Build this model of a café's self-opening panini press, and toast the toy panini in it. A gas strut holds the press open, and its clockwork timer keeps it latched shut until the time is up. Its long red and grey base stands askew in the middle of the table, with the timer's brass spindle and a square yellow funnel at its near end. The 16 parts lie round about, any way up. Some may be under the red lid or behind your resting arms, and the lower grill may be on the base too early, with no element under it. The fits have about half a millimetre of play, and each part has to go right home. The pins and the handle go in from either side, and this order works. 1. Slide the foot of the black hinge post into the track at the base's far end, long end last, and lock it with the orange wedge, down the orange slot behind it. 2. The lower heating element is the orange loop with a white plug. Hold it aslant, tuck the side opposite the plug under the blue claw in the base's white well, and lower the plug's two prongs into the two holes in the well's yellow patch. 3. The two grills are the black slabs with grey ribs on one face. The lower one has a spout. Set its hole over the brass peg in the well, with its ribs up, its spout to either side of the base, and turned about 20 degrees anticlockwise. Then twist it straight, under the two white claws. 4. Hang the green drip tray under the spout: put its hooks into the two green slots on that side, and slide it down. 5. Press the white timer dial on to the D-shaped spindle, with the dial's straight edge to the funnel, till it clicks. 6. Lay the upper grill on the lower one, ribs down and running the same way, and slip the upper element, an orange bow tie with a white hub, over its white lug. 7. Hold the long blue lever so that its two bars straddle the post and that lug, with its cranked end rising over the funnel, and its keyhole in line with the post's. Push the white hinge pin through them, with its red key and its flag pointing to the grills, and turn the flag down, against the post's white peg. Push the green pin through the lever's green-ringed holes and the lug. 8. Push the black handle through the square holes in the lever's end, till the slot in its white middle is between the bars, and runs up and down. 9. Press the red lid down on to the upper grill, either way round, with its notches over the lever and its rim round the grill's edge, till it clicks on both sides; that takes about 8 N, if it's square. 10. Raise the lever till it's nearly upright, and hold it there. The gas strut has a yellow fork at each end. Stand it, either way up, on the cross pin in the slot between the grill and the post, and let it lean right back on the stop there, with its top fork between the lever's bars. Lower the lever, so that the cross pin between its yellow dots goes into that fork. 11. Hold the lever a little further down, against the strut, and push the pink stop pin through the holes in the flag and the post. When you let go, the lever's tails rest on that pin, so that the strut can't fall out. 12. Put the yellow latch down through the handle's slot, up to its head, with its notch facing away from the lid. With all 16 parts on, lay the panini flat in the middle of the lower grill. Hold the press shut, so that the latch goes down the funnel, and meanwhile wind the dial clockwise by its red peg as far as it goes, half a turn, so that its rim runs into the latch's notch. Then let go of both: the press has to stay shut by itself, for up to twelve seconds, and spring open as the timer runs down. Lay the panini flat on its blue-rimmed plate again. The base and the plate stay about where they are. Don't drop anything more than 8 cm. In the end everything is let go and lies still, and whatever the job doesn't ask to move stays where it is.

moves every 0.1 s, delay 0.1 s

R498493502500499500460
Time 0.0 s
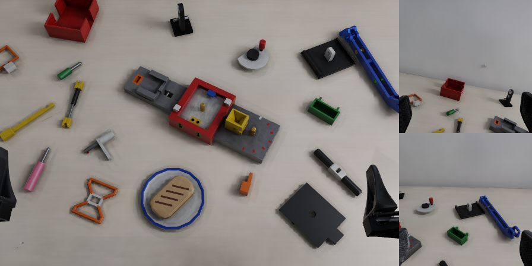C563 R575627305496515599600502504100 L428617308503497600597476496100

R496487504501498501460
R492473510501496502460
R488459516502495502470
R483447526503493503482
R480442534503492503494
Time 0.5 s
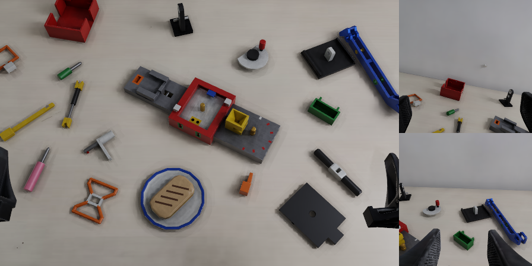C563 R573621308491518598600504508040 L428617308503497600597476496100

R476443542503492503500
R473447547503492503500
R474457544504493503500
R476465540504495503500
R478470536504496504500
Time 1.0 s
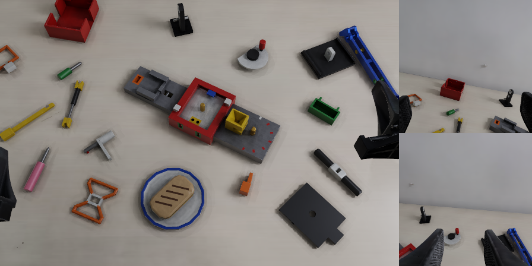C563 R563602324479516597598507520037 L428617308503497600597476496100

R484477527503497503500
R483481528503497502500
R480484531502497502500
R477484536502496502500
R483486526503497501500
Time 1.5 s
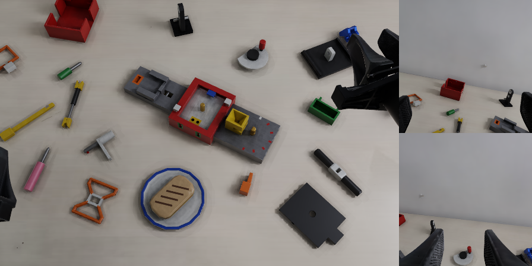C563 R555596337474515595596510525037 L428617308503497600597476496100

R482488527503497502500
R478491529503497501500
R473490535503496502500
R481491526503497501500
R481493526502497501500
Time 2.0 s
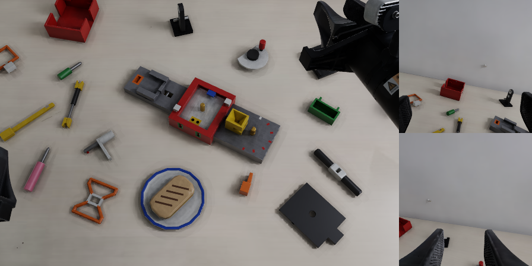C563 R546596349469515594595512529037 L428617308503497600597476496100

R477496528502497501500
R472498534503497501500
R479497525503498501500
R480499525503498501500
R478502527503498501500
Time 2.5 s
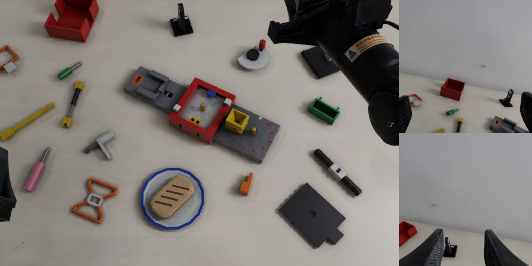C563 R537597360465515593594513533037 L428617308503497600597476496100

R473504532503498501500
R480502523502499502500
R481504523
R479506525
R475510530503499500500
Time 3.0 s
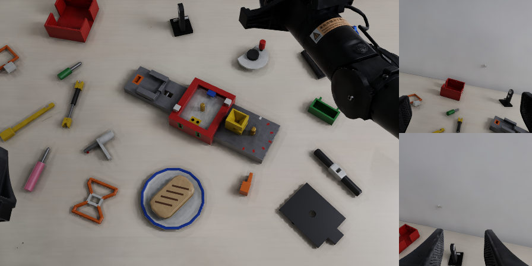C563 R529602370463514592593514535037 L428617308503497600597476496100

R482507522
R482509521
R480512523503501500500
R476516527503501500500
R483511520
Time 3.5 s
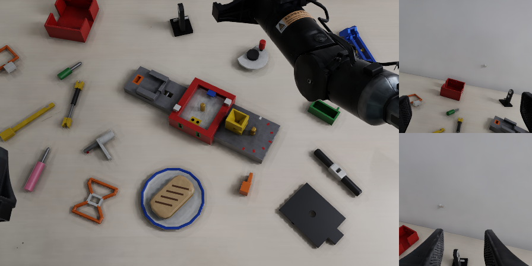C563 R520610380462515592592514536037 L428617308503497600597476496100

R485513519503501500500
R483515520503502499500
R480521523503502499500
R485515517502502499500
R486517515502502499500
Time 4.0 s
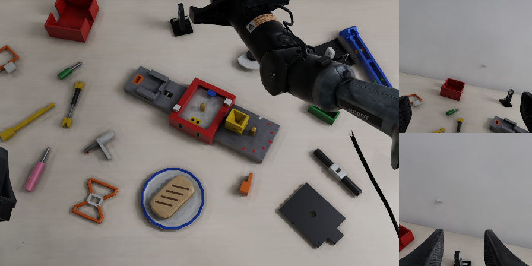C563 R512620388464516592593513534037 L428617308503497600597476496100

R485519516503502499500
R483524519503503499500
R487518514503502499500
R488520512502503498500
R487522513503503498500
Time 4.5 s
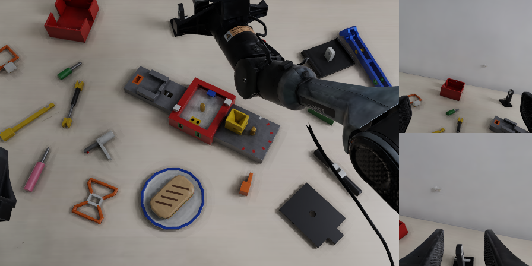C563 R506632393466517593594510532037 L428617308503497600597476496100

R485527515503503498500
R490520511502502498500
R491522509502502498500
R490524508503503498500
R489528509503504497500
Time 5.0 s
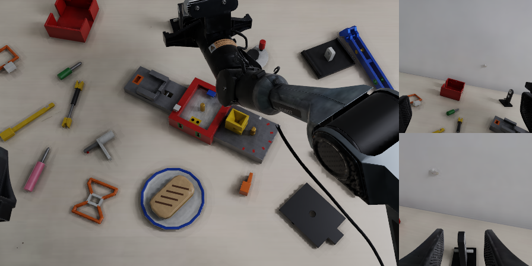C563 R501645397469518593595507530037 L428617308503497600597476496100

R492523507502503497500
R493519506502503498500
R495513505503502499500
R496511505503502499500
R497510505502502498500
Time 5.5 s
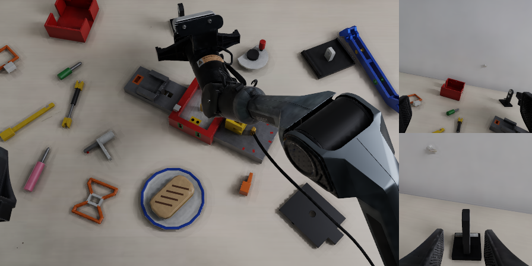C563 R498657398473519594596504527037 L428617308503497600597476496100

R497507504502502499500
R498503504502502499500
R498502503503502499500
R498501503503501499500
R499502503
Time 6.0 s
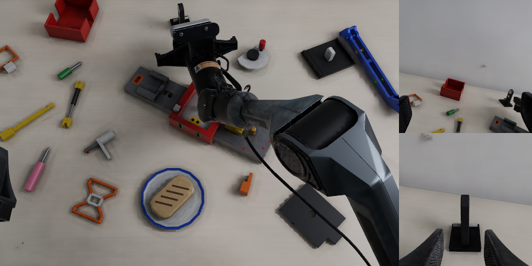C563 R497662399475520595597502525037 L428617308503497600597476496100

R499502503
R498500503502501500500
R498497502
R499494502
R500493503
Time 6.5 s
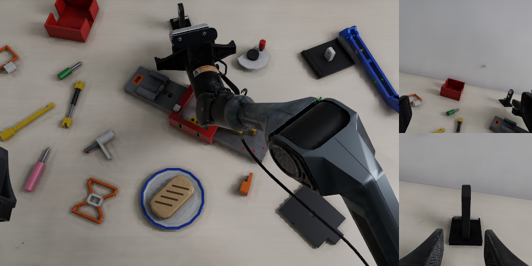C563 R497665399476520595597501525037 L428617308503497600597476496100

R500493503
R500493503
R499493502
R499493502
R500494502
R500495502
R500495502
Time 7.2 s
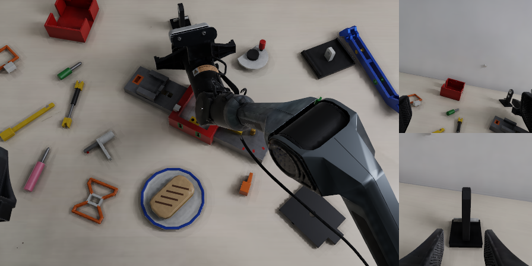C563 R497664399476519595597501524037 L428617308503497600597476496100

R500495502
R500496502
R500496502
R500496501
R500497501
R500498501
R500498501
R500498500
R500498500
R500498500
R500498501
R500498501
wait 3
R500498505
R500497509
R498497516
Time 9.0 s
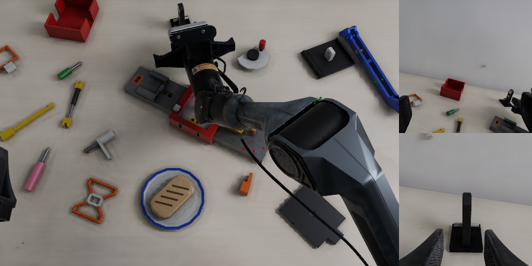C563 R496663400476518595597501524037 L428617308503497600597476496100

R498499520500500499500
R500502519
R500505517
R500506514
R500506513
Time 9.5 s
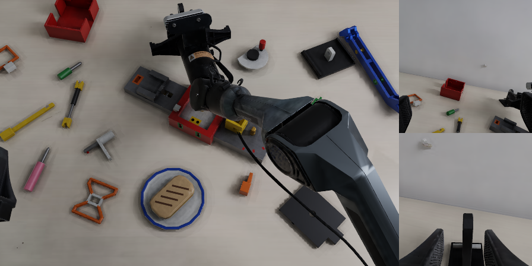C563 R494661406476515596597500525037 L428617308503497600597476496100

R500505511
R501505511
R502505508
R501505507
R501505508
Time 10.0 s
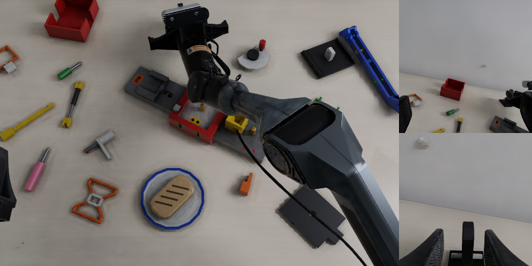C563 R494662410476516596597500525037 L428617308503497600597476496100

R501505508
R502505505
R503504503
R503504502
R502503502
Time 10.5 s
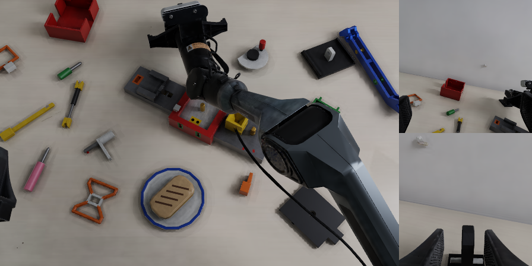C563 R493662412476516596597500525037 L428617308503497600597476496100

R502503502
R503503502
R503504502
R502504501
R503504501
R502503501
R503503502
R502503501
R502503501
R502503501
R502504501
R502503501
R502503502
R503503502
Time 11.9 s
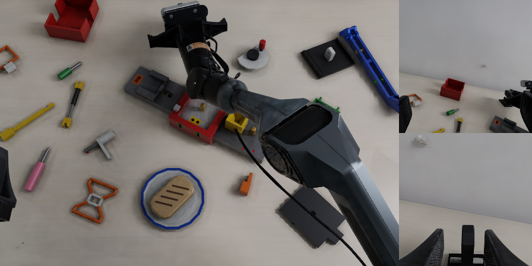C563 R493662412476516596597500525037 L428617308503497600597476496100

R503502501
R503502501
R502502501
R502502501
R502502501
R502502501
R502502501
R502502501
R501501500500500500464
R500500500500500500464
R499500499500499500479
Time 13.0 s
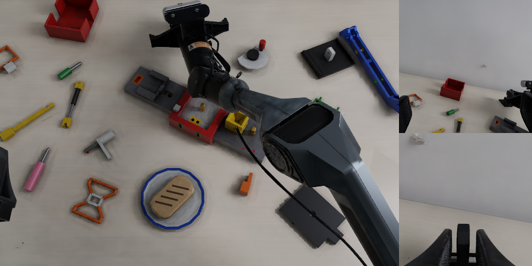C563 R494663412476517596597500524016 L428617308503497600597476496100

R499500499500499500491
R499501499500500500491
R500500499500500500491
R499500499
R499501499
R500500499
R500500500
R499497500 L500496503500500502500
R499494500 L499493505500500504500
R498486499501499500491 L499486513499499509500
R497478498502498500491 L498478520499499513500
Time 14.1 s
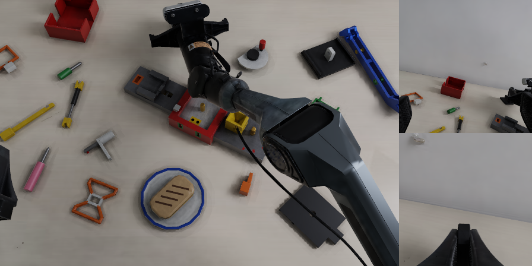C563 R494663412476518595597500525010 L428618309503499600597478496100

R493470495504495500491 L499473530500499517500
R490462493508492500491 L500472536500500519500
R491463494508493501491 L501477530501501515500
R487465490509490501491 L503482532500503514500
R483466486510487501491 L506487537499504514500
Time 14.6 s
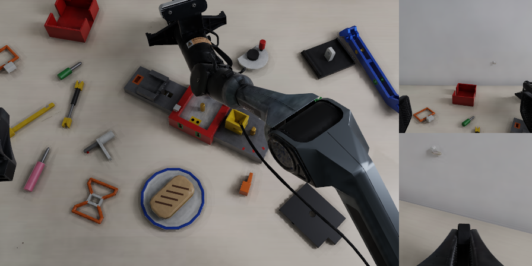C563 R491657410469516594595498532010 L428610321503503600600498497100

R483469486510487502491 L507489535499505513500
R481470483509486502491 L509493537500507512500
R480471480508485503491 L512499539499509511500
R481472479507485503491 L514502539498510510500
R481474477506485503491 L516507538498511508500
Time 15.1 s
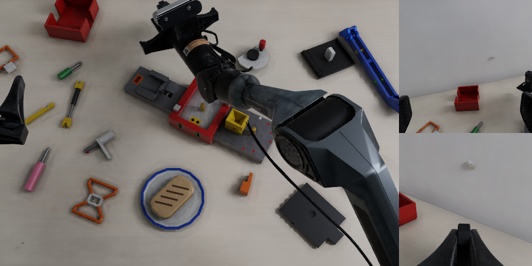C563 R484653404452511587587495549010 L432610335510508599598516488100

R481477476505484503491 L516512537497512506500
R481478474504484503491 L517516537497512506500
R481481473503484503491 L518521534496513504500
R482483471502484503491 L518523532496514503500
R482485471501484502491 L519525530496514502500
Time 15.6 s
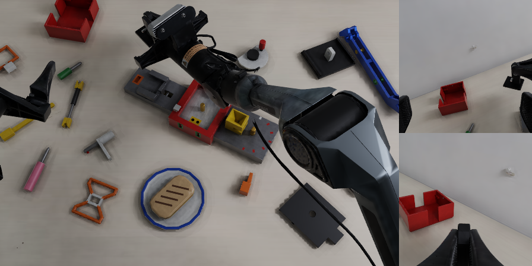C563 R477651394435511575576495565010 L438619349525518595593524471100

R487484479502488503491 L514517521498510501500
R489486478501488502491 L514520517497510500500
R489488475500487502491 L514524517496511499500
R489490471498486502491 L516531519495514499500
R490489477499489502491 L512522514497510499500
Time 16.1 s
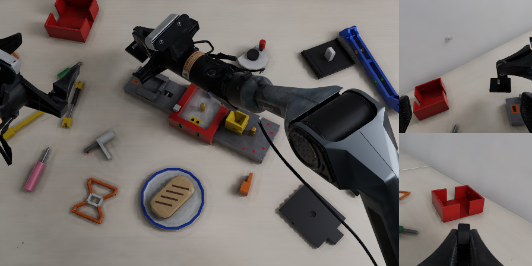C563 R473652385424515563564496577010 L444630358540525588586523455100

R491492479499490502491 L513523511496510497500
R492494480499490502491 L514528509495511496500
R492497478499490502491 L516534510494513496500
R494499482499491502491 L517538506493514495500
R495500486499494503491 L516538503493514494500
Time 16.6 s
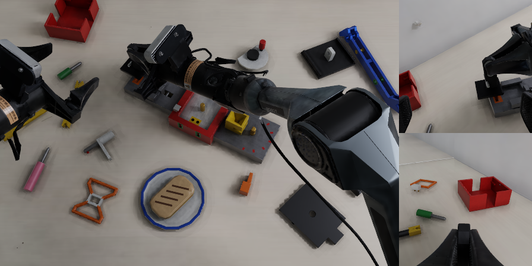C563 R471656378417519553554498584010 L450644361554532578578517440100

R496499490500495503491 L515535501494513494500
R497499493500497503491 L511523501496509495500
R497499495500497503491 L509518500497507495500
R498499496500498503491 L507515499497506495500
R498498496500498503491 L506515498497506495500
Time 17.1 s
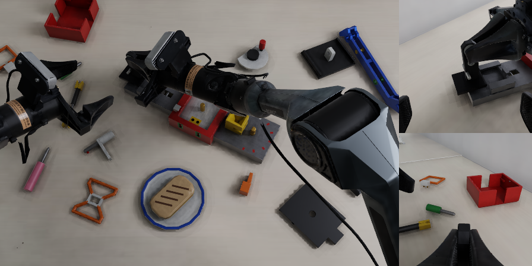C563 R470658375415519550550499586010 L455656361566535567569507428100

R498496497501498503491 L506513498497505496500
R498495497501499503491 L505510499498504496500
R498494498501499503491 L504507500498503497500
R498494497501499503491 L503506500499503497500
R498494497501499503491 L503506499499503497500
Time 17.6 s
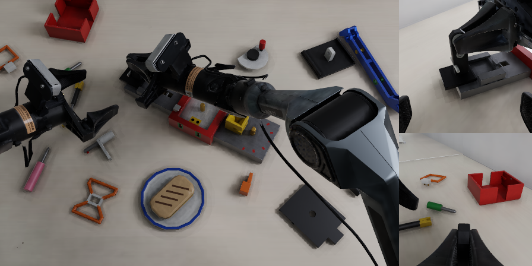C563 R470659375415519549550500587010 L457662360571535561565502424100

R498494498501499503491 L503507499499503497500
R498494498501499503491 L503506499498503497500
R498493498501499503491 L502503500499502497500
R498493498
R498494498
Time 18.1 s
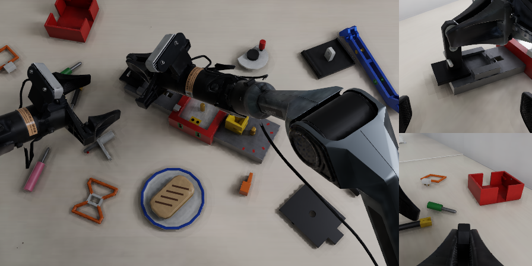C563 R470659375415519549550500587010 L458665359574535558562499422100

R498493498
R498493498
R498494498
R498494498
R498494498
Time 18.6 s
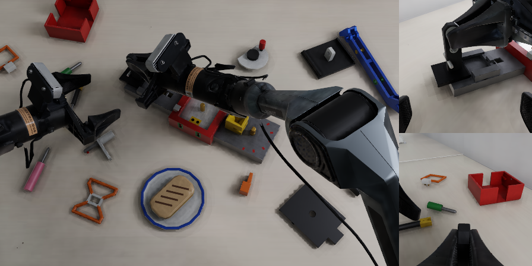C563 R470659375415519549550500587010 L458664359574534558562498421100

R498493498
R498493498
R498494498
R498495498
R498495498
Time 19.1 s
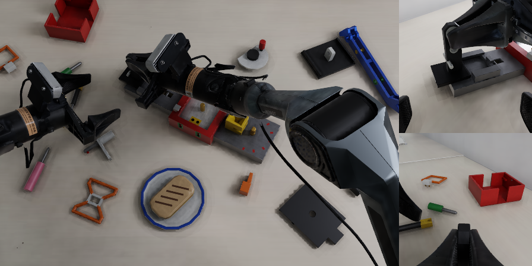C563 R470659375415519549550500587010 L458664359574533558562498421100

R498495498
R498495498
R498495498
R499496498
R499497499
R499498499
R499498499
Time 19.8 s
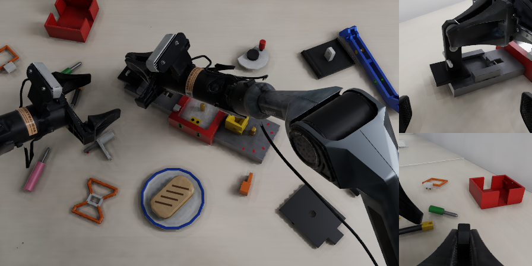C563 R470658375414517549550500587010 L458664359574533558562498421100

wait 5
R498501500
R497502500
R497504500
R497506500499500500491
R501504500
R506502499
R508502497
R509502495
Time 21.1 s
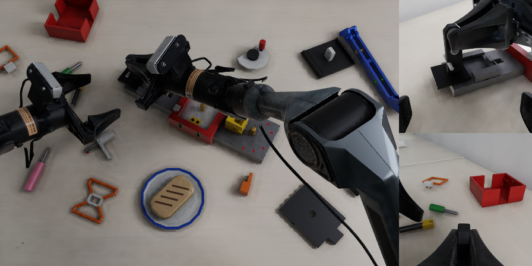C563 R470659374414517548549501587010 L458664359574533558562498421100

R512503496
R514503496499501498491
R516504497499501497491
R517504499499502497491
R518505500499502497491
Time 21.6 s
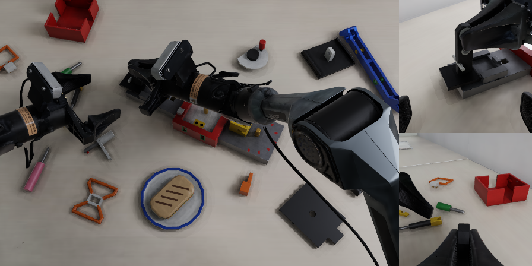C563 R471658371413516547548501588010 L458664359574533558562498421100

R519506501499502497491
R517506503499502498491
R517506504499502498491
R518506504499502497491
R518506504499503497491
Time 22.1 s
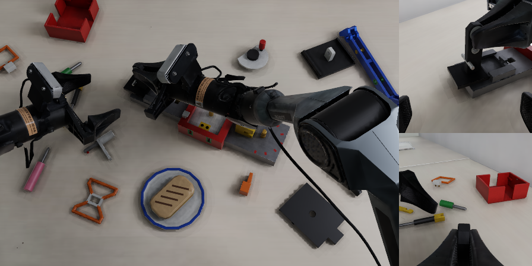C563 R474658369413516547548502588010 L458664359574533558562498421100

R515504504500502498491
R511503504
R507501503
R506501504
R506501504
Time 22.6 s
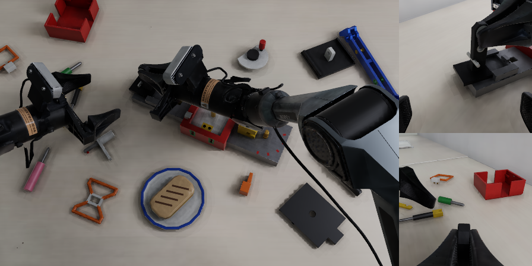C563 R476659369414517547548502588010 L458664359574533558562498421100

R506501504
R506501504
R506501504
R505501504
R505501504
R505501504
R505501504
R505501504
R504501504
R504501504
R503501504
R502500503
R502501503
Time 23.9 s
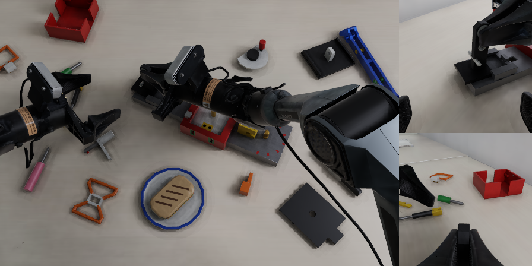C563 R477659369414517547548501588010 L458664359574533558562498421100

R502501503
R502501503
R502501503
R501500503
R501500502
R501500502
R501501502
R501501502
R501500502
R501501502500501500520
R501500502500501500520
R500500501500501500515
R495501496
R494502495
R494502495
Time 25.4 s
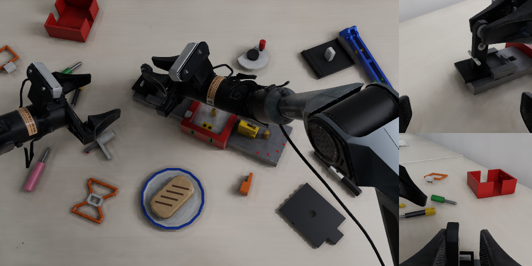C563 R479659371415517549550500587029 L458664359574533558562498421100

R494502495
R494502495
R494502495
R494501496
R494501496
R495502496
R496501496
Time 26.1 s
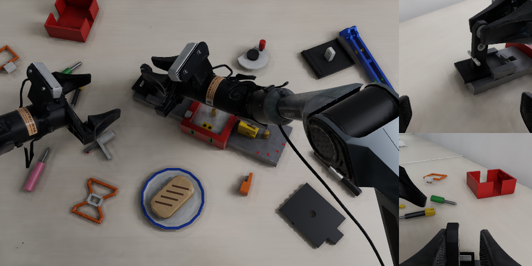C563 R479658371415517550551501586029 L458664359574533558562498421100

R495501496
R495502496
R495502496
R496501496
R496501496
R495501496
R495502496
R496502496
R496501496
R495501496
R496501496
R496501496
R495502496
R495502496
R496501496
R496501496
R495501496
R495502496
R496502496
R495501496 L503496499502501502460
R495501496 L506492498503503503460
R495501496 L512482497507505505460
R495501496 L516474496511507506476
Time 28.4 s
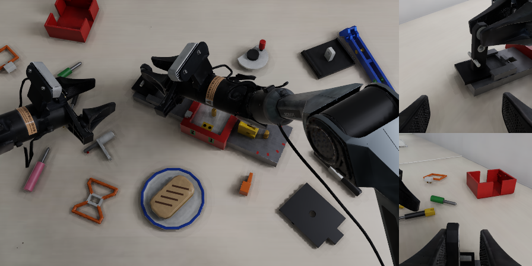C563 R479658371415517550551501586029 L458663359575533558561499421060

R495501496 L521467493514509508488
R496501497 L524464491515510509500
R497501498 L519472491512508508500
R498501499 L519473489512508508500
L520471487513508508500
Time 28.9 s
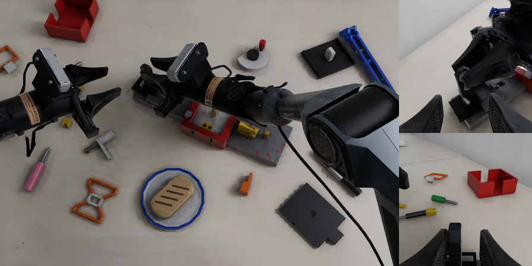C563 R478659370415517550550501586029 L466650358579529555551519416042

L517475488511507507500
L518473487512507507500
L519471485513507508500
L517476486512506507500
L518475484513507507500
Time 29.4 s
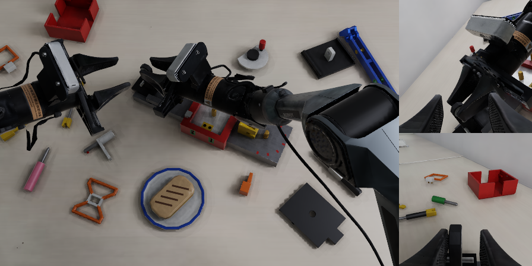C563 R478658370415517550550501586029 L473638353582526552541538417042

L518473482514507507500
L515477484512506506500
L517478483513506507500
L520479482515506509500
R502500498 L524482480517505511500
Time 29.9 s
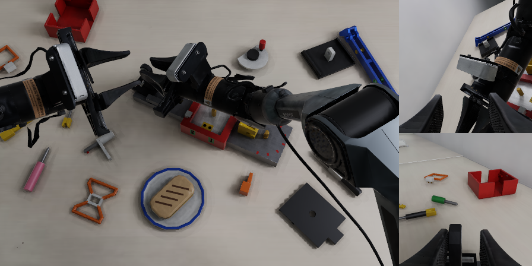C563 R478659370415517549550501586029 L479627348585523548529555422042

R505499496 L525486481519504513500
R512498492 L524493483519503514500
R518496488 L523497485518501514500
R524488487 L521499484518501514500
R527481489 L520500482518501515500
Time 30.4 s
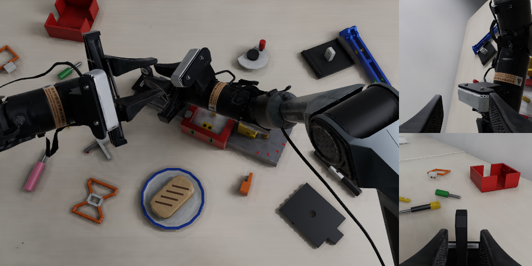C563 R481660367415519549550503587029 L490623340585525547512578438042

R525470493503501500500 L519501480517502515500
R522462497503502498500 L518501478517502515500
R518460504504505497500 L515502478515502514500
R516466509503507496500 L511503481513502513500
R514475511502508496500 L507503484510502511500
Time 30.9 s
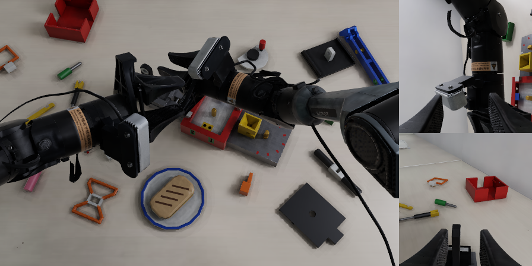C563 R488647366416518551551497586029 L498623331582529549492591459042

R513483509501507497500 L504503488507501508500
R513488511501508497500 L503503489505501507500
R513491511501508497500 L502503489504501506500
R513492511501508496500 L502503490504501505500
R512492510501507497500 L501503490504500505500
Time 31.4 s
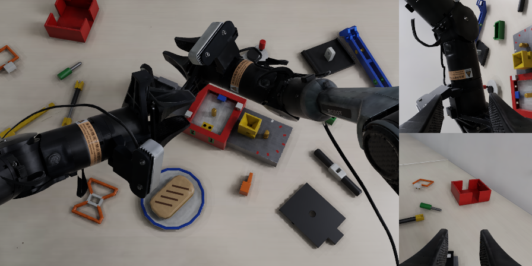C563 R492642369421521558558493581029 L501624326581532549481593469042

R511492509502507497500 L501502491503500504500
R510492509502506498500 L501502492503500504500
R510491509502506498500 L501502492503501504500
R508492507502505498500 L500502493503500504500
R506492505502504499500 L499502495
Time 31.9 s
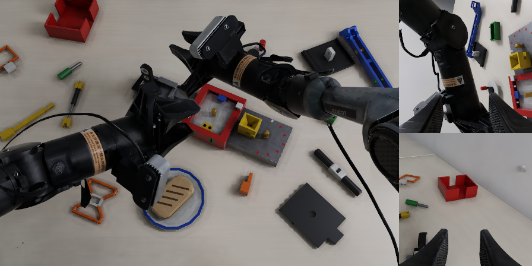C563 R495641372426524563563490577029 L502624323580534549476594475042

R504492504502502500500 L498501497
R503492502 L498501498
R502492502 L498501498
R502493502 L498501498
R502493502 L498501498
R502493502 L498501498
R502493501 L498501498
R503493502 L498501498
R503493502 L499500498
R502493501 L499500498
R502493501 L498500498
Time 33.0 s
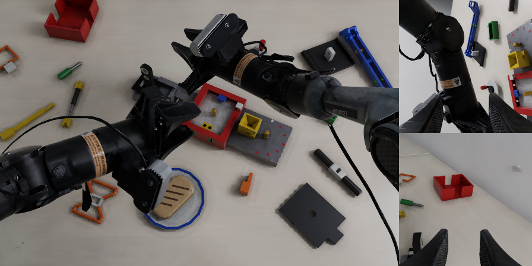C563 R495641373427524564564489576029 L502625322580535550474594476042

R503493501 L498500499
R502493502 L498500499
R503493502 L498500499
R502493501 L498500499
R502493501 L498501499
R503493501 L498500499
R502493501 L498500499
R502493501 L498500499
R502493501 L498500499
R503493501 L498500499
R503494501 L498500499
R502495501 L498500499
R502496501 L499501499
R502496501 L499501499
R513494510501508495500 L502504487503503506500
R524491519502514491500 L505508476507506511500
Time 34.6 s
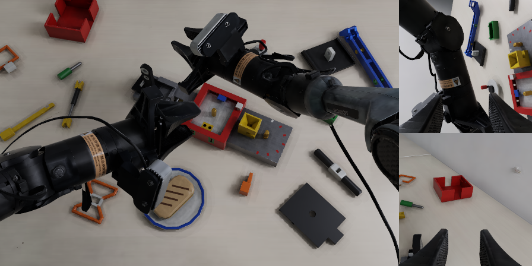C563 R496640373428524565564488576029 L502625322580535550474594477042

R532491522499518487500 L505512466510509516500
R534492520497518486500 L504514463511510517500
R532495510492516485500 L502515464511510517500
R530498502489513485500 L501516465510510518500
R529499491485510486500 L502518474509509519500
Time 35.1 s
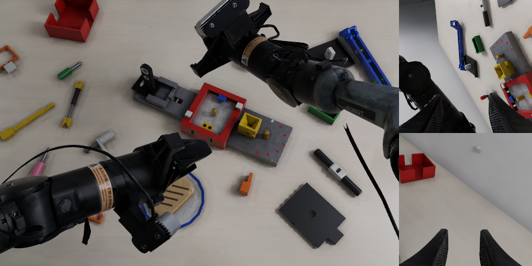C563 R508638380449539577576478562029 L504629309578544544454588495042

R527500484483509486500 L503519482508508519500
R526499477482507487500 L506522495508506521500
R525498473481506487500 L510523505507504523500
R518498464479501490500 L515525511507504524500
R513497459478499493500 L518524513507504523500
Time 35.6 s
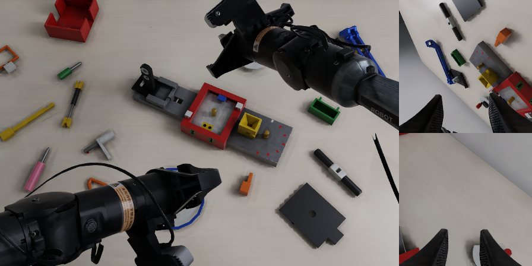C563 R518638372467564569578477558029 L507637304569559542432572510042

R503496455480494495500 L518524512506505522500
R495495452481491499500 L516525510505504521500
R492496464486491500500 L510519506504503516500
R489503466488490502500 L509521505504503517500
R487511467489489503500 L510523505505504519500
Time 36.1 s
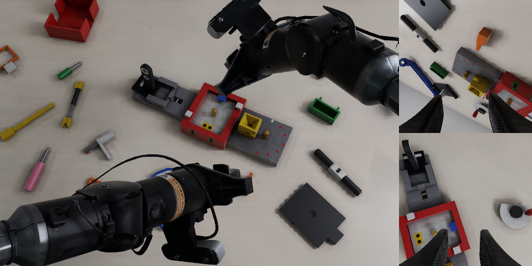C563 R519637356466581548572489568029 L514645308554572544416551518042

R488522470490490503500 L512527504505505523500
R491530474492492502500 L511528503505506523500
R495525483494496501500 L506520501503504517500
R498520490497498501500 L504520499502504516500
R499517495 L504519498502504515500
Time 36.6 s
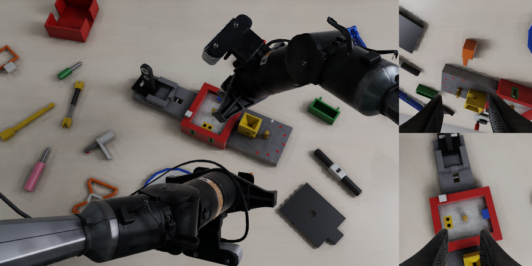C563 R516643347459584536565499576029 L518655310537581545408527527042

R499516496 L504519497502504515500
R500513497 L502514498501503511500
R500509498 L500511498501502510500
R500507499 L500510498501502509500
R500506499 L500511497501502509500
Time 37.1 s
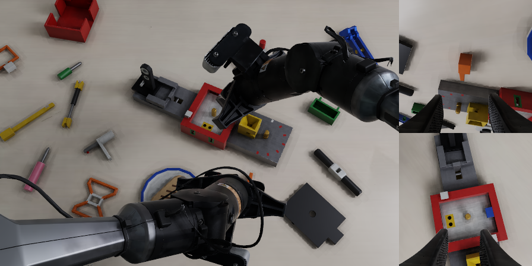C563 R515646346458584536564500577029 L521660309527585546406514531042

R500506498 L500511496500503509500
R500506498 L500509497500502508500
R500506498 L500508497500502508500
R500506499 L500509497500502508500
R500506498 L499507497500502506500
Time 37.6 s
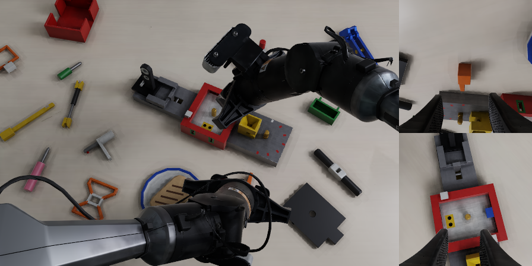C563 R515646346458584536564499577029 L522664308521586545406505534042

R500506498 L498505497500501504500
R500506498 L497502498
R500506498 L498502498
R500506498 L498502498
R500505499 L497502498
R500503499 L497502499
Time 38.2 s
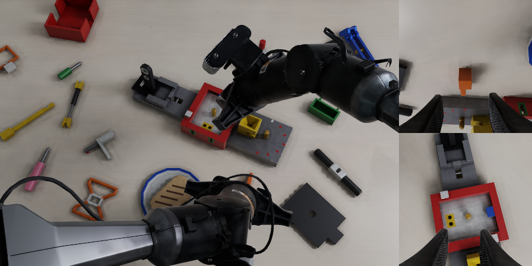C563 R515647346458584535565500576029 L522665308520587545406503535042

L497502499
L497502499
L497502499
L497502499
L498501499
L499501499
hold
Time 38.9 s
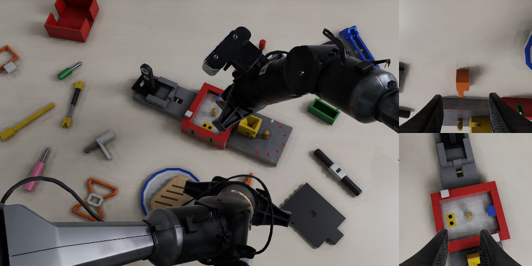C563 R515648346458584535565500576029 L521665308518587545406501535042

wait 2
L501503502
L502506504
L504514508501499501500
L506518511
L506515510
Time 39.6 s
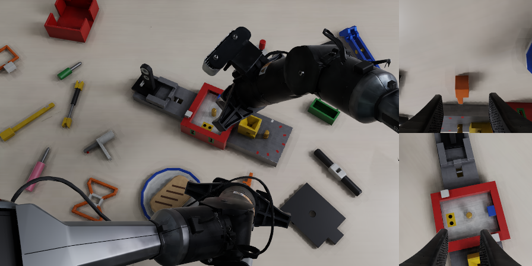C563 R515648346458584535564500576029 L521668308516588545406499535042

L506513510
L506510510
L506509510
L505508509
L505507509
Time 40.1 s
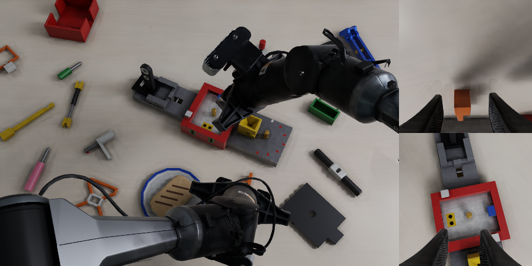C563 R515648346458584535564500576029 L522674311515588546406498535042

L504504507
L504503507
L504504507
L504505507
L504503506
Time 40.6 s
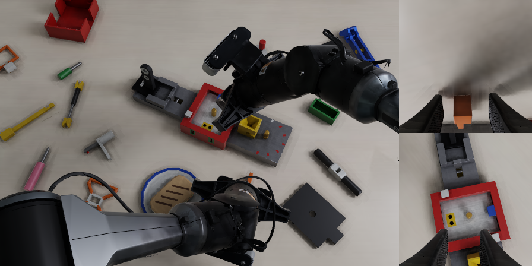C563 R515648346458584535564500576029 L523677312515588546406498535042

L503501504
L502501503
L501501503
L501501503
L501501503
L501501503
L501501503
L501501502
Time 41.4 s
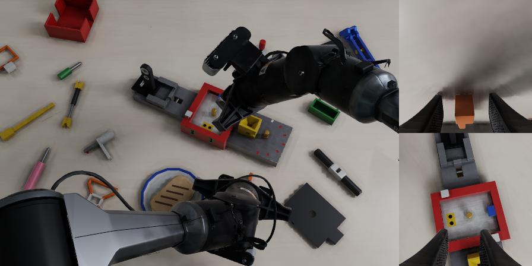C563 R515648346458584535564500576029 L524677313516587546406499535042

hold
hold
hold
L499501500500500500460
L499501500500500500460
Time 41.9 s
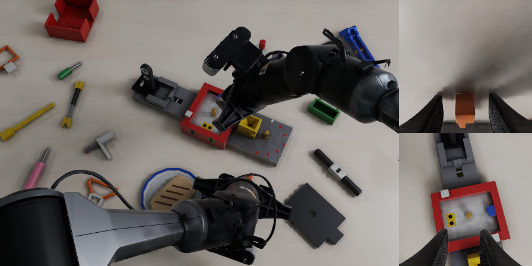C563 R515648346458584535564500576029 L524677314517587546406500535035

L499501500500500501473
L498501500500500501486
L498501500500500501486
L498501500500500501486
L498501500
L498501500
L498501500
L498501500
L498501500
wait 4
R498502503499498500500 L499497500
R496504505498496500500 L499493500
R490509508496491502500 L497485501500498499490
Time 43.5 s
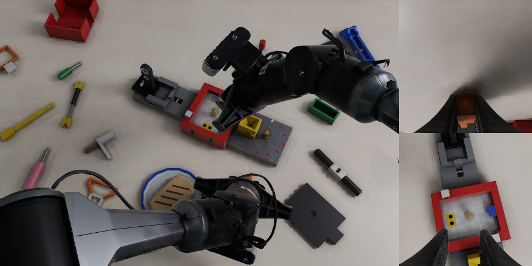C563 R515648346458584534564500577029 L524677314517587546406500535015

R486511511495487503500 L496477502500496498490
R481514515495483506500 L491468503499492495490
R477514517496480508500 L487462504498489493490
R476512518498479511500 L481461505497485490490
R475509519500479514500 L476463505496482489490
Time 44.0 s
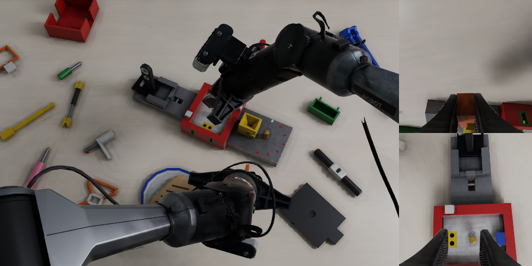C563 R508655352447582520547508588029 L522669315518587546404505528015

R477505520503480516500 L474465504496480487490
R478502520505480517500 L473466504495479486490
R481499521507482518500 L472467503495479486490
R482497522509483519500 L472468502495478486490
R486495520510486518500 L472470501495478486490
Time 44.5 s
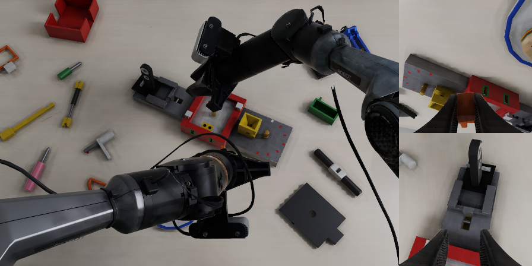C563 R499660361428569509522510597029 L512656318520586546402522502015

R489494518510488517500 L473472500495478485490
R493493513508492513500 L475476502495479485490
R495492509506494510500 L477479505495479485490
R497492505503496507500 L481483509495478485490
R498492502502497504500 L483485511495478485490
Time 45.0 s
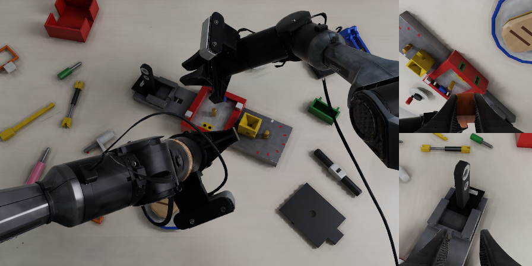C563 R496660368417555508510502599029 L502647320522586547411537473015

R499492500500498503500 L485487513495478485490
R500493499500498502500 L486487514495479484490
R500493499500498502500 L487486514496479484490
R500493499500498502500 L487485514497479483490
R500494499500498502500 L487485513497479483490
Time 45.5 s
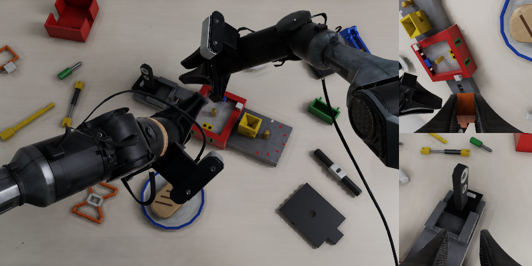C563 R496660368416553508509501600029 L495644327522585547431547446015

R500494499500498502500 L487485514497479483490
R500495499 L488485513497480484490
R500496499 L489486511498482485490
R501496499 L492487509499485487490
R501497499 L496489505500491490490
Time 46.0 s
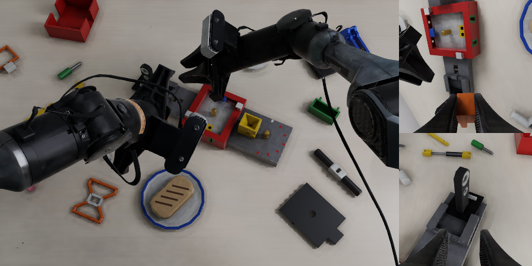C563 R496659368415553507508501600029 L489641332523584549457554428015

R501497500 L497490504500492492490
R500497500 L497490503500493492490
R500497500 L497489504500492492490
R500497500 L496489505500492491490
R500498499 L496489505501491491490
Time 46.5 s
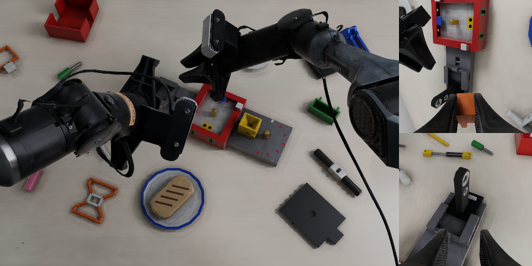C563 R496659368415553507508501600029 L486640335523583550468555423015

R500498499 L498489504501493492490
L500490502501495494490
L501491501501498496490
L503492500502499496490
L503492500502499496490
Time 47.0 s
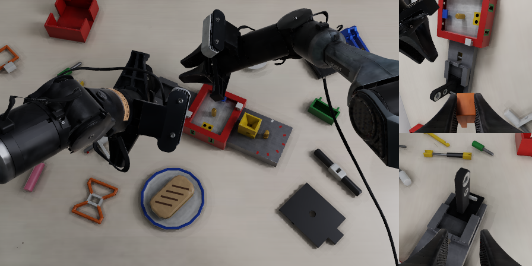C563 R496659368415552506508501600029 L484639336523583551476556421015

L503491500502499496490
L503492500502499496490
L503492500502499497490
L503492500502499497490
L503492500502499497490
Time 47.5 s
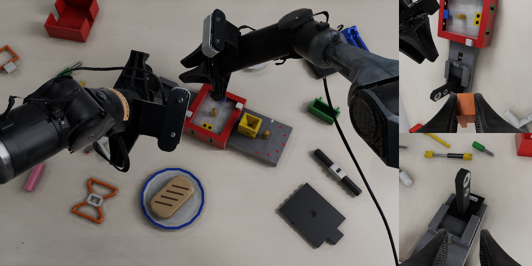C563 R496659368415552506508501600029 L485639336524583551477556420015

L503492499502500497490
L502492499502500497490
L502492499502500497490
L503492499502500497490
L503492500502500497490
L503492500502500497490
L503492500502500497490
L503492500502500497490
L503492500502500498490
L503494500
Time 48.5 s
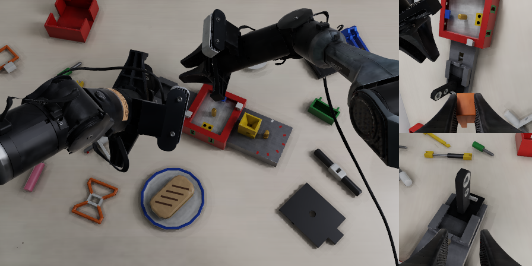C563 R496659368415552506508501600029 L485638336524582551478556421015

L502496500
L502497500
L502497500
L501496500
L501496500
L501497500
L501497500
L501497500
L495494505500494494490
L489491509499487490490
L484488512498482486490
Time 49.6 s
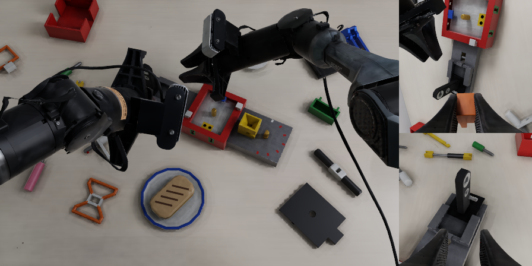C563 R496659368415552506508501600029 L484637337525581552481557420015

L482488513498480485490
L481488513498479484490
L480488512498479484490
L480488512498479484490
L480487511499480484490
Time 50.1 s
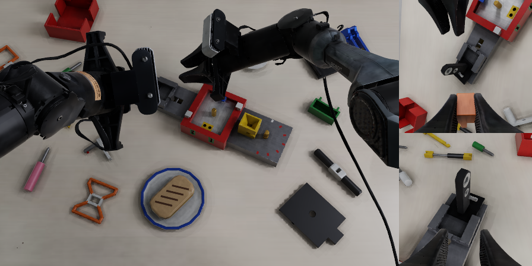C563 R496659368415552506508501600029 L476633342525579557514555418015

L480488513500480484490
L479489514500479485490
L479494520502478486490
L480499525503478488490
L485506533505479489490
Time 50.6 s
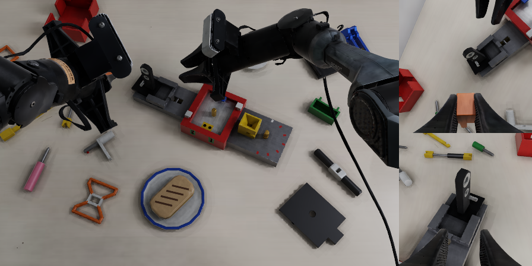C563 R496659368415552506508501600029 L467629348522574563548548427015

L490513538505480489490
L501521538504483486490
L509524536503486483490
L511516526503491486490
L515518522501493485490
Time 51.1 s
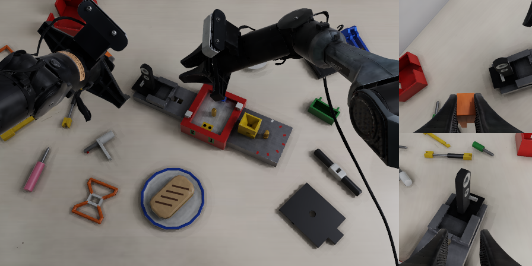C563 R496659368415552506508501600029 L465637361517569570571541443015

L518521521500494483490
L517519517499496485490
L518524516498495483490
L519526515497495482490
L516521513498495484490
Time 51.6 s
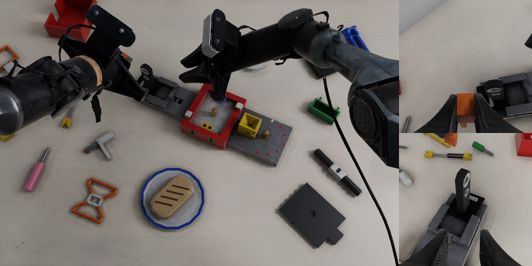C563 R496659368415552506508501600029 L471647367525567570582524448015

L514520510497496485490
L512517509498496487490
L511518508498496488490
L509514506498498492490
L508514504498499494490
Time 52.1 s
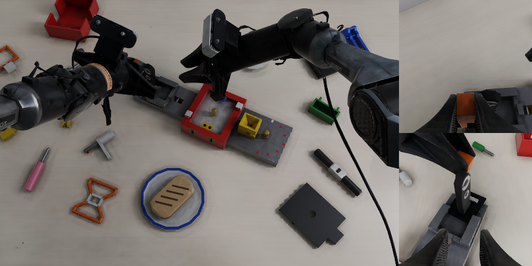C563 R496659368415552506508501600029 L475655371532565569588507453015

L509517501498500496490
L509519500498501497490
L509521498498501498490
L508524497497501499490
L508524495496502501490
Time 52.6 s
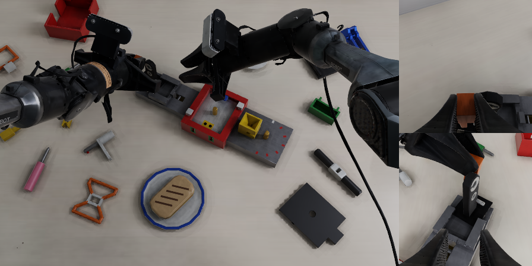C563 R496659368415552506508501600029 L475656373534561571590500456015

L507525493496502502490
L505516495
L506511496
L507508496
L507505496
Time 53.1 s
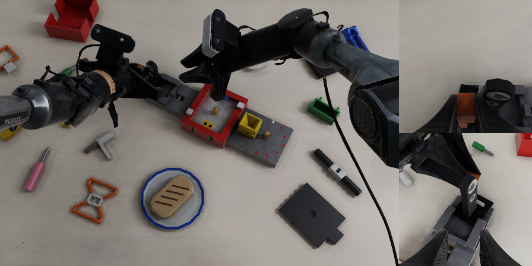C563 R496659368415552506508501600029 L475663373533564569590500457015

L507504496
L507504496
L507504496
L507504496
L507504496
L507504496
L507504496
L506504496
L506504496
L506504497
L506504497
L506504496
L508505499500504501490
L510506502500505501490
L512506504500506501490
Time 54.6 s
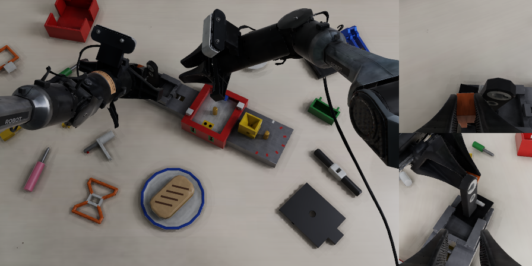C563 R496659368415552506508501600029 L475663373534564569590500456015

L514506505500506501490
L513507503500505501490
L511508500500504501490
L509509498500503500490
L509511497500503501490
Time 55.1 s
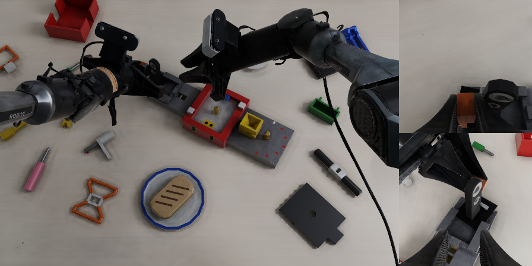C563 R496659368415552506508501600029 L477663375536563569589501453015

L509512497499503501490
L509513496499503501490
L509513496498503501490
L509512496498503502490
L509512496498503502490
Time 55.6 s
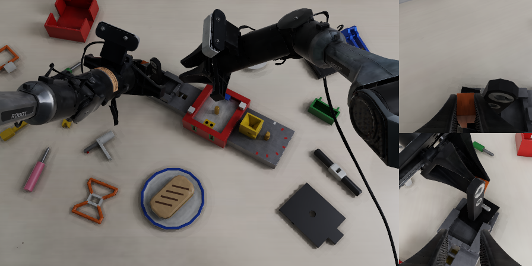C563 R496659368415552506508501600029 L477663375537562570588500453015

L509512496498503502490
L509512496497503502490
L510512496497503502490
L508513495500502501490
L505513494502502500490
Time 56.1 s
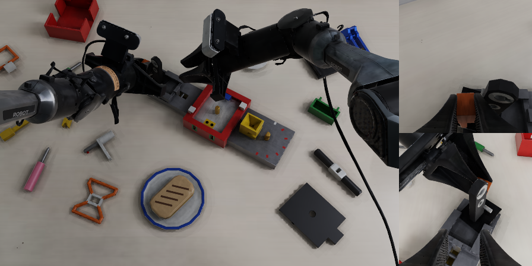C563 R496659368415552506508501600029 L478663376537561570588500453015

L505513492504502499490
L504513491504502499490
L504512491504502499490
L503512490504503499490
L503512490504502499490
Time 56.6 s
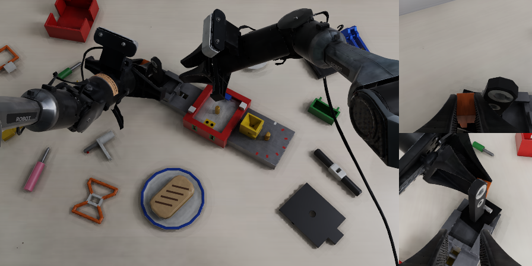C563 R496659368415552506508501600029 L478664376539553575588500453015

L502513490504502499490
L502513490
L503512491
L503512492498502502490
L503513492497502502490
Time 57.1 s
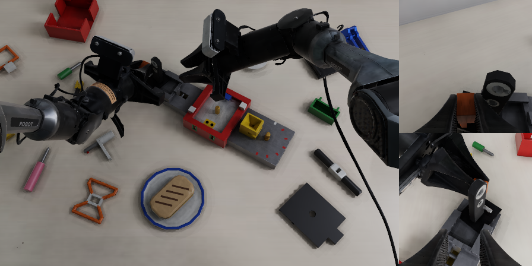C563 R496659368415552506508501600029 L478663375541546579588501453015

L503513492497502502490
L503513492496502503490
L503513492496502503490
L503513492496502503490
L503513492496502503490
L503513492496502503490
L503513492496502503490
L502507495497503503490
L502501498497504504490
L501496500497505505490
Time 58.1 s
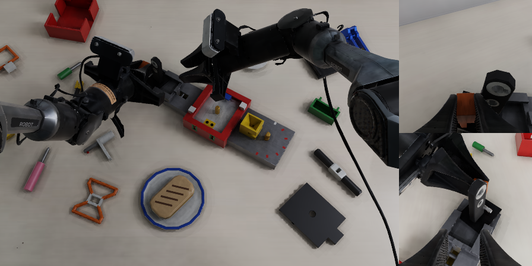C563 R496659368415552506508501600029 L478663375541546579588501453015

L500492502498505505490
L504494501499504503490
L507495501
L507494501
L510494501
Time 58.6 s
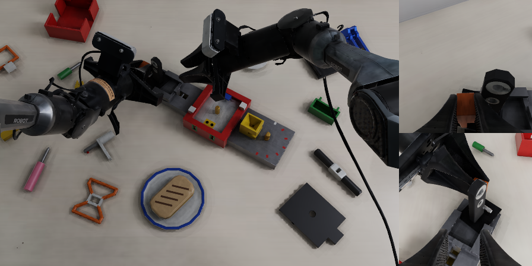C563 R496659368415552506508501600029 L477664375542550575586504449015

L512495501
L515495500
L517495500
L516495500
L514495499501503500490
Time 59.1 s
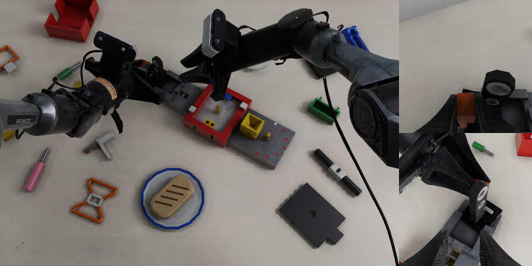C563 R496659368415552506508501600029 L478663376541551576587503451015

L514495499502503500490
L513495499502503500490
L513495499502503500490
L513495499502504500490
L513495499502504500490
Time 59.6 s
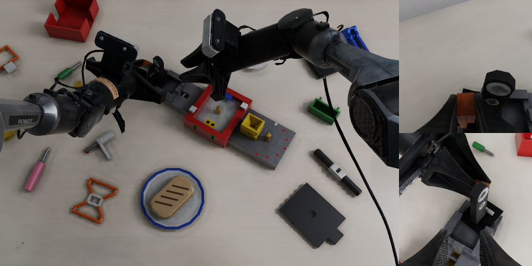C563 R496659368415552506508501600029 L478663376540551576587503452015

L513495499502504500490
L512496499502504500490
L512498499501504500490
L511499499501503500490
L511500499501503501490
L510501498501503501490
L510501498501503501490
L510501498501503501490
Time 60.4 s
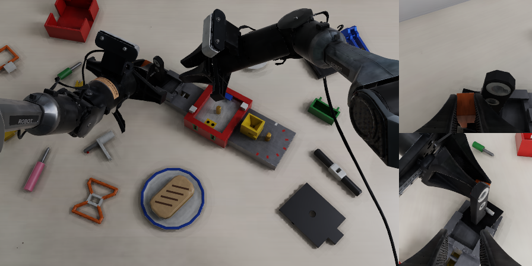C563 R496659368415552506508501600029 L479663376540551576587503451015

L510502498500503500490
L509502497500503500490
L509502497500503500490
L508502497500503501490
L508502497500503501490
L507502497500503500490
L507502497500503500490
L506502497500503500490
L505502497500503501490
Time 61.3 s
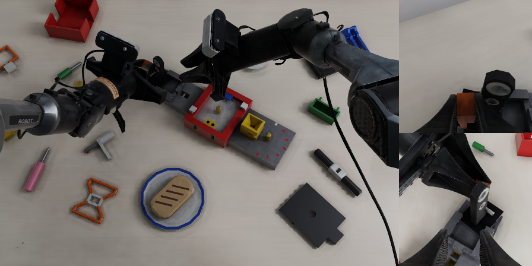C563 R496659368415552506508501600029 L479663376540551576587504451015

L507503497500503501490
L508503496500503501490
L508503496499503501490
L508503497500503500490
L508503497
L508503497500503501490
L508503497500503501490
L508503496500503501490
L508503496499503500490
L508503496499503500490
L510503496499503500490
L513503496500503501490
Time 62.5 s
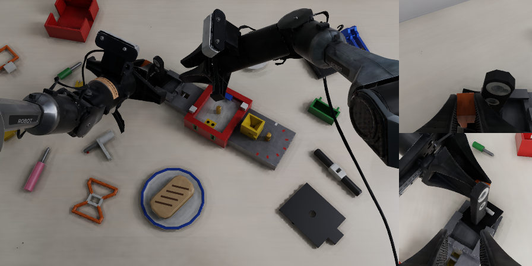C563 R496659368415552506508501600029 L479663376541551576587504451015

L514503496500503501490
L515503496499503500490
L516503496499504500490
L517503496499504501490
L518503496499504501490
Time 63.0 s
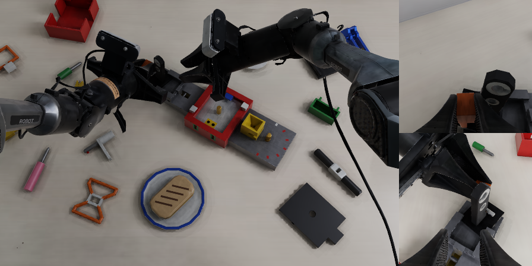C563 R496659368415552506508501600029 L479663376540551576587503451015

L518503495499504501490
L518503495499504500490
L518503494499504500490
L519503494499504500490
L519503494499504501490
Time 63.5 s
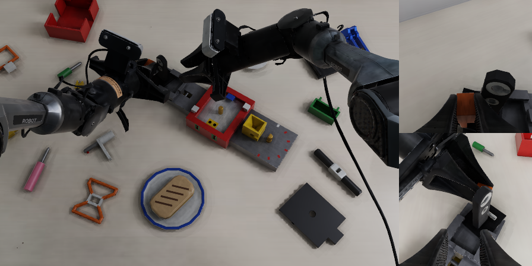C563 R496659368415552506508501600029 L480663376541551576587503451015

L518503494499504501490
L517503494500504501490
L516503494500504501490
L515503494500504501490
L515503494500505501490
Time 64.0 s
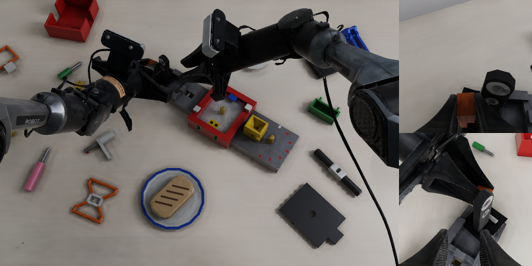C563 R496659368415552506508501600029 L481663376540551576588502452015

L515503494500505501490
L515503494500505501490
L515503494500505501490
L515503494500505501490
L515503494500505501490
L513502495500504501490
L511501496500504500490
L506498498499502499490
L502496500499501499490
L502497500
L503496501498502501490
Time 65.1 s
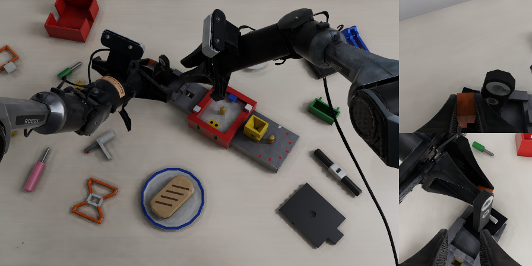C563 R496659368415552506508501600029 L481663376541551576588501452015

L504494502497502502490
L507494502495503504490
L510494501495504505490
L512494501495505505490
L512494500497505503490
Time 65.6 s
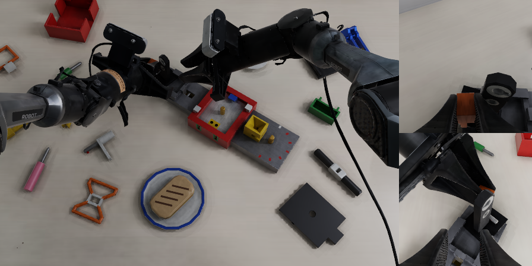C563 R496659368415552506508501600029 L481663377540558571587502450015

L512495500497505504490
L513496500497505504490
L513497500498505504490
L513498500499504502490
L513497499501504500490
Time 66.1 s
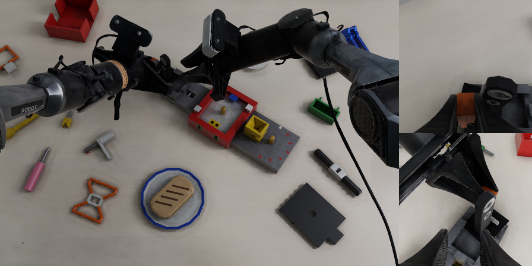C563 R496659368415552506508501600029 L482664377538565566585505447015

L513497499501503499490
L513497499501503498490
L513497499501503498490
L513497499501503498490
L513497499501503498490
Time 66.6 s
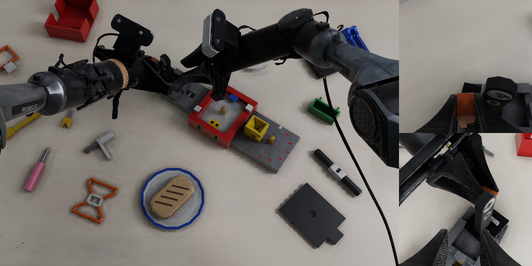C563 R496659368415552506508501600029 L482664377537565566584506447015

L513497499501503498490
L513497499501503498490
L514498500502503499490
L516500500502504499490
L516501501502504500490
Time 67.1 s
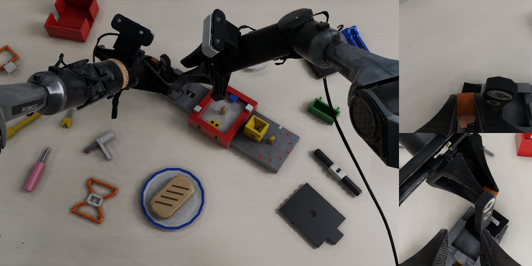C563 R496659368415552506508501600029 L482664377537565566584506446015

L516502501502505499490
L515504500501504499490
L515505498501504499490
L514506498501504498490
L514507497500504498490
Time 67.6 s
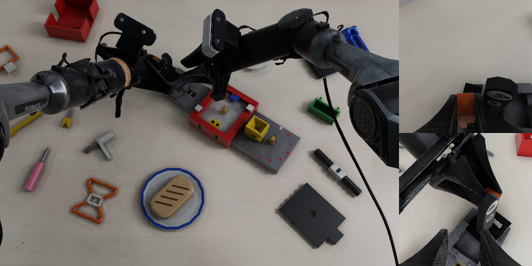C563 R496659368415552506508501600029 L483664378537565566584508446015

L514508497500503498490
L513509496500503498490
L514509497500503498490
L514509497499503499490
L513508497499503499490
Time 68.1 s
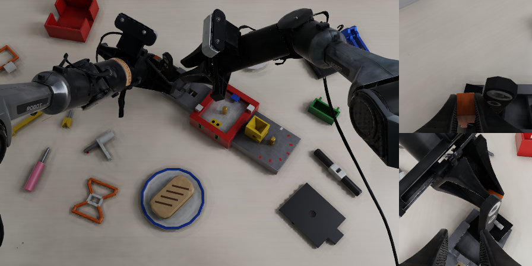C563 R496659368415552506508501600029 L483664379538564567584507446015

L513508497499503499490
L513508497499503499490
L513508497499503499490
L512508496501503498490
L510508495503503496490
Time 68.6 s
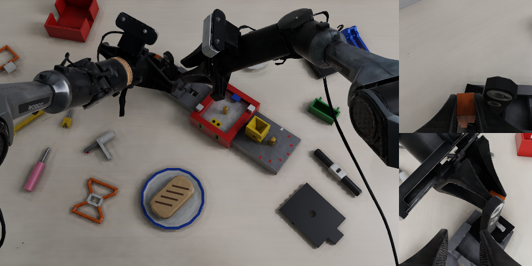C563 R496659368415552506508501600029 L484664379538564567584507446015

L509508495505503495490
L508509494506503494490
L507509493506503495490
L507509492506503495490
L506509491505502496490
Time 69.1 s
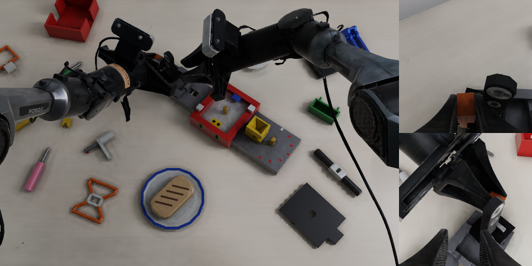C563 R496659368415552506508501600029 L484664379543555572584505446015

L505510491505502496490
L505510491502502498490
L505510492
L505510492499503501490
L505510493498503501490
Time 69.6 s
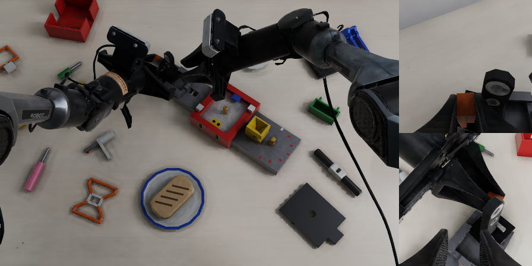C563 R496659368415552506508501600029 L484664379546548575584505446015

L505510492498503502490
L505510493498502502490
L505510493498502502490
L505510493498502502490
L504505495499504501490
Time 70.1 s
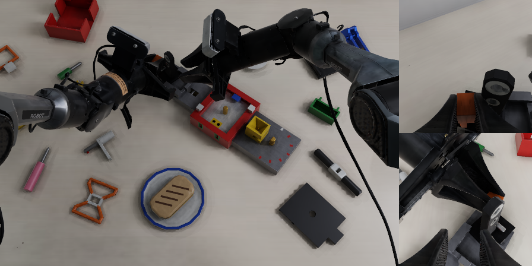C563 R496659368415552506508501600029 L484664379546547575584505446015

L502500497501505501490
L501496499502506501490
L499493501503506501490
L503495500502504500490
L507496499
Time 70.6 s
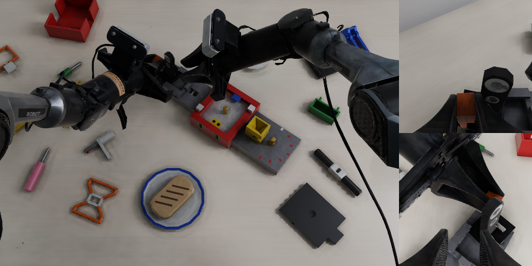C563 R496659368415552506508501600029 L484664379549547573581507442015

L508495499
L510496499
L513496498
L513496497
L516496497
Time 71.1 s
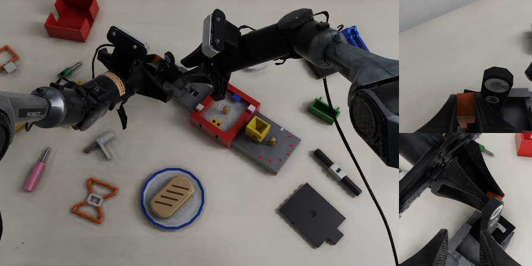C563 R496659368415552506508501600029 L484664379548547574581507442015

L518496496501503500490
L518497496501503500490
L517497496502504500490
L516497496502504500490
L516497496502504500490
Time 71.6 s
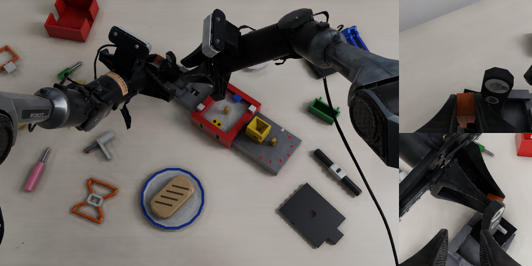C563 R496659368415552506508501600029 L485663379547547574583506444015

L516497496502504500490
L516497496502505500490
L515496496502505500490
L515496496502505500490
L515497496502505500490
L515498495501505500490
L515499495501504500490
L515501495501504501490
L515502495501504501490
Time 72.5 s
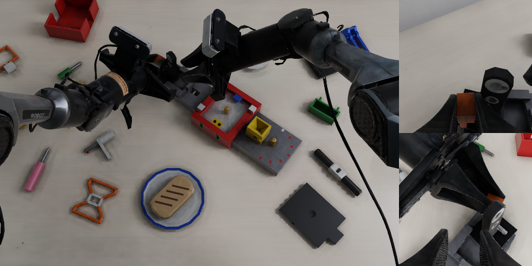C563 R496659368415552506508501600029 L485663379547547575583506444015

L514502495501504501490
L512502495501504501490
L512503495501505501490
L512503495501504501490
L511503495500504501490
L511504495500504501490
L510504495500504501490
L509504495500504501490
L509504495500504501490
L508504495500504501490
L507504495500504501490
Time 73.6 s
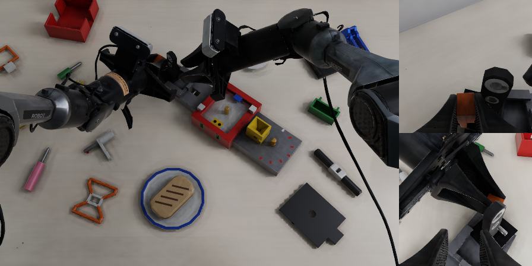C563 R496659368415552506508501600029 L485663379547547575583507444015

L507504496500504501490
L508505495499504501490
L510505494499504501490
L510505494499503501490
L510505494499503501490
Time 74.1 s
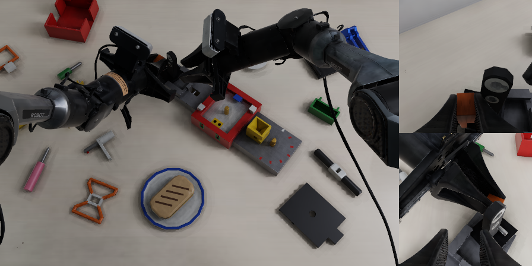C563 R496659368415552506508501600029 L485663379548547575582507443015

L509505494499503501490
L510505494499503500490
L510505494499503500490
L509505494499503501490
L509505494499503501490
L510505494499503501490
L512505494499503500490
L514505493499504500490
L515504493499504500490
L516504493499504501490
L517504493499504501490
L518504493499504501490
L519504492499504500490
L519504492499504500490
L519504492499504501490
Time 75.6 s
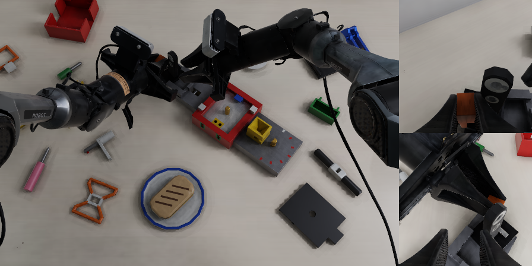C563 R496659368415552506508501600029 L486663379547547575582507444015

L520504491499504501490
L520504491499505501490
L520504491500505501490
L520504491500505501490
L521504491500505501490
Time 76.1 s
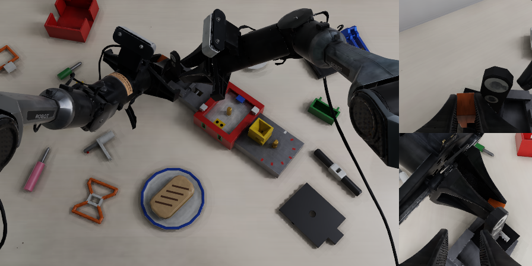C563 R496659368415552506508501600029 L487663379547547575583505444015

L520504491500506502490
L518504491500506502490
L517503492500505502490
L513503494500504501490
L512503495499503501490
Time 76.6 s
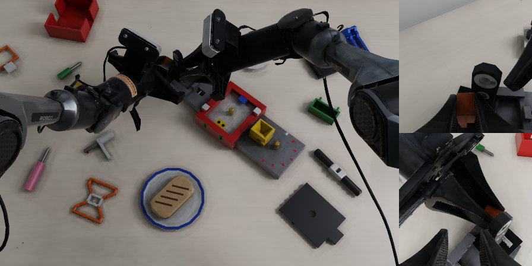C563 R496659368415552506508501600029 L489664378548547574582507443015

L511503495499503500490
L511503495499503500490
L511503495499503500490
L511503495499503500490
L511503494499503500490
L510501496
L508500497
L505497499499502500490
L501495501499501500490
L502494502497501500490
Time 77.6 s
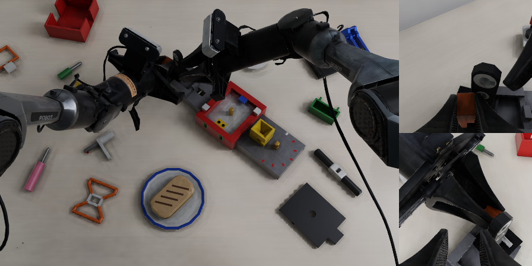C563 R496659368415552506508501600029 L489664378549547573581507442015

L502492504495502501490
L503492506493503503490
L503491507491504504490
L503491508492503504490
L503491508493502504490
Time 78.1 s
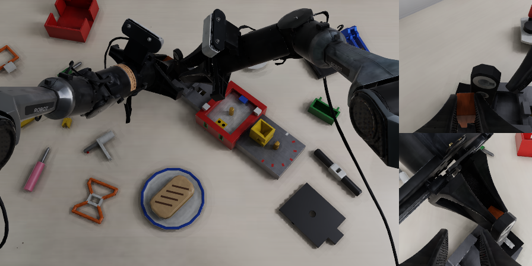C563 R496659368415552506508501600029 L489664378549557566578505438015

L503492508495502503490
L502492509496501502490
L501493508
L501494508
L501494507
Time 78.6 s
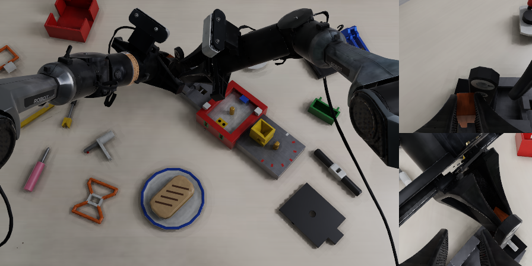C563 R496659368415552506508501600029 L490664379547565560576505435015

L501494507500498497490
L500494507500498497490
L500494507501499497490
L500494507
L500494506
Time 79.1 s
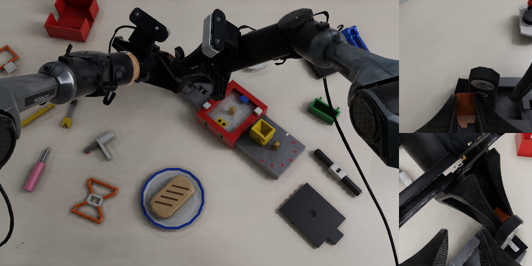C563 R496659368415552506508501600029 L490664379547565560576505435015

L500494506
L500494506
L500494506
L500494506
L500494506
L500494506
L500494506
L502495506500500497490
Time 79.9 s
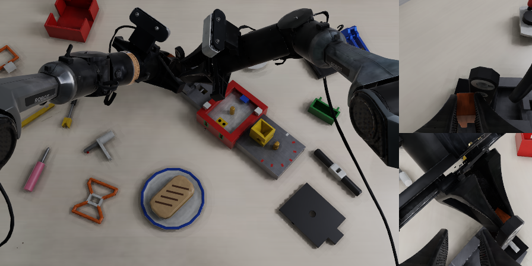C563 R496659368415552506508501600029 L490664380547565560576505435015

L505496506500502498490
L506497505500503498490
L507498504500504498490
L508500503500505498490
L509501502500505498490
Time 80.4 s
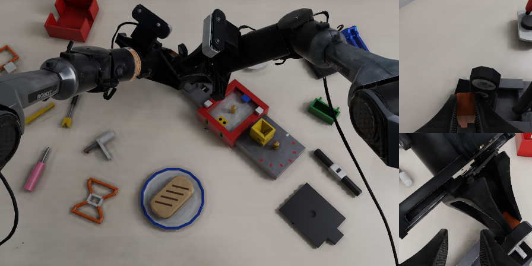C563 R496659368415552506508501600029 L492664381550564558574504433015

L508502500499504499490
L506504498
L505505497
L505506496
L505507496
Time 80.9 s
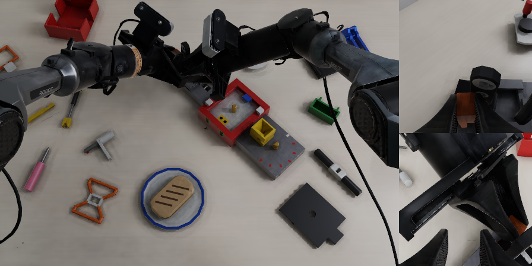C563 R496659368415552506508501600029 L493664383552563557572503431015

L505509495
L506508496
L507508496
L507507496
L506508496
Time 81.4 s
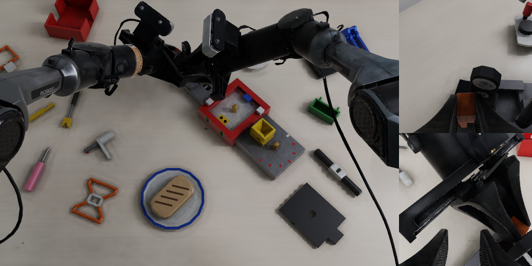C563 R496659368415552506508501600029 L493664383553563558572503431015

L506508496
L507508496
L505508495500501498490
L503507494502501496490
L502508492504502496490
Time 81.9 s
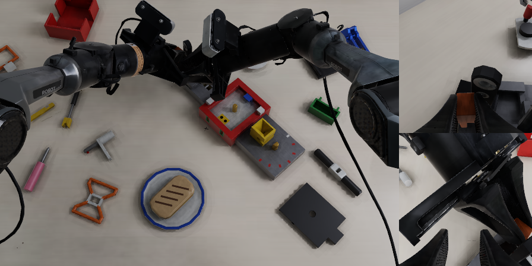C563 R496659368415552506508501600029 L494664384553561558572503431015

L501508491504502495490
L501508491504502495490
L500508492504502495490
L500508491504502495490
L499508491504501496490
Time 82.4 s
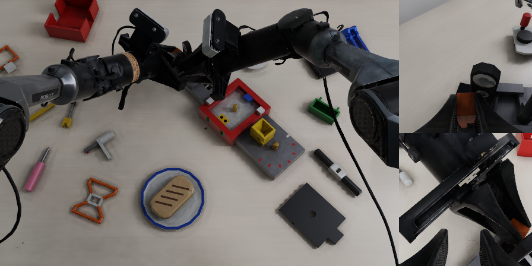C563 R496659368415552506508501600029 L494664383558552562572502431015

L500508491503501498490
L500508492
L500508492
L500508492
L501508492
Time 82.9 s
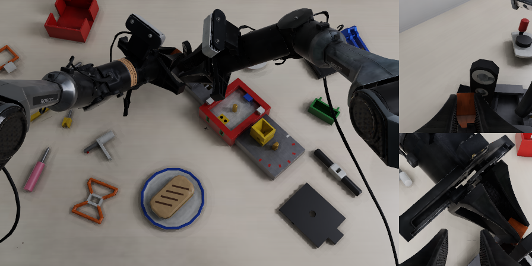C563 R496659368415552506508501600029 L493664383560547565572503431015

L500508492498501501490
L500508492497501501490
L501508492497502501490
L500508492498502501490
L500508493
L500508493
L501508493498501502490
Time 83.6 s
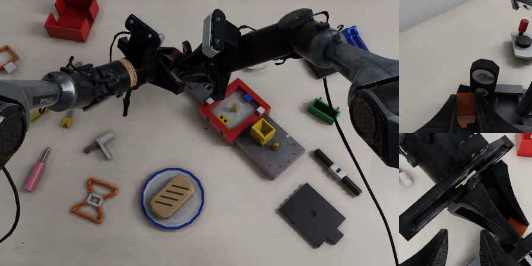C563 R496659368415552506508501600029 L493664383560547565573502431015

L501507493498501502490
L501508492498501502490
L501508492498501502490
L501508492498501502490
L501508492498502502490
L501508492498502502490
L501508492498501502490
L500508493498501502490
L501508492498502502490
L501508492497501502490
L501508492498501502490
L500508493498501502490
L501508492498502502490
R503498500500500500507 L499505491498502502490
R505496500500500500507 L498502490498501502490
R510495498498501499500 L493498486498501502490
R513495496497501497500 L489493482498501502490
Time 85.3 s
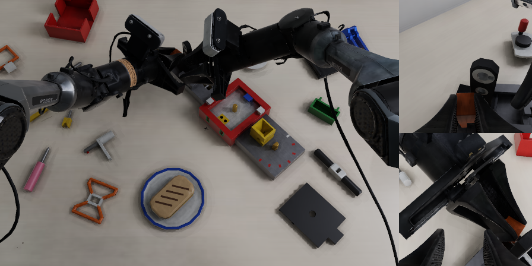C563 R496658368415552507508501600035 L493664382560547565573502431015

R514499492494502494500 L484486477
R513504488491503490500 L478478477
R510509487488506487500 L476472478
R508513488487509484500 L475471480
R507514491488512482500 L480475483
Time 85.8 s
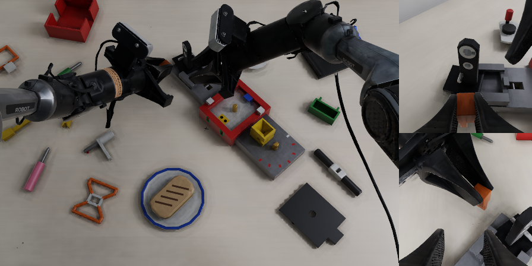C563 R501657366420560505513509599036 L487660373560551562571503430015

R506514493489513482500 L484480486
R507512496491515482500 L490485491
R509509499493516483500 L494489495
R510505503495518484500 L496491498
R510503506497520485500 L496492499
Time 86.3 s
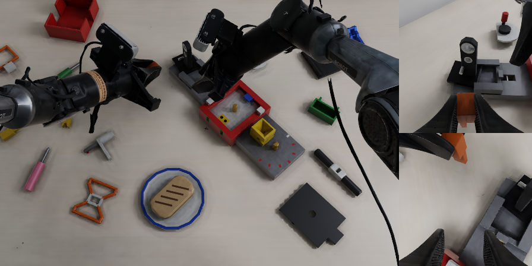C563 R504661363437578507533518593036 L483656369560550562571503430015

R509501509500521487500 L496491499
R509500511502522488500 L496491499
R507500513504522490500 L497491499
R506500514506523491500 L496492499
R502499515508523494500 L496492499
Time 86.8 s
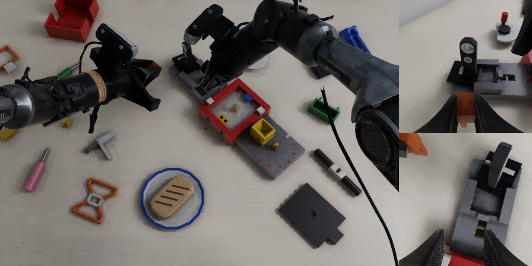C563 R507661366456587521560511579036 L483656369560550562571503430015

R500497516510522496500 L496492499
R495492517512521500500 L497492500
R492489516512519502500 L497491500
R492489512510513503500 L497493500
R491489509509509504500 L498494499
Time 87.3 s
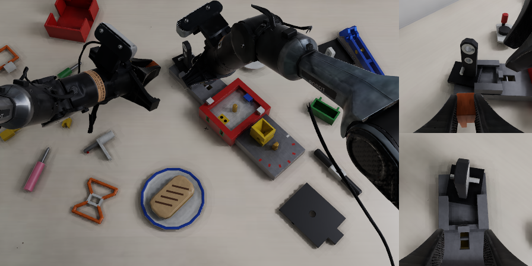C563 R506660372469586541581501559036 L483656369560550563571503430015

R491490506508506504500 L498494500
R491490506507506504500 L498495500
R491490505507505504500 L498495500
R493491504506503503500 L498495500
R492492503506502503500 L498495500
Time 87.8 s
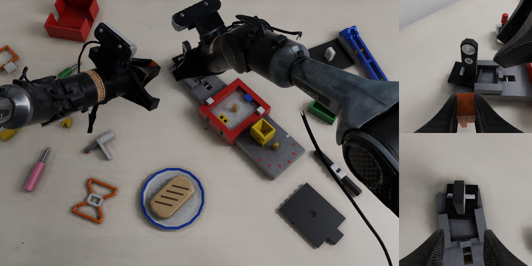C563 R504658374471581551587500550036 L483655369560550563571503430015

R491492503505502503500 L498495500
R492492502505502503500 L498496499
R494494501504500502500 L499497499
R495495501504499502500
R496496501503499501500
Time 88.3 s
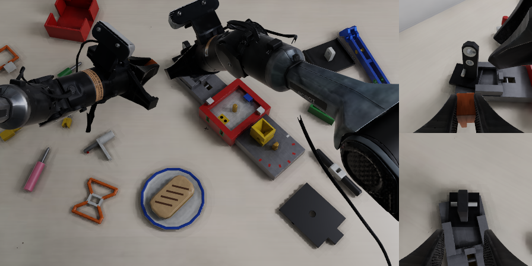C563 R502656374470579554588501547036 L483654369560549563571503430015

R496496501
R496496501
R496496501
R496496501
R497496501
R497496501
R497496501
R496496501
R496496501
R497496501
R497496501
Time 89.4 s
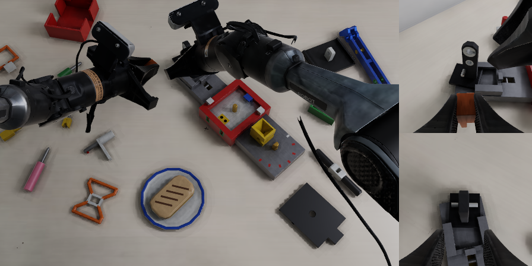C563 R502656374470578555588500547036 L482654369560549563571503430015

R497496501
R497496501
R497496501
R497496501
R498497501
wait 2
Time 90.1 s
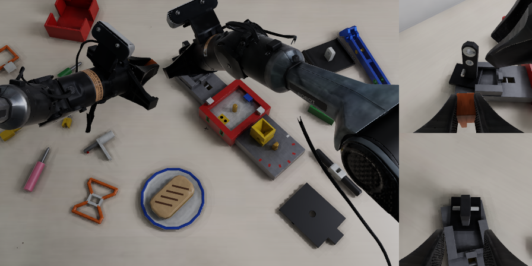C563 R501655375470577556588500548036 L482654369560549563571503430015

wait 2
R499504503
R498506506
R494512512
R492517515
R493517514
R494516512
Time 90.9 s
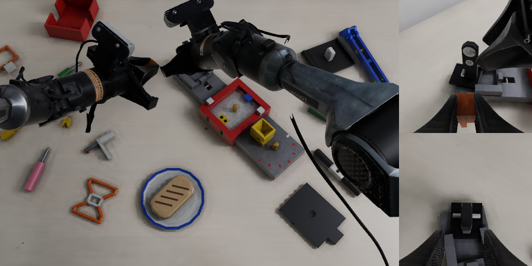C563 R500658377469577556588500548036 L482654369560549563571503430015

R495513511
R495512511
R496511510
R497510509
R498508507
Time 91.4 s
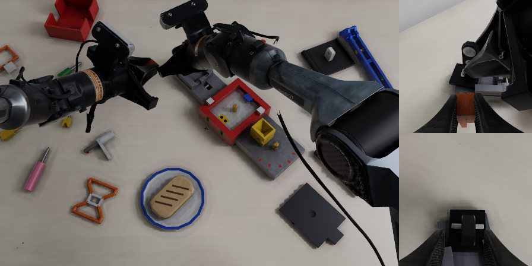C563 R497662381469577556588500548036 L482654369560549563571503430015

R499508507
R499508507
R498509507
R499507506
R500505505
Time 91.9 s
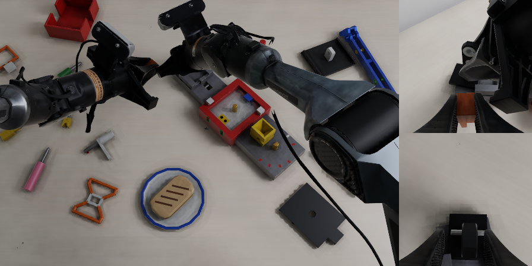C563 R497665382469577556588500548036 L482654369560549563571503430015

R501504504
R501503504
R501503504
R501503504
R501503504
R501503503
R502503503
R502503503
R501503503
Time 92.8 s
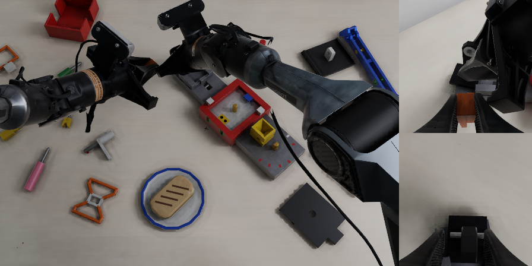C563 R496665383469577556587499549036 L482654369560549563571503430015

R501503502
R501503502
R501503502
R501503502
R501503502
R501502502
R501502501
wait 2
R501501500500500500465
R501501500500500500465
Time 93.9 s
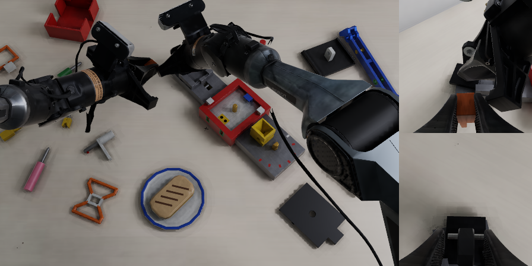C563 R497665383469577556588500548029 L482654369560549563571503430015

R500501500500499500479
R500501499500499500491
R500501499500499500491
R500501499500500500491
hold
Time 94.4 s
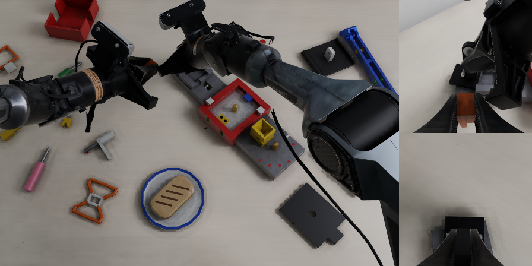C563 R497665383469577556587500549010 L482654369560549563571503430015

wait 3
R499501499500496500491
R499501499500492500491
R499502498500489500491
R500502498500488500491
R500503497500488500491
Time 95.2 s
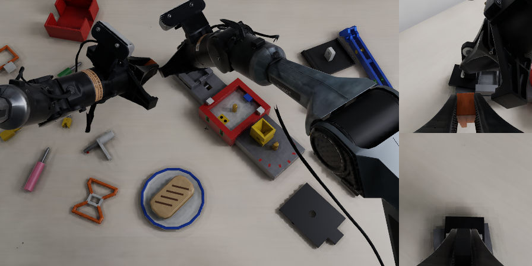C563 R496665383464576554583500556010 L482654369560549563571503430015

R500503497500488500491
R502503497500492500491
R503502495499495499491
R504502494
R505503493
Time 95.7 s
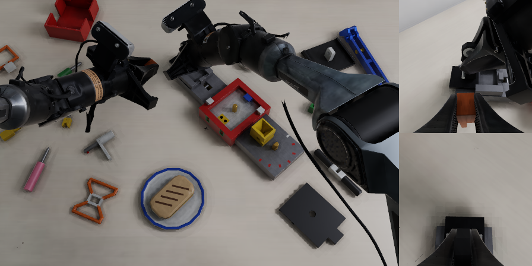C563 R496665383457575550576500565010 L482654369560549563571503430015

R506503493
R506503493
R505503494
R504503495
R503503496
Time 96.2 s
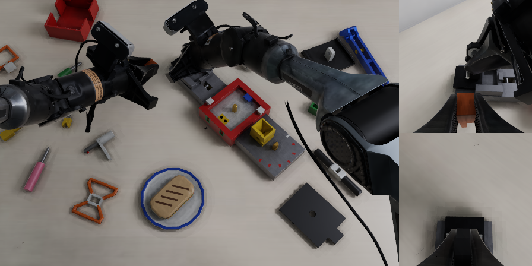C563 R497665382457575550576500565010 L482654369560549563571503430015

R503503496
R503502496
R503503496
R503503496
R503503496
R503503496
R503503496
R502503496
R502502497
R501502497
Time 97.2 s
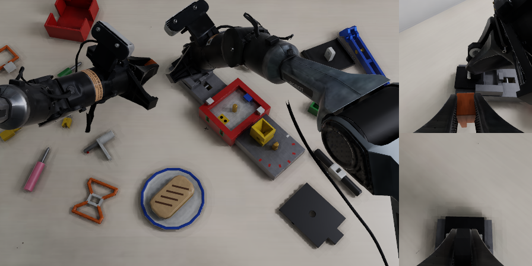C563 R497665381457576550576500565010 L482654369560549563571503430015

R501502498
R501502498
R501502498
R501502498
R501502498
R501502498
R501502498
R501502499
R500502499
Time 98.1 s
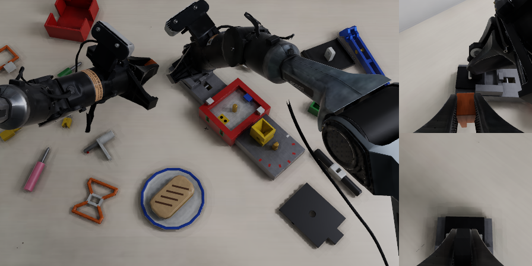C563 R498665381457576549576500565010 L482654369560549563571503430015

hold
R500502499
R500502499
R501502497
R502502496
R504502495498500500491
R504502495
R504502495
R504502494
R504502495
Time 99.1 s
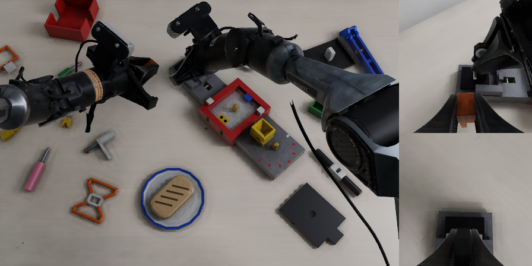C563 R499665380457577548575500566010 L482654369560549563571503430015

R504502495
R504503496
R503502496
R502502497
R501502498
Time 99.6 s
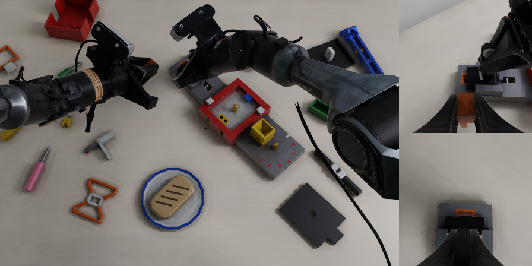C563 R500665378457577548575501566010 L482654369560549563571503430015

R501502499
R500502499
R501502499
R501502499
R500502499
R500502499
R501502499
R500502499
R500502499
R501502499
R501502499
R500502499
R501502499
R501502499
R500502499
R500502499
R501502499
R501502499
R501502499
R500502499
R501502499
R501502499
R500502499
R500502499499501500520
R501502499499501500520
R500502499499501500515
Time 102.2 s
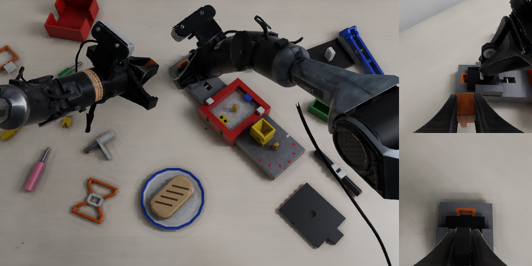C563 R501666377457577547575501566021 L482654369560549563571503430015

hold
R499498503
R499498503
R499498503
R499498503
R499498503
R499498503
R499498503
R499498503
R499498503
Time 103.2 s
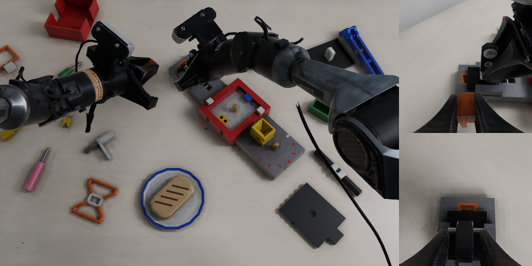C563 R501667377458578546575502566029 L482654369560549563571503430015

R499498503
R499498502
R499498502
R499499501
hold
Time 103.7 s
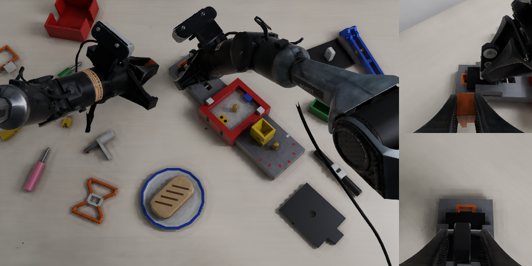C563 R501666377458578547576502565029 L482654369560549563571503430015

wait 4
R500497499501499500526
R501494497500499500526
R505489493500500500514
R509483489
R514477483499500499500
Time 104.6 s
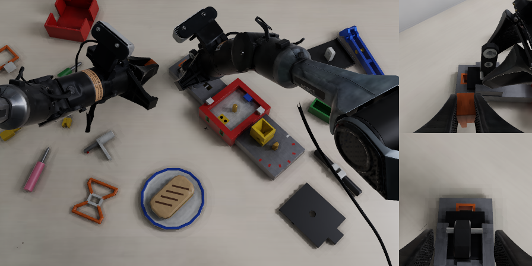C563 R502665376458578547576502565054 L482654369560549563571503430015

R519475479
R526480473496499497500 L504501504500501499490
R530487468494499495500 L507502507501502498490
R526493472494499495500 L508501508501502498490
R527498470493499494500 L512504513502503497490
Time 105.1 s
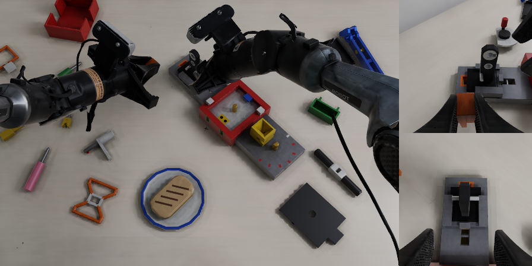C563 R509657368460580545575501566054 L483654370561548563571502429015

R528500468492499494500 L515505517503503496490
R532501464491500493500 L518506521504504495490
R523501473493500495500 L514505515504503496490
R524502473494500495500 L515506515504503496490
R526502470493500495500 L517508518505503496490
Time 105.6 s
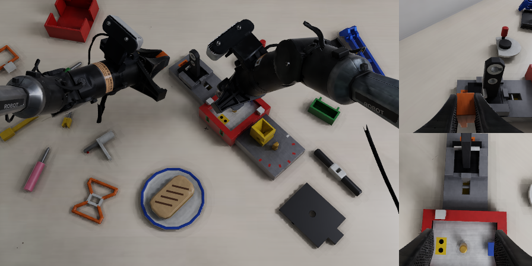C563 R519657357466586538575501566054 L488656375566543562568501427015

R529503466492500494500 L520509520505503496490
R523502472493500495500 L516507516504502496490
R520502476494500495500 L513506512503502497490
R518502478495500496500 L511506510503501498490
R518502479495501496500 L510506509502501498490
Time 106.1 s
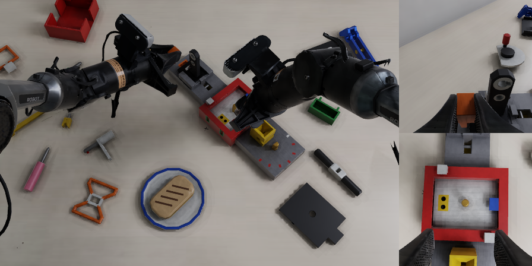C563 R528658347471590532575501566054 L493660381569537562566501425015

R516502481495501497500 L508506507
R513501484496500497500 L507504506502501498490
R511501486497500498500 L506503505
R510501488497500498500 L505502505
R509501488497500498500 L505503504
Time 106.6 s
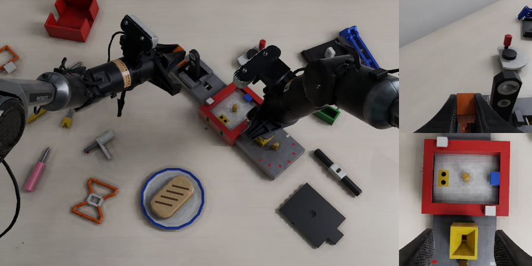C563 R532658342474592529575500566054 L495662383571535561565501424015

R509500488497500498500 L505503504
R509500488497500498500 L505503504
R508501489497501498500 L504502503
R506501492497501499500 L503501503
R505500493 L503501502
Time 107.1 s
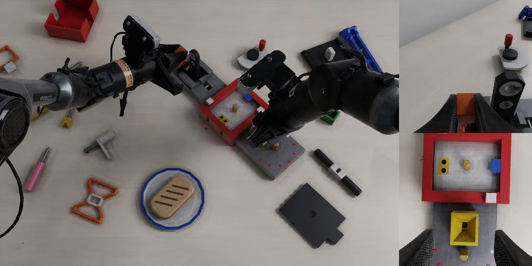C563 R534658339476593527575500566054 L496662383571535561565501424015

R504500494 L503501502
R503500495 L503501502
R503500495 L503501502
R502500494 L503501502
R502500495 L502500501
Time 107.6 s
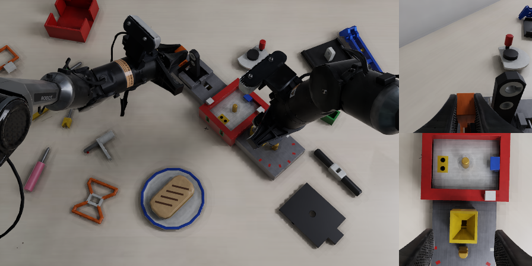C563 R535658339476593527575500566054 L496663384571535562565501424015

R502500495
R502500495
R502500495
R502500494
R502500495
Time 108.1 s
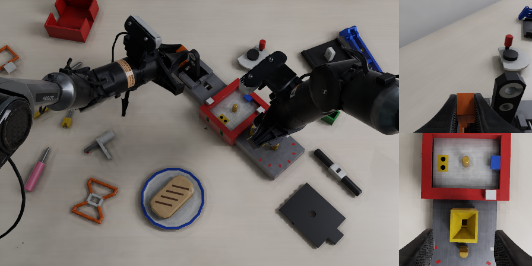C563 R535659338476594526575501566054 L497663384571534562565502424015

R502500497
R501500498
R501500498
R501500498
R501500498
R501500498
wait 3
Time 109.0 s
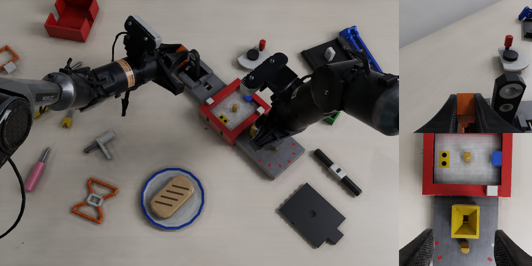C563 R535659338477594525575501566054 L497663384571534562565502424015

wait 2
L500503500
L501505500
L501507500
L501507500499501501490
L500506500
L500505500
L500506499
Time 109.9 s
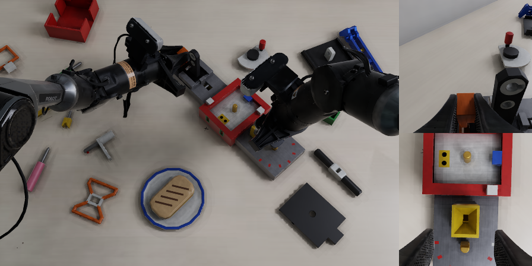C563 R535659338477594525575501566054 L497664384571534561565502424015

L500506499
L499506499
L500505499
L498504499
L497503499
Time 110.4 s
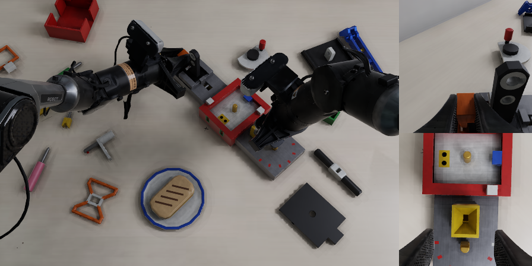C563 R535659338477594525575501566054 L497666384571535561564502424015

L496503499
L495503499500499500490
L495503498
L495504497
L497505497497499502490
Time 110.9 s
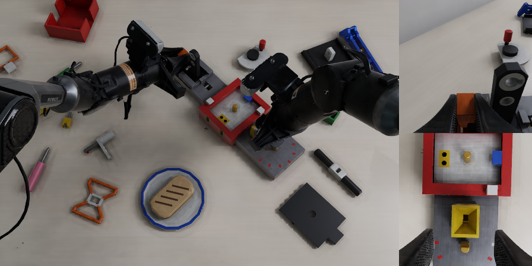C563 R535659338477594525575501566054 L497666384572534561564503423015

L500505497495500504490
L500505499493500506490
L499504500493499508490
L499505500493499508490
L499505500493499508490
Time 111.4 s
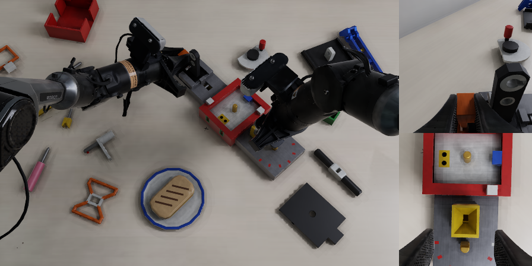C563 R535659338477594525575501566054 L497666384570539560564502423015

L499506500493499508490
L499506500493499509490
L498506500494499507490
L497506499496499505490
L496506499497499503490
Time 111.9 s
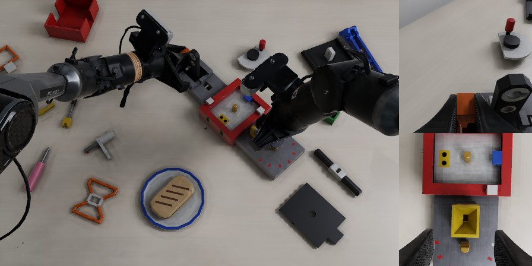C563 R535659338477594525575501566054 L498666385567548557564502423015

L496506498498498503490
L496506498498498503490
L496506498498499503490
L496506498498499503490
L496506498498499502490
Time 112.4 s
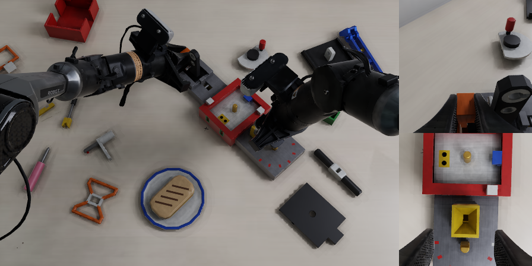C563 R535659338477594525575501566054 L499666385567548556564502423015

L496506498498499502490
L496506498498499502490
L496506498498499502490
L496506498498499502490
L496506498498499502490
L496506499498499502490
L496506499498499502490
L497505499
L497505499
L497505499
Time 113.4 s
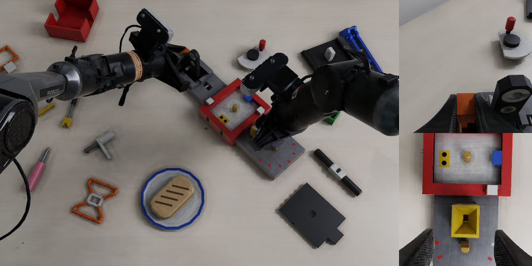C563 R535659338477594525575501566054 L498666384567549556564501423015

L497506499
L497505499
L497505499
L497505499
L497505499
L497505499
L497505499
L497505499500499502490
L497504499500498502490
L498503499
L498503499501498501490
L498502499
L498502499501498501490
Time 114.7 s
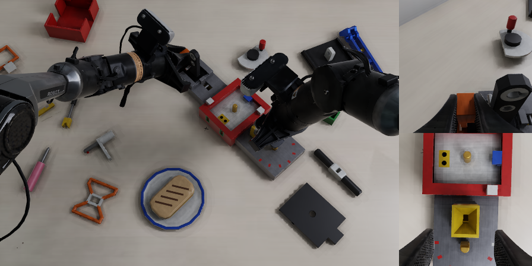C563 R535659338477594525575501566054 L498666384565550557565502424015

L497502499
L496503499
L496503500
L496501501
L496500500
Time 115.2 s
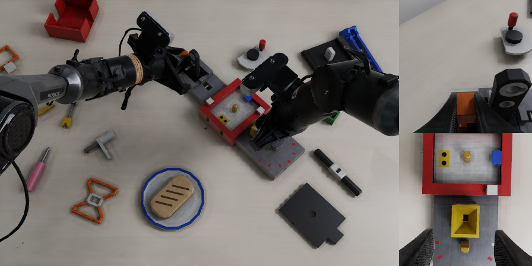C563 R535659338477594525575501566054 L498666384564550558566503425015

L497501500
L497501499
L496501499500499500490
L498501499
L501501499
hold
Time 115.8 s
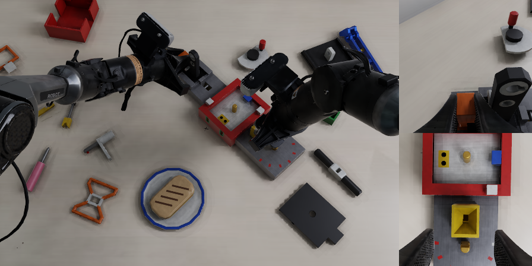C563 R535659338477594525575501566054 L497667383564550558566503425015

L501501500
L501501501
L501501502
L499500502
L497500502
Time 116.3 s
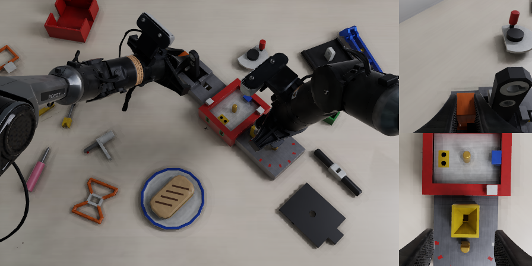C563 R535659338477594525575501566054 L497667383563551559566504425015

L498500502
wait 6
L500500501
L500500501
L500500502
L501500502501500498490
hold
L501498502
L501496501
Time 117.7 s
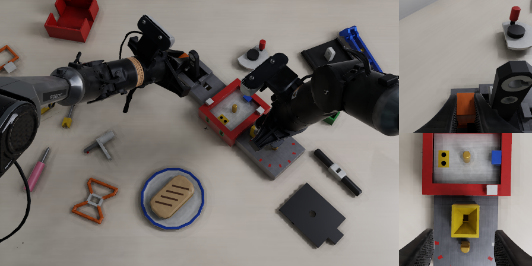C563 R535659338477594525575501566054 L497669383563551559566504425015

L501495501
L501495501
L501495501
L501494501
L501495501
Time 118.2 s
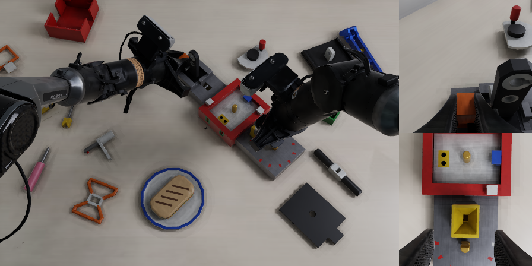C563 R535659338477594525575501566054 L497669383563550559566504425015

L501495501
L501496501
L501496501
L501496501
L501496501
L501496501
L501496501
L501497501
L501497501
L501497501
L501497501
L501497501
L501497501
L501497501
L501497501
L501497501
L501497501
L501497501
L500504499499499501490
L500511497
L498518495497498503490
L496523494497498504490
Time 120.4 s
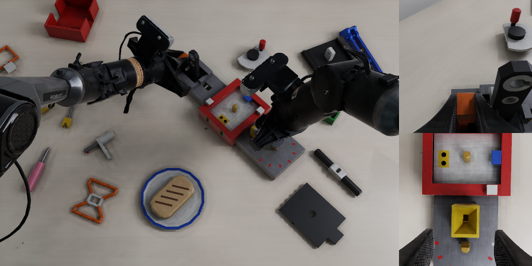C563 R535659338477594525575501566054 L497669384564550559567503426015

L496521494496498504490
L498508498499499501490
L501497501502501500490
L501498501
L502499500
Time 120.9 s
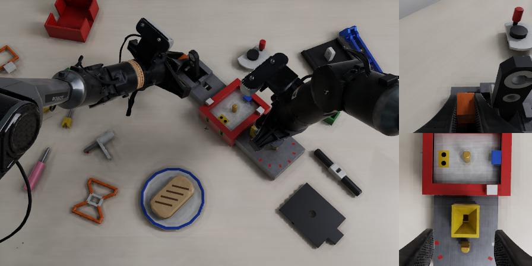C563 R535659338477594525575501566054 L497669384563549560568502427015

L503500499
L503500499
L503499499
L502499500
L502500500
L502500499
L502499499
L503499499
L502500499
L502500499
L502499500
L503500499
L502500499
L502499499
L502500500
L502500499
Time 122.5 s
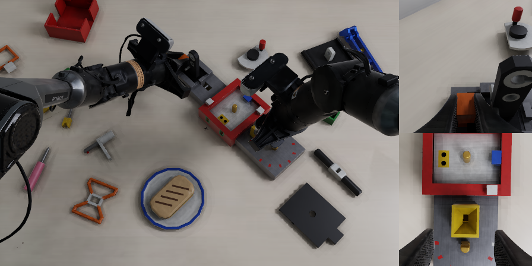C563 R535659338477594525575501566054 L497669383563549560568503426015

L502500499
L503499499
L503499499
L502500499
L502500500
L502499500
L502499499
L500507498499500502490
L497515496497500503490
L495522494496499504490
L492528493494499506490
L490535491493499507490
L487541489492498508490
L487541489492498509490
L487540489492498508490
L491530492494499506490
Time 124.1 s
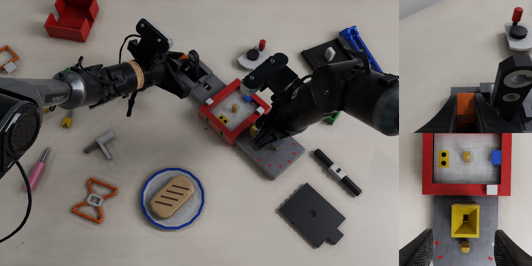C563 R535659338477594525575501566054 L497669383563549560568503427015

L494522495496500504490
L496514497497500503490
L498507499499500502490
L498508499
L498509498
L498509498
L498509499
L498509499
L498509498
L498509498
L498509498
L498509499
L498509499
L498508499498500502514
L498508498498500502509
L498508499498500502506
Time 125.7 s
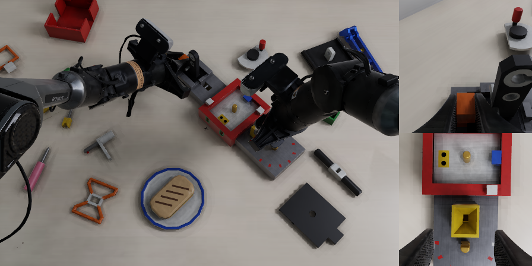C563 R535659338477594525575501566054 L497670384563549560568503427021

L499506498
L500504499
L500504498
L500504498
L500505498
L501504498
L500504498
L500504498
L500504499
L500504498
L501504498
L501504498
L500504498
L500504499
L500504499
L500504498
L500505498
L500504498
L500504498
L501504498
L501504498
L500504498
L500504499
L500505499
L500504499
L500504498
L500504498
L501504498
R499503501 L497502495
R497506502 L493498491
R495514504500499500500 L486490483
R494519506 L482484479
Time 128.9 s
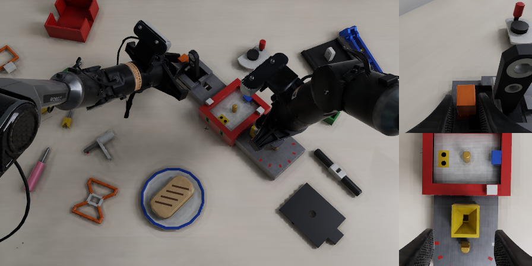C563 R535659338477594525575501566054 L495670382563550560568502427024

R493519505 L484483483
R493517505 L487480486
R494514504 L490480488
R494513504 L491482488
R494512503 L493484490
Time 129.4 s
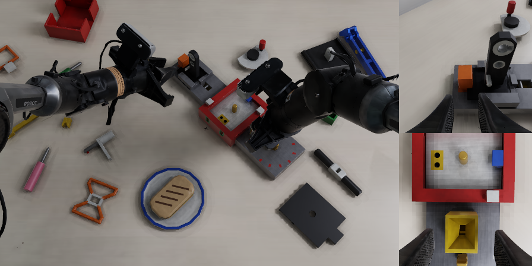C563 R534664340477594525576501565054 L489665376562551559568502427024

R495511502 L494487492
R495509502 L496489493
R495509502 L496490494
R495509502 L497490494
R495508502 L496489494
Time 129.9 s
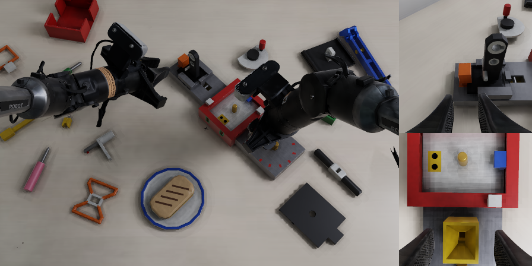C563 R534667340477594525576501565054 L486662373562551559568503427024

R495508502 L496489494
R496506502 L498491495
R496505501 L500493497
R497504501 L501495498
R497503501 L501495498
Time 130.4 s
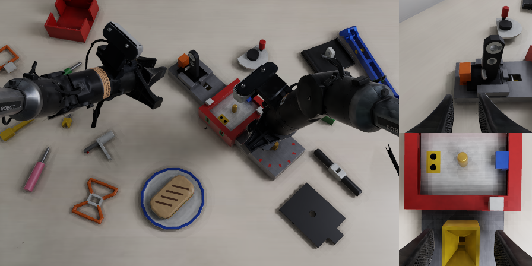C563 R533669341477594525576501565054 L485660372562551560568503427024

R497504500 L501495498
R497504500 L501495499
R497504500 L501495499
R497503500 L501495499
R497504500 L501495499
R497503500 L501495499
R498503500 L501495499
R498503500 L501496499
R498503500 L500498499
R498503500
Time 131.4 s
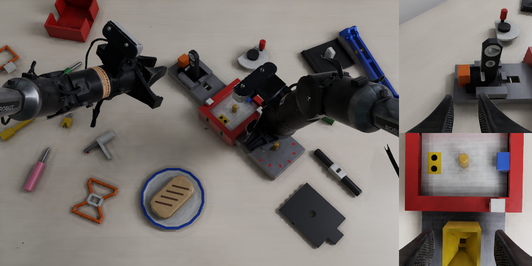C563 R533669341477594525575501566054 L485659372563551559568503426024

R498502500
R498502500
hold
hold
hold
R500500500501499500460
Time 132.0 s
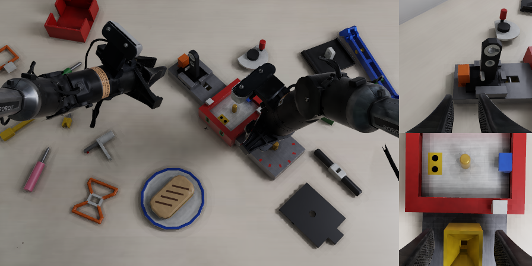C563 R532669341477594525575501566054 L485659372563550559568503426024

R500500500501499500460
R500500500500500500460
R500500500500500500471
R500500500500500500471
R500500500500500500471
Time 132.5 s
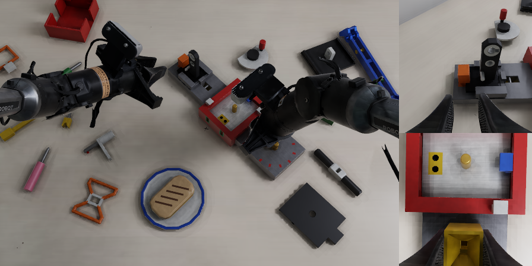C563 R532670341477594525575501566030 L485659372563550559568503426024

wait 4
L496500504501498500522
L493500508501496501522
L483501517500491502512
L474502524499486503500
L465502530498482505500
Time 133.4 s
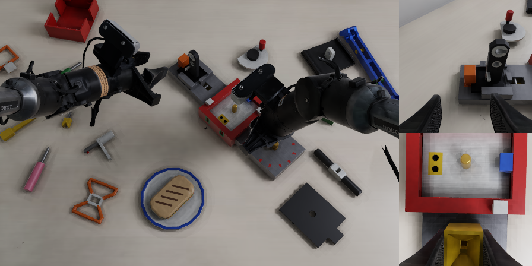C563 R532670341477594525575501566030 L483659374560550562571503430045

L461503532497480505500
L466505526497484504500
L465506524496483504500
L462508523494482504500
L468508518495485503500
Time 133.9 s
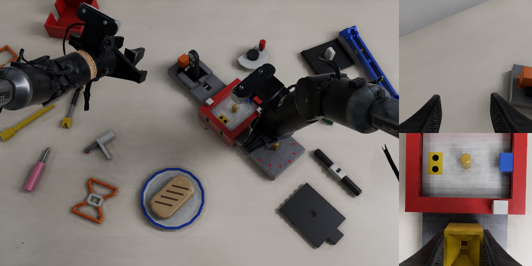C563 R532670341477594525575501566030 L470658384542554573585504448045

R494498504501497500490 L465508517494484502500
R489497507502494501490 L462508516493482502500
R489497507502494501490 L469507513493485501500
R485497508502491501490 L466507512493483501500
R482496509502489501490 L462507512492481501500
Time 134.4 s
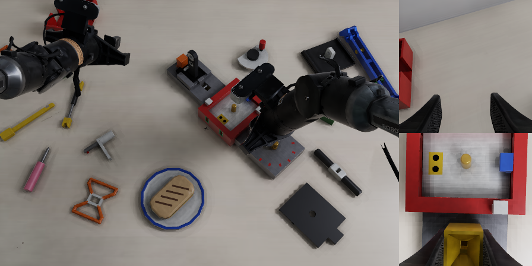C563 R532670341476594525574501567030 L457659391525560576594503466045

R483496508502490501490 L470507509494485501500
R482497507502490500490 L466507507493484501500
R480496507503489500490 L462506507493482501500
R478496508503487500490 L455505506492478500500
R476496508503485501490 L451504505492476500500
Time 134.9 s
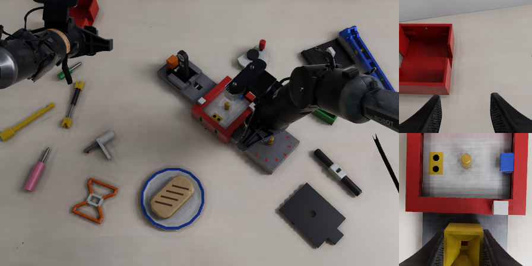C563 R529670343474594522568501573030 L444660394508566575599502488045

R474496507502485501490 L451504502493476500500
R473496506502485501490 L452504500493476500500
R500500500500500500490 L500500500500500500500
R500500500500500500490 L500500500500500500500
L504500500
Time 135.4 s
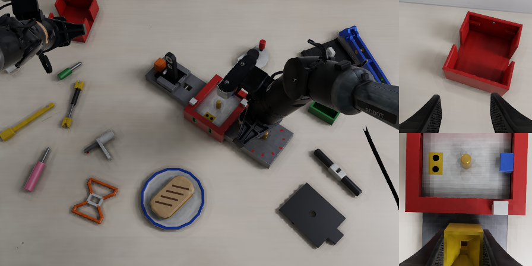C563 R527670345472594521562501578030 L429660396491570570599500512045

hold
hold
R501500498 L500500500
hold
hold
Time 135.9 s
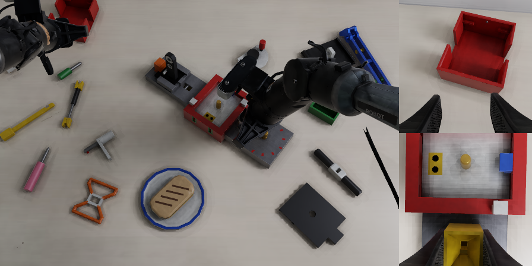C563 R527670345472594521563501578030 L430660396492570571599500511045

hold
hold
hold
hold
hold
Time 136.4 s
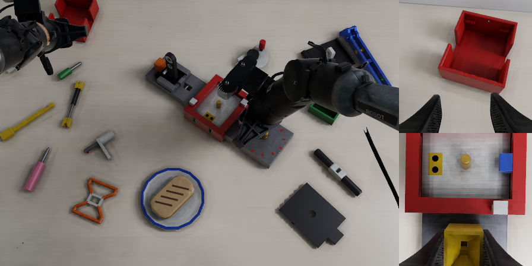C563 R527670345472594522563500578030 L429660395492570570599500511045

hold
hold
hold
hold
R500500501
R499500501501500500490
R499500501
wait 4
R498498501 L496500500500499500500
R496497501500498501490 L492500500499497500500
R494497501500497501490 L483500499498492499500
R492497503501496500490 L475500498497487499500
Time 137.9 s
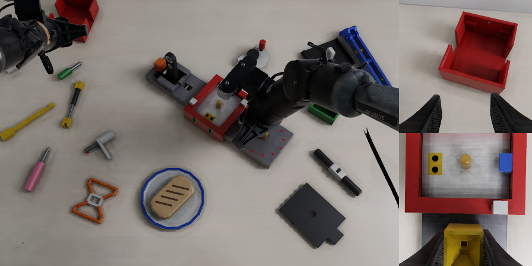C563 R527670345472594522563500578030 L429659396491570570599501512045

R491496503501494500490 L468502495494483498500
R489496503501493501490 L462504493493479497500
R488496504501492501490 L461507488491478496500
R486496504501491501490 L463509485490478495500
R484496504502491501490 L468510482489479494500
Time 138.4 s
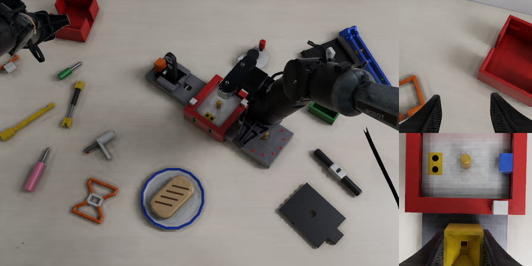C563 R527670345472594521562501578030 L418658394477575562594501534045

R483496504502490501490 L472510480488479493500
R481496504502490501490 L477510479488481492500
R481495504502489501490 L482509479488483492500
R481495503502490501490 L487509483491488493500
R481495503503490501490 L491508485492490494500
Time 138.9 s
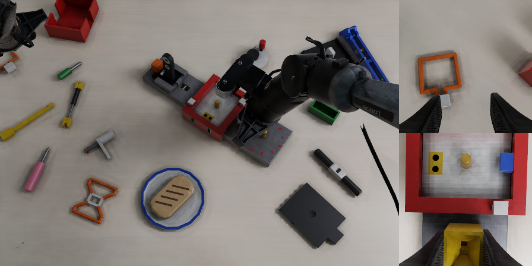C563 R526670346472594519560501580030 L408660388470585543581499558045

R480495502503489501490 L493508486492492494500
R480495502503489502490 L494507487493493494500
R480495502503489502490 L495506490494495496500
R479495502503489501490 L496506492495496497500
R478495502503488501490 L497506492495497497500
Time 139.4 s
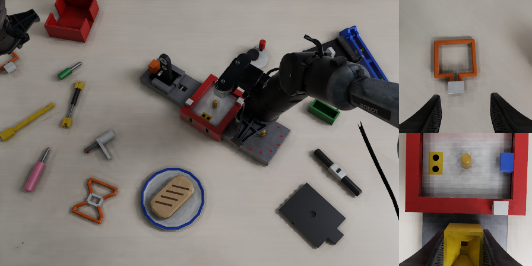C563 R525670346472594519558501581030 L406661384471590533575499567045

R480496502503489501490 L497506494496498497500
R483497501503490501490 L497506495497499498500
R485498501503491501490 L497505497
R486499501503492501490 L498505498
R486499501503492501490 L498505498
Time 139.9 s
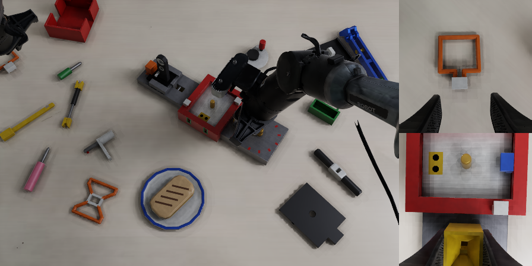C563 R524670346472594518557502582030 L406661383472591530573499568045

R486499500503492501490 L498505498
R486499500502492500490 L498505498
R486499499502491500490 L498505498
R486499499502492501490 L498504498
R486499500502492501490 L498502498
R486499500503492501490
R486499500502492501490
R486499500502492501490
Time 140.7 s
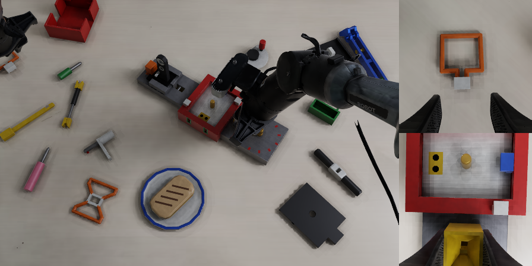C563 R524670347472594518557502582030 L405662382473592529573500568045

R487499499502491500490
R484499500502490501490
R481498500502489501490
R480498500503488501490
R478497500503487501490
R477497499503487501490
R476497499502486501490
R476497499502486501490
R476496498502486501490
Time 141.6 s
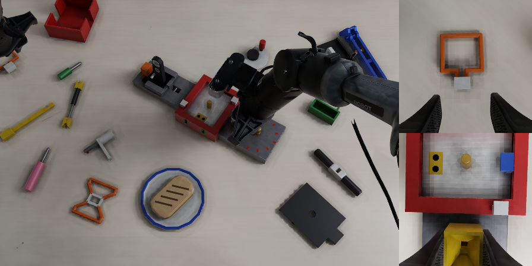C563 R523670347471594517554501584030 L405662382473592529573500568045

R478496498503488501490
R480497497503489501490
R481497498503490501490
R482497498502490501490
R482496498502490501490
R482497498503490501490
R482497498503490501490
R482497498502490501490
R481496497502489501490
R479496496503488502490
R479496496503488502490
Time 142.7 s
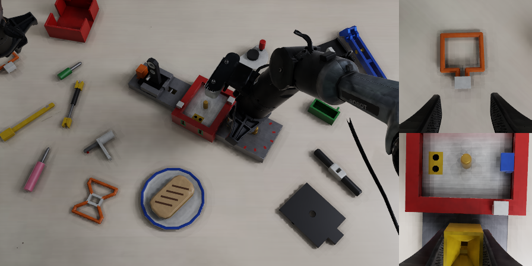C563 R521670347471594516552502586030 L405662382473592529573500568045

R478496495503488501490
R478495495502488501490
R478495495502487501490
R479495495502487501490
R480495494502488501490
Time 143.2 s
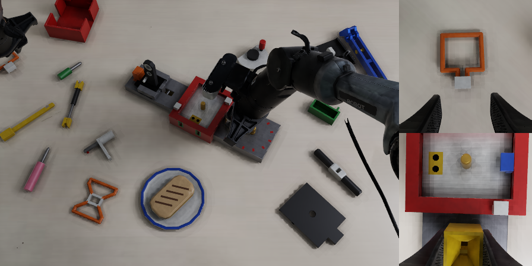C563 R520670347470594515550502587030 L405662382473592529573500568045

R481495495502488501490
R481495495502488502490
R481495495502489502490
R481496495502489501490
R482495495502489501490
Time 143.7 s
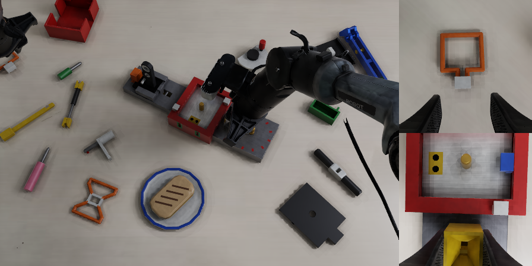C563 R520670347470594515549502587030 L405662382473592529573500568045

R482495495502489501490
R482495495502489501490
R482495495502489501490
R486496496502492501490
R489497497501494501490
R491497498501495501490
R494498499500497501490
R497499499500498501490
R499499500500500500490
R500500500
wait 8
R500500500500500500527
R500500500500500500527
R500499500500500500523
R499498503
R498497504
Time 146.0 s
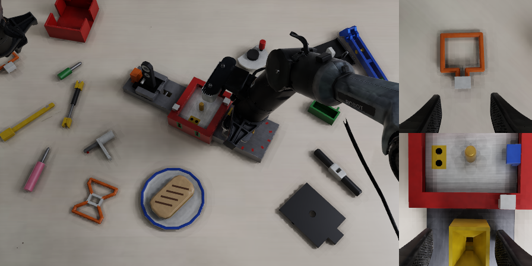C563 R520670345471595513550504586056 L405662382473592529573500568045

R498497505502498501500
R498497505502498501500
R498497505503498501500
R498497506503498500500
R499497506503498500500
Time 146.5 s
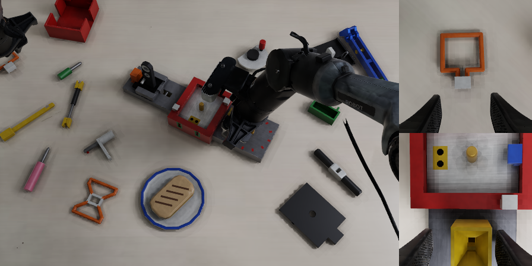C563 R520670344470595512551505586056 L405662382473592529573500568045

R499496506503498500500
R499496506503497500500
R499497506503497500500
R499497506503497500500
R499496507503498500500
R499496506503498500500
R499496506503497500500
R499496507503497500500
R499496507503497500500
R498496507504497500500
R498496507504497500500
R498496507504498500500
R499496506503498500500
R499497506503497500500
R499497506503497500500
R499496506503497500500
R499496506503497500500
R499496506503497500500
R499496507503497500500
R498496507503497500500
R498496507504497500500
R498496507504497500500
R499496508504498500500 L499504502
R499496507503497500500 L497507503501499500500
R499496507503497500500 L493514506
R499496507503497500500 L491520508501499501500
R498496507504497500500 L492521507
R498496507504497500500 L493519507
R498496507504497500500 L494515508
R499496507503498500500 L494513508
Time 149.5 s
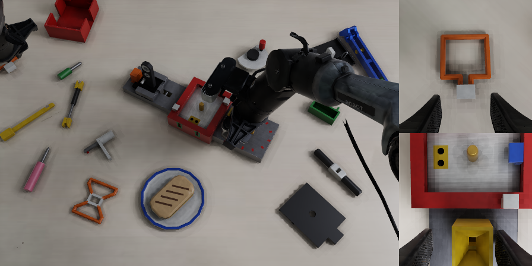C563 R520671344470595512551505586056 L403668383472592528573501569045

R499496507503498500500 L495511508
R499496507503497500500 L495510508
R499496507503497500500 L496507507
R499496507504497500500 L496507507
R498496507504497500500 L496508508
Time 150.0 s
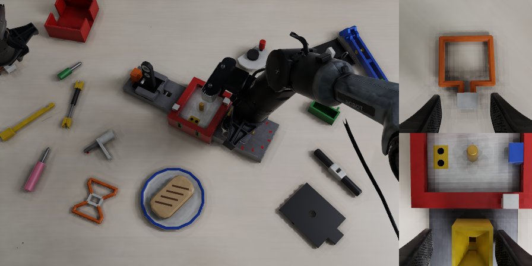C563 R520671344470595512551505586056 L402672384472592528573501569045

R498496507504497500500 L496508508
R499496507503497500500 L497506506
R499496507503497500500 L498503505
R499496507503497500500 L498502505
R498496507504497500500 L498502505
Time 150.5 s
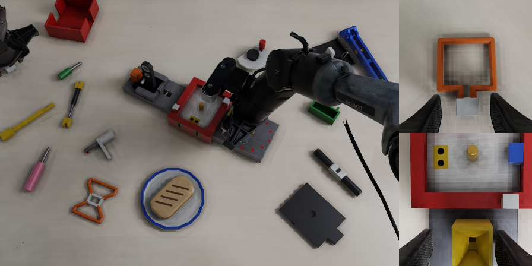C563 R520671344470595512551505586056 L401673385472592528573501569045

R498496507504497500500 L498502505
R499497507503498500500 L498502505
R499497506503498500500 L498502505
R499497506503498500500 L498502505
R499497506503498500500 L498502505
R499497506503498500500 L498502505
R499497506503498500500 L498502504
R499497506503498500500 L498502504
R499497505503498500500 L499502504
R499498504 L499501503
R499498503 L499501503
R499498503 L499501503
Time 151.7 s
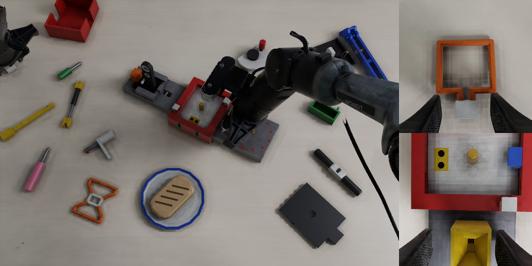C563 R520670345470595513549504587056 L401674385472592529573500569045

R499498504 L499501503
R500498504 L499501503
R500498504 L499501503
R500499503 L499501502
R499499503
R499499503
R500499503
R500499503
R500499503
R500499503 L500500500500500500460
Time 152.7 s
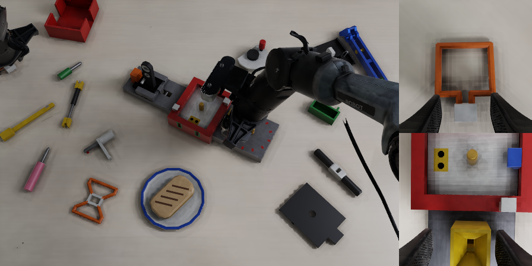C563 R520670345470595513549504587056 L401674386472591530573500569045

R500499503 L500500500500500500460
R500499503 L500500500500500500469
R500499502 L500500500500500500482
L500500500500500500482
L500500500500500500482
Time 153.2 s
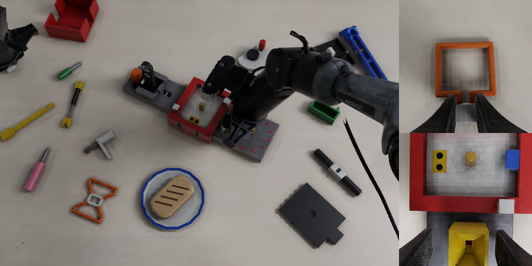C563 R519670346470594514549503587056 L401674386472591530573500569019

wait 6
R500497499 L501497500
R502494499 L500493501
R504486498 L506487502500502500490
R506480497 L511481503499504500490
R506473495 L524477504498508500490
R506468494498501501500 L534473505497511500490
R505475494498502501500 L534477505498510500490
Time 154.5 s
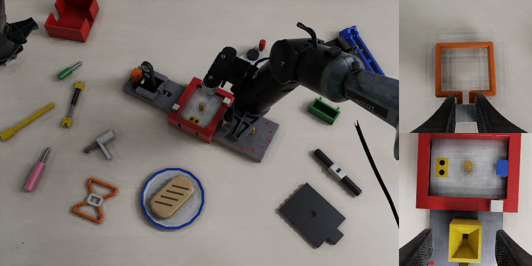C563 R520663346469594516547501588056 L403670388472591530575501566019

R499478492498502503500 L538479501497511499490
R492480491499503504500 L540480497497512499490
R487479490500502505500 L544479496497514499490
R489484491499502504500 L533483497498511499490
R481489488499502506500 L533481493498510499490
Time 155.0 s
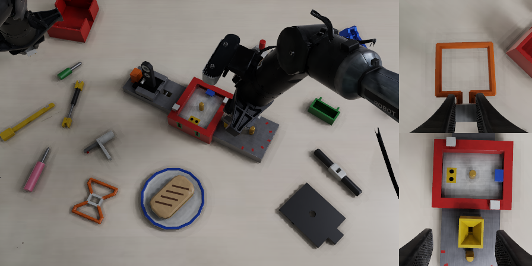C563 R518653344466592518548500588056 L417663389478592532584502554019

R474491485500503508500 L534479488498511499490
R468491483500504511500 L539476484498512499490
R475495486500504509500 L533482486498510500490
R475499485500505510500 L534485482497510500490
R472502482501506511500 L534485478496511500490
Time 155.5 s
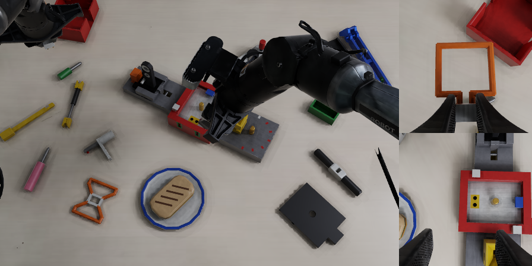C563 R508649340458588521548502588056 L429655386482592535591501542019

R467503480502507513500 L537482475496513500490
R474502484501506510500 L530484480497510499490
R479502484501508509500 L531485479497511499490
R482503483501509509500 L532485475497511499490
R481504480502511511500 L536483471496513500490
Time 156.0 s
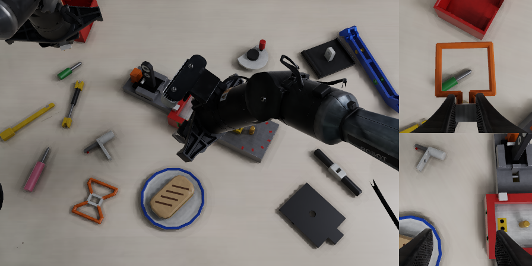C563 R497650334449581528553504585056 L441649380487593535595502530019

R485504484501509508500 L529486476497511500490
R490504484500510508500 L529486474497511500490
R493504483501511508500 L529486471497512500490
R494506480501513509500 L532484466497513500490
R496505484500510507500 L526487473497511499490
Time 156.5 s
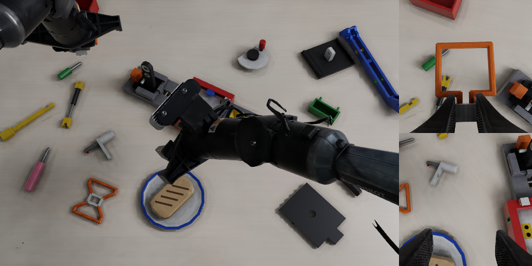C563 R491651327444574538561506579056 L452643372492593536599503515019

R499503485501510508500 L526488471497512499490
R501501485503511509500 L526488468496513500490
R503500484504513511500 L529486462496514500490
R502500487503509509500 L524488469497511500490
R506499488503508508500 L523489467497512500490
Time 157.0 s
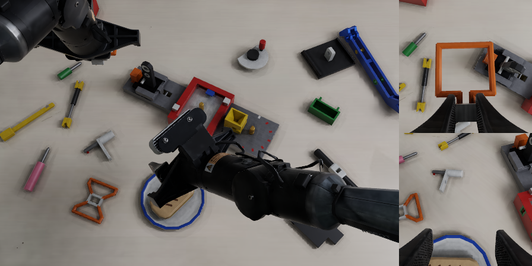C563 R490652320442565549571510570056 L462637362498594535600502500019

R510499487504509507500 L522489464497513500490
R513499485505511508500 L525488459496515500490
R511500489503509507500 L520490467497512500490
R517500492504510506500 L519491465497512500490
R523499493505511505500 L518491461497514500490
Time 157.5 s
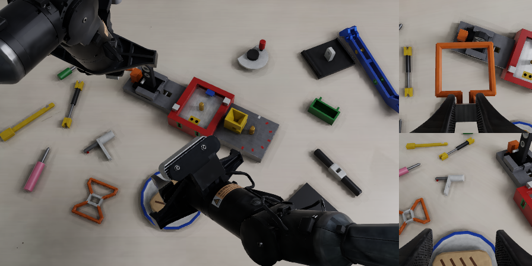C563 R492651314442556559576511565056 L470632351504594534599502484019

R528499492506513505500 L521490455496516500490
R523500495504511504500 L516492464497513500490
R530498497507512503500 L517495466497513500490
R539496497509513502500 L520498466496514500490
R538496498509512502500 L518500469496513500490
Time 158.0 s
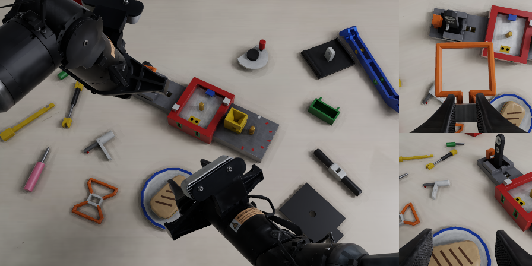C563 R500649311447547571583509556056 L477628339509594532595501468019

R540495500509512501500 L523508481496512500490
R541493500510512500500 L526516492496511501490
R535494501508510500500 L528525504496508501490
R528496501506508500500 L529530514497506501490
R520498501504506500500 L528531520498504500490
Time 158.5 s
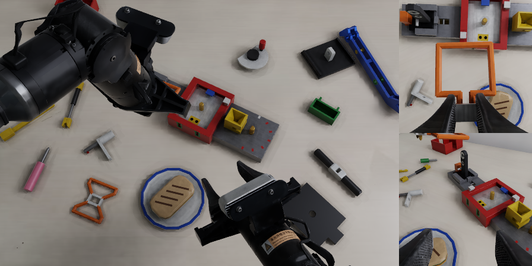C563 R513646310457535583589503545056 L485633335512596526590501456019

R515500501503504499500 L521521514499503499490
R511502501501503499500 L520521513499503499490
R508502501 L522524514499503499490
R507503501 L525530517499503500490
R507503501 L520525511499503500490
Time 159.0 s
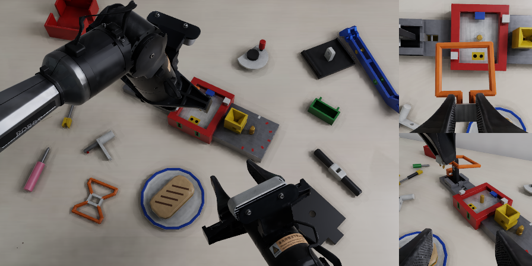C563 R516645310459533585591502542056 L493644343511596525589501455019

R506503501 L517525509499503500490
R506503500 L515524508
R506503500 L516524508
R506504501 L514522506
R506503501 L512518504
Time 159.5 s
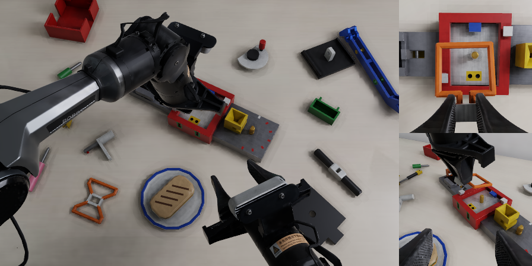C563 R516644310460533585591502542056 L498656348511597524588502453019

R506503501 L510515502499502499490
R506503500 L508512501
R506503500 L507510500
R506503500 L507508500
R506504501 L507507499
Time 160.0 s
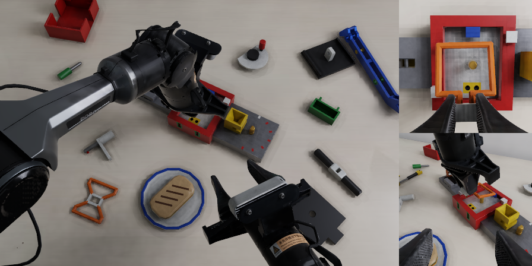C563 R516644310459533585591502542056 L500662350511597523588502453019

R506504501 L506508498
R505503500 L505508498
R504503500 L504506497
R504503500 L503505495
R504503501 L503504495
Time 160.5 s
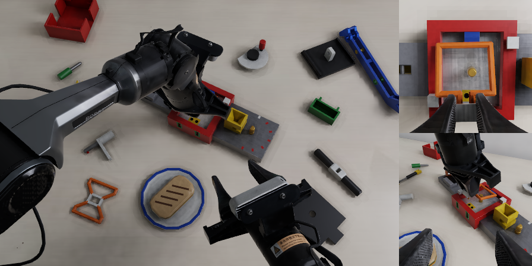C563 R516645310460533585591502542056 L501664351512596524588501453019

R504502501 L502504494
R505502501 L502504494
R504503500 L502503494
R504503500 L502503494
R504503501 L502503494
R504503501 L502503494
R504503501 L502503494
R504502500 L502502495
R504503500 L502502496
R504503500 L501502496
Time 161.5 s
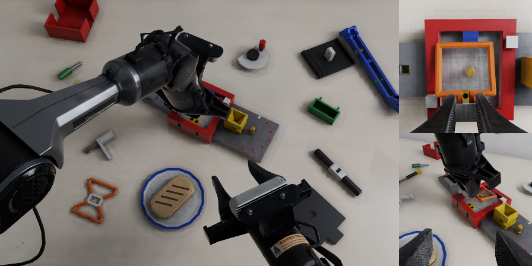C563 R516645310460533585591502542056 L501664351512596524588501452019

R504503501 L501502496
R504503501 L501501498
R504503501
R504502500
R504502500
R504503500
R504503501
R504502501
R504503500
R504503500
R504502500
R504503501
R504502501
R504502501 L499502500499501500490
R504503500 L498505501498501499490
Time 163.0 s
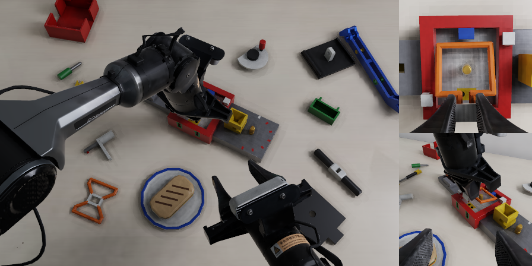C563 R516645310460533585591502542056 L502665350512597523588500452019

R504503500 L498507501496501498490
R504502500 L499508501496500498490
R504503501 L498506503497499499490
R504503501 L498504503
R504502501 L498504503
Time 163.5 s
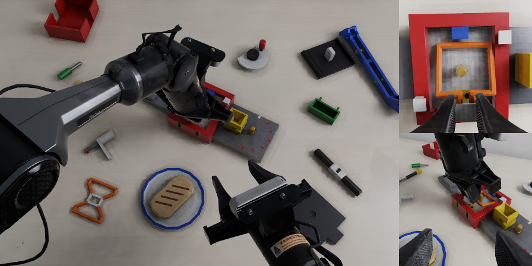C563 R516645310460533585591502542056 L503667349515597519587497450019

R504502500 L498504503
R504502500 L498504503
R504503500 L498504504
R504503501 L498504504
R504502501 L498504504
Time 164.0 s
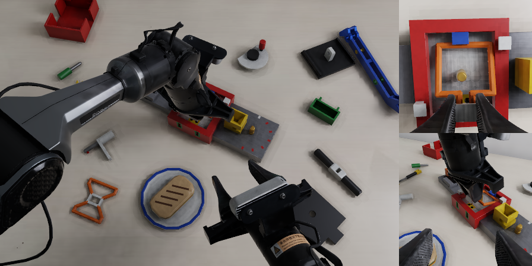C563 R516645310460533585591502542056 L503667350514597519587497450019

R504502500 L499506503504500497490
R504503500 L499508502509500495490
R504503500 L500509501509500494490
R504502501 L500508501507499496490
R504502501 L500508502506499497490
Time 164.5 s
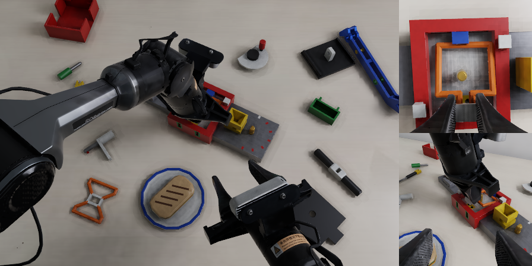C563 R516645310460533585591502542056 L503668350518595524586496449019

R504502500 L500508502505499497490
R503502500 L499507503504499498490
R503502500 L497506504502498499490
R504502501 L497506504
R504502501 L496506504
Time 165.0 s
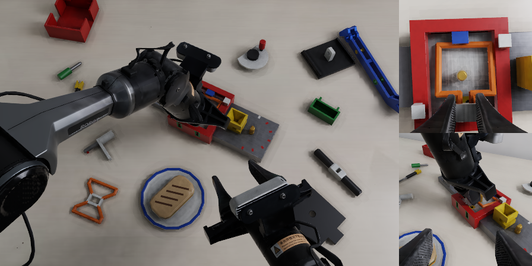C563 R516645310460533585591502542056 L503668350520594528586497449019

R504502500 L496506504
R503502500 L496507504
R504502500 L496507504
R504502501 L495507504
R504502501 L496507503
R504502500 L498507502501499500490
R503503500 L499507501
R503502500 L499507501
R504502501 L499507501
R504502501 L499507501
R504502500 L498508502504499497490
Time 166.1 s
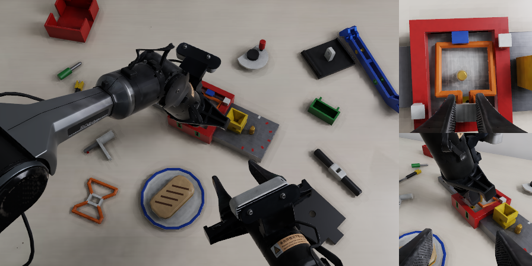C563 R516645310460533585591502542056 L503669350521594528586497449019

R503502500 L498508503508499495490
R503502500 L498508503507499496490
R504502500 L498506503504499498490
R504502500 L498505503
R504502501 L498505503
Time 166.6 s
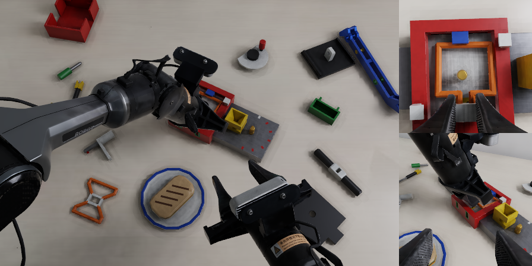C563 R516645310460533586591502542056 L503669350524591533586496449019

R504502501 L498505503
R504502501 L499505503
R503502500 L499506503
R503502500 L499505503
R503503500 L498505503
R504502500 L498505503
R504502500 L498505503
R504502501 L498505503
R504502501 L499505503
R504502501 L499505503
R503502500 L499505503
R503502500 L498505503
R503502500 L498505503
R504503500 L498506503
R504502500 L499505503
R504502501 L499505503
R503502501 L499506503
R503502501 L498505503
R503502500 L498505503
R503502500 L498505503
R502502500 L499505503
R502502500 L497503503498498502490
R503502500 L496501503494498504490
R503502501 L496498503491498505490
R503502501 L496497501489499506490
R503502500 L496496501488498506490
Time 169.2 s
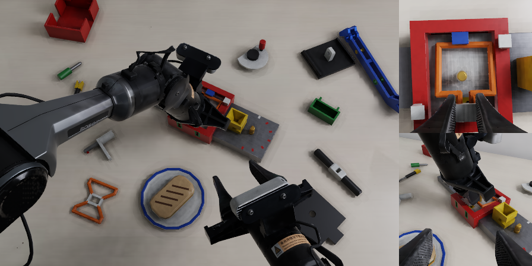C563 R517645310460533586591502542056 L503668350520594528586497449019

R502502500 L495496500487498507490
R502502500 L495499499491498505490
R503502501 L494502499494498503490
R503502500 L494505499497499502490
R503502500 L495506499
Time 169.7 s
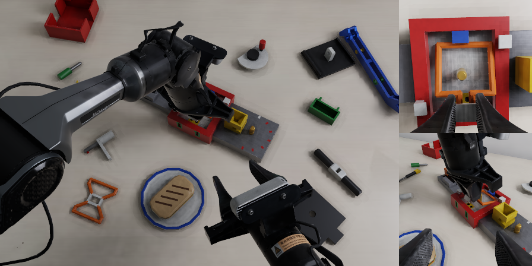C563 R517645310460533586591502542056 L503667350514597518586497450019

R502502500 L495506500
R503502501 L496505501
R503502501 L496505502
R503502501 L496505503
R502502500 L496505503
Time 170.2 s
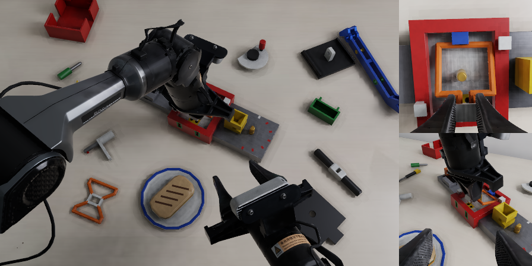C563 R517645310460533586591502542056 L503667350514597518586497450019

R502502500 L497505503
R502502500 L497505504
R503502500 L498505505
R503502500 L497505505
R503502500 L497506505
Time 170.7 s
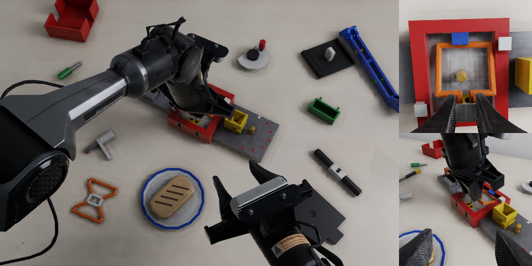C563 R517645310460533586591502542056 L503666351513598516586497450019

R503502501 L497506504
R503502501 L497506504
R502501501 L497506505
L497506505
L497506504
L497506504
L497506505
L497506505
L497506505
L497506504
L497505505
L498505504502498499490
L498505504503498498490
L498504503504498497490
L498504503504498497490
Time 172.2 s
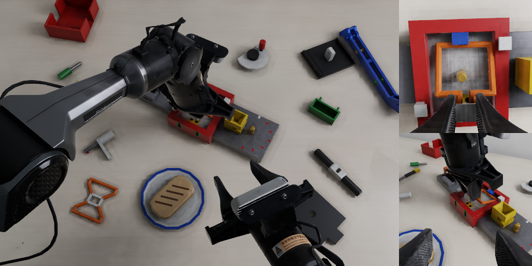C563 R517645310460533586591501542056 L503667351513598517586497449019

L498503503505498497490
L498502502505498497490
L498502503504498497490
L499502503504498498490
L499502503504498498490
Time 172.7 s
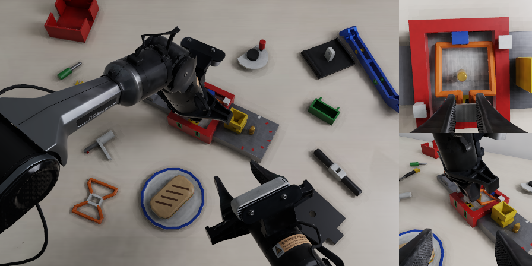C563 R517645310460533586591501542056 L503667350516596521586497449019

L499502504504498498490
L500502504504498497490
L500502504504498497490
L500502504503498498490
L500501504502498499490
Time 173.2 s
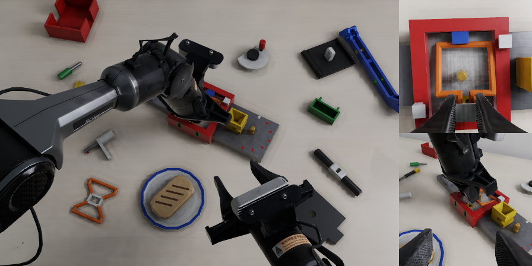C563 R517645310460533586591501542056 L503668350518595524586496449019

L500501504502498499490
L500501504502498499490
L500501504502498499490
L500501504502498499490
L500501504502498499490
L500501504
L500501504
L500501504
L500501504
L500501504
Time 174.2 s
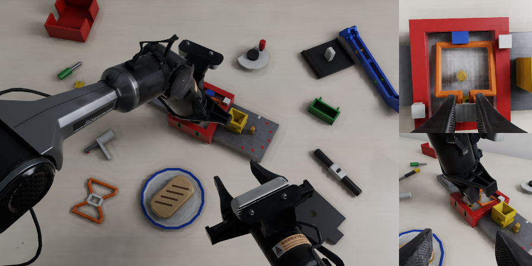C563 R517645310460533586591501542056 L503668350518595525586497450019

L499501504
L498500503
L498499502
L497498501501498499490
L496498500
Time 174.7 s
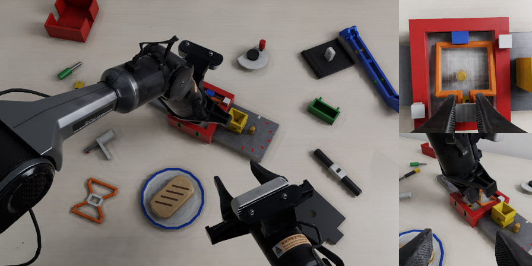C563 R517645310460533586591501542056 L503668350518595525586497450019

L496498500
L496497500
L496497500
L496497500
L496497500
L496497500
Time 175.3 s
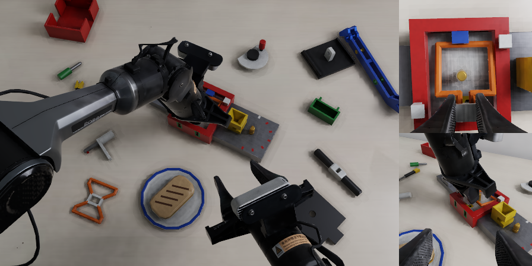C563 R517645310460533586591501542056 L503668350519595526586497450019

L496498500
L497498500
L499498500
L500498500
L500498500
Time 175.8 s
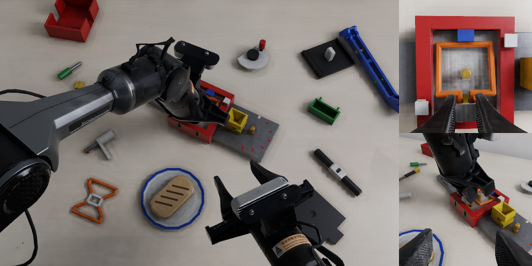C563 R517645310460533586591501542056 L502668350518595526588496452019

L500498500
L500498500
L500498500
L500498500
L500498500
L500498499
L500498499
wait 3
L501499500
L502500501
L502500502
L502500503
L503500504
L503500504
L504500505
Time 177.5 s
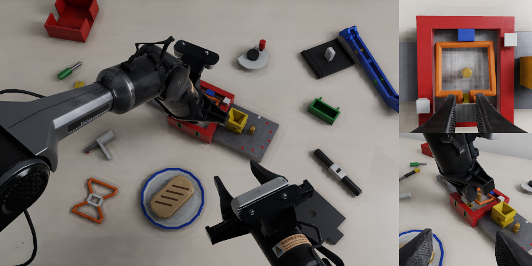C563 R517645310460533586591501542056 L502668350518595526588496452019

L504500505
L504501505
L504501505
L504500505
L504500505
L504500505
L503500505
L503500505
L503500505
L504500505
L504500505
L503500504
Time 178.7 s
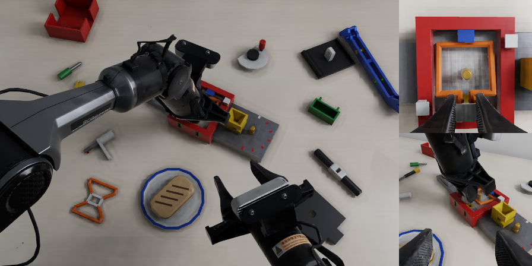C563 R517645310460533586591501542056 L502668350517595525588496452019

L503499504
L503499504
L503499504
L503499504
L503499504
L503499504
L503499503
L503499503
L503500503
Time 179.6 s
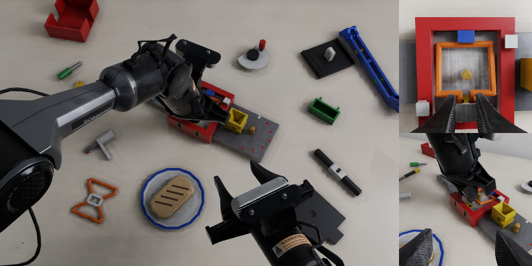C563 R517645310460533586591501542056 L502668350517595525588497452019

L503500503
L503499503
L503499503
L503499503
L503499503
L502499502500501500490
L501499500498501502490
L500499498496501503490
L499499496495501503490
L499500496495501503490
L499501496496501502490
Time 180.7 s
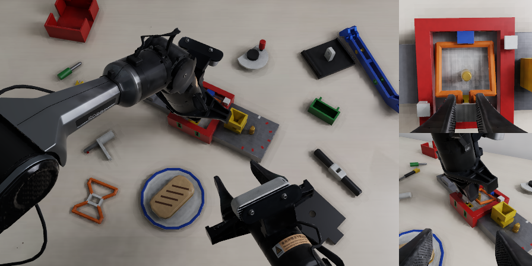C563 R517645310460533586591501542056 L502667351515596522587498451019

L498502496496500502490
L498503496497500501490
L499503496497499501490
L498503496
L498503496
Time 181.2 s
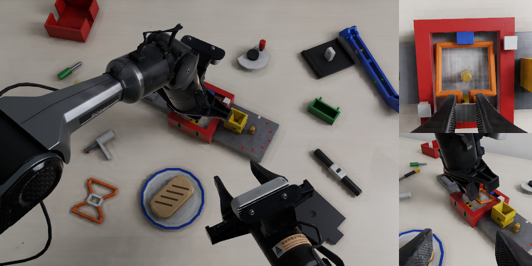C563 R517645310460533586591501542056 L502667351514597520587498450019

L498503496
L498503496
L498503496
L498503496
L498503496
L498503496
L499503496
L499503497
L499503497
L499503496
L499503497
L499503497
L499503496
L499503497
L499503497
L499503497
L499503496
L499503496
L499502497
L499502497
L499503497
L499503497
L499502497
L499503497
L499502498
L500502499
L500502499500500500490
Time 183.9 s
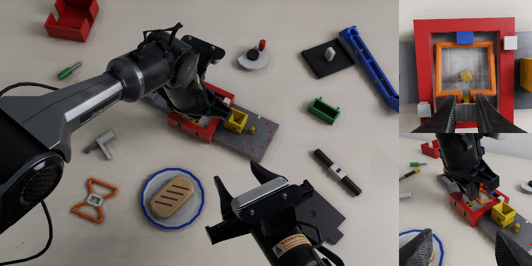C563 R517645310460533586591501542056 L502667351513597519587498450019

L501502500
L501502501
L501502502501500499490
L502502503
L502502504502500498490
L502502504
L502502504
L502502504
L502502504
L502502504
L502502503
L502502504
L502502504
L502501504
L503500504
L503500505503499498490
L503499505503499498490
L503498505504499498490
L503498505504499497490
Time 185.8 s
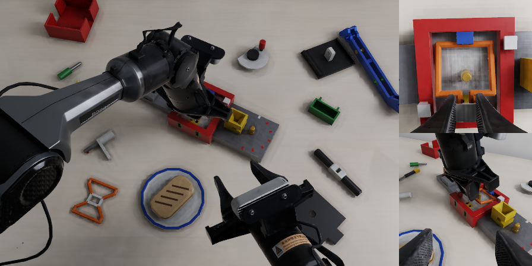C563 R517645310460533586591501542056 L502667351514597519587498450019

L503498505504499497490
L504498505504500497490
L504498505504500498490
L503498505503500498490
L504498505503499498490
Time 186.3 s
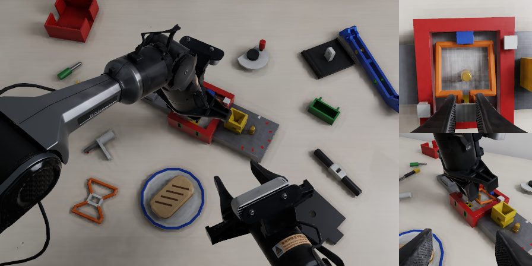C563 R517645310460533586591501542056 L502667351515597520587497450019

L504498505503500498490
L504497505503500498490
L503497505503500498490
L503498505503500498490
L504497505503500498490
L504498504503500499490
L504499502503500500490
L503500501503500501490
L503500501504500502490
L502500502504499502490
L502499502504500501490
L501499502503501500490
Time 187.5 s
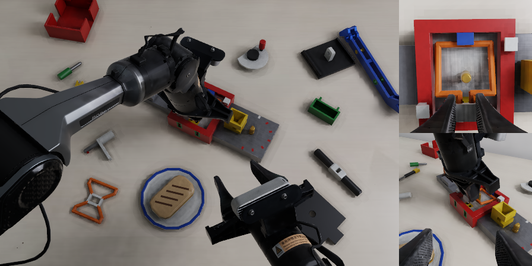C563 R517645310460533586591501541056 L502668351514597522587499452019

L501499502503501500490
L502499501503501500490
L503499501503501500490
L502498502503501500490
L502498502503501500490
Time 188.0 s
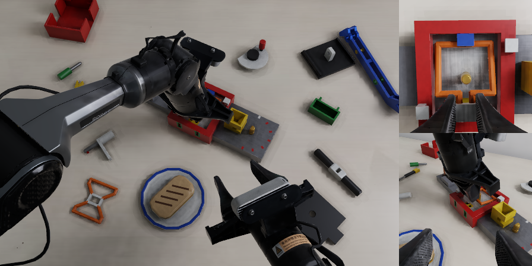C563 R517645310460533586591501541056 L503668351514596523588499452019

L502498502503501500490
L502498501
L502498501
L501498501
L501498501
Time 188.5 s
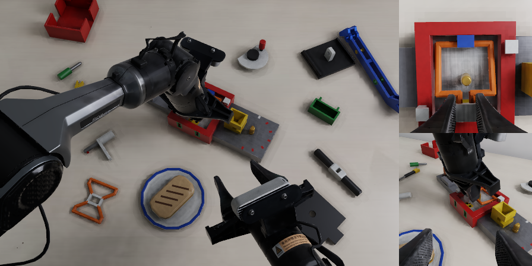C563 R517645310460533586591501541056 L503668351514596524588499452019

L501498501
L502498501
L502498500
L501498501
L501498501
L501498501
L501498501
L501498501
L501497501
L501498501
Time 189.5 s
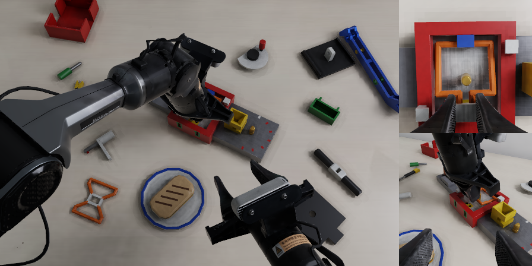C563 R517645310460533586591501541056 L503668351514596525587500452019

L501498501
L501498501
L501498501
L501497501
L501498501
L501498501
L501498501
L501498501
L500499501503501498490
L500501500505501497490
L500502500506501496490
L500502499506500496490
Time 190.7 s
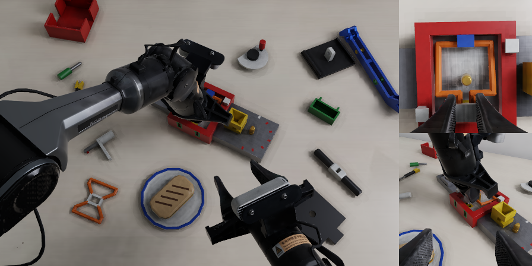C563 R517645310460533586591501541056 L502669351516595528587500451019

L500502499505500496490
L500502499504500497490
L500501499504500498490
L500501499504500498490
L500501499504500498490
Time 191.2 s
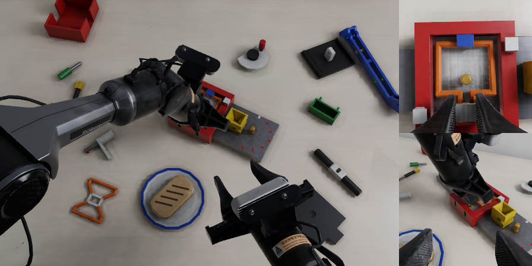C563 R517645310460533586591501541056 L502670351520592534587500451019

L499501500503500498490
L499501500
hold
hold
hold
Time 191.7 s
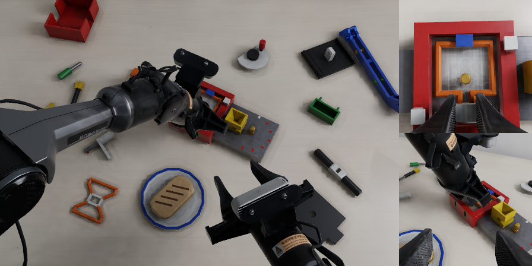C563 R517645310460533586591501541056 L503670351522590537587499450019

hold
L499501499501500500490
L499503498502500499490
L498505498503500499490
L498506498503499499490
L498504498
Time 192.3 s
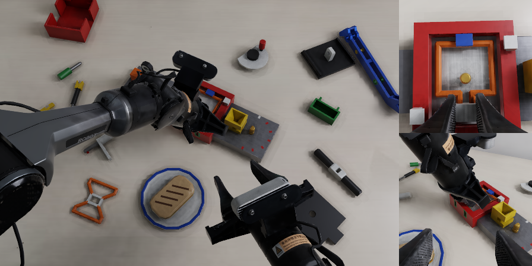C563 R517645310460533586591501541056 L502671351523589540587500450019

L499502499501499499490
L499502499
L499503499
L499503499
L499502499
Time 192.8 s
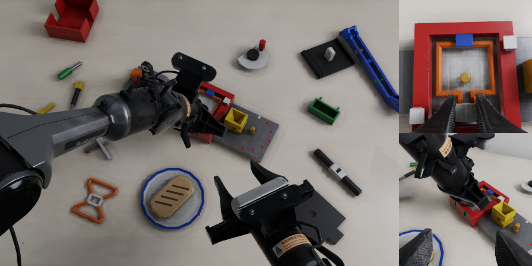C563 R517645310460533586591501541056 L502671351524587542587500450019

L499503499
L499502499
L499503499
L499503499
L500502498
L500503498
L499503499
L499502499
L499502499
L499503499
L499503499
L499503499
L499502499
L499503498
L500503498
L500503499
L499503499
L499502499
L499503499
L499503499
L499502499
L499503499499500501514
L499503498499500501509
L499503499499500500507
L498503498
L498503498
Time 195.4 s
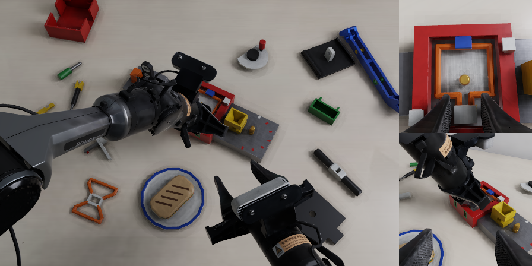C563 R517645310460533586591501541056 L503671351525587543587499450028

L498504497
L497504497
L497504497
L498504497
L498504496
L498504496
L497504497
L497504497
L497504497
L497504497
L497504497
L498504496
L498504496
L498504497
L497504497
L497504497
L497504497
L497504497
L498504497
L498504497
L498504496
L497504497
L497504497
L497504497
L498504496
L498504497
R497502500499498500540 L497501497
R494503500497497501540 L497498497
R488507499492493501530 L497489497
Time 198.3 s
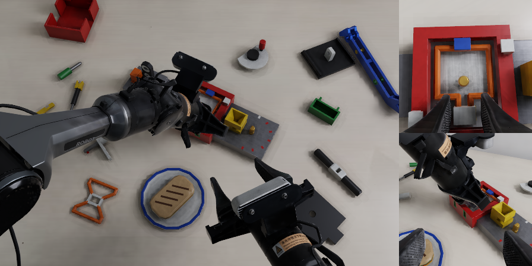C563 R517645311460533586591502541080 L503671351526587543586499450028

R482511496488490501510 L497481497498499502500
R478513494485487501500 L495473495499501502500
R476512493483485501500 L493469493499503501500
R482512493482484499500 L490473490501506500500
R488513493482484496500 L487478488501508500500
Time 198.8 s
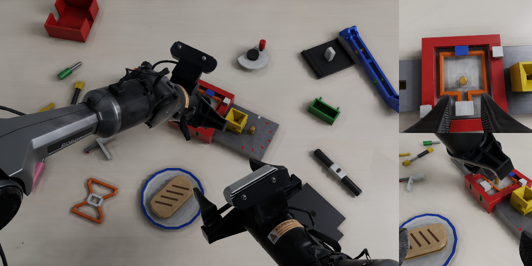C563 R513651310451548573586509551100 L503661350527586544585500447028

R500514495483486491500 L485488488501507500500
R510515496485488488500 L487494490501506500500
R521514498486490485500 L492497494501504500500
R528513500487491483500 L495499496
R533511496486490483500 L497500498
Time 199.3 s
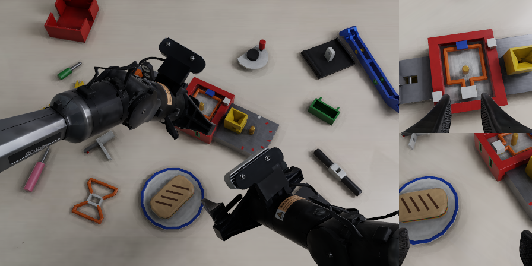C563 R517659309451570551579512560100 L499656347532584544580501440028

R536510492486489483500 L498501498
R538507487485489484500 L497501498
R539505486485490486500 L497502498
R528501489489493490500 L497502498
R530499491492494490500 L497501498
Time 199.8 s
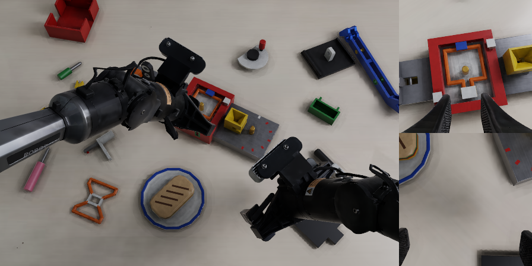C563 R533664306464589529575509566100 L499656347532584544580502439028

R532498492493496489500 L497501498
R534498493493497488500 L497502498
R531498493493498489500 L497501498
R526497495494499491500 L497501498
R521496496496500493500 L497502498
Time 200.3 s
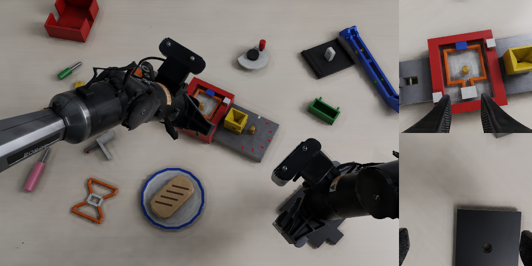C563 R546665302476596518573505568100 L499656347532584544580502439028

R517496497497500494500 L497502498
R513495498498500496500 L497501498
R510495499499500497500 L497501498
R509495500499500497500 L497501498
R509495500499500497500 L497501498
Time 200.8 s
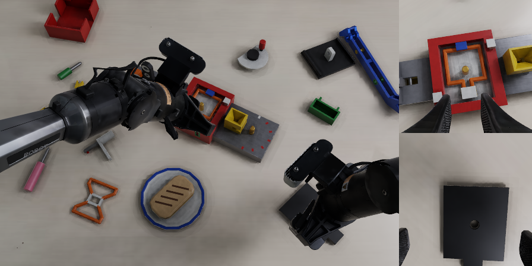C563 R552665300483598513574504567100 L499656347532584544580502439028

R509495500499500497500 L497502498
R509495500499501497500 L497502498
R506495500 L498502498
R503495501 L498502498
R501495501 L498502498
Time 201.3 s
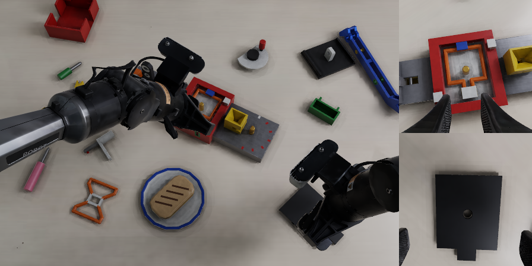C563 R555665300487598511574502567100 L499656347532584544580501440028

R500495502 L498502498
R500495502 L498502498
R500495502 L498502498
R500495501 L498501498
R500495501 L498501498
R500496501 L499501499
R500497501
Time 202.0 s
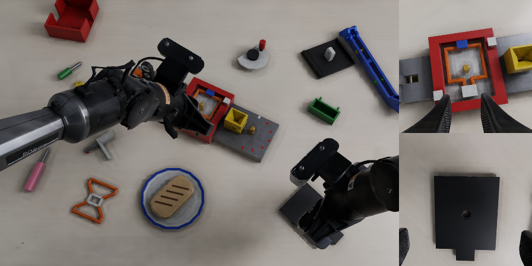C563 R555664300487598512575502566100 L499656347532584544580501440028

R500497501
R500498501
hold
hold
hold
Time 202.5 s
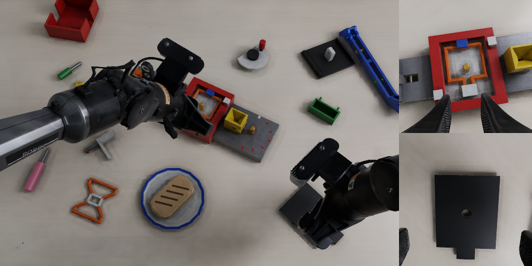C563 R555664300487598512575502567100 L498656347532584543580501440028

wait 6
R500504500
R499508500
R498517501
R497524501
R497524501499499500500
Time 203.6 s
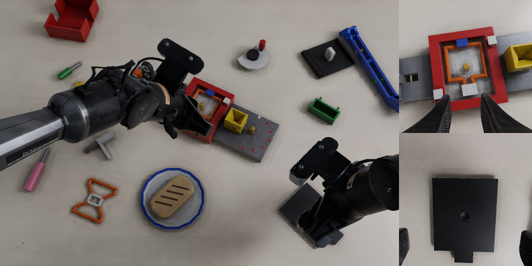C563 R555666301487598513575501566100 L498656347532585543580501440028

R497521500
R497519499
R497518498
R497516498
R497515498
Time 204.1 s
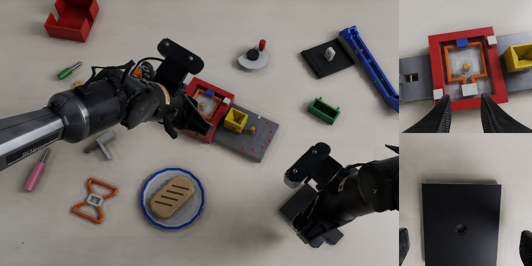C563 R555672302487598513575501566100 L498656347532585543580501440028

R498511497
R499511497
R499512497
R499513496
R499510496
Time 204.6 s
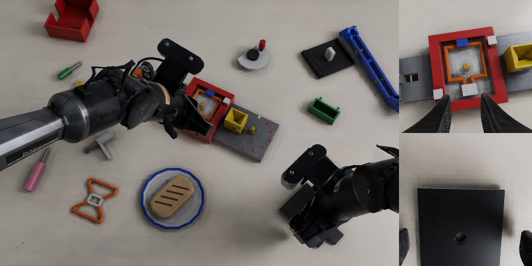C563 R554675303487598513575501567100 L498656347532585543580501440028

R499507496
R499506496
R499505495
R500505495
R500505496
R500505496
R500505496
R500505495
R500505496
R500505496
R500505495
R499505495
R499505495
R500505496
R500505496
R500505496
R500505496
R500505496
R500505496
R500505496
R500505496
R500504496
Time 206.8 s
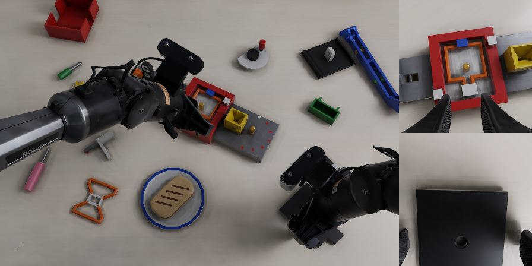C563 R554677303487598513574501567100 L498656347532584543580501440028

R500502497
hold
hold
R500501499500500499460
R500501499500500499460
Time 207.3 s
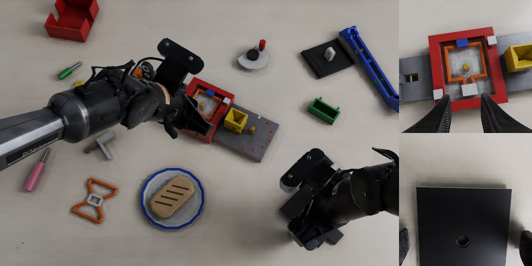C563 R554677302487598512574502567093 L498656347532584543580501440028

R500501500500500500460
R501501500500500500460
R501501500500500500460
R500501500500500499460
R501501499
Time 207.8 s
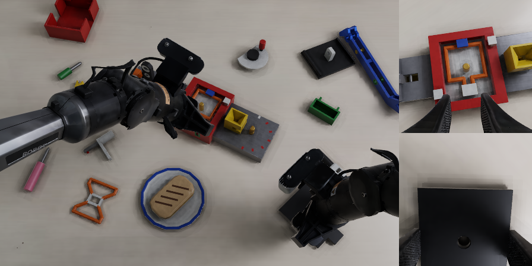C563 R553677302487598512574502567076 L498656347532584543580501440028

R501501500
hold
hold
R501497500 L498500499499498499516
R500494500500500500490 L496500499497496498516
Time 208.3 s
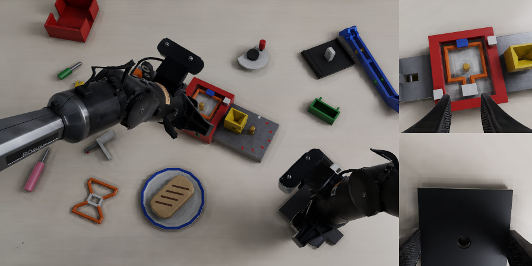C563 R553677302487598512574502567076 L498656347532584543580501440031

R499487502500501501490 L491500498494492496509
R498481504500503501490 L486500497492489495500
R493477508499507503490 L483498496490485492500
R489475513499511505490 L481497494488482491500
R484478517498515508490 L481498491486481490500
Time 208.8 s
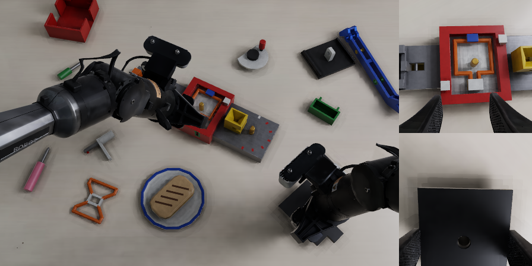C563 R552673302486598511577504564076 L494656347532586540586491450043

R480481520497519510490 L482498490486481489500
R477482522496522511490 L483497489486481489500
R476484523494523512490 L484496489486481488500
R476485523493522512490 L486495489485481488500
R475485523493522512490 L488495488485482488500
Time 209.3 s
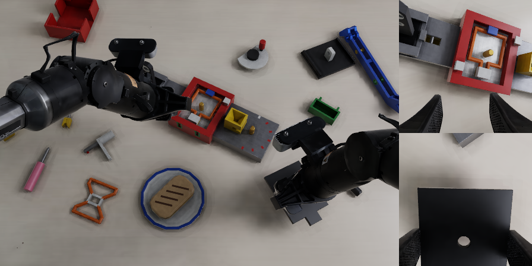C563 R544666310476596512589516543076 L488654345535588533593472478043

R475484523493522513490 L490494488486482487500
R475483523493522513490 L491493488486483487500
R474482524493521514490 L492491489486483486500
R474482524492521514490 L493490489486483485500
R474481525492520514490 L494488489486483485500
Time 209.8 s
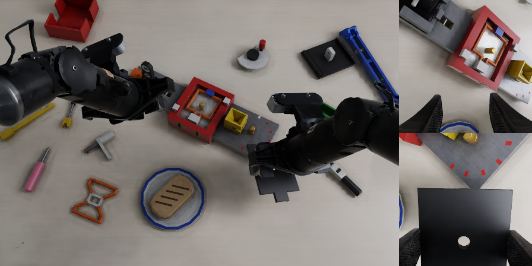C563 R534661320464592513593534515076 L484651343543586527589454507043

R474480525491520515490 L496487489486483484500
R474479525491520515490 L497486490487484484500
R474478525491519516490 L497485491487484484500
R474477526490518516490 L498483492487485483500
R474476526490518516490 L498481493487485482500
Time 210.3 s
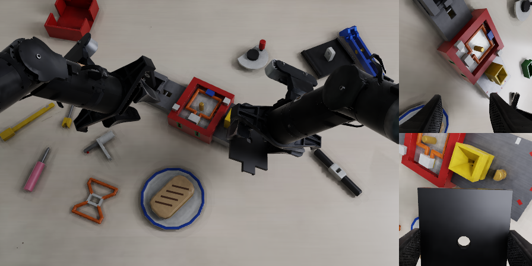C563 R524655330451586515585551486076 L482645341555580524572440534043

R474474526490517516490 L499479493488486481500
R475473526490517517490 L500478493488486481500
R475472526489516518490 L500476495489487481500
R475472526489516518490 L499475496489487480500
R476470526489515518490 L498473497490487480500
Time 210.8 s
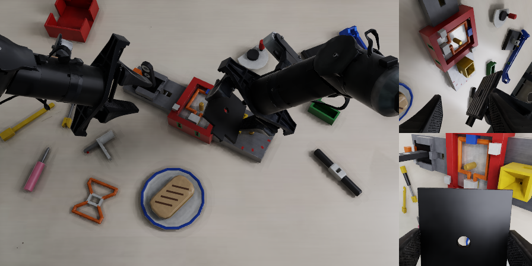C563 R514647341437576518566564460076 L481635341568568526547432556043

R476469526489514518490 L498471497490487479500
R477467526489513519490 L498469498491488479500
R478466526488513520490 L497468499491489478500
R479465525488512520490 L495466500492489477500
R480464525488511520490 L494465500493490477500
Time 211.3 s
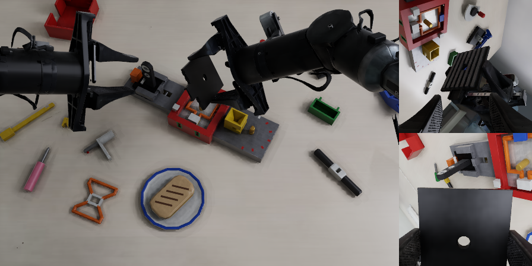C563 R504638352425563522540569440076 L479623343579551534515430570043

R482466522489510519490 L497468501495491479500
R485467520490508518490 L501472502496493481500
R489474514493505513490 L506482502496495487500
R493479509495503510490 L508490501497498491500
R496483505497502507490 L509495501498499494500
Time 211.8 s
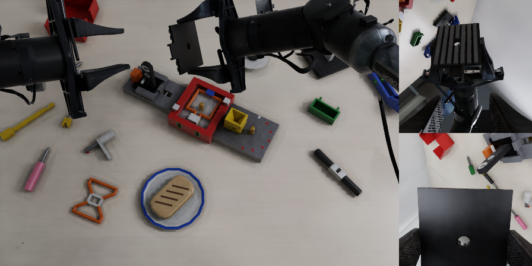C563 R498630360417549525517566427076 L478612346584534542490433574043

R497486503498501505490 L508498500498500496500
R499488502499500504490 L509501500
R499489501500499503490 L509504502
R499489500 L507504502
R499489500 L505503502
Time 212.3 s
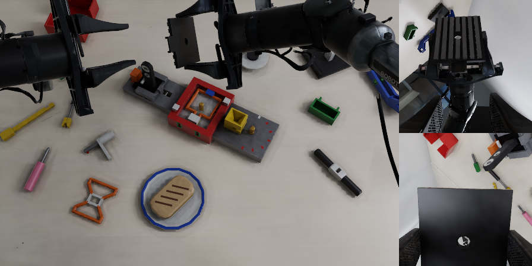C563 R498628361416547525514565425076 L480611346586531542487434574043

R500489500 L503502501
R500490500 L503502500
R500490500 L503502500
R499490500 L503502500
R499490500 L503502500
R499490500 L503502500
R499490500 L502502500
R499490500 L501502500
R499490500
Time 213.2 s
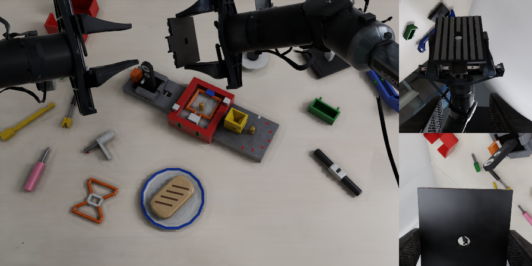C563 R498628361415547525514565425076 L481612347586531542487435575043

R500491500
R500493500 L501502500
R500496500
R500497500
R500497499
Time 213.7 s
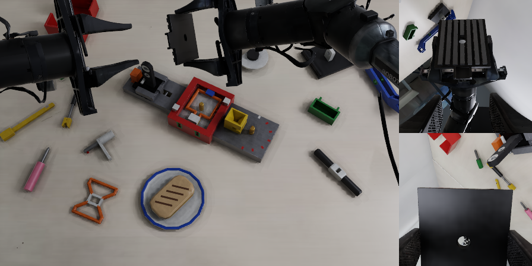C563 R497626361415546525513565425076 L481612347586531542487435575043

R500497499
R500498499
R500497499
R501497499
R501498499
R500498499
R500498499
R500498499
R500498499
R500498499
R500498499 L503501501
R500498499 L505502502
R500498499 L510505505500499499500
L513506508
L516507510
L516507510500499499500
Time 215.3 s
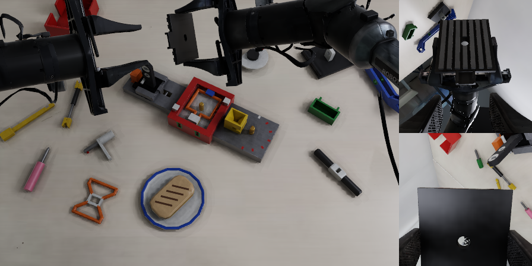C563 R497626361414546525513565425076 L484614348586530541486436575043

L513504509
L511500508
L509499507
L508498507
L508499506
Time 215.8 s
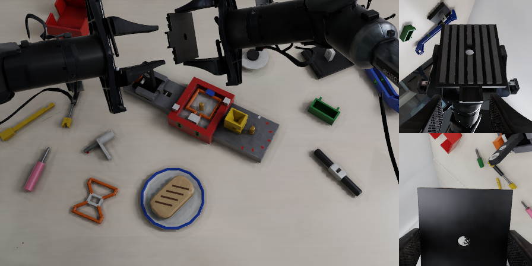C563 R497626361414545525513565425076 L490617350586530542486436576043

L506498505
L506498505
L507498505
L505497505
L503497503
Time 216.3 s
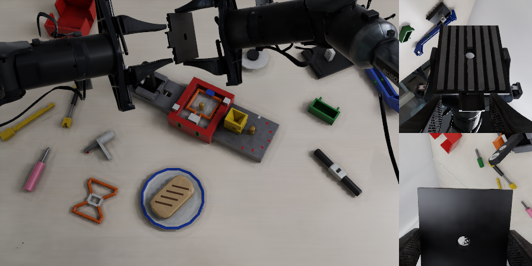C563 R497626361414545525513565425076 L492618352586530542486436576043

L501496502
L500496502
L500496502
L500496502
L500496502
L500496502
L500496502
L500496501
L500496501
L500497501
L500497501
L500497501
L500497501
L500497501
L500498501
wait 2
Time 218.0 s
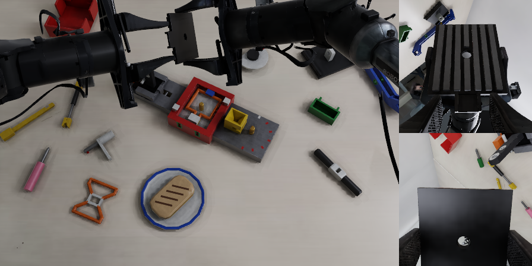C563 R497626361414545525513565425076 L493617352586530542485436575043

hold
L500499500500500499460
L500499500500500499460
L500499500500500500471
L500500499500500500477
L500500499500500500477
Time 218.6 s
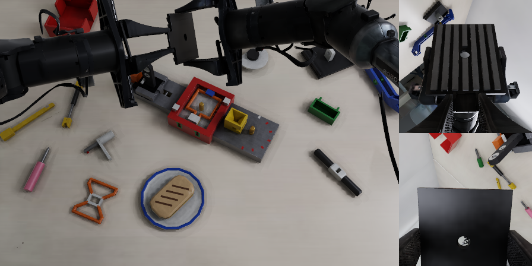C563 R497626361414545525513565425076 L493617353586530542485436575023

L500500499500500500478
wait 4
R500500501500500500515
R500500500500500500515
R500500500500500500513
hold
hold
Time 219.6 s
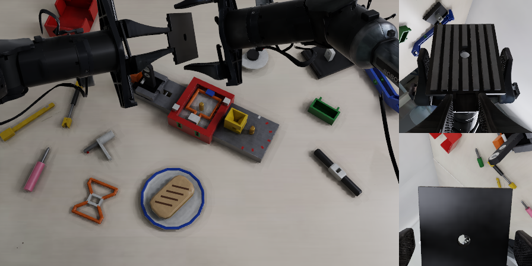C563 R497626361414545525513565425089 L493617353585530543485436575023

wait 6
R503499500
R506498499
R513495497
R519492495
R525490493
R527491491502499498500
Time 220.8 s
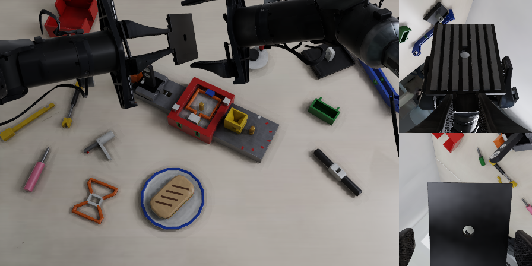C563 R501623361414544525512565425089 L493617353585530543485436575023

R524496491505497496500 L496500495501500501490
R521500493509495494500 L493500490502500503490
R514507495513492492500 L486501479503500507490
R510511497516490491500 L480503471505500511490
R506511497512492493500 L482504478504500510490
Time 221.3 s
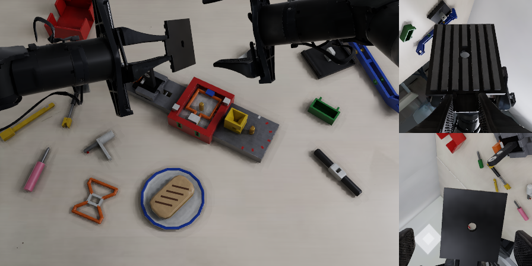C563 R509621359415545526518572433089 L491617347585531542488434574023

R505511498512493493500 L480508477504499511490
R505512499512493493500 L478511474505499512490
R505512499513492493500 L476512470505499513490
R506514500515491491500 L476516471507499515490
R506516500517489490500 L477520473509499517490
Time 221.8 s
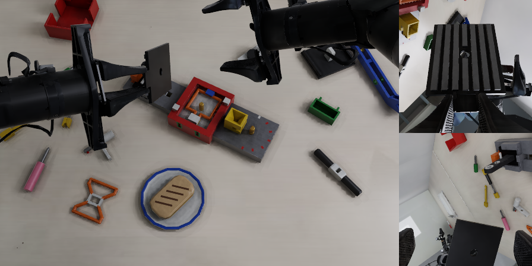C563 R510623358415547525530580448089 L484618335581540544499427569023

R507518500519488489500 L483524484511500519490
R507520501519487489500 L488525494513500520490
R507521501519487489500 L494525504514500520490
R507522501519487489500 L498524508514501521490
R507522500519487489500 L499524510513501521490
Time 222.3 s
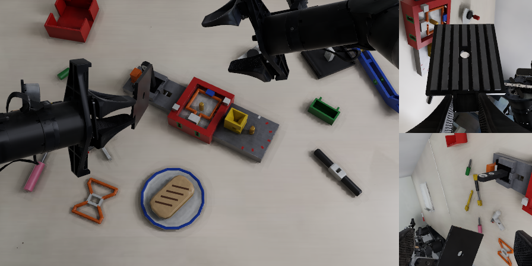C563 R512626357417551523546586476089 L479627329571550550518419556023

R507522501519487489500 L498525511512501521490
R508522501518487489500 L497527509511501521490
R508521502518487489500 L496528507510502522490
R508521502518487489500 L494527505509502522490
R508522501519486490500 L493527504508503523490
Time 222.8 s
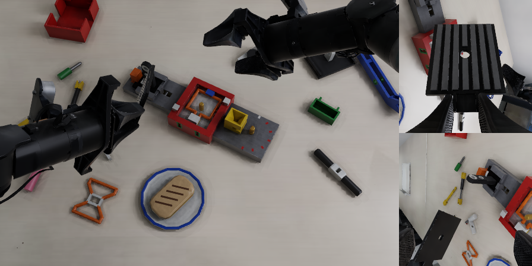C563 R513631356419555521557582507089 L480635331559558557542418539023

R508522501519486490500 L492526503508503523490
R509522501518486490500 L492525502508503523490
R508521501518486489500 L489523503509503525490
R508521501518486489500 L487521504510503525490
R508521500518485490500 L488519503509505525490
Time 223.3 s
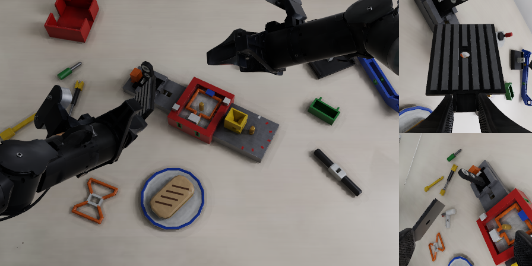C563 R515636356421558520561570539089 L479643330545565561565429527023

R508521500518485490500 L491518501509506524490
R509521499518485490500 L491516500508506523490
R509521499518485490500 L490515500508505523490
R509521499517484490500 L488513500508505524490
R508521500517484490500 L488512500508505524490
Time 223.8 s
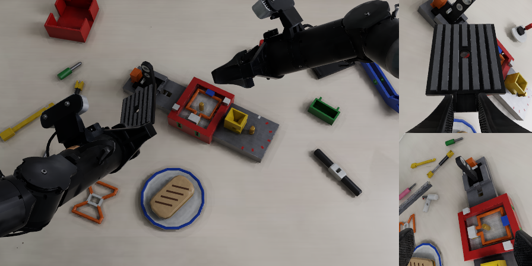C563 R517640355423561518556550566089 L477648329532568566585449512023

R508521499517484491500 L487511500508504524490
R508520499517484491500 L487511500508504523490
R509520499517483491500 L495509505508506522490
R509520498517483491500 L503507509507507521490
R509520498516484491500 L517505517507508518490
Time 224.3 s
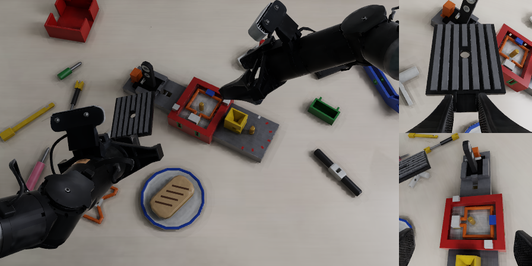C563 R519645354425565515542527587089 L474652328519569570597474500023

R508519498514485492500 L529503524507508514490
R507517499511488493500 L527502522506506510490
R507516499509490494500 L529504522506506508490
R507515499508491495500 L531506523506507508490
R507515499507492495500 L534508524506507508490
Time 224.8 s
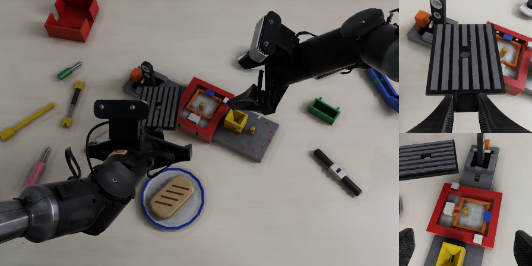C563 R520648353427567513526509596089 L485655334516567572599489488023

R506514499506494495500 L532510522506507507490
R505513500504496496500 L527511519505505506490
R505512500503497496500 L521510516505504505490
R504510500502497497500 L517508514504503504490
R504510500501498497500 L512508512504502503490
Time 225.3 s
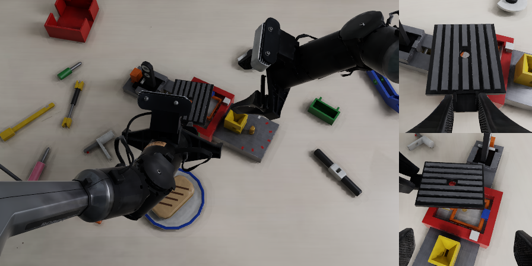C563 R521650353428568513519501598089 L497660339519566573598496479023

R504510500 L509507511504501502490
R504509500 L506507509504501502490
R503509500 L505506508504500501490
R503509500 L505505508504500501490
R503509500 L504505508503499501490
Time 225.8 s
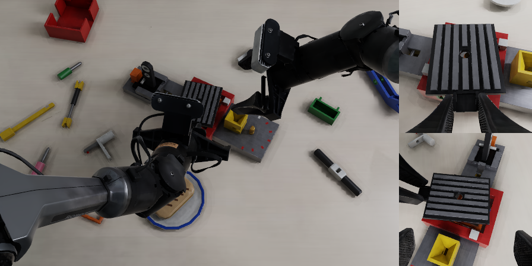C563 R521650352428568513518500598089 L501664341519566573597499475023

R503509500 L502505507503499501490
R503509500 L501502507503499500490
R503508500 L500500506503499500490
R502505500 L499499506503499500490
R501502500 L499499506503499501490
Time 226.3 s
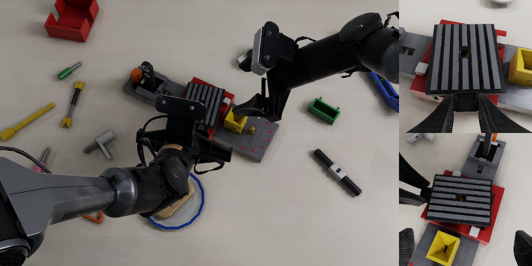C563 R522652352429570513518500598089 L502666341520566573597499475023

L499499506503499501490
L498499506503499501490
L498499506503499501490
L498499506503499501490
L498499506503498501490
L498499506503498501490
L499499505
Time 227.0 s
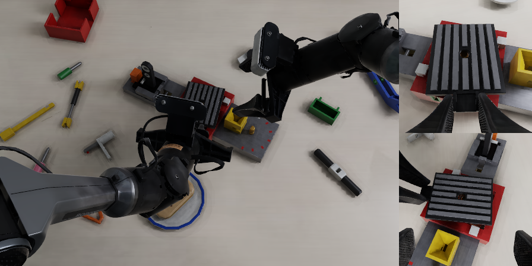C563 R522652352430570513518500598089 L501666341519565573597500475023

L500498504
L500498504
L501498504
L501498504
L501498504
L500498504
L500498504
L500499503
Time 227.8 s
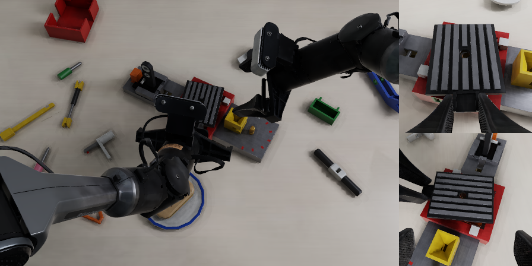C563 R522652352430570513518500598089 L501666342519565574597500476023

L500499503
L501499503
L501499502
L501498502
L500498502
L500498503
L500499503
L501499503
L501499504
L502499504502500499490
L502499504
L502499504
L500499503
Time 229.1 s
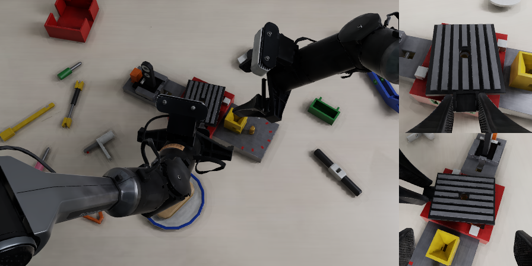C563 R522652352430570513518500598089 L502666342519564574597499475023

L499499502
L499499501
hold
hold
hold
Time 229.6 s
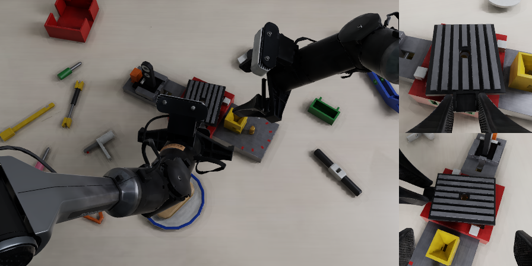C563 R522652352430570513518500598089 L502666342519564574597499476023

hold
hold
hold
hold
hold
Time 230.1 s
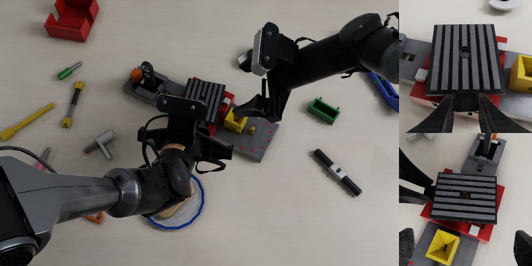C563 R522652352430570513518500598089 L502666342519563575597499476023

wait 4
L500501500
L500503500
L500504500
L500505500
L500504500
L500504499499500500490
L499504499
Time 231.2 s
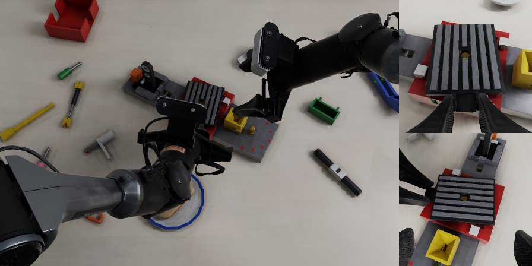C563 R522652352430570513518500598089 L502667342519563575597500476023

L499505499
L499506499
L499506499
L499504499
L500503499
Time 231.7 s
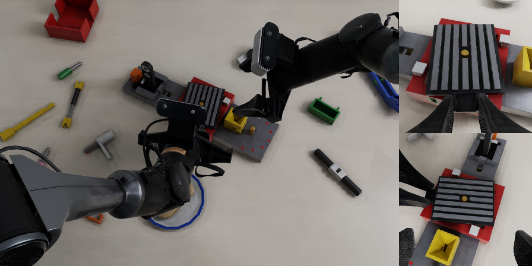C563 R522652352430570513518500598089 L502669342519563575597499476023

L499503499
L499503499
L499503499
L499503499
L499503499
L500502499
L499502499
L499502499
L500502500
L500502499
L500502499
L500502499
L500502500
L500502499
L500502499
L499502500
L500502500
L500502499
L500502499
L499502500
L500502500
L500502499
L500502499
L499502500
L500502500
L499502500
L498502500499501500490
L497502500499504500490
L496503500499508500490
L495503500499510500490
L495503500498511500490
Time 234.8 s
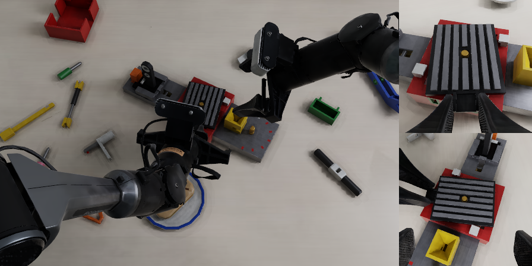C563 R522652352430570513518500598090 L501669342523562575596499472023

L495503500498511501490
L495503501498511501490
L495503501498511501490
L495503501498511501490
L495503501498511501490
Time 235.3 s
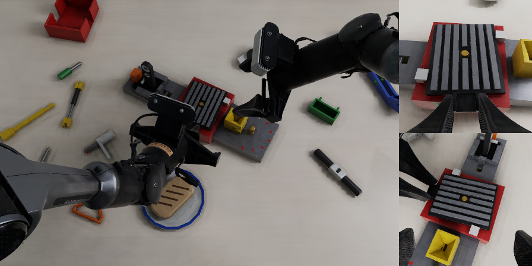C563 R522652352430570513518500598090 L500669343533563571591499459023

L495503501498511501490
L496501501499508501490
L498500501499505500490
hold
hold
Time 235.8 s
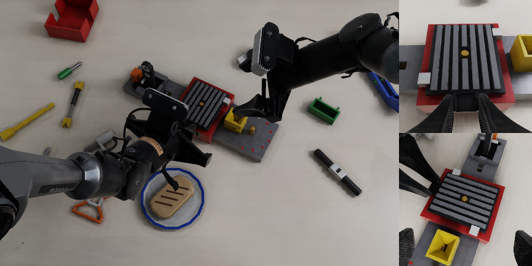C563 R522652352430570513518500598090 L498669344540563567586498449023

hold
hold
hold
L500501500500500501520
L499501500500500501520
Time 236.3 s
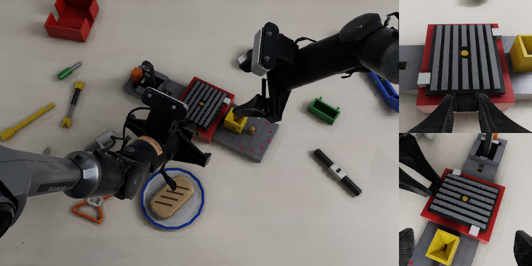C563 R522652352430570513518500598090 L498669344541563566586498449025

L500500500500500501516
L500498501
L500497502
L501497503
L501497503
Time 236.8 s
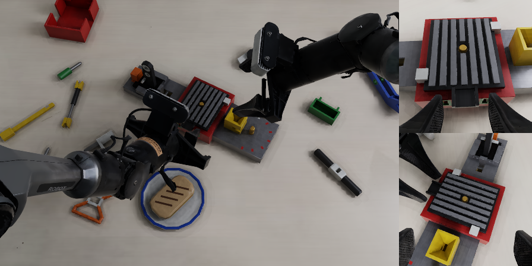C563 R522652352430570513518500598090 L498670343541564565585499448042

L501497503
L501496503
L501497503
L501497503
L501497503
L501497503
L501497503
L501497503
L501496502
L501497502
L501497502
L501497502
L501497502
L502497502
L501497501
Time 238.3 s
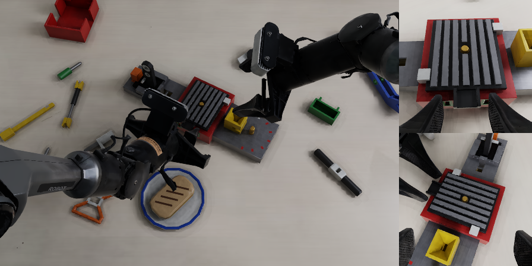C563 R522652352430570513518500598090 L498669343540564565586499448042

L501498501
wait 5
R501501499498501500493 L500497498
R501503498496502499493 L499496496
R504506496493505497500 L496491491
R506508494490508495500 L493487487
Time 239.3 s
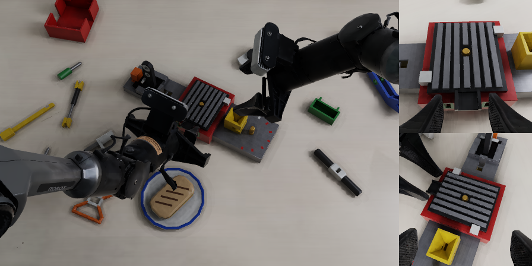C563 R522652352430571512519502598083 L498669344540563566586499449042

R508510492486511493500 L490484482
R509512491485513492500 L488484480
R511511491485515491500 L488484485501503500500
R511510491485515491500 L488485491504504499500
R512509492486516491500 L492487498506507498500
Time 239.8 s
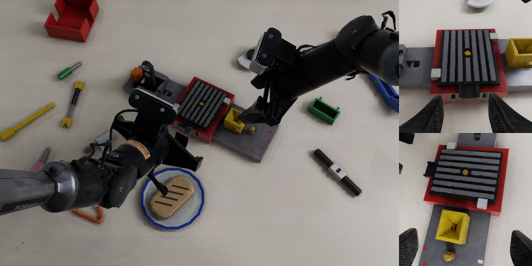C563 R527658349439579508536519591083 L494661339541561568585499448042

R512507493487517491500 L495486503507508496500
R512506494488518491500 L498488504506507495500
R513506495489518490500 L500491501504506496500
R514505496491518490500 L500495499502504497500
R515505496491518490500 L499498498
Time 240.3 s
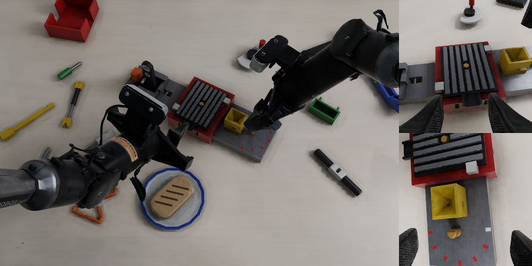C563 R532663346452587504559530575083 L494657341550553568580500440042

R515504497493519490500 L498499498
R515503498493520490500 L498500498
R515502499494520490500 L497501498
R515502499495521490500 L497501498
R516501500496521490500 L497501498
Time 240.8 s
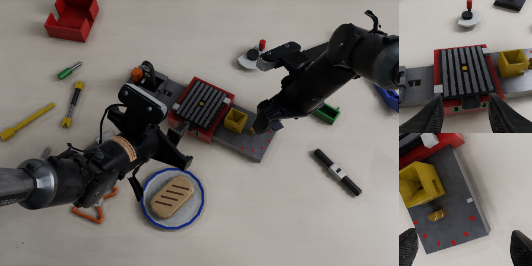C563 R539666344466594502581528552083 L494656341552552568579500439042

R516500501498521491500 L497501498
R516499502499521491500 L497501497
R516499503500521491500 L498500498
R516498504500522491500
R516498505501522491500
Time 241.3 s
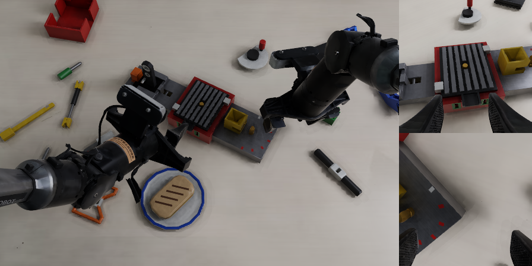C563 R546668343480598504595518524083 L493657340552553567580499439042

R516497506502522491500
R516496506504522492500
R516494506505522492500
R515494507506522493500
R514493508506522493500
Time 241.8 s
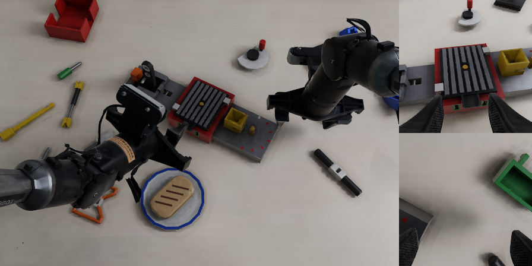C563 R553669344495600509600505493083 L493656340552552568580499439042

R514492509507522494500
R514491509508522494500
R514490510509521494500
R512490510510520495500
R510490510510517496500
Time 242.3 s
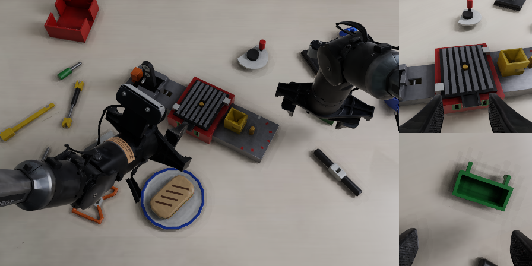C563 R560667347509599515593497463083 L493656340552552567580499439042

R507491509509514497500
R506491508508512498500
R505491507508512499500
R504491507508510499500
R503491506507507499500
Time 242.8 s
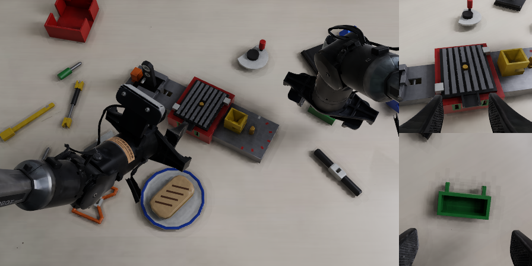C563 R563666349517596520583497444083 L493656340552552567580499439042

R502491506506505499500
R500493505505503500500
R499494504504501500500
R498494503
R497494502
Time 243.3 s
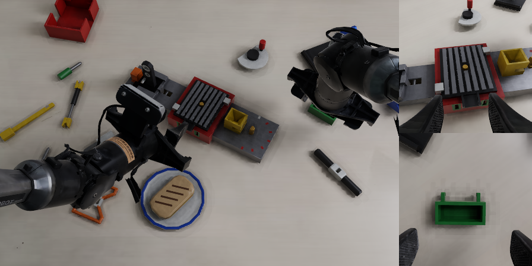C563 R565665350520595523579498439083 L493656340552552567580499439042

R497494502
R497494502
R498494503
R498494503
R498495502
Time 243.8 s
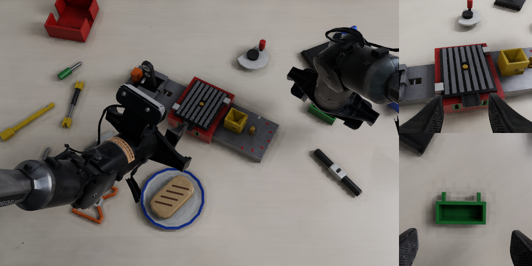C563 R565665350520595524579499439083 L493656340552553567580499439042

R498496502
R498496502
R499497502
R499497502
R499497502
R499497502
R499497502
R499497501
R499498501
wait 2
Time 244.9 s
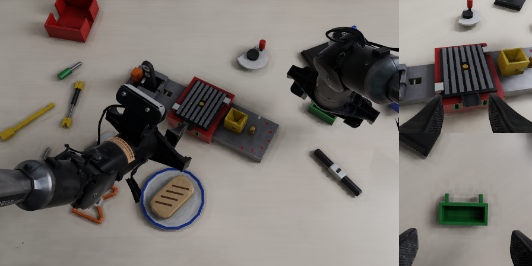C563 R564664351520595525579500439083 L493656340552553567580499439042

hold
R500503501
R502507502
R504516505
R505523506
R505523504
R506522503
R506519503
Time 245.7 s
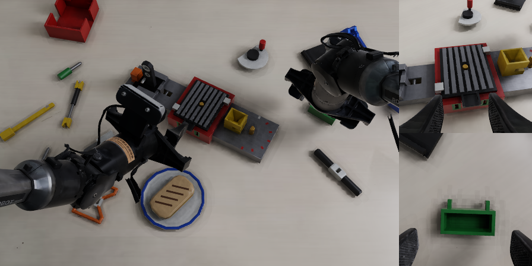C563 R564669353519594527580501440083 L493656340552553567580499439042

R506518503
R506516502
R505514502
R504511501
R504512500
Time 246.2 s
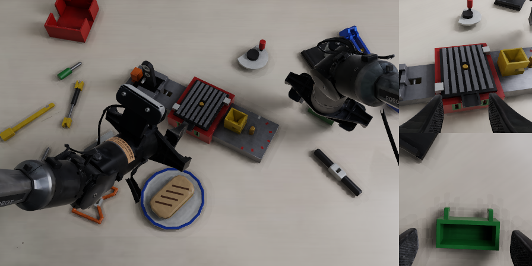C563 R565673354519594527580501440083 L493656340552553567580499439042

R505512501
R505512501
R505510500
R504508499
R504506498
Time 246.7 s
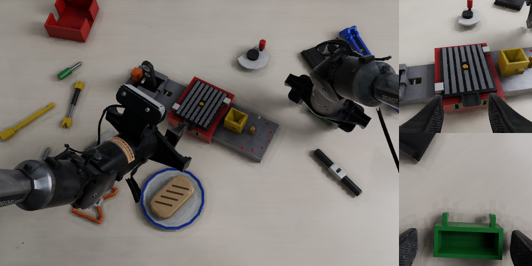C563 R566676355519594527580501440083 L493656340552553567580499439042

R503506498
R503506498
R503506498
R503506498
R503506498
R503506498
R504506498
R503504498
R502502499
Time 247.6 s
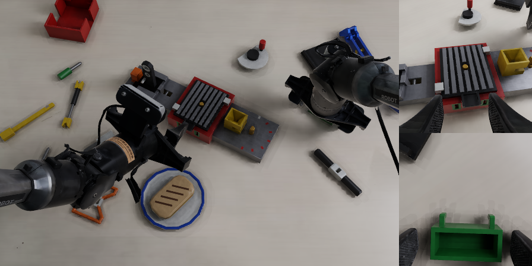C563 R566677354519594526580500440083 L493656340552553567580499439042

R501502500
R501502499
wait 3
R501501500500500500460
R501501500500500500460
R501501500500500500460
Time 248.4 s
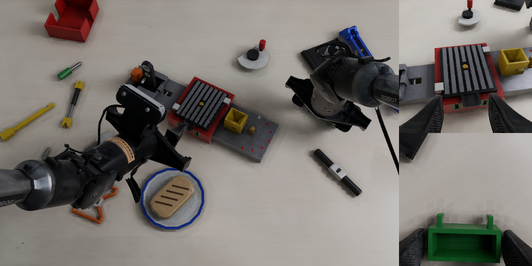C563 R566677354520595526580500440062 L493656340552553567580499439042

R501500500500500500460
R501500500500500500460
R501500500500500500460
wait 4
R500497500 L504500494500499499500
R500493500 L509499488500499497500
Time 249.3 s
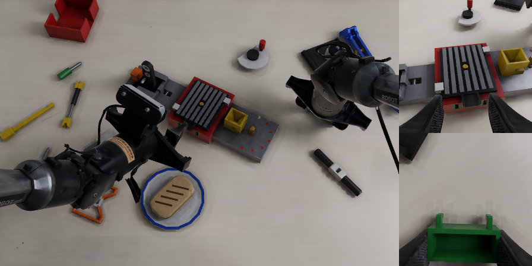C563 R567677354519594526580500440056 L493656340552553567580499440042

R496487503 L514497477501498494500
R492481505 L519494468502497491500
R491480506 L515493473503497492500
R483477508 L508492471503495492500
R475476509 L503492467504493493500
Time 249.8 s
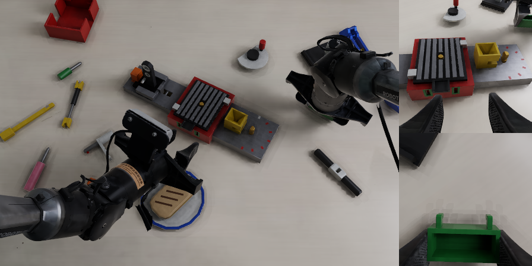C563 R566674356520594526580500439056 L498657329554550568581492442042

R471476508 L499492466504492493500
R465476504501499501490 L490492468506491496500
R461477498501499501490 L481492471507490498500
R458477495501499502490 L476492472508490499500
R459476489502499503490 L473492478508490500500
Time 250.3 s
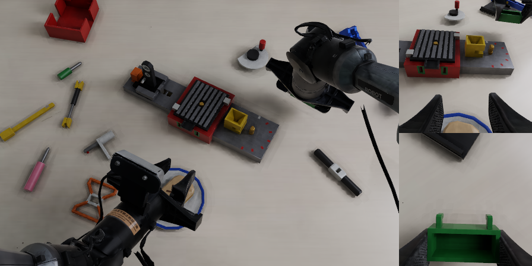C563 R555667358520594528581500442056 L495655315549543575586490450042

R460473484502499503490 L472491484508491501500
R461471481503499503490 L472491487509492502500
R471476485502500503490 L479492491507494502500
R472477483502499503490 L484493495506495502500
R470476479502499504490 L487494497505496502500
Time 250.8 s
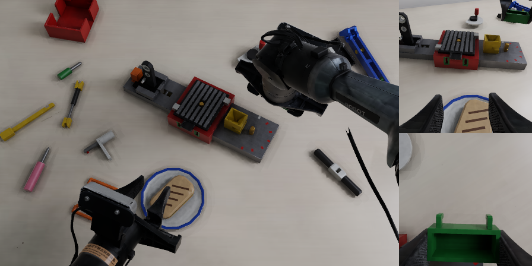C563 R541660352517594531583503445056 L485653309540537583591495458042

R467473475502498504490 L487494497505497502500
R473479479501499503490 L489495498504498502500
R475480477501499503490 L493496499503499501500
R475479474501499503490 L497497500
R471475469501498504490 L499497500
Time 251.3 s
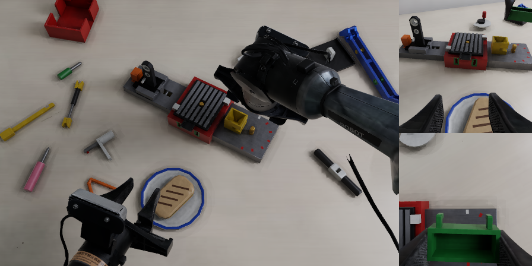C563 R531653345513593534585507447056 L482652307538535586592497461042

R477480474500498503490 L499497500
R479481472500498503490 L499497501
R479479469500498503490 L499497501
R477476465500498504490 L499497501
R482481471500499503490 L499497501
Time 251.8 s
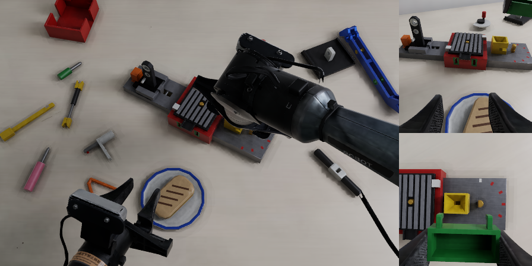C563 R521646336509593536587511451056 L482652307538535586592497461042

R481483470499499503490 L499497501
R478483468499498503490 L499497501
R479484470499498503490 L499497501
R473491479
R468499487499499501490
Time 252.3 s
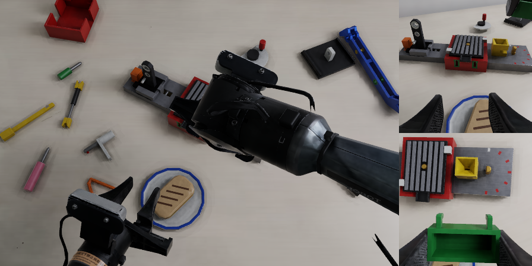C563 R513641325505593536588513455056 L482651308538534586592498461042

R468512500498501499490
R470523509497502497490
R473529515497502496490
R476531516497502496490
R479531517498502496490
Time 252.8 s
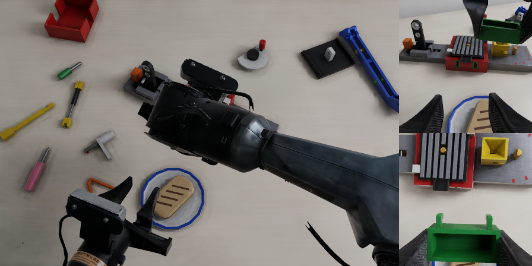C563 R501649327508594534588509454056 L482651308538534586592498461042

R481532517498503496490
R486521512499502498490
R489521512499502498490
R491520512
R491521512500501498490
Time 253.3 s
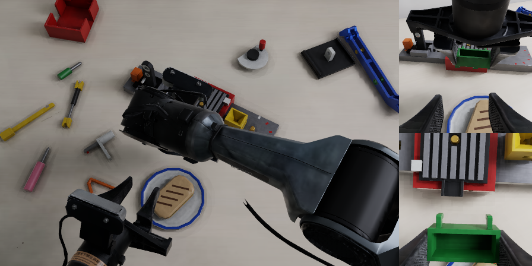C563 R496662332513594531588503452056 L482651308538534586592498461042

R492519510
R493515509
R494510508501501500490
R495507508
R495505507
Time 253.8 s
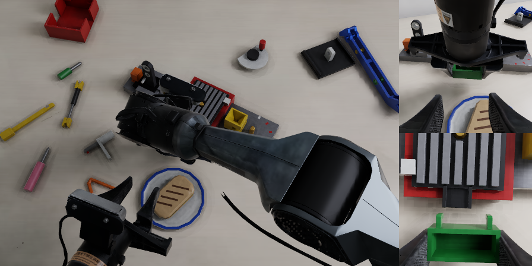C563 R495671335517594529587499451056 L482651308538534586592498461042

R495505506
R495503505
R496503505
R497503505
R497502504
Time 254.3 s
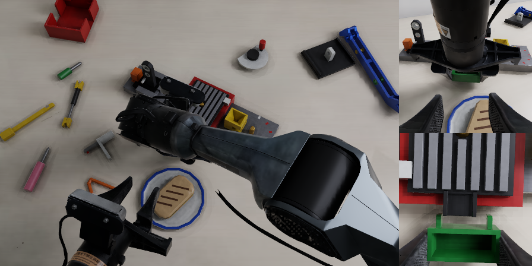C563 R495674337517594529587499451056 L482651308538534586592498461042

R497500503
R498499501
R498498501
R498498501
R499498501
R499498501
R498498501
R498498500
R498498500
R498498500
R498498500
R498498500
R498498500
R498498500
R498498500
R498498500
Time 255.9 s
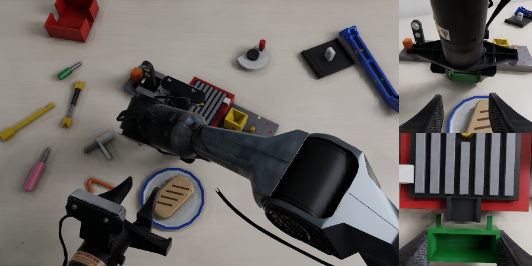C563 R495675338517594530587500451055 L482651308538534586592498461042

R498498500
R498498500
R498498500
R498498500
R498498500
R498499500
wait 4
R501500502
R502500504501500499490
R504500505
R505501506502501499490
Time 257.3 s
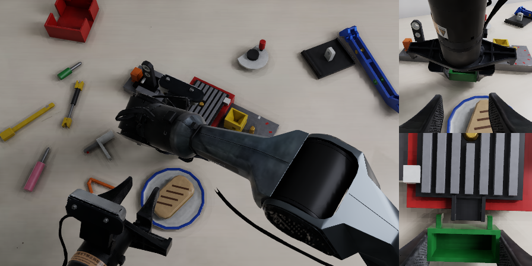C563 R494674338516594531587501451055 L482651308538534586592498461042

R505502504
R505502502
R506502501
R506503500
R507503499
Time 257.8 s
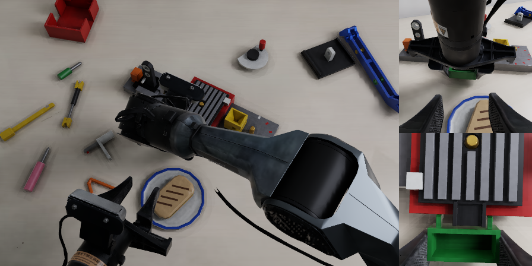C563 R494674339517593532587502451055 L482651308538534586592498461042

R507503499
R507502499
R506500500
R506500501
R505499502
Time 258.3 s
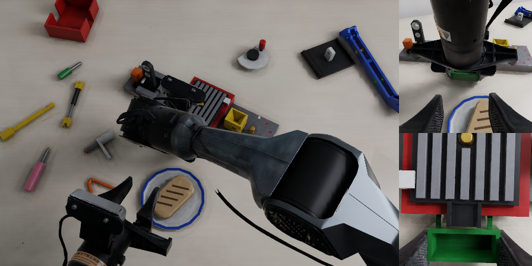C563 R495675339517593532587501451055 L482651308538534586592498461042

R505499503
R505499504
R505499505
R505499505
R505499506
R505499507
R506499508
R506499508
R503500504
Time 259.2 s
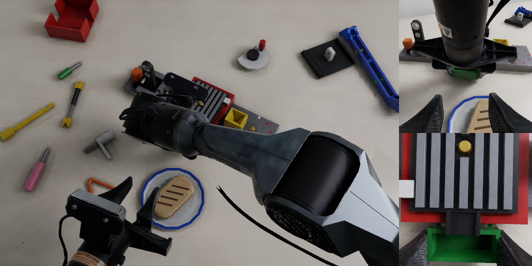C563 R496675340517593532586501450055 L482651308538534586592498461042

R500500500
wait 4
R501501501
R502501502
R503502502499499500490
R504502503
R505504502
R504505501498500499490
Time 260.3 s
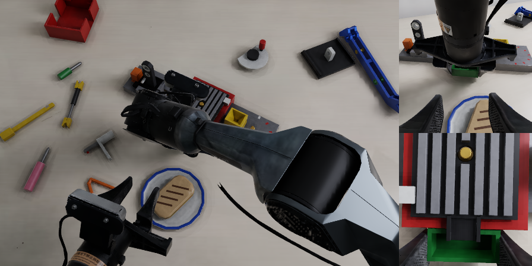C563 R496675341517593532587501450055 L482651308538534586592498461042

R504507500
R504508500
R504507499
R504506499
R504506498498501500490
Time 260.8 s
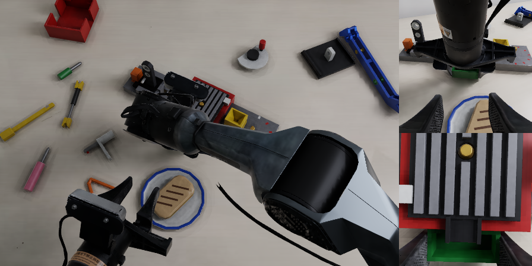C563 R496676341517593532587500451055 L482651308538534586592498461042

R503507497
R503504499
R502499500499501501490
R502499500
hold
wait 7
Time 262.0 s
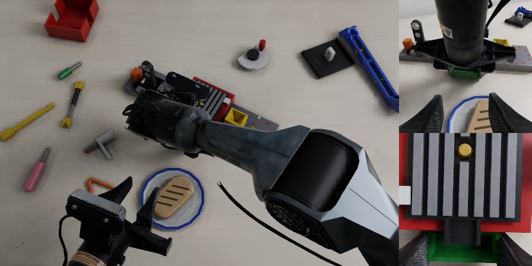C563 R496676341517594531587501450055 L482651308538534586592498461042

hold
hold
R500500500500500499520
R500500500500500500520
R500500501500500500517
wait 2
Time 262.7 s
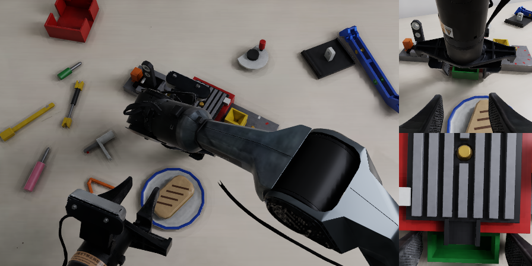C563 R497676341517594531587501450074 L482651308538534586592498461042

hold
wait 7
R498497498501500500520
R497494496500499500520
R496486494500500500511
R496479492
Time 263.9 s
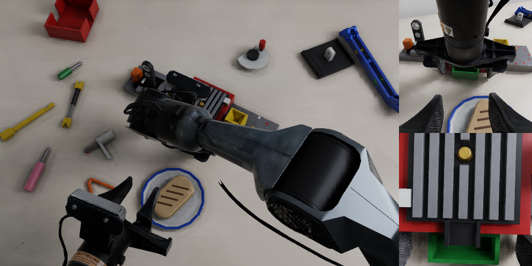C563 R496676341517594531587501450094 L482651308538534586592498461042

R497472491500499499500
R498469492499497499500
R502472498496493500500
R506476504494490500500
R512481514493485501500
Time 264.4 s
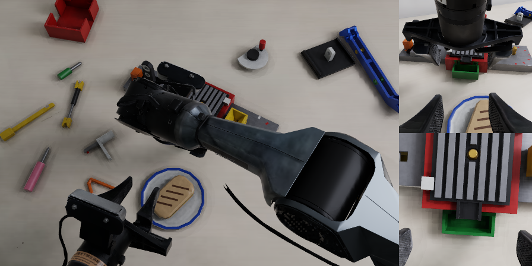C563 R494666339514594530589501455094 L482651308538534586592498461042

R517484520492482501500
R519485524492479502500
R518484525493478503500
R517483525495477505500
R517482525496477505500
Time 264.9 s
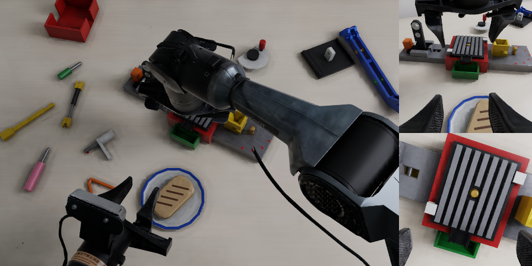C563 R501660348505597522598500480094 L482651308538534586592498461042

R517482526498476506500
R518483526500476506500
R519489526502476507500
R519494528504476507500
R519502531507477508500
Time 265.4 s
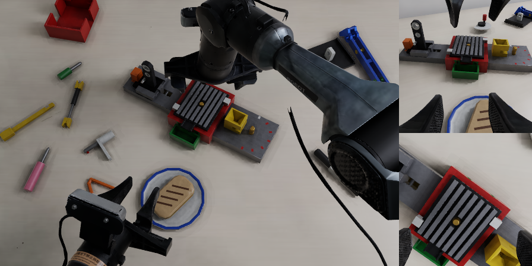C563 R509654358490598518599508512094 L482651308538534586592498461042

R521510532508478507500
R524514532510479506500
R527514532511481505500
R521513524508486503500
R522513523509488502500
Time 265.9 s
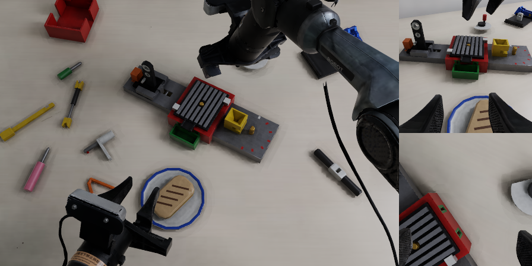C563 R519657370475594524590513542094 L482651308538534586592498461042

R524514522510488501500
R525514522510489501500
R525513521509491500500
R521511517508494500500
R517510512506495500500
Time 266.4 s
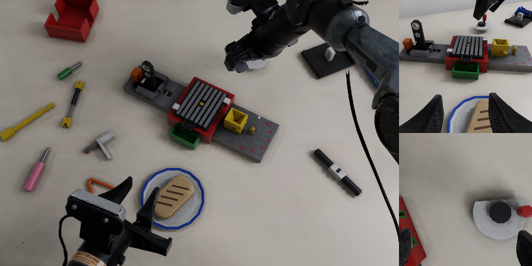C563 R529660379470590531582508557094 L482651308538534586592498461042

R514509510505497500500
R512509508504497500500
R509508506503499500500
R508508505502499500500
R508508504502500500500
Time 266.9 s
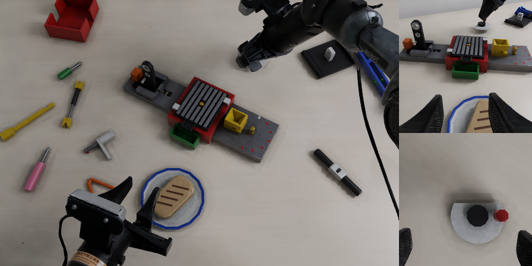C563 R534662382468588536578503562094 L482651308538534586592498461042

R509508504502499499500
R510508505
R507507504
R505506503
R502504502
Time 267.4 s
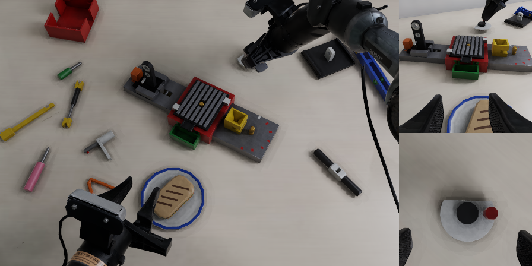C563 R536663383469588537577501564094 L482651308538534586592498461042

R501503502
R501503502
R501503502
R501503502
R501503502
R501502501
hold
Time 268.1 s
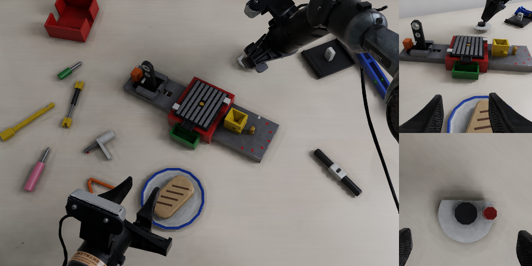C563 R536664384468587537577501563094 L482651308538534586592498461042

hold
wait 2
R499504501501500500500
R497508502
R494516506
R492520507
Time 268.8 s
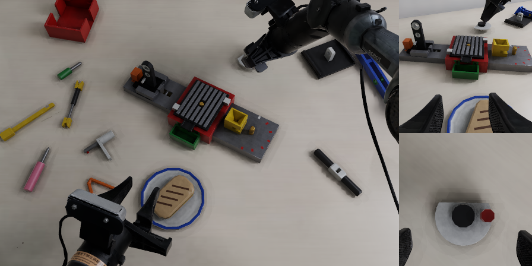C563 R537665385468587538578501563094 L482651308538534586592498461042

R491517506
R491512507
R490507508
R491506508
R492505507
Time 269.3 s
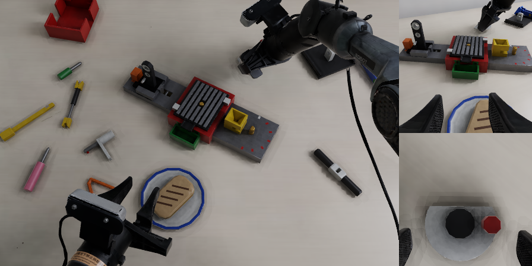C563 R535673387469587537578501562094 L482651308538534586592498461042

R492505506
R493502505
R493502505
R493502505
R493502505
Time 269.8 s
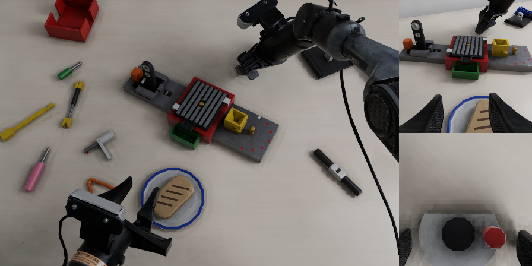C563 R534676388469587537578501562094 L482651308538534586592498461042

R493500504
R494498503
R495497502
R495497501
R495497501
R495497501
R495497501
R496497501
R496497501
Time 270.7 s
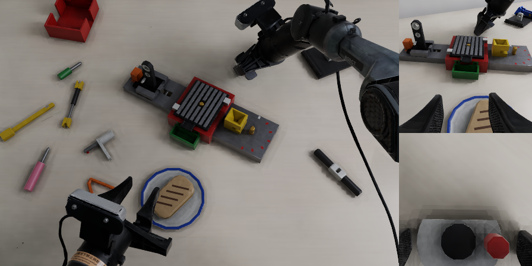C563 R533677389469587538578501562094 L482651308538534586592498461042

R498498501
R499498502
R499498502
R499498501
R499499501
hold
R499498501
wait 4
R499499501501499500460
R499500500500499500460
R500500500500499500460
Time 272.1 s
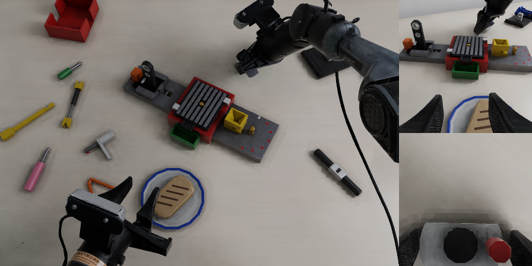C563 R533677389469587538578501563074 L482651308538534586592498461042

R500500500500500500460
R500500500500500500460
R500500500500500500460
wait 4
R500497500 L505500501500501500500
R500494500 L511500503500503499500
R499486497 L524499508500508498500
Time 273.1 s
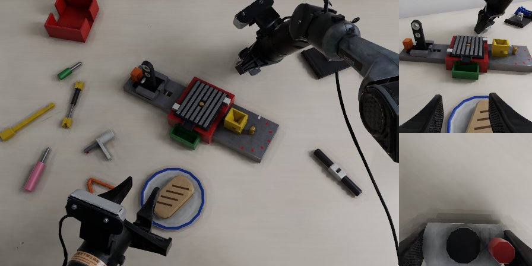C563 R533677389468587538578501563067 L482651308538534586592498460042

R499479494500498500490 L536499511499512497500
R497471485499496500490 L544499514499516497500
R496466477499494499490 L546500516498518497500
R497473478499494499490 L536501513498515498500
R497477471499492499490 L530503513499514500500
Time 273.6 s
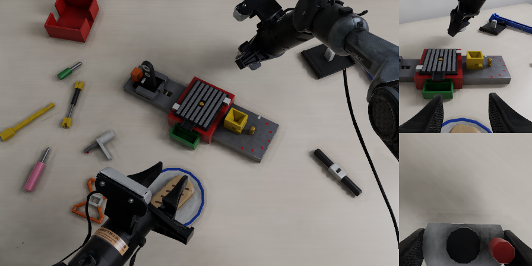C563 R531668387466586538576501565067 L495649313553531579584495446042

R497479465499491498490 L526503515500514501500
R496480462498491499490 L524503516500514502500
R494481458499490500490 L521503515500513503500
R494484455499489500490 L516505514500512503500
R495488457499490500490 L512506513499510503500
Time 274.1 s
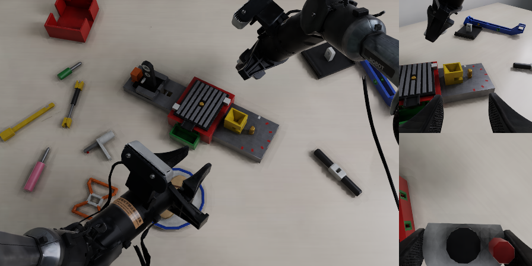C563 R529659374463587534569501573067 L504649319566531569573497432042

R496493457499490500490 L508505511499508503500
R497497455500490500490 L506505508499506503500
R498500456500490500490 L504505507499504502500
R499504460501491500490 L503505505499503502500
R500505465501493500490 L502504504
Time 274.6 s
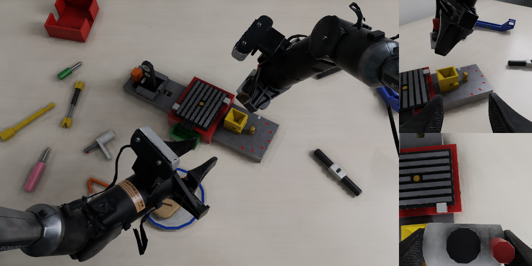C563 R528658357459587527558502581067 L506650322571532562566499425042

R501506470501494500490 L502503503
R501505475501495500490 L501503503
R501502485501497500490 L501503503
R501503487 L501503503
R502503489501498500490 L501503503
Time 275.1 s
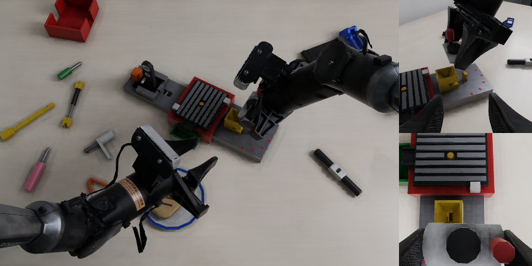C563 R528660347457587525552501585067 L506650322572533561565500424042

R502504488 L501503503
R502504488 L501503503
R502504489500498500490 L501503503
R501503491 L501503503
R501504493 L501503503
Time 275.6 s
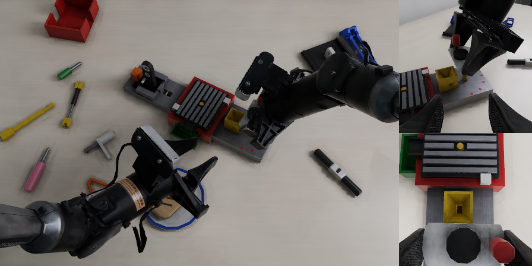C563 R528662343457587525551501586067 L506650322572533561565500424042

R501505494 L501502502
R501504495
R501503496
R501502496
R501502496
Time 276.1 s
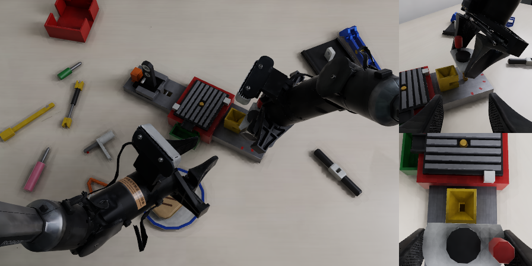C563 R528663343456586525550500587067 L507650322572534561565499424042

R501502496
R501502496
R501501496
R501502496
R501502496
R501502496
R501502496
R501501496
R501501496
R500500497
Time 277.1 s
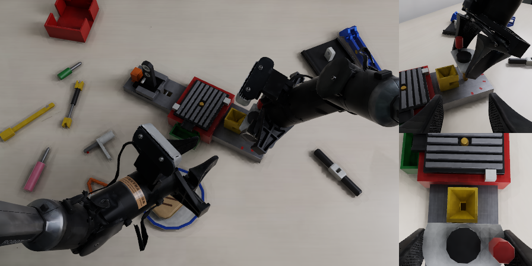C563 R528663342456587525550501587067 L507651323571534561565499424042

R500500498
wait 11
R500503500
R500506500
R500509500499499499490
R500511500
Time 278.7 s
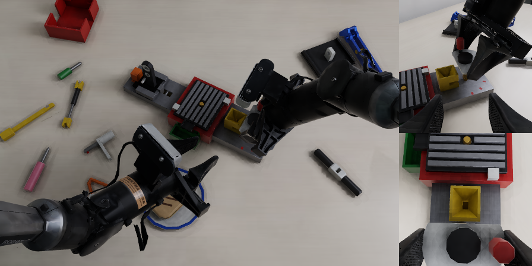C563 R528663342456586525550501587067 L507651323571534561565499424042

R500510500
R500509500
R500509500
R501510500
R501510500
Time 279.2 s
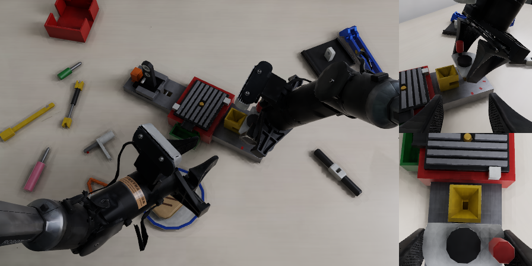C563 R528665342456587524549500587067 L507651323571534561565499424042

R501510500
R501510500
R501509499
R501508499
R501506499
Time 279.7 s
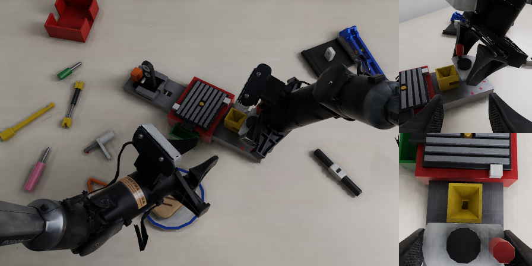C563 R528667342456587524549500587067 L507651323571534561565499424042

R501506500
R501506499
R501506499
R501505499
R501505500
R501505500
R501505499
R500505499
R500505500
R501505500
R501505500
R501505500
R501505500
R501505500
R500504500
R500502500
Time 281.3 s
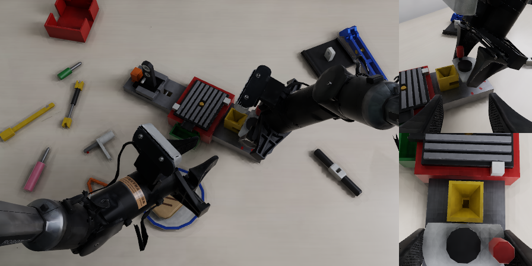C563 R528668342456587524549501587067 L507651323571534561565499424042

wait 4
R500505500
R501508501
R501510501500501500490
R501510501
R502511498499501500490
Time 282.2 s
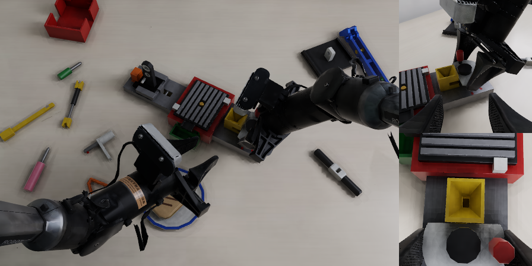C563 R528670342457587523549501587067 L507651323571534561565499424042

R502511495498500499490
R503511493497499498490
R504514490496499498490
R505517488495499497490
R506520486494499497490
R506520486494498497490
R506519486494499497490
R504515489495499498490
R503511492496500498490
R502508494497500499490
R502505497499500499490
R501502499500500500490
R500499501500501500490
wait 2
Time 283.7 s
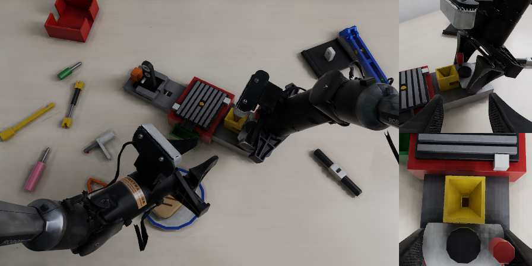C563 R528672342457587523549501587067 L507651323571534561565499424042

hold
hold
R501500500500500500520
R501500501500500500520
R501500500500500500517
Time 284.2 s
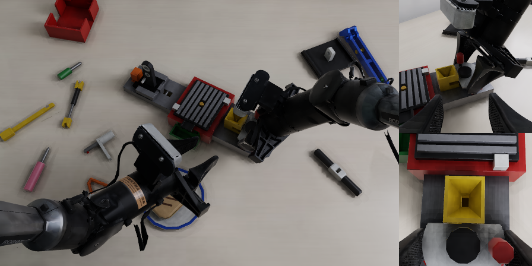C563 R528672342457587523549502587077 L507651323571534561565499424042

hold
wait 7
R502497500
R503494499
R506487497
R509480495
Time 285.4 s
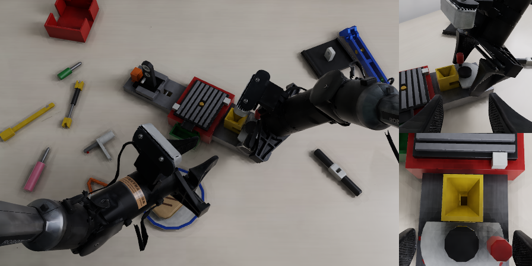C563 R529671342457587523550501587086 L507651323571534561565499424042

R512475496500501501500
R515473497499502501500
R519474508499505501500
R522474519499508500500
R516480518500507500500
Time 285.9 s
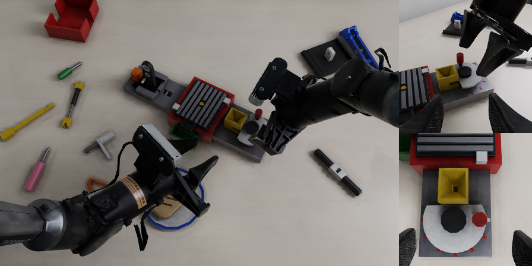C563 R534663343458587525553501585086 L507651323571534561565499424042

R517483523500509500500
R518485527500510501500
R522485533500512501500
R526490535500513500500
R528493534499513500500
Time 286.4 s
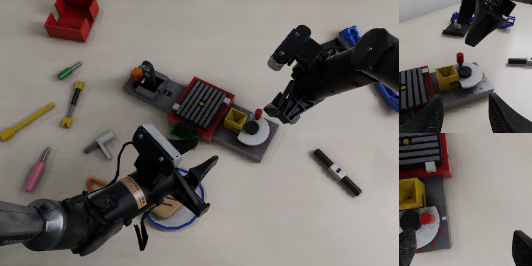C563 R543656354461587532564501577086 L507651323571534561565499424042

R529495533499513500500
R530498532500513500500
R531501532500514500500
R532504531500514500500
R534506531501514500500
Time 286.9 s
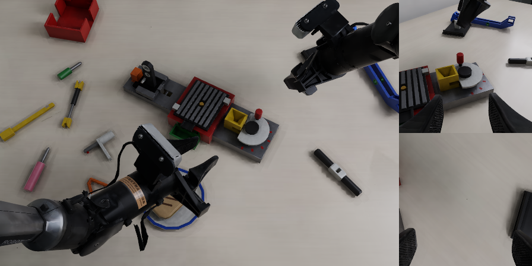C563 R555656367468587537577501564086 L507651323571534561565499424042

R535508531501513500500
R533509529502513500500
R524506523502510500500
R521505519502508500500
R519503517502507500500
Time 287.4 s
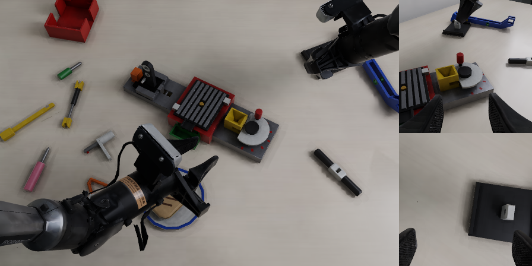C563 R567660376474587541586502551086 L507651323571534561565499424042

R519503516502506500500
R517502514502506499500
R514502512502505499500
R511501511502504499500
R510500510502504500500
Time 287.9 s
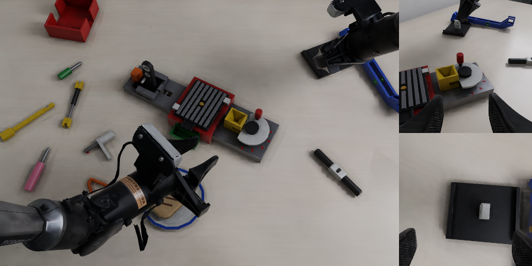C563 R573662380477587543589502545086 L507651323571534561565499424042

R510500510502504500500
R510500509502504500500
R510500509502504500500
R508499508502503500500
R505498507
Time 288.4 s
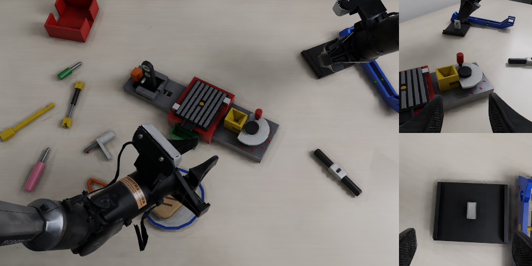C563 R576663381478587544591502542086 L507651323571534561565499424042

R503497506
R502497506
R502497506
R502497504
R502498503
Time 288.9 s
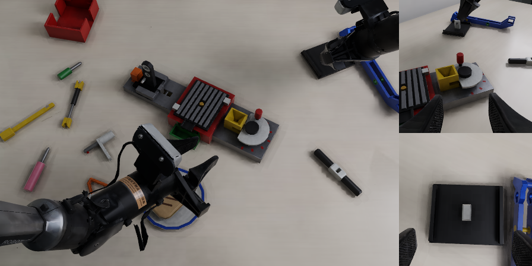C563 R576663382479587545591501541086 L507651323571534561565499424042

R501498503
R501498503
R501498503
R501498503
R502499503
R501499502
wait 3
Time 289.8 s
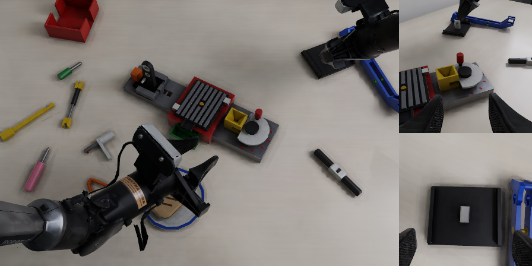C563 R577663383479586546592501540086 L507651323571534561565499424042

R500500501500500500460
R500500501500500500460
R500500501500500500464
R500500500500500500484
R499503502500500500494
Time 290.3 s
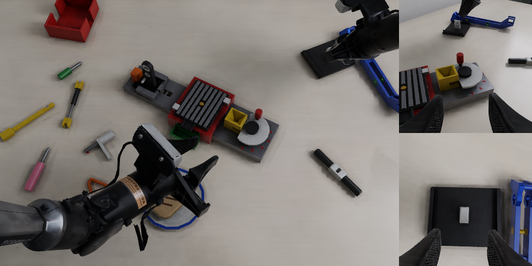C563 R577663383479586546592501540040 L507651323571534561565499424042

R497506504
R495513508
R494517511
R495515510
R493513508
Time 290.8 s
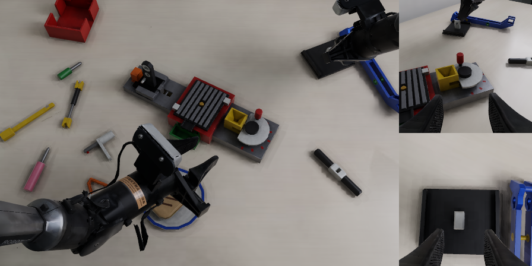C563 R577667385480587546592501539037 L507651323571534561565499424042

R493510507
R493509507
R493508507
R493507506
R494504504
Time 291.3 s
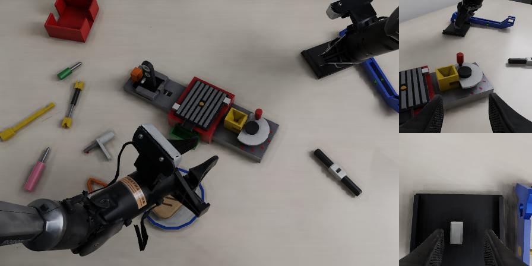C563 R576672388480587545592501539037 L507651323571534561565499424042

R494503504
R494504504
R494504505
R495503503
R495501502
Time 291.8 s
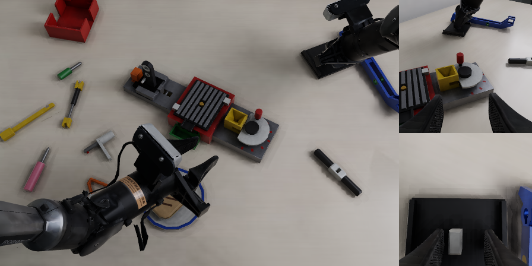C563 R575674389480587545592501539037 L507651323571534561565499424042

R495499501
R495499501
R495499501
R495499501
R496499501
R496499501
R495498501
R495498501
R496499501
R496499501
R496499501
R496499501
R496499500
R496499500
R496499500
R496499500
R496499500
R497499500
R497499500
R497499500
R498499500
R498499500
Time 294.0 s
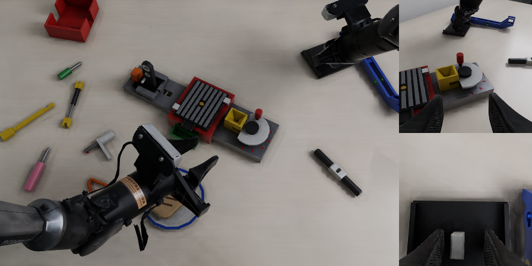C563 R575675389480587546592501539037 L507651323571534561565499424042

R498499500
R498499500501499499464
R498499500501499499464
R498499500500499500478
R499500499500500500492
R500500499500500500491
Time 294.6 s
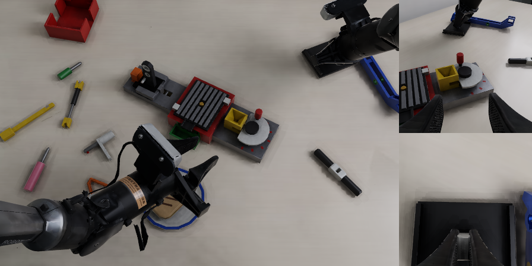C563 R574674390480586546592501539010 L507651323571534561565499424042

R500500499500500500491
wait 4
R500496499 L496503505500498500500
R500493500 L493505510500496500500
R495487499500499500491 L484510519500493499500
R491480498500498500491 L478511527501490499500
R491479498 L480508524501491499500
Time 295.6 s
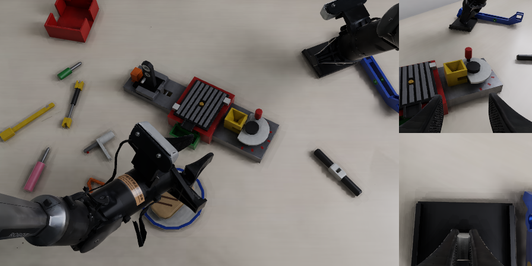C563 R574674389479586546592501539010 L504654326568535564569499427042

R481476497500495500491 L478509523501491499500
R473473496500493500491 L476510524502491499500
R473475496500493500491 L478509521502492499500
R469477493500492500491 L484505515501494499500
R466479491501492499491 L489503510501496499500
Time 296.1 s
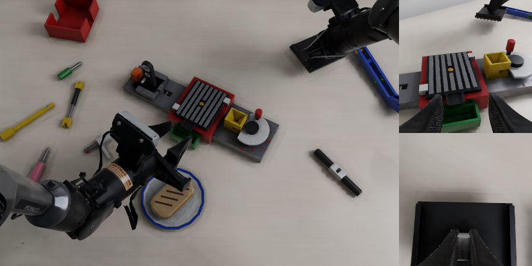C563 R565667388476586544589501546010 L495659336560535572577499436042

R462479489501491499491 L491502508501496499500
R470483491500493499491 L494501506501497499500
R471486488499493500491 L497499504
R468486485499492500491 L498498503
R465483484499491500491 L498497502
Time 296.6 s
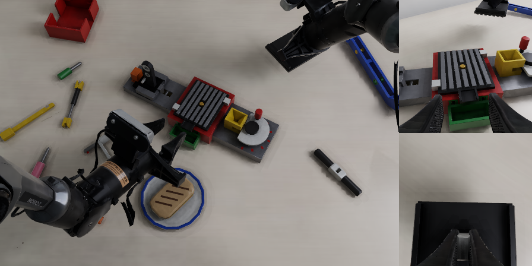C563 R551661385471586542583500556010 L492660338558535574579499439042

R472486486499492499491 L499497502
R470489484499492499491 L499497502
R468489483500492499491 L499497502
R465488481500491499491 L499497502
R473491484500493500491 L499498502
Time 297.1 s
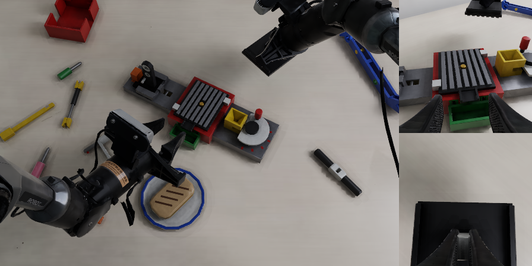C563 R538657380467586539576500565010 L492660338558535574579499439042

R472494481499492500491 L499498502
R470496478499491500491
R465496476499490500491
R472496480499492500491
R471497479500492500491
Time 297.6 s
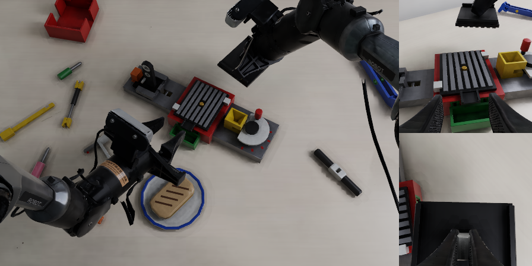C563 R525656373463586534568500574010 L492660338557534574579499439042

R470498476500491500491
R467498474500490500491
R473497481501492500491
R476498482501493501491
R479500483501494501491
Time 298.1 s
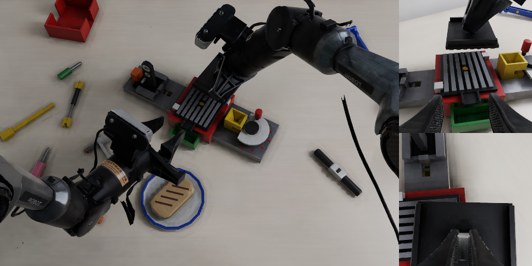C563 R513657364459587528558501582010 L492659338557534575580499439042

R481501484501494501491
R483500486501495501491
R488498491501496501491
R491499493
R492500494501498500491
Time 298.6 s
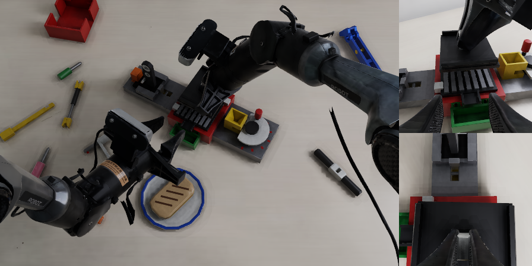C563 R506659358457587525552501585010 L492659338557534575580499439042

R494502495
R495502496501498500491
R495503495
R496505497
R497507498
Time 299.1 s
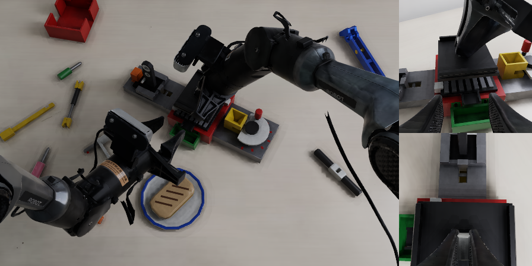C563 R504661357457587525550500586010 L492659338557534575580499439042

R499505499
R500504500
R500503499
R500502499
R500502499
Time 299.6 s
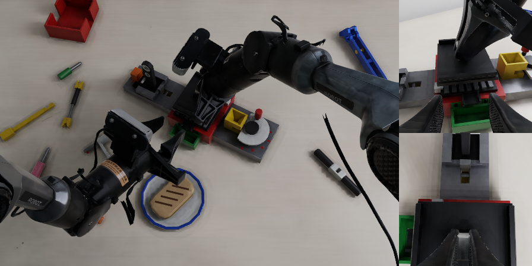C563 R503662356456586525550500587010 L492659338557534575580499439042

R500502500
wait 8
R500501500
R500503500
R500505500
R501506499499500500491
R501507499
R501508498
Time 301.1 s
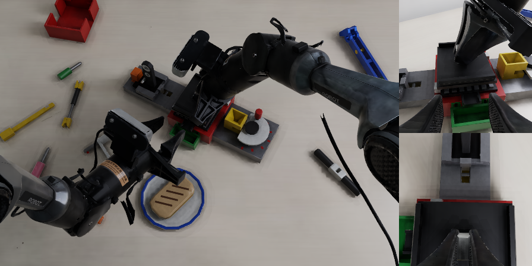C563 R503663356456586525550500587010 L492659338557534575580499439042

R501505499
R501502500
hold
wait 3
R501501500500500499520
R501500500500500499520
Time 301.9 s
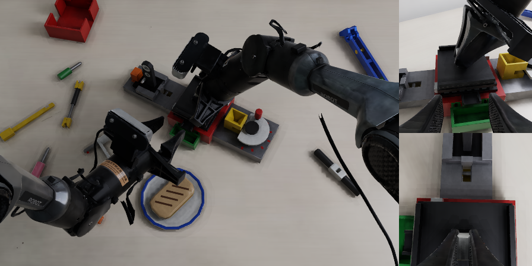C563 R503664356456586524549501587012 L492659338557534575580499439042

R501500500500500499515
hold
hold
hold
hold
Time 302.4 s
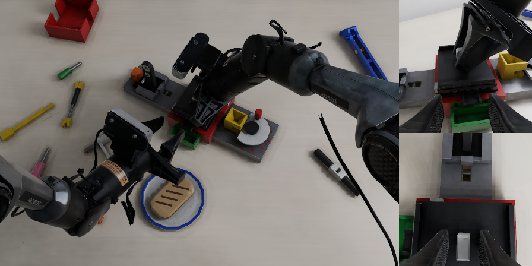C563 R503664356456586524550501587029 L492659338557534575580499439042

hold
hold
hold
hold
hold
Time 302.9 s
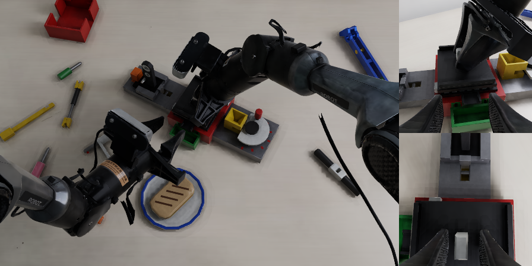C563 R503664356456587525550500587029 L492659338557534575580499439042

R501498498499500500535 L497500505500499502500
R502495498499500500535 L495501509500498503500
R506488496499500500521 L487502521499494507500
R509481495 L480503529498491511500
R513474495 L474501534495490513500
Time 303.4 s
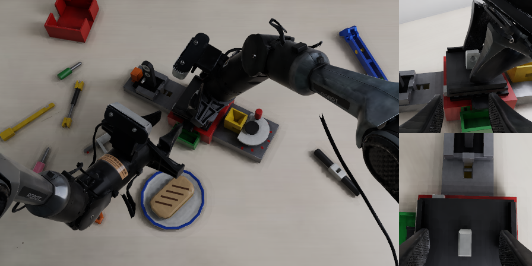C563 R504663355457587523549501587063 L490660343553536577582502443042

R517473495500503501500 L471498535494489513500
R518478494499503500500 L473497530494490512500
R524479494498506500500 L473495528491491511500
R529478495497509499500 L471492527489492511500
R528480496497509499500 L474491523489493509500
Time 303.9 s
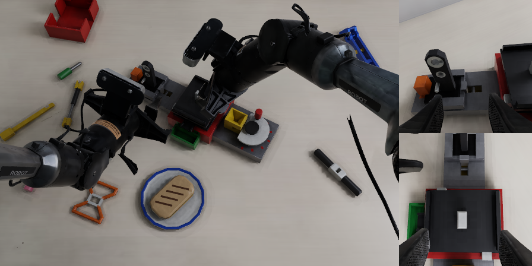C563 R509653354457587525552502585063 L479659357534549580588512455042

R532479497497512499500 L482488516488497507500
R537479497497515500500 L489486510486500506500
R535482496497515500500 L494486506487502504500
R537481496497516499500 L505485498487506504500
R539481495497518499500 L515485491487510503500
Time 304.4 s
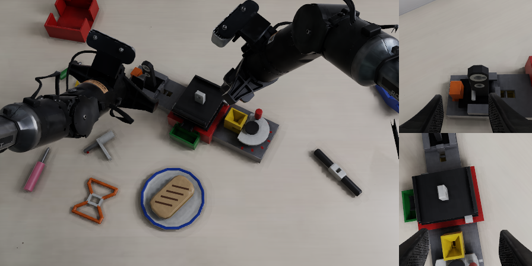C563 R521644353462588529566504575063 L473654365526564573589513457042

R535484494497516499500 L518486489489510503500
R537484494497517499500 L523485484489512504500
R539484492497518499500 L526484480488513504500
R535486492498516499500 L525486480490512504500
R536485491498517499500 L527484476490514503500
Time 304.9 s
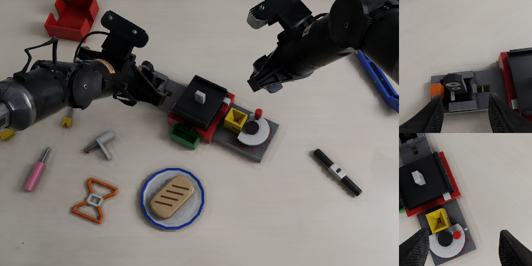C563 R535637352471589534582505557063 L480649361532575558582509444042

R538485490499518499500 L528482472490516503500
R533488490499515500500 L523483475491515503500
R535488489499516500500 L522482474492514502500
R537487488499518500500 L521482473492514502500
R531489489499516499500 L516485477494511501500
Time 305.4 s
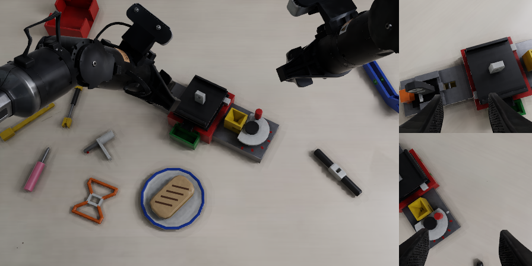C563 R547631349479590539592505538063 L489644354538582543571504429042

R530489487499516499500 L513486480495510501500
R529488485500516499500 L510488483496508501500
R517490483501511500500 L508491486497506501500
R503491484502505500500 L505493489499504500500
R482494485504495501500 L503495492
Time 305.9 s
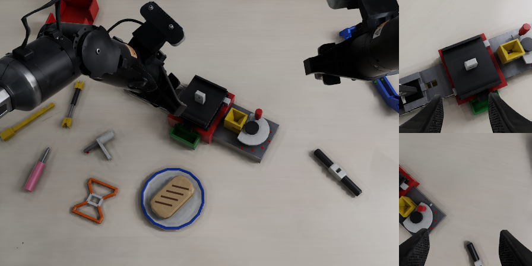C563 R557625344488590543598504519063 L493640349541585535564501423042

R470497486504490501500 L502496494
R468498488504488501500 L502497494
R471497491505489501500 L502497494
R475497492504490501500 L502497494
R479498493504492501500 L502497494
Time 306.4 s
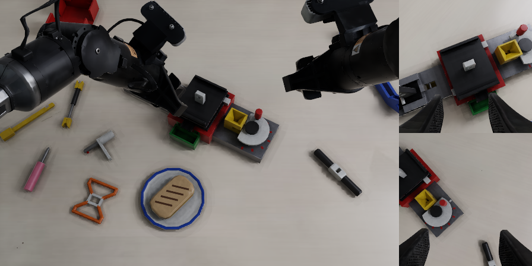C563 R547624339483588544595503530063 L493640348541584535563501423042

R483498494504493501500 L502497494
R487498495503494501500 L502497494
R489498496503495501500 L501498494
R490498497503495501500 L500499496
R490498497503495501500 L499501497
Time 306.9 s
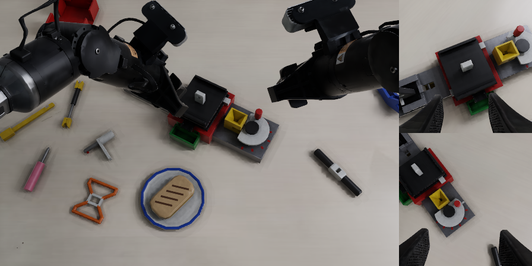C563 R541624337479587545593503537063 L494639348542584535563501422042

R490498497503495501500 L499502497
R491499497502496501500 L499502498
R494499498502497501500 L499502498
R496499498 L499502498
R498499499 L499502498
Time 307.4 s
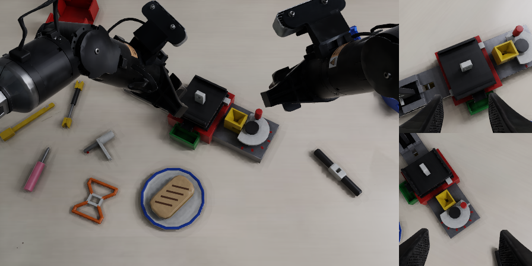C563 R538623337478586545591502541063 L494639348542584535562501422042

R498499499 L499502498
R498499499 L499502498
L499501498
hold
hold
hold
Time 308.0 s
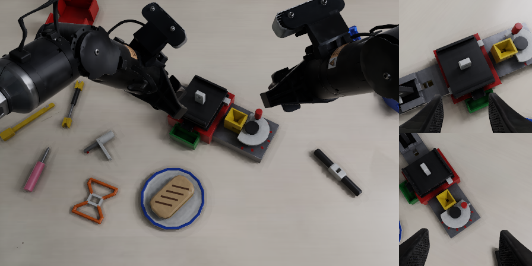C563 R538623336477586545591502541063 L493639347542584534562501422042

hold
hold
hold
R486499493501495501500
R473498486503489501500
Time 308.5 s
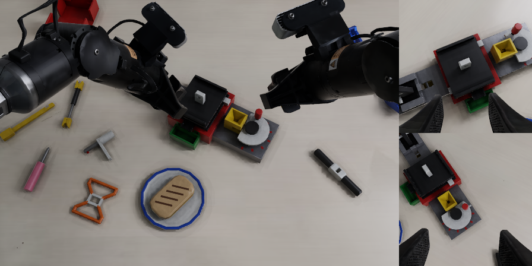C563 R538623336476586546590502543063 L493639347542584534562501422042

R466498483504487501500
R464497480504486502500
R464497479504485502500
R467497479504486502500
R467497476504485502500
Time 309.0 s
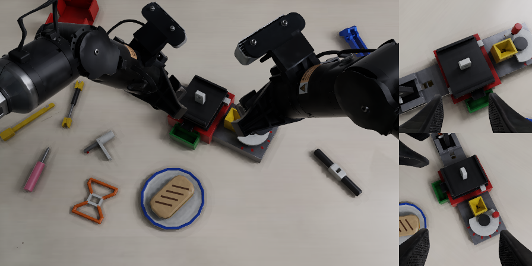C563 R524622329466583545580502559063 L493639347542584534562501422042

R467497474504485502500
R468497474504486502500
R469497472504486503500
R470497470504485503500
R472497470504485503500
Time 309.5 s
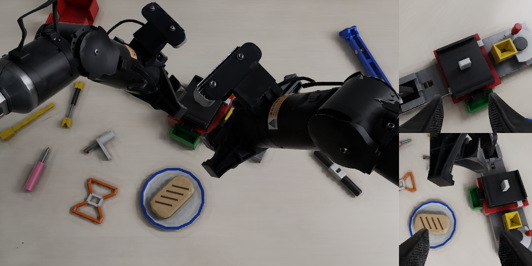C563 R510621318454579540566500575063 L493639347542584534562501422042

R473497468504485503500
R473497467504486503500
R475497467504486503500
R472500470503487501500
R469503473502487500500
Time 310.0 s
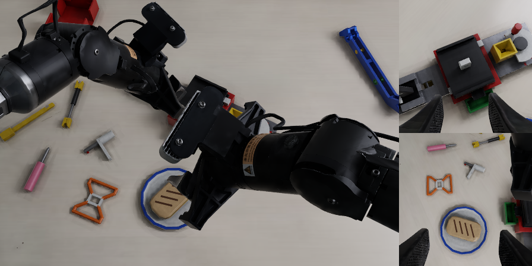C563 R498620304443575533548498588063 L493639347542584534562501422042

R475504482501491499500
R471510494499494497500
R466516502498496495500
R468516505498497495500
R469522508497499494500
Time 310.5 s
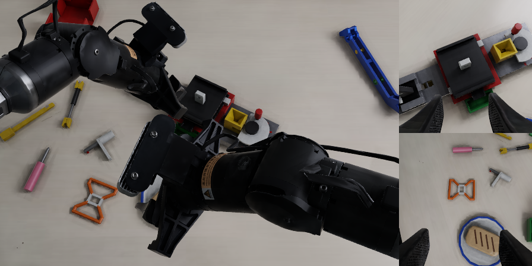C563 R487624298442577526538498593063 L493639347542584534562501422042

R470525510497500493500
R468529513496500492500
R479522509497501493500
R482525509497501493500
R480529509496501492500
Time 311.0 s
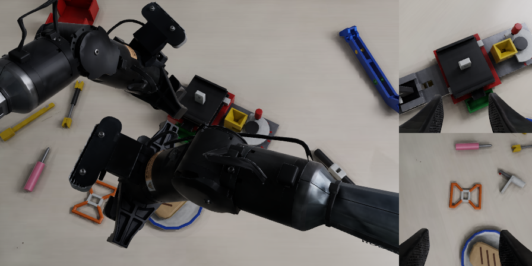C563 R475633301447582522536499593063 L493639347542584534562501422042

R476535511496501491500
R484527508497501493500
R486528507497502493500
R485531507497502493500
R483535508497502492500
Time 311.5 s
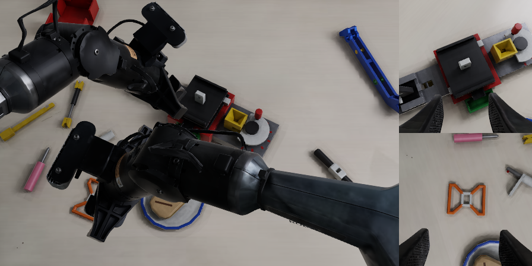C563 R468644304454587518537500593063 L493639347542584534562501422042

R488530507497501493500
R491526506498501493500
R493522505498501494500
R494521505498501495500
R496520504499501495500
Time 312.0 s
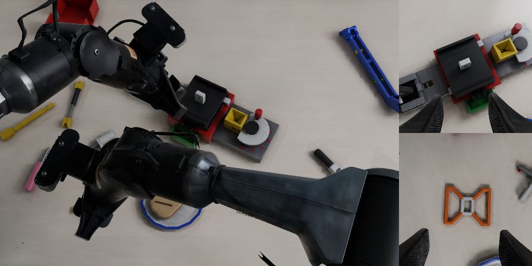C563 R462655306460590515537501593063 L493639347542584534562501422042

R497517504499501496500
R497513503499501496500
R498511503499501496500
R498511503499501496500
R499512503499501496500
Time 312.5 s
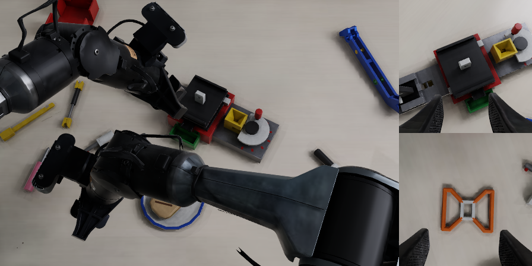C563 R460660307463592514537501593063 L493639347542584534562501422042

R500512503499501497500
R501510502500501497500
R501507502
R501504502
R501503502
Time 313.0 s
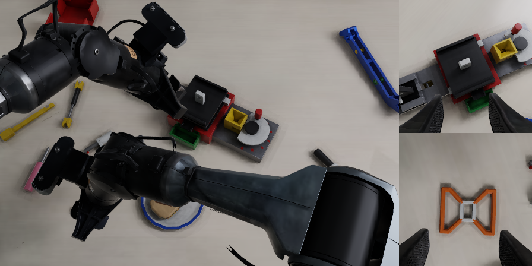C563 R460663307465593513537501593063 L493639347542584534562501422042

R501503503
R501503503
R501503503
R500503503
R501503502
R501503502
R502502501
R501502501
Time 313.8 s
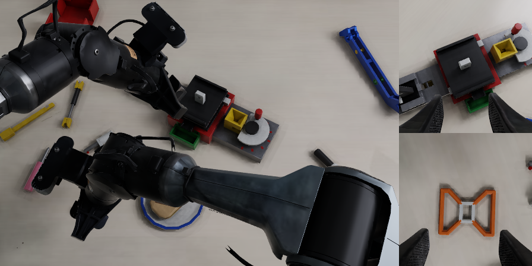C563 R459663307465593514538500593063 L493639347542584534562501422042

R501502501
R502502501
R502502501
R502502501
R502502501
R502502501
R502502501
R502502501
R501502501
R501502501
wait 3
R500500500500500500535
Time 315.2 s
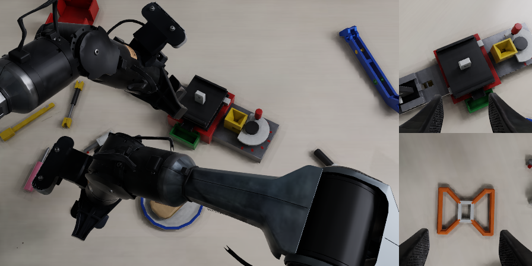C563 R460664307466593514538500593063 L493639347542584534562501422042

R500500500500500500535
R499504501500500500522
R497507501
R494515503
R492519504
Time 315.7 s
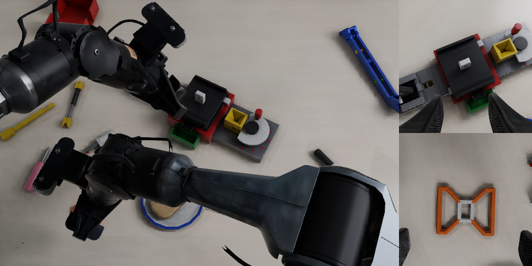C563 R460665307467593514538500593098 L493639347542584534562501422042

R491516504
R491513504
R491510504
R491509503
R492508503
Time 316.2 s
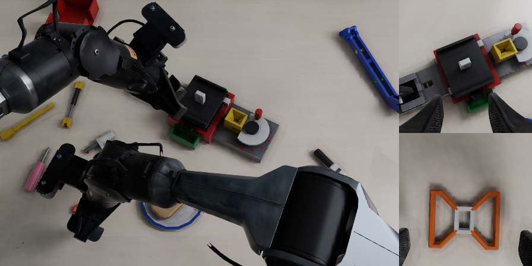C563 R458673308468594513538500592098 L493639347542584534562501422042

R492507503
R493503502
R493503502
R493504502
R493505502
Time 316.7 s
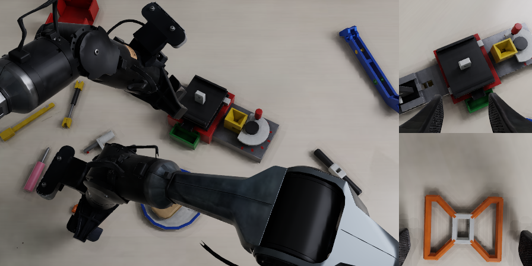C563 R457676309468594513538500592098 L493639347542584534562501422042

R495503501
R496500501
R496498501
R496499500
R496499500
R496499500
R496499500
R496498501
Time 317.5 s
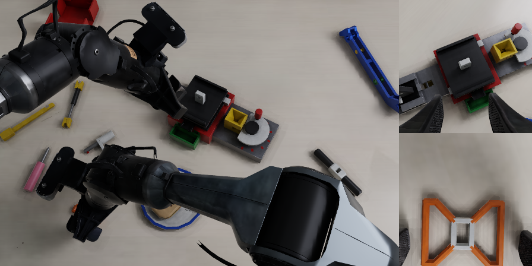C563 R456677309467594514538500592098 L493639347542584534562501422042

R497499500
R498499500
hold
hold
R499499500500500500460
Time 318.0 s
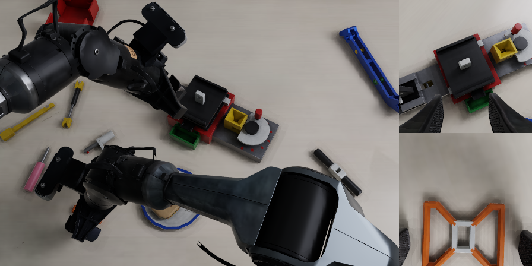C563 R456677309466593514538500592098 L493639347542584534562501422042

R499499500500500500460
R499499500500500500460
R500500500500500499460
R501500500500500499460
R501500500500500499460
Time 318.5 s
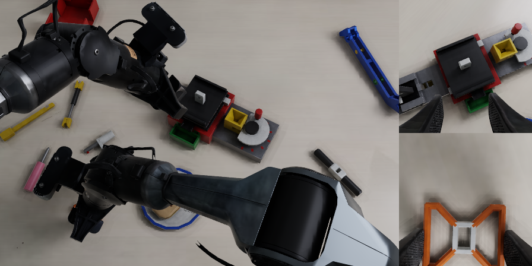C563 R455677310466593514538500593071 L493639347542584534562501422042

R502500500
R502500499
R502500499
R502500499
R502500499
R502500500
R502500500
R502500500
R502500500
R502500500
R502500500
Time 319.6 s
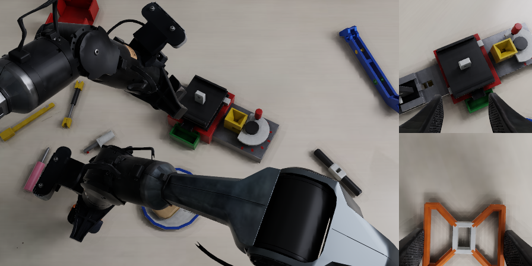C563 R455677310466593514538500593071 L493639347542584534562501422042

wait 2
L494499500500498500500
L488497500500496500500
L475492499500492500500
L464489499501489500500
L468491500501490500500
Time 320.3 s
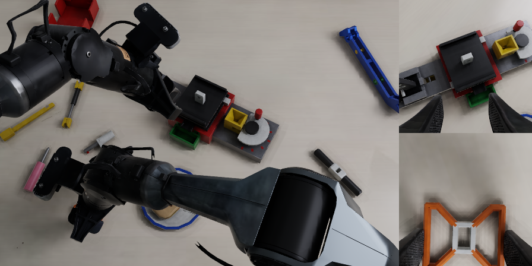C563 R455677309467593514538500593071 L490638346540584535565501424042

L466492498501489500500
L463492496501488500500
L457490495501486500500
L455490494501484500500
L455491491501484500500
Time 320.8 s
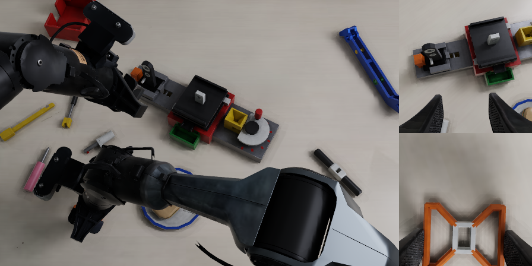C563 R455677309467593514538500593071 L475634344534584542576501435042

L455493489501484500500
L456494486501484500500
L456496484502484500500
L458496484502484500500
L458498482502484500500
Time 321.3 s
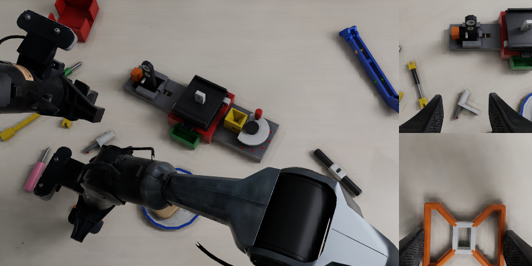C563 R455677309467593514538500593071 L457630338525583550588502453042

L459499482502483500500
L461500482502484500500
L462501480502483499500
L462502478503483499500
L466503478502484499500
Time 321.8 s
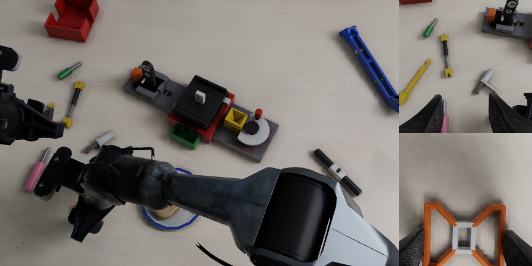C563 R455677309467593514538500593071 L441630330513581557597502474042

L466505477503483500500
L466506476503483500500
L469506478503484500500
L471507477503484500500
L473508477503484500500
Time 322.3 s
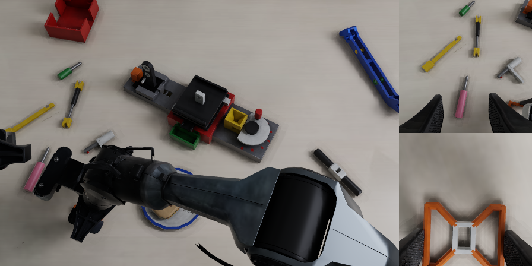C563 R455677309467593514538500593071 L428632320501579561600502496042

L475509478503485500500
L482506485502489500500
L486505488502491500500
L488505490502492500500
L488505489501492500500
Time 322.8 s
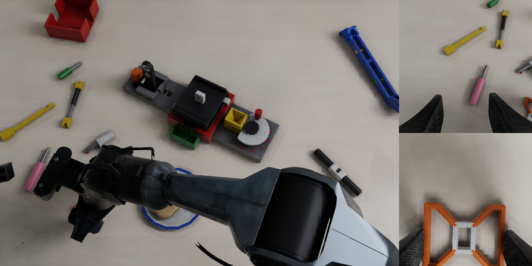C563 R455677309467593514538500593071 L420635312491577563599501513042

L489505491501493500500
L490504493501494500500
L492503494501496501500
L493503495501496501500
L493503495501496500500
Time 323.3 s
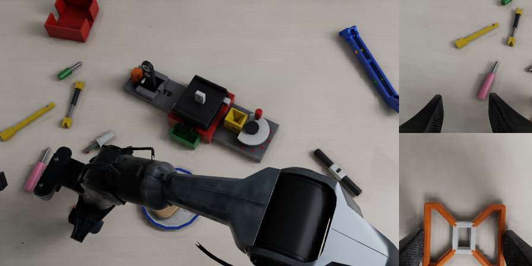C563 R455677309467593514538500593071 L417637309487576563598500520042

L493503495501495500500
L494503496501496500500
L496501498
L497500500
L498499501
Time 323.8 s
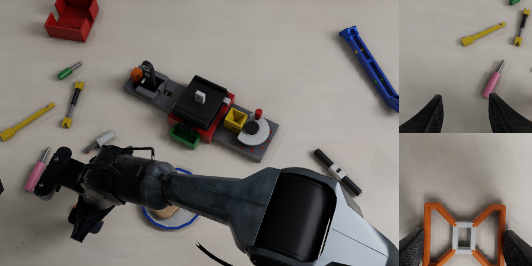C563 R455677309467593514538500593071 L416638307484576563597500524042

L498499501
L498499501
L498500501
L498500501
L498499501
L498499501
L498499501
L498499501
L498499501
L498499501
L498499501
L498499501
L498499501
L499499502
L499499502
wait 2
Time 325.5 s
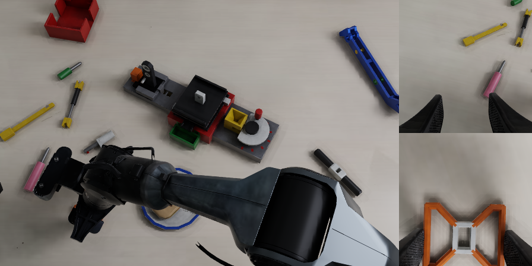C563 R455677309467593514538500593071 L415638306484576563597500525042

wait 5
R500497500
R500494500
R502486504
R504478509500501501490
R510469521500502501490
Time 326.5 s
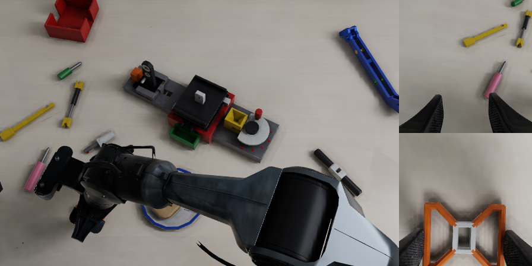C563 R456676310468594514538500592071 L415638307483575564597500525042

R515465530
R520468534500502501490
R521472533500502501490
R521476531500502500490
R514483521
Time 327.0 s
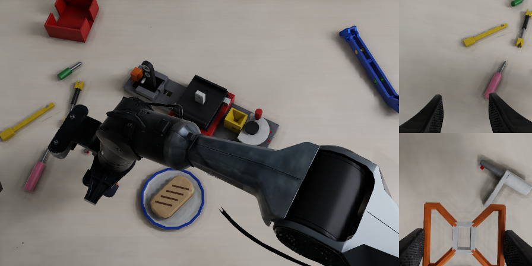C563 R465664323469594516542499591071 L415638307483575563597500525042

R515483520
R518482521499500501490
R522480525499501502490
R517483521
R518485521500501502490
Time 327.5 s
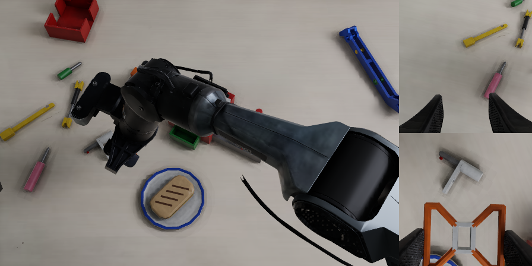C563 R474658333471594516544499590071 L415638307483575564597500525042

R521487521
R525486525500501501490
R520489519
R522492518
R524494519500500502490
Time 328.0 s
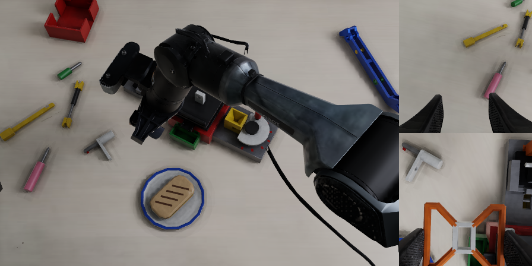C563 R484654342471594517547498588071 L415638307483575564597500525042

R529495522
R524497517
R522500514499501501490
R520502511
R519503510
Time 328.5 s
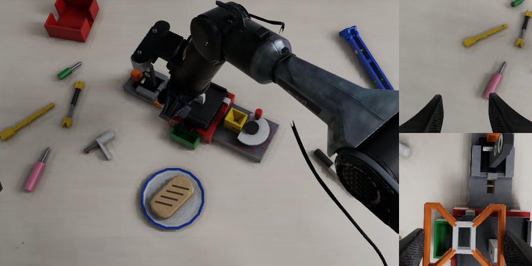C563 R495653351471594518548499588071 L415638307483575564597500525042

R517502509500500502490
R511501505
R507502504
R503502505
R503503505
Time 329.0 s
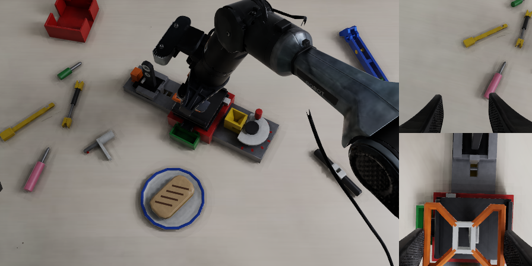C563 R502654354471594517549500587071 L415638307483575564597500525042

R503503505
R503504505
R500502504
R498504503
R497506502
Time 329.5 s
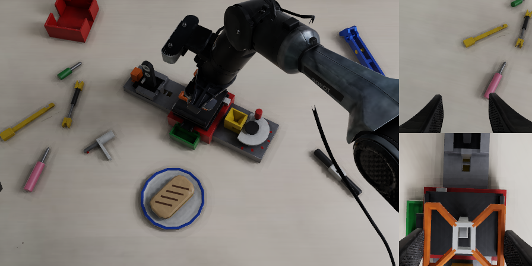C563 R505655355471594517549499587071 L415638307483575564597500525042

R496505501
R496504501
R496503501
R496503500
R496503501
R496503501
R496502501
R496502501
R496503501
R496502501
R496503500
R496503500
R496502501
R496502501
R496502501
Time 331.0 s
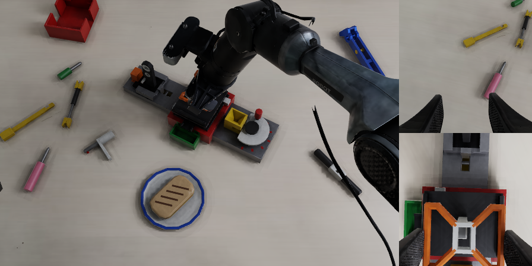C563 R505656355470594517549499587071 L415638307483575564597500525042

R496502501
R496502501
R496502501
R497502501
R498502500
R499503500
R500503499
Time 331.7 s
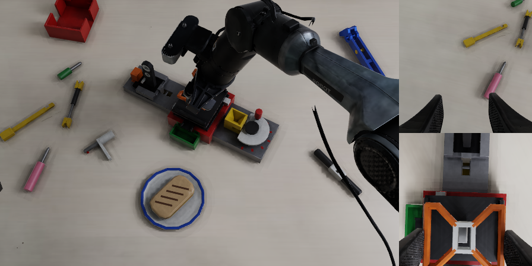C563 R504656356469593518548499587071 L415638307483575564597500525042

R500502499
R500502499
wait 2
L499499506501501502500
L498497512502503504500
L498494526505506506500
L500492537507508508500
L501493531506507507500
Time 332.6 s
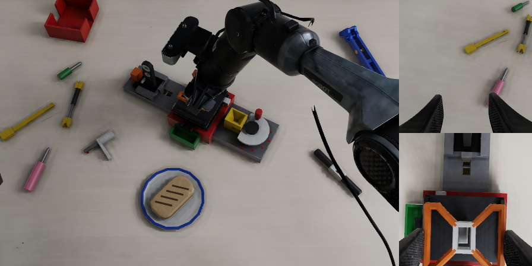C563 R504656356469593518548500587071 L414637312482573566597504523042

L507494532507509506500
L512495535507512505500
L515495538508513505500
L521495539508515505500
L526497538508516505500
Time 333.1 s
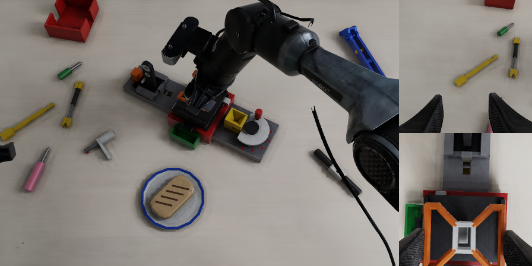C563 R504657356469593517548500587071 L417636326486566574599510509042

L526498534508515504500
L529500532508516503500
L532500532508516502500
L533500529508515501500
L535501527508515501500
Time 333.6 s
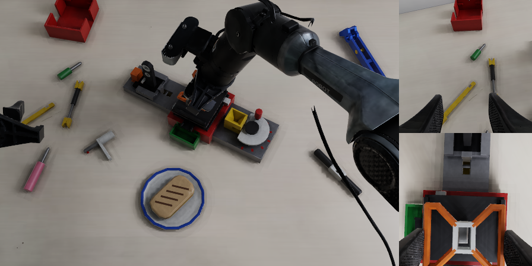C563 R504657356469593517548500587071 L428637339501559581598515488042

L537502526509515502500
L535503523509514501500
L537504520508514500500
L540505517508516498500
L540504514507515498500
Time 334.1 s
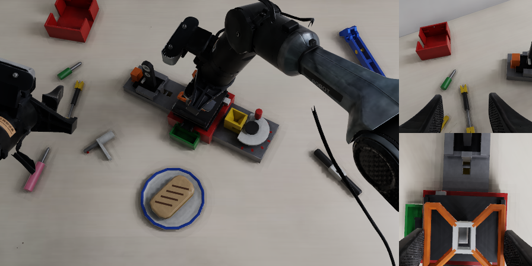C563 R504657356469593517548500587071 L442640349517551584594517470042

L542505509506516496500
L544506506505516495500
L542507503504516495500
L543508499503516494500
L544508496502516493500
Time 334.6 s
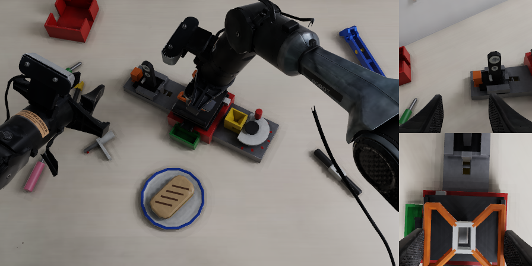C563 R504657356469593517548500587071 L459644352538545581586516451042

L541507494502515493500
L541508491501516493500
L539508489500515492500
L537507488500514492500
L526504491500510494500
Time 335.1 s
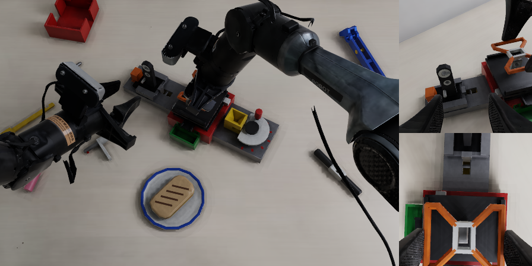C563 R504657356469593517548500587071 L475648349558540571575508434042

L521502491500508495500
L518502491500507496500
L518502491499507496500
L516502492499507496500
L513501493499505496500
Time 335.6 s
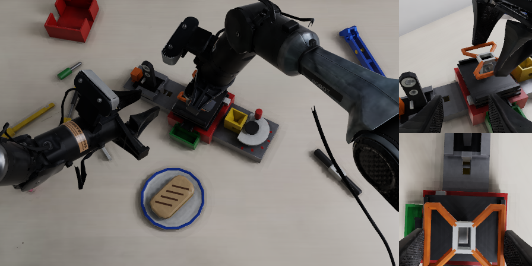C563 R504657356469593517548500587071 L483650346568537564567504426042

L511501493500504497500
L510500494500504497500
L509501494500504498500
L509501493499504498500
L508500494499503498500
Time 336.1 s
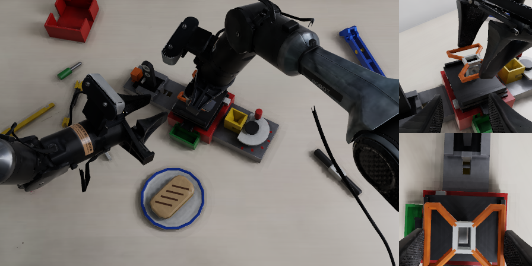C563 R504657356469593517548500587071 L486651344572535559563501422042

L506499496
L504499497
L503499498
L502499498
L502498498
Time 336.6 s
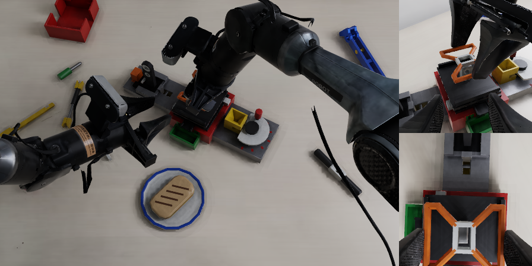C563 R504657356469593517548500587071 L488652343574535558562499421042

L502498498
L502498499
L501498499
L501498499
L501498498
L501499498
L501499498
L501499498
L501499499
L501499498
L501499498
L501499499
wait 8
R500501500500501500490
R501502500500501501490
R501503500
R501503500501501502490
hold
R501498502
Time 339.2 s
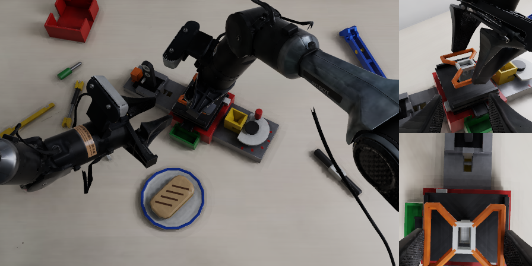C563 R505659355469593517549501587071 L488652343574534557561499421042

R501496502
R500495502
R500495502
R500495502
R500495502
R500495502
R500496502
R501496502
R501496502
R501497502
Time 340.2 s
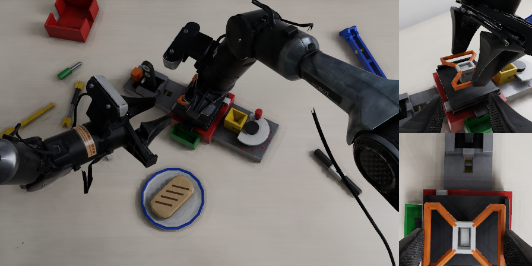C563 R504659355468593517549501587071 L488652343574534557561499421042

R501497501
R501497501
R501497501
R501498501
R501498501
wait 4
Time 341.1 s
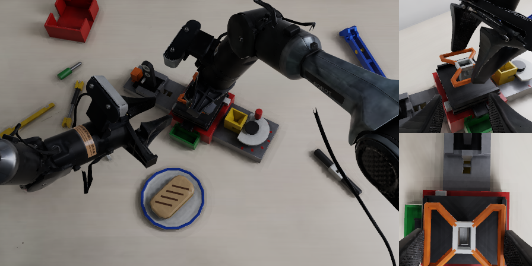C563 R505658355468593518550500587071 L488652343574534557561499421042

hold
R500502500
R499503501
R499504501
R499504500
R499506500
R500507500
R500507499
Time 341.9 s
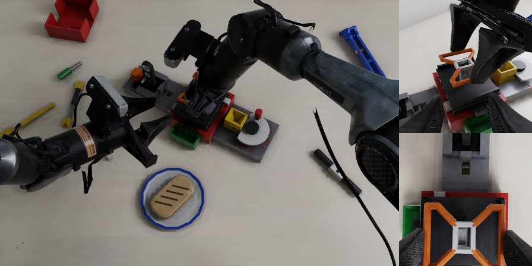C563 R504658356467593519550500587071 L488652343574534557561499421042

R500506499
R500506499
R500505500
R500505500
R500505499
R500505500
R500505499
R500505499
R500505499
R500505500
R500505500
R500505500
R500505500
R500505499
R500505499
R500504500
R500504500
R500504500
R500504500
R500504500
R500504500
R500503500
R500503500
hold
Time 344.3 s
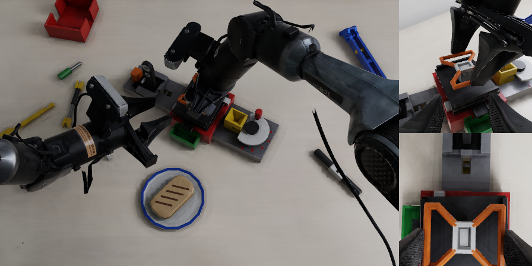C563 R504659355467593519550500587071 L488652343574534557561499421042

hold
R500502500499499500490
R501502500499498500490
R501502500499497499490
R502502500
R501502499
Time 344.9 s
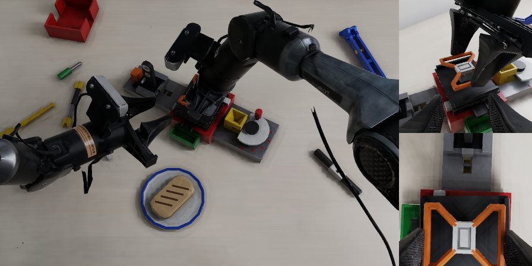C563 R505660355467593517548500588071 L488652343574534557561499421042

R501499499
R501499499
R500500500
hold
hold
R500498500
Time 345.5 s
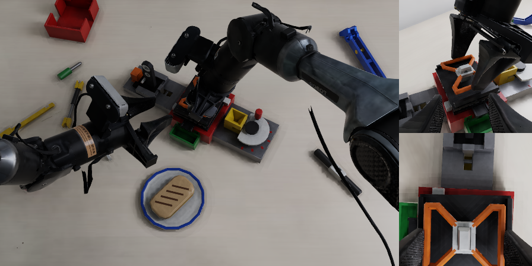C563 R505662355468593516547501588071 L488652343574534557561499421042

R500497500
R500497500
R500497500
R500497500
R500497500
R500497500
R500497500
R500498500
R500498500
R500498500
R500498500
R500498500
R500498500
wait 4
R500501499
R499502499500502500490
R499503499500504500490
R499504499500505500490
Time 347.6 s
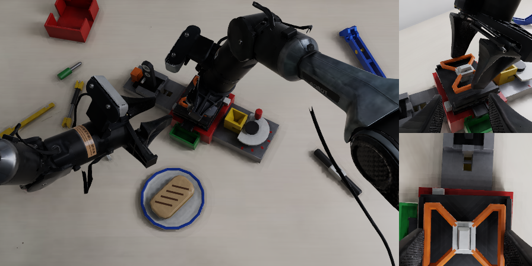C563 R505661355468593517548501588071 L488652343574534557561499421042

R498504500500505500490
R499505500500505499490
R499505500500504499490
R499505500
R499505500
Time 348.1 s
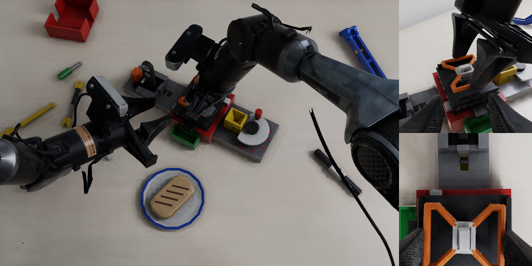C563 R505661356468593518553502585071 L488652343574534557561499421042

R499505500
R499505500
R499504500
R499504500
R499504500
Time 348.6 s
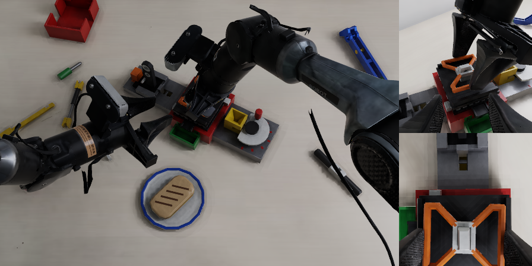C563 R505661356469593519553501585071 L488652343574534557561499421042

R500504500
R500504500
R499504500500500500520
R499504500500500500520
R500504500500500500517
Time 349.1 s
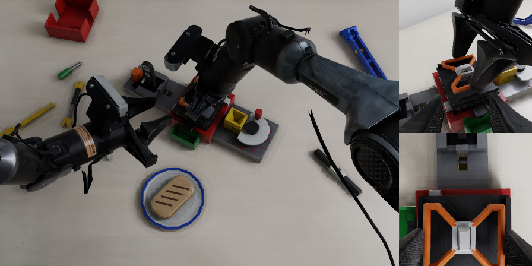C563 R505662356469593519554500584080 L488652343574534557561499421042

R500504499
R500503499
R500503499
R501503499
R501503499
R500503499
R500503498
R500503498
R500503499
R501503499
R501503499
R500503498
R500503498
R500503498
R501503499
R500503499
R501503499
R500503499
R501502499
R501503499
R500502499
R500502498
R500502499
R501502499
R501502499
R500502499
R500503498
R500502499
R501502499
R502499498 L498501503501499502500
R503496498 L496503506501498503500
R505489496 L490506513502496507500
R508481494 L485509520503494512500
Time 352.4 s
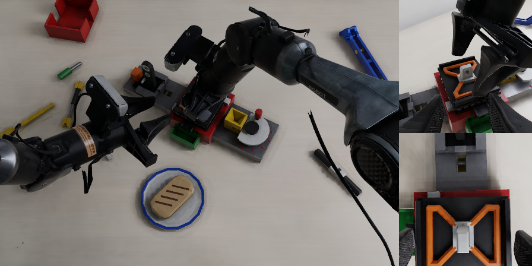C563 R505662356469593520554500584090 L487652343574535558562500422042

R511473491499500501500 L479512527503491516500
R514469489500501502500 L475514531503489519500
R517473487502503505500 L471515532502488520500
R518477485504505508500 L469515531500489521500
R518484485506507510500 L468515527498489521500
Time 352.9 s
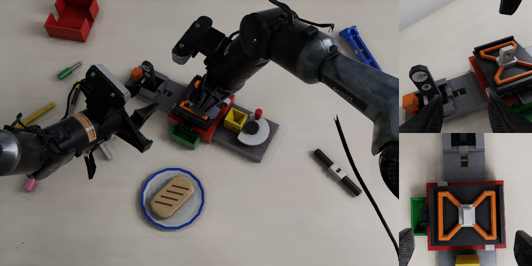C563 R509652352467592522555500583090 L480656353557546568569517430042

R517488487508509511500 L468516523496490521500
R514491491508508509500 L468517518493491520500
R512492495507506507500 L469517515491491519500
R507493499504503504500 L471517509488493519500
R504494501503501502500 L473517505486494518500
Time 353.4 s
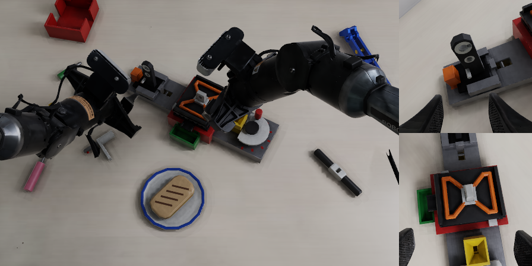C563 R514650346460585533564500577090 L469661361535562570571532437042

R501495502 L474516500484495517500
R501496501 L474515496483495516500
R501496501 L475513492482495516500
R501497501 L474511490481495515500
R501496501 L476508487481496514500
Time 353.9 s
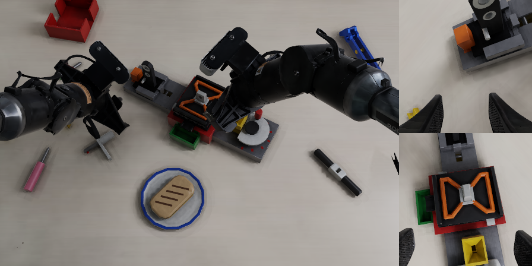C563 R515649346459585535565500576090 L460665360515580558568534435042

R501496501 L480507483480497513500
R501496501 L487505478478500509500
R501496501 L492504474477502507500
R501497501 L500501472477504503500
R501497501 L503500473479505501500
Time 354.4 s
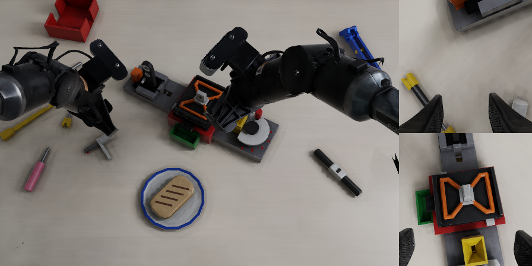C563 R515649347459584535564500576090 L455666354502593535564526428042

R501498501 L504500477483505500500
L504500481486505500500
L503500485489504500500
L503499488491503499500
L503500489492503499500
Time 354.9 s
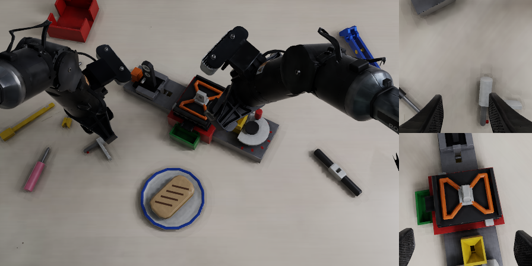C563 R515649347459584535564499577090 L457664346504598518560512421042

L503500491493503499500
L502499491493503499500
L503499491493503499500
L502499493494502500500
L500500495495501500500
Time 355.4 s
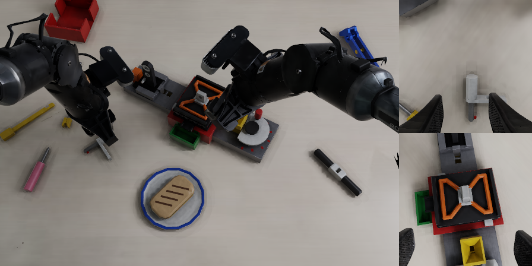C563 R515648347459584535564499577090 L459663343507599512558505419042

L499501497496501501500
L498502497497501501500
L498502498497501501500
L498503498
L498503498
L498503498
L497502498
L498502498
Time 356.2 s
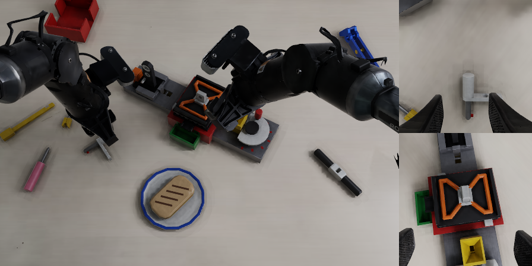C563 R515648347459584535564499577090 L459663343507599510558504418042

L498502498
L499501499
L498501499
L499501499
L499501499
L499501499
L498502499
L498502499
L499501499
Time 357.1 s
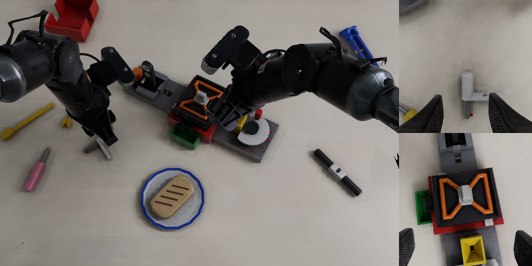C563 R515648347459584535564500577090 L459663342507599509557503418042

hold
hold
hold
hold
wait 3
L500504500
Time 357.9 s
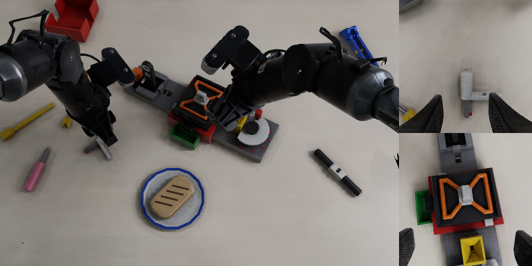C563 R515648347459584535564500577090 L459664342507599508557502418042

L500508500
L501517501
L501523500
L501522500
L502520500
L502517501
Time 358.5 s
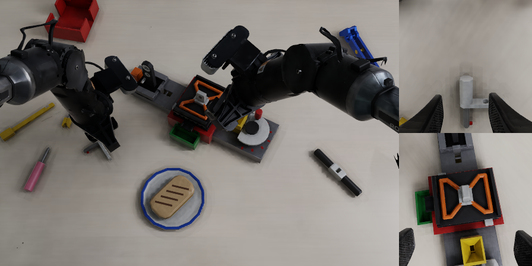C563 R515648347459584535564500577090 L458670342506600506557502418042

L502515501
L502514501
L502512501
L502509500
L502509500
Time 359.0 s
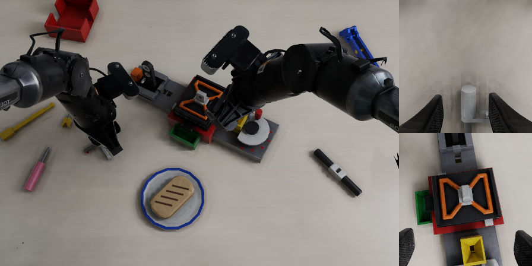C563 R515648347459584535564500577090 L459675343506600506557502418042

L502510500
L502510499
L501508499
L501505499
L502503499
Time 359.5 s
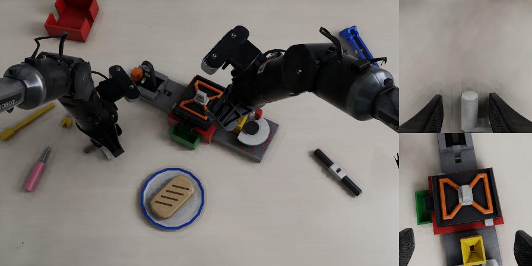C563 R515648347459584535564500577090 L459677343506600507557502418042

L501502499
L501502499
L502502499
L501502499
L501502499
L501502499
L501502499
L501502499
L501502499
L501501499
hold
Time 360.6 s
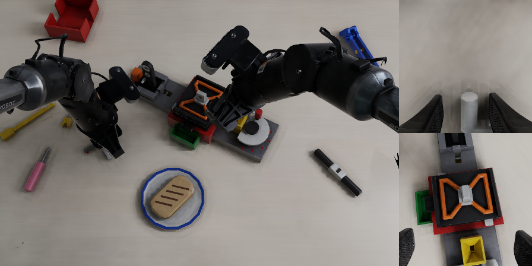C563 R515648347459584535564500577090 L459678343506600507558502418042

hold
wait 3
L501500499500501500460
L501500499500501500460
L500500500500500500472
L500500500500500500488
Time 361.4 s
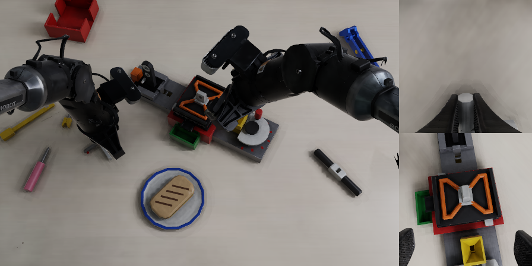C563 R515648347459584535564500577090 L459678343507600507557502418013

L500500500500500500488
L500500500500500500488
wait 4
R501500500500502500460
R503500501500504500460
R507499502502508501460
R510499503503512501477
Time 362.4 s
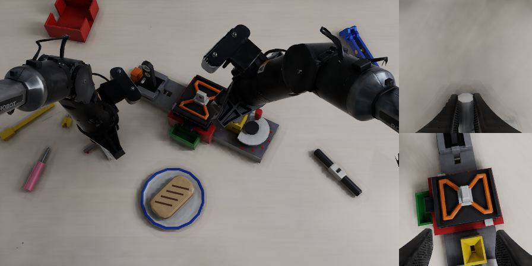C563 R515648347459584536566500575050 L459678343507600507557502418013

R513498503505516503490
R514496502506518505500
R511493500506518508500 L500497501
R507491499507517511500 L499494501
R503489497506515513500 L501485500
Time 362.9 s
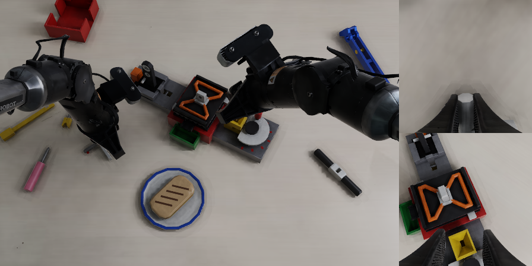C563 R521645348464579550582501558034 L459678343507600507557502418014

R501488495506513515500 L503476500500499498490
R499487493506512516500 L510464498501498494490
R498487491505511517500 L516456497502496491490
R497490493504508514500 L514464498502497492490
R497490494504506513500 L517464496503497490490
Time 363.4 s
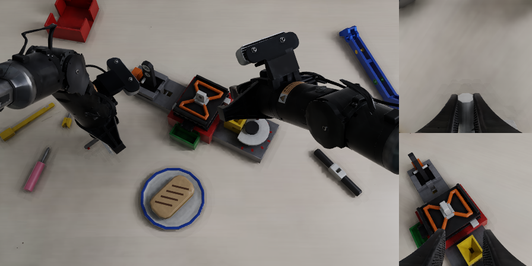C563 R522640346460567562590514542034 L462669342512599508559500420014

R497488494504506514500 L520463494503497488490
R498488494505505513500 L522461492503497486490
R500490492504505514500 L524461490502498485490
R501493490502505514500 L525461488502498484490
R500495488501503513500 L524463489502499485490
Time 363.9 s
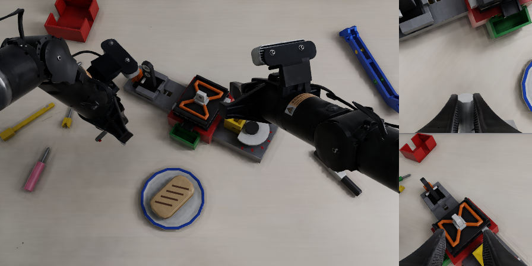C563 R521635343456557570590529533034 L470655340528595514563493422014

R499493487501502514500 L528465495502499485490
R498490486502503515500 L532467500502499484490
R498491488502502514500 L530471503503500486490
R497491488501502514500 L532473511504500485490
R497492487500501515500 L535475519505499485490
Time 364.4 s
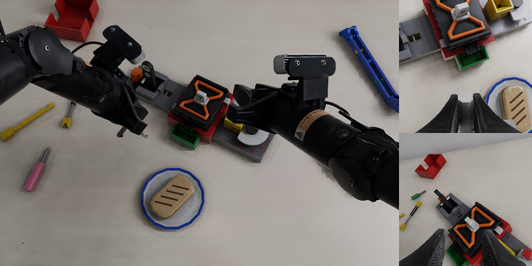C563 R522631339451547574585544528034 L481645338546587516562481424014

R496492486501500514500 L536478523505499485490
R494494488501499512500 L537482527504498486490
R492495491501499510500 L537484528504498486490
R491497493501498508500 L535485527504497486490
R492498494501498506500 L525487521504498490490
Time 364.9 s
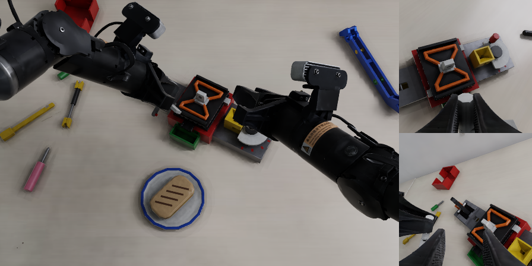C563 R521628336446538575577558526034 L495639346561576521559473424014

R493501497500498505500 L521488518503498491490
R493504499500498503500 L519488517503498492490
R492505499 L518488516503498492490
R492507500 L516489514503499493490
R493507500 L514490512503499495490
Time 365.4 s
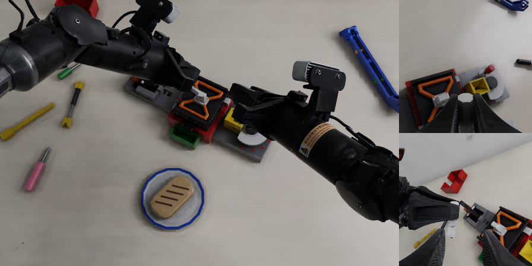C563 R520627336444534575573563526034 L503637352568569524559468426014

R494505500 L511491510502499496490
R494504501 L510491509502499496490
R494503502 L509491509502499496490
R493503503 L509491509502499496490
R493503503 L509491509502499496490
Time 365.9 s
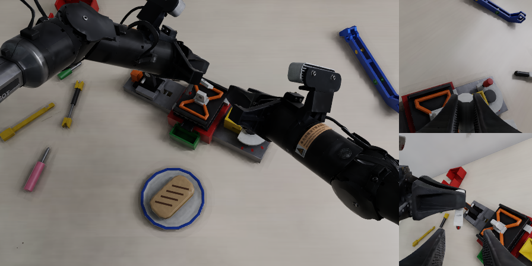C563 R519628336444535575573563526034 L506636355571566526559466426014

R494502502 L507491507502500497490
R495502501 L505492505502500498490
R495501500 L503492504
R495502500 L503493503
R495502500 L503493503
R496502500 L503493503
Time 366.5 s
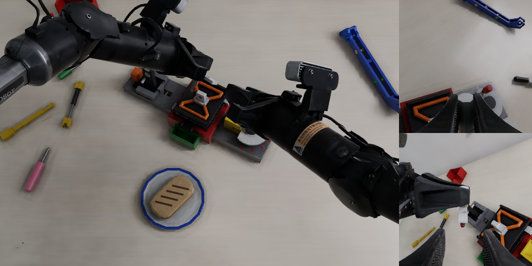C563 R518629337444535575573563526034 L508636357572564527558465427014

R496501500 L503493503
R496502500 L502493503
R495502500 L502494502
R495501500 L501496501
R496502500 L501497501
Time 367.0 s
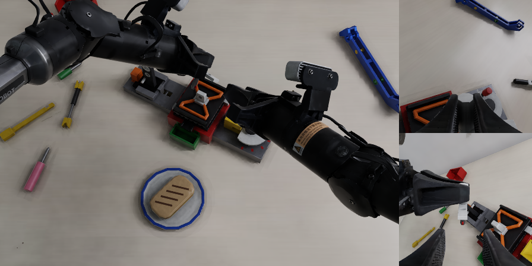C563 R518629337443535575573563526034 L508634357572563528558466426014

R496502500 L501497501
R496502499 L501497501
R496502499 L501498501
R496502500 L501498500
R496502500
R496502499 L500498500
R496502499
R496502499 L500498500
R496502500
R496502500 L500498500
R496502499
R496502499
R496502500
R496502500
R494503502
R492504504
R489506509500498501500
R486507512
R484508515
R485508514
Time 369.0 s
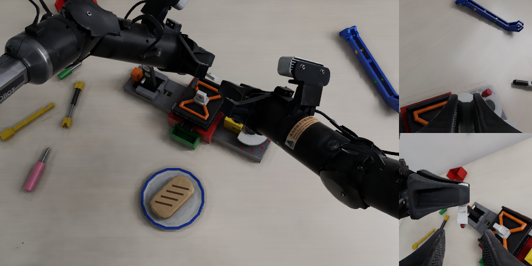C563 R516630340443535574573564526034 L508634357572563528558466426014

R487507511
R488506509
R489505508
R490505507
R490505506
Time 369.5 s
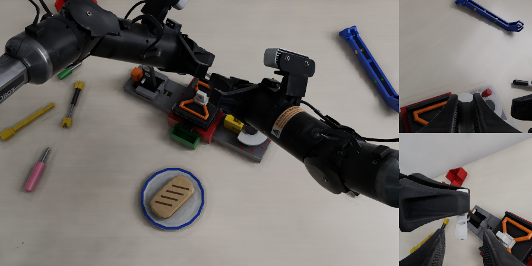C563 R512632345443535574572564526034 L508634357572563528558466426014

R491504504
R491504504
R491504505
R493504503
R494503501
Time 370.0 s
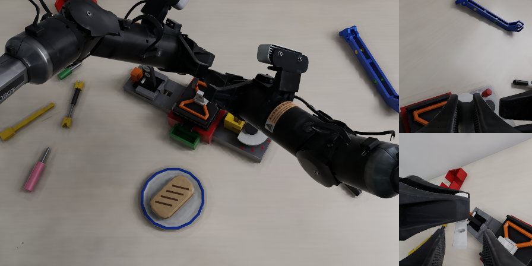C563 R510633347443535574573564526034 L508634357572563528558466426014

R495502500
R495502500
R496502500
R496502499
R496503499
R495502499
R495502499
R496503499
R496503499
R496503499
R496503499
R496503499
R496503499
R496503499
R496503499
R496502499
R497502499
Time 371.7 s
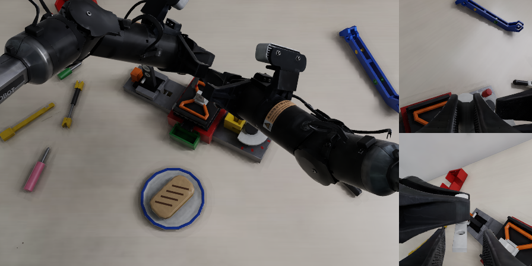C563 R510634348443535574572564526034 L508634357573563528558466426014

R497502499
R497502499
R497502499
R497502499
R497502499
R497502499
R498501499
R499501500500499500466
R500501500500499500466
R500501500500499500481
R500501500499499500489
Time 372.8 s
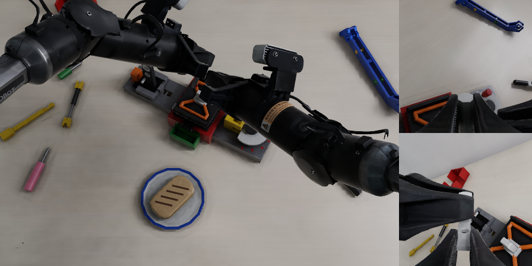C563 R509634347442534574572564527012 L508634357572563528558466426014

R500501500500499500489
R500501499500500500489
R500501499
hold
hold
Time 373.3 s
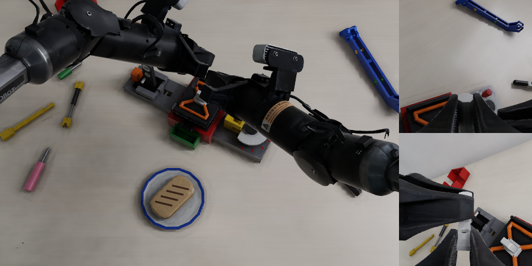C563 R509634347442534574572564528012 L508634357572563528558466426014

hold
hold
L500500500500500500515
L500500500500500500515
L500500500500500500512
hold
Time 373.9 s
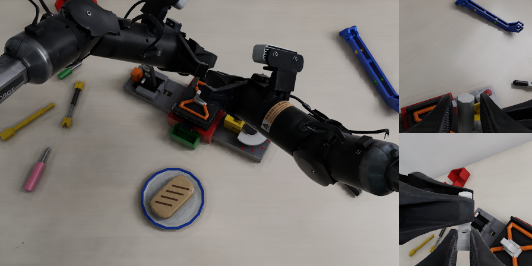C563 R509633347442534574572563528012 L508634357573563528558466426027

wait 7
R500500501501499499490 L497499500500500500508
R500499502502498498490 L495497499500500500508
R501498502506496495490 L490492496
R502496503510495492490 L485488494
R504495504514493489490 L479487491498500500500
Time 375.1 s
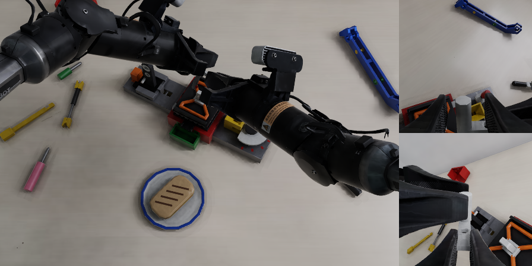C563 R509634347441534573573561531012 L507631357573562529558466426035

R504495504516491486490 L476487489497499501500
R505496503517490485490 L478490486493497500500
R504496502517490484490 L481492485490495499500
R504497501518490485490 L487497484486492498500
R504497500518490485490 L490500483483490497500
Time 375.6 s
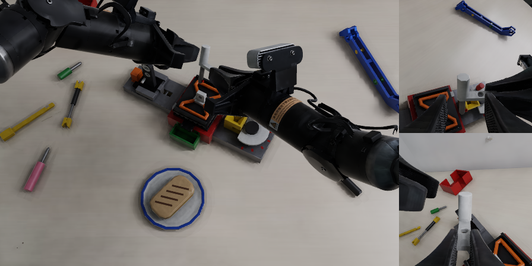C563 R510632349438530572577539550012 L500624354573562528559462429035

R504497500518490485490 L493503483481488496500
R503497499518490485490 L495503482479487495500
R503498498518490485490 L495503483479487495500
R503499498518490485490 L495503483479487496500
R503499497517490485490 L495503483479487496500
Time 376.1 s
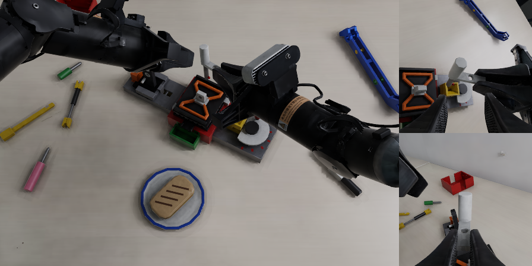C563 R512631348433526570574510567012 L498622348573563525566443451035

R503499497517490485490 L495504482479486496500
R503500496517490485490 L496504482479486496500
R504500496518489485490 L496504482479486497500
R504500495518489486490 L495504483480487497500
R503501494518489486490 L496505482480487497500
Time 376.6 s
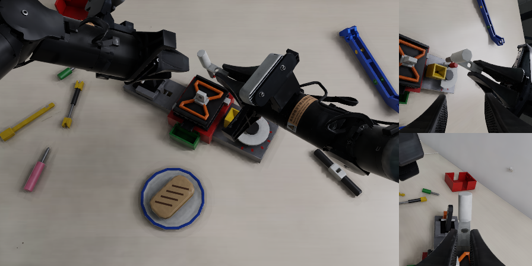C563 R513631347428524565562480576012 L496621343573565523568429482035

R503502493517489486490 L500508484482489498500
R503502493517489486490 L503511486484490498500
R504503492517489487490 L507514490488493499500
R504503491518489487490 L508516494491495500500
R504504490518489487490 L508514498495497500500
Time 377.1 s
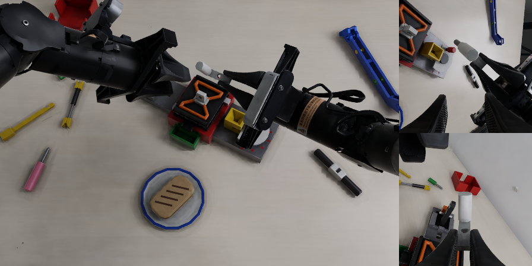C563 R514631344422523559544452576012 L497622337572566520567426505035

R504504490517489487490 L507514502497498501500
R504505490516489488490 L504513502498498501500
R504505491515490490490 L502511502498498501500
R503504492512492492490 L501509501
R503504492511492492490 L500509501
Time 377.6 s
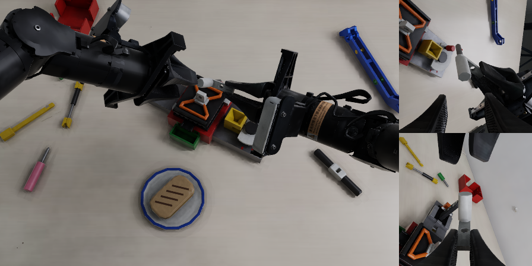C563 R515632340418523552523430568012 L499624337572566520566426507035

R504504492511492492490 L500509501
R503503494508494494490 L500509501
R503503495506496496490 L500509501
R503502497504497497490 L500509501
R503502498503498498490 L500509501
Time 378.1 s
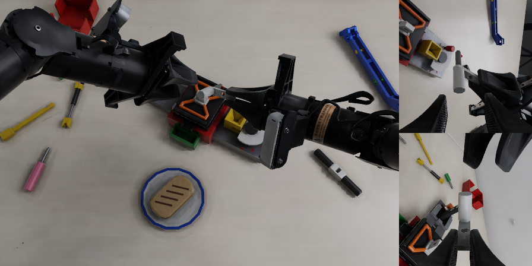C563 R515633338415524547512421560012 L500624337572566520566426507035

R502502499 L500508500
R502501500 L500505500
R502501500 L500502500
R502502500
R502502501
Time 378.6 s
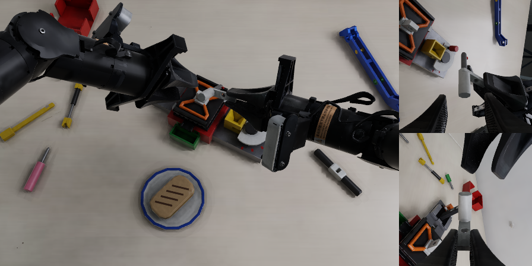C563 R515633337415524546510420559012 L500626337572567519567426509035

R502502501
R502501501
R502501501
R502501501
R502501501
R502501501
R502501501
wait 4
L502502500
L504504501
L508508502
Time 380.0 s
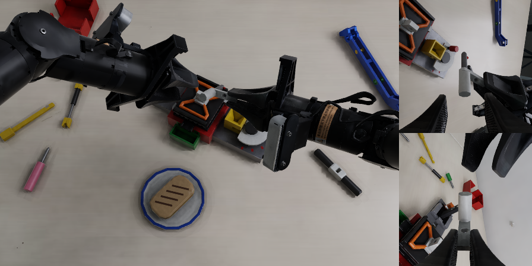C563 R516634338415524546509420559012 L500626337571567519567426509035

L512511503501499500500
L514513504
L514513505
L511510504
L509508504
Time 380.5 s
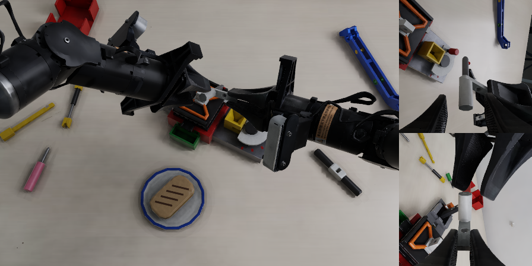C563 R516634338415524546509420559012 L505631339571567520567426510035

L508505503
L508504503
L508503504
L506501504
L506500504
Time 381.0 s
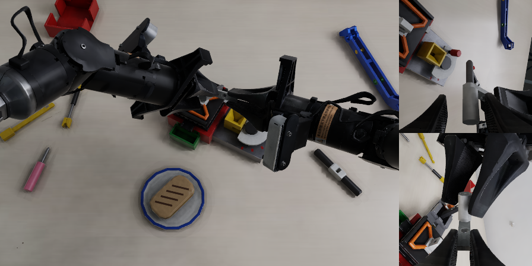C563 R516634338415524546509420559012 L507635339571568520567427511035

L506499504
L505498504
L504497503
L503495503
L502495503
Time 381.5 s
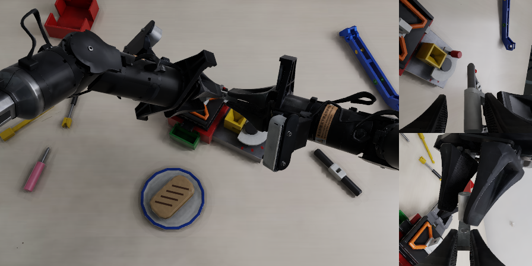C563 R516634338415524546510420559012 L509636339571568520567427511035

L502495502
L501495502
L501495502
L501495502
L501495502
L501495502
L501495502
L501496502
L501497501
L500498501
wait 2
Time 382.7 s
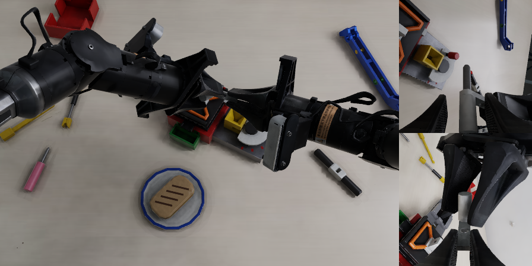C563 R516634338415524546510420559012 L509636340571567520567426509035

hold
L500499500501500500465
L500499500500500500465
L500499500500500500480
L500499500500500500487
L500499500500499500488
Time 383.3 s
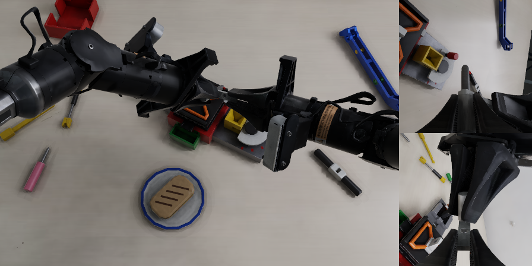C563 R516634338415524546509420559012 L509635340571567521567426509013

L500499500500499500488
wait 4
R500500499500500500515
R500500499500500500515
R500500500500500500512
hold
R500500499
hold
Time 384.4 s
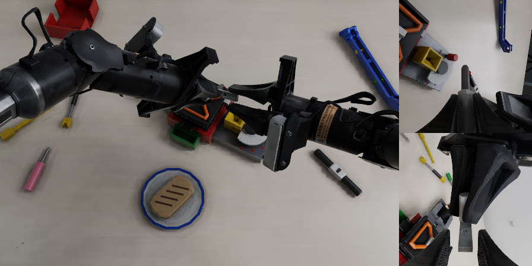C563 R516634338415524546510420559026 L510635340571567522567426510013

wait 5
R502499498500500500524
R505498497500500500524
R512496494500500500512
R518494490
R523492489501500500500
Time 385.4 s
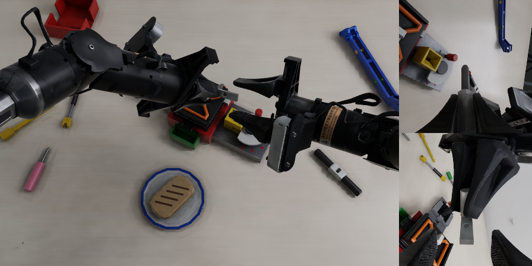C563 R518633337415524547510420559049 L510635340571567522567426510014

R526492490501501499500
R528491501500505497500 L499501500501502501490
R530490511500508496500 L498502500503503502490
R530489523500512495500 L497503501505505504490
R530488532501515494500 L496503501506506506490
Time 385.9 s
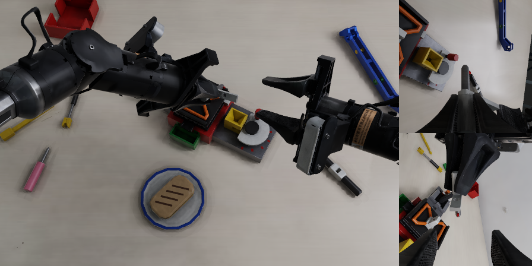C563 R529630336418525551512420559049 L509635340570568521568427506014

R527487534501515494500 L496503501506506506490
R528485534501516495500 L496502502508508507490
R530483534501517495500 L496500503510509507490
R531482533502517495500 L496500503510509507490
R533480532502518496500 L495500503511510507490
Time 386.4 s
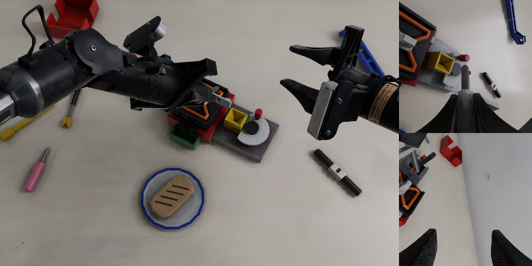C563 R540625348431530566518419556049 L507637340566572521575434492014

R534478532503518497500 L495500504511510508490
R534477530503518498500 L495499504511510508490
R536476530504519499500 L494499505511510508490
R538475529505519500500 L494499504511511508490
R535477526505518500500 L495498504510510507490
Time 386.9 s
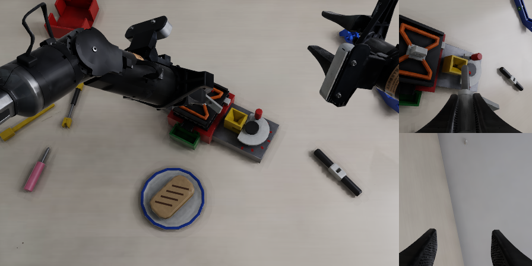C563 R551619359449530580526417549049 L504639341561576522579445473014

R538479525506518499500 L495498504511510508490
R540482525506519498500 L494498505511511509490
R538485522505517498500 L495498505510510508490
R540491521503518498500 L495497506511510508490
R543497521501519499500 L494498506511511508490
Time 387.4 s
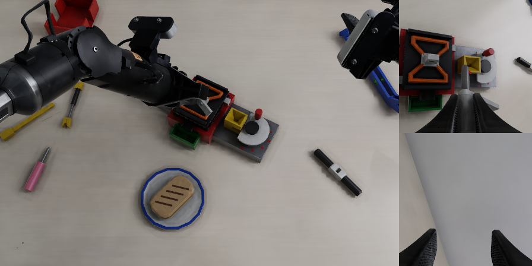C563 R565612368468525592536414536049 L501640342555580524579459455014

R539500518500518499500 L495497505510510507490
R542504516497518499500 L495497506511510508490
R543508514494518500500 L494497507511511509490
R537508511494515500500 L495496506510509508490
R537514508492515501500 L495496507511511508490
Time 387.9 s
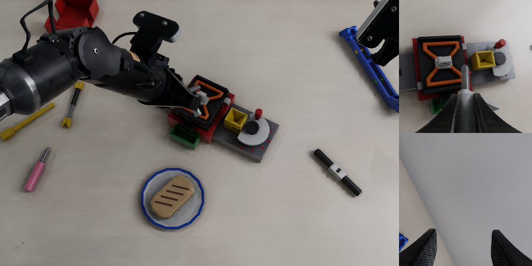C563 R580613373490527596543414529049 L498640344549583527575475439014

R538518507489515503500 L494496507511512509490
R531515506491512502500 L496496507509510507490
R532519503489513504500 L496495507509509507490
R533522502488514505500 L495496507509509508490
R527517501490511504500 L497496505507506506490
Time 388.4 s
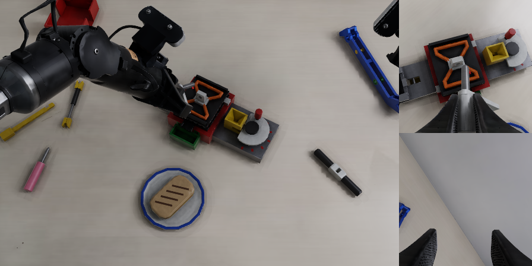C563 R592620375505539592552420531049 L495640345544584530567491426014

R529519499489512504500 L499496505506505504490
R531521497487514505500 L500495504505504503490
R537525494485516506500 L501495504504503501490
R539527491484518507500 L502495504
R535528488483516509500 L503495503
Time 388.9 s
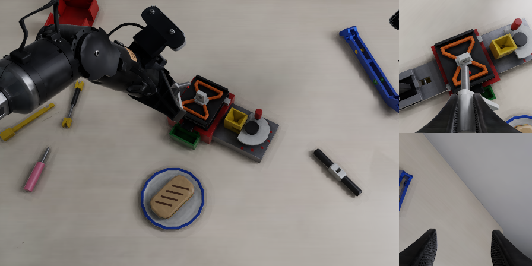C563 R604629373519554582564430532049 L493640346541585532562500421014

R530528487483516510500 L503496503
R519529486483511511500 L503496503
R510529486483509513500 L503496503
R497528489485504517500 L503496503
R487528492487500519500 L503496503
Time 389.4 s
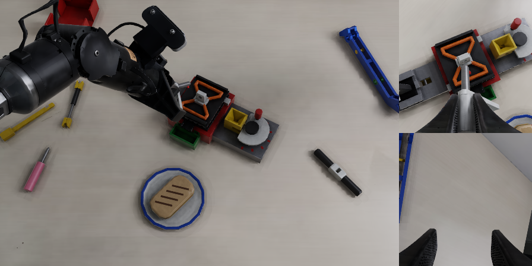C563 R613641368522574564579448532049 L493640346541585532561500421014

R481530496490498521500 L503496503
R477532499491497522500 L502496503
R480531501493498522500 L502497503
R483528502495498519500 L501498502
R487523503497499516500 L501498502
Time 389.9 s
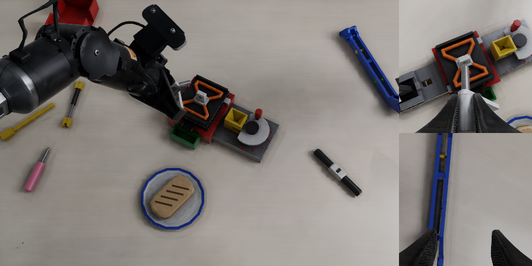C563 R606654366499585553590478537049 L493640346541585533561501421014

R491515503498499511500 L501498502
R493512504499499509500 L501498502
R493509504500499508500 L501498502
R494509503500499508500 L501499502
R494508503500500507500 L501499502
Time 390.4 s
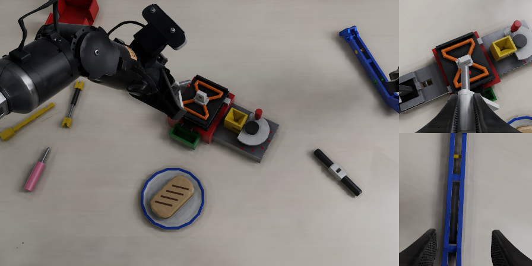C563 R603661367488585552593492536049 L493640346541585533561501421014

R494508502499499507500 L501499502
R495505501499499505500
R495505502500499505500
R495505503500499506500
R495504502500499505500
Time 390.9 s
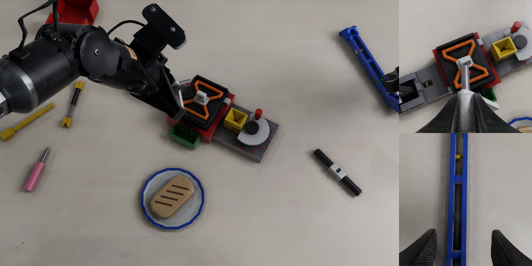C563 R602664368483584552594498533049 L493639347542585533561501421014

R496502501500498503500
R496499501
R497499501
R497499501
R497499501
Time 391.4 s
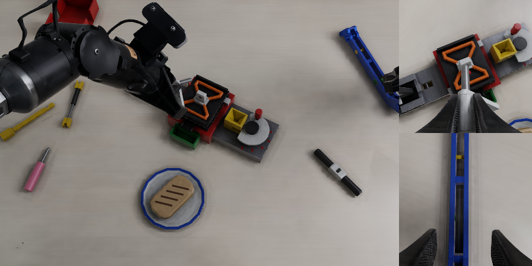C563 R602665368482583553594500533049 L494639347542584534562501421014

R497499501
R497499501
R497499501
R497499500
hold
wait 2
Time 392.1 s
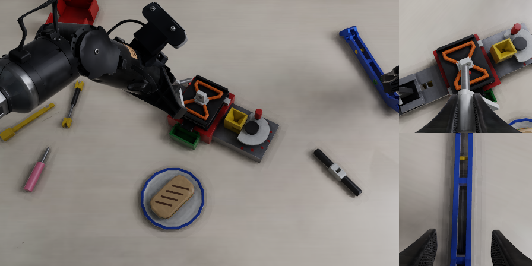C563 R601665368480583552594501535049 L494639347542584534562501421014

hold
R499503502
R498506504
R496514509
R495518512
R495515511
R496513511
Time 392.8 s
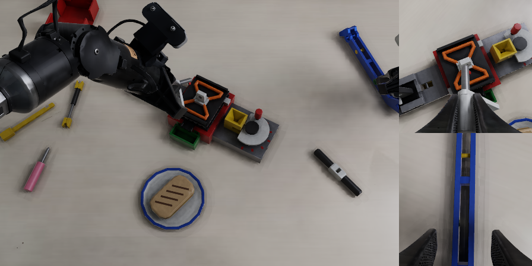C563 R600669369478583551594503535049 L494639347542584534562501421014

R497510511
R498509510
R498508509
R498507508
R499505507
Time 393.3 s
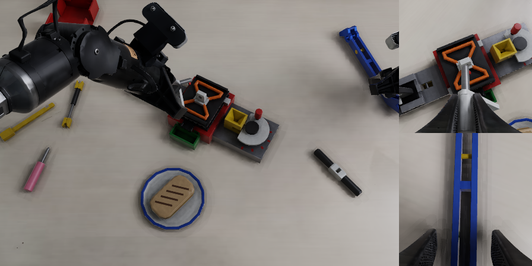C563 R599674372478583551594503535049 L494639347542584534562501421014

R499505507
R499505507
R499505507
R499504505
R500502504
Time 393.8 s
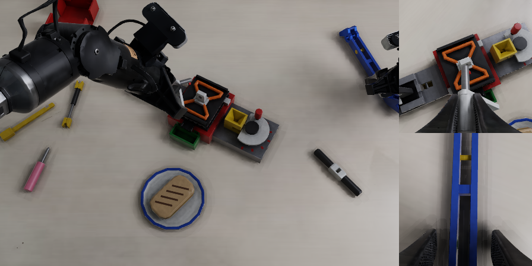C563 R598676374478583551594503535049 L494639347542584534562501421014

R500500503
R500500503
R500499503
R500500503
R500499503
R500500503
R500499503
R500500503
R500499503
R500499503
R500499503
R500500503
R500500503
R500500502
hold
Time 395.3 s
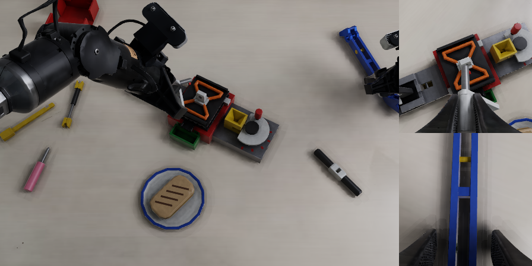C563 R598676374479583551594503535049 L494639347542584534562501421014

hold
R500500501500500500460
R500500501500500500460
R500500501500500500466
R500500501500500500479
R500500501500500500479
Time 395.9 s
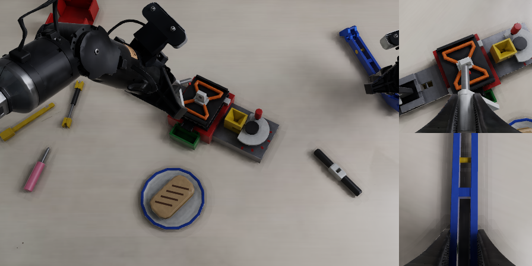C563 R598676374479583552594502535023 L494639347542584534562501421014

R500500500500500500479
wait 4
R500497500 L499494501500499501490
R500494501 L498488503
R495487502 L493478507501496501490
R491480503501498500490 L488473508501494502490
R478475505501495500490 L480474512502490503490
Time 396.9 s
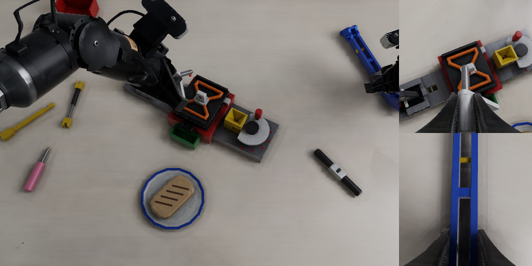C563 R598676375479583551594502534023 L494635349541584536563502422014

R468471507502493500490 L472476517503486503490
R471475507502494500490 L476483514503488503490
R468479506503493500490 L475492514503488502490
R464481505503493500490 L475498515504488502490
R459481505503492500490 L472500518506486502490
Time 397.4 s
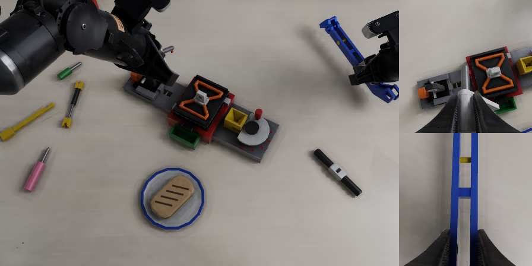C563 R587670377475583550590502543023 L487629356533583544574506433014

R469483504503494500490 L478500514505489502490
R468484503503493500490 L478500514506489501490
R466483502503493500490 L476500516506489500490
R460481502503492501490 L473501519508487500490
R468483502503494501490 L478500514506490501490
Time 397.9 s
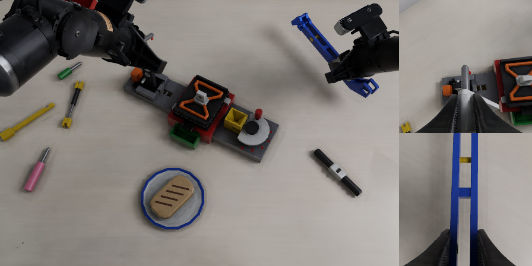C563 R573667378469582548586502551023 L479630362525580555583511446014

R467483500503493500490 L478500514507490500490
R464482499503493500490 L477500515508490499490
R460480498503492501490 L473501518509488498490
R468482499503493501490 L479499514507491499490
R468483497503493501490 L481499513508492497490
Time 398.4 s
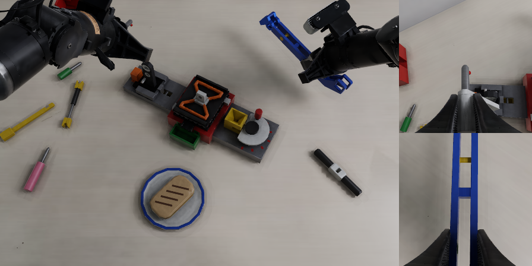C563 R558664377464581546580502560023 L470631369517574565590515460014

R465482495503493501490 L482501512508493496490
R459481494503492501490 L480502514510492495490
R468483495503494501490 L484500511508494496490
R468483494503494501490 L487501509507496494490
R466482492503493501490 L489503507507497492490
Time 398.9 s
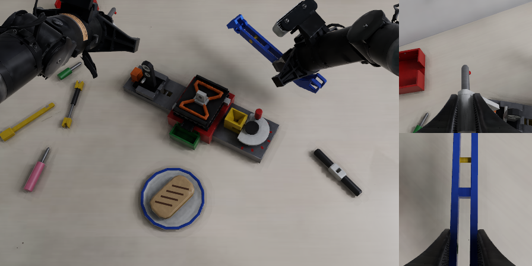C563 R543661374458580542573502569023 L464631375514565574595513471014

R461481490503492501490 L488505507508497490490
R469483492503494501490 L491504505506498492490
R468483490502493501490 L492503504506499491490
R466482488502493501490 L492504502506499490490
R462481486503492501490 L491505502507499488490
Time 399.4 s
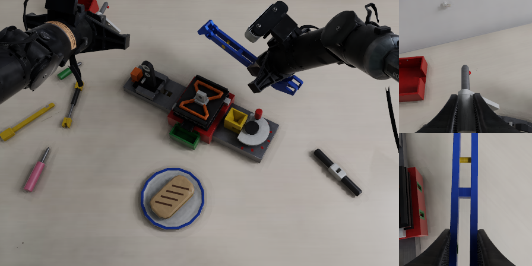C563 R530659370454580538566502575023 L461632377519556580597504474014

R470482489503494501490 L493504501505499491490
R470482487503494502490 L495504499505499490490
R468482486503493502490 L496504496504500490490
R464481483503492502490 L496505495505501488490
R472483487502494502490 L496504496503501490490
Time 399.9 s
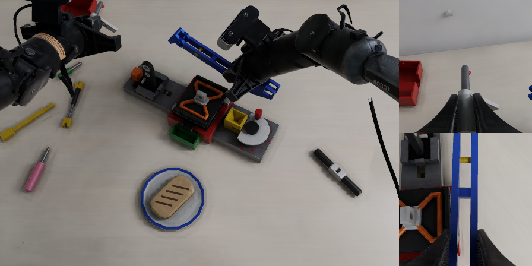C563 R517656364449579535558501582023 L458633378526547584596490476014

R471486485502494502490 L502506491502504488490
R469489483503493502490 L506508486500506485490
R477489488503495502490 L506508487499505487490
R482494491503497502490 L510510482497507486490
R486499493503498502490 L513512478495509484490
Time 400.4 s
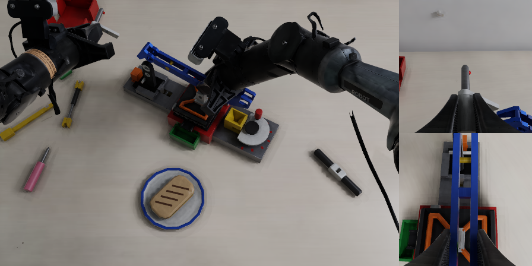C563 R505655357445578529549502587023 L459635374538539584592474471014

R493502498 L517515471491511482490
R496504500 L519516468489512482490
R499502501 L519516466487512482490
L518517464487511483490
L516524466487510485490
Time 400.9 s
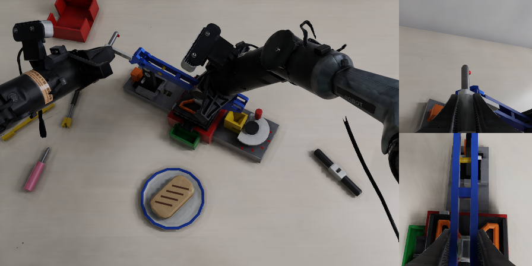C563 R502656356444577530547501588023 L465639364557537573578449464014

R500498501 L513529471488509487490
L509526479491507491490
L506523484493505494490
L504521488496503495490
R500498501 L502520489497502496490
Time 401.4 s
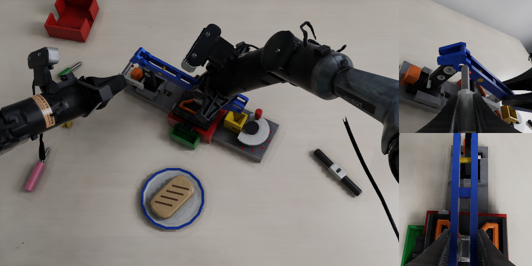C563 R503656356444577530548501588023 L470648355569537562566434465014

L501518491498501497490
L500514493
L500509495499501499490
L499508495
L499509495
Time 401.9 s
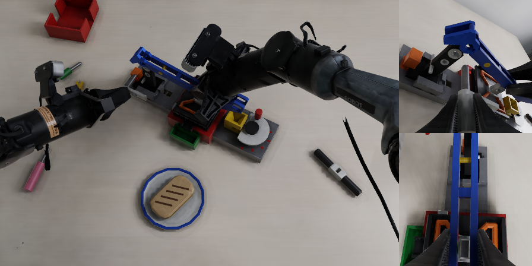C563 R503656356444577530548500588023 L470653353572536560563430466014

L499511495499500499490
L500512494
L499509495
L499505496
L499503496
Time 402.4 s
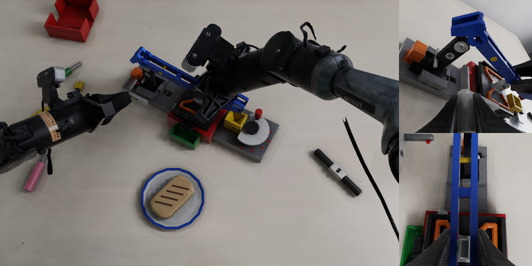C563 R503656356444577531548500588023 L470657353572535560563429467014

L499502496
L499502496
L499503496
L499503496
L499503496
L499502496
L499502496
L499502497
L500501498
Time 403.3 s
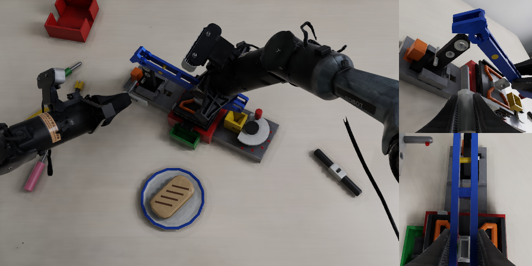C563 R503656357444577531548500588023 L470657352572535560562429467014

L500501498
L500501498
L500501498
L500501497
L500501498
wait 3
R500501500499500499490
R501502500
R501503500498501498490
R501504500498501498490
R500504500497500498490
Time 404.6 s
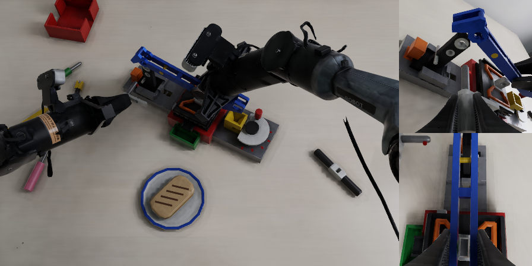C563 R503656356445577531549500587023 L470657352572535560563429467014

R500504500497500498490
R500504500498500498490
R500505500
R500505500
R500505501
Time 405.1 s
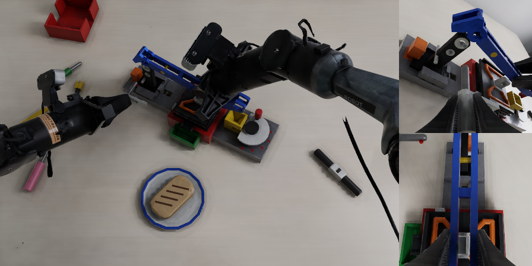C563 R504656357446578531550500587023 L470657352572536560563429467014

R501505502
R501505502
R501505502
R500505502
R500505500
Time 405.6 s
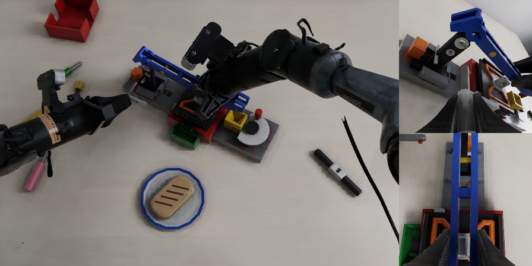C563 R503656357446579530550501587023 L470657352572536560563429467014

R500505499
R499505498
R499505498
R499506497
R499506497
R500506498
R501506499
R502506499
R502506500
R502506499
R501506499
R501506499
R501506499
R501506499
R501506499
R501505499
R501505499
R501505499
R501505499
R501505499
R501505499
R500504499
R500504499
R501504499
R501504499
R501504499
R501504499
R501504498
R501504498
R501504499
R501504498
R501503498
R501504498
R501504498
R501502499
R502501499
R502499499498499500490
R502497499
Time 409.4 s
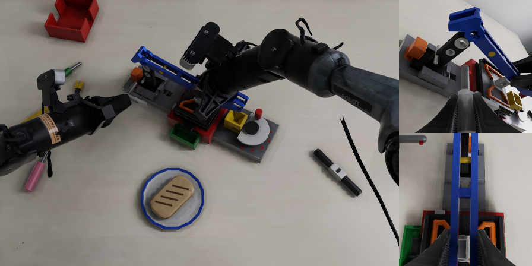C563 R503656357446579530549501587023 L470657352572536560563429467014

R502497499
R502497500
R501498500
hold
hold
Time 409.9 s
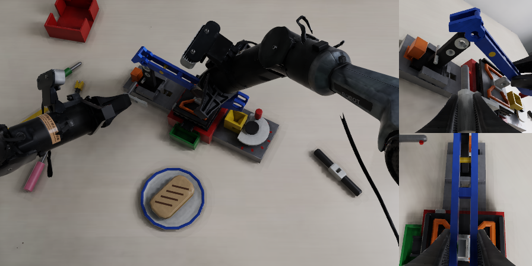C563 R503656357446579529549502587023 L470657352572536560563429467014

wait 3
R500498500
R500498499
R499497498
R499497498
R499497498
R499497498
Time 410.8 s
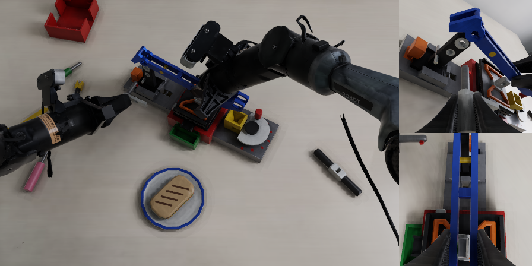C563 R503656357446579529549502587023 L470657352572536560563429467014

R500498499
R500500499
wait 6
R500499499
R500498499
R500497499
R500495500
R500495501
R500495501
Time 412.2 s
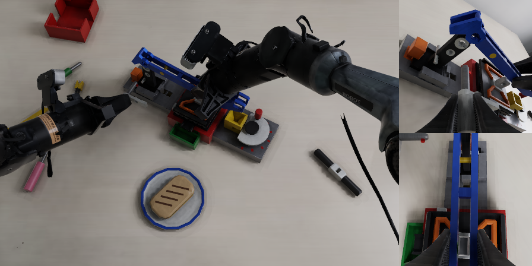C563 R503656356446580528549502587023 L470657352572536560563429467014

R499495502
R499495502
R499495502
R499495502
R499495502
R499495502
R499495502
R499495502
R499496502
R499496502
R499496502
R499496502
R499496502
R499496502
R499496502
R499497502
R499497502
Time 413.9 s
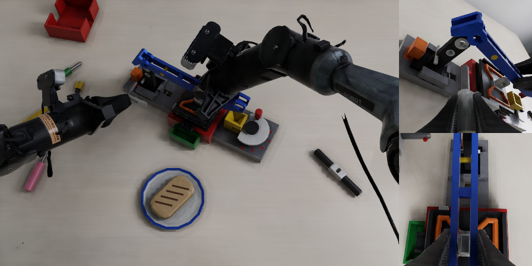C563 R503656356446580527548503587023 L470657352572536560563429467014

R499498502
R499498502
R499498503
R499498503
R499498503
R499498503
R499498503
R499498502
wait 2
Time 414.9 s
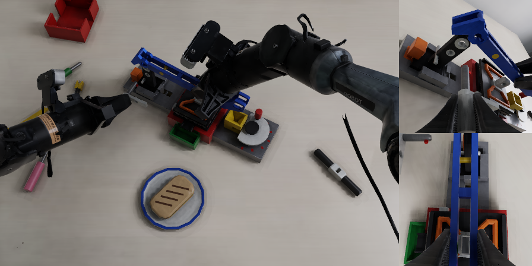C563 R503656356446580527548503588023 L470657352572536560563429467014

hold
R499500502501501500490
R499500502
R499500503502501500490
R499501504
R499501504
R499501502
R500501502
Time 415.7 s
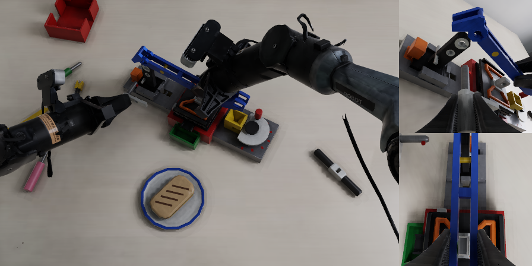C563 R503655357446579528549502587023 L470657352572536560563429467014

R502501501
R502502501
R501502501
hold
hold
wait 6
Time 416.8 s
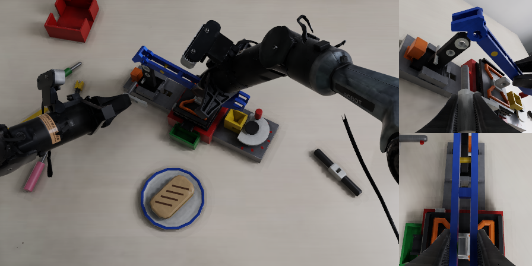C563 R503656357446579529549501587023 L470657352572536560563429467014

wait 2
R500501500496499501490
R500503500494499503490
R500504500491498504490
R501505501490498504490
R501504500493498502490
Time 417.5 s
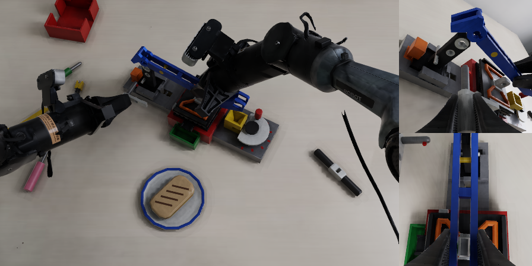C563 R503656357444579525548507587023 L470657352572536560563429467014

R500503498496499501490
R499503497
R499504497
R499504497
R498504496
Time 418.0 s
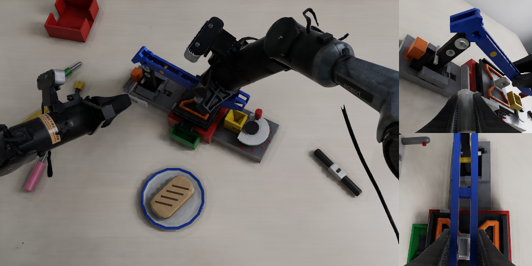C563 R503656357442579522548511587023 L470657352572536560563429467014

R499505495
R499505495
R499505497500500499490
R500504499502500498490
R500503500504500497490
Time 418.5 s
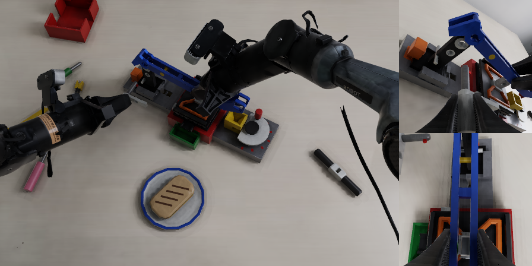C563 R503657356443579522548511587023 L470657352572536560563429467014

R501502500505500496490
R501501500504500497490
R501500500503500498490
hold
hold
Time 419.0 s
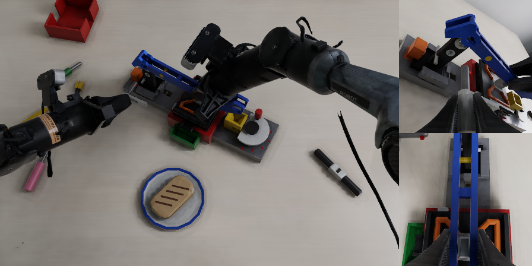C563 R503658356445579526549505587023 L470657352572536560563429467014

hold
hold
hold
hold
hold
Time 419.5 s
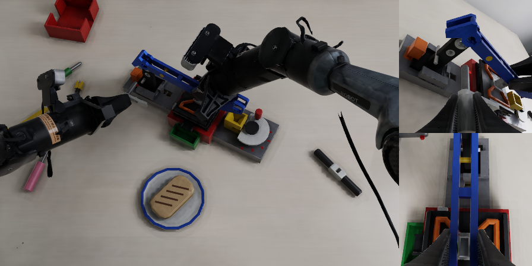C563 R503658356445579527549504587023 L470657352572536560563429467014

hold
R500503500
R500505501
R500507501501500500490
R500508501
R500509501501500501490
R500508501
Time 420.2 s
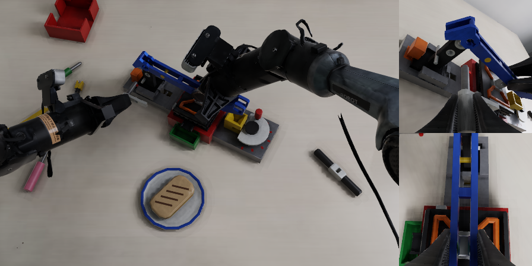C563 R503659356446579528549503587023 L470657352572535560563429467014

R499509501501500500490
R499509500
R500510500
R500511501
R500510500
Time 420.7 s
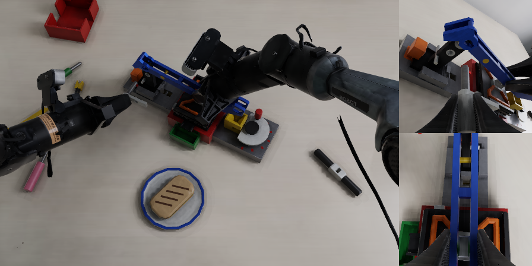C563 R503660357446579529548501588023 L470657352572535560563429467014

R499508500
R499507500
R500506500
R500506500
R500506500
R499506500
R499506500
R499505500
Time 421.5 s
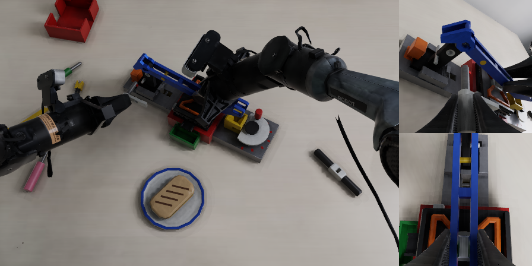C563 R503661357446579529548501588023 L470657352572535560563429467014

R500504500
R500504500
R500503500
R499504500
R499504500
R499504500
R500503500
R500503500
R500503500
R499502500
R499502500
R499502500
R500502500
R500502500
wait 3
L501501503
L503502506
L504502509500501500490
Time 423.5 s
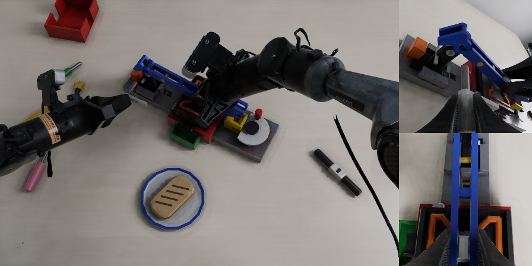C563 R503662357446579529549502587023 L470657352572535560563429467014

L505502512
L505502512
L505503509
L505504508
L506504508
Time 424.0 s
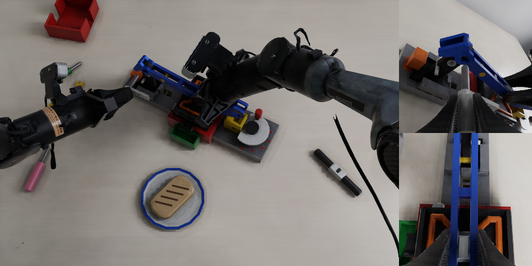C563 R503662357446579529549502587023 L471657356572534560562429466014

L506503507
L504503505
L502503503
L501503502
L501503502
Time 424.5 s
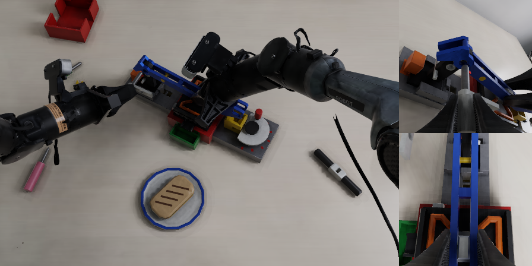C563 R503662357446579529549502587023 L472657357573534560562429466014

L501503502
L501503502
L501503502
L501503502
L501502501
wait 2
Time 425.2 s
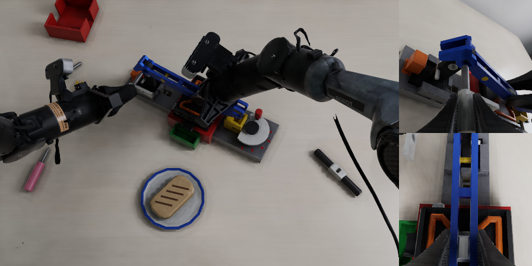C563 R503662356446579529549502587023 L473658358572535559562429466014

hold
R500500501 L501500501
L502501502
R500500502 L503501503
R500499502 L503501503
R500499502 L502500502
R500499502
R500499501 L499500501
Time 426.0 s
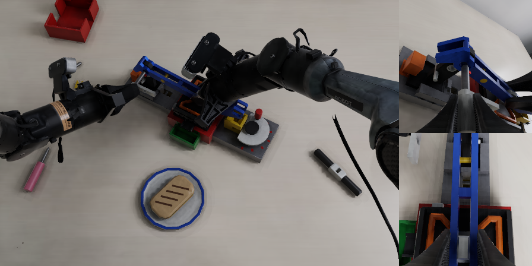C563 R503663357446579528548502588023 L474658358572536559562429466014

R501500500 L499499500
R501500500
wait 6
L499499501
L500499502
L501499502
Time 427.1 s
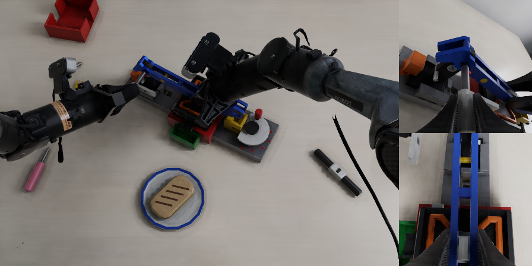C563 R503663357445579528548502588023 L474658359572536559562429467014

L501499503
L502499504
L502500505
L503500505
L504500505
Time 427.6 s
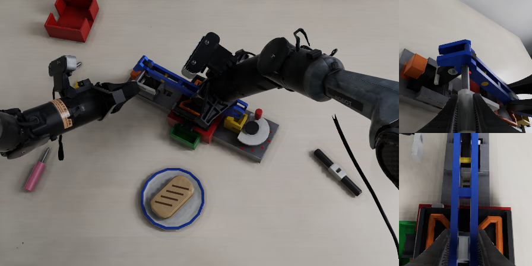C563 R503663357445579528548502588023 L474658360572536560563429467014

L504500506
L503499506
L502499505
L502500503
L502500503
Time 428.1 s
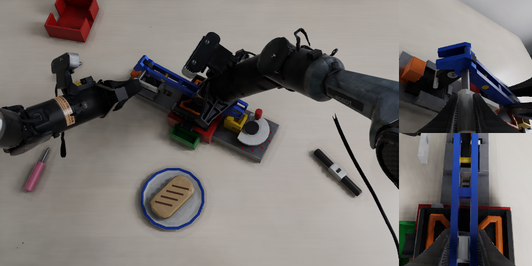C563 R503662357445579529548502587023 L474658361572536559563429467014

L500500500
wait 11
R500499501 L499499500499500500490
L497498500
R500498502 L497498500498500500490
R500498503 L498497499497501501490
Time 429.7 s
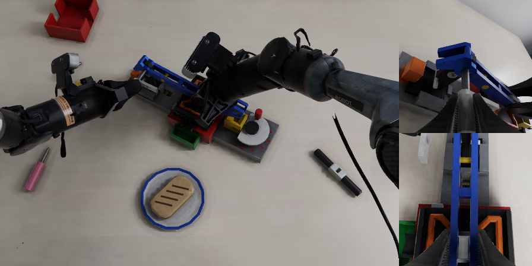C563 R503662357445579529548502588023 L474658361572536559562429467014

R500498503 L498497500
R500497503 L498497500
R500498503 L500498500
R500499502 L501499499501501501490
R500499502
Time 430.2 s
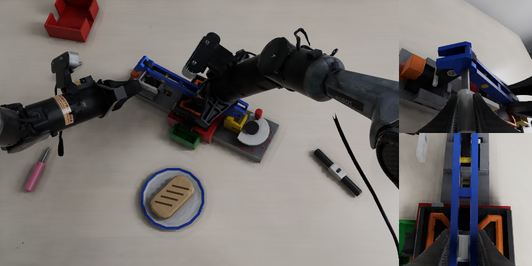C563 R503663357446579528548502588023 L474658360573537558562428468014

R500499502
hold
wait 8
L499498500
R499498502 L499498501
R498498502 L499497501
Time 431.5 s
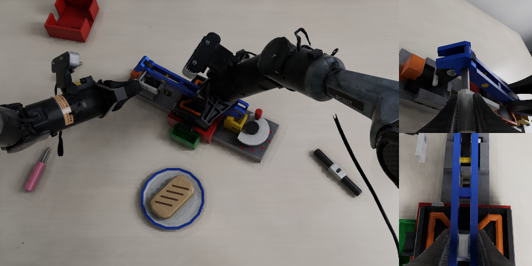C563 R503663357446579528548502588023 L474658360573537557562429467014

R498498502 L499497501
R498498502 L499498501
R498498501 L500498501
R498499501
R498499501
R498499501
R498499501
R498499501
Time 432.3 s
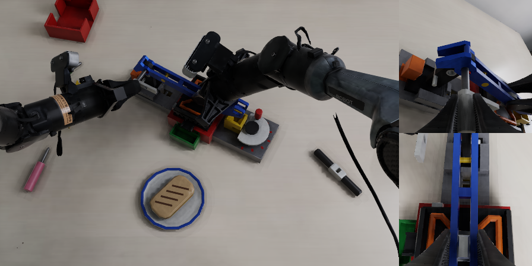C563 R503662357445579528548502588023 L474658360573538557563429467014

R498499501
hold
hold
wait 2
L499499501
hold
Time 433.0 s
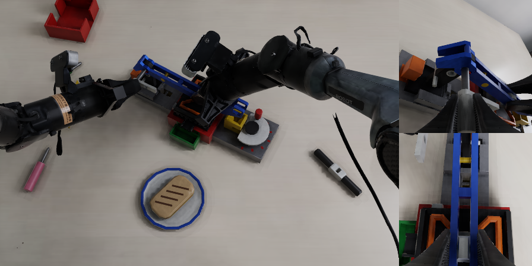C563 R503662357445579528548502588023 L474658360573537557562429467014

R499500501 L499500501
L499500501
L500500501
L502501502
L503501503
L503501504
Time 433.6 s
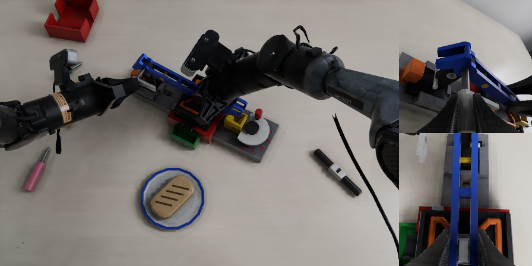C563 R503662357445579528548502588023 L474657361573537557562429467014

L502501506
L503501507
L503500506
L502500505
L501500504
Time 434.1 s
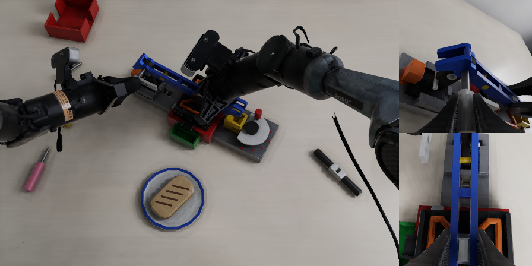C563 R503662357446579529548502587023 L474658362573538557563430467014

L501500504
L501500504
L501500504
L501500504
L501500503
L501500502
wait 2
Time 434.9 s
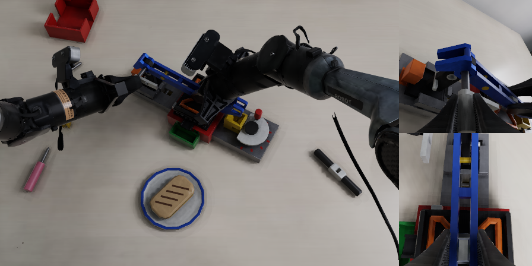C563 R503662358446579529549502587023 L475658362573538557563430467014

hold
R500500499500499500514
R500500499500499500514
R499500499500499500512
hold
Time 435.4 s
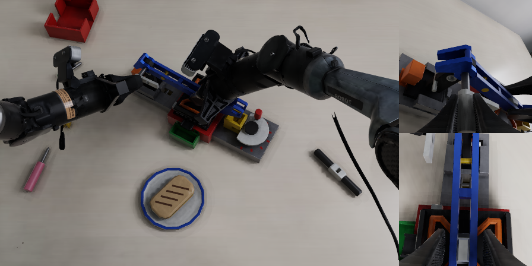C563 R503662358446579529548501588035 L475658363573537557562429467014

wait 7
L500500500
L499500501500502500490
L500500502
L500500503501503500490
L502500505
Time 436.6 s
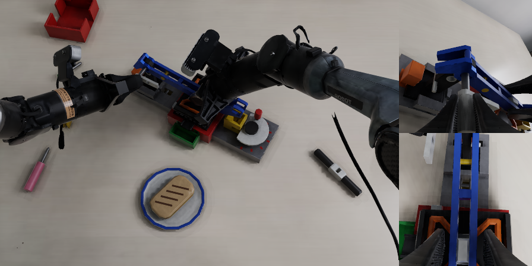C563 R503662358446579529548501588035 L475658363573537557562429466014

L503500505
L504500506
L504500507
L504500508
L504500508
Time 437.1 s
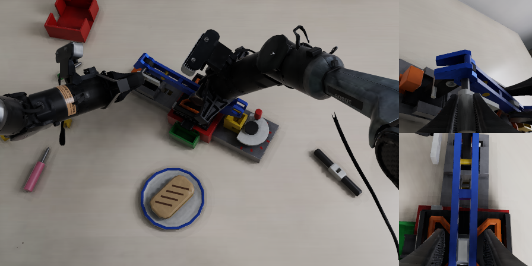C563 R503662358446579529548501588035 L476658365574537556562430465014

L504500508
L504500509
L503500507
L502500505
L501500503
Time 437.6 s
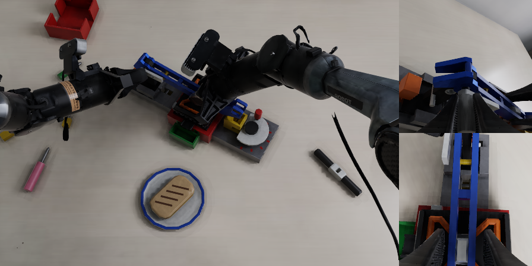C563 R503662358446579529548501588035 L477658367574537556561429465014

L501500503
L501500503
L500500503
L500500503
L501500503
L501500503
L501500503
L500500503
L500500503
L500500502
L500500502
L500500502
L500500502
L500500502
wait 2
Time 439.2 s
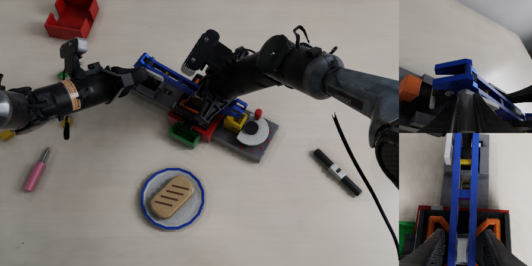C563 R503662358446579529548501588035 L477658367574537556561429465014

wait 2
L500500501504500507490
L501501500508500513490
L500501500511499519490
L500501499512499521490
L500501498512499522490
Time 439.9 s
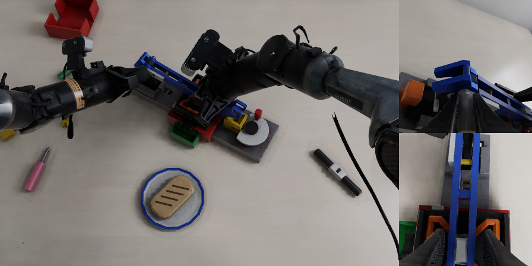C563 R503662358446579529548501588035 L478658368569541559570441459014

L500501498512499521490
L499501498512500521490
L499501498512500521490
L499501498512500521490
L499501498512499521490
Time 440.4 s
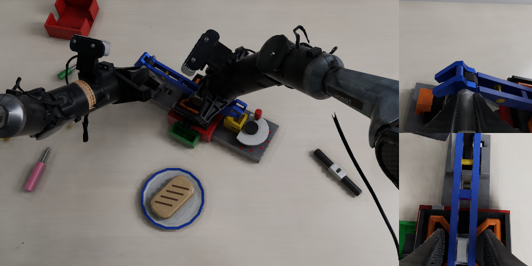C563 R503662358446579529548501588035 L477658368556548567583471452014

L499501498512499521490
L499501498512499522490
L499501498512500522490
L499501498512500521490
L499501498512500521490
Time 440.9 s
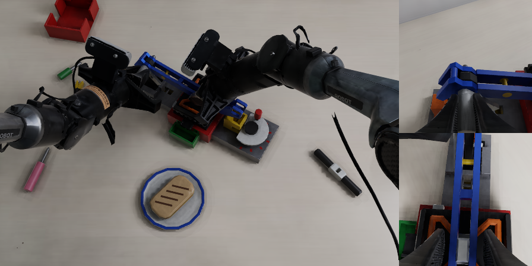C563 R503662358446579529548501588035 L477658368542550576586505450014

L499501497512500521490
L499501497512500522490
L498501498512500522490
L498501498513500522490
L498501498513500522490
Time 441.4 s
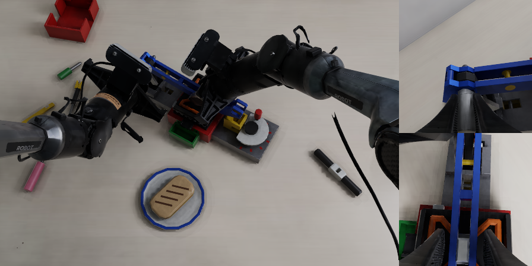C563 R503662358446579529548501588035 L477658368528547584580537453014

L498501498513500522490
L498501498513500522490
L499500498513500522490
L499500498513500522490
L498501498509500515490
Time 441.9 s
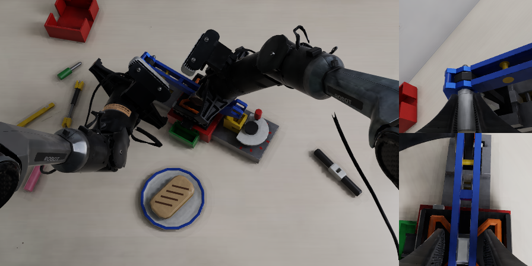C563 R503662358446579529548501588035 L477658368516537591566565462014

L499500498505500509490
L499501498502500503490
L499501498
hold
hold
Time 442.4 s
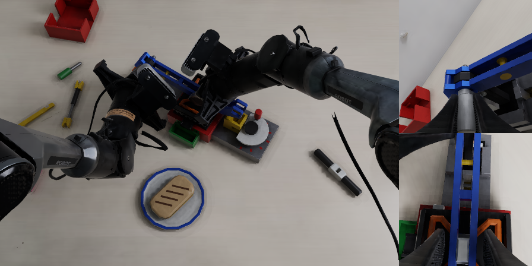C563 R503662358446579529548501588035 L477658368512534593560573466014

hold
hold
hold
hold
hold
hold
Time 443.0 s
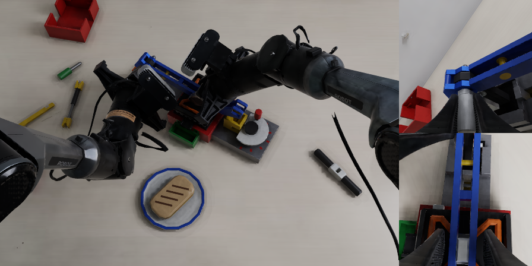C563 R503662358446579529548501588035 L477658368512533594559573467014

hold
hold
L500500499500501501520
L500500499500501501520
L501501499499501501515
L502502499
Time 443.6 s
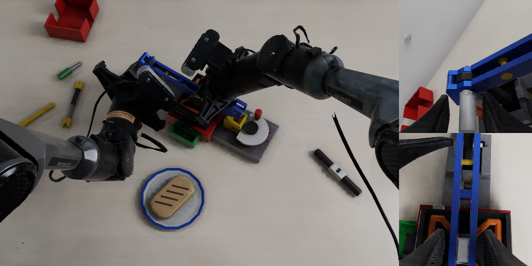C563 R503662358446579529548501588035 L477657368512531594559574468031

L502503499
L502503499
L502504499
L502504499
L502504499
L502504499
L502504499
L502503499
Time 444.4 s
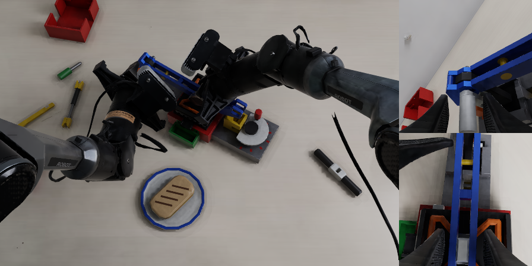C563 R503662358446579529548501588035 L477658368513532594558574467032

hold
hold
hold
hold
R502498499 L500498498500500499508
R504495499 L500497495500500499508
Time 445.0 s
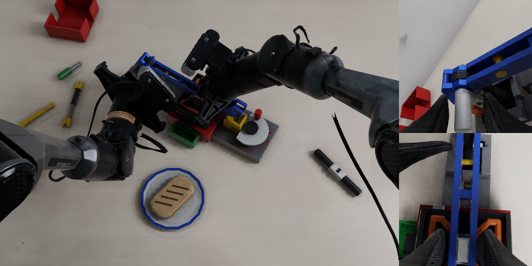C563 R503662358446579529548501588035 L477658367513533593558574466034

R508490496 L499495487
R511484494 L497495480
R517477492 L493492477499498501500
R521473490499500499500 L489488477499496501500
R526468488499498497500 L482481487496493503500
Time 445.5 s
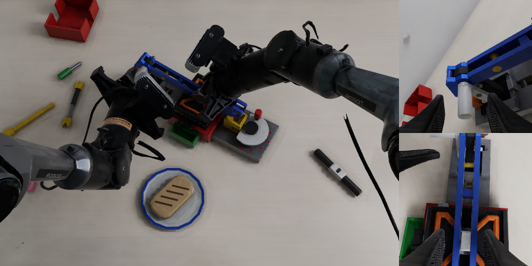C563 R505656356445578529548502588035 L477655362513534593558574465040

R528464486499496496500 L478477496493490503500
R530464485499496494500 L483470505489492501500
R531465486499496493500 L490463511487495497500
R526472491499498493500 L501461515488502493500
R521480494500499494500 L511463515491507489500
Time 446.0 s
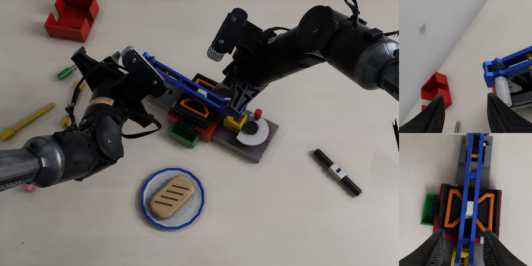C563 R514643350447582524543502590035 L471642362505543590560570463040

R515487497500500496500 L514473512493508490500
R510492499 L517479517494510488500
R506494501 L518482523493512486500
R505495502 L516483529492514484500
R505496502 L514487531490515484500
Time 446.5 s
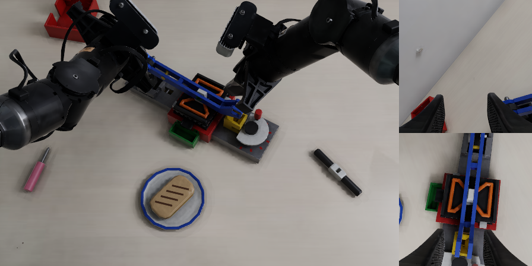C563 R518640349450584522542502591035 L477629370524548584565556449040

R504496502 L507493528488515486500
R504496502 L500497524486514488500
R504496502 L486506516482511493500
R504496502 L475514510479507496500
R504496502 L466521503477502500500
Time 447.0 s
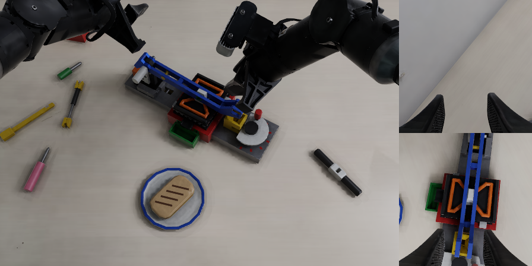C563 R518640349450584522542502591035 L477624381547554570562537430040

R504496502 L461525500477498503500
R503497502 L467523498481497503500
R502498501 L466522497483494504500
L463522496483493505500
L466519497485492505500
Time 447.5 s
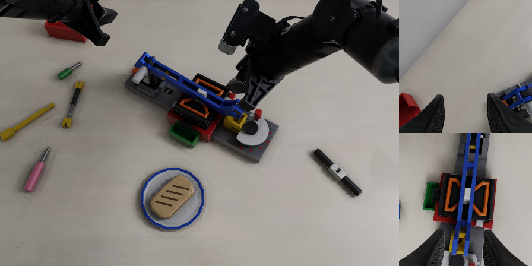C563 R519639349451584523543500590035 L463630382542572555562522425040

L463519496485491505500
L461520496485490506500
L464519496487491505500
L464524496488492504500
L465529495488492503500
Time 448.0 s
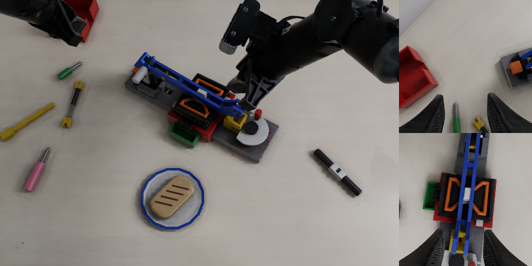C563 R519639349451584523543500590035 L448636381530584546568515429040

L471529496489493503500
L474534496490495501500
L477538496491497500500
L479540496492498499500
L485532496493499499500
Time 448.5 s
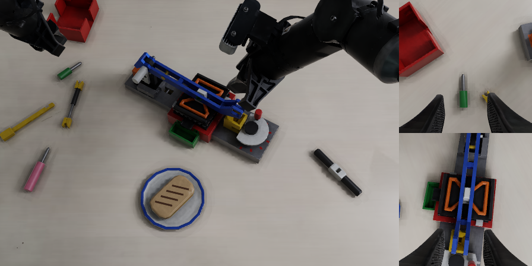C563 R519639349451584523543500590035 L437646379523590538573510432040

L489529496495499498500
L492525497496499498500
L492525496496499497500
L492523497497498498500
L494521498497498498500
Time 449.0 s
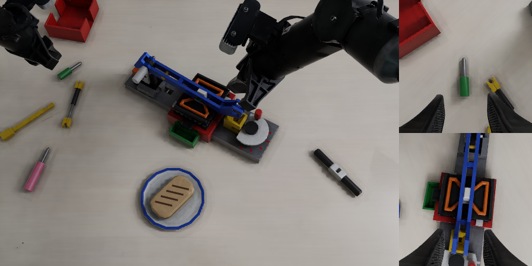C563 R519639349451584523543500590035 L432655378524592532573505432040

L496517499498499498500
L496515498498499498500
L496515498498499498500
L496515498498499498500
L496516498498499498500
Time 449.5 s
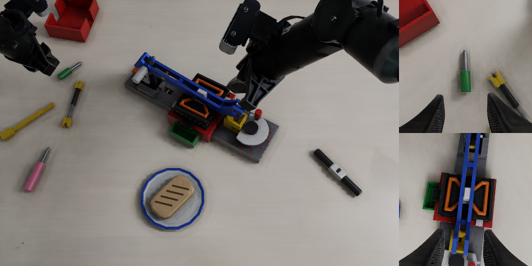C563 R519639349451584523543500590035 L430659377525592531573503432040

L497514498498499498500
L498511498
L500509499
L500508499
L500508499
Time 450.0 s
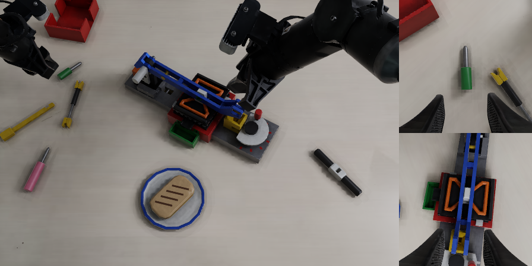C563 R519639349451584523543500590035 L429661377525592530573502432040

L500508499
L500508499
L500508499
L500506499
L500504500
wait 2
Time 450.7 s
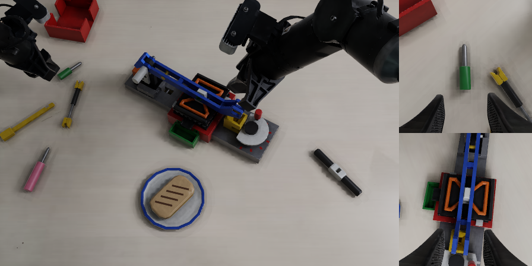C563 R519639349451584523543500590035 L429663376526592529574500433040

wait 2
L502503502
L503507503
L505515505
L506520507
L506518506
L508515505
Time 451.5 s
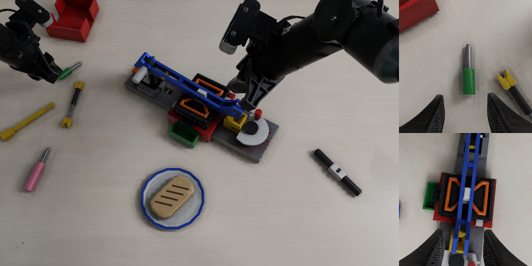C563 R519639349451584523543500590035 L429668378526592529575500434040

L508512505
L507511505501501501500
L507509505
L506507505
L505505503
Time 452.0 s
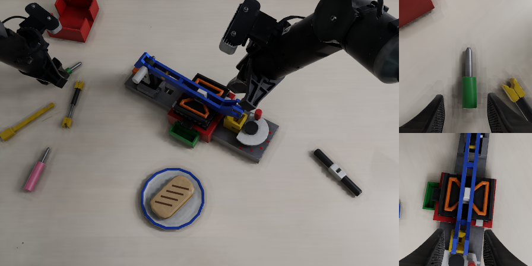C563 R519639349451584523543500590035 L430673379525592529575501434040

L505504503
L505504504
L506505504
L506503504
L505500504
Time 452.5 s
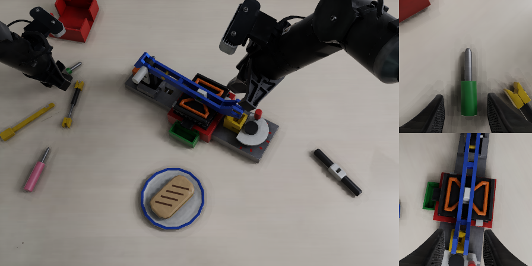C563 R519639349451584523543500590035 L431676380525592529575500434040

L504498503
L503496504
L504496504
L503496503
L504497503
L504497503
L503497503
L503497503
L504497503
L504497503
L503497503
L503497503
L503497503
L504497503
L504497503
L503497502
L503498502
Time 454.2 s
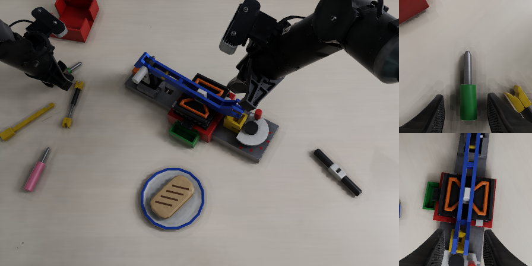C563 R519639349451584523543500590035 L432677380525592529575501434040

L502498502
L502498502
L502498502
L502498501
L502498502
L502498501
L502498501501501500460
L502498501501501500460
L502498501501501500475
L502498501500500500488
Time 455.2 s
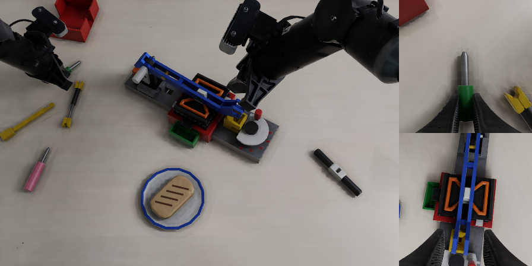C563 R519639349451584523543500590035 L432677380525592529574501433013

L502498501500500500488
L502498500500500500488
L502499500
hold
hold
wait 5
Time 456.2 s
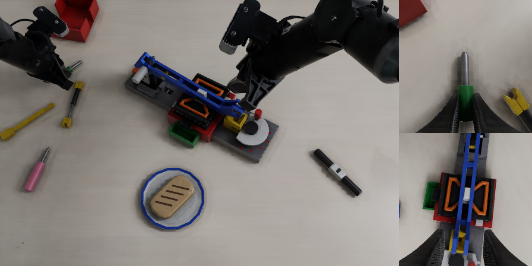C563 R519639349451584523543500590035 L432676381525592529574501433013

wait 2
R500502500500498501500 L499496500
R500504500500496501500 L499492500
R500509499499492504500 L502483500
R500514498498488506500 L504473500
R500517498499486508500 L509462499
R500519497499486510500 L513456498500500499490
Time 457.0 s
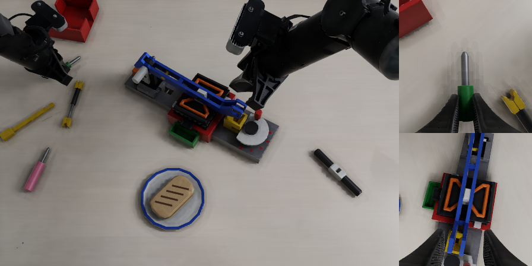C563 R520639350446582520535500594035 L433672381525592530574502433013

R499517497499488509500 L513460497
R499514497500490508500 L514461495
R499512498500491508500 L515461493499499499490
R499511498501492508500 L517458492
R499510497500495506500 L512468494
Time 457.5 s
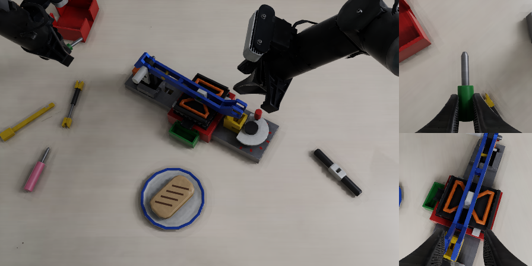C563 R521642351435574515521499598035 L438656380526592530575500434013

R499509497499496505500 L516471491499499500490
R498508497499497504500 L520472488498498500490
R499509497499497504500 L523470486498497500490
R498508497498498503500 L530473484498497500490
R498508496497499502500 L533478482499496499490
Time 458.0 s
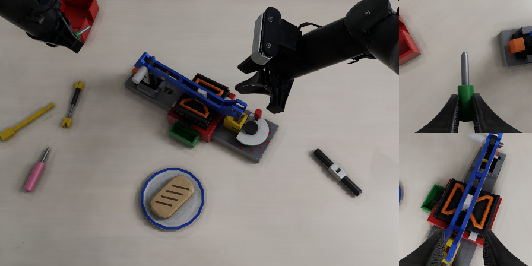C563 R521643352430570514517497599035 L446645377525592529577499436013

R498508495497499501500 L535484481499496499490
R498508496497499501500 L536489478498496499490
R498507496497499501500 L536494477498496499490
R498507496497500501500 L536496476499495499490
R498507496497500501500 L525497484500496499490
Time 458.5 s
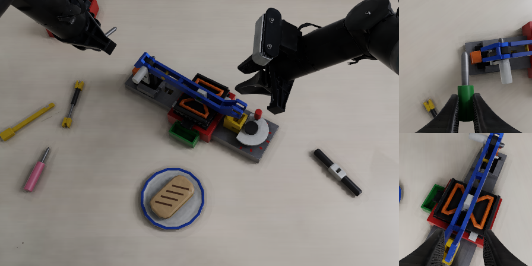C563 R521643352430570514516497599035 L462639369525593528579497439013

R498507496497500501500 L525496484501496499490
R498507496497500501500 L527496481501496498490
R498507496497500501500 L530495477500495498490
R498507496497500501500 L525496482500497498490
R498506497497500501500 L524498480501497498490
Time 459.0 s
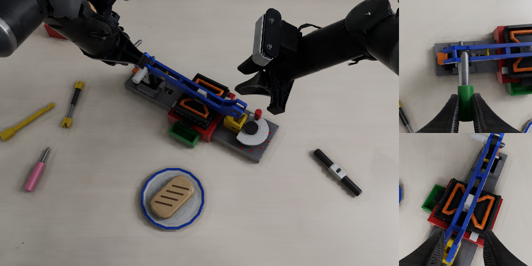C563 R521644352430570513516498599035 L474638360525593528582495443013

R499504498 L525500478501497498490
R499502498 L527501475501496498490
R499501498 L530508474501497497490
L528516476501497496490
L522518481501497497490
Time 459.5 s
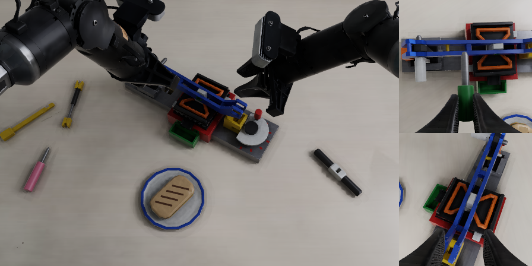C563 R521645351429570512517499599035 L485639350526592529584493446013

L517526485501497497490
L514531487501498498490
L512534489501498498490
L508525493
L506525495
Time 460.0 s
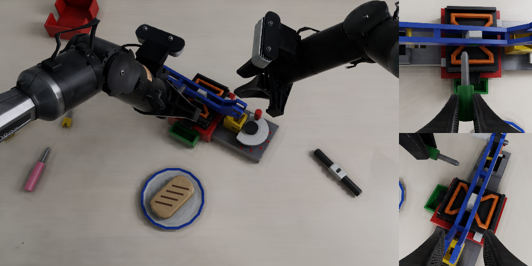C563 R521645351429570512517500599035 L492650343528591529585490449013

L505524497
L505525497
L505523497500499499490
L503516497
L503513500
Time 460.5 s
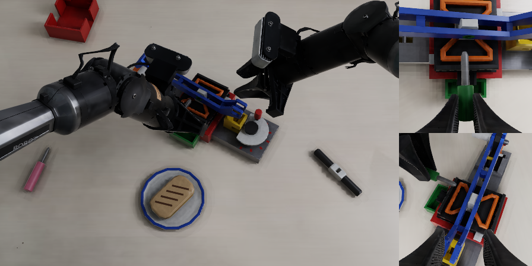C563 R521645351429570512516500599035 L494658341529591530585490449013

L504511502
L505511503
L505510503
L505506506
L506502508
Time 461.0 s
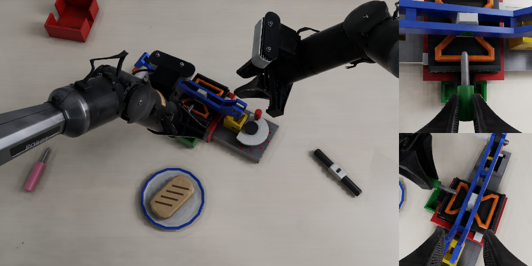C563 R521645351429570512516500599035 L495662342528591529586490449013

L505500507
L503500505
L501501502
L500502501
L500502501
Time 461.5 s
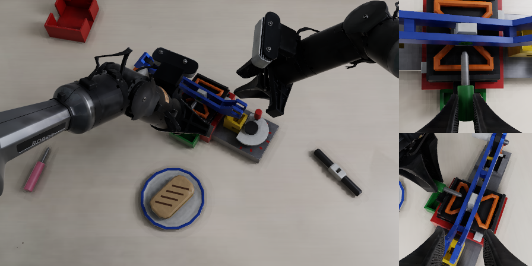C563 R521645351429570512516500599035 L497662343529591530586489449013

L500502501
L500502501
L500502501
hold
hold
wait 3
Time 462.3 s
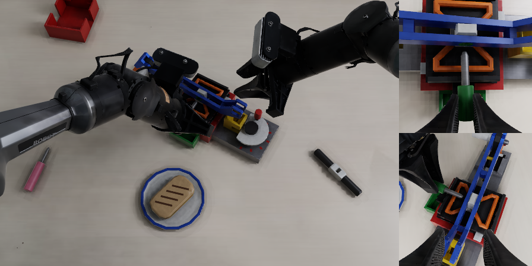C563 R521645351429570512516500599035 L497662343529591530586489450013

hold
L501500501501500500490
L501500502503501501490
L502500503504501501490
L502501503504501502490
L502501503502501502490
L502501504
L501499504
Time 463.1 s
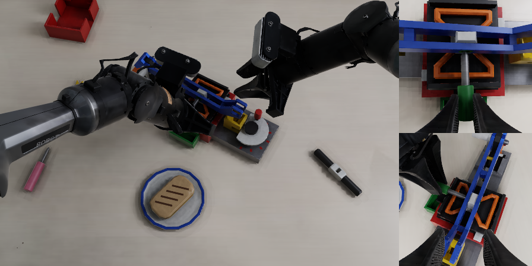C563 R521645351429570512516500599035 L498663345529590533586491449013

L501497503
L501498502
L500498501
L500499502
L501498504
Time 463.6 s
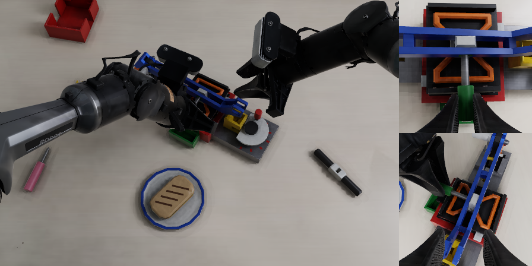C563 R521645351429570512516500599035 L499662346529590534585491449013

L501499505
L502499505
L502499504
L502499505
L502499505
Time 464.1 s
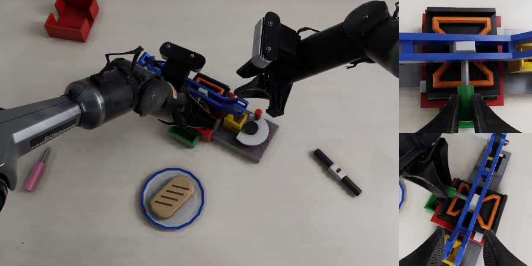C563 R521645351429570512516500599035 L500662347529590533585491449013

L500500500
L500500500500500500490
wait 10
L500499500
hold
hold
L499498500
L500498502
L501498503
L502498504
L503498506
L503498507
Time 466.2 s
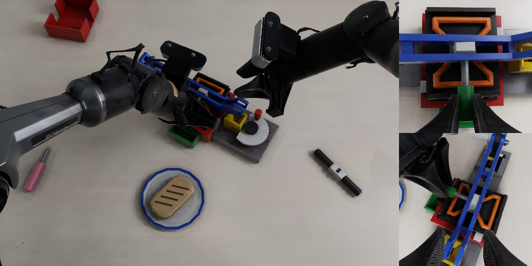C563 R521645351429570512516500599035 L500662347528590532585491449013

L504499508
L500500500500500500490
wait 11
L499500499
L499499498
L499499499
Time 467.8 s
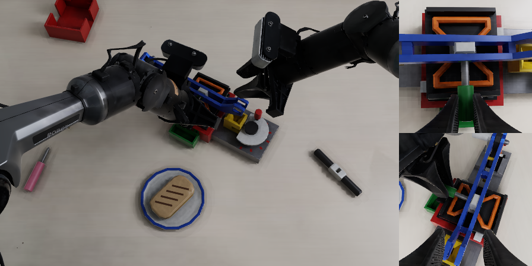C563 R521645351429570512516500599035 L500662347528591531585491449013

L499498499
L499498499
L499498499
L499497499
L499498499
L499498499
L499498499
L499498499
L499498499
L499498499
L499498499
L499498499
L499498499
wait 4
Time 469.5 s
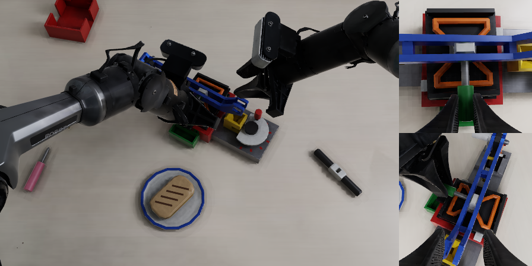C563 R521645351429570512516500599035 L499662347528591531585491449013

hold
L500501502
L501501503
L502501505
L503500506
L504501507
L504501508
L503501507
L503501506
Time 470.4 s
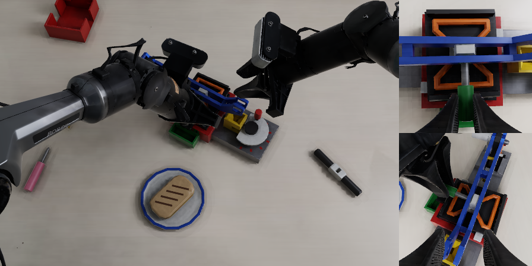C563 R521645351429570512516500599035 L500662348527591531585491449013

L503501505
L502500505
L502500505
L502500505
L502501505
L502501505
L502500505
L502500505
L502500505
L502500505
L502501505
L502500504
L501500503
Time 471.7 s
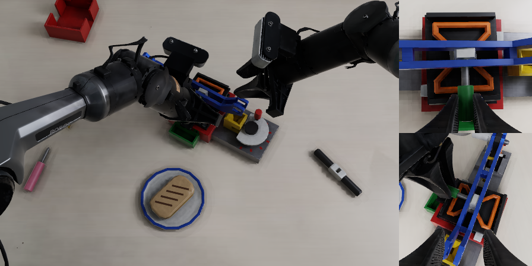C563 R521645351429570512516500599035 L500662348528591531585491449013

L501500502
L501500502
L501500502
L501500502
L501500502
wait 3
L501500503
L502501504
L503501506
L503500506
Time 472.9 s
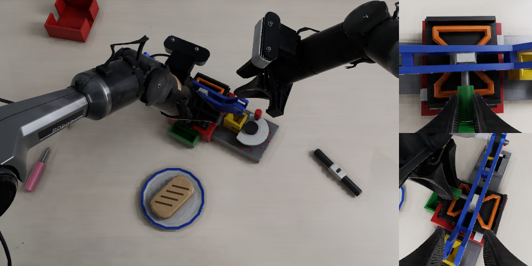C563 R521645351429570512516500599035 L501662349528591531585491449013

L500500500
L500500500500500500490
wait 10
L501501499501499500490
L501501498502498500490
L502501498503497499490
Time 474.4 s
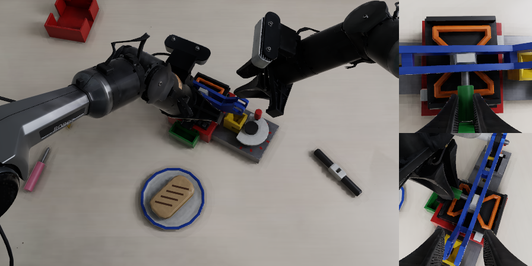C563 R521645351429570512516500599035 L501662349527591530586491449013

L502502498504497499490
L502502499503498500490
L502501500
L502500501
L502500503
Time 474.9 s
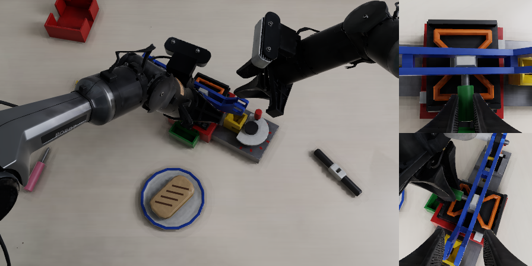C563 R521645351429570512516500599035 L501662350527590535587493451013

L503500504
L504500505
L505500507
L500500500
L500500500500500500490
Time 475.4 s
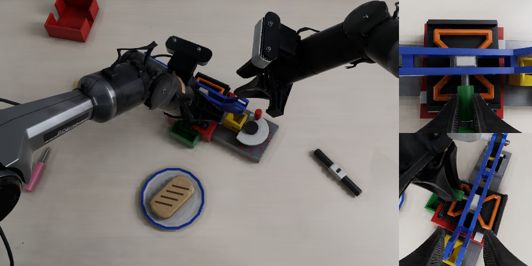C563 R521645351429570512516500599035 L502662350526590534587493451013

L500500499
hold
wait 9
L500500500500500500514
L500500500500500500511
L498500496500500500508
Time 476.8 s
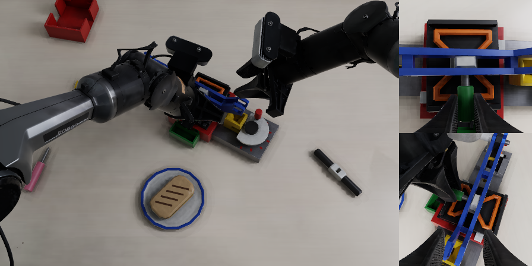C563 R521645351429570512516500599035 L502662350526590534587493451019

L496502491
L495502490
L495502489
L495501490
L495501489
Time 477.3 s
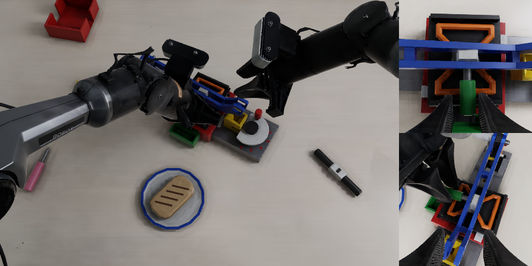C563 R521645351429570512516500599035 L500662349526590535587493452024

L496500491
L497502490
L497503490
L497503490
L498502493
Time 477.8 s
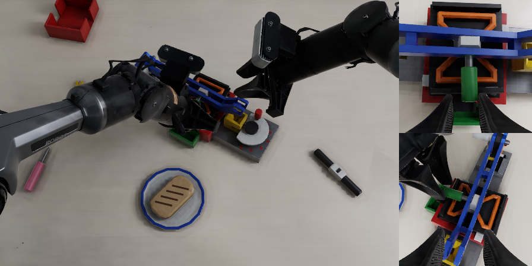C563 R521645351429570512516500599035 L499663346526590535588493452024

L499501495
L500500495
L500500495
L500500495
L500500496
L499500496
L499500496
L499500496
L499500496
L499500496
L499501496
L499501496
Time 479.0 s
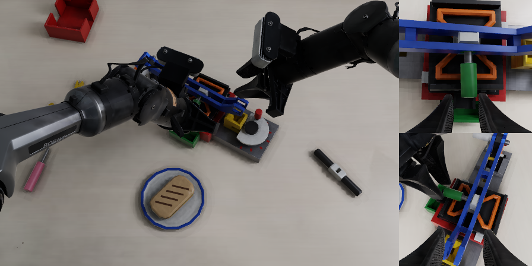C563 R521645351429570512516500599035 L499663346527590535588493452024

L500502497
L500501497
L499501497
L499501498
L499501498
L499501498
L499501498
L499502498
L499501498
L499501498
L499501498
hold
L500501499499500500477
L500501499499500501477
L500501499499500500488
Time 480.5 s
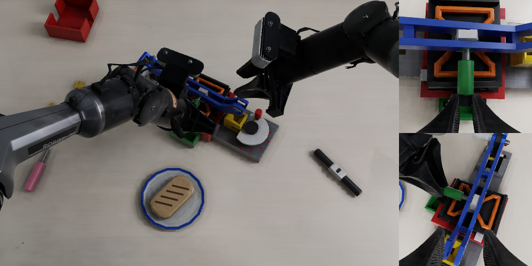C563 R521645351429570512516500599035 L498663345526590535588493452013

L499501499499500500489
L500501501499500501489
L501501504
L502500506
L504500508
L504500509
L505500510
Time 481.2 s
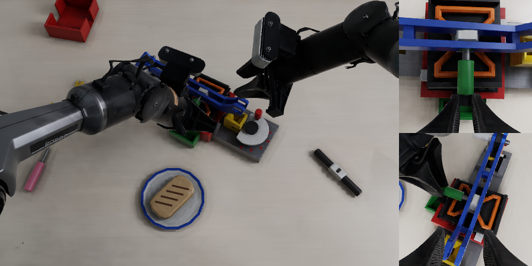C563 R521645351429570512516500599035 L499663345525591533588493452012

L505500509
L504500508
L504501508
L504501508
L504501508
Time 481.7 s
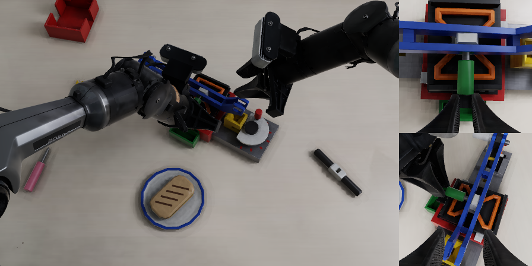C563 R521645351429570512516500599035 L499663346525591533588493452012

L504501507
L504501507
L504501507
L504501508
L503500509502500498500
L501500508
L500500505
L500500500500500500500
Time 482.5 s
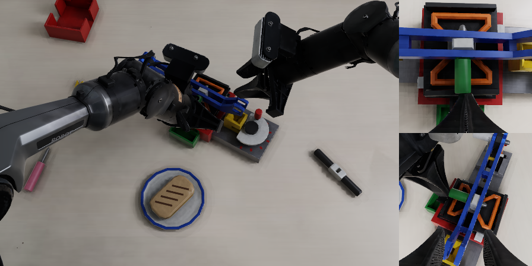C563 R521645351429570512516500599035 L500663346525591533587493451000

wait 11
R504502499499501499506 L499498498
R507504497498502497506 L498496496501501500500
R516510493495506494500 L496486496504503500500
R524513490492509491500 L495478496506505500500
R533515487491513488500 L495470500509507499500
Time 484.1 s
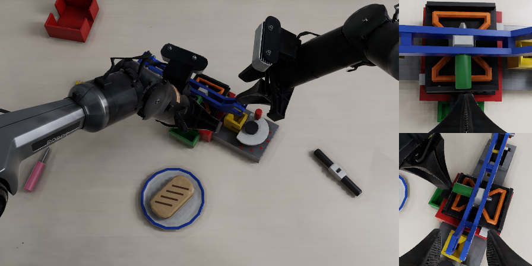C563 R523647349431572510518504598041 L499661346526590534587494450000

R539516486491515486500 L495467502511509499500
R531511490495512489500 L497476502509507500500
R532511490495513488500 L496482503507505500500
R535511488495514487500 L496486504506504500500
R530509490496512489500 L496490503505503501500
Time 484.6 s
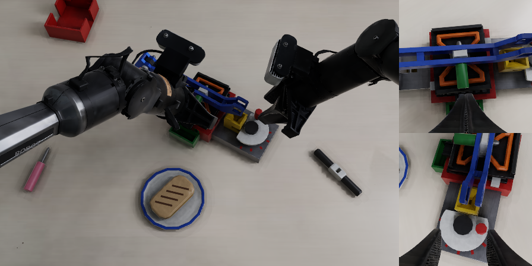C563 R534653342445583509534513593041 L499651346531586541582498443000

R533510489496513489500 L497493502504502500500
R536510487497514488500 L498497501
R531508489498513490500 L498499501
R534508489498514489500 L498499501
R536508487498515488500 L498499501
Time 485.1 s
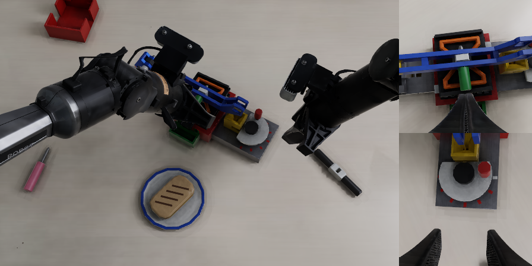C563 R545658334458590509551515585041 L499649346532585543581500441000

R532507489499513489500 L498499501
R534507488500513488500 L498499501
R533506489501513489500 L498499501
R532505489501514490500 L498499500
R524503494501510492500 L498498500
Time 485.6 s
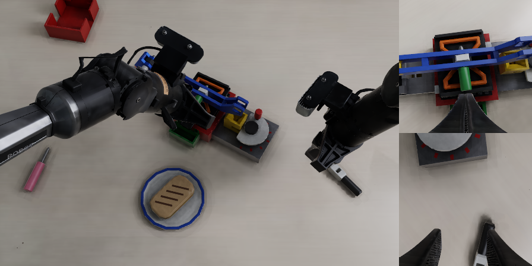C563 R557662327473596510566511575041 L499649346532584543581500441000

R520502496502508493500 L499498500
R518501497503507494500 L499499501
R518501497503507494500
R517500498503506495500
R515499499503505496500
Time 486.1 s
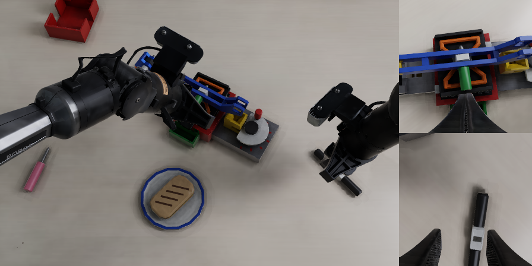C563 R563664323482598511574506567041 L498649346532584543581500441000

R512499501503504497500
R511499501503504496500
R511499501503504496500
R512499500503505496500
R510499501503503497500
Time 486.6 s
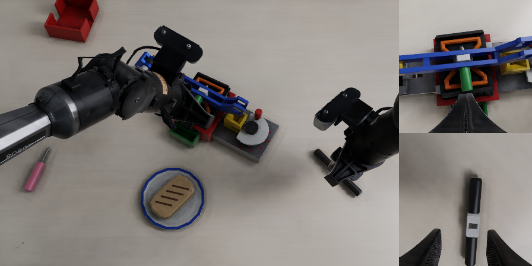C563 R566664321486598511577504564041 L498649347532584543581500441000

R508498503503502498500
R506497504504501498500
R505497505504501499500
R504497505503501499500
R504497505503501499500
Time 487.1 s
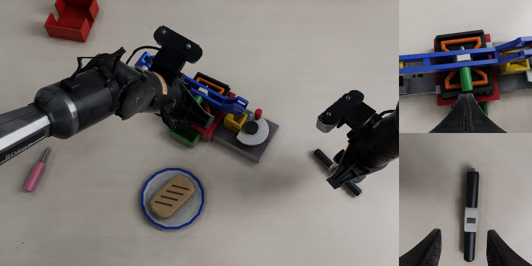C563 R568664320488599511578503562041 L498649347532584544580500441000

R504497505503501499500
R504497505503501499500
R504498504503501499500
R504497505503501499500
R504497505503501499500
R504497505503501499500
R504497505503501499500
R504497505503501499500
R503498504503501499500
R502499503
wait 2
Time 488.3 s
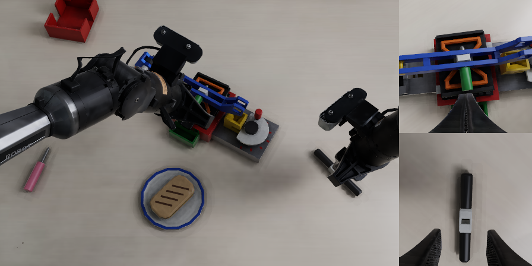C563 R568664321488598514579501561041 L498649347532584544580500441000

hold
hold
R500503501
R499507502
R498516503
R497523503
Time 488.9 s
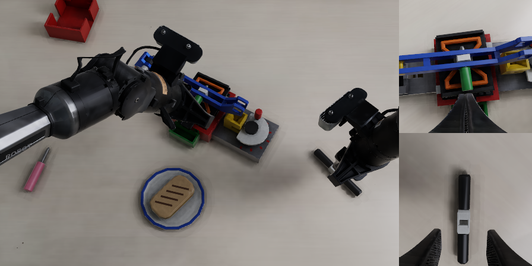C563 R569664322489598516579499561041 L498649347532584544580500441000

R497522502498500499500
R496520502
R496518501
R497517501
R497515500
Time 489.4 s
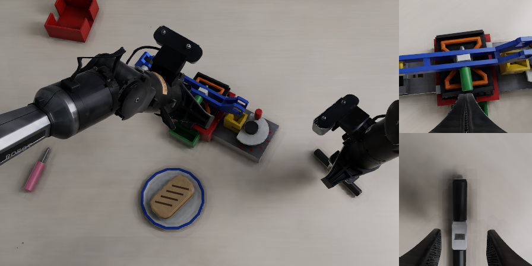C563 R569672323490598515580499560041 L498649347532584544580500441000

R496513500
R496510499
R496510499
R497511499
R496512499
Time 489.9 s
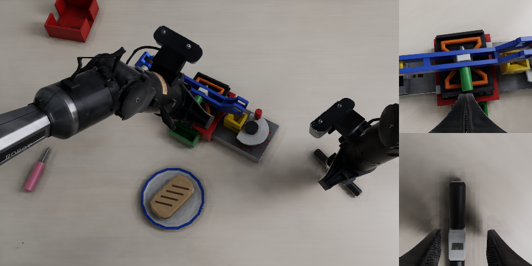C563 R568675324491598515580498560041 L498649347532584544580500441000

R496509498
R497506498
R497504498
R497504498
R497504498
R497504498
R497504498
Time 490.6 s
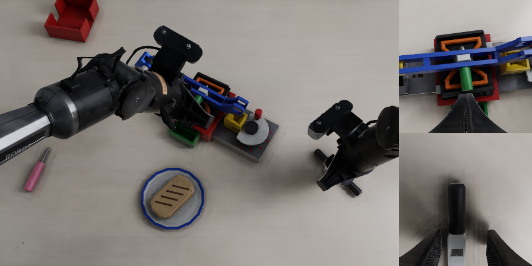C563 R568677324491598515580498560041 L498649347532584544580500441000

R497503498
R498501499
hold
hold
hold
R500501500500499500460
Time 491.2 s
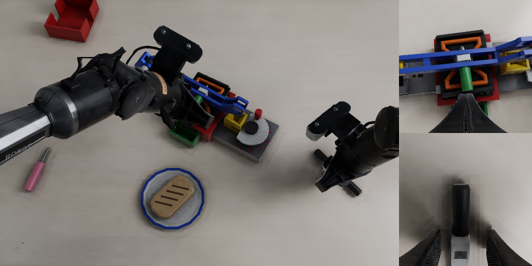C563 R568678324490598514580499561041 L498649347532584544580500441000

R500501500500500500460
R500500500500500500474
R500500500500500500487
R500501500500500500486
R501500500500500500486
R501500500
hold
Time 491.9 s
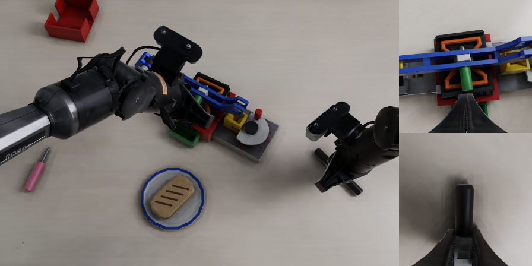C563 R567678324490598514579499561015 L498649347532584544580500441000

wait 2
R500498499 L502500499501501500500
R499495499 L505501499503501499500
R498487502499501501490 L510501497506502496500
R497480505499503501490 L515501496509503493500
R494473515499508501490 L521500492512504490500
R492469523500512501490 L524499489514506488500
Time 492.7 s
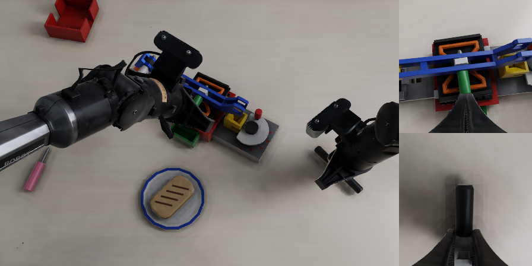C563 R567675325489598514580500560015 L500650346536580549579502439000

R489470531500516501490 L524496486515506486500
R487472535500519502490 L522493485514506486500
R490480527500515501490 L517493488511504489500
R489483526499517501490 L514492488510504491500
R487482528499518501490 L512491487509503491500
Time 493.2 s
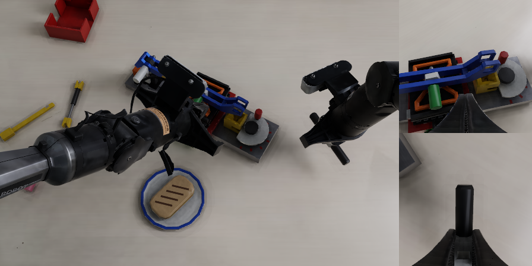C563 R562665336489598516591503542015 L507649341552563558574500433000

R489485523499515501490 L510493489507503492500
R488483525499517501490 L509494491505503494500
R486482527499519501490 L507495492504502494500
R483482531500523501490 L505496494502501496500
R481484531500524501490 L504497495501501497500
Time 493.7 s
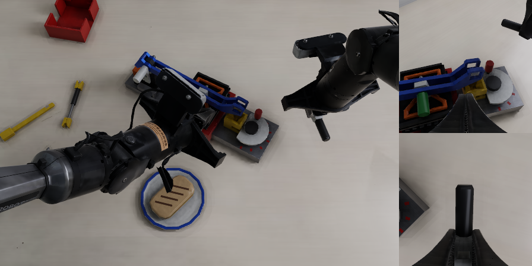C563 R555660347491598517598506519015 L509647338558554561572500431000

R481489530500525501490 L504498497
R480493529500525501490 L503499498
R480496528501525501490 L503500498
R479498527502525502490 L503500498
R479499526502525502490 L502500498
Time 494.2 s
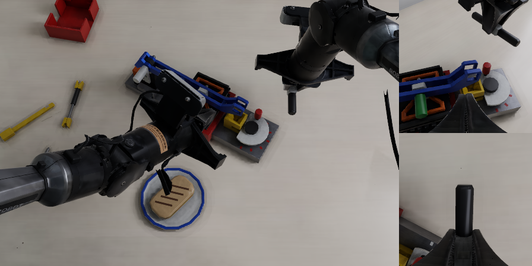C563 R546658359495598520599508486015 L509647337559553561572500430000

R480499523502523502490 L502500498
R487498517502517501490 L502500498
R488497511502514501490 L503500498
R489497508502513501490 L503500498
R489497507501512500490 L502500498
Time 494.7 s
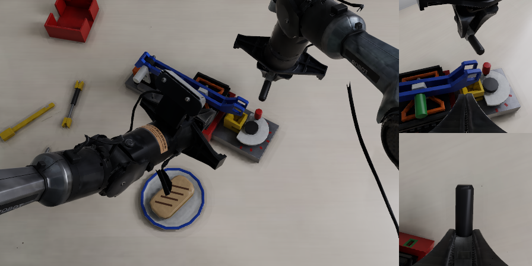C563 R538660367497597522592512462015 L509647337560553561571500430000

R493497505501508500490 L502500498
R495496502501506499490 L502500499
R496496499501504499490 L502500499
R495496499502504499490 L502500499
R497496499502504499490 L502500499
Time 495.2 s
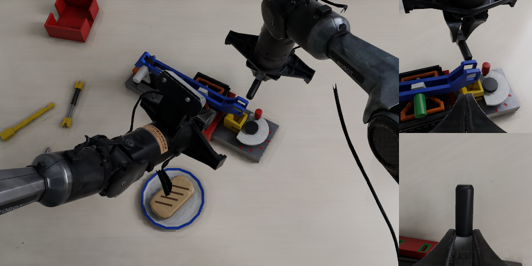C563 R534661367498597523587513453015 L509647337560553561571500430000

R497496497501503499490 L502500499
R498497496 L502500499
R500496497 L502500499
R501495499
R502493502
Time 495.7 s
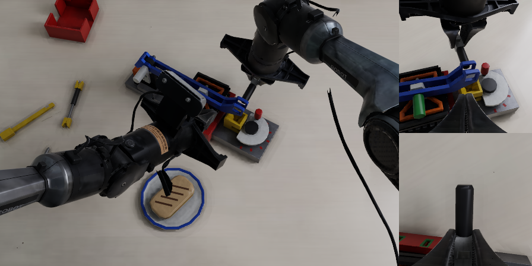C563 R532662365499598522586512451015 L510646337560552561571499430000

R502493503
R503493503
R503493503
R502492503
R502493502
R503493503
R503492503
R502493503
R502493502
R502493503
R503493503
R503492503
R502493503
R502493502
R502493503
R502493503
R502492503
R502492503
R503493503
R503493503
R502492503
R502493503
R502493503
R503492503
R503493503
R502493503
R502493502
R502492503
R503493503
R502493503
R502492503
R502493502500500500490
R501492502496500501490
R499491501494500501490
R500493500495500501490
R502495499497500500490
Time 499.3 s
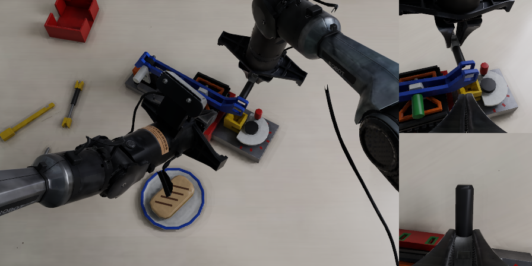C563 R531661365497598519586512451015 L510647337560552560571499430000

R504496501
R503495502
R503494503
R503495502
R503495502
R503495502
R504495502
R504495502
R503495502
R503495502
R503495502
R503495502
R503495502
R503495502
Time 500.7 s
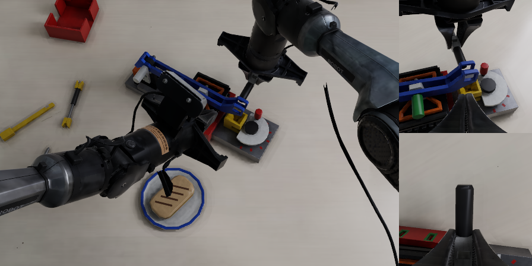C563 R531661365497599517587511451015 L510646337560552561571499430000

R502496501
R502497500
R501498500
R501498500
R501498500
R501498500
R501498500
R501498500
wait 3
R501498499
R501498498
R501498497
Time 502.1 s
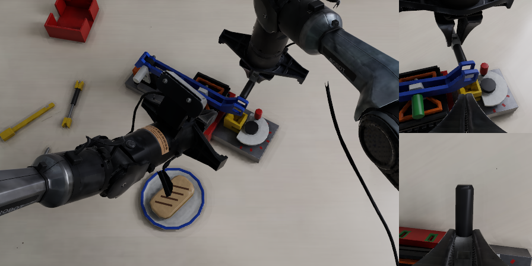C563 R531660365497598517586511451015 L510646337560552561571499430000

R501500497
R501501497
R501502497
R501502498
R501502498
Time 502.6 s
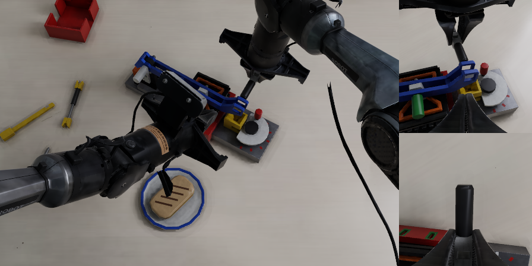C563 R531659365497598517586511451015 L510646337560552561571499430000

R501502498
R501502498
R501501498
R501501498
R501501498
hold
R500502499
R500503499500501499490
R499503497
R498502496
R497502495
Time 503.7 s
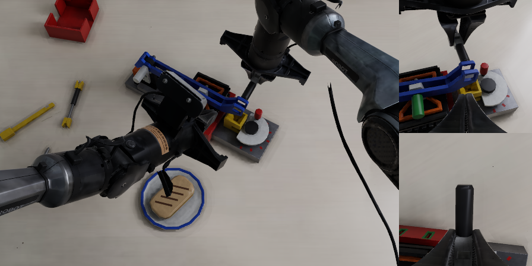C563 R532660364498599516586510450015 L510646337560552561571499430000

R496501495
R495500495
R494500495
R494501497
R495501498
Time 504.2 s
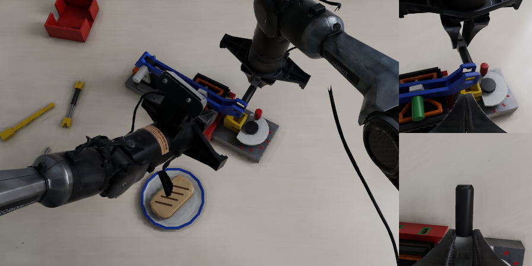C563 R532660362499599516586509450015 L510646337560552561571499430000

R496501500
R497501501
R497500501
R497500501
R497500501
R497500501
R497501501
R497501501
R498500500
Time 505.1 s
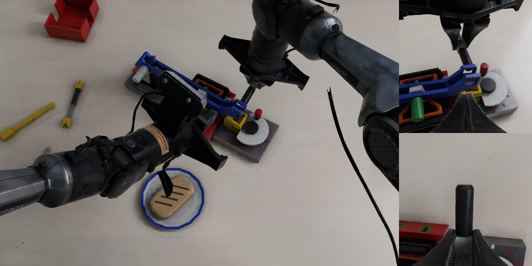C563 R531660362499599516586509450015 L510646337560552561571499430000

R498500500
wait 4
R500500501500501500490
R501500502
R501500502500502501490
R501499502500503501490
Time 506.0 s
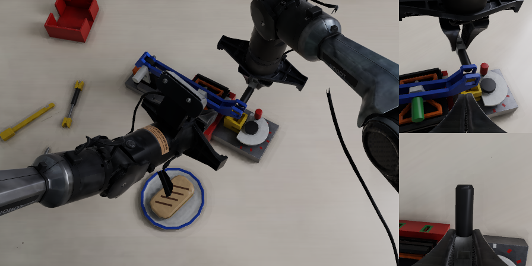C563 R531660362499599516586510450015 L510646337560552561571499430000

R499499501
R498500499
R497500497
R497500496
R497500495
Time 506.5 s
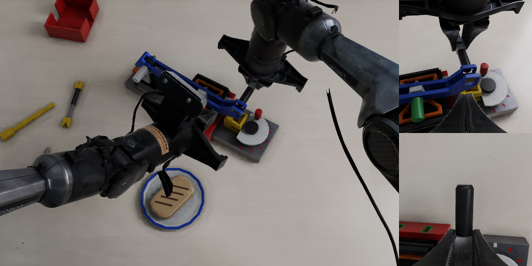C563 R530660362499599516584510447015 L510646337560552561571499430000

R496500494
R497499496
R498499498
hold
hold
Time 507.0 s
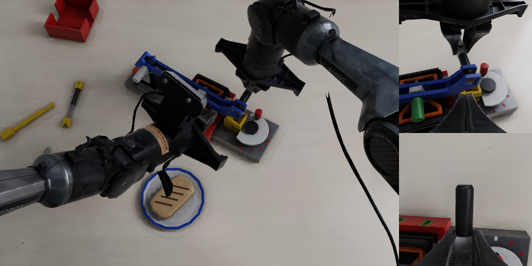C563 R529660360498599516584510447015 L510646337560552561571499430000

hold
R499500498499500501490
R498500496
R497500494
R495500493
R494500492
R494500491
R494500492
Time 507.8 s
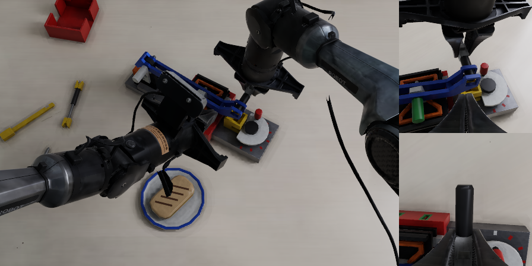C563 R528660358498599516584510447015 L510646337560552561571499430000

R494500492
R494500492
R494500492
R495501492
R495500493
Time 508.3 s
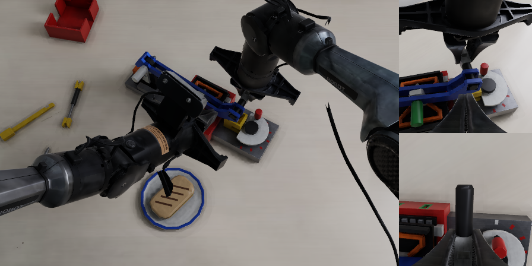C563 R526660355498599516584510447015 L510646337560552561571499430000

R496500494
R496500494
R497500496
R498500498
hold
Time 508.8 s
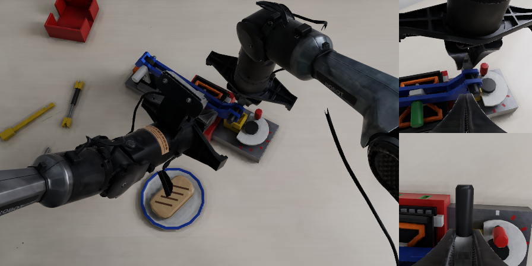C563 R525660353498599516584510447015 L510646337560552561571499430000

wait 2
R501500500499501501490
R502500500
R502500499498502500490
R501500498497503500490
R500501497497502500490
R498500496497502500490
R497501495
R496501494
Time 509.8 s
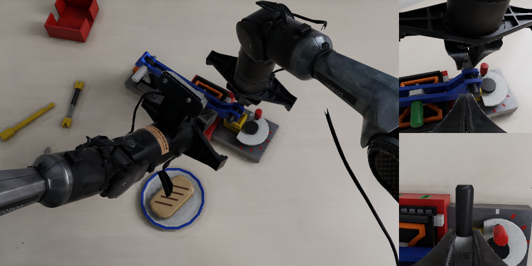C563 R525660352498599515583510446015 L510646337560552561571499430000

R496501493
R496501492
R497501493
R498501495
R499500496
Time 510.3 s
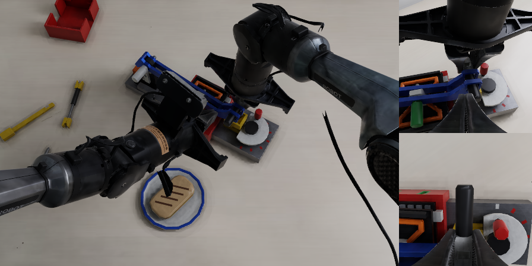C563 R524660351498599515583510445015 L510646337560552561571499430000

R499500496
R499501496
R499500496
R499500496
R499500496
R499500496
R499500496
R499500496
R499500496
R499500497
R499500497
R499500498
R499500498
R499500498
R499500498
R499500498
R499500498
R499500498
R500500500
R501501501
R500501500
R499502499
R498502498
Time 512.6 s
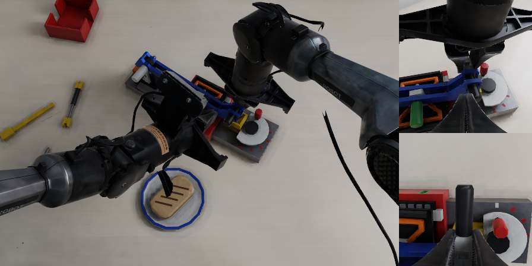C563 R524659351498599514583509444015 L510646337560552561571499430000

R498501498
R498501497
R497502497
R497502497
R497501497
R497502497
R497502497
R497501497
R497501497
R497502497
R497502497
R497502497500499501514
R497502497500499501511
R504501507500499501508
R514501520
R519501528
R521503531
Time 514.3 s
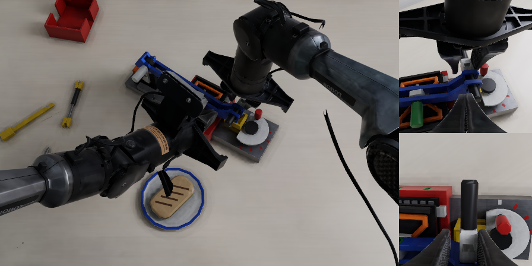C563 R524658352496599513583511445025 L510646337560552561571499430000

R518505525
R515506521
R513505518
R513505517
R512505515
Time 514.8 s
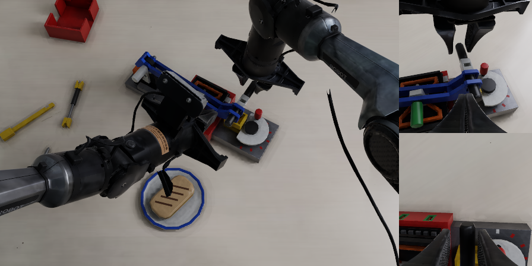C563 R529658360496599513583511445025 L510646337560552561571499430000

R511505514
R510505513
R511505512
R512505512
R510504510
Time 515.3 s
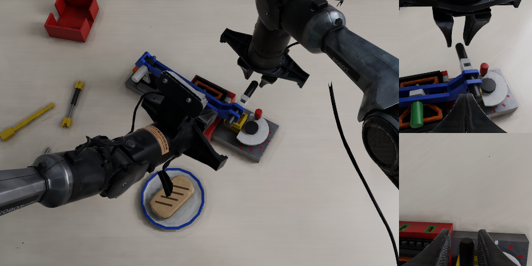C563 R531658363496599513583510445025 L510646337560552561571499430000

R508504508
R506505506
R505505506
R505505506
R506505506
R506505506
R506505506
R506505506
R506505506
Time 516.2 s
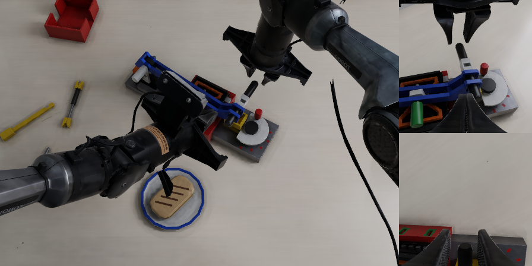C563 R532658364496599513583510445025 L510646337560552561571499430000

R504504505
R502503503
R501501502
hold
R501500502
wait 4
R500500501500501500475
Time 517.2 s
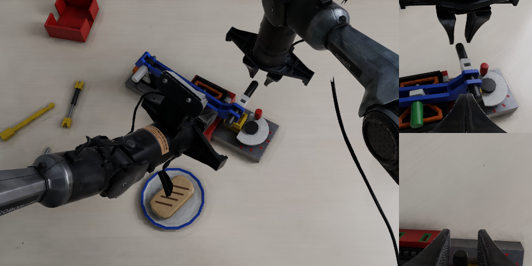C563 R534660364497599512583509445025 L510646337560552561571499430000

R500500501500501500475
R500500501500501500489
hold
R498500498
R496500495
R495501493
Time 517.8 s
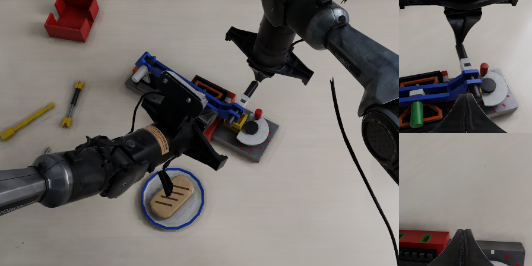C563 R533660365497599512583510445000 L510646337560552561571499430000

R494501491
R494500490
R493498490
R493497490
R493498489
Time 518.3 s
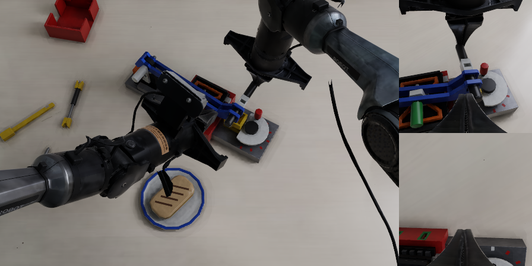C563 R533661363497599512582509444000 L510646337560552561571499430000

R492499487
R491500486
R491500486
R491501487
R492501487497498501500
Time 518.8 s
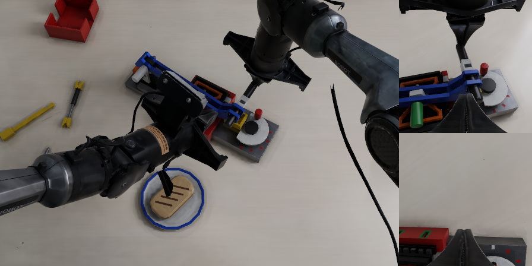C563 R532660363498599515582510443000 L510646337560552561571499430000

R492501488497498501500
R492501488497498501500
R492501488497498501500
R492501488497498501500
R492501488497498501500
R494501492497499501500
R497501496
R497501497
R499500500
R502500502
R504501504499499500500
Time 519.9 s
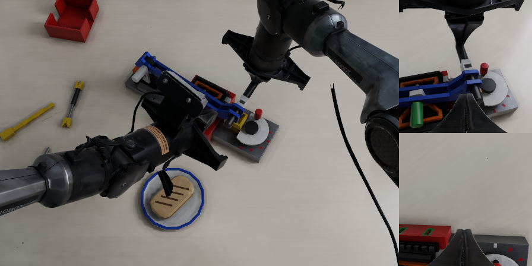C563 R531659363496599515582511444000 L510646337560552561571499430000

R505501505
R507501507
R507500508
R507500507
R505500504
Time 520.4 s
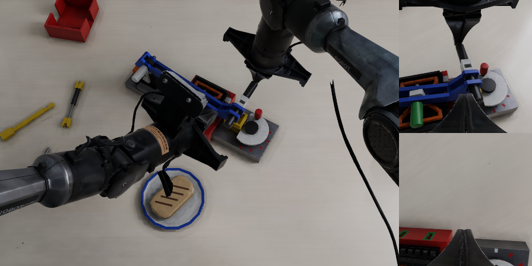C563 R532659365496599514583512445000 L510646337560552561571499430000

R504500502
R503500501
R502500501
R502500500
hold
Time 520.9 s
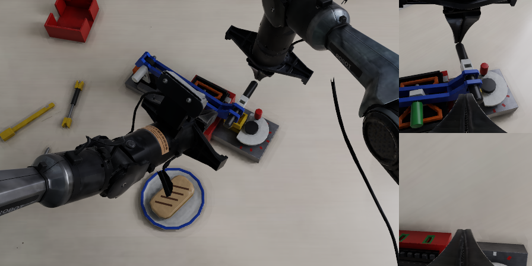C563 R533659365496599514583511445000 L510646337560552561571499430000

hold
R499501498
R497501495
R497501495
R496501493
R495500491
R495499492
R494498493
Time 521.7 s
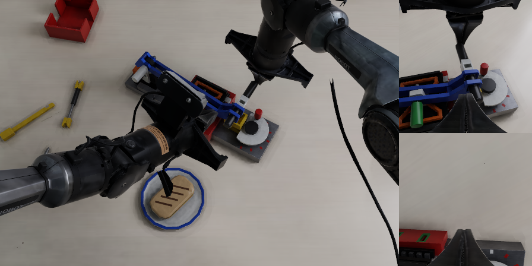C563 R533661363497599512583509445000 L510646337560552561571499430000

R494497493
R495497494
R493498493
R492498493
R493498494
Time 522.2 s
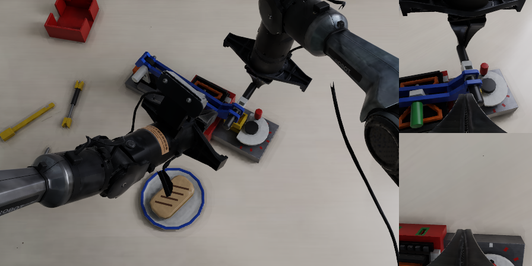C563 R532660362497599512583510445000 L510646337560552561571499430000

R493499492
R492500490
R492500491
R493500493
R494500494
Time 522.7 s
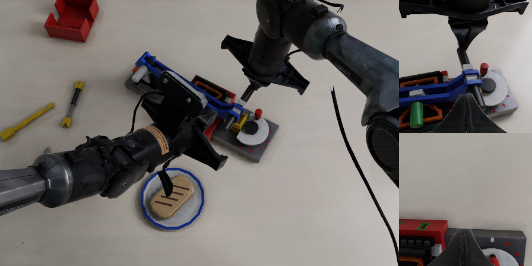C563 R531660360496599513582510444000 L510646337560552561571499430000

R495500495
R495500495
R495500495
R495500495
R495500495
R495500495
R496500496
R498501497
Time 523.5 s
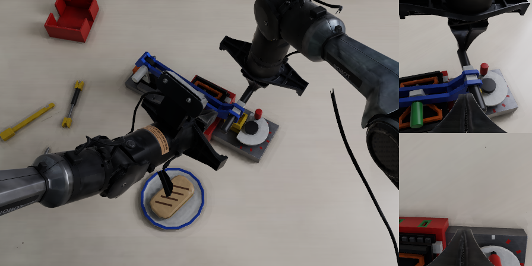C563 R530660360497599514583510445000 L510646337560552561571499430000

R498501498
R498501498
R499501498
R500501499
hold
R501501499
R502500499
R501500497
R500500496
R500500496
R499500496
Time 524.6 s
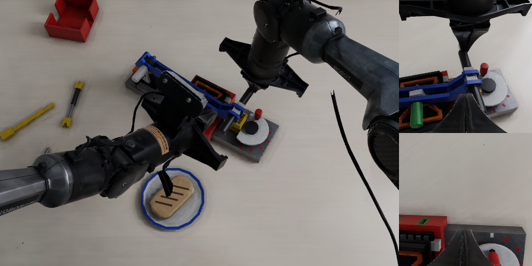C563 R530660359497599514583510445000 L510646337560552561571499430000

R498501497
R498501497
R499501498
R499501498
R499501498
R500501498
R500501498
R500501498
R499501497
R499501496
R499501496
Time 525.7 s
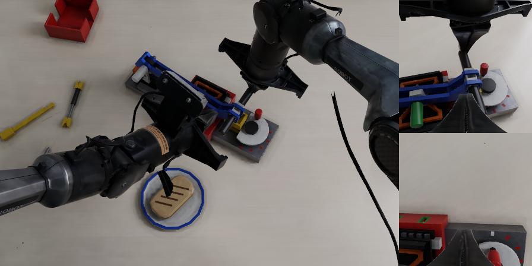C563 R530659358497599514583511445000 L510646337560552561571499430000

R499501496
R499501497
R499501498
R500502499
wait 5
L495500505500498500540
L490500511500497500540
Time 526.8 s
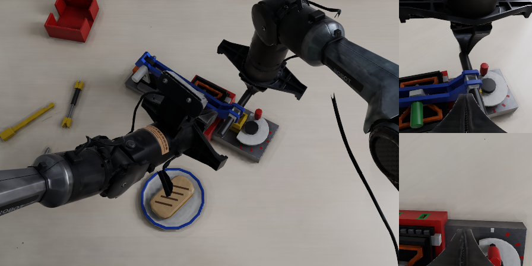C563 R530659357497599514583511445000 L510646337560552561571499430005

L480499520501494500540
L472499528501492500540
L476499524501493500540
L474498525501492500540
L471498526501492500523
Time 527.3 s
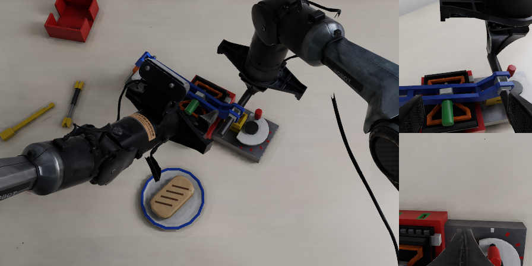C563 R530659357497599514583511445000 L503646344555552565577500436084

L466498530501491500509
L475499522501493500500
R501499501 L474499520501493499500
R502498502 L470498521501492499500
R502497503 L464498525501491499500
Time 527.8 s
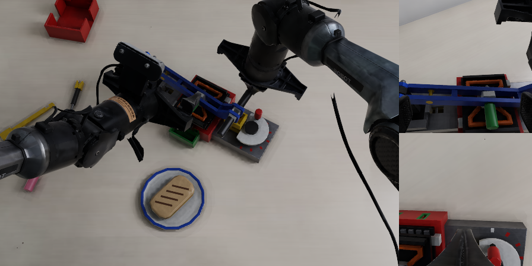C563 R530659357497599514583511445000 L492646354548551571583500444099

R502497504 L473499519501493500500
R500494504500499499500 L472499518501493500500
R498491504501498498500 L468499519501492500500
R497489505502497497500 L462498521501491499500
R497490505503498498500 L471498516501493499500
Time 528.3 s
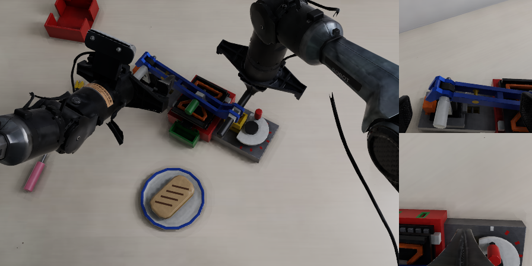C563 R529659357497599512583509445000 L479646362539551577589501454099

R495486505505496496500 L471498515501493499500
R492483503507495494500 L467498516501492500500
R489478502508494493500 L461498518501491500500
R493480503507496495500 L470499513501493500500
R491478502509496495500 L469500511500494500500
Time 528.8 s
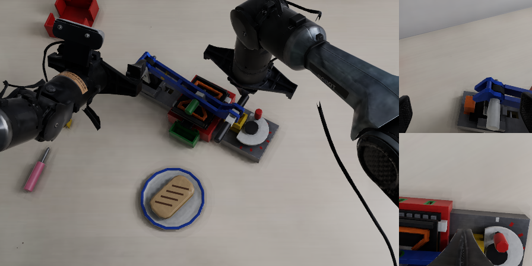C563 R525657355502599515587505452000 L466645369531550581593501464099

R488475500511495495500 L465499512500493499500
R485473499513494494500 L459499513501492499500
R489478500510495495500 L468499510501493499500
R489482499510495495500 L468500509501493500500
R489484497511495495500 L464499509501492500500
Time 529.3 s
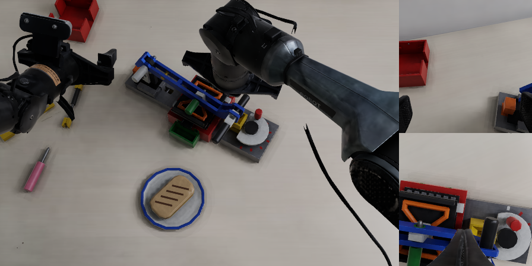C563 R518652352507597525591503460000 L453645373523550584596500473099

R486483496513494494500 L459499509501491500500
R490484499510495496500 L468499507500493500500
R485486498512493497500 L469501510500494500500
R481487497514492497500 L467504514500495500500
R481488497514492497500 L469506514500495500500
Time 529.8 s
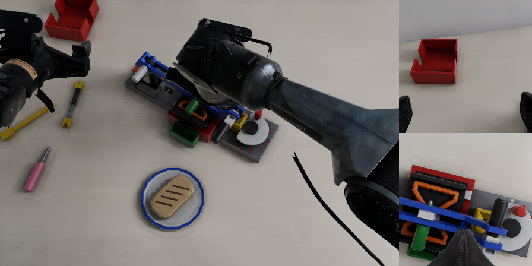C563 R513651347513593534595499467000 L440645377515549586599500483099

R479488496513491498500 L473511521500497500500
R479488496513491499500 L479514528
R483488499511493500500 L485513527
R487487502510495501500 L490518528501501500500
R490487503508496502500 L494522530501502499500
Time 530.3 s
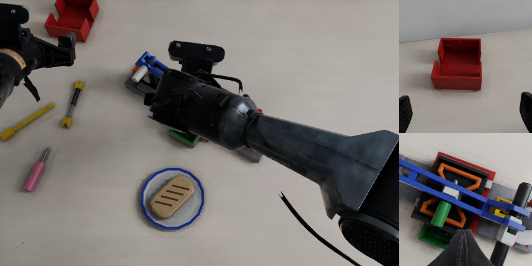C563 R505651342513587547598497479000 L431651386512550586599501486099

R493487504507497502500 L496524531501503499500
R494488506506497502500 L497518522
R496488507505498502500 L497515517500502500500
R497488508504499502500 L497512515500502500500
R498488508504499502500 L497512514
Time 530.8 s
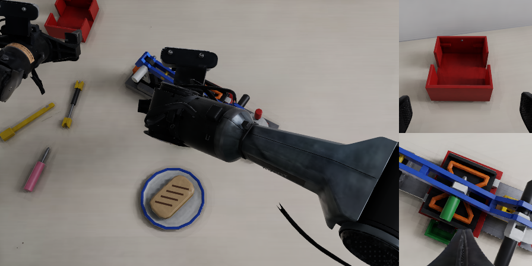C563 R503651341512586550598497481000 L430660396515550585598501482099

R498487508504499502500 L497512512
R498487508504499502500 L497510510500501499500
R498488508504499502500 L497507507
R498488508504499502500 L497505506
R498488508504499502500 L497504506501501500500
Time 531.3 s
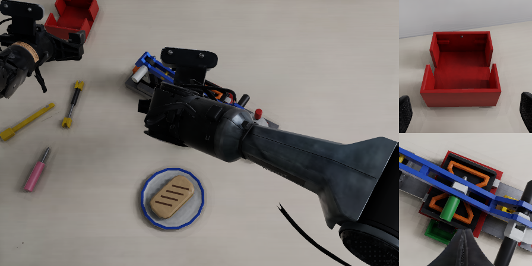C563 R503651341512586550598497482000 L430665400517551585598500480099

R498488508504499502500 L497505506
R498488507504499502500 L497505506
R498489507503500502500 L497504504
R499492505 L497501503
R499494504 L497499502
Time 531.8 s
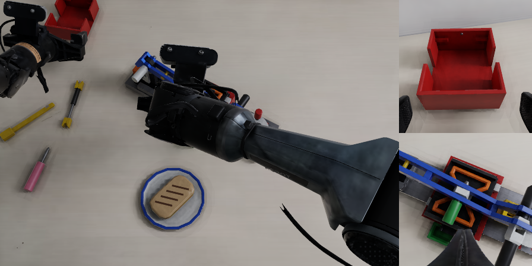C563 R503649342511585552598498482000 L431668402518551584598500479099

R499494504 L497498501
R499494504 L497498501
R499494504 L497498501
R500495504 L497498501
R501496503 L497498501
R501498502 L497498501
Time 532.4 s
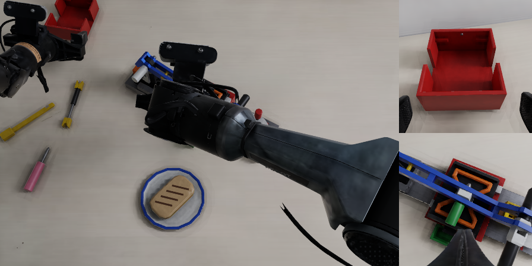C563 R502648343510584553598499482000 L430668402518550585598500479099

R501499502 L497499500
R501499502 L498499500
R501499501 L498499500
R501499501 L498499500
R501499501 L498499500
R501499501 L498499500
R501499501
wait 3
L501502503
L502505507
L504510514
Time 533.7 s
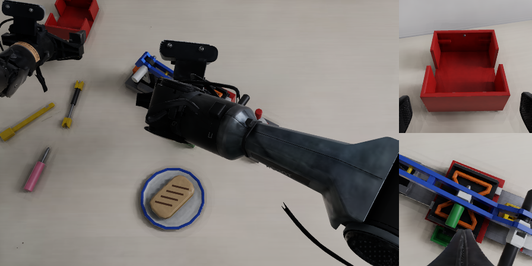C563 R502648343510584553598500482000 L430667403518550585598500479099

L504514517
L503513514
L505513512
L506511511
L505511510
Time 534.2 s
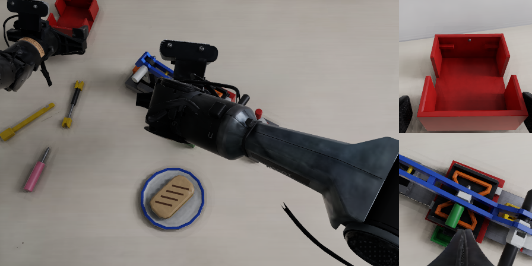C563 R502648343510584553598500482000 L430671409518548586598500480099

L505510508
L504510507
L504508504
L504508504
L504508505
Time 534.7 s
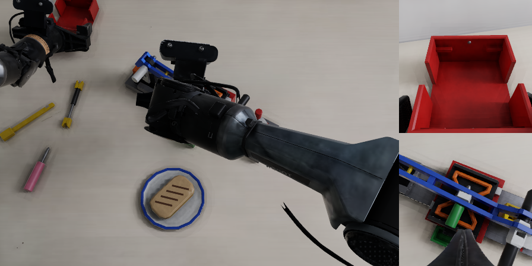C563 R502648343510584553598500482000 L431673413518548586598500480099

L504508505
L504507503
L503505500
L503504499
L503504499
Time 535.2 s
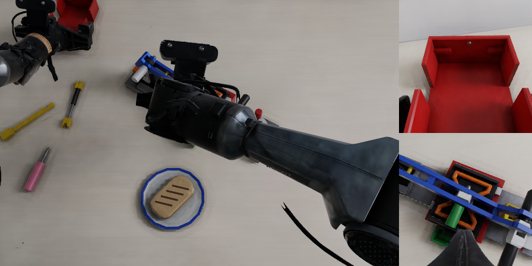C563 R502648343510584553598500482000 L431674414518548586598500480099

L503504499
L503504499
L503504499
L503504499
L502503499
L501502500
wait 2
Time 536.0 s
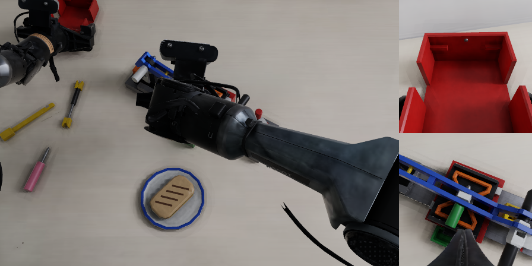C563 R502648343510584553598500482000 L432675414517550585598500480099

L500500500500501500460
L500500500500501500460
L500500500500500500460
L499500500500500500460
L498501500500500500460
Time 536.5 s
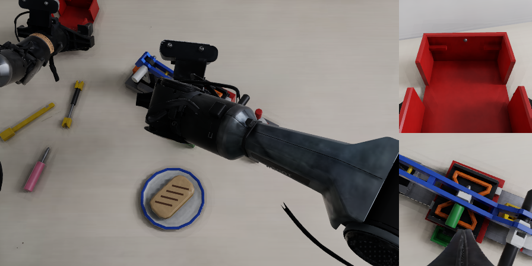C563 R502648343510584553598500482000 L432675414518550585598500479085

L499500500500500500460
L499500500
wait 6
L499497500
L499494500
L498485498
L496476497500498500490
L490462493500496501490
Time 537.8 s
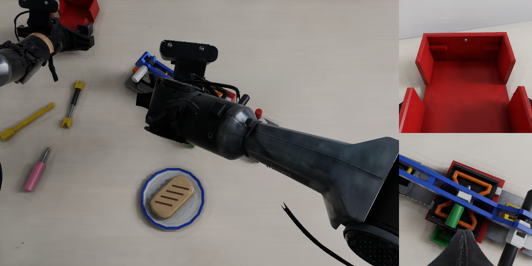C563 R502648343510584553598500482000 L432674414518551584598500479085

L485449490501494502490
L480442483501491502490
L476439476501490503490
L473442469500489503490
L473445464499488503490
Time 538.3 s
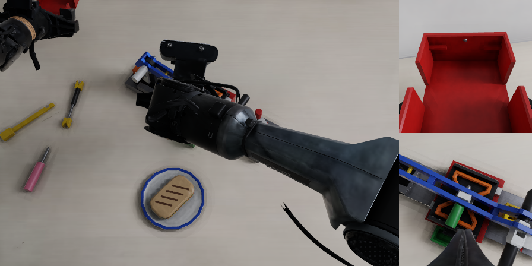C563 R502648343510584553598500482000 L426657408508553585599504487085

L474448460499488502490
L477450457500489501490
L479459458500490501490
L480466460499490501490
L482473463499490501490
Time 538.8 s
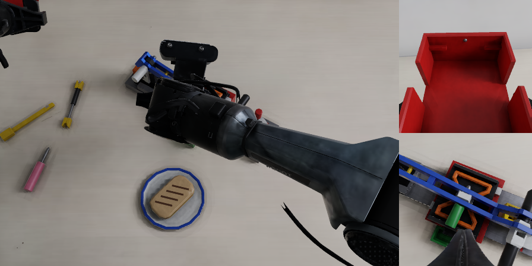C563 R502648343510584553598500482000 L416638392494554584600509501085

L483476462499490501490
L484477461499491501490
L485477461500492502490
L486479460500492501490
L487481458499491501490
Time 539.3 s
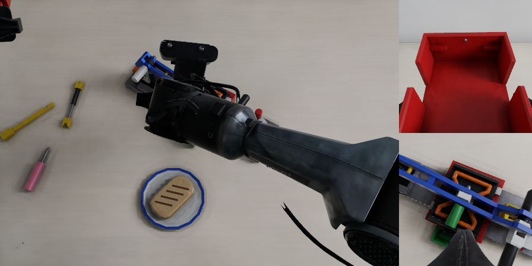C563 R502648343510584553598500482000 L410629377483556581598511513085

L487483459499492501490
L488486457499492500490
L490488456499492500490
L491491456498492500490
L492494455498493499490
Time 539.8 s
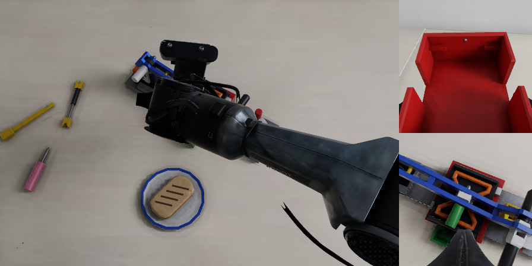C563 R502648343510584553598500482000 L405623361473557578596513524085

L495497454497494499490
L496500455497495498490
L500504456496496498490
L502507455495497497490
L504508457495497497490
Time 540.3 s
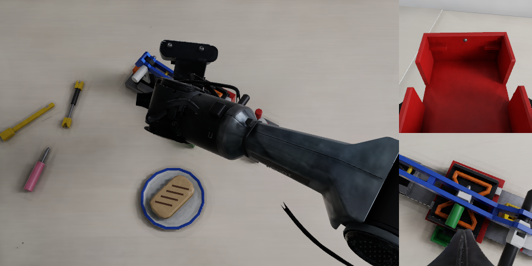C563 R502648343510584553598500482000 L403623343468561573594513531085

L507511457495498496490
L510513458495499495490
L511515459495500495490
L514517460495502494490
L516519462495503494490
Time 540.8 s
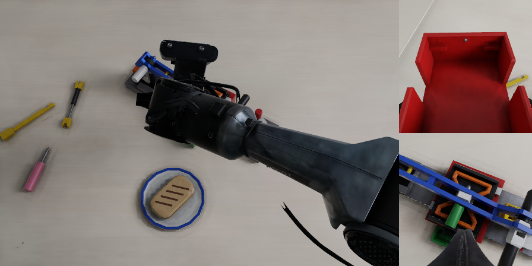C563 R502648343510584553598500482000 L405627326470568567594510533085

L517518465496503494490
L512513476497502495490
L511511480498502496490
L511510484499503497490
L511510484499503497490
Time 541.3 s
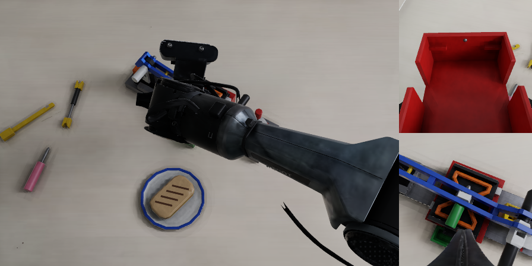C563 R502648343510584553598500482000 L410633314476573564595505530085

L510509486499502497490
L509508489499502497490
L507506492499502498490
L507505494499502498490
L507505494500502498490
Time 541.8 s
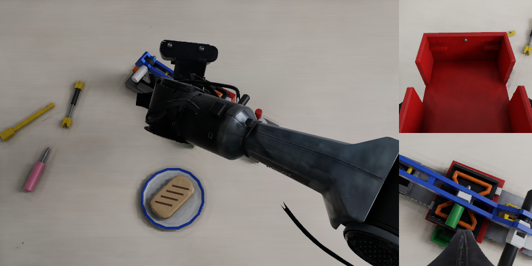C563 R502648343510584553598500482000 L412636309479575563596503528085

L507506493500503498490
L508506493500503498490
L506504495
L503502497
L502501499
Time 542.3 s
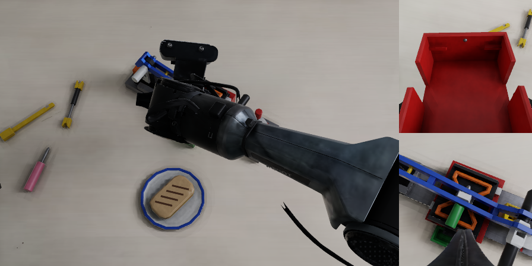C563 R502648343510584553598500482000 L414638307482576563597501526085

L502501500
L502501500
hold
hold
hold
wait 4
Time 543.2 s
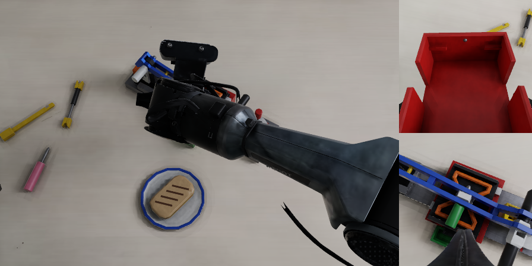C563 R502648343510584553598500482000 L415638307483576563597501526085

R502501500498499499523
R504502499496498499523
R508505496492496499516
R511508492488493500500
R513509488483490501500
R515511485481488502500
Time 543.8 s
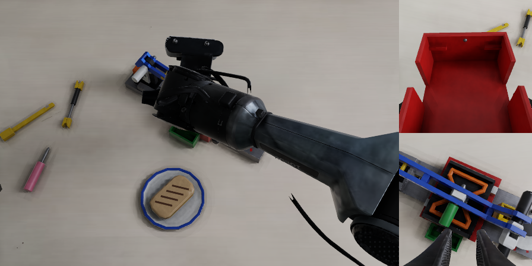C563 R505648343508588547599499486023 L415638307483576563597501526085

R513509484480486504500
R511507483481485506500
R507503483483484509500
R504501483485484511500
R501497485487483513500
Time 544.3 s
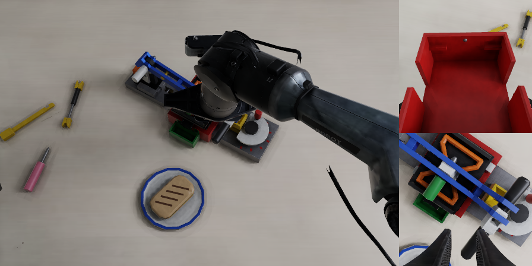C563 R511649338494597525600505503023 L415638307483575563597500526085

R498494487489483515500
R496489490493484517500
R495486491495484518500
R494483494498485519500
R493480498500485520500
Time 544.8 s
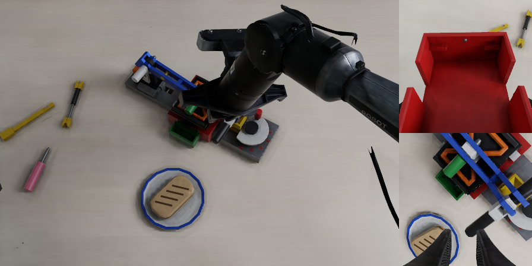C563 R511644335470595510594527522023 L415638307483575563597500526085

R494478500503487521500
R494475502505488521500
R495473505508489521500
R495472507510490520500
R493477508510492518500
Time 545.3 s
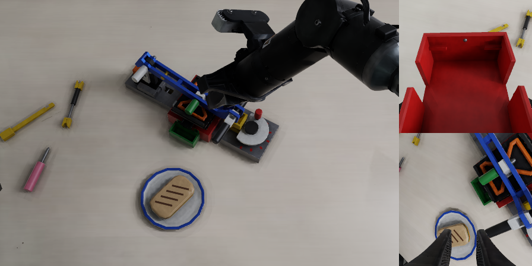C563 R510634337445583508578549539023 L415638307483575563597500526085

R491482509509494515500
R490491507507497511500
R490498505504498507500
R490503503503499505500
R490505502501500503500
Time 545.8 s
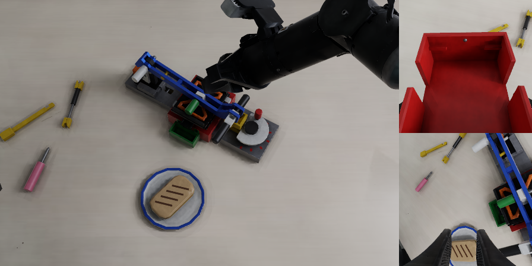C563 R508628340432572512567555549023 L415638307483575563597500526085

R490509502
R492508501
R493508499
R494507499
R495506499
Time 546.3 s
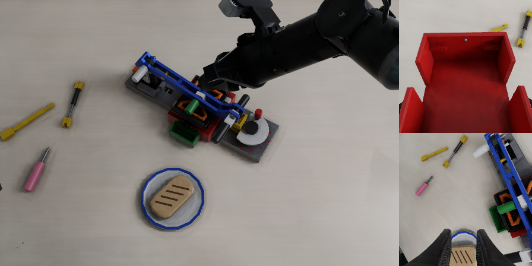C563 R507629341431571514567555550023 L415638307483575563597500526085

R495506499
R495506499
R495506499
R495506499
R495506499
R495506499
R496505499
R498504499
R499502499
hold
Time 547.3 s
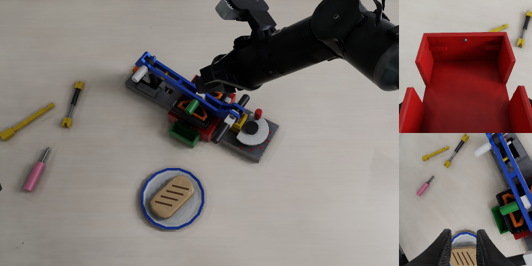C563 R506630341430570513566557549023 L415638307483575563597500526085

hold
hold
L500499502499502501490
L501499503499504503490
L502497508498508506490
L503495512498510509490
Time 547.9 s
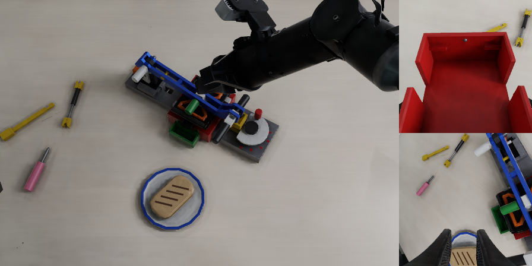C563 R506630341430570513566557549023 L415638307484576563597501523085

L504492516497514513490
L505490519497517515490
L506490522498518516490
L508490523498519516490
L510490523498519517490
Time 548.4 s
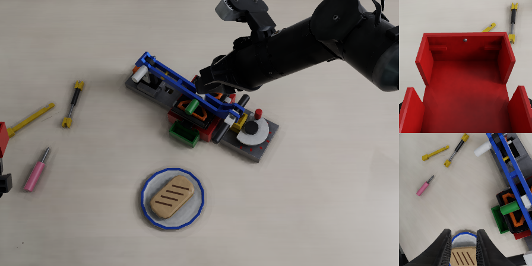C563 R506630341430570513566557549023 L418636313485575564598517502085

L512490523498519517490
L514491523499520516490
L515491524500520516490
L517491524500520516490
L519491524500520516490
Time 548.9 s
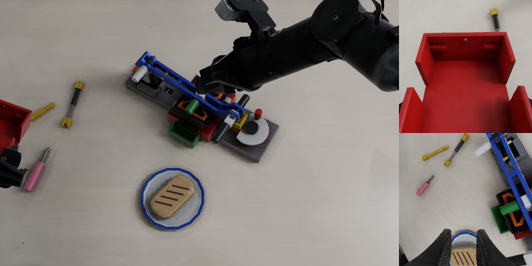C563 R506630341430570513566557549023 L425633321488574567590537476085

L521492523501520516490
L523493522501520516490
L525493521502520516490
L527493521502520515490
L528493521502520515490
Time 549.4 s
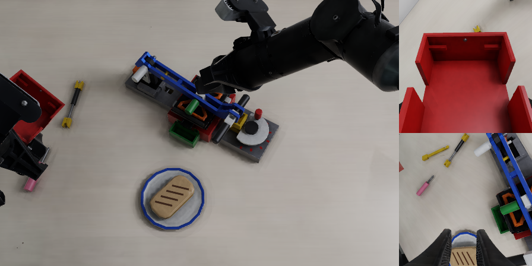C563 R506630341430570513566557549023 L435632329492571570570554453085

L530494520502520515490
L532494519503520515490
L533495517503520515490
L535495516504520515490
L536496515504520515490
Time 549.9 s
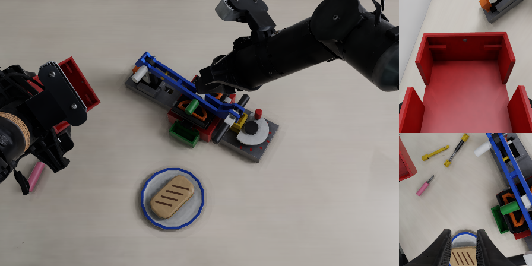C563 R506630341430570513566557549023 L448630335500568573543566438085

L538497513504520514490
L539497511504520514490
L540498509505520514490
L541498508505520514490
L540499506505519513490
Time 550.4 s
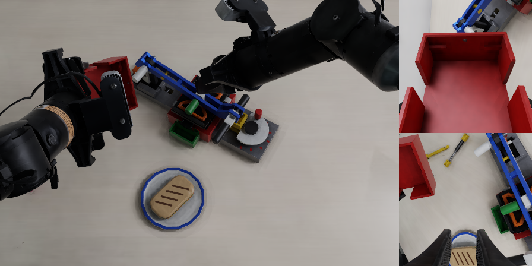C563 R506630341430570513566557549023 L464630338509565575512574434085

L535499504505517511490
L529499503505514509490
L517498503503509506490
L514498503503507505490
L513499503503506505490
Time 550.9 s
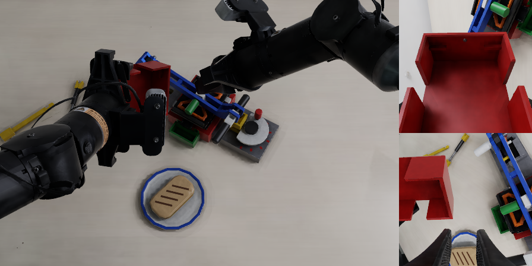C563 R506630341430570513566557549023 L477631338518563575490577438085

L513500502503506505490
L512499503502505504490
L510498503502504503490
L507498503502502503490
L507499502502502503490
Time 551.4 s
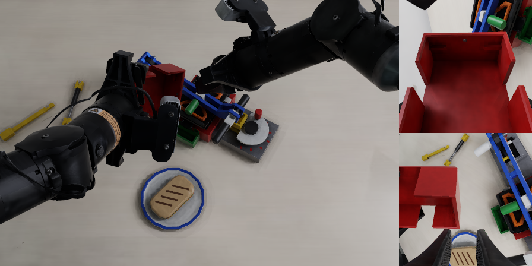C563 R506630341430570513566557549023 L482631338522563575482578440085

L507499503502503503490
L506499503502502503490
L504498503502501503490
L502498503
L500498504
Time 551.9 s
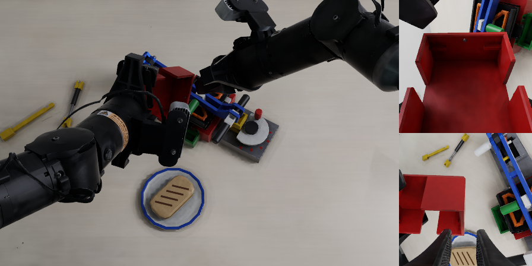C563 R506630341430570513566557549023 L485632337524562575477578442085

L498498504
L498498504
L498498504
L497498504
L497498504
L497498504
L497498504
L497498504
L497498504
L497498504
L497498504
L497498504
L497498504
L497499503
L497500502
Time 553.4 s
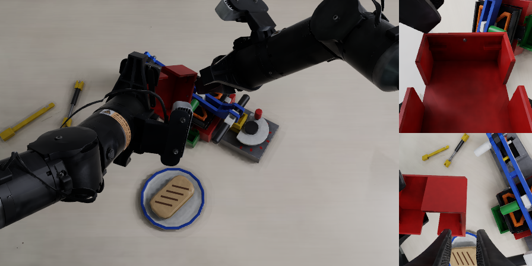C563 R506630341430570513566557549023 L486631338524562575476579443085

L497500502
L497500502
L497500502
L497500502
L497500502
L497500502
L497500502
L498500501
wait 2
R498502500
R496504501
R492508501
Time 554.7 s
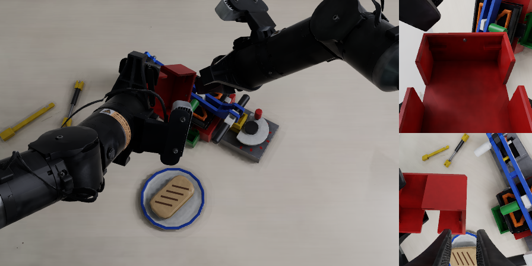C563 R505630341430570513566557549023 L485631338523562575476579443085

R488513502
R486517502
R486517502499501500500
R489513502
R491511502
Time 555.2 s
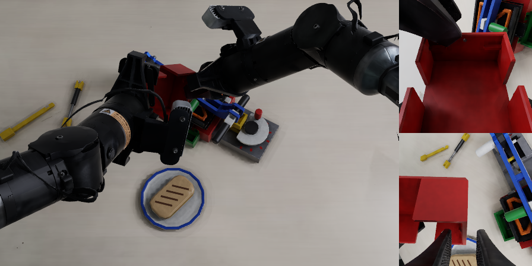C563 R501635341430570513566557549023 L485631338523562575476579443085

R493509502
R493509502
R493509502
R494507501
R495507501
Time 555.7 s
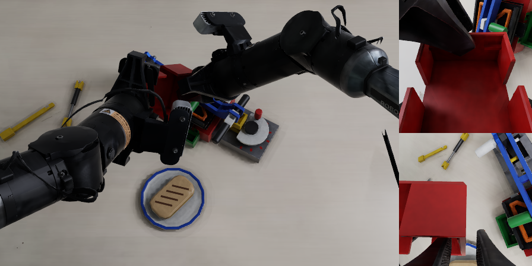C563 R498638342430570513567557548023 L485631338523562575476579443085

R494506502
R496505502
R497504501
R499501501
hold
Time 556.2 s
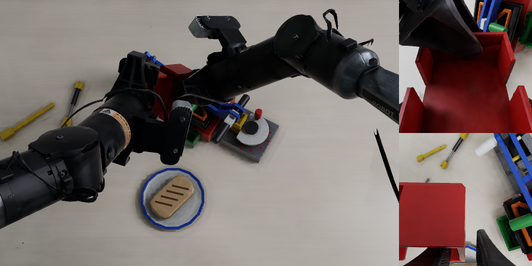C563 R496640342430570513567557548023 L485631338523562575476579443085

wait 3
R499501501500500499477
R499501501500500499477
R499500501500500500490
hold
hold
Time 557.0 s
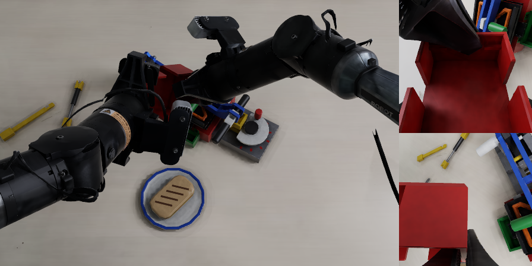C563 R496640342430570513566557548005 L485631338522562575476579443085

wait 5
L500499500500500499515
L500500500500500500515
L500500500500500500513
R501498500
R500497500
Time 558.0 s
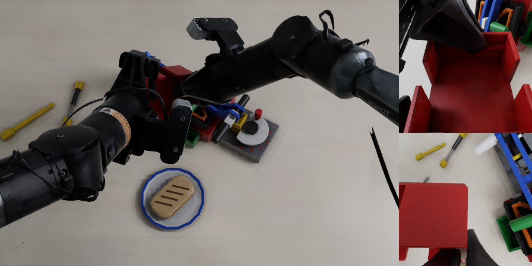C563 R496641342430571512567557548005 L485631339523561576476579443098

R500497500
R500497500
R500497500
R500497500
R500497500
R501497500
R500497500
R500497500
R500497500
R500497500
R500497500
R500497500
R500497500
R500498500
R500498500
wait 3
L500497497
L499496494
L497491488
L495486483
L492483479500500499500
L489482477499499499500
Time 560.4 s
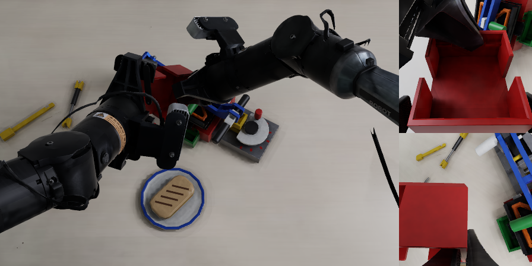C563 R496641342430571512567557548005 L484628335523561576477579443098

R503498505501501500496 L480486479498494498500
R506496511502502501496 L473490481496491497500
R513491523504505502496 L466496485495486495500
R520487533506507503496 L463500487493484494500
R517489529505506502496 L471502492495487495500
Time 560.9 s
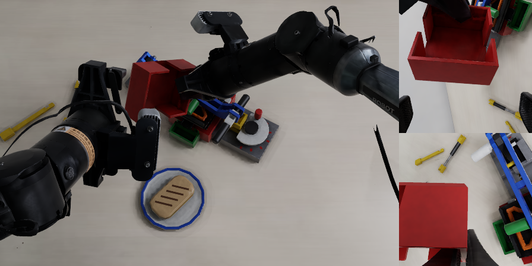C563 R498639345430570516567556548005 L474623327517563576487578438098

R519488530505506503496 L474503493495487494500
R520488531506506503496 L475503492495487494500
R524487535507507503496 L473503491494486493500
R518492527505505502496 L480503493496489495500
R515491527506504502496 L475505489495487494500
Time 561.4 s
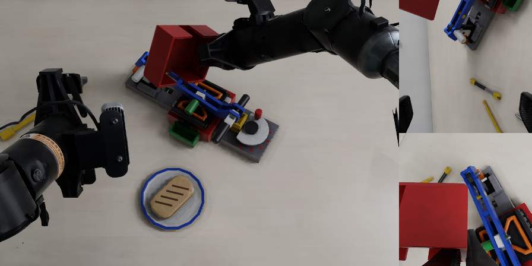C563 R506633357430566528570554547005 L463624324508567573504573432098

R512490529508503503496 L469506485494484492500
R496490525511499504496 L463508480492480490500
R481490519514496504496 L463510478491479490500
R466494507513492503496 L466512475491479490500
R457498497512490502496 L469512474491480490500
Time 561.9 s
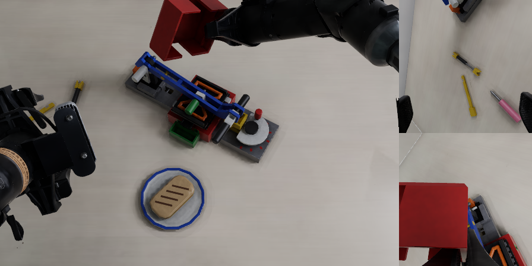C563 R506628366428558537568549555005 L450626318499573568528565430098

R465501494508492502496 L478509480493485492500
R474503495506494502496 L480509479493485491500
R480503497505496501496 L480511477492484490500
R489504501503498501496 L483508477491481488500
R494504502 L489505481491481487500
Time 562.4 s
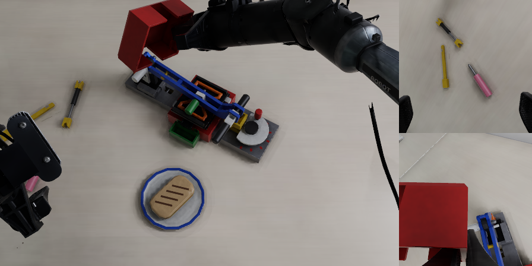C563 R494626364423552536560543567005 L440630309494581559552553433098

R497504502 L499496491493482485500
R498504501 L506487501495482483500
R498504501 L512481510497484482500
R498504502 L513481513498486483500
R499504502 L512484513498489487500
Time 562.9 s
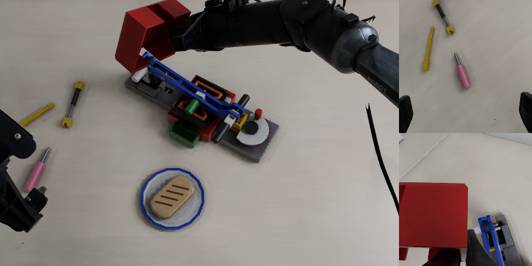C563 R493626364422551536560543568005 L440627307498586551576534445098

R499505502 L511487512498491489500
R499505501 L509489511498493491500
R498505501 L507491509499494493500
R498505501 L506492508499495494500
R499505501 L505492508499495494500
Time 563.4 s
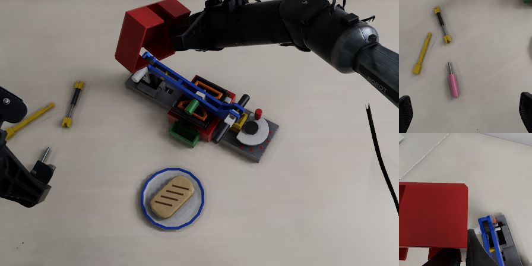C563 R493626364422551536560543568005 L443623311503587549586523454098

R499505501 L505492508499495494500
R499505501 L506493508499496494500
R499505501 L505495506500497496500
R499505501 L504496505
R499505501 L503497504
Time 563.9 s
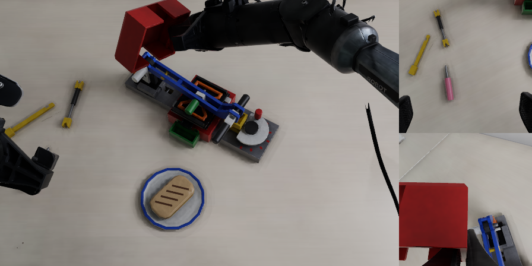C563 R493626364422551536560543568005 L444621312506587548589517459098

R499503501 L502498504
L502498503
L502498503
L502498503
L502498503
L502498503
L502498503
L502498503
L502498503
L502498503
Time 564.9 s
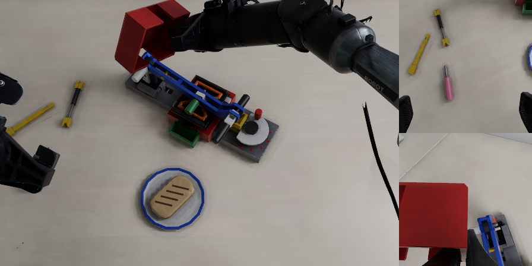C563 R493627365422551536560543568005 L444621313506588548590516459098

L501499502
L501499501
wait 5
L504491510499495494500
L508482518499490487500
L509475525499486483500
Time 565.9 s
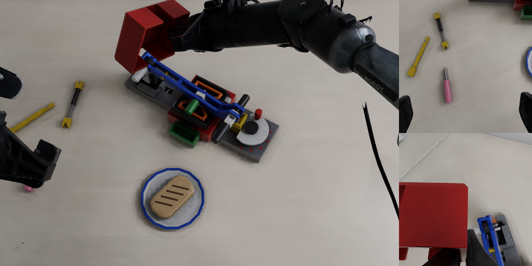C563 R493627365422551536560543568005 L445619315508587548591513462098

L509474527499485481500
L507474528499486481500
L506472529500486480500
L504472530500486480500
L502471531500487480500
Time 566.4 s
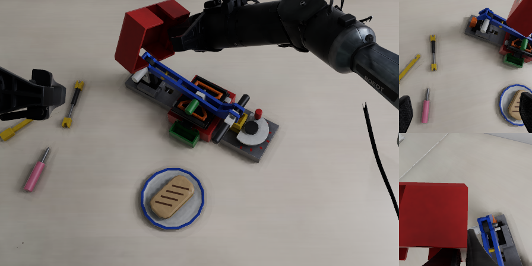C563 R493627365422551536560543568005 L448607328520584551597488481098

L501480521500491486500
L499480521501492487500
L496477523501491485500
L496480520501492487500
L496479522501492485500
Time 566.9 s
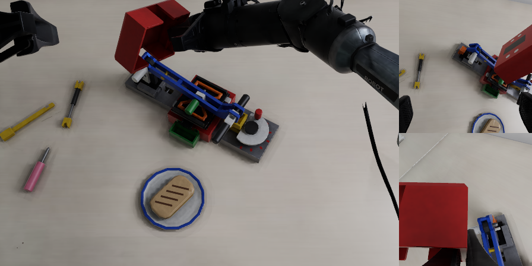C563 R493627365422551536560543568005 L448597339530577556594467496098

L496479524501492484500
L501485524499494481500
L507494520497497480500
L517509511493501479500
L524519504491504479500
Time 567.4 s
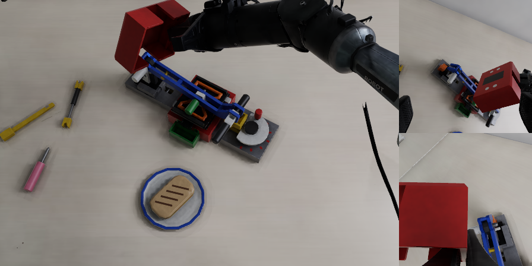C563 R493627365422551536560543568005 L448592348542569558583445505098

L529525499490505479500
L530528496489506478500
L528526497489504478500
L525523498490503478500
L523521499491501478500
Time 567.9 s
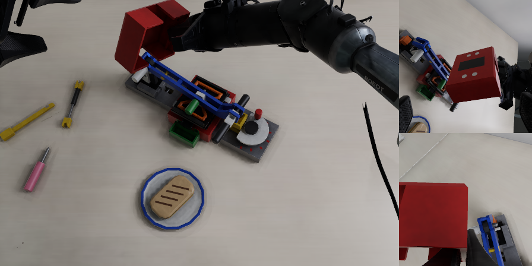C563 R493627365422551536560543568005 L459601348565561545563424513098

L520519500491499478500
L518517502493498481500
L516514503495498485500
L513510503497498489500
L511508503498499493500
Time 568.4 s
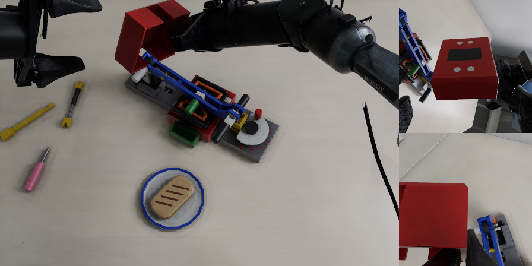C563 R493627365422551536560543568005 L467609348579548539541412525098

L511507503499500496500
L510507502500500497500
L510507502
L507506500
L507505500
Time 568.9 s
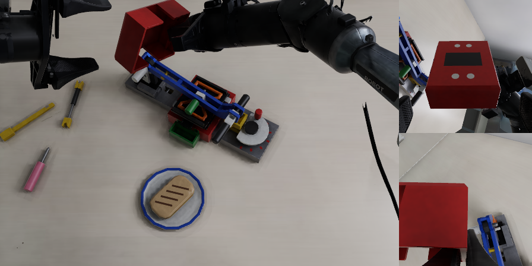C563 R493627365422551536560543568005 L470611351580544541535410527098

L508505500
L507505500
L505504499
L503503498
L502502498
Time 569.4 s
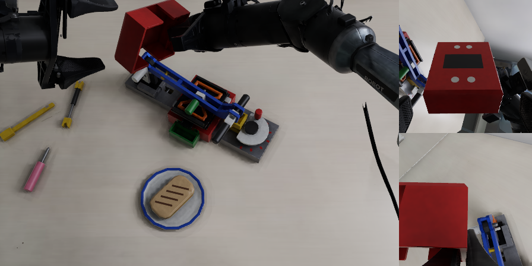C563 R493627365422551536560543568005 L471612351580543541535410528098

L502502498
L502502498
L502502498
L502502498
L502502498
L502502498
L501501499
hold
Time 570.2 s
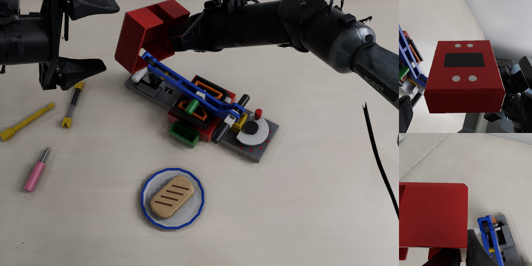C563 R493627365422551536560543568005 L472612351581543540535410527098

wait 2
L502501501
L504502502
L510505504
L514507506
L517508508
L516508509
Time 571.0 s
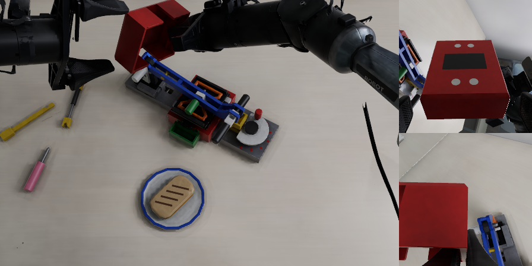C563 R493627365422551536560543568005 L476614352581544540535410527098

L512506508
L510503507
L508501507
L508499507
L507499507
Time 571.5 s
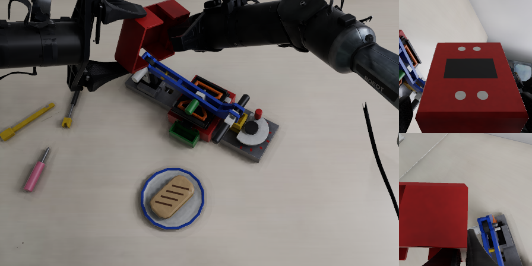C563 R493627365422551536560543568005 L480618354581544539535411528098

L506498505
L506499505
L506499505
L504498505
L502497504
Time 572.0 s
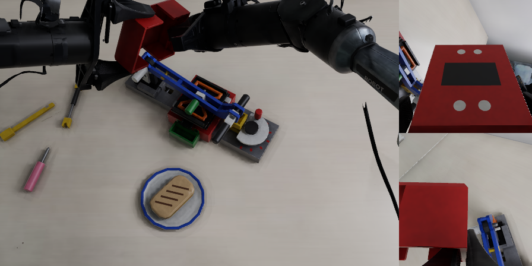C563 R493627365422551536560543568005 L483619355580544540535411528098

L501496503
L501496502
L501496502
L500496502
L500496502
L500496502
L500496502
L500496502
L500496502
L500497501
hold
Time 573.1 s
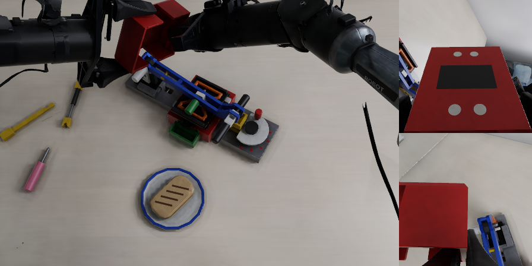C563 R493627365422551536560543568005 L483619356581544540535410527098

hold
hold
L500500500500500500460
L500500500500500500460
L500500500500500500460
L500500500500500500460
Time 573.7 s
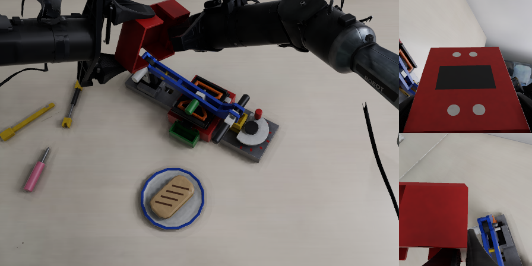C563 R493627365422551536560543568005 L483619356581544540535410527085

L500500500500500500460
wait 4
R500500500500500500515
R500500500500500500515
R500501500500500500511
hold
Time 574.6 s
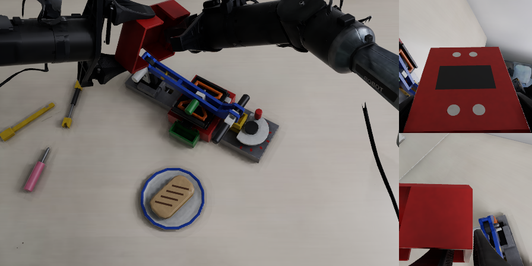C563 R492627364422551536559543568018 L483619356580544540535410527085

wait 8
R503500499 L499498500501500502490
R506498499 L499497500503500504490
R512494496 L497494502506498507490
R517490493 L495490504509497510490
R523485490 L493485507513496513490
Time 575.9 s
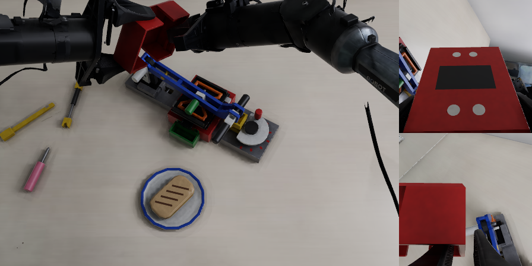C563 R494627365422551536560544567019 L483619356578546542540411524085

R525484486501498499500 L491482508516496515490
R524489485503496496500 L490477509518496516490
R522494485505494493500 L489474510519495516490
R520502486508491489500 L489470510520494515490
R518508486509489487500 L489467510521494514490
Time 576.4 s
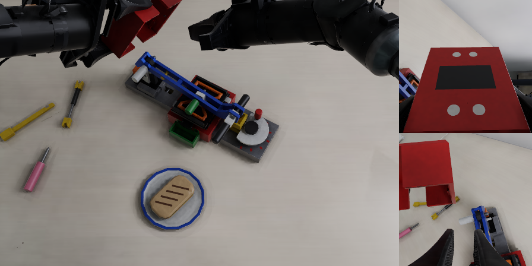C563 R503622361423552537560539569019 L480612359567550555557418506085

R517513487511487485500 L490467505521494514490
R517515487511486484500 L491469501521495513490
R517515488512485484500 L494481488519497514490
R518514488512485484500 L496494477517499514490
R516512489510487486500 L497510469513501514490
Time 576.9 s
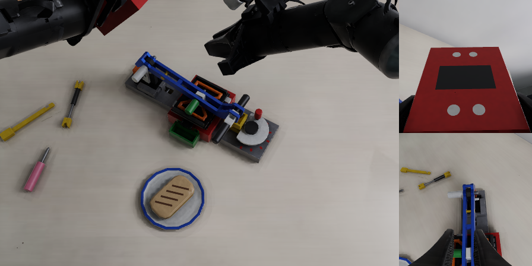C563 R510627358428562533553517583019 L478601358556544570571430488085

R513509491507490489500 L498519466510502514490
R511508492506492490500 L497522466509502513490
R508505493503494494500 L497514478507501509490
R507503494502495495500 L494514479507501509490
R506502495502496496500 L492517476508501510490
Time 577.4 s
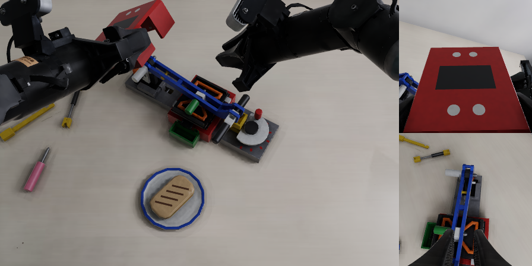C563 R514631355433567530544503590019 L478609344552545572580444477085

R506502495502497496500 L491522470508502512490
R505501496501497497500 L493517478507501509490
R504500496 L493518479506502509490
R503500496 L493520477506503509490
R502499497 L492525473506504511490
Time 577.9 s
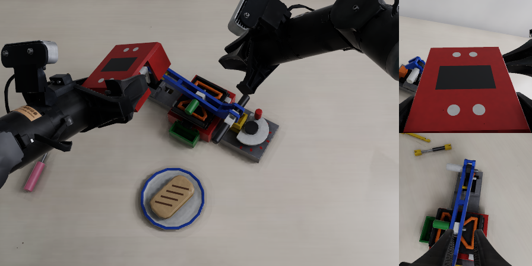C563 R515631355434569530541501591019 L476617333550546573585457470085

R502499497 L494519480505503508490
R502499497 L495515493508501511490
R502499497 L495514506512501513490
R502499497 L496508507510499512490
R502499497 L505510518508499513490
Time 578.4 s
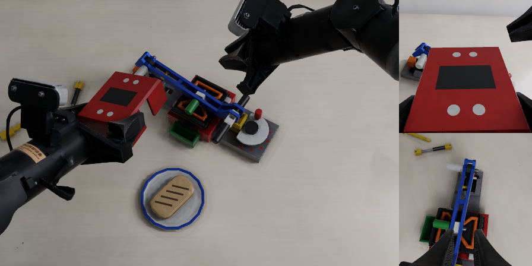C563 R515631355434569529541501591019 L474625327548547574588473461085

R502499498 L513511527506499514490
R501499499 L515511531505499514490
L518510533506500513490
L521511533507501512490
L524513534507502511490
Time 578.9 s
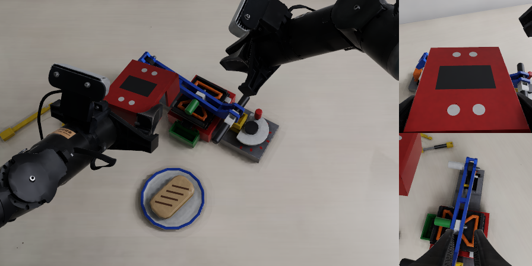C563 R515631354434570529540500592019 L480631336541550576590491458085

L517509526506502508490
L520509524506502506490
L524511524506503506490
L530514527507504506490
L522510520506504504490
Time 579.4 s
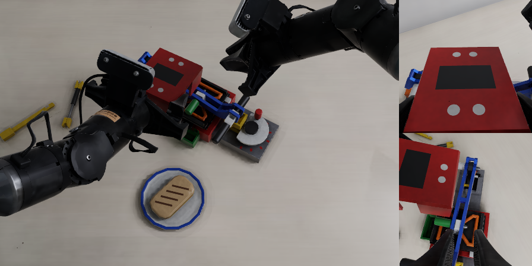C563 R515631354434570529540500592019 L490638346539551577588504453085

L521511516506504503490
L521511514505504502490
L522511514505504501490
L519509512505504501490
L515508509505503500490
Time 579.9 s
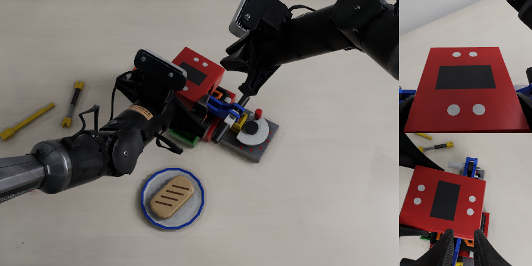C563 R515631354434570529540500592019 L499645351541550576584511447085

L512506507504502499490
L510505506504501498490
L508503506504501498490
L508502505504501498490
L507500505503501498490
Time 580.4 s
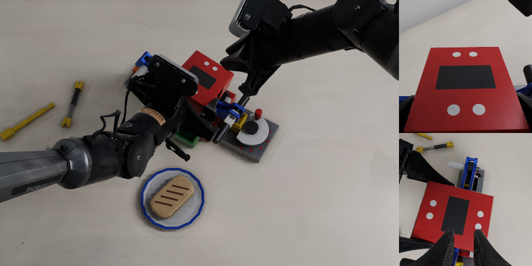C563 R515631354434570529540500592019 L502650352543549576582513445085

L505500504503501498490
L503502503503500498490
L502501503503500498490
L501500503
L501499502
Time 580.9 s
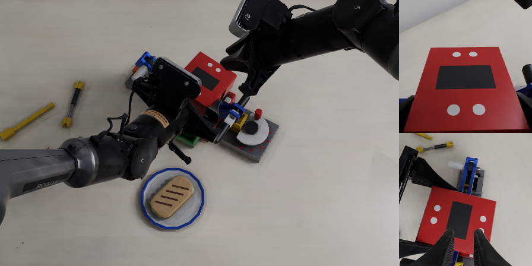C563 R515631354434570529540500592019 L504651353544548576582513444085

L500498501
L500498502
L500498502
L500498502
L500498502
L500498502
hold
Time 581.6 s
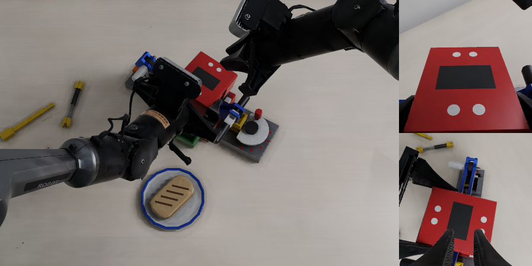C563 R515631354434570529540500592019 L504651353544548576582513444085

hold
hold
hold
hold
hold
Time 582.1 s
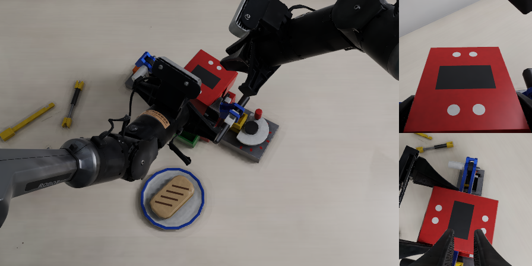C563 R515631354434570529540500592019 L504651353545546577582513444085

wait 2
L500502500
L500504499
L500506499
L500507499499500500490
L501506499
L501506499
L501504499
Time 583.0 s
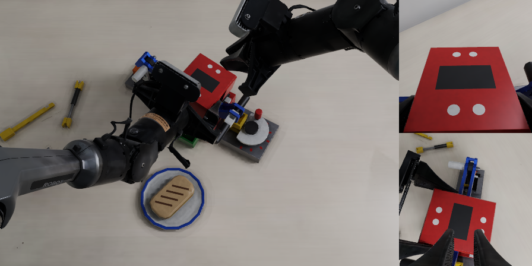C563 R515631354434570529540500592019 L504653353544547576582513444085

L500502498
L500501497
L500501497
L500501497
L499501497
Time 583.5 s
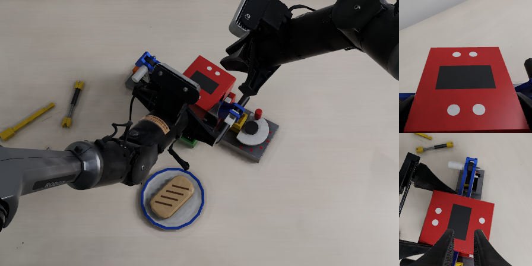C563 R515631354434570529540500592019 L503654353544547576582513444085

L500502497
L500504498
L500505498501500499490
L499506497503501498490
L499506497505501497490
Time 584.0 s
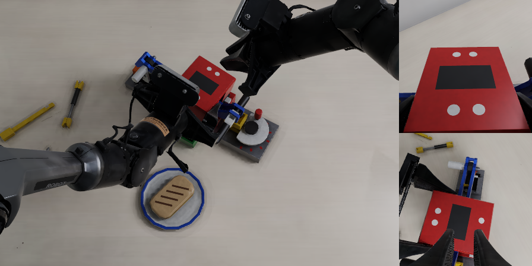C563 R515631354434570529540500592019 L503655353545545577582513445085

L499505497506501496490
L499506498506501495490
L499505498506501495490
L500504498504501497490
L500502499
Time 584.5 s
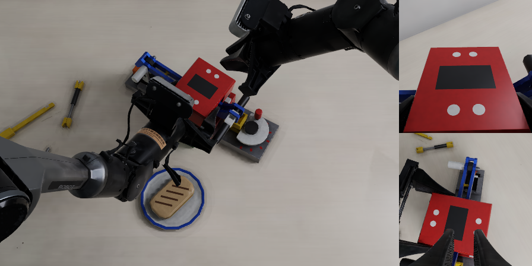C563 R515631354434570529540500592019 L503656352548536580582513444085

hold
hold
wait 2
L499502500499500499490
L498505501498500498490
L498507500498500498490
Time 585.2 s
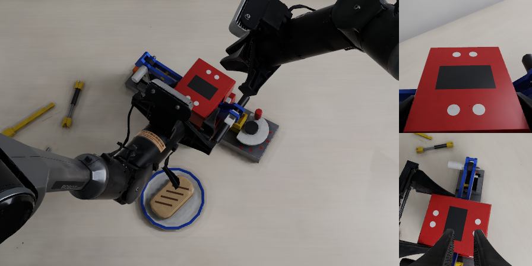C563 R515631354434570529540500592019 L503657352549534580582513444085

L498508500498500498490
L497508500498500498490
L497509500497500498490
L497510500497500498490
L497511500497500498490
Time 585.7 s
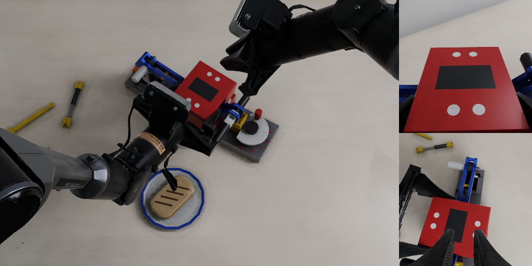C563 R515631354434570529540500592019 L504658352551533579582508443085

L496510501
L495509501
L494508502497499501490
L493508502498498502490
L492507503498498502490
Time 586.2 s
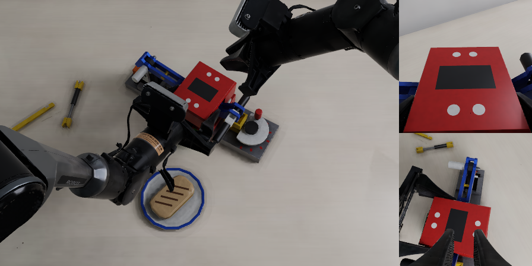C563 R515631354434570529540500592019 L504659352553532579582505443085

L491507504498498501490
L491508503497498500490
L491509503495498500490
L492509502495498499490
L492510502494499499490
L494509501495499500490
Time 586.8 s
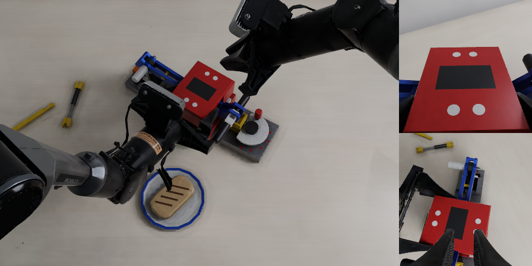C563 R515631354434570529540500592019 L503659352553532578582502443085

L495509500496499501490
L495509500496499501490
L495509500496499502490
L495509500496499502490
L495508500497499502490
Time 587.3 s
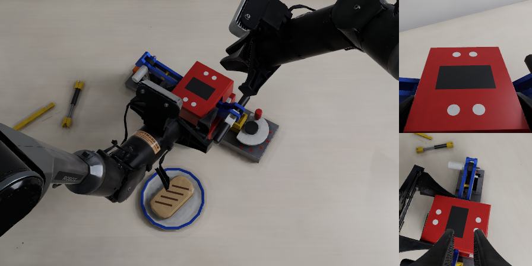C563 R515631354434570529540500592019 L502659352554533578582499443085

L495508500497499502490
L495508500497499502490
L495508500497499502490
L495508500497499502490
L495508500497499503490
L495508500497499503490
L496507499498499502490
L497506499
L497506499
L497506499
L497506499
L497506499
L497506499
L497506499
L497506499
L498506499
L498506499
L497506499
L497505499
L497515496495500504490
L495524492493500506490
L493533489490500508490
L492540486488500509490
L489548483486500511490
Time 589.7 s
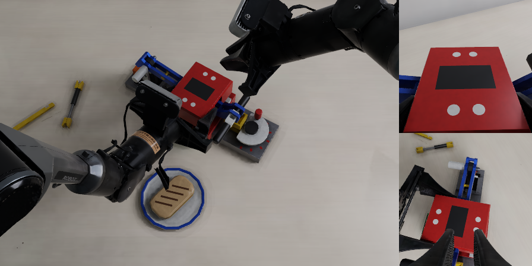C563 R515631354434570529540500592019 L502660353553534578583499444085

L487555480483500512490
L484562477481500514490
L482569474479500516490
L482568474480501516490
L482567474480501517490
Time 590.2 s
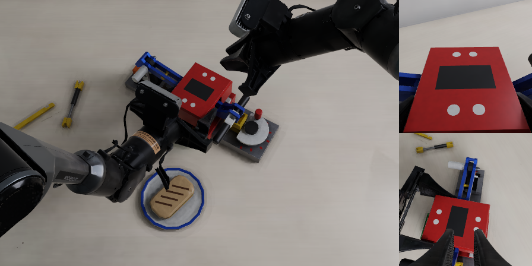C563 R515631354434570529540500592019 L502660353553534578583498445085

L482566474480501517490
L482566474480501517490
L482567474480501517490
L482567474480501517490
L482567474480501517490
L482567474480501517490
L482567474480501517490
L482567474480501517490
L482567474480501517490
L482567474480502517490
L482567474480502517490
L500500500500500500490
hold
L499506498
L498509497497500502490
L499507497498500502490
L500502499499500501490
L500500500500500500490
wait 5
L501499499500501501490
L501497500
L501495500501501502490
L501494499502502503490
L501495499502502502490
L502495499
L502496499
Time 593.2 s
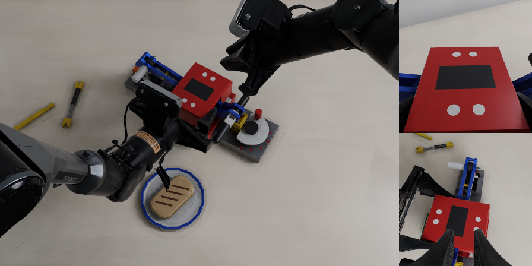C563 R515631354434570529540500592019 L502660353553534578583498444085

L502496498
L502496498
L502496499
L501496499
L501496499
L501496499
L501496500
L501496500
L501496500
L501496499
L501496499
L501496500
L501496500
L501496499
L501496499
L501496500
L501496500
L501496500
L501496500
L501496499
L501497499
L501497500
L501497500
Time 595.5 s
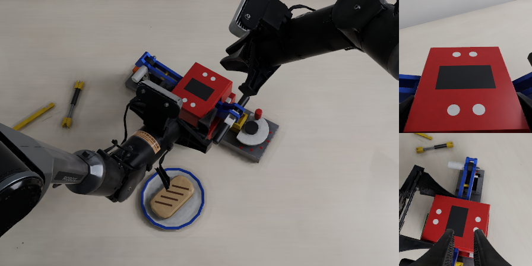C563 R515631354434570529540500592019 L502660353553534578583500444085

L501497500
L501497500
L501497500
L501496500
L500495500
L501495500
L501496500
L502497500
L502498499
L502498499
L502497499
L502498499
L502498499
L502497499
L502497499
L502497499
L502497499
L502498499
L502498499
L502498500
L503498500
L503498501
L503498501
L503499502
L503499501
L503499501
L503498501
L503499501
L503499501
L503498502
L503498501
L503499501
L503499501
L503498501
L503498501
L503499502
L503499501
L503498501
L503499501
L503498501
L503499501
L503499502
L503498501
L503499501
L503499501
L503498502
L503498502
L503498501
L503499501
L504499502
L504499504
L505498504
L505498505
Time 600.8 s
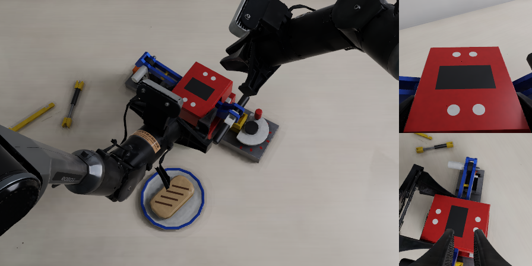C563 R515631354434570529540500592019 L502660352553535578583500444085

L504498505
L504498505
L503498504
L503498504
L503498504
L503498504
L503498504
L503498504
L503498504
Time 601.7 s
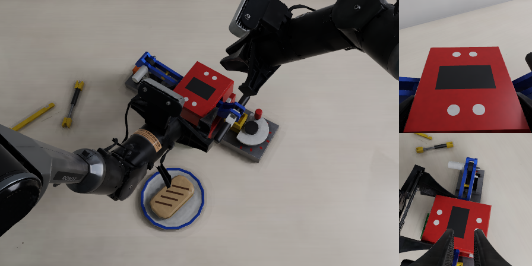C563 R515631354434570529540500592019 L503660353553535578583500444085

L502498503
L501499502
L501499502
L501498502
L501499501501499500490
L501499500
L502499500501498500490
L501499499
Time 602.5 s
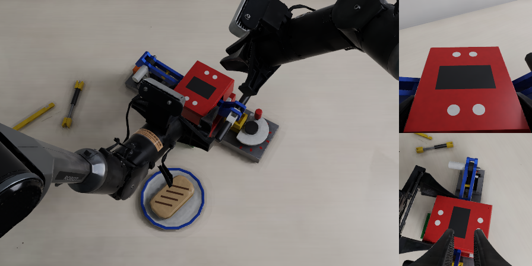C563 R515631354434570529540500592019 L503660353552535578583500445085

hold
hold
hold
hold
L499499501
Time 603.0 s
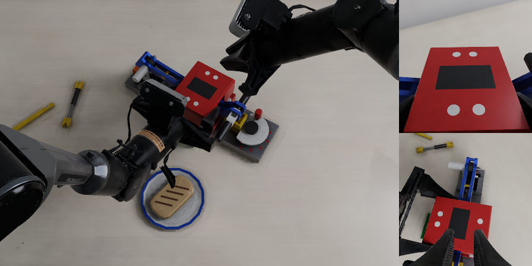C563 R515631354434570529540500592019 L503660353551535579584500445085

L498499501
L498500501
L498500501
L498499501
L498499501
L498499501
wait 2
L498503499499500501490
L498507498499500503490
L497510497499499504490
L497512496499499505490
L493517496496498505490
L490522496494498505490
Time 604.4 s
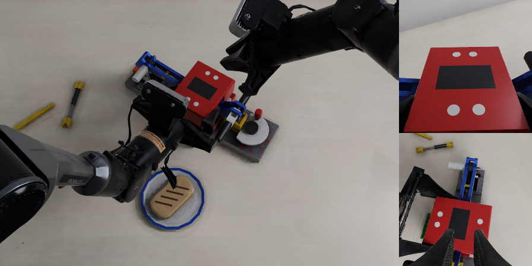C563 R515631354434570529540500592019 L503660353551534579584503445085

L489527495492498505490
L488532493490498506490
L487539489487499507490
L485546486485499507490
L483553483482499508490
L482557481480499509490
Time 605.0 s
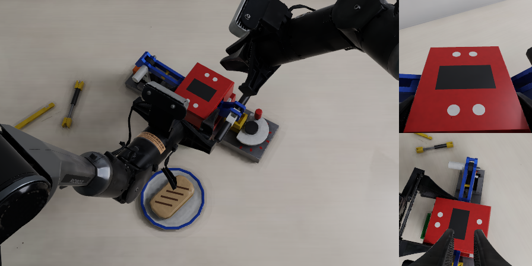C563 R515631354434570529540500592019 L503661353550535579584502446085

L483556479482500511490
L483557477481500512490
L487546482485500510490
L491534487489501507490
L494525491492501505490
L497516494495501503490
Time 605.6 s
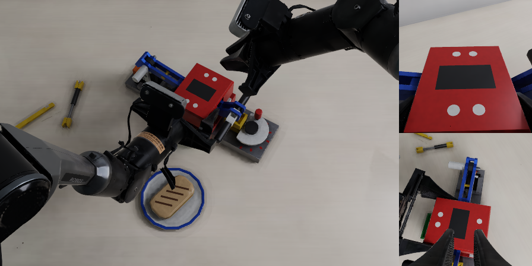C563 R515631354434570529540500592019 L503661353551535579584500446085

L499506497498501501490
L501497500501500499490
L501498499
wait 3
L500499500500500499516
L500499500500500499516
L500499500500500500514
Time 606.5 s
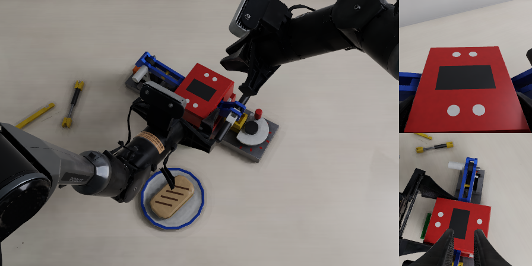C563 R515631354434570529540500592019 L503661353551534579584500445092

hold
L499502499
L499502499
L500502499
L500502499
L499502499
L499502499
L499502499
L500502499
L500502499
hold
L499502499
L499502499
L499502499
L500502499
L500502499
hold
hold
L499502499
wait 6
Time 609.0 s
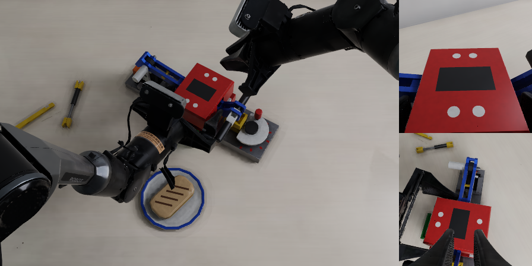C563 R515631354434570529540500592019 L503661353551534579584500445099

hold
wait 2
L499499497
L497498495
L493495489
L490492484
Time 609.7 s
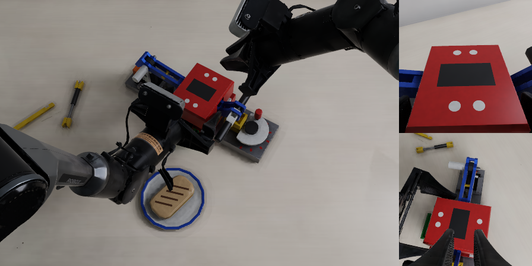C563 R515631354434570529540500592019 L502661352551535578584500445099

L488484480
L487478479
L494475478501503498500
L501477478500506499500
L513490473497511500500
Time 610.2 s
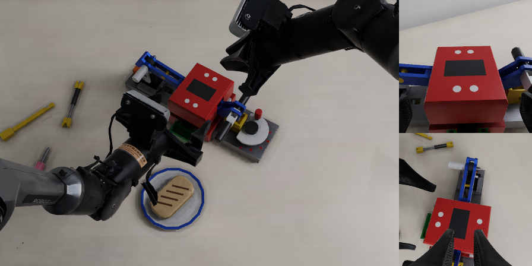C563 R515631354434570529540500592019 L497654344552535578583500444099

L521501468496515500500
L518505476496512500500
L517510479496511500500
L515511482496509499500
L515514483496509499500
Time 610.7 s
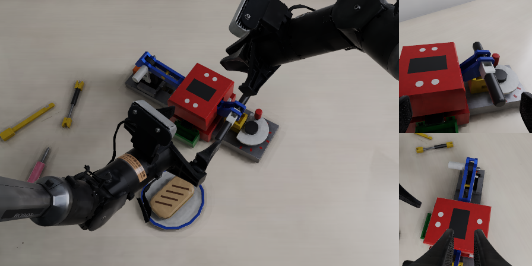C563 R515631354434570529540500592019 L503653334564538567573497432099

L514515484496508500500
L511511489497506499500
L510508492498505499500
L510507495498504499500
L510507496498504499500
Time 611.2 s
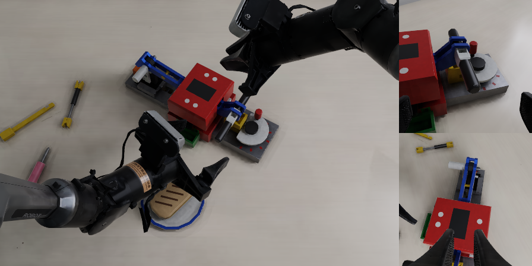C563 R515631354434570529540500592019 L507657329569541560567494426099

L511506497499504499500
L510503499499503498500
L509501503
L509500506
L507500506
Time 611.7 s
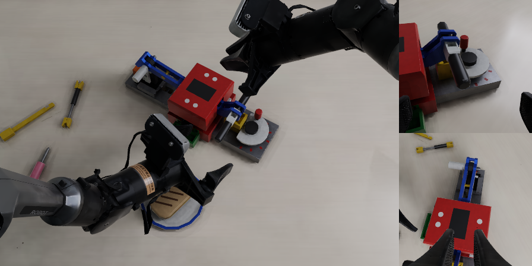C563 R515631354434570529540500592019 L509659328571542556564493424099

L506501504
L504501503
L503501503
L503500503
L503500502
L503501503
L503501503
L503501502
L503500503
L503500503
L503500502
L503500503
L503500503
L503500502
L503501502
L503501502
L503500503
L503500503
L503501502
L503501502
L503501502
L503500503
L503501502
L502500502
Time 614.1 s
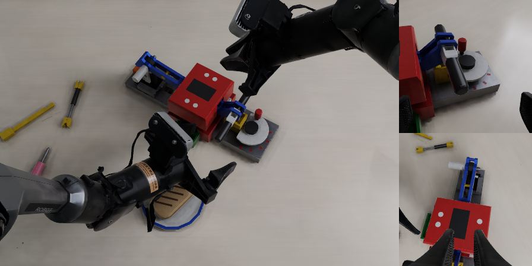C563 R515631354434570529540500592019 L510659328572542556564492423099

L502500502
L502500502
L502500502
L502500502500500499460
L502500502500500499460
L502499502500500499460
L502499502500500499460
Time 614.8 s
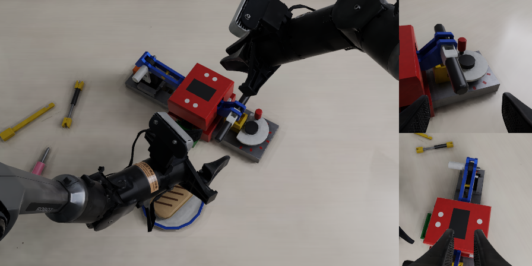C563 R515631354434570529540500592019 L510659328572542555564492423060

L502500502501500500460
L502499502501500500463
L502499502501500500479
L502499502
L502500504
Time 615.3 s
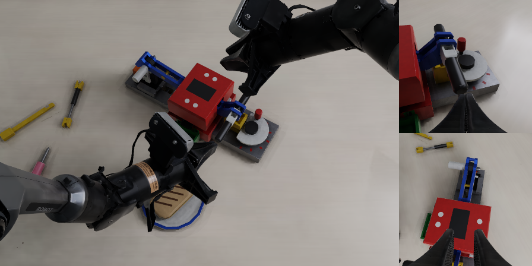C563 R515631354434570529540500592019 L510660328572542555564492423000

L503500505
L503500506
L504501505
L503500505
L503500505
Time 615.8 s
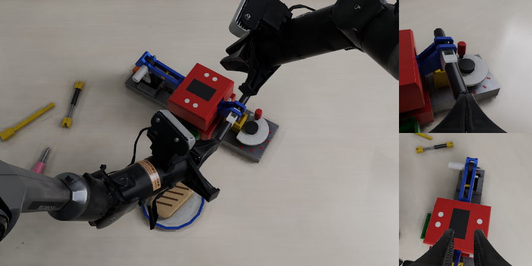C563 R515631354434570529540500592019 L511659329572541556563492423000

L503499505
L502498506
L502499507
L503499508
L503499509
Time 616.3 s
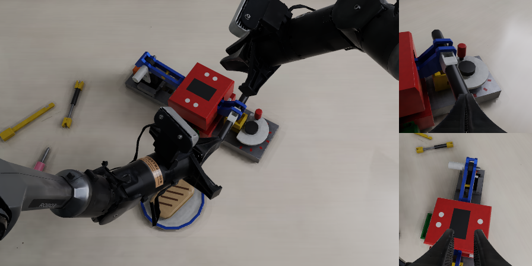C563 R515631354434570529540500592019 L512658330572541555563493423000

L504500509
L502501506
L501502504
L500502503
L500502503
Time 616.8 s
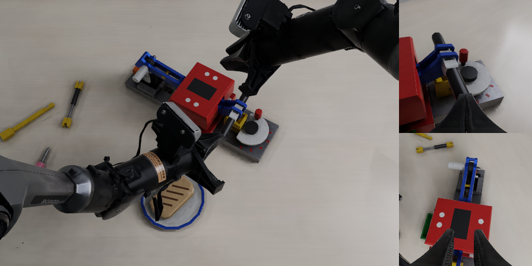C563 R515631354434570529540500592019 L513658332572541555563493423000

L500502503
L500502503
L500502503
L500501503
L500501502
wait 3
L500502499
L500503498
L500504497
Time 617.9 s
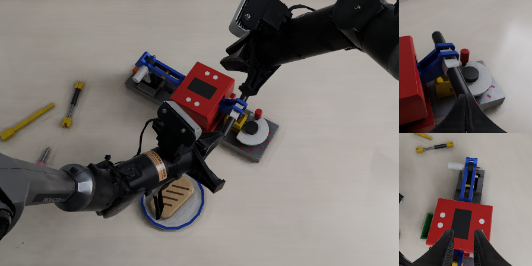C563 R515631354434570529540500592019 L513658333572541555563493423000

L501504496
L501502499
L501501501
L503500502
L504499503
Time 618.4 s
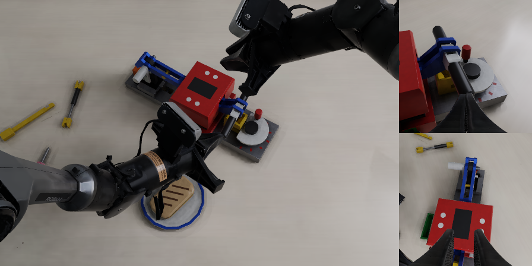C563 R515631354434570529540500592019 L513660333572542556564492423000

L504497503
L503496502
L502496502
L502495503
L502495504
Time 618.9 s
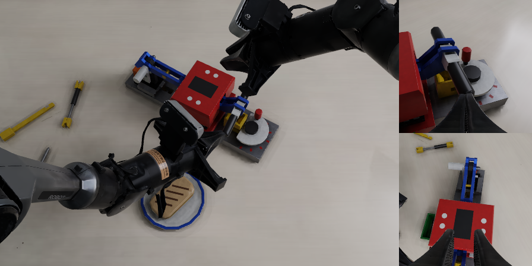C563 R515631354434570529540500592019 L514659334572542555564493423000

L502496504
L503496505
L503495506
L503496505
L502496505
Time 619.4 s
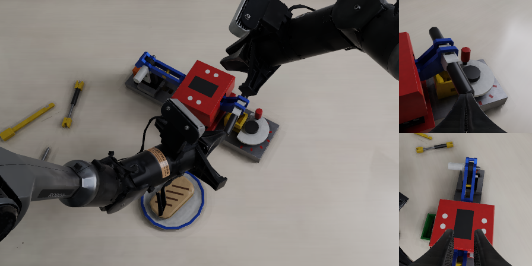C563 R515631354434570529540500592019 L514659334572543555563493423000

L502495504
L502496504
L502496504
L502496504
L502496504
L502496504
L500495500501500498530
L498495497501500498530
L498495497501500498521
L499496496496496495500
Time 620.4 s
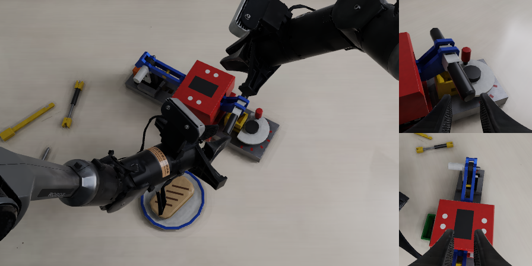C563 R515631354434570529540500592019 L514659334572543555563493423028

L501497496491493493500
L502497497488490491500
L503498496486489491500
L504498496486489491500
L504496497486488491500
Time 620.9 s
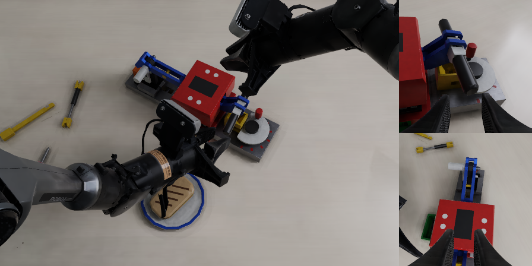C563 R515631354434570529540500592019 L514661334569545556570478432030

L505496498486488490500
L505496498486488490500
L505496498486488490500
L505496497486489491500
L504495498491492494500
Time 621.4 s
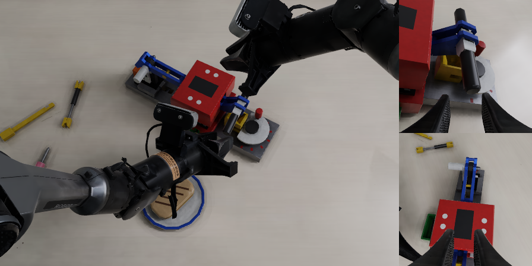C563 R515631354434570529540500592019 L515662333564550558577458452030

L503494498495496496500
L502493498
L502493498
L503493498
L503493498
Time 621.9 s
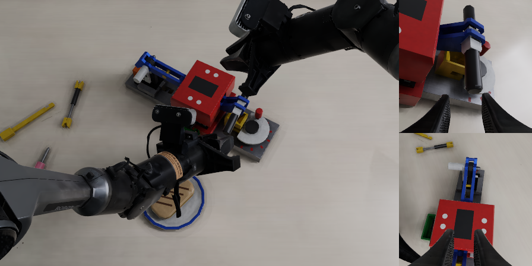C563 R515631354434570529540500592019 L515662333562552558578452460030

L503493499
L503493498
L503493498
L502493498
L503493498
L503493498
L502493498
L502493498
L503494498
L502494498
L502494498
L502494498
L503494498
L502494498
L502495498
L502495498
L502495498
L502496498
L502496498
L502496498
L503494501499501501500
L504492504498501502500
L505492508
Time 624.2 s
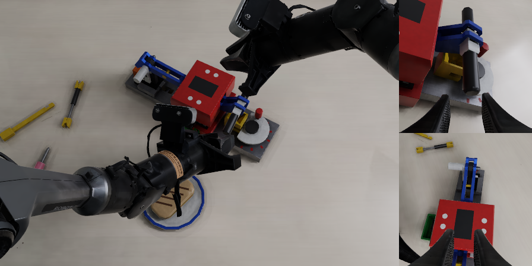C563 R515631354434570529540500592019 L516661333562553558578452460030

L506493509
L504495509
L504498508
L503500508
L503502508
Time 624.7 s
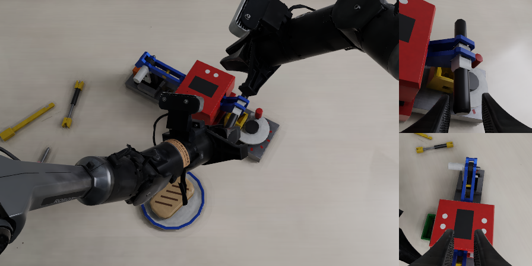C563 R515631354434570529540500592019 L518659336563553557578452460030

L502502507
L502502504
L501502502
hold
hold
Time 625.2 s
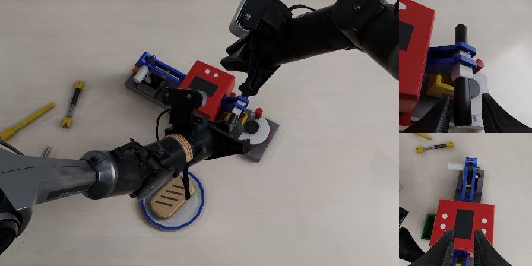C563 R515631354434570529540500592019 L519659338563553557578452460030

hold
L499501500499501501490
L498500501498502501490
L498500501497503501495
L498499501497504501500
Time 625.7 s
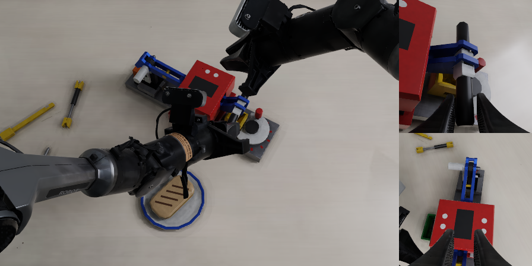C563 R515631354434570529540500592019 L519660338563555555578452460021

L499498500498503501500
L500497500
L500496500
L500495501
L500495501
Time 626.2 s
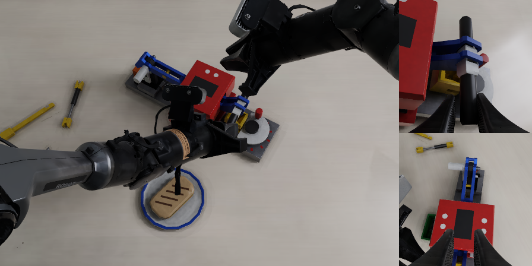C563 R515631354434570529540500592019 L518661338563558551577452459020

L501495501
L501495501
L500495501
L500495500
L500495500
L500495500
L500495500
L500495500
L500496500
L500498500
hold
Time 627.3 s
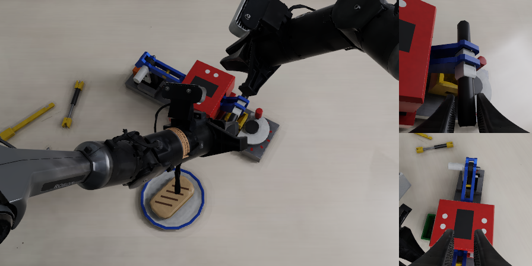C563 R515631354434570529540500592019 L518659338564557552577452458020

hold
hold
L500500500500500500480
L500500500500500500480
L500500500500500500486
L500500500500500500487
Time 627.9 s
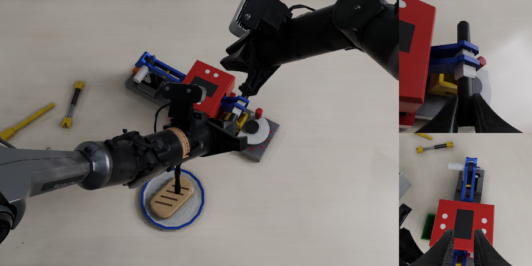C563 R515631354434570529540500592019 L518659338564557552577452458014

L500500500500500500487
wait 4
L500500500499501500490
L499499499498502500490
L499499499497503501490
L499499500496504501490
L501499502497503501490
L502500504
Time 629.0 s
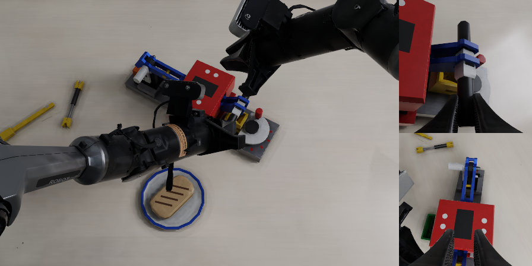C563 R515631354434570529540500592019 L518659338565559548576451458014

L503500505
L503501505
L504501505
L504501505
L503501505
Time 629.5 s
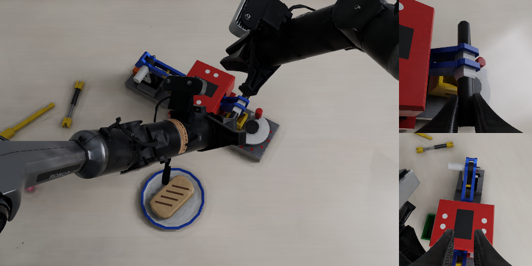C563 R515631354434570529540500592019 L518659339565560547576451457014

L503501504
L503501503
L503501503
L503501503
L503501503
L503501503
L500500500
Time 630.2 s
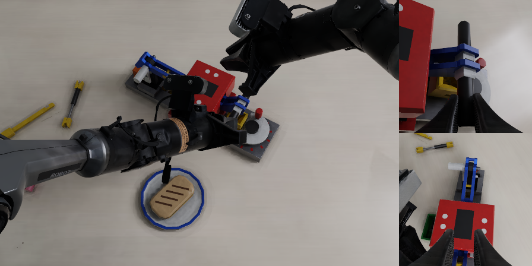C563 R515631354434570529540500592019 L519659340565560546576451457014

hold
hold
hold
hold
hold
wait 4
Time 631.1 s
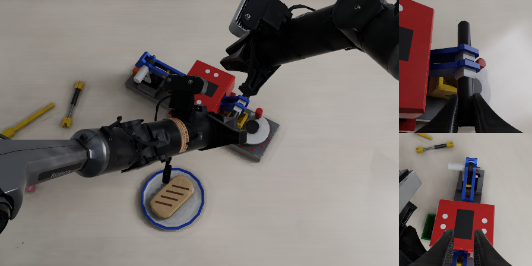C563 R515631354434570529540500592019 L519659340565560547576451457014

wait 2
L501500501
L502500501
L502500502
L503500503500499500490
L503500502
L502500502
L502500501
hold
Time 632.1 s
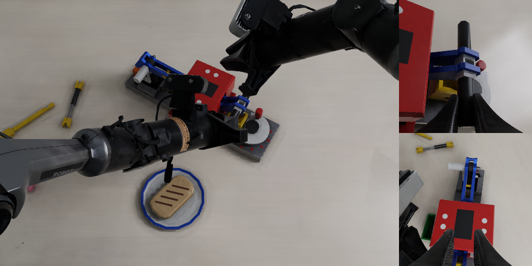C563 R515631354434570529540500592019 L519659340565559547576450458014

hold
L503496501
L504493501500500499490
L504491501500500498490
L504490501500501497490
L502491498500502498490
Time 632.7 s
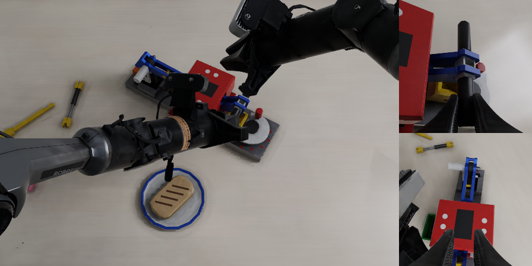C563 R515631354434570529540500592019 L519659341565559547576450459014

L501492496501503498490
L500492495501504498490
L499492493501505498490
L499495494501504499490
L499498495501502501490
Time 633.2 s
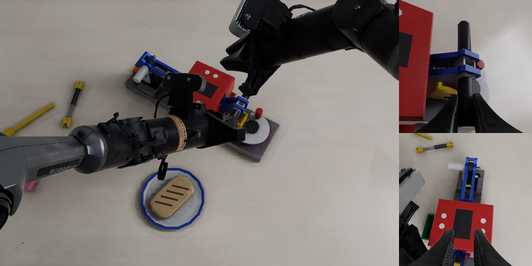C563 R515631354434570529540500592019 L519659340567559545574449456014

L500498496
L499500496
L498503497500501502490
L498502497
L498502496
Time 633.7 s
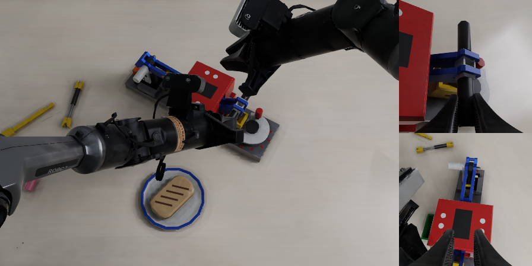C563 R515631354434570529540500592019 L518659340567559544574449455014

L499502496
L499502496
L499501497
L498502497
L499502497
L499501496
L499501496
L499502497
L499502497
L499501497
L499502496
L499502497
L499501497
L499501497
L499501497
L499501497
L499501497
L499501497
L498501498
L498501498
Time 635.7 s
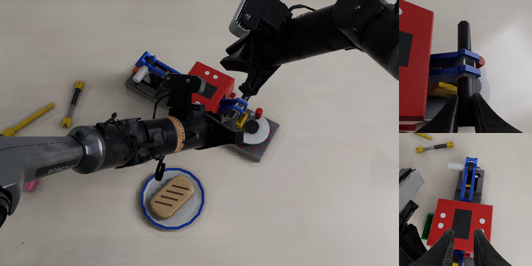C563 R515631354434570529540500592019 L518659340567560544574450455014

L498501499
L498501499
L498501499
L499501498500500501518
L499501498500500501518
L498501499500499501514
L498501499
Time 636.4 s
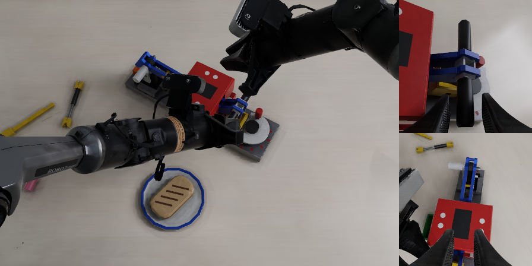C563 R515631354434570529540500592019 L518659340567560544574450455030

L499501499
L499501498
L499501498
hold
hold
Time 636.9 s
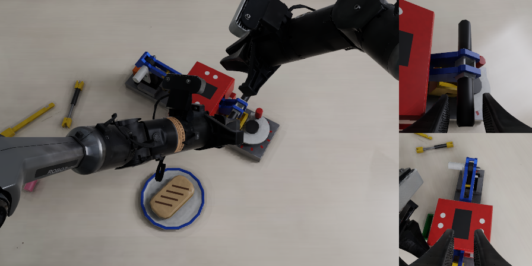C563 R515631354434570529540500592019 L518659339567560544574450455031

hold
hold
hold
hold
hold
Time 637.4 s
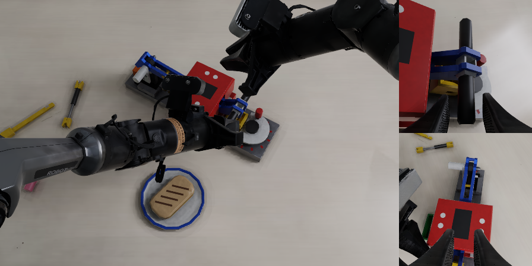C563 R515631354434570529540500592019 L518659339566560544575451456031

L499499498
L497499495
L494498489
L491496484
L488493482
L487490481500499499500
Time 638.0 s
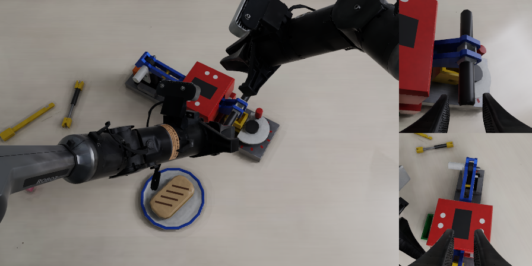C563 R515631354434570529540500592019 L515659335566561544575451456031

L484487491499495498500
L481486501499492497500
L475487516497486497500
L471489526496482498500
L466490533494479497500
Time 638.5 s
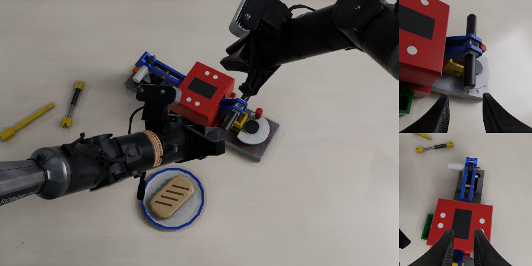C563 R515631354434570529540500592019 L508653334563560549578449463031

L465490534494478496500
L477490526496484496500
L476490524496484496500
L473490526495482495500
L466491529493479495500
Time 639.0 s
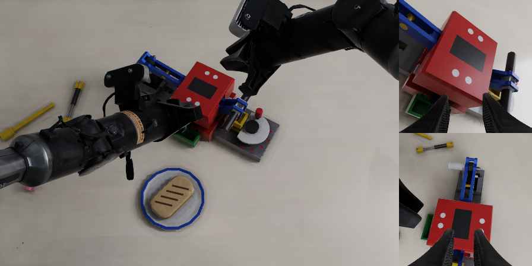C563 R515631354434570529540500592019 L496651344551563559583446486031

L463492529492477495500
L464494527493478494500
L466495526494479494500
L463499523493478495500
L459503520491478497500
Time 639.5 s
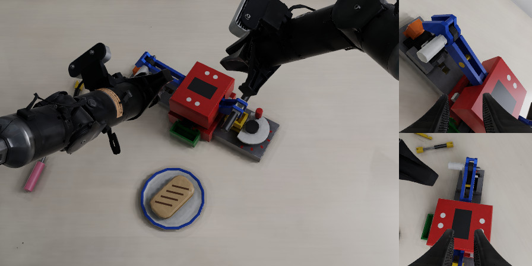C563 R515631354434570529540500592019 L482650354536567565579441516031

L470505513493483499500
L470505512493483498500
L468505514494482498500
L475503512496486499500
L473504511495486499500
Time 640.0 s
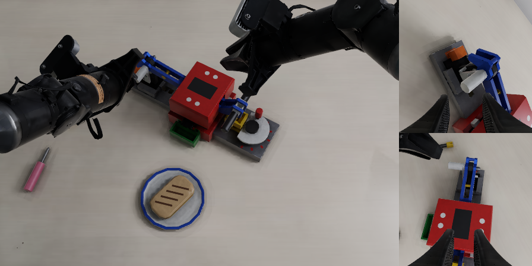C563 R515631354434570529540500592019 L470650358523573565570442541031

L475504510495487499500
L474504510495487498500
L481504508497490499500
L484504506497491499500
L486504506497492499500
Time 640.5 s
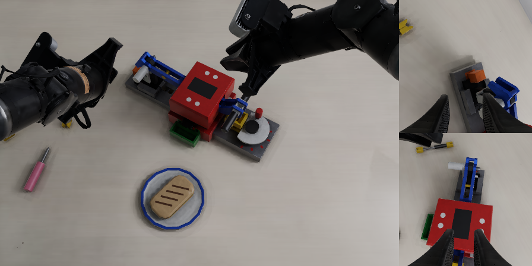C563 R515631354434570529540500592019 L461651361514576564562443554031

L485503506498493499500
L486503506498493499500
L487503506498493499500
L488503505498493499500
L488503505498493499500
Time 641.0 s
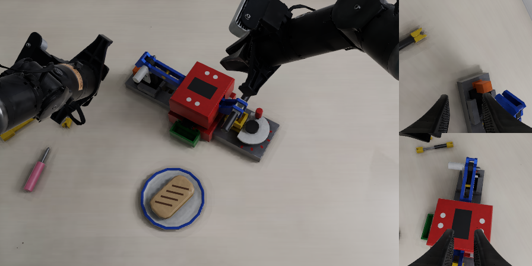C563 R515631354434570529540500592019 L457652361509577563557444560031

L490503505498494499500
L493503505498496500500
L495502505
L496502504
L497502504
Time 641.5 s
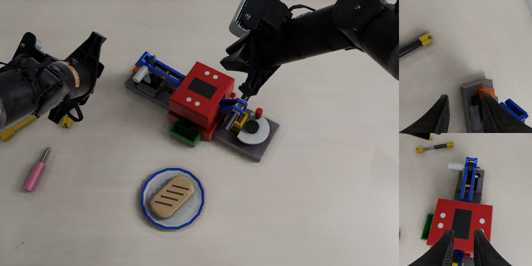C563 R515631354434570529540500592019 L455652362507578562553445564031

L497502504
L497502504
L497502504
L497503504
L497502504
L497502504
L497502504
L497502504
L497502504
L497502504
L497502504
L497502503
L498502503
L498502503
L498501503
L498501502
L498501502
L498501502
L498501502
L498501502
L499501502
L499501502
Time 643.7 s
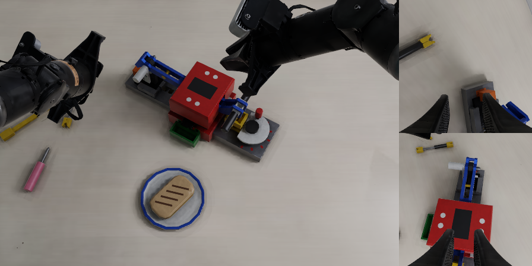C563 R515631354434570529540500592019 L454652362506579561553445565031

L487502502498493498500
L475503502496486497500
L466504500493481495500
L465505498492478494500
L467505495491479493500
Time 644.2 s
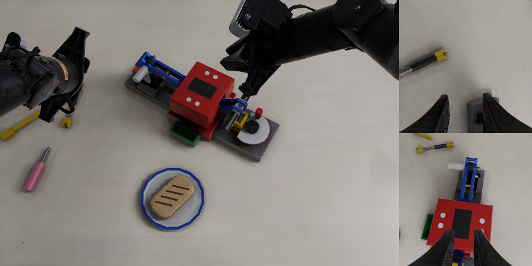C563 R515631354434570529540500592019 L446653363500581558542447574031

L469506494491479493500
L471505492491479492500
L473505491490479492500
L475505489490480491500
L477505488490480490500
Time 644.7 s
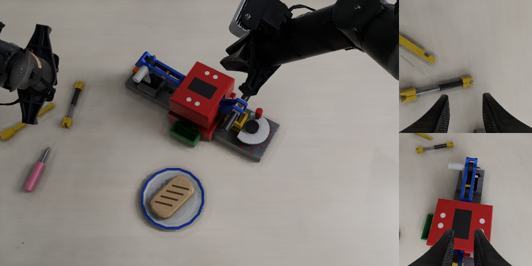C563 R515631354434570529540500592019 L434654361492588546515455588031

L479505487491480490500
L481504487491480490500
L483504487491481489500
L485504487491481488500
L485507487491481488500
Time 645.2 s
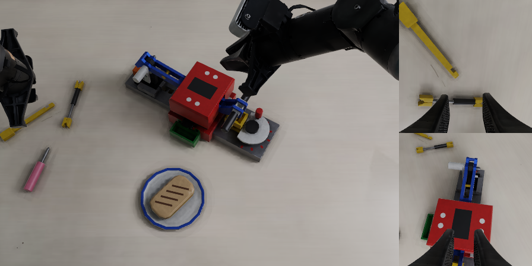C563 R515631354434570529540500592019 L425656357494594533485466593031

L485508487491480489500
L484511487491480490500
L484512487492480490500
L490509491494486493500
L492508491495487494500
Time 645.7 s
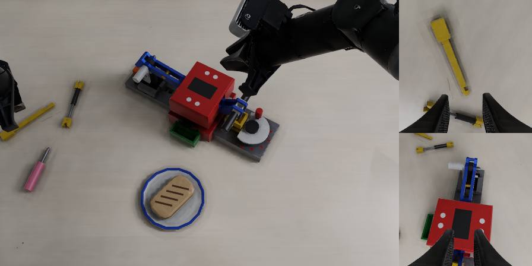C563 R515631354434570529540500592019 L418659352500598522458480589031

L492507492495487494500
L492507492495487494500
L494505494496490495500
L496505495497491496500
L496504495497491496500
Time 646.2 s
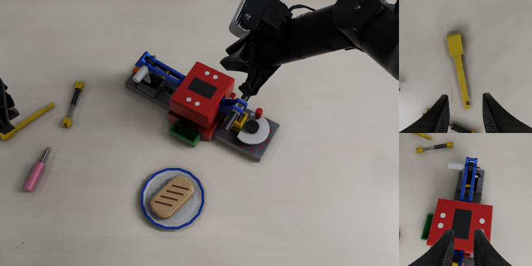C563 R515631354434570529540500592019 L414661350503599516444488582031

L495505494497491496500
L496505494497492496500
L497504495497493496500
L498505495497493496500
L499503496497495497500
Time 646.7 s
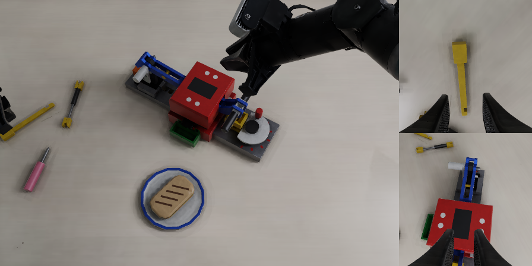C563 R515631354434570529540500592019 L412662348506599514437493577031

L500502497498496498500
L501501498
L501501498
L501501498
L501501498
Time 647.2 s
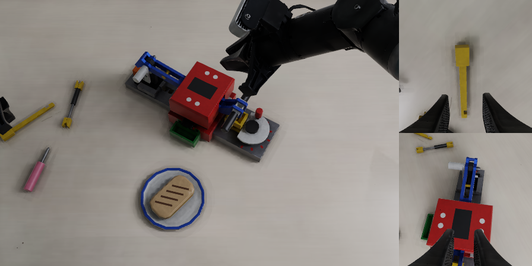C563 R515631354434570529540500592019 L412663348507599513434495575031

L501501498
L501501498
L501501498
hold
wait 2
L500505500
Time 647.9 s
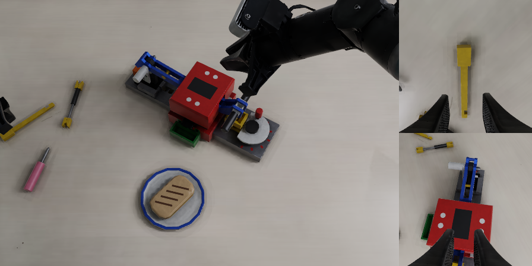C563 R515631354434570529540500592019 L412663348508599513433496574031

L500509500
L501518502500501500500
L501523503
L501521504
L501518504
L501515505502502501500
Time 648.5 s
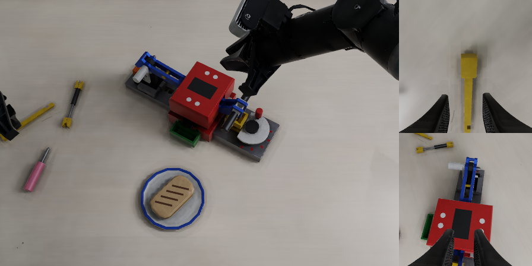C563 R515631354434570529540500592019 L412670347508599511432498574031

L501514505502502501500
L501512504
L501511504
L501508503
L502508503
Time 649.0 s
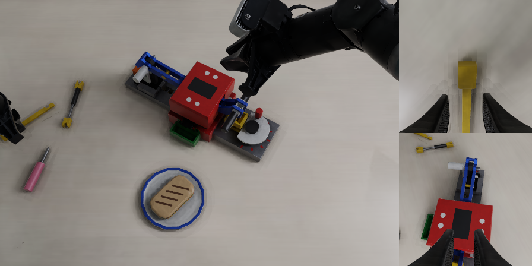C563 R515631354434570529540500592019 L412674348508599511432497573031

L502508503
L502509503
L502506503
L502504503
L503502503502503501500
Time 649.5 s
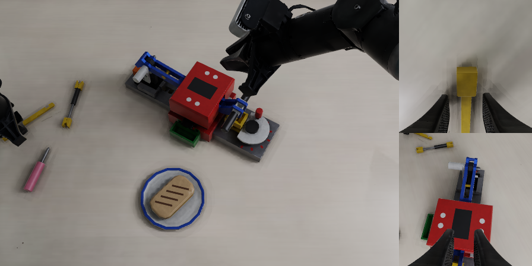C563 R515631354434570529540500592019 L412677348508599511432497573031

L503501503502503501500
L502501502
L502501502
L502501502
L502500502
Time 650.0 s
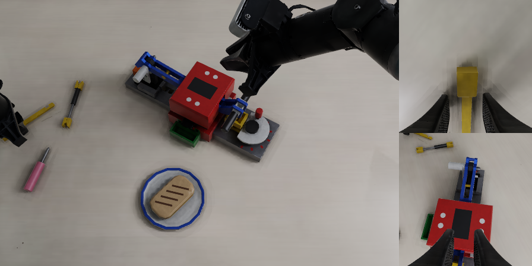C563 R515631354434570529540500592019 L412677348508599511432497574031

L502501502
L502500503
L502500503
L502500503
L502500503
L502500503
L502500503
L501500502
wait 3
L500500500500500500469
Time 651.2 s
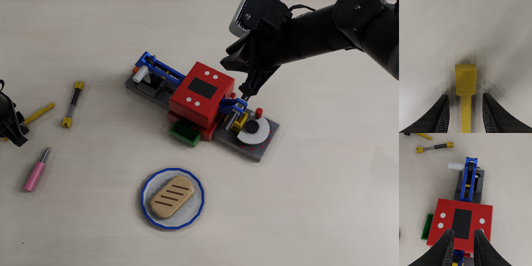C563 R515631354434570529540500592019 L413677349508599512434496575031

L500500500500500500469
L500500500500500500483
L500500500500500500493
L500500500500500500493
L500500500500500500493
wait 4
R504503502500502498500 L500496500
R508505505500503497500 L500492501
R518512510500507493500 L498483499500499500493
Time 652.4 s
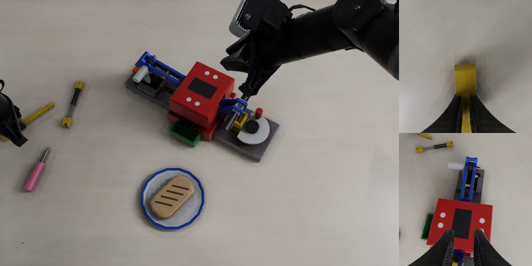C563 R515631354435570529540500591019 L413677349508599512434496575008

R527518514500511490500 L495474498
R536522519501514488500 L489464493501497500493
R541524520501516488500 L483460488501495500493
R537522517501514489500 L482464487501494500493
R535519516502513490500 L480466482501494500493
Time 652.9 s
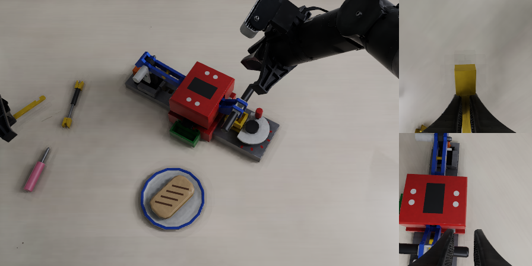C563 R526638359449578537552494585019 L411667347508599514432495573008

R534517515503512490500 L479466479501493501493
R536517516504513490500 L477465474500493501493
R527513512503510493500 L483475479499495501493
R528511512504510493500 L485477476499495500493
R531510513505510492500 L485475472500494500493
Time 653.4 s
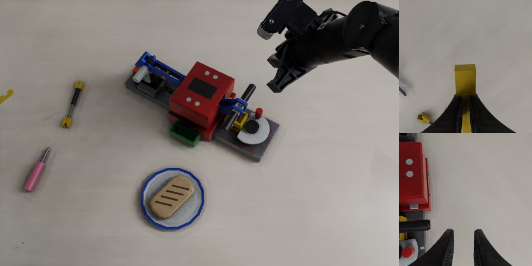C563 R538643364465581546563485576019 L403655340507598517426493567008

R536511515506511491500 L483470467500493500493
R528508512505508493500 L486477474500495501493
R530507514508509494500 L490478475500497501493
R535507516510509493500 L491478473500497501493
R534506516510509494500 L493479474
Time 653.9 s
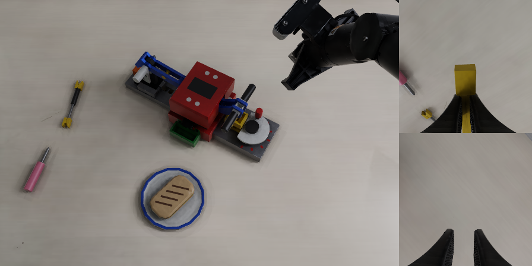C563 R550646368478581555570473567019 L398646332505598520422491562008

R537502518514508494500 L497482482502502502493
R538500520518507494500 L503486491504507503493
R528500515514504496500 L503491495503506502493
R528496513517503497500 L509495506505510503493
R530494512519503496500 L515498516507515503493
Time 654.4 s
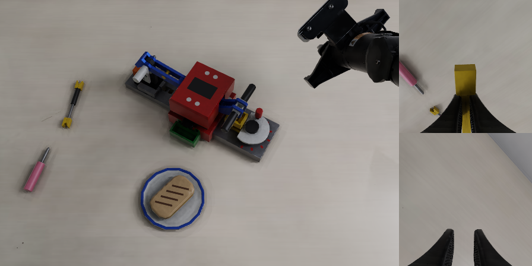C563 R564648374491571570573457554019 L398640327504597523425487565008

R532492510522502497500 L521499525509520504493
R530488508524500498500 L523499529511522505493
R513487501522494502500 L524500529511522506493
R499487496520490505500 L525501528511521506493
R483491488514486511500 L526502528510521506493
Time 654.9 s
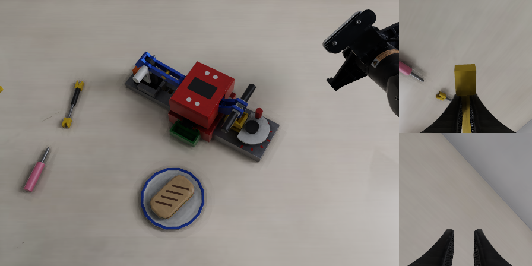C563 R575646377493551586572442540019 L407640336506594534446474580008

R472493483510483513500 L527501527510521506493
R466497477505481516500 L528501526511521507493
R463500472502480517500 L529500525511521507493
R463502468499480517500 L530500524511521508493
R463503465496480517500 L530499524511521508493
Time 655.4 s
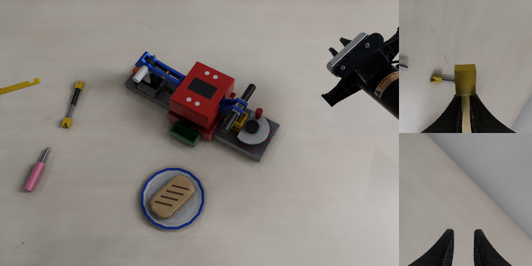C563 R566645370467539586572451550019 L419640346511589545475459588008

R464503463494481517500 L531499522512520508493
R466504461492482517500 L532499521512520508493
R469503461491483515500 L530498519512518508493
R474503464491485513500 L526498516510516508493
R478502469492487511500 L521498513509513507493
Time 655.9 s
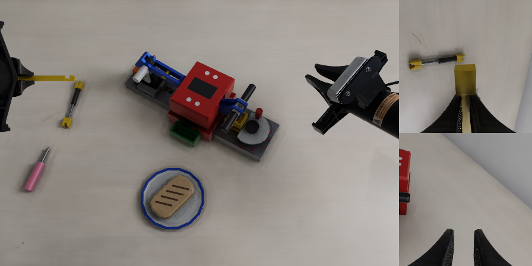C563 R553647356441536572566471569019 L432640353516582554504445583008

R485500478495492508500 L513499509506508504493
R488500481495493507500 L511499507505506503493
R490500482495494507500 L510499507505506503493
R490500482495494506500 L510499506505506504493
R490500483496495506500 L508499506504505503493
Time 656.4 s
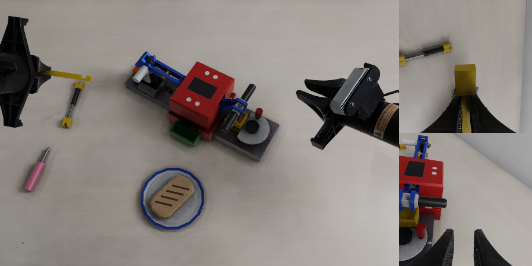C563 R549647349431536563561482577019 L439640356518579558517439577008

R491499485496495505500 L507499505503504503493
R492499486497495505500 L506499505503504503493
R493499487497495505500 L507499505503504503493
R493499487497496505500 L506498505504504503493
R494500489497497504500 L504499505503503502493
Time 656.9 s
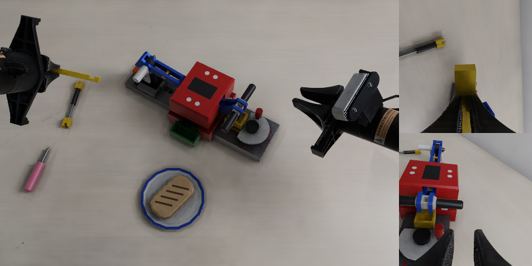C563 R546647346427535558558487580019 L442640357520578560524437574008

R495500491497498503500 L501499504
R496500493498498503500 L500499503
R496500494499498503500 L500499502
R496499494499498502500 L499499502
R496500494 L499499502
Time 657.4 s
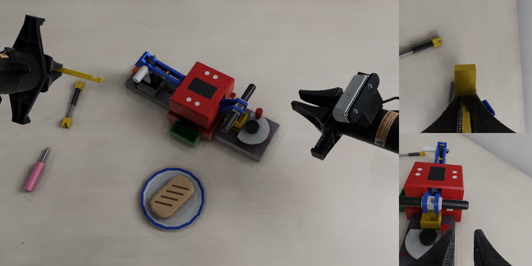C563 R546647344426535557557489581019 L443640357520577561526436572008

R497500494 L499499503
R497500495 L499499503
R497500495 L499499503
R497500495 L499499503
R497500495 L499499503
R497500495 L499498503
R497500495 L499498502
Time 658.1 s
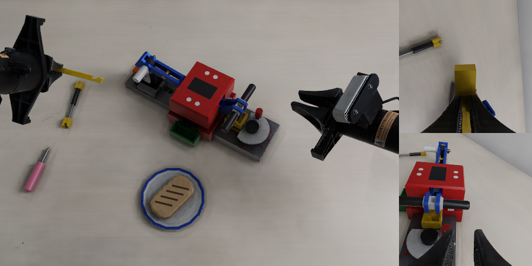C563 R546647344425535557557489582019 L443640357520577561526436572008

R497500495 L500498502
R497499496 L500498502
R498499497 L499498502
R499499498 L500498501
L500498501
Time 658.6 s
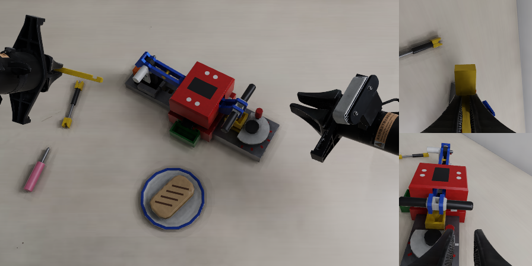C563 R545647343424534556556490582019 L443640357520577561526436572008

L500498502
L500498502
L500499501
L500498501
L500498501
L500499501
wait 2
R496501490497497503500 L511498504505505504493
R491502480493493506500 L523497507508511507493
R490502478493493506500 L532497508511516511493
R491502481493494505500 L534498507512517512493
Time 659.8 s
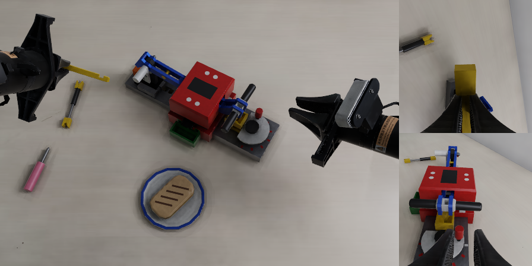C563 R544647340421533552553496584019 L447639359521574564534433566008

R496501489496497503500 L533498506513517513493
R499501496 L533498505513517514493
L534497503514517514493
L534497501514516514493
L534496500515516514493
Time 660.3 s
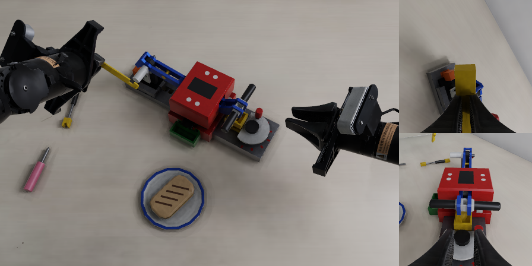C563 R542647336418532547550501587019 L462639360526566570558431543008

L534495499515516514493
L535494497515515513493
L536493495515515513493
L536493493515514514493
L535493492515513513493
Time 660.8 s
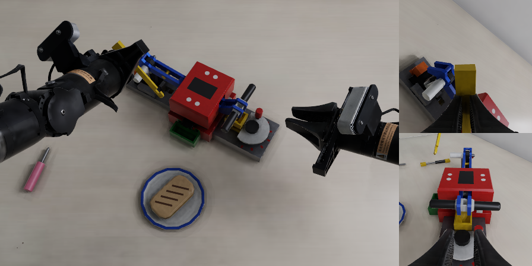C563 R542647336418532547550501587019 L477637358533556576577437513008

L534493490516513513493
L533493488517513513493
L532493487517513514493
L531492486517513514493
L530492484517512514493
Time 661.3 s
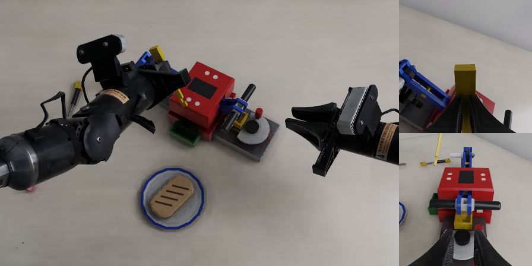C563 R542648336418532547550502587019 L491635353539545580586452484008

L528493483517511514493
L526493482518510514493
L524493481518509515493
L523492481518508515493
L522492482518507515493
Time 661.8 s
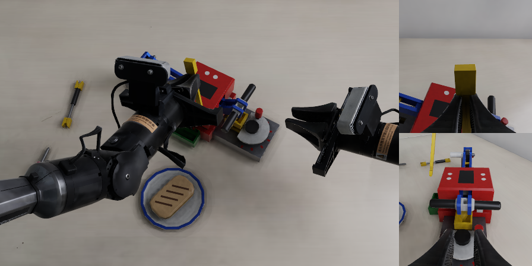C563 R542648336418532547550502587019 L503632345545534583589477461008

L528492490517506514493
L534491498517506513493
L536492506514504511493
L533492510512503507493
L527493511509502505493
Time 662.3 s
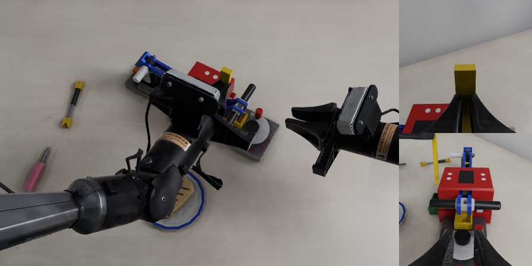C563 R542648336418532547550502587019 L516631342547525584587504450008

L521495510507501503493
L518496508506501502493
L514498507505501501493
L512498506504501500493
L510498505503501500493
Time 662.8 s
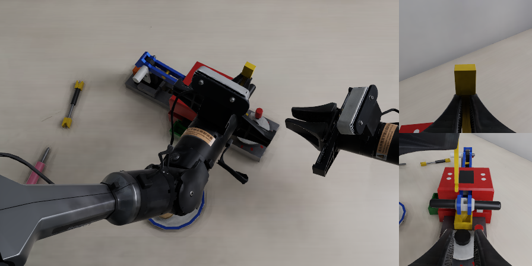C563 R542648336418532547550502587019 L523632345548521585585512449008

L511497505503501500493
L509495503503501500493
L506497502503501499493
L504499502
L503498501
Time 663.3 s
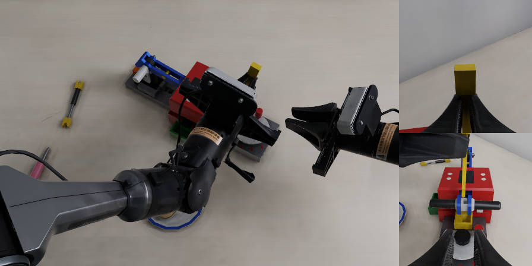C563 R542648336418532547550502587019 L525634347548520586585515449008

L503497501
L502495501
L502495501
L502495501
L502495501
L502495501
L501496501
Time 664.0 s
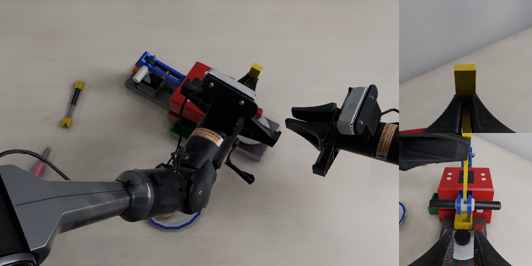C563 R542648336418532547550502587019 L526635347548519586585515449008

L501496501
L501496501
L501497500
L501497500
L501497501
L500497501
L500497501
L501497501
L501497501
L501497500
L501497500
L501497501
L500497501
L500497501
L501497501
L501497500
L501497501
L501497501
L500498501
L499500500501501498493
L499501499
L499503498
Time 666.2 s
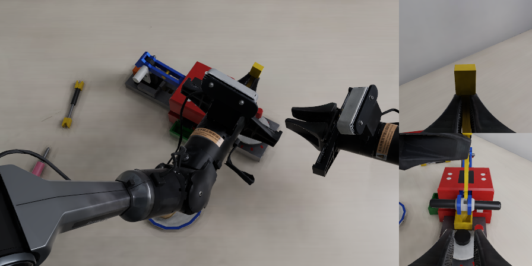C563 R542648336418532547550502587019 L526634346549518585584514448008

L498506499
L498507499
L498507500
L498506500
L498506500
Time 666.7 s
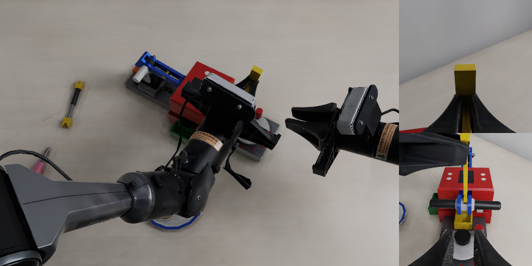C563 R542648336418532547550502587019 L526636346550517585584514448008

L498506500
L498506500
L498507500
L498507500
L498506500
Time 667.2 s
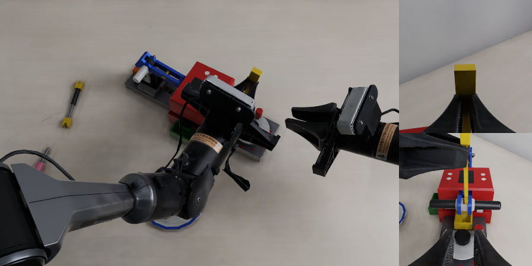C563 R542648336418532547550502587019 L526636346550516585584514448008

L498506500
L498506500
L498506500
L498506500
L498506500
L498506500
L498505500
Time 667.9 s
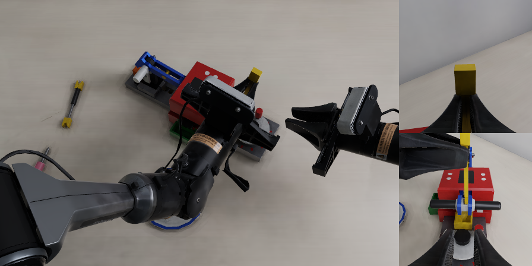C563 R542648336418532547550502587019 L526637346550516585584514448008

L498505500
L498505500
L499505500
L499505500
L499504500
L500503499
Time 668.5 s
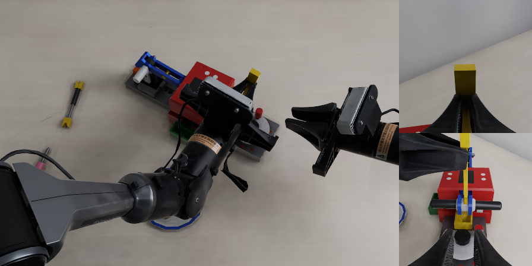C563 R542648336418532547550502587019 L525638346550516585584514448008

hold
L501497500
L501497500
L501497500
L501497500
L501497500
L501497500
L501497500
L501497500
L501497500
L500501500
L500506500
L499510501
L499513501
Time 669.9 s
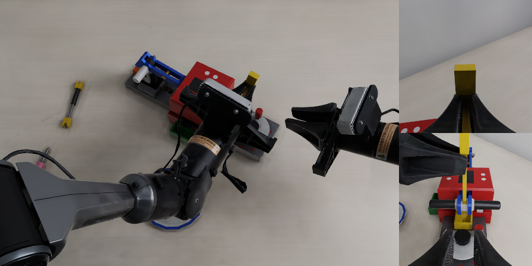C563 R542648336418532547550502587019 L525640346550518585584514448008

L499511500
L499509500
L499509500
L498509500
L498509499
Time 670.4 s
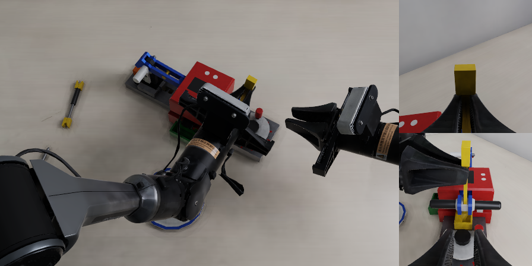C563 R542648336418532547550502587019 L525643347549518585584514448008

L499508499
L499507500
L499506500
L499504499
L499503499
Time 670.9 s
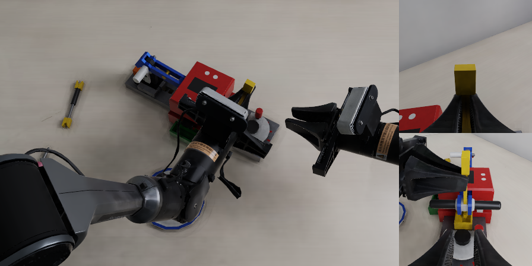C563 R542648336418532547550502587019 L524646347549518585584514448008

hold
hold
hold
hold
hold
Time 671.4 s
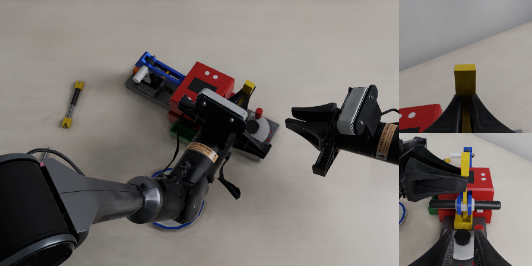C563 R542648336418532547550502587019 L524647347550518585584514448008

hold
hold
hold
hold
L500499500500500499520
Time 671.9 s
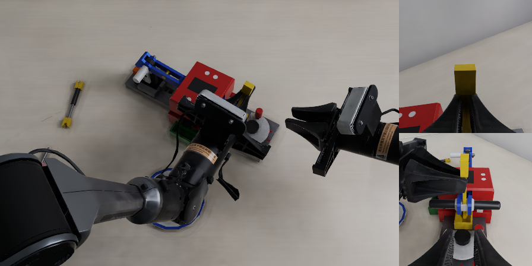C563 R542648336418532547550502587019 L524647347550517585584514448008

L500499500500500499520
L500499500500500500515
hold
hold
hold
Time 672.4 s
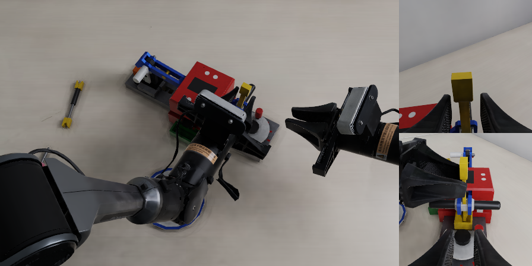C563 R542648336418532547550502587019 L524647347550517585584513448027

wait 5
L499500497500500500509
L498499494500500500509
L494497487500500499505
L491494482
L487490481500499499500
L484488483499498499500
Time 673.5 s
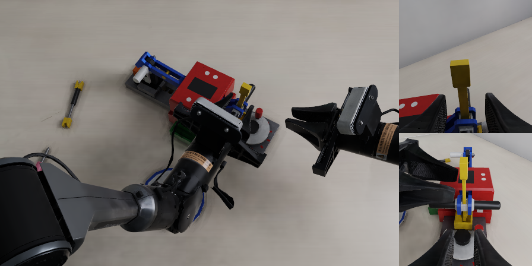C563 R542648336418532547550502587019 L522647343550519585584515447036

L480482497495495500500
L477479510491494501500
L480476522486497501500
L481475530482500500500
L481480533480502499500
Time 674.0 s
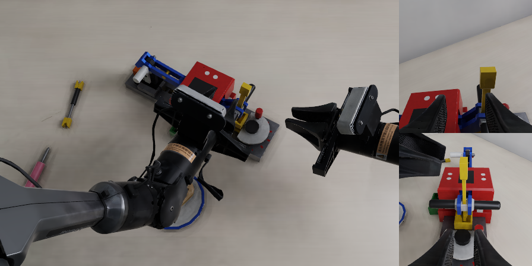C563 R542648336418532547550502587019 L514641344546529584586510450036

L479486531480504499500
L474498527481502501500
L469506523482500503500
L470508519484499503500
L467508517485498503500
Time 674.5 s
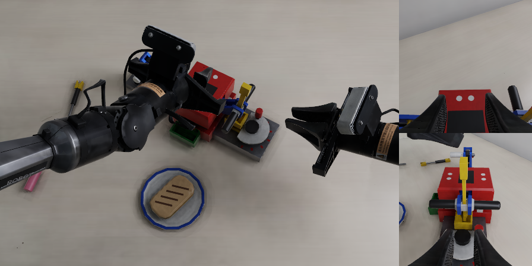C563 R542648336418532547550502587019 L503639356545551573586498449036

L465506516486497503500
L463506515486496503500
L461505512486495504500
L458505509486494505500
L457506507486494505500
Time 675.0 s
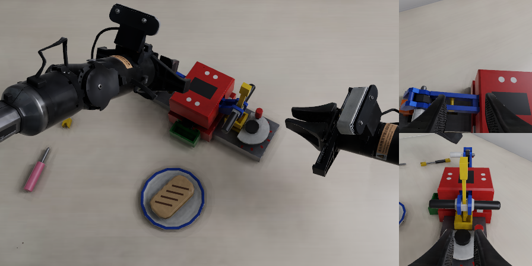C563 R542648336418532547550502587019 L488643362539567563588493453036

L456506506487493505500
L456505504488492505500
L455506504489491506500
L469504502492493504500
L469507501493493504500
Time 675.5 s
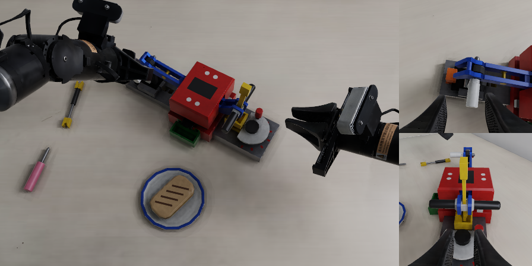C563 R542648336418532547550502587019 L470646364527580554593494463036

L466511501492492504500
L460515500491491505500
L469512501493493504500
L471515499493494503500
L469519497492494503500
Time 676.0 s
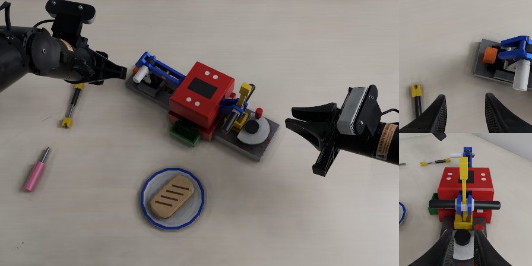C563 R542648336418532547550502587019 L457650364517586548596496473036

L467522495491494503500
L472520495492495503500
L476519493492496502500
L479518492493497501500
L481517492493497501500
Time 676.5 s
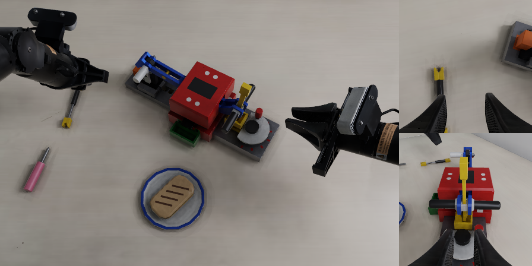C563 R542648336418532547550502587019 L447656363511590542598497480036

L484516493494497501500
L487513494494497500500
L490511494495498500500
L491510494496499500500
L492509495496499500500
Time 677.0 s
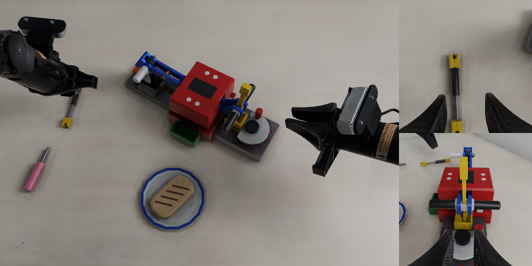C563 R542648336418532547550502587019 L441661362509592537599497483036

L492509495496498500500
L492509495496498500500
L493508495496498500500
L496506495497499500500
L497505496
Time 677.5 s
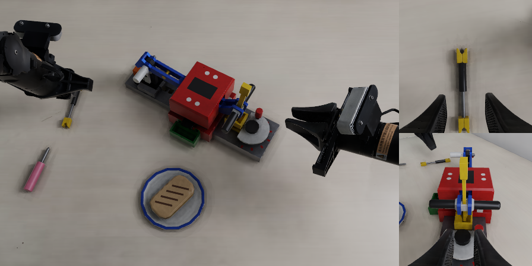C563 R542648336418532547550502587019 L439662361508593535599497484036

L498504496
L498504497
L498504497
L498504498
L498504497
L498504497
L498503498
L498503498
L498503498
L499503498
L498503498
L498503498
L499503498
L499503498
L498503498
L498503498
L499503498
L499503498
L499503498
L499503498
L499503498
L499503498
L499502498
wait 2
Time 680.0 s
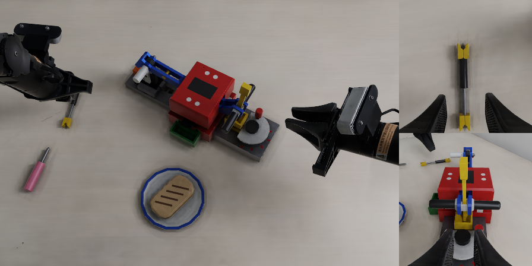C563 R542648336418532547550502587019 L439664360508594534599497485036

hold
L500504501
L500508503
L501516506500499501500
L502519510
L502515511
L502512511503500501500
L502509512503500501500
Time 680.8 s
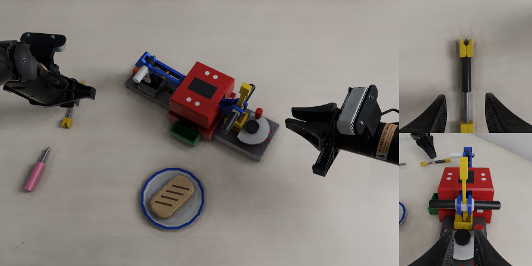C563 R542648336418532547550502587019 L438671361507595531599497486036

L503508512504501501500
L503506511503501501500
L504504511504501501500
L504501510504501501500
L504501511504500500500
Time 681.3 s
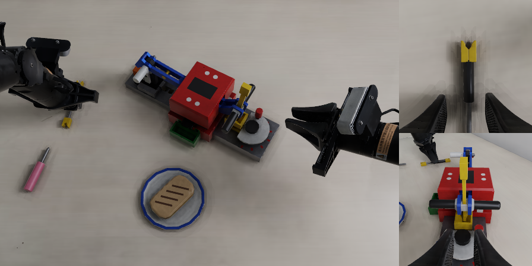C563 R542648336418532547550502587019 L438675362506595531599498486036

L504502510503500500500
L504503510
L503500510503501500500
L503498509504501500500
L503497508503501500500
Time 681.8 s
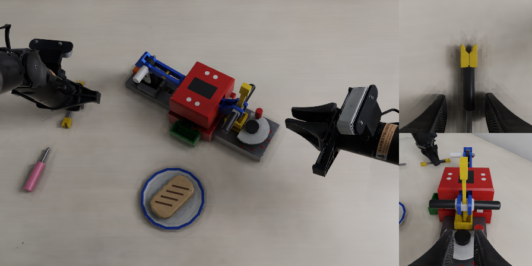C563 R542648336418532547550502587019 L438677363506595531599499486036

L503497507503500500500
L503497506
L503497506
L503497506
L503497507
L503497506
L502498505
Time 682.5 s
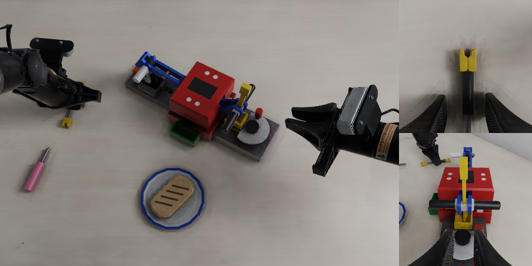C563 R542648336418532547550502587019 L439677364506595532599499486036

L501498504
L501498503
L501497503
L501497503
L501498503
L501498503
L501498503
L501497503
L501498503
L501498503
L501498503
L501498503
L501498502
L500498502
L500498502
L500498502
L500498502501501500464
L500499501501501500464
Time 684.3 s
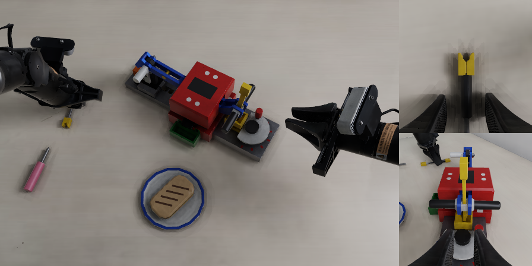C563 R542648336418532547550502587019 L439677364506594533599499486029

L500499501501501500479
L500499501501500500492
L500499500500500500492
L500499500500500500492
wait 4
R496497500502499499516 L500496500
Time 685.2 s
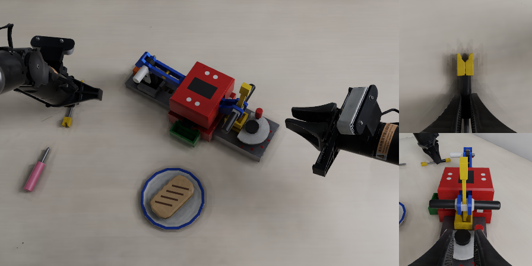C563 R542648336418532547550502587019 L439677365506594533599499486009

R493495501504499499516 L500493500
R486489501509499498508 L502485499500500499492
R480484503514499497500 L504478498499498498492
R475478502520499496500 L511472497499495494492
R472476501523500495500 L517469495498492491492
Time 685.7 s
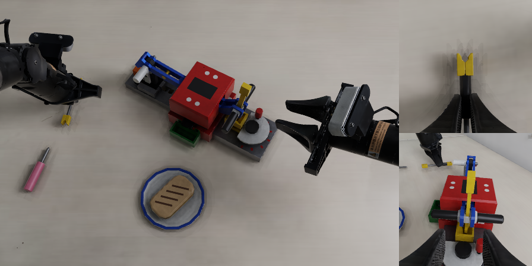C563 R537644336417529548548493587034 L440674365506594533599498486009

R471473498524500494500 L525469492497489486492
R471472496525501494500 L531470490496487483492
R472472493525502494500 L535470489495487481492
R473472490525502495500 L538469488494487480492
R475472487524503495500 L540467487493487479492
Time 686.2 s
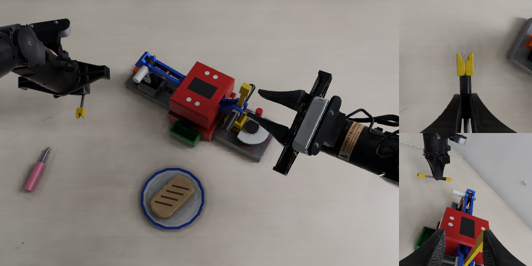C563 R524634335418518554545462581034 L450663362519593531598480502009

R476471485524504494500 L541465486493488479492
R478471481524505494500 L542465484493489478492
R481472478523505494500 L543465484492490478492
R484477481520505495500 L542467483492491478492
R485481485517505495500 L542468483492492478492
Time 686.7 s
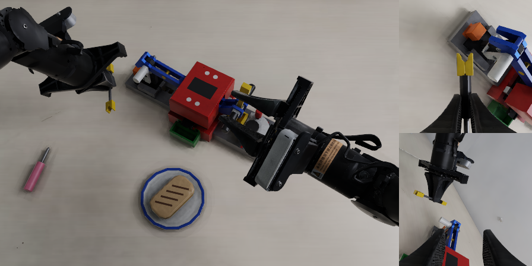C563 R513622327420505560542434562034 L465651357539588526587455520009

R491488492511504496500 L530477487494495484492
R492492498507503497500 L530478487493495483492
R491495501505502498500 L532477485492495482492
R492496501503502499500 L526481487494496485492
R492496504 L528479485494497484492
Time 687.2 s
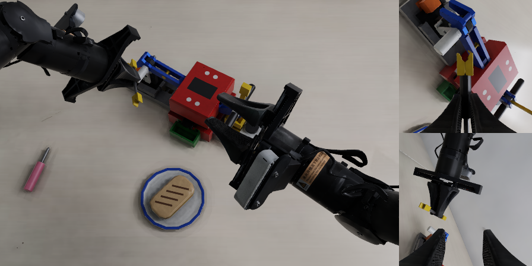C563 R509618324422500562541424551034 L478642353556579524572439532009

R493498506 L531477484492497482492
R494499505 L524481486494498486492
R497499503 L524479486493498485492
R498499502 L522479487494497486492
R498499502 L522479487493497485492
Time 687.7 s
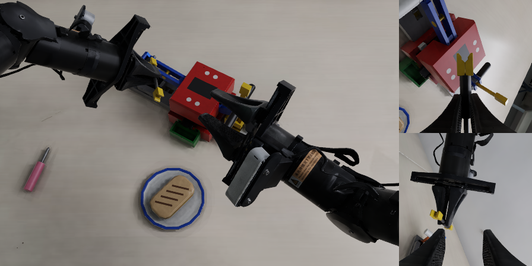C563 R507618325422499563541424550034 L487635350569569522558430541009

R498499501 L517484489495499489492
R499499501 L514485489495500490492
L512486490496500492492
L512486490496500492492
R498499501 L511487490497500492492
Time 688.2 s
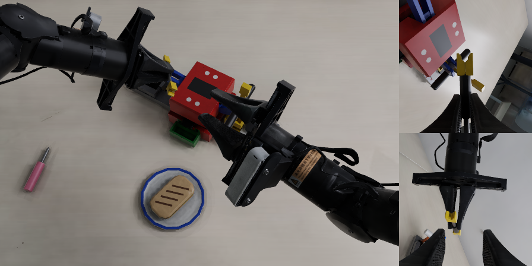C563 R507618325422499563541424550034 L493630348576562521548425546009

R498500501 L509489491497500493492
L507491492497500494492
L507490492497501495492
L508490491497501494492
L508489491498501494492
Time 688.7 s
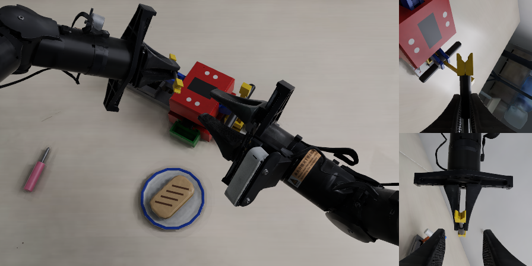C563 R507618325423500563541424550034 L495628347579557520542424549009

L506490492499501495492
L504493493499501497492
L503495494
L503496494
L502496494
L502496494
L502496494
L502496494
L502496494
L502496495
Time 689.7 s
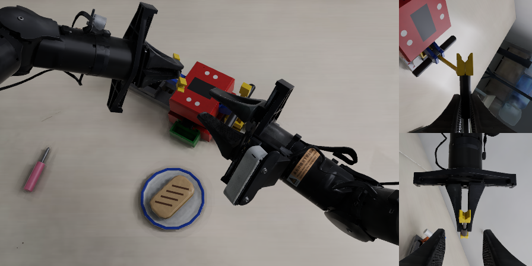C563 R506618325423500563541423550034 L496626346581555520540423550009

L501497497
L501499498
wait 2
R498499502
R496499504500499499500
R491499508
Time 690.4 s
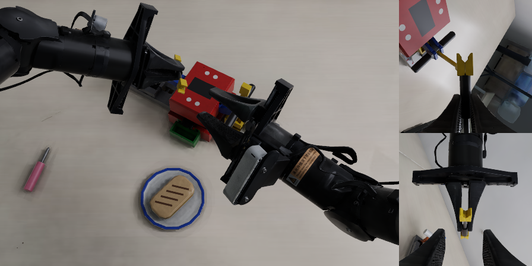C563 R506618326423500563541423550034 L497625345582554519539423551009

R486500510500498498500
R483500511
R484500511
R486500507
R489501506
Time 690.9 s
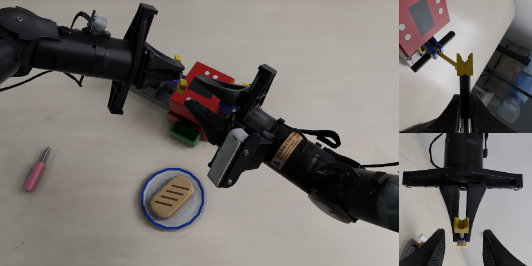C563 R501617331422501563540423550034 L497625345582554519539423551009

R490500505
R492500505
R492500505
R494500504
R494500504
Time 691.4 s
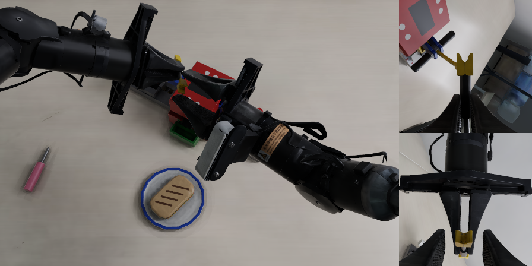C563 R497618333422501562539423550034 L497625345582554519539423551009

R495500504
R496500503
R498499502
hold
hold
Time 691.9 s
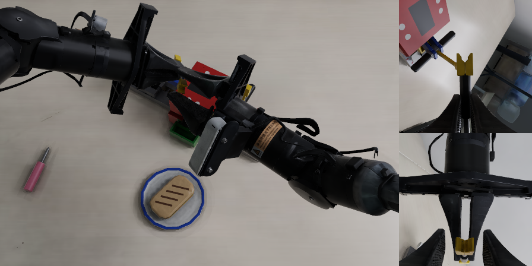C563 R495618334422501562538423550034 L497625345582554519539423551009

hold
R501500500500500500466
R500500500500500499466
R500500499500500500480
R500500499500500500488
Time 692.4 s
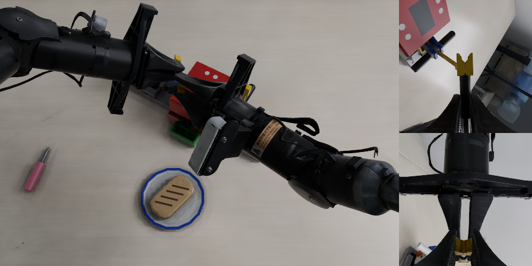C563 R495618335422501562539423550013 L497625345582554519539423551009

R501500499500500499488
R501500499500500499488
hold
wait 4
L500500501500500500515
L499500501500500500515
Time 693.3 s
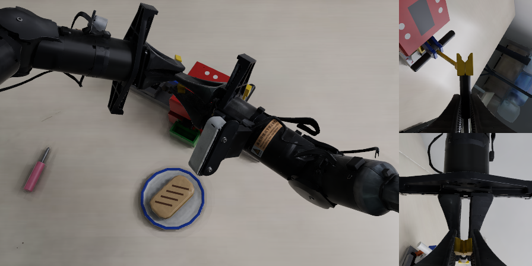C563 R496618334422502562538423550013 L497625345582554519539423551010

L499500501500500500512
R500498500
R499497499
R499497499
R499497499
R500498500
R500497500
R500497500
R499497499
R499497499
R499497499
R499497499
R499497499
R500497500
R500497500
R500497500
R499497499
R499497499
R499498499
R500497500
R500497500
R500497500
R499497499
R499497499
R500498499
R500497500
R500498500
R500497500
R499497499
R499497499
R499498499 L497498499500500500507
R499498500 L495497498500500500507
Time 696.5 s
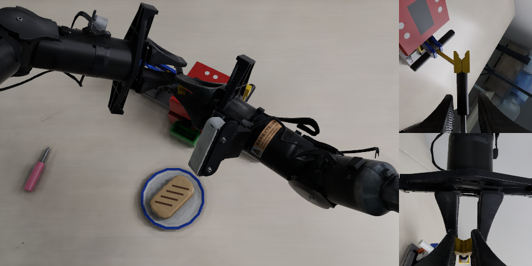C563 R496619335422503562537422551013 L497625344582554518539423551025

R499497500 L488493497
R500497500 L482488496
R500497500 L476486494501499501500
R499498500 L473485492
R499497495500497501490 L472496493501498505500
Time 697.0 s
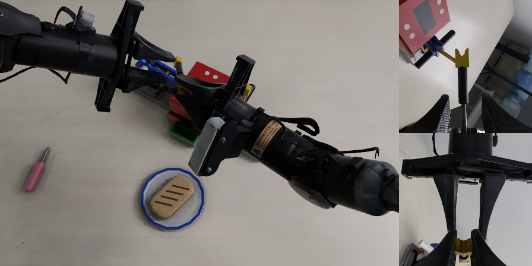C563 R496619335422503562537422551013 L492622344582554519539423550030

R500497491499496501490 L472507494501497509500
R502497481497491500490 L474521496503497515500
R505500474495489498490 L474530498504497518500
R511506466492487493490 L473534502507496520500
R515511461490486490490 L473534504508496521500
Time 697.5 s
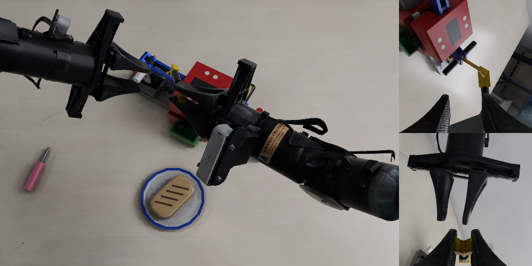C563 R496617328416505555532423556013 L482627342573565521551428547030

R513511470492490492490 L479523504507497516500
R515515474493492491490 L480521504508499516500
R519517476493494490490 L478522504510499517500
R519516481493496490490 L474523504512500520500
R516516485495497491490 L473523505513502521500
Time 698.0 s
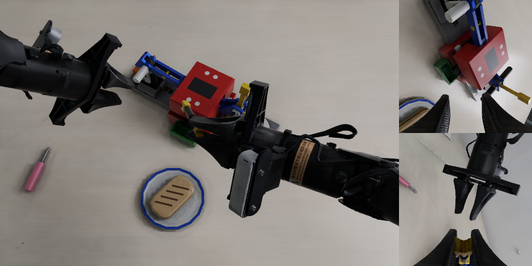C563 R502620316411520542514426565014 L473638343556578529566437541030

R510511492496499495490 L473519506514503521500
R506506497497500498490 L474516507515504521500
R503503499 L475512507515505520500
R502503501 L478509507515506518500
R502502501 L485504506512504513500
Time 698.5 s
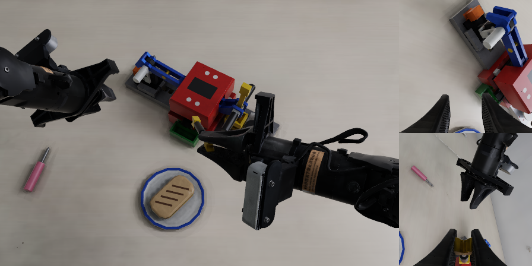C563 R504623313412526539508427568014 L463646345535585540584452527030

R502502501 L488502506512505512500
R502502501 L489500506512505512500
R502502501 L490500505511505511500
R502502501 L491498506513507511500
R502502500 L492497506515509512500
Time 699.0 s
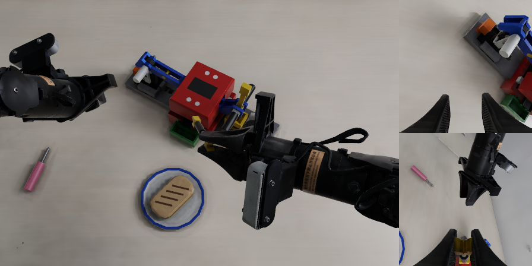C563 R505623313412526539508427568014 L458648347525584548592464514030

R501502500 L495496507517511513500
L497494507518513513500
L500493506518514513500
L501491505518514512500
L503491503517514513500
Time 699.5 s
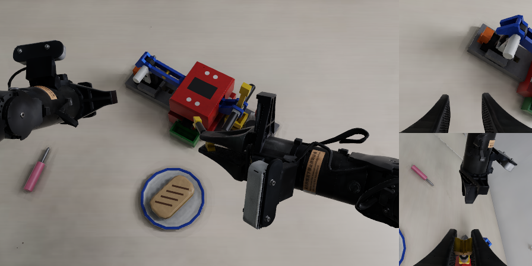C563 R505623313412527539508428568014 L456649348521578559598479493030

L503492502516515513500
L503493501512510509500
L503494501508505503500
L503494501505501499500
L503494501503500498500
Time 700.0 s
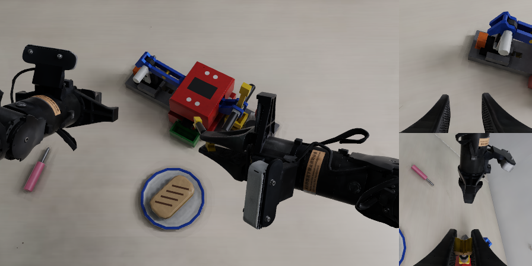C563 R505623313412527539508428569014 L456648349520572566597495476030

L503494501503500498500
L502494501503500498500
L502494501503500499500
L502494501503500498500
L502494501503500498500
L502494501503500499500
L502494501503500499500
L502494501503500498500
L502494501503500498500
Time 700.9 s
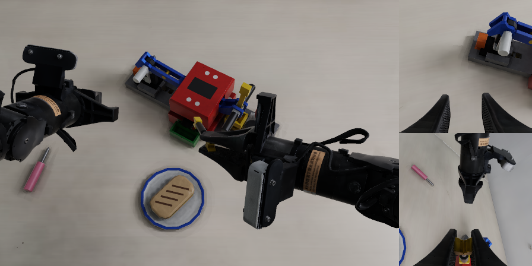C563 R505623313412527539508428569014 L456648349520572567597495476030

L503494501503500498500
L502494501503499498500
L502494501503499498500
L502494501503500498500
L503494501503500498500
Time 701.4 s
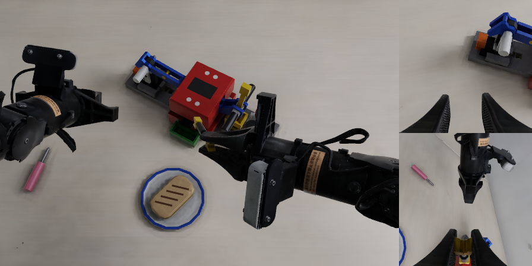C563 R505623313412527539508428569014 L456648349520572567597495476030

L503494501503500498500
L503494501503500498500
L503494501503500498500
L503494501503500498500
L502495500
L501498500
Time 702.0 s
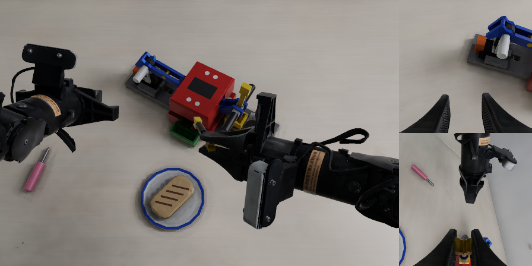C563 R505623313412527539508428569014 L457647349521571568597495476030

hold
hold
hold
L501497501505504504500
L501494502510509507500
L501494502510507508500
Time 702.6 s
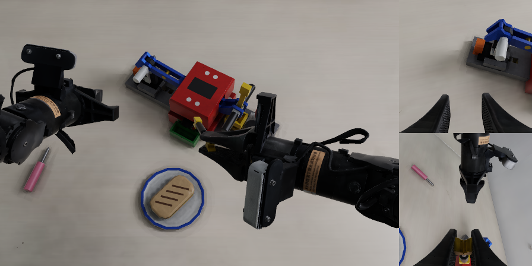C563 R505623313412527539508428569014 L457646349522569569597496474030

L501494501511508511500
L501493500513508513500
L501492499515510516500
L501491499516510516500
L503490498516511516500
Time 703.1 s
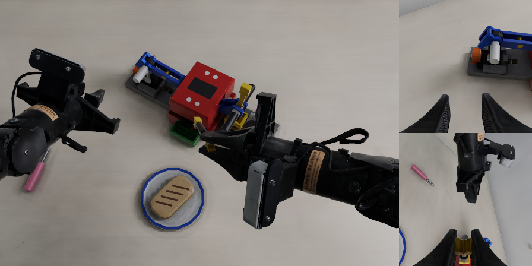C563 R505623313412527539508428569014 L458644349523560577592514462030

L506489497515513515500
L510489495515514514500
L513488494515515513500
L517488491515516511500
L519488489515517510500
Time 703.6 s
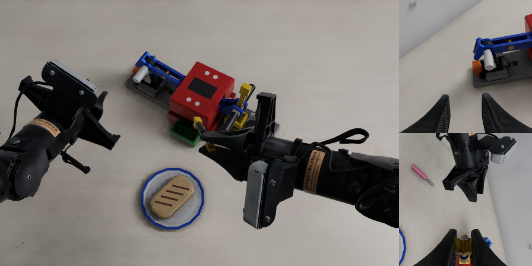C563 R505623313412527539508428569014 L461641347527548584579538453030

L522488486515518509500
L524489484515519508500
L526489480514519506500
L528489478514520505500
L529490474513520504500
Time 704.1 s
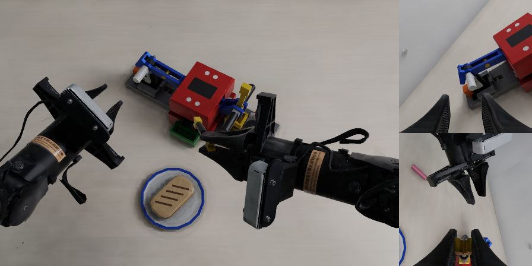C563 R505623313412527539508428569014 L470637340544535583561557444030

L529490472512520504500
L529491468512520503500
L528491466512521502500
L526492464511521501500
L524493466510519501500
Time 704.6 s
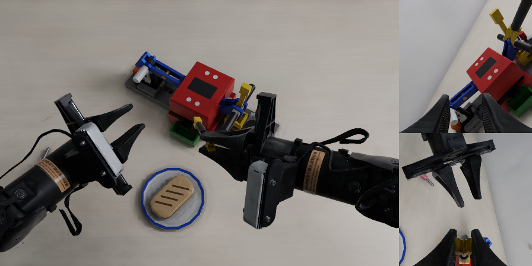C563 R505623313412527539508428569014 L481633328564524573542568440030

L519495472507515500500
L517497478505512500500
L515498483504510500500
L515499485504509500500
L511500489503507500500
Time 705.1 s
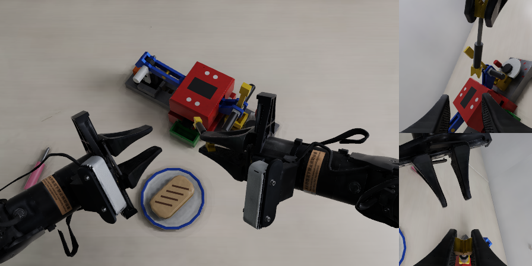C563 R505623313412527539508428569014 L488631318577517561532573440030

L510503494502505501500
L509505498501504501500
L510505500500503501500
L510503501
L510501503
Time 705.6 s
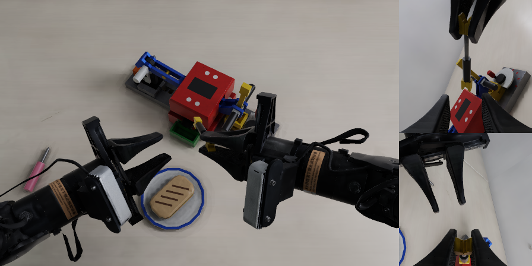C563 R505623313412527539508428569014 L492631315581516556528574439030

L508501506
L505501507
L503501506
L502501504
L502501504
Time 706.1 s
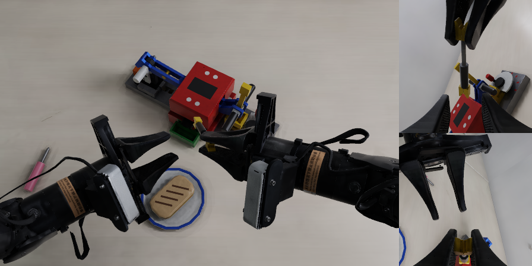C563 R505623313412527539508428569014 L494631316582516556527575439030

L502500503
L501500503
L501500504
L501500504
L501500504
L501500504
L501500504
L501500504
L501501503
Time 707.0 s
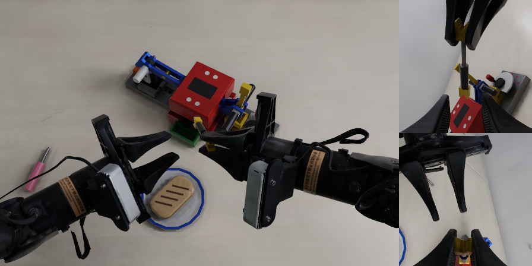C563 R505623313412527539508428569014 L494631316582516556527575439030

L500501502
hold
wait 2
L502500502
L504501504
L509501507
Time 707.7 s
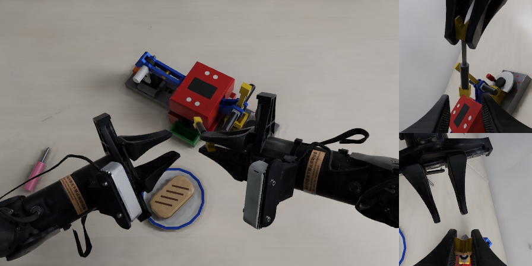C563 R505623313412527539508428569014 L495632317581516556527575439030

L514502509
L517502510
L516502510
L513501508
L511502506
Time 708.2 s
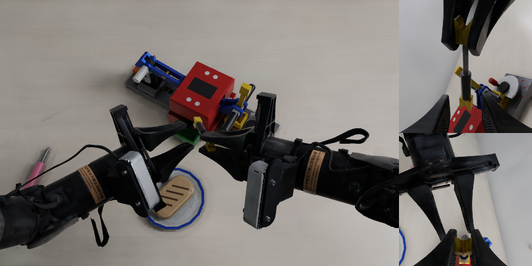C563 R505623313412527539508428569014 L500632321581516556527575439030

L509502505
L509502504
L508502504
L506502503
L506502503
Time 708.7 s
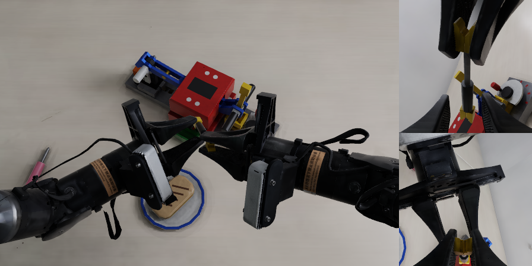C563 R505623313412527539508428569014 L504633323581515556528575440030

L506502503
L505502502
L503502501
L501502500
L501502499
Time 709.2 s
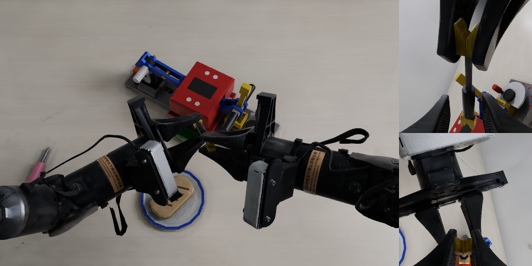C563 R505623313412527539508428569014 L505633324581515556528575440030

L501502499
L501503499
L501503499
L500502499
hold
hold
L500502499
L500502499
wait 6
L501500499500500500470
L501500499500500500470
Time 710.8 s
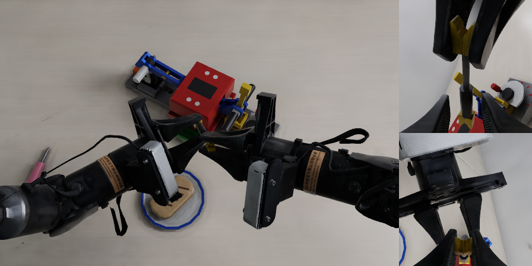C563 R505623313412527539508428569014 L505634324581516556527575439023

L500500500500500500484
L500500500500500500491
L500500500500499500491
L500500500500499500491
hold
hold
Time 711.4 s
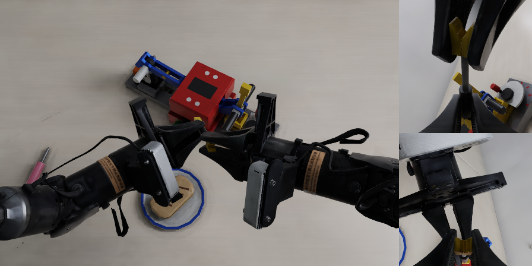C563 R505624313412527539508428569014 L505634324581516556527575439010

hold
hold
R500500500500500500515
R500500500500500500515
R500500500500500500512
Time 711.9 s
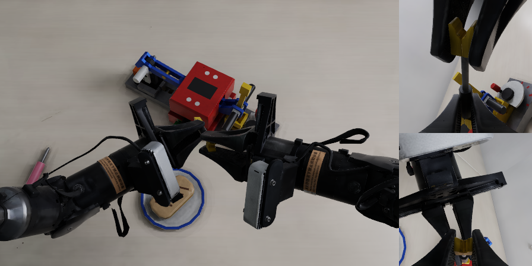C563 R505624313412527539508428569021 L506634324581516557528575440010

hold
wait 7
R503499499500500500507
R506498497500500500507
R513495494
R518493491
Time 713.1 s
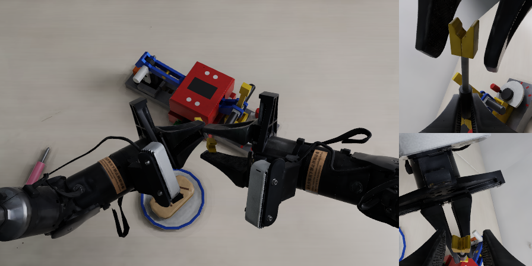C563 R506623313412527540509428568034 L506634324581516556527575440010

R523491490500500500500
R526490490501501500500
R525486498502505502500 L499496504499499499491
R523482506503508503500 L499491508499497499491
R521476520505513505500 L498482516497492497491
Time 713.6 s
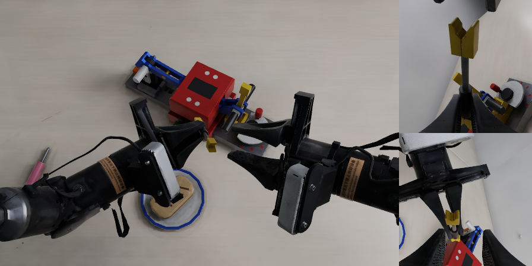C563 R516618312414525544512426566034 L505634324581516557528575439010

R521471529506517506500 L498473524496488494491
R523468536507521507500 L496465529493485490491
R527464540507524508500 L495462529491484488491
R530466538506524508500 L495467526490484487491
R531468535504524507500 L496474523490485486491
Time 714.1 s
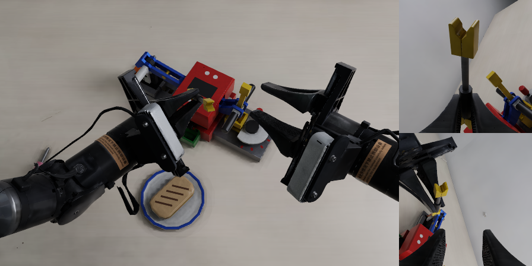C563 R524608323425514564533424556034 L503623334571514569544567441010

R525477525503518505500 L498483516492489489491
R526479522500518505500 L497490516492489488491
R529479521498519507500 L496495518492487487491
R532480520494520508500 L493500521492485486491
R532483517491519510500 L492505523492483486491
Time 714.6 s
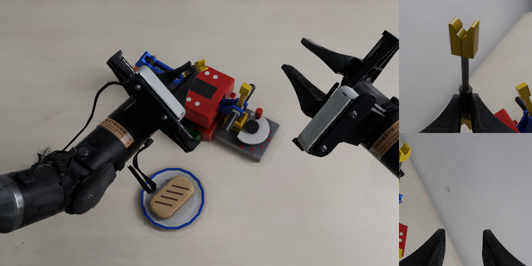C563 R536600334445509583554427543034 L501619341559513580565551443010

R528488511488517511500 L489508523493482487491
R526491506486515512500 L488508522493481487491
R525493502485515513500 L486511520493481488491
R524494500484514514500 L485513518493480489491
R522494498485513513500 L485515515494481490491
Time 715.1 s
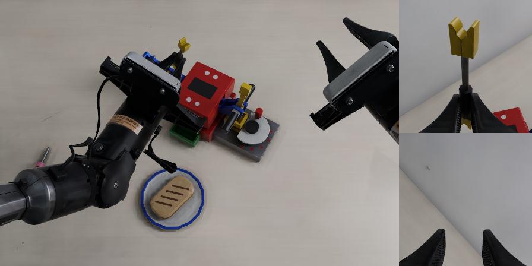C563 R547597337464517592573444539034 L496624349539516590585531457010

R520494496487511513500 L486514512494483492491
R516494495490509511500 L488512509496486494491
R510496494492506508500 L491509506497489496491
R508496495494505506500 L494508504498491497491
R507496496496504504500 L496506503499493497491
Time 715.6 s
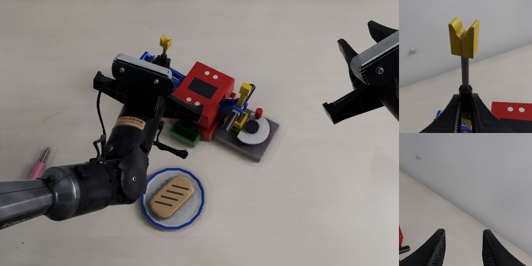C563 R553597336473528592586463536034 L490630353521522595595519475010

R506495496496503505500 L497505503499494498491
R505495496497503504500 L498505503499495498491
R505495495497503504500 L498505503499495498491
R505495496497503504500 L498505503499495498491
R503495497498502502500 L499503503500496499491
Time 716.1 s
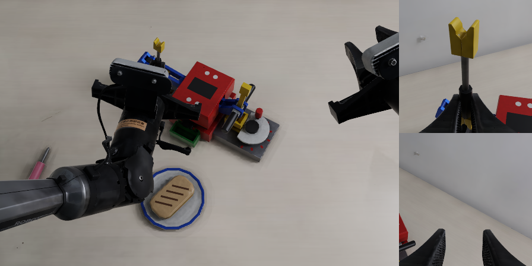C563 R555597334476532592589470534034 L487634353514525596597515482010

R502494498 L501500502
R501494498 L503498502
R501494498 L503497502
R500494499 L504497502
R500494499 L503498502
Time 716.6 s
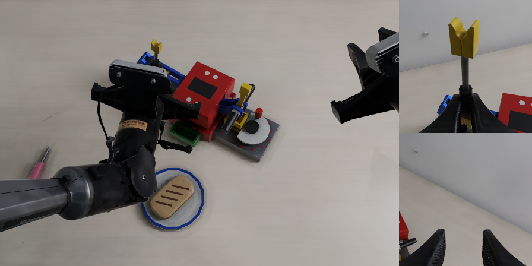C563 R555597334477534591590472533034 L487634354511525596598514485010

R500494499 L503498502
R500494499 L503498502
R500494499 L503498502
R500494499 L503497502
R500494499 L503498501
R500494499 L502498501
R500494499 L502499500
R500495499 L502499501
R500495499 L502499501
R500495499 L502499501
R500495499
R500495499
R500495499
R500495499
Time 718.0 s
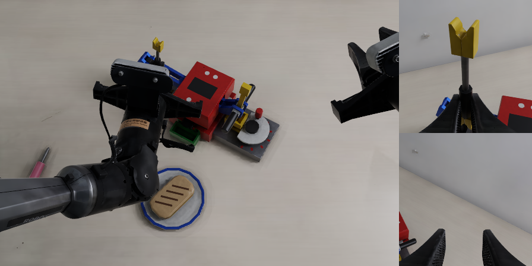C563 R555597334477534591590472533034 L487634354511524596598514485010

R500496499
R500498499
R500498499
R500498499
R500498499
R499500493495500505500 L495514500497495498491
R497502487490500509500 L490529499495489495491
R496503487490500508500 L489529499494488495491
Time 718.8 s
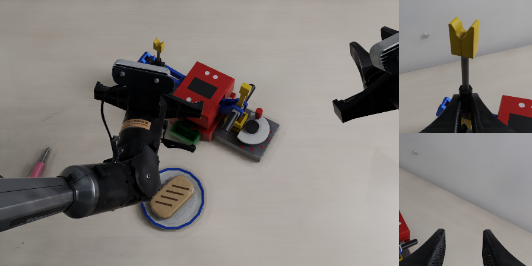C563 R555596333476535591591476533034 L487636354509525596598515487010

R493504486490498508500 L488533498495487493491
R489504485490496508500 L488536498495487493491
R485504483489495509500 L487540497496487492491
R481506486487495510500 L486542495496486492491
R479509490486496511500 L485542494497486492491
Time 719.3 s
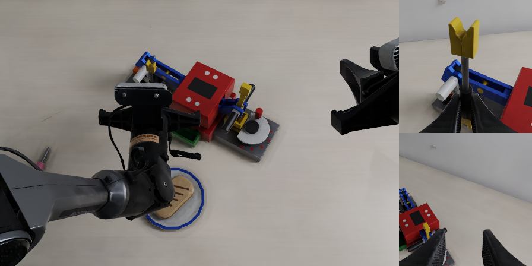C563 R551598327468545584592494538034 L483651353495532595600508503010

R483508494489496508500 L488530495498489494491
R482515502486499509500 L489522495499491495491
R480522509483501510500 L491516496500492496491
R478529514480504511500 L493510497500494497491
R477532515479505512500 L495506498500496498491
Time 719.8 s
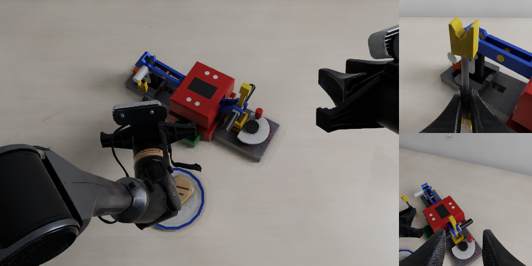C563 R544601326460553575591513539034 L479662352485535593599503515010

R477533514478507512500 L497502499
R478535514478507512500 L498501500
R478534512479508512500 L498501499
R479535511479509511500 L498501499
R479535510479510510500 L497501499
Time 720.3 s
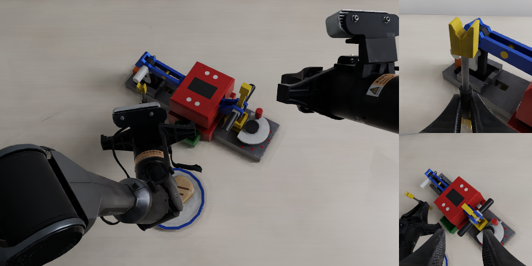C563 R536616332457567561590538522034 L478663351484535592599503516010

R479535511479510509500 L497501499
R480536510479511509500 L497501499
R480537508479511508500 L497501499
R481539506479512508500 L497501499
R482539505480512507500 L498500499
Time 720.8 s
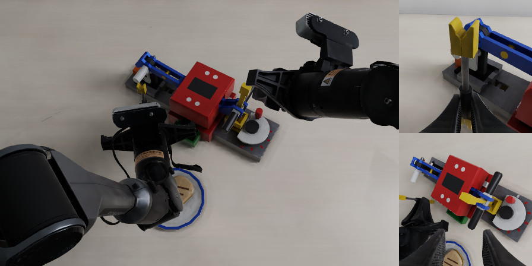C563 R528630335457578546586551495034 L478663351483535592599502517010

R483537503481511506500 L498501499
R485532503484510505500
R488527502487509504500
R492518502492506503500
R493515502493505502500
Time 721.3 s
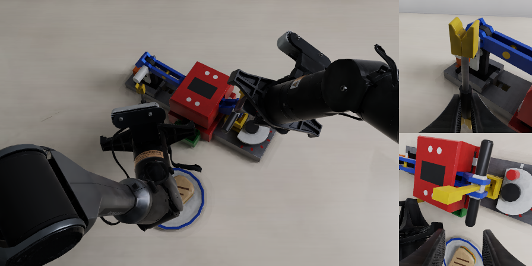C563 R523643336457584533580553470034 L478663351483535592598501518010

R494513502494505502500
R494514502494505502500
R495513501494504501500
R495512501495503501500
R496509501497502501500
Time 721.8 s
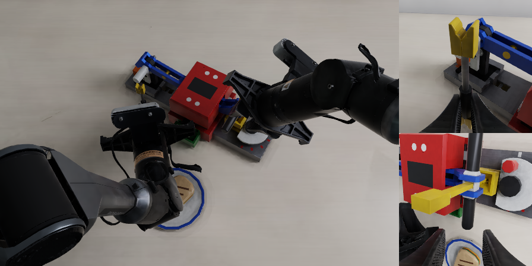C563 R521648336457585529576552461034 L478663351483535592598501518010

R496509500497502501500
R496510500496502500500
R497510500496503500500
R498508500497502500500
R498505500
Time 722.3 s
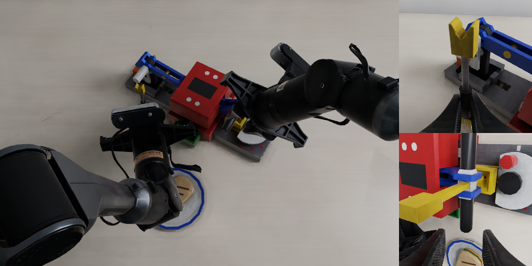C563 R520650336457586526574551456034 L478663351483535592598502518010

R499504501
R499504501
R499504500
R499504500
R499504500
R499504500
R499504500
R499503500
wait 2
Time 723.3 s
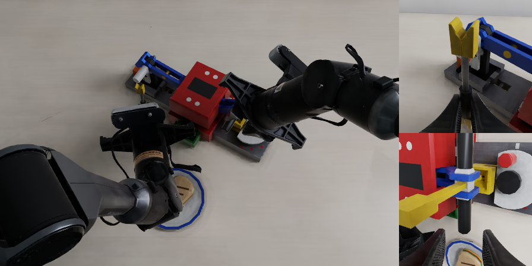C563 R520651336457587525574550455034 L478663351483535592598502518010

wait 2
R499503501
R497505502
R494511504
R492514505
R493512504
R494510504
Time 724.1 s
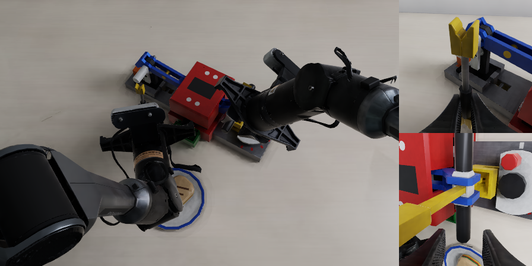C563 R518655337457587525574550455034 L478663351483535592598502518010

R494508504
R495508504
R495508503
R496506503
R496505503
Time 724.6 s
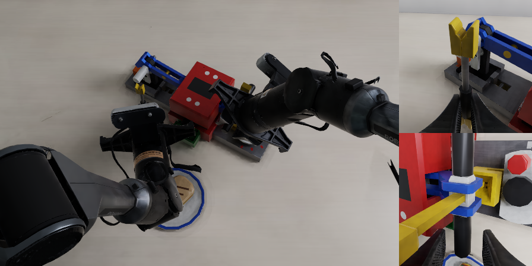C563 R516659338457587525574550455034 L478663351483535592598502518010

R496506503
R497504503
R498502502
hold
R499498501
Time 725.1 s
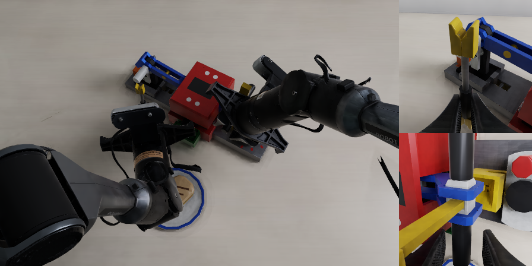C563 R515661339457587525574550455034 L478663351483535592598502518010

R499498501
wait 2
R500499500501500500467
R500499500501500500467
R500499500501500500481
R500500500500500500487
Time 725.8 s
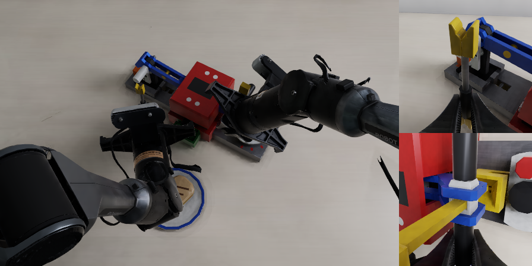C563 R515661339457587526574550455014 L478663351483535592598502518010

R500500500500500500487
R500500500500500500487
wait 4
R500496500501500501490
R500492500
R499483500502500503490
R498474500503500505490
R496466501504500507490
R495461502504500507490
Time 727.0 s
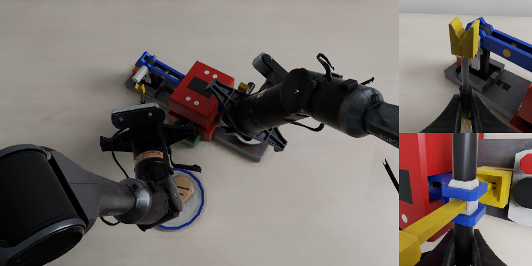C563 R514658338455585526573552455014 L478663351483535592598502518010

R494460504505500507490
R492459505506500507490
R493465505505500506490
R493471505505500505490
R495478504504500504490
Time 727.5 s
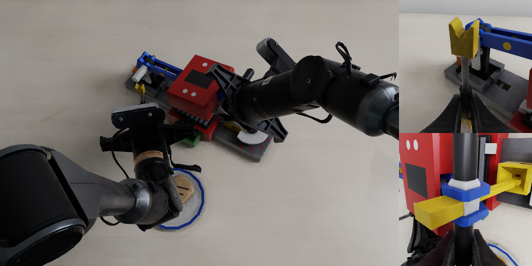C563 R512648339450581530569558457014 L478663351483535592598502518010

R496483503503500503490
R497486503502500503490
R497487503502500502490
R497487503503499502490
R498488503503499502490
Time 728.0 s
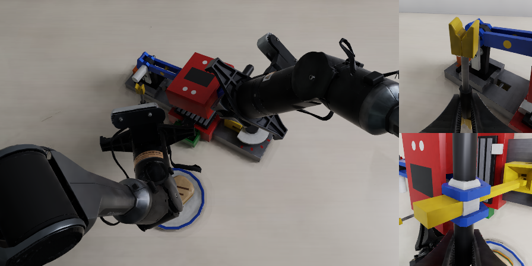C563 R512646340449580530568560457014 L478663351483535592598502518010

R498488503503499502490
R498488502503499502490
R494477505505499504490
R490465509507500506490
R486457511508500508490
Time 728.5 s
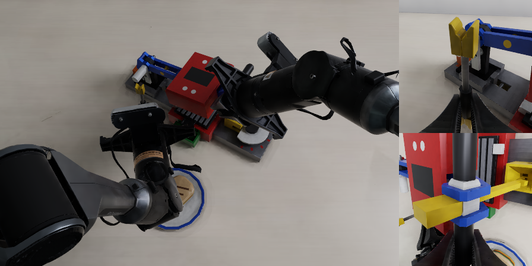C563 R512645340448580531567560457014 L478663351483535592598502518010

R483453512508500509490
R480455512507500509490
R479458511506500509490
R477461512506500509490
R477465512505500509490
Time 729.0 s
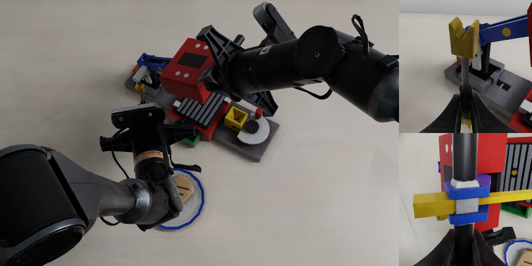C563 R505630345441572537561570463014 L478663351483535592598502518010

R477468513505500508490
R477471513504500508490
R476473513504500508490
R475475514504500508490
R474477514504500508490
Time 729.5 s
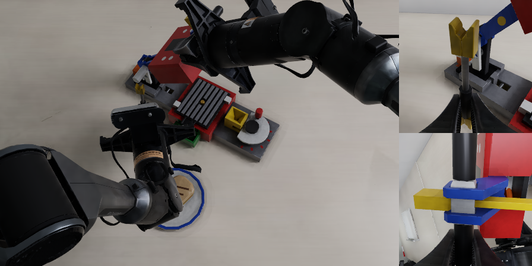C563 R496620350434563541554578467014 L478663351483535592598502518010

R473478516504501508490
R474481515504501507490
R477485514503501506490
R481488512503501505490
R488492508502501504490
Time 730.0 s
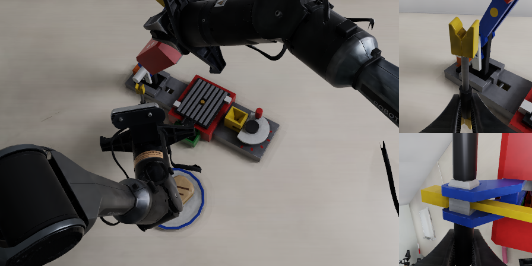C563 R486613356429555543547583472014 L478663351483535592598502518010

R490493506501501503490
R491494506
R491494506501500503490
R492495506
R492496505
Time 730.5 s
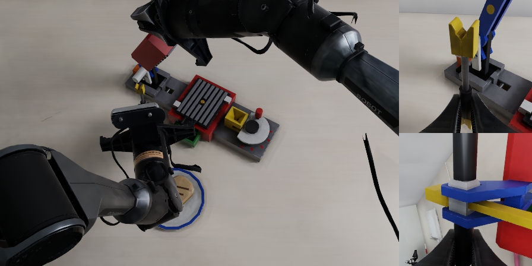C563 R482612359427552544544585472014 L478663351483535592598502518010

R492495505502500502490
R492496504
R495497504
R497497502
R499498501
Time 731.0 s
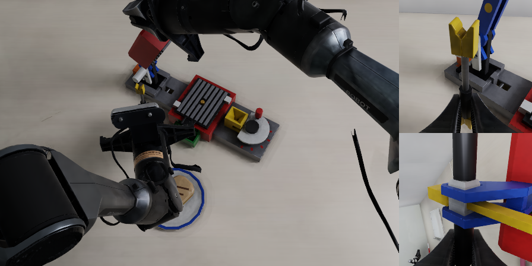C563 R479611360426550545543587473014 L478663351483535592598502518010

R500498501
R500498501
R500498501
R500498501
R500498501
R500498501
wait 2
L501500503
L503500506
L507501513
L511501519
L513501523
L515502525499500499491
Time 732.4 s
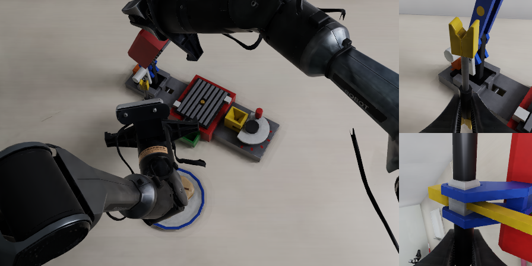C563 R479611360426550545542587473014 L480663354483534592598501518010

L515503524
L513503522
L509503518
L508502515
L507502514
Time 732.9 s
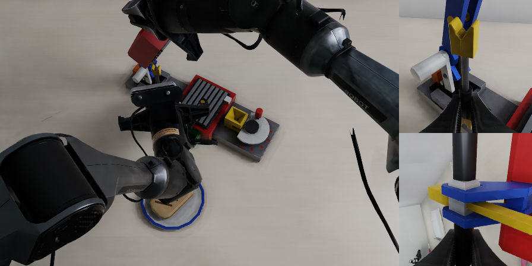C563 R479611360426550545542587473014 L485664362482534592598501518010

L506501513
L506501512
L505501510
L505501510
L505501510
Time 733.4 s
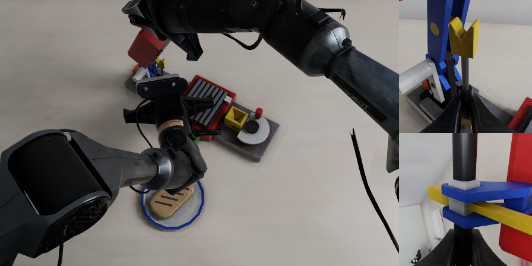C563 R479611360426550545542587473014 L487664366482534592598501518010

L504501509
L503501506
L502501504
L502501503
L502501503
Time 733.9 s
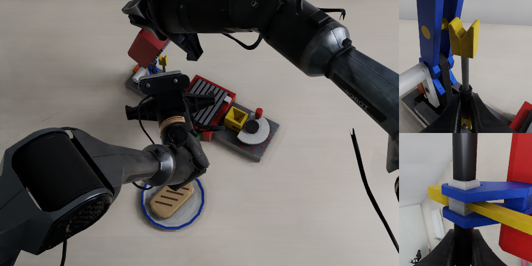C563 R479611360426550545542587473014 L487664368482534592598501519010

L502501503
L502501503
L502500503
L501500502
hold
hold
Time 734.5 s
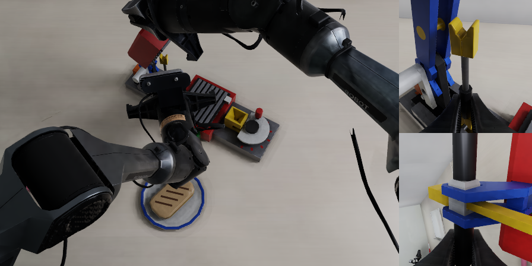C563 R479611361426550545542587473014 L488664368483535592598501518010

hold
L500500501499500498491
L499500501498500496491
L498500502497500494491
L498499502497500493491
L498498501497499493491
L497498500496499493491
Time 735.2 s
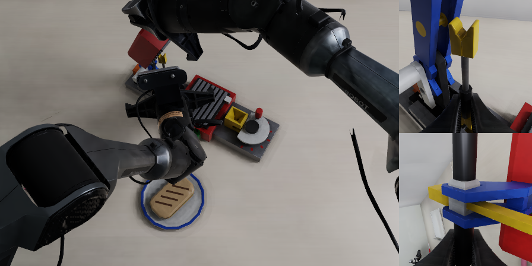C563 R479611361426550545542587473014 L488666369485539591598497518010

L498498500497500495491
L498497501499500496491
L497497502
L497497502
L497497502
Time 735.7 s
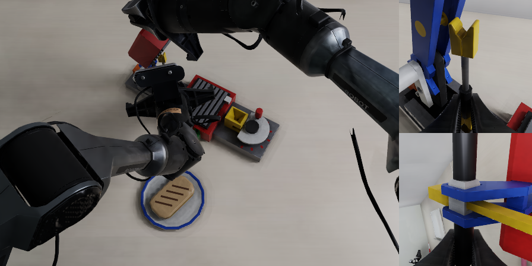C563 R479611361426550545542587473014 L488666369487543590598494517010

L497497503
L497497502500503498491
L497497502501508498491
L497498502502511498491
L497498501502513498491
L497498501502513498491
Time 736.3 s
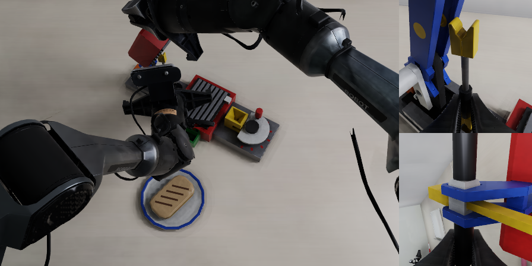C563 R479611361426550545542587474014 L488666369495542591599493508010

L497498501502513498491
L497498501502513498491
L497498501502513498491
L498499501501509497491
L498500501501504497491
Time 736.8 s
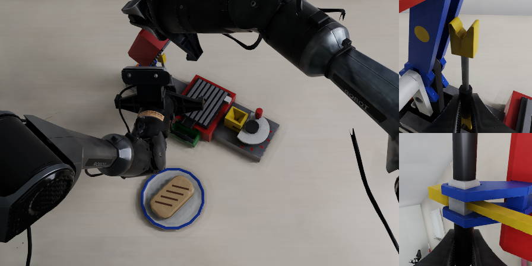C563 R479611360426550545542587474014 L488666369513540591599492489010

L499500501
L499501501500500497491
L499501501500499497491
L499501501500499497491
hold
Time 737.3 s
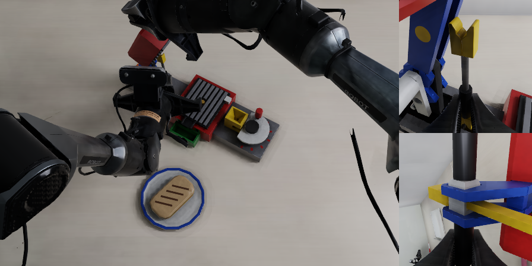C563 R479611360426550545542587474014 L488666369516540590599492486010

hold
L499500500
L498500500
L498499499
L498499499
L498499499
L498499499
L498499499
L498500499
L498499499
L498499500
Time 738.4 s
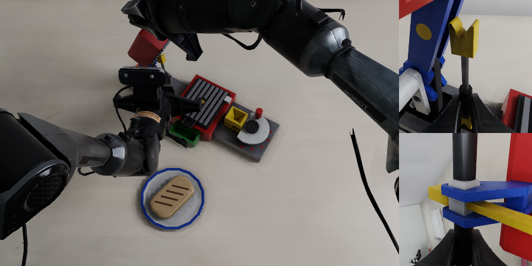C563 R479611360426550545542587474014 L488666369517540590599490487010

L498499500
L498498501
L499498500
hold
hold
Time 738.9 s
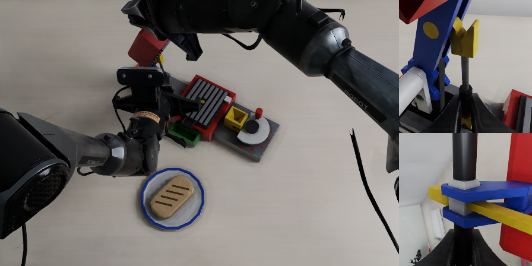C563 R479611360426550545542587474014 L487666369516540590599488488010

hold
L500500500
L499501500
L499501500
L499502501
L499504501
L499505500
L500506500
L500506500
L500506500
L500500500500500500491
hold
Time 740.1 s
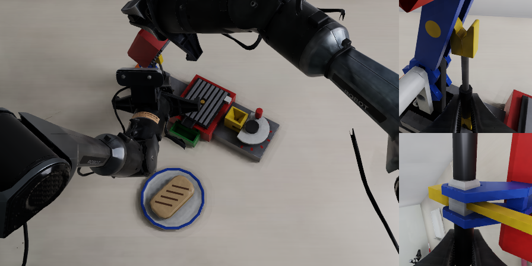C563 R479611360426550545542587474014 L487666369516539591599488488010

hold
hold
L500501500500500500514
L500501500500500500509
L500501500500500500506
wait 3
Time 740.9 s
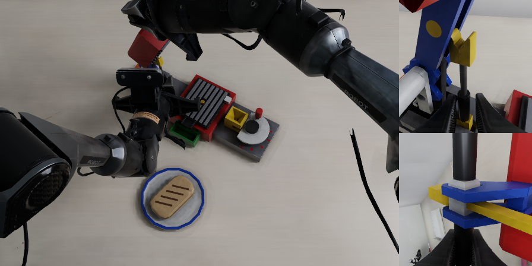C563 R479611360426550545542587474014 L487666369516539591599488488019

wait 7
L500497496
L500496492
L498492482
L497486475
L496484469
L494485467
L492486467
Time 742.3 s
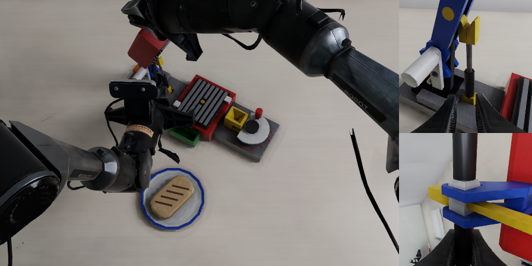C563 R479611360426550545542587474014 L484665361516540590599490488019

L491487468
R507502497499500498490 L493489475
R513505494498501497490 L496491481
R518507490498501496490 L499493490
R521508488497501496490 L501494495
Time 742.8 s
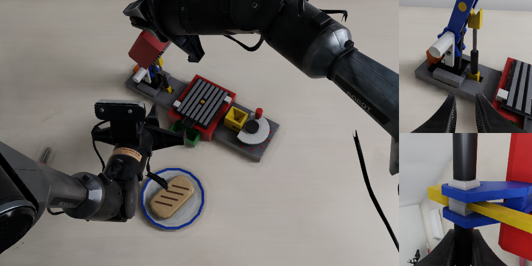C563 R480611359427551545543586473014 L481662350515540590599490488019

R522509488497500496490 L501494498
R522510489497500496490 L502495498
R521511489497500495490 L502495499
R520511489497500495490 L502495499
R514508492497500496490 L502495499
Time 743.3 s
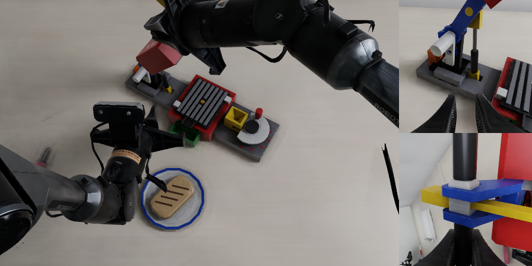C563 R487614355430556544547583470014 L480662349515540590599489488019

R514508492497500497490 L502495499
R513508493497500497490 L502495499
R513509493497500497490 L502496499
R510506495 L502496499
R509506495 L501496499
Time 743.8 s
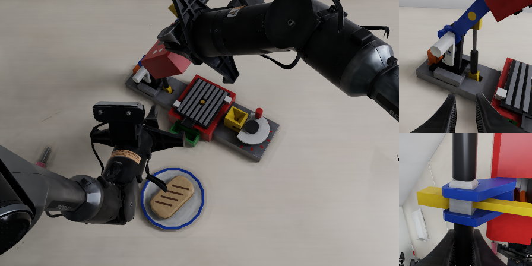C563 R492616352432560542550580468014 L481662349515540591599489488019

R509506495 L501496499
R509507495499500498490 L501497499
R509507495 L501498499
R508506496498500498490 L501498499
R507504497 L501498499
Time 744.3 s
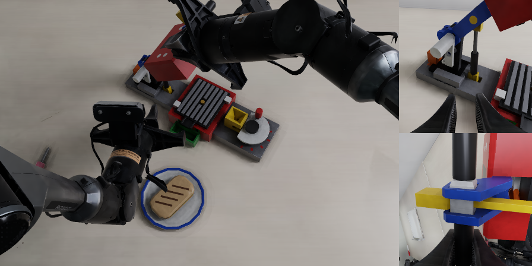C563 R494619350433562541553579468014 L481661349516539591599489488019

R505502499 L501498499
R504502498 L501498499
R503501499
R503501499
R503501498
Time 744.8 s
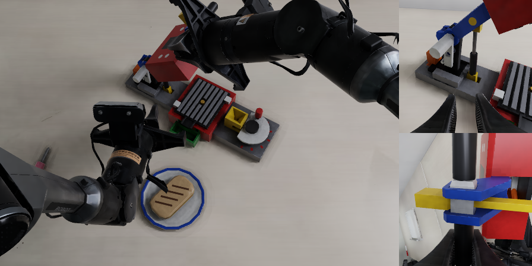C563 R495619350433562541553578468014 L481661349516539591599488488019

R503501498
R503501499
R503501499
R503501499
R503501498
R503501499
R503501499
R503501499
R502501499
R502501499
R502501499
R502501499
R502501499
R502501499
R502501499
R502501499
R502501499
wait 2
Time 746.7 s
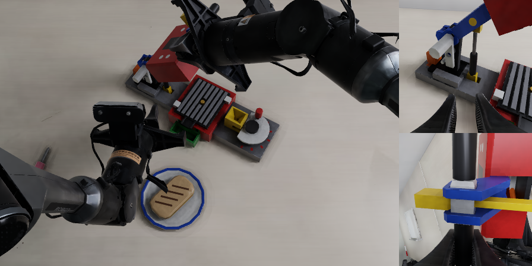C563 R496619350434563541553578467014 L481661349516539591599488488019

hold
hold
R504504498499500499490 L496501502498501501523
R508508496499500498490 L493502503496501501523
R512513493498500496490 L485505503490502502512
R513517492497499495490 L477508503485503503500
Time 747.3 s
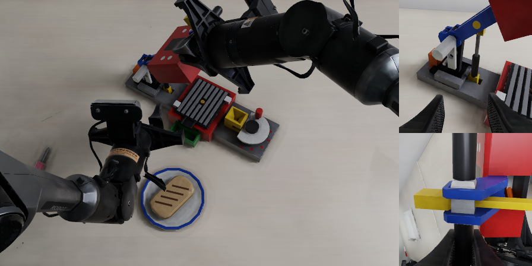C563 R497620349434564540554577466014 L480660350516540590599487488040

R513520491496499495490 L468510499481505505500
R513522491496499495490 L462511495480506506500
R510519492496499495490 L470510493484506506500
R509518493497499495490 L469510489485505507500
R509518493496499496490 L467508486485505508500
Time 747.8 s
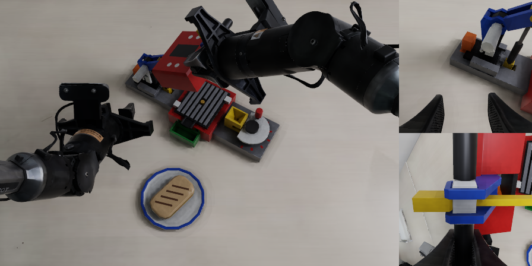C563 R501625347437567539557574465014 L466662350516559579599489488041

R509519492496499496490 L465508484484504508500
R509519493496499496490 L462508480484504508500
R508519492496499496490 L462508477484504508500
R508519492496499496490 L461508474484504509500
R506517494496499496490 L474506480488504507500
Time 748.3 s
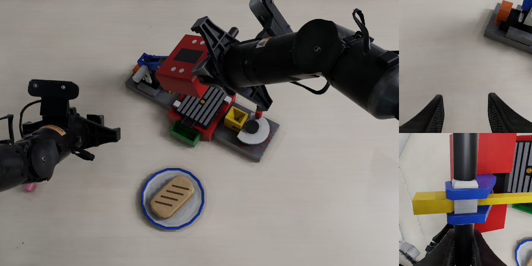C563 R504628345439570537560571463014 L451663344512574566599495487041

R504514495497499497490 L477505477488504505500
R503511496497499498490 L475504473487504504500
R502511496497499498490 L470504468484504504500
R502510496497499498490 L479504475488503504500
R502510496497499498490 L480504472487503504500
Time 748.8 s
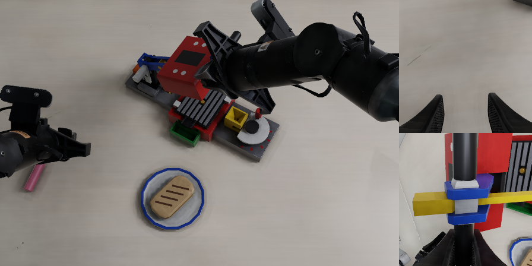C563 R505629344440571537561570463014 L440664336510584554599499483041

R502510496497499498490 L478503468487503503500
R502510496497499498490 L475503463485503503500
R502510496497499498490 L482504470488503502500
R502510496497499498490 L486504473490503502500
R502510496497499498490 L487503476491503502500
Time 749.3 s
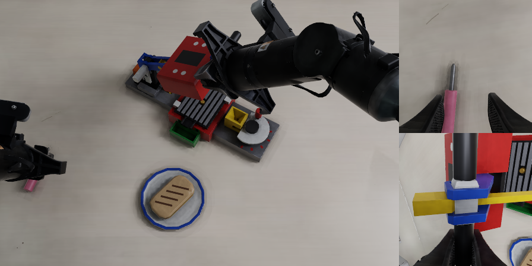C563 R505629344440571537561570463014 L432664325508590542598500482041

R501509497 L488502477491503502500
R501508498 L490502479492503502500
R500506499 L492502482493503501500
R500506499 L493503485494503501500
R500505499 L494502486494502501500
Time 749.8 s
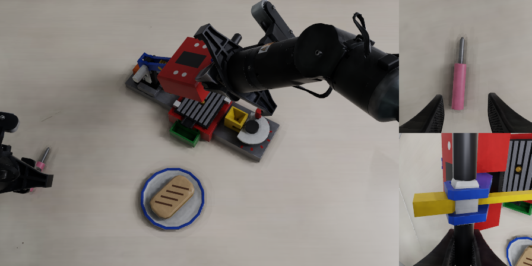C563 R505630344441572536562569463014 L427663319506593535598501480041

R500505499 L495502487494502501500
R500505499 L495502487494502501500
R500505499 L495502487494502501500
R500505499 L496502489495501501500
R500505499 L498502491496501500500
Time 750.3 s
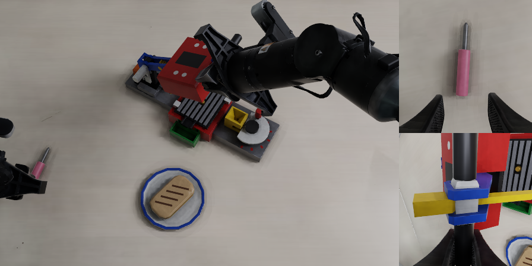C563 R506630343441572535562569463014 L425663316506595531598501479041

R500504500 L499502493497501500500
R499504500 L499502494497501500500
R499503500 L500502495
R499503500 L500502495
R499503500 L500502495
R499503500 L500502495497501500500
R499503500 L500502495497501500500
R499503500 L499502496
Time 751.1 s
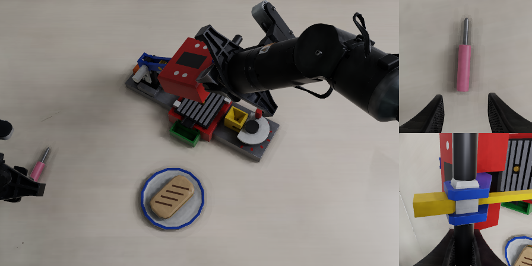C563 R506631343441573535562569462014 L425664315506595530598501479041

R499503500 L499501497
R499502499 L499501497
R498502499 L500501497
R498502499 L500501497
R499502499 L499501497
R498502499 L499501497
R498502499 L500501497
R498502499 L500501498
R499502499 L500501498
R498502499 L500501497
L500501497
L500501497
L500501498
L500501498
L500501498
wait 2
L500505500500502500500
L500510501501502499500
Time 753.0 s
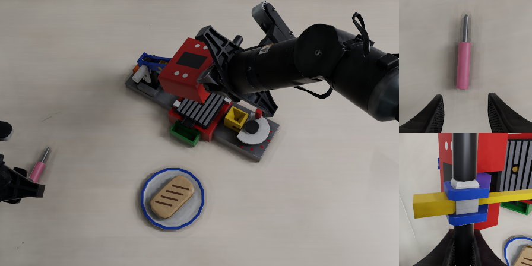C563 R506631344441573535562569462014 L425664314506596529598501479041

L500518504502504499500
L500523507503503498500
L500520507504503499500
L499517507503501500500
L499515507
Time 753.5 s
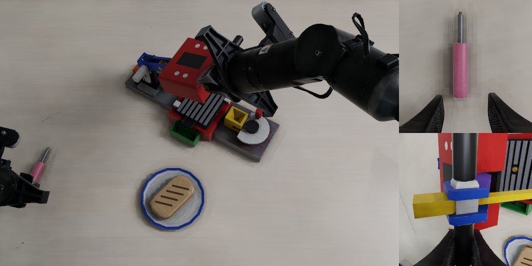C563 R506631344441573535562568462014 L425670315509595531597500474041

L499514506
L499512505501500500500
L499511504
L499509502
L499509502
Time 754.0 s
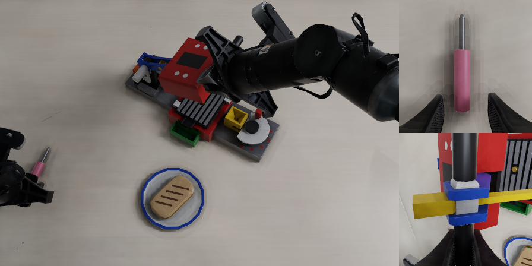C563 R506632344441573535562568462014 L425674317509594533596500474041

L499510502
L499510502
L499507501
L499505500
L498503499
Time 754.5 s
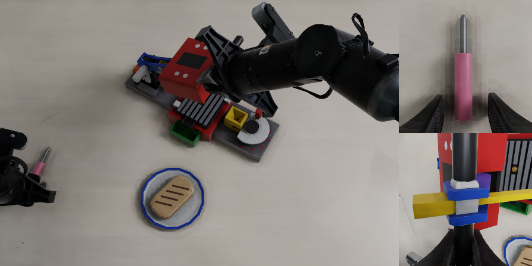C563 R506632343441573535562568462014 L425677318509594533596500474041

L499503499
L499503499
L499503499
L499503499
L499503499
L499503499
L499503499
L499503499
L499503499
L499503499
L499503499
L499503499
L499502499
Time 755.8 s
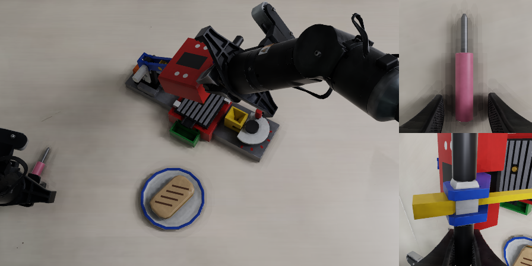C563 R506632343441573535562568462014 L425677318509594533597500474041

hold
hold
L500501499500500500460
L500501499500500500460
L500501500500500500474
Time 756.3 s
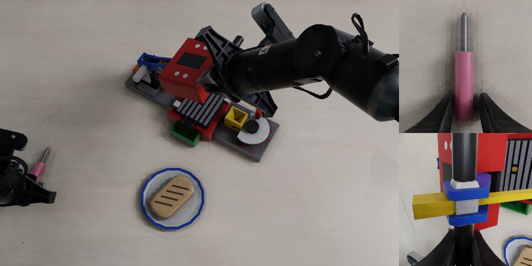C563 R506632343441573535562568462014 L425677318509594533597500474020

L500500500499500500486
L500500500499500500487
L499500500500499500487
hold
hold
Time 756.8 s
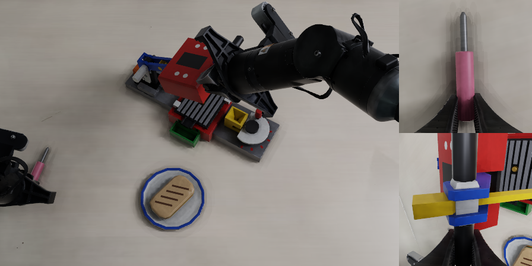C563 R506632343441573535562568462014 L425677318508594533597500474014

hold
hold
hold
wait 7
L501497501
L501494501
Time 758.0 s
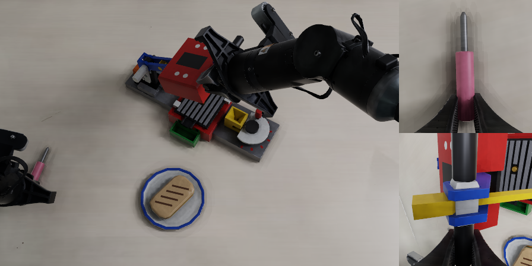C563 R506632343441573535562568462014 L425678318509594533597500475014

L503488503500500499490
L505482506
L512477515500503497490
L516475523499505496490
L523478530499506495490
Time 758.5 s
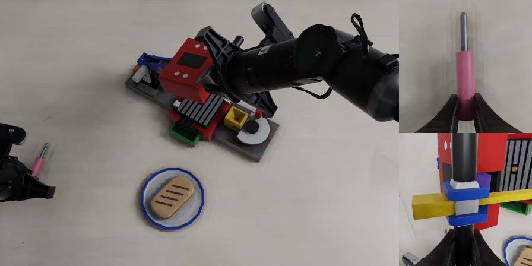C563 R506632343441573535562568462014 L426673320510594532596499474014

L528482532499507494490
L529488530498507494490
L532490528497507493490
L536491528497507493490
L538491528497507492490
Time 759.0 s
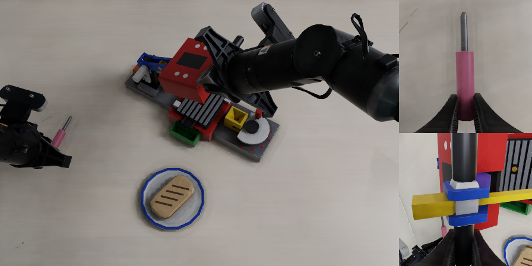C563 R506632343441573535562568462014 L437668331520594528593491464015

L540491526497507492490
L541491525497507492490
L542491523497507492490
L540492521497507493490
L536493518497506494490
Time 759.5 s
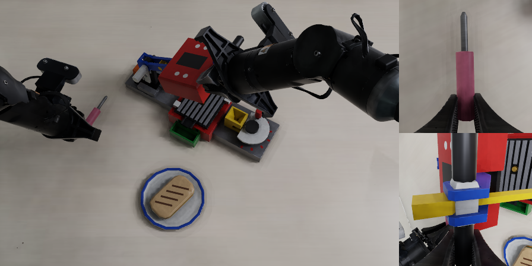C563 R506632343441573535562568462014 L452666342531592523588482455015

L530493515498504495490
L525494512498503496490
L516495507499502497490
L514495507
L513495507
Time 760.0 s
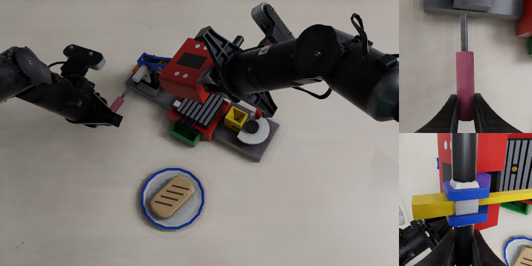C563 R506632343441573535562568462014 L461666347536591519584477451015

L513494508499501498490
L512495508
L511495507
L509495505499502499490
L508495505
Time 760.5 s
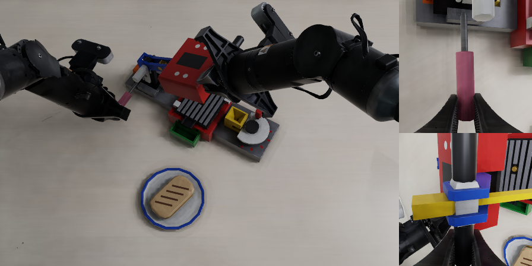C563 R506632343441573535562568462014 L465665350537591518584475451015

L507496506
L506496505
L504496503
L503496501
L503495501
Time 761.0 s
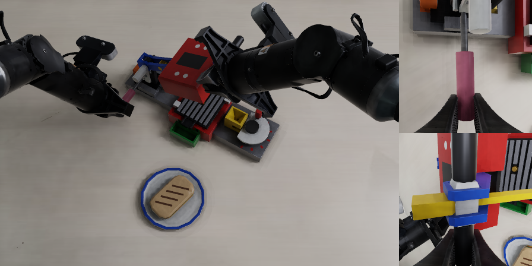C563 R506632343441573535562568462014 L466665351538591517583475450015

L503495501
L503496501
L503496501
L503496501
L503496501
L503495501
L502496501
L501497500
L501498500
hold
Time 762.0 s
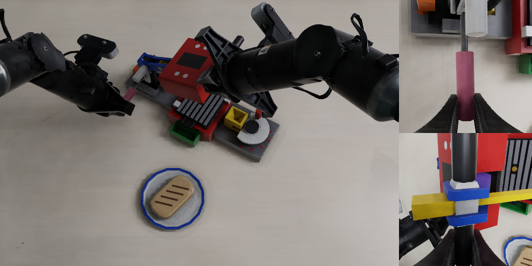C563 R506632343441573535562568462014 L467665351538591517583475450015

hold
L501498500
L501498500
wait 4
L501499501
L501498502
L502498502499501500490
L502498502
L503500502
L503502503
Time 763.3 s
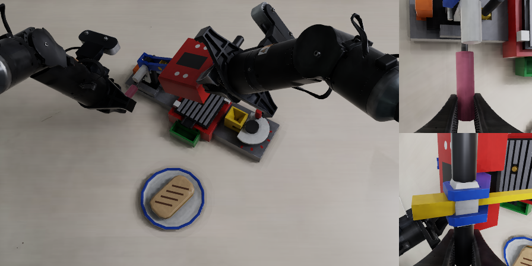C563 R506632343441573535562568462014 L468663352538591516582474449015

L503503505
L504502506
L504502507
L504501507
L504500508
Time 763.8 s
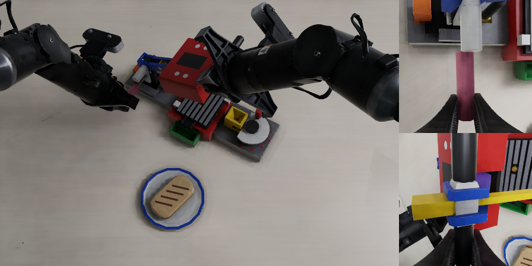C563 R506632343441573535562568462014 L469664353538591515582474449015

L504500507
L504500507
L504500507
L504500508
L504500508
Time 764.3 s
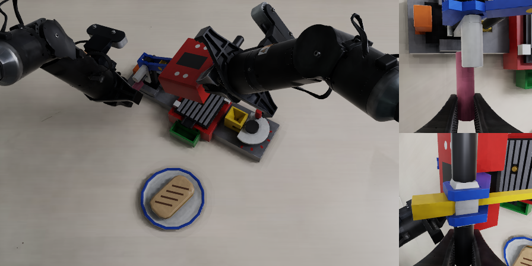C563 R506632343441573535562568462014 L470664356538591514582474449015

L505500508
L505500508
L505500507
L505500507
L503500505
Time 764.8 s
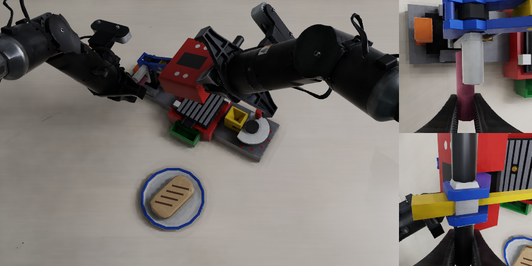C563 R506632343441573535562568462014 L472664358538591515582474449015

L502500503
L502500502
L501500502
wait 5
L501500501
L502500501
L502500502
L502500502
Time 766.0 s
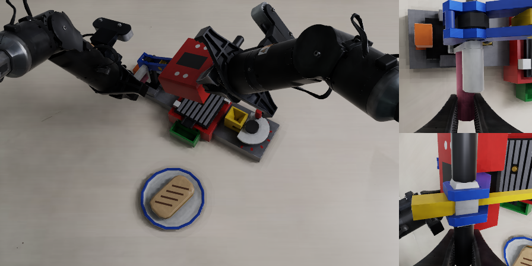C563 R506632343441573535562568462014 L472664359538591514582474449015

L501500501
L501500501
L501500502
L501500502
L501501502
L501500502
L501501501
L501500502
L501500502
L501500502
L501501501
L501501501
L501500501
L501500502
hold
L501500502
L501500501
L501500501
L501501501
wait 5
L501500501501500500520
L501500501501500500520
L501500501500500500516
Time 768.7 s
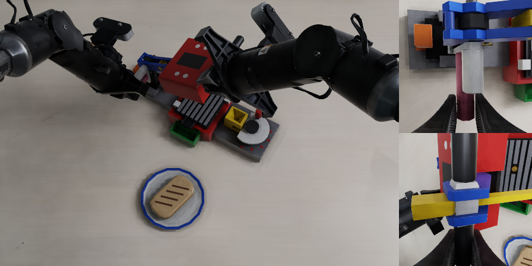C563 R506632343441573535562568462014 L473664360538591515582474449025

hold
L498501499
L498501498
L498501497
L497501497
L497501497
L497501497
L497501497
L497501498
L498501498
L498501497
L498501497
L498501498
L498501498
L498501498
L498501498
L498501497
L498500498
L498500499
L499500498
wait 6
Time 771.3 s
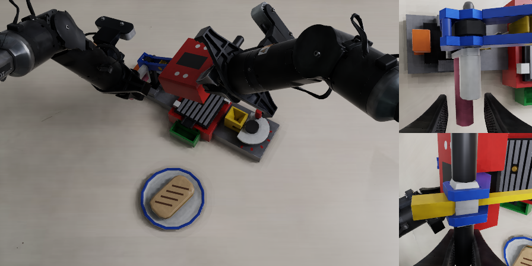C563 R506632343441573535562568462014 L473664360538591515582474449034

hold
hold
R497495502501500501490 L498497500500500500524
R494491503502500502490 L496494499500500500524
R492488505502500503490 L494487498501500500513
R491485506503500504490 L491480498
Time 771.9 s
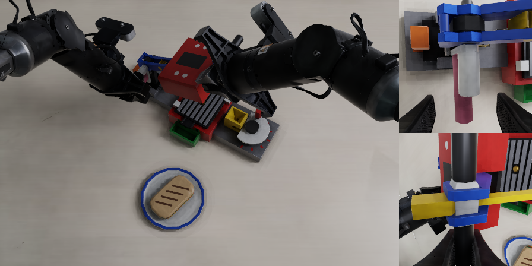C563 R505631344441573535562569462014 L473664359538591514582474449057

R490483507503501504490 L490475495
R489483508502501505490 L491473491501499501500
R492486506502501504490 L499476482503498504500
R495491504501501503490 L507480474505497506500
R497495502 L515487467508497507500
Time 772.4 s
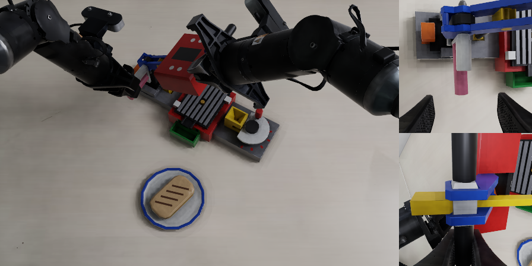C563 R502627345438570537560572464014 L470654355536592516583477449058

R498495503 L521491466511497506500
R498495503 L521493470512497504500
R498495502 L520495471513498501500
R497495502 L521497470515499499500
R497495502 L520498471514500498500
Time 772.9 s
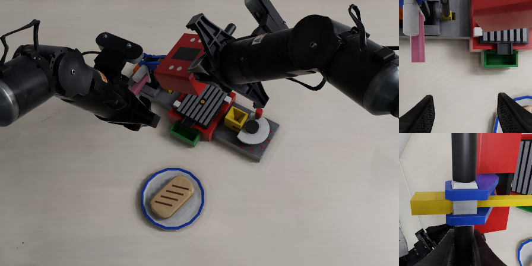C563 R502627345438570537560572464014 L477652340529592528585489448058

R498495502 L520503471514502496500
R498496502 L519508471513503495500
R498496502 L517510472512504494500
R498496502 L515513471512504492500
R498496502 L513514470513505491500
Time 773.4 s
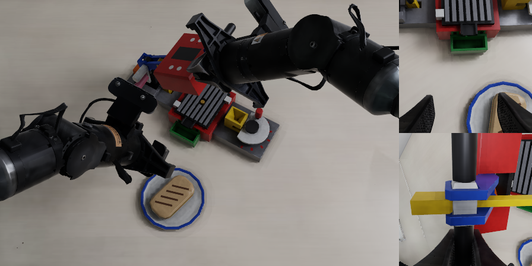C563 R502627346438569537560572465014 L483656326533586540582494444058

R498496502 L511513473512504491500
R499496502 L506511471511505491500
R499497502 L502509470511505492500
R500498501 L499508470510504493500
L498505480508503495500
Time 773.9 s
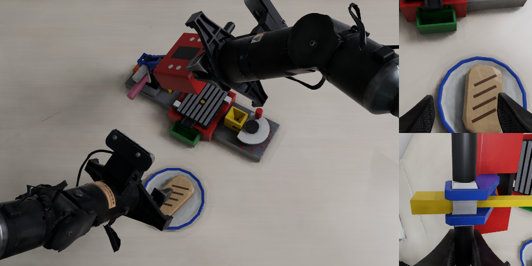C563 R502626346438569537559572464014 L485663311544577546577494437058

L497501484507502495500
L496498486507503495500
L496498487507502495500
L496498489506502495500
L497497492505501495500
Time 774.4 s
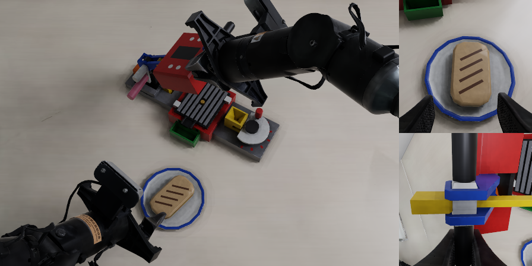C563 R502626346438569537559573464014 L482665303549572549574496432058

L498496495504501496500
L499496495504501496500
L498496495504501496500
L497496494504501496500
L497496495504501497500
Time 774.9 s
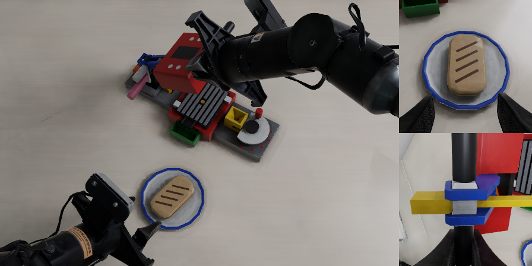C563 R502626346437569537559573464014 L480666300552569551572496431058

L499496498503500497500
L500496500502500498500
L501496502502500498500
L501496501
L501497501
L500497502
L501497501
L501497501
L500497502
L500497502
L500497501
L501497501
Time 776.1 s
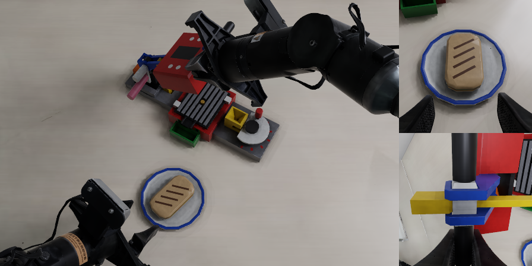C563 R502626346437569537559573464014 L480666299554567551571496430058

L501497501
L500497502
L500497502
L500497502
L501497502
L501497502
L500497501
L500498501
L500498501
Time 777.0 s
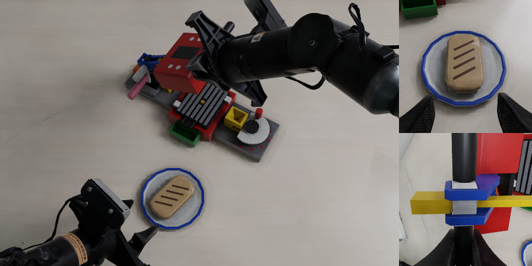C563 R502626346437569537559573464014 L480665299554567551571496430058

L500498501
L500498501
L500498501
L500498501
R500500500500500500528 L503501503
R500500500500500500528 L505503505502500499500
R500500500500500500521 L510510510503500500500
L513514512503500501500
L513511511
L513509510
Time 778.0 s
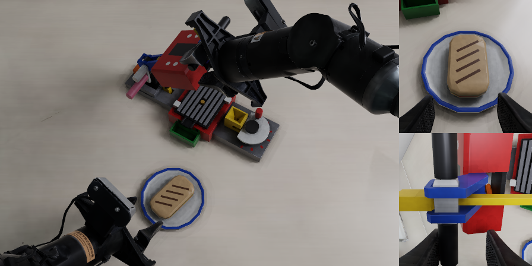C563 R502626346437569537558573464040 L482669302553566553572498431058

L512508509
L511508509501501500500
L510506508
L509506508
L506504506
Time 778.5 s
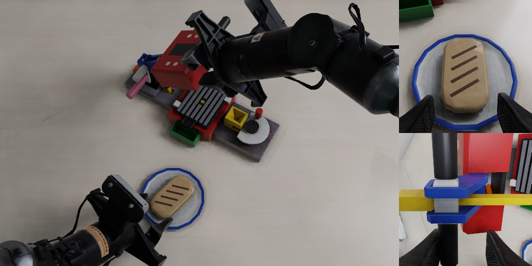C563 R502626346437569537558573464040 L485672304553566553571500430058

L506504506
L506505507
L507505507
L506503505
L504501504
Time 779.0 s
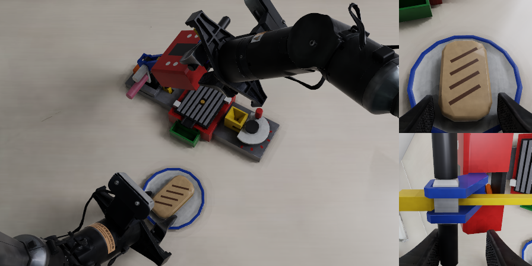C563 R502626346437569537558573464040 L487674306553566553571500429058

L503501503
L503500503
L503500503
L503500503
L502500502
L502501502
L502501502
L502500502
L502500502
L502501502
L502501502
L502501502
L502500502
L502500502
L502500502
L502500502
L502500502
L501500502
L501500502
L501500501
L501501501
L502501501
L502500501
hold
L502500501
L502500502501500499460
L503500502501500500460
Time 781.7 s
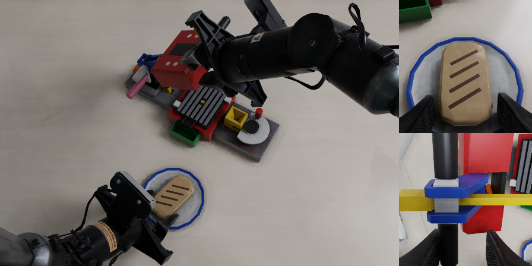C563 R502626346437569537558573464040 L487674306553565554571500430053

L503500502501500500460
L503500503500500500460
L503500503500500500460
L502501502
L502501501
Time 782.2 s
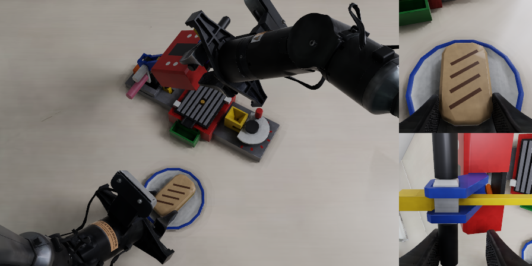C563 R502626346437569537558573464040 L488674307554565554571500430048

L501501501
hold
L501501501
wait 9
R501497500 L500497500
R502494499 L500494500
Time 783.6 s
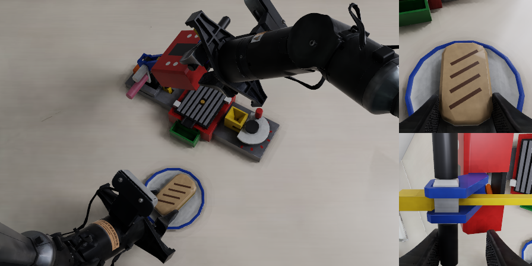C563 R502626346437569537558573464040 L488674307554565554571500430047

R506487497 L501487503500499500490
R510481495 L502479507501498500490
R517478496502501498500 L505471517503496499490
R523478500504501497500 L507467526504494498490
R519483502503501497500 L505474522503495498490
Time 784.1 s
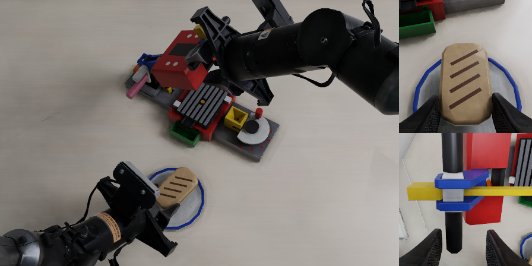C563 R504622344438569537559572464040 L489668310552565555572500431047

R522490508505502495500 L505478527503494497490
R525494513507503492500 L506481532503492497490
R526496515507504492500 L506482534504492497490
R530498521509505490500 L506489538504492497490
R533499527512505488500 L505497540504491497490
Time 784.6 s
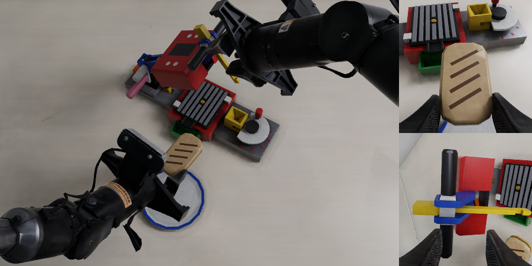C563 R513621347445572543565569468040 L492661322549561562578501438047

R531499527512505489500 L504500537504492497490
R535499528513505487500 L507501537504493497490
R537500529513505486500 L509501538505494497490
R533501525511505488500 L508500533504495497490
R535503525510506487500 L510498531504497497490
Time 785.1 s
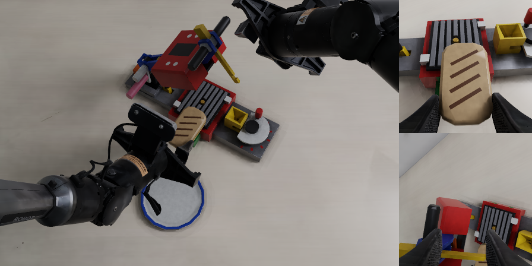C563 R525621357459572557574562475040 L495663336544559568584501445047

R537504525511507487500 L513497530503499498490
R534505523509506488500 L513496525503499498490
R536505524510506487500 L513496522
R538504525512506486500 L512498520
R531503520510505488500 L509498516
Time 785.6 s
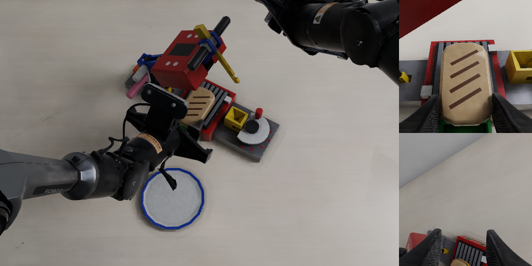C563 R538622365476569568583551478040 L500664346543556570585500447047

R529502520511502488500 L507497513
R528502521513499486500 L506497511
R525505520514495484500 L504497507
R521507518513491484500 L502497505
R514510513512487484500 L501497502
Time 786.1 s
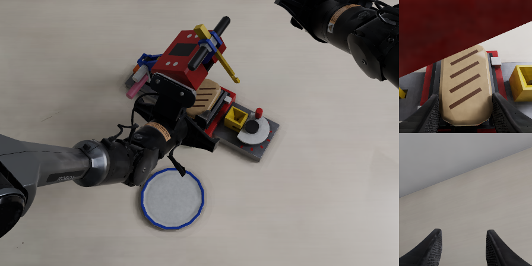C563 R549624373487560579592537486040 L503664351543556570585500447047

R510511511511485484500 L501496502
R507511508511484484500 L501496501
R507511506512483483500 L501496502
R507510504512483484500 L501496501
R506511502512482484500 L501496502
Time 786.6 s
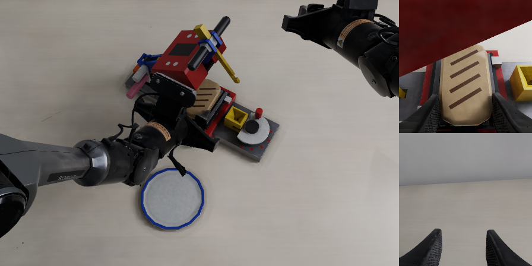C563 R553628376482551584598517510040 L503665351543557570585500447047

R501512498510482486500 L501495502
R498513495509482487500 L501495501
R491517488506480489500 L501496501
R487521483503478491500 L501496501
R483527477499477493500 L501495501
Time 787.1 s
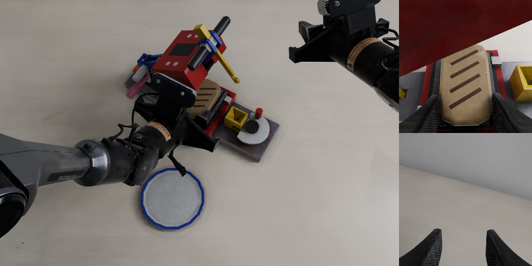C563 R553634374469545584593497536040 L503665351543557570585500447047

R482531473496478496500 L501495501
R486525477495484498500 L501495501
R488525476495485499500 L501496501
R489527475495484499500 L501495501
R490527476495485499500 L501496501
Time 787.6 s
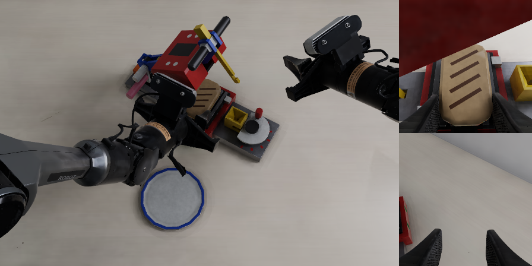C563 R546643364451550571580493560040 L503665351543557570585500447047

R489528472496484500500 L501496501
R490526471497484501500 L501496501
R491524472498485502500 L501496501
R494517480499489501500 L501496501
R495513483499491501500 L501496501
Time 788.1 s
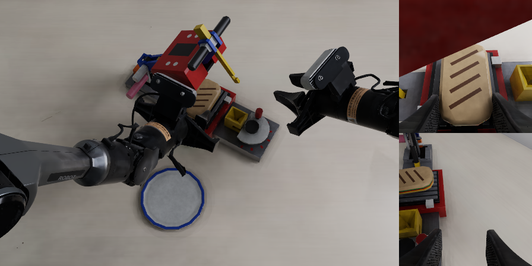C563 R542653353437552557566497575040 L503665351543557570585501447047

R495510484499492502500 L501496501
R495510484499493502500 L501496501
R496510485499493502500 L501496501
R497508487499494501500 L501496501
R498507490499496501500 L501496501
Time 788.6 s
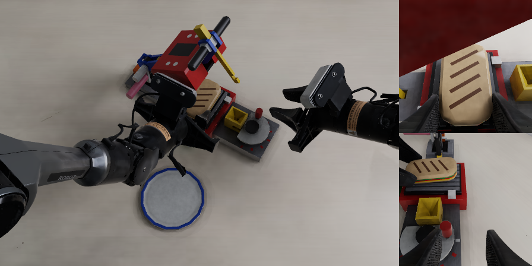C563 R540657348430551551558498582040 L503665351543557570585501447047

R498506491499496501500 L501497501
R499506491499496502500 L501497501
R499506490499496502500 L500498501
R499505490499497502500
R499504493498498501500
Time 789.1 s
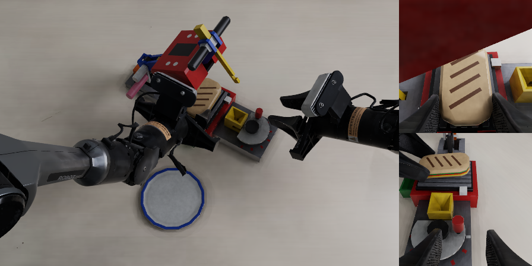C563 R539658345427550547554499584040 L503664351543556570585501447047

R500503496
R500503497
R501502498
R501502498
R501502499
R501502499
R501502499
R501502499
R501502499
R501502499
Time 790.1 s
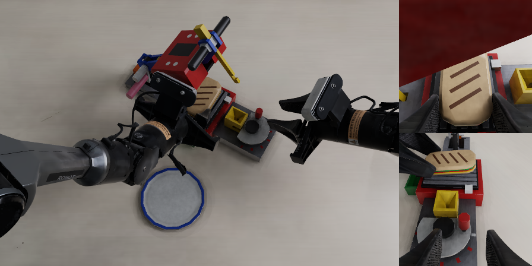C563 R538659343426550546552499585040 L503664351543556571585501447047

hold
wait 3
L500502499
L500503499
L500505499499500501490
L500507499
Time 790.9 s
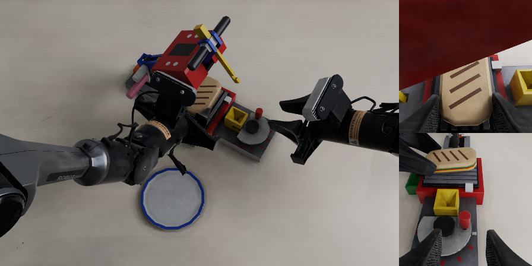C563 R539659343426550545552500585040 L503663352543555571585501447047

L500509499499500502490
L500510499498500503490
L500509499
L501508498
L501508497
L501508497
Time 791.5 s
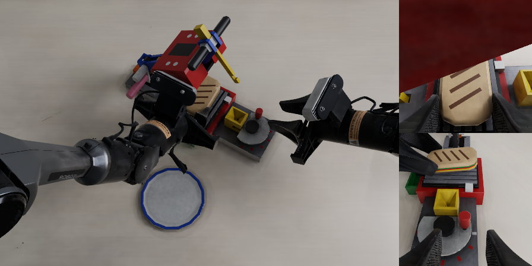C563 R539659343426550545552500585040 L502664352542556572585502448047

L501508497
L501508497
L501508497
L501508497
L501508497
L500507498
L500505498
L501504499
L501503499
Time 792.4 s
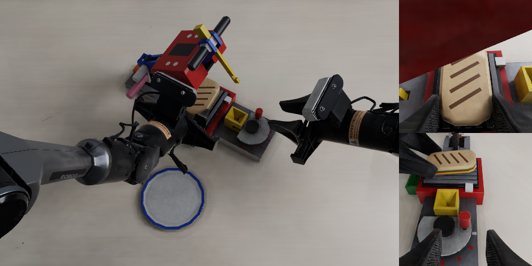C563 R539659343426550545552500585040 L502665352542557571585502448047

L500503499
L500503499
L500503499
L500503498
L501503498
L501503498
L500503499
L500503499
L500503499
L501503498
L501503498
L500503499
L500503499500500500520
L500503499500500500520
L500503499500500500517
L500503499
L500503499
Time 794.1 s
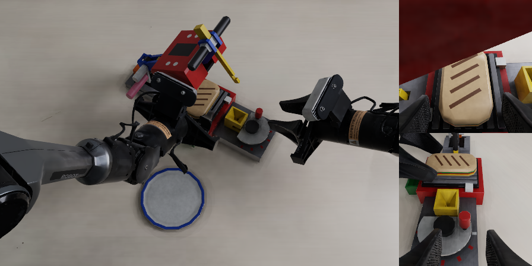C563 R539659343426550545552500585040 L502665352542557571585502448066

L500502498
L500502498
L500501498
L500501498
L500502498
L500502498
L500502498
L500501498
L500501498
L500501499
L499501499
hold
L499502499
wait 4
L498499497
L497497495
L494493489
L492487484499501500500
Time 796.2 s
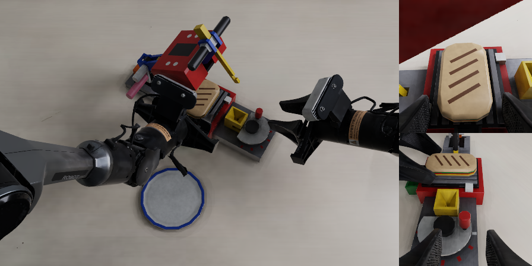C563 R539659343426550545552500585040 L502666351541557571585503448066

L489484478
L486485473
L484487471
L483486471500499500500
L485476480501497498500
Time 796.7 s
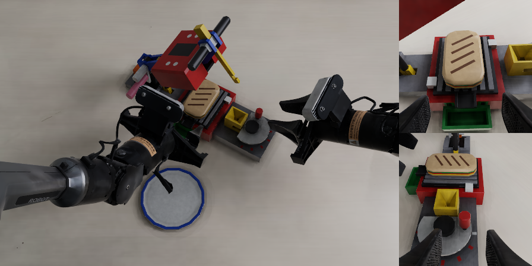C563 R539659343426550545552500585040 L496661342542558570585502447066

L488466487501496496500
L494452496501495491500
L498444500499496488500
L502441502499496485500
L505439504499497482500
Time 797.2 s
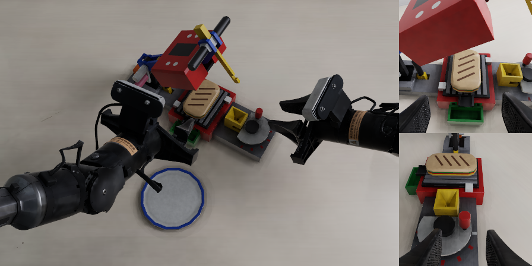C563 R539659343426550545552500585040 L493645338543553573588493453066

L504444505500496479500
L503450506499496478500
L503455506499496476500
L504457507498496476500
L505459504497498475500
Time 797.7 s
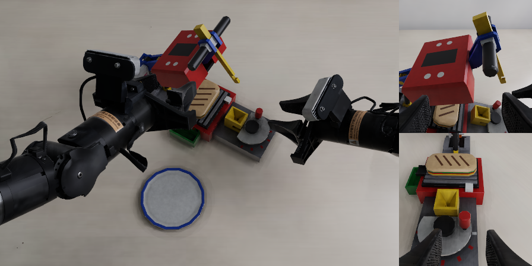C563 R539659343426550545552500585040 L495625340552540576585467459066

L505459503497499475500
L505471501496501475500
L506482500496502476500
L505494499497502480500
L503504498497502486500
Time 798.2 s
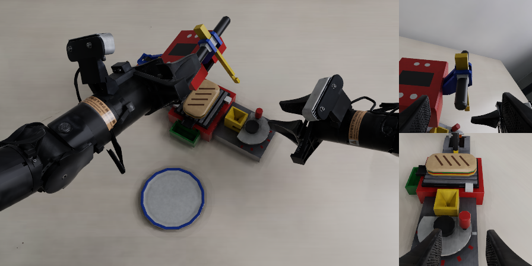C563 R539659343426550545552500585040 L497615341562525574570439463066

L501510499497501490500
L500510499498501492500
L499507500499501495500
L499506500499500496500
L498507500499500496500
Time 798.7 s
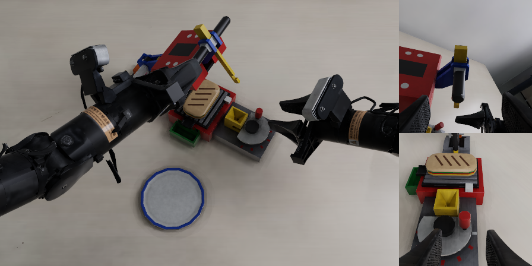C563 R539659343426550545552500585040 L498618340566520572560428464066

L498508500499500496500
L498506500499500497500
L498503501
L498501501
L498501501
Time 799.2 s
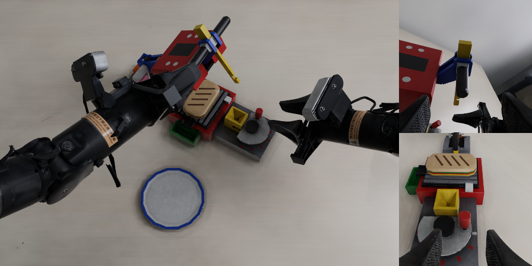C563 R539659343426550545552500585040 L498620340567518572556425465066

L498502501
L498502501
L498502501
L498502501
L498502501
L498501501
L498501501
L498501501
L499501501
L499501501
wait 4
R497501501500500500490 L502501503500500500466
R494503502500499500490 L504501505500500500466
R489506506501499500495 L509501510501500500479
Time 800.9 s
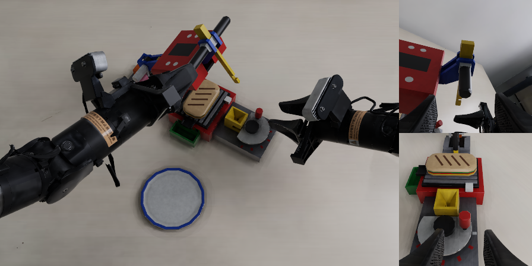C563 R539659343426550545552501585033 L498621340567518572557425466044

R486507510 L512498513
R488504511 L512496512
R490503511 L510496511
R491504511 L509495510
R492504510 L509496509
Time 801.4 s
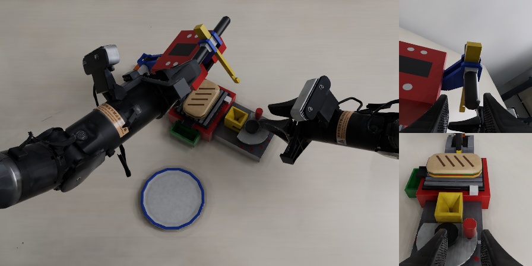C563 R534662345425549544551502586031 L501623345567519572558426466032

R493504510 L509495508
R495504509 L508496506
R495504509 L508495506
R494504509 L508496506
R495502508 L507495505
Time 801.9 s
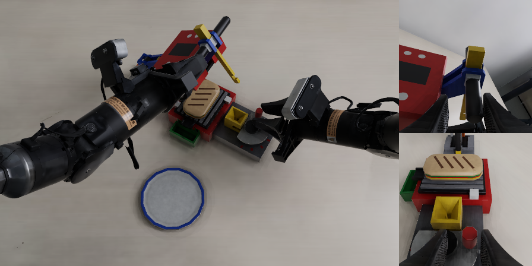C563 R531664346425549544551502586031 L503623348567519572558426466032

R497501507 L506495503
R500500506 L505494501
R500500506 L504494500
R500500505 L503494500
R500500505 L503494500
R500500505 L503494500
R500499505 L503494500
R500500505 L503494500
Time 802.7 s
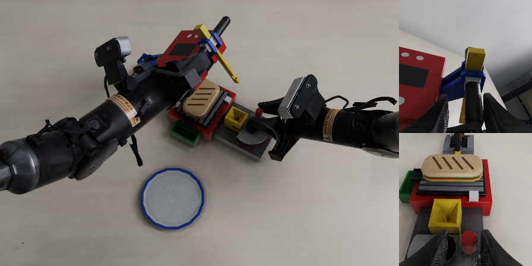C563 R530665347425549544552502586031 L504623348567519572558426466032

R500500504 L503494500
R500499503 L503495500
R500499503 L502497500
R500499503 L501498500
R500499503
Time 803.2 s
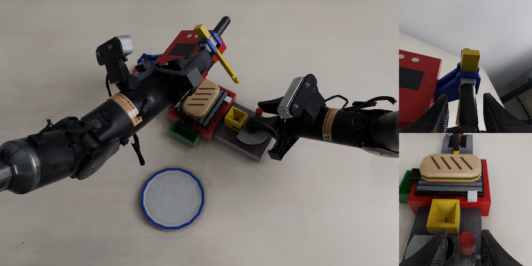C563 R530665347425550544552501586031 L505622348567518572557426465032

R500499503
R500499503
R500499503
R500499503
hold
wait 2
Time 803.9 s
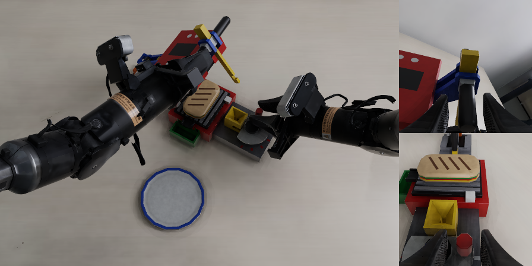C563 R530665348426550545552501585031 L505622348567518572557426465032

hold
R500500500500500500470 L499500500500500500468
R500500500500500500470 L500499500500500500468
R500500500500500500484 L500500500500500500483
R500500500500500500489 L499500500500500500487
R500500500500500500489 L499500500500500500487
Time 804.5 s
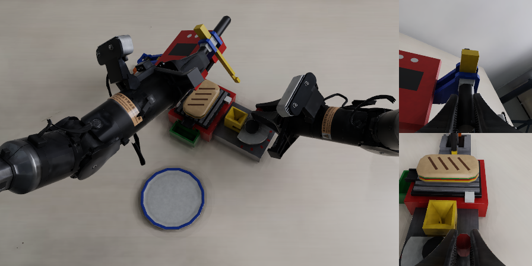C563 R530665348426550545552500585012 L505622348567518572557426465014

R500500499500500500489 L499500500500500500487
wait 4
L503505499501500503490
L506511497501500506490
L511522493504500512490
L517532489506500516490
L519539488507500520490
L517541488507500520490
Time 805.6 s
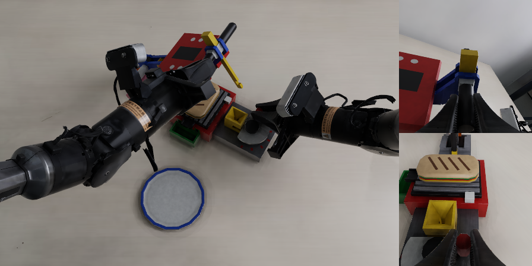C563 R530665348426550545552500585012 L508626347565519574564434461014

L513538489506500518490
L509535491505500515490
L507532493503500513490
L505529494502500512490
L504526494501500511490
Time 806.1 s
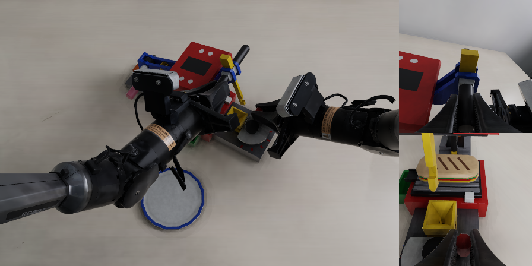C563 R530665348426550545552500585012 L514635344561523576575452454014

L503524495501500509490
L502521496500500507490
L502520496500500506490
L501520496499500507490
L502521496500500507490
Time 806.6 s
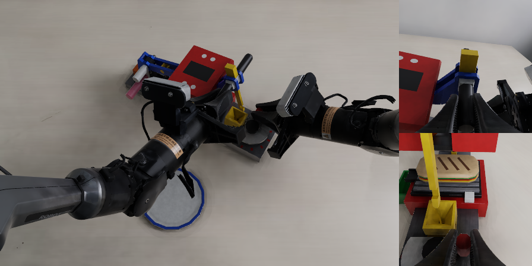C563 R530665348426550545552500585012 L515639343559523577578460452014

L501520496499500506490
L500517497498500505490
L500514498497500504490
L499513498497500503490
L499514498497500503490
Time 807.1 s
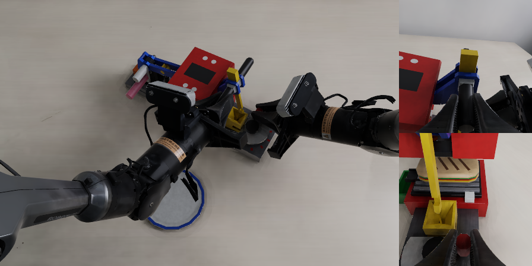C563 R530665348426550545552500585012 L516641342558524578580464451014

L499514497497500503490
L499514497497500503490
L499513498497500503490
L499513498497500503490
L499513498497500503490
L499513498497500503490
L499513498497500503490
L499512498497500502490
L499510498497500502490
L498508499497500501490
L498507499
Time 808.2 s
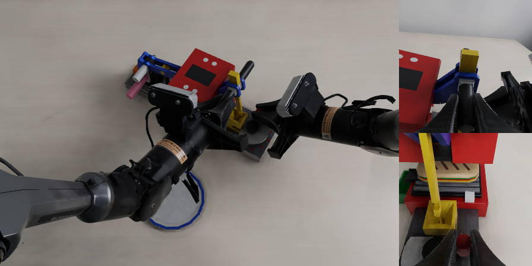C563 R530665348426550545552500585012 L516642342558525577580465451014

L498507499
L499507499
L499507499
L498506499
L499506499
L499506499
L499506498
L499506499
L499506499
L499506499
L499510498499500503490
L500514497499500505490
L500515498500499506490
L499514499501499505490
L499512499501499505490
L499511499501499504490
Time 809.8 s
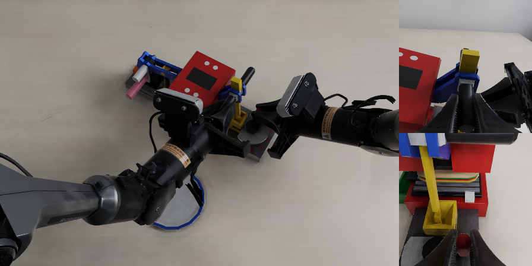C563 R530665348426550545552500585012 L517646341557527577581470450014

L499510499501499504490
L499510499501499504490
L499510500501499504490
L499511499501500504490
L499511499502500504490
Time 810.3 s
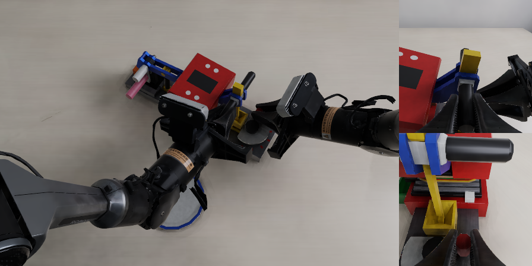C563 R530665348426550545552500585012 L517649341556528578583476450014

L499511499502500505490
L499512499502499505490
L499512499502499505490
L499512499502499505490
L499512499502500505490
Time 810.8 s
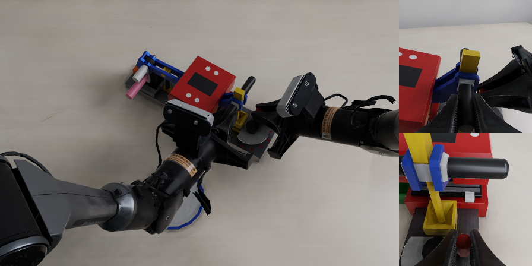C563 R530665348426550545552500585012 L518652340554528579584483449014

L499509499501500504490
L499508499
L498508499
L498508499
L498508498
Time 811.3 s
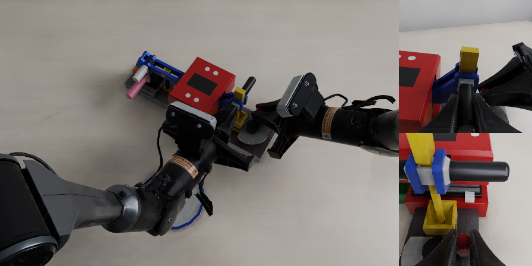C563 R530665348426550545552500585012 L518653340553527580584486448014

L498508499
L498508499
L498508499
L498508499
L498508498
L498507499
L498506499
L498506499
L499507498
L499506498
L498506499
L498506499
L498506499
L498507498
L498507498
L498506499
L498506499
L498506499
L499506498
L499506498
R501502500 L498506499
R501504500500500499490 L498506499
R503504497 L498506499
R506505495499501499490 L499506498
R507505493 L499506498
R507505492 L499506498
R507505490 L498505499
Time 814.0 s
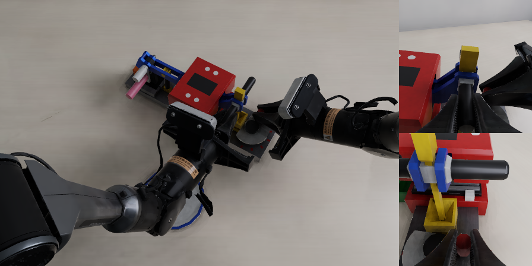C563 R531664348426550546552499585013 L518653340553527580584486448014

R507505488 L498506499
R506505487 L498505499
R505504488499499499490 L499505499
R503503487 L499505499
R502503486 L499505499
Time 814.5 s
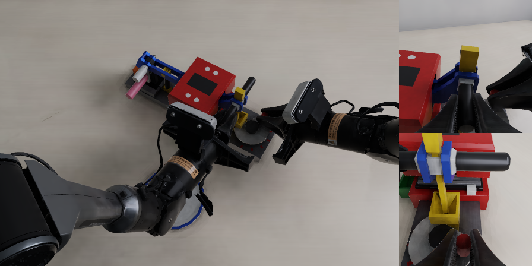C563 R533665346427550546553499585013 L518653340553527580584486448014

R500503485 L498505499
R499503485 L498505499
R497503485 L498505499
R496503485 L499505499
R497503488 L499505499
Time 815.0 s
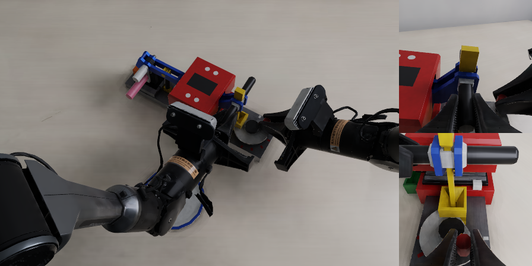C563 R533665343427550547554499584013 L518653340553527580584486448014

R497503490 L499505499
R497503492 L499505499
R497503493 L498505499
R497503494 L498505499
R498504494 L499505499
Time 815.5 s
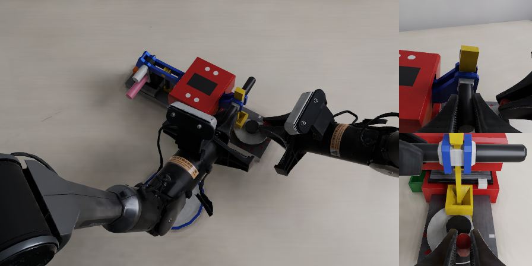C563 R533665341427550547554500584013 L518653340553527580584486448014

R498504494 L499505499
R498504494 L499505499
R498504494 L499505499
R498504495 L498505499
R498504495 L499504499
R499503496 L499504499
R499503496 L498504499
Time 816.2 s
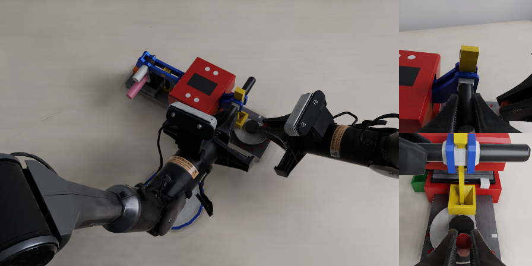C563 R533665340427550546553500585013 L518653340553527580584486448014

R499503497 L499504499
R499503497 L499504499
R499503497 L499504499
R499503497 L498504499
R499503498 L498504499
R499503498 L499504499
R500503498 L499504499
R500503498 L499504499
R500503498 L498504499
R500503498 L498504499
R500503498 L499504499
R500503498 L498504499
R498503496 L498504499
R496502494 L498504499
R494502493499499500490 L498504500
R492501493 L499504499
R491501493 L499503499
R489500493 L499503499
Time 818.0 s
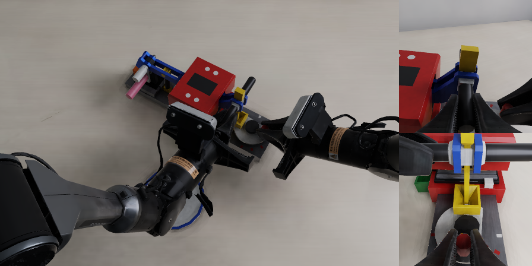C563 R532665339427550546554500584013 L518653340553527580584486448014

R488500494 L498504499
R487501494 L498504499
R486501494 L499504499
R486501495 L498504499
R485501497 L499503499
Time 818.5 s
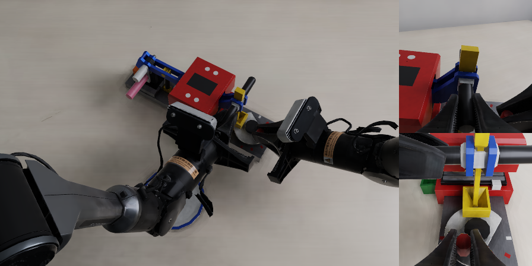C563 R530665337427550547554500584013 L518653340553527580584486448014

R485501499 L499504499
R486500501 L498504500
R487500502 L499504499
R487500504500499500490 L499503499
R487500506 L499503499
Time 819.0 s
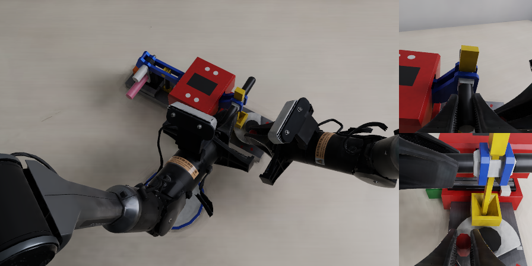C563 R526665337427551546553500585013 L518653340553527580584486448014

R489500506 L499504499
R491499505501499501490 L498504500
R493499505 L498503500
R495499504 L499504499
R495499504 L499504499
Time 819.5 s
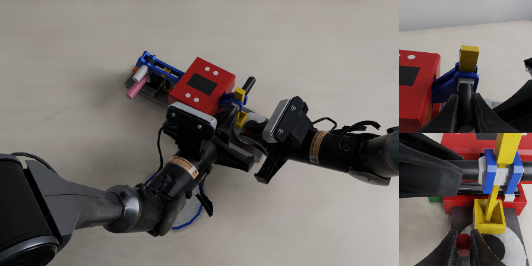C563 R524665337427551545552499585013 L518653340553527580584486448014

R496499504 L499504499
R496499504 L499503499
R496499504 L499503499
R496499504 L499504499
R496499504 L499503499
R496499503 L498503500
R497499503 L498504500
R498499502 L499503499
R498499502 L499504499
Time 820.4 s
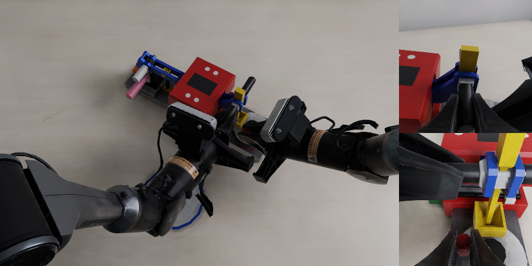C563 R524665338427551545552499585013 L518653340553527580584486448014

R498500502 L499504499
R498499502 L499503499
R499499502 L499503499
R499499502 L499504499
R499499502500501501519 L499503499499500500531
R498499502500501501519 L499504499499500500531
R504496500500501501514 L496499495499500500523
R512491500 L497480494504499496505
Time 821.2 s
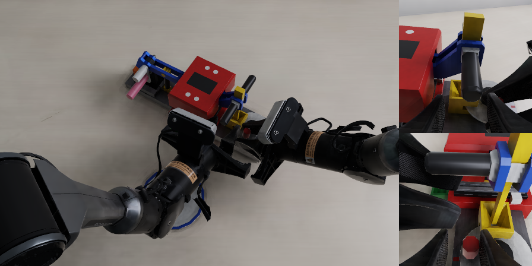C563 R522665337426551544551500586029 L516660339552535578585488449041

R523483495 L493469486506499494500
R532475492501502502500 L489463478506500493500
R526477495501502502500 L493462484507500492500
R528476496 L489466490507500494500
R532473496501502502500 L484470494505500496500
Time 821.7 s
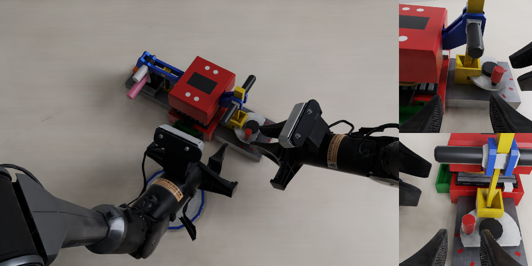C563 R530661333426552543550500586030 L510661331551539577585489449044

R526477499501502502500 L488471497505500496500
R520482499 L485479506503500500500
R515485500 L483485513501501503500
R513486502501503502500 L484487515501501503500
R509488503502503502500 L487487514502502503500
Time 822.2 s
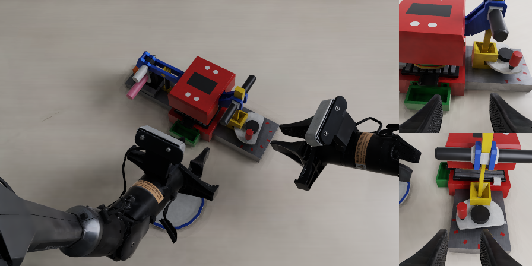C563 R538656331426552542550501587030 L501662330547546575587492451044

R506490504502502502500 L491485514503502502500
R505491504502502502500 L492484514503502502500
R504491504502502502500 L495483513504502501500
R504491505502502502500 L497481512505502500500
R504491505502503502500 L500479512506502499500
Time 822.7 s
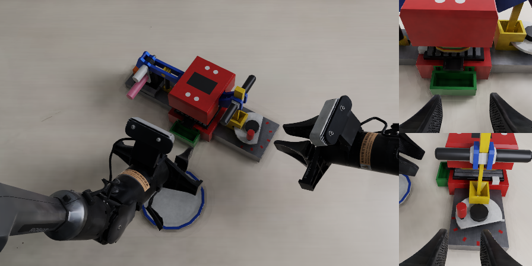C563 R539656330426552542550501587030 L494666332543556571587497450044

R504491505502503502500 L501478512506502498500
R504491505502503502500 L501478512506502498500
R504491505502503502500 L501478513506502498500
R504491505502503502500 L502477513507501498500
R503493504 L504476512507501497500
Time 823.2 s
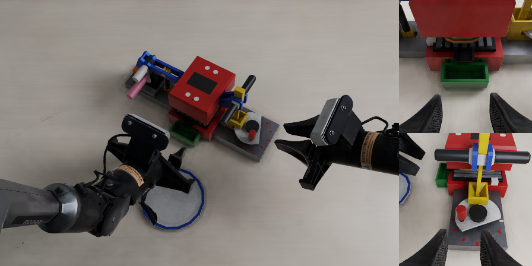C563 R539655331426552543550500586030 L491668333540560569586500449044

R502496503 L507474512508501495500
R501498502 L508473512508501494500
R501498502 L509472512509501494500
R500499501 L509472512509501494500
R501499501 L509473512509501494500
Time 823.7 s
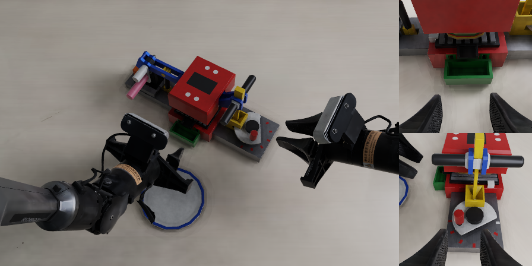C563 R540654331426551544551500586030 L490669333540562568586501449044

R501499501 L509473512509501494500
R500499502 L509473512509500494500
R500499501 L509473512508500494500
R500499501 L509473512509500494500
R500499501 L509473512508500494500
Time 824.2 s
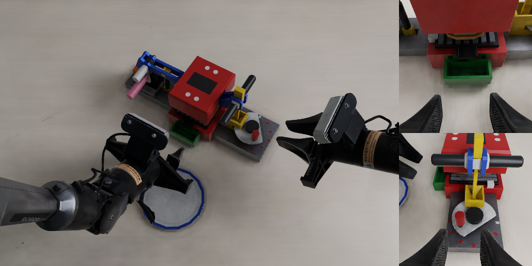C563 R540654331426550544552500586030 L490669333540562568585502448044

L509473512508500494500
L509472512508500494500
L509472512509500494500
L509472512509500494500
L509472513509500494500
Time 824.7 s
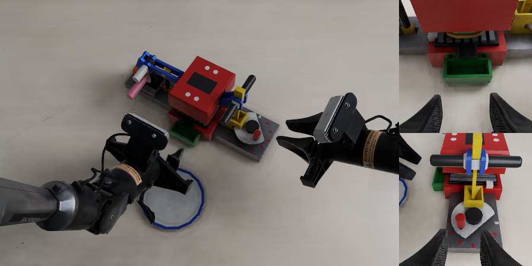C563 R540654332426550545552501585030 L490669333540562568586501448044

L509472513509500494500
L509472512509500494500
L509472512509500494500
L510472512509501494500
L510472513509501494500
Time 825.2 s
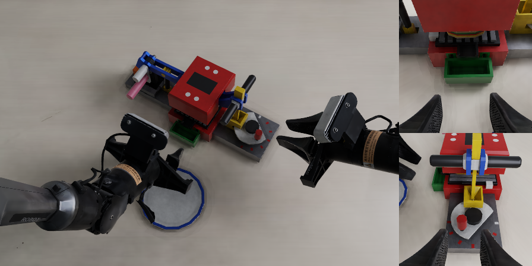C563 R540653332426550545552501585030 L490669333540562568586501449044

L510472512509501494500
L510472512509500493500
L510472512509500493500
L510472512509501494500
L509472512509501494500
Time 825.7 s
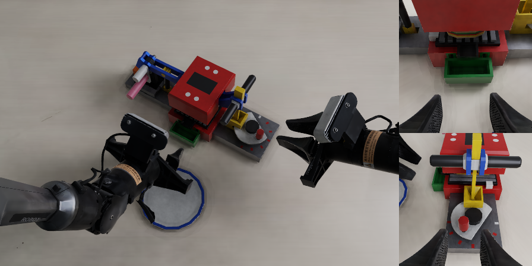C563 R540653332426550545552501585030 L490669333540562568586501449044

L510472512509501494500
L510472512509500494500
L509472512509500494500
L509472512509501494500
L509472513509500494500
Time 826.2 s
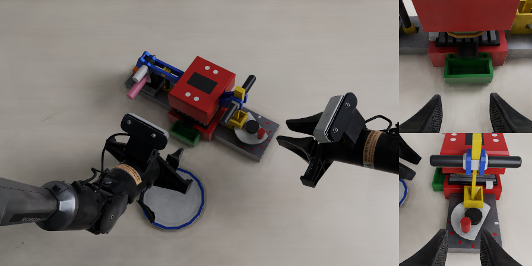C563 R540653332426550545552501585030 L490669333540562568586501449044

L510472512509501494500
L510472512509500493500
L510472512509501494500
L510472512509500494500
L510472512509501494500
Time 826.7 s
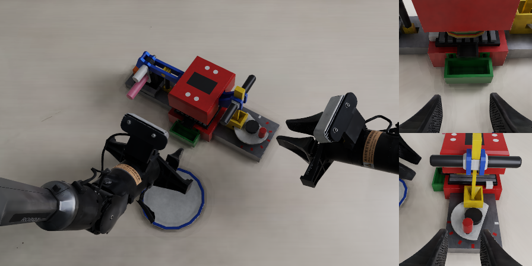C563 R540653332426550545552501585030 L490669333540562568586501449044

L510472512509501494500
L510472513509501494500
L510472512509500494500
L510472512509500493500
L510472512509501494500
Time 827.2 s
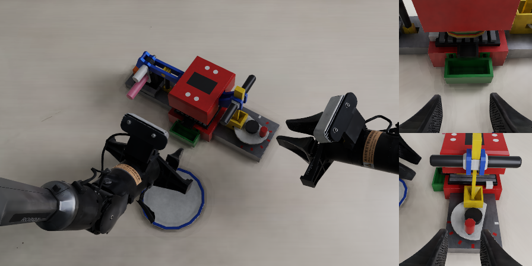C563 R540653332426550545552501585030 L490669333540562568586501449044

L509472513509501494500
L510472512509501494500
L510472512509500494500
L510472512509500494500
L510472512509501493500
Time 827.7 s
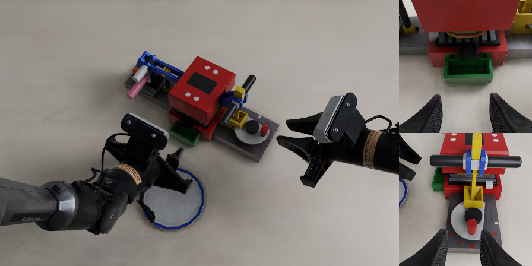C563 R540653332426550545552501585030 L490669333540562568586502449044

L509472513509501493500
L510472513509500494500
L509472512509500494500
L509472512509500494500
L509472512509500494500
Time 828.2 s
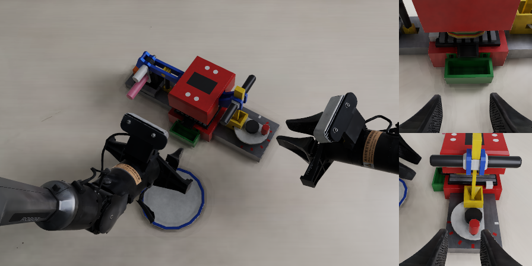C563 R540653332426550545552501585030 L490669333540562568586501448044

L510472512509500494500
L509472512509500494500
L509472513509500494500
L510472513509501494500
L510472512509501494500
L510472512509501494500
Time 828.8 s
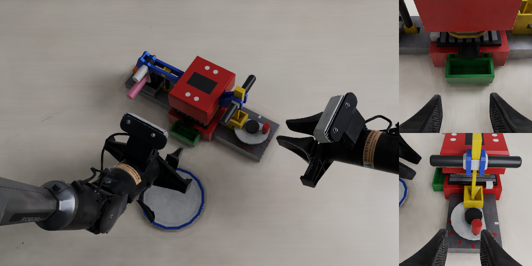C563 R540653332426550545552501585030 L490669333539562568586501449044

L510472512509501494500
L510472512509501493500
L511472512509501493500
L510472512509501494500
L509472512509500494500
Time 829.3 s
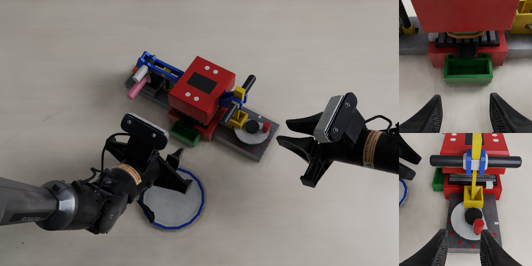C563 R540653332426550545552501585030 L490669333540562568585502448044

L509472512509500494500
L510472512509500494500
L509472512509500494500
L509472512509500494500
L509472512509500493500
L510472512509500494500
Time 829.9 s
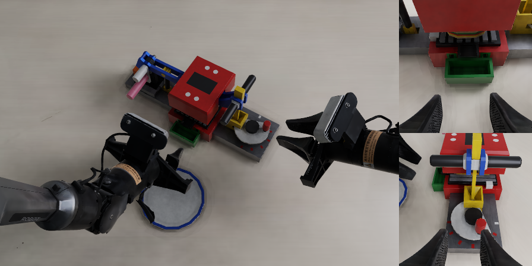C563 R540653332426550545552501585030 L490669333540562568586501449044

L510472512509500494500
L509472512509501494500
L510472513509501494500
L510472512509501494500
L511472512509501494500
L511472512509501494500
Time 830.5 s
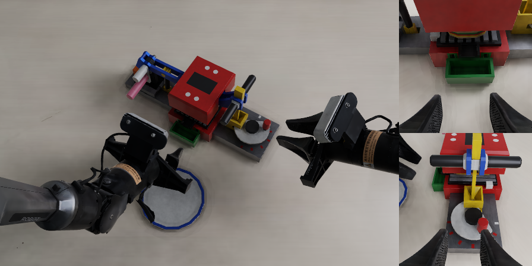C563 R540653332426550545552501585030 L490669333539562568586502449044

L510472512509501493500
L510472512509501493500
L510472512509501494500
L510472512509500494500
L509472512509500494500
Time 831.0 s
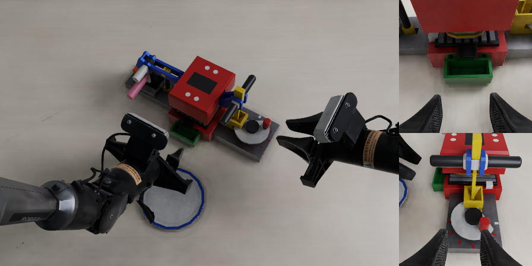C563 R540653332426550545552501585030 L490669333540562567585502448044

L509472512509500493500
L509472512509500494500
L510472512509500494500
L510472512509501494500
L509472512509500494500
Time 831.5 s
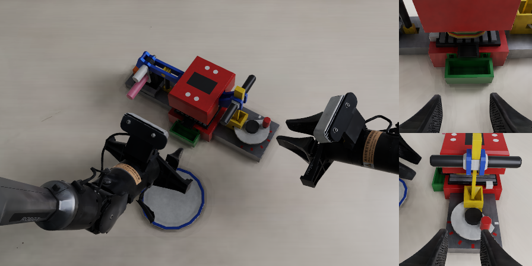C563 R540653332426550545552501585030 L490669333540562568586501449044

L510472512509500494500
L510472512509500494500
L509472513509500494500
L510472512509501493500
L510472512509501493500
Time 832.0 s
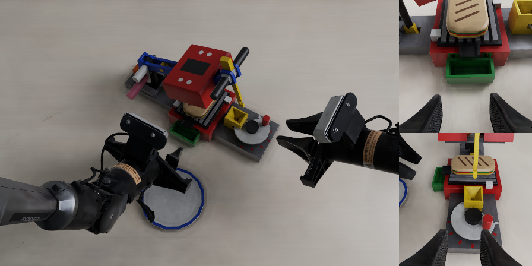C563 R540653332426550545552501585030 L490669333539562568586502449044

L510472512509501494500
L510472512509501494500
L510472512509500494500
L510472512509500493500
L510472512509500494500
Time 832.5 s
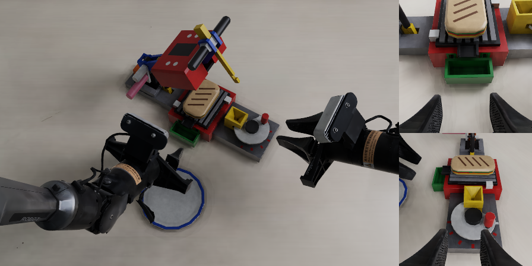C563 R540653332426550545552501585030 L490669333540562568586502448044

L509472512509500494500
L510472512509500494500
L510472512509501494500
L509472513509501494500
L510472512509501494500
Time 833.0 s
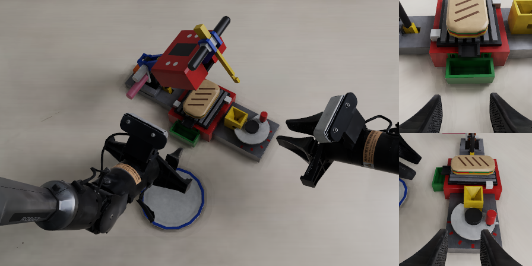C563 R540653332426550545552501585030 L490669333539562568586501449044

L510472512509501493500
L510472512509501494500
L510472512509501494500
L510472512509500494500
L510472512509500493500
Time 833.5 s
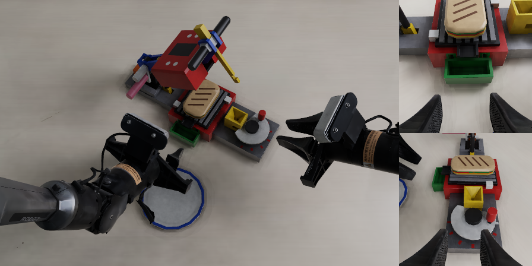C563 R540653332426550545552501585030 L490669333540562568585502448044

L510472512509500493500
L509472512509500493500
L510472512509500494500
L510472512509500494500
L509472512509500494500
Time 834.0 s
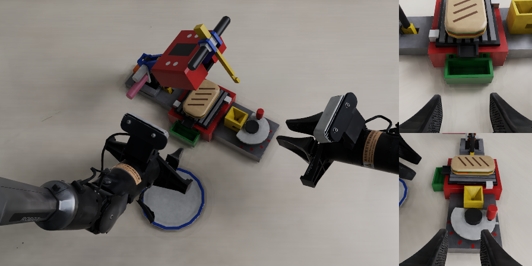C563 R540653332426550545552501585030 L490669333540562568586502448044

L509472513509500494500
L510472513509501494500
L512472516509501494518
L514472519509501493518
L519474526509501493509
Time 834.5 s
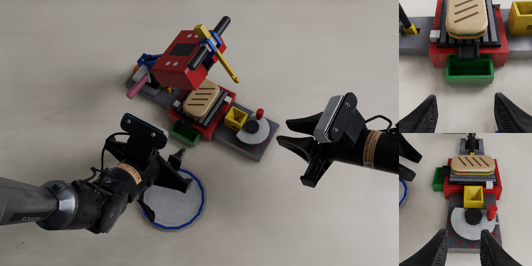C563 R540653332426550545552501585030 L490668334540562568586501449056

L522477532508501494500
L524479536508500494500
L523480535507500495500
L519479530508500495500
L517479527508501495500
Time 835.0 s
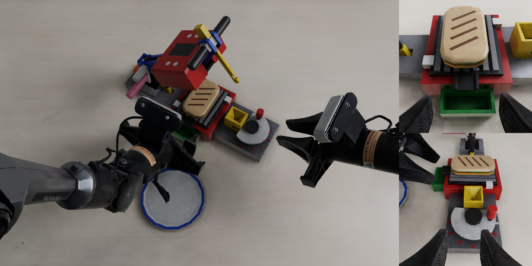C563 R540653332426550545552501585030 L496669342541561568586500449061

L515479525508501495500
L514478524508501495500
L514477522508501495500
L513477521508500495500
L513477521508500495500
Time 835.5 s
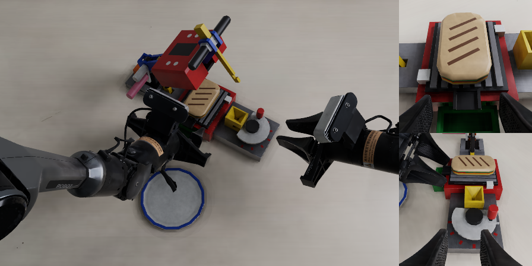C563 R540653332426550545552501585030 L499670346541561568585500448061

L513478522508500495500
L513479522508500495500
L513480522508500495500
L512480520508500496500
L510481518507500496500
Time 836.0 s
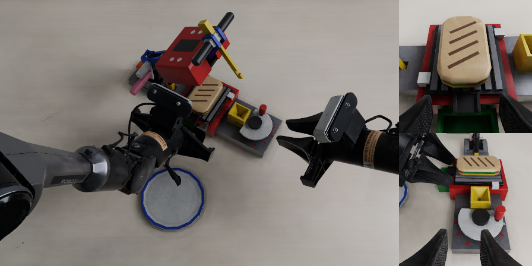C563 R540653332426550545552501585030 L500670348542560569586500448061

L509481516507500496500
L508482515507500496500
L508482514507500496500
L508482514507500496500
L508482514507500496500
L508482514507500496500
L507483511506500496539
L505484508506500497539
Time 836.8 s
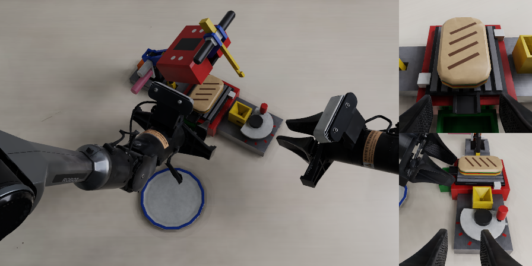C563 R540653332426550545552501585030 L501670348542560568586500448068

L500500500500500500525
L500500500500500500506
L501497500
L500496500
L500495500
L500495500
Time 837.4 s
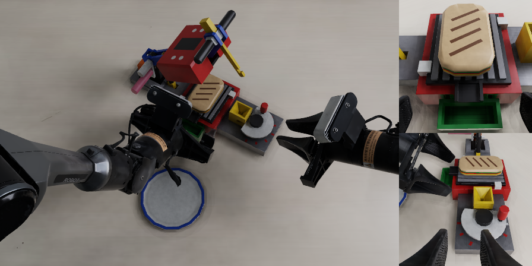C563 R540653332426550545552501585030 L500672347540562567586500449099

L500494501
L503487505504500498500
L506480509507500496500
L507479510507500496500
L507478510507501496500
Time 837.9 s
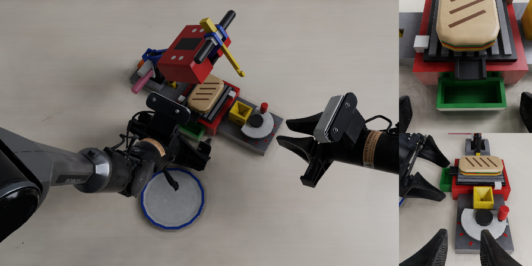C563 R540653332426550545552501585030 L497676345538567563586500449099

L507478511507501496500
L508478511507501496500
L508478510508501496500
L509477511508501496500
L508477511508500496500
L508477511508501496500
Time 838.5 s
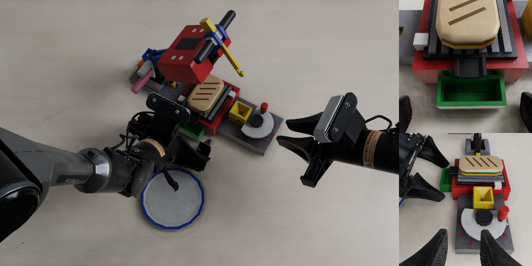C563 R540653332426550545552501585030 L497677344538568563586500449099

L508477511508500495500
L508477511508501495500
L508477511508501495500
L508477511508500495500
L508477511508500495500
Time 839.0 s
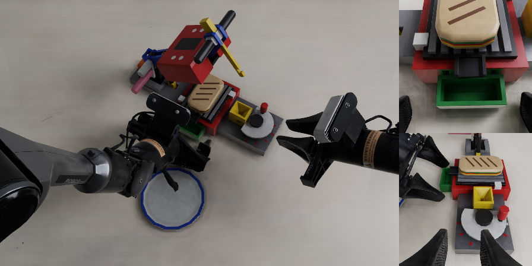C563 R540653332426550545552501585030 L497677344538568563586500448099

L508477512508500495500
L509472512509500495500
L510468513510501494500
L510464513511501493500
L511461513512501493500
L512459514513501493500
L512458514513501492500
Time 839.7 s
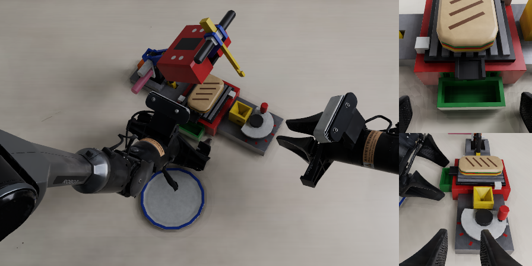C563 R540653332426550545552501585030 L497675345538567564586500449099

L511461513513501493500
L510465512511501493500
L510468512510501494500
L510469511510501494500
L510469511510501494500
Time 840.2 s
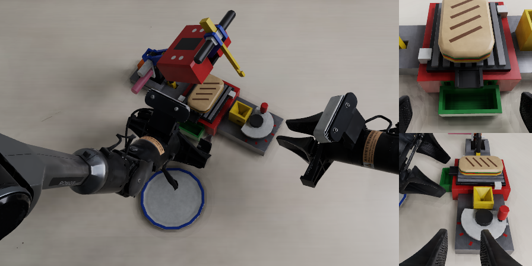C563 R540653332426550545552501585030 L498673345539565565586500448099

L510469511510501494500
L510469511510501494500
L510469511510501494500
L510469512510501494500
L510469512510501494500
L508474510509500495500
L507478508507500496500
L507479508507500496500
L506479508506500496500
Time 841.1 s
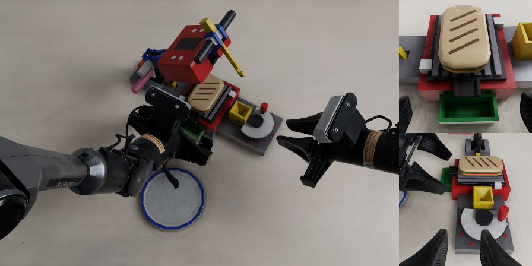C563 R540653332426550545552501585030 L499670346541562567585500448099

L506480508506500496500
L506480508506500496500
L506480508506500496500
L506480508506500496500
L506480508506500496500
L505483507506500497500
L504488506504500498500
L503493504
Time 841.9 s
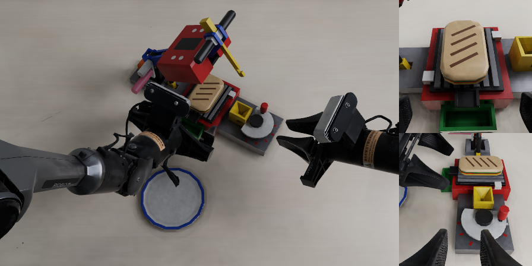C563 R540653332426550545552501585030 L500667347542558569585500448099

L502496502
L502497502
L502497502
L503498504
L504499506
L504500506
L504504507
L503507507
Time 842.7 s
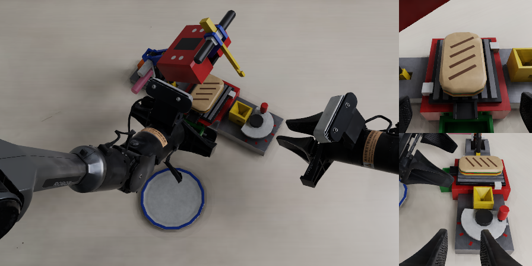C563 R540653332426550545552501585030 L501665349543556571585500448099

L502506506
L501508504
L501509503
L501511502
L501511503
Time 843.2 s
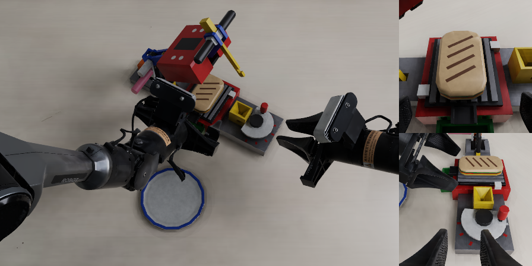C563 R540653332426550545552501585030 L502667350543557570585500448099

L502510504
L502510504
L501507503
L501505502
L500503502
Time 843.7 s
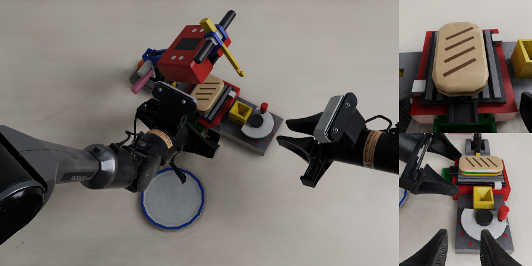C563 R540653332426550545552501585030 L503670350543557570585501448099

L500502502
L500502502
L500502502
L500503502
L500503502
L500502502
L500501502
L500501502
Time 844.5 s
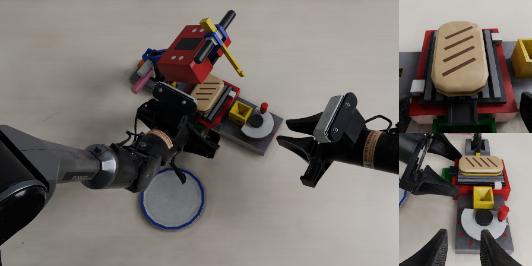C563 R540653332426550545552501585030 L503670350543557570585501447099

L500501502
L500501502
L499501501
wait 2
L499501501
L499502501
L498502501
L498502501
L498501501
L498502501
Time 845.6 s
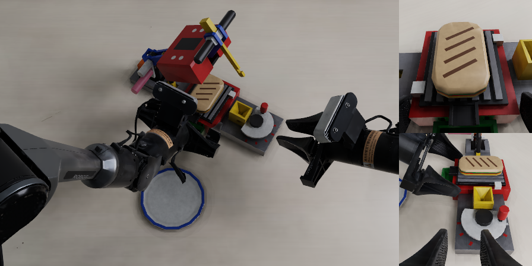C563 R540653332426550545552501585030 L503671351543557570585500447099

L498502500
L498502500
hold
L499502500
L499502500
L499502500
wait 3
L499501500500500500460
L499500500500500500460
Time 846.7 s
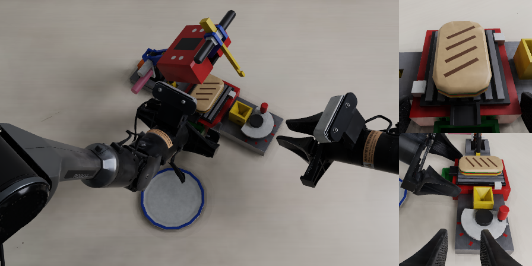C563 R540653332426550545552501585030 L503671351543557570585500448097

L499500500500500500460
L499500500500500500460
L499500500500500500460
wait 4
L499504497498500501490
L498508493497501502490
L498512491496501503490
L497515488494501503490
L496514486495501503490
L494514483495501503490
L493514481495501503490
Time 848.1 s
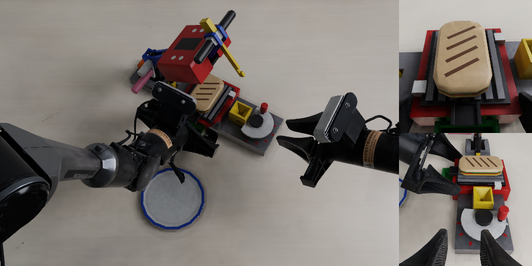C563 R540653332426550545552501585030 L503671351543557570585500447094

L491514479495500503490
L491513478495500503490
L491513477494500504490
L493509482496500503490
L496505488497500502490
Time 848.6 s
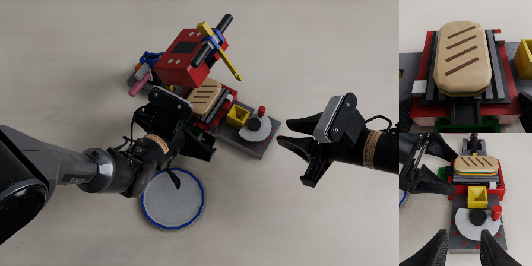C563 R540653332426550545552501585030 L501671349543556571585500448094

L498502492498500501490
L499499495499500500490
L498500495
L498500494
L499500494
L499500494
L499500494
L499500494
L499500493
L499500493
L499505490498500501490
L497509486496501503490
L495512484495501504490
L494516482493501505490
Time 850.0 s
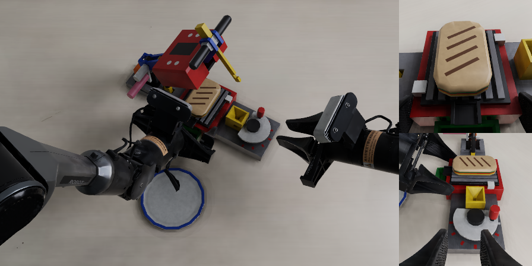C563 R540653332426550545552501585030 L501671348543556571585500448094

L494515481494501504490
L494513481494501504490
L494513480494501504490
L494513480494501504490
L496509485496501503490
L499504491497500502490
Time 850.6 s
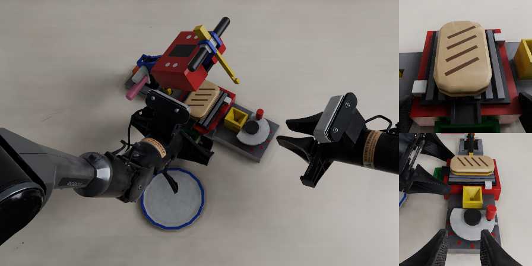C563 R540653332426550545552501585030 L500671347543556571585500448094

L501500496499500501490
L501498499500500500490
L501498499
L501498498
L502499497
L502498497
L502498497
L502498498
L502499498
L502499497
L502498497
L502498497
L502498498
L502499498
L502498498
L502498497
L502498497
L502499497
L502498497
L502498497
L502498498
L502498498
L502499498
L502499497
L502498497
L502498497
L502499498
L501498498499500501514
L501498499499500501507
L501497499499500501506
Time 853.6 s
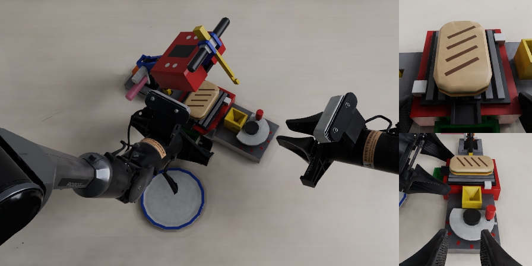C563 R540653332426550545552501585030 L500671347543556571585500448096

L501497500
L501492500
L501487500
L501484499
L501483499
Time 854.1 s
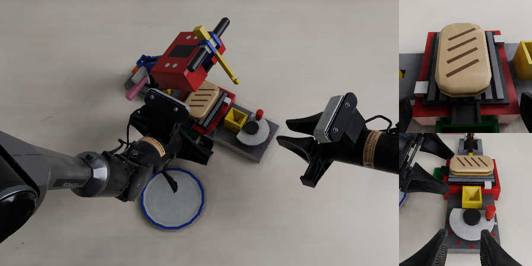C563 R540653332426550545552501585030 L500669347543557570585500448099

L501481499502500499500
L501478499504500498500
L501483499503500498500
L500491498
L500496498
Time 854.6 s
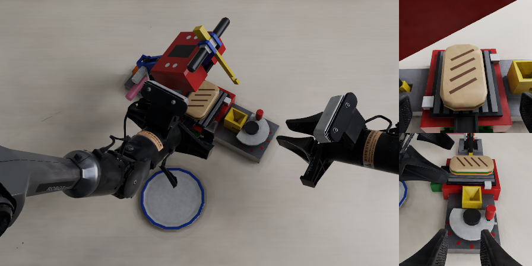C563 R540653332426550545552501585030 L500663347544553572585500448099

L500498498
L500497498
L500497498
L500498498
L500498498
L500497498
L500497498
L500497498
L500498498
L500498498
L501497498
L501497498
L501497498
L501497498
L501497498
L500498499
hold
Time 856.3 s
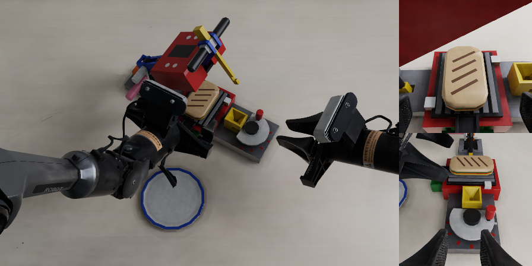C563 R540653332426550545552501585030 L500662347544553573586500448099

hold
hold
hold
L502503503500500500463
L503505506500500500463
L505506508500500500476
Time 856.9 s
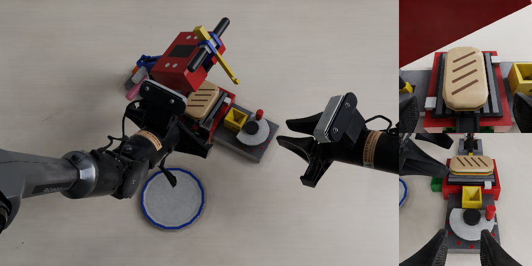C563 R540653332426550545552501585030 L500662347544553573586500448077

L506506509500500500495
L505505507
L504504507
L504505507
L505505508
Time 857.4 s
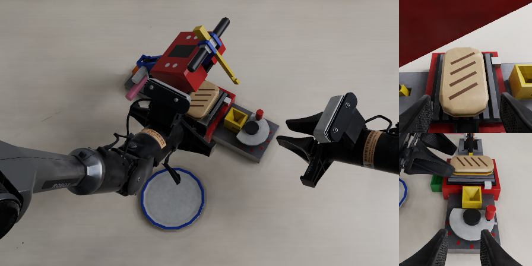C563 R540653332426550545552501585030 L501663349544553572586500448063

L505505508
L503504507
L502503505
L501503504
L502503503
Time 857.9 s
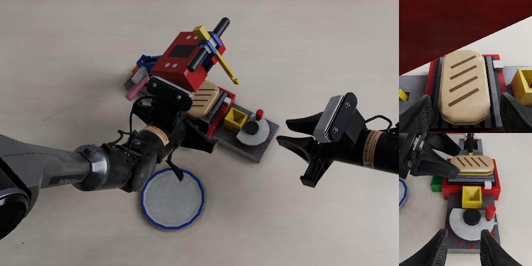C563 R540653332426550545552501585030 L502664351544553573586500448063

L502502503
L502502503
L502502503
L502502503
L502503502
L501503501
L500503501
L500501501
hold
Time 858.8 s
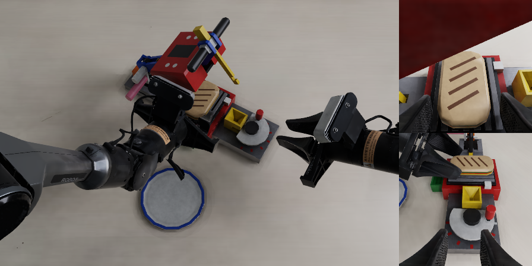C563 R540653332426550545552501585030 L502664351544553573586500448063

hold
hold
L500501500499500500460
L500501500499500500460
L500502499499500500460
L500502499499500500460
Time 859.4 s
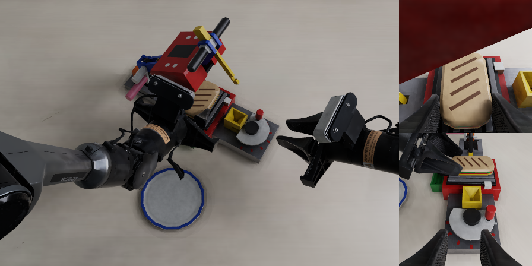C563 R540653332426550545552501585030 L502664352544553573585500448047

L500502499499500500460
L500502499499500500460
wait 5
L499498496
L497495493
L491491483
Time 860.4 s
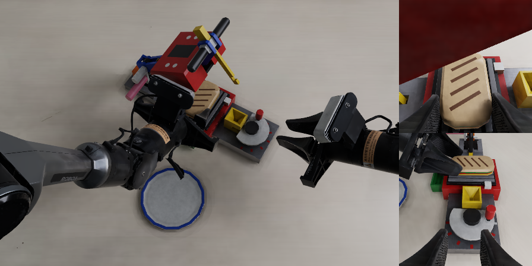C563 R540653332426550545552501585030 L502664351544553572586500448047

L486487474
L481485466
L481485463
L487487475503500499490
L489487475504499499490
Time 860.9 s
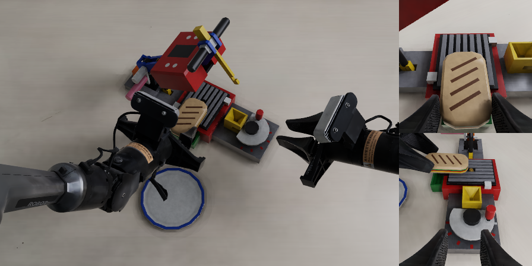C563 R540653332426550545552501585030 L495663340543557570586499448047

L490487471505498498490
L491489462505497498490
L492493460504495498490
L495493474504496498490
L495494474504495498490
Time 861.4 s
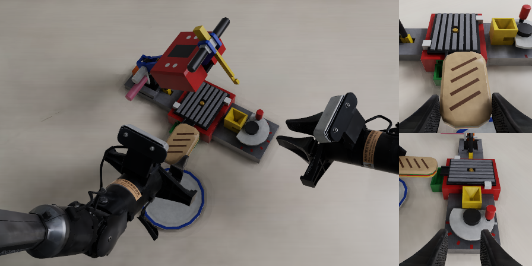C563 R540653332426550545552501585030 L492662325542557571587499450047

L495496470504495498490
L495495476504495498490
L494499477503495499490
L494500479503495499490
L494502477503495499490
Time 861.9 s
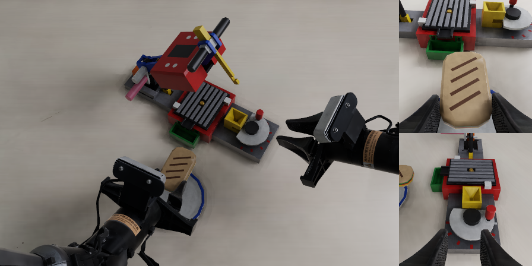C563 R540653332426550545552501585030 L491663314539556573589498455047

L492506482503495499490
L492507487503496500490
L493506492503497500490
L494504494503497500490
L494503496503497500490
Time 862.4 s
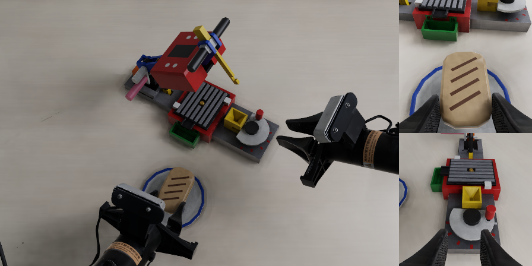C563 R540653332426550545552501585030 L491667306536556574591498458047

L494501498504498500490
L494501500504498500490
L495502501504499500490
L495504501503499499490
L496502501503499499490
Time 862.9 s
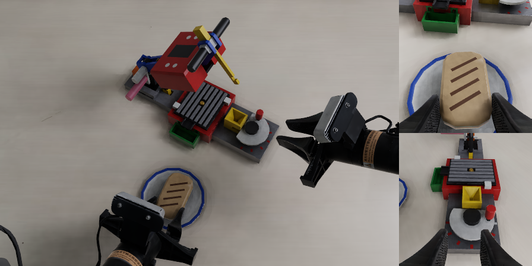C563 R540653332426550545552501585030 L490670305535556576591498460047

L497499501503500500490
L498496502503501500490
L498495502504501500490
L497495502504500500490
L496495502503500500490
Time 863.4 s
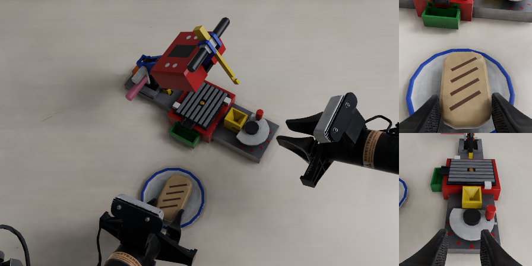C563 R540653332426550545552501585030 L490671304535556575592497460047

L496496502503500500490
L497496502503500500490
L497495502503500500490
L497495502503500501490
L497496502503500501490
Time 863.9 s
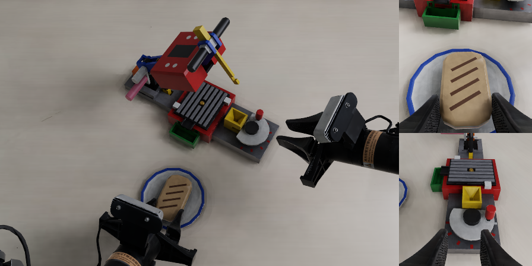C563 R540653332426550545552501585030 L490671304535555576592497460047

L497495502503500500490
L497495502503500500490
L497496502503500500490
L497496502503500501490
L497495502503500501490
L497495502503501501490
L497495502503500500490
L497496502503500500490
L497495502503500500490
L497495502503500501490
L497496502503500501490
L497496502503500500490
L497495502503500500490
L497495502503500500490
L497495502503501501490
L496497504505501501490
L495498505507500501490
L495499505506500501490
L496498504505500500490
L497498502504501500490
L497498502504501500490
L497497502504501500490
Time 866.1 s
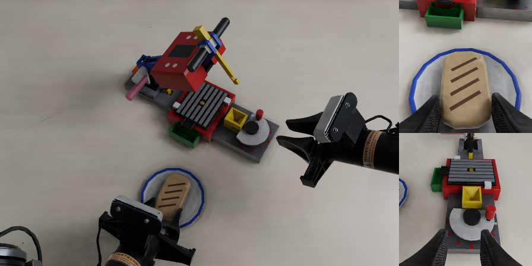C563 R540653332426550545552501585030 L489673305534554577592498460047

L497497502503500500490
L497496501
L497496501
L497497501
L497497501
L497496501
L497497501
L497497501
L497496501
L497496501
L497497501
L497497501
L497496501
L497496501
L497496501
L497497501
L497497501
L497496501
L497496502
L498496502
L498496502
L498496502
L497496502
L497496502
L498497501
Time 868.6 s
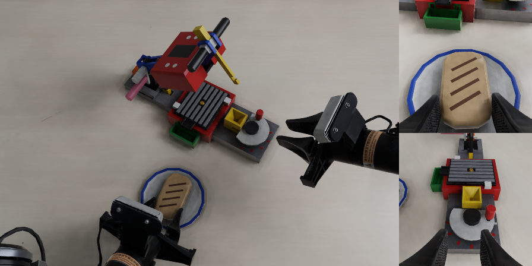C563 R540653332426550545552501585030 L489673305535553578592498460047

L498497501
L499497501
L498497501502500500516
L498497501502500500516
L498497502502500500513
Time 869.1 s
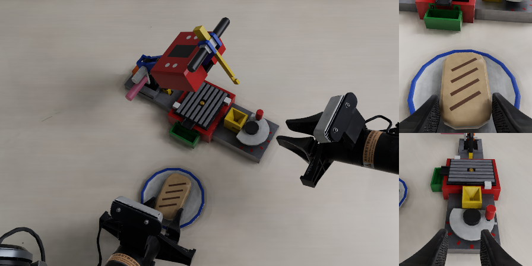C563 R540653332426550545552501585030 L489672305535552578591498460054

L498498501
L497494499
L496489497
L493477495
L489469493
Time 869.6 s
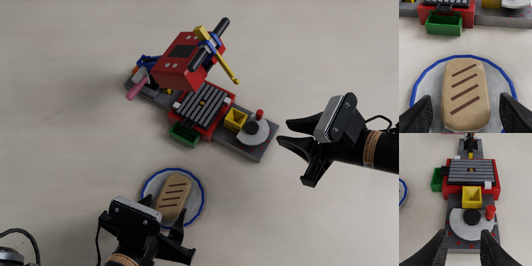C563 R540653332426550545552501585030 L489669305536550579591498460061

L485466494
L482466496
L484473497
L487481497
L492492498
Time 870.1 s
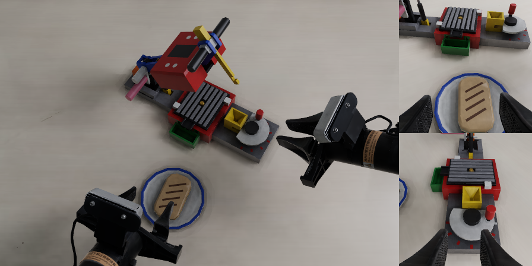C563 R540653332426550545552501585030 L484655304535550579592498461061

L496498498
L498501498
L498501498
L498501498
L499501498
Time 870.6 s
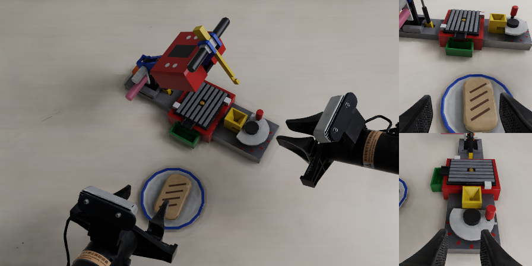C563 R540653332426550545552501585030 L483654304535550579592499461061

L499501498
L499501498
L499501498
L499501498
L499501498
L499501499
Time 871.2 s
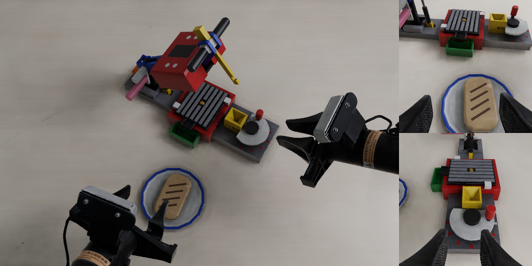C563 R540653332426550545552501585030 L483654304535550579592499461061

hold
hold
hold
hold
hold
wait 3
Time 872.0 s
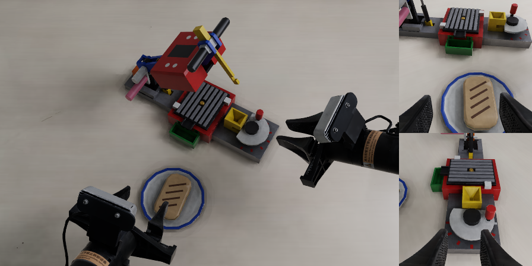C563 R540653332426550545552501585030 L483654304535551579592499460061

hold
hold
hold
hold
hold
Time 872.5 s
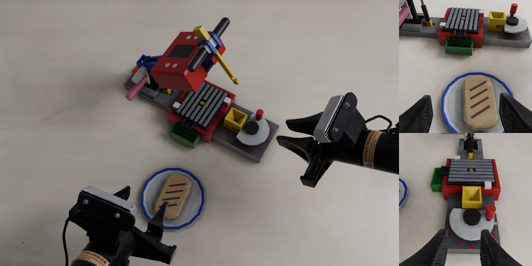C563 R540653332426550545552501585030 L483654304535551579592499460061

hold
hold
hold
hold
hold
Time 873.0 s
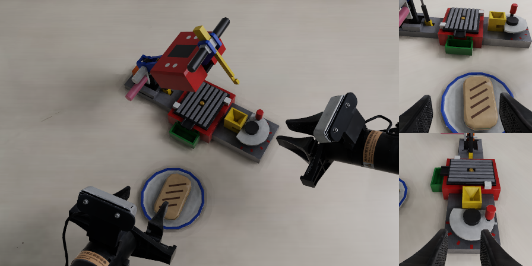C563 R540653332426550545552501585030 L483654304535551579592499460061

done
